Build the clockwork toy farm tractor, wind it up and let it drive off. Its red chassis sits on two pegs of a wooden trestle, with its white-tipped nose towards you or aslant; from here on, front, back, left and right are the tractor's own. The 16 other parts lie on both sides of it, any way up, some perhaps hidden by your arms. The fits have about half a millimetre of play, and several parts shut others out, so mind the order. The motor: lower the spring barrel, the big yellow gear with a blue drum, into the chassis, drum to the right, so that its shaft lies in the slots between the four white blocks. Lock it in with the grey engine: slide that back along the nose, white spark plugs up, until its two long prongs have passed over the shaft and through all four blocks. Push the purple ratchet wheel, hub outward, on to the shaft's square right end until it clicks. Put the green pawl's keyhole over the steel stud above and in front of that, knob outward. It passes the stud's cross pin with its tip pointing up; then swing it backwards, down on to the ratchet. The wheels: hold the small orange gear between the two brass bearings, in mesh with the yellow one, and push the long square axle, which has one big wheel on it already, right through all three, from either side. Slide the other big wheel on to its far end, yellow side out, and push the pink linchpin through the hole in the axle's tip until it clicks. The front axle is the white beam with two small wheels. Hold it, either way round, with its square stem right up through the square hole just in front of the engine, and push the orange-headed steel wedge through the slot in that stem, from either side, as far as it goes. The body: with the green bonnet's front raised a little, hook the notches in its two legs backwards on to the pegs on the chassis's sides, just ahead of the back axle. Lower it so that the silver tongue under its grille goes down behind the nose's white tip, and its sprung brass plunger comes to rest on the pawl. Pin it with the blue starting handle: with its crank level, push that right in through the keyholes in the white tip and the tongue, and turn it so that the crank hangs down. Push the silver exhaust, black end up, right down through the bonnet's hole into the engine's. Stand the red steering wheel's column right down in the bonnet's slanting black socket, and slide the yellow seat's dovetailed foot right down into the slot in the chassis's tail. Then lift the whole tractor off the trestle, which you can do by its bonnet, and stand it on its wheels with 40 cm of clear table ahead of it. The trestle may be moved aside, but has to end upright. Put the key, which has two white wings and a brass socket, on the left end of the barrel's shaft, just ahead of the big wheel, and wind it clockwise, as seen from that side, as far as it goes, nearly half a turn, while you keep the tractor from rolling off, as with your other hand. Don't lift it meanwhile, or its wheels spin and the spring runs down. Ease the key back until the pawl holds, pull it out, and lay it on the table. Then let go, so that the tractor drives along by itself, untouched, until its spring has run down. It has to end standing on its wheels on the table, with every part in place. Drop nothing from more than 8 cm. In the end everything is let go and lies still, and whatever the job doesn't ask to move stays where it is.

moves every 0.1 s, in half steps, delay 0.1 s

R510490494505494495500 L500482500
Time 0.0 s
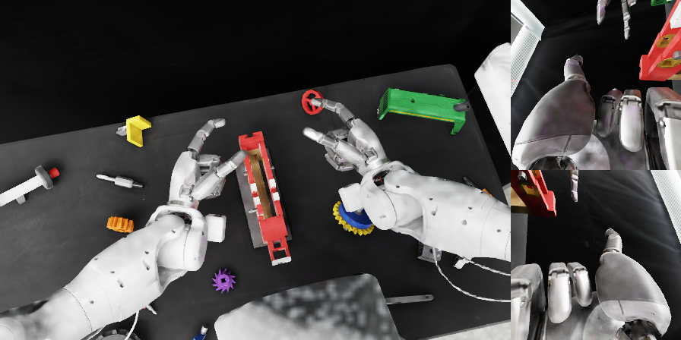C571 R525708344403496526481445419095e621664269 L490705332585485551463553577095e414670235

R519478490513488489500 L500462500
R534474487520484478500 L487460493503504507465
R545474484521480470500 L473466485507508512465e473482467
R559474485526480461500 L455472475510512525490e464472452
R568474483531480454500e549450460 L441478463510514537500
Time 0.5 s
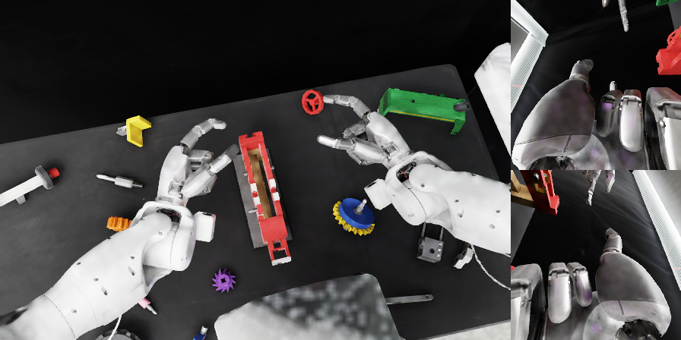C571 R532702340401513512484462409095e628655266 L486697329588490546463547580058e410665230

R572474484531480454500e546456453 L423482459511512548500
R572476484531482454500 L412488454514512555500
R574474485534482453500 L406486455513510559500
R574474485532480452500 L404488455512508560500
R577476486530482452500 L404490453512510560500
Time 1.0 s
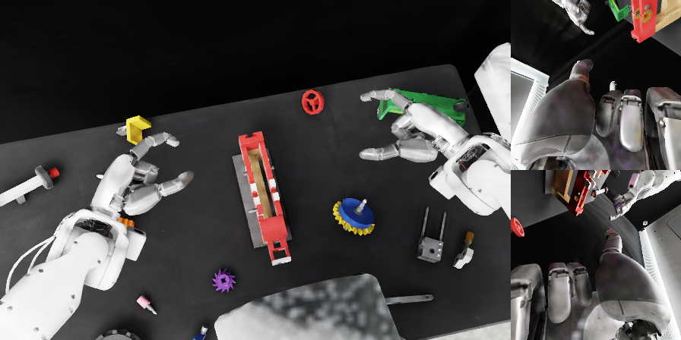C571 R551696335416553503495499400095e639643253 L465693317588531536458516589058e400652210

R581478486530484452500 L407490451510510560500
R575478487528484453500 L400492452508508560500
R569478488527484457500 L396492453506506561500
R556480489523484464500 L406490455507506557500
R544482488518486469500 L414488457506508553500
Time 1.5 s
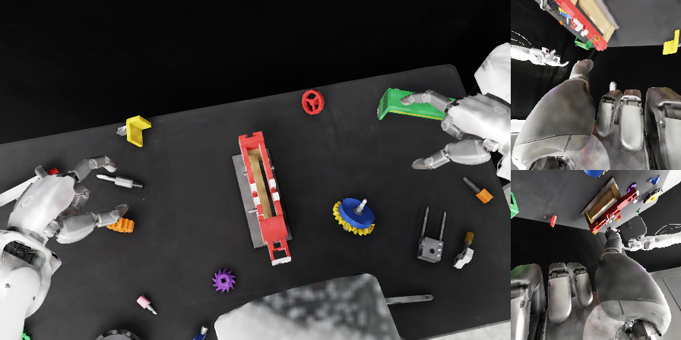C571 R570690331445583510517523404095e645639239 L438691304560573533466485593058e399648188

R531486489512488474500 L435488462503512546500
R525490491509490478500 L454486470503512538500
R518492494508492483500 L470488479503512532500
R513494497505494489500 L480492481500512525500
R507498497501498494500 L487494487500510516500
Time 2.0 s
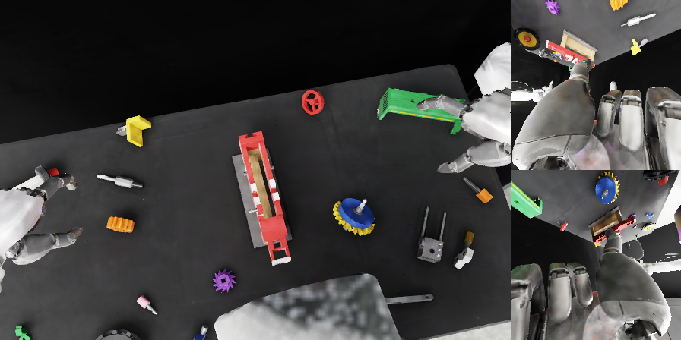C571 R578687329463592515532528410095e647638234 L424688295532590531485473595058e401649178

L492496492499506512500
L497498497499504506500
hold
hold
hold
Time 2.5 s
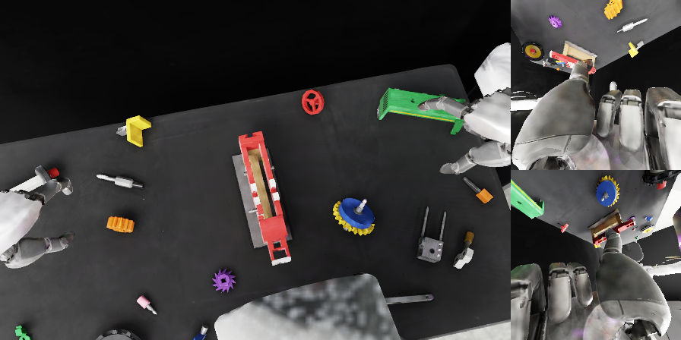C571 R578687328464592515533528410095e647638234 L422687294527592529491472596058e401649177

hold
L500478500500500500481
L500458500500500500481
L533454518503502486493
L564458534505506472500
L586458543503508462500
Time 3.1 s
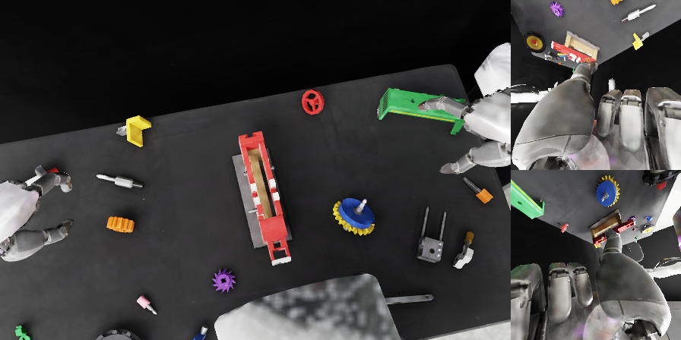C571 R578687328464592515533528410095e647638234 L427679296534589530490472595041e401648180

L597456550503508453500
L601456551500508449500
L603458551494506447500
L602458553489502444500
L602460553485500443500
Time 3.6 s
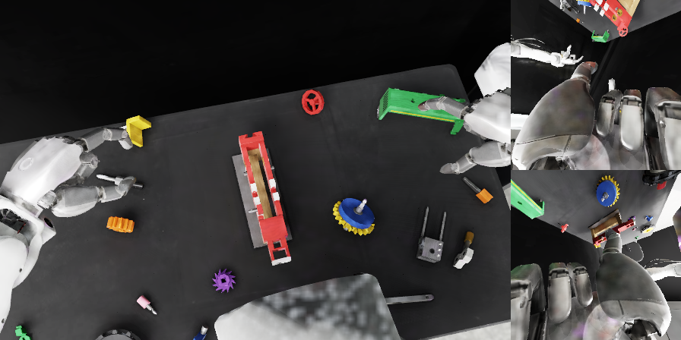C571 R578687328464592515533528410095e647638234 L454666310573563526484479596041e399647197

L596472554479498443500
L592478555472496444500
L588492552465494450500
L584504551460492453500
L583520549456490459500
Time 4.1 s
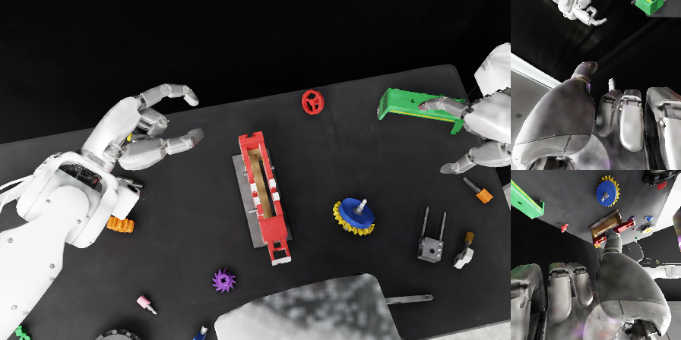C571 R578687328464592515533528410095e647638234 L480660325595523519477515596041e402647219

L582534544453488462500
L582548536448488467500
L581558530445488472500
L580568519443488478500
L580580509441488482500
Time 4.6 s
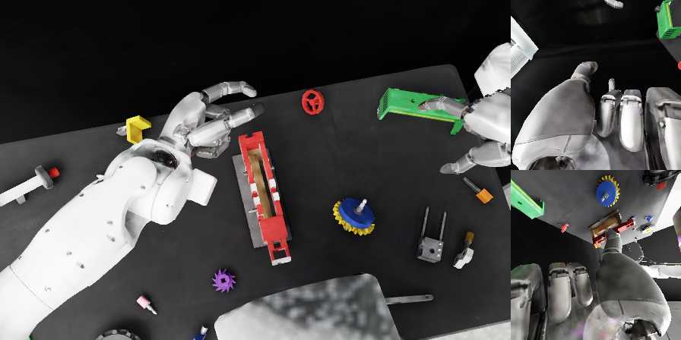C571 R578687328464592515533528410095e647638234 L501671335597503526478565573041e411653238

L579588494440488486500
L578592482439488490500
L575592469440488494500
L573594460441490498500
L568592448440492500500
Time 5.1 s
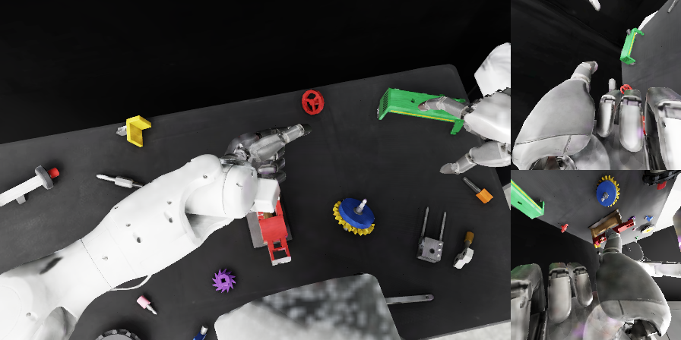C571 R578687328464592515533528410095e647638234 L522696332593511535481596522040e424659250

L564588437442492503500e549498536
L554578437449492506500e545490533
L543564438457492508500
L540560436457494506500
L536556435459494507500
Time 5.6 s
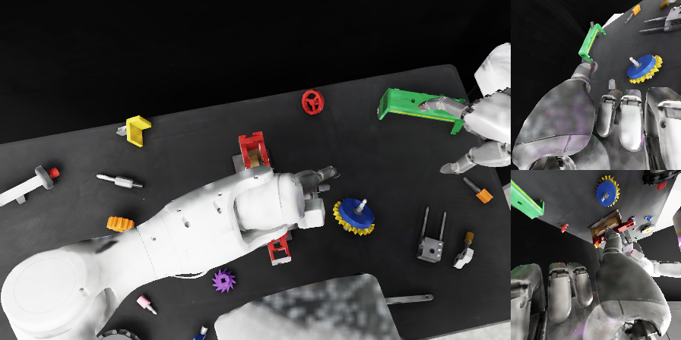C571 R578687328464592515533528410095e647638234 L537717315589532532477593472040e436661259

L532552436463494508500e539472526
L528546441467496509500
L518542461478498505500
L509544478489498504500
L503538488e519490509
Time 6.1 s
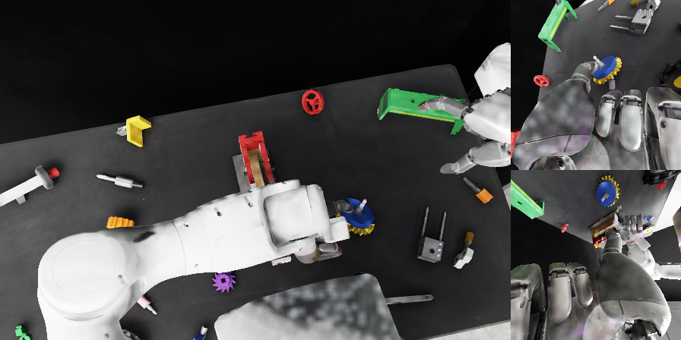C571 R578687328464592515533528410095e647638234 L544731302586545525474580446040e445659264

L501528494e516476510
L500510500
hold
hold
hold
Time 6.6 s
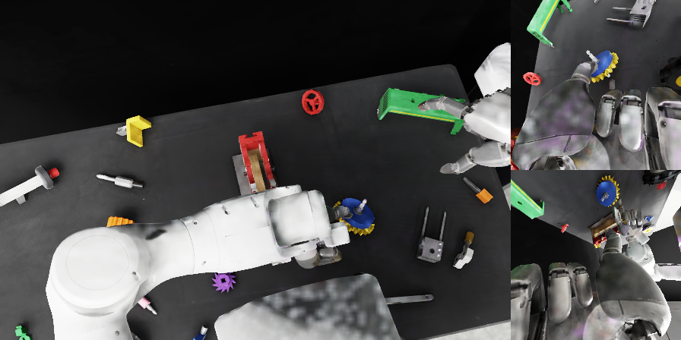C571 R578687328464592515533528410095e647638234 L544735300585546524473579445040e448657265

L506508501
L514514503
L522518501499502498500
L526520502e540484514
L524516502e542478514
L523510506
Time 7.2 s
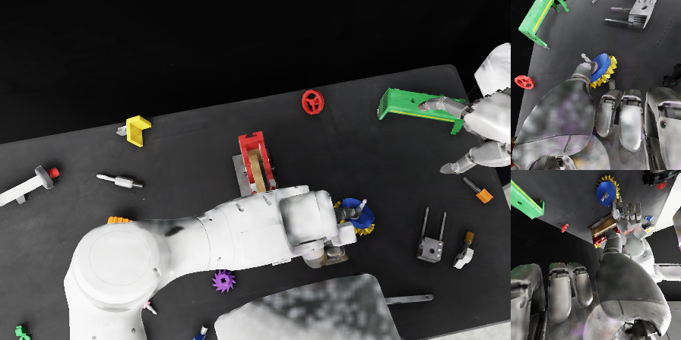C571 R578687328464592515533528410095e647638234 L549739301586545524474579444040e454657267

L518510504
L512506501
L506504499e512490503
Le507488504
L500500500500500500460
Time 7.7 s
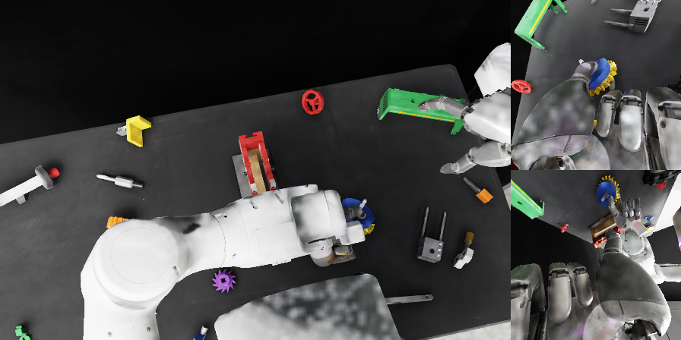C571 R578687328464592515533528410095e647638234 L552741302586545523474579444040e459656268

L500500500500500500460
L498500500500500500481
L498500500500500500481
L500500500500500500481
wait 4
R484506508
R468514515500502498500
R449524517
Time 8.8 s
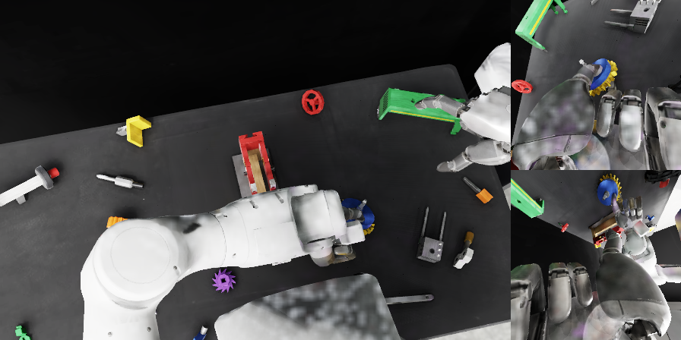C571 R576688330465592515533528410095e646638237 L552741302586545523474579444022e459656268

R434530519498504500500
R417538521496506499500
R404542522496506499500
R400546523496504499500
R398548523496504499500
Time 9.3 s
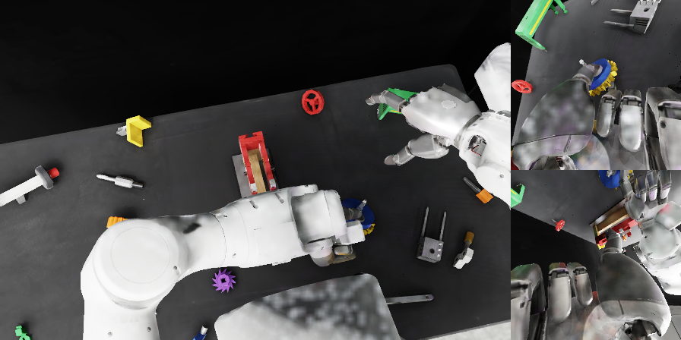C571 R555697336467593515528525407095e638638254 L552741302586545523474579444022e459656268

R398546523496506499500
R400546523498506500500
R407542521498504500500
R413538518496504499500
R424532515
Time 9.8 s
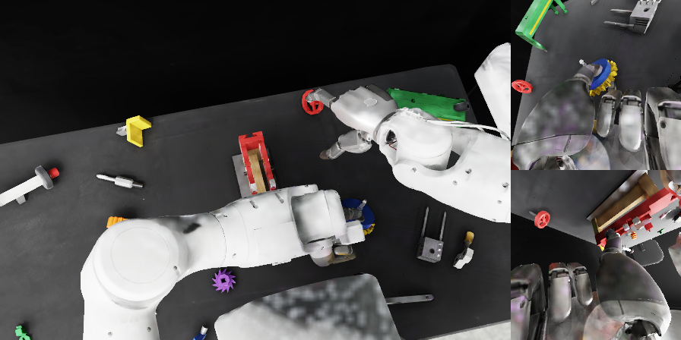C571 R530709343469594515523522405095e621643273 L552741302586545523474579444022e459656268

R434528511498502500500
R447522508498504500500
R454518503
R467514502498502500500
R477510501
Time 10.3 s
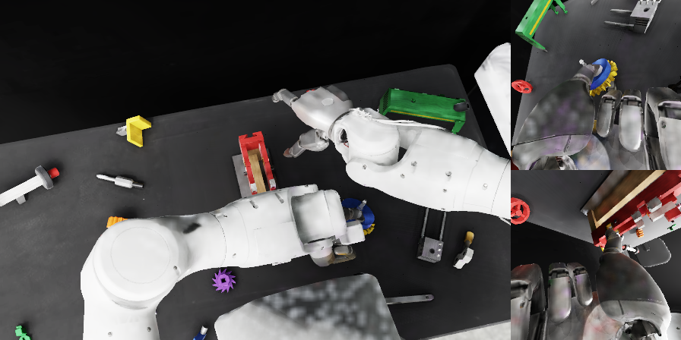C571 R515716346470594514521521404095e608647282 L552741302586545523474579444022e459656268

R490506500
R496502499
hold
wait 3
Le515474506
Le533450510
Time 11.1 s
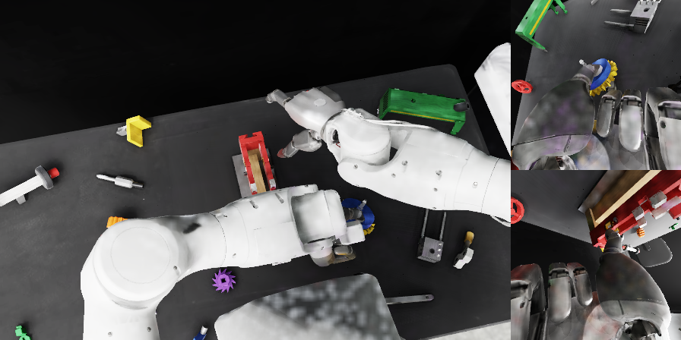C571 R512717346470594514520520404095e606648283 L552741302586545524474579444022e460654268

Le539444507
Le544448504
Le547450501
hold
hold
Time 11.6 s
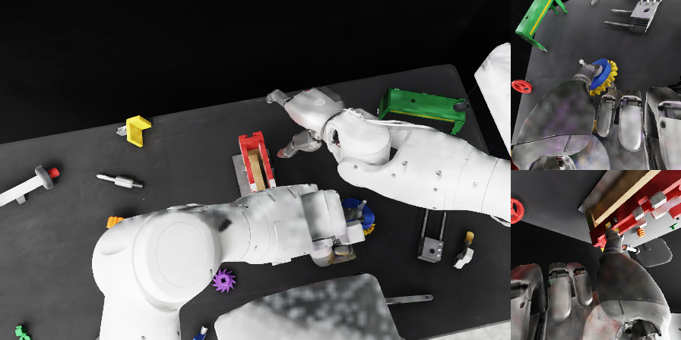C571 R512717346470594514520520404095e606648283 L552741302586545524474579444022e470641270

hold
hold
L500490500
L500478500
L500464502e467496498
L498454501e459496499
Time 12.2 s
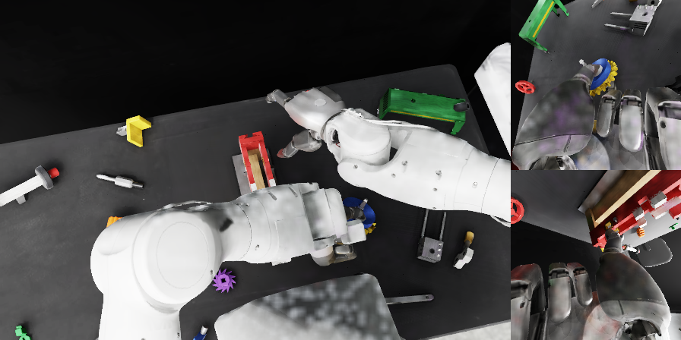C571 R512717346470594514520520404095e606648283 L552738302586545523474579445022e470639269

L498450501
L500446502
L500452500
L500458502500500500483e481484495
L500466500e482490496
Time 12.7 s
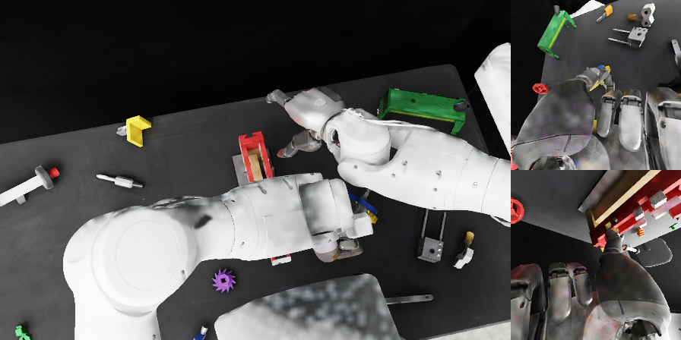C571 R512717346470594514520520404095e606648283 L552725302586545523474579445000e463633268

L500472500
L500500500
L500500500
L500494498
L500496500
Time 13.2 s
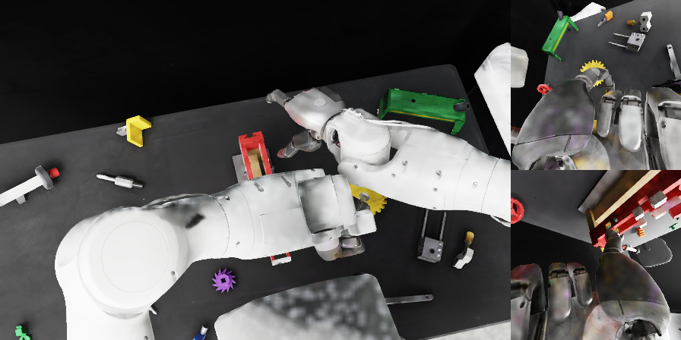C571 R512717346470594514520520404095e606648283 L552721302586545523474579445000e461632268

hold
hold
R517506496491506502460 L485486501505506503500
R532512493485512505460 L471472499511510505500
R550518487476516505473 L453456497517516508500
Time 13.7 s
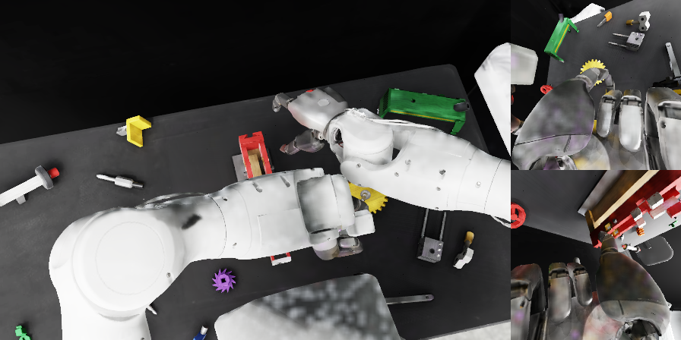C571 R515717345469594511517516403061e608648282 L550718302586546522471580448000e460628266

R562520482470520507488 L440444494520522511500
R576524475463526510500 L429432487523526514500
R586528469458530511500 L421424477527528517500
R589528470456530512500 L417424470528530519500
R590528468454530512500 L416426466528532519500e472400411
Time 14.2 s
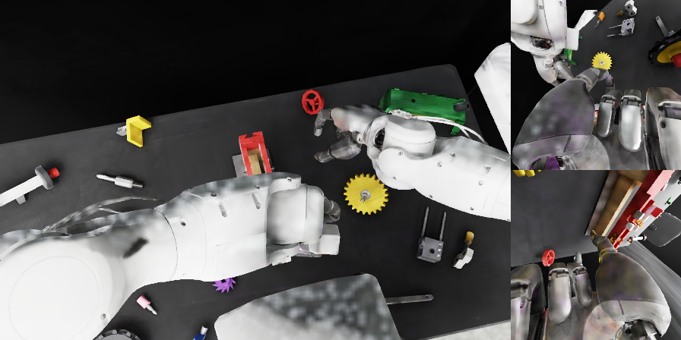C571 R534724339460591487493483402041e619649275 L532701297584553512451583475000e449609255

R590528468456532512500e538490468 L412428473535532519500e468410402
R587528469456532512500e534488471 L407430484539534518500
R581522472460528511500 L406440498541536516500
R574522472463524510500 L405450510544538515500
R563520476467522509500 L399468519541538516500
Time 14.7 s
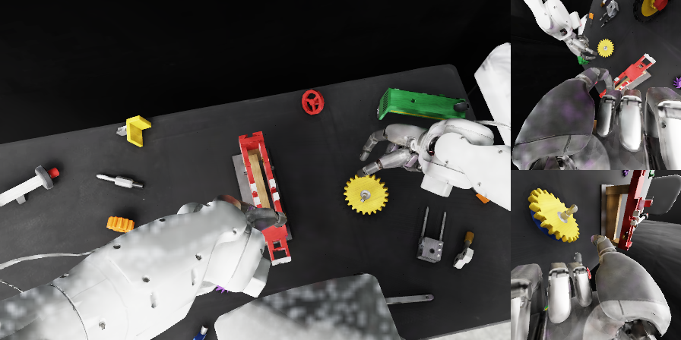C571 R557731330443575466472443423041e629648266 L506684292576564506436573524000e437591230

R554516480473520508500 L394482524539538519500e390558443
R545512482478514507500 L400506523535538519500
R537508484482512506500 L406526525533538518500
R525504490486510505500 L440534527537538509500
R518504492491506504500e500488502 L471540528541538500500
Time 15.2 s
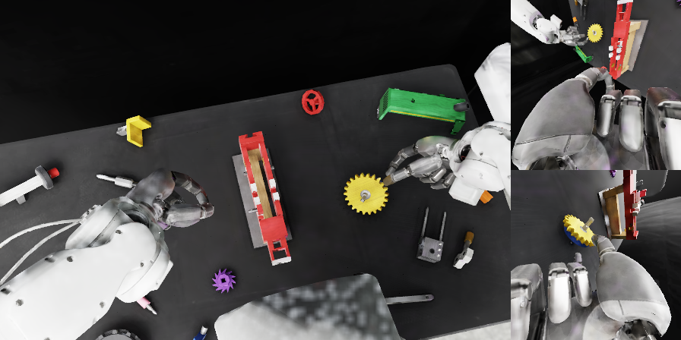C571 R569734326432562460466426442041e632648262 L480684299566575504444545570000e417602217

R509502496e497486505 L456538531547526495500
L436530534550512489500e442588478
L411524520544500496500e445580454
L388520506536490502500
L384512495530492513500
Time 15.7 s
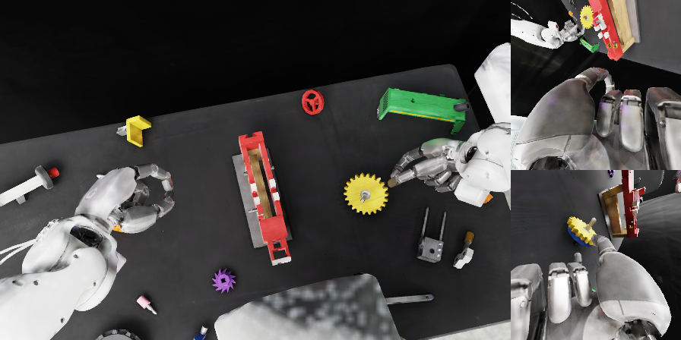C571 R571735325431560460466424445041e632647263 L462693306569568526456511589000e407616213

L387512483524494522500
L389508474519500531500
Re496488507 L383510464516506547500e559422539
Re494486507 L410506464510514545500
L434504466503520546500
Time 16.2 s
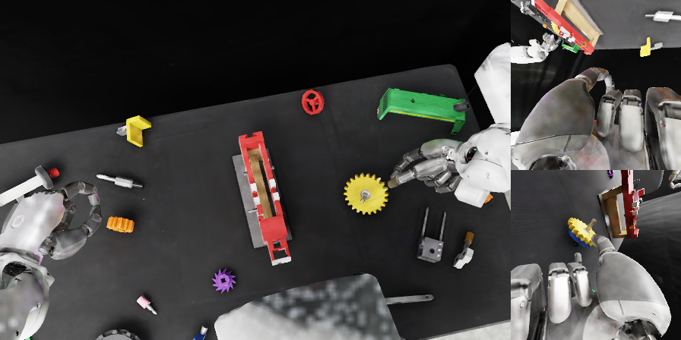C571 R571735325431560459466423445041e632646263 L432696299549578540458481589000e415603215

L458504476501522539500
L477504482498524533500
L489504487496520524500e510490500
L496504493498518518500e501496494
L499502496499512512500
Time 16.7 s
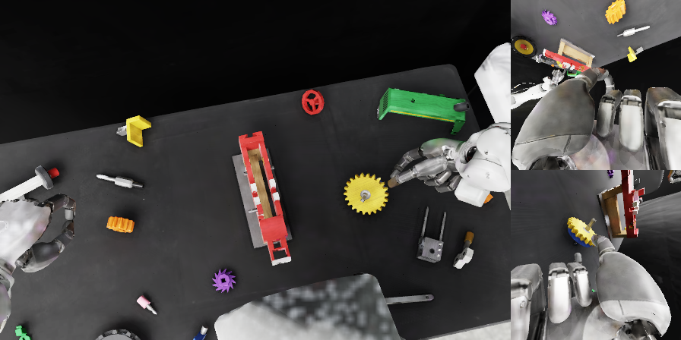C571 R571735325431560460466423445041e631645264 L423697294529590532484472595000e422597219

L501502496498508510500
Re497490505 L500502498499506506500
Re497490505 Le494504492
Le492504490
hold
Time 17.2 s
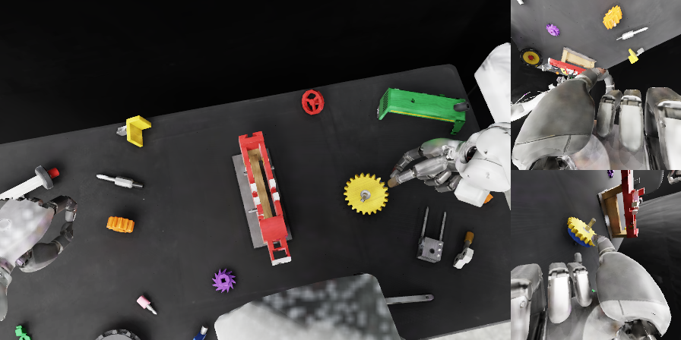C571 R571735325431560460466424445041e631644264 L423697293526592529492472596000e422596220

hold
hold
R495508497498500500500
R489516495496502499500
R483522492496502499500
R481526491495502497500
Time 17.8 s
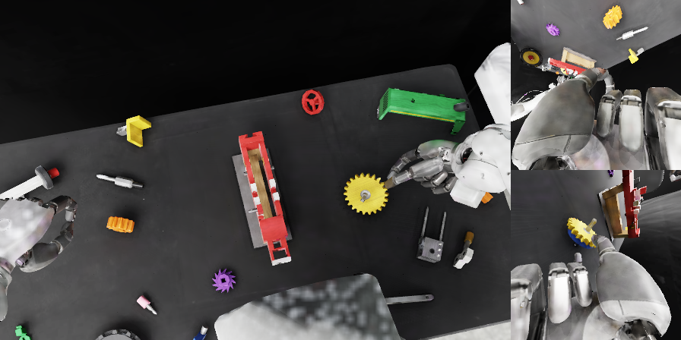C571 R570737325430559459465423447041e630645265 L423697293526592529492472596000e422596219

R482522490
R484516490
R488512491
R489508493e491492510
R495504497e492492508
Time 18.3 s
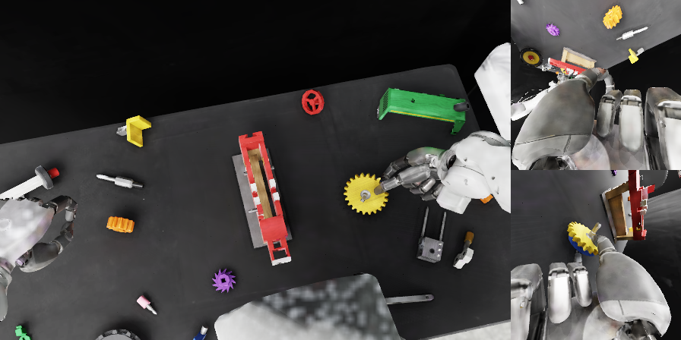C571 R565741322431559459464422449040e628646267 L423697293526592529492472596000e422596219

hold
R500502498500498500460
R500502498500498500460
R500500498500500500481
R500500498500500500481
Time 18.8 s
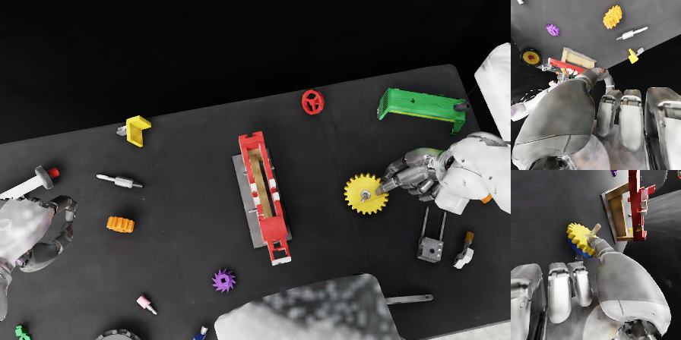C571 R565741322431559459464422448022e627645268 L423697293526592529492472596000e422596219

R502502500500500500481
R502502500
hold
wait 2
R500482498 L514506511499498498500
R500464498 L529512525
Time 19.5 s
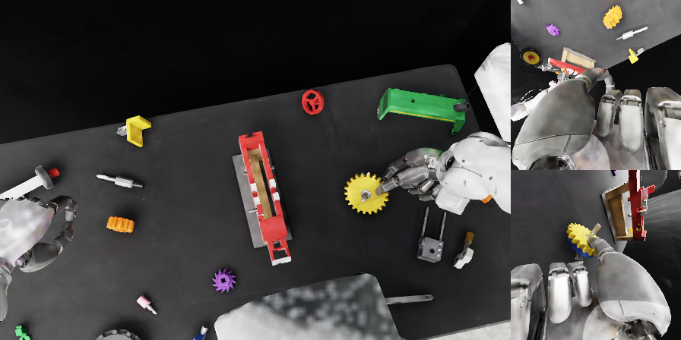C571 R565741322431559459464422448022e627645268 L423698294526592529491472596000e423597220

R495458503502496500490 L551516537497498497500
R489460504506492501490 L565520546
R474458504515480499490 L580526554496496499500
R464456504521470499490e489472510 L593528559495496497500e523518557
R454446503525460500490e487466513 L599530559495498497500e525522559
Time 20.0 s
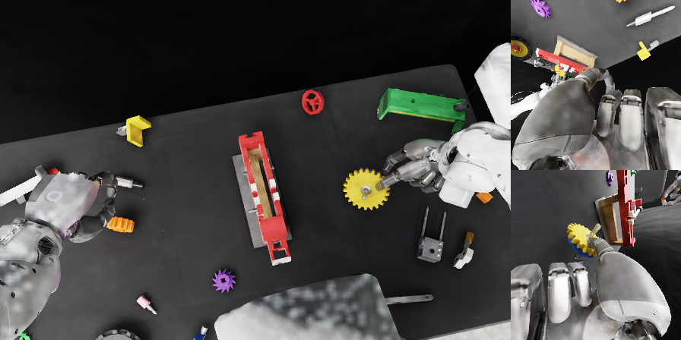C571 R561730322436563456470427439022e629640267 L440703307527592528488475596000e427599232

R448438502530454497490 L599530560
R447436500534452496490 L596528564496496499500
R449436498536450496490 L595526566497494497500
R451442499536450494490 L590522563
R451446499537450492490 L581520558498496500500
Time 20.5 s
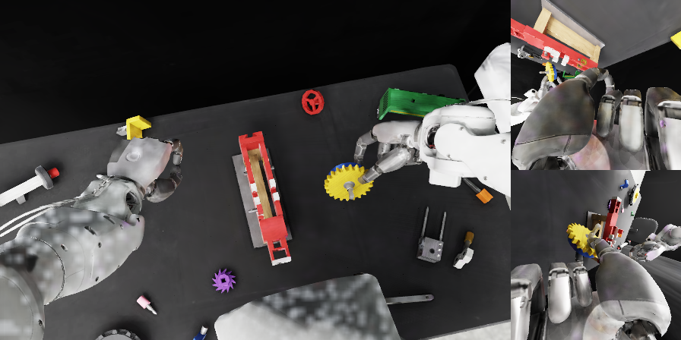C571 R548714322460580454502451413022e625632269 L467710325528592526484478596000e437606248

R449450498536450494490 L570520550496496499500
R449454498536450494490 L566520540497496497500
R450460494534450494490 L554516531
R448464494534450494490 L544514523497498497500
R450472492534448494490 L533510516497496497500
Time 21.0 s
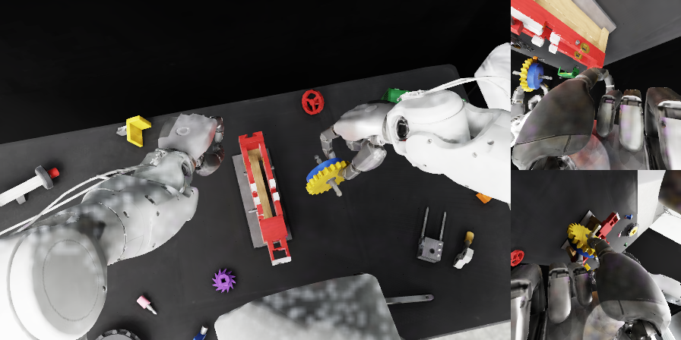C571 R534702321485595472544481412022e620625272 L484714337529592525480480596000e447613258

R451476490535448492490 L524508510
R453482491533450491490 L511504505
R453488491533448491490 Le490506500
R455494489535448490490 Le486506499
R455498489533450489490
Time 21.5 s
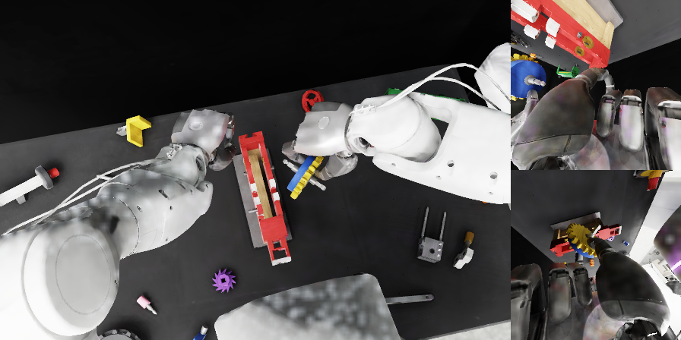C571 R522698319500600501581501441022e611619276 L488715339529592525479481596000e449615260

R455504489531450491490
R457506490530450493490
R463508489529456492490
R467508490524462493490
R472508489520466494490
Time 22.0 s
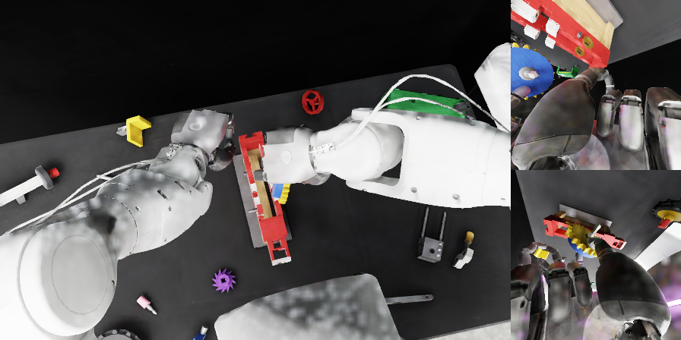C571 R511699316501595531599504484022e601616280 L488715338529592525479481596000e448616259

R474508490518468494490
R478506491516472494490
R481504491514476495490
R487504493509482496490
R491502496507488497490 Le490506498
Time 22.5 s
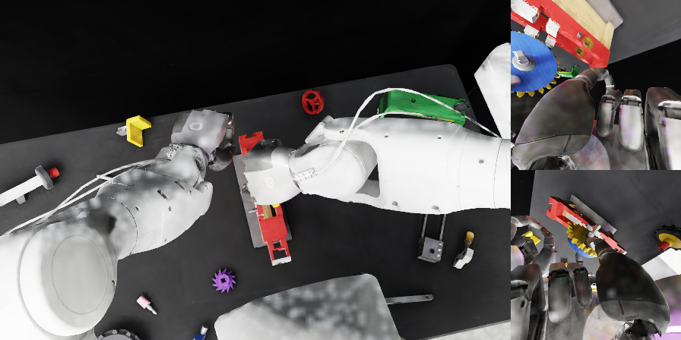C571 R505701314496590544599499511022e594614281 L488715338529592525479481596000e448616259

R494500499504494499490 Le490506498
hold
hold
hold
R500500500502500500490
R500502500504500501490
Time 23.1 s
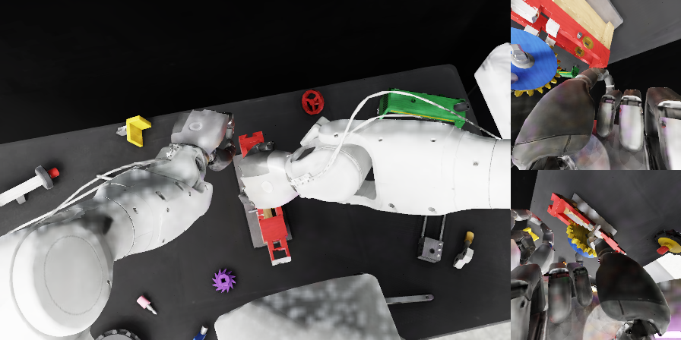C571 R504702313495588546599498515022e593613281 L488715338529592525479481596000e447616259

R500506500
R500506502
R500508500
R500508500
R500506500
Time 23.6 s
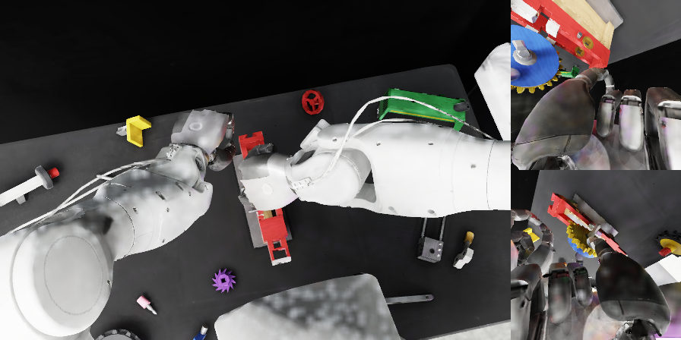C571 R504703313494588548599498515022e592614282 L488715338529592525479481596000e447616259

R500506500
R500508500
R500508500
R500506500
R498506500
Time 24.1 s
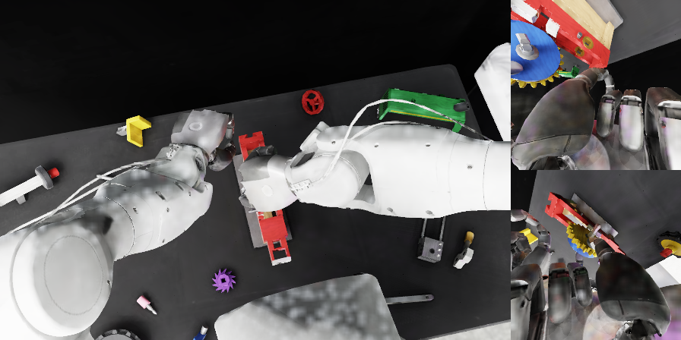C571 R504705313494588548599498515022e592615282 L488715338529592525479481596000e447616259

R498508500
R500508500
R500506500
R500506500
R500508500
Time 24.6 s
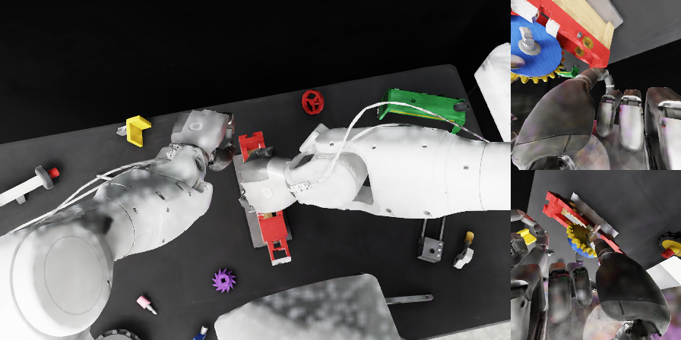C571 R504707313494588548599498515022e591616282 L488715338529592525479481596000e447616259

R500508500
R500508500
R500506502
R498504500
R498506500
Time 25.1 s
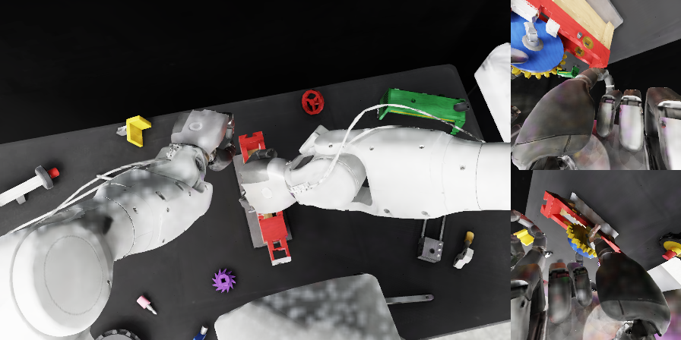C571 R504708313494588548599498515022e591617283 L488715338529592525479481596000e447616259

R500508500
R500506500
R500506500
R500508500
R500506500e490494500
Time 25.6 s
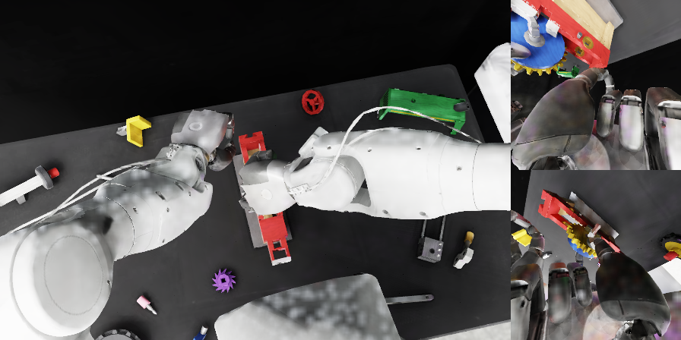C571 R504710313494588548599498515022e590617283 L488715338529592525479481596000e447616259

R500504500e490492500
R498504500
R498506500
R500506500
R500506500
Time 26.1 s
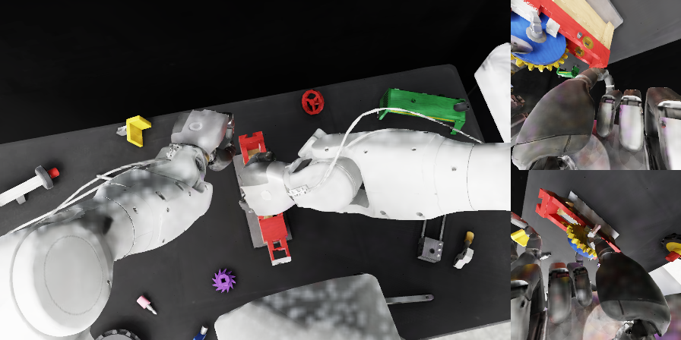C571 R504712313494588548599498515022e589617283 L488715338529592525479481596000e447616259

R500508500
R500508500
R500506500
R500506500
R500508500
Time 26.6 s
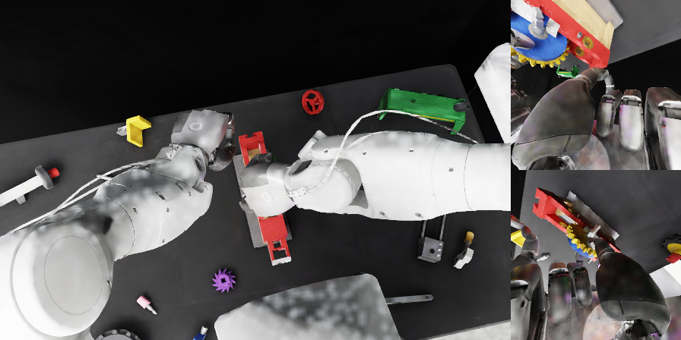C571 R504713313494588548599498515022e589618284 L488715338529592525479481596000e447616259

R498508500
R500508500e490496500
R500506500e490494500
R498504501
R500506502
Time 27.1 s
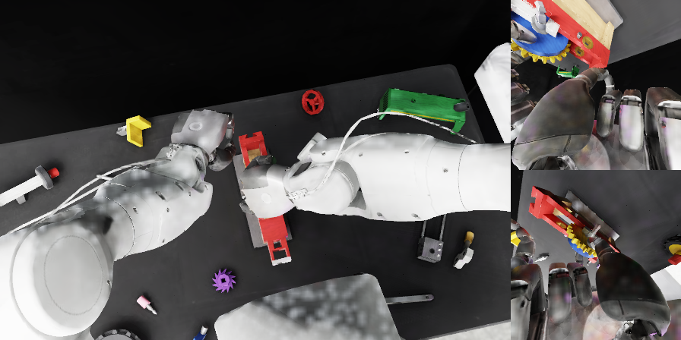C571 R504715313494588548599498515022e587618284 L488715338529592525479481596000e447616259

R500508500
R500508500
R500508500
R500508500
R500504500
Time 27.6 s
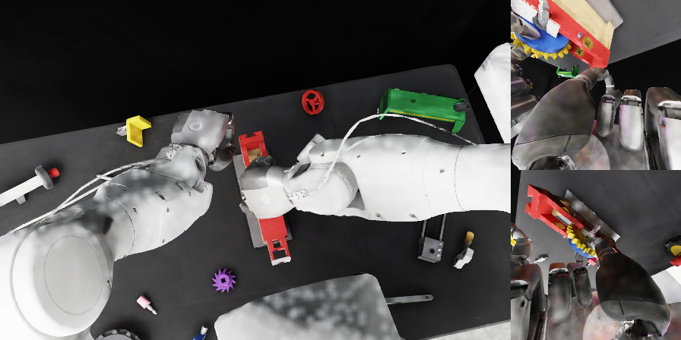C571 R504717313494588548599498515022e586619285 L488715338529592525479481596000e447616259

R500504500
R500506500
R498506500e490494500
R498504500e488494499
R500500500
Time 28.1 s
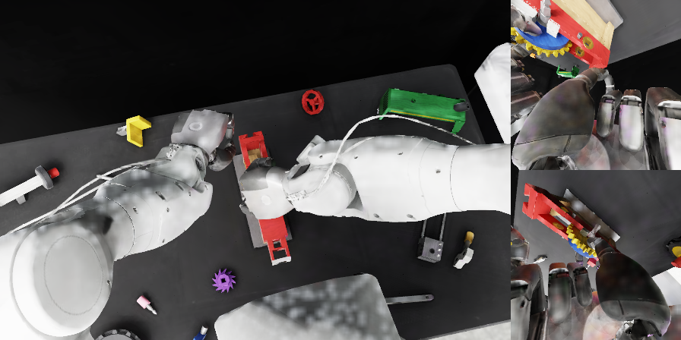C571 R504719313494588548599498515022e585619285 L488715338529592525479481596000e447616259

hold
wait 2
R500500500500500500533
R500500500500500500533
R500500500500500500523
hold
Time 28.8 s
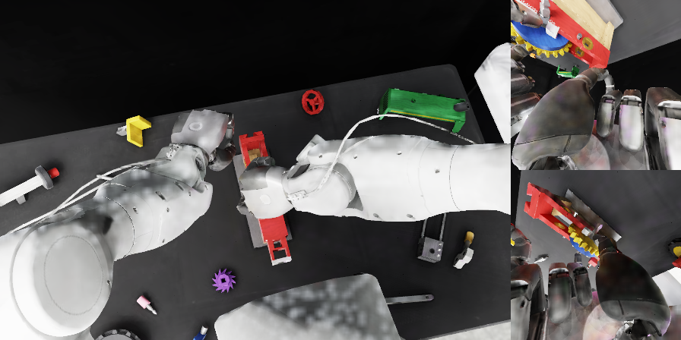C571 R504718313494588548599499515047e585618285 L488715338529592525479481596000e447616259

hold
hold
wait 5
R500484492
R502468482
R503462480
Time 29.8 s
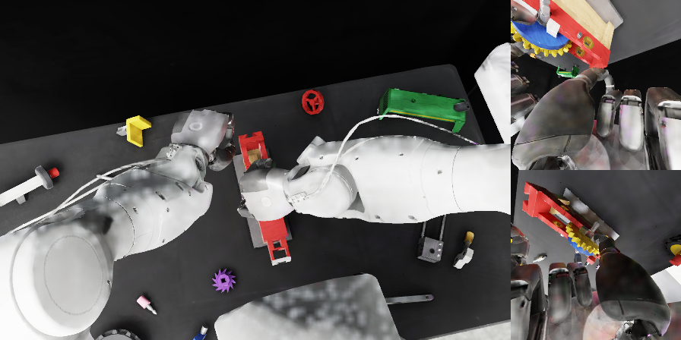C571 R504717312494588547599498515048e586617284 L488715338529592525479481596000e447616259

R502460482
R528470496496504499500
R553484509492508500500
R569488510489510502500
R578488508487512501500
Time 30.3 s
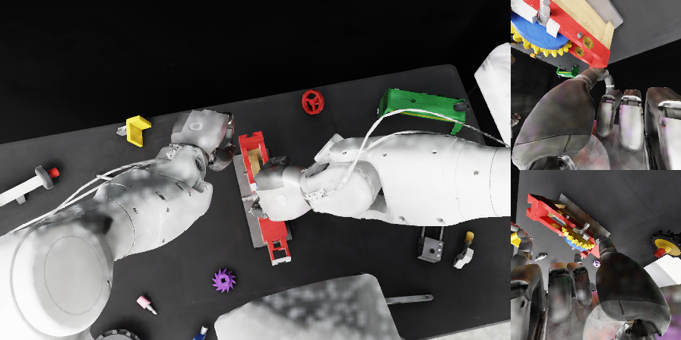C571 R512709310496590544599498511048e595612280 L488715338529592525479481596000e447616259

R591500505486514499500
R604512502484516496500
R611524493485516494500
R612534488485516494500
R612540479483516494500
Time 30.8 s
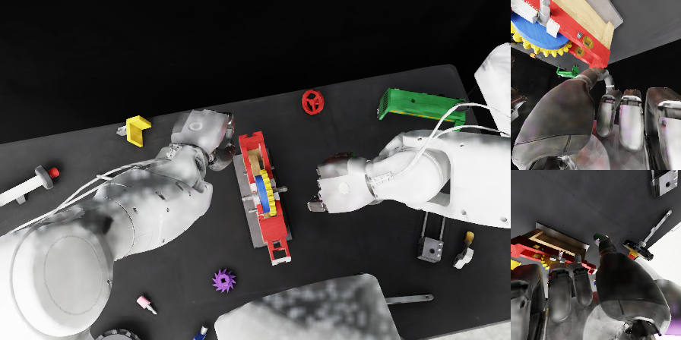C571 R540713309505595530600495497048e613613272 L488715338529592525479481596000e447616259

R609542473483518494500
R607544466482518498500
R603544463482518500500
R593544463485520503500e542516463
R585546463486518507500e535514467
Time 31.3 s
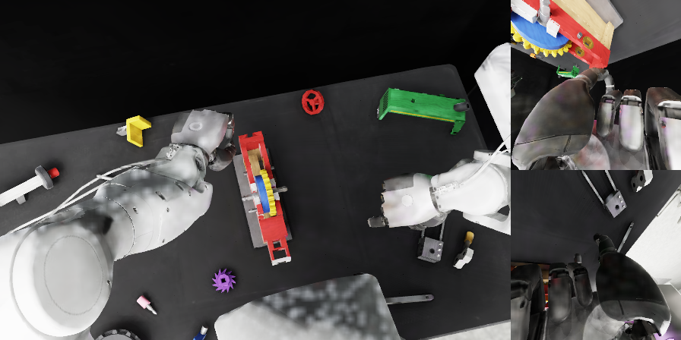C571 R569725300512599512598490482048e628618262 L488715338529592525479481596000e447616259

R573542468488516507500
R562540472492516508500
R549532475494512507500
R539526476495508505500e503502497
R526520484495506503500e492492508
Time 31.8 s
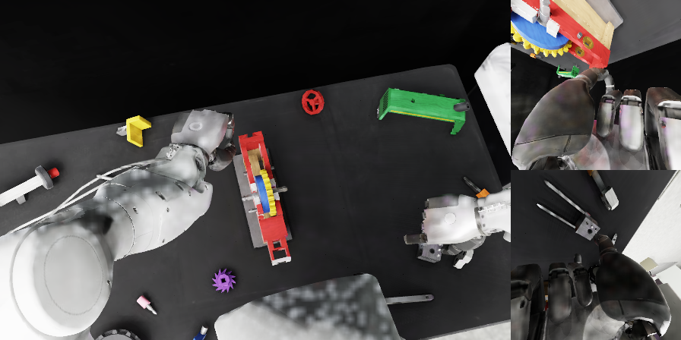C571 R587736292506600501595494469048e636624254 L488715338529592525479481596000e447616259

R519512490498504501500
R510506494
hold
hold
hold
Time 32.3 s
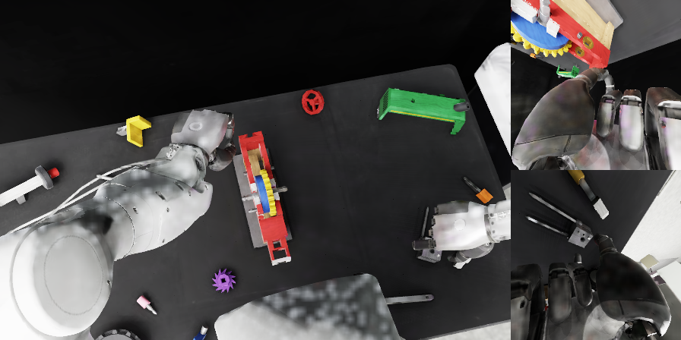C571 R590738290505600499594495466048e635623255 L488715338529592525479481596000e447616259

R500510500
R500522500
R500530498
R500536498e480512534
R500534498e478512534
R500528498
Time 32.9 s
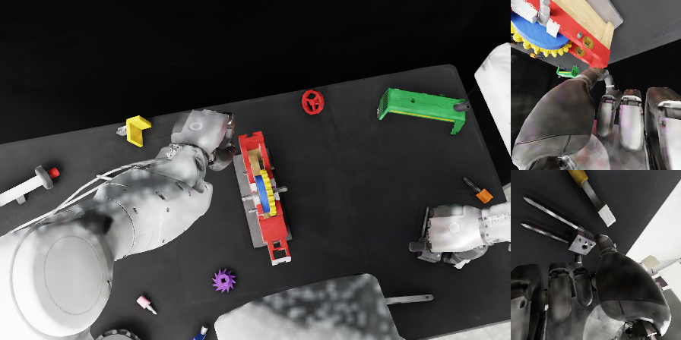C571 R590745290505600500594495466048e632626260 L488715338529592525479481596000e447616259

R500520498
R500514498
R500508500
hold
R500500500500502500460
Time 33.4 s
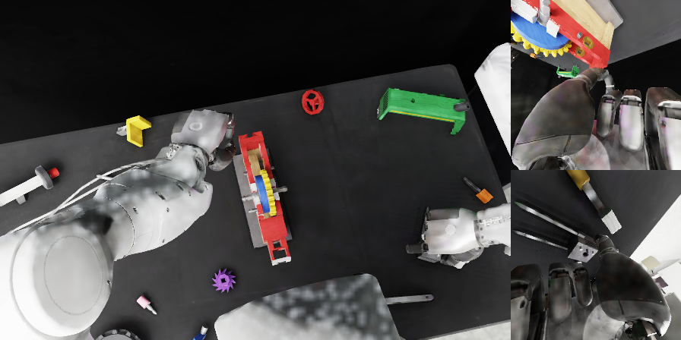C571 R590749290505600499594495466048e631629263 L488715338529592525479481596000e447616259

R500500500500502500460
R500500500500500500468
R500500500500500500468
R500500500500500500468
hold
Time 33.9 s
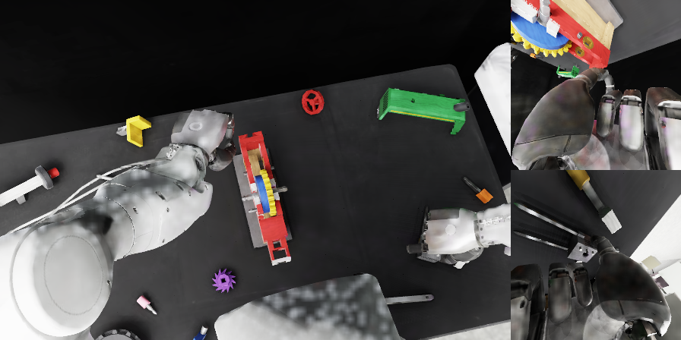C571 R590749290505600499594495466035e631628262 L488715338529592525479481596000e447616259

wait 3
R500482500 L502506482496500499500
R500466500 L502512466493500503500
R494464499 L499512451492502506500
R488464497500498500490 L502512439492502508500
R466468488500490500490 L500510447494502507500
R447474479498486500490e477472517 L500508457495502505500
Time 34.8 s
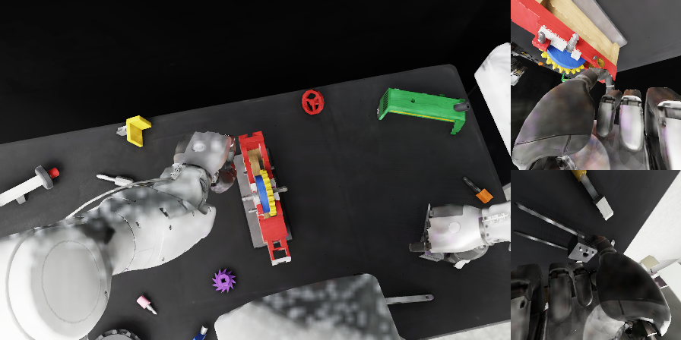C571 R588741289505600500595495468035e632623259 L489718326526595518481487597000e448612258

R429468479500484500490e467466525 L501506469495502505500
R417462478502482499490 L501504478
R408462488503484497490 L501502488
R402464495505486497490
R411472493503488497490
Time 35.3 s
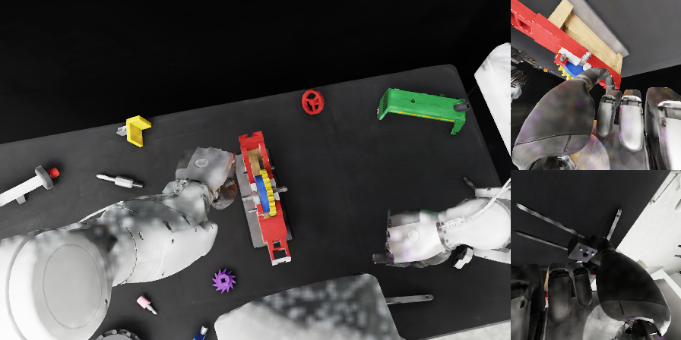C571 R566731284506600502598494483035e623616265 L489720320523596515482489598000e448610257

R420478491500490498490 Le486506497
R423482486500492500490 Le484506498
R426484482500492500490
R418484474500490500490
R409482468500488500490
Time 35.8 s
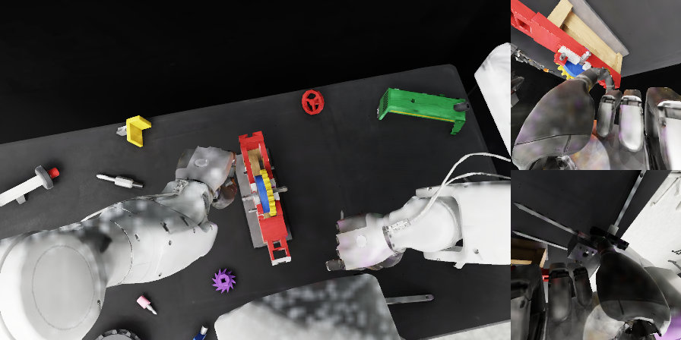C571 R543725281507600504599494491035e610613273 L489719320523596515482489598000e447611256

R411484467498484500490
R416488466496482501490
R428492481498482501490
R437496495498482500490
R453500509498484500490
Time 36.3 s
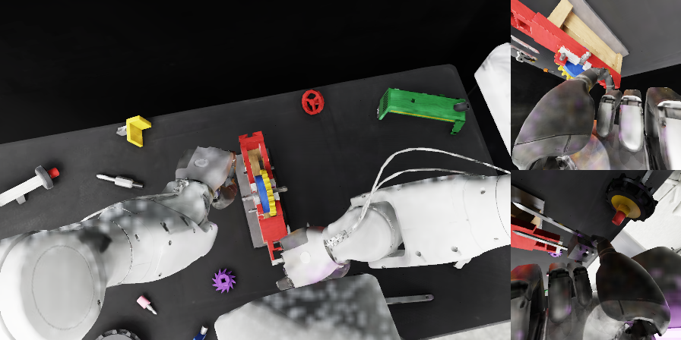C571 R523722274505600503600495505035e595613280 L489720320523596515482489598000e447611256

R467504519500486500490
R475504517500490500490
R481504512498492500490
R489502504
hold
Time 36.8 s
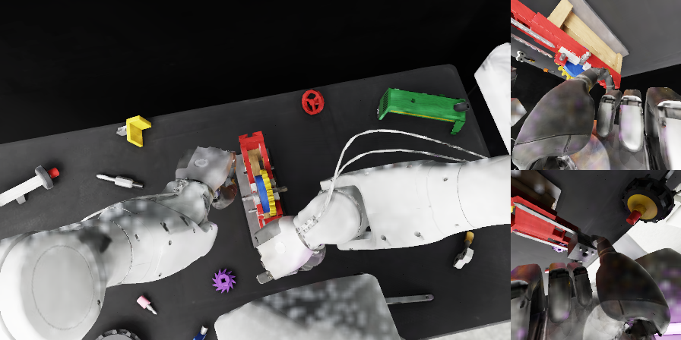C571 R513722278505600503598494517035e586615283 L489720320523596515482489598000e447611256

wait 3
R500500502
R499498504
R499498504
R499500506
R499500506
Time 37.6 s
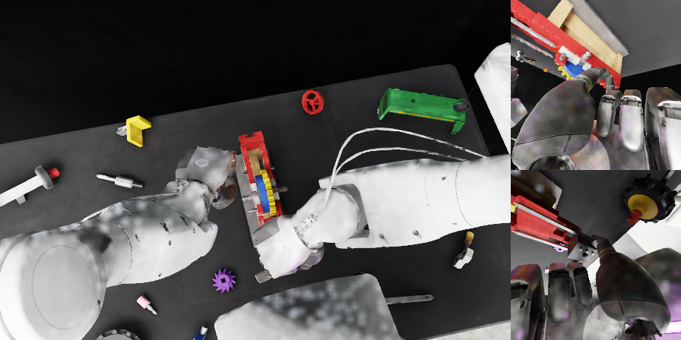C571 R513722279505600502598494517035e586616283 L489720320523596515482489598000e447611256

R497500503
R497500505
R499500506
R499500506
R499500506
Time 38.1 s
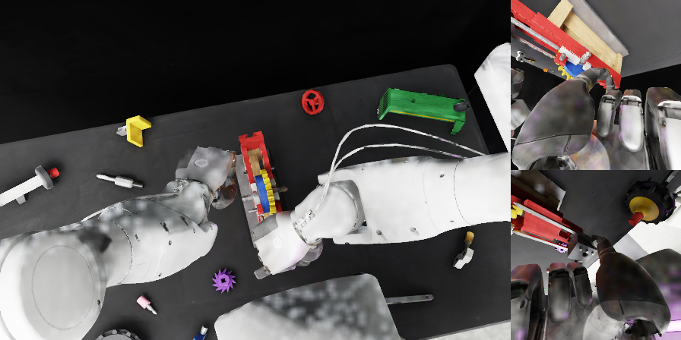C571 R512722280505600503598494517035e585616284 L489720320523596515482489598000e447611256

R499500506
R498500508
R498500508
R499500506
R499500506e490492498
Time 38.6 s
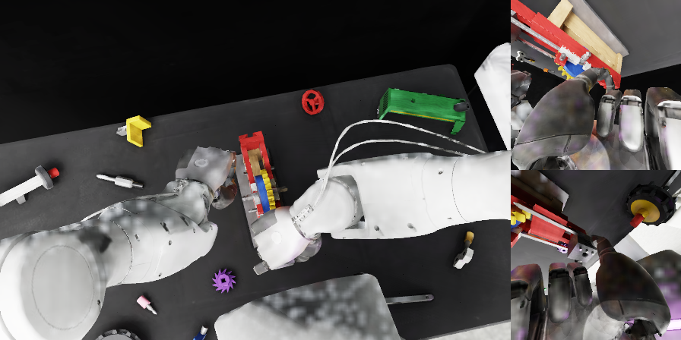C571 R512722282505600503598494517035e585616284 L489720320523596515482489598000e447611256

R499500506e488492497
R498500508
R498500508
R499500506
R499500504
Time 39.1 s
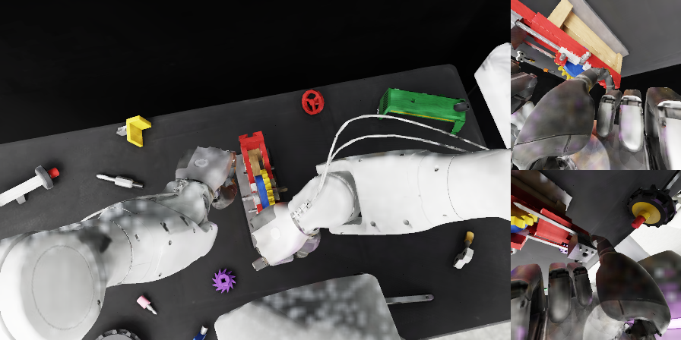C571 R511722284505600503598494517035e583616284 L489720320523596515482489598000e447611256

R499500506
R499500506
R499500506
R499500506
R499500506e488492497
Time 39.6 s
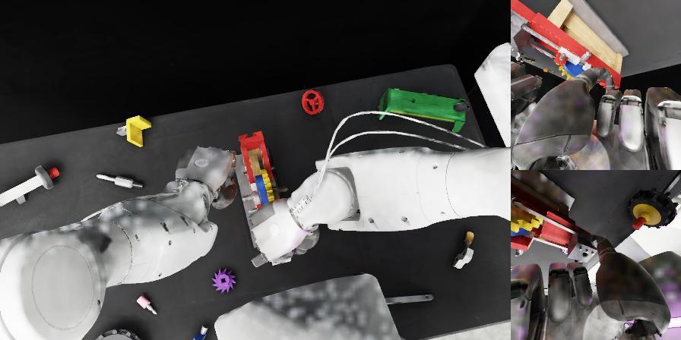C571 R511722286505600502598494517035e582616284 L489720320523596515482489598000e447611256

R498500508e488492497
R498500508
R499500506
R498500508
R498500508
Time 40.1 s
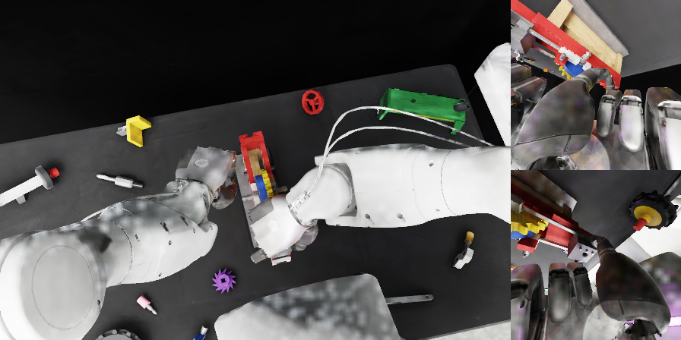C571 R511722287505600502598494517035e581616284 L489720320523596515482489598000e447611256

R499500506
R499500506
R498500508
R498500508e488494497
R498500508e486492497
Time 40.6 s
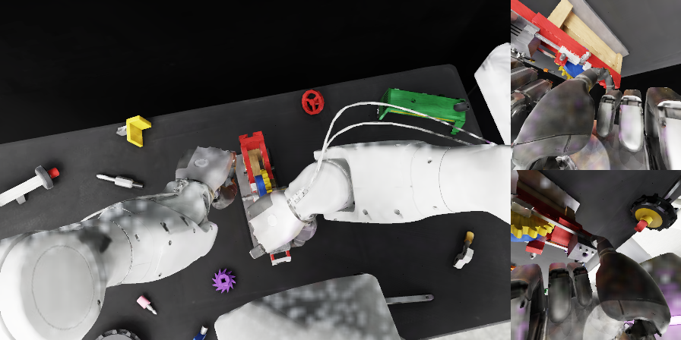C571 R510722289505600502598494517035e580616284 L489720320523596515482489598000e447611256

R499500506
R499500504
R499500506
R498500508
R499500506
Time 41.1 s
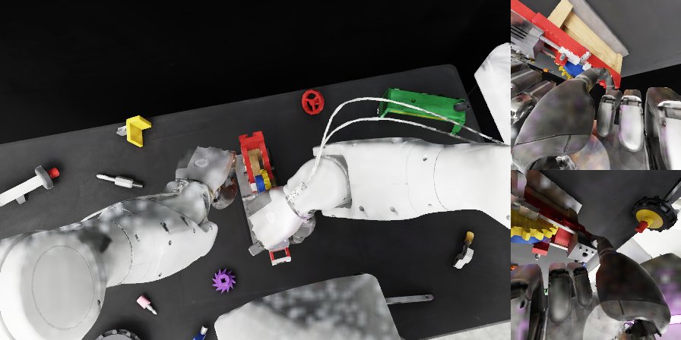C571 R510722291505600502598494517035e578615284 L489720320523596515482489598000e447611256

R499500504
R499500506
R498500508
R498500508e490494498
R499500506e488494497
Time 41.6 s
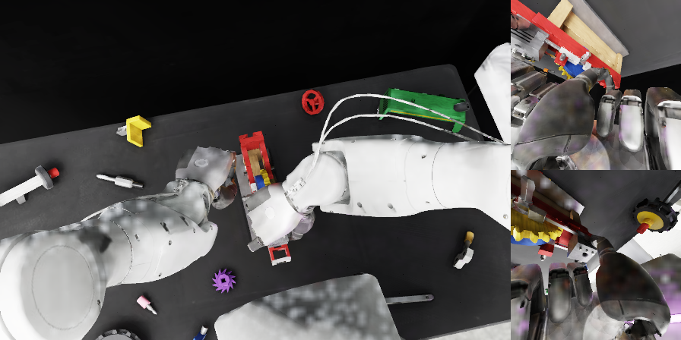C571 R509722292505600502598494517035e578616284 L489720320523596515482489598000e447611256

R500500500
R500500500
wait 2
R500500502
R501498504501500502490
R501498506
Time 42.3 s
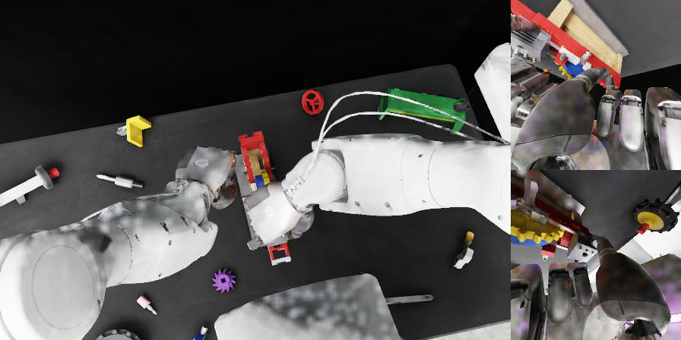C571 R509722293505600502598495517035e577615284 L489720320523596515482489598000e447611256

R498500508
R499500506
R499500506
R498500508
R498500508
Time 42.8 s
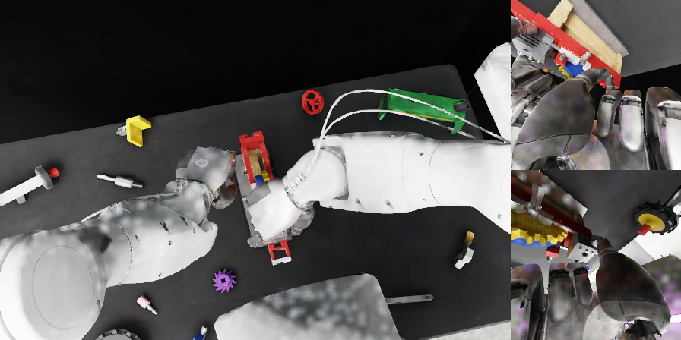C571 R509722295504600503598495517035e577616284 L489720320523596515482489598000e447611256

R499500506
R499500504
R499500506
R498500508
R499500506
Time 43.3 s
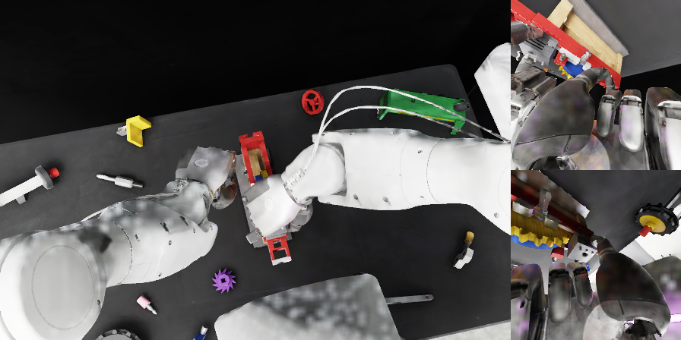C571 R508722296504600503598495517035e576616284 L489720320523596515482489598000e447611256

R499500506
R499498506
R500500500
hold
hold
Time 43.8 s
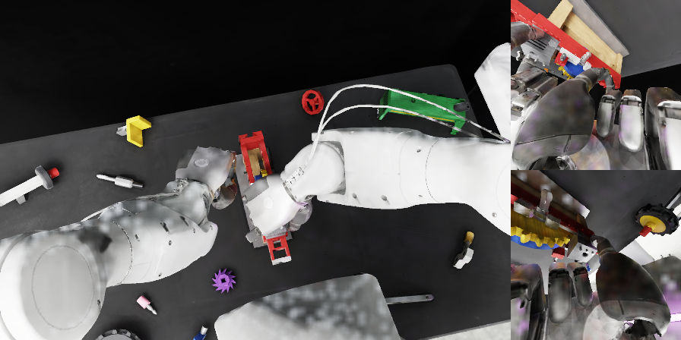C571 R508722297504600503598495517035e576617284 L489720320523596515482489598000e447611256

hold
hold
R500500502500500500533
R500500502500500500533
R500500502500500500524
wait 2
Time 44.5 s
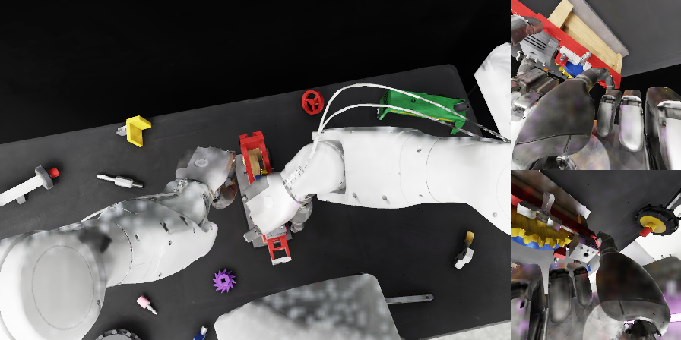C571 R508722297504600503598495517062e576616284 L489720320523596515482489598000e446611256

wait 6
R500480498 L490500481497498495540
R499462496 L482502463496494491540
R498456500 L481496440496492483523
R498454500 L483492418495492476500
R493446503496510507500 L480508405497490470500
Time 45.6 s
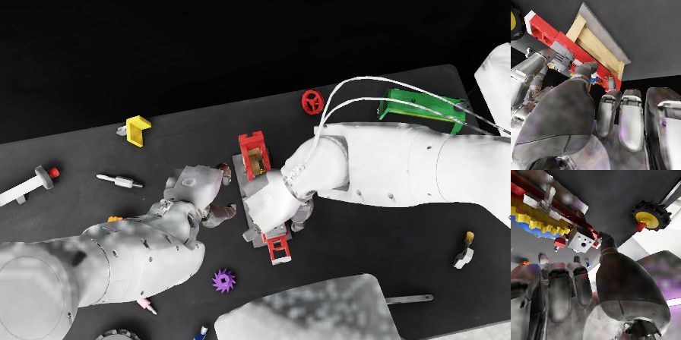C571 R508714296504600503598496518062e579612282 L486719309532594513477494597037e438611252

R490440508493520513500 L480526394498490467500
R491422512491526519500 L482548401497488468500
R492406515491528522500 L485562416497488470500e420594473
R483414502481528526500 L488562431497492477500e419598458
R470424487473528528500 L484556445498492483500
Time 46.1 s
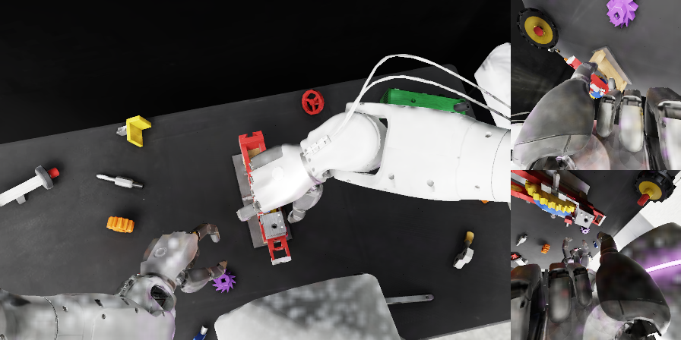C571 R505694298487599494599513496062e590606278 L481730284556581515468505595037e419625244

R468438486471524526500 L484546455496492489500
R470448487474520525500 L485536461497494493500
R472452489474520523500 L488524472
R473452494474520523500e534534504 L490518481499498498500
R472450497470522524500e534540506 L496508491e481520469
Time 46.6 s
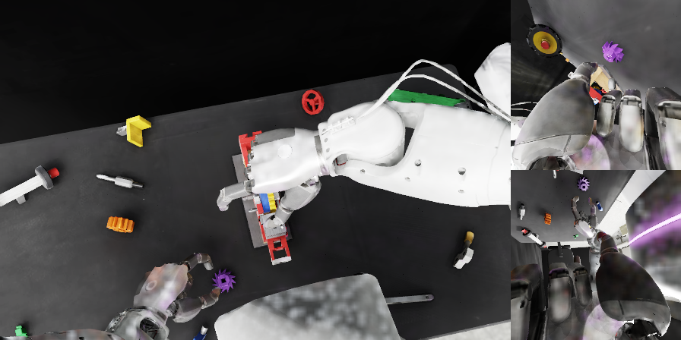C571 R496678294460588475590532470062e600610277 L478740273562577516464509593037e408641233

R471450501467524525500 Le482518465
R471446510463528526500
R469442519459532527500
R475450529457534525500 Le488514472
R479458536457536525500e519544505 Le484518463
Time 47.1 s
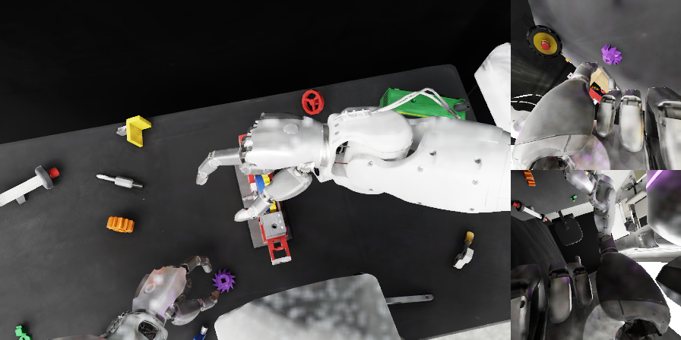C571 R488663297432563462568534435062e607619278 L478741272562577516464509593037e405644228

R485470546458538521500e518544504
R491480553455540518500
R499490557455540516500 Le490514473
R505502559456540512500 Le488518464
R513516559455540510500
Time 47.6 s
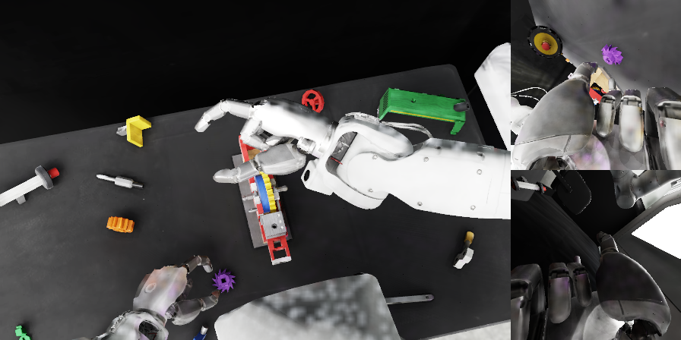C571 R485656311410533472533509406062e610629279 L478741272562577516464509593037e402647221

R519526558455540508500
R524540555453542505500
R529552550454542503500 Le493514476
R535566543452540501500 Le492516471
R541574536453538499500
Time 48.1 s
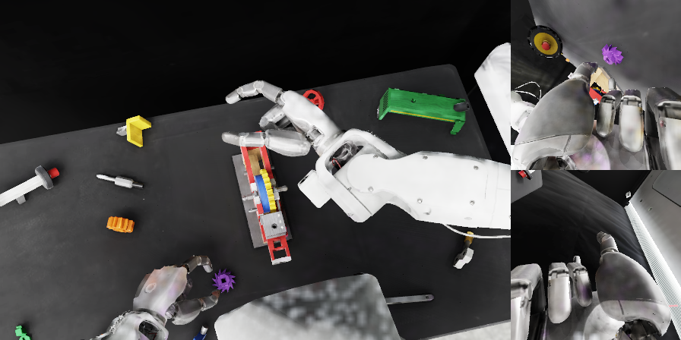C571 R492667327402521499494467406062e612636280 L478741272562577516464509593037e401649217

R546588523453538497500
R548598515451538497500
R545600502458530496500 Le497510485
R543598492466524498500 Le496512481
R534588487475518500500
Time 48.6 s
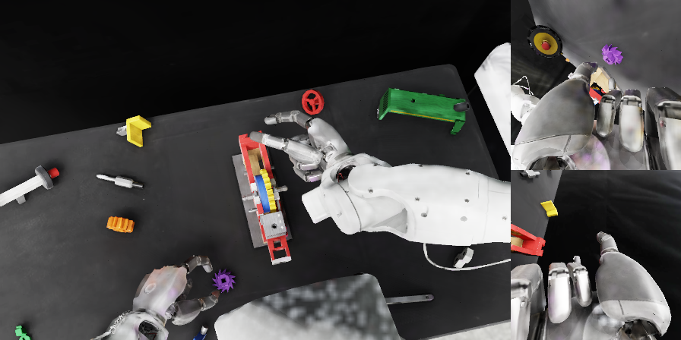C571 R504692331406528521465432435062e614645279 L478741272562577516464509593037e401651215

R526576486484512500500
R524562485486508499500
R520550486488508499500
R514536491492506500500
R510526492496504501500 Le499508487
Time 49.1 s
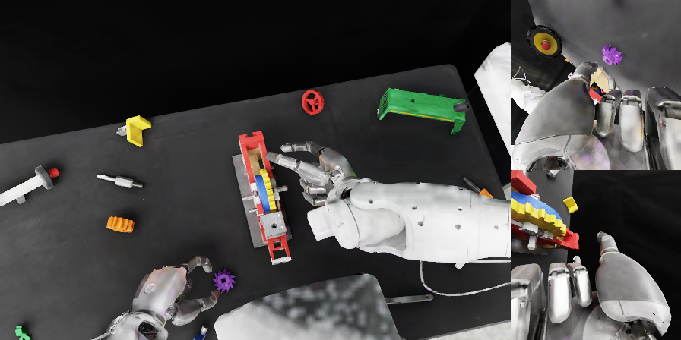C571 R510710327409531526459424450062e615654276 L478741272562577516464509593037e400651213

R505512495 Le499508487
Re497490503
Re497488505
hold
hold
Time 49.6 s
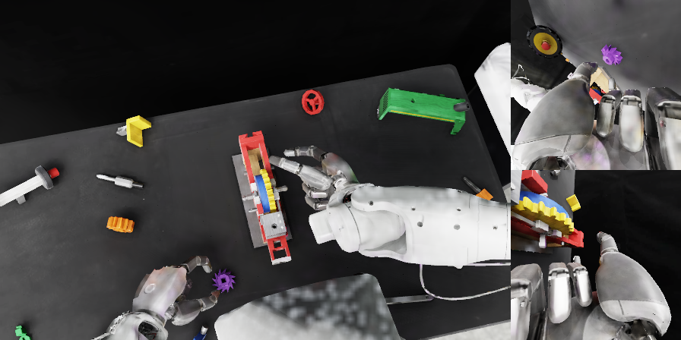C571 R512712327409531527459423452062e616654276 L478741272562577516464509593037e400653212

hold
L506510501
L510518502
L516526504
L518532504
L518526502e510526519
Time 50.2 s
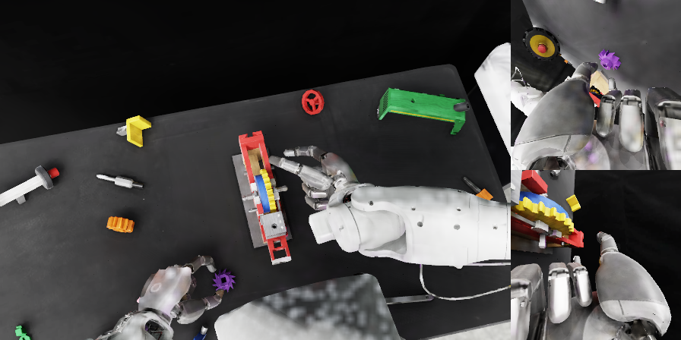C571 R512712327409531527459423452062e616654276 L480746273562577516464509593037e402655218

L518520502e508526508
L514516501
L510510502
L504506501
Le499506494
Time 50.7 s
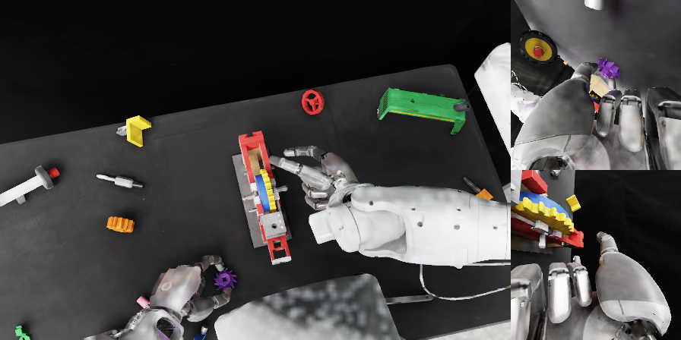C571 R511712327409531527459423452062e616654276 L483750274562577517464509593037e404660221

L500502498500500500461e498504491
L499502498498500500461
L499502498498500500482
L500502498500500500482
L500502498500500500482
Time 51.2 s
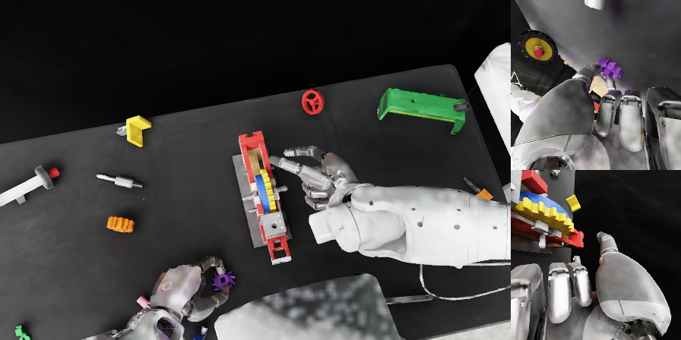C571 R511712327409531527459423452062e615654276 L483750274563576517464509593021e404660220

hold
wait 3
R499504506490500500500 L498484500
R497508512482502500500 L500466500
R498510518473506500500 L501462506498496500490
R497512520467506500500 L498468510495494497490
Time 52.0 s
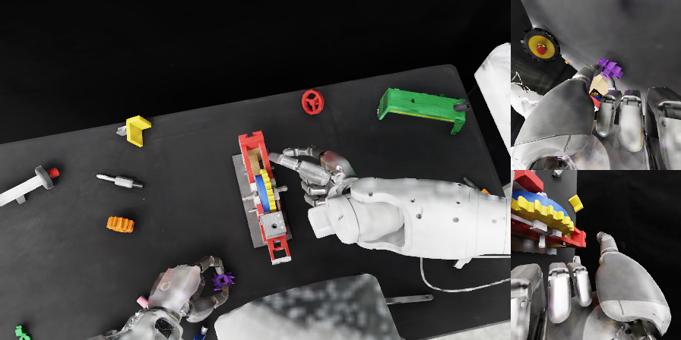C571 R511713328409534525458418460062e614653277 L483746274562577516464510593021e403658218

R497510520467506500500 L497478520488484489490
R497508520469506501500 L497486528483474484490
R496506516475506502500 L499488531476468478490
R497506512479504501500e480474514 L500486533471464475490
R498504510484502500500e480470514 L503486532468462472490
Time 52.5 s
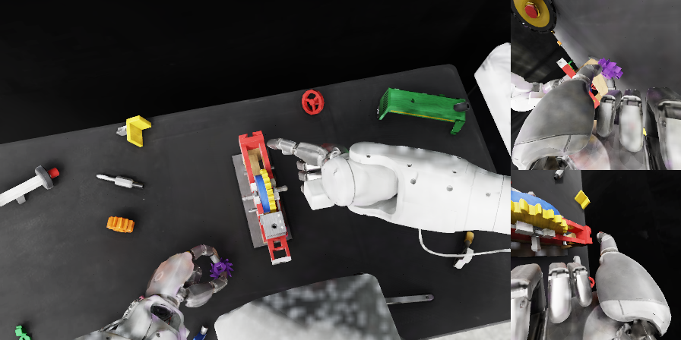C571 R511716333410540520457410487062e610649280 L482741280569570518447531579021e402657217

R498500508490502500500 L503488530466460471490
L504488528466460471490
L504488528466460471490
Re493482504 L504488528466460471490
Re491478504 L503488530466458471490
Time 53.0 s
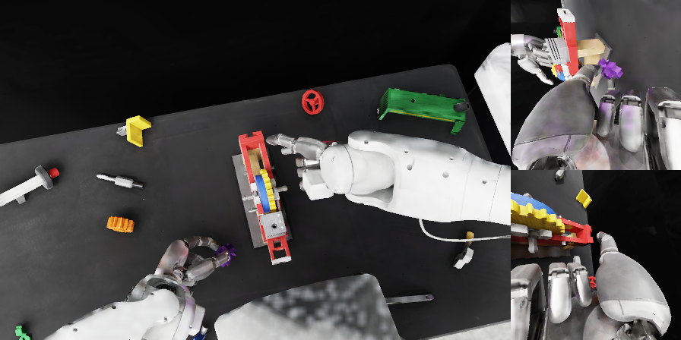C571 R510717334411541518457410494063e607646282 L483738288578556526438569538021e403659219

L503488530466458471490
L503486530466460471490
L503486532466458471490e509498525
L503488532467458474490e510494527
Re493484503 L503486532469458474490
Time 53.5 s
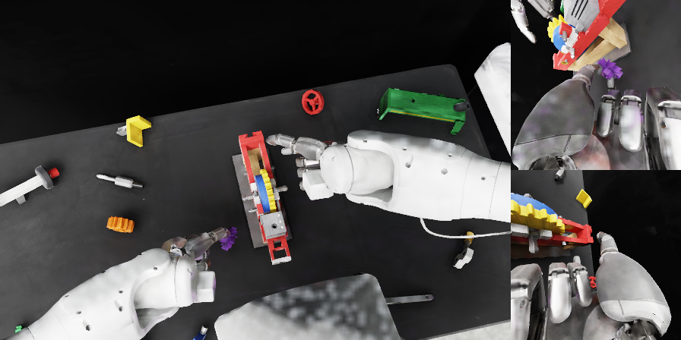C571 R510717334411541518457410494063e606643283 L484735296579545541455589488021e405661223

Re491480504 L503486532467458474490
L501488529467460474490
L504488528469462474490e509496523
L505488524473466477490e509490525
L504484526476470480490
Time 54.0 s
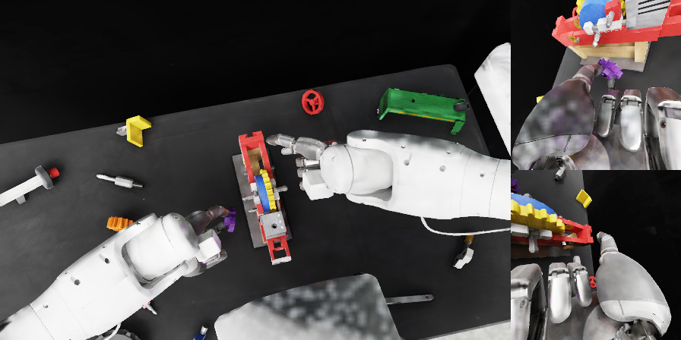C571 R510717334411541518457410494063e605641283 L484732304571542557491585449021e408662228

L505486522480474481490
L506486520483478484490
Re493486503 L506486518485482486490
Re493484503 L506486516487484487490
L504490511490488489490
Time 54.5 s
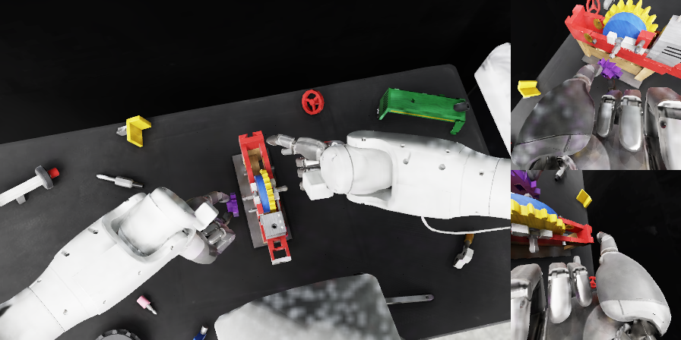C571 R510717334411541518457410494063e605639283 L486728309564541564518574435021e409660233

L503492507493492494490
L503494505497496497490e502482511
Le501486506
hold
hold
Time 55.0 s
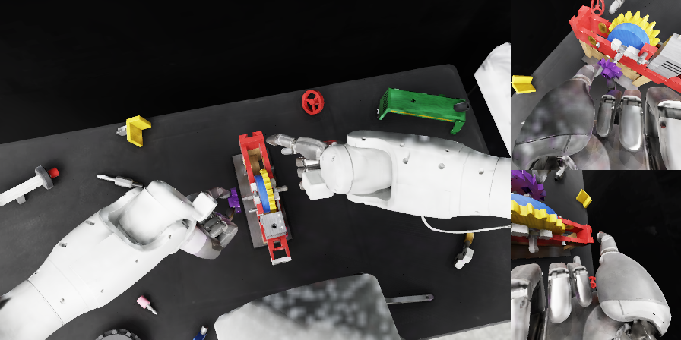C571 R510717334411541518457410494063e604639283 L486727310563541566524570433021e410658234

hold
L502498500507500504490
L502498500515498506490
L504498501510498502490
L506500501e505472515
L508500502e505466522
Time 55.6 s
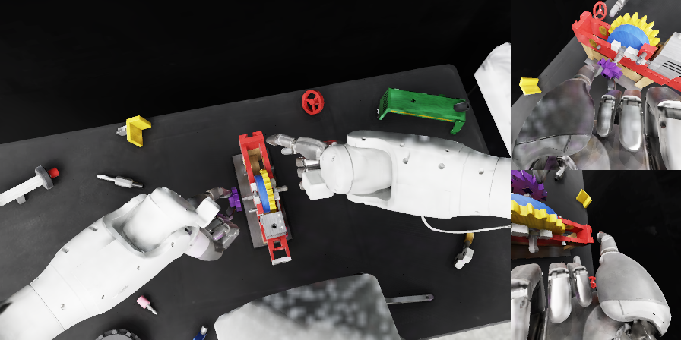C571 R510717334411541518457410494063e604639283 L487727310561539569523575438021e410658234

L505496505
L506498501
L508500502
L508500502e508474518
L506500501e509468521
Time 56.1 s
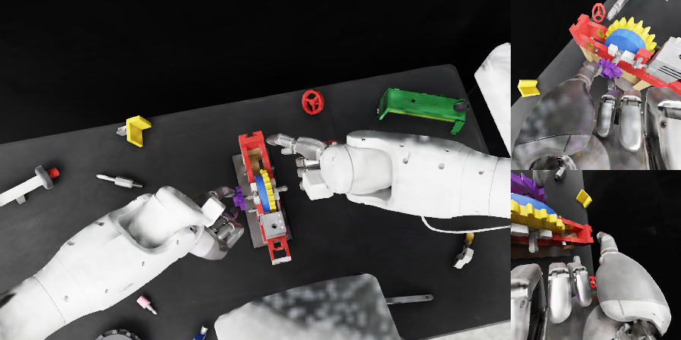C571 R510717334411541518457410494063e604639283 L489727311561538569523575438021e411654237

L505496503
L505498503
L508500502
L508500502e511478515
L508500502e512474517
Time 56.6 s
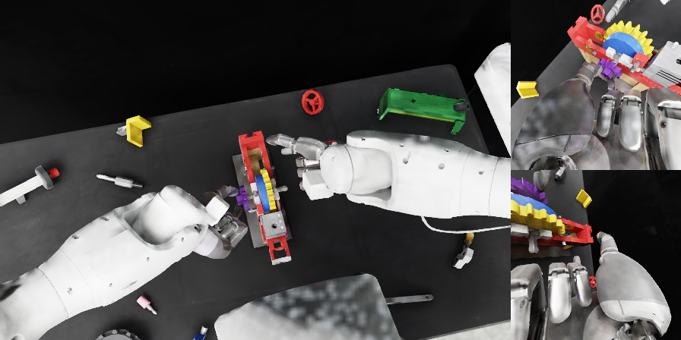C571 R510717334411541518457410494063e604639283 L491727311561538569523575438021e412650240

L508498502
L504500501
L504500501
L508500502e511480513
L506500501e511476515
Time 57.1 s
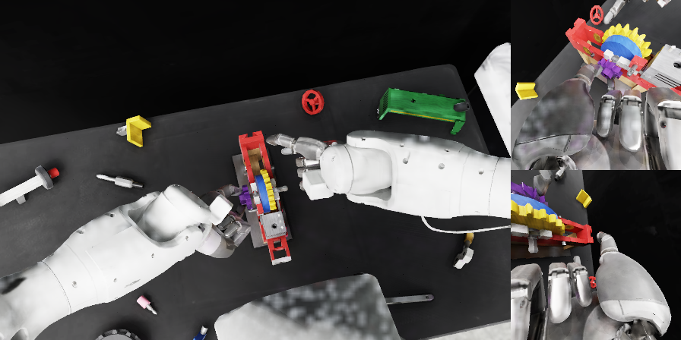C571 R510717334411541518457410494063e604639283 L492727312561538569523575438021e414647242

L500500500
L500500500
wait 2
L502500500
L504500501500502502490
L506500501
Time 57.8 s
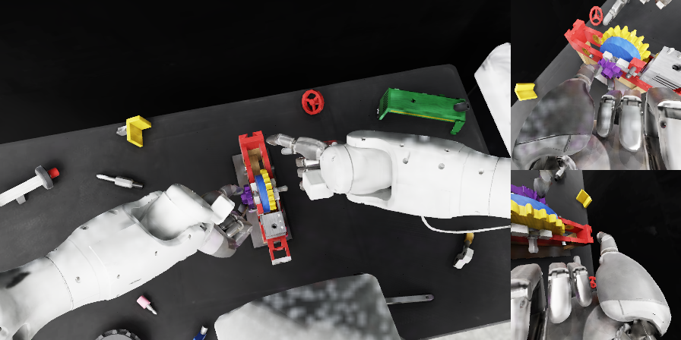C571 R510717334411541518457410494063e604639283 L493727312561539569523575438021e415644244

L506500501
Le510480511
Le512478511
L500500500
hold
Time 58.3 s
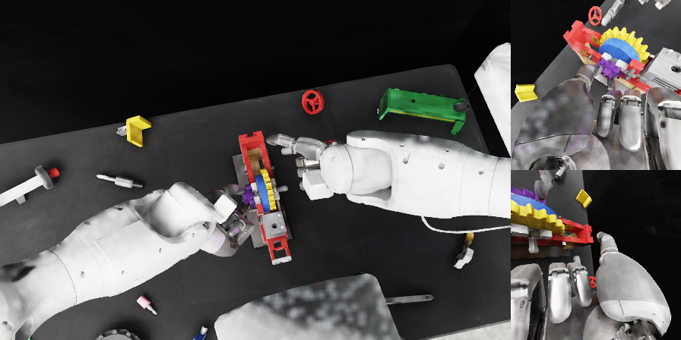C571 R510717334411541518457410494063e604639283 L493727312562539568522575438021e417641246

hold
hold
L500500500500500500525
L500500500500500500525
L500500500500500500517
hold
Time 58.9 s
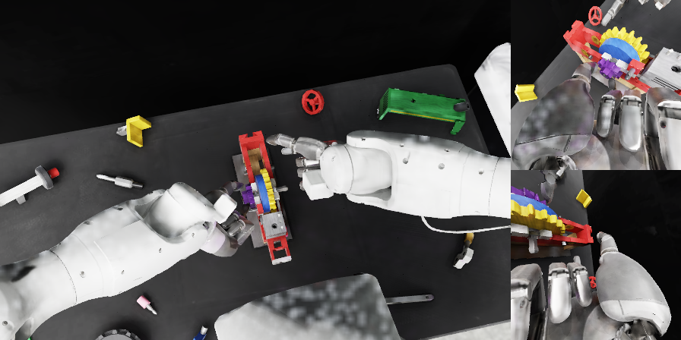C571 R510717334411541518457410494063e604639283 L493727312562539568522575438038e417641246

hold
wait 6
R489486495505494497500 L491494487
R476474488507488496500 L479486476
R464462479513482491500 L472482473500500500485
R455454473517476488500 L470482470500500500485
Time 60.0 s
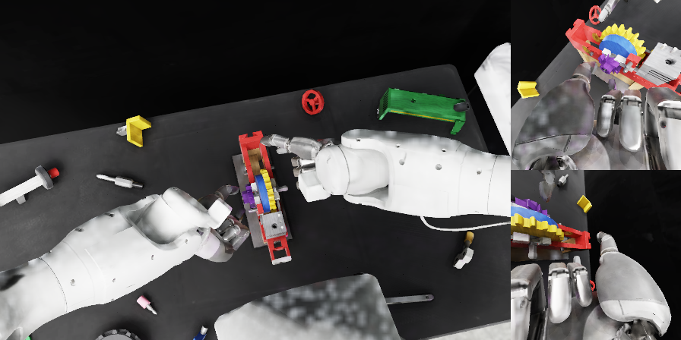C571 R507712332411543514456411487063e602636284 L491725309562539568522575437036e414640243

R456462471518476486500 L462496470500508508495e485472476
R459476472518478486500e456452504 L453512472500516516500e495466486
R469486476517480488500e458458502 L439514469499520522500
R474492479514482491500 L425518462496522524500
R483498486510488494500 L410518454494522525500
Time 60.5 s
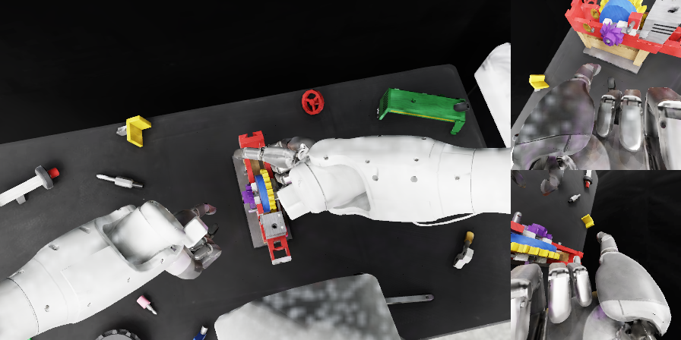C571 R496705325415552503451421464063e593625285 L477726300564548560503576435027e411633236

R488500491505492495500 L399520447493520529500e500446475
R495500497 L398520447491520531500e511436486
Re488486497 L399518447491520531500
Re488484497 L400520445491520529500
L400520445491520529500e529446509
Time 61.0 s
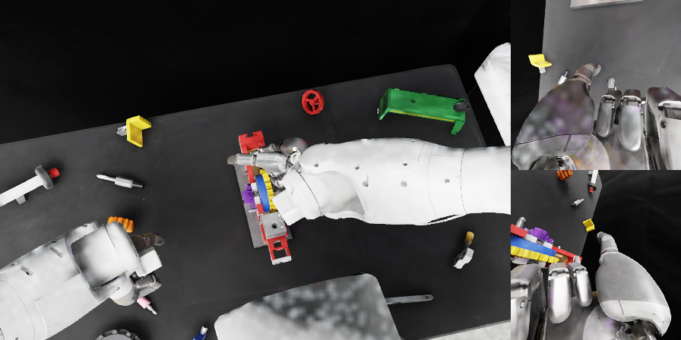C571 R494705324416554501450424458063e589622285 L449732285558570542470567432027e411621230

L399516447491520529500e540442522
L397512449491522529500
L395510448491522529500
L395506448491520529500e535470525
Re490488498 L395504448491520529500e541476534
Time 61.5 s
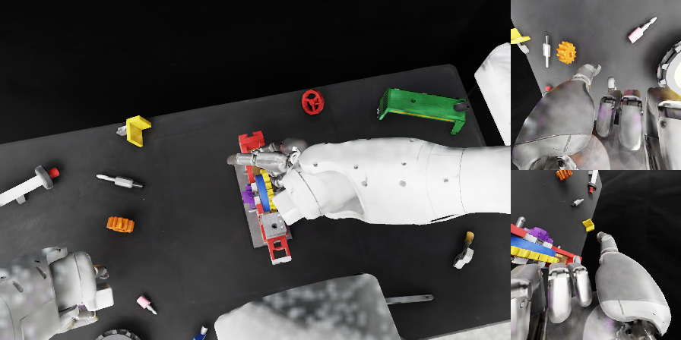C571 R494705324416554501450424458063e589621285 L421737270543587525440548436027e417611232

Re488486497 L395504448491520529500
L405508451490520526500
L413510452490520524500
L424508457493518521500e509512523
L436508460493516519500e509514523
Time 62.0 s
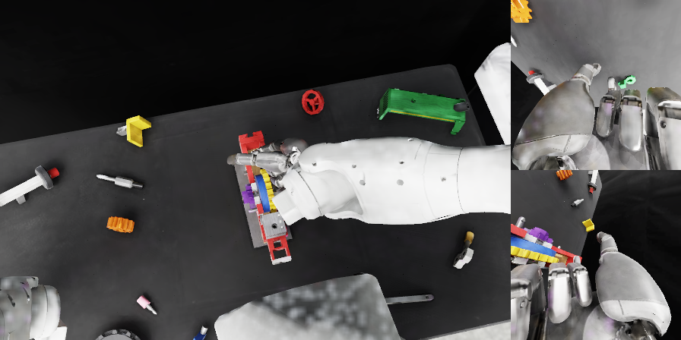C571 R494705324416554501450424458063e587619285 L394739256523597511420525446027e423610238

L448506467494514515500
L457504471495512513500
Re488488497 L470502480496510509500
Re488486497 L479502485497506505500
L489502493
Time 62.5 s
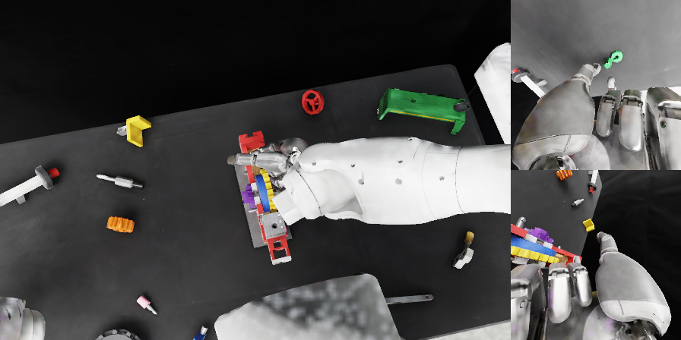C571 R494705324416554501450424458063e587618284 L382740249512599505412513455027e423613241

hold
hold
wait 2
L502510500
L504522501
L506532499
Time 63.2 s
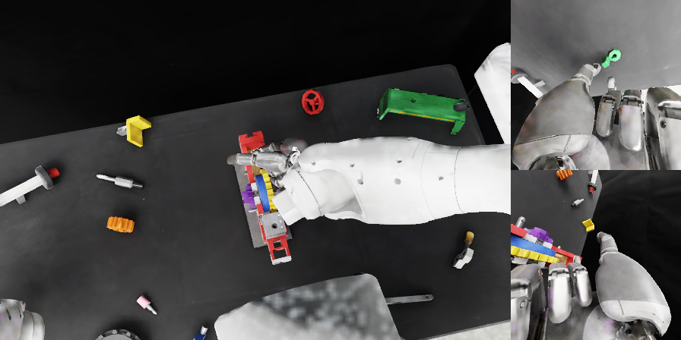C571 R494705324416554501450424458063e586618284 L382741249511599504411512455027e423615242

L506536499
L504532501
L504528501
L502522500
L502516500
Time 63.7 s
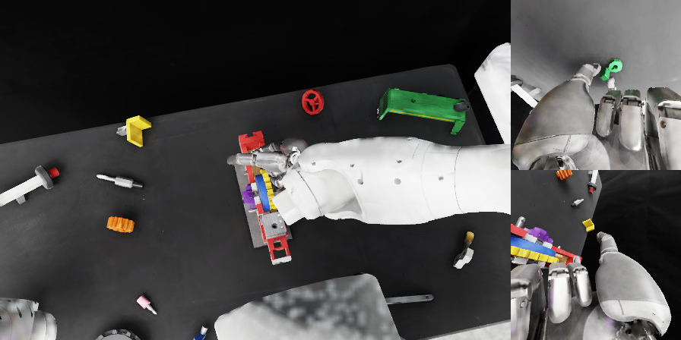C571 R494705324416554501450424458063e586618284 L383750249511599504411512455027e420621243

L502508500
hold
L500500500500500500473
L500500500500500500473
L500500500500500500494
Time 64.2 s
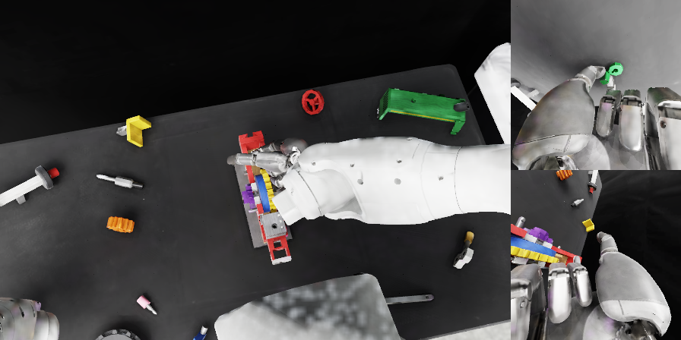C571 R494705324416554501450424458063e586618284 L383751249511599504411511455009e420623244

L500500500500500500494
L500500500500500500494
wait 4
L500482500
L500464500
L507464506502502499494
L516472510503504497494
L538486521508512492494
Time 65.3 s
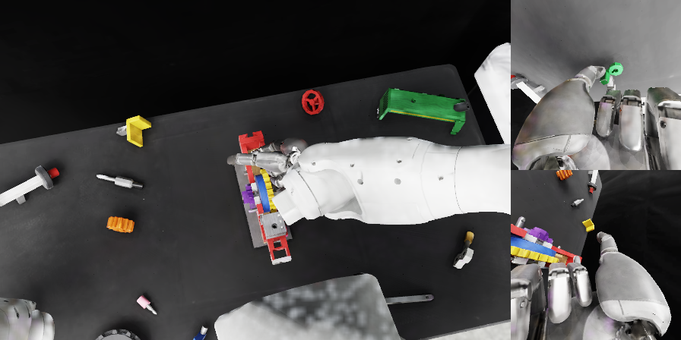C571 R494705324416554501450424458063e586618284 L384745249512599505411513456009e421617242

L558498532513520487494
L579498541518524484494
L592494547521528480494
L600486548521530480494
L608482546524530479494e507484496
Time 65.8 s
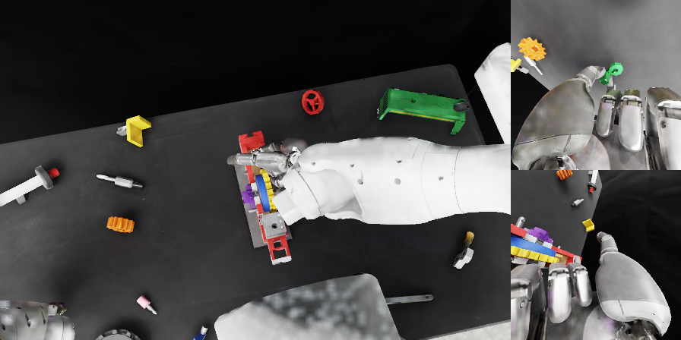C571 R494705324416554501450424458063e586618284 L404743260528595516407531479009e422613240

L610490540522528476494
L611498533516528475494
L603500525513524479494
L594500518511520480494
L581500513509518481494
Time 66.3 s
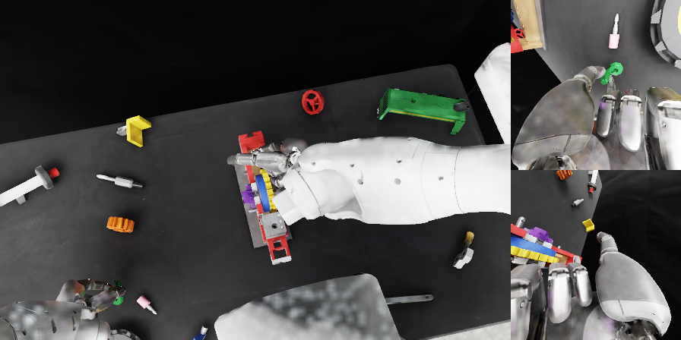C571 R494705324416554501450424458063e586618284 L434741269552583521415552509009e422613240

L571500511509516481494
L580500511509516480494
L590498511509518478494
L602494512510520474494
L614490513513520470494
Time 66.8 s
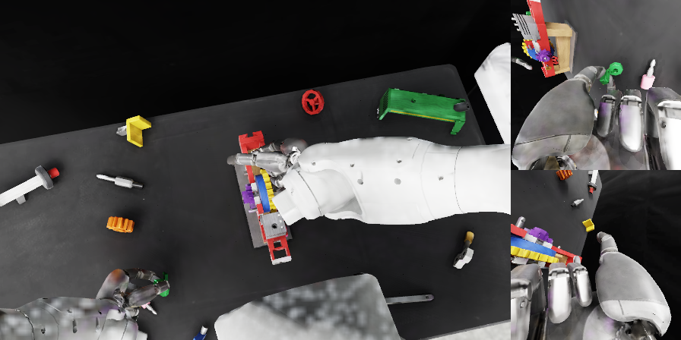C571 R494705324416554501450424458063e586618284 L457741273571568518430566528009e420620242

L616482515516520467494
L613474517519520465494
L604462529527516463494e472558489
L595452541532512460494e467570482
L533450561544504471494
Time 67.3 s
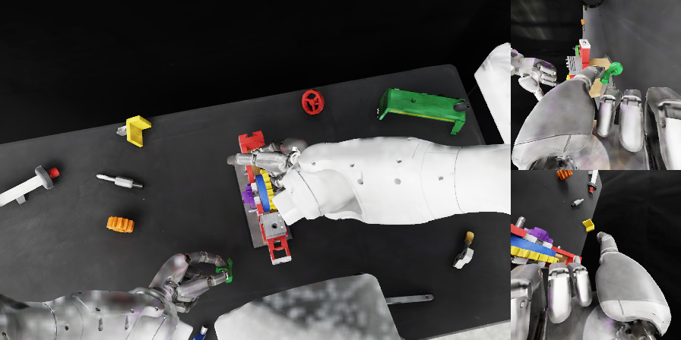C571 R494705324416554501450424458063e586618284 L488733279592537514461575553009e416632243

L480448575553498484494
L454458571556502499494
L440468562557506511494e451550431
L477470546550510506494
L517474531544518498494
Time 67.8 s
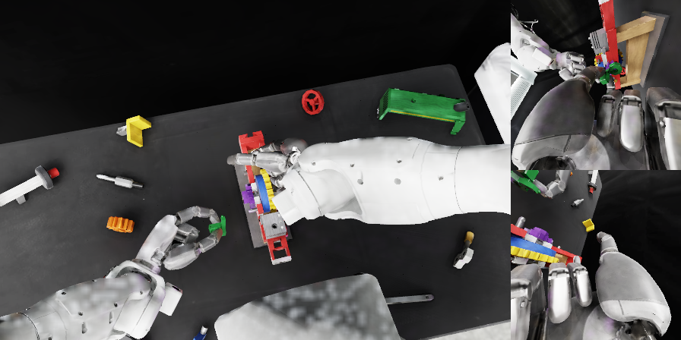C571 R494705324416554501450424458063e586618284 L482720297595521523470541586009e408646233

L539476518537518490494e494592464
L545478509530514485494
L532488504525508483494
L518494502520502484494
L504504499513500489494
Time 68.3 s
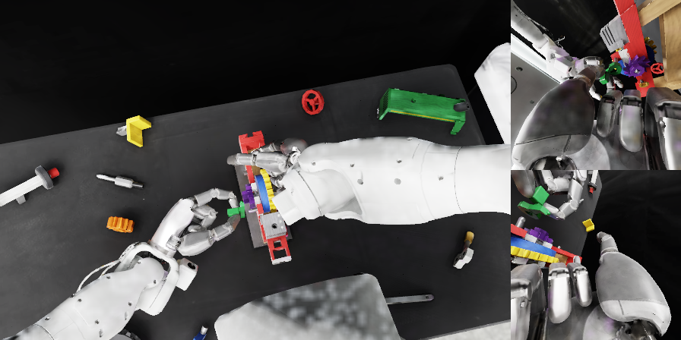C571 R494705324416554501450424458063e586618284 L491714302599504515484513598009e408669224

L500504498508500492494
L500504498
hold
hold
hold
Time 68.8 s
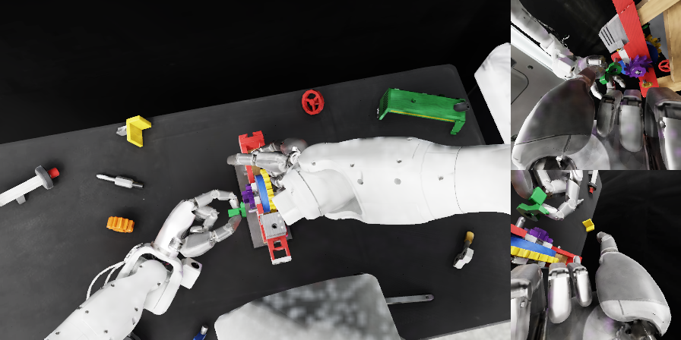C571 R494705324416554501450424458063e586618284 L492714302599498516485509598009e410679217

L503502497500498502494
L503504495501496502494
L503504497501496502494
L504502499e506516485
L506502501e506520483
L508502500
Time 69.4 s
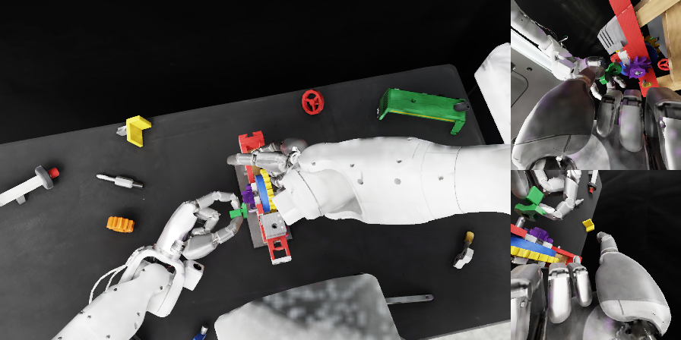C571 R494705324416554501450424458063e586618284 L492715301598499518482507598009e411681215

L508500502
L508500502
L506500501
L506500501e507518487
L508500502e510520484
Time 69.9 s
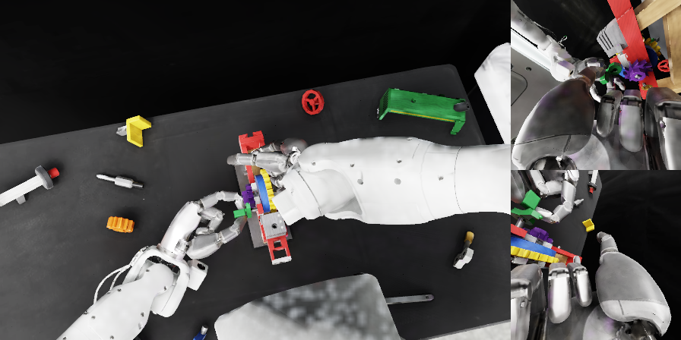C571 R494705324416554501450424458063e586618284 L494715302598499518482508598009e412682215

L508500500
L508500502
L508500502
L508500502
L508500502e509516490
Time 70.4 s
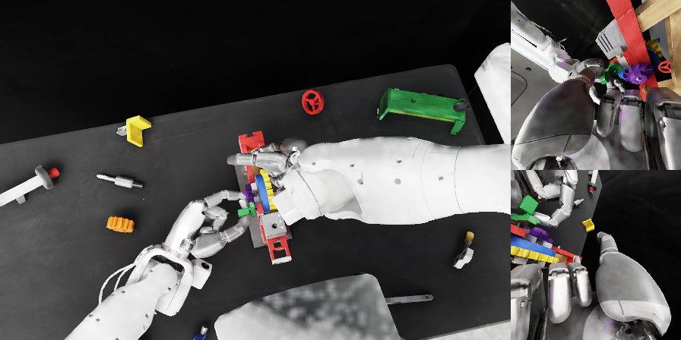C571 R494705324416554501450424458063e586618284 L496715302598499518482508598009e413685213

L508500502e510518486
L504500501
L502500500
hold
hold
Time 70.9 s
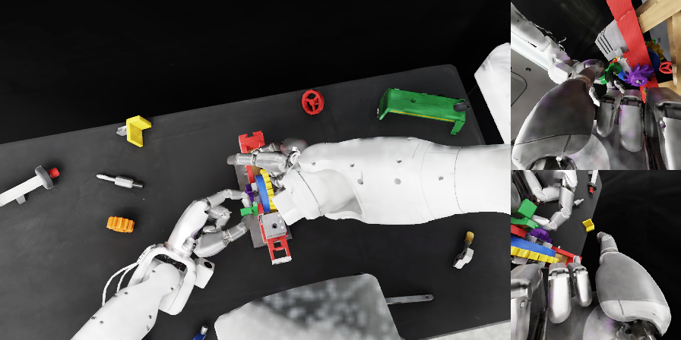C571 R494705324416554501450424458063e586618284 L497715302598499518482508598009e415687212

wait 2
L500500500492498498494
L500500502484498496494
L499500504475498494494
L499500506467500492494
L497500505469500493494
L497500503471500493494
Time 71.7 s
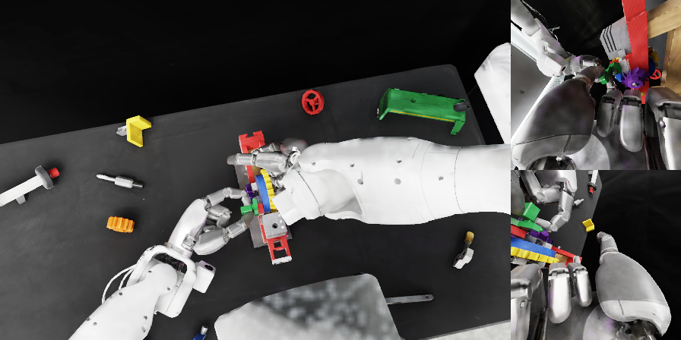C571 R494705324416554501450424458063e586618284 L497715303598498519482529594009e413686211

L499500504475500494494
L499500504479500495494
L500500502484500496494
L500500502490500498494
hold
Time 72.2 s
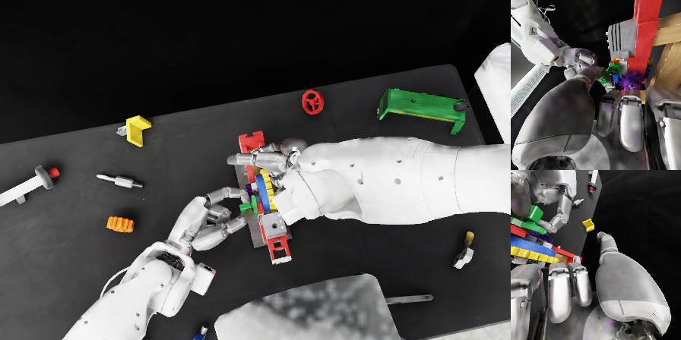C571 R494705324416554501450424458063e586618284 L497715304598497520484548586009e411684210

hold
L500500500500500500518
L500500500500500500518
L498500500498500500510
hold
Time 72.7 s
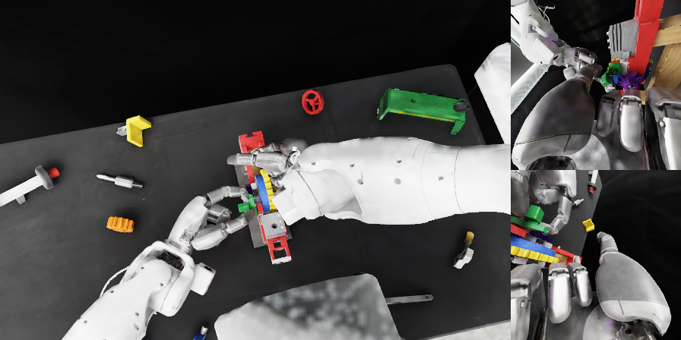C571 R494705324416554501450424458063e586618284 L497715304598497520484549586020e411683210

hold
hold
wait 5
L499502506
L497504512
L496502518
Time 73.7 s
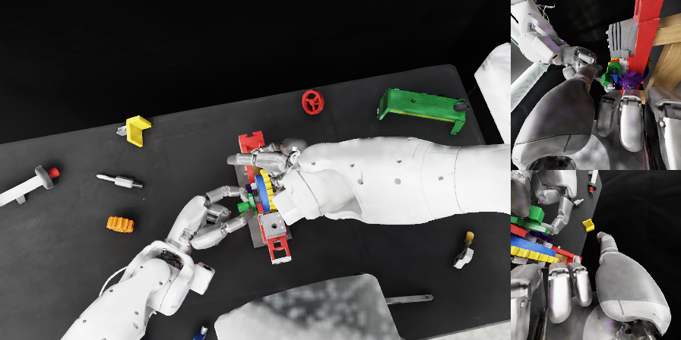C571 R494705324416554501450424458063e586618284 L496715305598497520484549585020e411684211

L495498521
L497500520
L498504518
L497506512
L498504508
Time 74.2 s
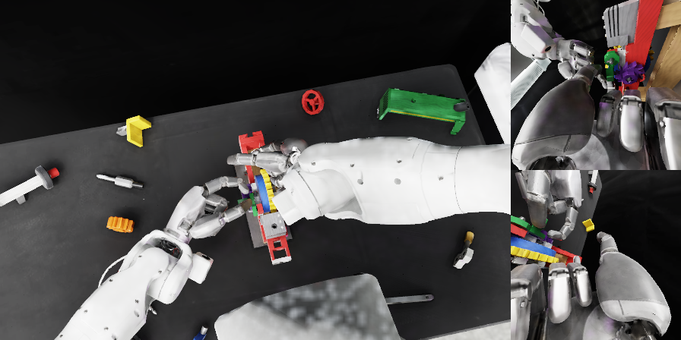C571 R494705324416554501450424458063e586618284 L495716310598498520484549585020e413685213

L499502504
hold
hold
hold
R500490490500490500473 L483492502
R501482480502480499473 L468484503
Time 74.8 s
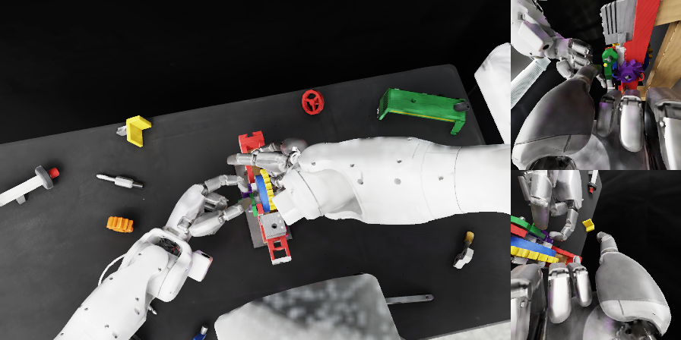C571 R494704323416554499451424457056e586617284 L495716311598497520484550585020e413684214

R512476466501468496492 L460480503
R519472453499458494500 L458480502
R534474444499450487500 L455480498507502514500
R546482435498444483500 L453480491512504526500
R553496432501444480500 L440476486514506536500
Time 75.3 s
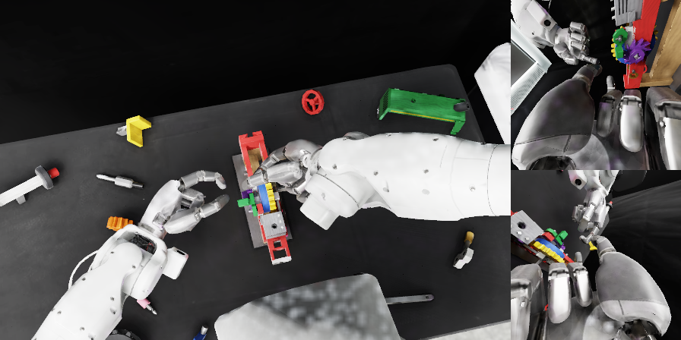C571 R500698310427560468466427441036e590607279 L484711310598503519482545587020e408677210

R557508431501444478500 L428472481516506543500
R557518433499444479500e484466480 L416468480519506550500
R557526435498444481500e475472486 L411468477520508556500
R551532442498450481500 L407466476519506558500
R547536450498458483500 L407466476519506558500
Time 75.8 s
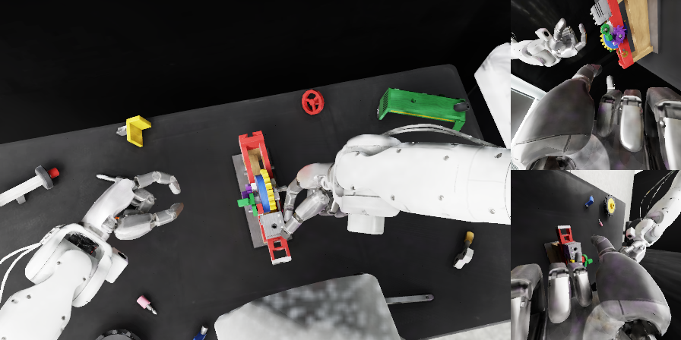C571 R515703292466571438488431428036e588599273 L463703305588544516473519595020e400660200

R548542456497460485500 L407466476519506558500
R548546456498462483500 L405466475519506558500
R550556452498458481500 L411468477518506554500
R555564449496454481500 L419468479517506549500
R550560454495458485500 L431472479515506543500
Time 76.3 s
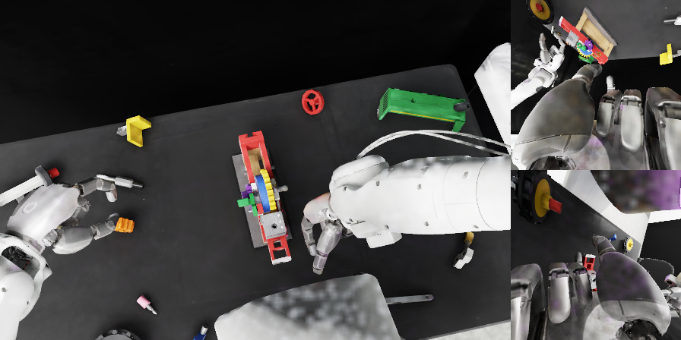C571 R528716279506572431506431428036e581600276 L438694298555580523478488597020e399644187

R543554459497462487500 L441476482514506538500
R535544465498470489500 L454478485511506531500e507488471
R529534474497474493500 L464482487506504526500e506496477
R521524482497480495500 L473484492506504520500
R514518485499488496500e505520512 L481490491503504513500
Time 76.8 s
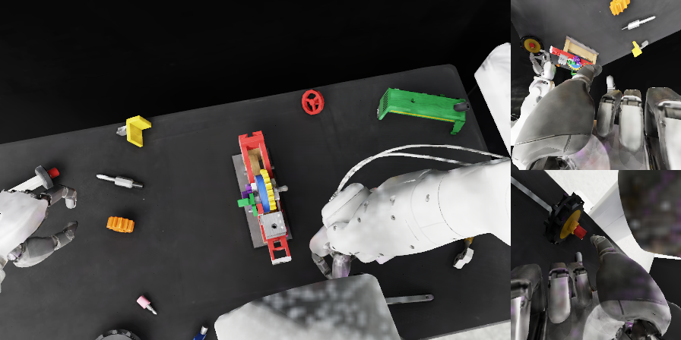C571 R538728270534569435520428434036e574606280 L425689294530591529489473596021e401638179

R508508494500494498500e513514507 L491496496501502506500
R502502499
hold
hold
R497502497492498500500
R493504496484494498500
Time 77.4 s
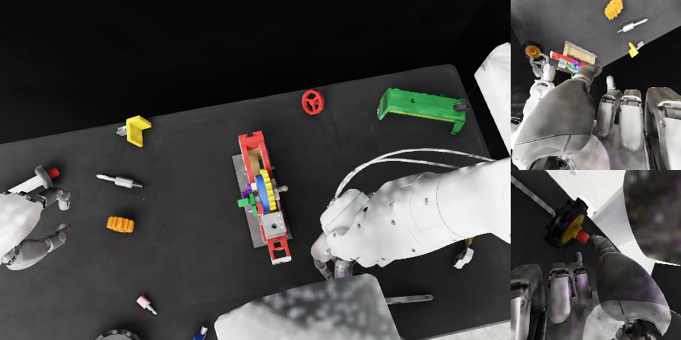C571 R540730269537567436522427436036e575609281 L423688293526592529491472596021e401637178

R494504501480492497500
R499506504478492497500e504538517
R500506502480494497500e508540516
R496504501482494498500
R500504502486496499500
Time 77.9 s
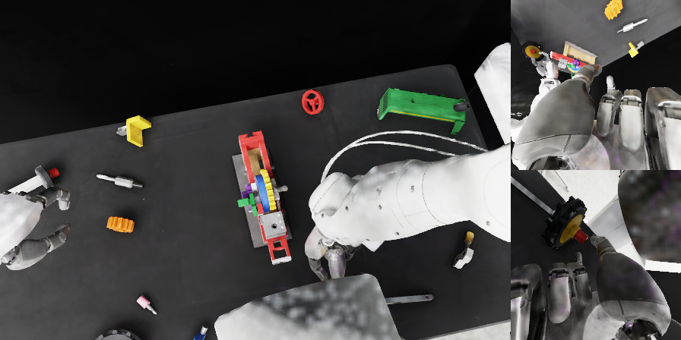C571 R539731269543554427524416452036e574617284 L423688293526592529491472596021e401637178

R503504503490498500500
hold
Re510506502
Re510504502
hold
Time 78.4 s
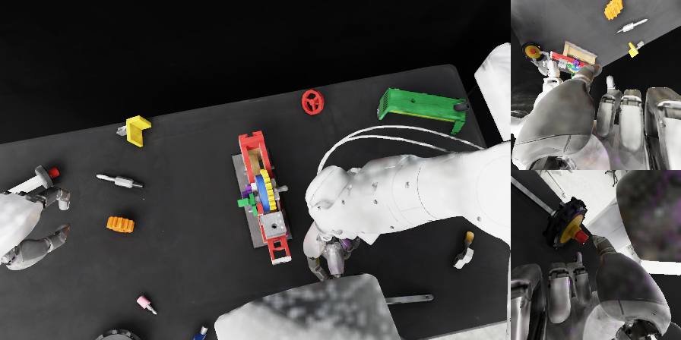C571 R539731270545549425524413457036e574620286 L423688293526592529491472596021e401637178

hold
hold
R504506493502500499500
R509512488
R512518482
R513524479502502500500
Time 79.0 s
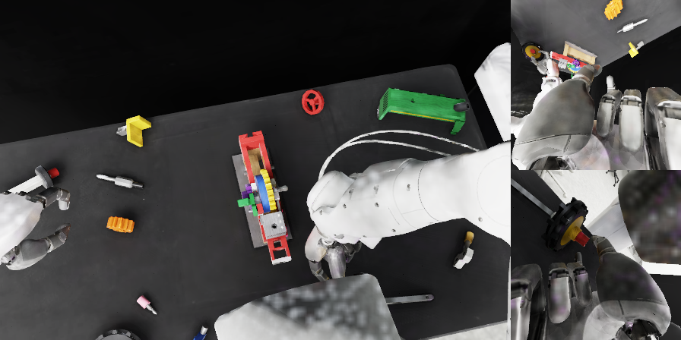C571 R540733268545549426524413457036e575621286 L423688293526592529491472596021e401637178

R513520480
R510514482e516512504
R507510487e516510504
R504506491
R503502495
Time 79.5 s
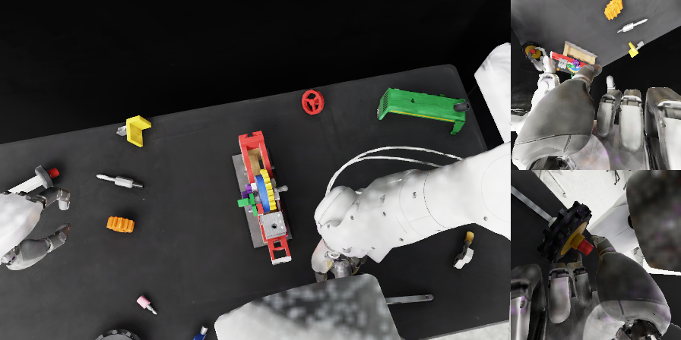C571 R543737263544550426523413456036e577624287 L423688293526592529491472596021e401637178

hold
R500502500502500500463
R500502502502500500463
R500500502500500500484
R500500500500500500484
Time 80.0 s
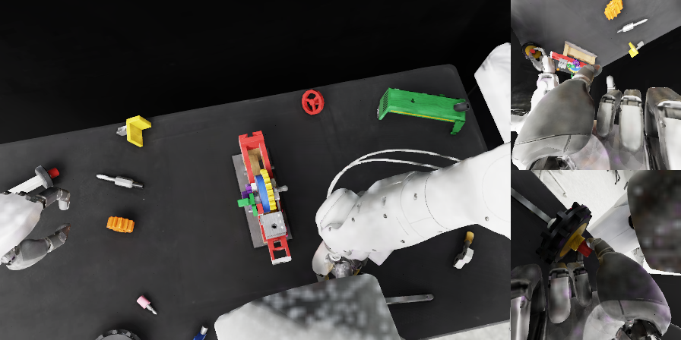C571 R543737263544550426523414455019e577623287 L423688293526592529491472596021e401637178

R500500500500500500484
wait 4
R500482500 L501516504498500501515
R500462500 L500534508493502503515
R499460506500506500490 L499556512488504505508
R500466510500512498490 L500570516484506508500
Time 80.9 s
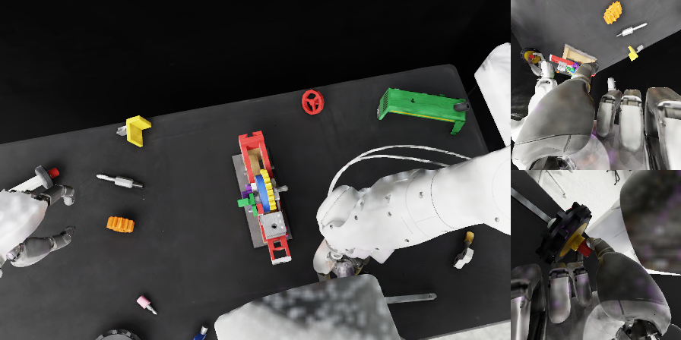C571 R543733263544550425523414455019e579620285 L423693294525593526493475597034e401640182

R502472525501524494490 L503584521481508510500
R503476538502536490490 L507594524479508511500
R505472548502546490490 L507592522479508511500
R505464557500554490490 L506584520481508510500
R504458561498560491490 L506572516484508508500
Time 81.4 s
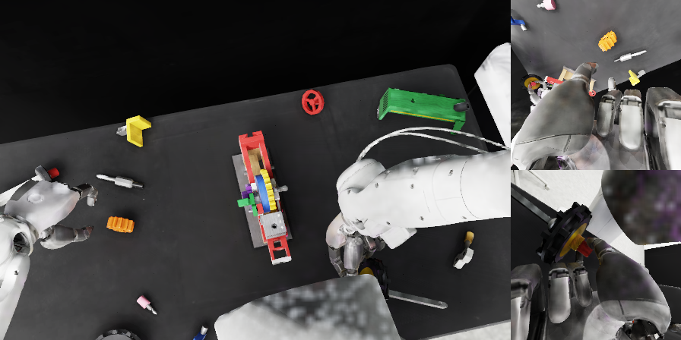C571 R544724273521549415501413450019e585613282 L423716300515599507501493600035e399652196

R502454562497562495490 L506564516486506507500
R499452564497562497490 L503552513488504507500
R497452565494562499490 L504542511490506506500
R492454566494562501490 L502530509493504504500
R492454566496562501490e488464481 L501522504495502503500
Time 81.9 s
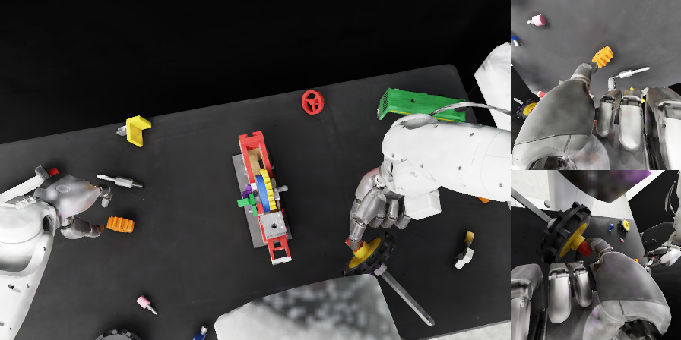C571 R543712290470545416471412464019e592606277 L423731303508599494507505600035e401661206

R494458570498562500490e476462482 L500512502
R495462575500562498490
R498470578500562498490
R499474582502562499490e482480490
R499480584502562500490e473484494
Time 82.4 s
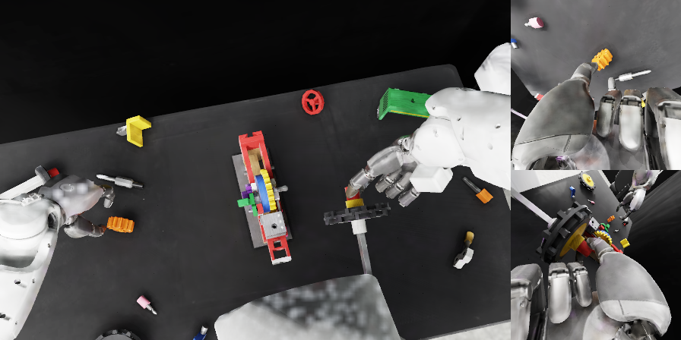C571 R542702311427544448455411489019e592599273 L423733304507599493507507599035e401662208

R496486587502560500490
R500496584500562502490
R501504581497562503490
R508512572493562503490
R514518563489562502490
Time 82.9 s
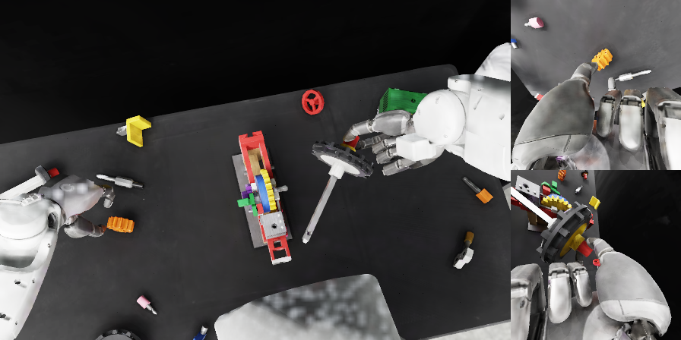C571 R542700334409542499458411517019e589599274 L423733304507599493507507599035e401662208

R523522551485556501490
R529522542484552500490
R534522531482548500490
R539520519480544499490
R540518512480540499490
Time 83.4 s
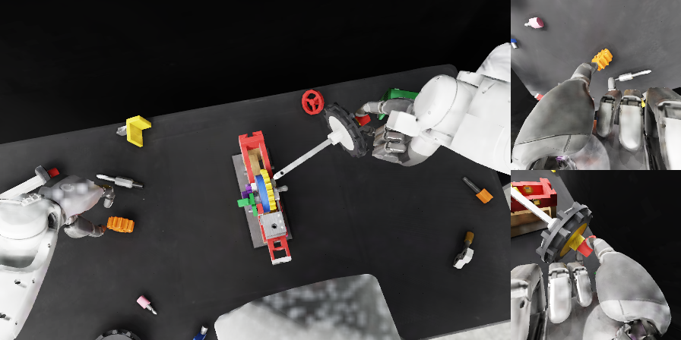C571 R550706346420546538475416548019e591603276 L423733304507599493507507599035e401662208

R541516508480536499490e531516501 Le499490504
R536512502482530500490e537516499 Le499490504
R530508497484524500490 L498496501
R521506497487516501490
R517504498492512500490
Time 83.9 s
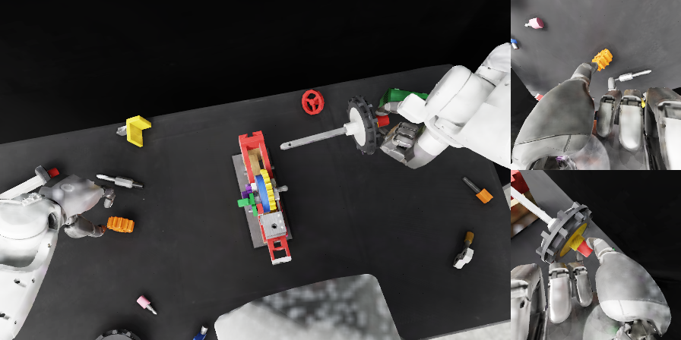C571 R559709347433554551491426566019e597606276 L423733304507599492508507599035e401661209

R509502498496506499490e519508498
Re519508498
hold
hold
hold
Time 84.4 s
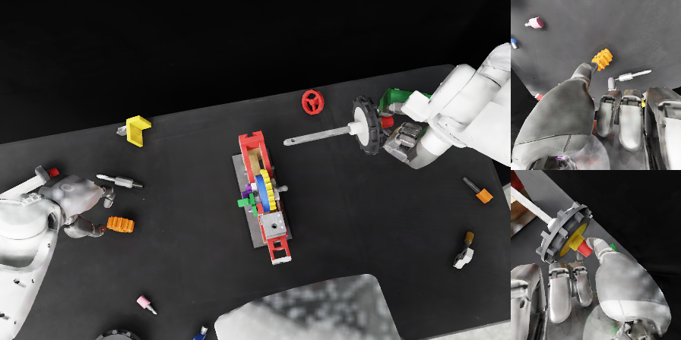C571 R561710347435555552493428569019e599607276 L423733304507599493507507599035e401661209

L500510500
L502522499
L503532497498500501500
L503538497
L503534497
L503528497
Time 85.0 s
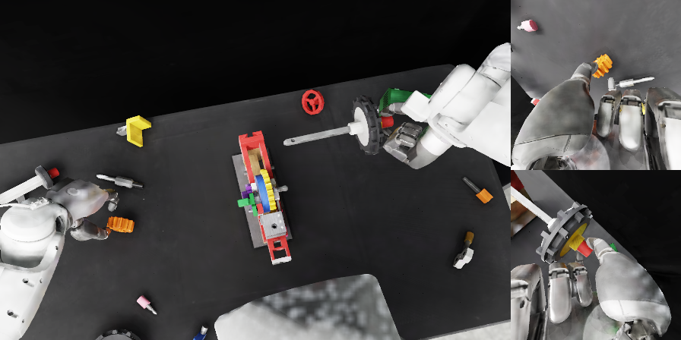C571 R561710346435555552493428569019e599607276 L424740303507599492507508599035e402663210

L500522498
L500516498
L500508498
hold
L500502500500500500463
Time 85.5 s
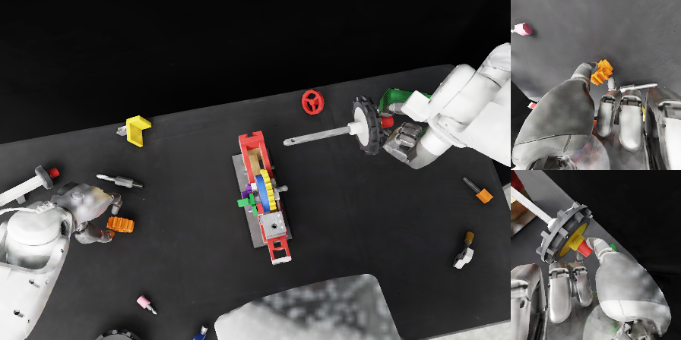C571 R561710346435555552493428569019e599607276 L424744303507599492507508599035e402665211

L500502500500500500463
L500502500498500500484
L500502500498500500484
L500500498500500500484
hold
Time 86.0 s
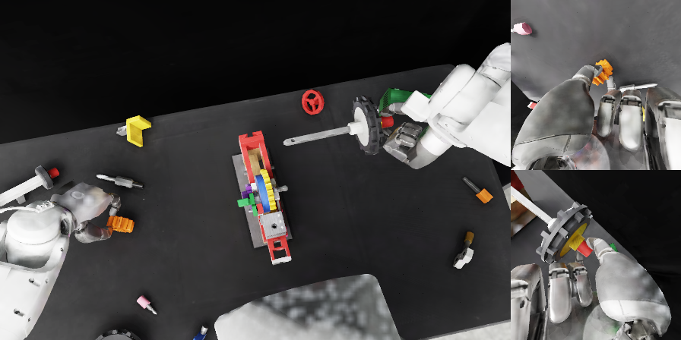C571 R561710346435555552493428569019e599608276 L424744303507599492507508599019e402665211

hold
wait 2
R492518498 L500484500
R484534496500498502490 L500466500
R482548496 L504458507502502500490
R484558498e510548519 L510462509502506500490
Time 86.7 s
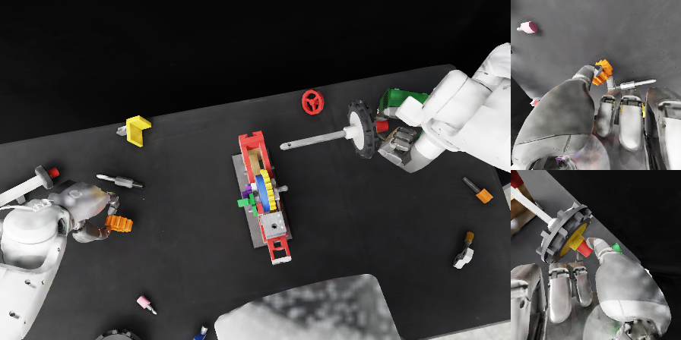C571 R559715346434555551493428569019e598611278 L424740303507599492507508599019e402663210

R486552499e513546515 L527462523505514503490
R490542498 L543460535511518507490
R490530498 L562450543515526508490
R492522500 L568440549516530512490
R496512501 L578436552519534515490
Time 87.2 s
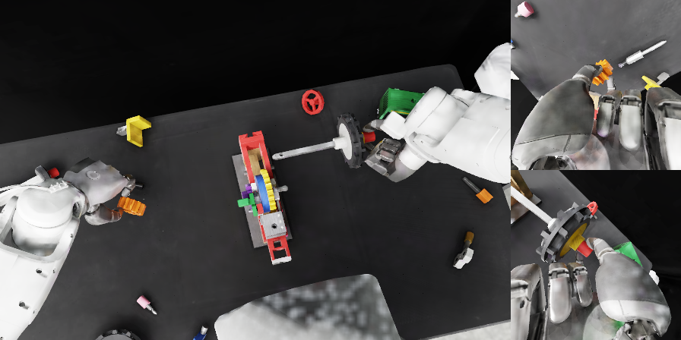C571 R556726345434555551493428569019e599619282 L435728311500600500524500597019e403663215

Re515510497 L586438551521536515490
Re519510496 L595446549519536515490e518476562
L601450549519534517490e521466569
L604454547521534517490
L610464540519536517490
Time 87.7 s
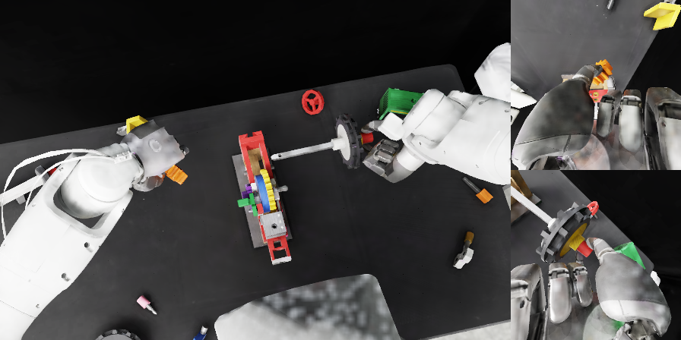C571 R556727346434555551493428569019e601622282 L460713325488597520555490583019e408658230

L610476532522538522490
L611482526525540526490e543448570
L595494514523538526490e539436561
Re515508497 L576498510523534524490
Re517508496 L559508502518528519490
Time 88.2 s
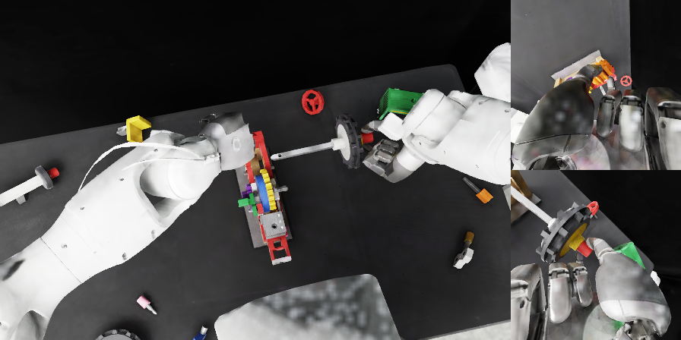C571 R555727346434555551493428569019e601622282 L487709332479586545582491556019e418650247

L548510497513526515490e530456530
L538510497511522513490e528450527
L532506497512518511490
L524506495508514510490
L517504496504512507490
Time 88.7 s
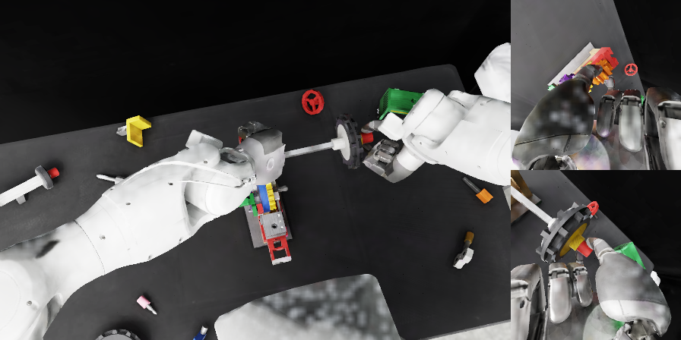C571 R556727346434555551493428569019e603623281 L498712331479577560593497537019e425642253

L508500500501506502490
Re509504498 Le507486504
Re509504498 Le505488503
hold
hold
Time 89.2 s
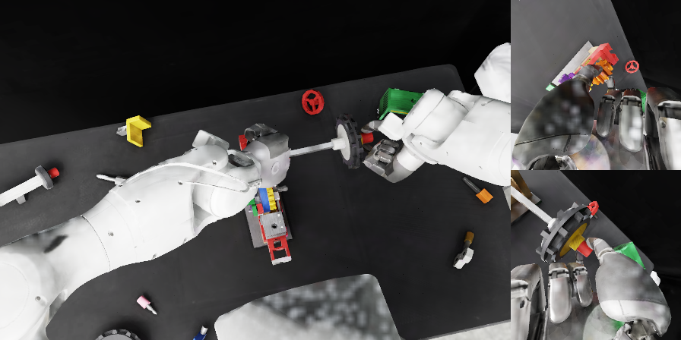C571 R556727346434555551493428569019e604624281 L500713331479576561594499533019e427638255

hold
L501500502494500499490
L501502502486500497490
L499502504477500494490
L499504506471500491490e529466515
L501502506469500491490e537464519
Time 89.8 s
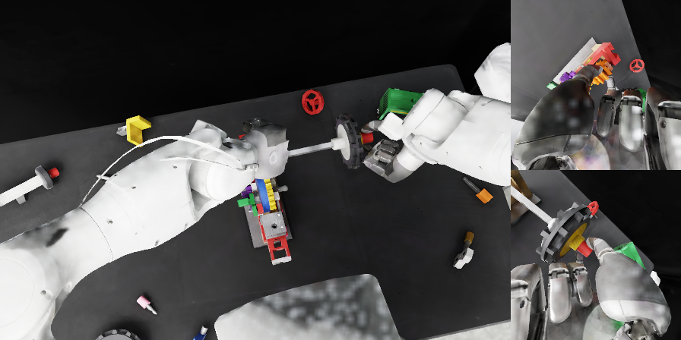C571 R556727346434555551493428569019e604624281 L499713331482585550594500534019e429638256

L500498508469500493490
L499504504471500493490
L499504504475502494490
L501502504479502495490e531494516
L501502502482500496490e532488514
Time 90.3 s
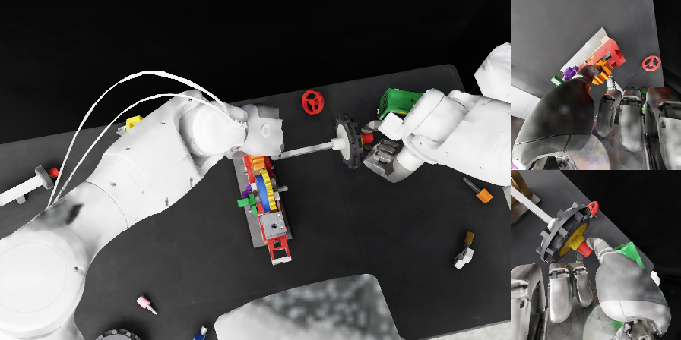C571 R556727346434555551493428569019e604624281 L499714333489596525594502533019e438635261

L501500502488500497490
L500502500490500498490
hold
hold
hold
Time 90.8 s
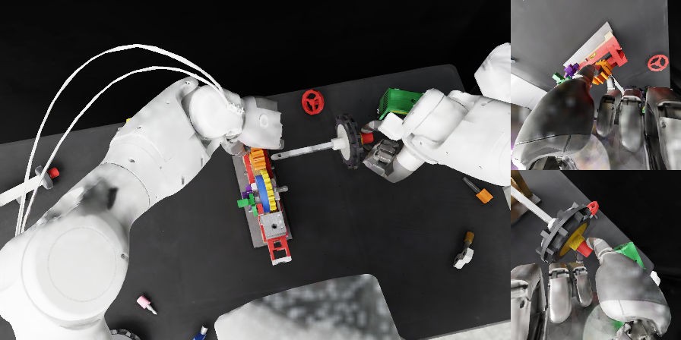C571 R556727346434555551493428569019e604624281 L499714333491598517594503534019e448627264

Le492508500
Le490510500
Le488510499
L500502500502500500490
hold
L500504500
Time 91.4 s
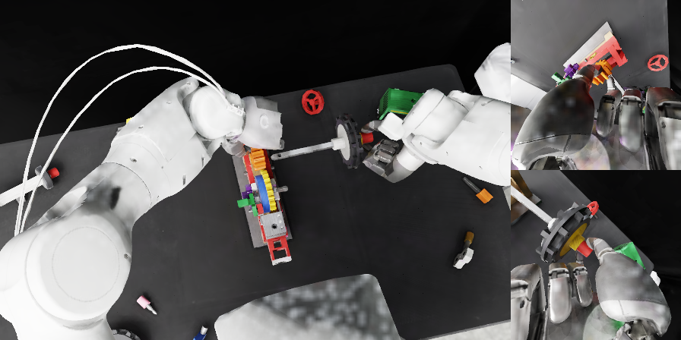C571 R556727346434555551493428569019e604624281 L499714333491598517594503533019e449627264

L500508500
L500510500
L500508500
L500508500
L500508498
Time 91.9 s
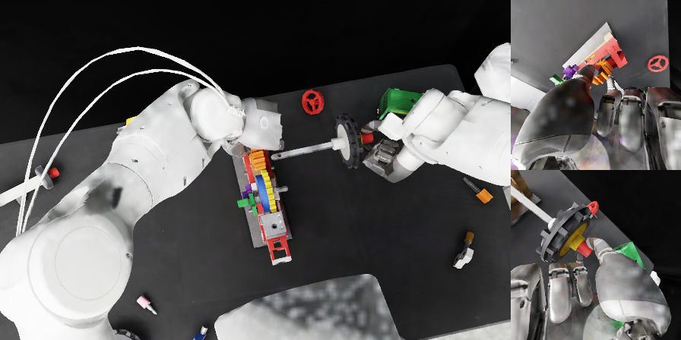C571 R556727346434555551493428569019e604624281 L499716334491598518594503534019e449627264

L500506498
L500508498
L500510498
L500510498
L500508498
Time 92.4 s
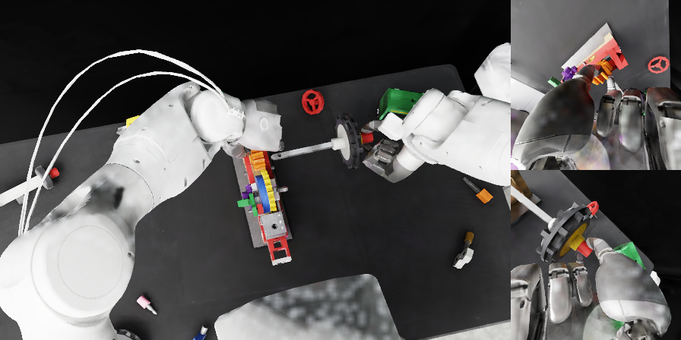C571 R556727346434555551493428569019e604624281 L499717334491598518594502534019e449628264

L500500500
L500500500
hold
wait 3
L500502498
L500504498501498496490
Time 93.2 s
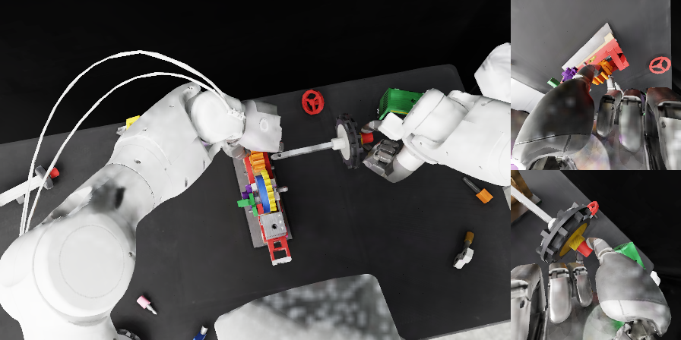C571 R556727346434555551493428569019e604624281 L499718333491598518594503534019e449629265

L500506500
L500506500
L500506500
L500506500
L500506500
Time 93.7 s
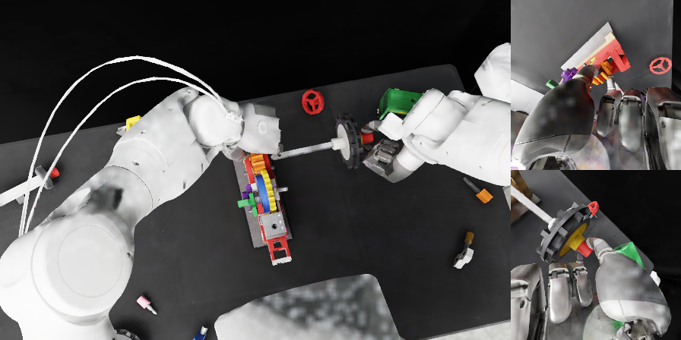C571 R556727346434555551493428569019e604624281 L499719333492598518594501534019e449630265

L500506500
L500506500
L500506500
L500508500
L500508500
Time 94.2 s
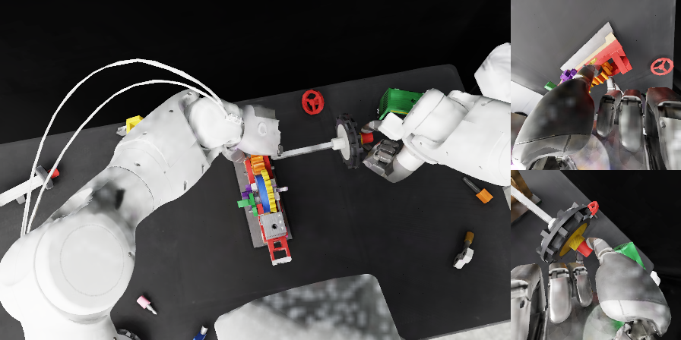C571 R556727346434555551493428569019e604624281 L499721333492598518594501534019e449631265

L500506500
L500506502
L500506502
L500506500
hold
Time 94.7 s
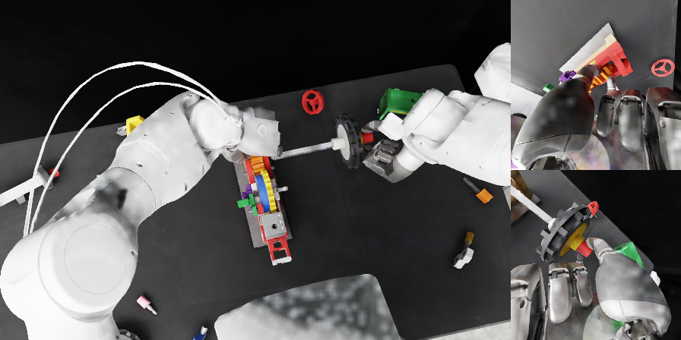C571 R556727346434555551493428569019e604624281 L499723333492598518594501534019e449632265

L500500500
hold
L498500500
L499498498
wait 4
L500500502502498500490
L500502502505496503490
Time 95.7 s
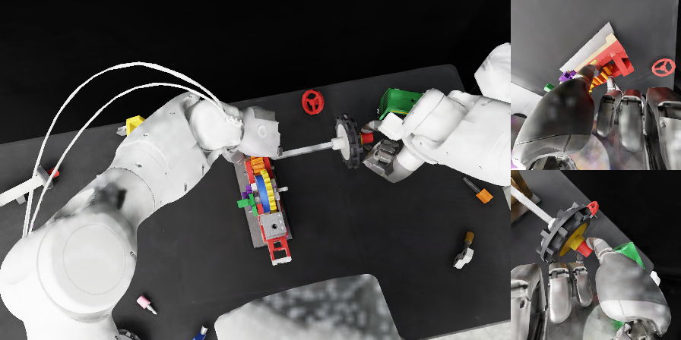C571 R556727346434555551493428569019e604624281 L499723333492598518594501535019e449631265

hold
hold
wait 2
R500498500
R499496498498498500490
R494496499
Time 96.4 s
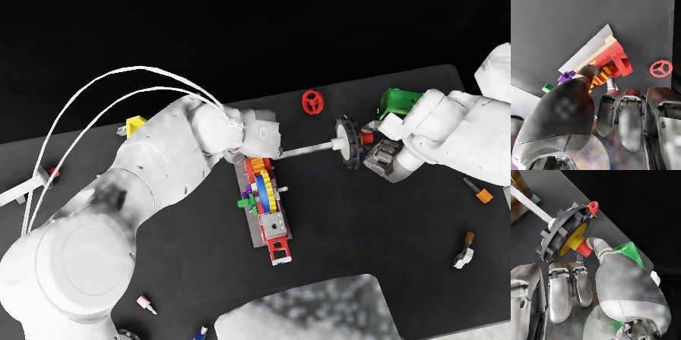C571 R556727345434555551493428569019e604624281 L499723333491598520593501536019e449630265

R492498498
R492498498
R494498501
R494500501
R492500498e508506500
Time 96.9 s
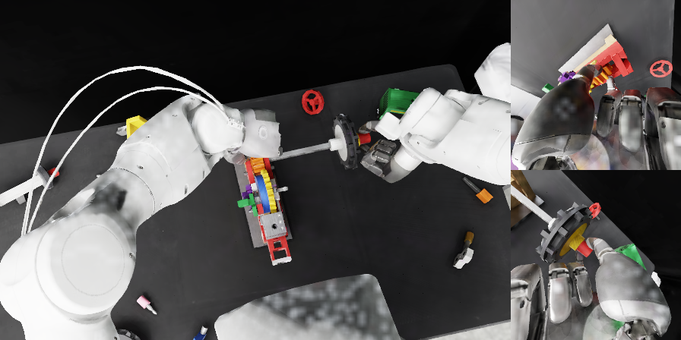C571 R554727345434556550492428569019e603623281 L499723333491598520593501536019e449630265

R492500498e509506498
R494500499
R496500499
R494500499
R492498498
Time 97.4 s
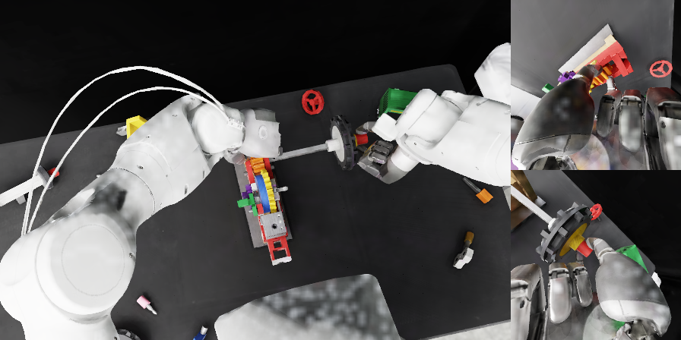C571 R553727345434556550492428569019e604624281 L499723333491598520593501536019e449630265

R492498498
R492500498
R492500500
R492500500
R496498499
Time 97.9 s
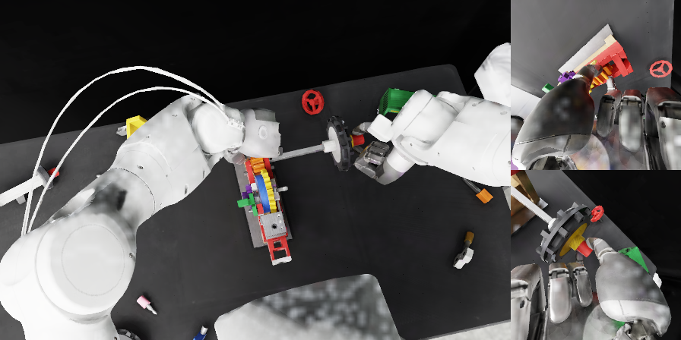C571 R551727344434556550492428569019e603624282 L499723333491598520593501536019e449630265

R496498499
R492500498
R492500498
R494498499
R492498498
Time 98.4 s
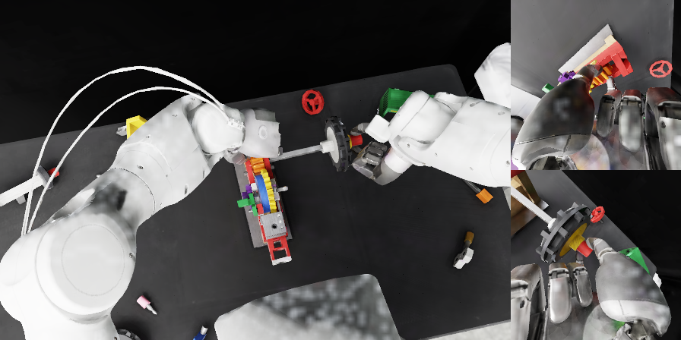C571 R550727344434556550492428569019e603624282 L499723333491598520593501536019e449630265

R490500498
R500500500
R500500500500500500490
hold
hold
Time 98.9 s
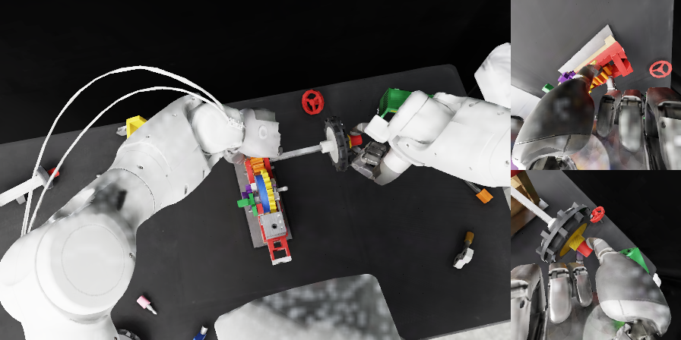C571 R550727344434556551492428569019e602624282 L499723333491598520593501536019e449630265

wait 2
R496498499
R496498499
R494498499
R490498498
R488500497
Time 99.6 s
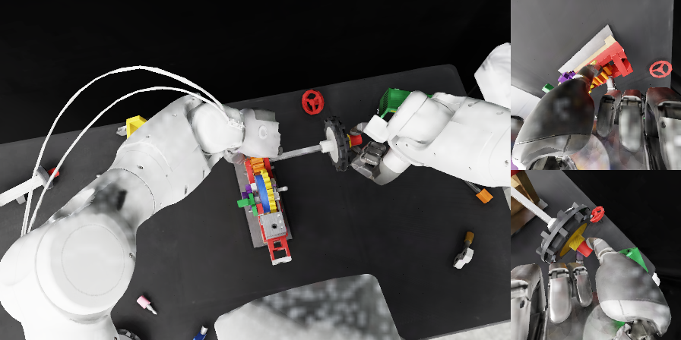C571 R549727344435556551491428569019e602624282 L499723333491598520593501536019e449630265

R486500497
R492500498
R494498499
R494498499
R490500498
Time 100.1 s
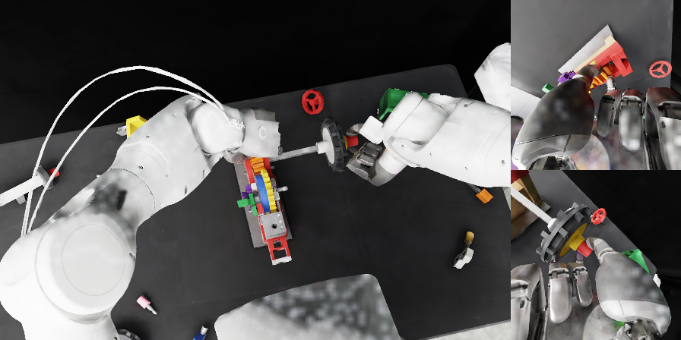C571 R548727344435556551491428569019e601624282 L499723333491597520593501536019e449630265

R488500497
R489500495
R491498496
R488498497
R488500497
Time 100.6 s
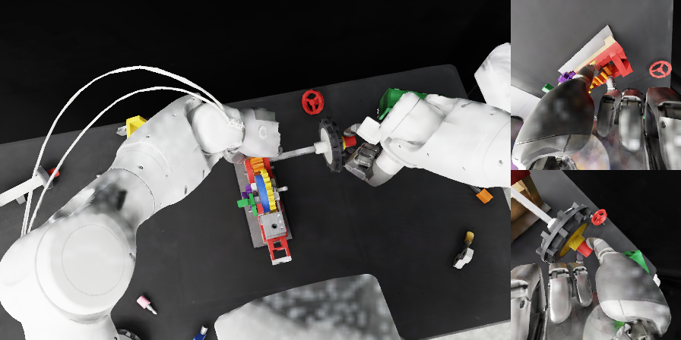C571 R546727343435556551491428569019e601624282 L499723333491597520593502536019e449630265

R487500495
R500500500500500500490
R500500500
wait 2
R497500497
R497498497
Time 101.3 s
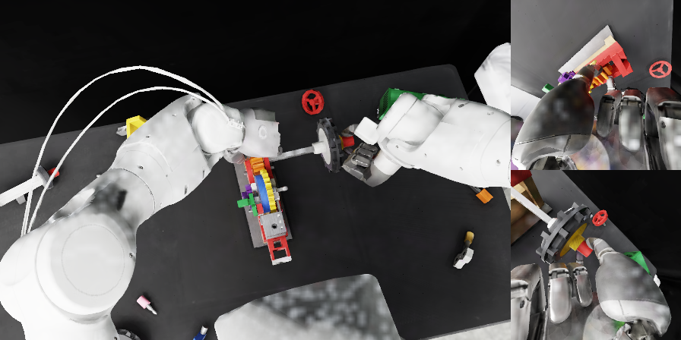C571 R545727343435556551491428569019e600624283 L499723333491597520593502536019e449630265

R495498497
R490500498
R490500498
R489500495
R489500495
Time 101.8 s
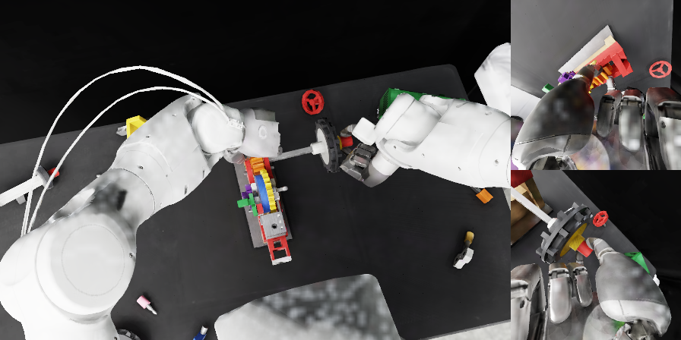C571 R545727343435557551491428568019e600624283 L499723333491597520593502536019e449630265

R489500495
R489500495
R487500495e485492503
R487500495e485492503
R487498495
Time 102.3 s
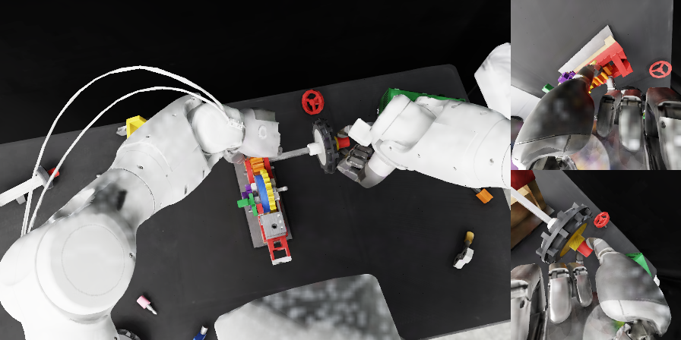C571 R543727343436557551491428568019e598623283 L499723333491597520593502536019e449630265

R487498495
R487498495
R491500496
R490500498
R488500497
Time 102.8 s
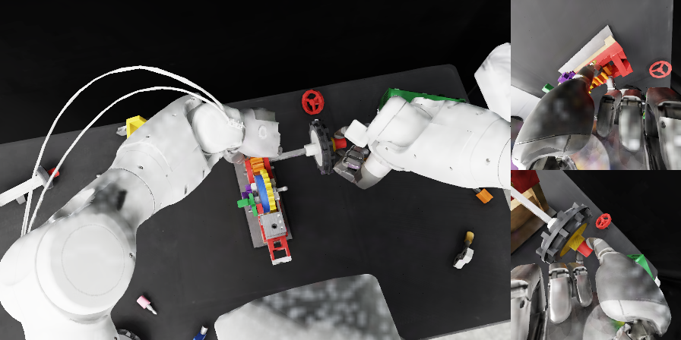C571 R541727342436557551491428568019e597623283 L499723333491597520593502536019e449630265

R491500496
R493498496
R494498499
R496500499e491494502
hold
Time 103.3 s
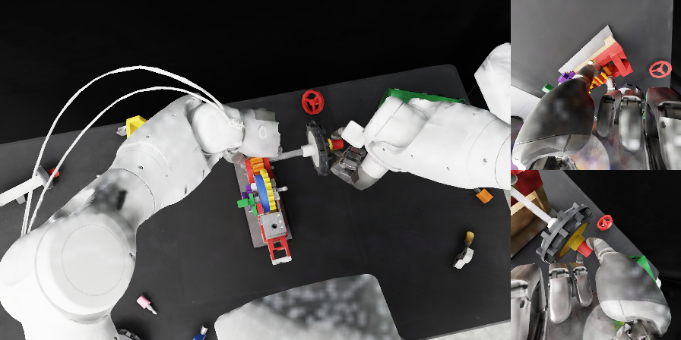C571 R540727342435557551491428568019e596623284 L499723333491597520593502536019e449630265

hold
hold
hold
L500500500500500500514
L500500500500500500514
L502500500500500500511
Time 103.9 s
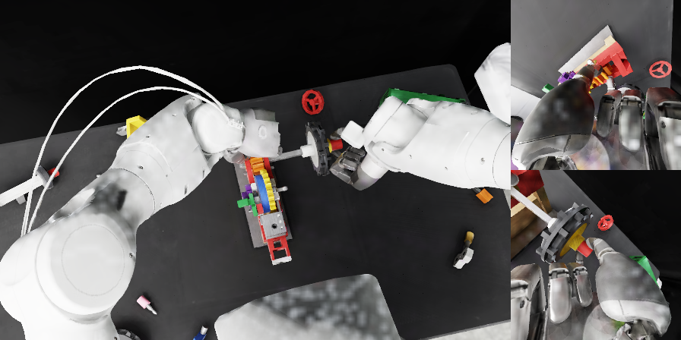C571 R539727341435557551491428569019e595622284 L499723333491597520593502536022e449630265

hold
hold
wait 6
L500498498
L500494498
L500492498
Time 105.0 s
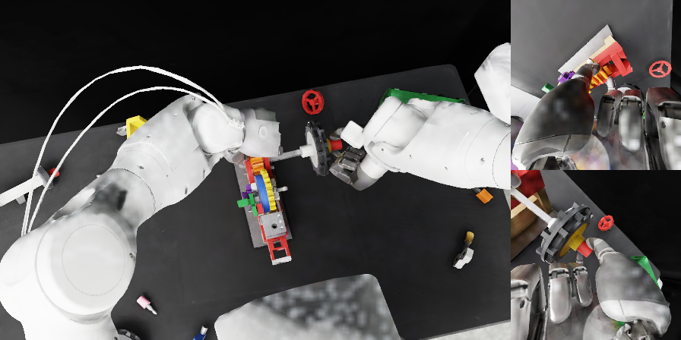C571 R539727341435556551491428569019e595622284 L499723333491597520593502536027e449630265

L500492498
L500492498
L500492500
L500492500
L500490498
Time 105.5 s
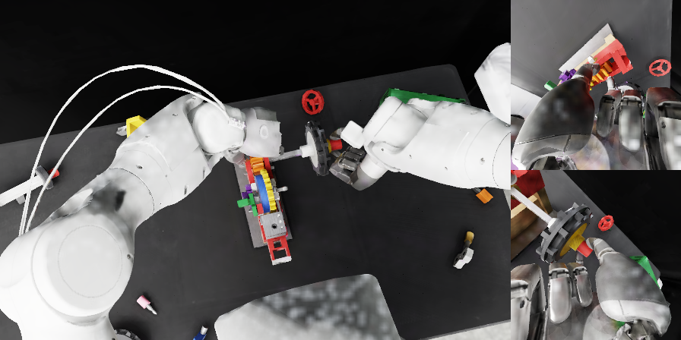C571 R539727341435556551491428569019e595622284 L499721333490597520593502536027e449629264

L500490498
L500492500
L498492500
L499490498
L500490498
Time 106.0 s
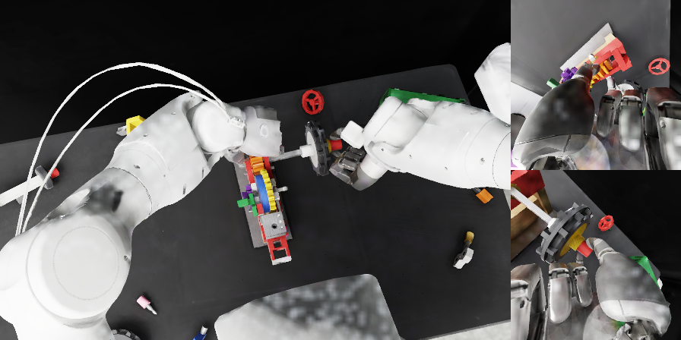C571 R539727341435556551491428569019e595622284 L499719332490597520593502536027e448628264

L500492500
L500492500
L500492498
L500490498
L500490500e506488499
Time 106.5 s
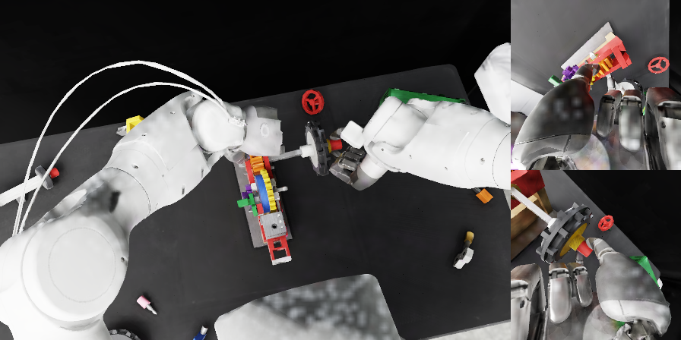C571 R539727341435556551491428569019e595622284 L499717332490597520593502536027e448626263

L500492500e508488500
L500492498
L500492498
L500490498
L500490498
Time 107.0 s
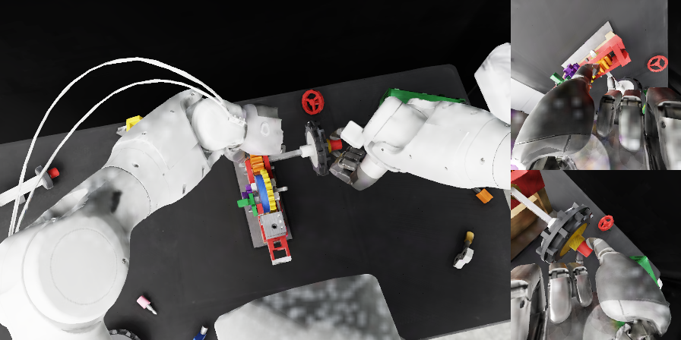C571 R539727341435556551491428569019e595622284 L500715332490597520593502536027e449624263

L500492500
L500492500
L500494500
hold
hold
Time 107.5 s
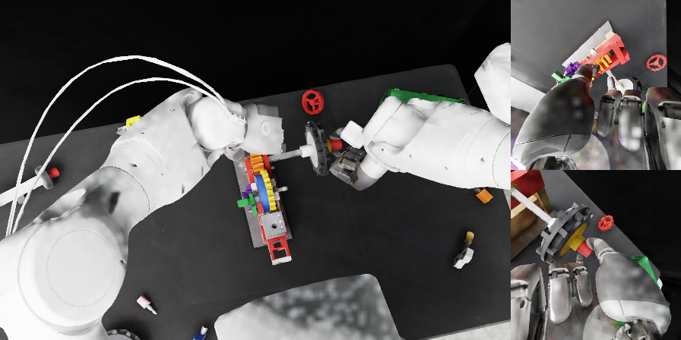C571 R539727341435556551491428569019e595622284 L500714331491597520593502536027e448623263

hold
L515490489497502495515
L529484480496502491515
L544470471495504486507
L558458464494506482500
L566440458495508476500
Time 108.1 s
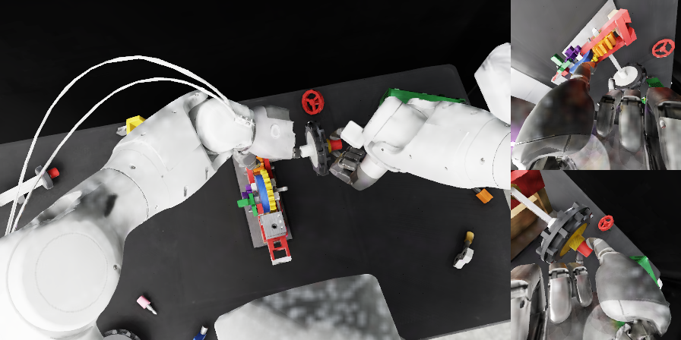C571 R539727341435556551491428569019e595622284 L506710327497598517594496534040e448621262

L568426455498508475500
L571424451493504470500e488472483
L577428446488500462500e485484486
L556420454488492456500
L536408461483484451500
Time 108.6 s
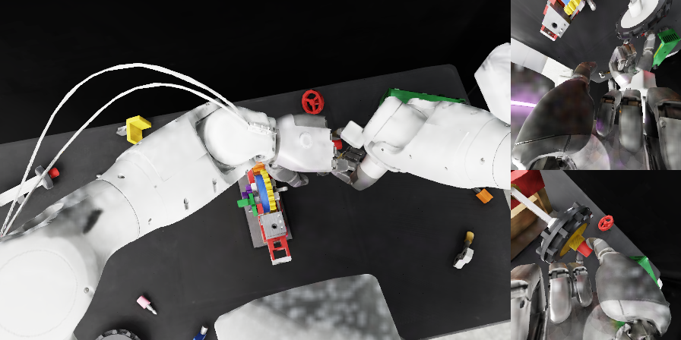C571 R539727341435556551491428569019e595622284 L527689312530595509589469532040e442616256

L481416485482472455500
L431430506481462460500
L400458515482458471500
L383486515484458482500
L380504511484460488500
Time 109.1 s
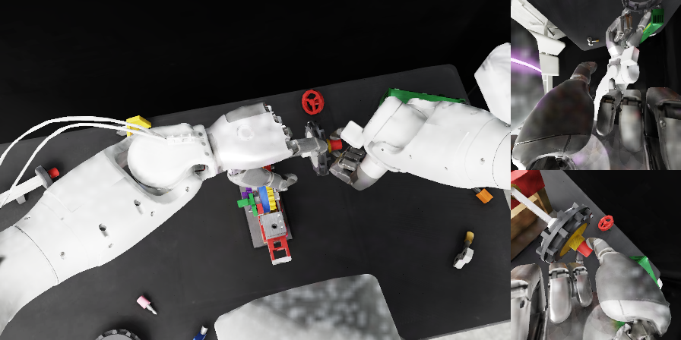C571 R539727341435556551491428569019e595622284 L514672311559580509559449563040e421619242

L381514507485462494500
L383524499484462498500
L383530491484464500500
L385534481485466503500
L389536476486468505500
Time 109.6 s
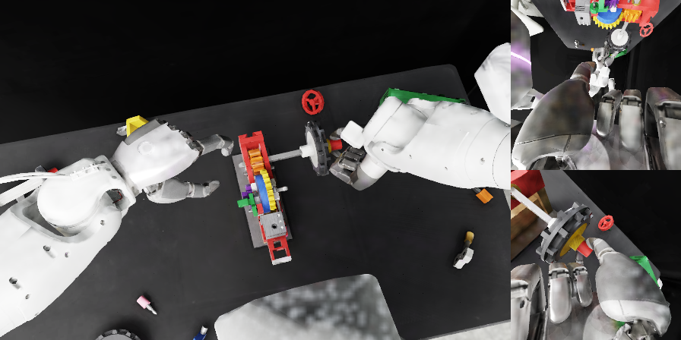C571 R539727341435556551491428569019e595622284 L482678310557580518530459586040e406626220

L393538466484468508500
L397540459484468508500
L402542452484472508500
L406544447483472510500
L412546438483472510500
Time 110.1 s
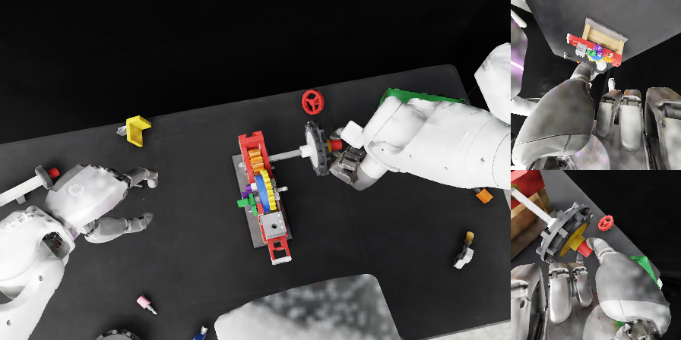C571 R539727341435556551491428569019e595622284 L453690299544588518507476597040e399643194

L418548431482474508500
L428554423482478506500e534546416
L439560418480480506500e532508419
L457572412480484499500
L472574409485486492500
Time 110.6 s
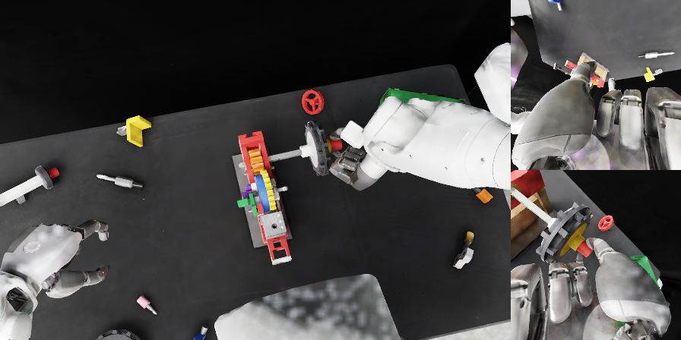C571 R539727341435556551491428569019e595622284 L433705278534593510487494599040e408665169

L487576407489484485500e546482418
L499576407492484480500e527436430
L499566407494486482500
L495554408495484486500
L491542416494484490500e494388492
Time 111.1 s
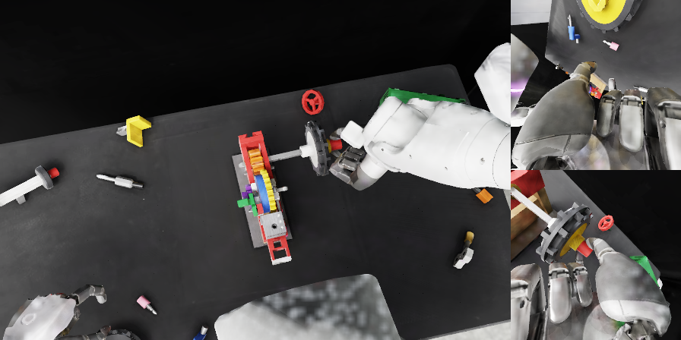C571 R539727341435556551491428569019e595622284 L431723253546588509473504596040e417656151

L489532423496486493500
L492524437497490497500
L492516447496492499500
L493510461496494499500
L494508472498494500500e493464519
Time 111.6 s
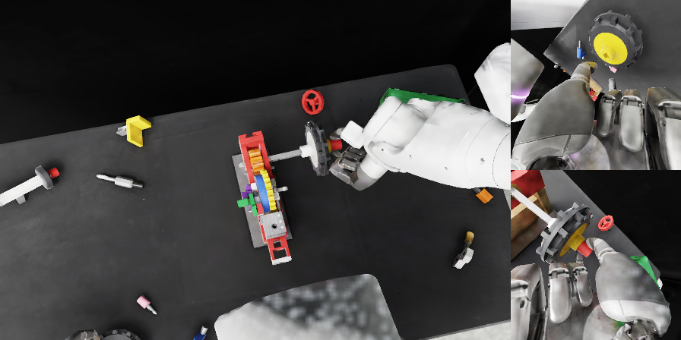C571 R539727341435556551491428569019e595622284 L429730236549586512463509592040e416634152

L497502487e495480513
hold
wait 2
R498500500
R496500499
R494500499
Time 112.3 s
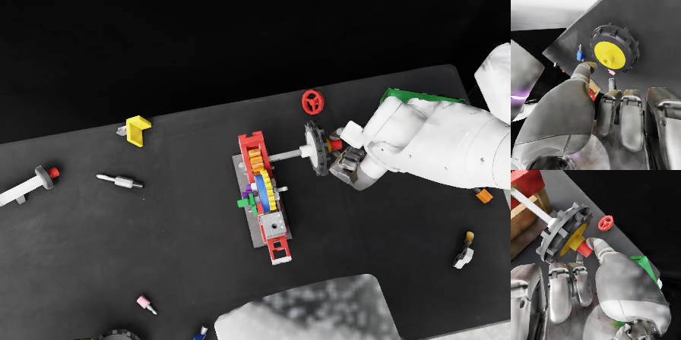C571 R539727341435556551491428569019e595622284 L428731234549586512461509592040e415630154

R492500498
R492500498
R492500498
R492500498
R494500499
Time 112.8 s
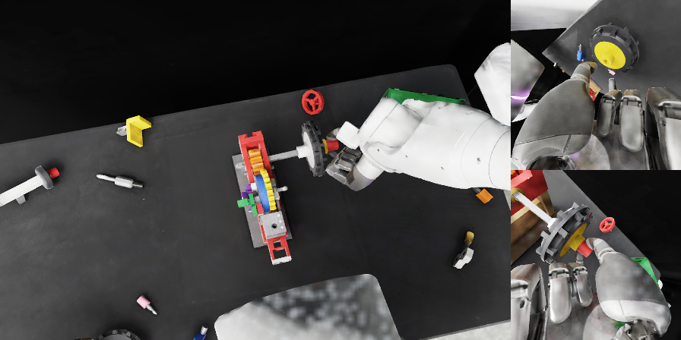C571 R537727341435556551491428569019e594622284 L428731234549586512461509592040e415630154

R494500499
R492500498e485494501
R492500498e485494503
R492500498
R492500498
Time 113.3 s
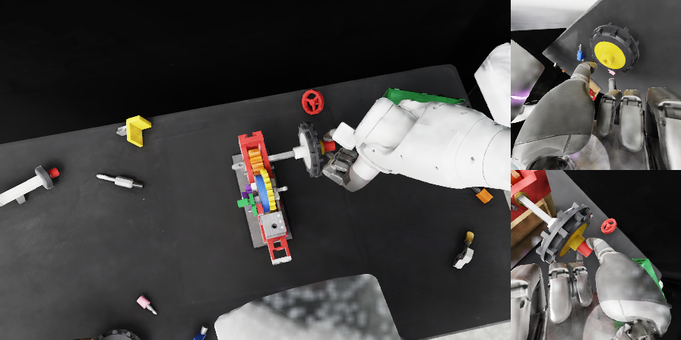C571 R536727341435557551491428569019e592622284 L428731234549586512461509592040e415630154

R494500499
R496500499
R494500499
R493500496
R493500496
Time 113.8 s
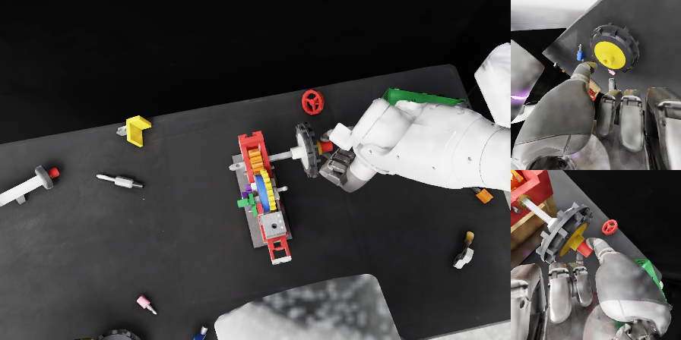C571 R534727340435556551491428569019e591621284 L428731234549586512461509592040e415630154

R492500498
R494500499
R494502499e485494501
R492502498e484494500
R492500498
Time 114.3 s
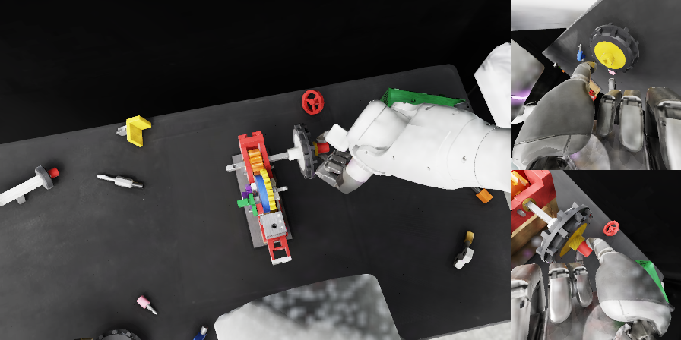C571 R532727340435556551491428569019e590621285 L428731234549586512461509592040e415630154

R494500499
R492500498
R494500499
R496500499
R494500499
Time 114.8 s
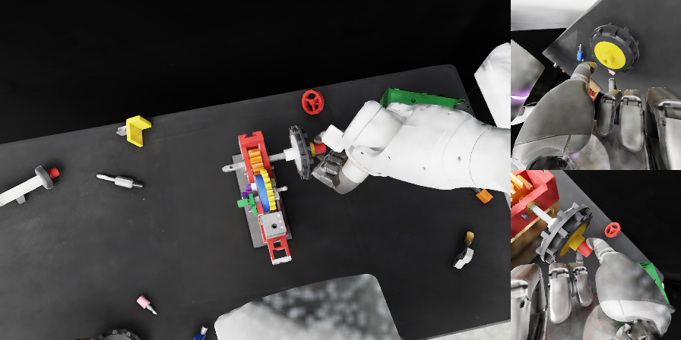C571 R531727339435556551491428569019e588621285 L428731234549586512461509592041e415630154

R492500498
R493500496
R493500496
R494500499
R494500499
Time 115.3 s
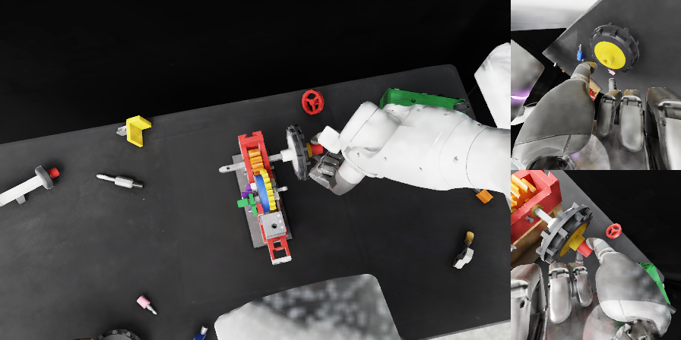C571 R529727339435556551491428569019e588621285 L428731234549586512461509592041e415630154

R492500498
R492500498
R492502498
R492502498e485496501
R496500499e488494499
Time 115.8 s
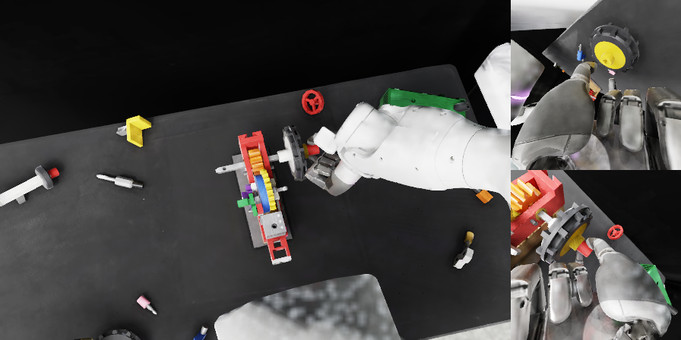C571 R527727338435556551491428569019e586621285 L428731234549586512461509592041e415630154

R496500499
R494500499
R492500498
R493500496
R493500496
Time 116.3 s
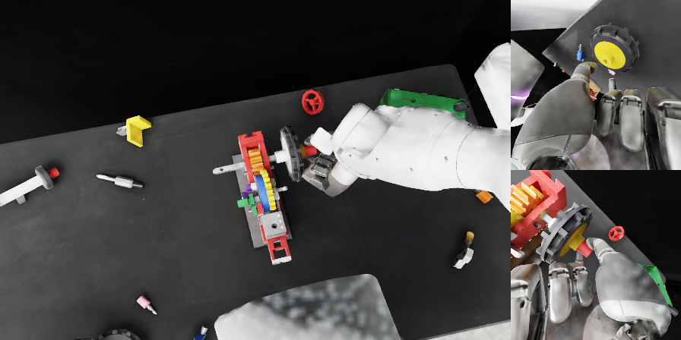C571 R526727338435556551491428569019e584620285 L428731234549586512461509592041e415630154

R494500499
R494500499
R494500499
R492500498
R492500498
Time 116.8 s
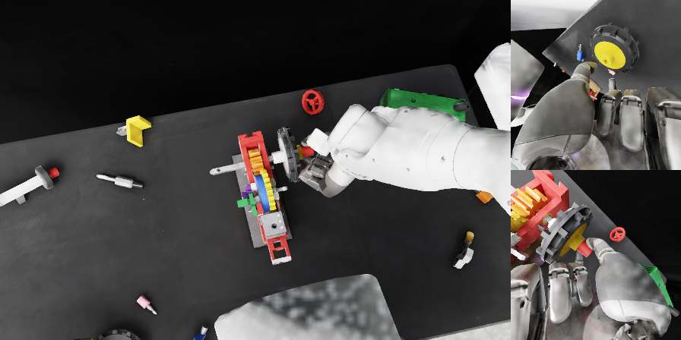C571 R524727338435556551491428569019e584620285 L428731234549586512461509592041e415630154

R492500498
R494500499
R494500499
R494500499
R492500498
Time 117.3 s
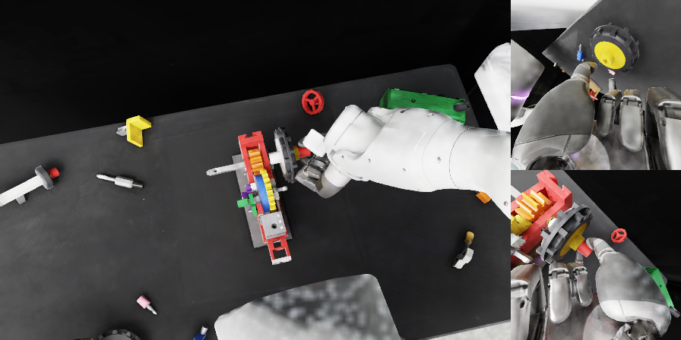C571 R523727337435556551491428569019e583620285 L428731234549586512461509592041e415630154

R492502498
R496502499
hold
Re492494500
Re492494500
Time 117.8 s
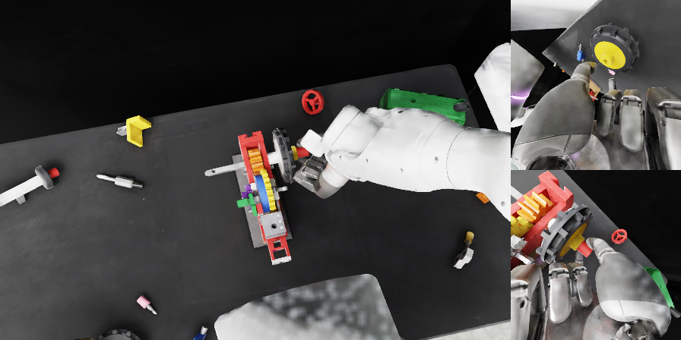C571 R522727337435557551491428569019e582621286 L428731234549586512461509592041e415630154

hold
hold
hold
L504510501
L510520502
L513528505500502502500e473502537
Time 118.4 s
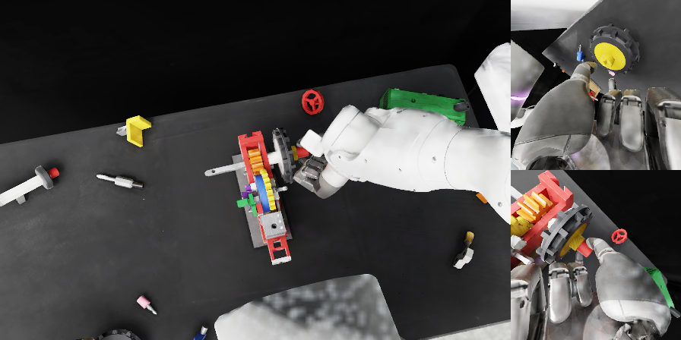C571 R522727337435557551491428569019e581620285 L429732234549586512461509591041e414631155

L515534506e469504546
L516532502
L514526503
L510518502
L508512502
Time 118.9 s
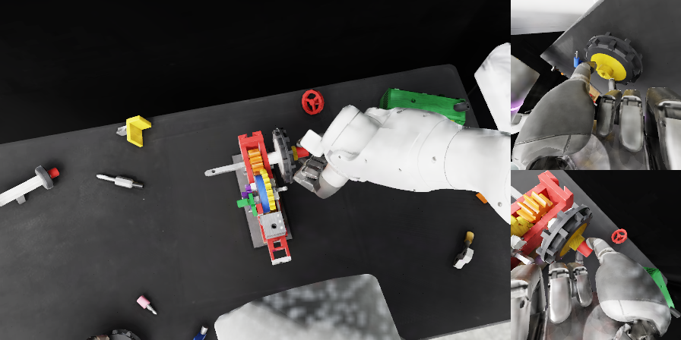C571 R522727337435557551491428569019e581620285 L432740235548587512461509592041e409633163

L503508503e490498518
Le492496515
L500502498498500500460
L499502498498500500460
L499502498498500500478
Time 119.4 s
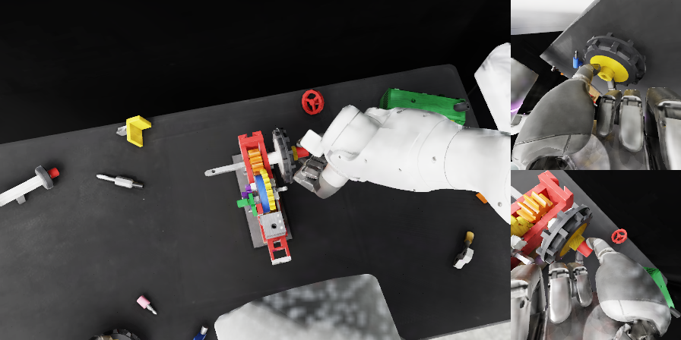C571 R522727337435557551491428569019e581620285 L433741235549587512462509592025e407633165

L500502498498500500478
L500502498500500500478
hold
hold
hold
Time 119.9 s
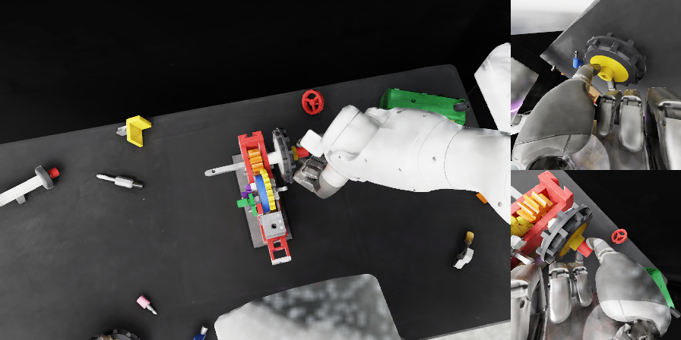C571 R522727337435557551491428569019e581620285 L433741235549586512461509592025e407633165

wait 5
L500484498
L500466498
L498466508499498498490
L496472516497494495490
L497484538493484488490e490496518
L499496557489476479490e478512534
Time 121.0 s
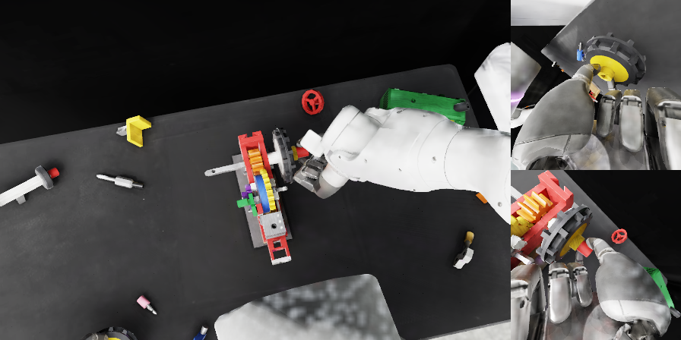C571 R522727337435557551491428569019e581620285 L433734238551585512458513590025e409631162

L512500571485472470490
L519498583480468464490
L525496584480470462490
L528496581482472463490
L530496581483470461490
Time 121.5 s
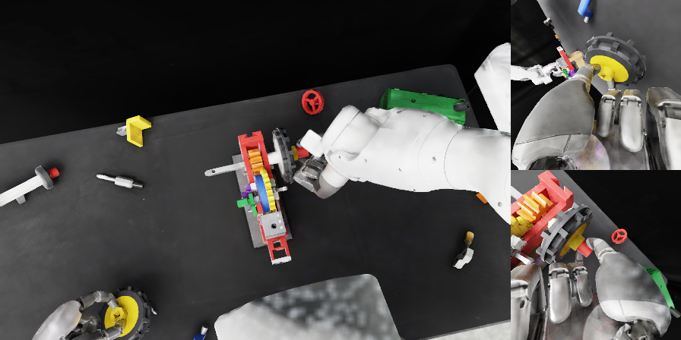C571 R522727337435557551491428569019e581620285 L437733258572568516443543570025e403639173

L532494584483470461490
L533494588481470460490
L532494590479468458490
L535494595480466456490
L535492597480466456490
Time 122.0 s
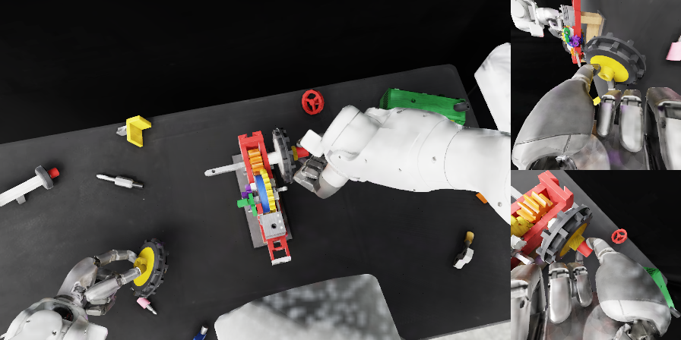C571 R522727337435557551491428569019e581620285 L445732282586540532450576541025e399649189

L535490597482466455490
L534490599482466455490
L533492588481468458490
L530494579480470462490
L526496564481476467490
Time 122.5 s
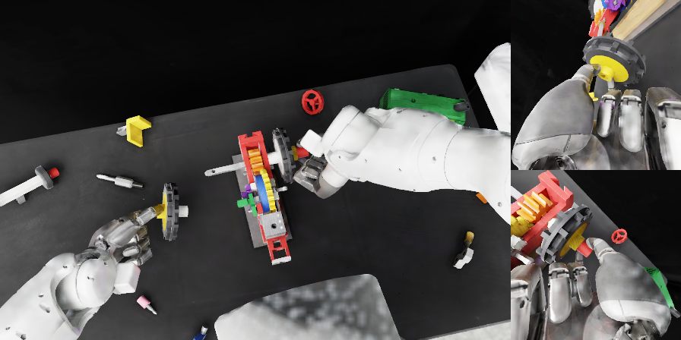C571 R522727337435557551491428569019e581620285 L453729308582512556478597512025e400658207

L523496549485482470490
L518498535488486474490
L518498527489488479490
L514498520491492486490
L509498513494496490490
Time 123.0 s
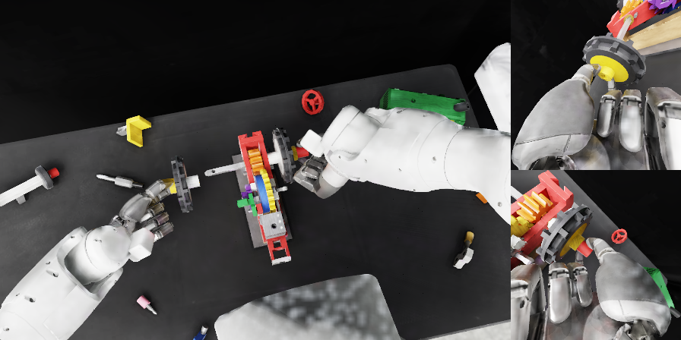C571 R522727337435557551491428569019e581620285 L457728319574501567501600498025e403662216

L504500507497498495490
hold
hold
hold
L502496500
L501494502502500500490
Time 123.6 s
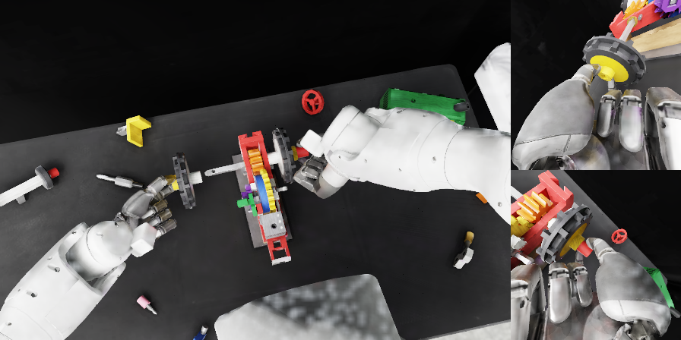C571 R522727337435557551491428569019e581620285 L458728320573500568505600495025e404663218

L501494504
L501496502
L503496503
L505498503
L508498502
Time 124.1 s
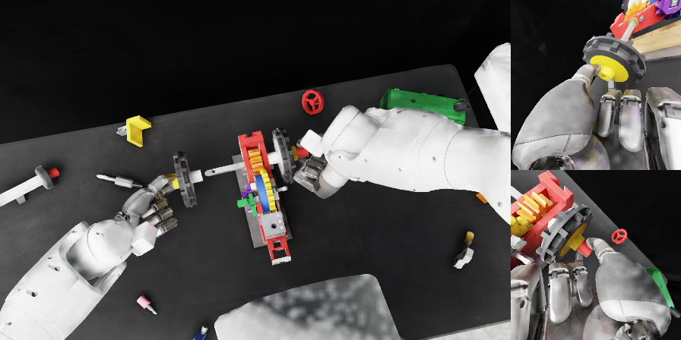C571 R522727337435557551491428569019e581620285 L459727321573499568505600496025e404663218

L508498502
L506498501
L506500501
L506500501
L506500501
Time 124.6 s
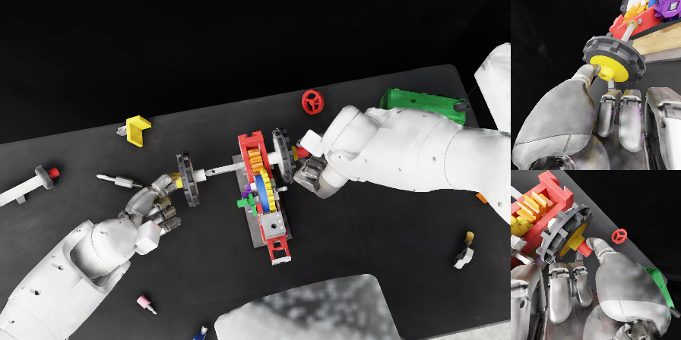C571 R522727337435557551491428569019e581620285 L461727321573499568505600496025e404663219

L507498504
L507498504
L508498502
L508500502
L508500502
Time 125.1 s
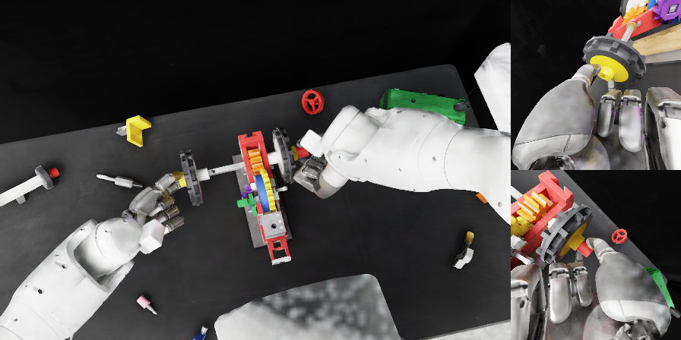C571 R522727337435557551491428569019e581620285 L462727322573499568505600496025e404664219

L508498502
L508498502
L508500502
L508500502
L508500502
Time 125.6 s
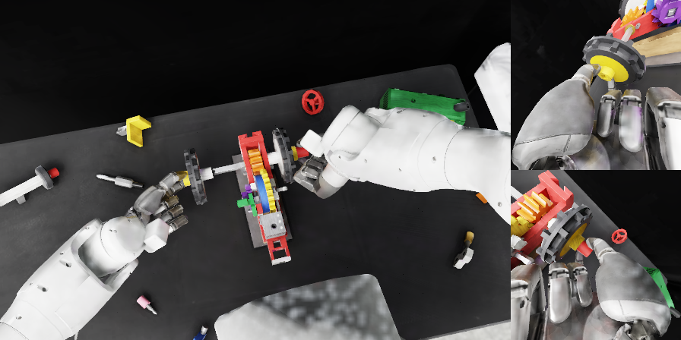C571 R522727337435557551491428569019e581620285 L464727322573499568505600496025e405664220

L508498502
L508498502
L506500501
L506500501
L506500501
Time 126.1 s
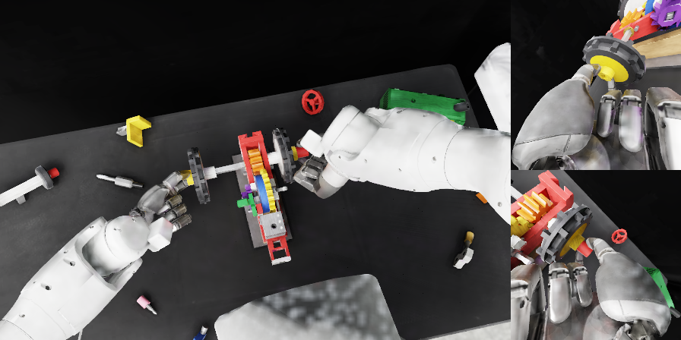C571 R522727337435557551491428569019e581620285 L466727323573499568505600496025e405665221

L508498502
L508498502
L508500502
L506500501
L506500501
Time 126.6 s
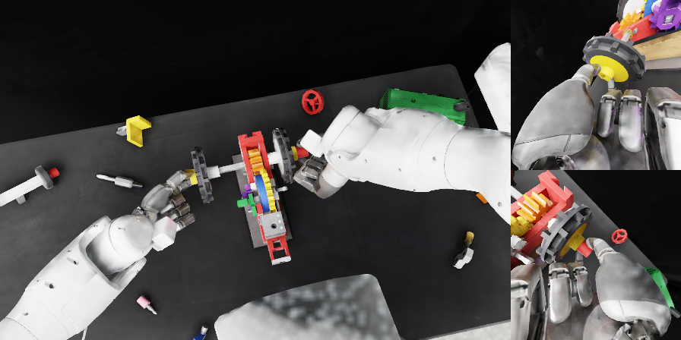C571 R522727337435557551491428569019e581620285 L468727323573499568505600496025e406665222

L506498501
L508498502
L508500502
L508500502
L506500501
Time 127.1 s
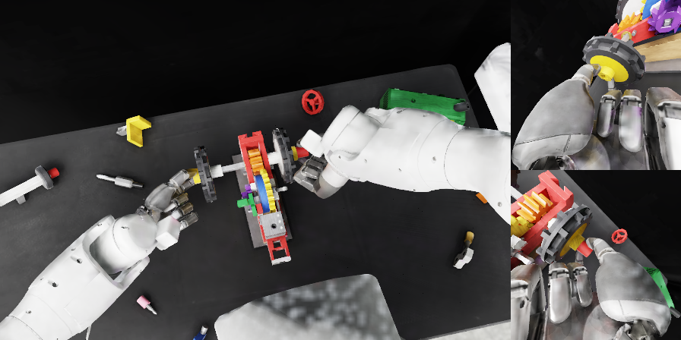C571 R522727337435557551491428569019e581620285 L469727324573499568505600496025e406666223

L506498501
L506498501
L508500502
L508500502
L508498502
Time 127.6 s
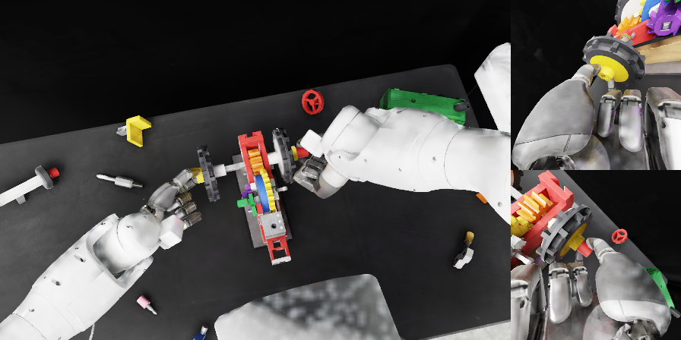C571 R522727337435557551491428569019e581620285 L471727324573499568505600496025e407666223

L506498501
L506500501
L508500502
L508500502
L508500502
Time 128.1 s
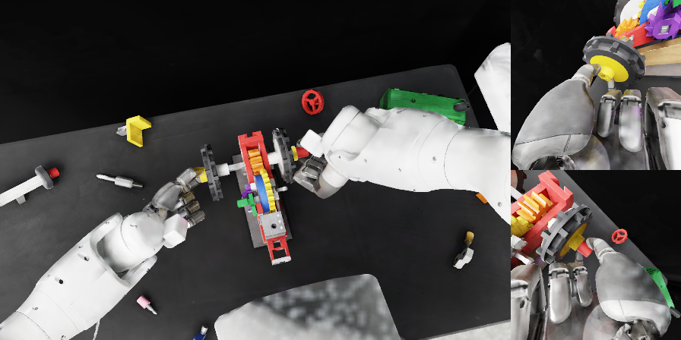C571 R522727337435557551491428569019e581620285 L472727324573499568505600496025e407667224

L508498502
L506498501
L506500501
L506500501
L508498502
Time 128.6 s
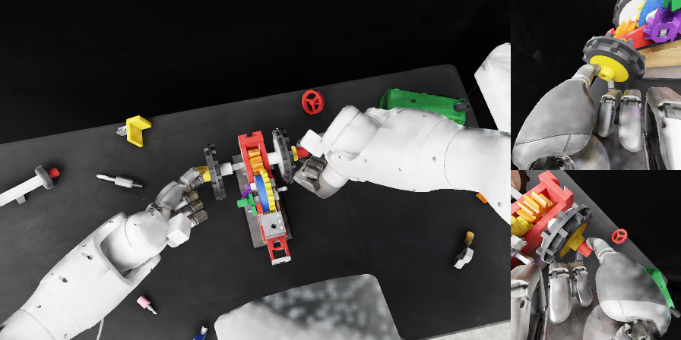C571 R522727337435557551491428569019e581620285 L474727325573499568505600496025e408667225

L508498502
L508500502
L506500501
L506498501
L508498502
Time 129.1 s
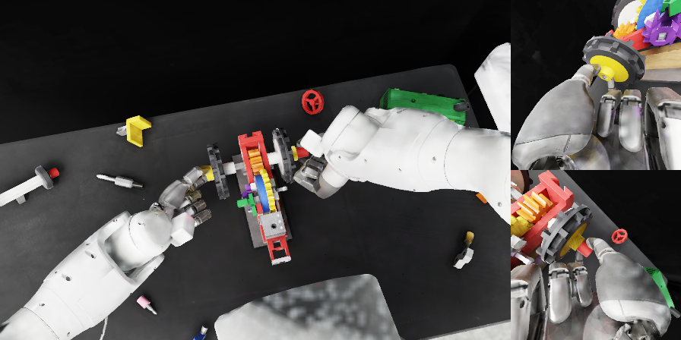C571 R522727337435557551491428569019e581620285 L475727325573499568505600496025e408667226

L508500502
L508500502
L508498502
L506498501
L506500501
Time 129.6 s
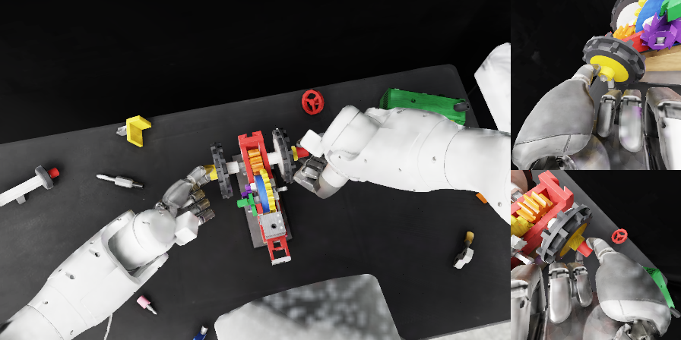C571 R522727337435557551491428569019e581620285 L477727326573499568505600496025e409668227

L508500502
L508498502
L508498502
L508500502
L506500501
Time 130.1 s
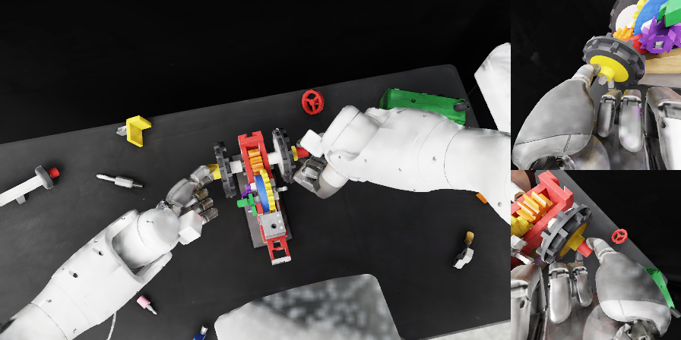C571 R522727337435557551491428569019e581620285 L479727326573499568505600496025e409668228

L503498503
L505498503
L506500501
hold
hold
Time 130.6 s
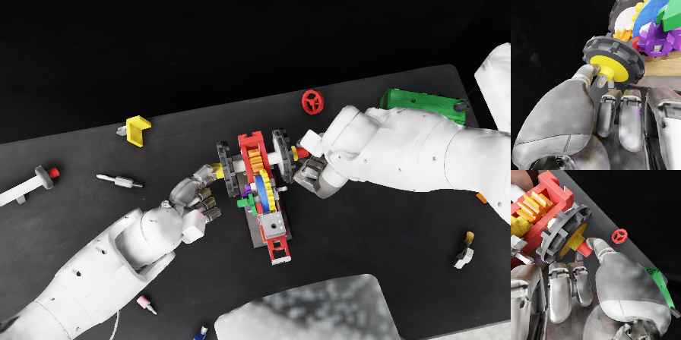C571 R522727337435557551491428569019e581620285 L480727326573499568505600496025e410669228

hold
hold
hold
L502498500
hold
L502500500
hold
L500500500
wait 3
L500500500500500500533
L500500500500500500533
L500500500500500500524
L500500500500500500505
hold
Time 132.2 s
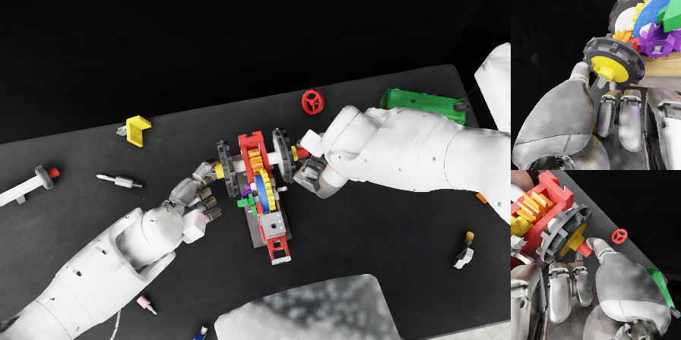C571 R522727337435557551491428569019e581620285 L480727326573499568505600496051e410669228

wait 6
L487500487
L473500475
L468502470500500502477
L469502468500500500477
L481506467489502510493
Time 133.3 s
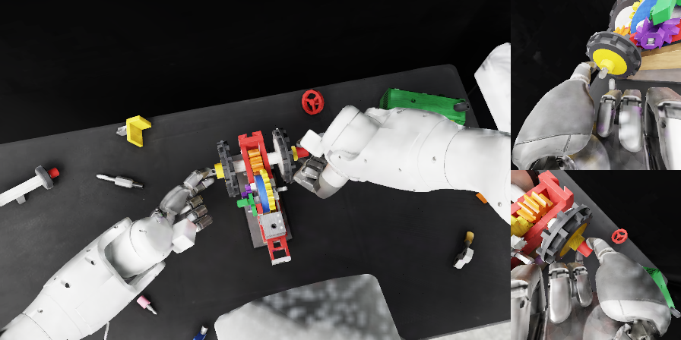C571 R522727337435557551491428569019e581620285 L475727321573499569505600496036e407667223

L495510468479504520500
L488510456473502526500
L475516441468500531500
L480524421459502533500
L492532404451504534500
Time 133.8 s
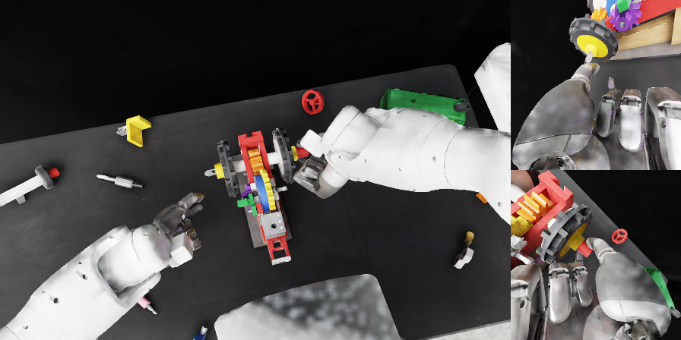C571 R522727337435557551491428569019e581620285 L471731308571532563482594471031e404659221

L481532405452504536500e506410551
L470530411456504539500e534344601
L424522412455498551500e571302618
L380520410454490563500e599304612
L359508417457486568500e617332596
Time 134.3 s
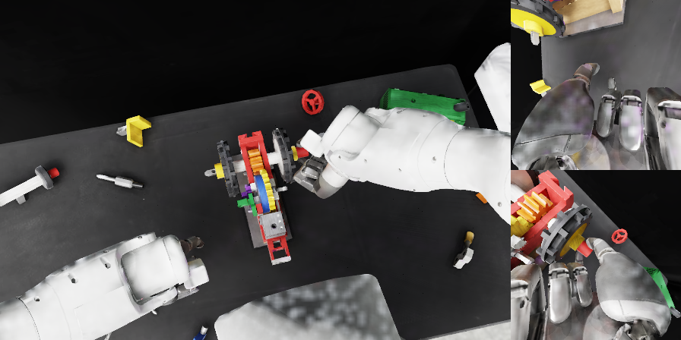C571 R522727337435557551491428569019e581620285 L467740284557572540457567439031e411638235

L376496433463490559500e620384576
L432500449470496538500
L462506452475498529500
L470502460479498526500e592482547
L476498470482498523500e585488539
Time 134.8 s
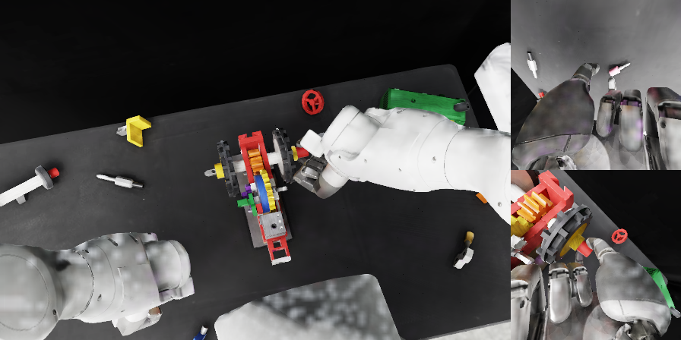C571 R522727337435557551491428569019e581620285 L444741267517597515442523422031e436615253

L484498480488500516500
L489498487491500510500
L493498494497498505500e535496510
Le523496506
hold
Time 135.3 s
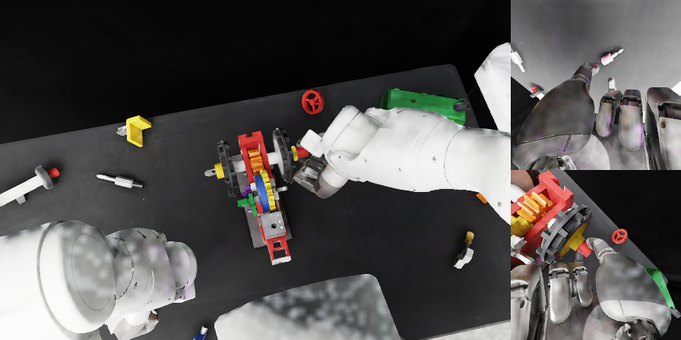C571 R522727337435557551491428569019e581620285 L441741263507600507441510420031e450614259

hold
hold
L500510500
L500522500
L502532500e540524522
L501536502e547528526
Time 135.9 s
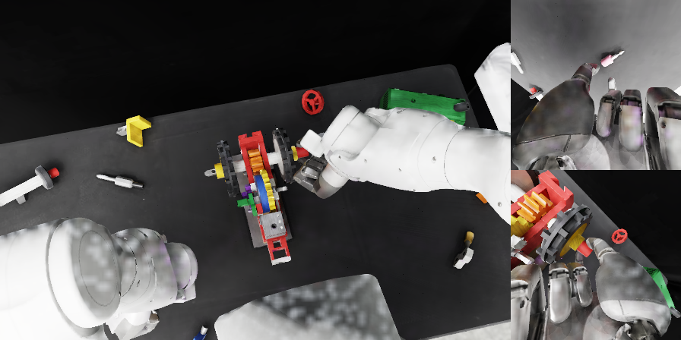C571 R522727337435557551491428569019e581620285 L441744263506600508441510420031e451616261

L501532502
L502528500
L502520500
L502514500e517512508
L500508500e515506506
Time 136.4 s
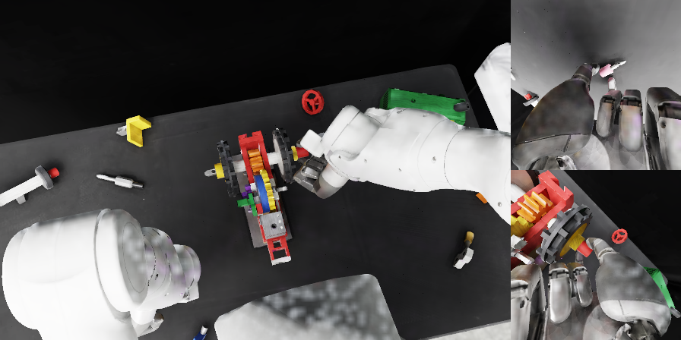C571 R522727337435557551491428569019e581620285 L441751264506600507441510420031e456622264

hold
L500500500498498500468
L500500500498498500468
L500500500500500500491
L500500500500500500491
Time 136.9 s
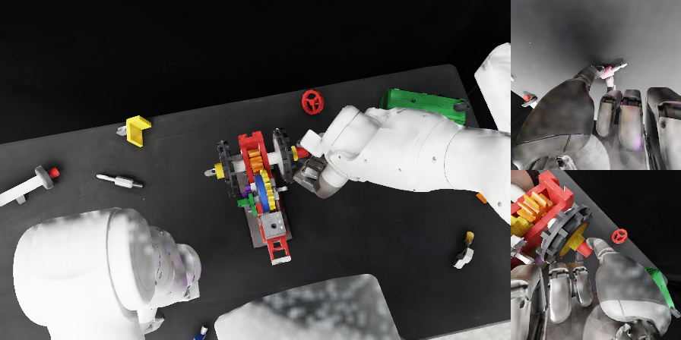C571 R522727337435557551491428569019e581620285 L441752264507600507442510419012e458623265

L500500500500500500491
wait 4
L500482500
L500464500
L508458502501500496491
L514458503502502492491
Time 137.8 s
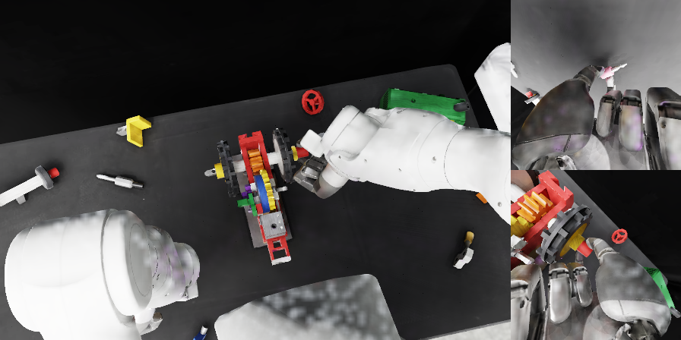C571 R522727337435557551491428569019e581620285 L442747264507599507442510419012e458618263

L533454510504506482491
L552448516506508475491
L564434525511514472491
L571422531517518471491
L587434539521530470491
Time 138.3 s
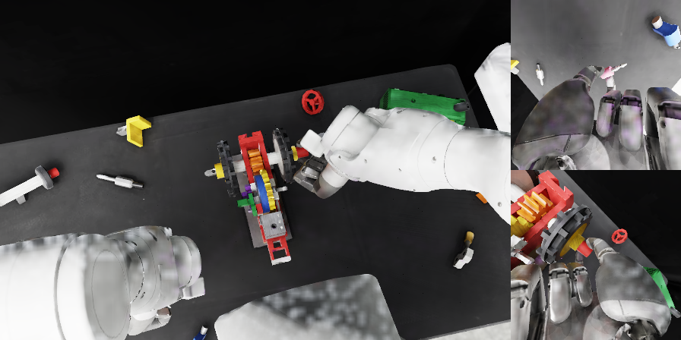C571 R522727337435557551491428569019e581620285 L454731268528595512439528426012e456603254

L600450544524540469491e470468460
L606462548528544470491e463488475
L610470549531546472491
L610470549533542473491
L608468548534540471491e474514504
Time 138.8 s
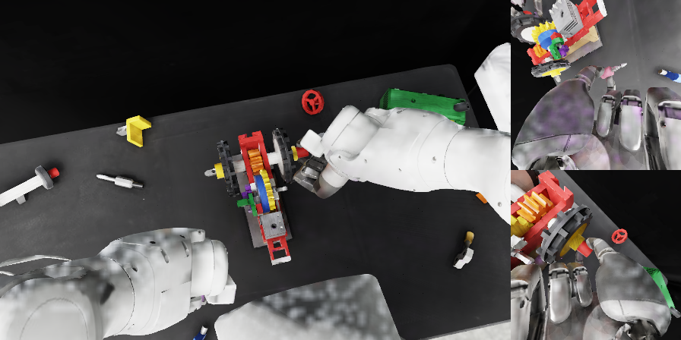C571 R522727337435557551491428569019e581620285 L483719281559579518429561465012e451595246

L595466543533534475491e470520507
L584464543532526477491
L571464539530520478491
L560464535527518480491
L559456539534516477491
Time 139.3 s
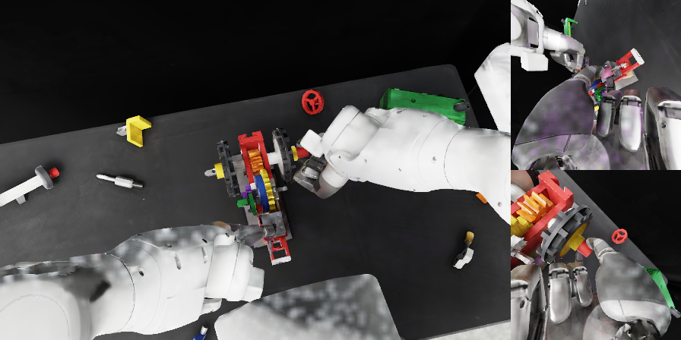C571 R522727337435557551491428569019e581620285 L507709293580557520441581505012e447599247

L561448545539514474491
L551434555543510473491
L540424565550508471491
L515428565552500473491
L491434562549494477491e455544508
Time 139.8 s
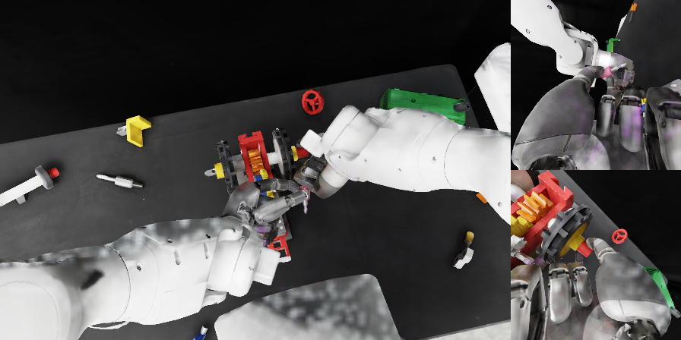C571 R522727337435557551491428569019e581620285 L520692308593524529465582546012e441605250

L468444558547490484491e444552501
L450452556545484490491
L423464554550480496491
L399476552553476500491e368670450
L379506543547470509491
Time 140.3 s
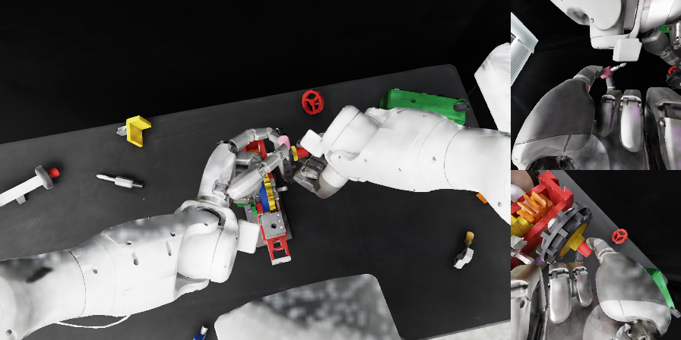C571 R522727337435557551491428569019e581620285 L507677323589496545464554576012e423626247

L378530530543470516491
L396560514534476520491
L409588501525480523491
L445592497515488514491
L475596494506496508491
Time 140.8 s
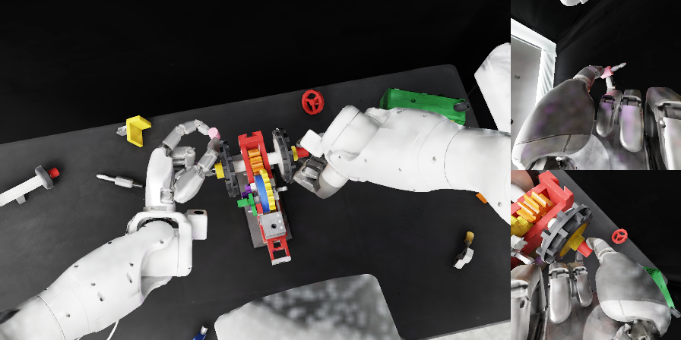C571 R522727337435557551491428569019e581620285 L480690329579491561441519579011e409661232

L492580490505500505491
L497568487501498504491
L499558487501500504492
L499554485501500504492
L499542487
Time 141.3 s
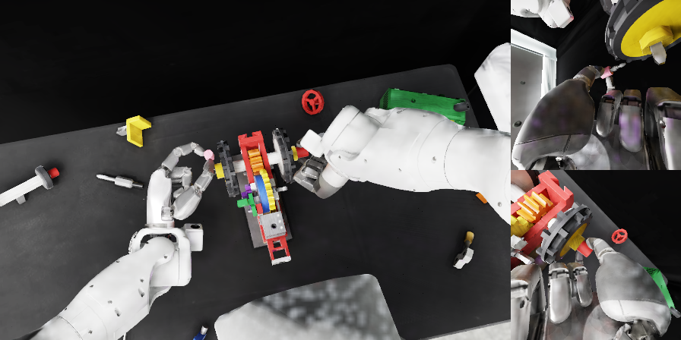C571 R522727337435557551491428569019e581620285 L477710326578493562439513578011e413679225

L500530490501500502492
L501514496
L500504498
hold
hold
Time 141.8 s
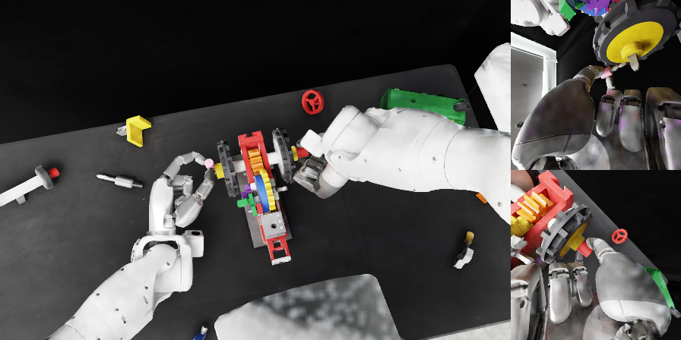C571 R522727337435557551491428569019e581620285 L477715324578494562439511578011e415684222

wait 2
L502502500
L504504499501500502492
L502506499
L500506500
L500508500e510522482
L502508500e511528478
L500512500
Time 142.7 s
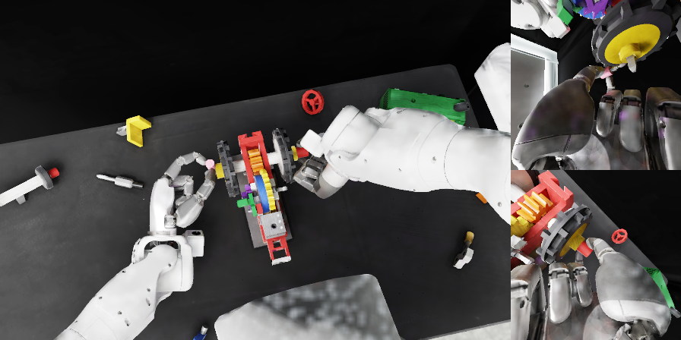C571 R522727337435557551491428569019e581620285 L477716324578494562439510579011e417687220

L500508500
L500506500
L500506500e512520484
L502508500e515526479
L500512498
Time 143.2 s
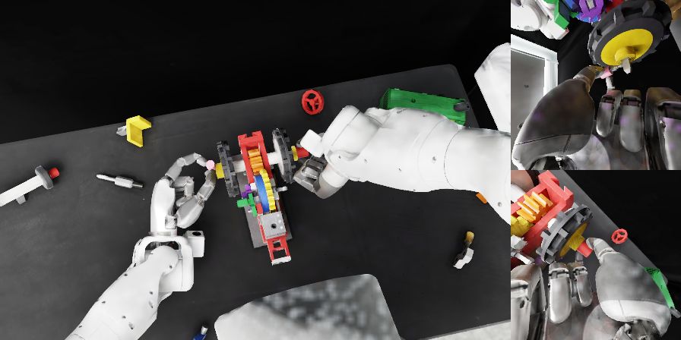C571 R522727337435557551491428569019e581620285 L477718324578494562439509579011e419690217

L500500500
L500500500
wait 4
L500502500
L498504500
L498506500
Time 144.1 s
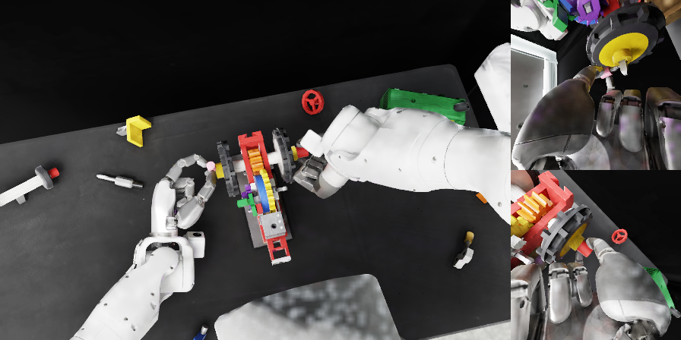C571 R522727337435557551491428569019e581620285 L477719324578494562439510579011e420692216

L500506500e512518484
L500508500e515522481
L500510500
L500506500
L500506500
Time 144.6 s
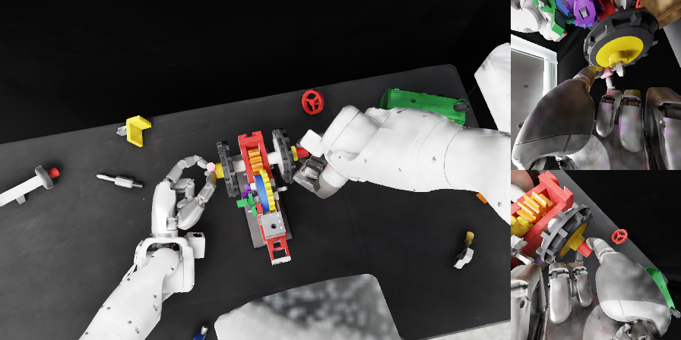C571 R522727337435556551491428569019e581620285 L477720324578494562439510579011e422695214

L500504500e509510490
Le507510489
hold
hold
hold
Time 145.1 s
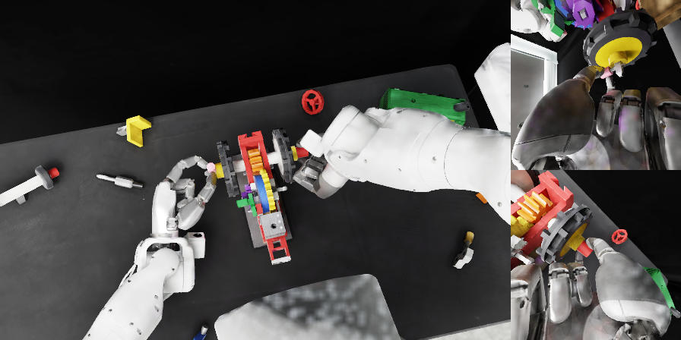C571 R522727337435556551491428569019e581620285 L477721324578494562439509579011e423696213

L500502500498500500525
L500502500498500500525
L500502500498500500516
hold
hold
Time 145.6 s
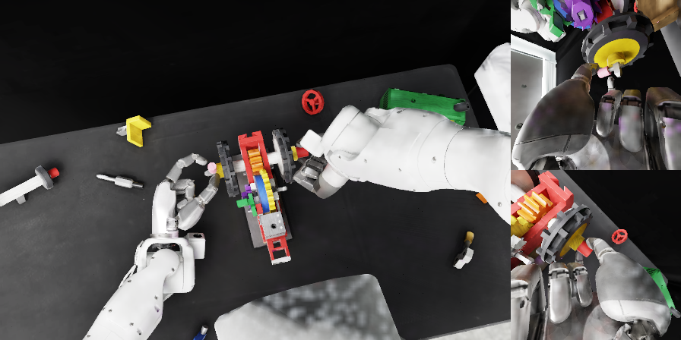C571 R522727337435556551491428569019e581620285 L477721324578495562439511578030e423696213

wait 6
R500500498500500500519
R500500498500500500519
R500500500498500500513
hold
hold
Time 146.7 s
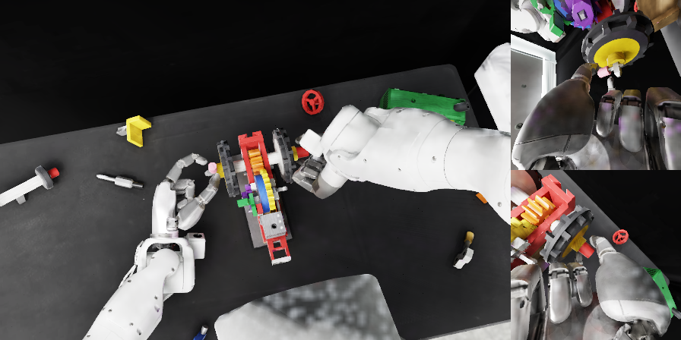C571 R521727337435556550492428569032e581620285 L477721324578495562439511578031e423696213

hold
hold
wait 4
R503486486 L484500488
R506474475 L471500477502500500500
R508468473 L465502475
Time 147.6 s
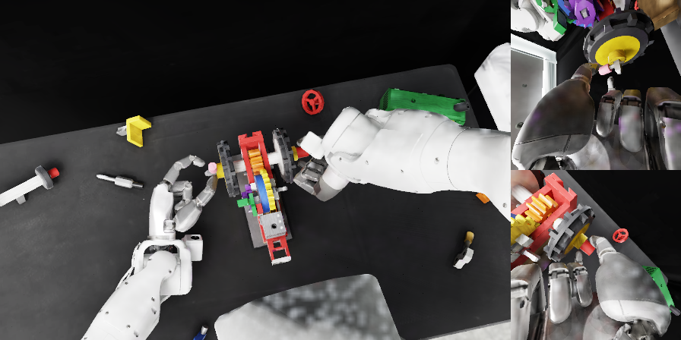C571 R522725335435557550491429569032e582618285 L475721323578495562439510579031e421695211

R509468471502500500500 L463500475502500500500
R532484485508488500500 L456486496493504511500e475480476
R556498497511476496500 L451472517485510519500e464462487
R578506494512468493500 L432462519479508528500
R592508487516462492500e562494482 L416456517473506537500
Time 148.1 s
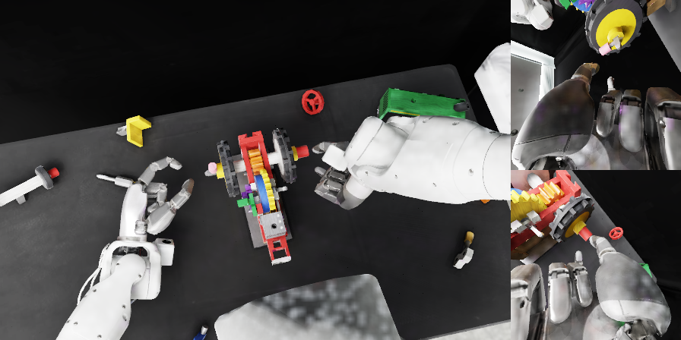C571 R532721330430556545480425563032e590612281 L463717321581507558442510581031e414687206

R604514477519458490500e567492477 L399464511467504544500
R610518469520456486500 L388472506464502549500
R595514480525454483500 L381488507463500551500
R582510493531452483500 L379502508463500551500
R566506509535454482500 L381518509464500547500
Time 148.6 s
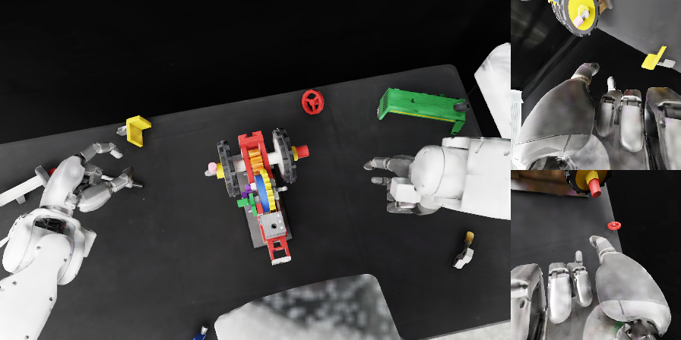C571 R559725325423559524448420529032e602609276 L434711324569558544440511579031e402667205

R554500525537456482500e511500496 L383530509467498545500e499482531
R547494538540458481500e504502499 L389544509467498542500e504492542
R543492545540460481500 L391550509468498538500
R537490552537458476500 L405560508471498534500
R536490556535458473500 L416562507474500531500
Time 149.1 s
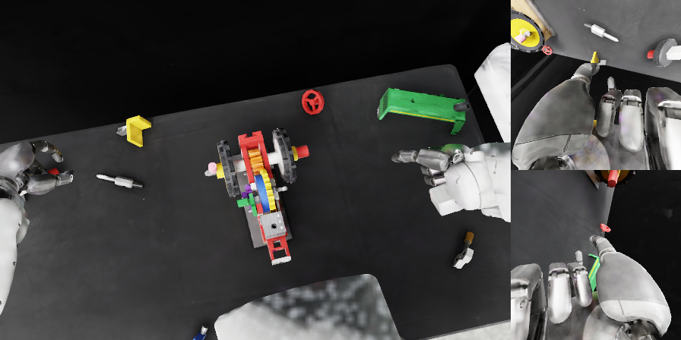C571 R574724334427567516432432474032e602608276 L403723326537591520434511574031e403664214

R537490554535458473500 L427552503475502527500
R537492550535458473500 L436542503477502525500
R547490538537460474500 L444528501482500524500
R556490526539460474500 L455518500485500521500
R575470504540464477500 L464510498489500514500
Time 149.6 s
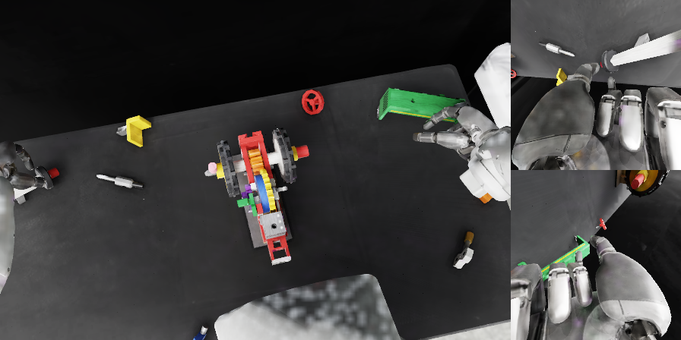C571 R585721347441579515438467428032e599610278 L384734326513599499432509573031e408666226

R592448485542468479500e578488459 L476504498491500510500
R572420476542466477500e580464441 L488502499496500507500
R551402469540464477500
R509402469533458475500 Le499490504
R476412470525454473500 Le499490504
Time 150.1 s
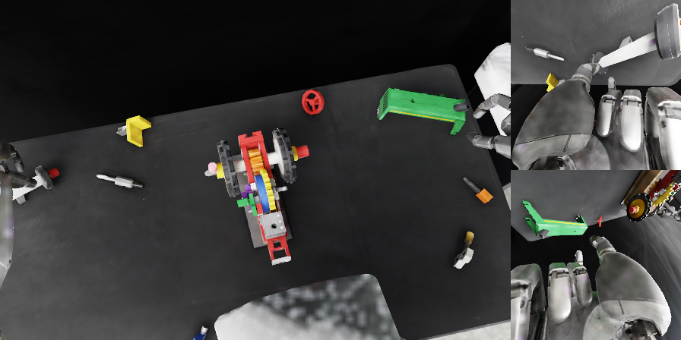C571 R602702341452583527467511406032e611604268 L380736325507600494431509572031e409666230

R453432472521454474500e505454452 L498498501
R441450474516454477500e491462467
R438466475510460482500
R439478473506464483500
R446486475503468486500e493484486
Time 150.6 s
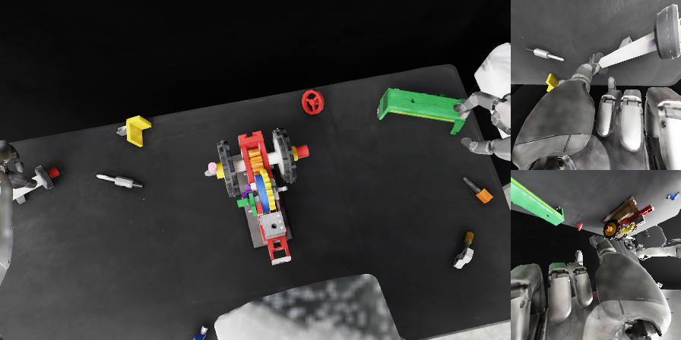C571 R588688333460589521512528405032e609593258 L379736325506600494431509572031e409665230

R453492481504474491500e505492487
R466496486501484494500
R476498488501488496500
R487500493500492498500e512502493
Re516504492
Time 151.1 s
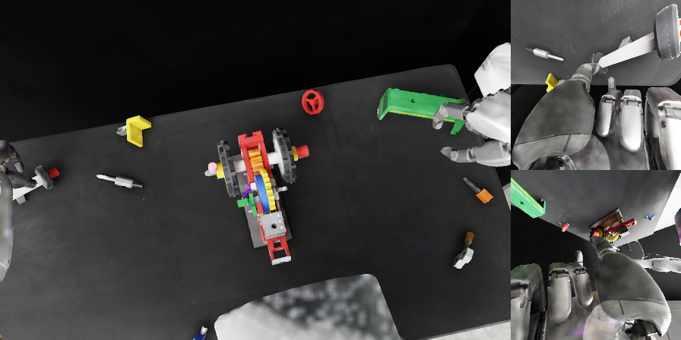C571 R578687329463592516533529410032e608590257 L379735325506600494431508572031e409665230

hold
hold
hold
L500510500
L500520498
L503532497499498498500
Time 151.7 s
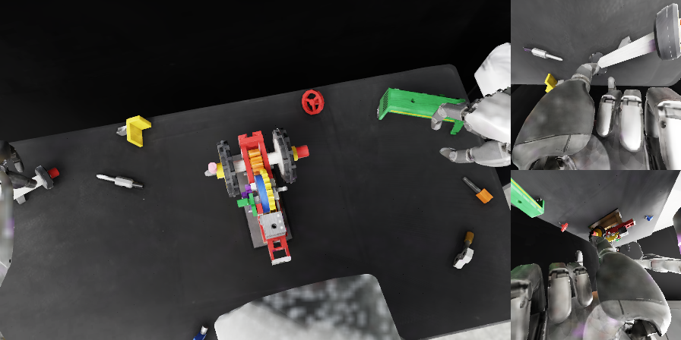C571 R578687329463592516533529410032e609591256 L379737326506600495431508572031e410665231

L502538499
L504534499
L505528497
L504520499
L502514499
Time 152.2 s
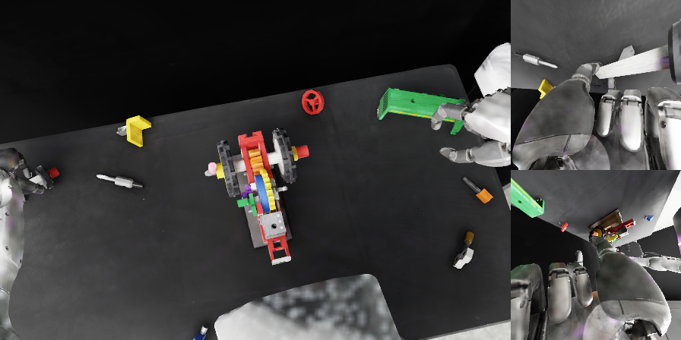C571 R578687329463592516533529410032e609591256 L380745325507600494430509571031e412668233

L502508499
hold
L500502500500500500467
L500500500500500500467
L500500500500500500489
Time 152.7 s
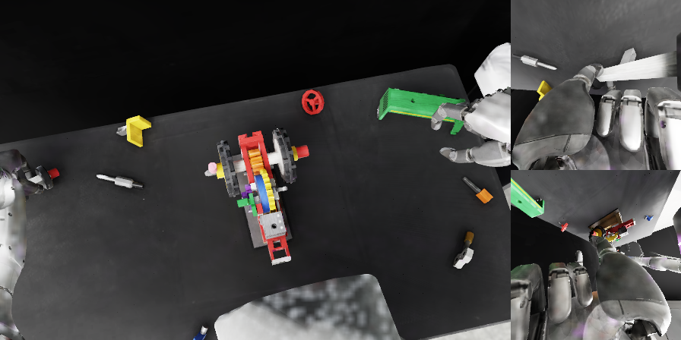C571 R578687329463592516533529410032e609591256 L380746325507600494430509571014e413669233

L500500500500500500489
L500500498500500500489
hold
hold
hold
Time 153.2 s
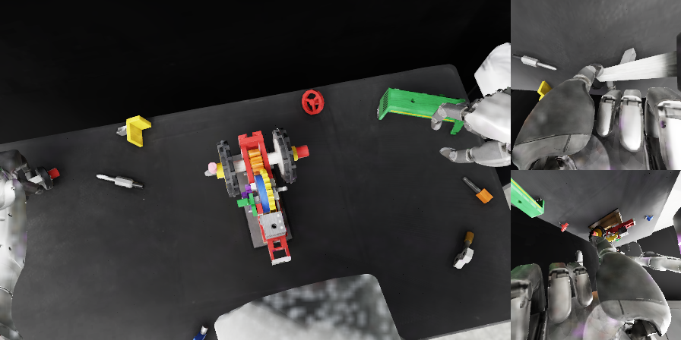C571 R578687329463592516533529410032e609591256 L380746325507600494430509571014e412668233

hold
L500484500
L500466500
L505460503
L511462505500504498490
L533464510501512494490
L553466513504516491490
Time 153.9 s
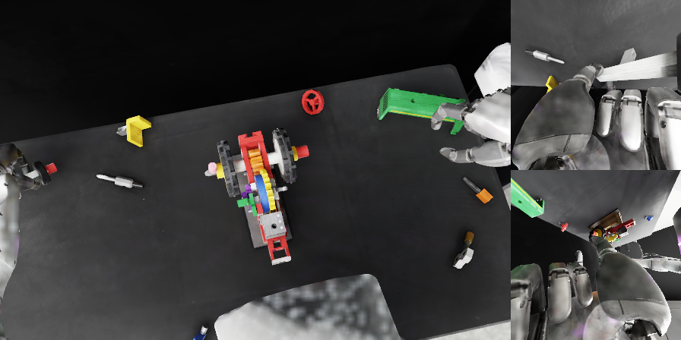C571 R578687329463592516533529410032e609591256 L382738326508600494432510573014e410666230

L573462511505520487490
L587456506503524486490
L597452500504528484490
L604452496504530482490e487474485
L607454492502528482490e490474491
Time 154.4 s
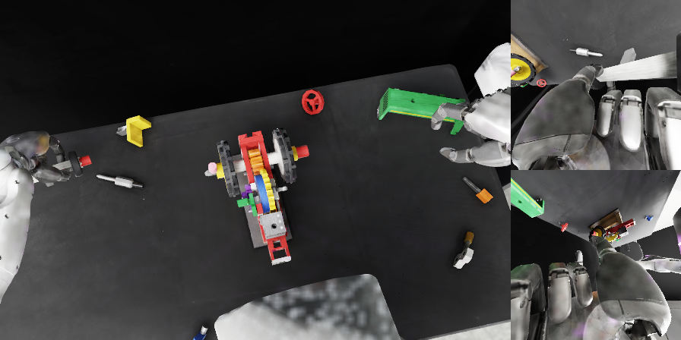C571 R578687329463592516533529410032e609591256 L406727327520598495452514587014e406662226

L604454494502528482490
L607456492502530482490
L607454492502530482490
L606450496504530482490
L607450499504530482490
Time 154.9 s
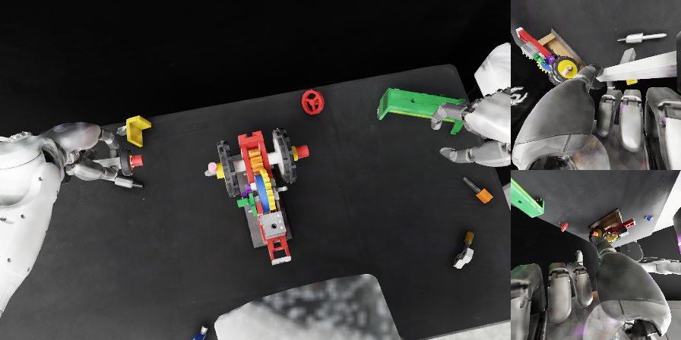C571 R578687329463592516533529410032e609591256 L435714325534593489481518597014e406658226

L608450497502530482490
L608450495502530482490e511482529
L606450496504530482490e513480532
L605448498504530482490
L599454497504528482490
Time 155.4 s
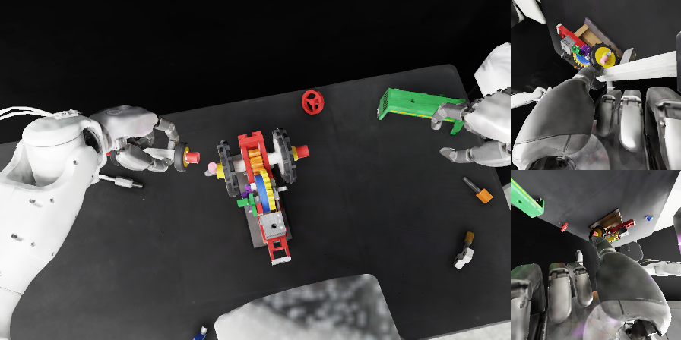C571 R578687329463592516533529410032e609591256 L464701324545587481512516598014e409656233

L591456497504524484490
L579462496501522488490
L570466492501520488490
L555472493502516490490
L545476494501514494490e514486520
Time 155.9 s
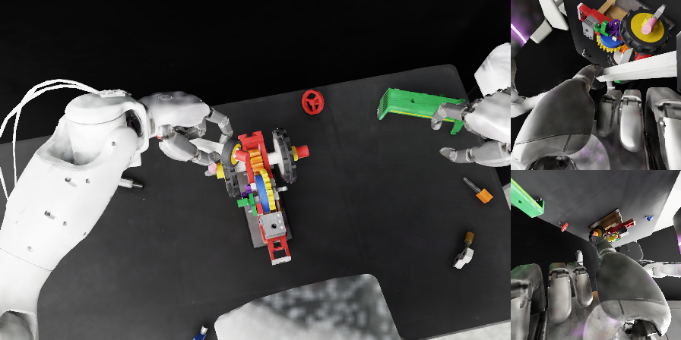C571 R578687329463592516533529410032e609591256 L486690323551582472534511594014e415655242

L534480496501510496490e511486515
L526486496501508496490
L513494497
L502496499
hold
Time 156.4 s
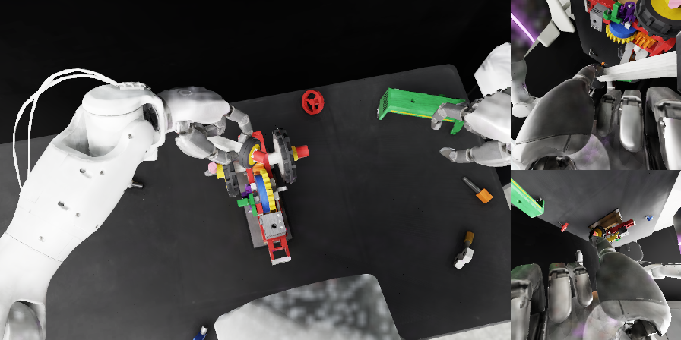C571 R578687329463592516533529410032e609591256 L493687322551580469541509591014e417654245

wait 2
R492496500495508505500
R482494500488514507500
R472492497480520514500
R464490496475524519500e527504480
R455488491470528522500e532506479
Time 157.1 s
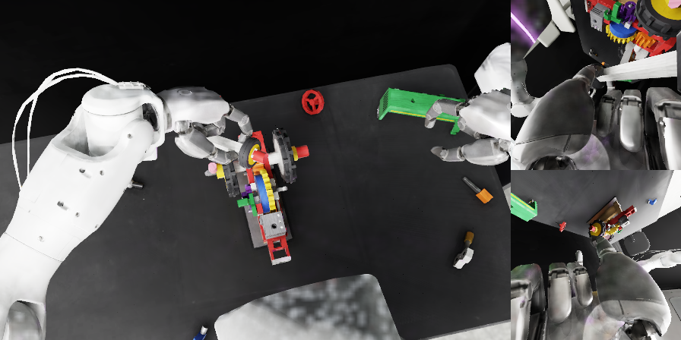C571 R573685328457590510519520404032e610590254 L492687322551580469541509591014e417654245

R449486490465532527500
R438490491466534531500
R428492493469536534500
R419502493469534536500
R413508494471534536500
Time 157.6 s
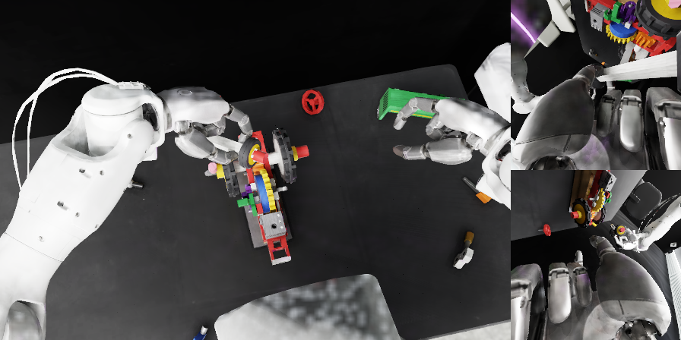C571 R556682327434575501485489402032e615593253 L493687322551580469541509591014e417654245

R410512489471536534500
R407516484467536533500
R413512477466536531500
R418506472464534529500
R428498473462532528500
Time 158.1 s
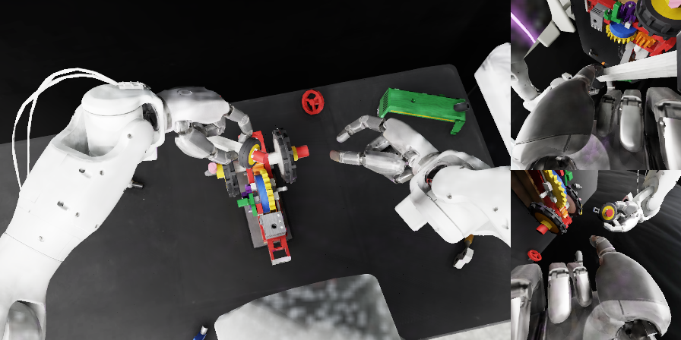C571 R532685323415552508463452421032e617603262 L493687322551580469541509591014e417654245

R437492473460532530500
R446488475458532529500e507540522
R454488477458530529500
R461488484460530530500
R465490492462530528500
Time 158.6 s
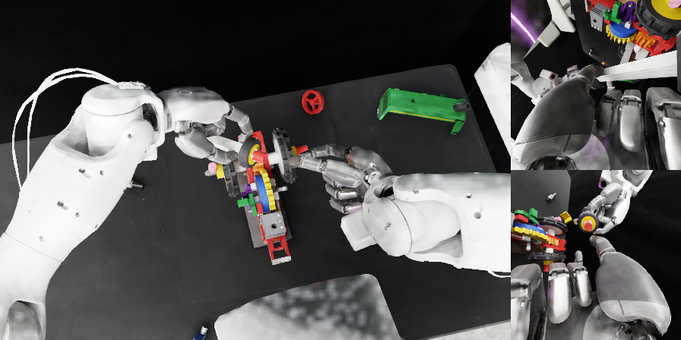C571 R517682316407533518462419455032e618612268 L493687322551580469541509591014e417654245

R474494498465530525500
R481498502468530523500e486508515
R487500501471524518500e483494510
R490500500476520515500
R492502498479518511500
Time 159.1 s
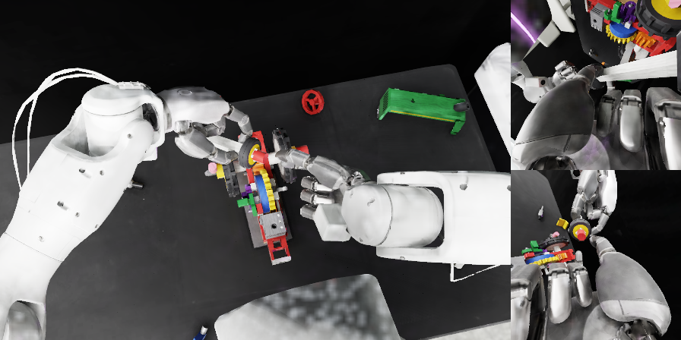C571 R510681315409520537477403497032e615617273 L493687322551580469541509591014e417654245

R492502498482514508500e487488503
R496502499488510507500e485480501
R498500500493506504500
hold
hold
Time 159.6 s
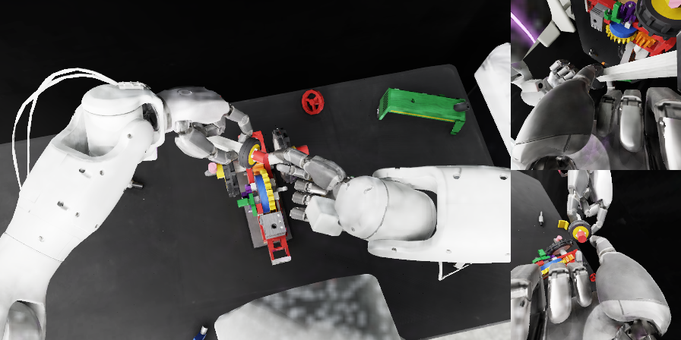C571 R509681315412519544485402512032e613616274 L493687322551580469541509591014e417654245

hold
hold
R491502502
R483504504498500501500
R478508507
R473508508e466488513
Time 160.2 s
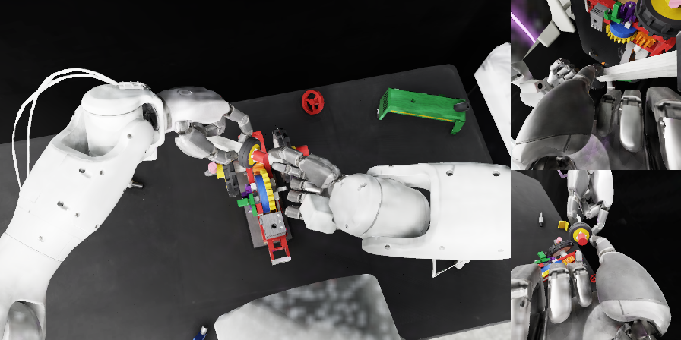C571 R507682316412519544485402512032e611616275 L493687322551580469541509591014e417654245

R475506509e467484511
R479504509
R484504506
R489504504
R494502501
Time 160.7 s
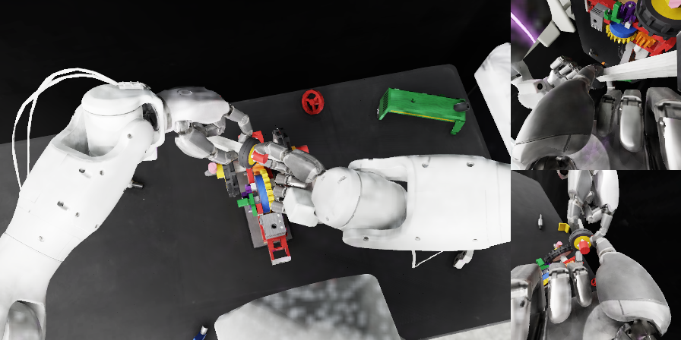C571 R501683318412519543485402513032e604614278 L492687322551580469541509591014e417654245

Re494492499
R500500500500498500466
R500500500500498500466
R500500500500500500487
R500500500500500500487
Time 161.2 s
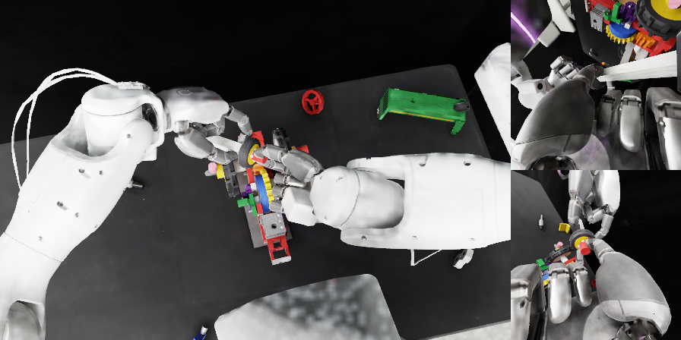C571 R501683318412519543485402513016e603614278 L492687322551580469541509591014e417654245

R500500500500500500487
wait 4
L500500500500500500519
L500500500500500500519
L500500500500500500512
hold
hold
hold
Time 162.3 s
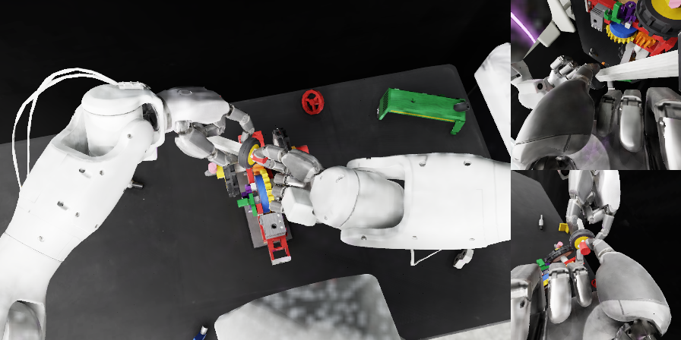C571 R501683318412519543485402513016e603614278 L493687322551580469541509591027e417653245

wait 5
L495484503
L490466506
L486458507
L486458507
L466482496505494503500
L446506483509488504500
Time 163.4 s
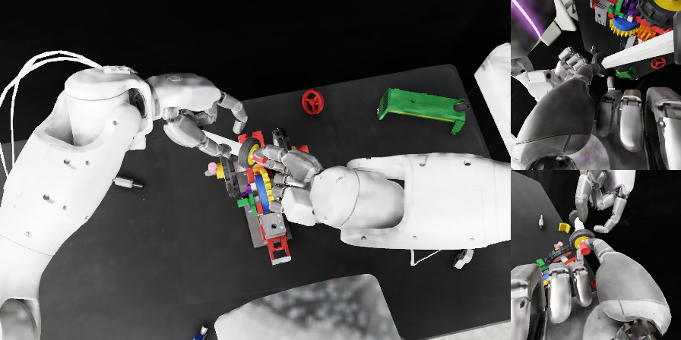C571 R501683318412519543485402513016e604614278 L489678323551581470540508591027e416650243

R499500494490500506490e501492496 L424516474513482507500
R499502487481500510490e507496496 L412516465516480510500
R498500481472502514490 L397516457518476512500e447486395
R500498473464504520490 L388518453518472512500e452482382
R503494470455502524490 L384518452520472513500
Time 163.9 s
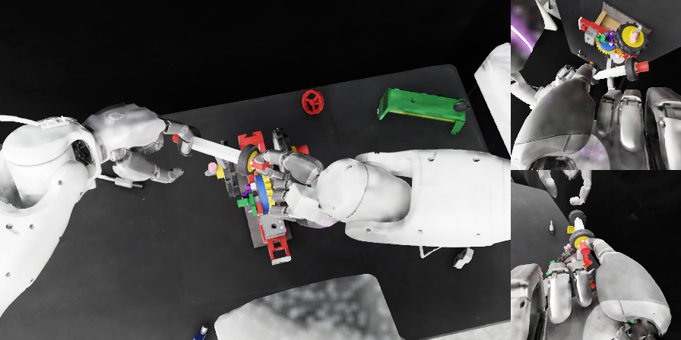C571 R501684315411519541491404526016e605613277 L470681315549587488526499597027e404649225

R504492466448502527490 L384518450519472515500
R504490466448504529490 L392518452518474512500
R502490464448504529490 L400518456518476512500
R502490464448502529490 L413516459516480512500
R502490466448502529490 L422514463512482509500
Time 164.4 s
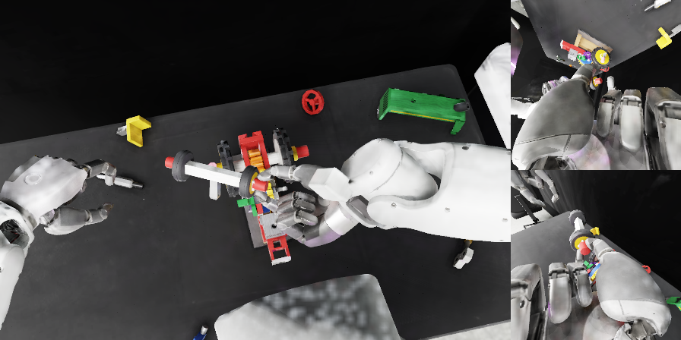C571 R501681304407513534517432571016e615621274 L438686301536592518501480598027e399647192

R504492468450504527490 L438510469508486508500
R503492470455504524490 L451506474508488508500
R502492474462502522490e522540495 L466504480507492506500
R501492478466502521490e520544494 L475504484503494505500
R504494482472502516490 L487502493
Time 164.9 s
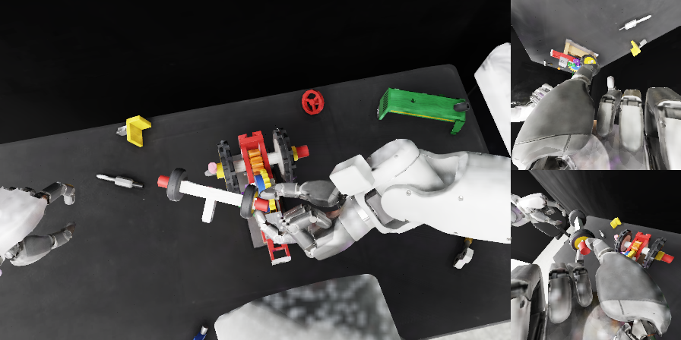C571 R502679296406505533530473591016e621629272 L424687294527592529492472596027e401646178

R503496486476502513490 L496502499
R502496492482502508490
R503496497488500505490e512528495
R501498496495500505490e509526496
R502502499
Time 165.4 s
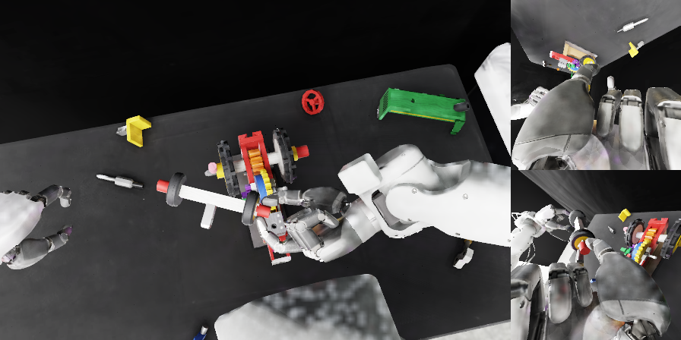C571 R502678293406502533533492594016e624635271 L423688293526592529491472596027e401646177

R500498500
hold
hold
L506504499496500491500
L515506499492500480500
L525508498487500468500
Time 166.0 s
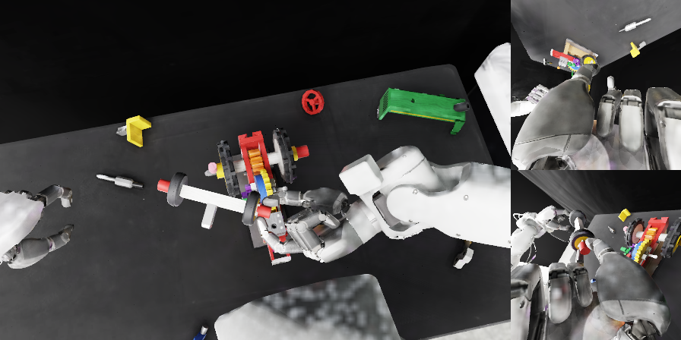C571 R503678293406501534533492594016e624636271 L423688293528592529490473596027e401646178

L529508499483500459500
L533504502481498450500
L536500502480496446500
L538496505480496444500
L537492507481498442500
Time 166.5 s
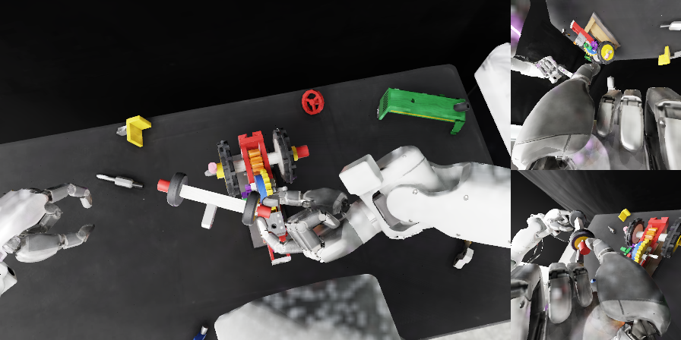C571 R503678293406501534533492594016e624636271 L433689294568572515480498598027e400647184

L537492509483498442500
L539492509483496442500
L537492507481496442500
L535494506479498442500
L534496506481498442500
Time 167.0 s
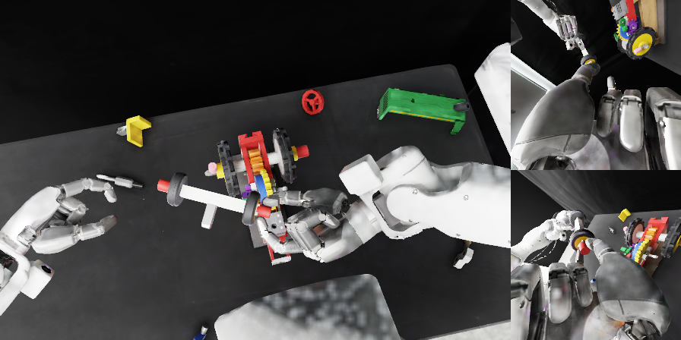C571 R503678293406501534533492594016e624636271 L443687296596527509484526595027e399649192

L534494506481496442500
L533494508481496440500
L533494510481496440500
L531496509481496442500
L531494507481496442500
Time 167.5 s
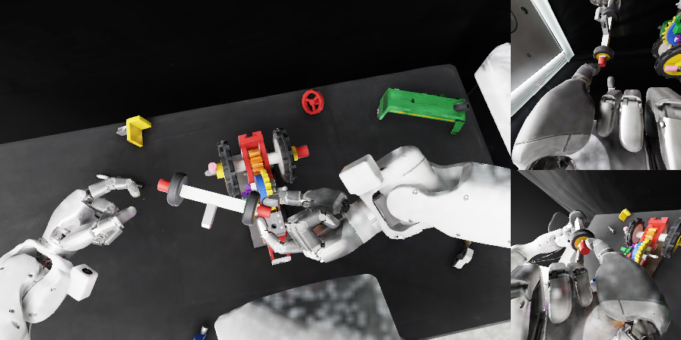C571 R503678293406501534533492594016e624636271 L451685299595473513502548588027e399653200

L530496505482496446500
L528498505483498449500
L521500505484498455500
L516502504486496462500
L510502502489496469500
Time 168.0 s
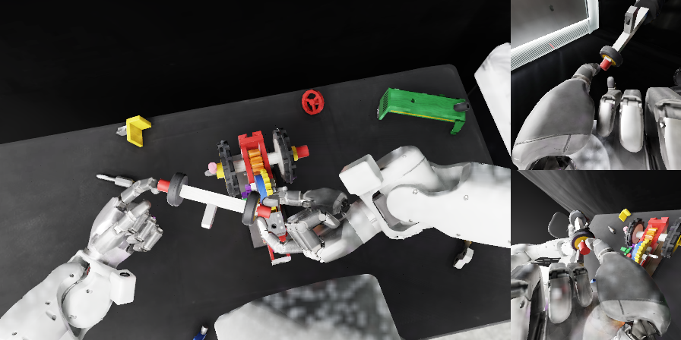C571 R503678293406501534533492594016e624636271 L458684300572435524524556580027e400658207

L505504503490498475500
L501504502492498482500
L502502500495498486500
L502500500498498491500e501514494
Le502512492
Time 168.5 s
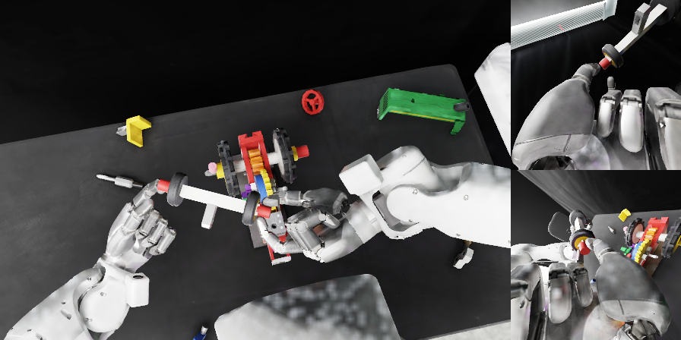C571 R503678293406501534533492594016e624636271 L459685301558425530533556576027e401660209

hold
hold
hold
L503492503
L509486506
L512478509
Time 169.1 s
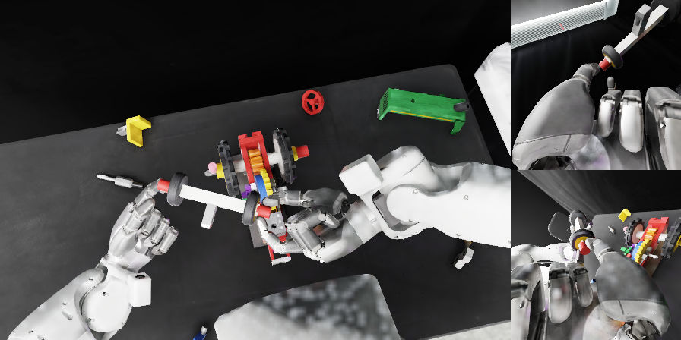C571 R503678293406501534533492594016e624636271 L460684301558424531533556576027e401661208

L516474512500500502500
L514478510
L511482507
L507486506
L505490505e502510492
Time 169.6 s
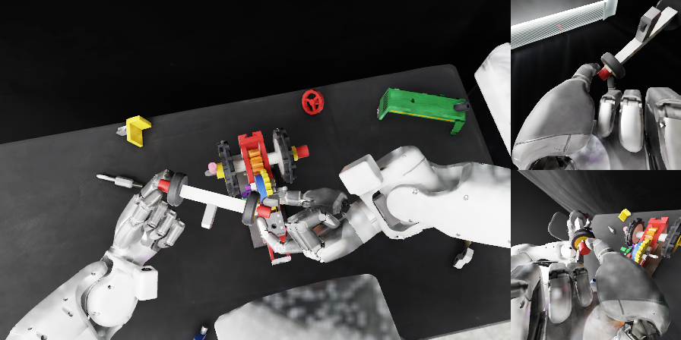C571 R503678293406501534533492594016e624636271 L464679303558425531533556576027e401661208

L503494503e502510492
hold
L500500500500500500471
L500500500500500500471
L500500500500500500486
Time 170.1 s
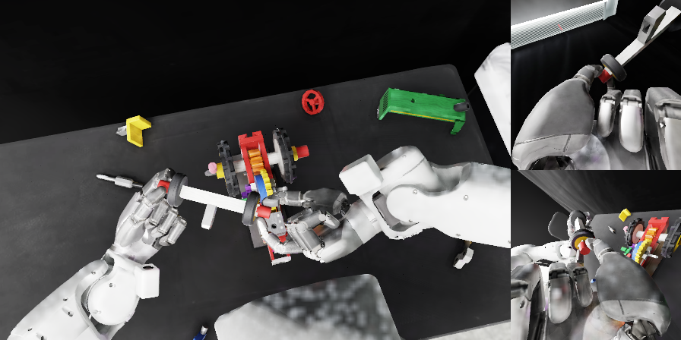C571 R503678293406501534533492594015e624636271 L464678304558425531533556576016e401662208

L500500500500500500486
L500500500500500500486
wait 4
R500500500500500500519
R500500500500500500519
R500500500500500500512
L500498502
L500498502
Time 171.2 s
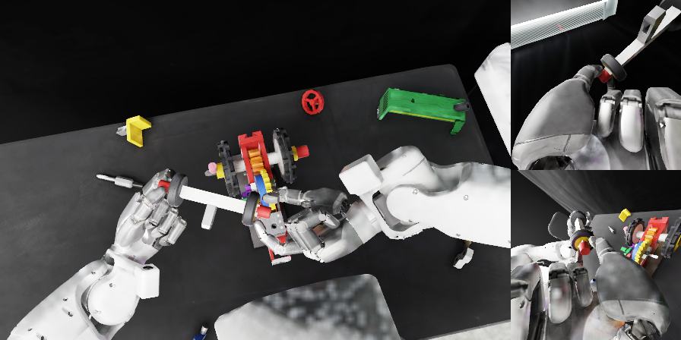C571 R503678293406501534533492594029e625636270 L464678304558425531533556576016e401661207

L500500500
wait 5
R518500494 L491496504493498504490
R536500488 L482492506487496511490
R542502487 L476488507485494513490
R542502487 L474488506483494512490
R531524507515502495500e522520476 L467488500477494511490
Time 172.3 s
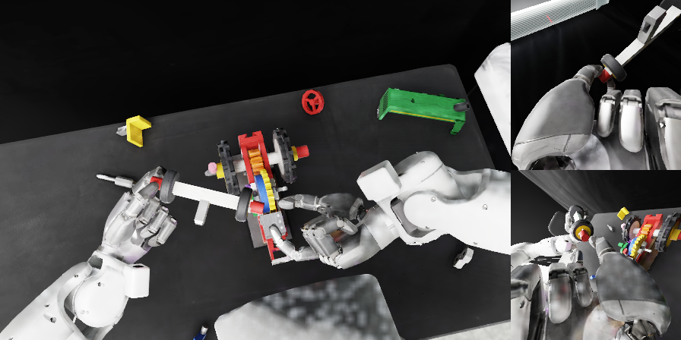C571 R510677291406501533533492594029e629636266 L461677305563433540526566570016e400656201

R521544525529502492500e511526490 L462488497473492510490
R528562539538504488500 L452492486463488508490
R537572550547506484500 L446494475454486503490
R552580558548510481500 L442508466448484502490
R564584560549512477500 L442520459442484501490
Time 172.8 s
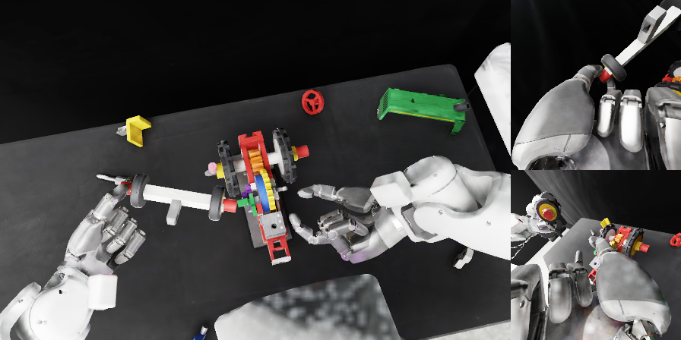C571 R519692301407499537534457584029e633640262 L449675301561457566515589544016e400646185

R572582558547510474500 L438536457442480503490
R577578555546510472500 L433548455443478505490
R587574549542510469500 L442568449442478501490
R592570545538508468500 L454584444443478497490
R597564540539506464500 L473594440446480495490
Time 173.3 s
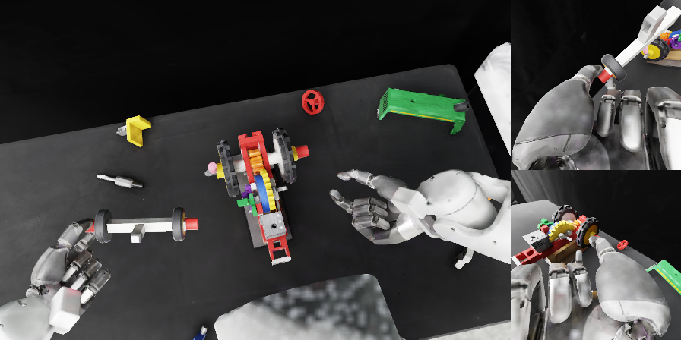C571 R540714316412505546523418553029e636642257 L433690289546503589511599492016e404637170

R601560534538504462500 L488602438448482492490
R606556529534502459500 L502598439455486491490
R612552523533500456500 L511590443461490493490
R615546517533496455500 L514578448468492495490
R617542511532492452500 L512566451472494495490
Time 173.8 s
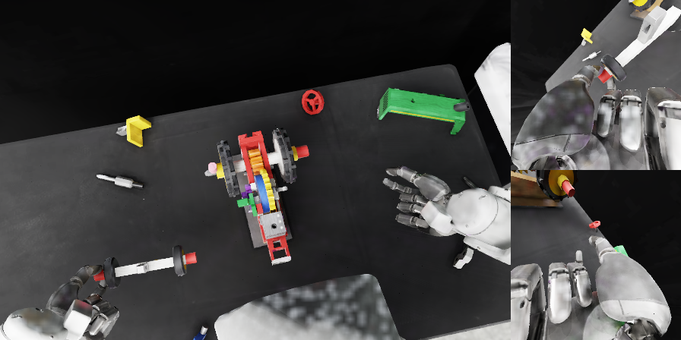C571 R569729324417522552487403520029e640642251 L432716272535539585520586453016e404636172

R616534507530490450500 L512550458476494496490
R615528503529486447500 L510540465480494497490
R607522499527482447500 L508530473486498499490
R600518495525480448500 L507520481492498498490
R590512493520476449500 L504510491
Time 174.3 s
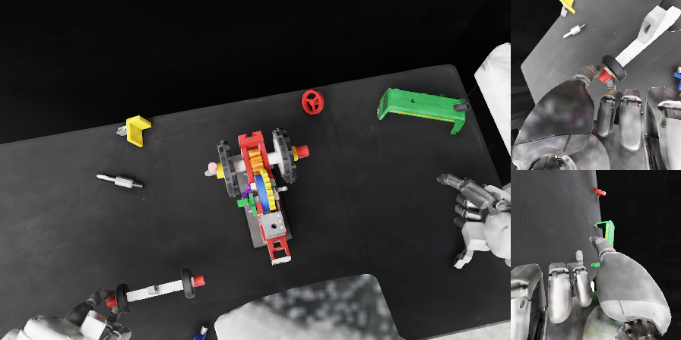C571 R600737325427546550441420487029e644642243 L434728263533553578525575439016e402638175

R580508490518474451500
R568506490515474454500 Le498490510
R560506488512474458500 Le498488510
R552504488510472459500
R546504486508470459500
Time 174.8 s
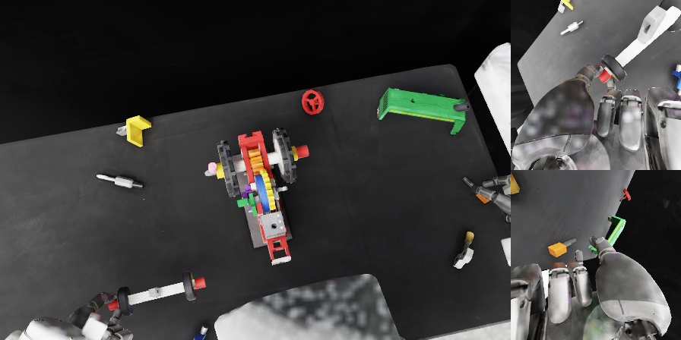C571 R619739323441569541420456459029e646641237 L435728262532554578525574438016e402636176

R540506487507472463500
R531506489505474468500
R523504491502478474500
R519504490501482480500
R514504493501486486500
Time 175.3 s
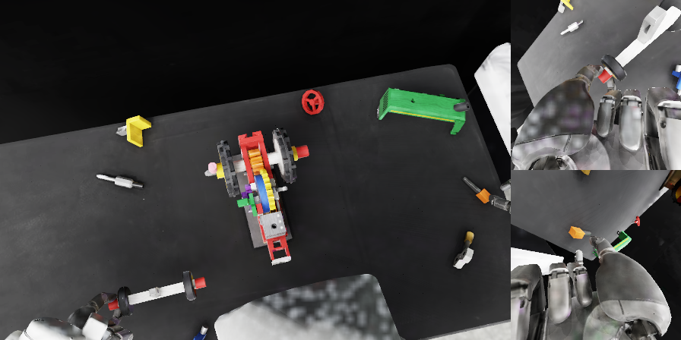C571 R628741320456584532424484437029e647641233 L435728262533554578525574438016e402636176

R509504496500490490500 Le498488510
R503502497499496494500 Le498488510
hold
hold
hold
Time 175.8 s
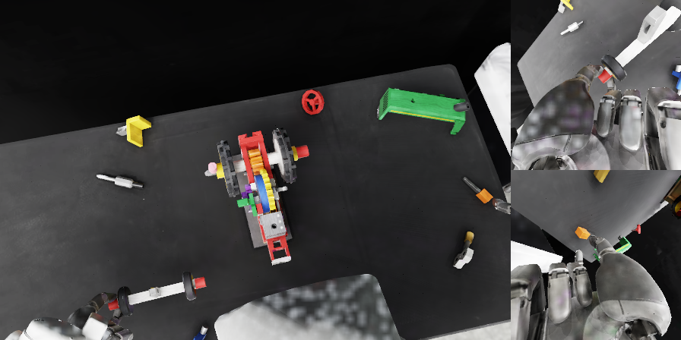C571 R629741319460587529427489433029e647641232 L435728262533554578525574438016e402635177

hold
R495510503
R492518506
R486528505500500502500
R484534506
R486530507
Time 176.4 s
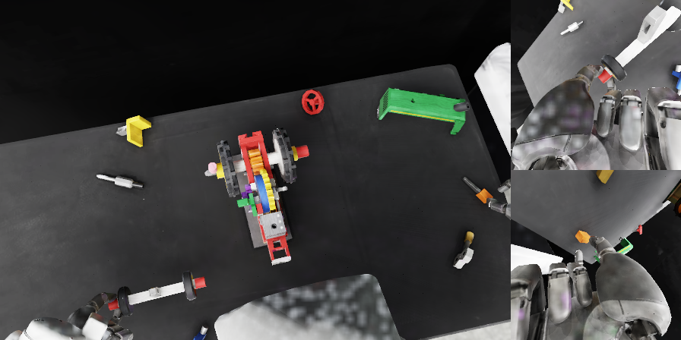C571 R628746320459586530426488433029e645642238 L435728262533554578525574438016e402635177

R486524507
R488518505
R493514504
R498508501
hold
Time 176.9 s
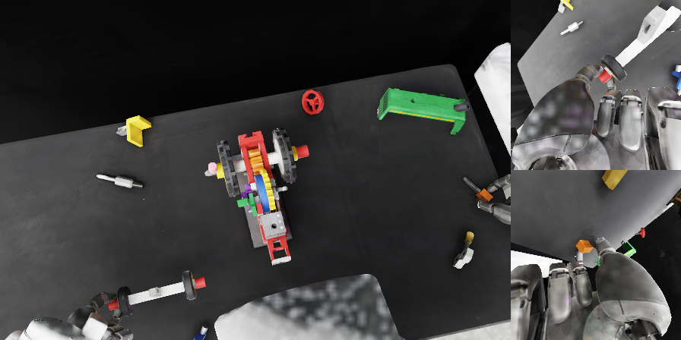C571 R625751322459586530426488433029e643643246 L435728262533554578525574438016e402635177

R500500500502500500469
R500500500502500500469
R500500500500500500490
R500500500500500500490
R500500500500500500490
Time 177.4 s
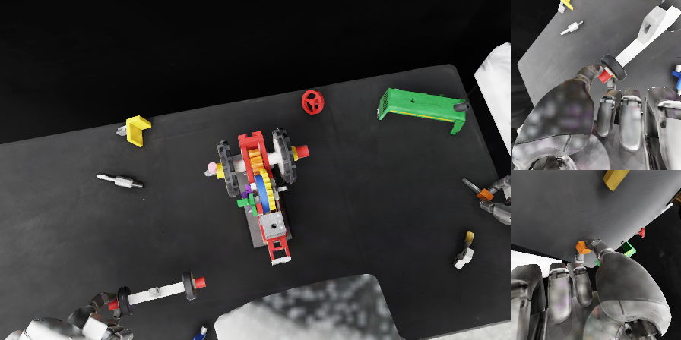C571 R625751322459586530427489433013e643644246 L435728262533554578525574438016e402635177

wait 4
R500482500 L518500510499504498490
R500464500 L536500523497508495490
R492464498500498500490 L562500533496512489490
R484470496500496502490 L581498538497512485490
R459480490498488501490 L601498532498504475490
R436488485498482501490 L615500527496498466490
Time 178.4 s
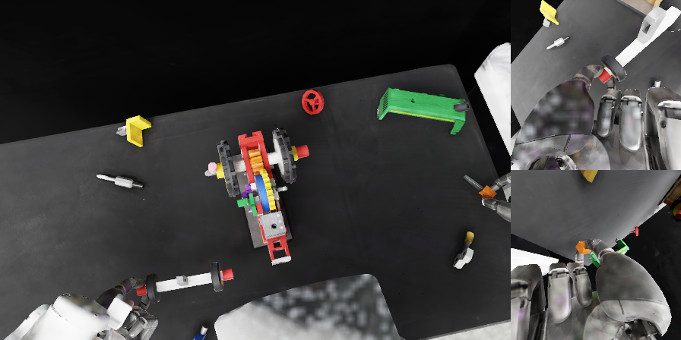C571 R621743321458586528429488431013e645641239 L450728269544552574528570434016e400644186

R416486480500476502490 L618500516494498466490
R403482475500470500490 L614498505493500468490
R395476473500466500490 L615500490490504471490
R389472474500466500490 L616502480487506476490
R389472476502466500490 L613510473487508485490
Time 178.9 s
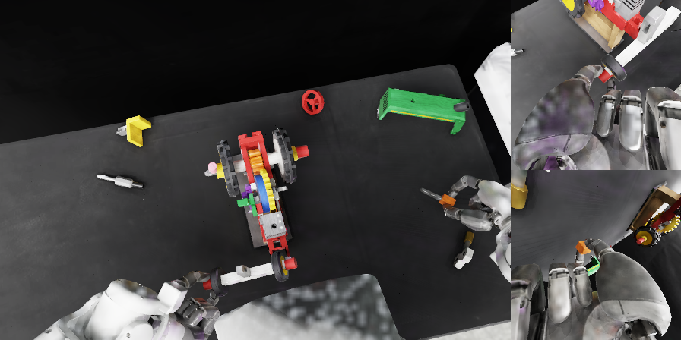C571 R596738314451586515450487414013e645641238 L482728270557542570546554430016e400658200

R387474473502464500490 L610516469487512493490
R388474471500464500490 L586532475490508508490e528546574
R386474471500464500490 L561548484493504519490e530536581
R388476471500464500490 L522552509507496530490
R388476471500464500490 L496556524515492539490
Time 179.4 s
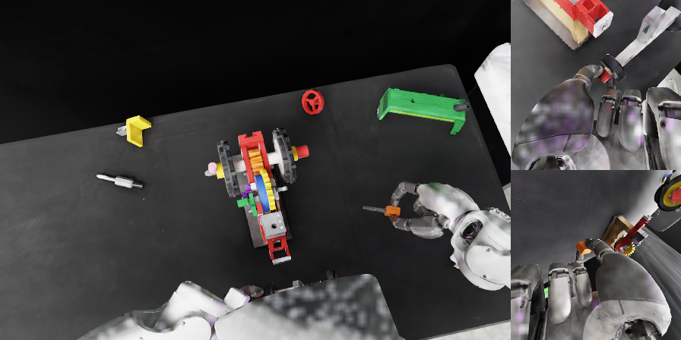C571 R565731307448586499482488402013e642639247 L503737265557551564540551424016e407669218

R393476473500466500490 L477542527516492535490
R401478474500468498490e465500553 L460522538519492531490
R415482476500474500490e467502545 L458512537516494526490e543400603
R426486474500476500490 L461504534515496522490
R440488477500480500490 L475502535509498513490
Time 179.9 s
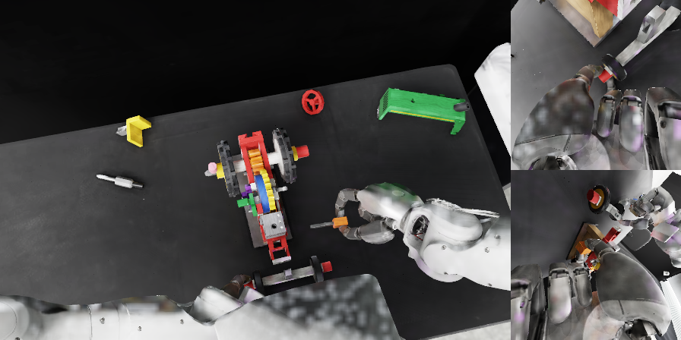C571 R538725300451586484511488401013e633638262 L495746273536555575527571435016e416654243

R453490481500486500490 L485502538
R467492484500490500490 L489502538e525462526
R476494488500492500490 L490502541e531454532
R487498493 L492498541
R500500500 L500500500
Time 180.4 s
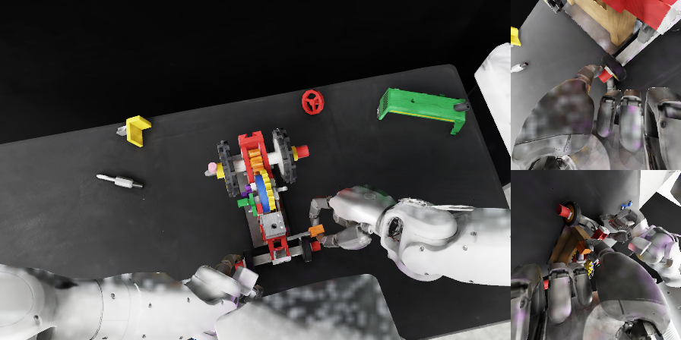C571 R528723296453586479522489403013e627637268 L491747283534554577525574437016e422645251

R500500500 L500500500
L498500508
L495490503
L495482497
L499490485
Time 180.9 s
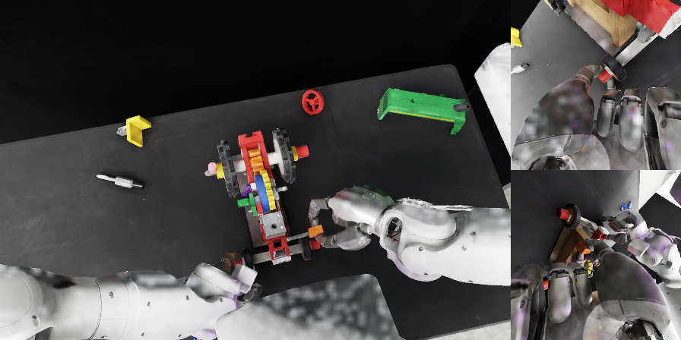C571 R528723295453586479522489403013e627637268 L491745283534554577525573437016e421644251

L500498490
hold
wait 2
L500502502
L501506502499500496490
L501506502
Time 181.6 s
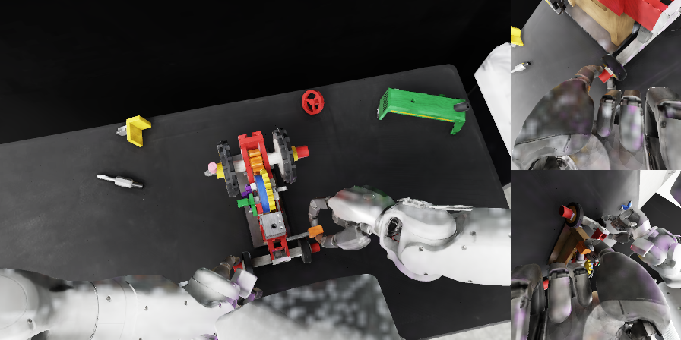C571 R528723295453586479522489403013e627637268 L491745281534554577526573437016e421643250

L499502504e521476517
L501500506e525470523
L500500508
L499502506
L501500506
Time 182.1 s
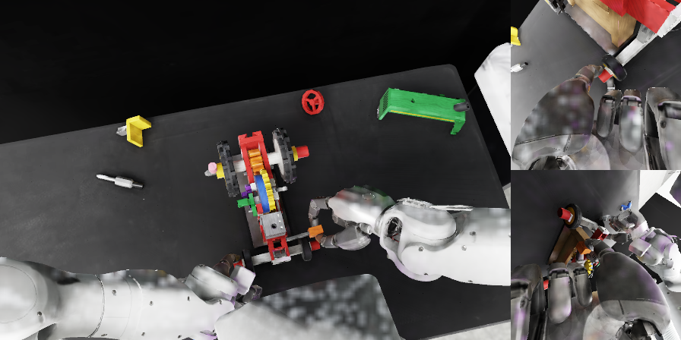C571 R528723295453586479522489403013e627637268 L491746282535554577527573437016e424640252

L501500506e518482512
L501500506e520480513
L500498508
L499500506
L499500506
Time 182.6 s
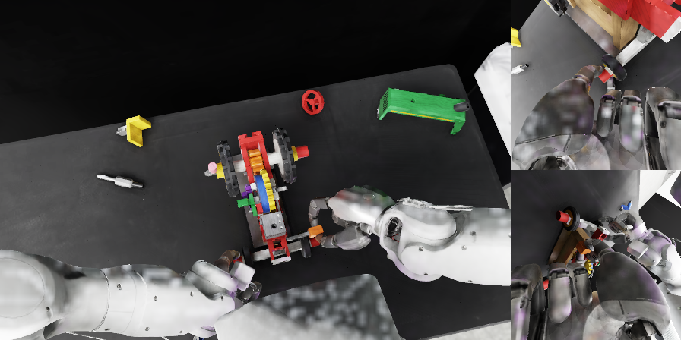C571 R528723295453586479522489403013e627637268 L491745284535554577527573437016e426638254

L501500506
L501500506e513488507
Le511488507
hold
hold
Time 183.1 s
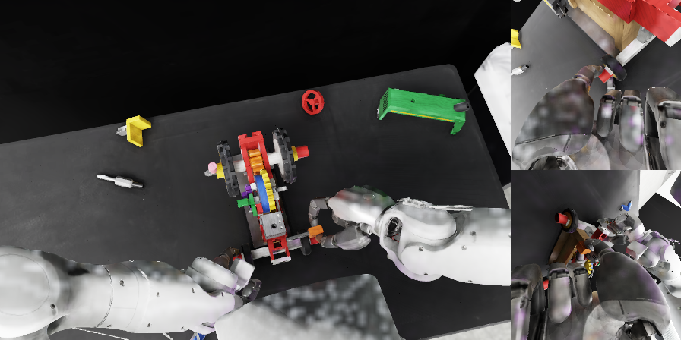C571 R528723295453586479522489403013e627637268 L491745285535554577526573437016e428636255

hold
L499500504500504498490
L499498506500506498490
L499494504
L500494502
L500494500
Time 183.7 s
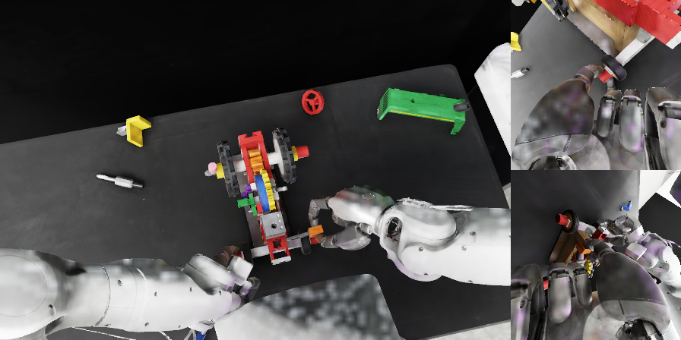C571 R528723295453586479522489403013e627637268 L490745286537554576525573436016e427635255

L500492500
L500492500
L500492502
L500492502
L500494502
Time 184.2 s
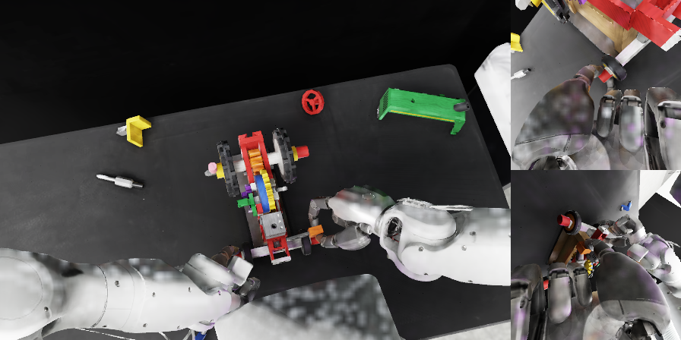C571 R528723295453586479522489403013e627637268 L490743286537554575525572436016e427634254

L500494502
L500492502e506488501
L500490502e506486501
L501492502
L500492502
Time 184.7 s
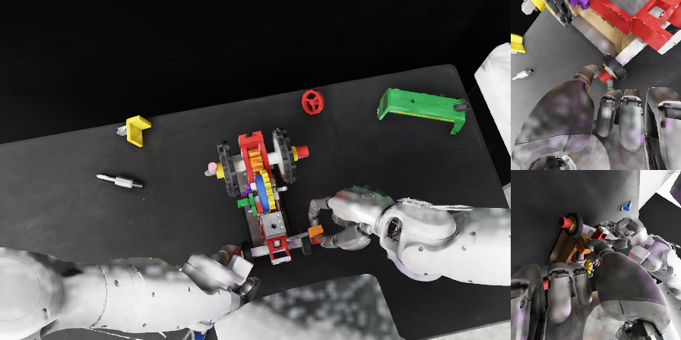C571 R528723295453586479522489403013e627637268 L490741286537554575525572436016e427632254

L500494502
L500494500
L500492500
L500492502
L500492502
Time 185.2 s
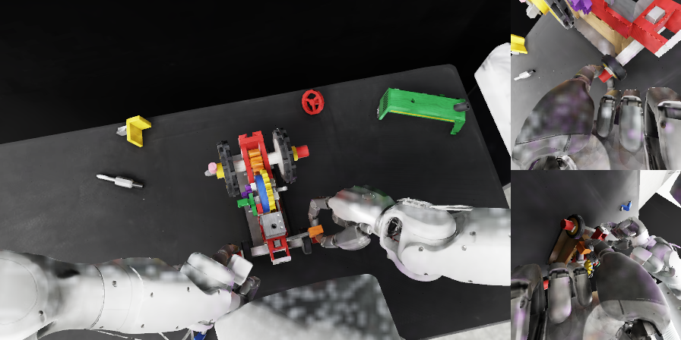C571 R528723295453586479522489403013e627637268 L490740286537554576525572436016e427631253

L500492502
L500496502
L500494502
L500492500
L500492500
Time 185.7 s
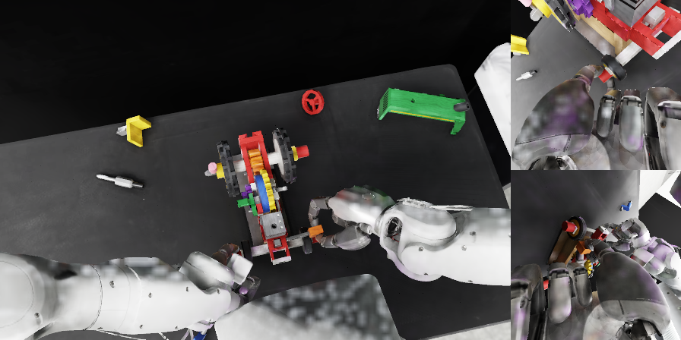C571 R528723295453586479522489403013e627637268 L490738286537554576525572436016e427630253

L500492502
L500494502
L500494500
L500492500
L500494502
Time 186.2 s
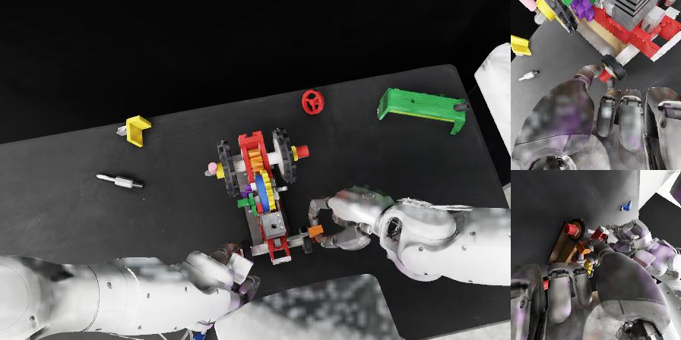C571 R528723295453586479522489403013e627637268 L490736286537554576525572436016e426628252

L500496502
hold
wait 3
R500502498
R499506498500502502490
R499508498
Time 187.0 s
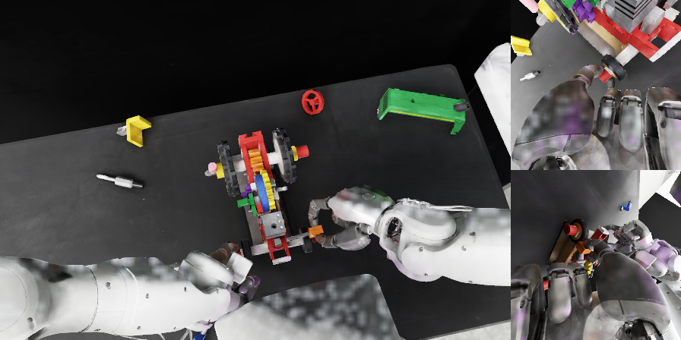C571 R528723295453586479522489403012e627637268 L490736286537554576525572436016e426628252

R499508498500502502490
R500504498
R499502498
R494500499
R494500499
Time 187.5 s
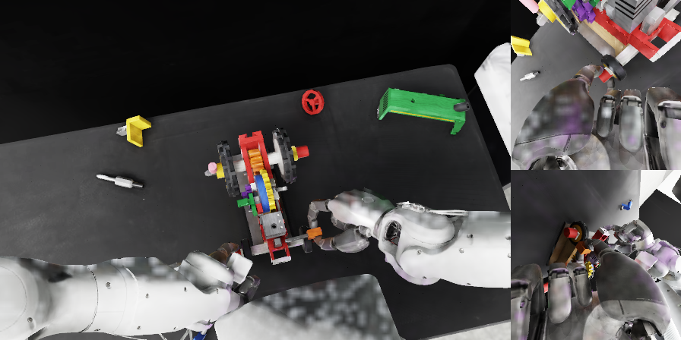C571 R527724295451585480521489403012e627638269 L490736286537554576525572436016e426628252

R494500499
R494500499
R494500499
R494500499
R492500498
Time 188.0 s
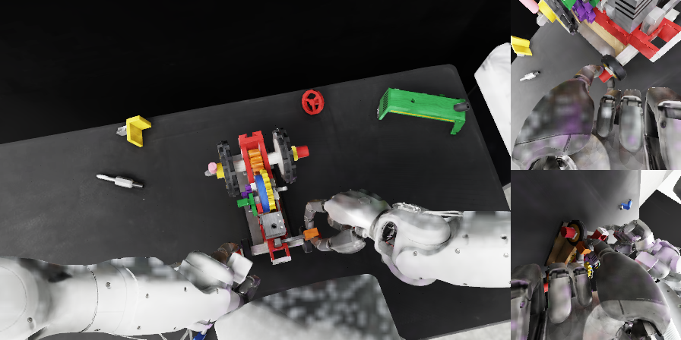C571 R526724294451585480521489403012e625639270 L490736286537554576525572436016e426628252

R492500498
R494500499
R494500499
R492500498
R493500496e487492509
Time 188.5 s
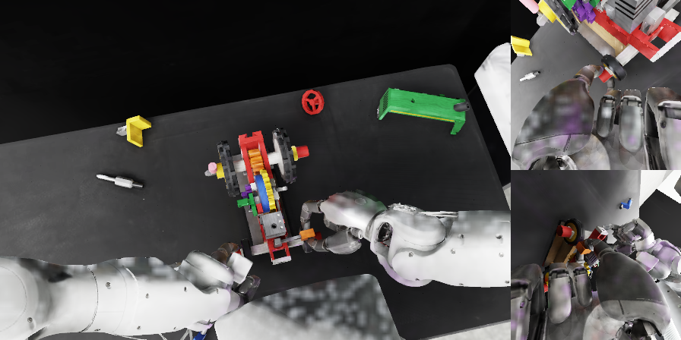C571 R524724294451585480521489403012e624639271 L490736286537554576525572436016e426628252

R495500497e487490509
R492500498
R492500498
R492500498
R492502498
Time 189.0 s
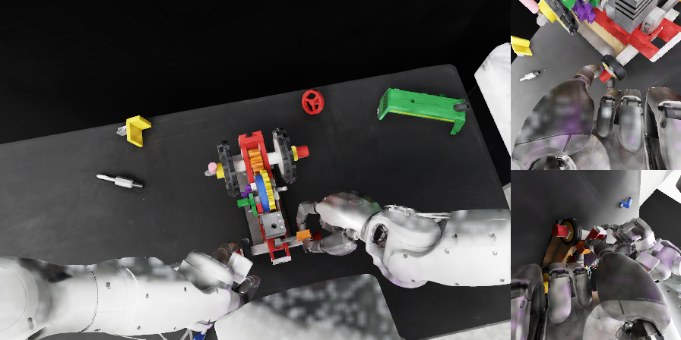C571 R522724293451585480521489403012e622638273 L490736286537554576525572436016e426628252

R496502499
R497500497
R495500497
R492500498
R492500498e486490509
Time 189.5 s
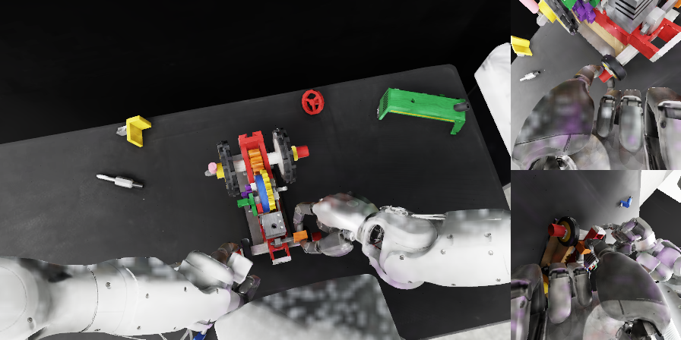C571 R520724293451585480521489403012e620638274 L490736286537554576525572436016e426628252

R494500499e485488511
R496500499
R494500499
R494500499
R494500499
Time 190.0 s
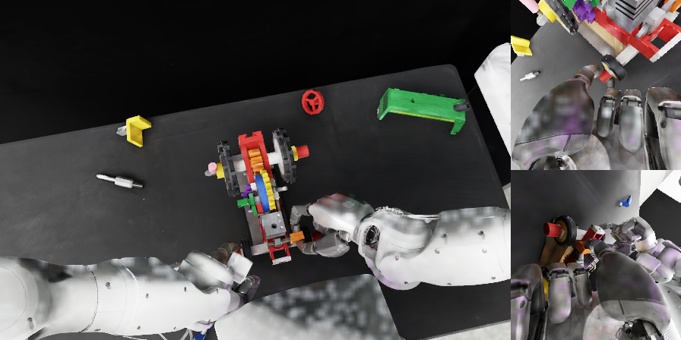C571 R519724293451585480521489403012e618636276 L490736286537554576525572436016e426628252

R493500496
R500500500
R500500500
hold
hold
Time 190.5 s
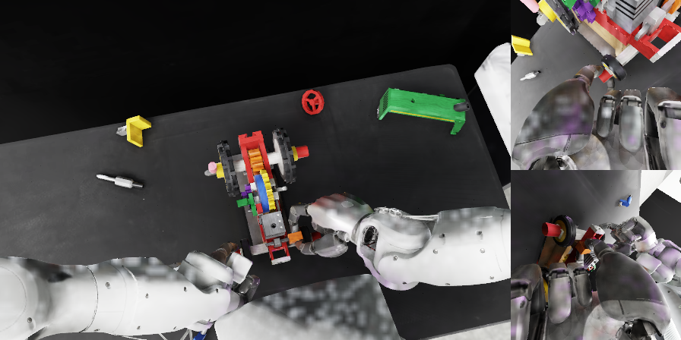C571 R518724293451585480521489403012e617637276 L490736286537554576525573436016e426628252

R500500500500500500519
R500500500500500500519
R498500500500500500512
hold
hold
hold
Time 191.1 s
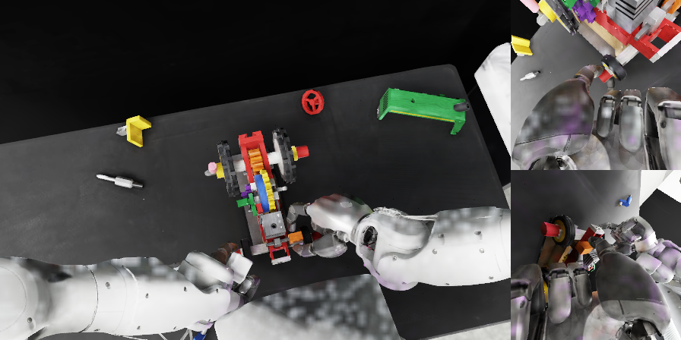C571 R518724293451585480521489403026e617637276 L490736286537554576525572436016e426628252

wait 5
L500500500500500500519
L500500500500500500519
L500500500500500500512
hold
hold
hold
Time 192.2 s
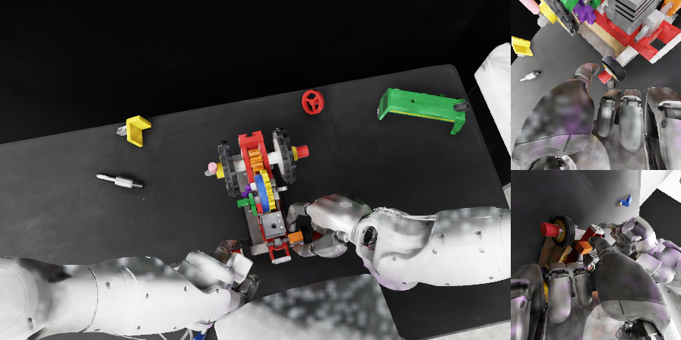C571 R518724293451585480521489403026e618636276 L491735286537553576526573436029e426627251

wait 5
R516492504 L493490486
R531484507 L488482472
R538480511500500500538 L484478472
R538478511500500500538 L483476469
R535490527501502494516 L494464492502502499500
R531504542503504486500 L505454515
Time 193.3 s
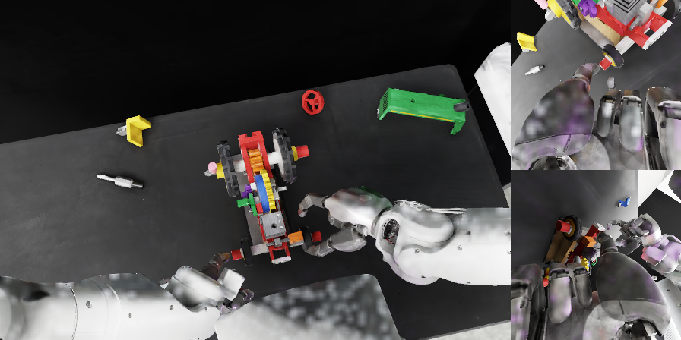C571 R525720295451585480520488403061e624634270 L487731279537554575525572436029e422624247

R541508559502506482500 L499454539509506498500e504464484
R549506571503508478500 L492458560516510500500e503468486
R561504582504510474500 L487462571520512503500
R571504591505510472500 L485464572522512503500
R573504591505510472500e479472511 L478466577523512506500
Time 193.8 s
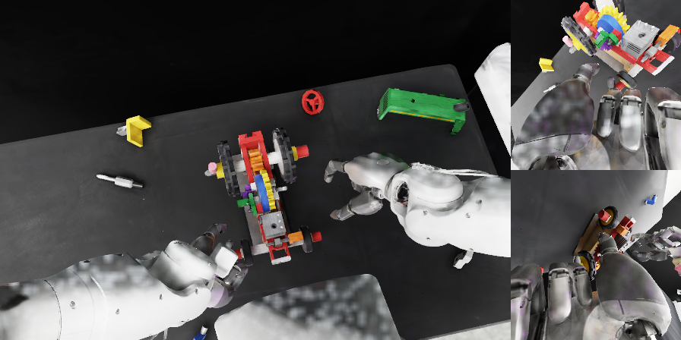C571 R540722315469594486510489401063e624629270 L486719293544544578520580444029e422616242

R573504591503512470500e471474518 L472466582525514508500
R570502593503512470500 L470472573520514511500
R570504593505512472500 L471480563516510512500
R570502593505510472500 L475500545512506509500
R568500592505510470500 L478516532509504506500
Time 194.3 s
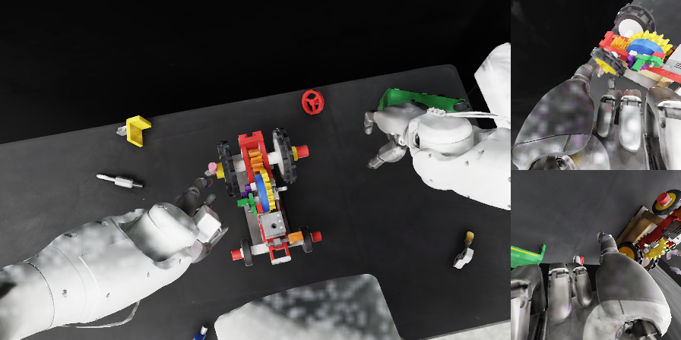C571 R560723341495600492496492400063e616625275 L478712313549533580507591459029e423614242

R562500587504510474500 L486520517505502503500
R557500581504508476500 L492518508503502503500
R552504568503508478500e451508525 L497510505
R546506556501508480500e453512524
R541506543500508484500
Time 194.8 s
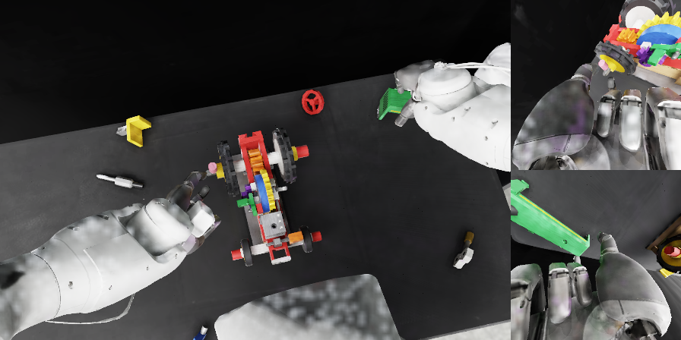C571 R577723363518598495485498401063e605627282 L475716316550532581503592462029e423617244

R536508529497508487500
R528508519496508491500
R520508511497506493500
R511504505
hold
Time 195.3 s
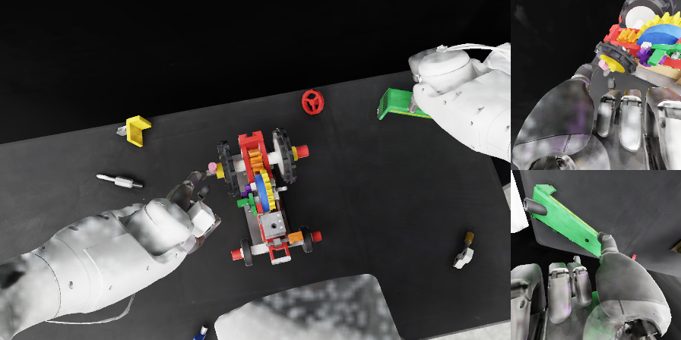C571 R585725370526596492478498402063e599631285 L475716316550531581503592462029e424617244

hold
hold
R502512499
R504522499
R504530499500498500500
R504536499
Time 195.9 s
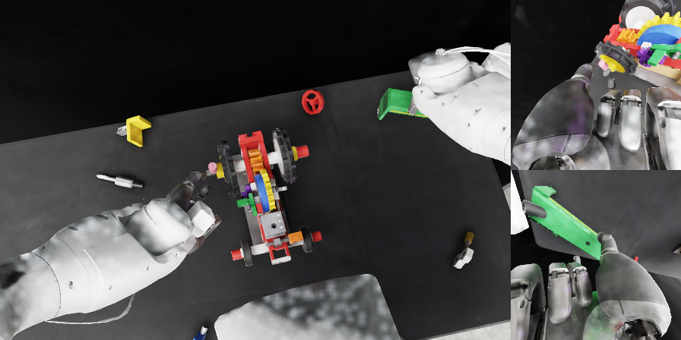C571 R586728370527596492478498402063e598633285 L475716316550531581503592462029e424617244

R507532497
R507526497
R504518499
R504514499
R502508500
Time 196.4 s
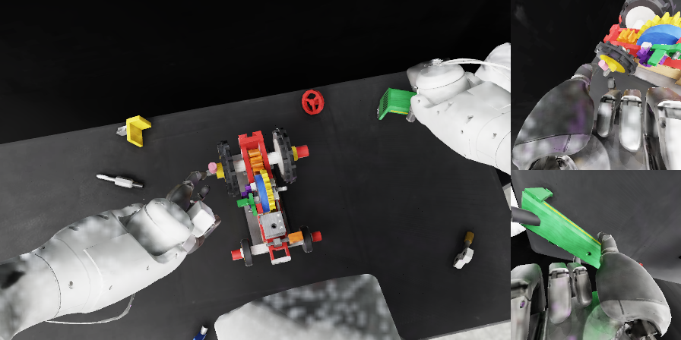C571 R587735369527596492479498402063e597638286 L475716316550531581503592462029e424617244

hold
R500500500500498500460
R500498500500498500460
R500498500500500500460
R500500500500500500460
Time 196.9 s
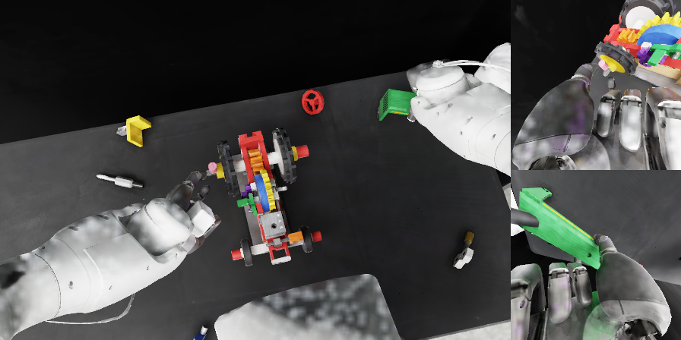C571 R587736369527596492479498402048e597638286 L475716316550531581503592462029e424617244

R502500500502500500460
hold
hold
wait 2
R500480502
R500462502
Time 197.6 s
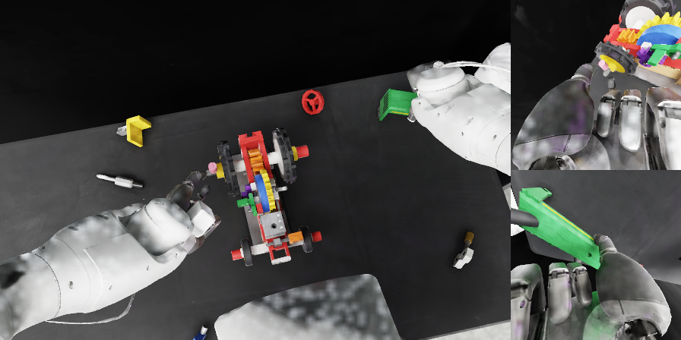C571 R587735369527596493479498402048e598638286 L475716316550531581503592462029e424617244

R501454504
R503452507500498500490
R504440517502494499490
R504430526507490497490
R492412527508484500490
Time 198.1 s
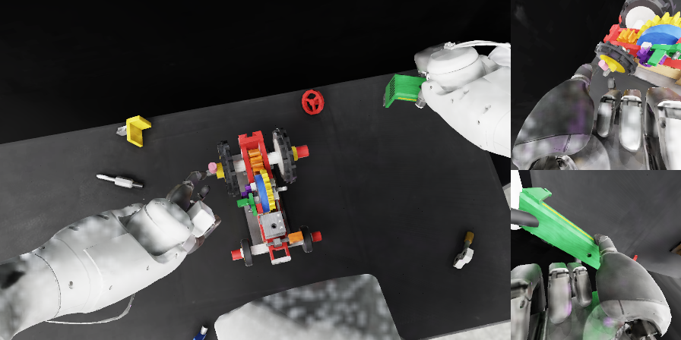C571 R588721372528596495483500402048e600629284 L475716316550531581503592462029e424617244

R479400526508480500490
R441412515509470504490
R407428501508458508490
R394438487506454508490
R391446476506454508490
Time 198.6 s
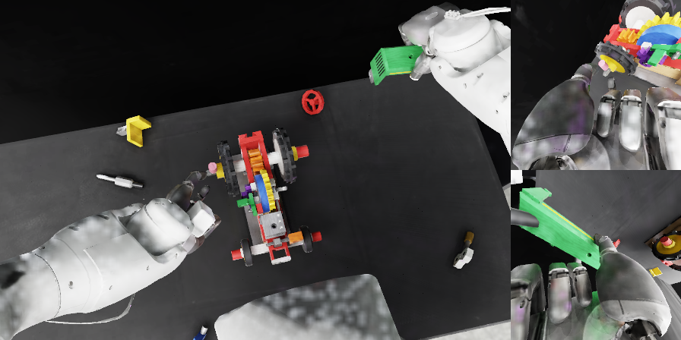C571 R572699375523597511512508401048e601617280 L475716316550531581503592462029e424617244

R391454466504452507490
R393460456503452507490
R396464444503452505490
R400468437503450503490
R407472426501448502490
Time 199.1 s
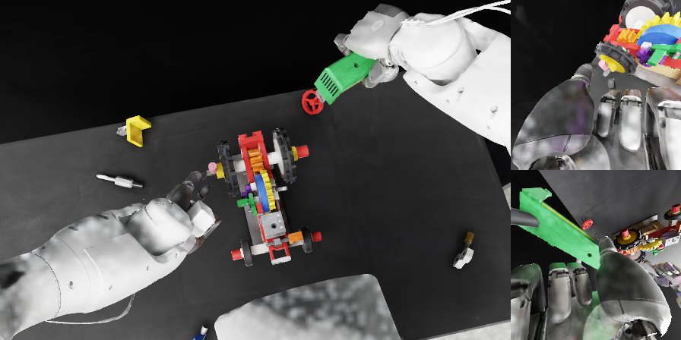C571 R543688363510597522554513417048e599609277 L475716316550531581503592462029e424617244

R411476417500448502490
R421482409500448500490
R429486403500446498490
R439494395499444496490
R446500389497444493490
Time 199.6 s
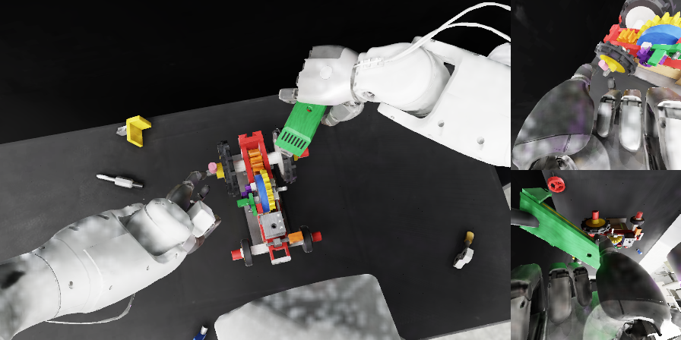C571 R521683338498597523588513455048e597603274 L475716316550531581503592462029e424617244

R459508387498446491490
R469516388498444489490
R480524401498452489490
R486532412498458489490
R487544435498470491490
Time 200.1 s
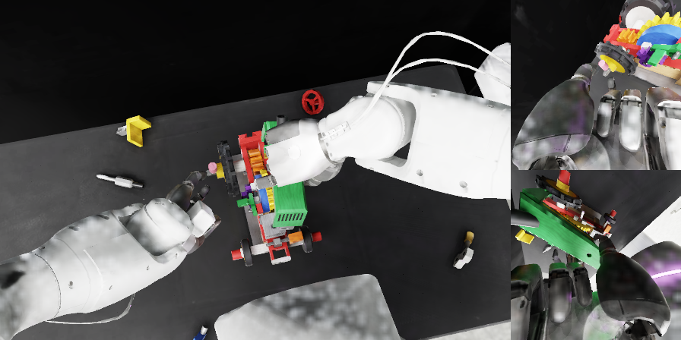C571 R512687308496598520600503503048e594599273 L475716316550531581503592462029e424617244

R488556456500482492490
R488556474503490495490
R487550485
R490538491502500499490e471504508
R493528494504500499490e475498502
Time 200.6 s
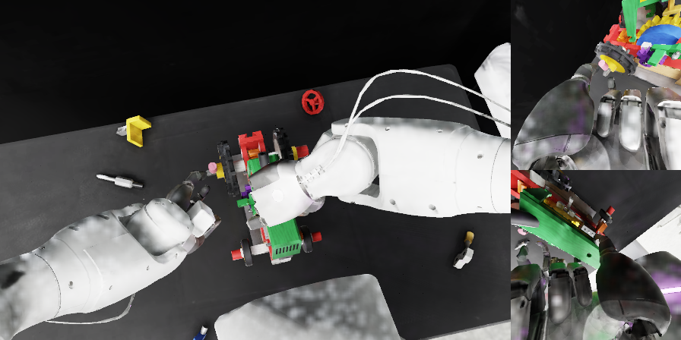C571 R509701299498598521599498515048e587602276 L475716316550531581503592462029e424617244

R497512497
hold
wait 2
R498502500
R496504499
R498506500
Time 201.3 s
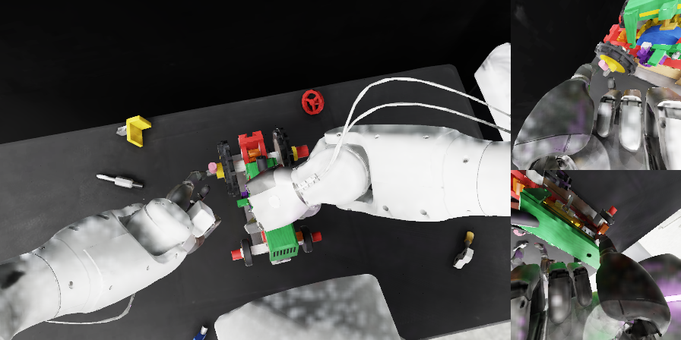C571 R508703299499597523599498516048e584602276 L475716316550531581503592462029e424617244

R500506500
R500508500
R500508500
R500506500
R500506502
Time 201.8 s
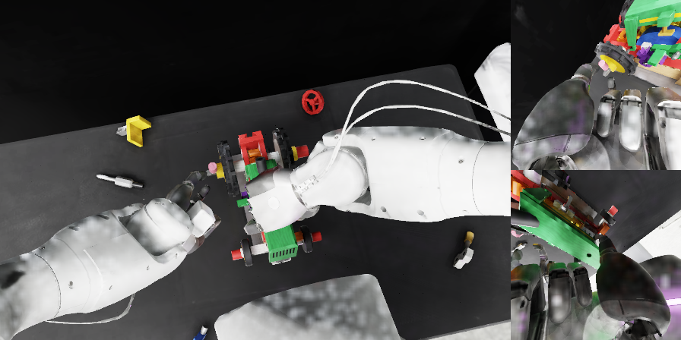C571 R508705299499597523599498516048e583603277 L475716316550531581503592462029e424617244

R500508502
R500508500
R500506500
R500506500
R500508500e490498500
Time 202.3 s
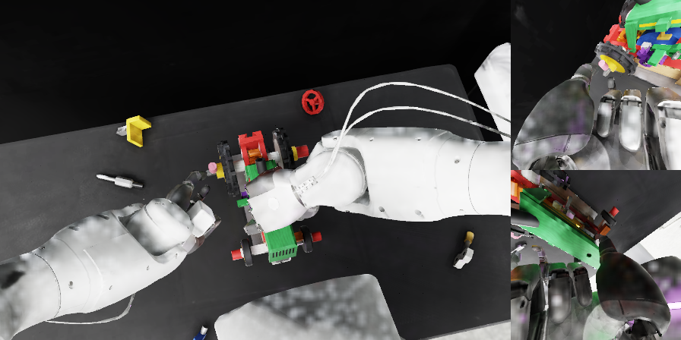C571 R508707299499597523599498516048e582603278 L475716316550531581503592462029e424617244

R500508500e488496499
R498506500
R498506500
R500506500
R500506500
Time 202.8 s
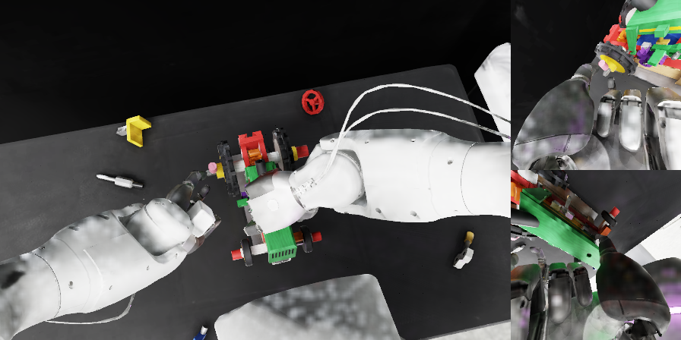C571 R508709299499597523599498516048e581604278 L475716316550531581503592462029e424617244

R500504500
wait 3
R500502500
R500502502
R499500506
R499500506
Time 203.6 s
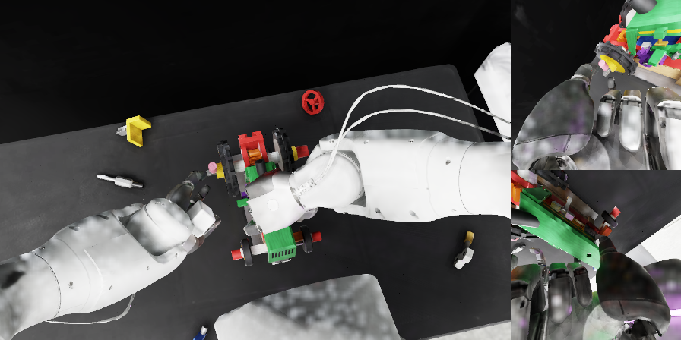C571 R508709299499597523599498515048e580604278 L475716316550531581503592462029e424617244

R499502506
R499502506
R499500506
R499500506
R497502503
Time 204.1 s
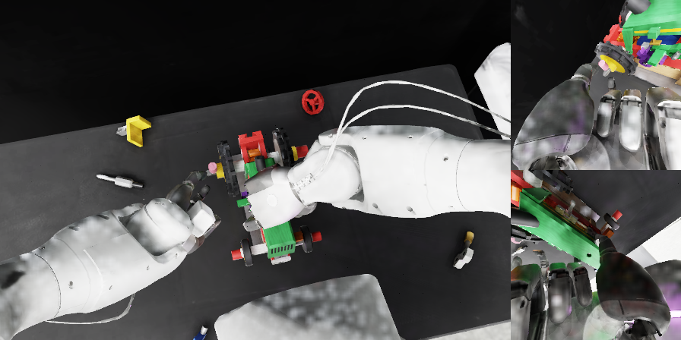C571 R507710301499597523599498515048e580605279 L475716316550531581503592462029e424617244

R497502503
R500500500
hold
hold
hold
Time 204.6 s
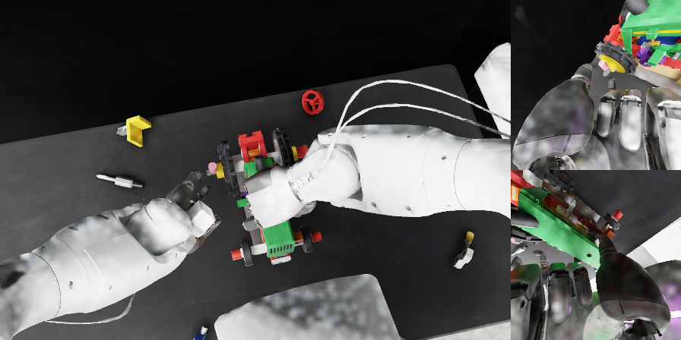C571 R507710301499597522599498516048e580605279 L475716316550531581503592462029e424617244

R500502500
R500504498504500501490
R500504498
R500504498504500501490
R500504498506500501490
R500504498506500501490
R500504498
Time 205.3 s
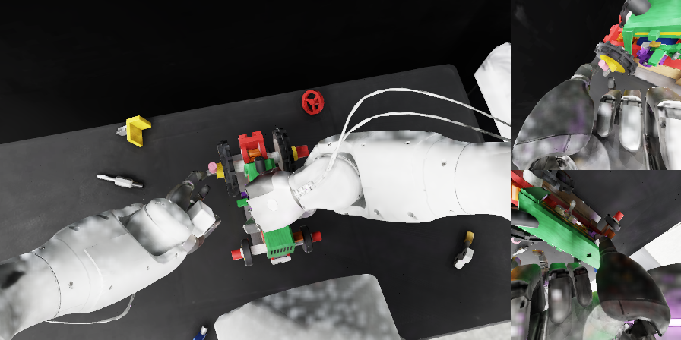C571 R507711301497596527599498516048e580605279 L475716316550531581503592462029e424617244

R500504498504500501490
R500506498506500501490
R500504498
R500504498504500501490
R500506498506500501490
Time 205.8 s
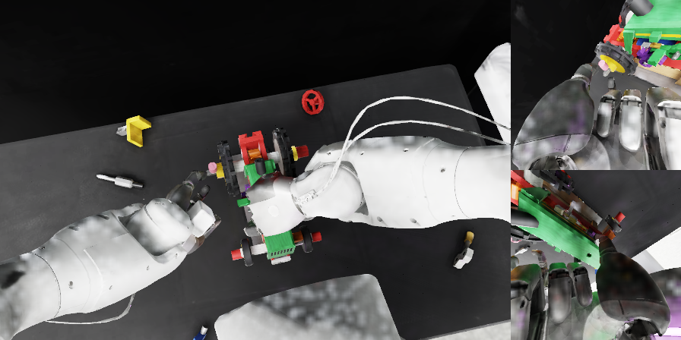C571 R507712300496595530599499516048e579604279 L475716316550531581503592462029e424617244

R500504498506500501490
R500500500500500500490
R500500500500500500490
hold
hold
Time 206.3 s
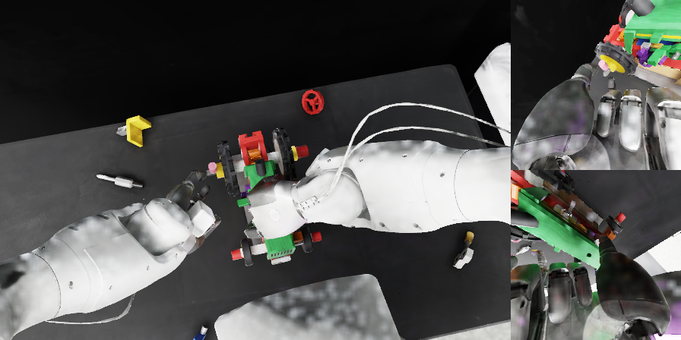C571 R508713300496594533599499516048e579604278 L475716316550531581503592462029e424617244

hold
hold
R500500500500500500525
R500500500500500500525
R500500500500500500518
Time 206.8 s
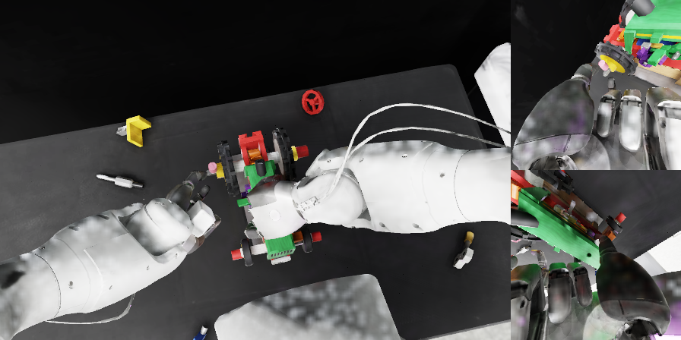C571 R507713300496594533599499516056e579604278 L475716316550531581503592462029e423617244

hold
hold
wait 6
R501484494 L496510483493492494500
R501468488 L494518466486486489500
R501460488 L493526443477480482500
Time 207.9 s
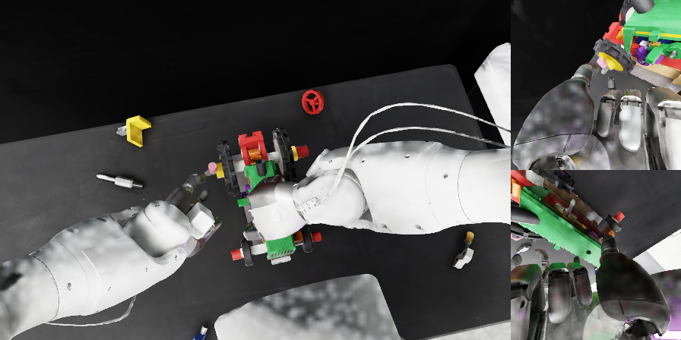C571 R508711299496594533599499516066e580603277 L475717314548532582508591459029e422617243

R503458486 L491530424471474477500
R499470485492506506500 L491530407464468471500
R495482485485512513500 L491532393458466467500
R498480483475518519500 L491532389458466467500
R498474481470524524500 L491530389459466466500
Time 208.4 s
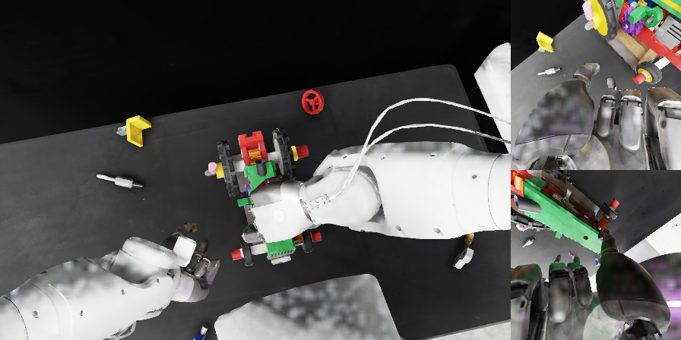C571 R507702295491596525599507509066e587600274 L473726289536549580543567440029e412622232

R506468485467528527500 L491530389459466466500
R514462491462530530500 L493530389459466466500
R518464492460532532500 L494528396460468468500
R520468492460530532500 L496526403462468470500
R520476492460530532500 L496522415467472474500
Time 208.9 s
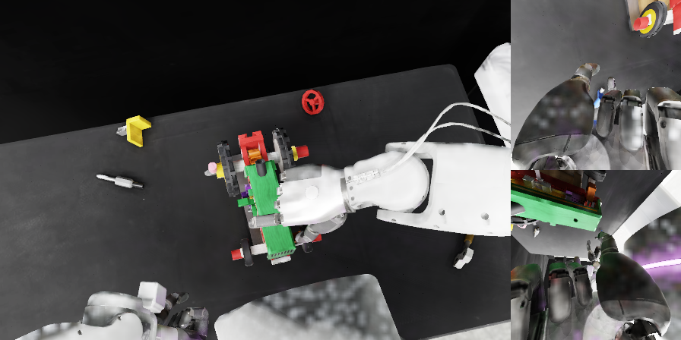C571 R510693291467594496592531475066e606607273 L470734259530568567577524441029e402629214

R520482492462530532500 L495518427473476477500
R522490493462530532500 L495512443477478482500
R522498495460532532500 L493508453481482485500
R523510497460532530500 L494504466488488491500e510474525
R525518498460532530500 L496502474491490494500e512474536
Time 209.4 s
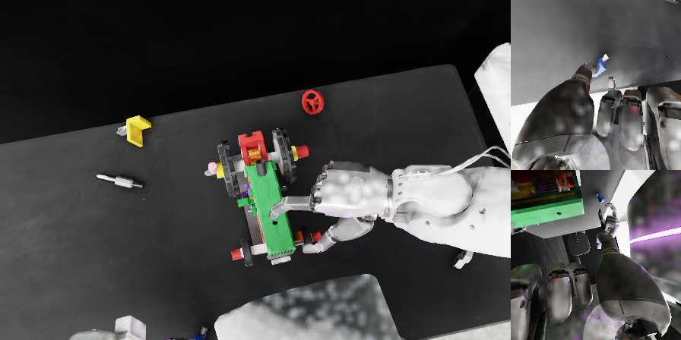C571 R515689290440577479571539441066e621619269 L469738242531576557589497455029e400630206

R525526498458532529500 L497502485495496497500
R523534497456530529500
R521542499456530529500e526578486
R521548499459530527500e523584483 Le506492518
R521554497463530526500 Le507492522
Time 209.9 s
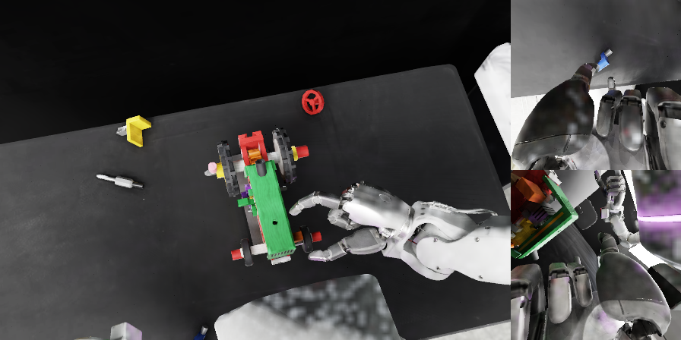C571 R522698289413543476536521409066e630639265 L468739239531578555591494458029e402627211

R519556496465528525500
R522552495471526518500
R524552495476526513500e521574454
R523546497481522512500e523568446
R524542493482518508500
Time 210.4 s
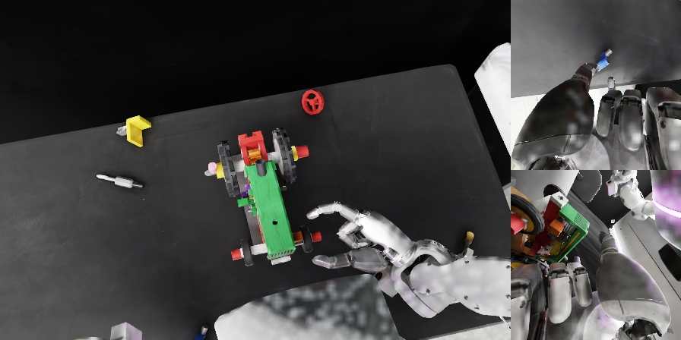C571 R527712289402520491509500400066e633657259 L468739239531578555591494458029e403626213

R518530494486514505500
R513522497491510502500
R508512500496506501500
R502504500
R500500498
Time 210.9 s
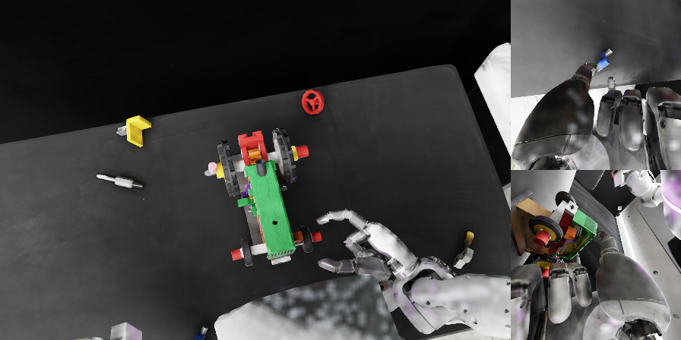C571 R531718288401516499499491400066e635664252 L468739239531578555591494458029e403626213

hold
hold
hold
L503510505
L506518510
L508526510
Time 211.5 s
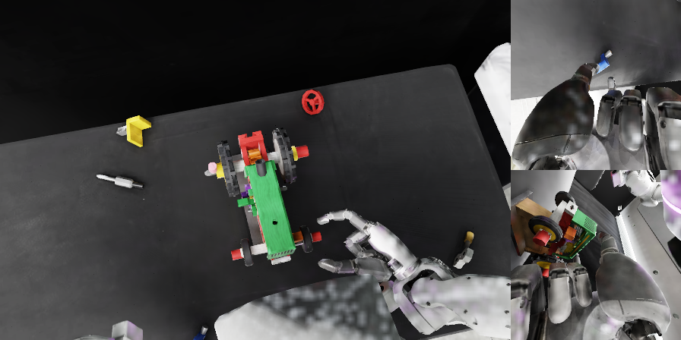C571 R531717288401516500499491400066e636664252 L469740240531578555591494458029e402628213

L509530513
L509526513
L508522510
L506516508
L505512505e497520495
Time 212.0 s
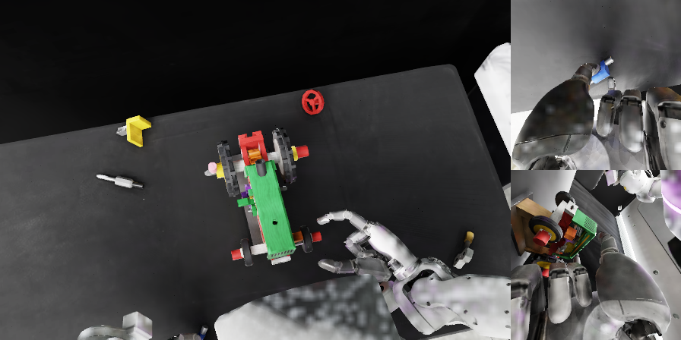C571 R531717288401516500499491400066e636664252 L471747244531578555591494458029e400637213

L501506502e496514489
hold
L499500498500500500469
L499500498500500500469
L500500500500500500489
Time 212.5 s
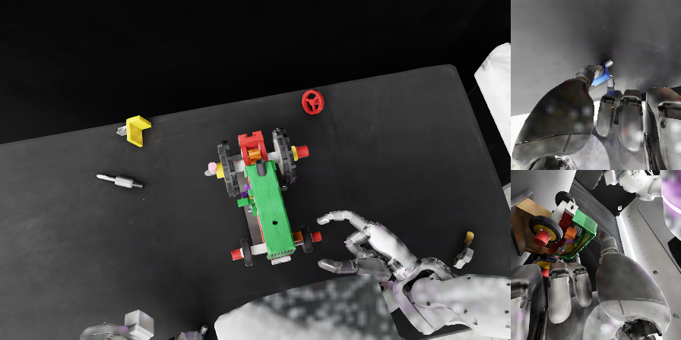C571 R531717288401516500499491400066e636664252 L471748244531578555591493459014e400639212

L500500500500500500489
L500500498500500500489
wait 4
R488486491505494497500 L500482500
R476474482510488494500 L500464500
R462458470518484492500 L507462506502504500490
R452448460523480489500e504490499 L514464510506508499490
R451460457526478488500e500498500 L530468520515520497490
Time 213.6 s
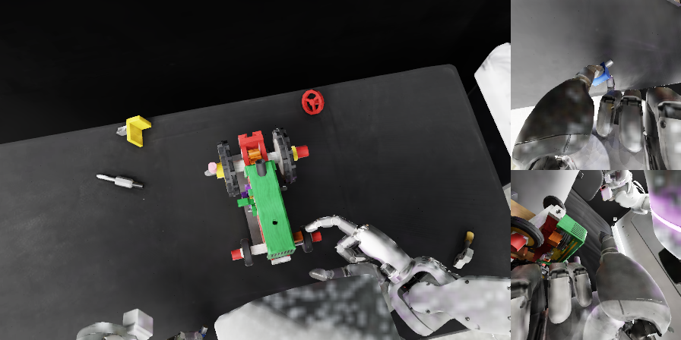C571 R524710282403522491509501400066e635662254 L472741245532577555590494457014e400635210

R452478458528480486500 L546470530523528497490
R457492465525484490500 L555462536531534499490
R466502471520486492500 L559454545537540501490
R476504478515490495500 L550458547542538504490
R485502486511494496500e497516497 L540462547548536507490e511490531
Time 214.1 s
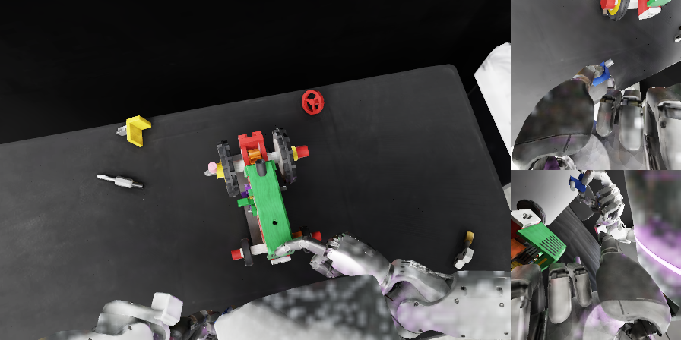C571 R513707273408535482526521406066e633662257 L485730255550560563573510432014e402634217

R491502494505496497500e503514488 L532474538547532511490
L525488533546530515490
L527498523546530515490
L530506511544530513490
L533510498541530508490
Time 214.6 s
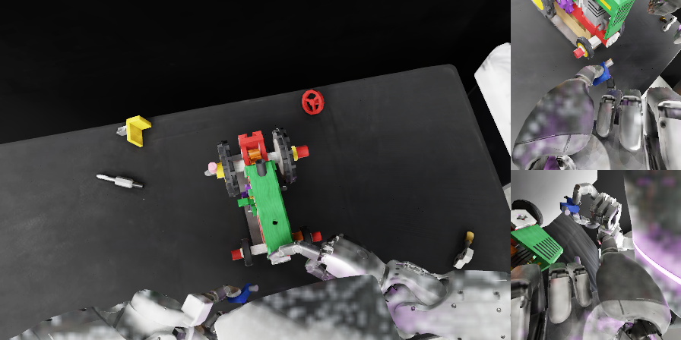C571 R512707271409537482529524407066e633664256 L494726265565537567547551427014e406632227

Re505510487 L536512488538532505490
Re506510485 L532512487532530504490
L528508488530526503490
L525504490529524501490
L524504493525524500490
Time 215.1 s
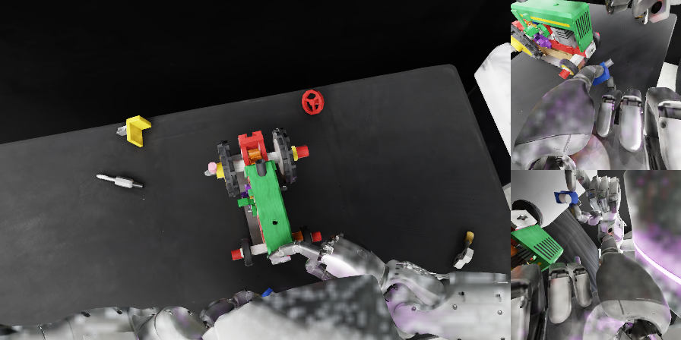C571 R512707271409537482529524407066e633666254 L503728262581518556525575439014e411635237

L524506495526526502490
L525504498530528503490
Re505508487 L524504504532530504490
Re506510485 L523506508534530504490
L521506513534530506490
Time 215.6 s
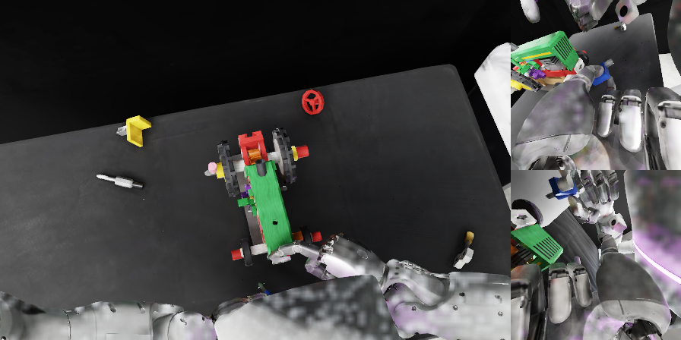C571 R512707271409537481529524407066e634667253 L509729262593507536510590459014e417637245

L520506519534528506490
L519506517530524505490
L516504512526522504490
L514502510522518503490
L515502508518516502490
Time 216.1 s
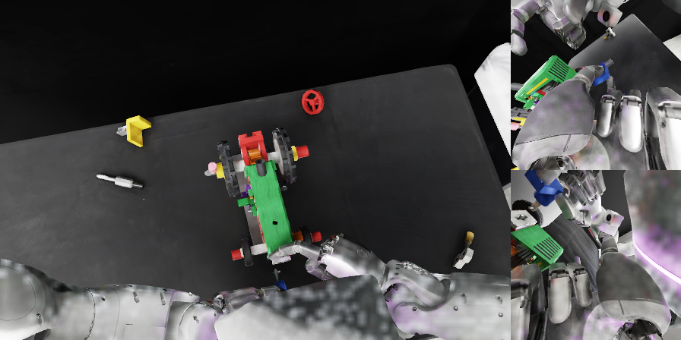C571 R512707271409537481529524407066e634667252 L514730266599504515498599485014e424637252

Re503508488 L511502507514512501490
Re503508486 L509502504510508500490
L506502501504504501490
hold
hold
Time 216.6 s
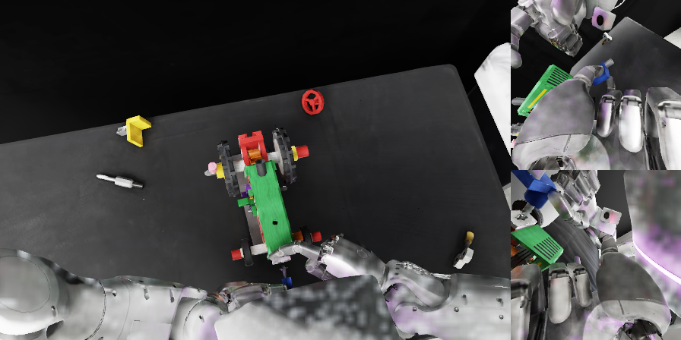C571 R512707271409537481529524407066e634668251 L516730267600504507496600494014e427638254

hold
L498498501
L497498503496500501490
L497500505
L498498508
L499498506
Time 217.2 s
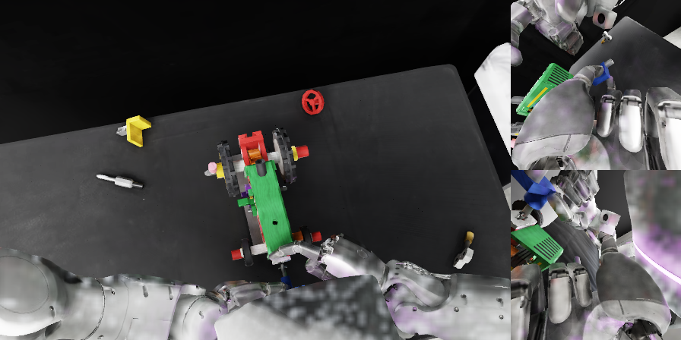C571 R512707271409537481529524407066e634668251 L516730268600505507496600492014e427637254

L499500506
L498500508
L498500508
L498500508
L499500506
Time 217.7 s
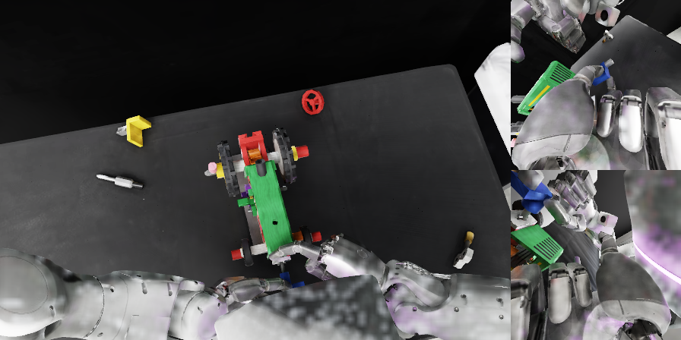C571 R512707271409537481529524407066e634668251 L515730270600505507496600492014e427636254

L499500506
L498500508
L498500508
L498500508
L498500508
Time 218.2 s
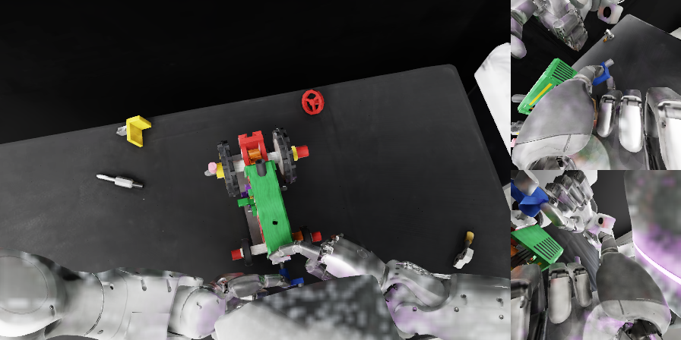C571 R512707271409537481529524407066e634668251 L515730271600505507496600492014e427636254

L498500508
L499500506
L499500506
L499500506
L498500508
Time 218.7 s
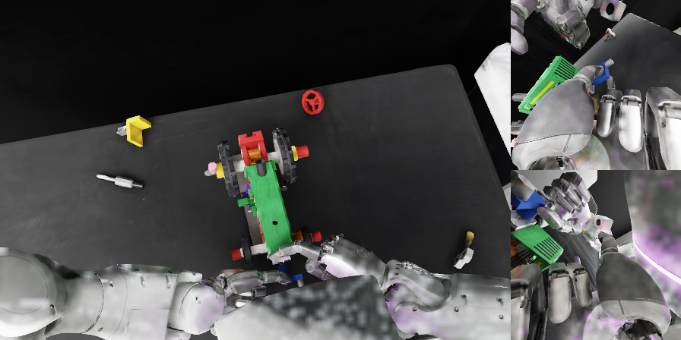C571 R512707271409537481529524407066e634668251 L514730273600505507496600492014e427636254

L499500506
L499500504
L499500506
L499500506
L499500504
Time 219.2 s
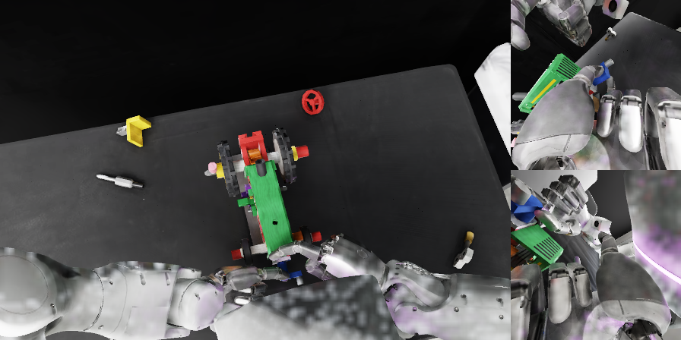C571 R512707271409537481529524407066e634668251 L514730275600505507496600492014e427636254

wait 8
L500500500
hold
hold
hold
R503498521501502494500
R506496543504504491500
R511488566506506485500 L500500500496500507490
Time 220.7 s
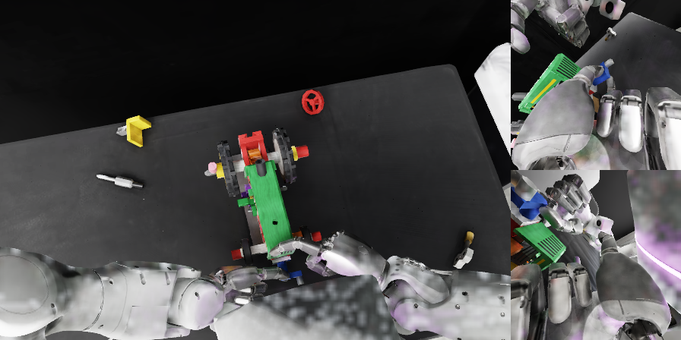C571 R512707274410540483528524407066e635667251 L514730275600505507496600492014e427635254

R515484582507508479500 L500500500494498515490
R520480587509508478500 L500500500492498525490
R520476587509510478500 L500500500492500533490
R523480594511512478500 L500500500490502541490
R527486601512512476500 L500500500489502545490
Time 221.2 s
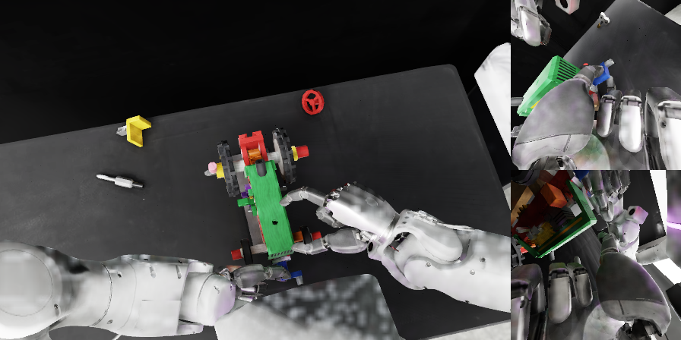C571 R517703297419558493526526407066e635660254 L514730275596527507474595485014e433627256

R529498610511514472500 L500500500489500547490
R528510616513514472500 L500500500489500547490
R526522615512514474500 L500500500490502543490
R525534613510514474500 L500500500490502541490
R524542606510512476500 L500502500492500535490
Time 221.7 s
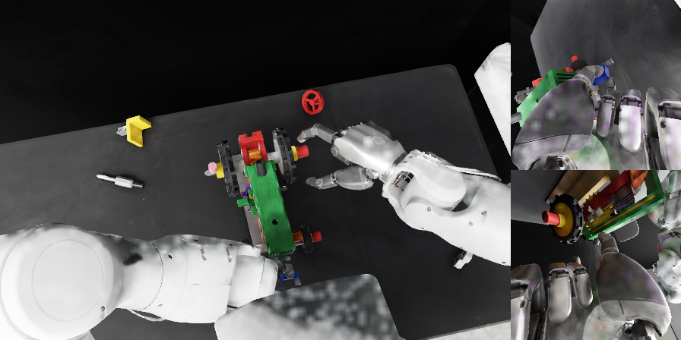C571 R525706328437577511521530407066e631658261 L514731275576565501437574476014e449616260

R523548602509512478500 L500502500493500529490
R518550589507510481500 L500500500494502525490
R514548577506508483500 L500500500495502521490
R513554573506508483500 L500500500496500516490
R514560571507508481500 L498500500497500512490
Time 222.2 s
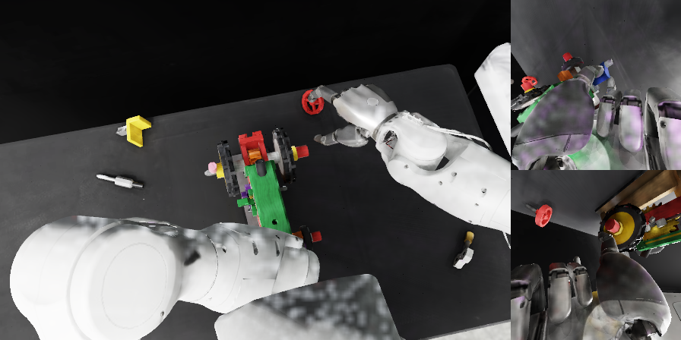C571 R531720353455587523517533407066e619662271 L514731275558582497421555472014e463611261

R512556562506506483500 L498500500499500506490
R509550556506506485500
R508542545508504485500
R506534536505504487500
R504524526504502491500
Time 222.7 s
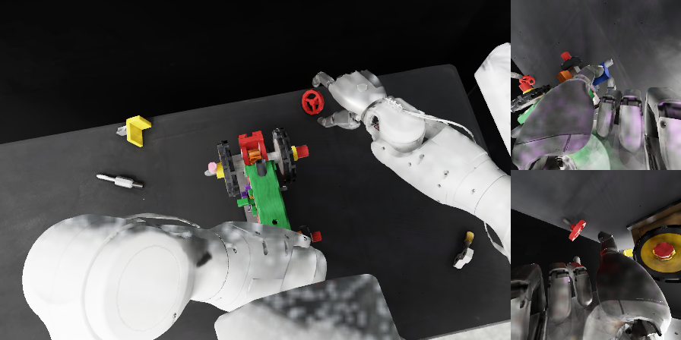C571 R536734369471591531517536408066e606667277 L514731274555584496419551472014e466611261

R504518517503502495500
R502508511
Re495492505
hold
hold
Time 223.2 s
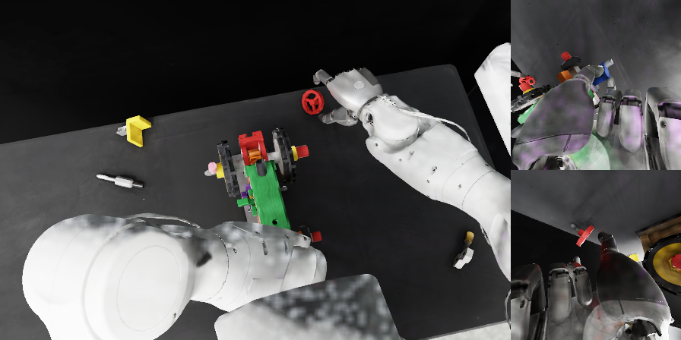C571 R536737372475591532517537409066e602668279 L514731274555584496419551472014e466611261

hold
hold
L500500500500500500525
L500500500500500500525
L500502500500500500517
hold
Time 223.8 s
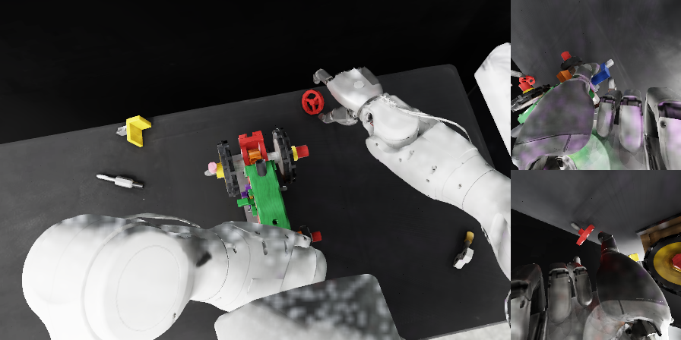C571 R536737373475591533517537409066e602667279 L514731275554584496419551472032e466611261

hold
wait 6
L502502499
L502504499500498500500
L502506499
L502504499
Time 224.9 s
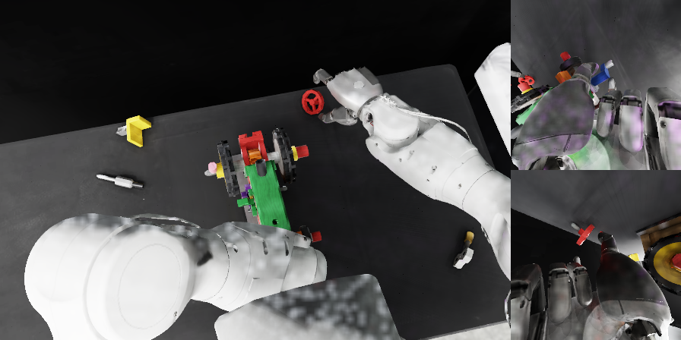C571 R536737373475591533517537409066e602667279 L514731274554584496419551471034e466612261

L501504496500496500500
L501506496
L503506497
L502504499500498500500
L502504499
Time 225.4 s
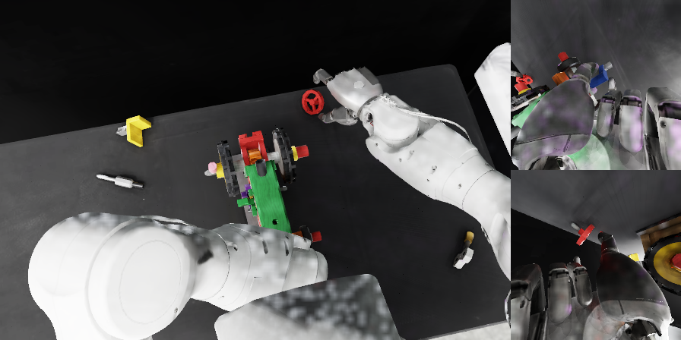C571 R536737373475591533517537409066e602667279 L515733274555584498420551470034e466614262

L503506497500496500500
L501506496
L500504498e508498500
L500504500e510498500
L498506500
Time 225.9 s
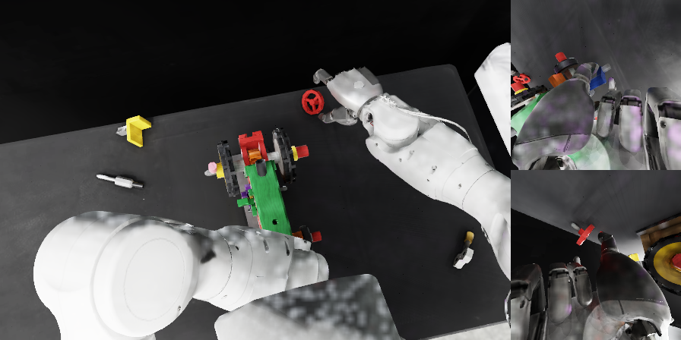C571 R536737373475591533517537409066e602667279 L515734273555584499420552468034e467615263

L498504500
L498504500
L498506500
hold
L498504500
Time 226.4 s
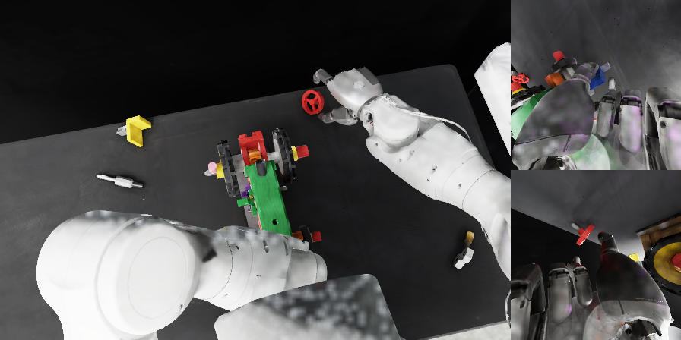C571 R536737373475591533517537409066e602667279 L515736273555584499420551468034e467615263

L496504499
L498502500
L496504499
L496506499
L499504498
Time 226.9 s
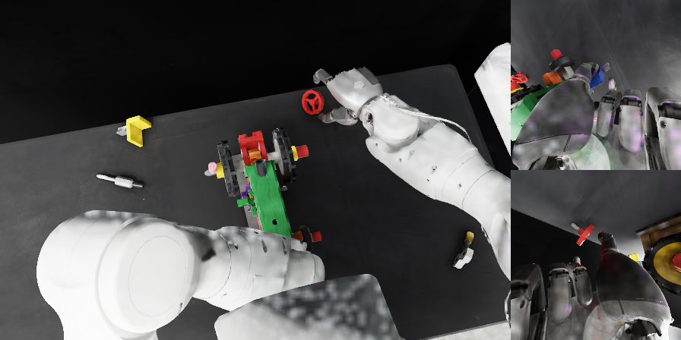C571 R536737373475591533517537409066e602667279 L514737273555584499420551468034e467616263

L497502497
L494504499
L496502499
hold
hold
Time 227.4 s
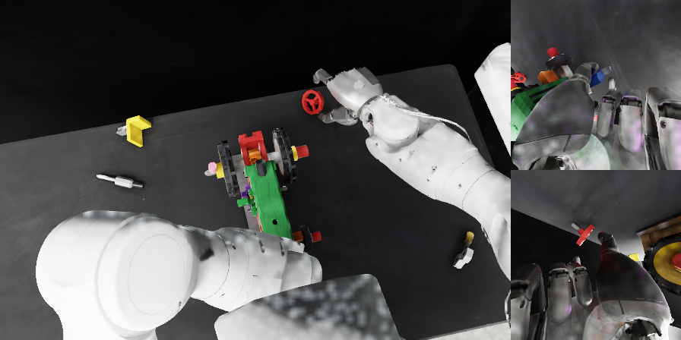C571 R536737373475591533517537409066e601668279 L513738273555584499420551468034e466617264

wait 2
R498510501
R493520504500498500500
R488530505
R488534507500496500500
R488530505
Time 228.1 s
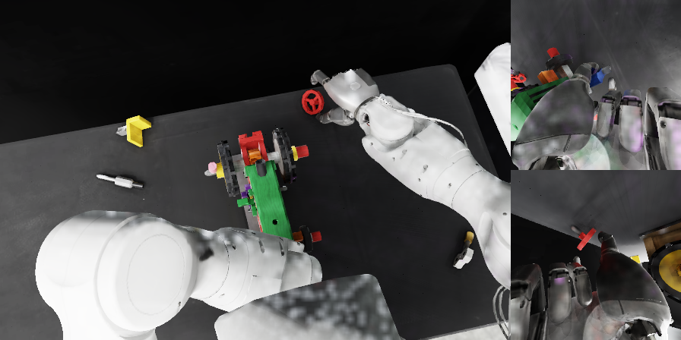C571 R535741374475591533518537409066e597670280 L513738273555584499420551468034e466617264

R490526506
R493520504
R493514503
R496506501
hold
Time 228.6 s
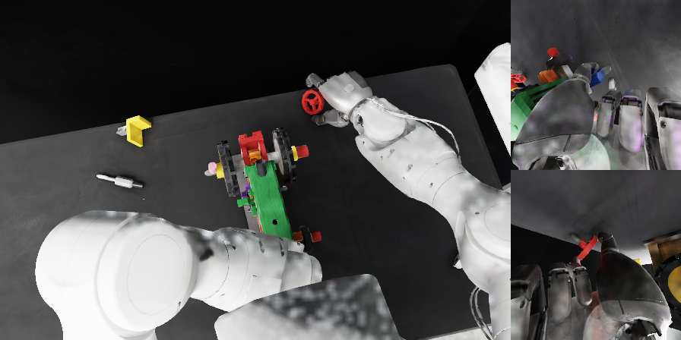C571 R533747376475591532519537409066e590674280 L513738273555584499420551468034e466617264

R500500500500500500460
R500500500500500500460
R500500500500500500460
R500500500500500500460
R500502500500500500460
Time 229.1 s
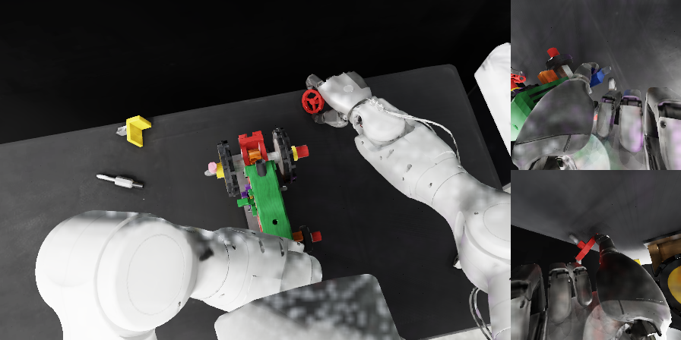C571 R533747376475591532519537409052e590674280 L513738273555584499420551468034e466617264

hold
hold
hold
hold
R500482498 L506486501
R500464498 L514472503
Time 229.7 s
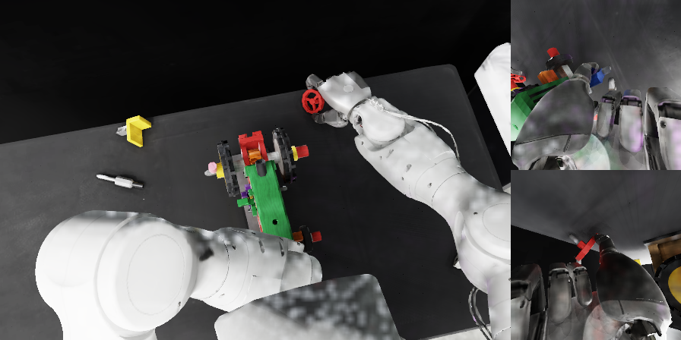C571 R533746375474591532519537409052e590673280 L513737273555584499420552468034e466616263

R503456503498504501490 L502464500
R500456502495504503490 L487458495
R492444498486508509490 L485456494
R485434492478510515490 L487456495
R478420480473508518490 L467480490495490505500
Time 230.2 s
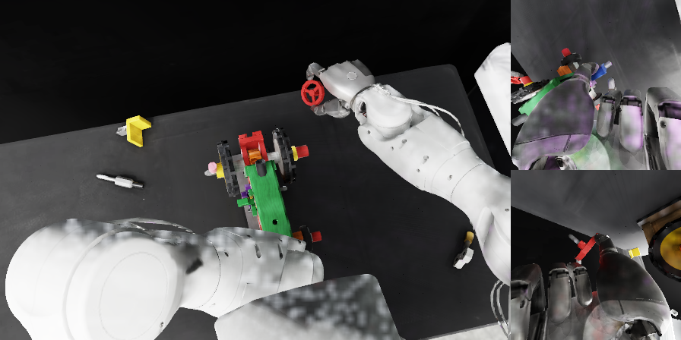C571 R531733375470592526513530406052e598667281 L512726272554584499420551468034e464608259

R473412467466508521490 L450504484491482510500e498484489
R468408453462506522490 L434512474489476512500e500486490
R462410442460502521490 L424512472487472513500
R458416436457502525490 L412510463484464517500
R457422432453502526490 L402508452481458520500
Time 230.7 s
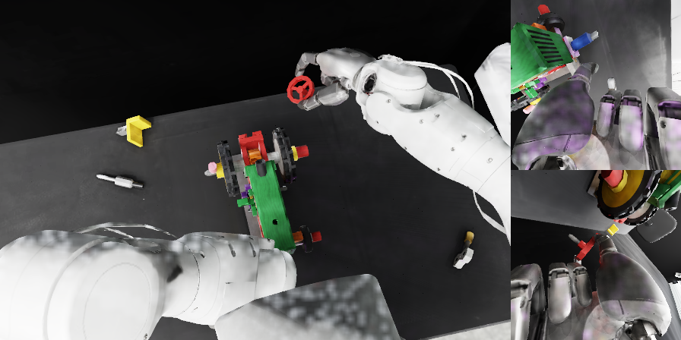C571 R521709362452587495504497400052e605659281 L495727266545589501425539447034e461603255

R456440428451502525490e508484502 L400502443480454522500e495482485
R451454429450502527490e501490502 L400498435480448522500e504478482
R456474434453500526490 L426488466490446508500
R460488437458500523490 L451478497499446496500
R464502444462500520490 L492468550515464479500e462470460
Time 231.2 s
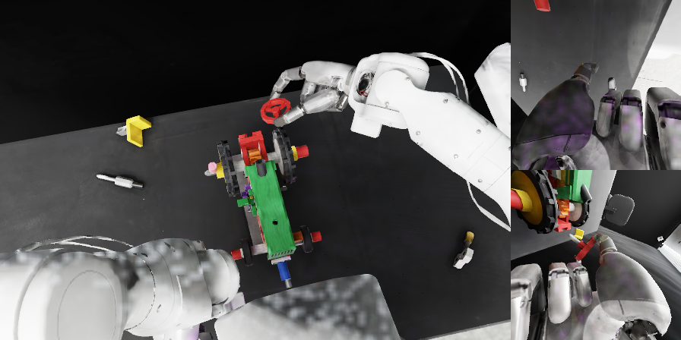C571 R509696343432561461509454412052e607658280 L471726254531595505455520413034e454599250

R470508454467500517490 L528462597530482468500e470474462
R476508463472500514490e498496501 L536454607534494469500
R481506469477500511490e499488504 L537450603534502471500
R488500481484502506490 L534442601533506475500
R493502486488502505490 L532434598534506477500
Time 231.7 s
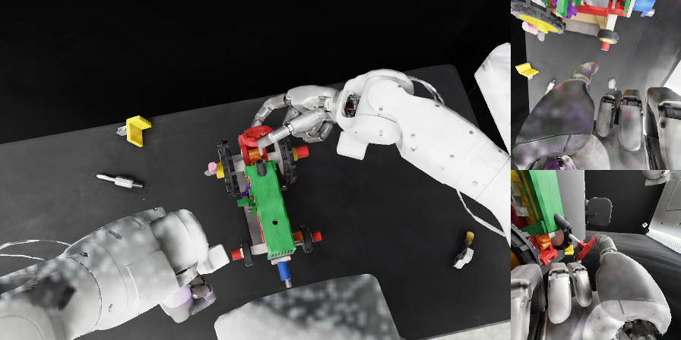C571 R502697333424538447517433427052e606660280 L478714279554578533474553419034e444594241

R496502493495500503490 L527426595536506478500
Re499482506 L519420591536508480500e444512468
Re501476506 L515414586535508482500e438518469
L512410581535506482500
L505404575537506484500
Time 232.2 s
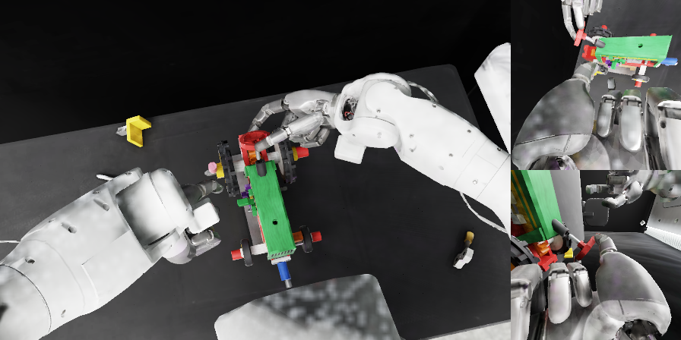C571 R501698331424535446518431430052e606658281 L484692304569551551482581444034e433595232

L500400570536506488500
L493396562536504488500e452522470
Re499482504 L489394557536504488500e443532470
Re499480504 L479392553535504490500
L477388546535504492500
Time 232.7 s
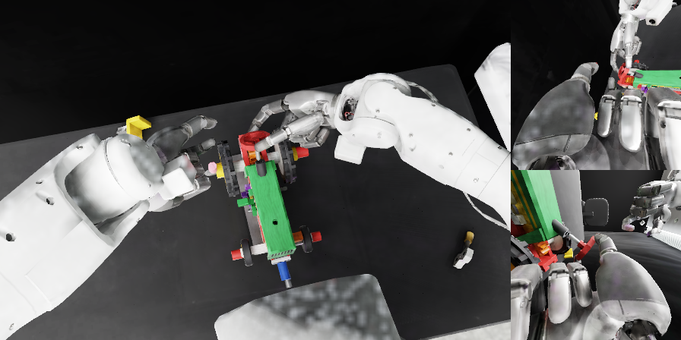C571 R501698331424535446518431430052e606656281 L482664322577523560490597476034e423598224

L470388540536502494500e463526473
L465390535536500494500e457536475
L454392528534500494500
L451390523533500498500
Re499484504 L446392518533498500500
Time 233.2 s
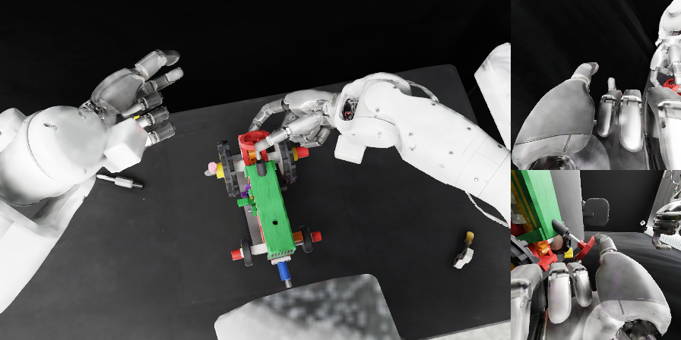C571 R501697331424535446518431430052e606655281 L472633332578498562495599511034e415603217

Re499482504 L441394515534498502500e469536482
L435400515535498506500e470540489
L426408517533496508500
L475478535514502520500
L524550555497506530500
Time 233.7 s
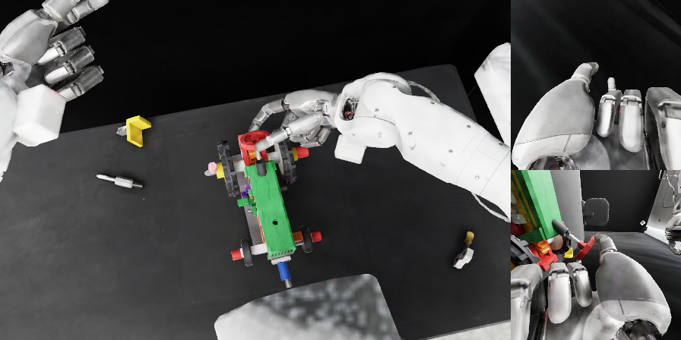C571 R501697331424535446518431430052e605653282 L456608338578484560488591540034e412608215

L550588549485508527500e528494564
L560600535479508520500e525502559
Re499486504 L558608524475508517500
Re499486504 L558610516477506517500
L553612511477506517500
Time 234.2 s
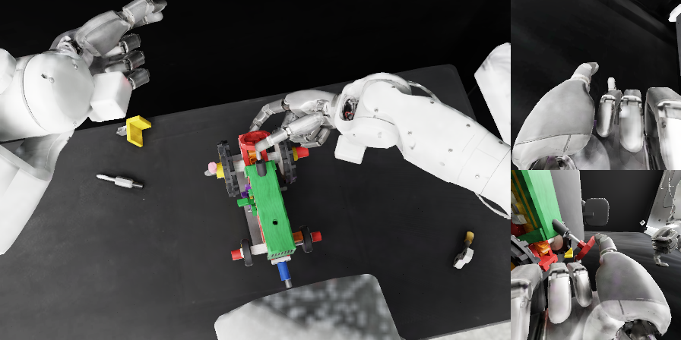C571 R501698331424535446518431430052e605652282 L470632348583510555470592527034e420605230

L550614506477506517500
L547616501477506519500
L544616496477506519500e559488547
L539610491479506520500e562486543
L536602486481506520500
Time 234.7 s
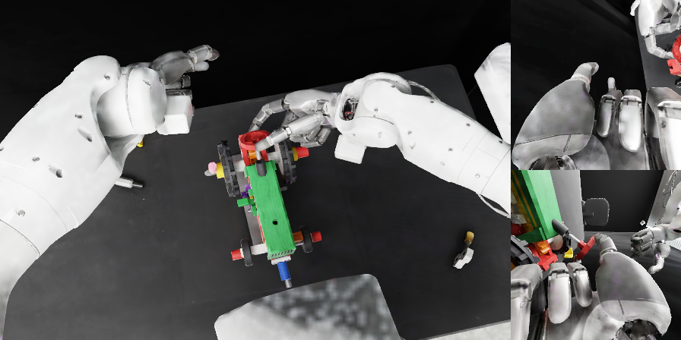C571 R501697331424535446518431430052e605651282 L482663348582536545455589510034e432604242

L528592486484504517500
L522580485486504515500
L516566485489504514500e550494524
Re498488501 L513554487489504512500e553490521
Re498488501 L510536492494504509500
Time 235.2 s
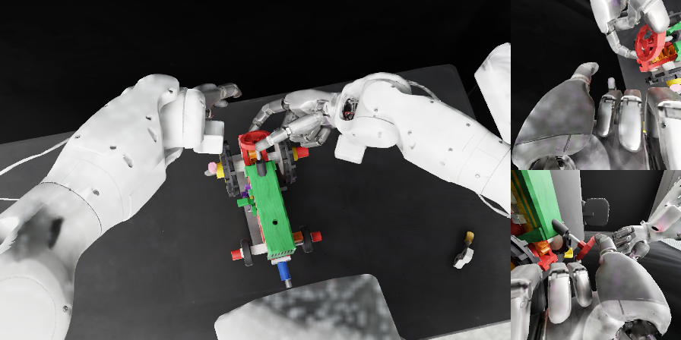C571 R501698331424535446518431430052e605651282 L489685344577553536443582500034e443605251

L508530492495502505500
L503516497
L500504500e514494501
Le514492501
hold
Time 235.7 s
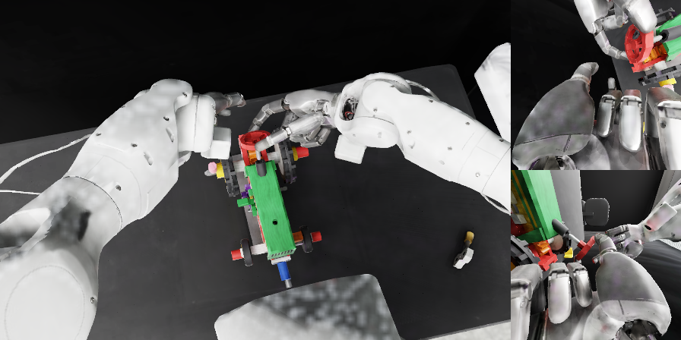C571 R501698331424535446518431430052e605650283 L490690343575557533440580499034e448605253

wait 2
R502500500
R502502500
R502504499
R501506496
R501508494
R501506494
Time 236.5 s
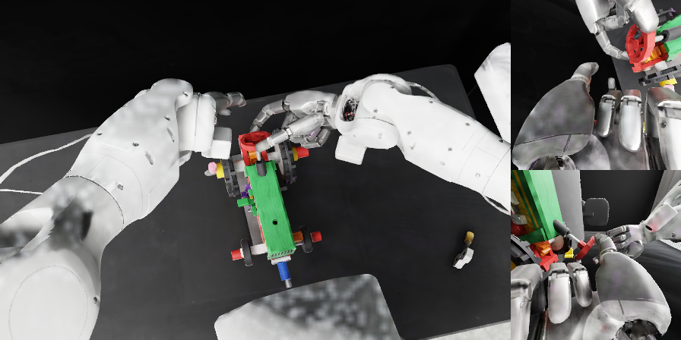C571 R501698331423535446518431430052e605650282 L490690343575557533440580499034e448604253

R503506497
R503508497
R501508494
R501506494
R501506496
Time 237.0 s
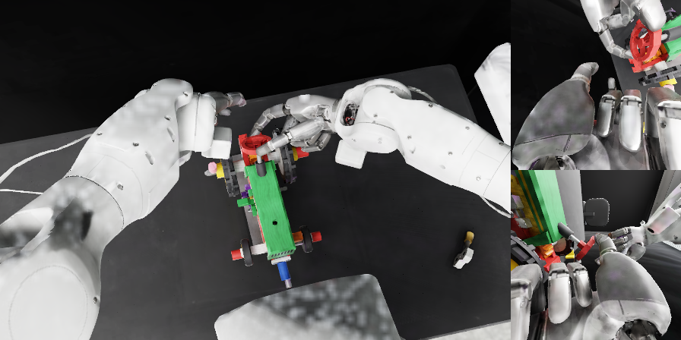C571 R501700330423535446518431430052e606651282 L490690343575557533440580499034e448604253

R501506496
R501506494
R503508495
R503508497
R501506496
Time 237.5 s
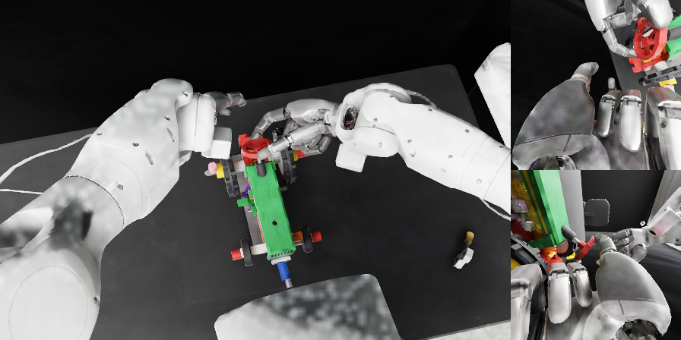C571 R502701329423535446518431430052e607651282 L490690343575557533440580499034e448604253

R501506494
R501506494
R501504496
hold
hold
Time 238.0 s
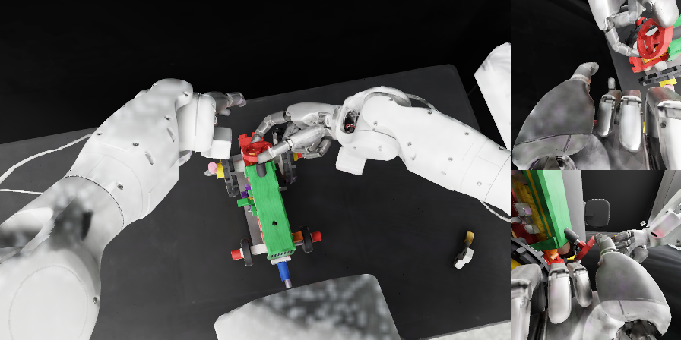C571 R502702328423535446518431430052e607651281 L490690343575557533440580499034e448604253

hold
R500502500
R500504498
hold
hold
R500504498
R500504498
R500500500
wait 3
R500502500500500500525
R500500500500500500525
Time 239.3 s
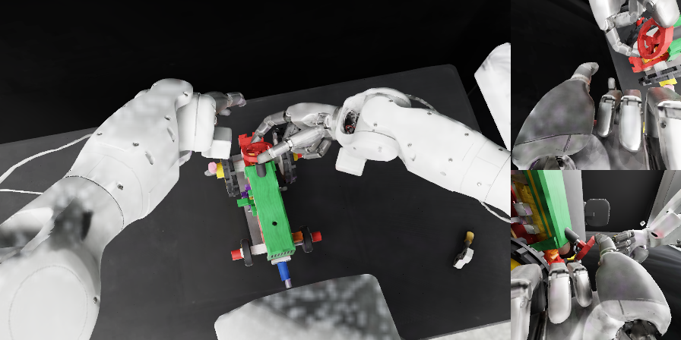C571 R502702328423535446518431430052e607652281 L490690343575557533440580499034e448604253

R500500500500500500518
hold
hold
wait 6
R514494510 L492506500503508505500
R528488519 L483512502508516508500
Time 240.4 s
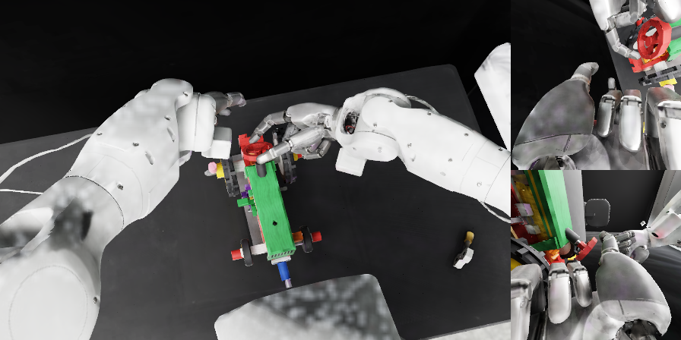C571 R503702328423535446518431430070e608651281 L489690343575557532439580500034e448604253

R534484522 L473522500511526513500
R534482522 L466528498512534517500e509502504
R516470494504514499500 L454538493514542520500e511504507
R499460461508528500500 L447546487515546524500
R497454450510532500500 L444550485514548526500
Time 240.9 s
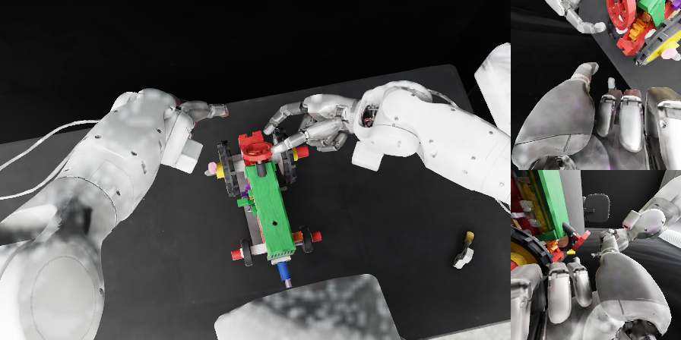C571 R508696329420536453513433427070e614648278 L480698342573566516433568530034e449606254

R498452446511534498500 L444550487514550526500
R501458453509530498500 L446552487514548526500
R501466461506524499500 L446552487516548526500
R501474471504516499500e513474491 L444552485516550526500
R502482482504512499500e505472495 L442552484514550526500
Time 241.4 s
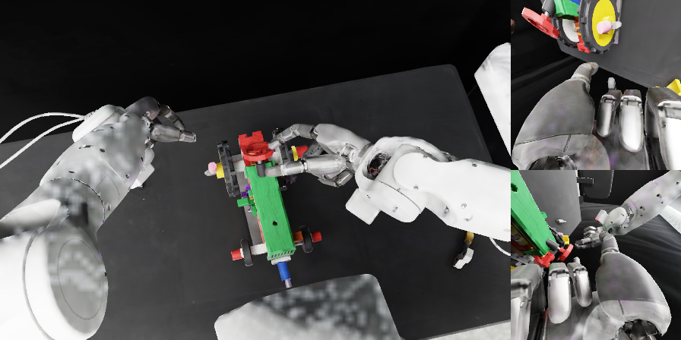C571 R508685316411540478492439421070e625644270 L465711339557582496442543569034e448612258

R500490492502506500500 L440552486516548526500e485534511
L437554487516548528500e485536511
L435554489516546528500
L437552487516546526500
Re497482503 L444548487514544526500
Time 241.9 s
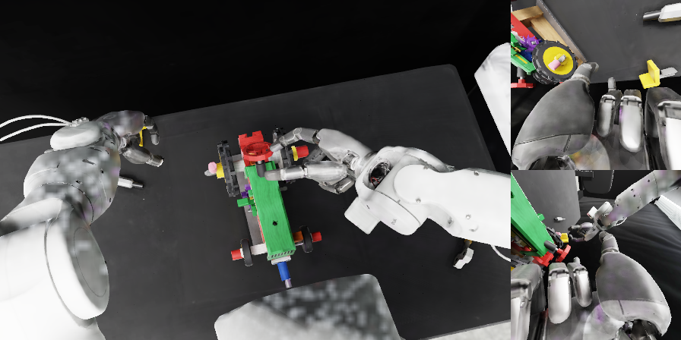C571 R508684314410540482489439421070e626640270 L447726335529595490473518595034e446621261

Re495478503 L450546486513540524500
L457540484508536520500e477532501
L458538480504532519500e474528496
L461532481503524515500
L468528480501520513500
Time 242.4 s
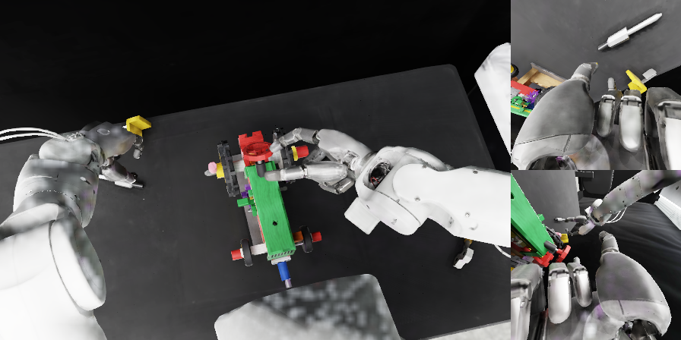C571 R508684314410540482489439421070e625638270 L434737331506600492505507600034e443630262

L475520484500516510500
Re496484501 L482516488498510508500
Re496484501 L491508494e483504494
Le483500492
hold
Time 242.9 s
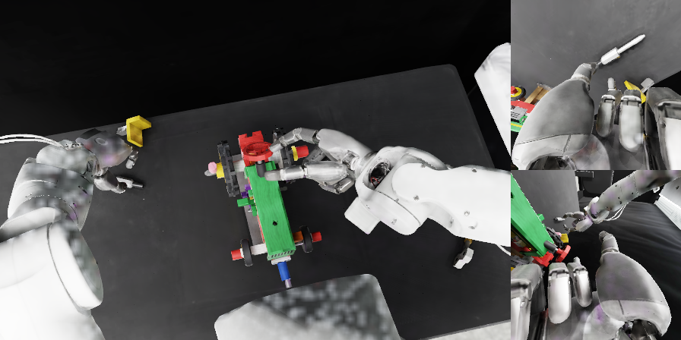C571 R508684314410540482489439421070e625636271 L430741328498600492515509598034e441633262

hold
hold
L500512500
L499522498
L499532496
L499536498500502498500
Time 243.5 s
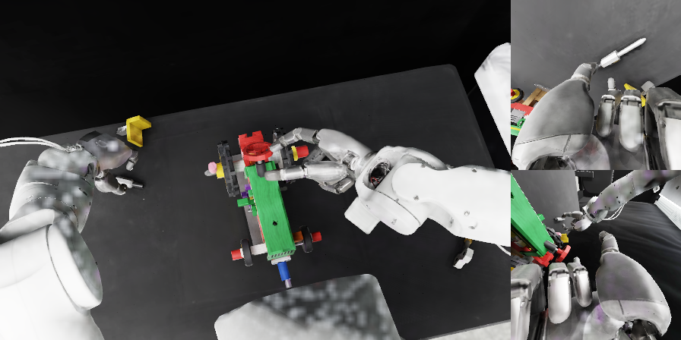C571 R508684314410540482489439421070e625636271 L429744327498600492515509598034e440635262

L499534498e481530493
L499528496e481524493
L497520497
L500516498
L500508498
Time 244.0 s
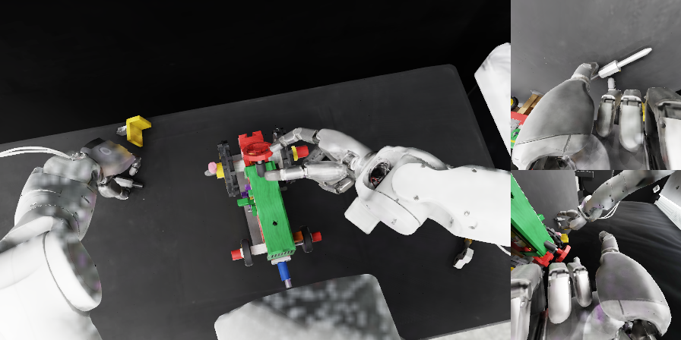C571 R508684314410540482489439421070e625636271 L429751327499600492516508598034e437642262

hold
L500500502502500500464
L500500502502500500464
L500500500500500500487
L500500500500500500487
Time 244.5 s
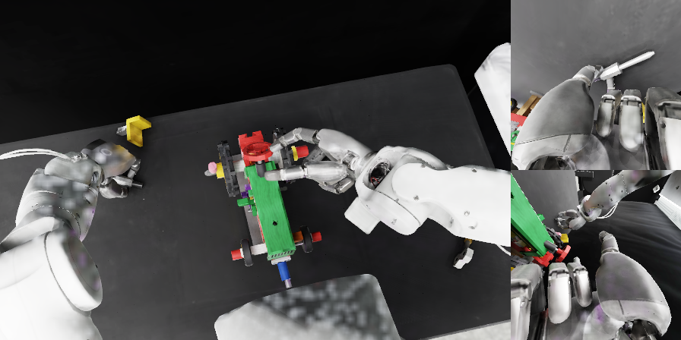C571 R508684314410540482489439421070e625636270 L429752327499600492516508598016e437642262

L500500500500500500487
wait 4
R512502503498508501500 L500482500
R523504506493516503500 L500464500
R527506506491520504500 L504460499501496496490
R527506506491520504500 L509462496500494492490
R522506503493514503500 L529456492496488481490
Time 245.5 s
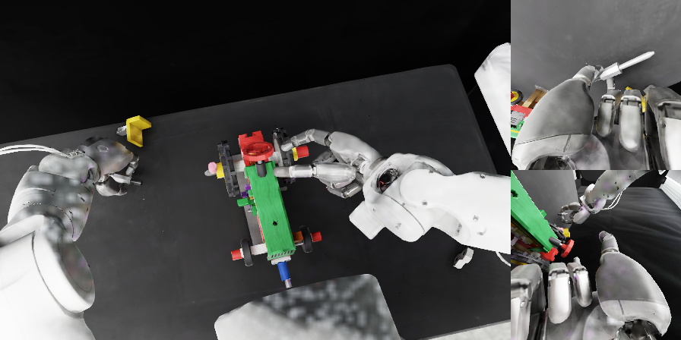C571 R512684315408537491481435426070e627637268 L430745326501600492514508599016e436636260

R516504502494510501500 L548452489494482472490e466462471
R508502502e500488498 L562436492497484468490e463456466
Re498486501 L569422494498486467490
L579416494498490465490
L582412493500494465490
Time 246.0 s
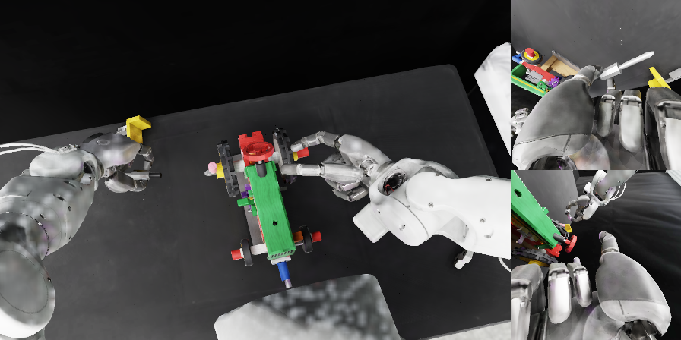C571 R515685316407536496477433430070e629636267 L446728324530595490503509600016e429625253

L583414487500498465490
L587418482501500463490e461482456
L587420473501500461490e450494449
L582420466501498459490
L574422456501494453490
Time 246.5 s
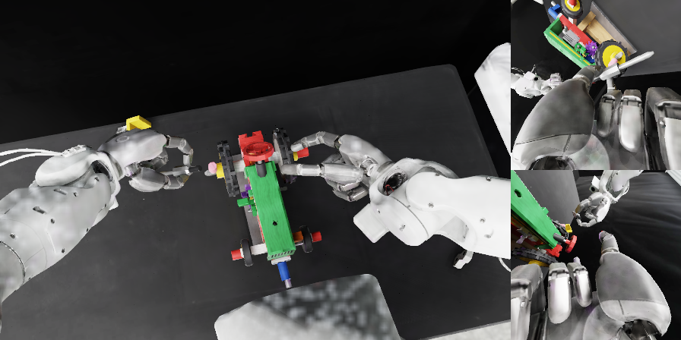C571 R515685316407536496477433430070e629636267 L470705318561578491505508600016e421619242

L568424446500490447490
Re498488501 L569438444501488443490e438554440
Re496486501 L573450445504486441490e442576449
L575482452502486447490
L581506462501490451490
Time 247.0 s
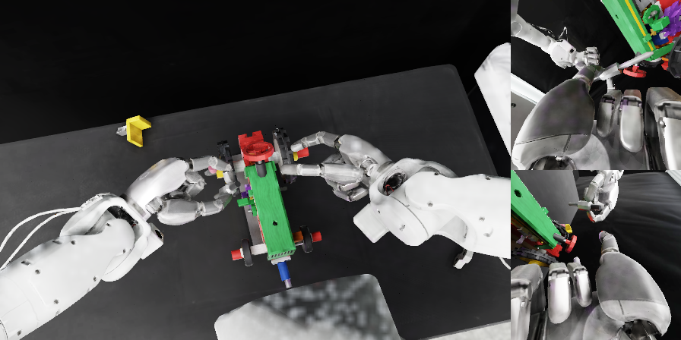C571 R515685316407536496477433430070e628634267 L491688304593537500498505600016e408629230

L567516469499490461490
L552516473497490468490e498586508
L538510480498490475490e492588490
L525512483497488479490
L517508488498490483490
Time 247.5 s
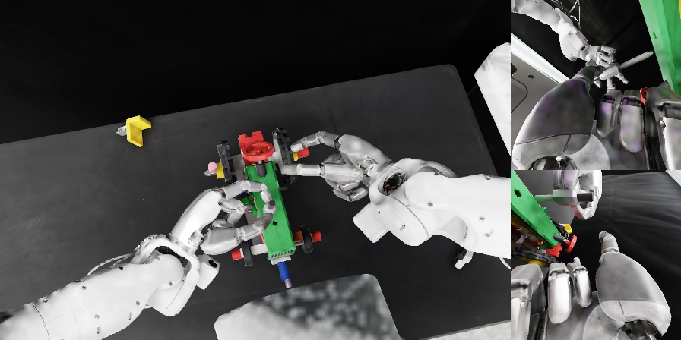C571 R515685316407536496477433430070e628634267 L506691297599505510490507599016e408649233

L511506490498494489490
L505502495
hold
hold
hold
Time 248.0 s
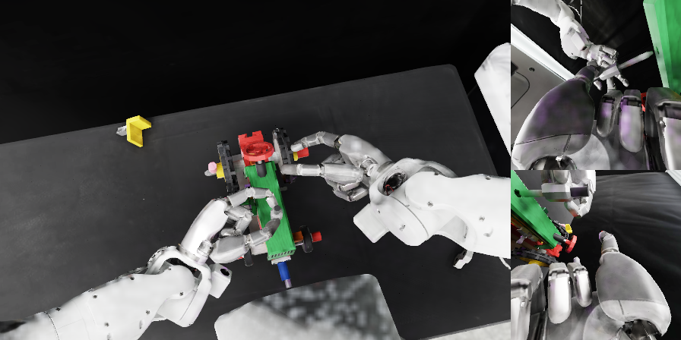C571 R515685316407536496477433430070e628634267 L508691295599499513487509599016e408656232

L500502500500500502490
L502504500499502506490
L502506500
L500506500e496524483
L500508500e495530478
L498510501
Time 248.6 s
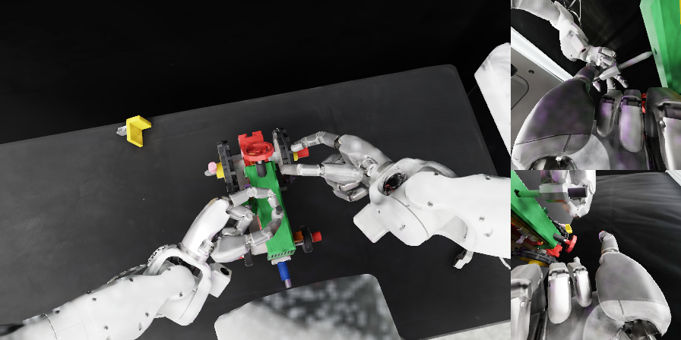C571 R515685316407536496477433430070e628634267 L508692296599501512488509599015e407657230

L500508500
L500508500
L500506500e498524483
L500506498e497528479
L498508500
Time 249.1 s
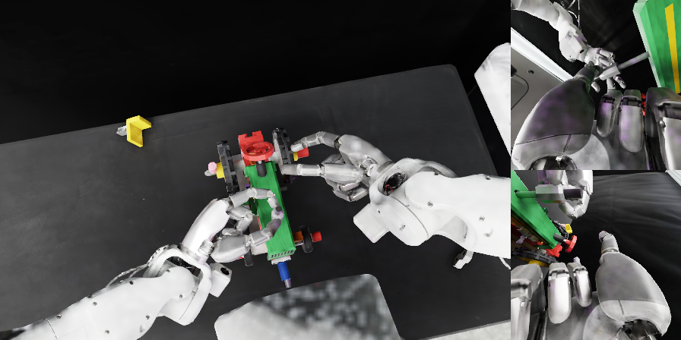C571 R515685316407536496477433430070e628634267 L508694296599501512487509599015e407662228

L500506500
L500508500
L500508500e501520488
L500508500e500524484
L498508500
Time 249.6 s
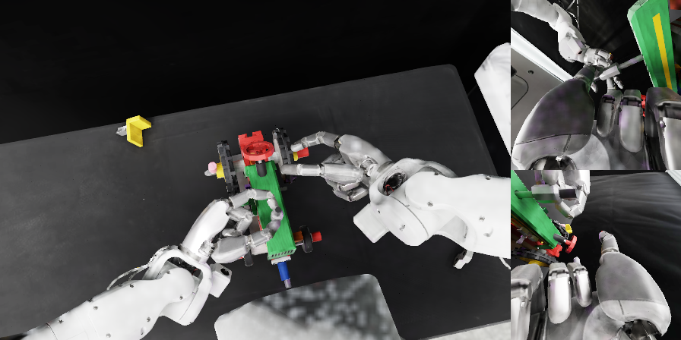C571 R515685316407536496477433430070e628634267 L508696296599501513487509599015e407665226

L500506500
L500508500
L500508498
L500508498e501518488
L500508500e502522484
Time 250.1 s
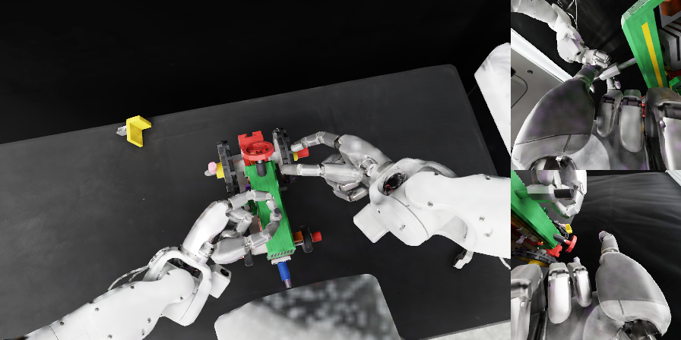C571 R515685316407536496477433430070e628634267 L508697296599501513487509599015e408667225

L500508500
L500506500
L500506500
L500506498
L500508498e503516488
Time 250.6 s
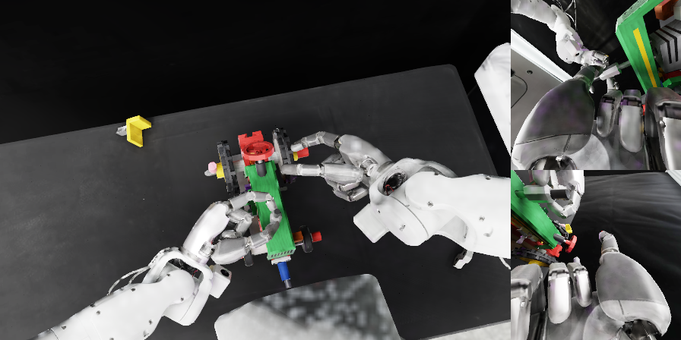C571 R515685316407536496477433430070e628634267 L508699296599501513487509599015e408670223

L500508500e503518486
L500510500
L500508500
L500508498
L500508498
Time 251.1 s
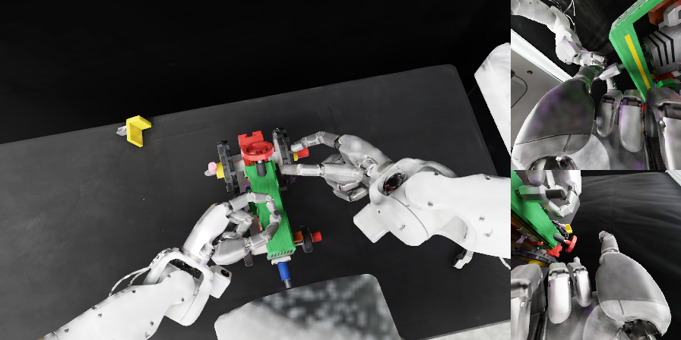C571 R515685316407536496477433430070e628634267 L508701296599501513487509599015e409672222

L500508500
L500508500e503518488
L502508499e504520484
L500510498
L500508500
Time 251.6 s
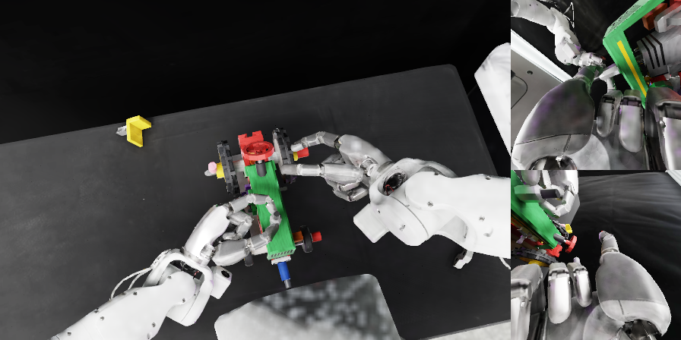C571 R515685316407536496477433430070e628634267 L508703296599501513487509599015e409675220

L500506500
L500506498
L500506498
L502504500e503514488
Le503514488
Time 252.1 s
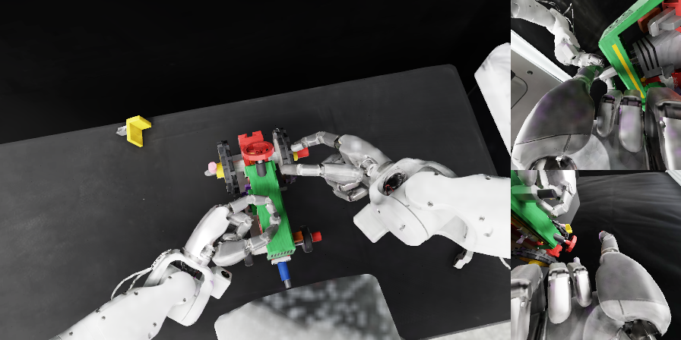C571 R515685316407536496477433430070e628634267 L508704296599501513487509599015e410676220

L500504498
hold
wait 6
L500502500500500500525
L500502500500500500525
L500502498500500500517
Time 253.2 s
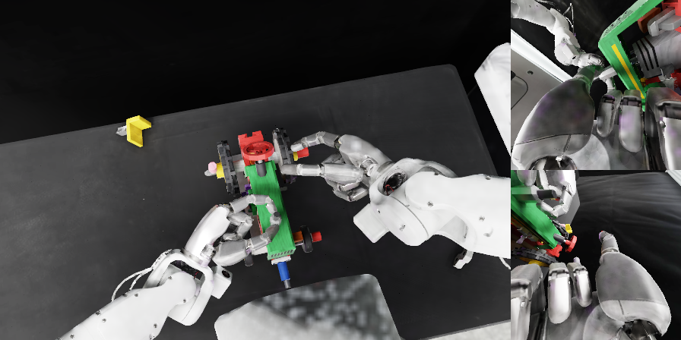C571 R515685316407536496477433430071e628634267 L508704296599501513487509599025e410677219

hold
hold
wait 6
R496506518 L482500498
R492512535500500498500 L466500498
R484520552499500494500 L457498498498500501487
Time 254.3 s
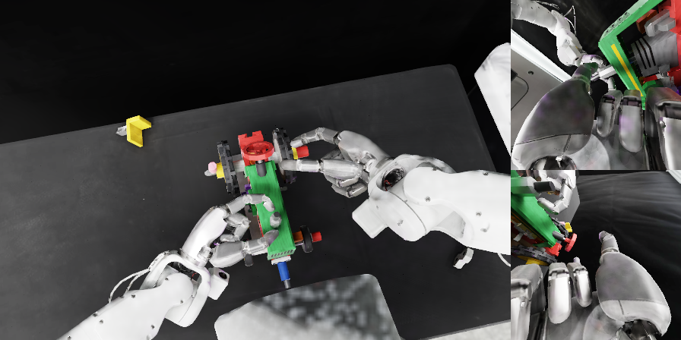C571 R515686319407537496476433430071e626634269 L506705295599501512487508599035e409676218

R480526567497500493500 L455498498498500501487
R475532580497500493500 L460502513497500512500
R470536590498500491500 L466506529497502522500
R469534585498500491500 L457506541494502534500
R471530579497500493500 L445508551492502541500
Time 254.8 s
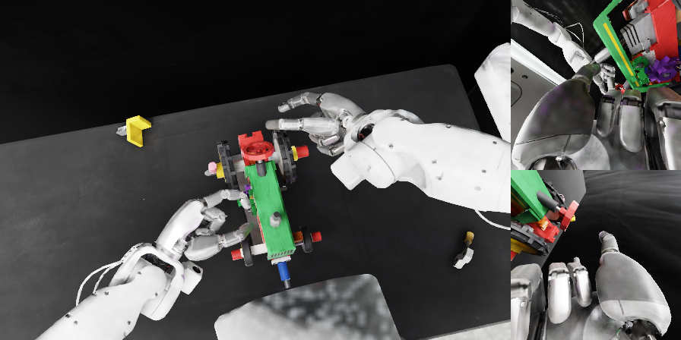C571 R509694341410543497471434431071e612636279 L495705299598514511488510599024e405670215

R476526568499500496500 L428510559492498550500
R477524560499500496500 L417512563491494555500
R480522549497500495500e444500520 L417516564490494557500
R483518537499500496500e451498515 L421522565490494557500
R487510528 L427526567490494557500
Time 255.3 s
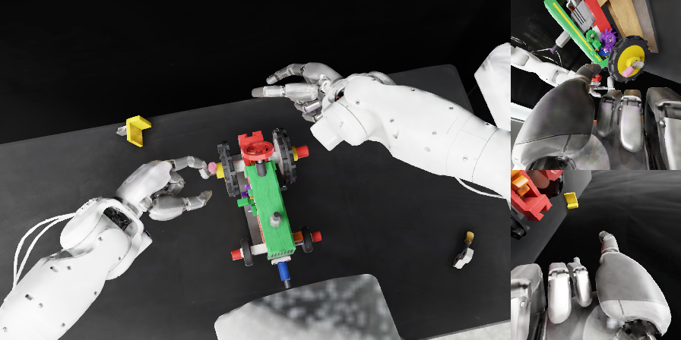C571 R503700358412547497467435432071e597639286 L475710315579561510479511597024e403661218

R491510519499500498500 L432528568490494557500
R496506507 L434532577491494553500
L433538583492492552500
L437542584493494548500
L443544585493496546500
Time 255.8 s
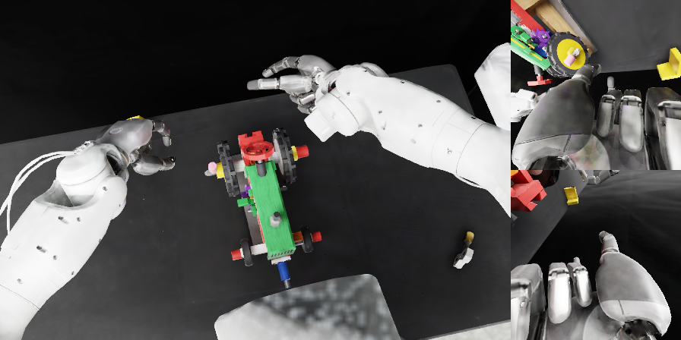C571 R502701362413549497466435432071e592639287 L455721336537593507468505595024e410659233

L450544579494496542500
Re494488501 L458542572493496537500
Re491486502 L465534562493496537500
L471524555494498535500
L474514541495498530500
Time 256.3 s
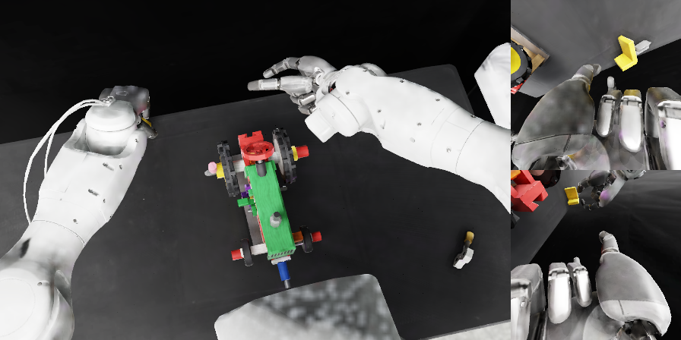C571 R502702362413549497466435432071e591638287 L441732355498600501464498593024e426660253

L482506531496498524500
L487502521496498516500e545494527
L495498513497498512500
L496496507501498506500
hold
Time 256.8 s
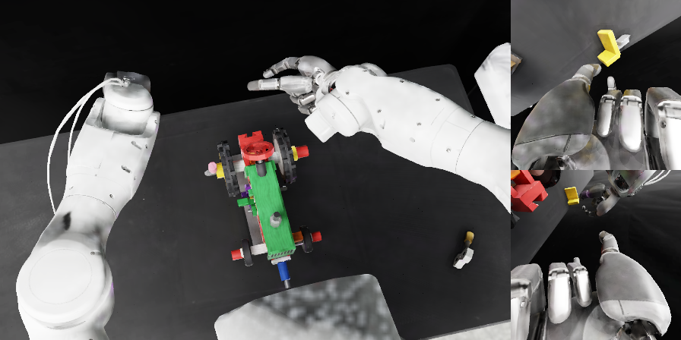C571 R502702362413549497466435432071e591638287 L437733361481598498463495593024e439660261

hold
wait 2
L498510501
L498520501
L498530500498500500500
L496534499
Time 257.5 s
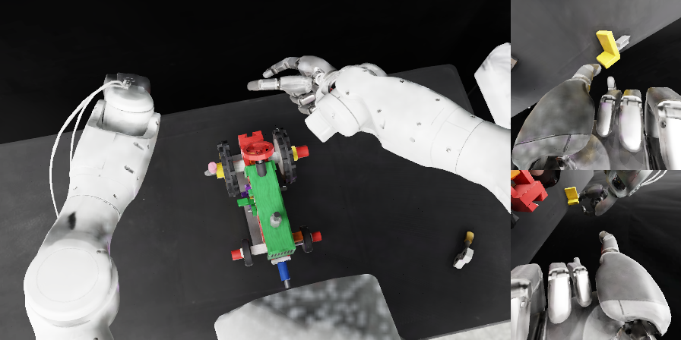C571 R502702362413549497466435432071e591638287 L436736362481598498462495592024e441661261

L499532498
L498528500
L498520500
L500514498
L500506500
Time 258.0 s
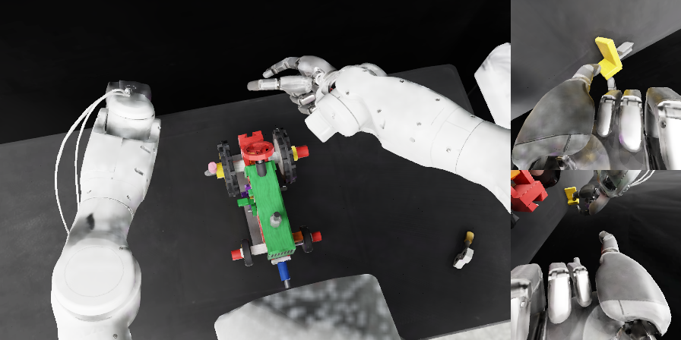C571 R502702362413549497466435432071e591638287 L435743361481598497462495592024e447666262

hold
L500502500498500500476
L500502500498500500476
L502500499500502500493
L500500498500502500493
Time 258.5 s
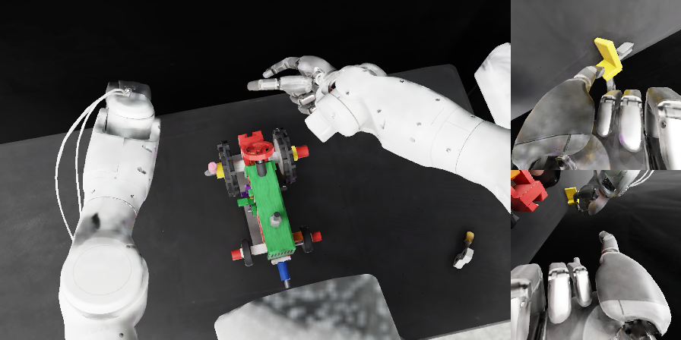C571 R502702362413549497466435432071e591638287 L435744362481598497462495592010e448666263

L498500500500500500493
hold
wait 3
L502484500
L502466500
L502458500500498498493
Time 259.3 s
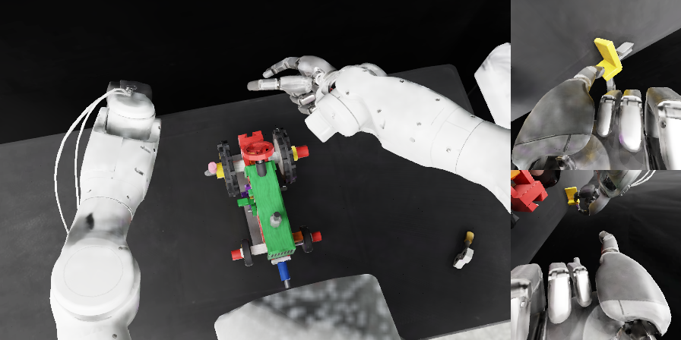C571 R502702362413549497466435432071e591638287 L436742361481598497463495593010e445665262

L506460501501498494493
L525456500506498483493
L542454498508498473493
L552442490510496467493
L563432484511496463493
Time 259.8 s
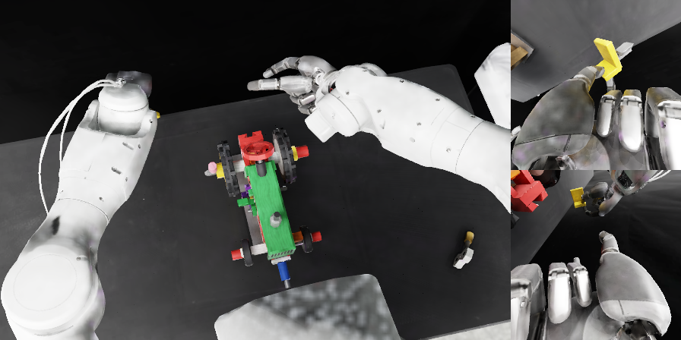C571 R502702362413549497466435432071e591638287 L443730361496600501461498592010e434658258

L571428478510498457493
L579430471511498455493e451480466
L581438472511496453493e458486467
L582444474512496451493
L576462475510498457493
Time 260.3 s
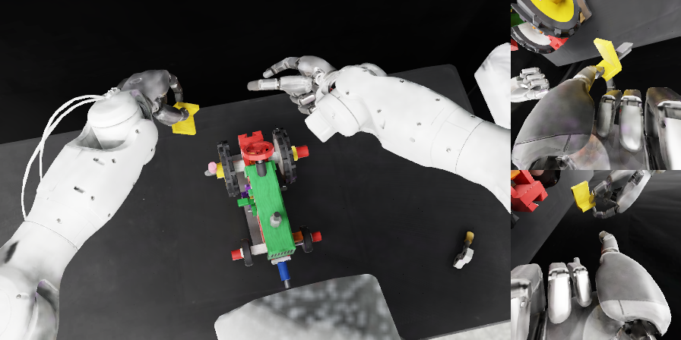C571 R502702362413549497466435432071e591638287 L466711354538592512459505591010e421655249

L569474479507498461493
L564482482507498463493
L560486481508498467493
L554492482507498469493e496512493
L549496485507498469493e499512496
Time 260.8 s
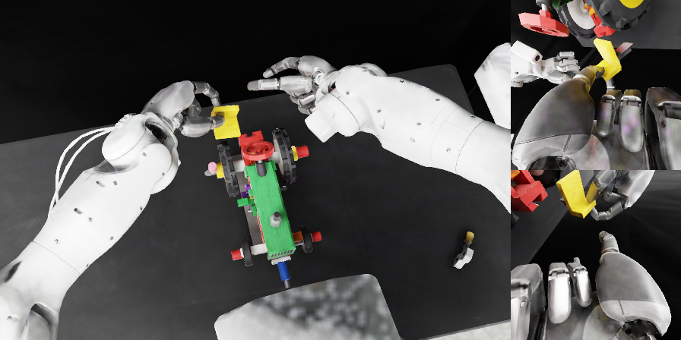C571 R502702362413549497466435432071e591638287 L484705349567571520460512591010e418661244

L540496487506498475493
L534496487505496479493
L525496491504496484493
L516498494501498488493
L509496496502500492493
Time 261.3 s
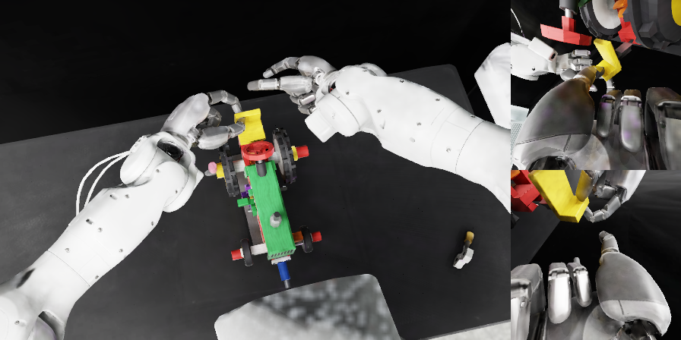C571 R502702362413549497466435432071e591638287 L493704346580555525461516591010e418665243

hold
hold
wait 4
L496502499500502502493
L494502501501504502493
L496502501
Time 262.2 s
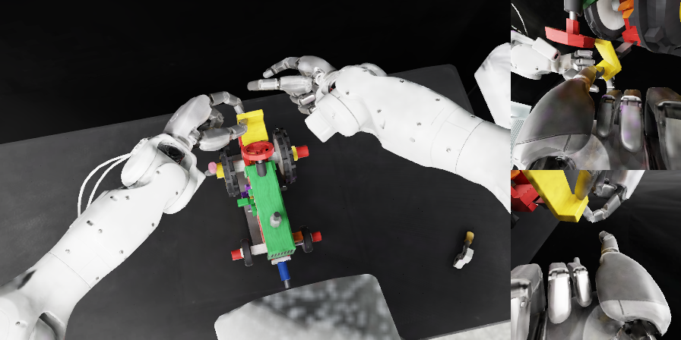C571 R502702362413549497466435432071e591638287 L494704345581553524462516591010e418665243

L498504500
L498506500
L498508500
L500508500
L500508500
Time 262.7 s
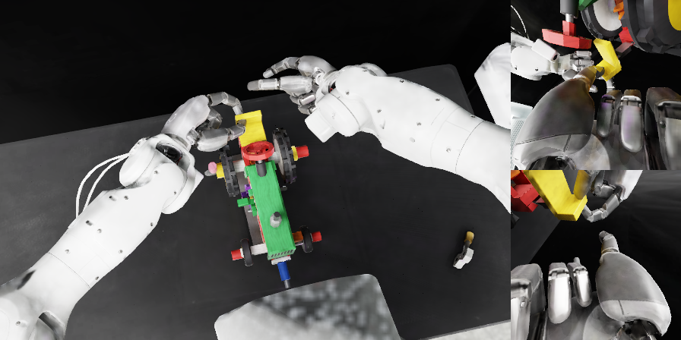C571 R502702362413549497466435432071e591638287 L493705345581554524463516591010e418666243

L500508500
L500508500
L500510500
L500510500
L500510500
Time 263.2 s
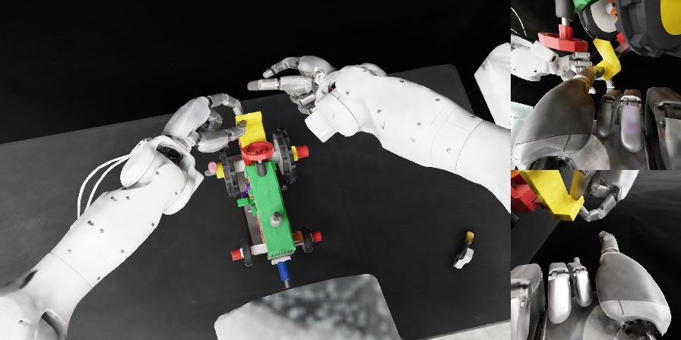C571 R502702362413549497466435432071e591638287 L493707345581553524463515592010e418666243

L500508500
L500510500
L500508500
L500508500
L500508500
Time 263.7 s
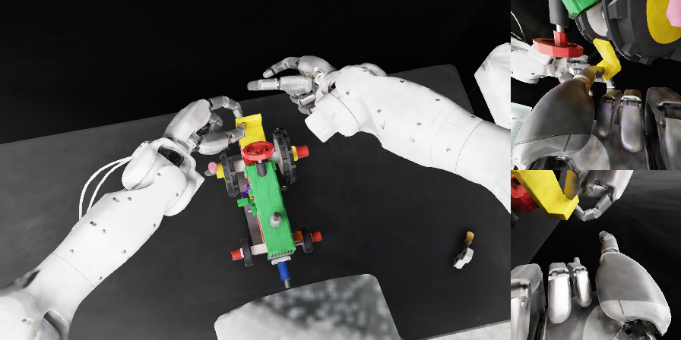C571 R502702362413549497466435432071e591638287 L493709345581554524463516592010e419667243

L500508500
L500508500
L500508500
L500508500
L500506500
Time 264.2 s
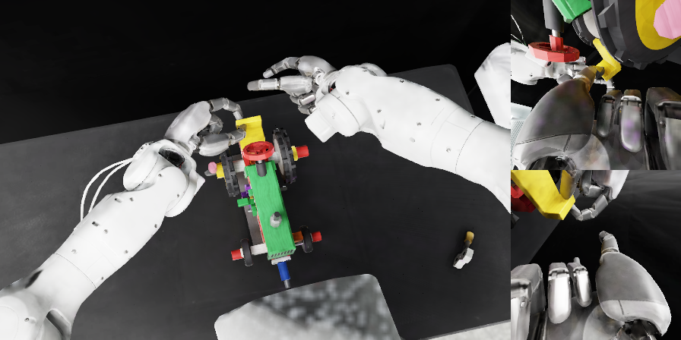C571 R502702362413549497466435432071e591638287 L493710345581553524463515592010e419668243

L500504500
hold
L500504500
L500504500
L500500500
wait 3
L500502500500500500519
L500502500500500500519
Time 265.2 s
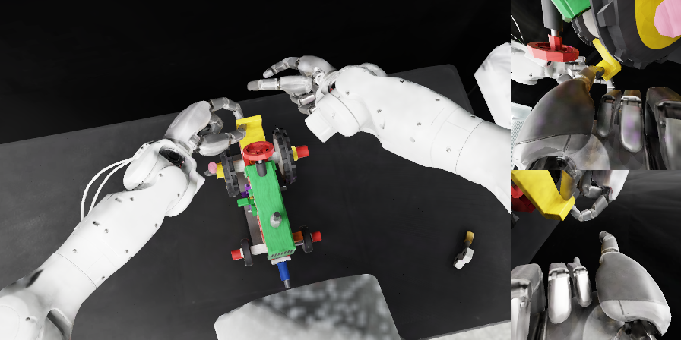C571 R502702362413549497466435432071e591638287 L493710346581553524463515592011e420668243

L500500500500500500512
hold
hold
hold
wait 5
R495488497507492497490 L496484493
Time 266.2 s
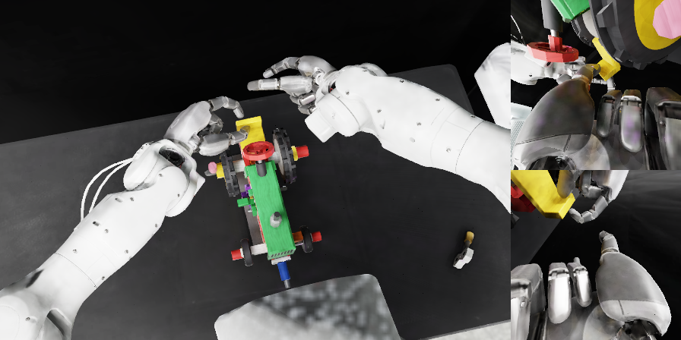C571 R502702362413549497466435432071e591637287 L493711345581553524463515592023e419668243

R490476491512484493490 L489468485
R488462483521478489500 L485462484
R485452478526472484500 L486462482
R484444474532466479500 L487472487508508508500
R483440469536462478500 L490482489514516518500
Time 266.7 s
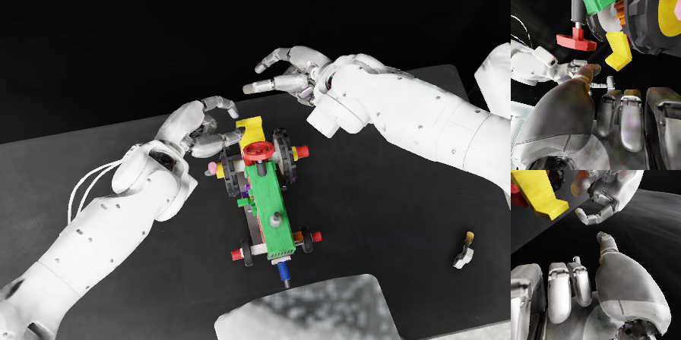C571 R499692357420559490475452416063e591629286 L491702341581554524464513592023e415664239

R487444468539462476500 L487484485517522525500
R491448467541462475500 L480482481520528529500
R493456468541462475500 L471486475521530534500
R493460468539462474500 L464490469520532538500
R495468468539462474500 L457500463519534542500
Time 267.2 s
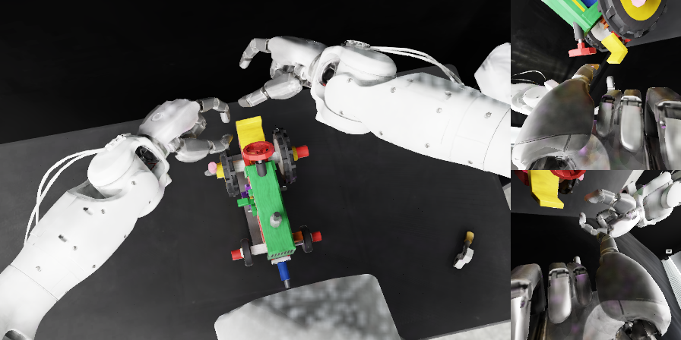C571 R496678348441580491504491400063e591615282 L485698336568572516488489599023e411657236

R497476468541462475500 L454508458518534543500
R498484465540462477500 L453518454520534546500
R497488462539460476500 L452524452520534546500e482466473
R499498463537460476500 L455530448518536543511e484470472
R501506461535458475500 L459532449520538544511
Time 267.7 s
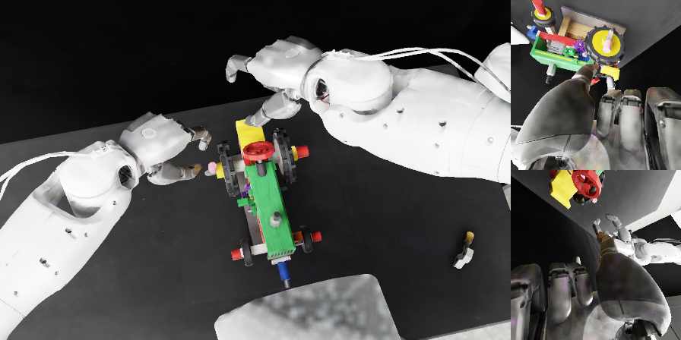C571 R495674338464593506542522412063e589603277 L473703323536592513530475592026e406649229

R506518465535458473500 L461534450520538544505
R508526467536460471500 L460532453521538542500
R510534467536460471500 L456526459519538542500
R513540470536460471500 L455522465518538543500
R515544473533462473500 L459514474519534540500
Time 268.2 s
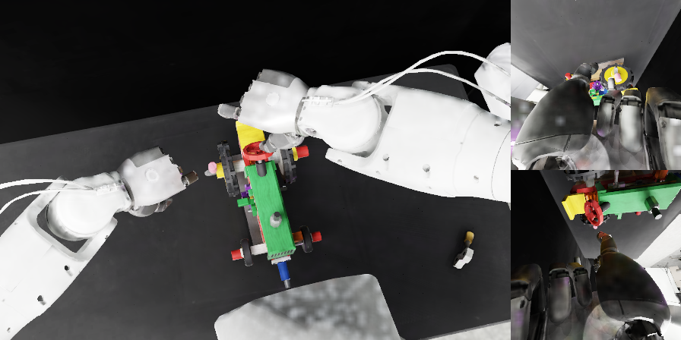C571 R497680330481595526576531443063e584597273 L462711311506597523567479571033e403646222

R513546472532464477500 L462506479518532537500
R512544474527466480500 L463500481515530532500e495470485
R512542476523470481500 L465496483512526526500e497466485
R510540476520470484500 L468492486511522521500
R508540473520468484500e494510509 L473494485508518518500
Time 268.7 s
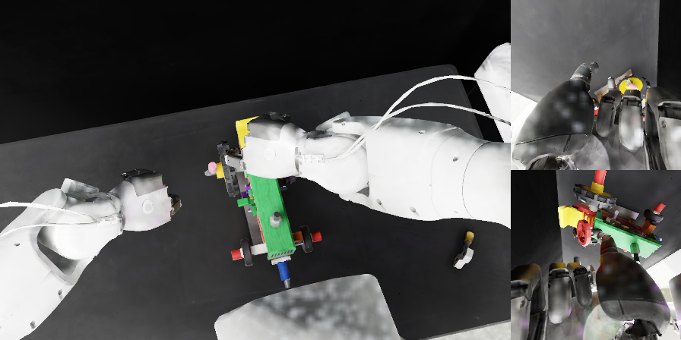C571 R501693322489587549596522483063e575594271 L451713305483589542590498543033e401640217

R511538472518468484500e504512511 L480494489505514514500
R511536470516470485500 L485492494504510509500
R510532474513474489500 L493496496501504504500
R508526477510478492500 L500496502
R506518483508484494500e516512512 Le513468513
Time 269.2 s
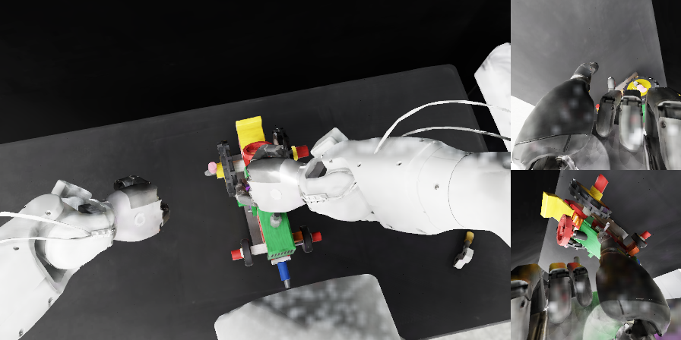C571 R504702315485580559599509514063e572595272 L447712303478586546594505534033e403629217

R505514487505488495500e523514514 Le517460516
R503508495 L500496502
hold
hold
hold
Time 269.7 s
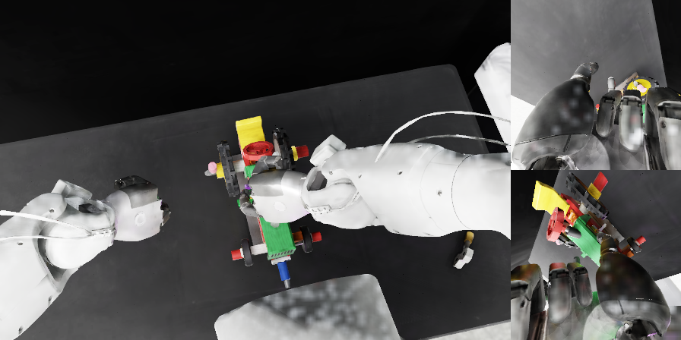C571 R505705312483578560598505521063e574597274 L447712303478586546594505534033e405624219

R497504503
R497510505
R496516509
R495520513e508526518
R495520513e512528519
R497518514
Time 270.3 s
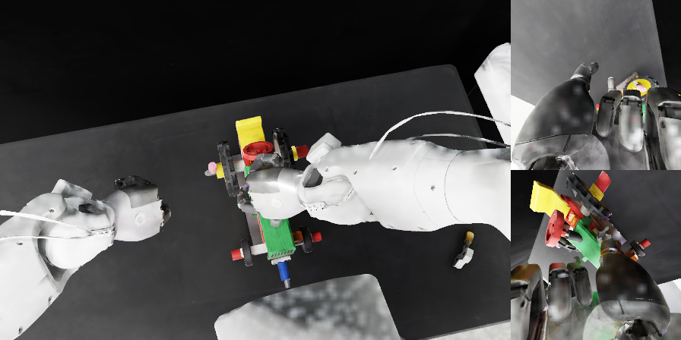C571 R504708315483578560598505521063e574601276 L447712303479586546594505534033e405624219

R498516510
R498514508
R497510505
R497506503e510514509
Re513510507
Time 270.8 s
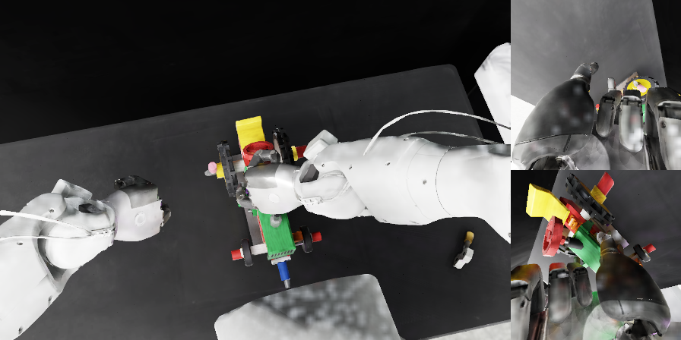C571 R503712318483578560598505521063e574605279 L447712303479586546594505534033e405624219

hold
R500502500500502500460
R500502500500502500460
R500500498500500500460
R500500500500500500460
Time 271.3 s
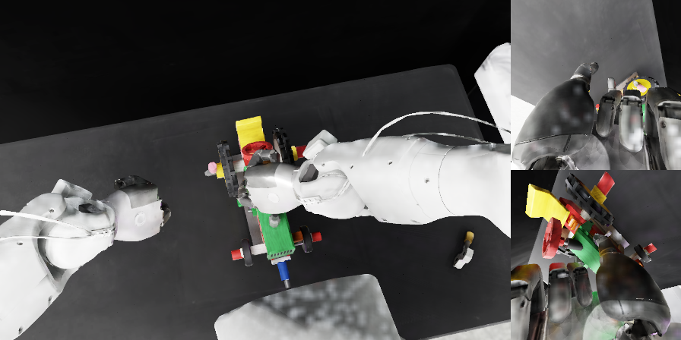C571 R503712318483578560598505520048e575606280 L447712303479586546594505534033e405624219

R500500500498500500460
hold
hold
hold
hold
R500488498
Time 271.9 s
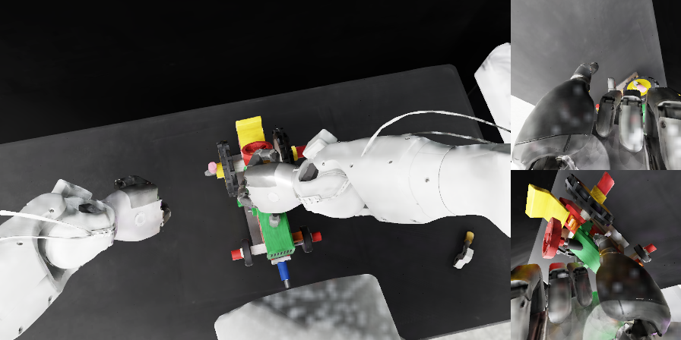C571 R503712318483578560598505520048e575606279 L447712303479586546594505534033e405624219

R500474498
R500462502 Le513472513
R497456503 Le519464517
R497446503
R495438503
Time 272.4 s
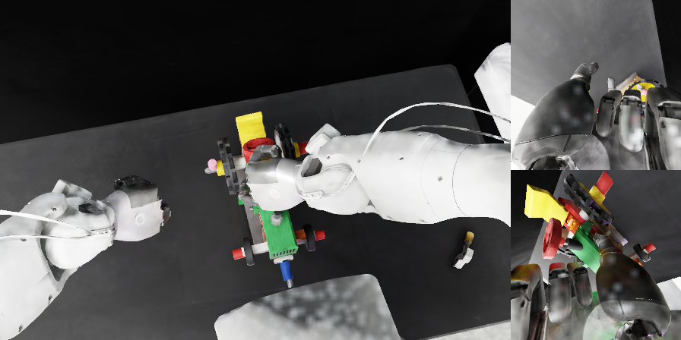C571 R504705317484579559598504520048e578601276 L447712303479586546594505534033e407620221

R513436507501502502490 Le514478511
R531438509501506502490 Le517472514
R554464517501510502490
R569490523501512502490e562500488
R575498522502514500490e566508491
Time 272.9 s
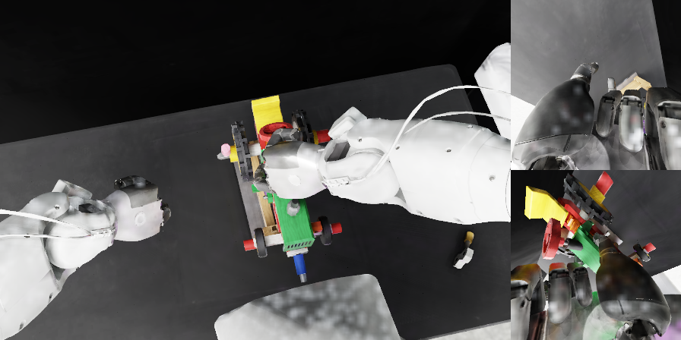C571 R513693319487579560599505515048e587594270 L447712303479586546594505534033e410616223

R575496522501514502490 Le512482509
R575496522501514502490 L516504504e521478524
R573496521501514502490 L531508507
R571496521501512502490 L550516508
R573496521501512502490e558514479 L561520510
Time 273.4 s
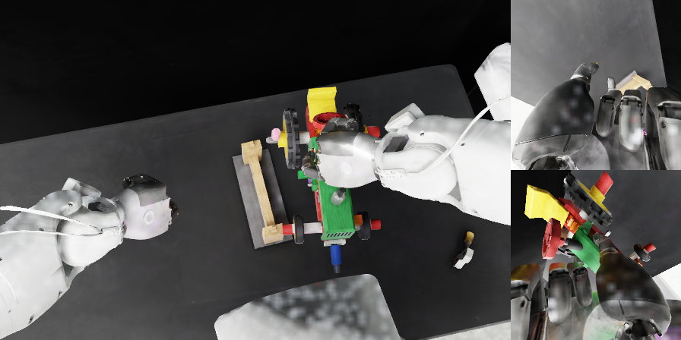C571 R534694325495579561600505503048e602595266 L452713304479586546594505535033e414614228

R573496521502514500490e559516477 L575524514e554484568
R575496522502514500490 L586526518e568482578
R567496520501512502490 L590526517
R561496521501512502490 L590526517
R554494517500510502490 L590528517
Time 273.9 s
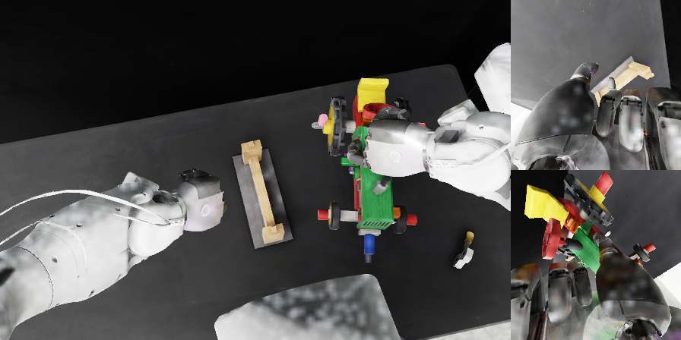C571 R554694329502579561599505491048e615598260 L474719309479586546594505535033e427613245

R548494515501508502490 L590528517500502502500e569514557
R538496513502506500490 L579534515e568518553
R530496511502506500490 L569540512
R520494509e516508492 L557540511
R515494508 L550536508
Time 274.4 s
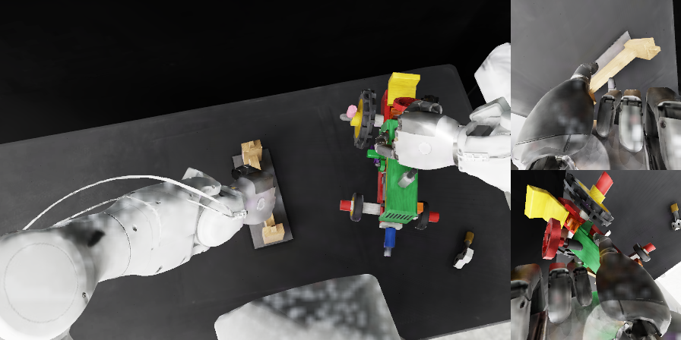C571 R565694332506579561599505484048e620600257 L495728313478586546594505534033e442619258

R507496506 L539530507
R499496504 L532526505
R497494503 L524518504
R497494503 L516514502
R497496503 L508508502
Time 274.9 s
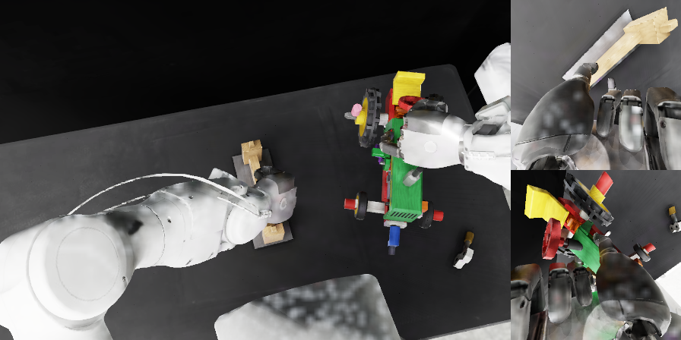C571 R567694333506579561599505484048e621601256 L504735315478586546594505534033e448625263

R497496503
R497494503
R497494503
R497494503
R497494503
R497494503
R497496503
hold
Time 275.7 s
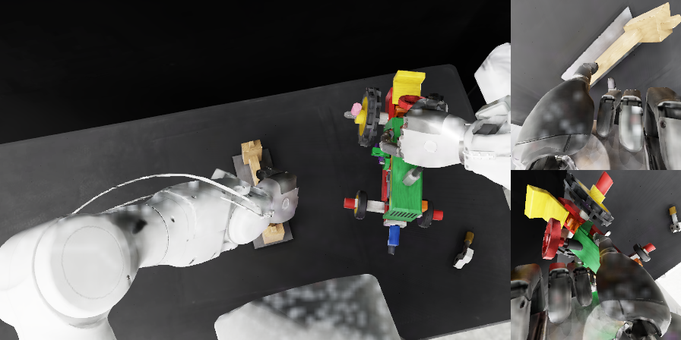C571 R567694333506579561599505484048e621601256 L504736315478586546594505534033e449626264

hold
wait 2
L499508504
L496516507
L496522509
L495526511500500498500
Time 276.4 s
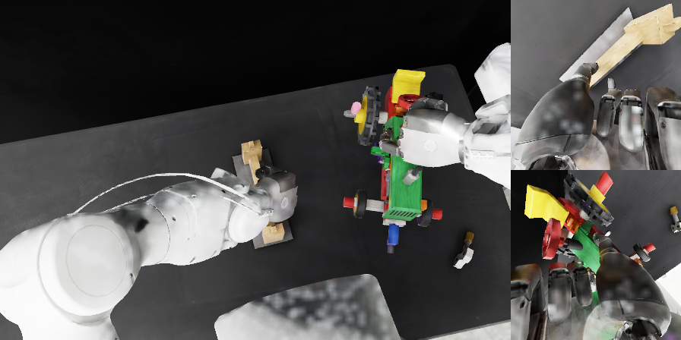C571 R567694333506579561599505484048e621601256 L504738317478586546594505534033e450628264

L495524511
L495520511
L496516507
L497512503
L500506502e490512500
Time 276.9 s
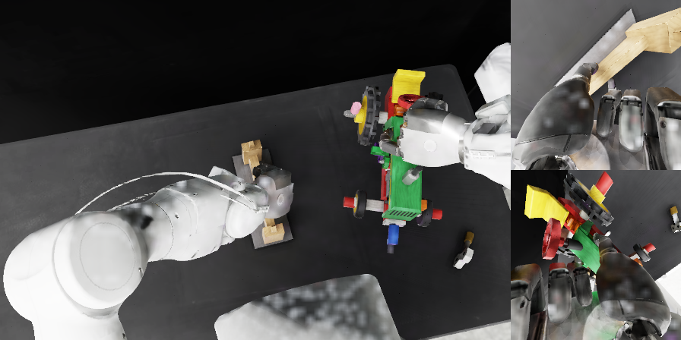C571 R567694333506579561599505484048e621601256 L503743319479586546594504535033e450633266

Le490508498
L498500500500498500465
L498500500500500500465
L500500500500500500486
L500500500500500500486
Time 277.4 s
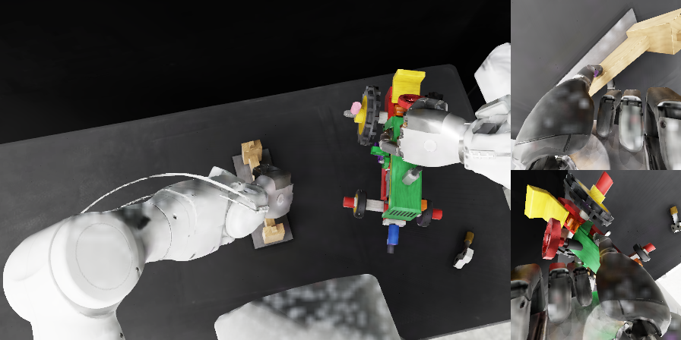C571 R567694333506579561599505484048e621600256 L503744319479586546594505535016e449634265

L500500500500500500486
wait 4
L492486500
L485472501500498500490
R487504501500504500490 L461466507502492500490
R475508500500508500490 L441468506502488500490
R461512501500512500490 L420478508502486500490
R448514502500514500490 L410486507502484499490
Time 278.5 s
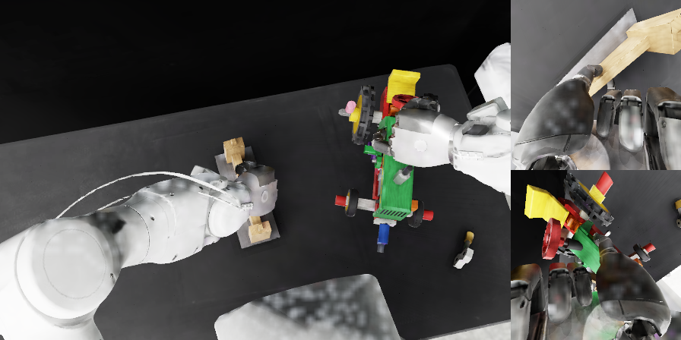C571 R563695333508579561598506479048e618600259 L492738319475586544591506540016e443629262

R436518501500514500490 L404492508502482499490
R428522501498518500490 L404492508502484499490e469482476
R425522503498518500490 L404494508502484499490e474482479
R425520503500518500490e451518544 L405494508502482499490
R425520503500518500490e447520541 L404494508502482500490
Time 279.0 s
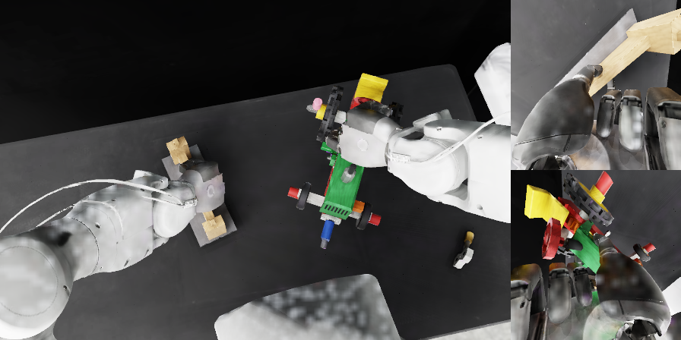C571 R544699334518579558593506463048e605601269 L466738319469586540584506554017e432625256

R426522501500518500490 L404494508502482500490
R425522503500518498490 L404494508502484499490
R425520503500516498490 L402494507500484498490
R425520503500516500490 L404496506500482498490e483498484
R425520503500518500490 L404496506502482499490e488498489
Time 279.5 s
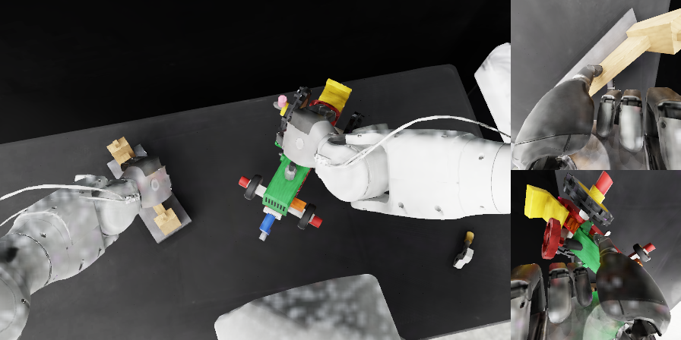C571 R523705335527580554585507447048e588608279 L439738320463587533574506567017e423626249

R425520503500518498490 L405494508502484500490
R424520500500518498490 L404494508502484500490
R424520500500518500490 L404496506502482499490
R423520502500518500490 L402496505502482500490
R432520502500516498490 L402496505502484500490
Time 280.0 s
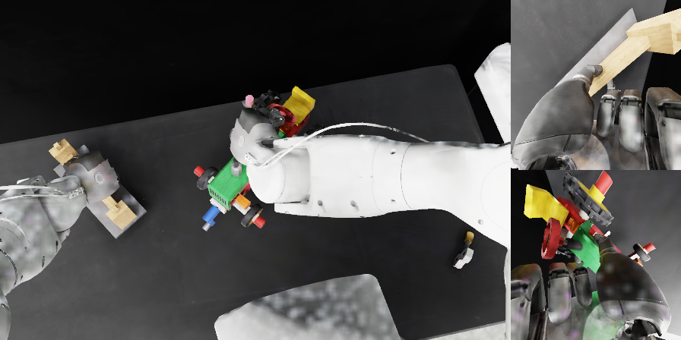C571 R502710336537580547573507432048e569618284 L413737321457586527562506578017e419629245

R436522501500514498490e447556506 L404496506502484499490
R448524502500512500490e460560505 L410498505502484499490e497522503
R457526500500510500490 L417498505502484500490e501524506
R473526500500506498490 L431502506500488500490
R486526499 L439506506502490499490
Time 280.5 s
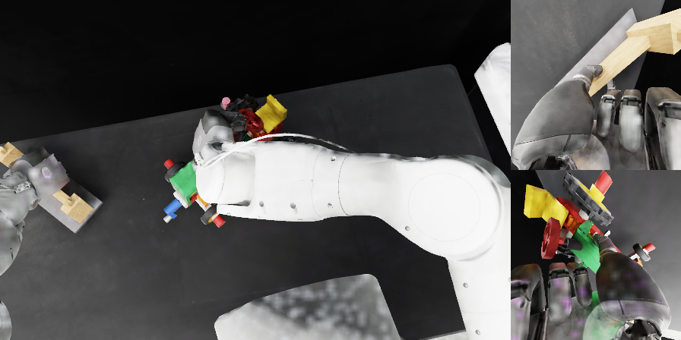C571 R487716336542580542564507423048e556631285 L388738322454586520549506587017e417635244

R497522503e505536505 L452508505502492500490
R500516502e513536507 L460510505502492500490
R505508503 L474510504
L483508504
L491502504
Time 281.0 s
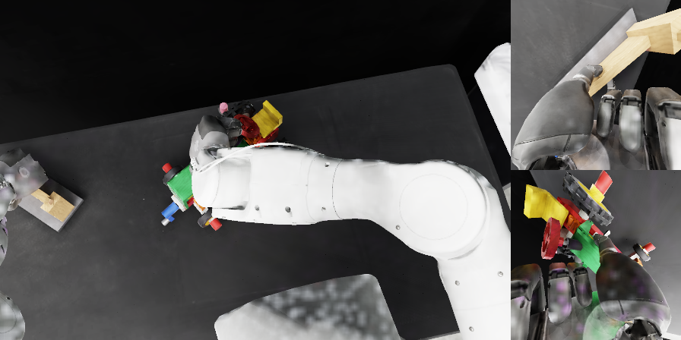C571 R486721336543580542564506423048e555637285 L377741322453586518544506590017e416644245

Re506508501 L499498504
Re506508501 L501496506
L499494506
L499494506
L499494506
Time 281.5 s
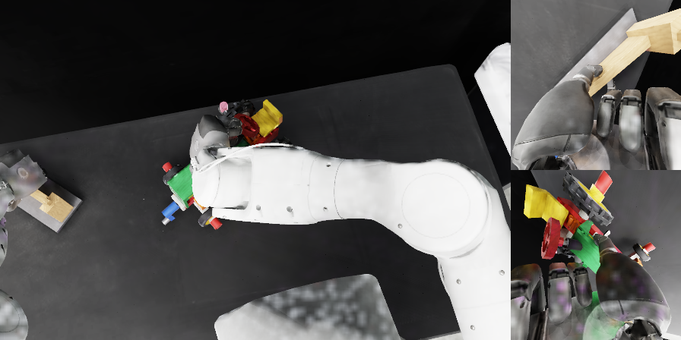C571 R486721337543580542564506423048e556638286 L377742322453586518544506590017e416645245

L499494506
L501494506
L499494504
L499496504
L499496504
L499496504
R499504498 L499500504
R499506498 L499502504
R500504500
R500504500e509522504 L499500504
R499506498e511528505 L499502504
R500508498
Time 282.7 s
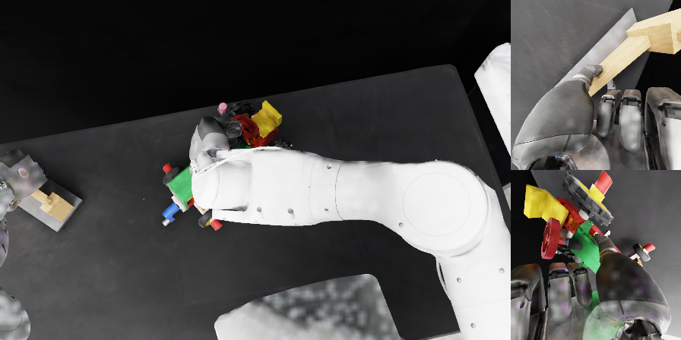C571 R486722336543580543564506424048e557641286 L376743322453586518544505590017e416646245

R500506500 L499500504
R500504500
R498504500e508522502 L500500502
R498504500e510526502 L499500504
R502504499 L499500504
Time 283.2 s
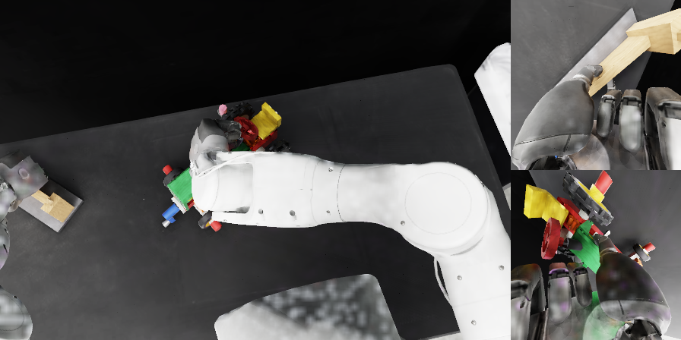C571 R486723336543580543564506424048e558644286 L376744322453586518544505590017e417647245

R500500500 L500500500
R500500500
hold
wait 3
L500500502500500500519
L500500502500500500519
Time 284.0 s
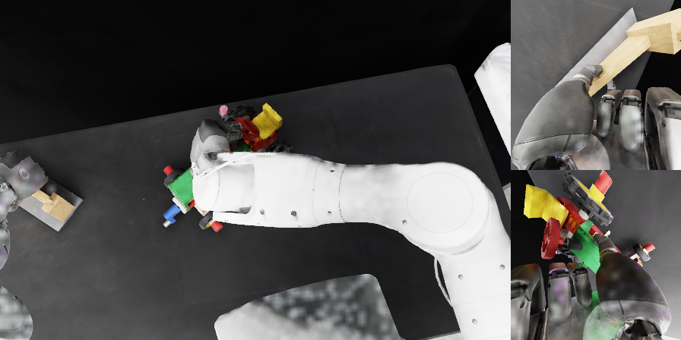C571 R486724336543580542564506423048e558646286 L376744322453586518544505590017e417647245

L500500500500500500512
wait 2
L500502498
L500502498
L499502498
L499502498
L501504496
L501504496
hold
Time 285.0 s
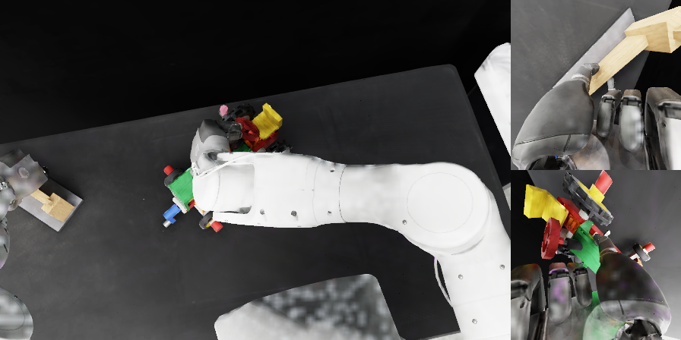C571 R486724336543580542564506423048e558646286 L376743323453586519544504590029e417647246

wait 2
R500502500
R500504500
R500504500
R500504500e506522499
R500504502e508526500
R502506500
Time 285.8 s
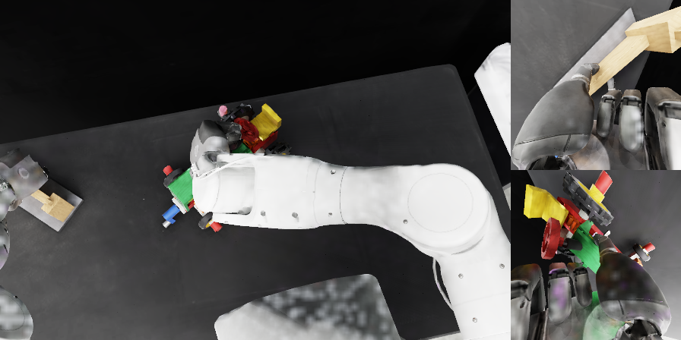C571 R486724336543580543564507423048e559648286 L376743322453586519544504590029e417647245

R500504498
R500506498
R500506498e506522499
R499506498e507526497
R500508498
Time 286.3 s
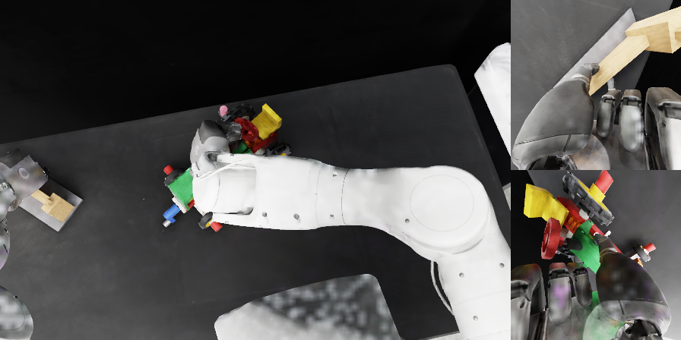C571 R486725336543579543564507423048e560651286 L376743322453586519544504590030e417647245

R500500500
R500500500500500500490
hold
hold
hold
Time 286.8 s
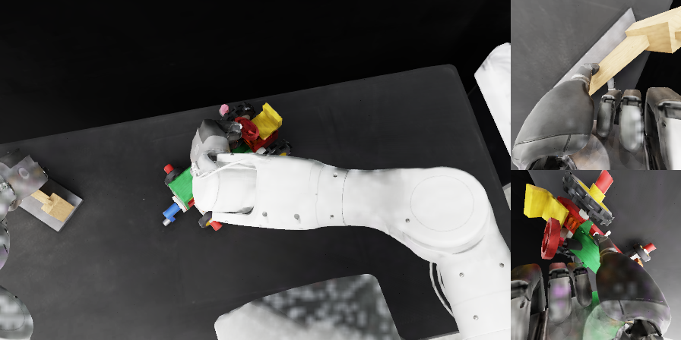C571 R486725337543579543564507423048e560652286 L376743322453586519544504590030e417647245

hold
R500502498500500500525
R500502498500500500525
R500502500498500500518
hold
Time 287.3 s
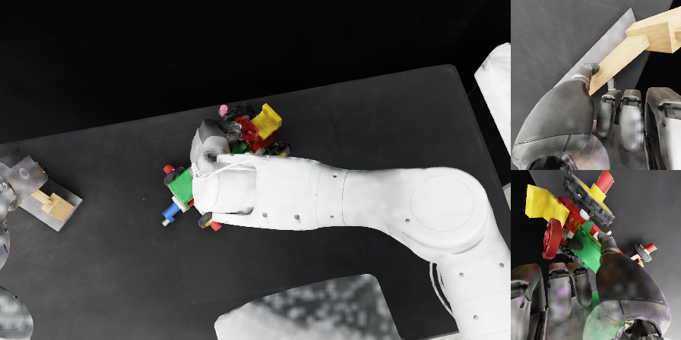C571 R486725337543579544564508423064e560652286 L376743322453586519544504590030e417647245

hold
hold
hold
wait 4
R499482496 L504482499
R499464494 L509464496
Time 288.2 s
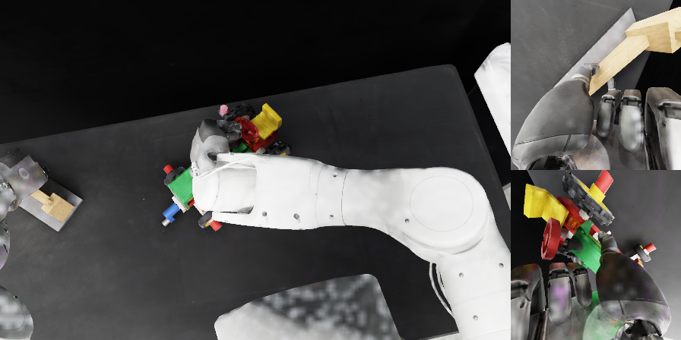C571 R486724336543579543564507423065e560652286 L377743322453586519544505590030e416646245

R499454498502500500461 L512454501
R499452496502500500461 L513456499500498500500
R489452485503492503488 L531466516500490492500
R477454476505486503500e516486504 L547476534499486485500
R478448462505480503500e519482505 L570476541497484477500
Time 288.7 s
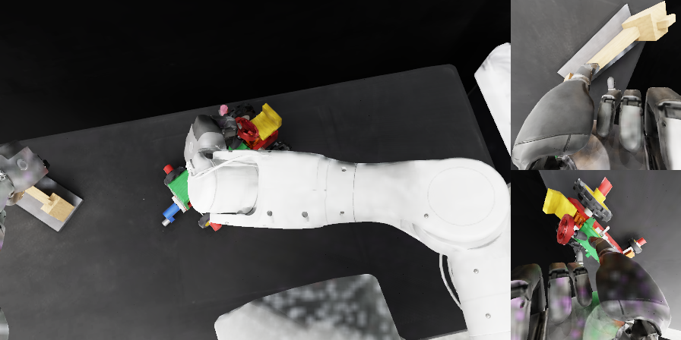C571 R485714334541579545566508425026e563646287 L381734323454587516540504591030e415637243

R485442451503476503500 L586472545496482472500
R514442442503480497500 L600466546495482468500
R541446430502482492500 L611464545496482466500e527482523
R580464449496496491500 L613466545496484466500e529486525
R609482473491510487500 L615468544494486464500
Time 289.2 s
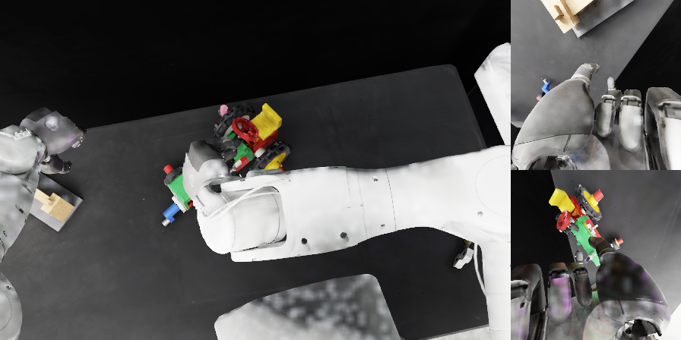C571 R488698317533577554579508439026e575639288 L408725335481598506523499597030e421634248

R621496486484522490500e586486492 L615476542492484463475
R624504490479532495500e598552486 L618480540492484463475
R624508490471528499500 L620484539491484461494
R571510494481516502500 L565494522495490478505
R516500502 L514500503
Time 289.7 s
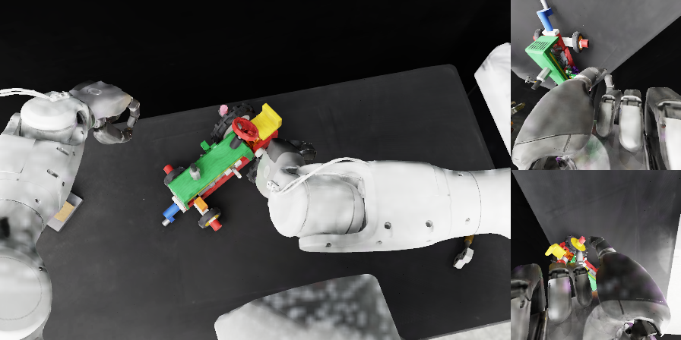C571 R519698313546583530566490426026e598643286 L438719346515599498508501600002e427636254

hold
hold
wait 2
R500504502492506508500 L519500507499498496500
R501506502484510515500 L536502513496496489500
R501508504474514523500e523478491 L558502516494492480500
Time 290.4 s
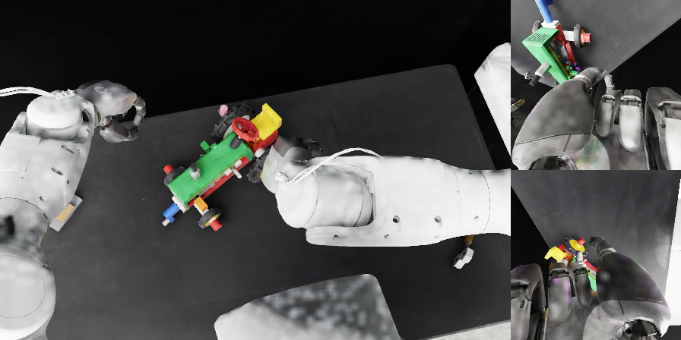C571 R520699313543587524564489424026e601643284 L442719347518598498507501600002e428637255

R499508504466518531500e529472489 L574502518493490476500
R503502505465524537500 L587502523490488471500
R503504503460528540500 L599502526489486467500
R504502501457528541500e542506477 L597504523491488467500
R506498499457528541500e543502475 L589504521491488469500
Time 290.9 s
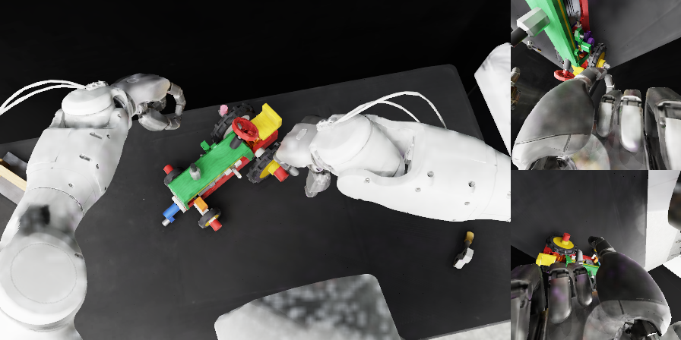C571 R519700313513598485552480417026e611643280 L464719353544590494497508600002e434644260

R511496498458530539500 L578502519492490473500
R512500495456532539500 L571502515493492478500
R516502494454532538500 L557502511494492482500
R520502492454532536500 L547502509494494484500
R523504491453534532500 L533502508495496486500
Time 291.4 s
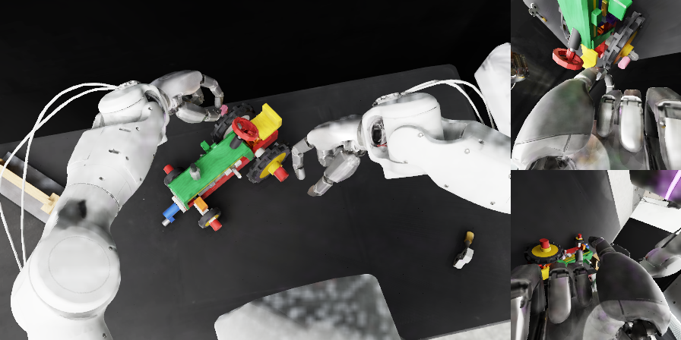C571 R522699312467579448538460416026e621648273 L483720358563577493490516598002e442651263

R525506491452534530500 L526502504496496491500
R529510489452532530500 L514500501
R530512487450532529500 L504500499
R530512485448532529500
R533514483448530527500
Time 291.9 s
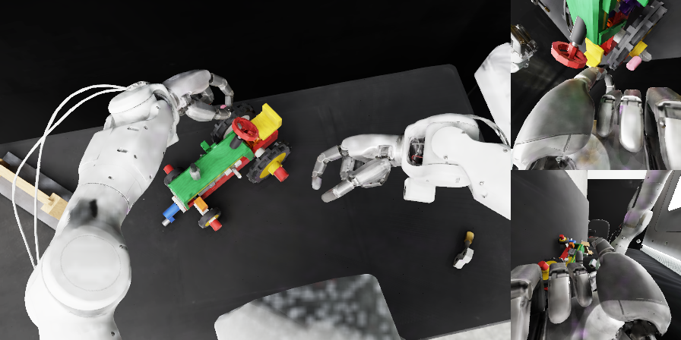C571 R529701309430534437529433432026e630653264 L487720358567574493489519598002e444654264

R535514484448528527500
R533514481446528526500
R531514481446528526500
R531514481446528526500
R531514483446528526500
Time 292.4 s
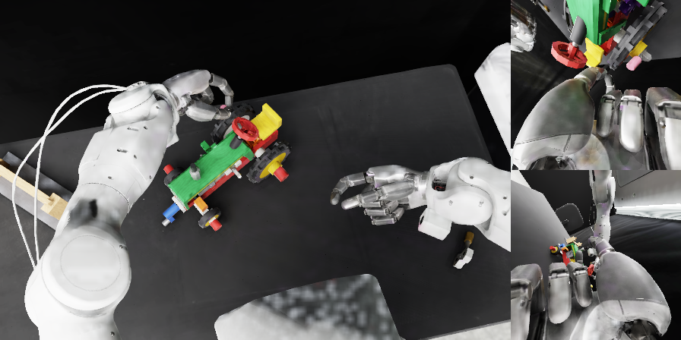C571 R538705304412484455535413464026e636656255 L487720358567574493489519598002e444654264

R530514487448528529500
R527516492450530529500
R524516495450532529500
R518516500450532529500
R514516503449532531500
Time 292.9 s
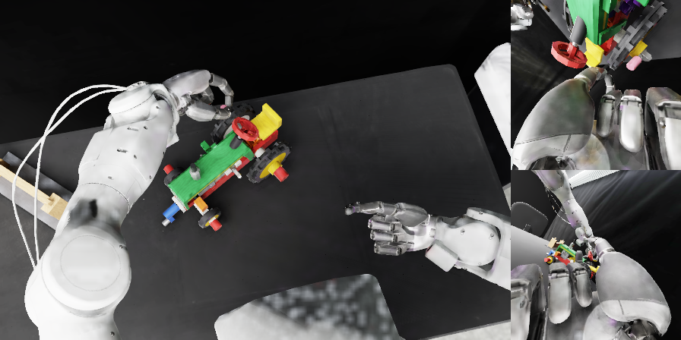C571 R545708302416446500554416495026e639659250 L487720358567574493489519598002e444654264

R511514505453532534500
R511512507455532533500
R515512508455532534500
R519512509454532536500
R525514508456534537500
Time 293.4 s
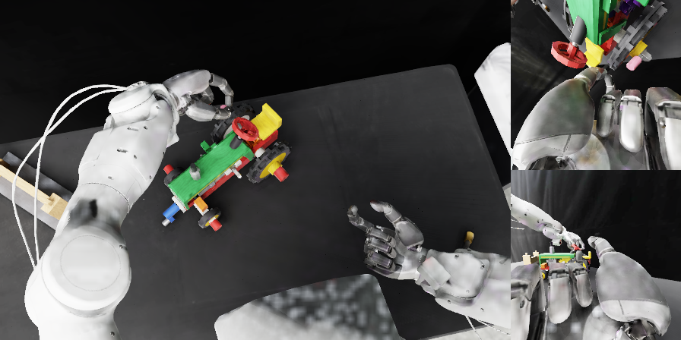C571 R550712304444435551579439508026e638663247 L487720358567574493489519598002e444654264

R531514507458534537500
R540518505458536537500
R547520503461536536500
R554526498461538536500
R561532494461540536500
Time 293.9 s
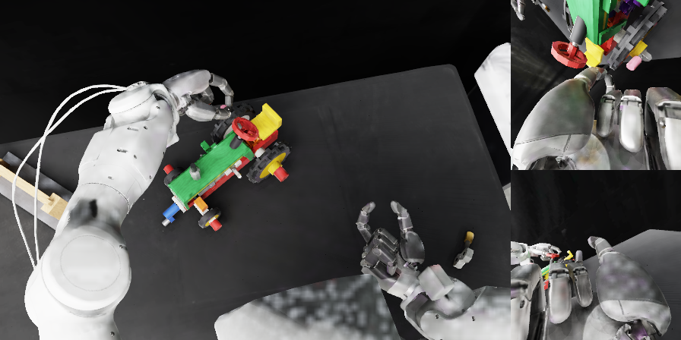C571 R560717306491452587596473495026e638666244 L487720358567574493489519598002e444654264

R565538485461540534500
R571540480461540534500
R573544470462542532500
R575548460462544530500e515498456
R571548453465542527500e515496452
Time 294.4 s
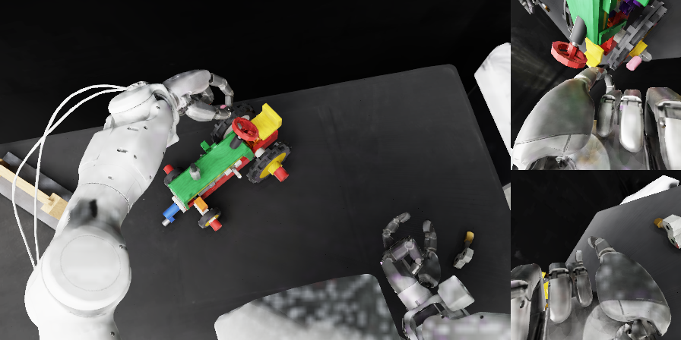C571 R580728301539492592592497461026e641666237 L487720358567574493489519598002e444654264

R567548444465540525500
R556540446468534521500
R547536448472530516500
R541532450474526512500
R531526454481520512500
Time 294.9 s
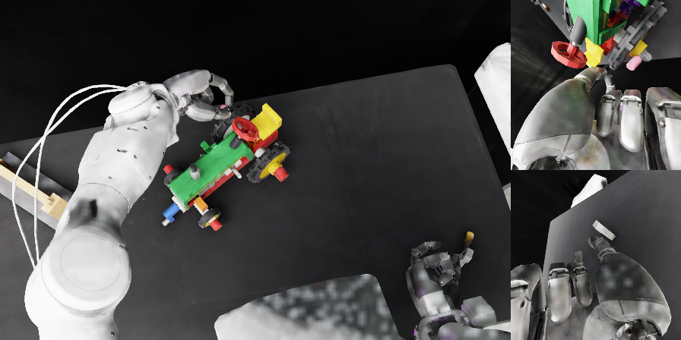C571 R595739287565528571574498433026e644666221 L487720358567574493489519598002e444654264

R520518466486516509500
R514514475488512505500
R507506487495504503500 Le497510497
R501502496 Le497510497
hold
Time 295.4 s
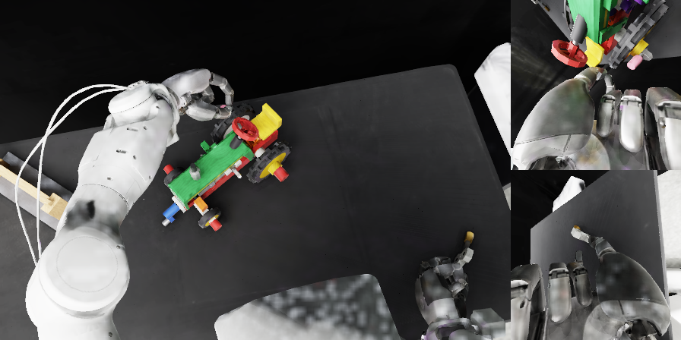C571 R600743280570538561567495426026e644666209 L487720358568573493489519598002e443654264

hold
hold
R505504505
R508508508
R514512511
R517516514499502498500e489518471
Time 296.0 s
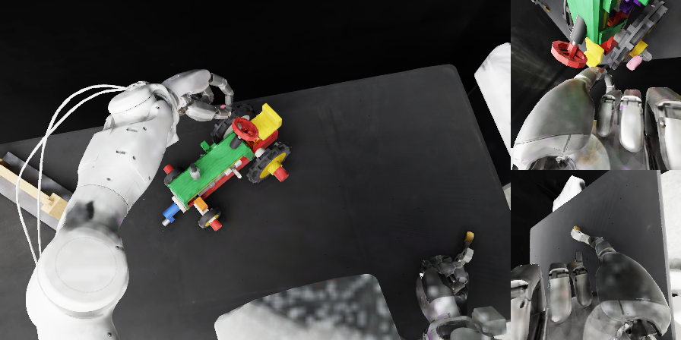C571 R601744282570538561567495426026e644667209 L487720358567574493489519598002e443655264

R517514514e486520466
R518514512
R516510512
R512506511e490512475
R508504508e486516466
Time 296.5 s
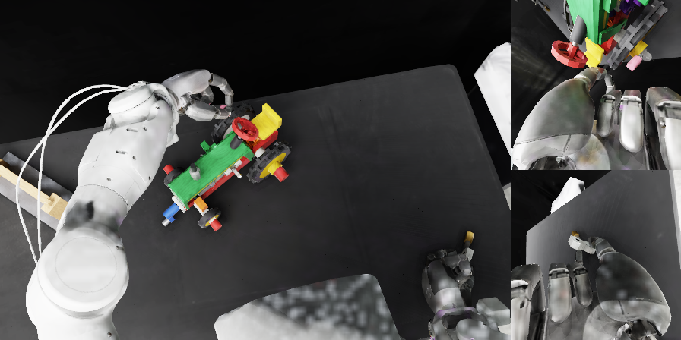C571 R605747286570538560567494426026e642670204 L487720358567574493489519598002e443655264

R508506502
R504502501
Re496504491
R500500500500500500472e496504491
R500502500500500500472
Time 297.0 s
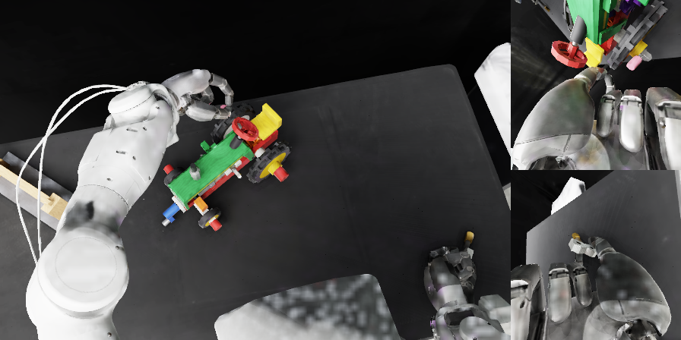C571 R606748287570538560566494426018e640672200 L487720358567574493489519598002e443655264

R500500500500500500493
R500500500500500500494
R500500500500500500494
R500500500500500500494
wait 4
R500500500495500505494
R500500500489502510494
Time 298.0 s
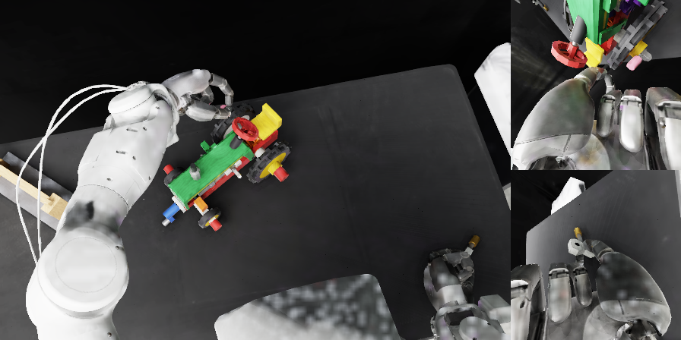C571 R606748287570539560566494426009e639672199 L487720358567574493489519598002e443655264

R500500500487502511494e491500475
R500502498485502513494e486506464
R501504496485504513495
R501504494485504513495
R501500496490502506495e484510474
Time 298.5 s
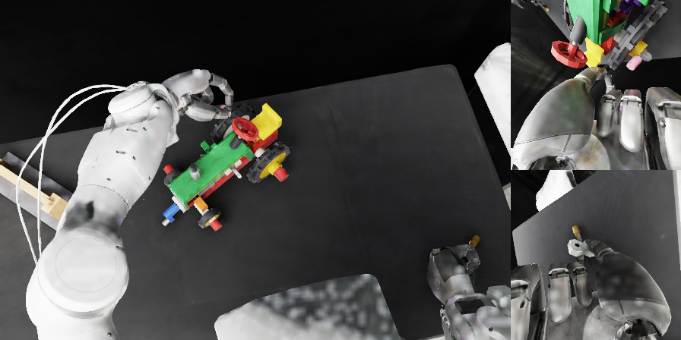C571 R606748287566553553566493425008e638671195 L487720358567574493489519598002e443655264

R501498496e476520463
R501488496
R500478498
R500468500e481504467
R500462500e471510456
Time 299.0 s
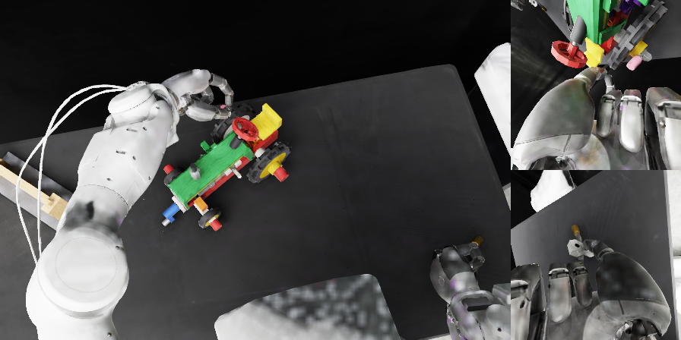C571 R606744287565556551566492425008e636672190 L487720358567574493489519598002e443655264

R500466498
R500470498
R500484498e482508479
Re482514481
hold
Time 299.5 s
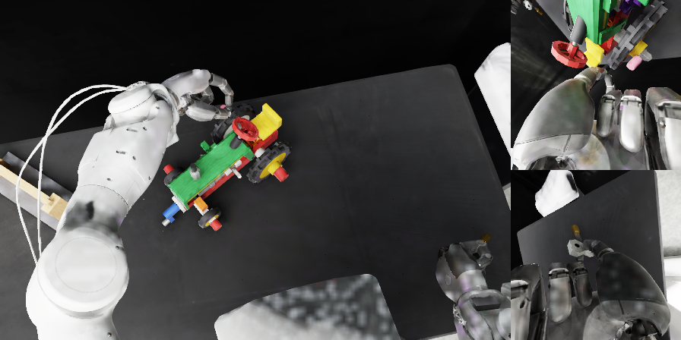C571 R606737286566556551566491425008e631673183 L487720358567574493489519598002e443655264

hold
hold
R490500516505490497495
R479500530511482496495 L500502500
R459500544516472494495e494524515
R444502553521462491495e496530526
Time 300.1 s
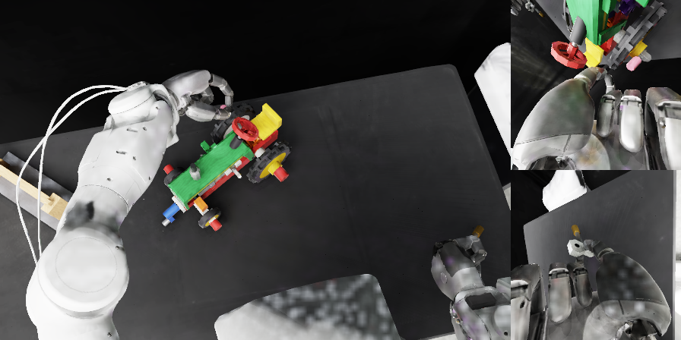C571 R603737291561551561573494432008e632675186 L487720358567574493489519597002e443655264

R426504552523454489495
R414504551524448487495
R406508541520444486495
R400512530518444486495
R395514518518444486495
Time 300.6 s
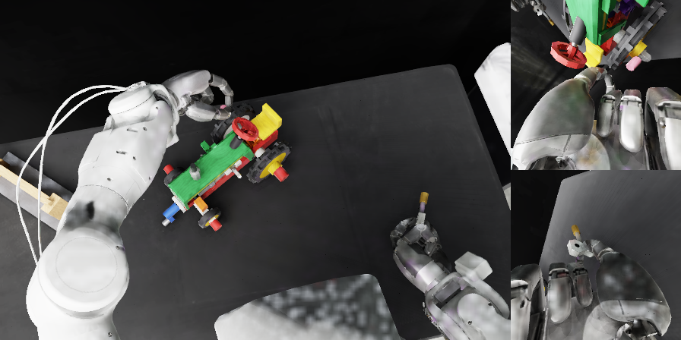C571 R580739303528530591596494472008e633681199 L487720358567574493489519598002e443655264

R391516509516444485495
R388502504513460491495
R384488503511476496495
R387498492506468493495
R392510480500458490495
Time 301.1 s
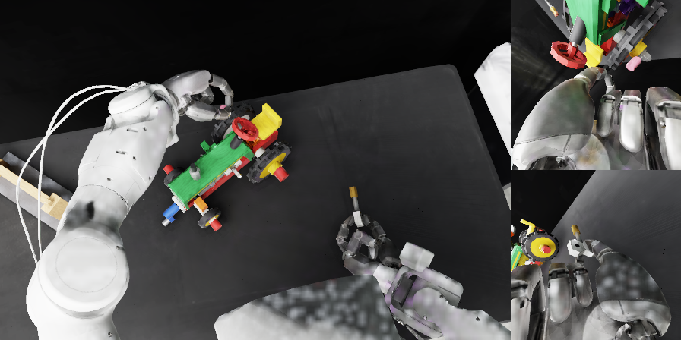C571 R549740305491517598598485511008e629690211 L487720358567574493489519598002e443655264

R393506485499448494495
R389500490499442498495 L500502500
R401488493499450498495 L500504500
R413480494498458500495 L500504500
R432488509500476500495 L500506500
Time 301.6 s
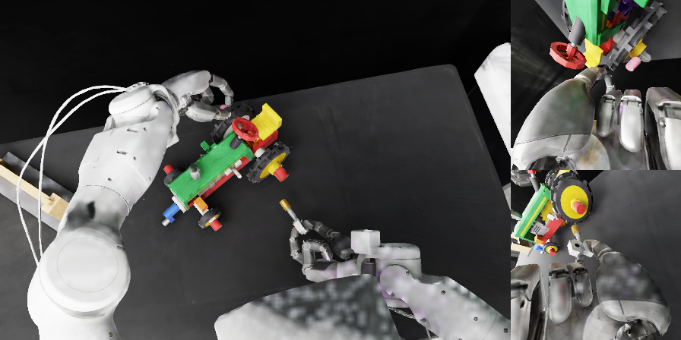C571 R521740301448519583581481555008e622697226 L487721358567573493489519598002e444655264

R447498524500490500495 L500506498
R456502529e466512539 L500506498
R462502530e470508538 L500506500
R470502530 L500506500
R475500529
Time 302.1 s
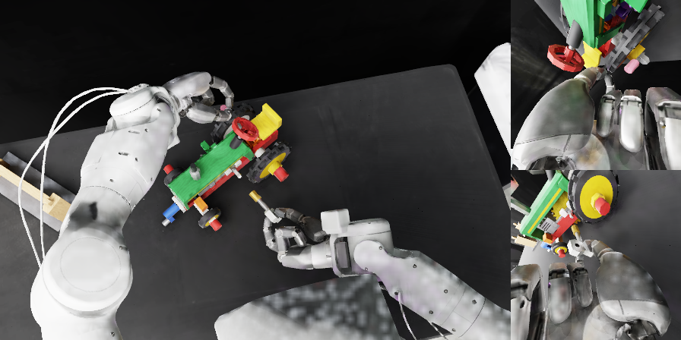C571 R508740308441520578576481562008e612701237 L487722358568573493489519598002e444656264

R480500524
R483500519
R491500510
Re504494511
Re506494508
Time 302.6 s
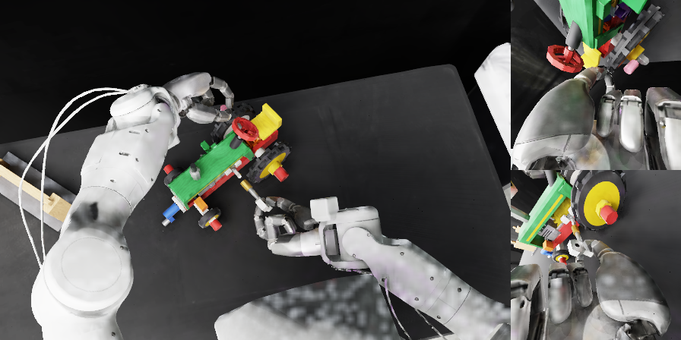C571 R504740312441520578576481562008e607702241 L487722358567573493489519598002e444656264

hold
hold
hold
L500502500
L500504500
L500506500
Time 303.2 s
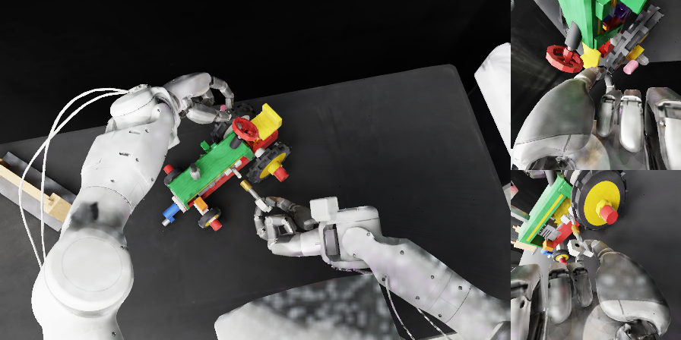C571 R504740312441520578576481562008e608701242 L487723358567573493489519598002e444657264

L500504500
L500504500
hold
L500504500
hold
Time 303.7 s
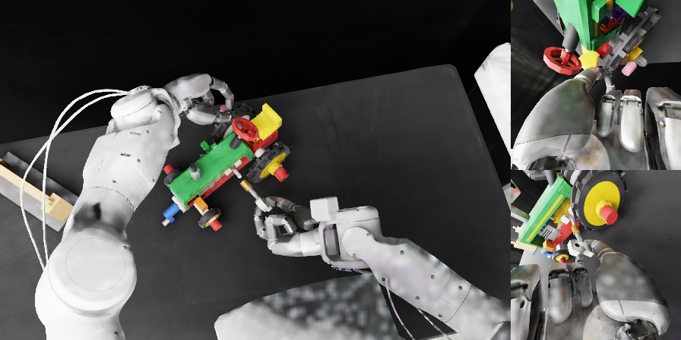C571 R504740312441519578576481562008e608701242 L487724358567574493489519598002e445657264

L500504498
hold
L500504500
L500504500
L500500500
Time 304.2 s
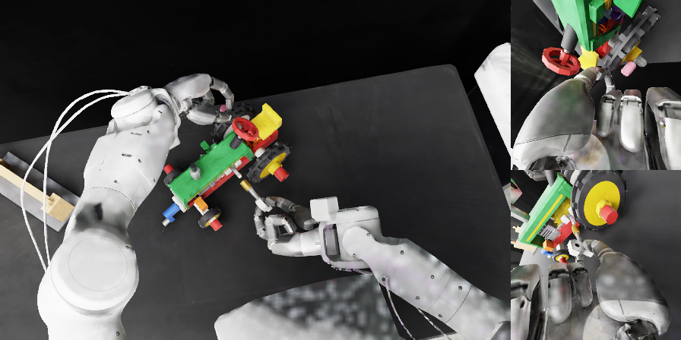C571 R504740312441519578576481562008e608701242 L487724358568573493489519598002e446658264

hold
L500500500
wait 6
L500506500
L500506500
L499506498
L499506498
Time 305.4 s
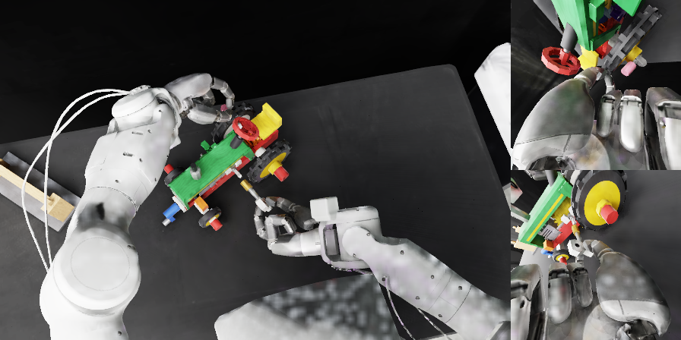C571 R504740312441519578576481562008e608701242 L487724359568573493489519598002e446658264

L499504498
L499504498
L498504500
L498504500
L499504498
L499506498
L499506498
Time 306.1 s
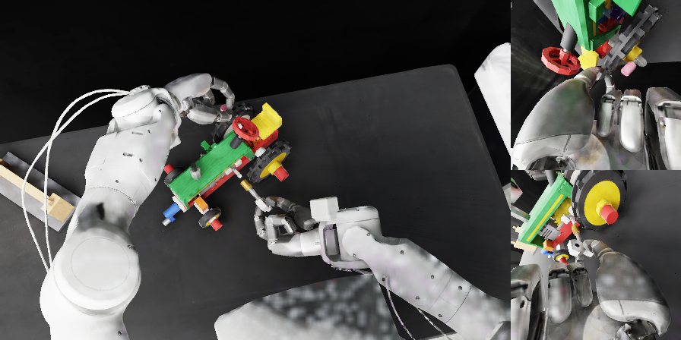C571 R504740312441519578576481562008e608701242 L487724359568573493489519598002e446658264

L499504498
L499504498
L499504498
L498504500
L498504500
L499504498
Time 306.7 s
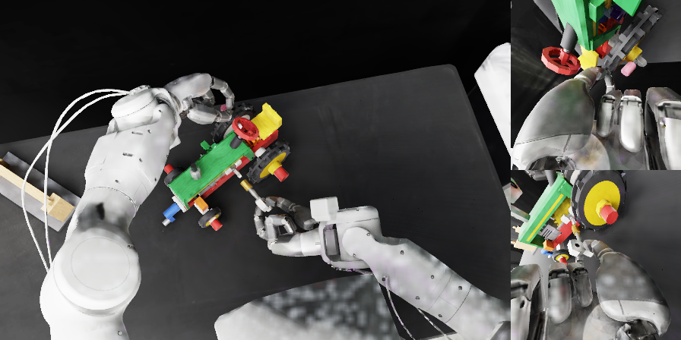C571 R504740312441519578576481562008e608701242 L487724359568573493489519598002e446658264

L499506498
L499506498
L499504498
R501500502 L499504498
R503502505502500499495 L499504498
R501502504 L498504500
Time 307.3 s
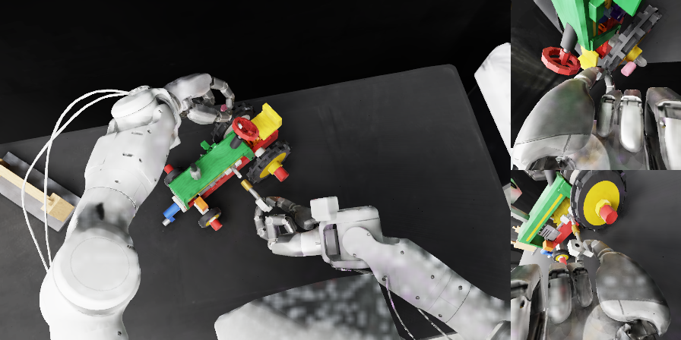C571 R504740313441519578576481562008e608701242 L487724359568573494489519598002e446658264

R499500504 L498504500
R497498505 L500506498
R494498507e500492516 L499506498
R495500505e502492517 L499504498
R497500505 L499504498
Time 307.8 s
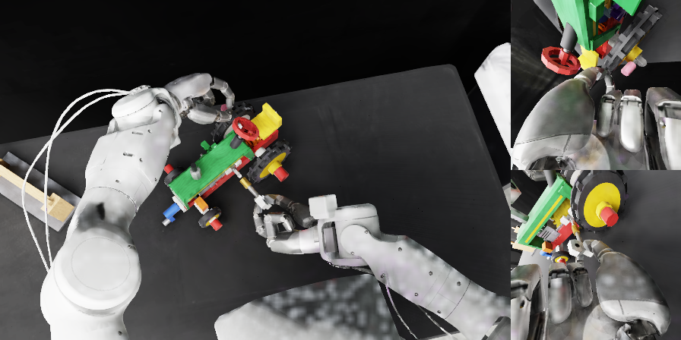C571 R503740314441519578576480562008e608700244 L487724359568573494489519598002e446658264

R495500503 L499504498
R495498505 L499504498
R495498505 L498504500
R495500505 L498504500
R495500505 L499506498
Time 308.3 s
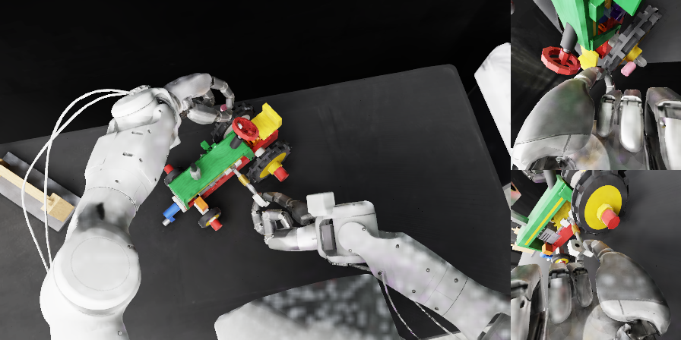C571 R502740315441519579576480562008e607700245 L487724359568573493489519598002e446658264

R495500505 L499506498
R495500505e501492515 L499506498
R495500505e501492515 L499504498
R497500505 L499504498
R497500505 L499504498
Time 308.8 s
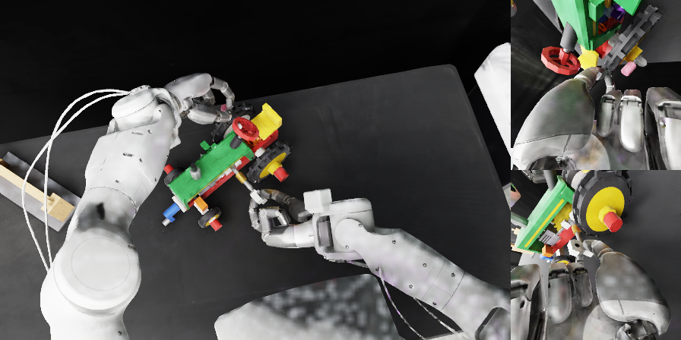C571 R501740317441519579576480562008e606699248 L487724359568573494489519598002e446658264

R495500505 L499504498
R495500505 L499506498
R497500503 L498506500
R497500503 L498504500
R495500505 L499504498
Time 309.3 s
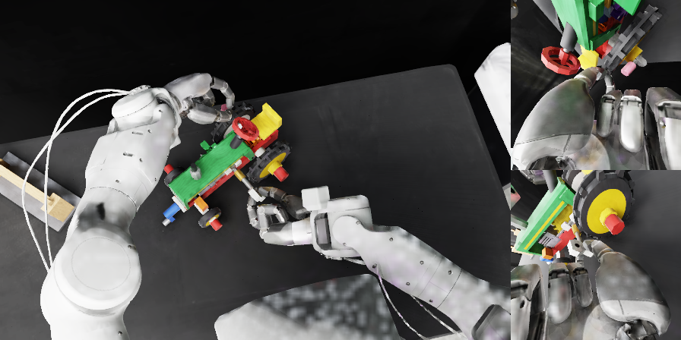C571 R500740318441519579576480562008e605700248 L487724359568573494489519598002e446658264

R495500503 L499504498
L499504498
Re504494509 L499504498
Re504494509 L499506498
L498506500
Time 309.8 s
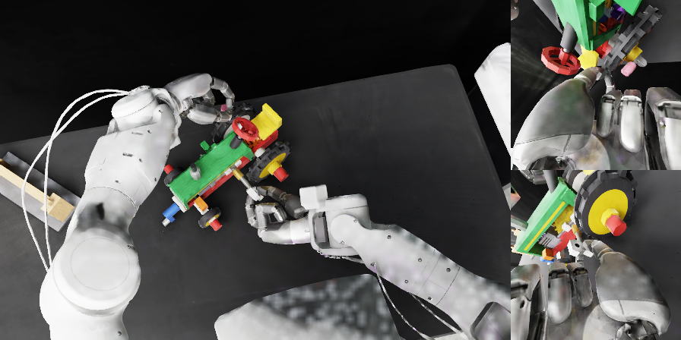C571 R499740318441519578576480562008e604699250 L487724359568573493489519598002e446658264

L498504500
L499504498
L499504498
L499504498
L499504498
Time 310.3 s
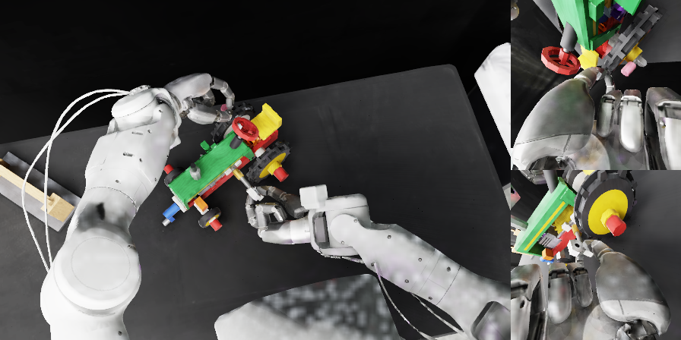C571 R499740318441519578576480562008e605699250 L487724359568573493489519598002e446658264

L499506498
L498506500
R500500500494500507495 L498504500
R500500500490500514495 L499504498
R500500500485500519495 L499504498
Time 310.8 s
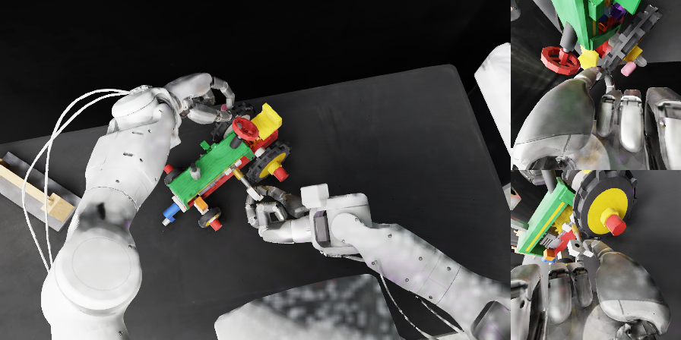C571 R499740319440519578577485562008e604699250 L487724359568573493489519598002e446658264

R499500498480500522495 L499504498
R499500498477500525495 L499504498
R498500500475500529495 L499506498
R498500500472500530495 L498506500
R498500500472500530495e497494514 L498504500
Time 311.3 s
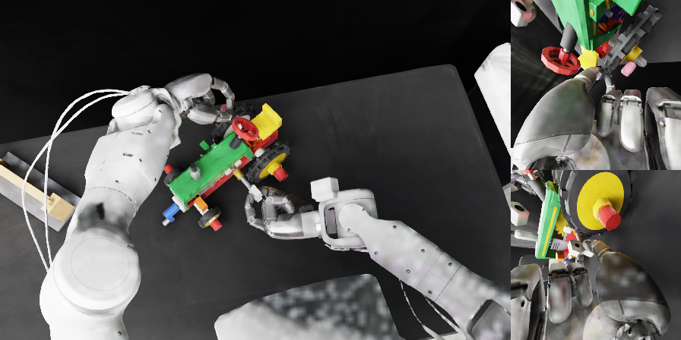C571 R499740318435520574576517562008e603700249 L487724359568573493489519598002e446658264

R499500498472500530495e496492518 L499504498
R500500500474500531495 L499504498
R498500500473504526495 L499504498
R497498497470508522495 L499504498
R499500498471510520495 L499504498
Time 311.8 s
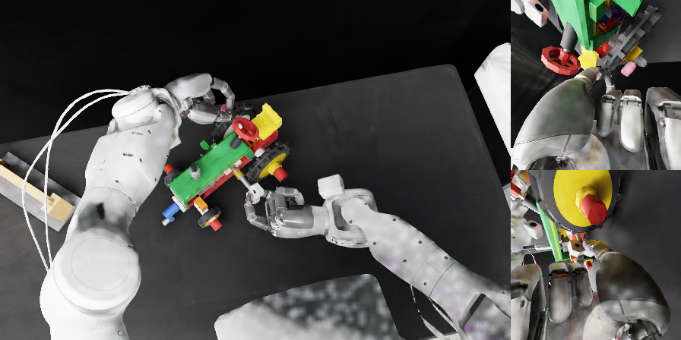C571 R498740318431521570568552551008e601700251 L487724359568573493489519598002e446658264

R499500498473508518495 L498506500
R500500500475506517495e495502497 L498506500
R500502500475506517495 L499504498
R500502500480506514495 L499504498
R500502500483504510495 L499504498
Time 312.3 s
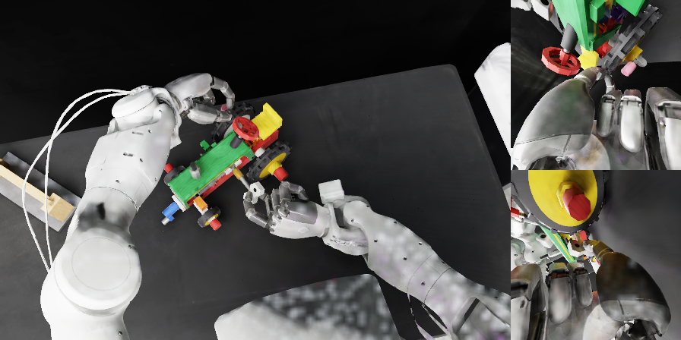C571 R498739317431525568559574532008e599702249 L487724359568573494489519598002e446658264

R502504500487502511495 L499506498
R502504500489502510495 L497506497
R502504500495500505495 L499504498
R502504500 L499504498
R502504500 L496504499
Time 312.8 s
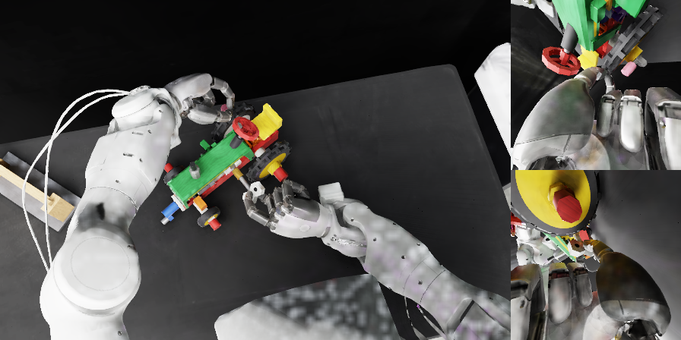C571 R498738317430526566553582524008e597703248 L487724359568573494489519598002e446658264

R502504500 L496506499
R502504500 L499506498
R502504500 L499504498
L499504498
L499506498
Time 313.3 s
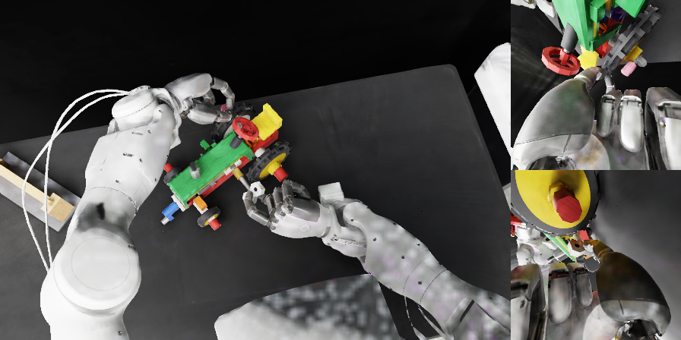C571 R498739317430526566553582524008e597703248 L487724359568573494489519598002e446658264

R500502500505500495495 L499506498
R500502500510500494495 L499504498
R502502500514498491495 L498504500
R501504502519496490495 L498506500
R501504502521494489495 L499506498
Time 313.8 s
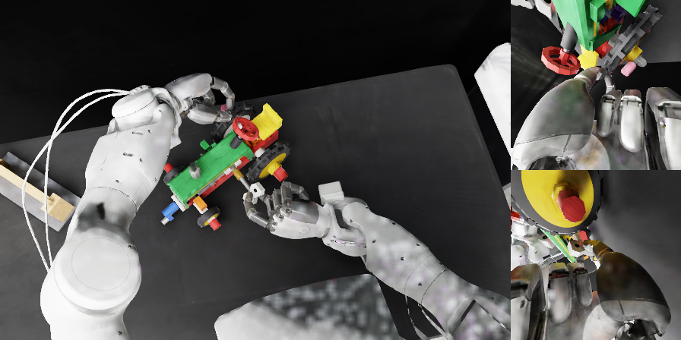C571 R498739317430524568557576532008e597703248 L487724359568573493489519598002e446658264

R500500502521494489495 L499506498
R500500502519494490495 L497504497
R500500502517494490495 L497504497
R500498500513496491495 L499504498
R500498500510496494495 L498504500
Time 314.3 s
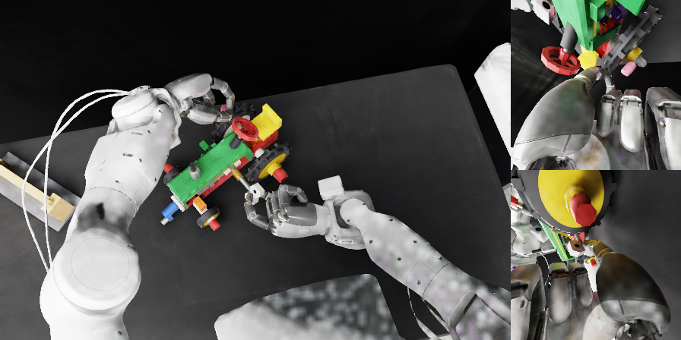C571 R498740318429519568562562548008e598701251 L487724359568573493489519598002e446658264

R500500500505498497495 L498504500
L499504498
L499506498
L498506500
L498504500
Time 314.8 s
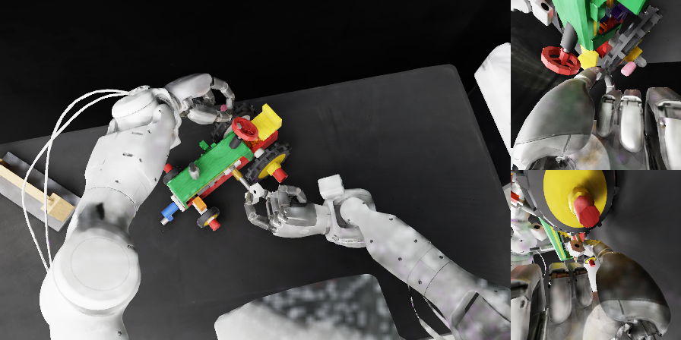C571 R498740318429519567563559550008e598701251 L487724359568573493489519598002e446658264

L499504498
L499504498
L499504498
L499504498
L496506499
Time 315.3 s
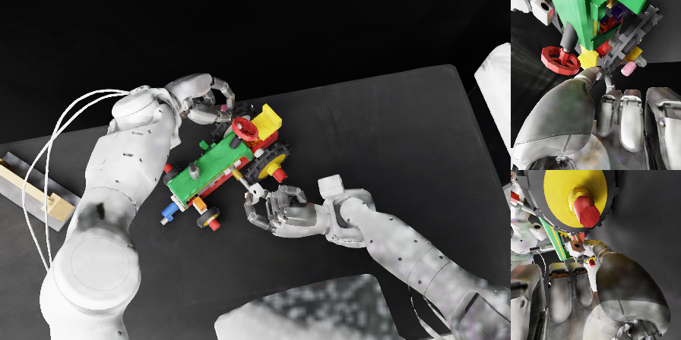C571 R498740318429519567563559550008e598701251 L487724359568573493489519598002e446658264

L498506500
L499504498
L499504498
L499504498
L499506498
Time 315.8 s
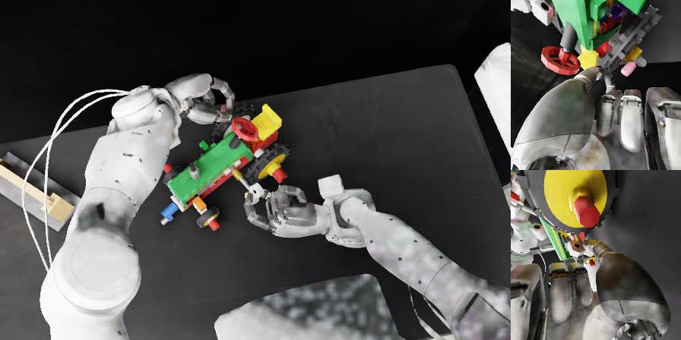C571 R498740318429519567563559550008e598701251 L487724359568573493489519598002e446658264

L498506500
L498504500
L499504498
L499504498
L499504498
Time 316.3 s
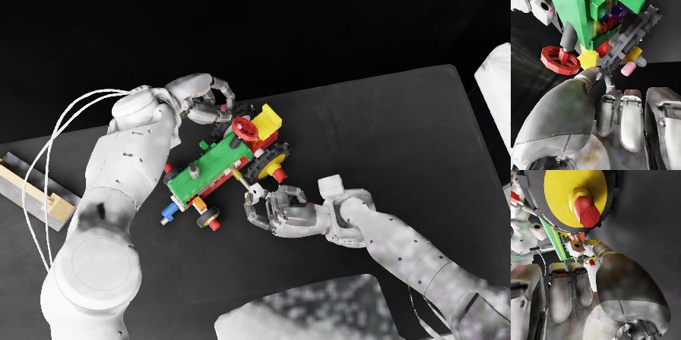C571 R498740318429519567563559550008e598701251 L487724359568573493489519598002e446658264

L499504498
L496506499
L498506500
L499504498
L499504498
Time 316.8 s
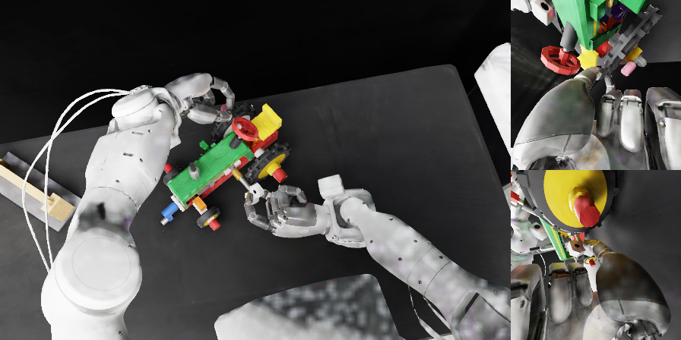C571 R498740318429519567563559550008e598701251 L487724359568573493489519598002e446659264

L499504498
L499506498
L498506500
L498504500
L499504498
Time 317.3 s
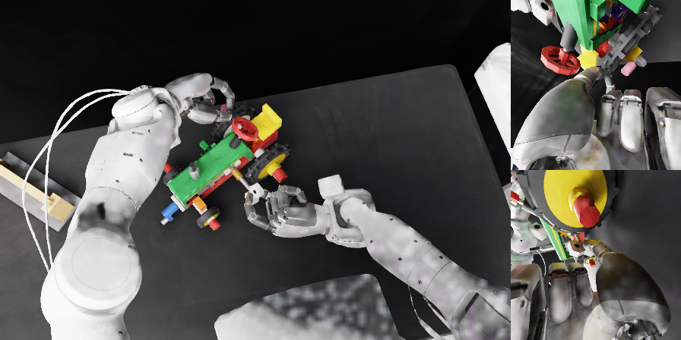C571 R498740318429519567563559550008e598701251 L487724359568573493489519598002e446658264

L497504497
L499504498
L499506498
L498506500
R500500500500500500523 L498504500
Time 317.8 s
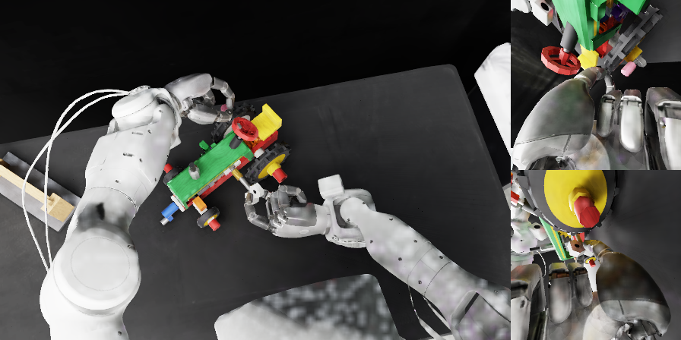C571 R498740318429519567563559550008e598701251 L487724359568573493489519598002e446658264

R500500500500500500523 L499504498
R500500500500500500514 L499506498
L499506498
L499504498
L499504498
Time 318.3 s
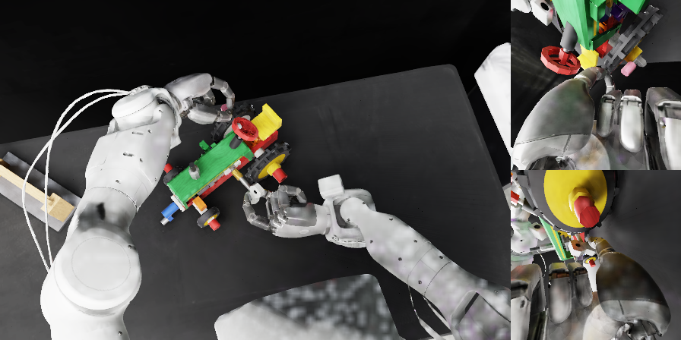C571 R498740318429519567563559550025e599701251 L487724359568573494489519598002e446658264

L497504497
R508500494 L498504500
R514500485 L498506500
R519498480 L499506498
R522496478 L499506498
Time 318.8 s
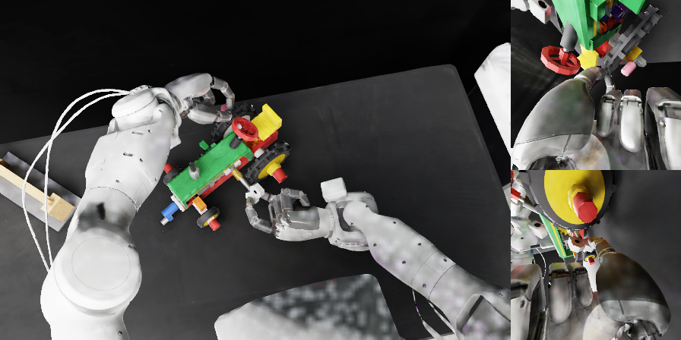C571 R500740315428518567563559551025e601701249 L487724359568573493489519598002e446658264

R521498480508502494500 L499504498
R519498482513502489500 L499504498
R511496488521500474535 L499504498
R503496495529500464535e533476510 L499504498
R500496498536500459516e530476513 L496504499
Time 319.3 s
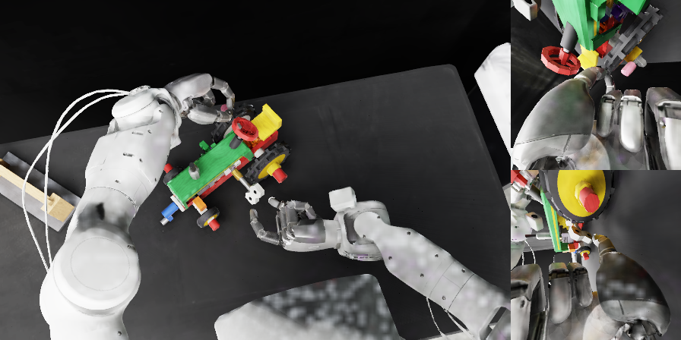C571 R504739311432520570570543557051e609699246 L487724359568573493489519598002e446658264

R500496500539500456500 L498504500
R500494498539502456500 L499506498
R500494498540502454500 L499506498
R499496498539500456500 L499504498
R498494500539500456500 L499504498
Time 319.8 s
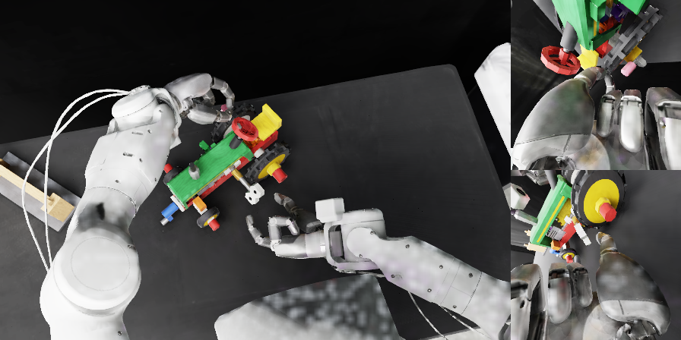C571 R504738310441519578577487562059e613694249 L487724359568573493489519598002e446658264

R498496500539502456500 L498506500
R497496497539500458500 L498506500
R496496499534500459500 L499504498
R495496505532502462500 L499504498
R493496504528500468500 L499504498
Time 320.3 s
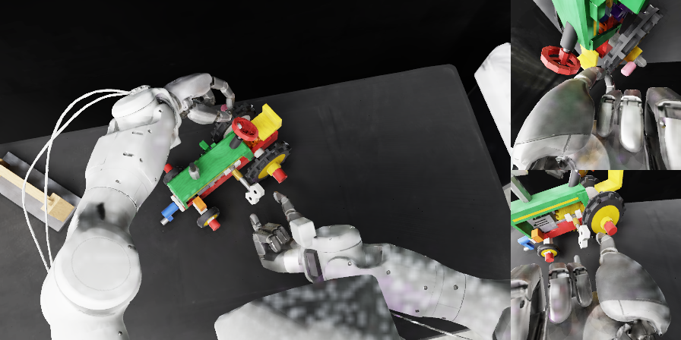C571 R503737310448513584561437547059e609696250 L487724359568573493489519598002e446658264

R491498502525500473500 L499504498
R493498503522500478500 L498506500
R494502499515500481500e435574384 L498506500
R497506497510502486500 L499504498
R496500501507502489500 L499504498
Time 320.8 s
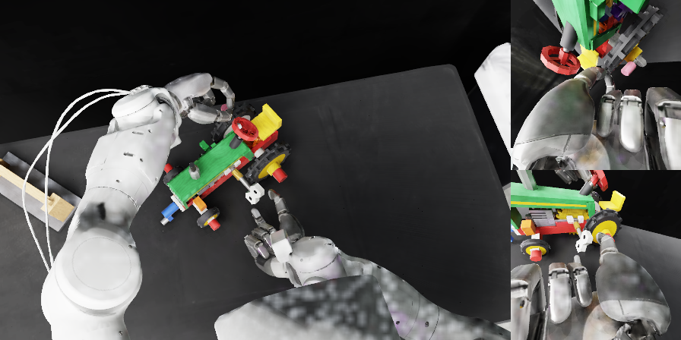C571 R502736311450507587544416532059e598707237 L487724359568573493489519598002e446658264

R498500501503500495500 L497504497
L499504498
L498504500
L498506500
L499506498
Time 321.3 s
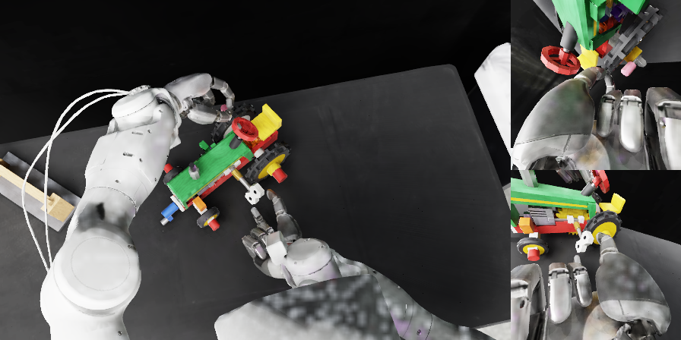C571 R502737311451506587542414530059e595709233 L487724359568573493489519598002e446658264

L499506498
L499504498
L499504498
R497500505 L497504497
R494502509 L499504498
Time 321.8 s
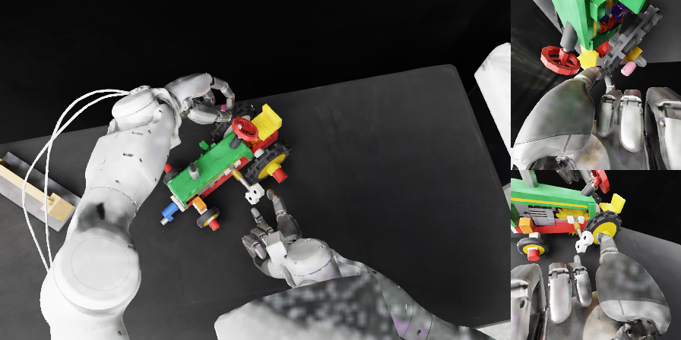C571 R502737312451506587541414530059e594709233 L487724359568573493489519598002e446658264

R489502514500498498500 L498504500
R486504517 L498504500
R488504516e475508494 L499506498
R490502514e474508488 L499506498
R492502508 L499506498
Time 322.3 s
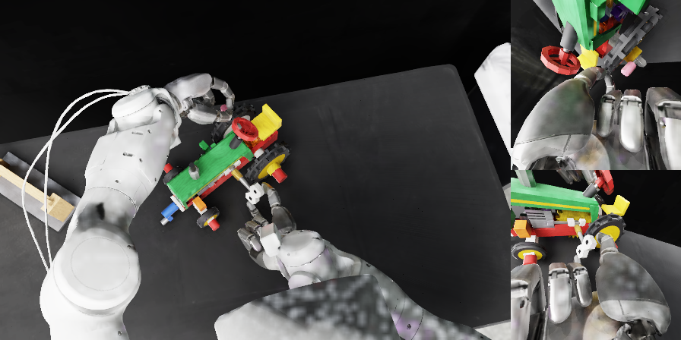C571 R499738316450506587540413530059e591710235 L487724359568573493489519598002e446658264

R496500507 L499506498
R499500504500500498460 L499506498
R500500502500500498460 L499504498
R498500500500500500460 L499504498
R500500500500500500460 L498504500
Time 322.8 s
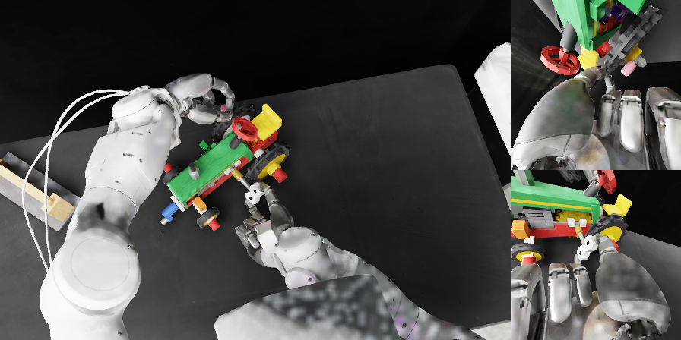C571 R498738317450507587540413530050e589710235 L487724359568573494489519598002e446658264

R500498500500500500460 L498506500
L499506498
L499504498
L499504498
L499504498
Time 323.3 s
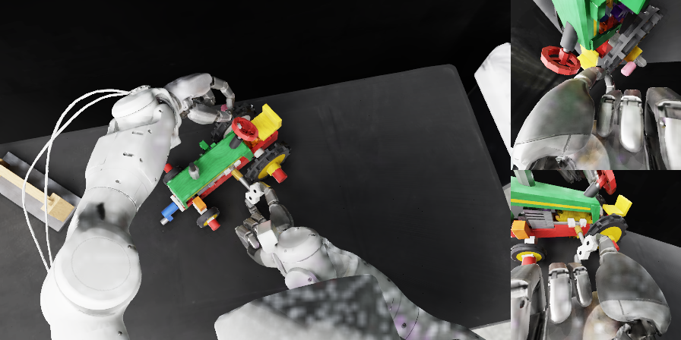C571 R498738317450507587540413530050e589710235 L487724359568573494489519598002e446658264

L499504498
L499504498
L498504500
L498506500
L499506498
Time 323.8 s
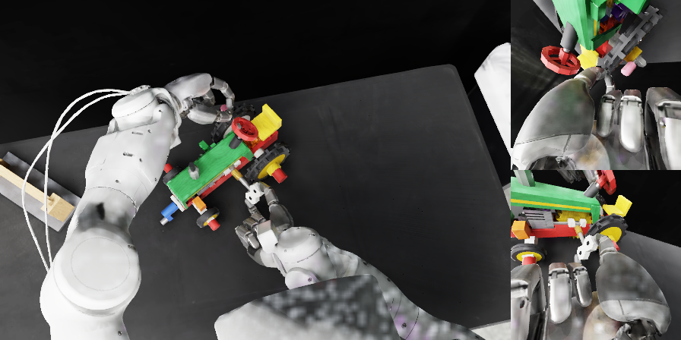C571 R498738317450507587540413530050e589710235 L487724359568573493489519598002e446658264

L499506498
L499504498
R500500500495500505490 L499504498
R500500502491500510490 L497504497
R501500502486500517490 L499504498
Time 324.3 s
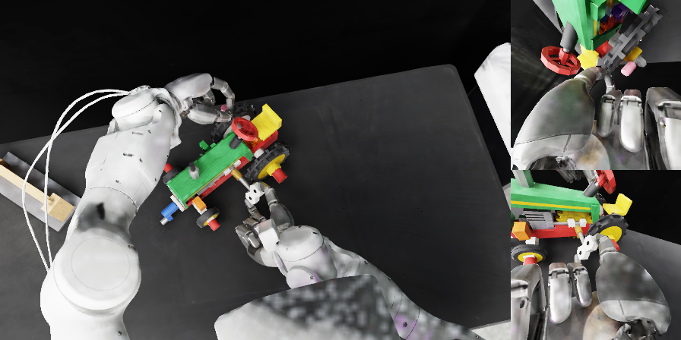C571 R498738317450508586542415532050e589710234 L487724359568573494489519598002e446658264

R502500500480500524490 L498504500
R502500500477500527490 L498504500
R502498500475500529490 L499506498
R503498503472500530490 L499506498
R503500503471500534490 L499504498
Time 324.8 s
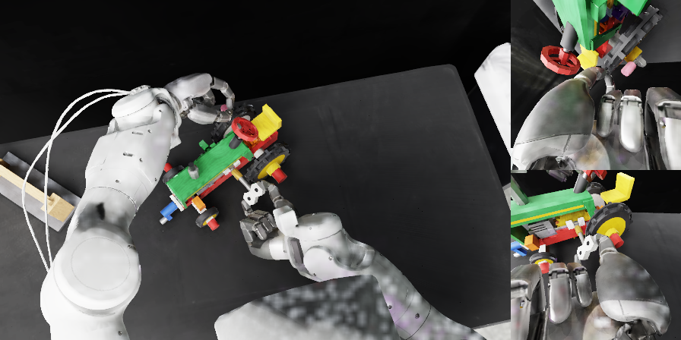C571 R498737317447513584561437548050e591710234 L487724359568573493489519598002e446658264

R501500502471500534490e531486524 L499504498
R503500503471500534490e537482534 L498504500
R505500505472500532490 L498504500
R503500503472500532490 L499506498
R503500503471500534490e522486522 L499506498
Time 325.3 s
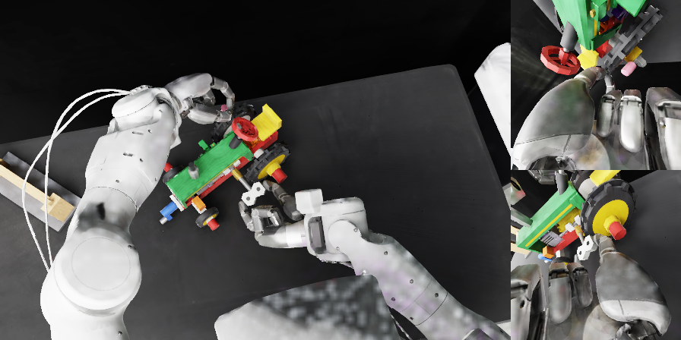C571 R499738317443518580575471560050e596708237 L487724359568573493489519598002e446658264

R503500503471500534490e526482529 L499506498
R505500505472500530490 L497504497
R503500503472500530490 L497504497
R501502502477500527490e513486524 L498504500
R501502502480500524490e517482531 L498504500
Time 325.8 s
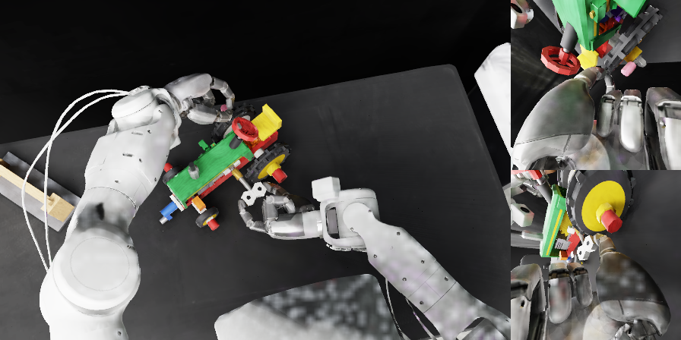C571 R499738318436520574576517562050e598705241 L487724359568573493489519598002e446658264

R505500503483500519490 L499506498
R503500503486500515490 L499506498
R501502502491500510490 L499506498
R501500502494500507490e516482526 L499506498
Re519480525 L499506498
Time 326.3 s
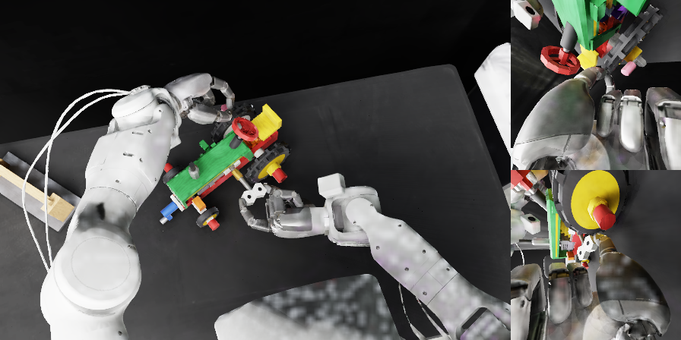C571 R499738318432520571572536559050e600703245 L487724359568573494489519598002e446658264

L499504498
R500500502505502495490 L499504498
R500500502509502490490 L499506498
R502500500514500485490 L499506498
R502500500517500481490e520480519 L499504498
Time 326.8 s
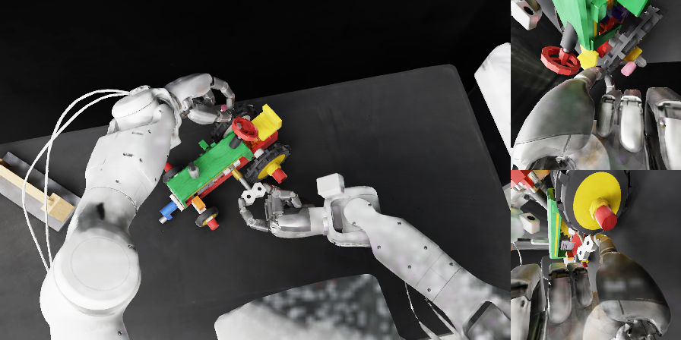C571 R499738318433520572574530560050e603701248 L487724359568573494489519598002e446658264

R500500500517500479490e521478524 L498504500
R500500500517500479490 L496506499
R500500500514500483490 L499506498
R500498500514500485490 L499504498
R500500500511500490490 L497504497
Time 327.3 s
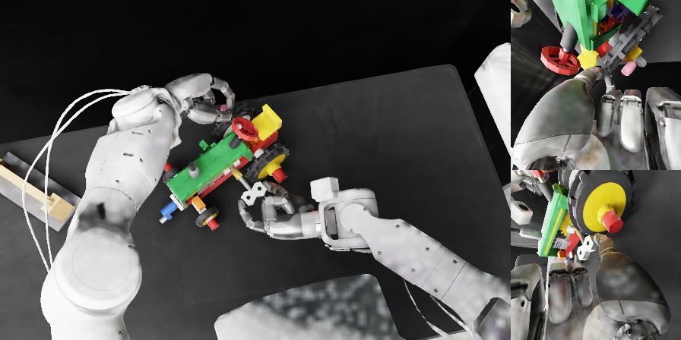C571 R499738318437520575577507563050e606698251 L487724359568573494489519598002e446658264

R500500500505500495490 L499504498
L498506500
L498506500
L499504498
L499504498
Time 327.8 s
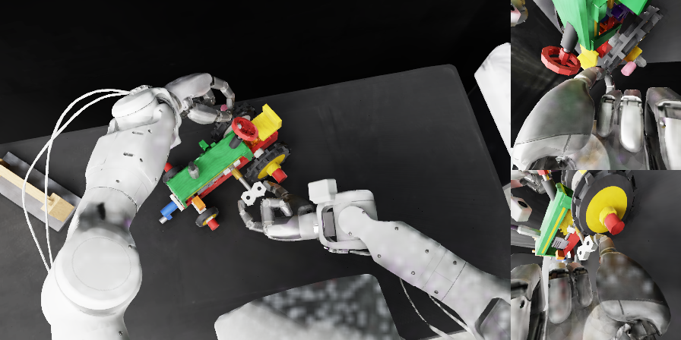C571 R499737318437520576577502563050e606698251 L487724359568573493489519598002e446659264

L499504498
L499504498
L496506499
L498506500
L499506498
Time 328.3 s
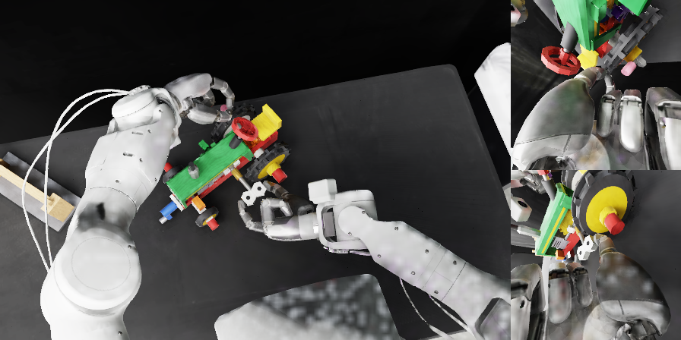C571 R499737318437520576577502563050e606697251 L487724359568573493489519598003e446658264

L499504498
L499504498
L499504498
L499504498
R500500500500500500514 L499504498
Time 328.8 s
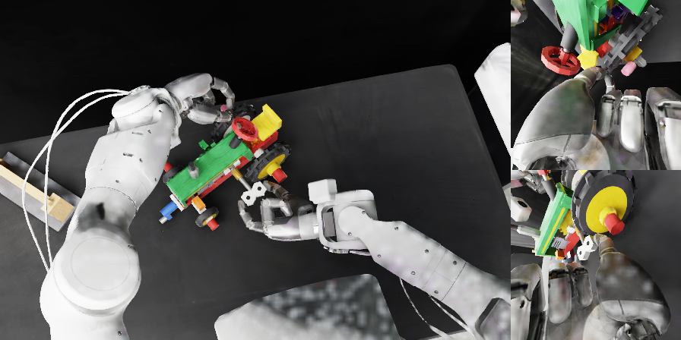C571 R499737318437520576577502563050e606697251 L487724359568573494489519598003e446658264

R500500500500500500511 L498506500
R500500500500500500508 L498506500
L499506498
L497504497
L497504497
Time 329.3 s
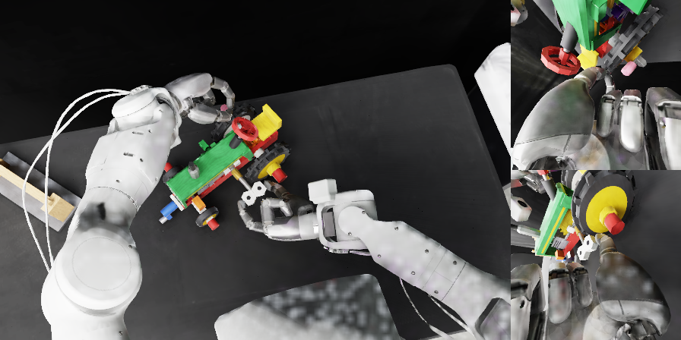C571 R499737318438520576577502563055e606697251 L487724359568573493489519598003e446659264

L499504498
R508500492 L499504498
R514498485 L498504500
R517498479 L498504500
R520498476 L499506498
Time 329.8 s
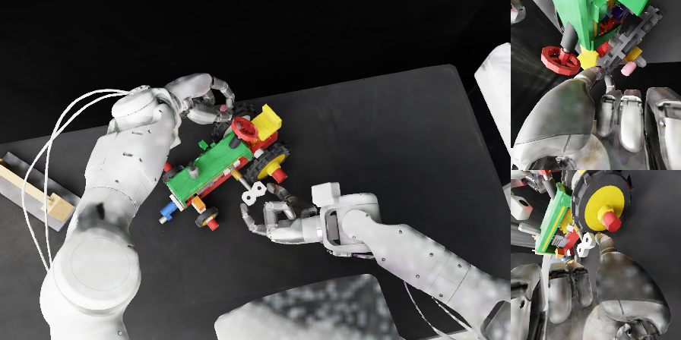C571 R501737315437519576577502563055e609697250 L487724359568573493489519598003e446658264

R518498477508500494500 L499506498
R515498481513498487500 L499506498
R509502488524496477470 L499506498
R503504497537494468470 L499504498
R498502500542494463491 L499504498
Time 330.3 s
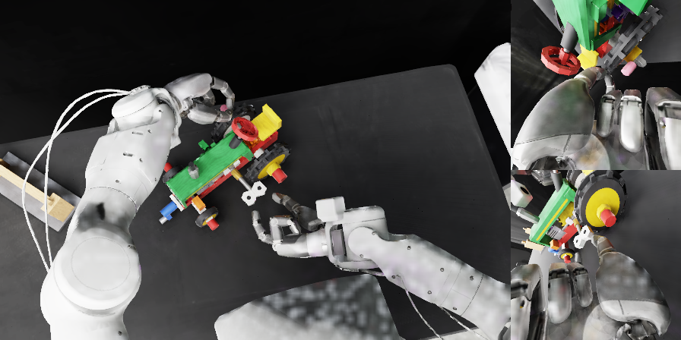C571 R505737311438516577575481564032e613695248 L487724359568573494489519598003e446658264

R498502500542494461500 L499504498
R498502500542492461500 L498504500
R498502501545492459500 L498506500
R498502500545494459500 L499506498
R496502499544494461500 L499506498
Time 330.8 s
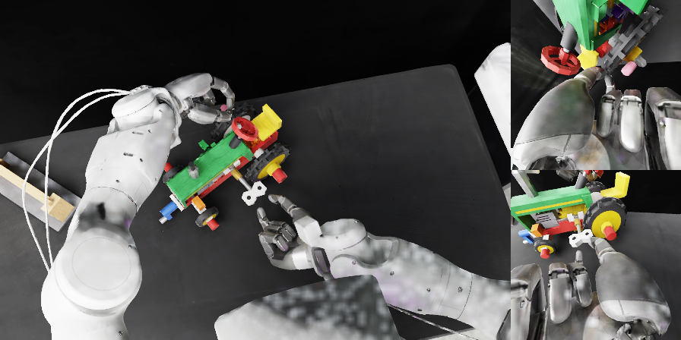C571 R505738312438507578553430548025e612694251 L487724359568573493489519598003e446658264

R496502501539494464500 L497504497
R496502501537494466500 L499504498
R493502503532494469500 L498504500
R493502504527494474500 L498504500
R493502504524496479500e481520485 L499504498
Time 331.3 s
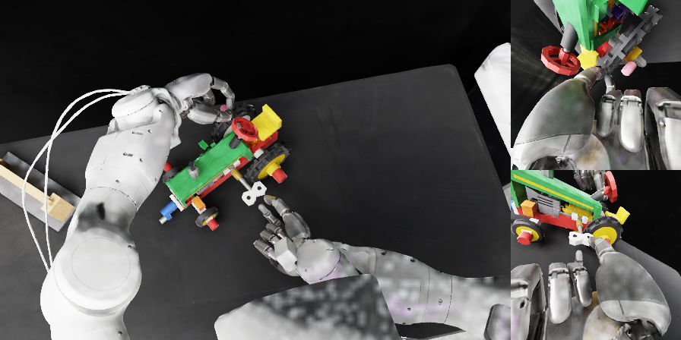C571 R504738312435500576523405520025e607695254 L487724359568573493489519598003e446658264

R495502505519498482500e481530469 L499506498
R496506501511498486500 L499506498
R496504501508498492500 L499506498
R498502500505498495500 L499504498
Re496508489 L497504497
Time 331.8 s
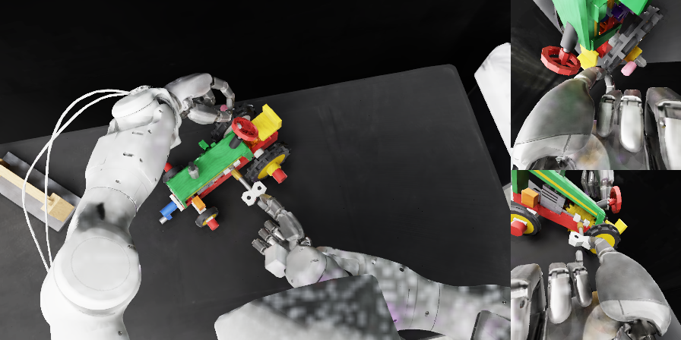C571 R503739314433498574510401506025e603699251 L487724359568573494489519598003e446658264

Re496508489 L496504499
L498504500
L499506498
L499506498
L499504498
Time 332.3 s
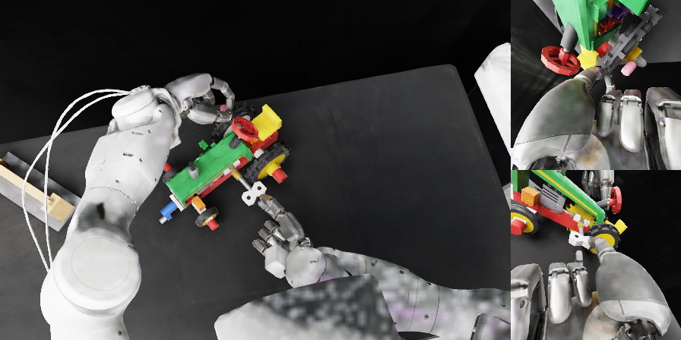C571 R503739314433498574510401506025e603700249 L487724359568573493489519598003e446658264

L499504498
L498504500
L498504500
L499506498
L499506498
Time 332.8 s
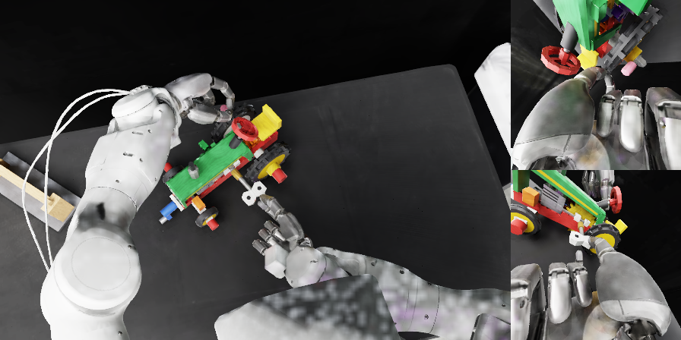C571 R503739314433498574509401506025e602700249 L487724359568573493489519598003e446658264

L499506498
R495500505 L499506498
R489500510 L499504498
R487498513500502498500e479516487 L499504498
R486500515e474520481 L497504497
R487504511 L499504498
R489502512 L498506500
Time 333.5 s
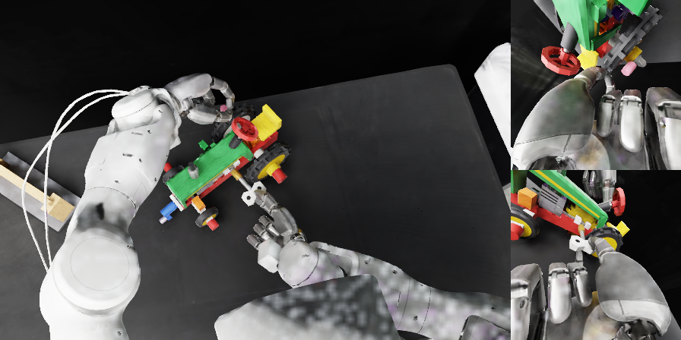C571 R500739316434499575509401506025e598703248 L487724359568573493489519598003e446658264

R491500510 L498506500
R494500507e487512485 L499506498
R497500503502500500474e490512483 L499504498
R498502500500500500474 L499504498
R500500502500500500493 L499504498
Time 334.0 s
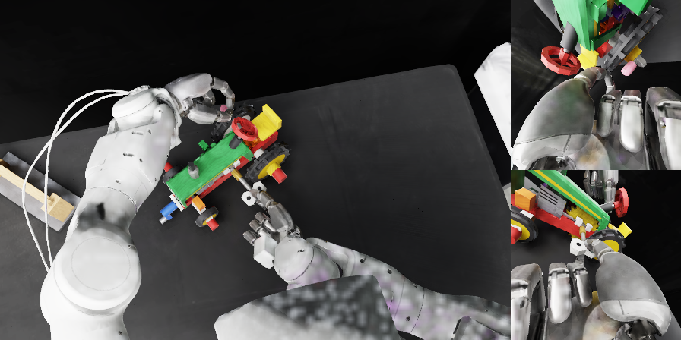C571 R498739318433498575509401506010e596704246 L487724359568573494489519598003e446658264

R500500500500500500493 L499504498
R500500500500500500493 L498504500
L498506500
L499506498
L499504498
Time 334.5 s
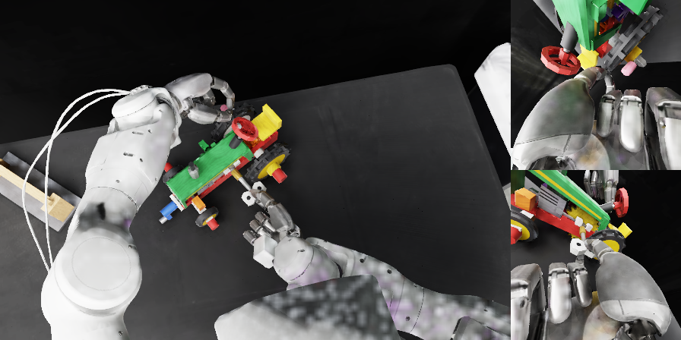C571 R498739318433499575508401506010e596704246 L487724359568573493489519598003e446658264

L497504497
L497504497
L498504500
L498506500
L499506498
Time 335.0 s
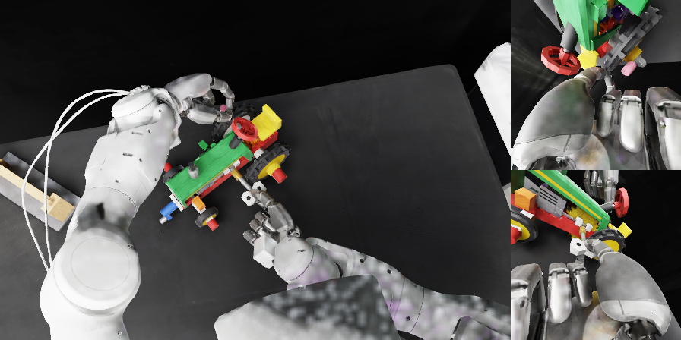C571 R498739318433499575508401506010e596704246 L487724359568573493489519598003e446658264

L499506498
L499504498
R500498500494500507493 L499504498
R500500500489500514493 L498504500
R500500500485500519493 L498504500
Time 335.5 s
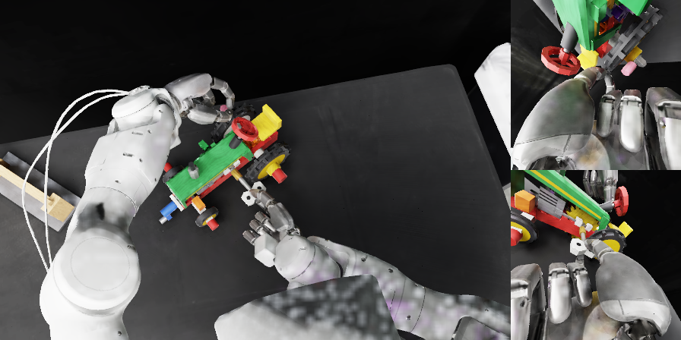C571 R498739318433499575512401509010e596704246 L487724359568573493489519598003e446658264

R500500500482500523493e506504485 L499504498
R500500500477500527493e508504485 L499506498
R499500498474500531493 L499506498
R500498500474500533493 L499504498
R500498500471500534493 L499504498
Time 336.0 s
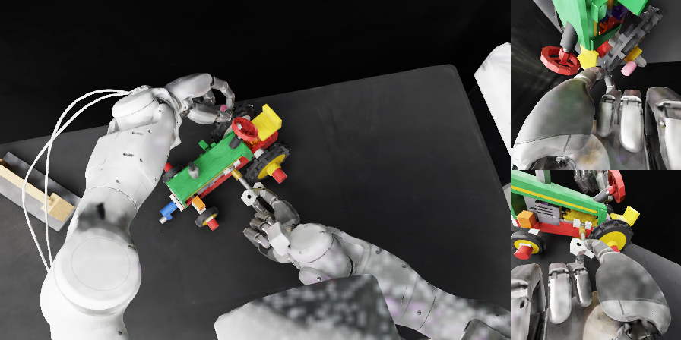C571 R498739318434498575536411529010e599704244 L487724359568573494489519598003e446658264

R500500500471500534493 L499504498
R500500500471500534493 L498504500
R500498500474500533493 L498506500
R500498500474500531493 L499506498
R500500500477500525493e505496503 L499504498
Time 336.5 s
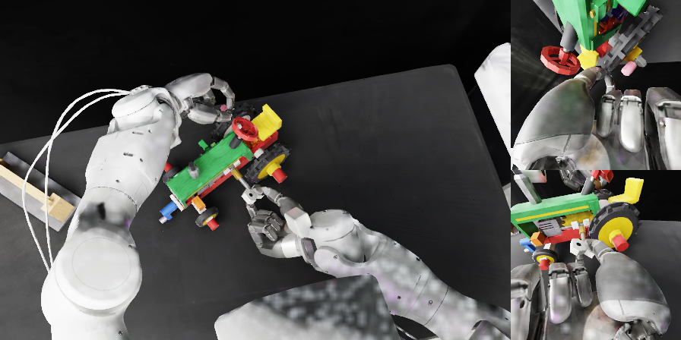C571 R498739318435497576559435548010e601704242 L488724359568573493489519598003e446658264

R500500500482500523493e505496503 L497504497
R500498500486500517493 L497504497
R500498500489502514493 L498504500
R500500500494500509493 L498506500
L499506498
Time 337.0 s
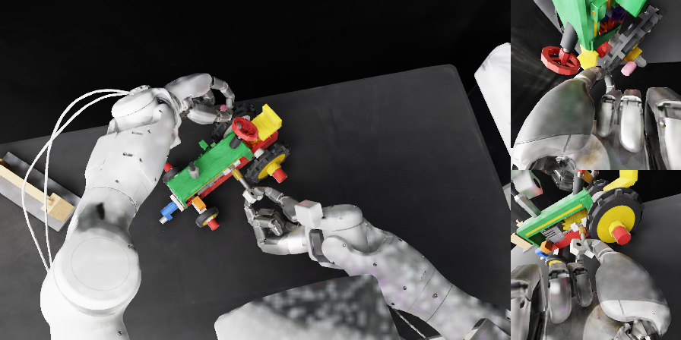C571 R498739318435497576570457558010e601704242 L487724359568573493489519598003e446658264

L499506498
L499504498
L499504498
L499504498
L498504500
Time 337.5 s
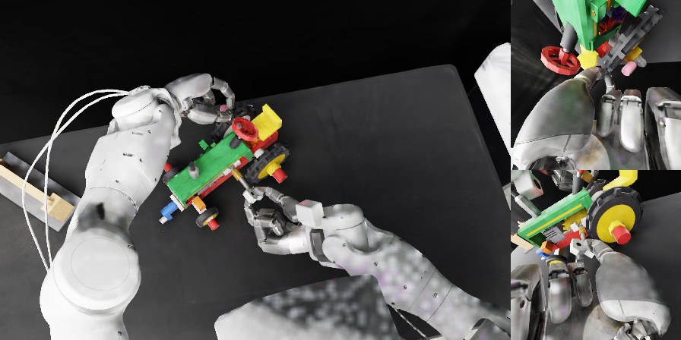C571 R498739318435497576570458558010e601704242 L487724359568573494489519598003e446658264

L498504500
L499506498
L499506498
L499506498
R500500500497502503493 L499506498
R500500500494502509493 L499504498
R500500500491500510493 L497504497
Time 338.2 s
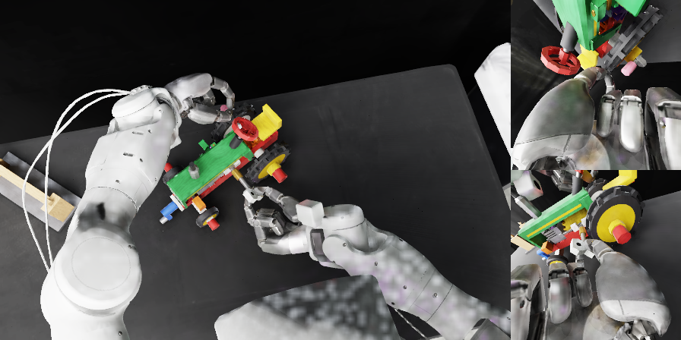C571 R498739318436497576571460558010e601704242 L487724359568573494489519598003e446658264

R500500500492500508493 L497504497
R500500500492500508493 L499504498
R500500500494500509493 L498506500
R500500500494500509493 L498506500
R500500500492500508493 L499506498
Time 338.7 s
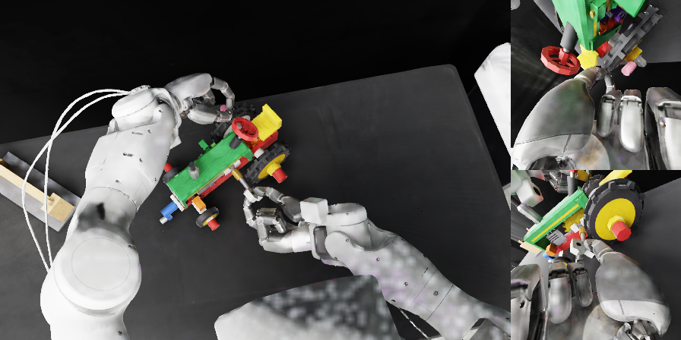C571 R498739318436497577574471561010e601705241 L487724359568573493489519598003e446658264

R500500500492500508493 L499504498
R500500500492500508493 L499504498
R500500500492500508493 L499504498
R500500500491500510493 L499504498
R500500500493500511493 L498506500
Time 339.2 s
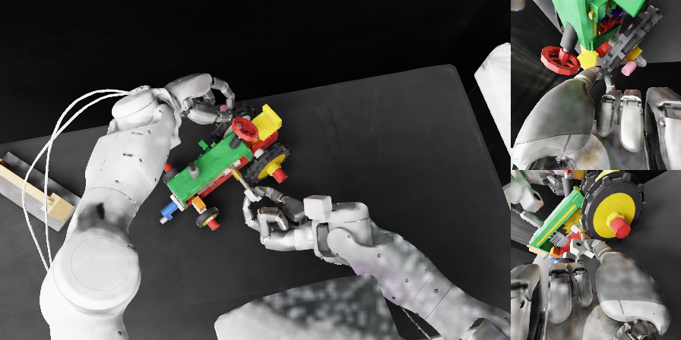C571 R497739318436497577576482563010e600705241 L487724359568573494489519598003e446658264

R500500500500500500493 L498506500
R500500500500500500493 L499504498
L497504497
L497504497
L499504498
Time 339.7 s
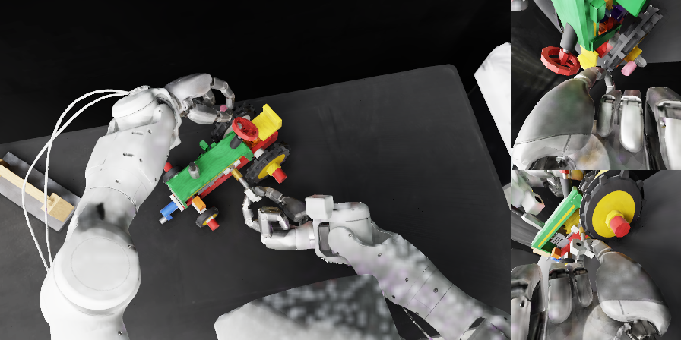C571 R497739318436496577576485563010e600705241 L487724359568573493489519598003e446658264

L498506500
L498506500
L499504498
L499504498
L498504500
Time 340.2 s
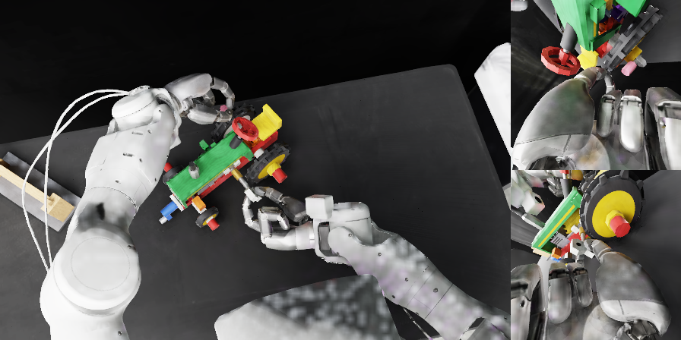C571 R497739318436496577576485563010e600705241 L487724359568573494489519598003e446658264

L498504500
L499506498
L499506498
R500500500503500497493 L499504498
R500500500506500491493 L499504498
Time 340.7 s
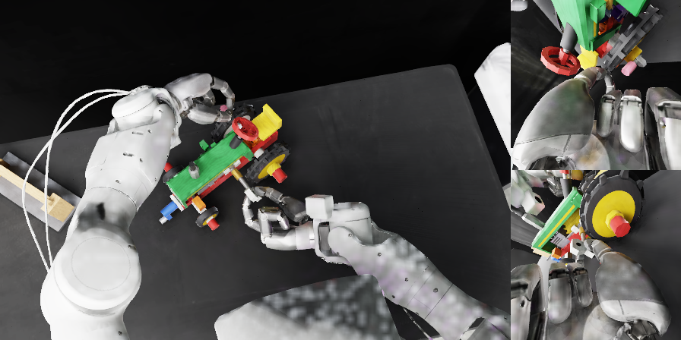C571 R497739318436496577576485563010e600705241 L487724359568573494489519598003e446658264

R500500500511500488493 L498504500
R500500500511500486493 L498504500
R500500500511500486493 L499506498
R500500500511500486493 L499506498
R500500500511500488493 L499504498
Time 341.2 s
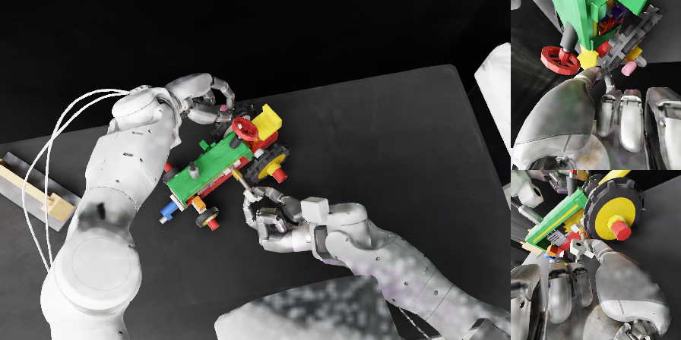C571 R497739318436497577574470561010e601705241 L487724359568573493489519598003e446658264

R500500500509500490493 L499504498
R500500500506500493493 L497506497
R500500500505498495493 L499506498
L499504498
L498504500
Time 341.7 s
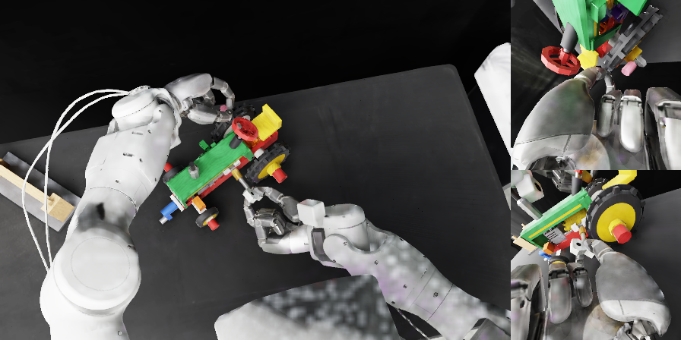C571 R497739318435496576571462559010e601704242 L487724359568573494489519598003e446658264

L498504500
L499504498
L499504498
L499506498
L499506498
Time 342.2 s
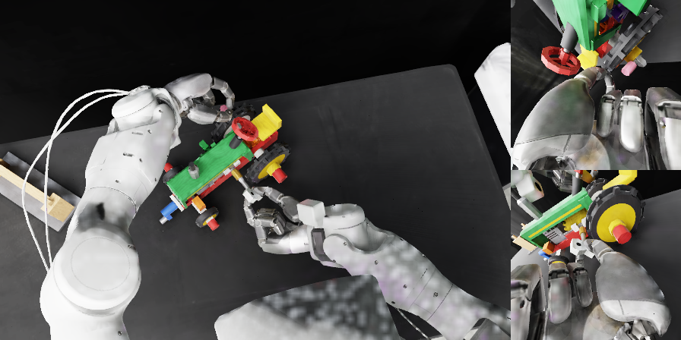C571 R497739318435496576571461559010e601704242 L487724359568573494489519598003e446658264

L498504500
R502500499 L498506500
R503500495 L499506498
R504502493 L499504498
R505500495 L497504497
R503500497 L497504497
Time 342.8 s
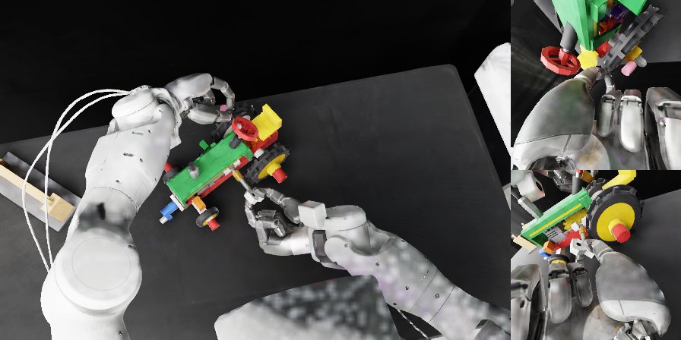C571 R498739317435496576571461559010e602704241 L487724359568573494489519598003e446659264

R503500497 L499504498
R505500495 L498506500
R506500493 L498506500
R505500495 L499504498
R503500497 L499504498
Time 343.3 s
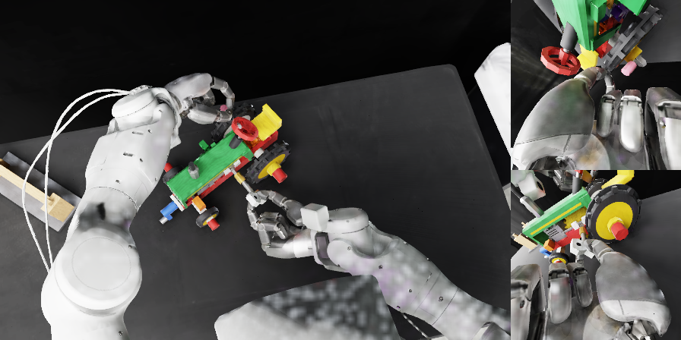C571 R499739316435496576571461559010e603704240 L487724359568573493489519598003e446659264

R503500497 L499504498
R505500495 L499504498
R505500495 L498506500
R505500495 L498506500
R503500497 L499506498
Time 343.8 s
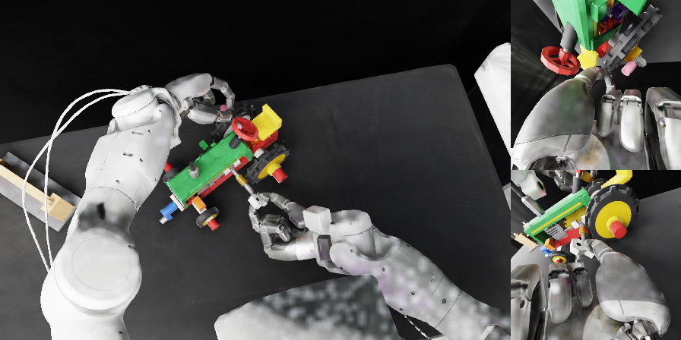C571 R500739314435496576571461559010e605704240 L487724359568573493489519598003e446658264

R503502497 L499504498
R505502495 L497504497
R506502493 L497504497
R506500493 L499504498
R503500497 L498504500
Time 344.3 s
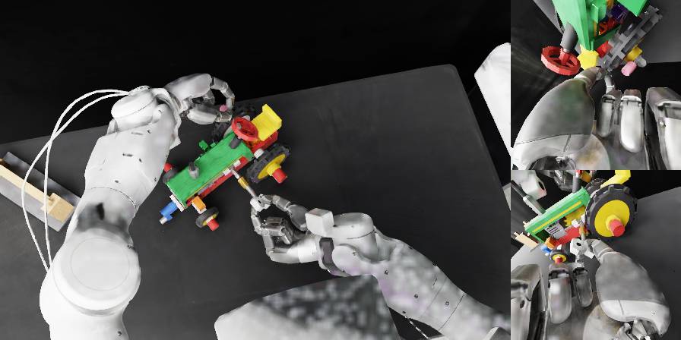C571 R501739313435496576571461559010e606703239 L487724359568573493489519598003e446658264

L498504500
L499506498
L499506498
L499504498
L499504498
L498506500
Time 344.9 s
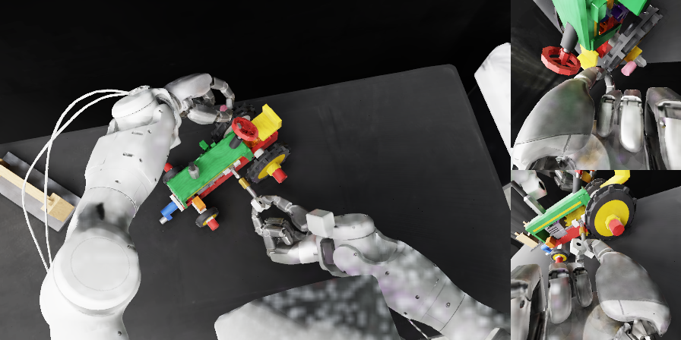C571 R502739313435496576571461559010e606703238 L487724359568573494489519598003e446658264

L498506500
L499504498
L499504498
L499504498
L499504498
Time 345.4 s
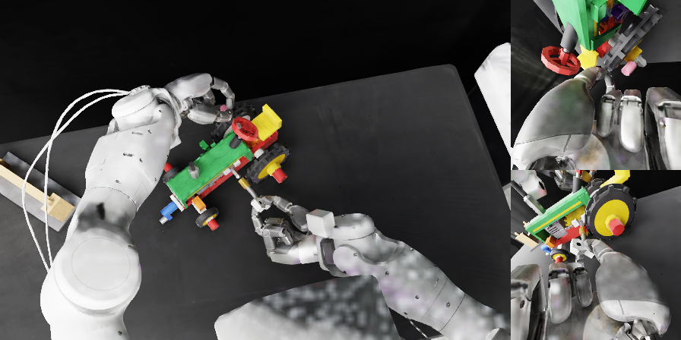C571 R502739313435496576571461559010e606703238 L487724359568573493489519598003e446658264

L499506498
R509500490 L498506500
R517500481 L498504500
R526504475491500502493 L499504498
R534504471482498506493 L497504497
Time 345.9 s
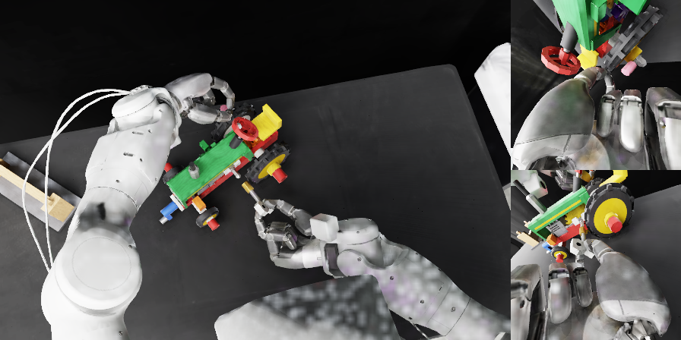C571 R503739311435496576571461559010e608703237 L487724359568573493489519598003e446659264

R543508467471496508493 L499504498
R547512468463496510493 L499506498
R547512468460496511493 L498506500
R547512468460496511493 L498506500
R539510476465496510493e537470511 L499504498
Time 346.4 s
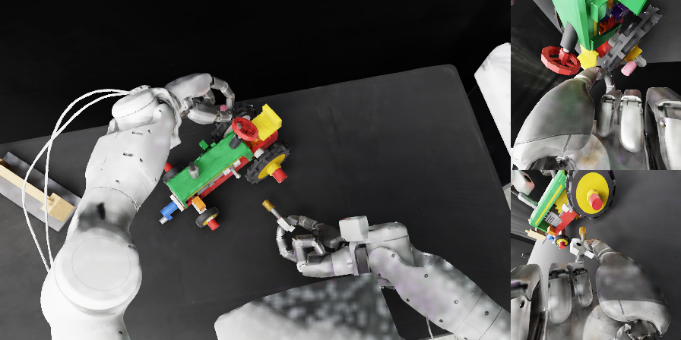C571 R516742302432514572572490569010e618698232 L487724359568573493489519598003e446658264

R533508483467498509493e533466524 L499504498
R529506489471498508493 L497504497
R524506487475496509493 L499504498
R516506492482498506493 L498504500
R512510495487498503493e514476528 L498506500
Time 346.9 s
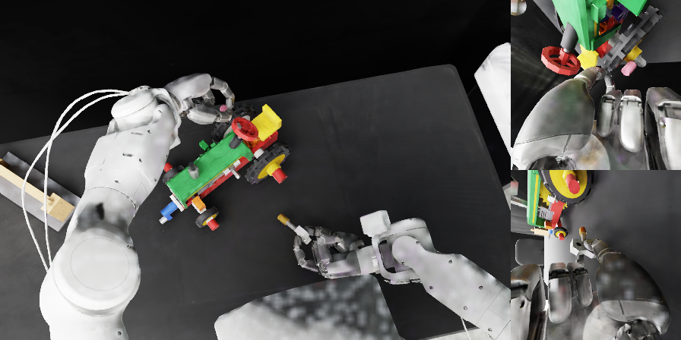C571 R524744297429528565570515570010e624693234 L487724359568573493489519598003e446658264

R505512495493498503493e513476532 L499506498
R505512503 L499506498
R500508500 L499504498
L499504498
L499504498
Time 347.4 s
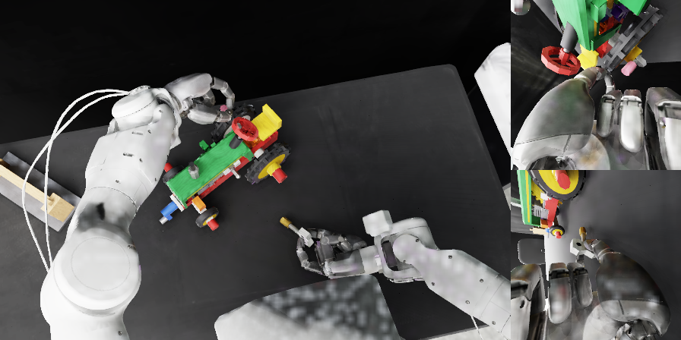C571 R525746297428529563569519570010e625690238 L487724359568573494489519598003e446658264

L499504498
L498504500
L498506500
L499506498
L499504498
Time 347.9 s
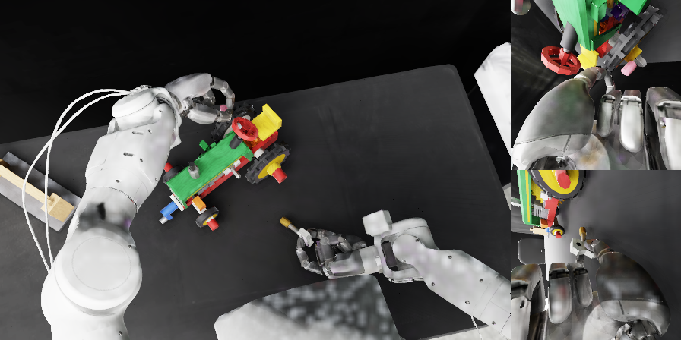C571 R525746297428529563569519570010e625690238 L487724359568573493489519598003e446658264

L499504498
L499504498
L499504498
R500502500 L499504498
R500506500 L498506500
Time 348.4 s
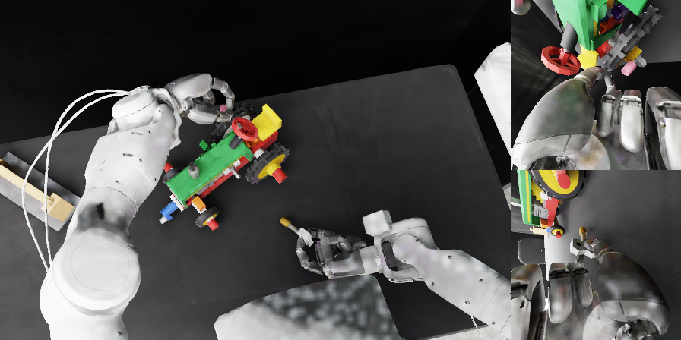C571 R525746297428529563569519570010e625690238 L487724359568573494489519598003e446658264

R500506500 L498506500
Re505488515 L499506498
R500502500e506486520 L499504498
R501504502 L497504497
R502504500 L497504497
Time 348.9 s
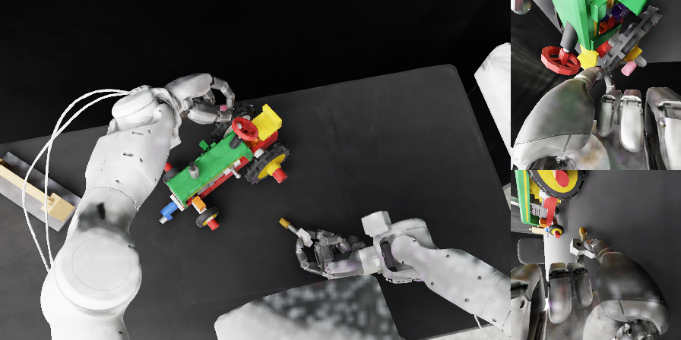C571 R525747296428529563569519570010e626689240 L487724359568573493489519598003e446658264

R500502500 L499504498
R500504500 L498504500
R502504500e503490513 L498504500
R500500500 L499506498
L499506498
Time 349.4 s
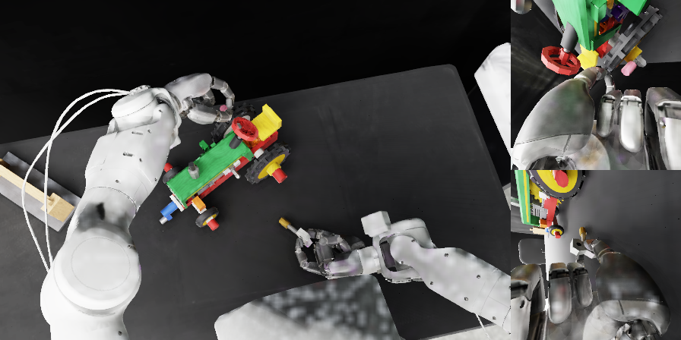C571 R524748297428529563569520570010e626688242 L487724359568573493489519598003e446658264

L499506498
L499506498
R500502500500500502521 L499504498
R500502500500500502521 L499504498
R500502500500500500513 L499504498
L499504498
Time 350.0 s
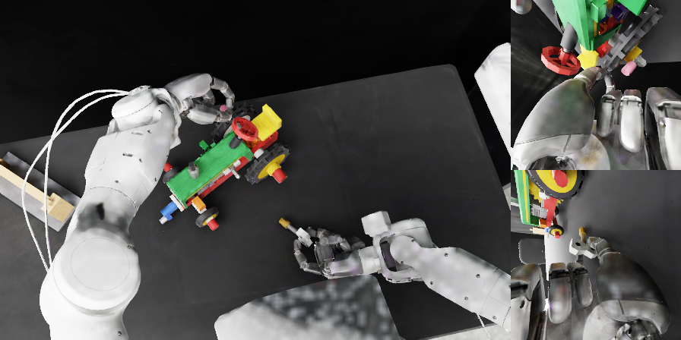C571 R524748297428529563569520570024e626688242 L487724359568573494489519598003e446658264

L498506500
L498506500
L499506498
R511492490 L499504498
R521486480 L499504498
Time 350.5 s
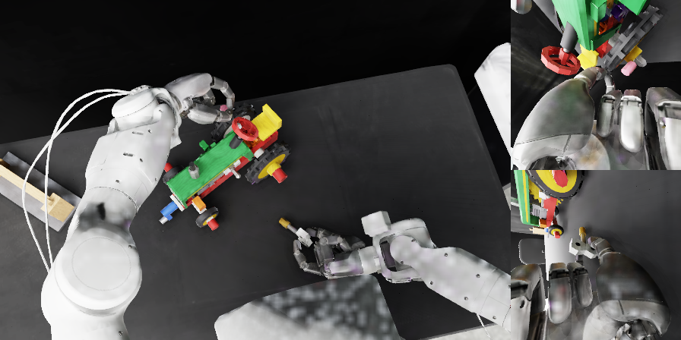C571 R525747296428529563569520570025e627687242 L487724359568573494489519598003e446658264

R530474476 L499504498
R533460473 L499504498
R525444479 L499504498
R517432488 L499504498
R512436495 L498506500
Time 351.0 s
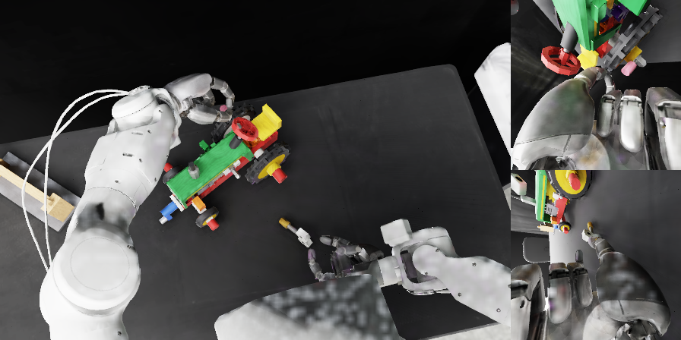C571 R531736290428528563569520570025e635678238 L487724359568573494489519598003e446658264

R507442496e523452508 L498506500
R504452499e517458508 L499506498
R506462501 L499504498
R502472499 L499504498
R502480499 L499504498
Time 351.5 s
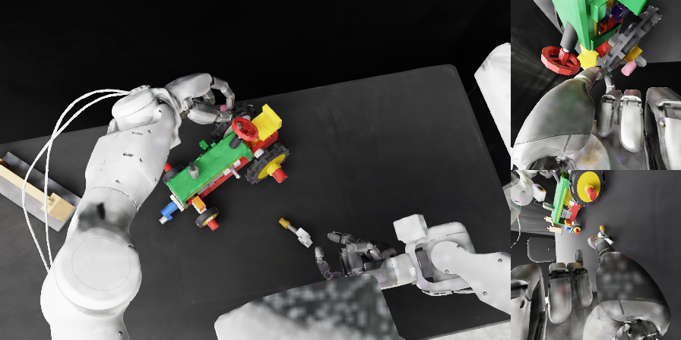C571 R533723289428529563569520570025e640667239 L487724359568573494489519598003e446658264

R502490500 L499504498
L499504498
L499506498
L498506500
L499504498
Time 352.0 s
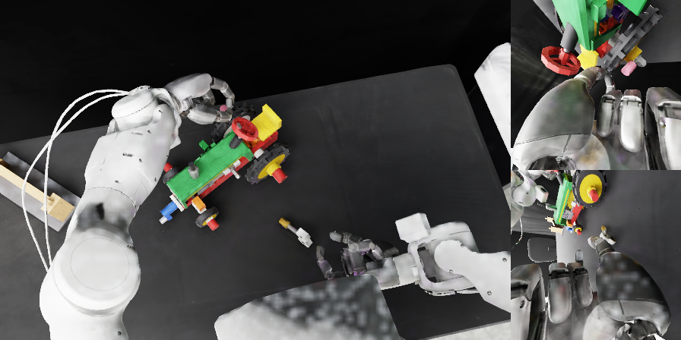C571 R533721289428529563569520570025e641666239 L487724359568573494489519598003e446658264

L499504498
L499506498
L499506498
L499506498
L499488498
L499468498
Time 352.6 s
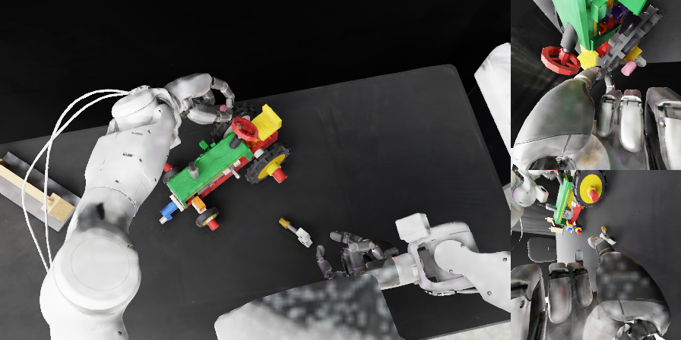C571 R533721289428529563569520570026e641666239 L487724358568573493489519598003e445657264

L498438501
L498418501
L500404502
L500398502
L498404501
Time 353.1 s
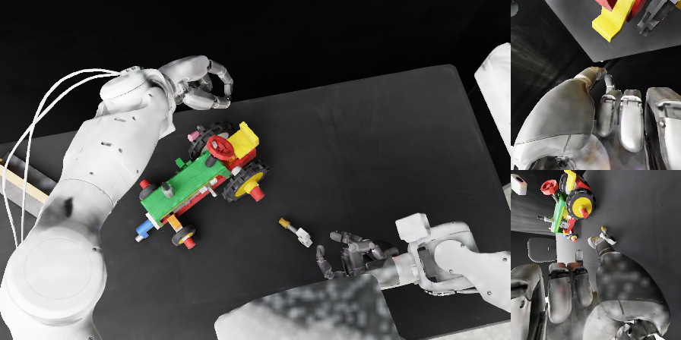C571 R533721289428529563569520570026e641666239 L487708358567574493489520597003e439646262

L498414501
L500434502
L500448500
L500468500
L500482500e502484499
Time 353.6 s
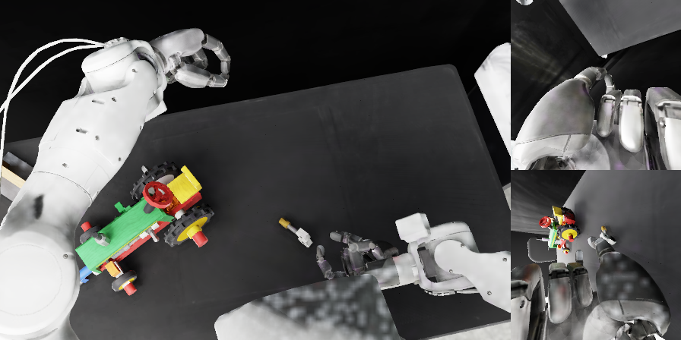C571 R533721289428529563569520570026e641666239 L487687358567574493489519598003e435635260

L500492500e504488501
L502496500
hold
hold
hold
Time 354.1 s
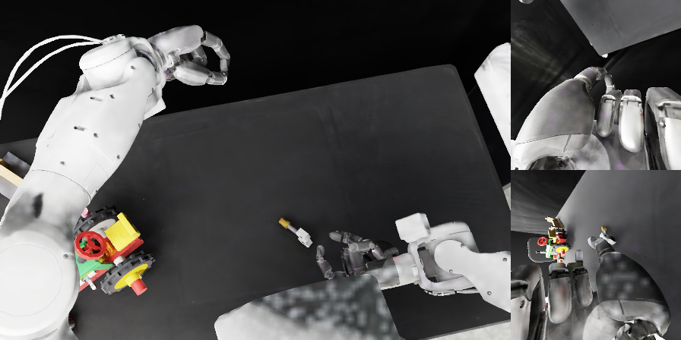C571 R533721289428529563569520570026e641666239 L487685358567574493489519597003e436634260

hold
hold
hold
hold
hold
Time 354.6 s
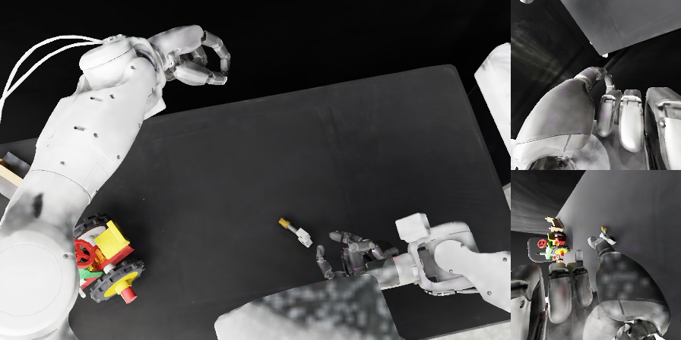C571 R533721289428529563569520570026e641666239 L487685358567574493489519598003e436634260

hold
hold
hold
hold
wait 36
R500500500500500500540 L500500500500500500540
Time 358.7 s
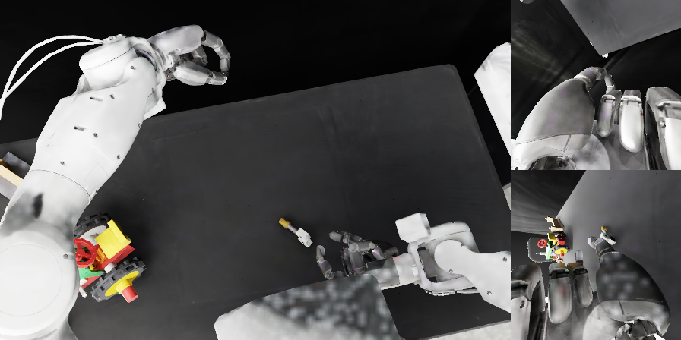C571 R533721289428529563569520570026e641666239 L487685358567574493489519598003e436634260

R500500500500500500540 L500500500500500500540
R500500500500500500540 L500500500500500500540
R500500500500500500531 L500500500500500500540
R500500500500500500516 L500500500500500500540
L500500500500500500524
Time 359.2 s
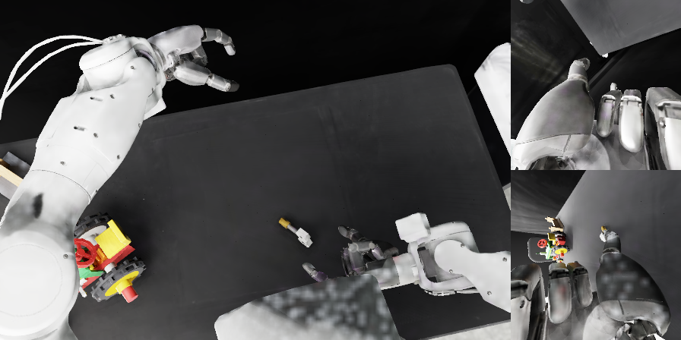C571 R533721289428529563569520570090e641666239 L487685358567574493489519598076e436634260

L500500500500500500509
hold
hold
hold
hold
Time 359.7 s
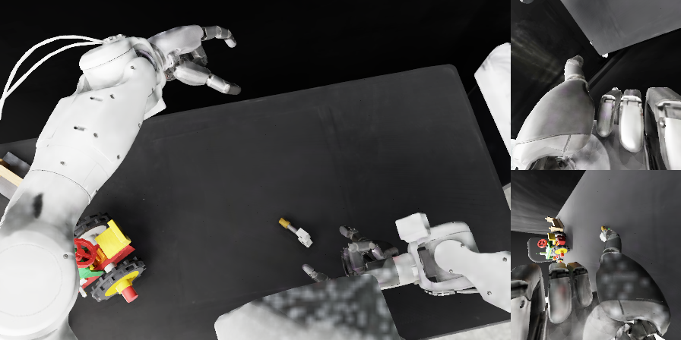C571 R533721289428529563569520570092e641666239 L487685358567574493489519598092e436634260

hold
hold
hold
hold
hold
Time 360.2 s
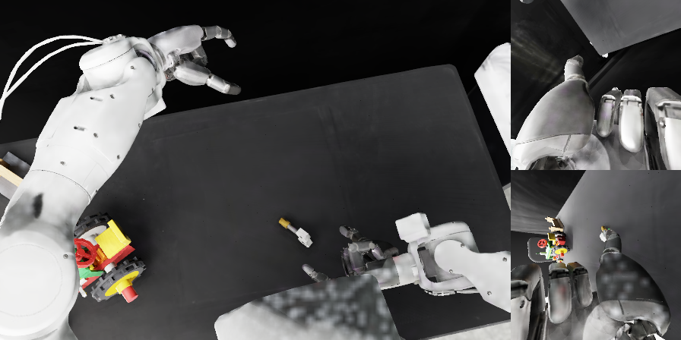C571 R533721289428529563569520570092e641666239 L487685358567574493489519598092e436634260

hold
hold
hold
hold
hold
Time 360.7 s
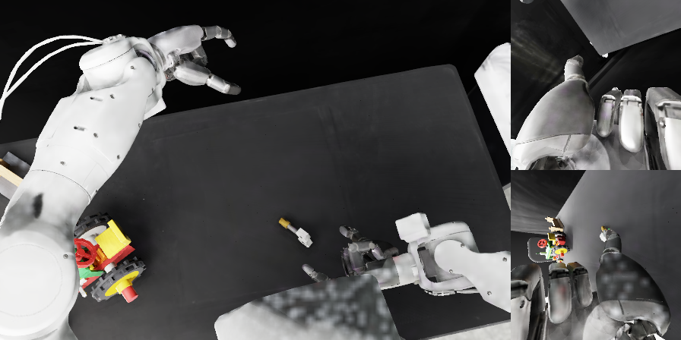C571 R533721289428529563569520570092e641666239 L487685358567574493489519598092e436634260

done
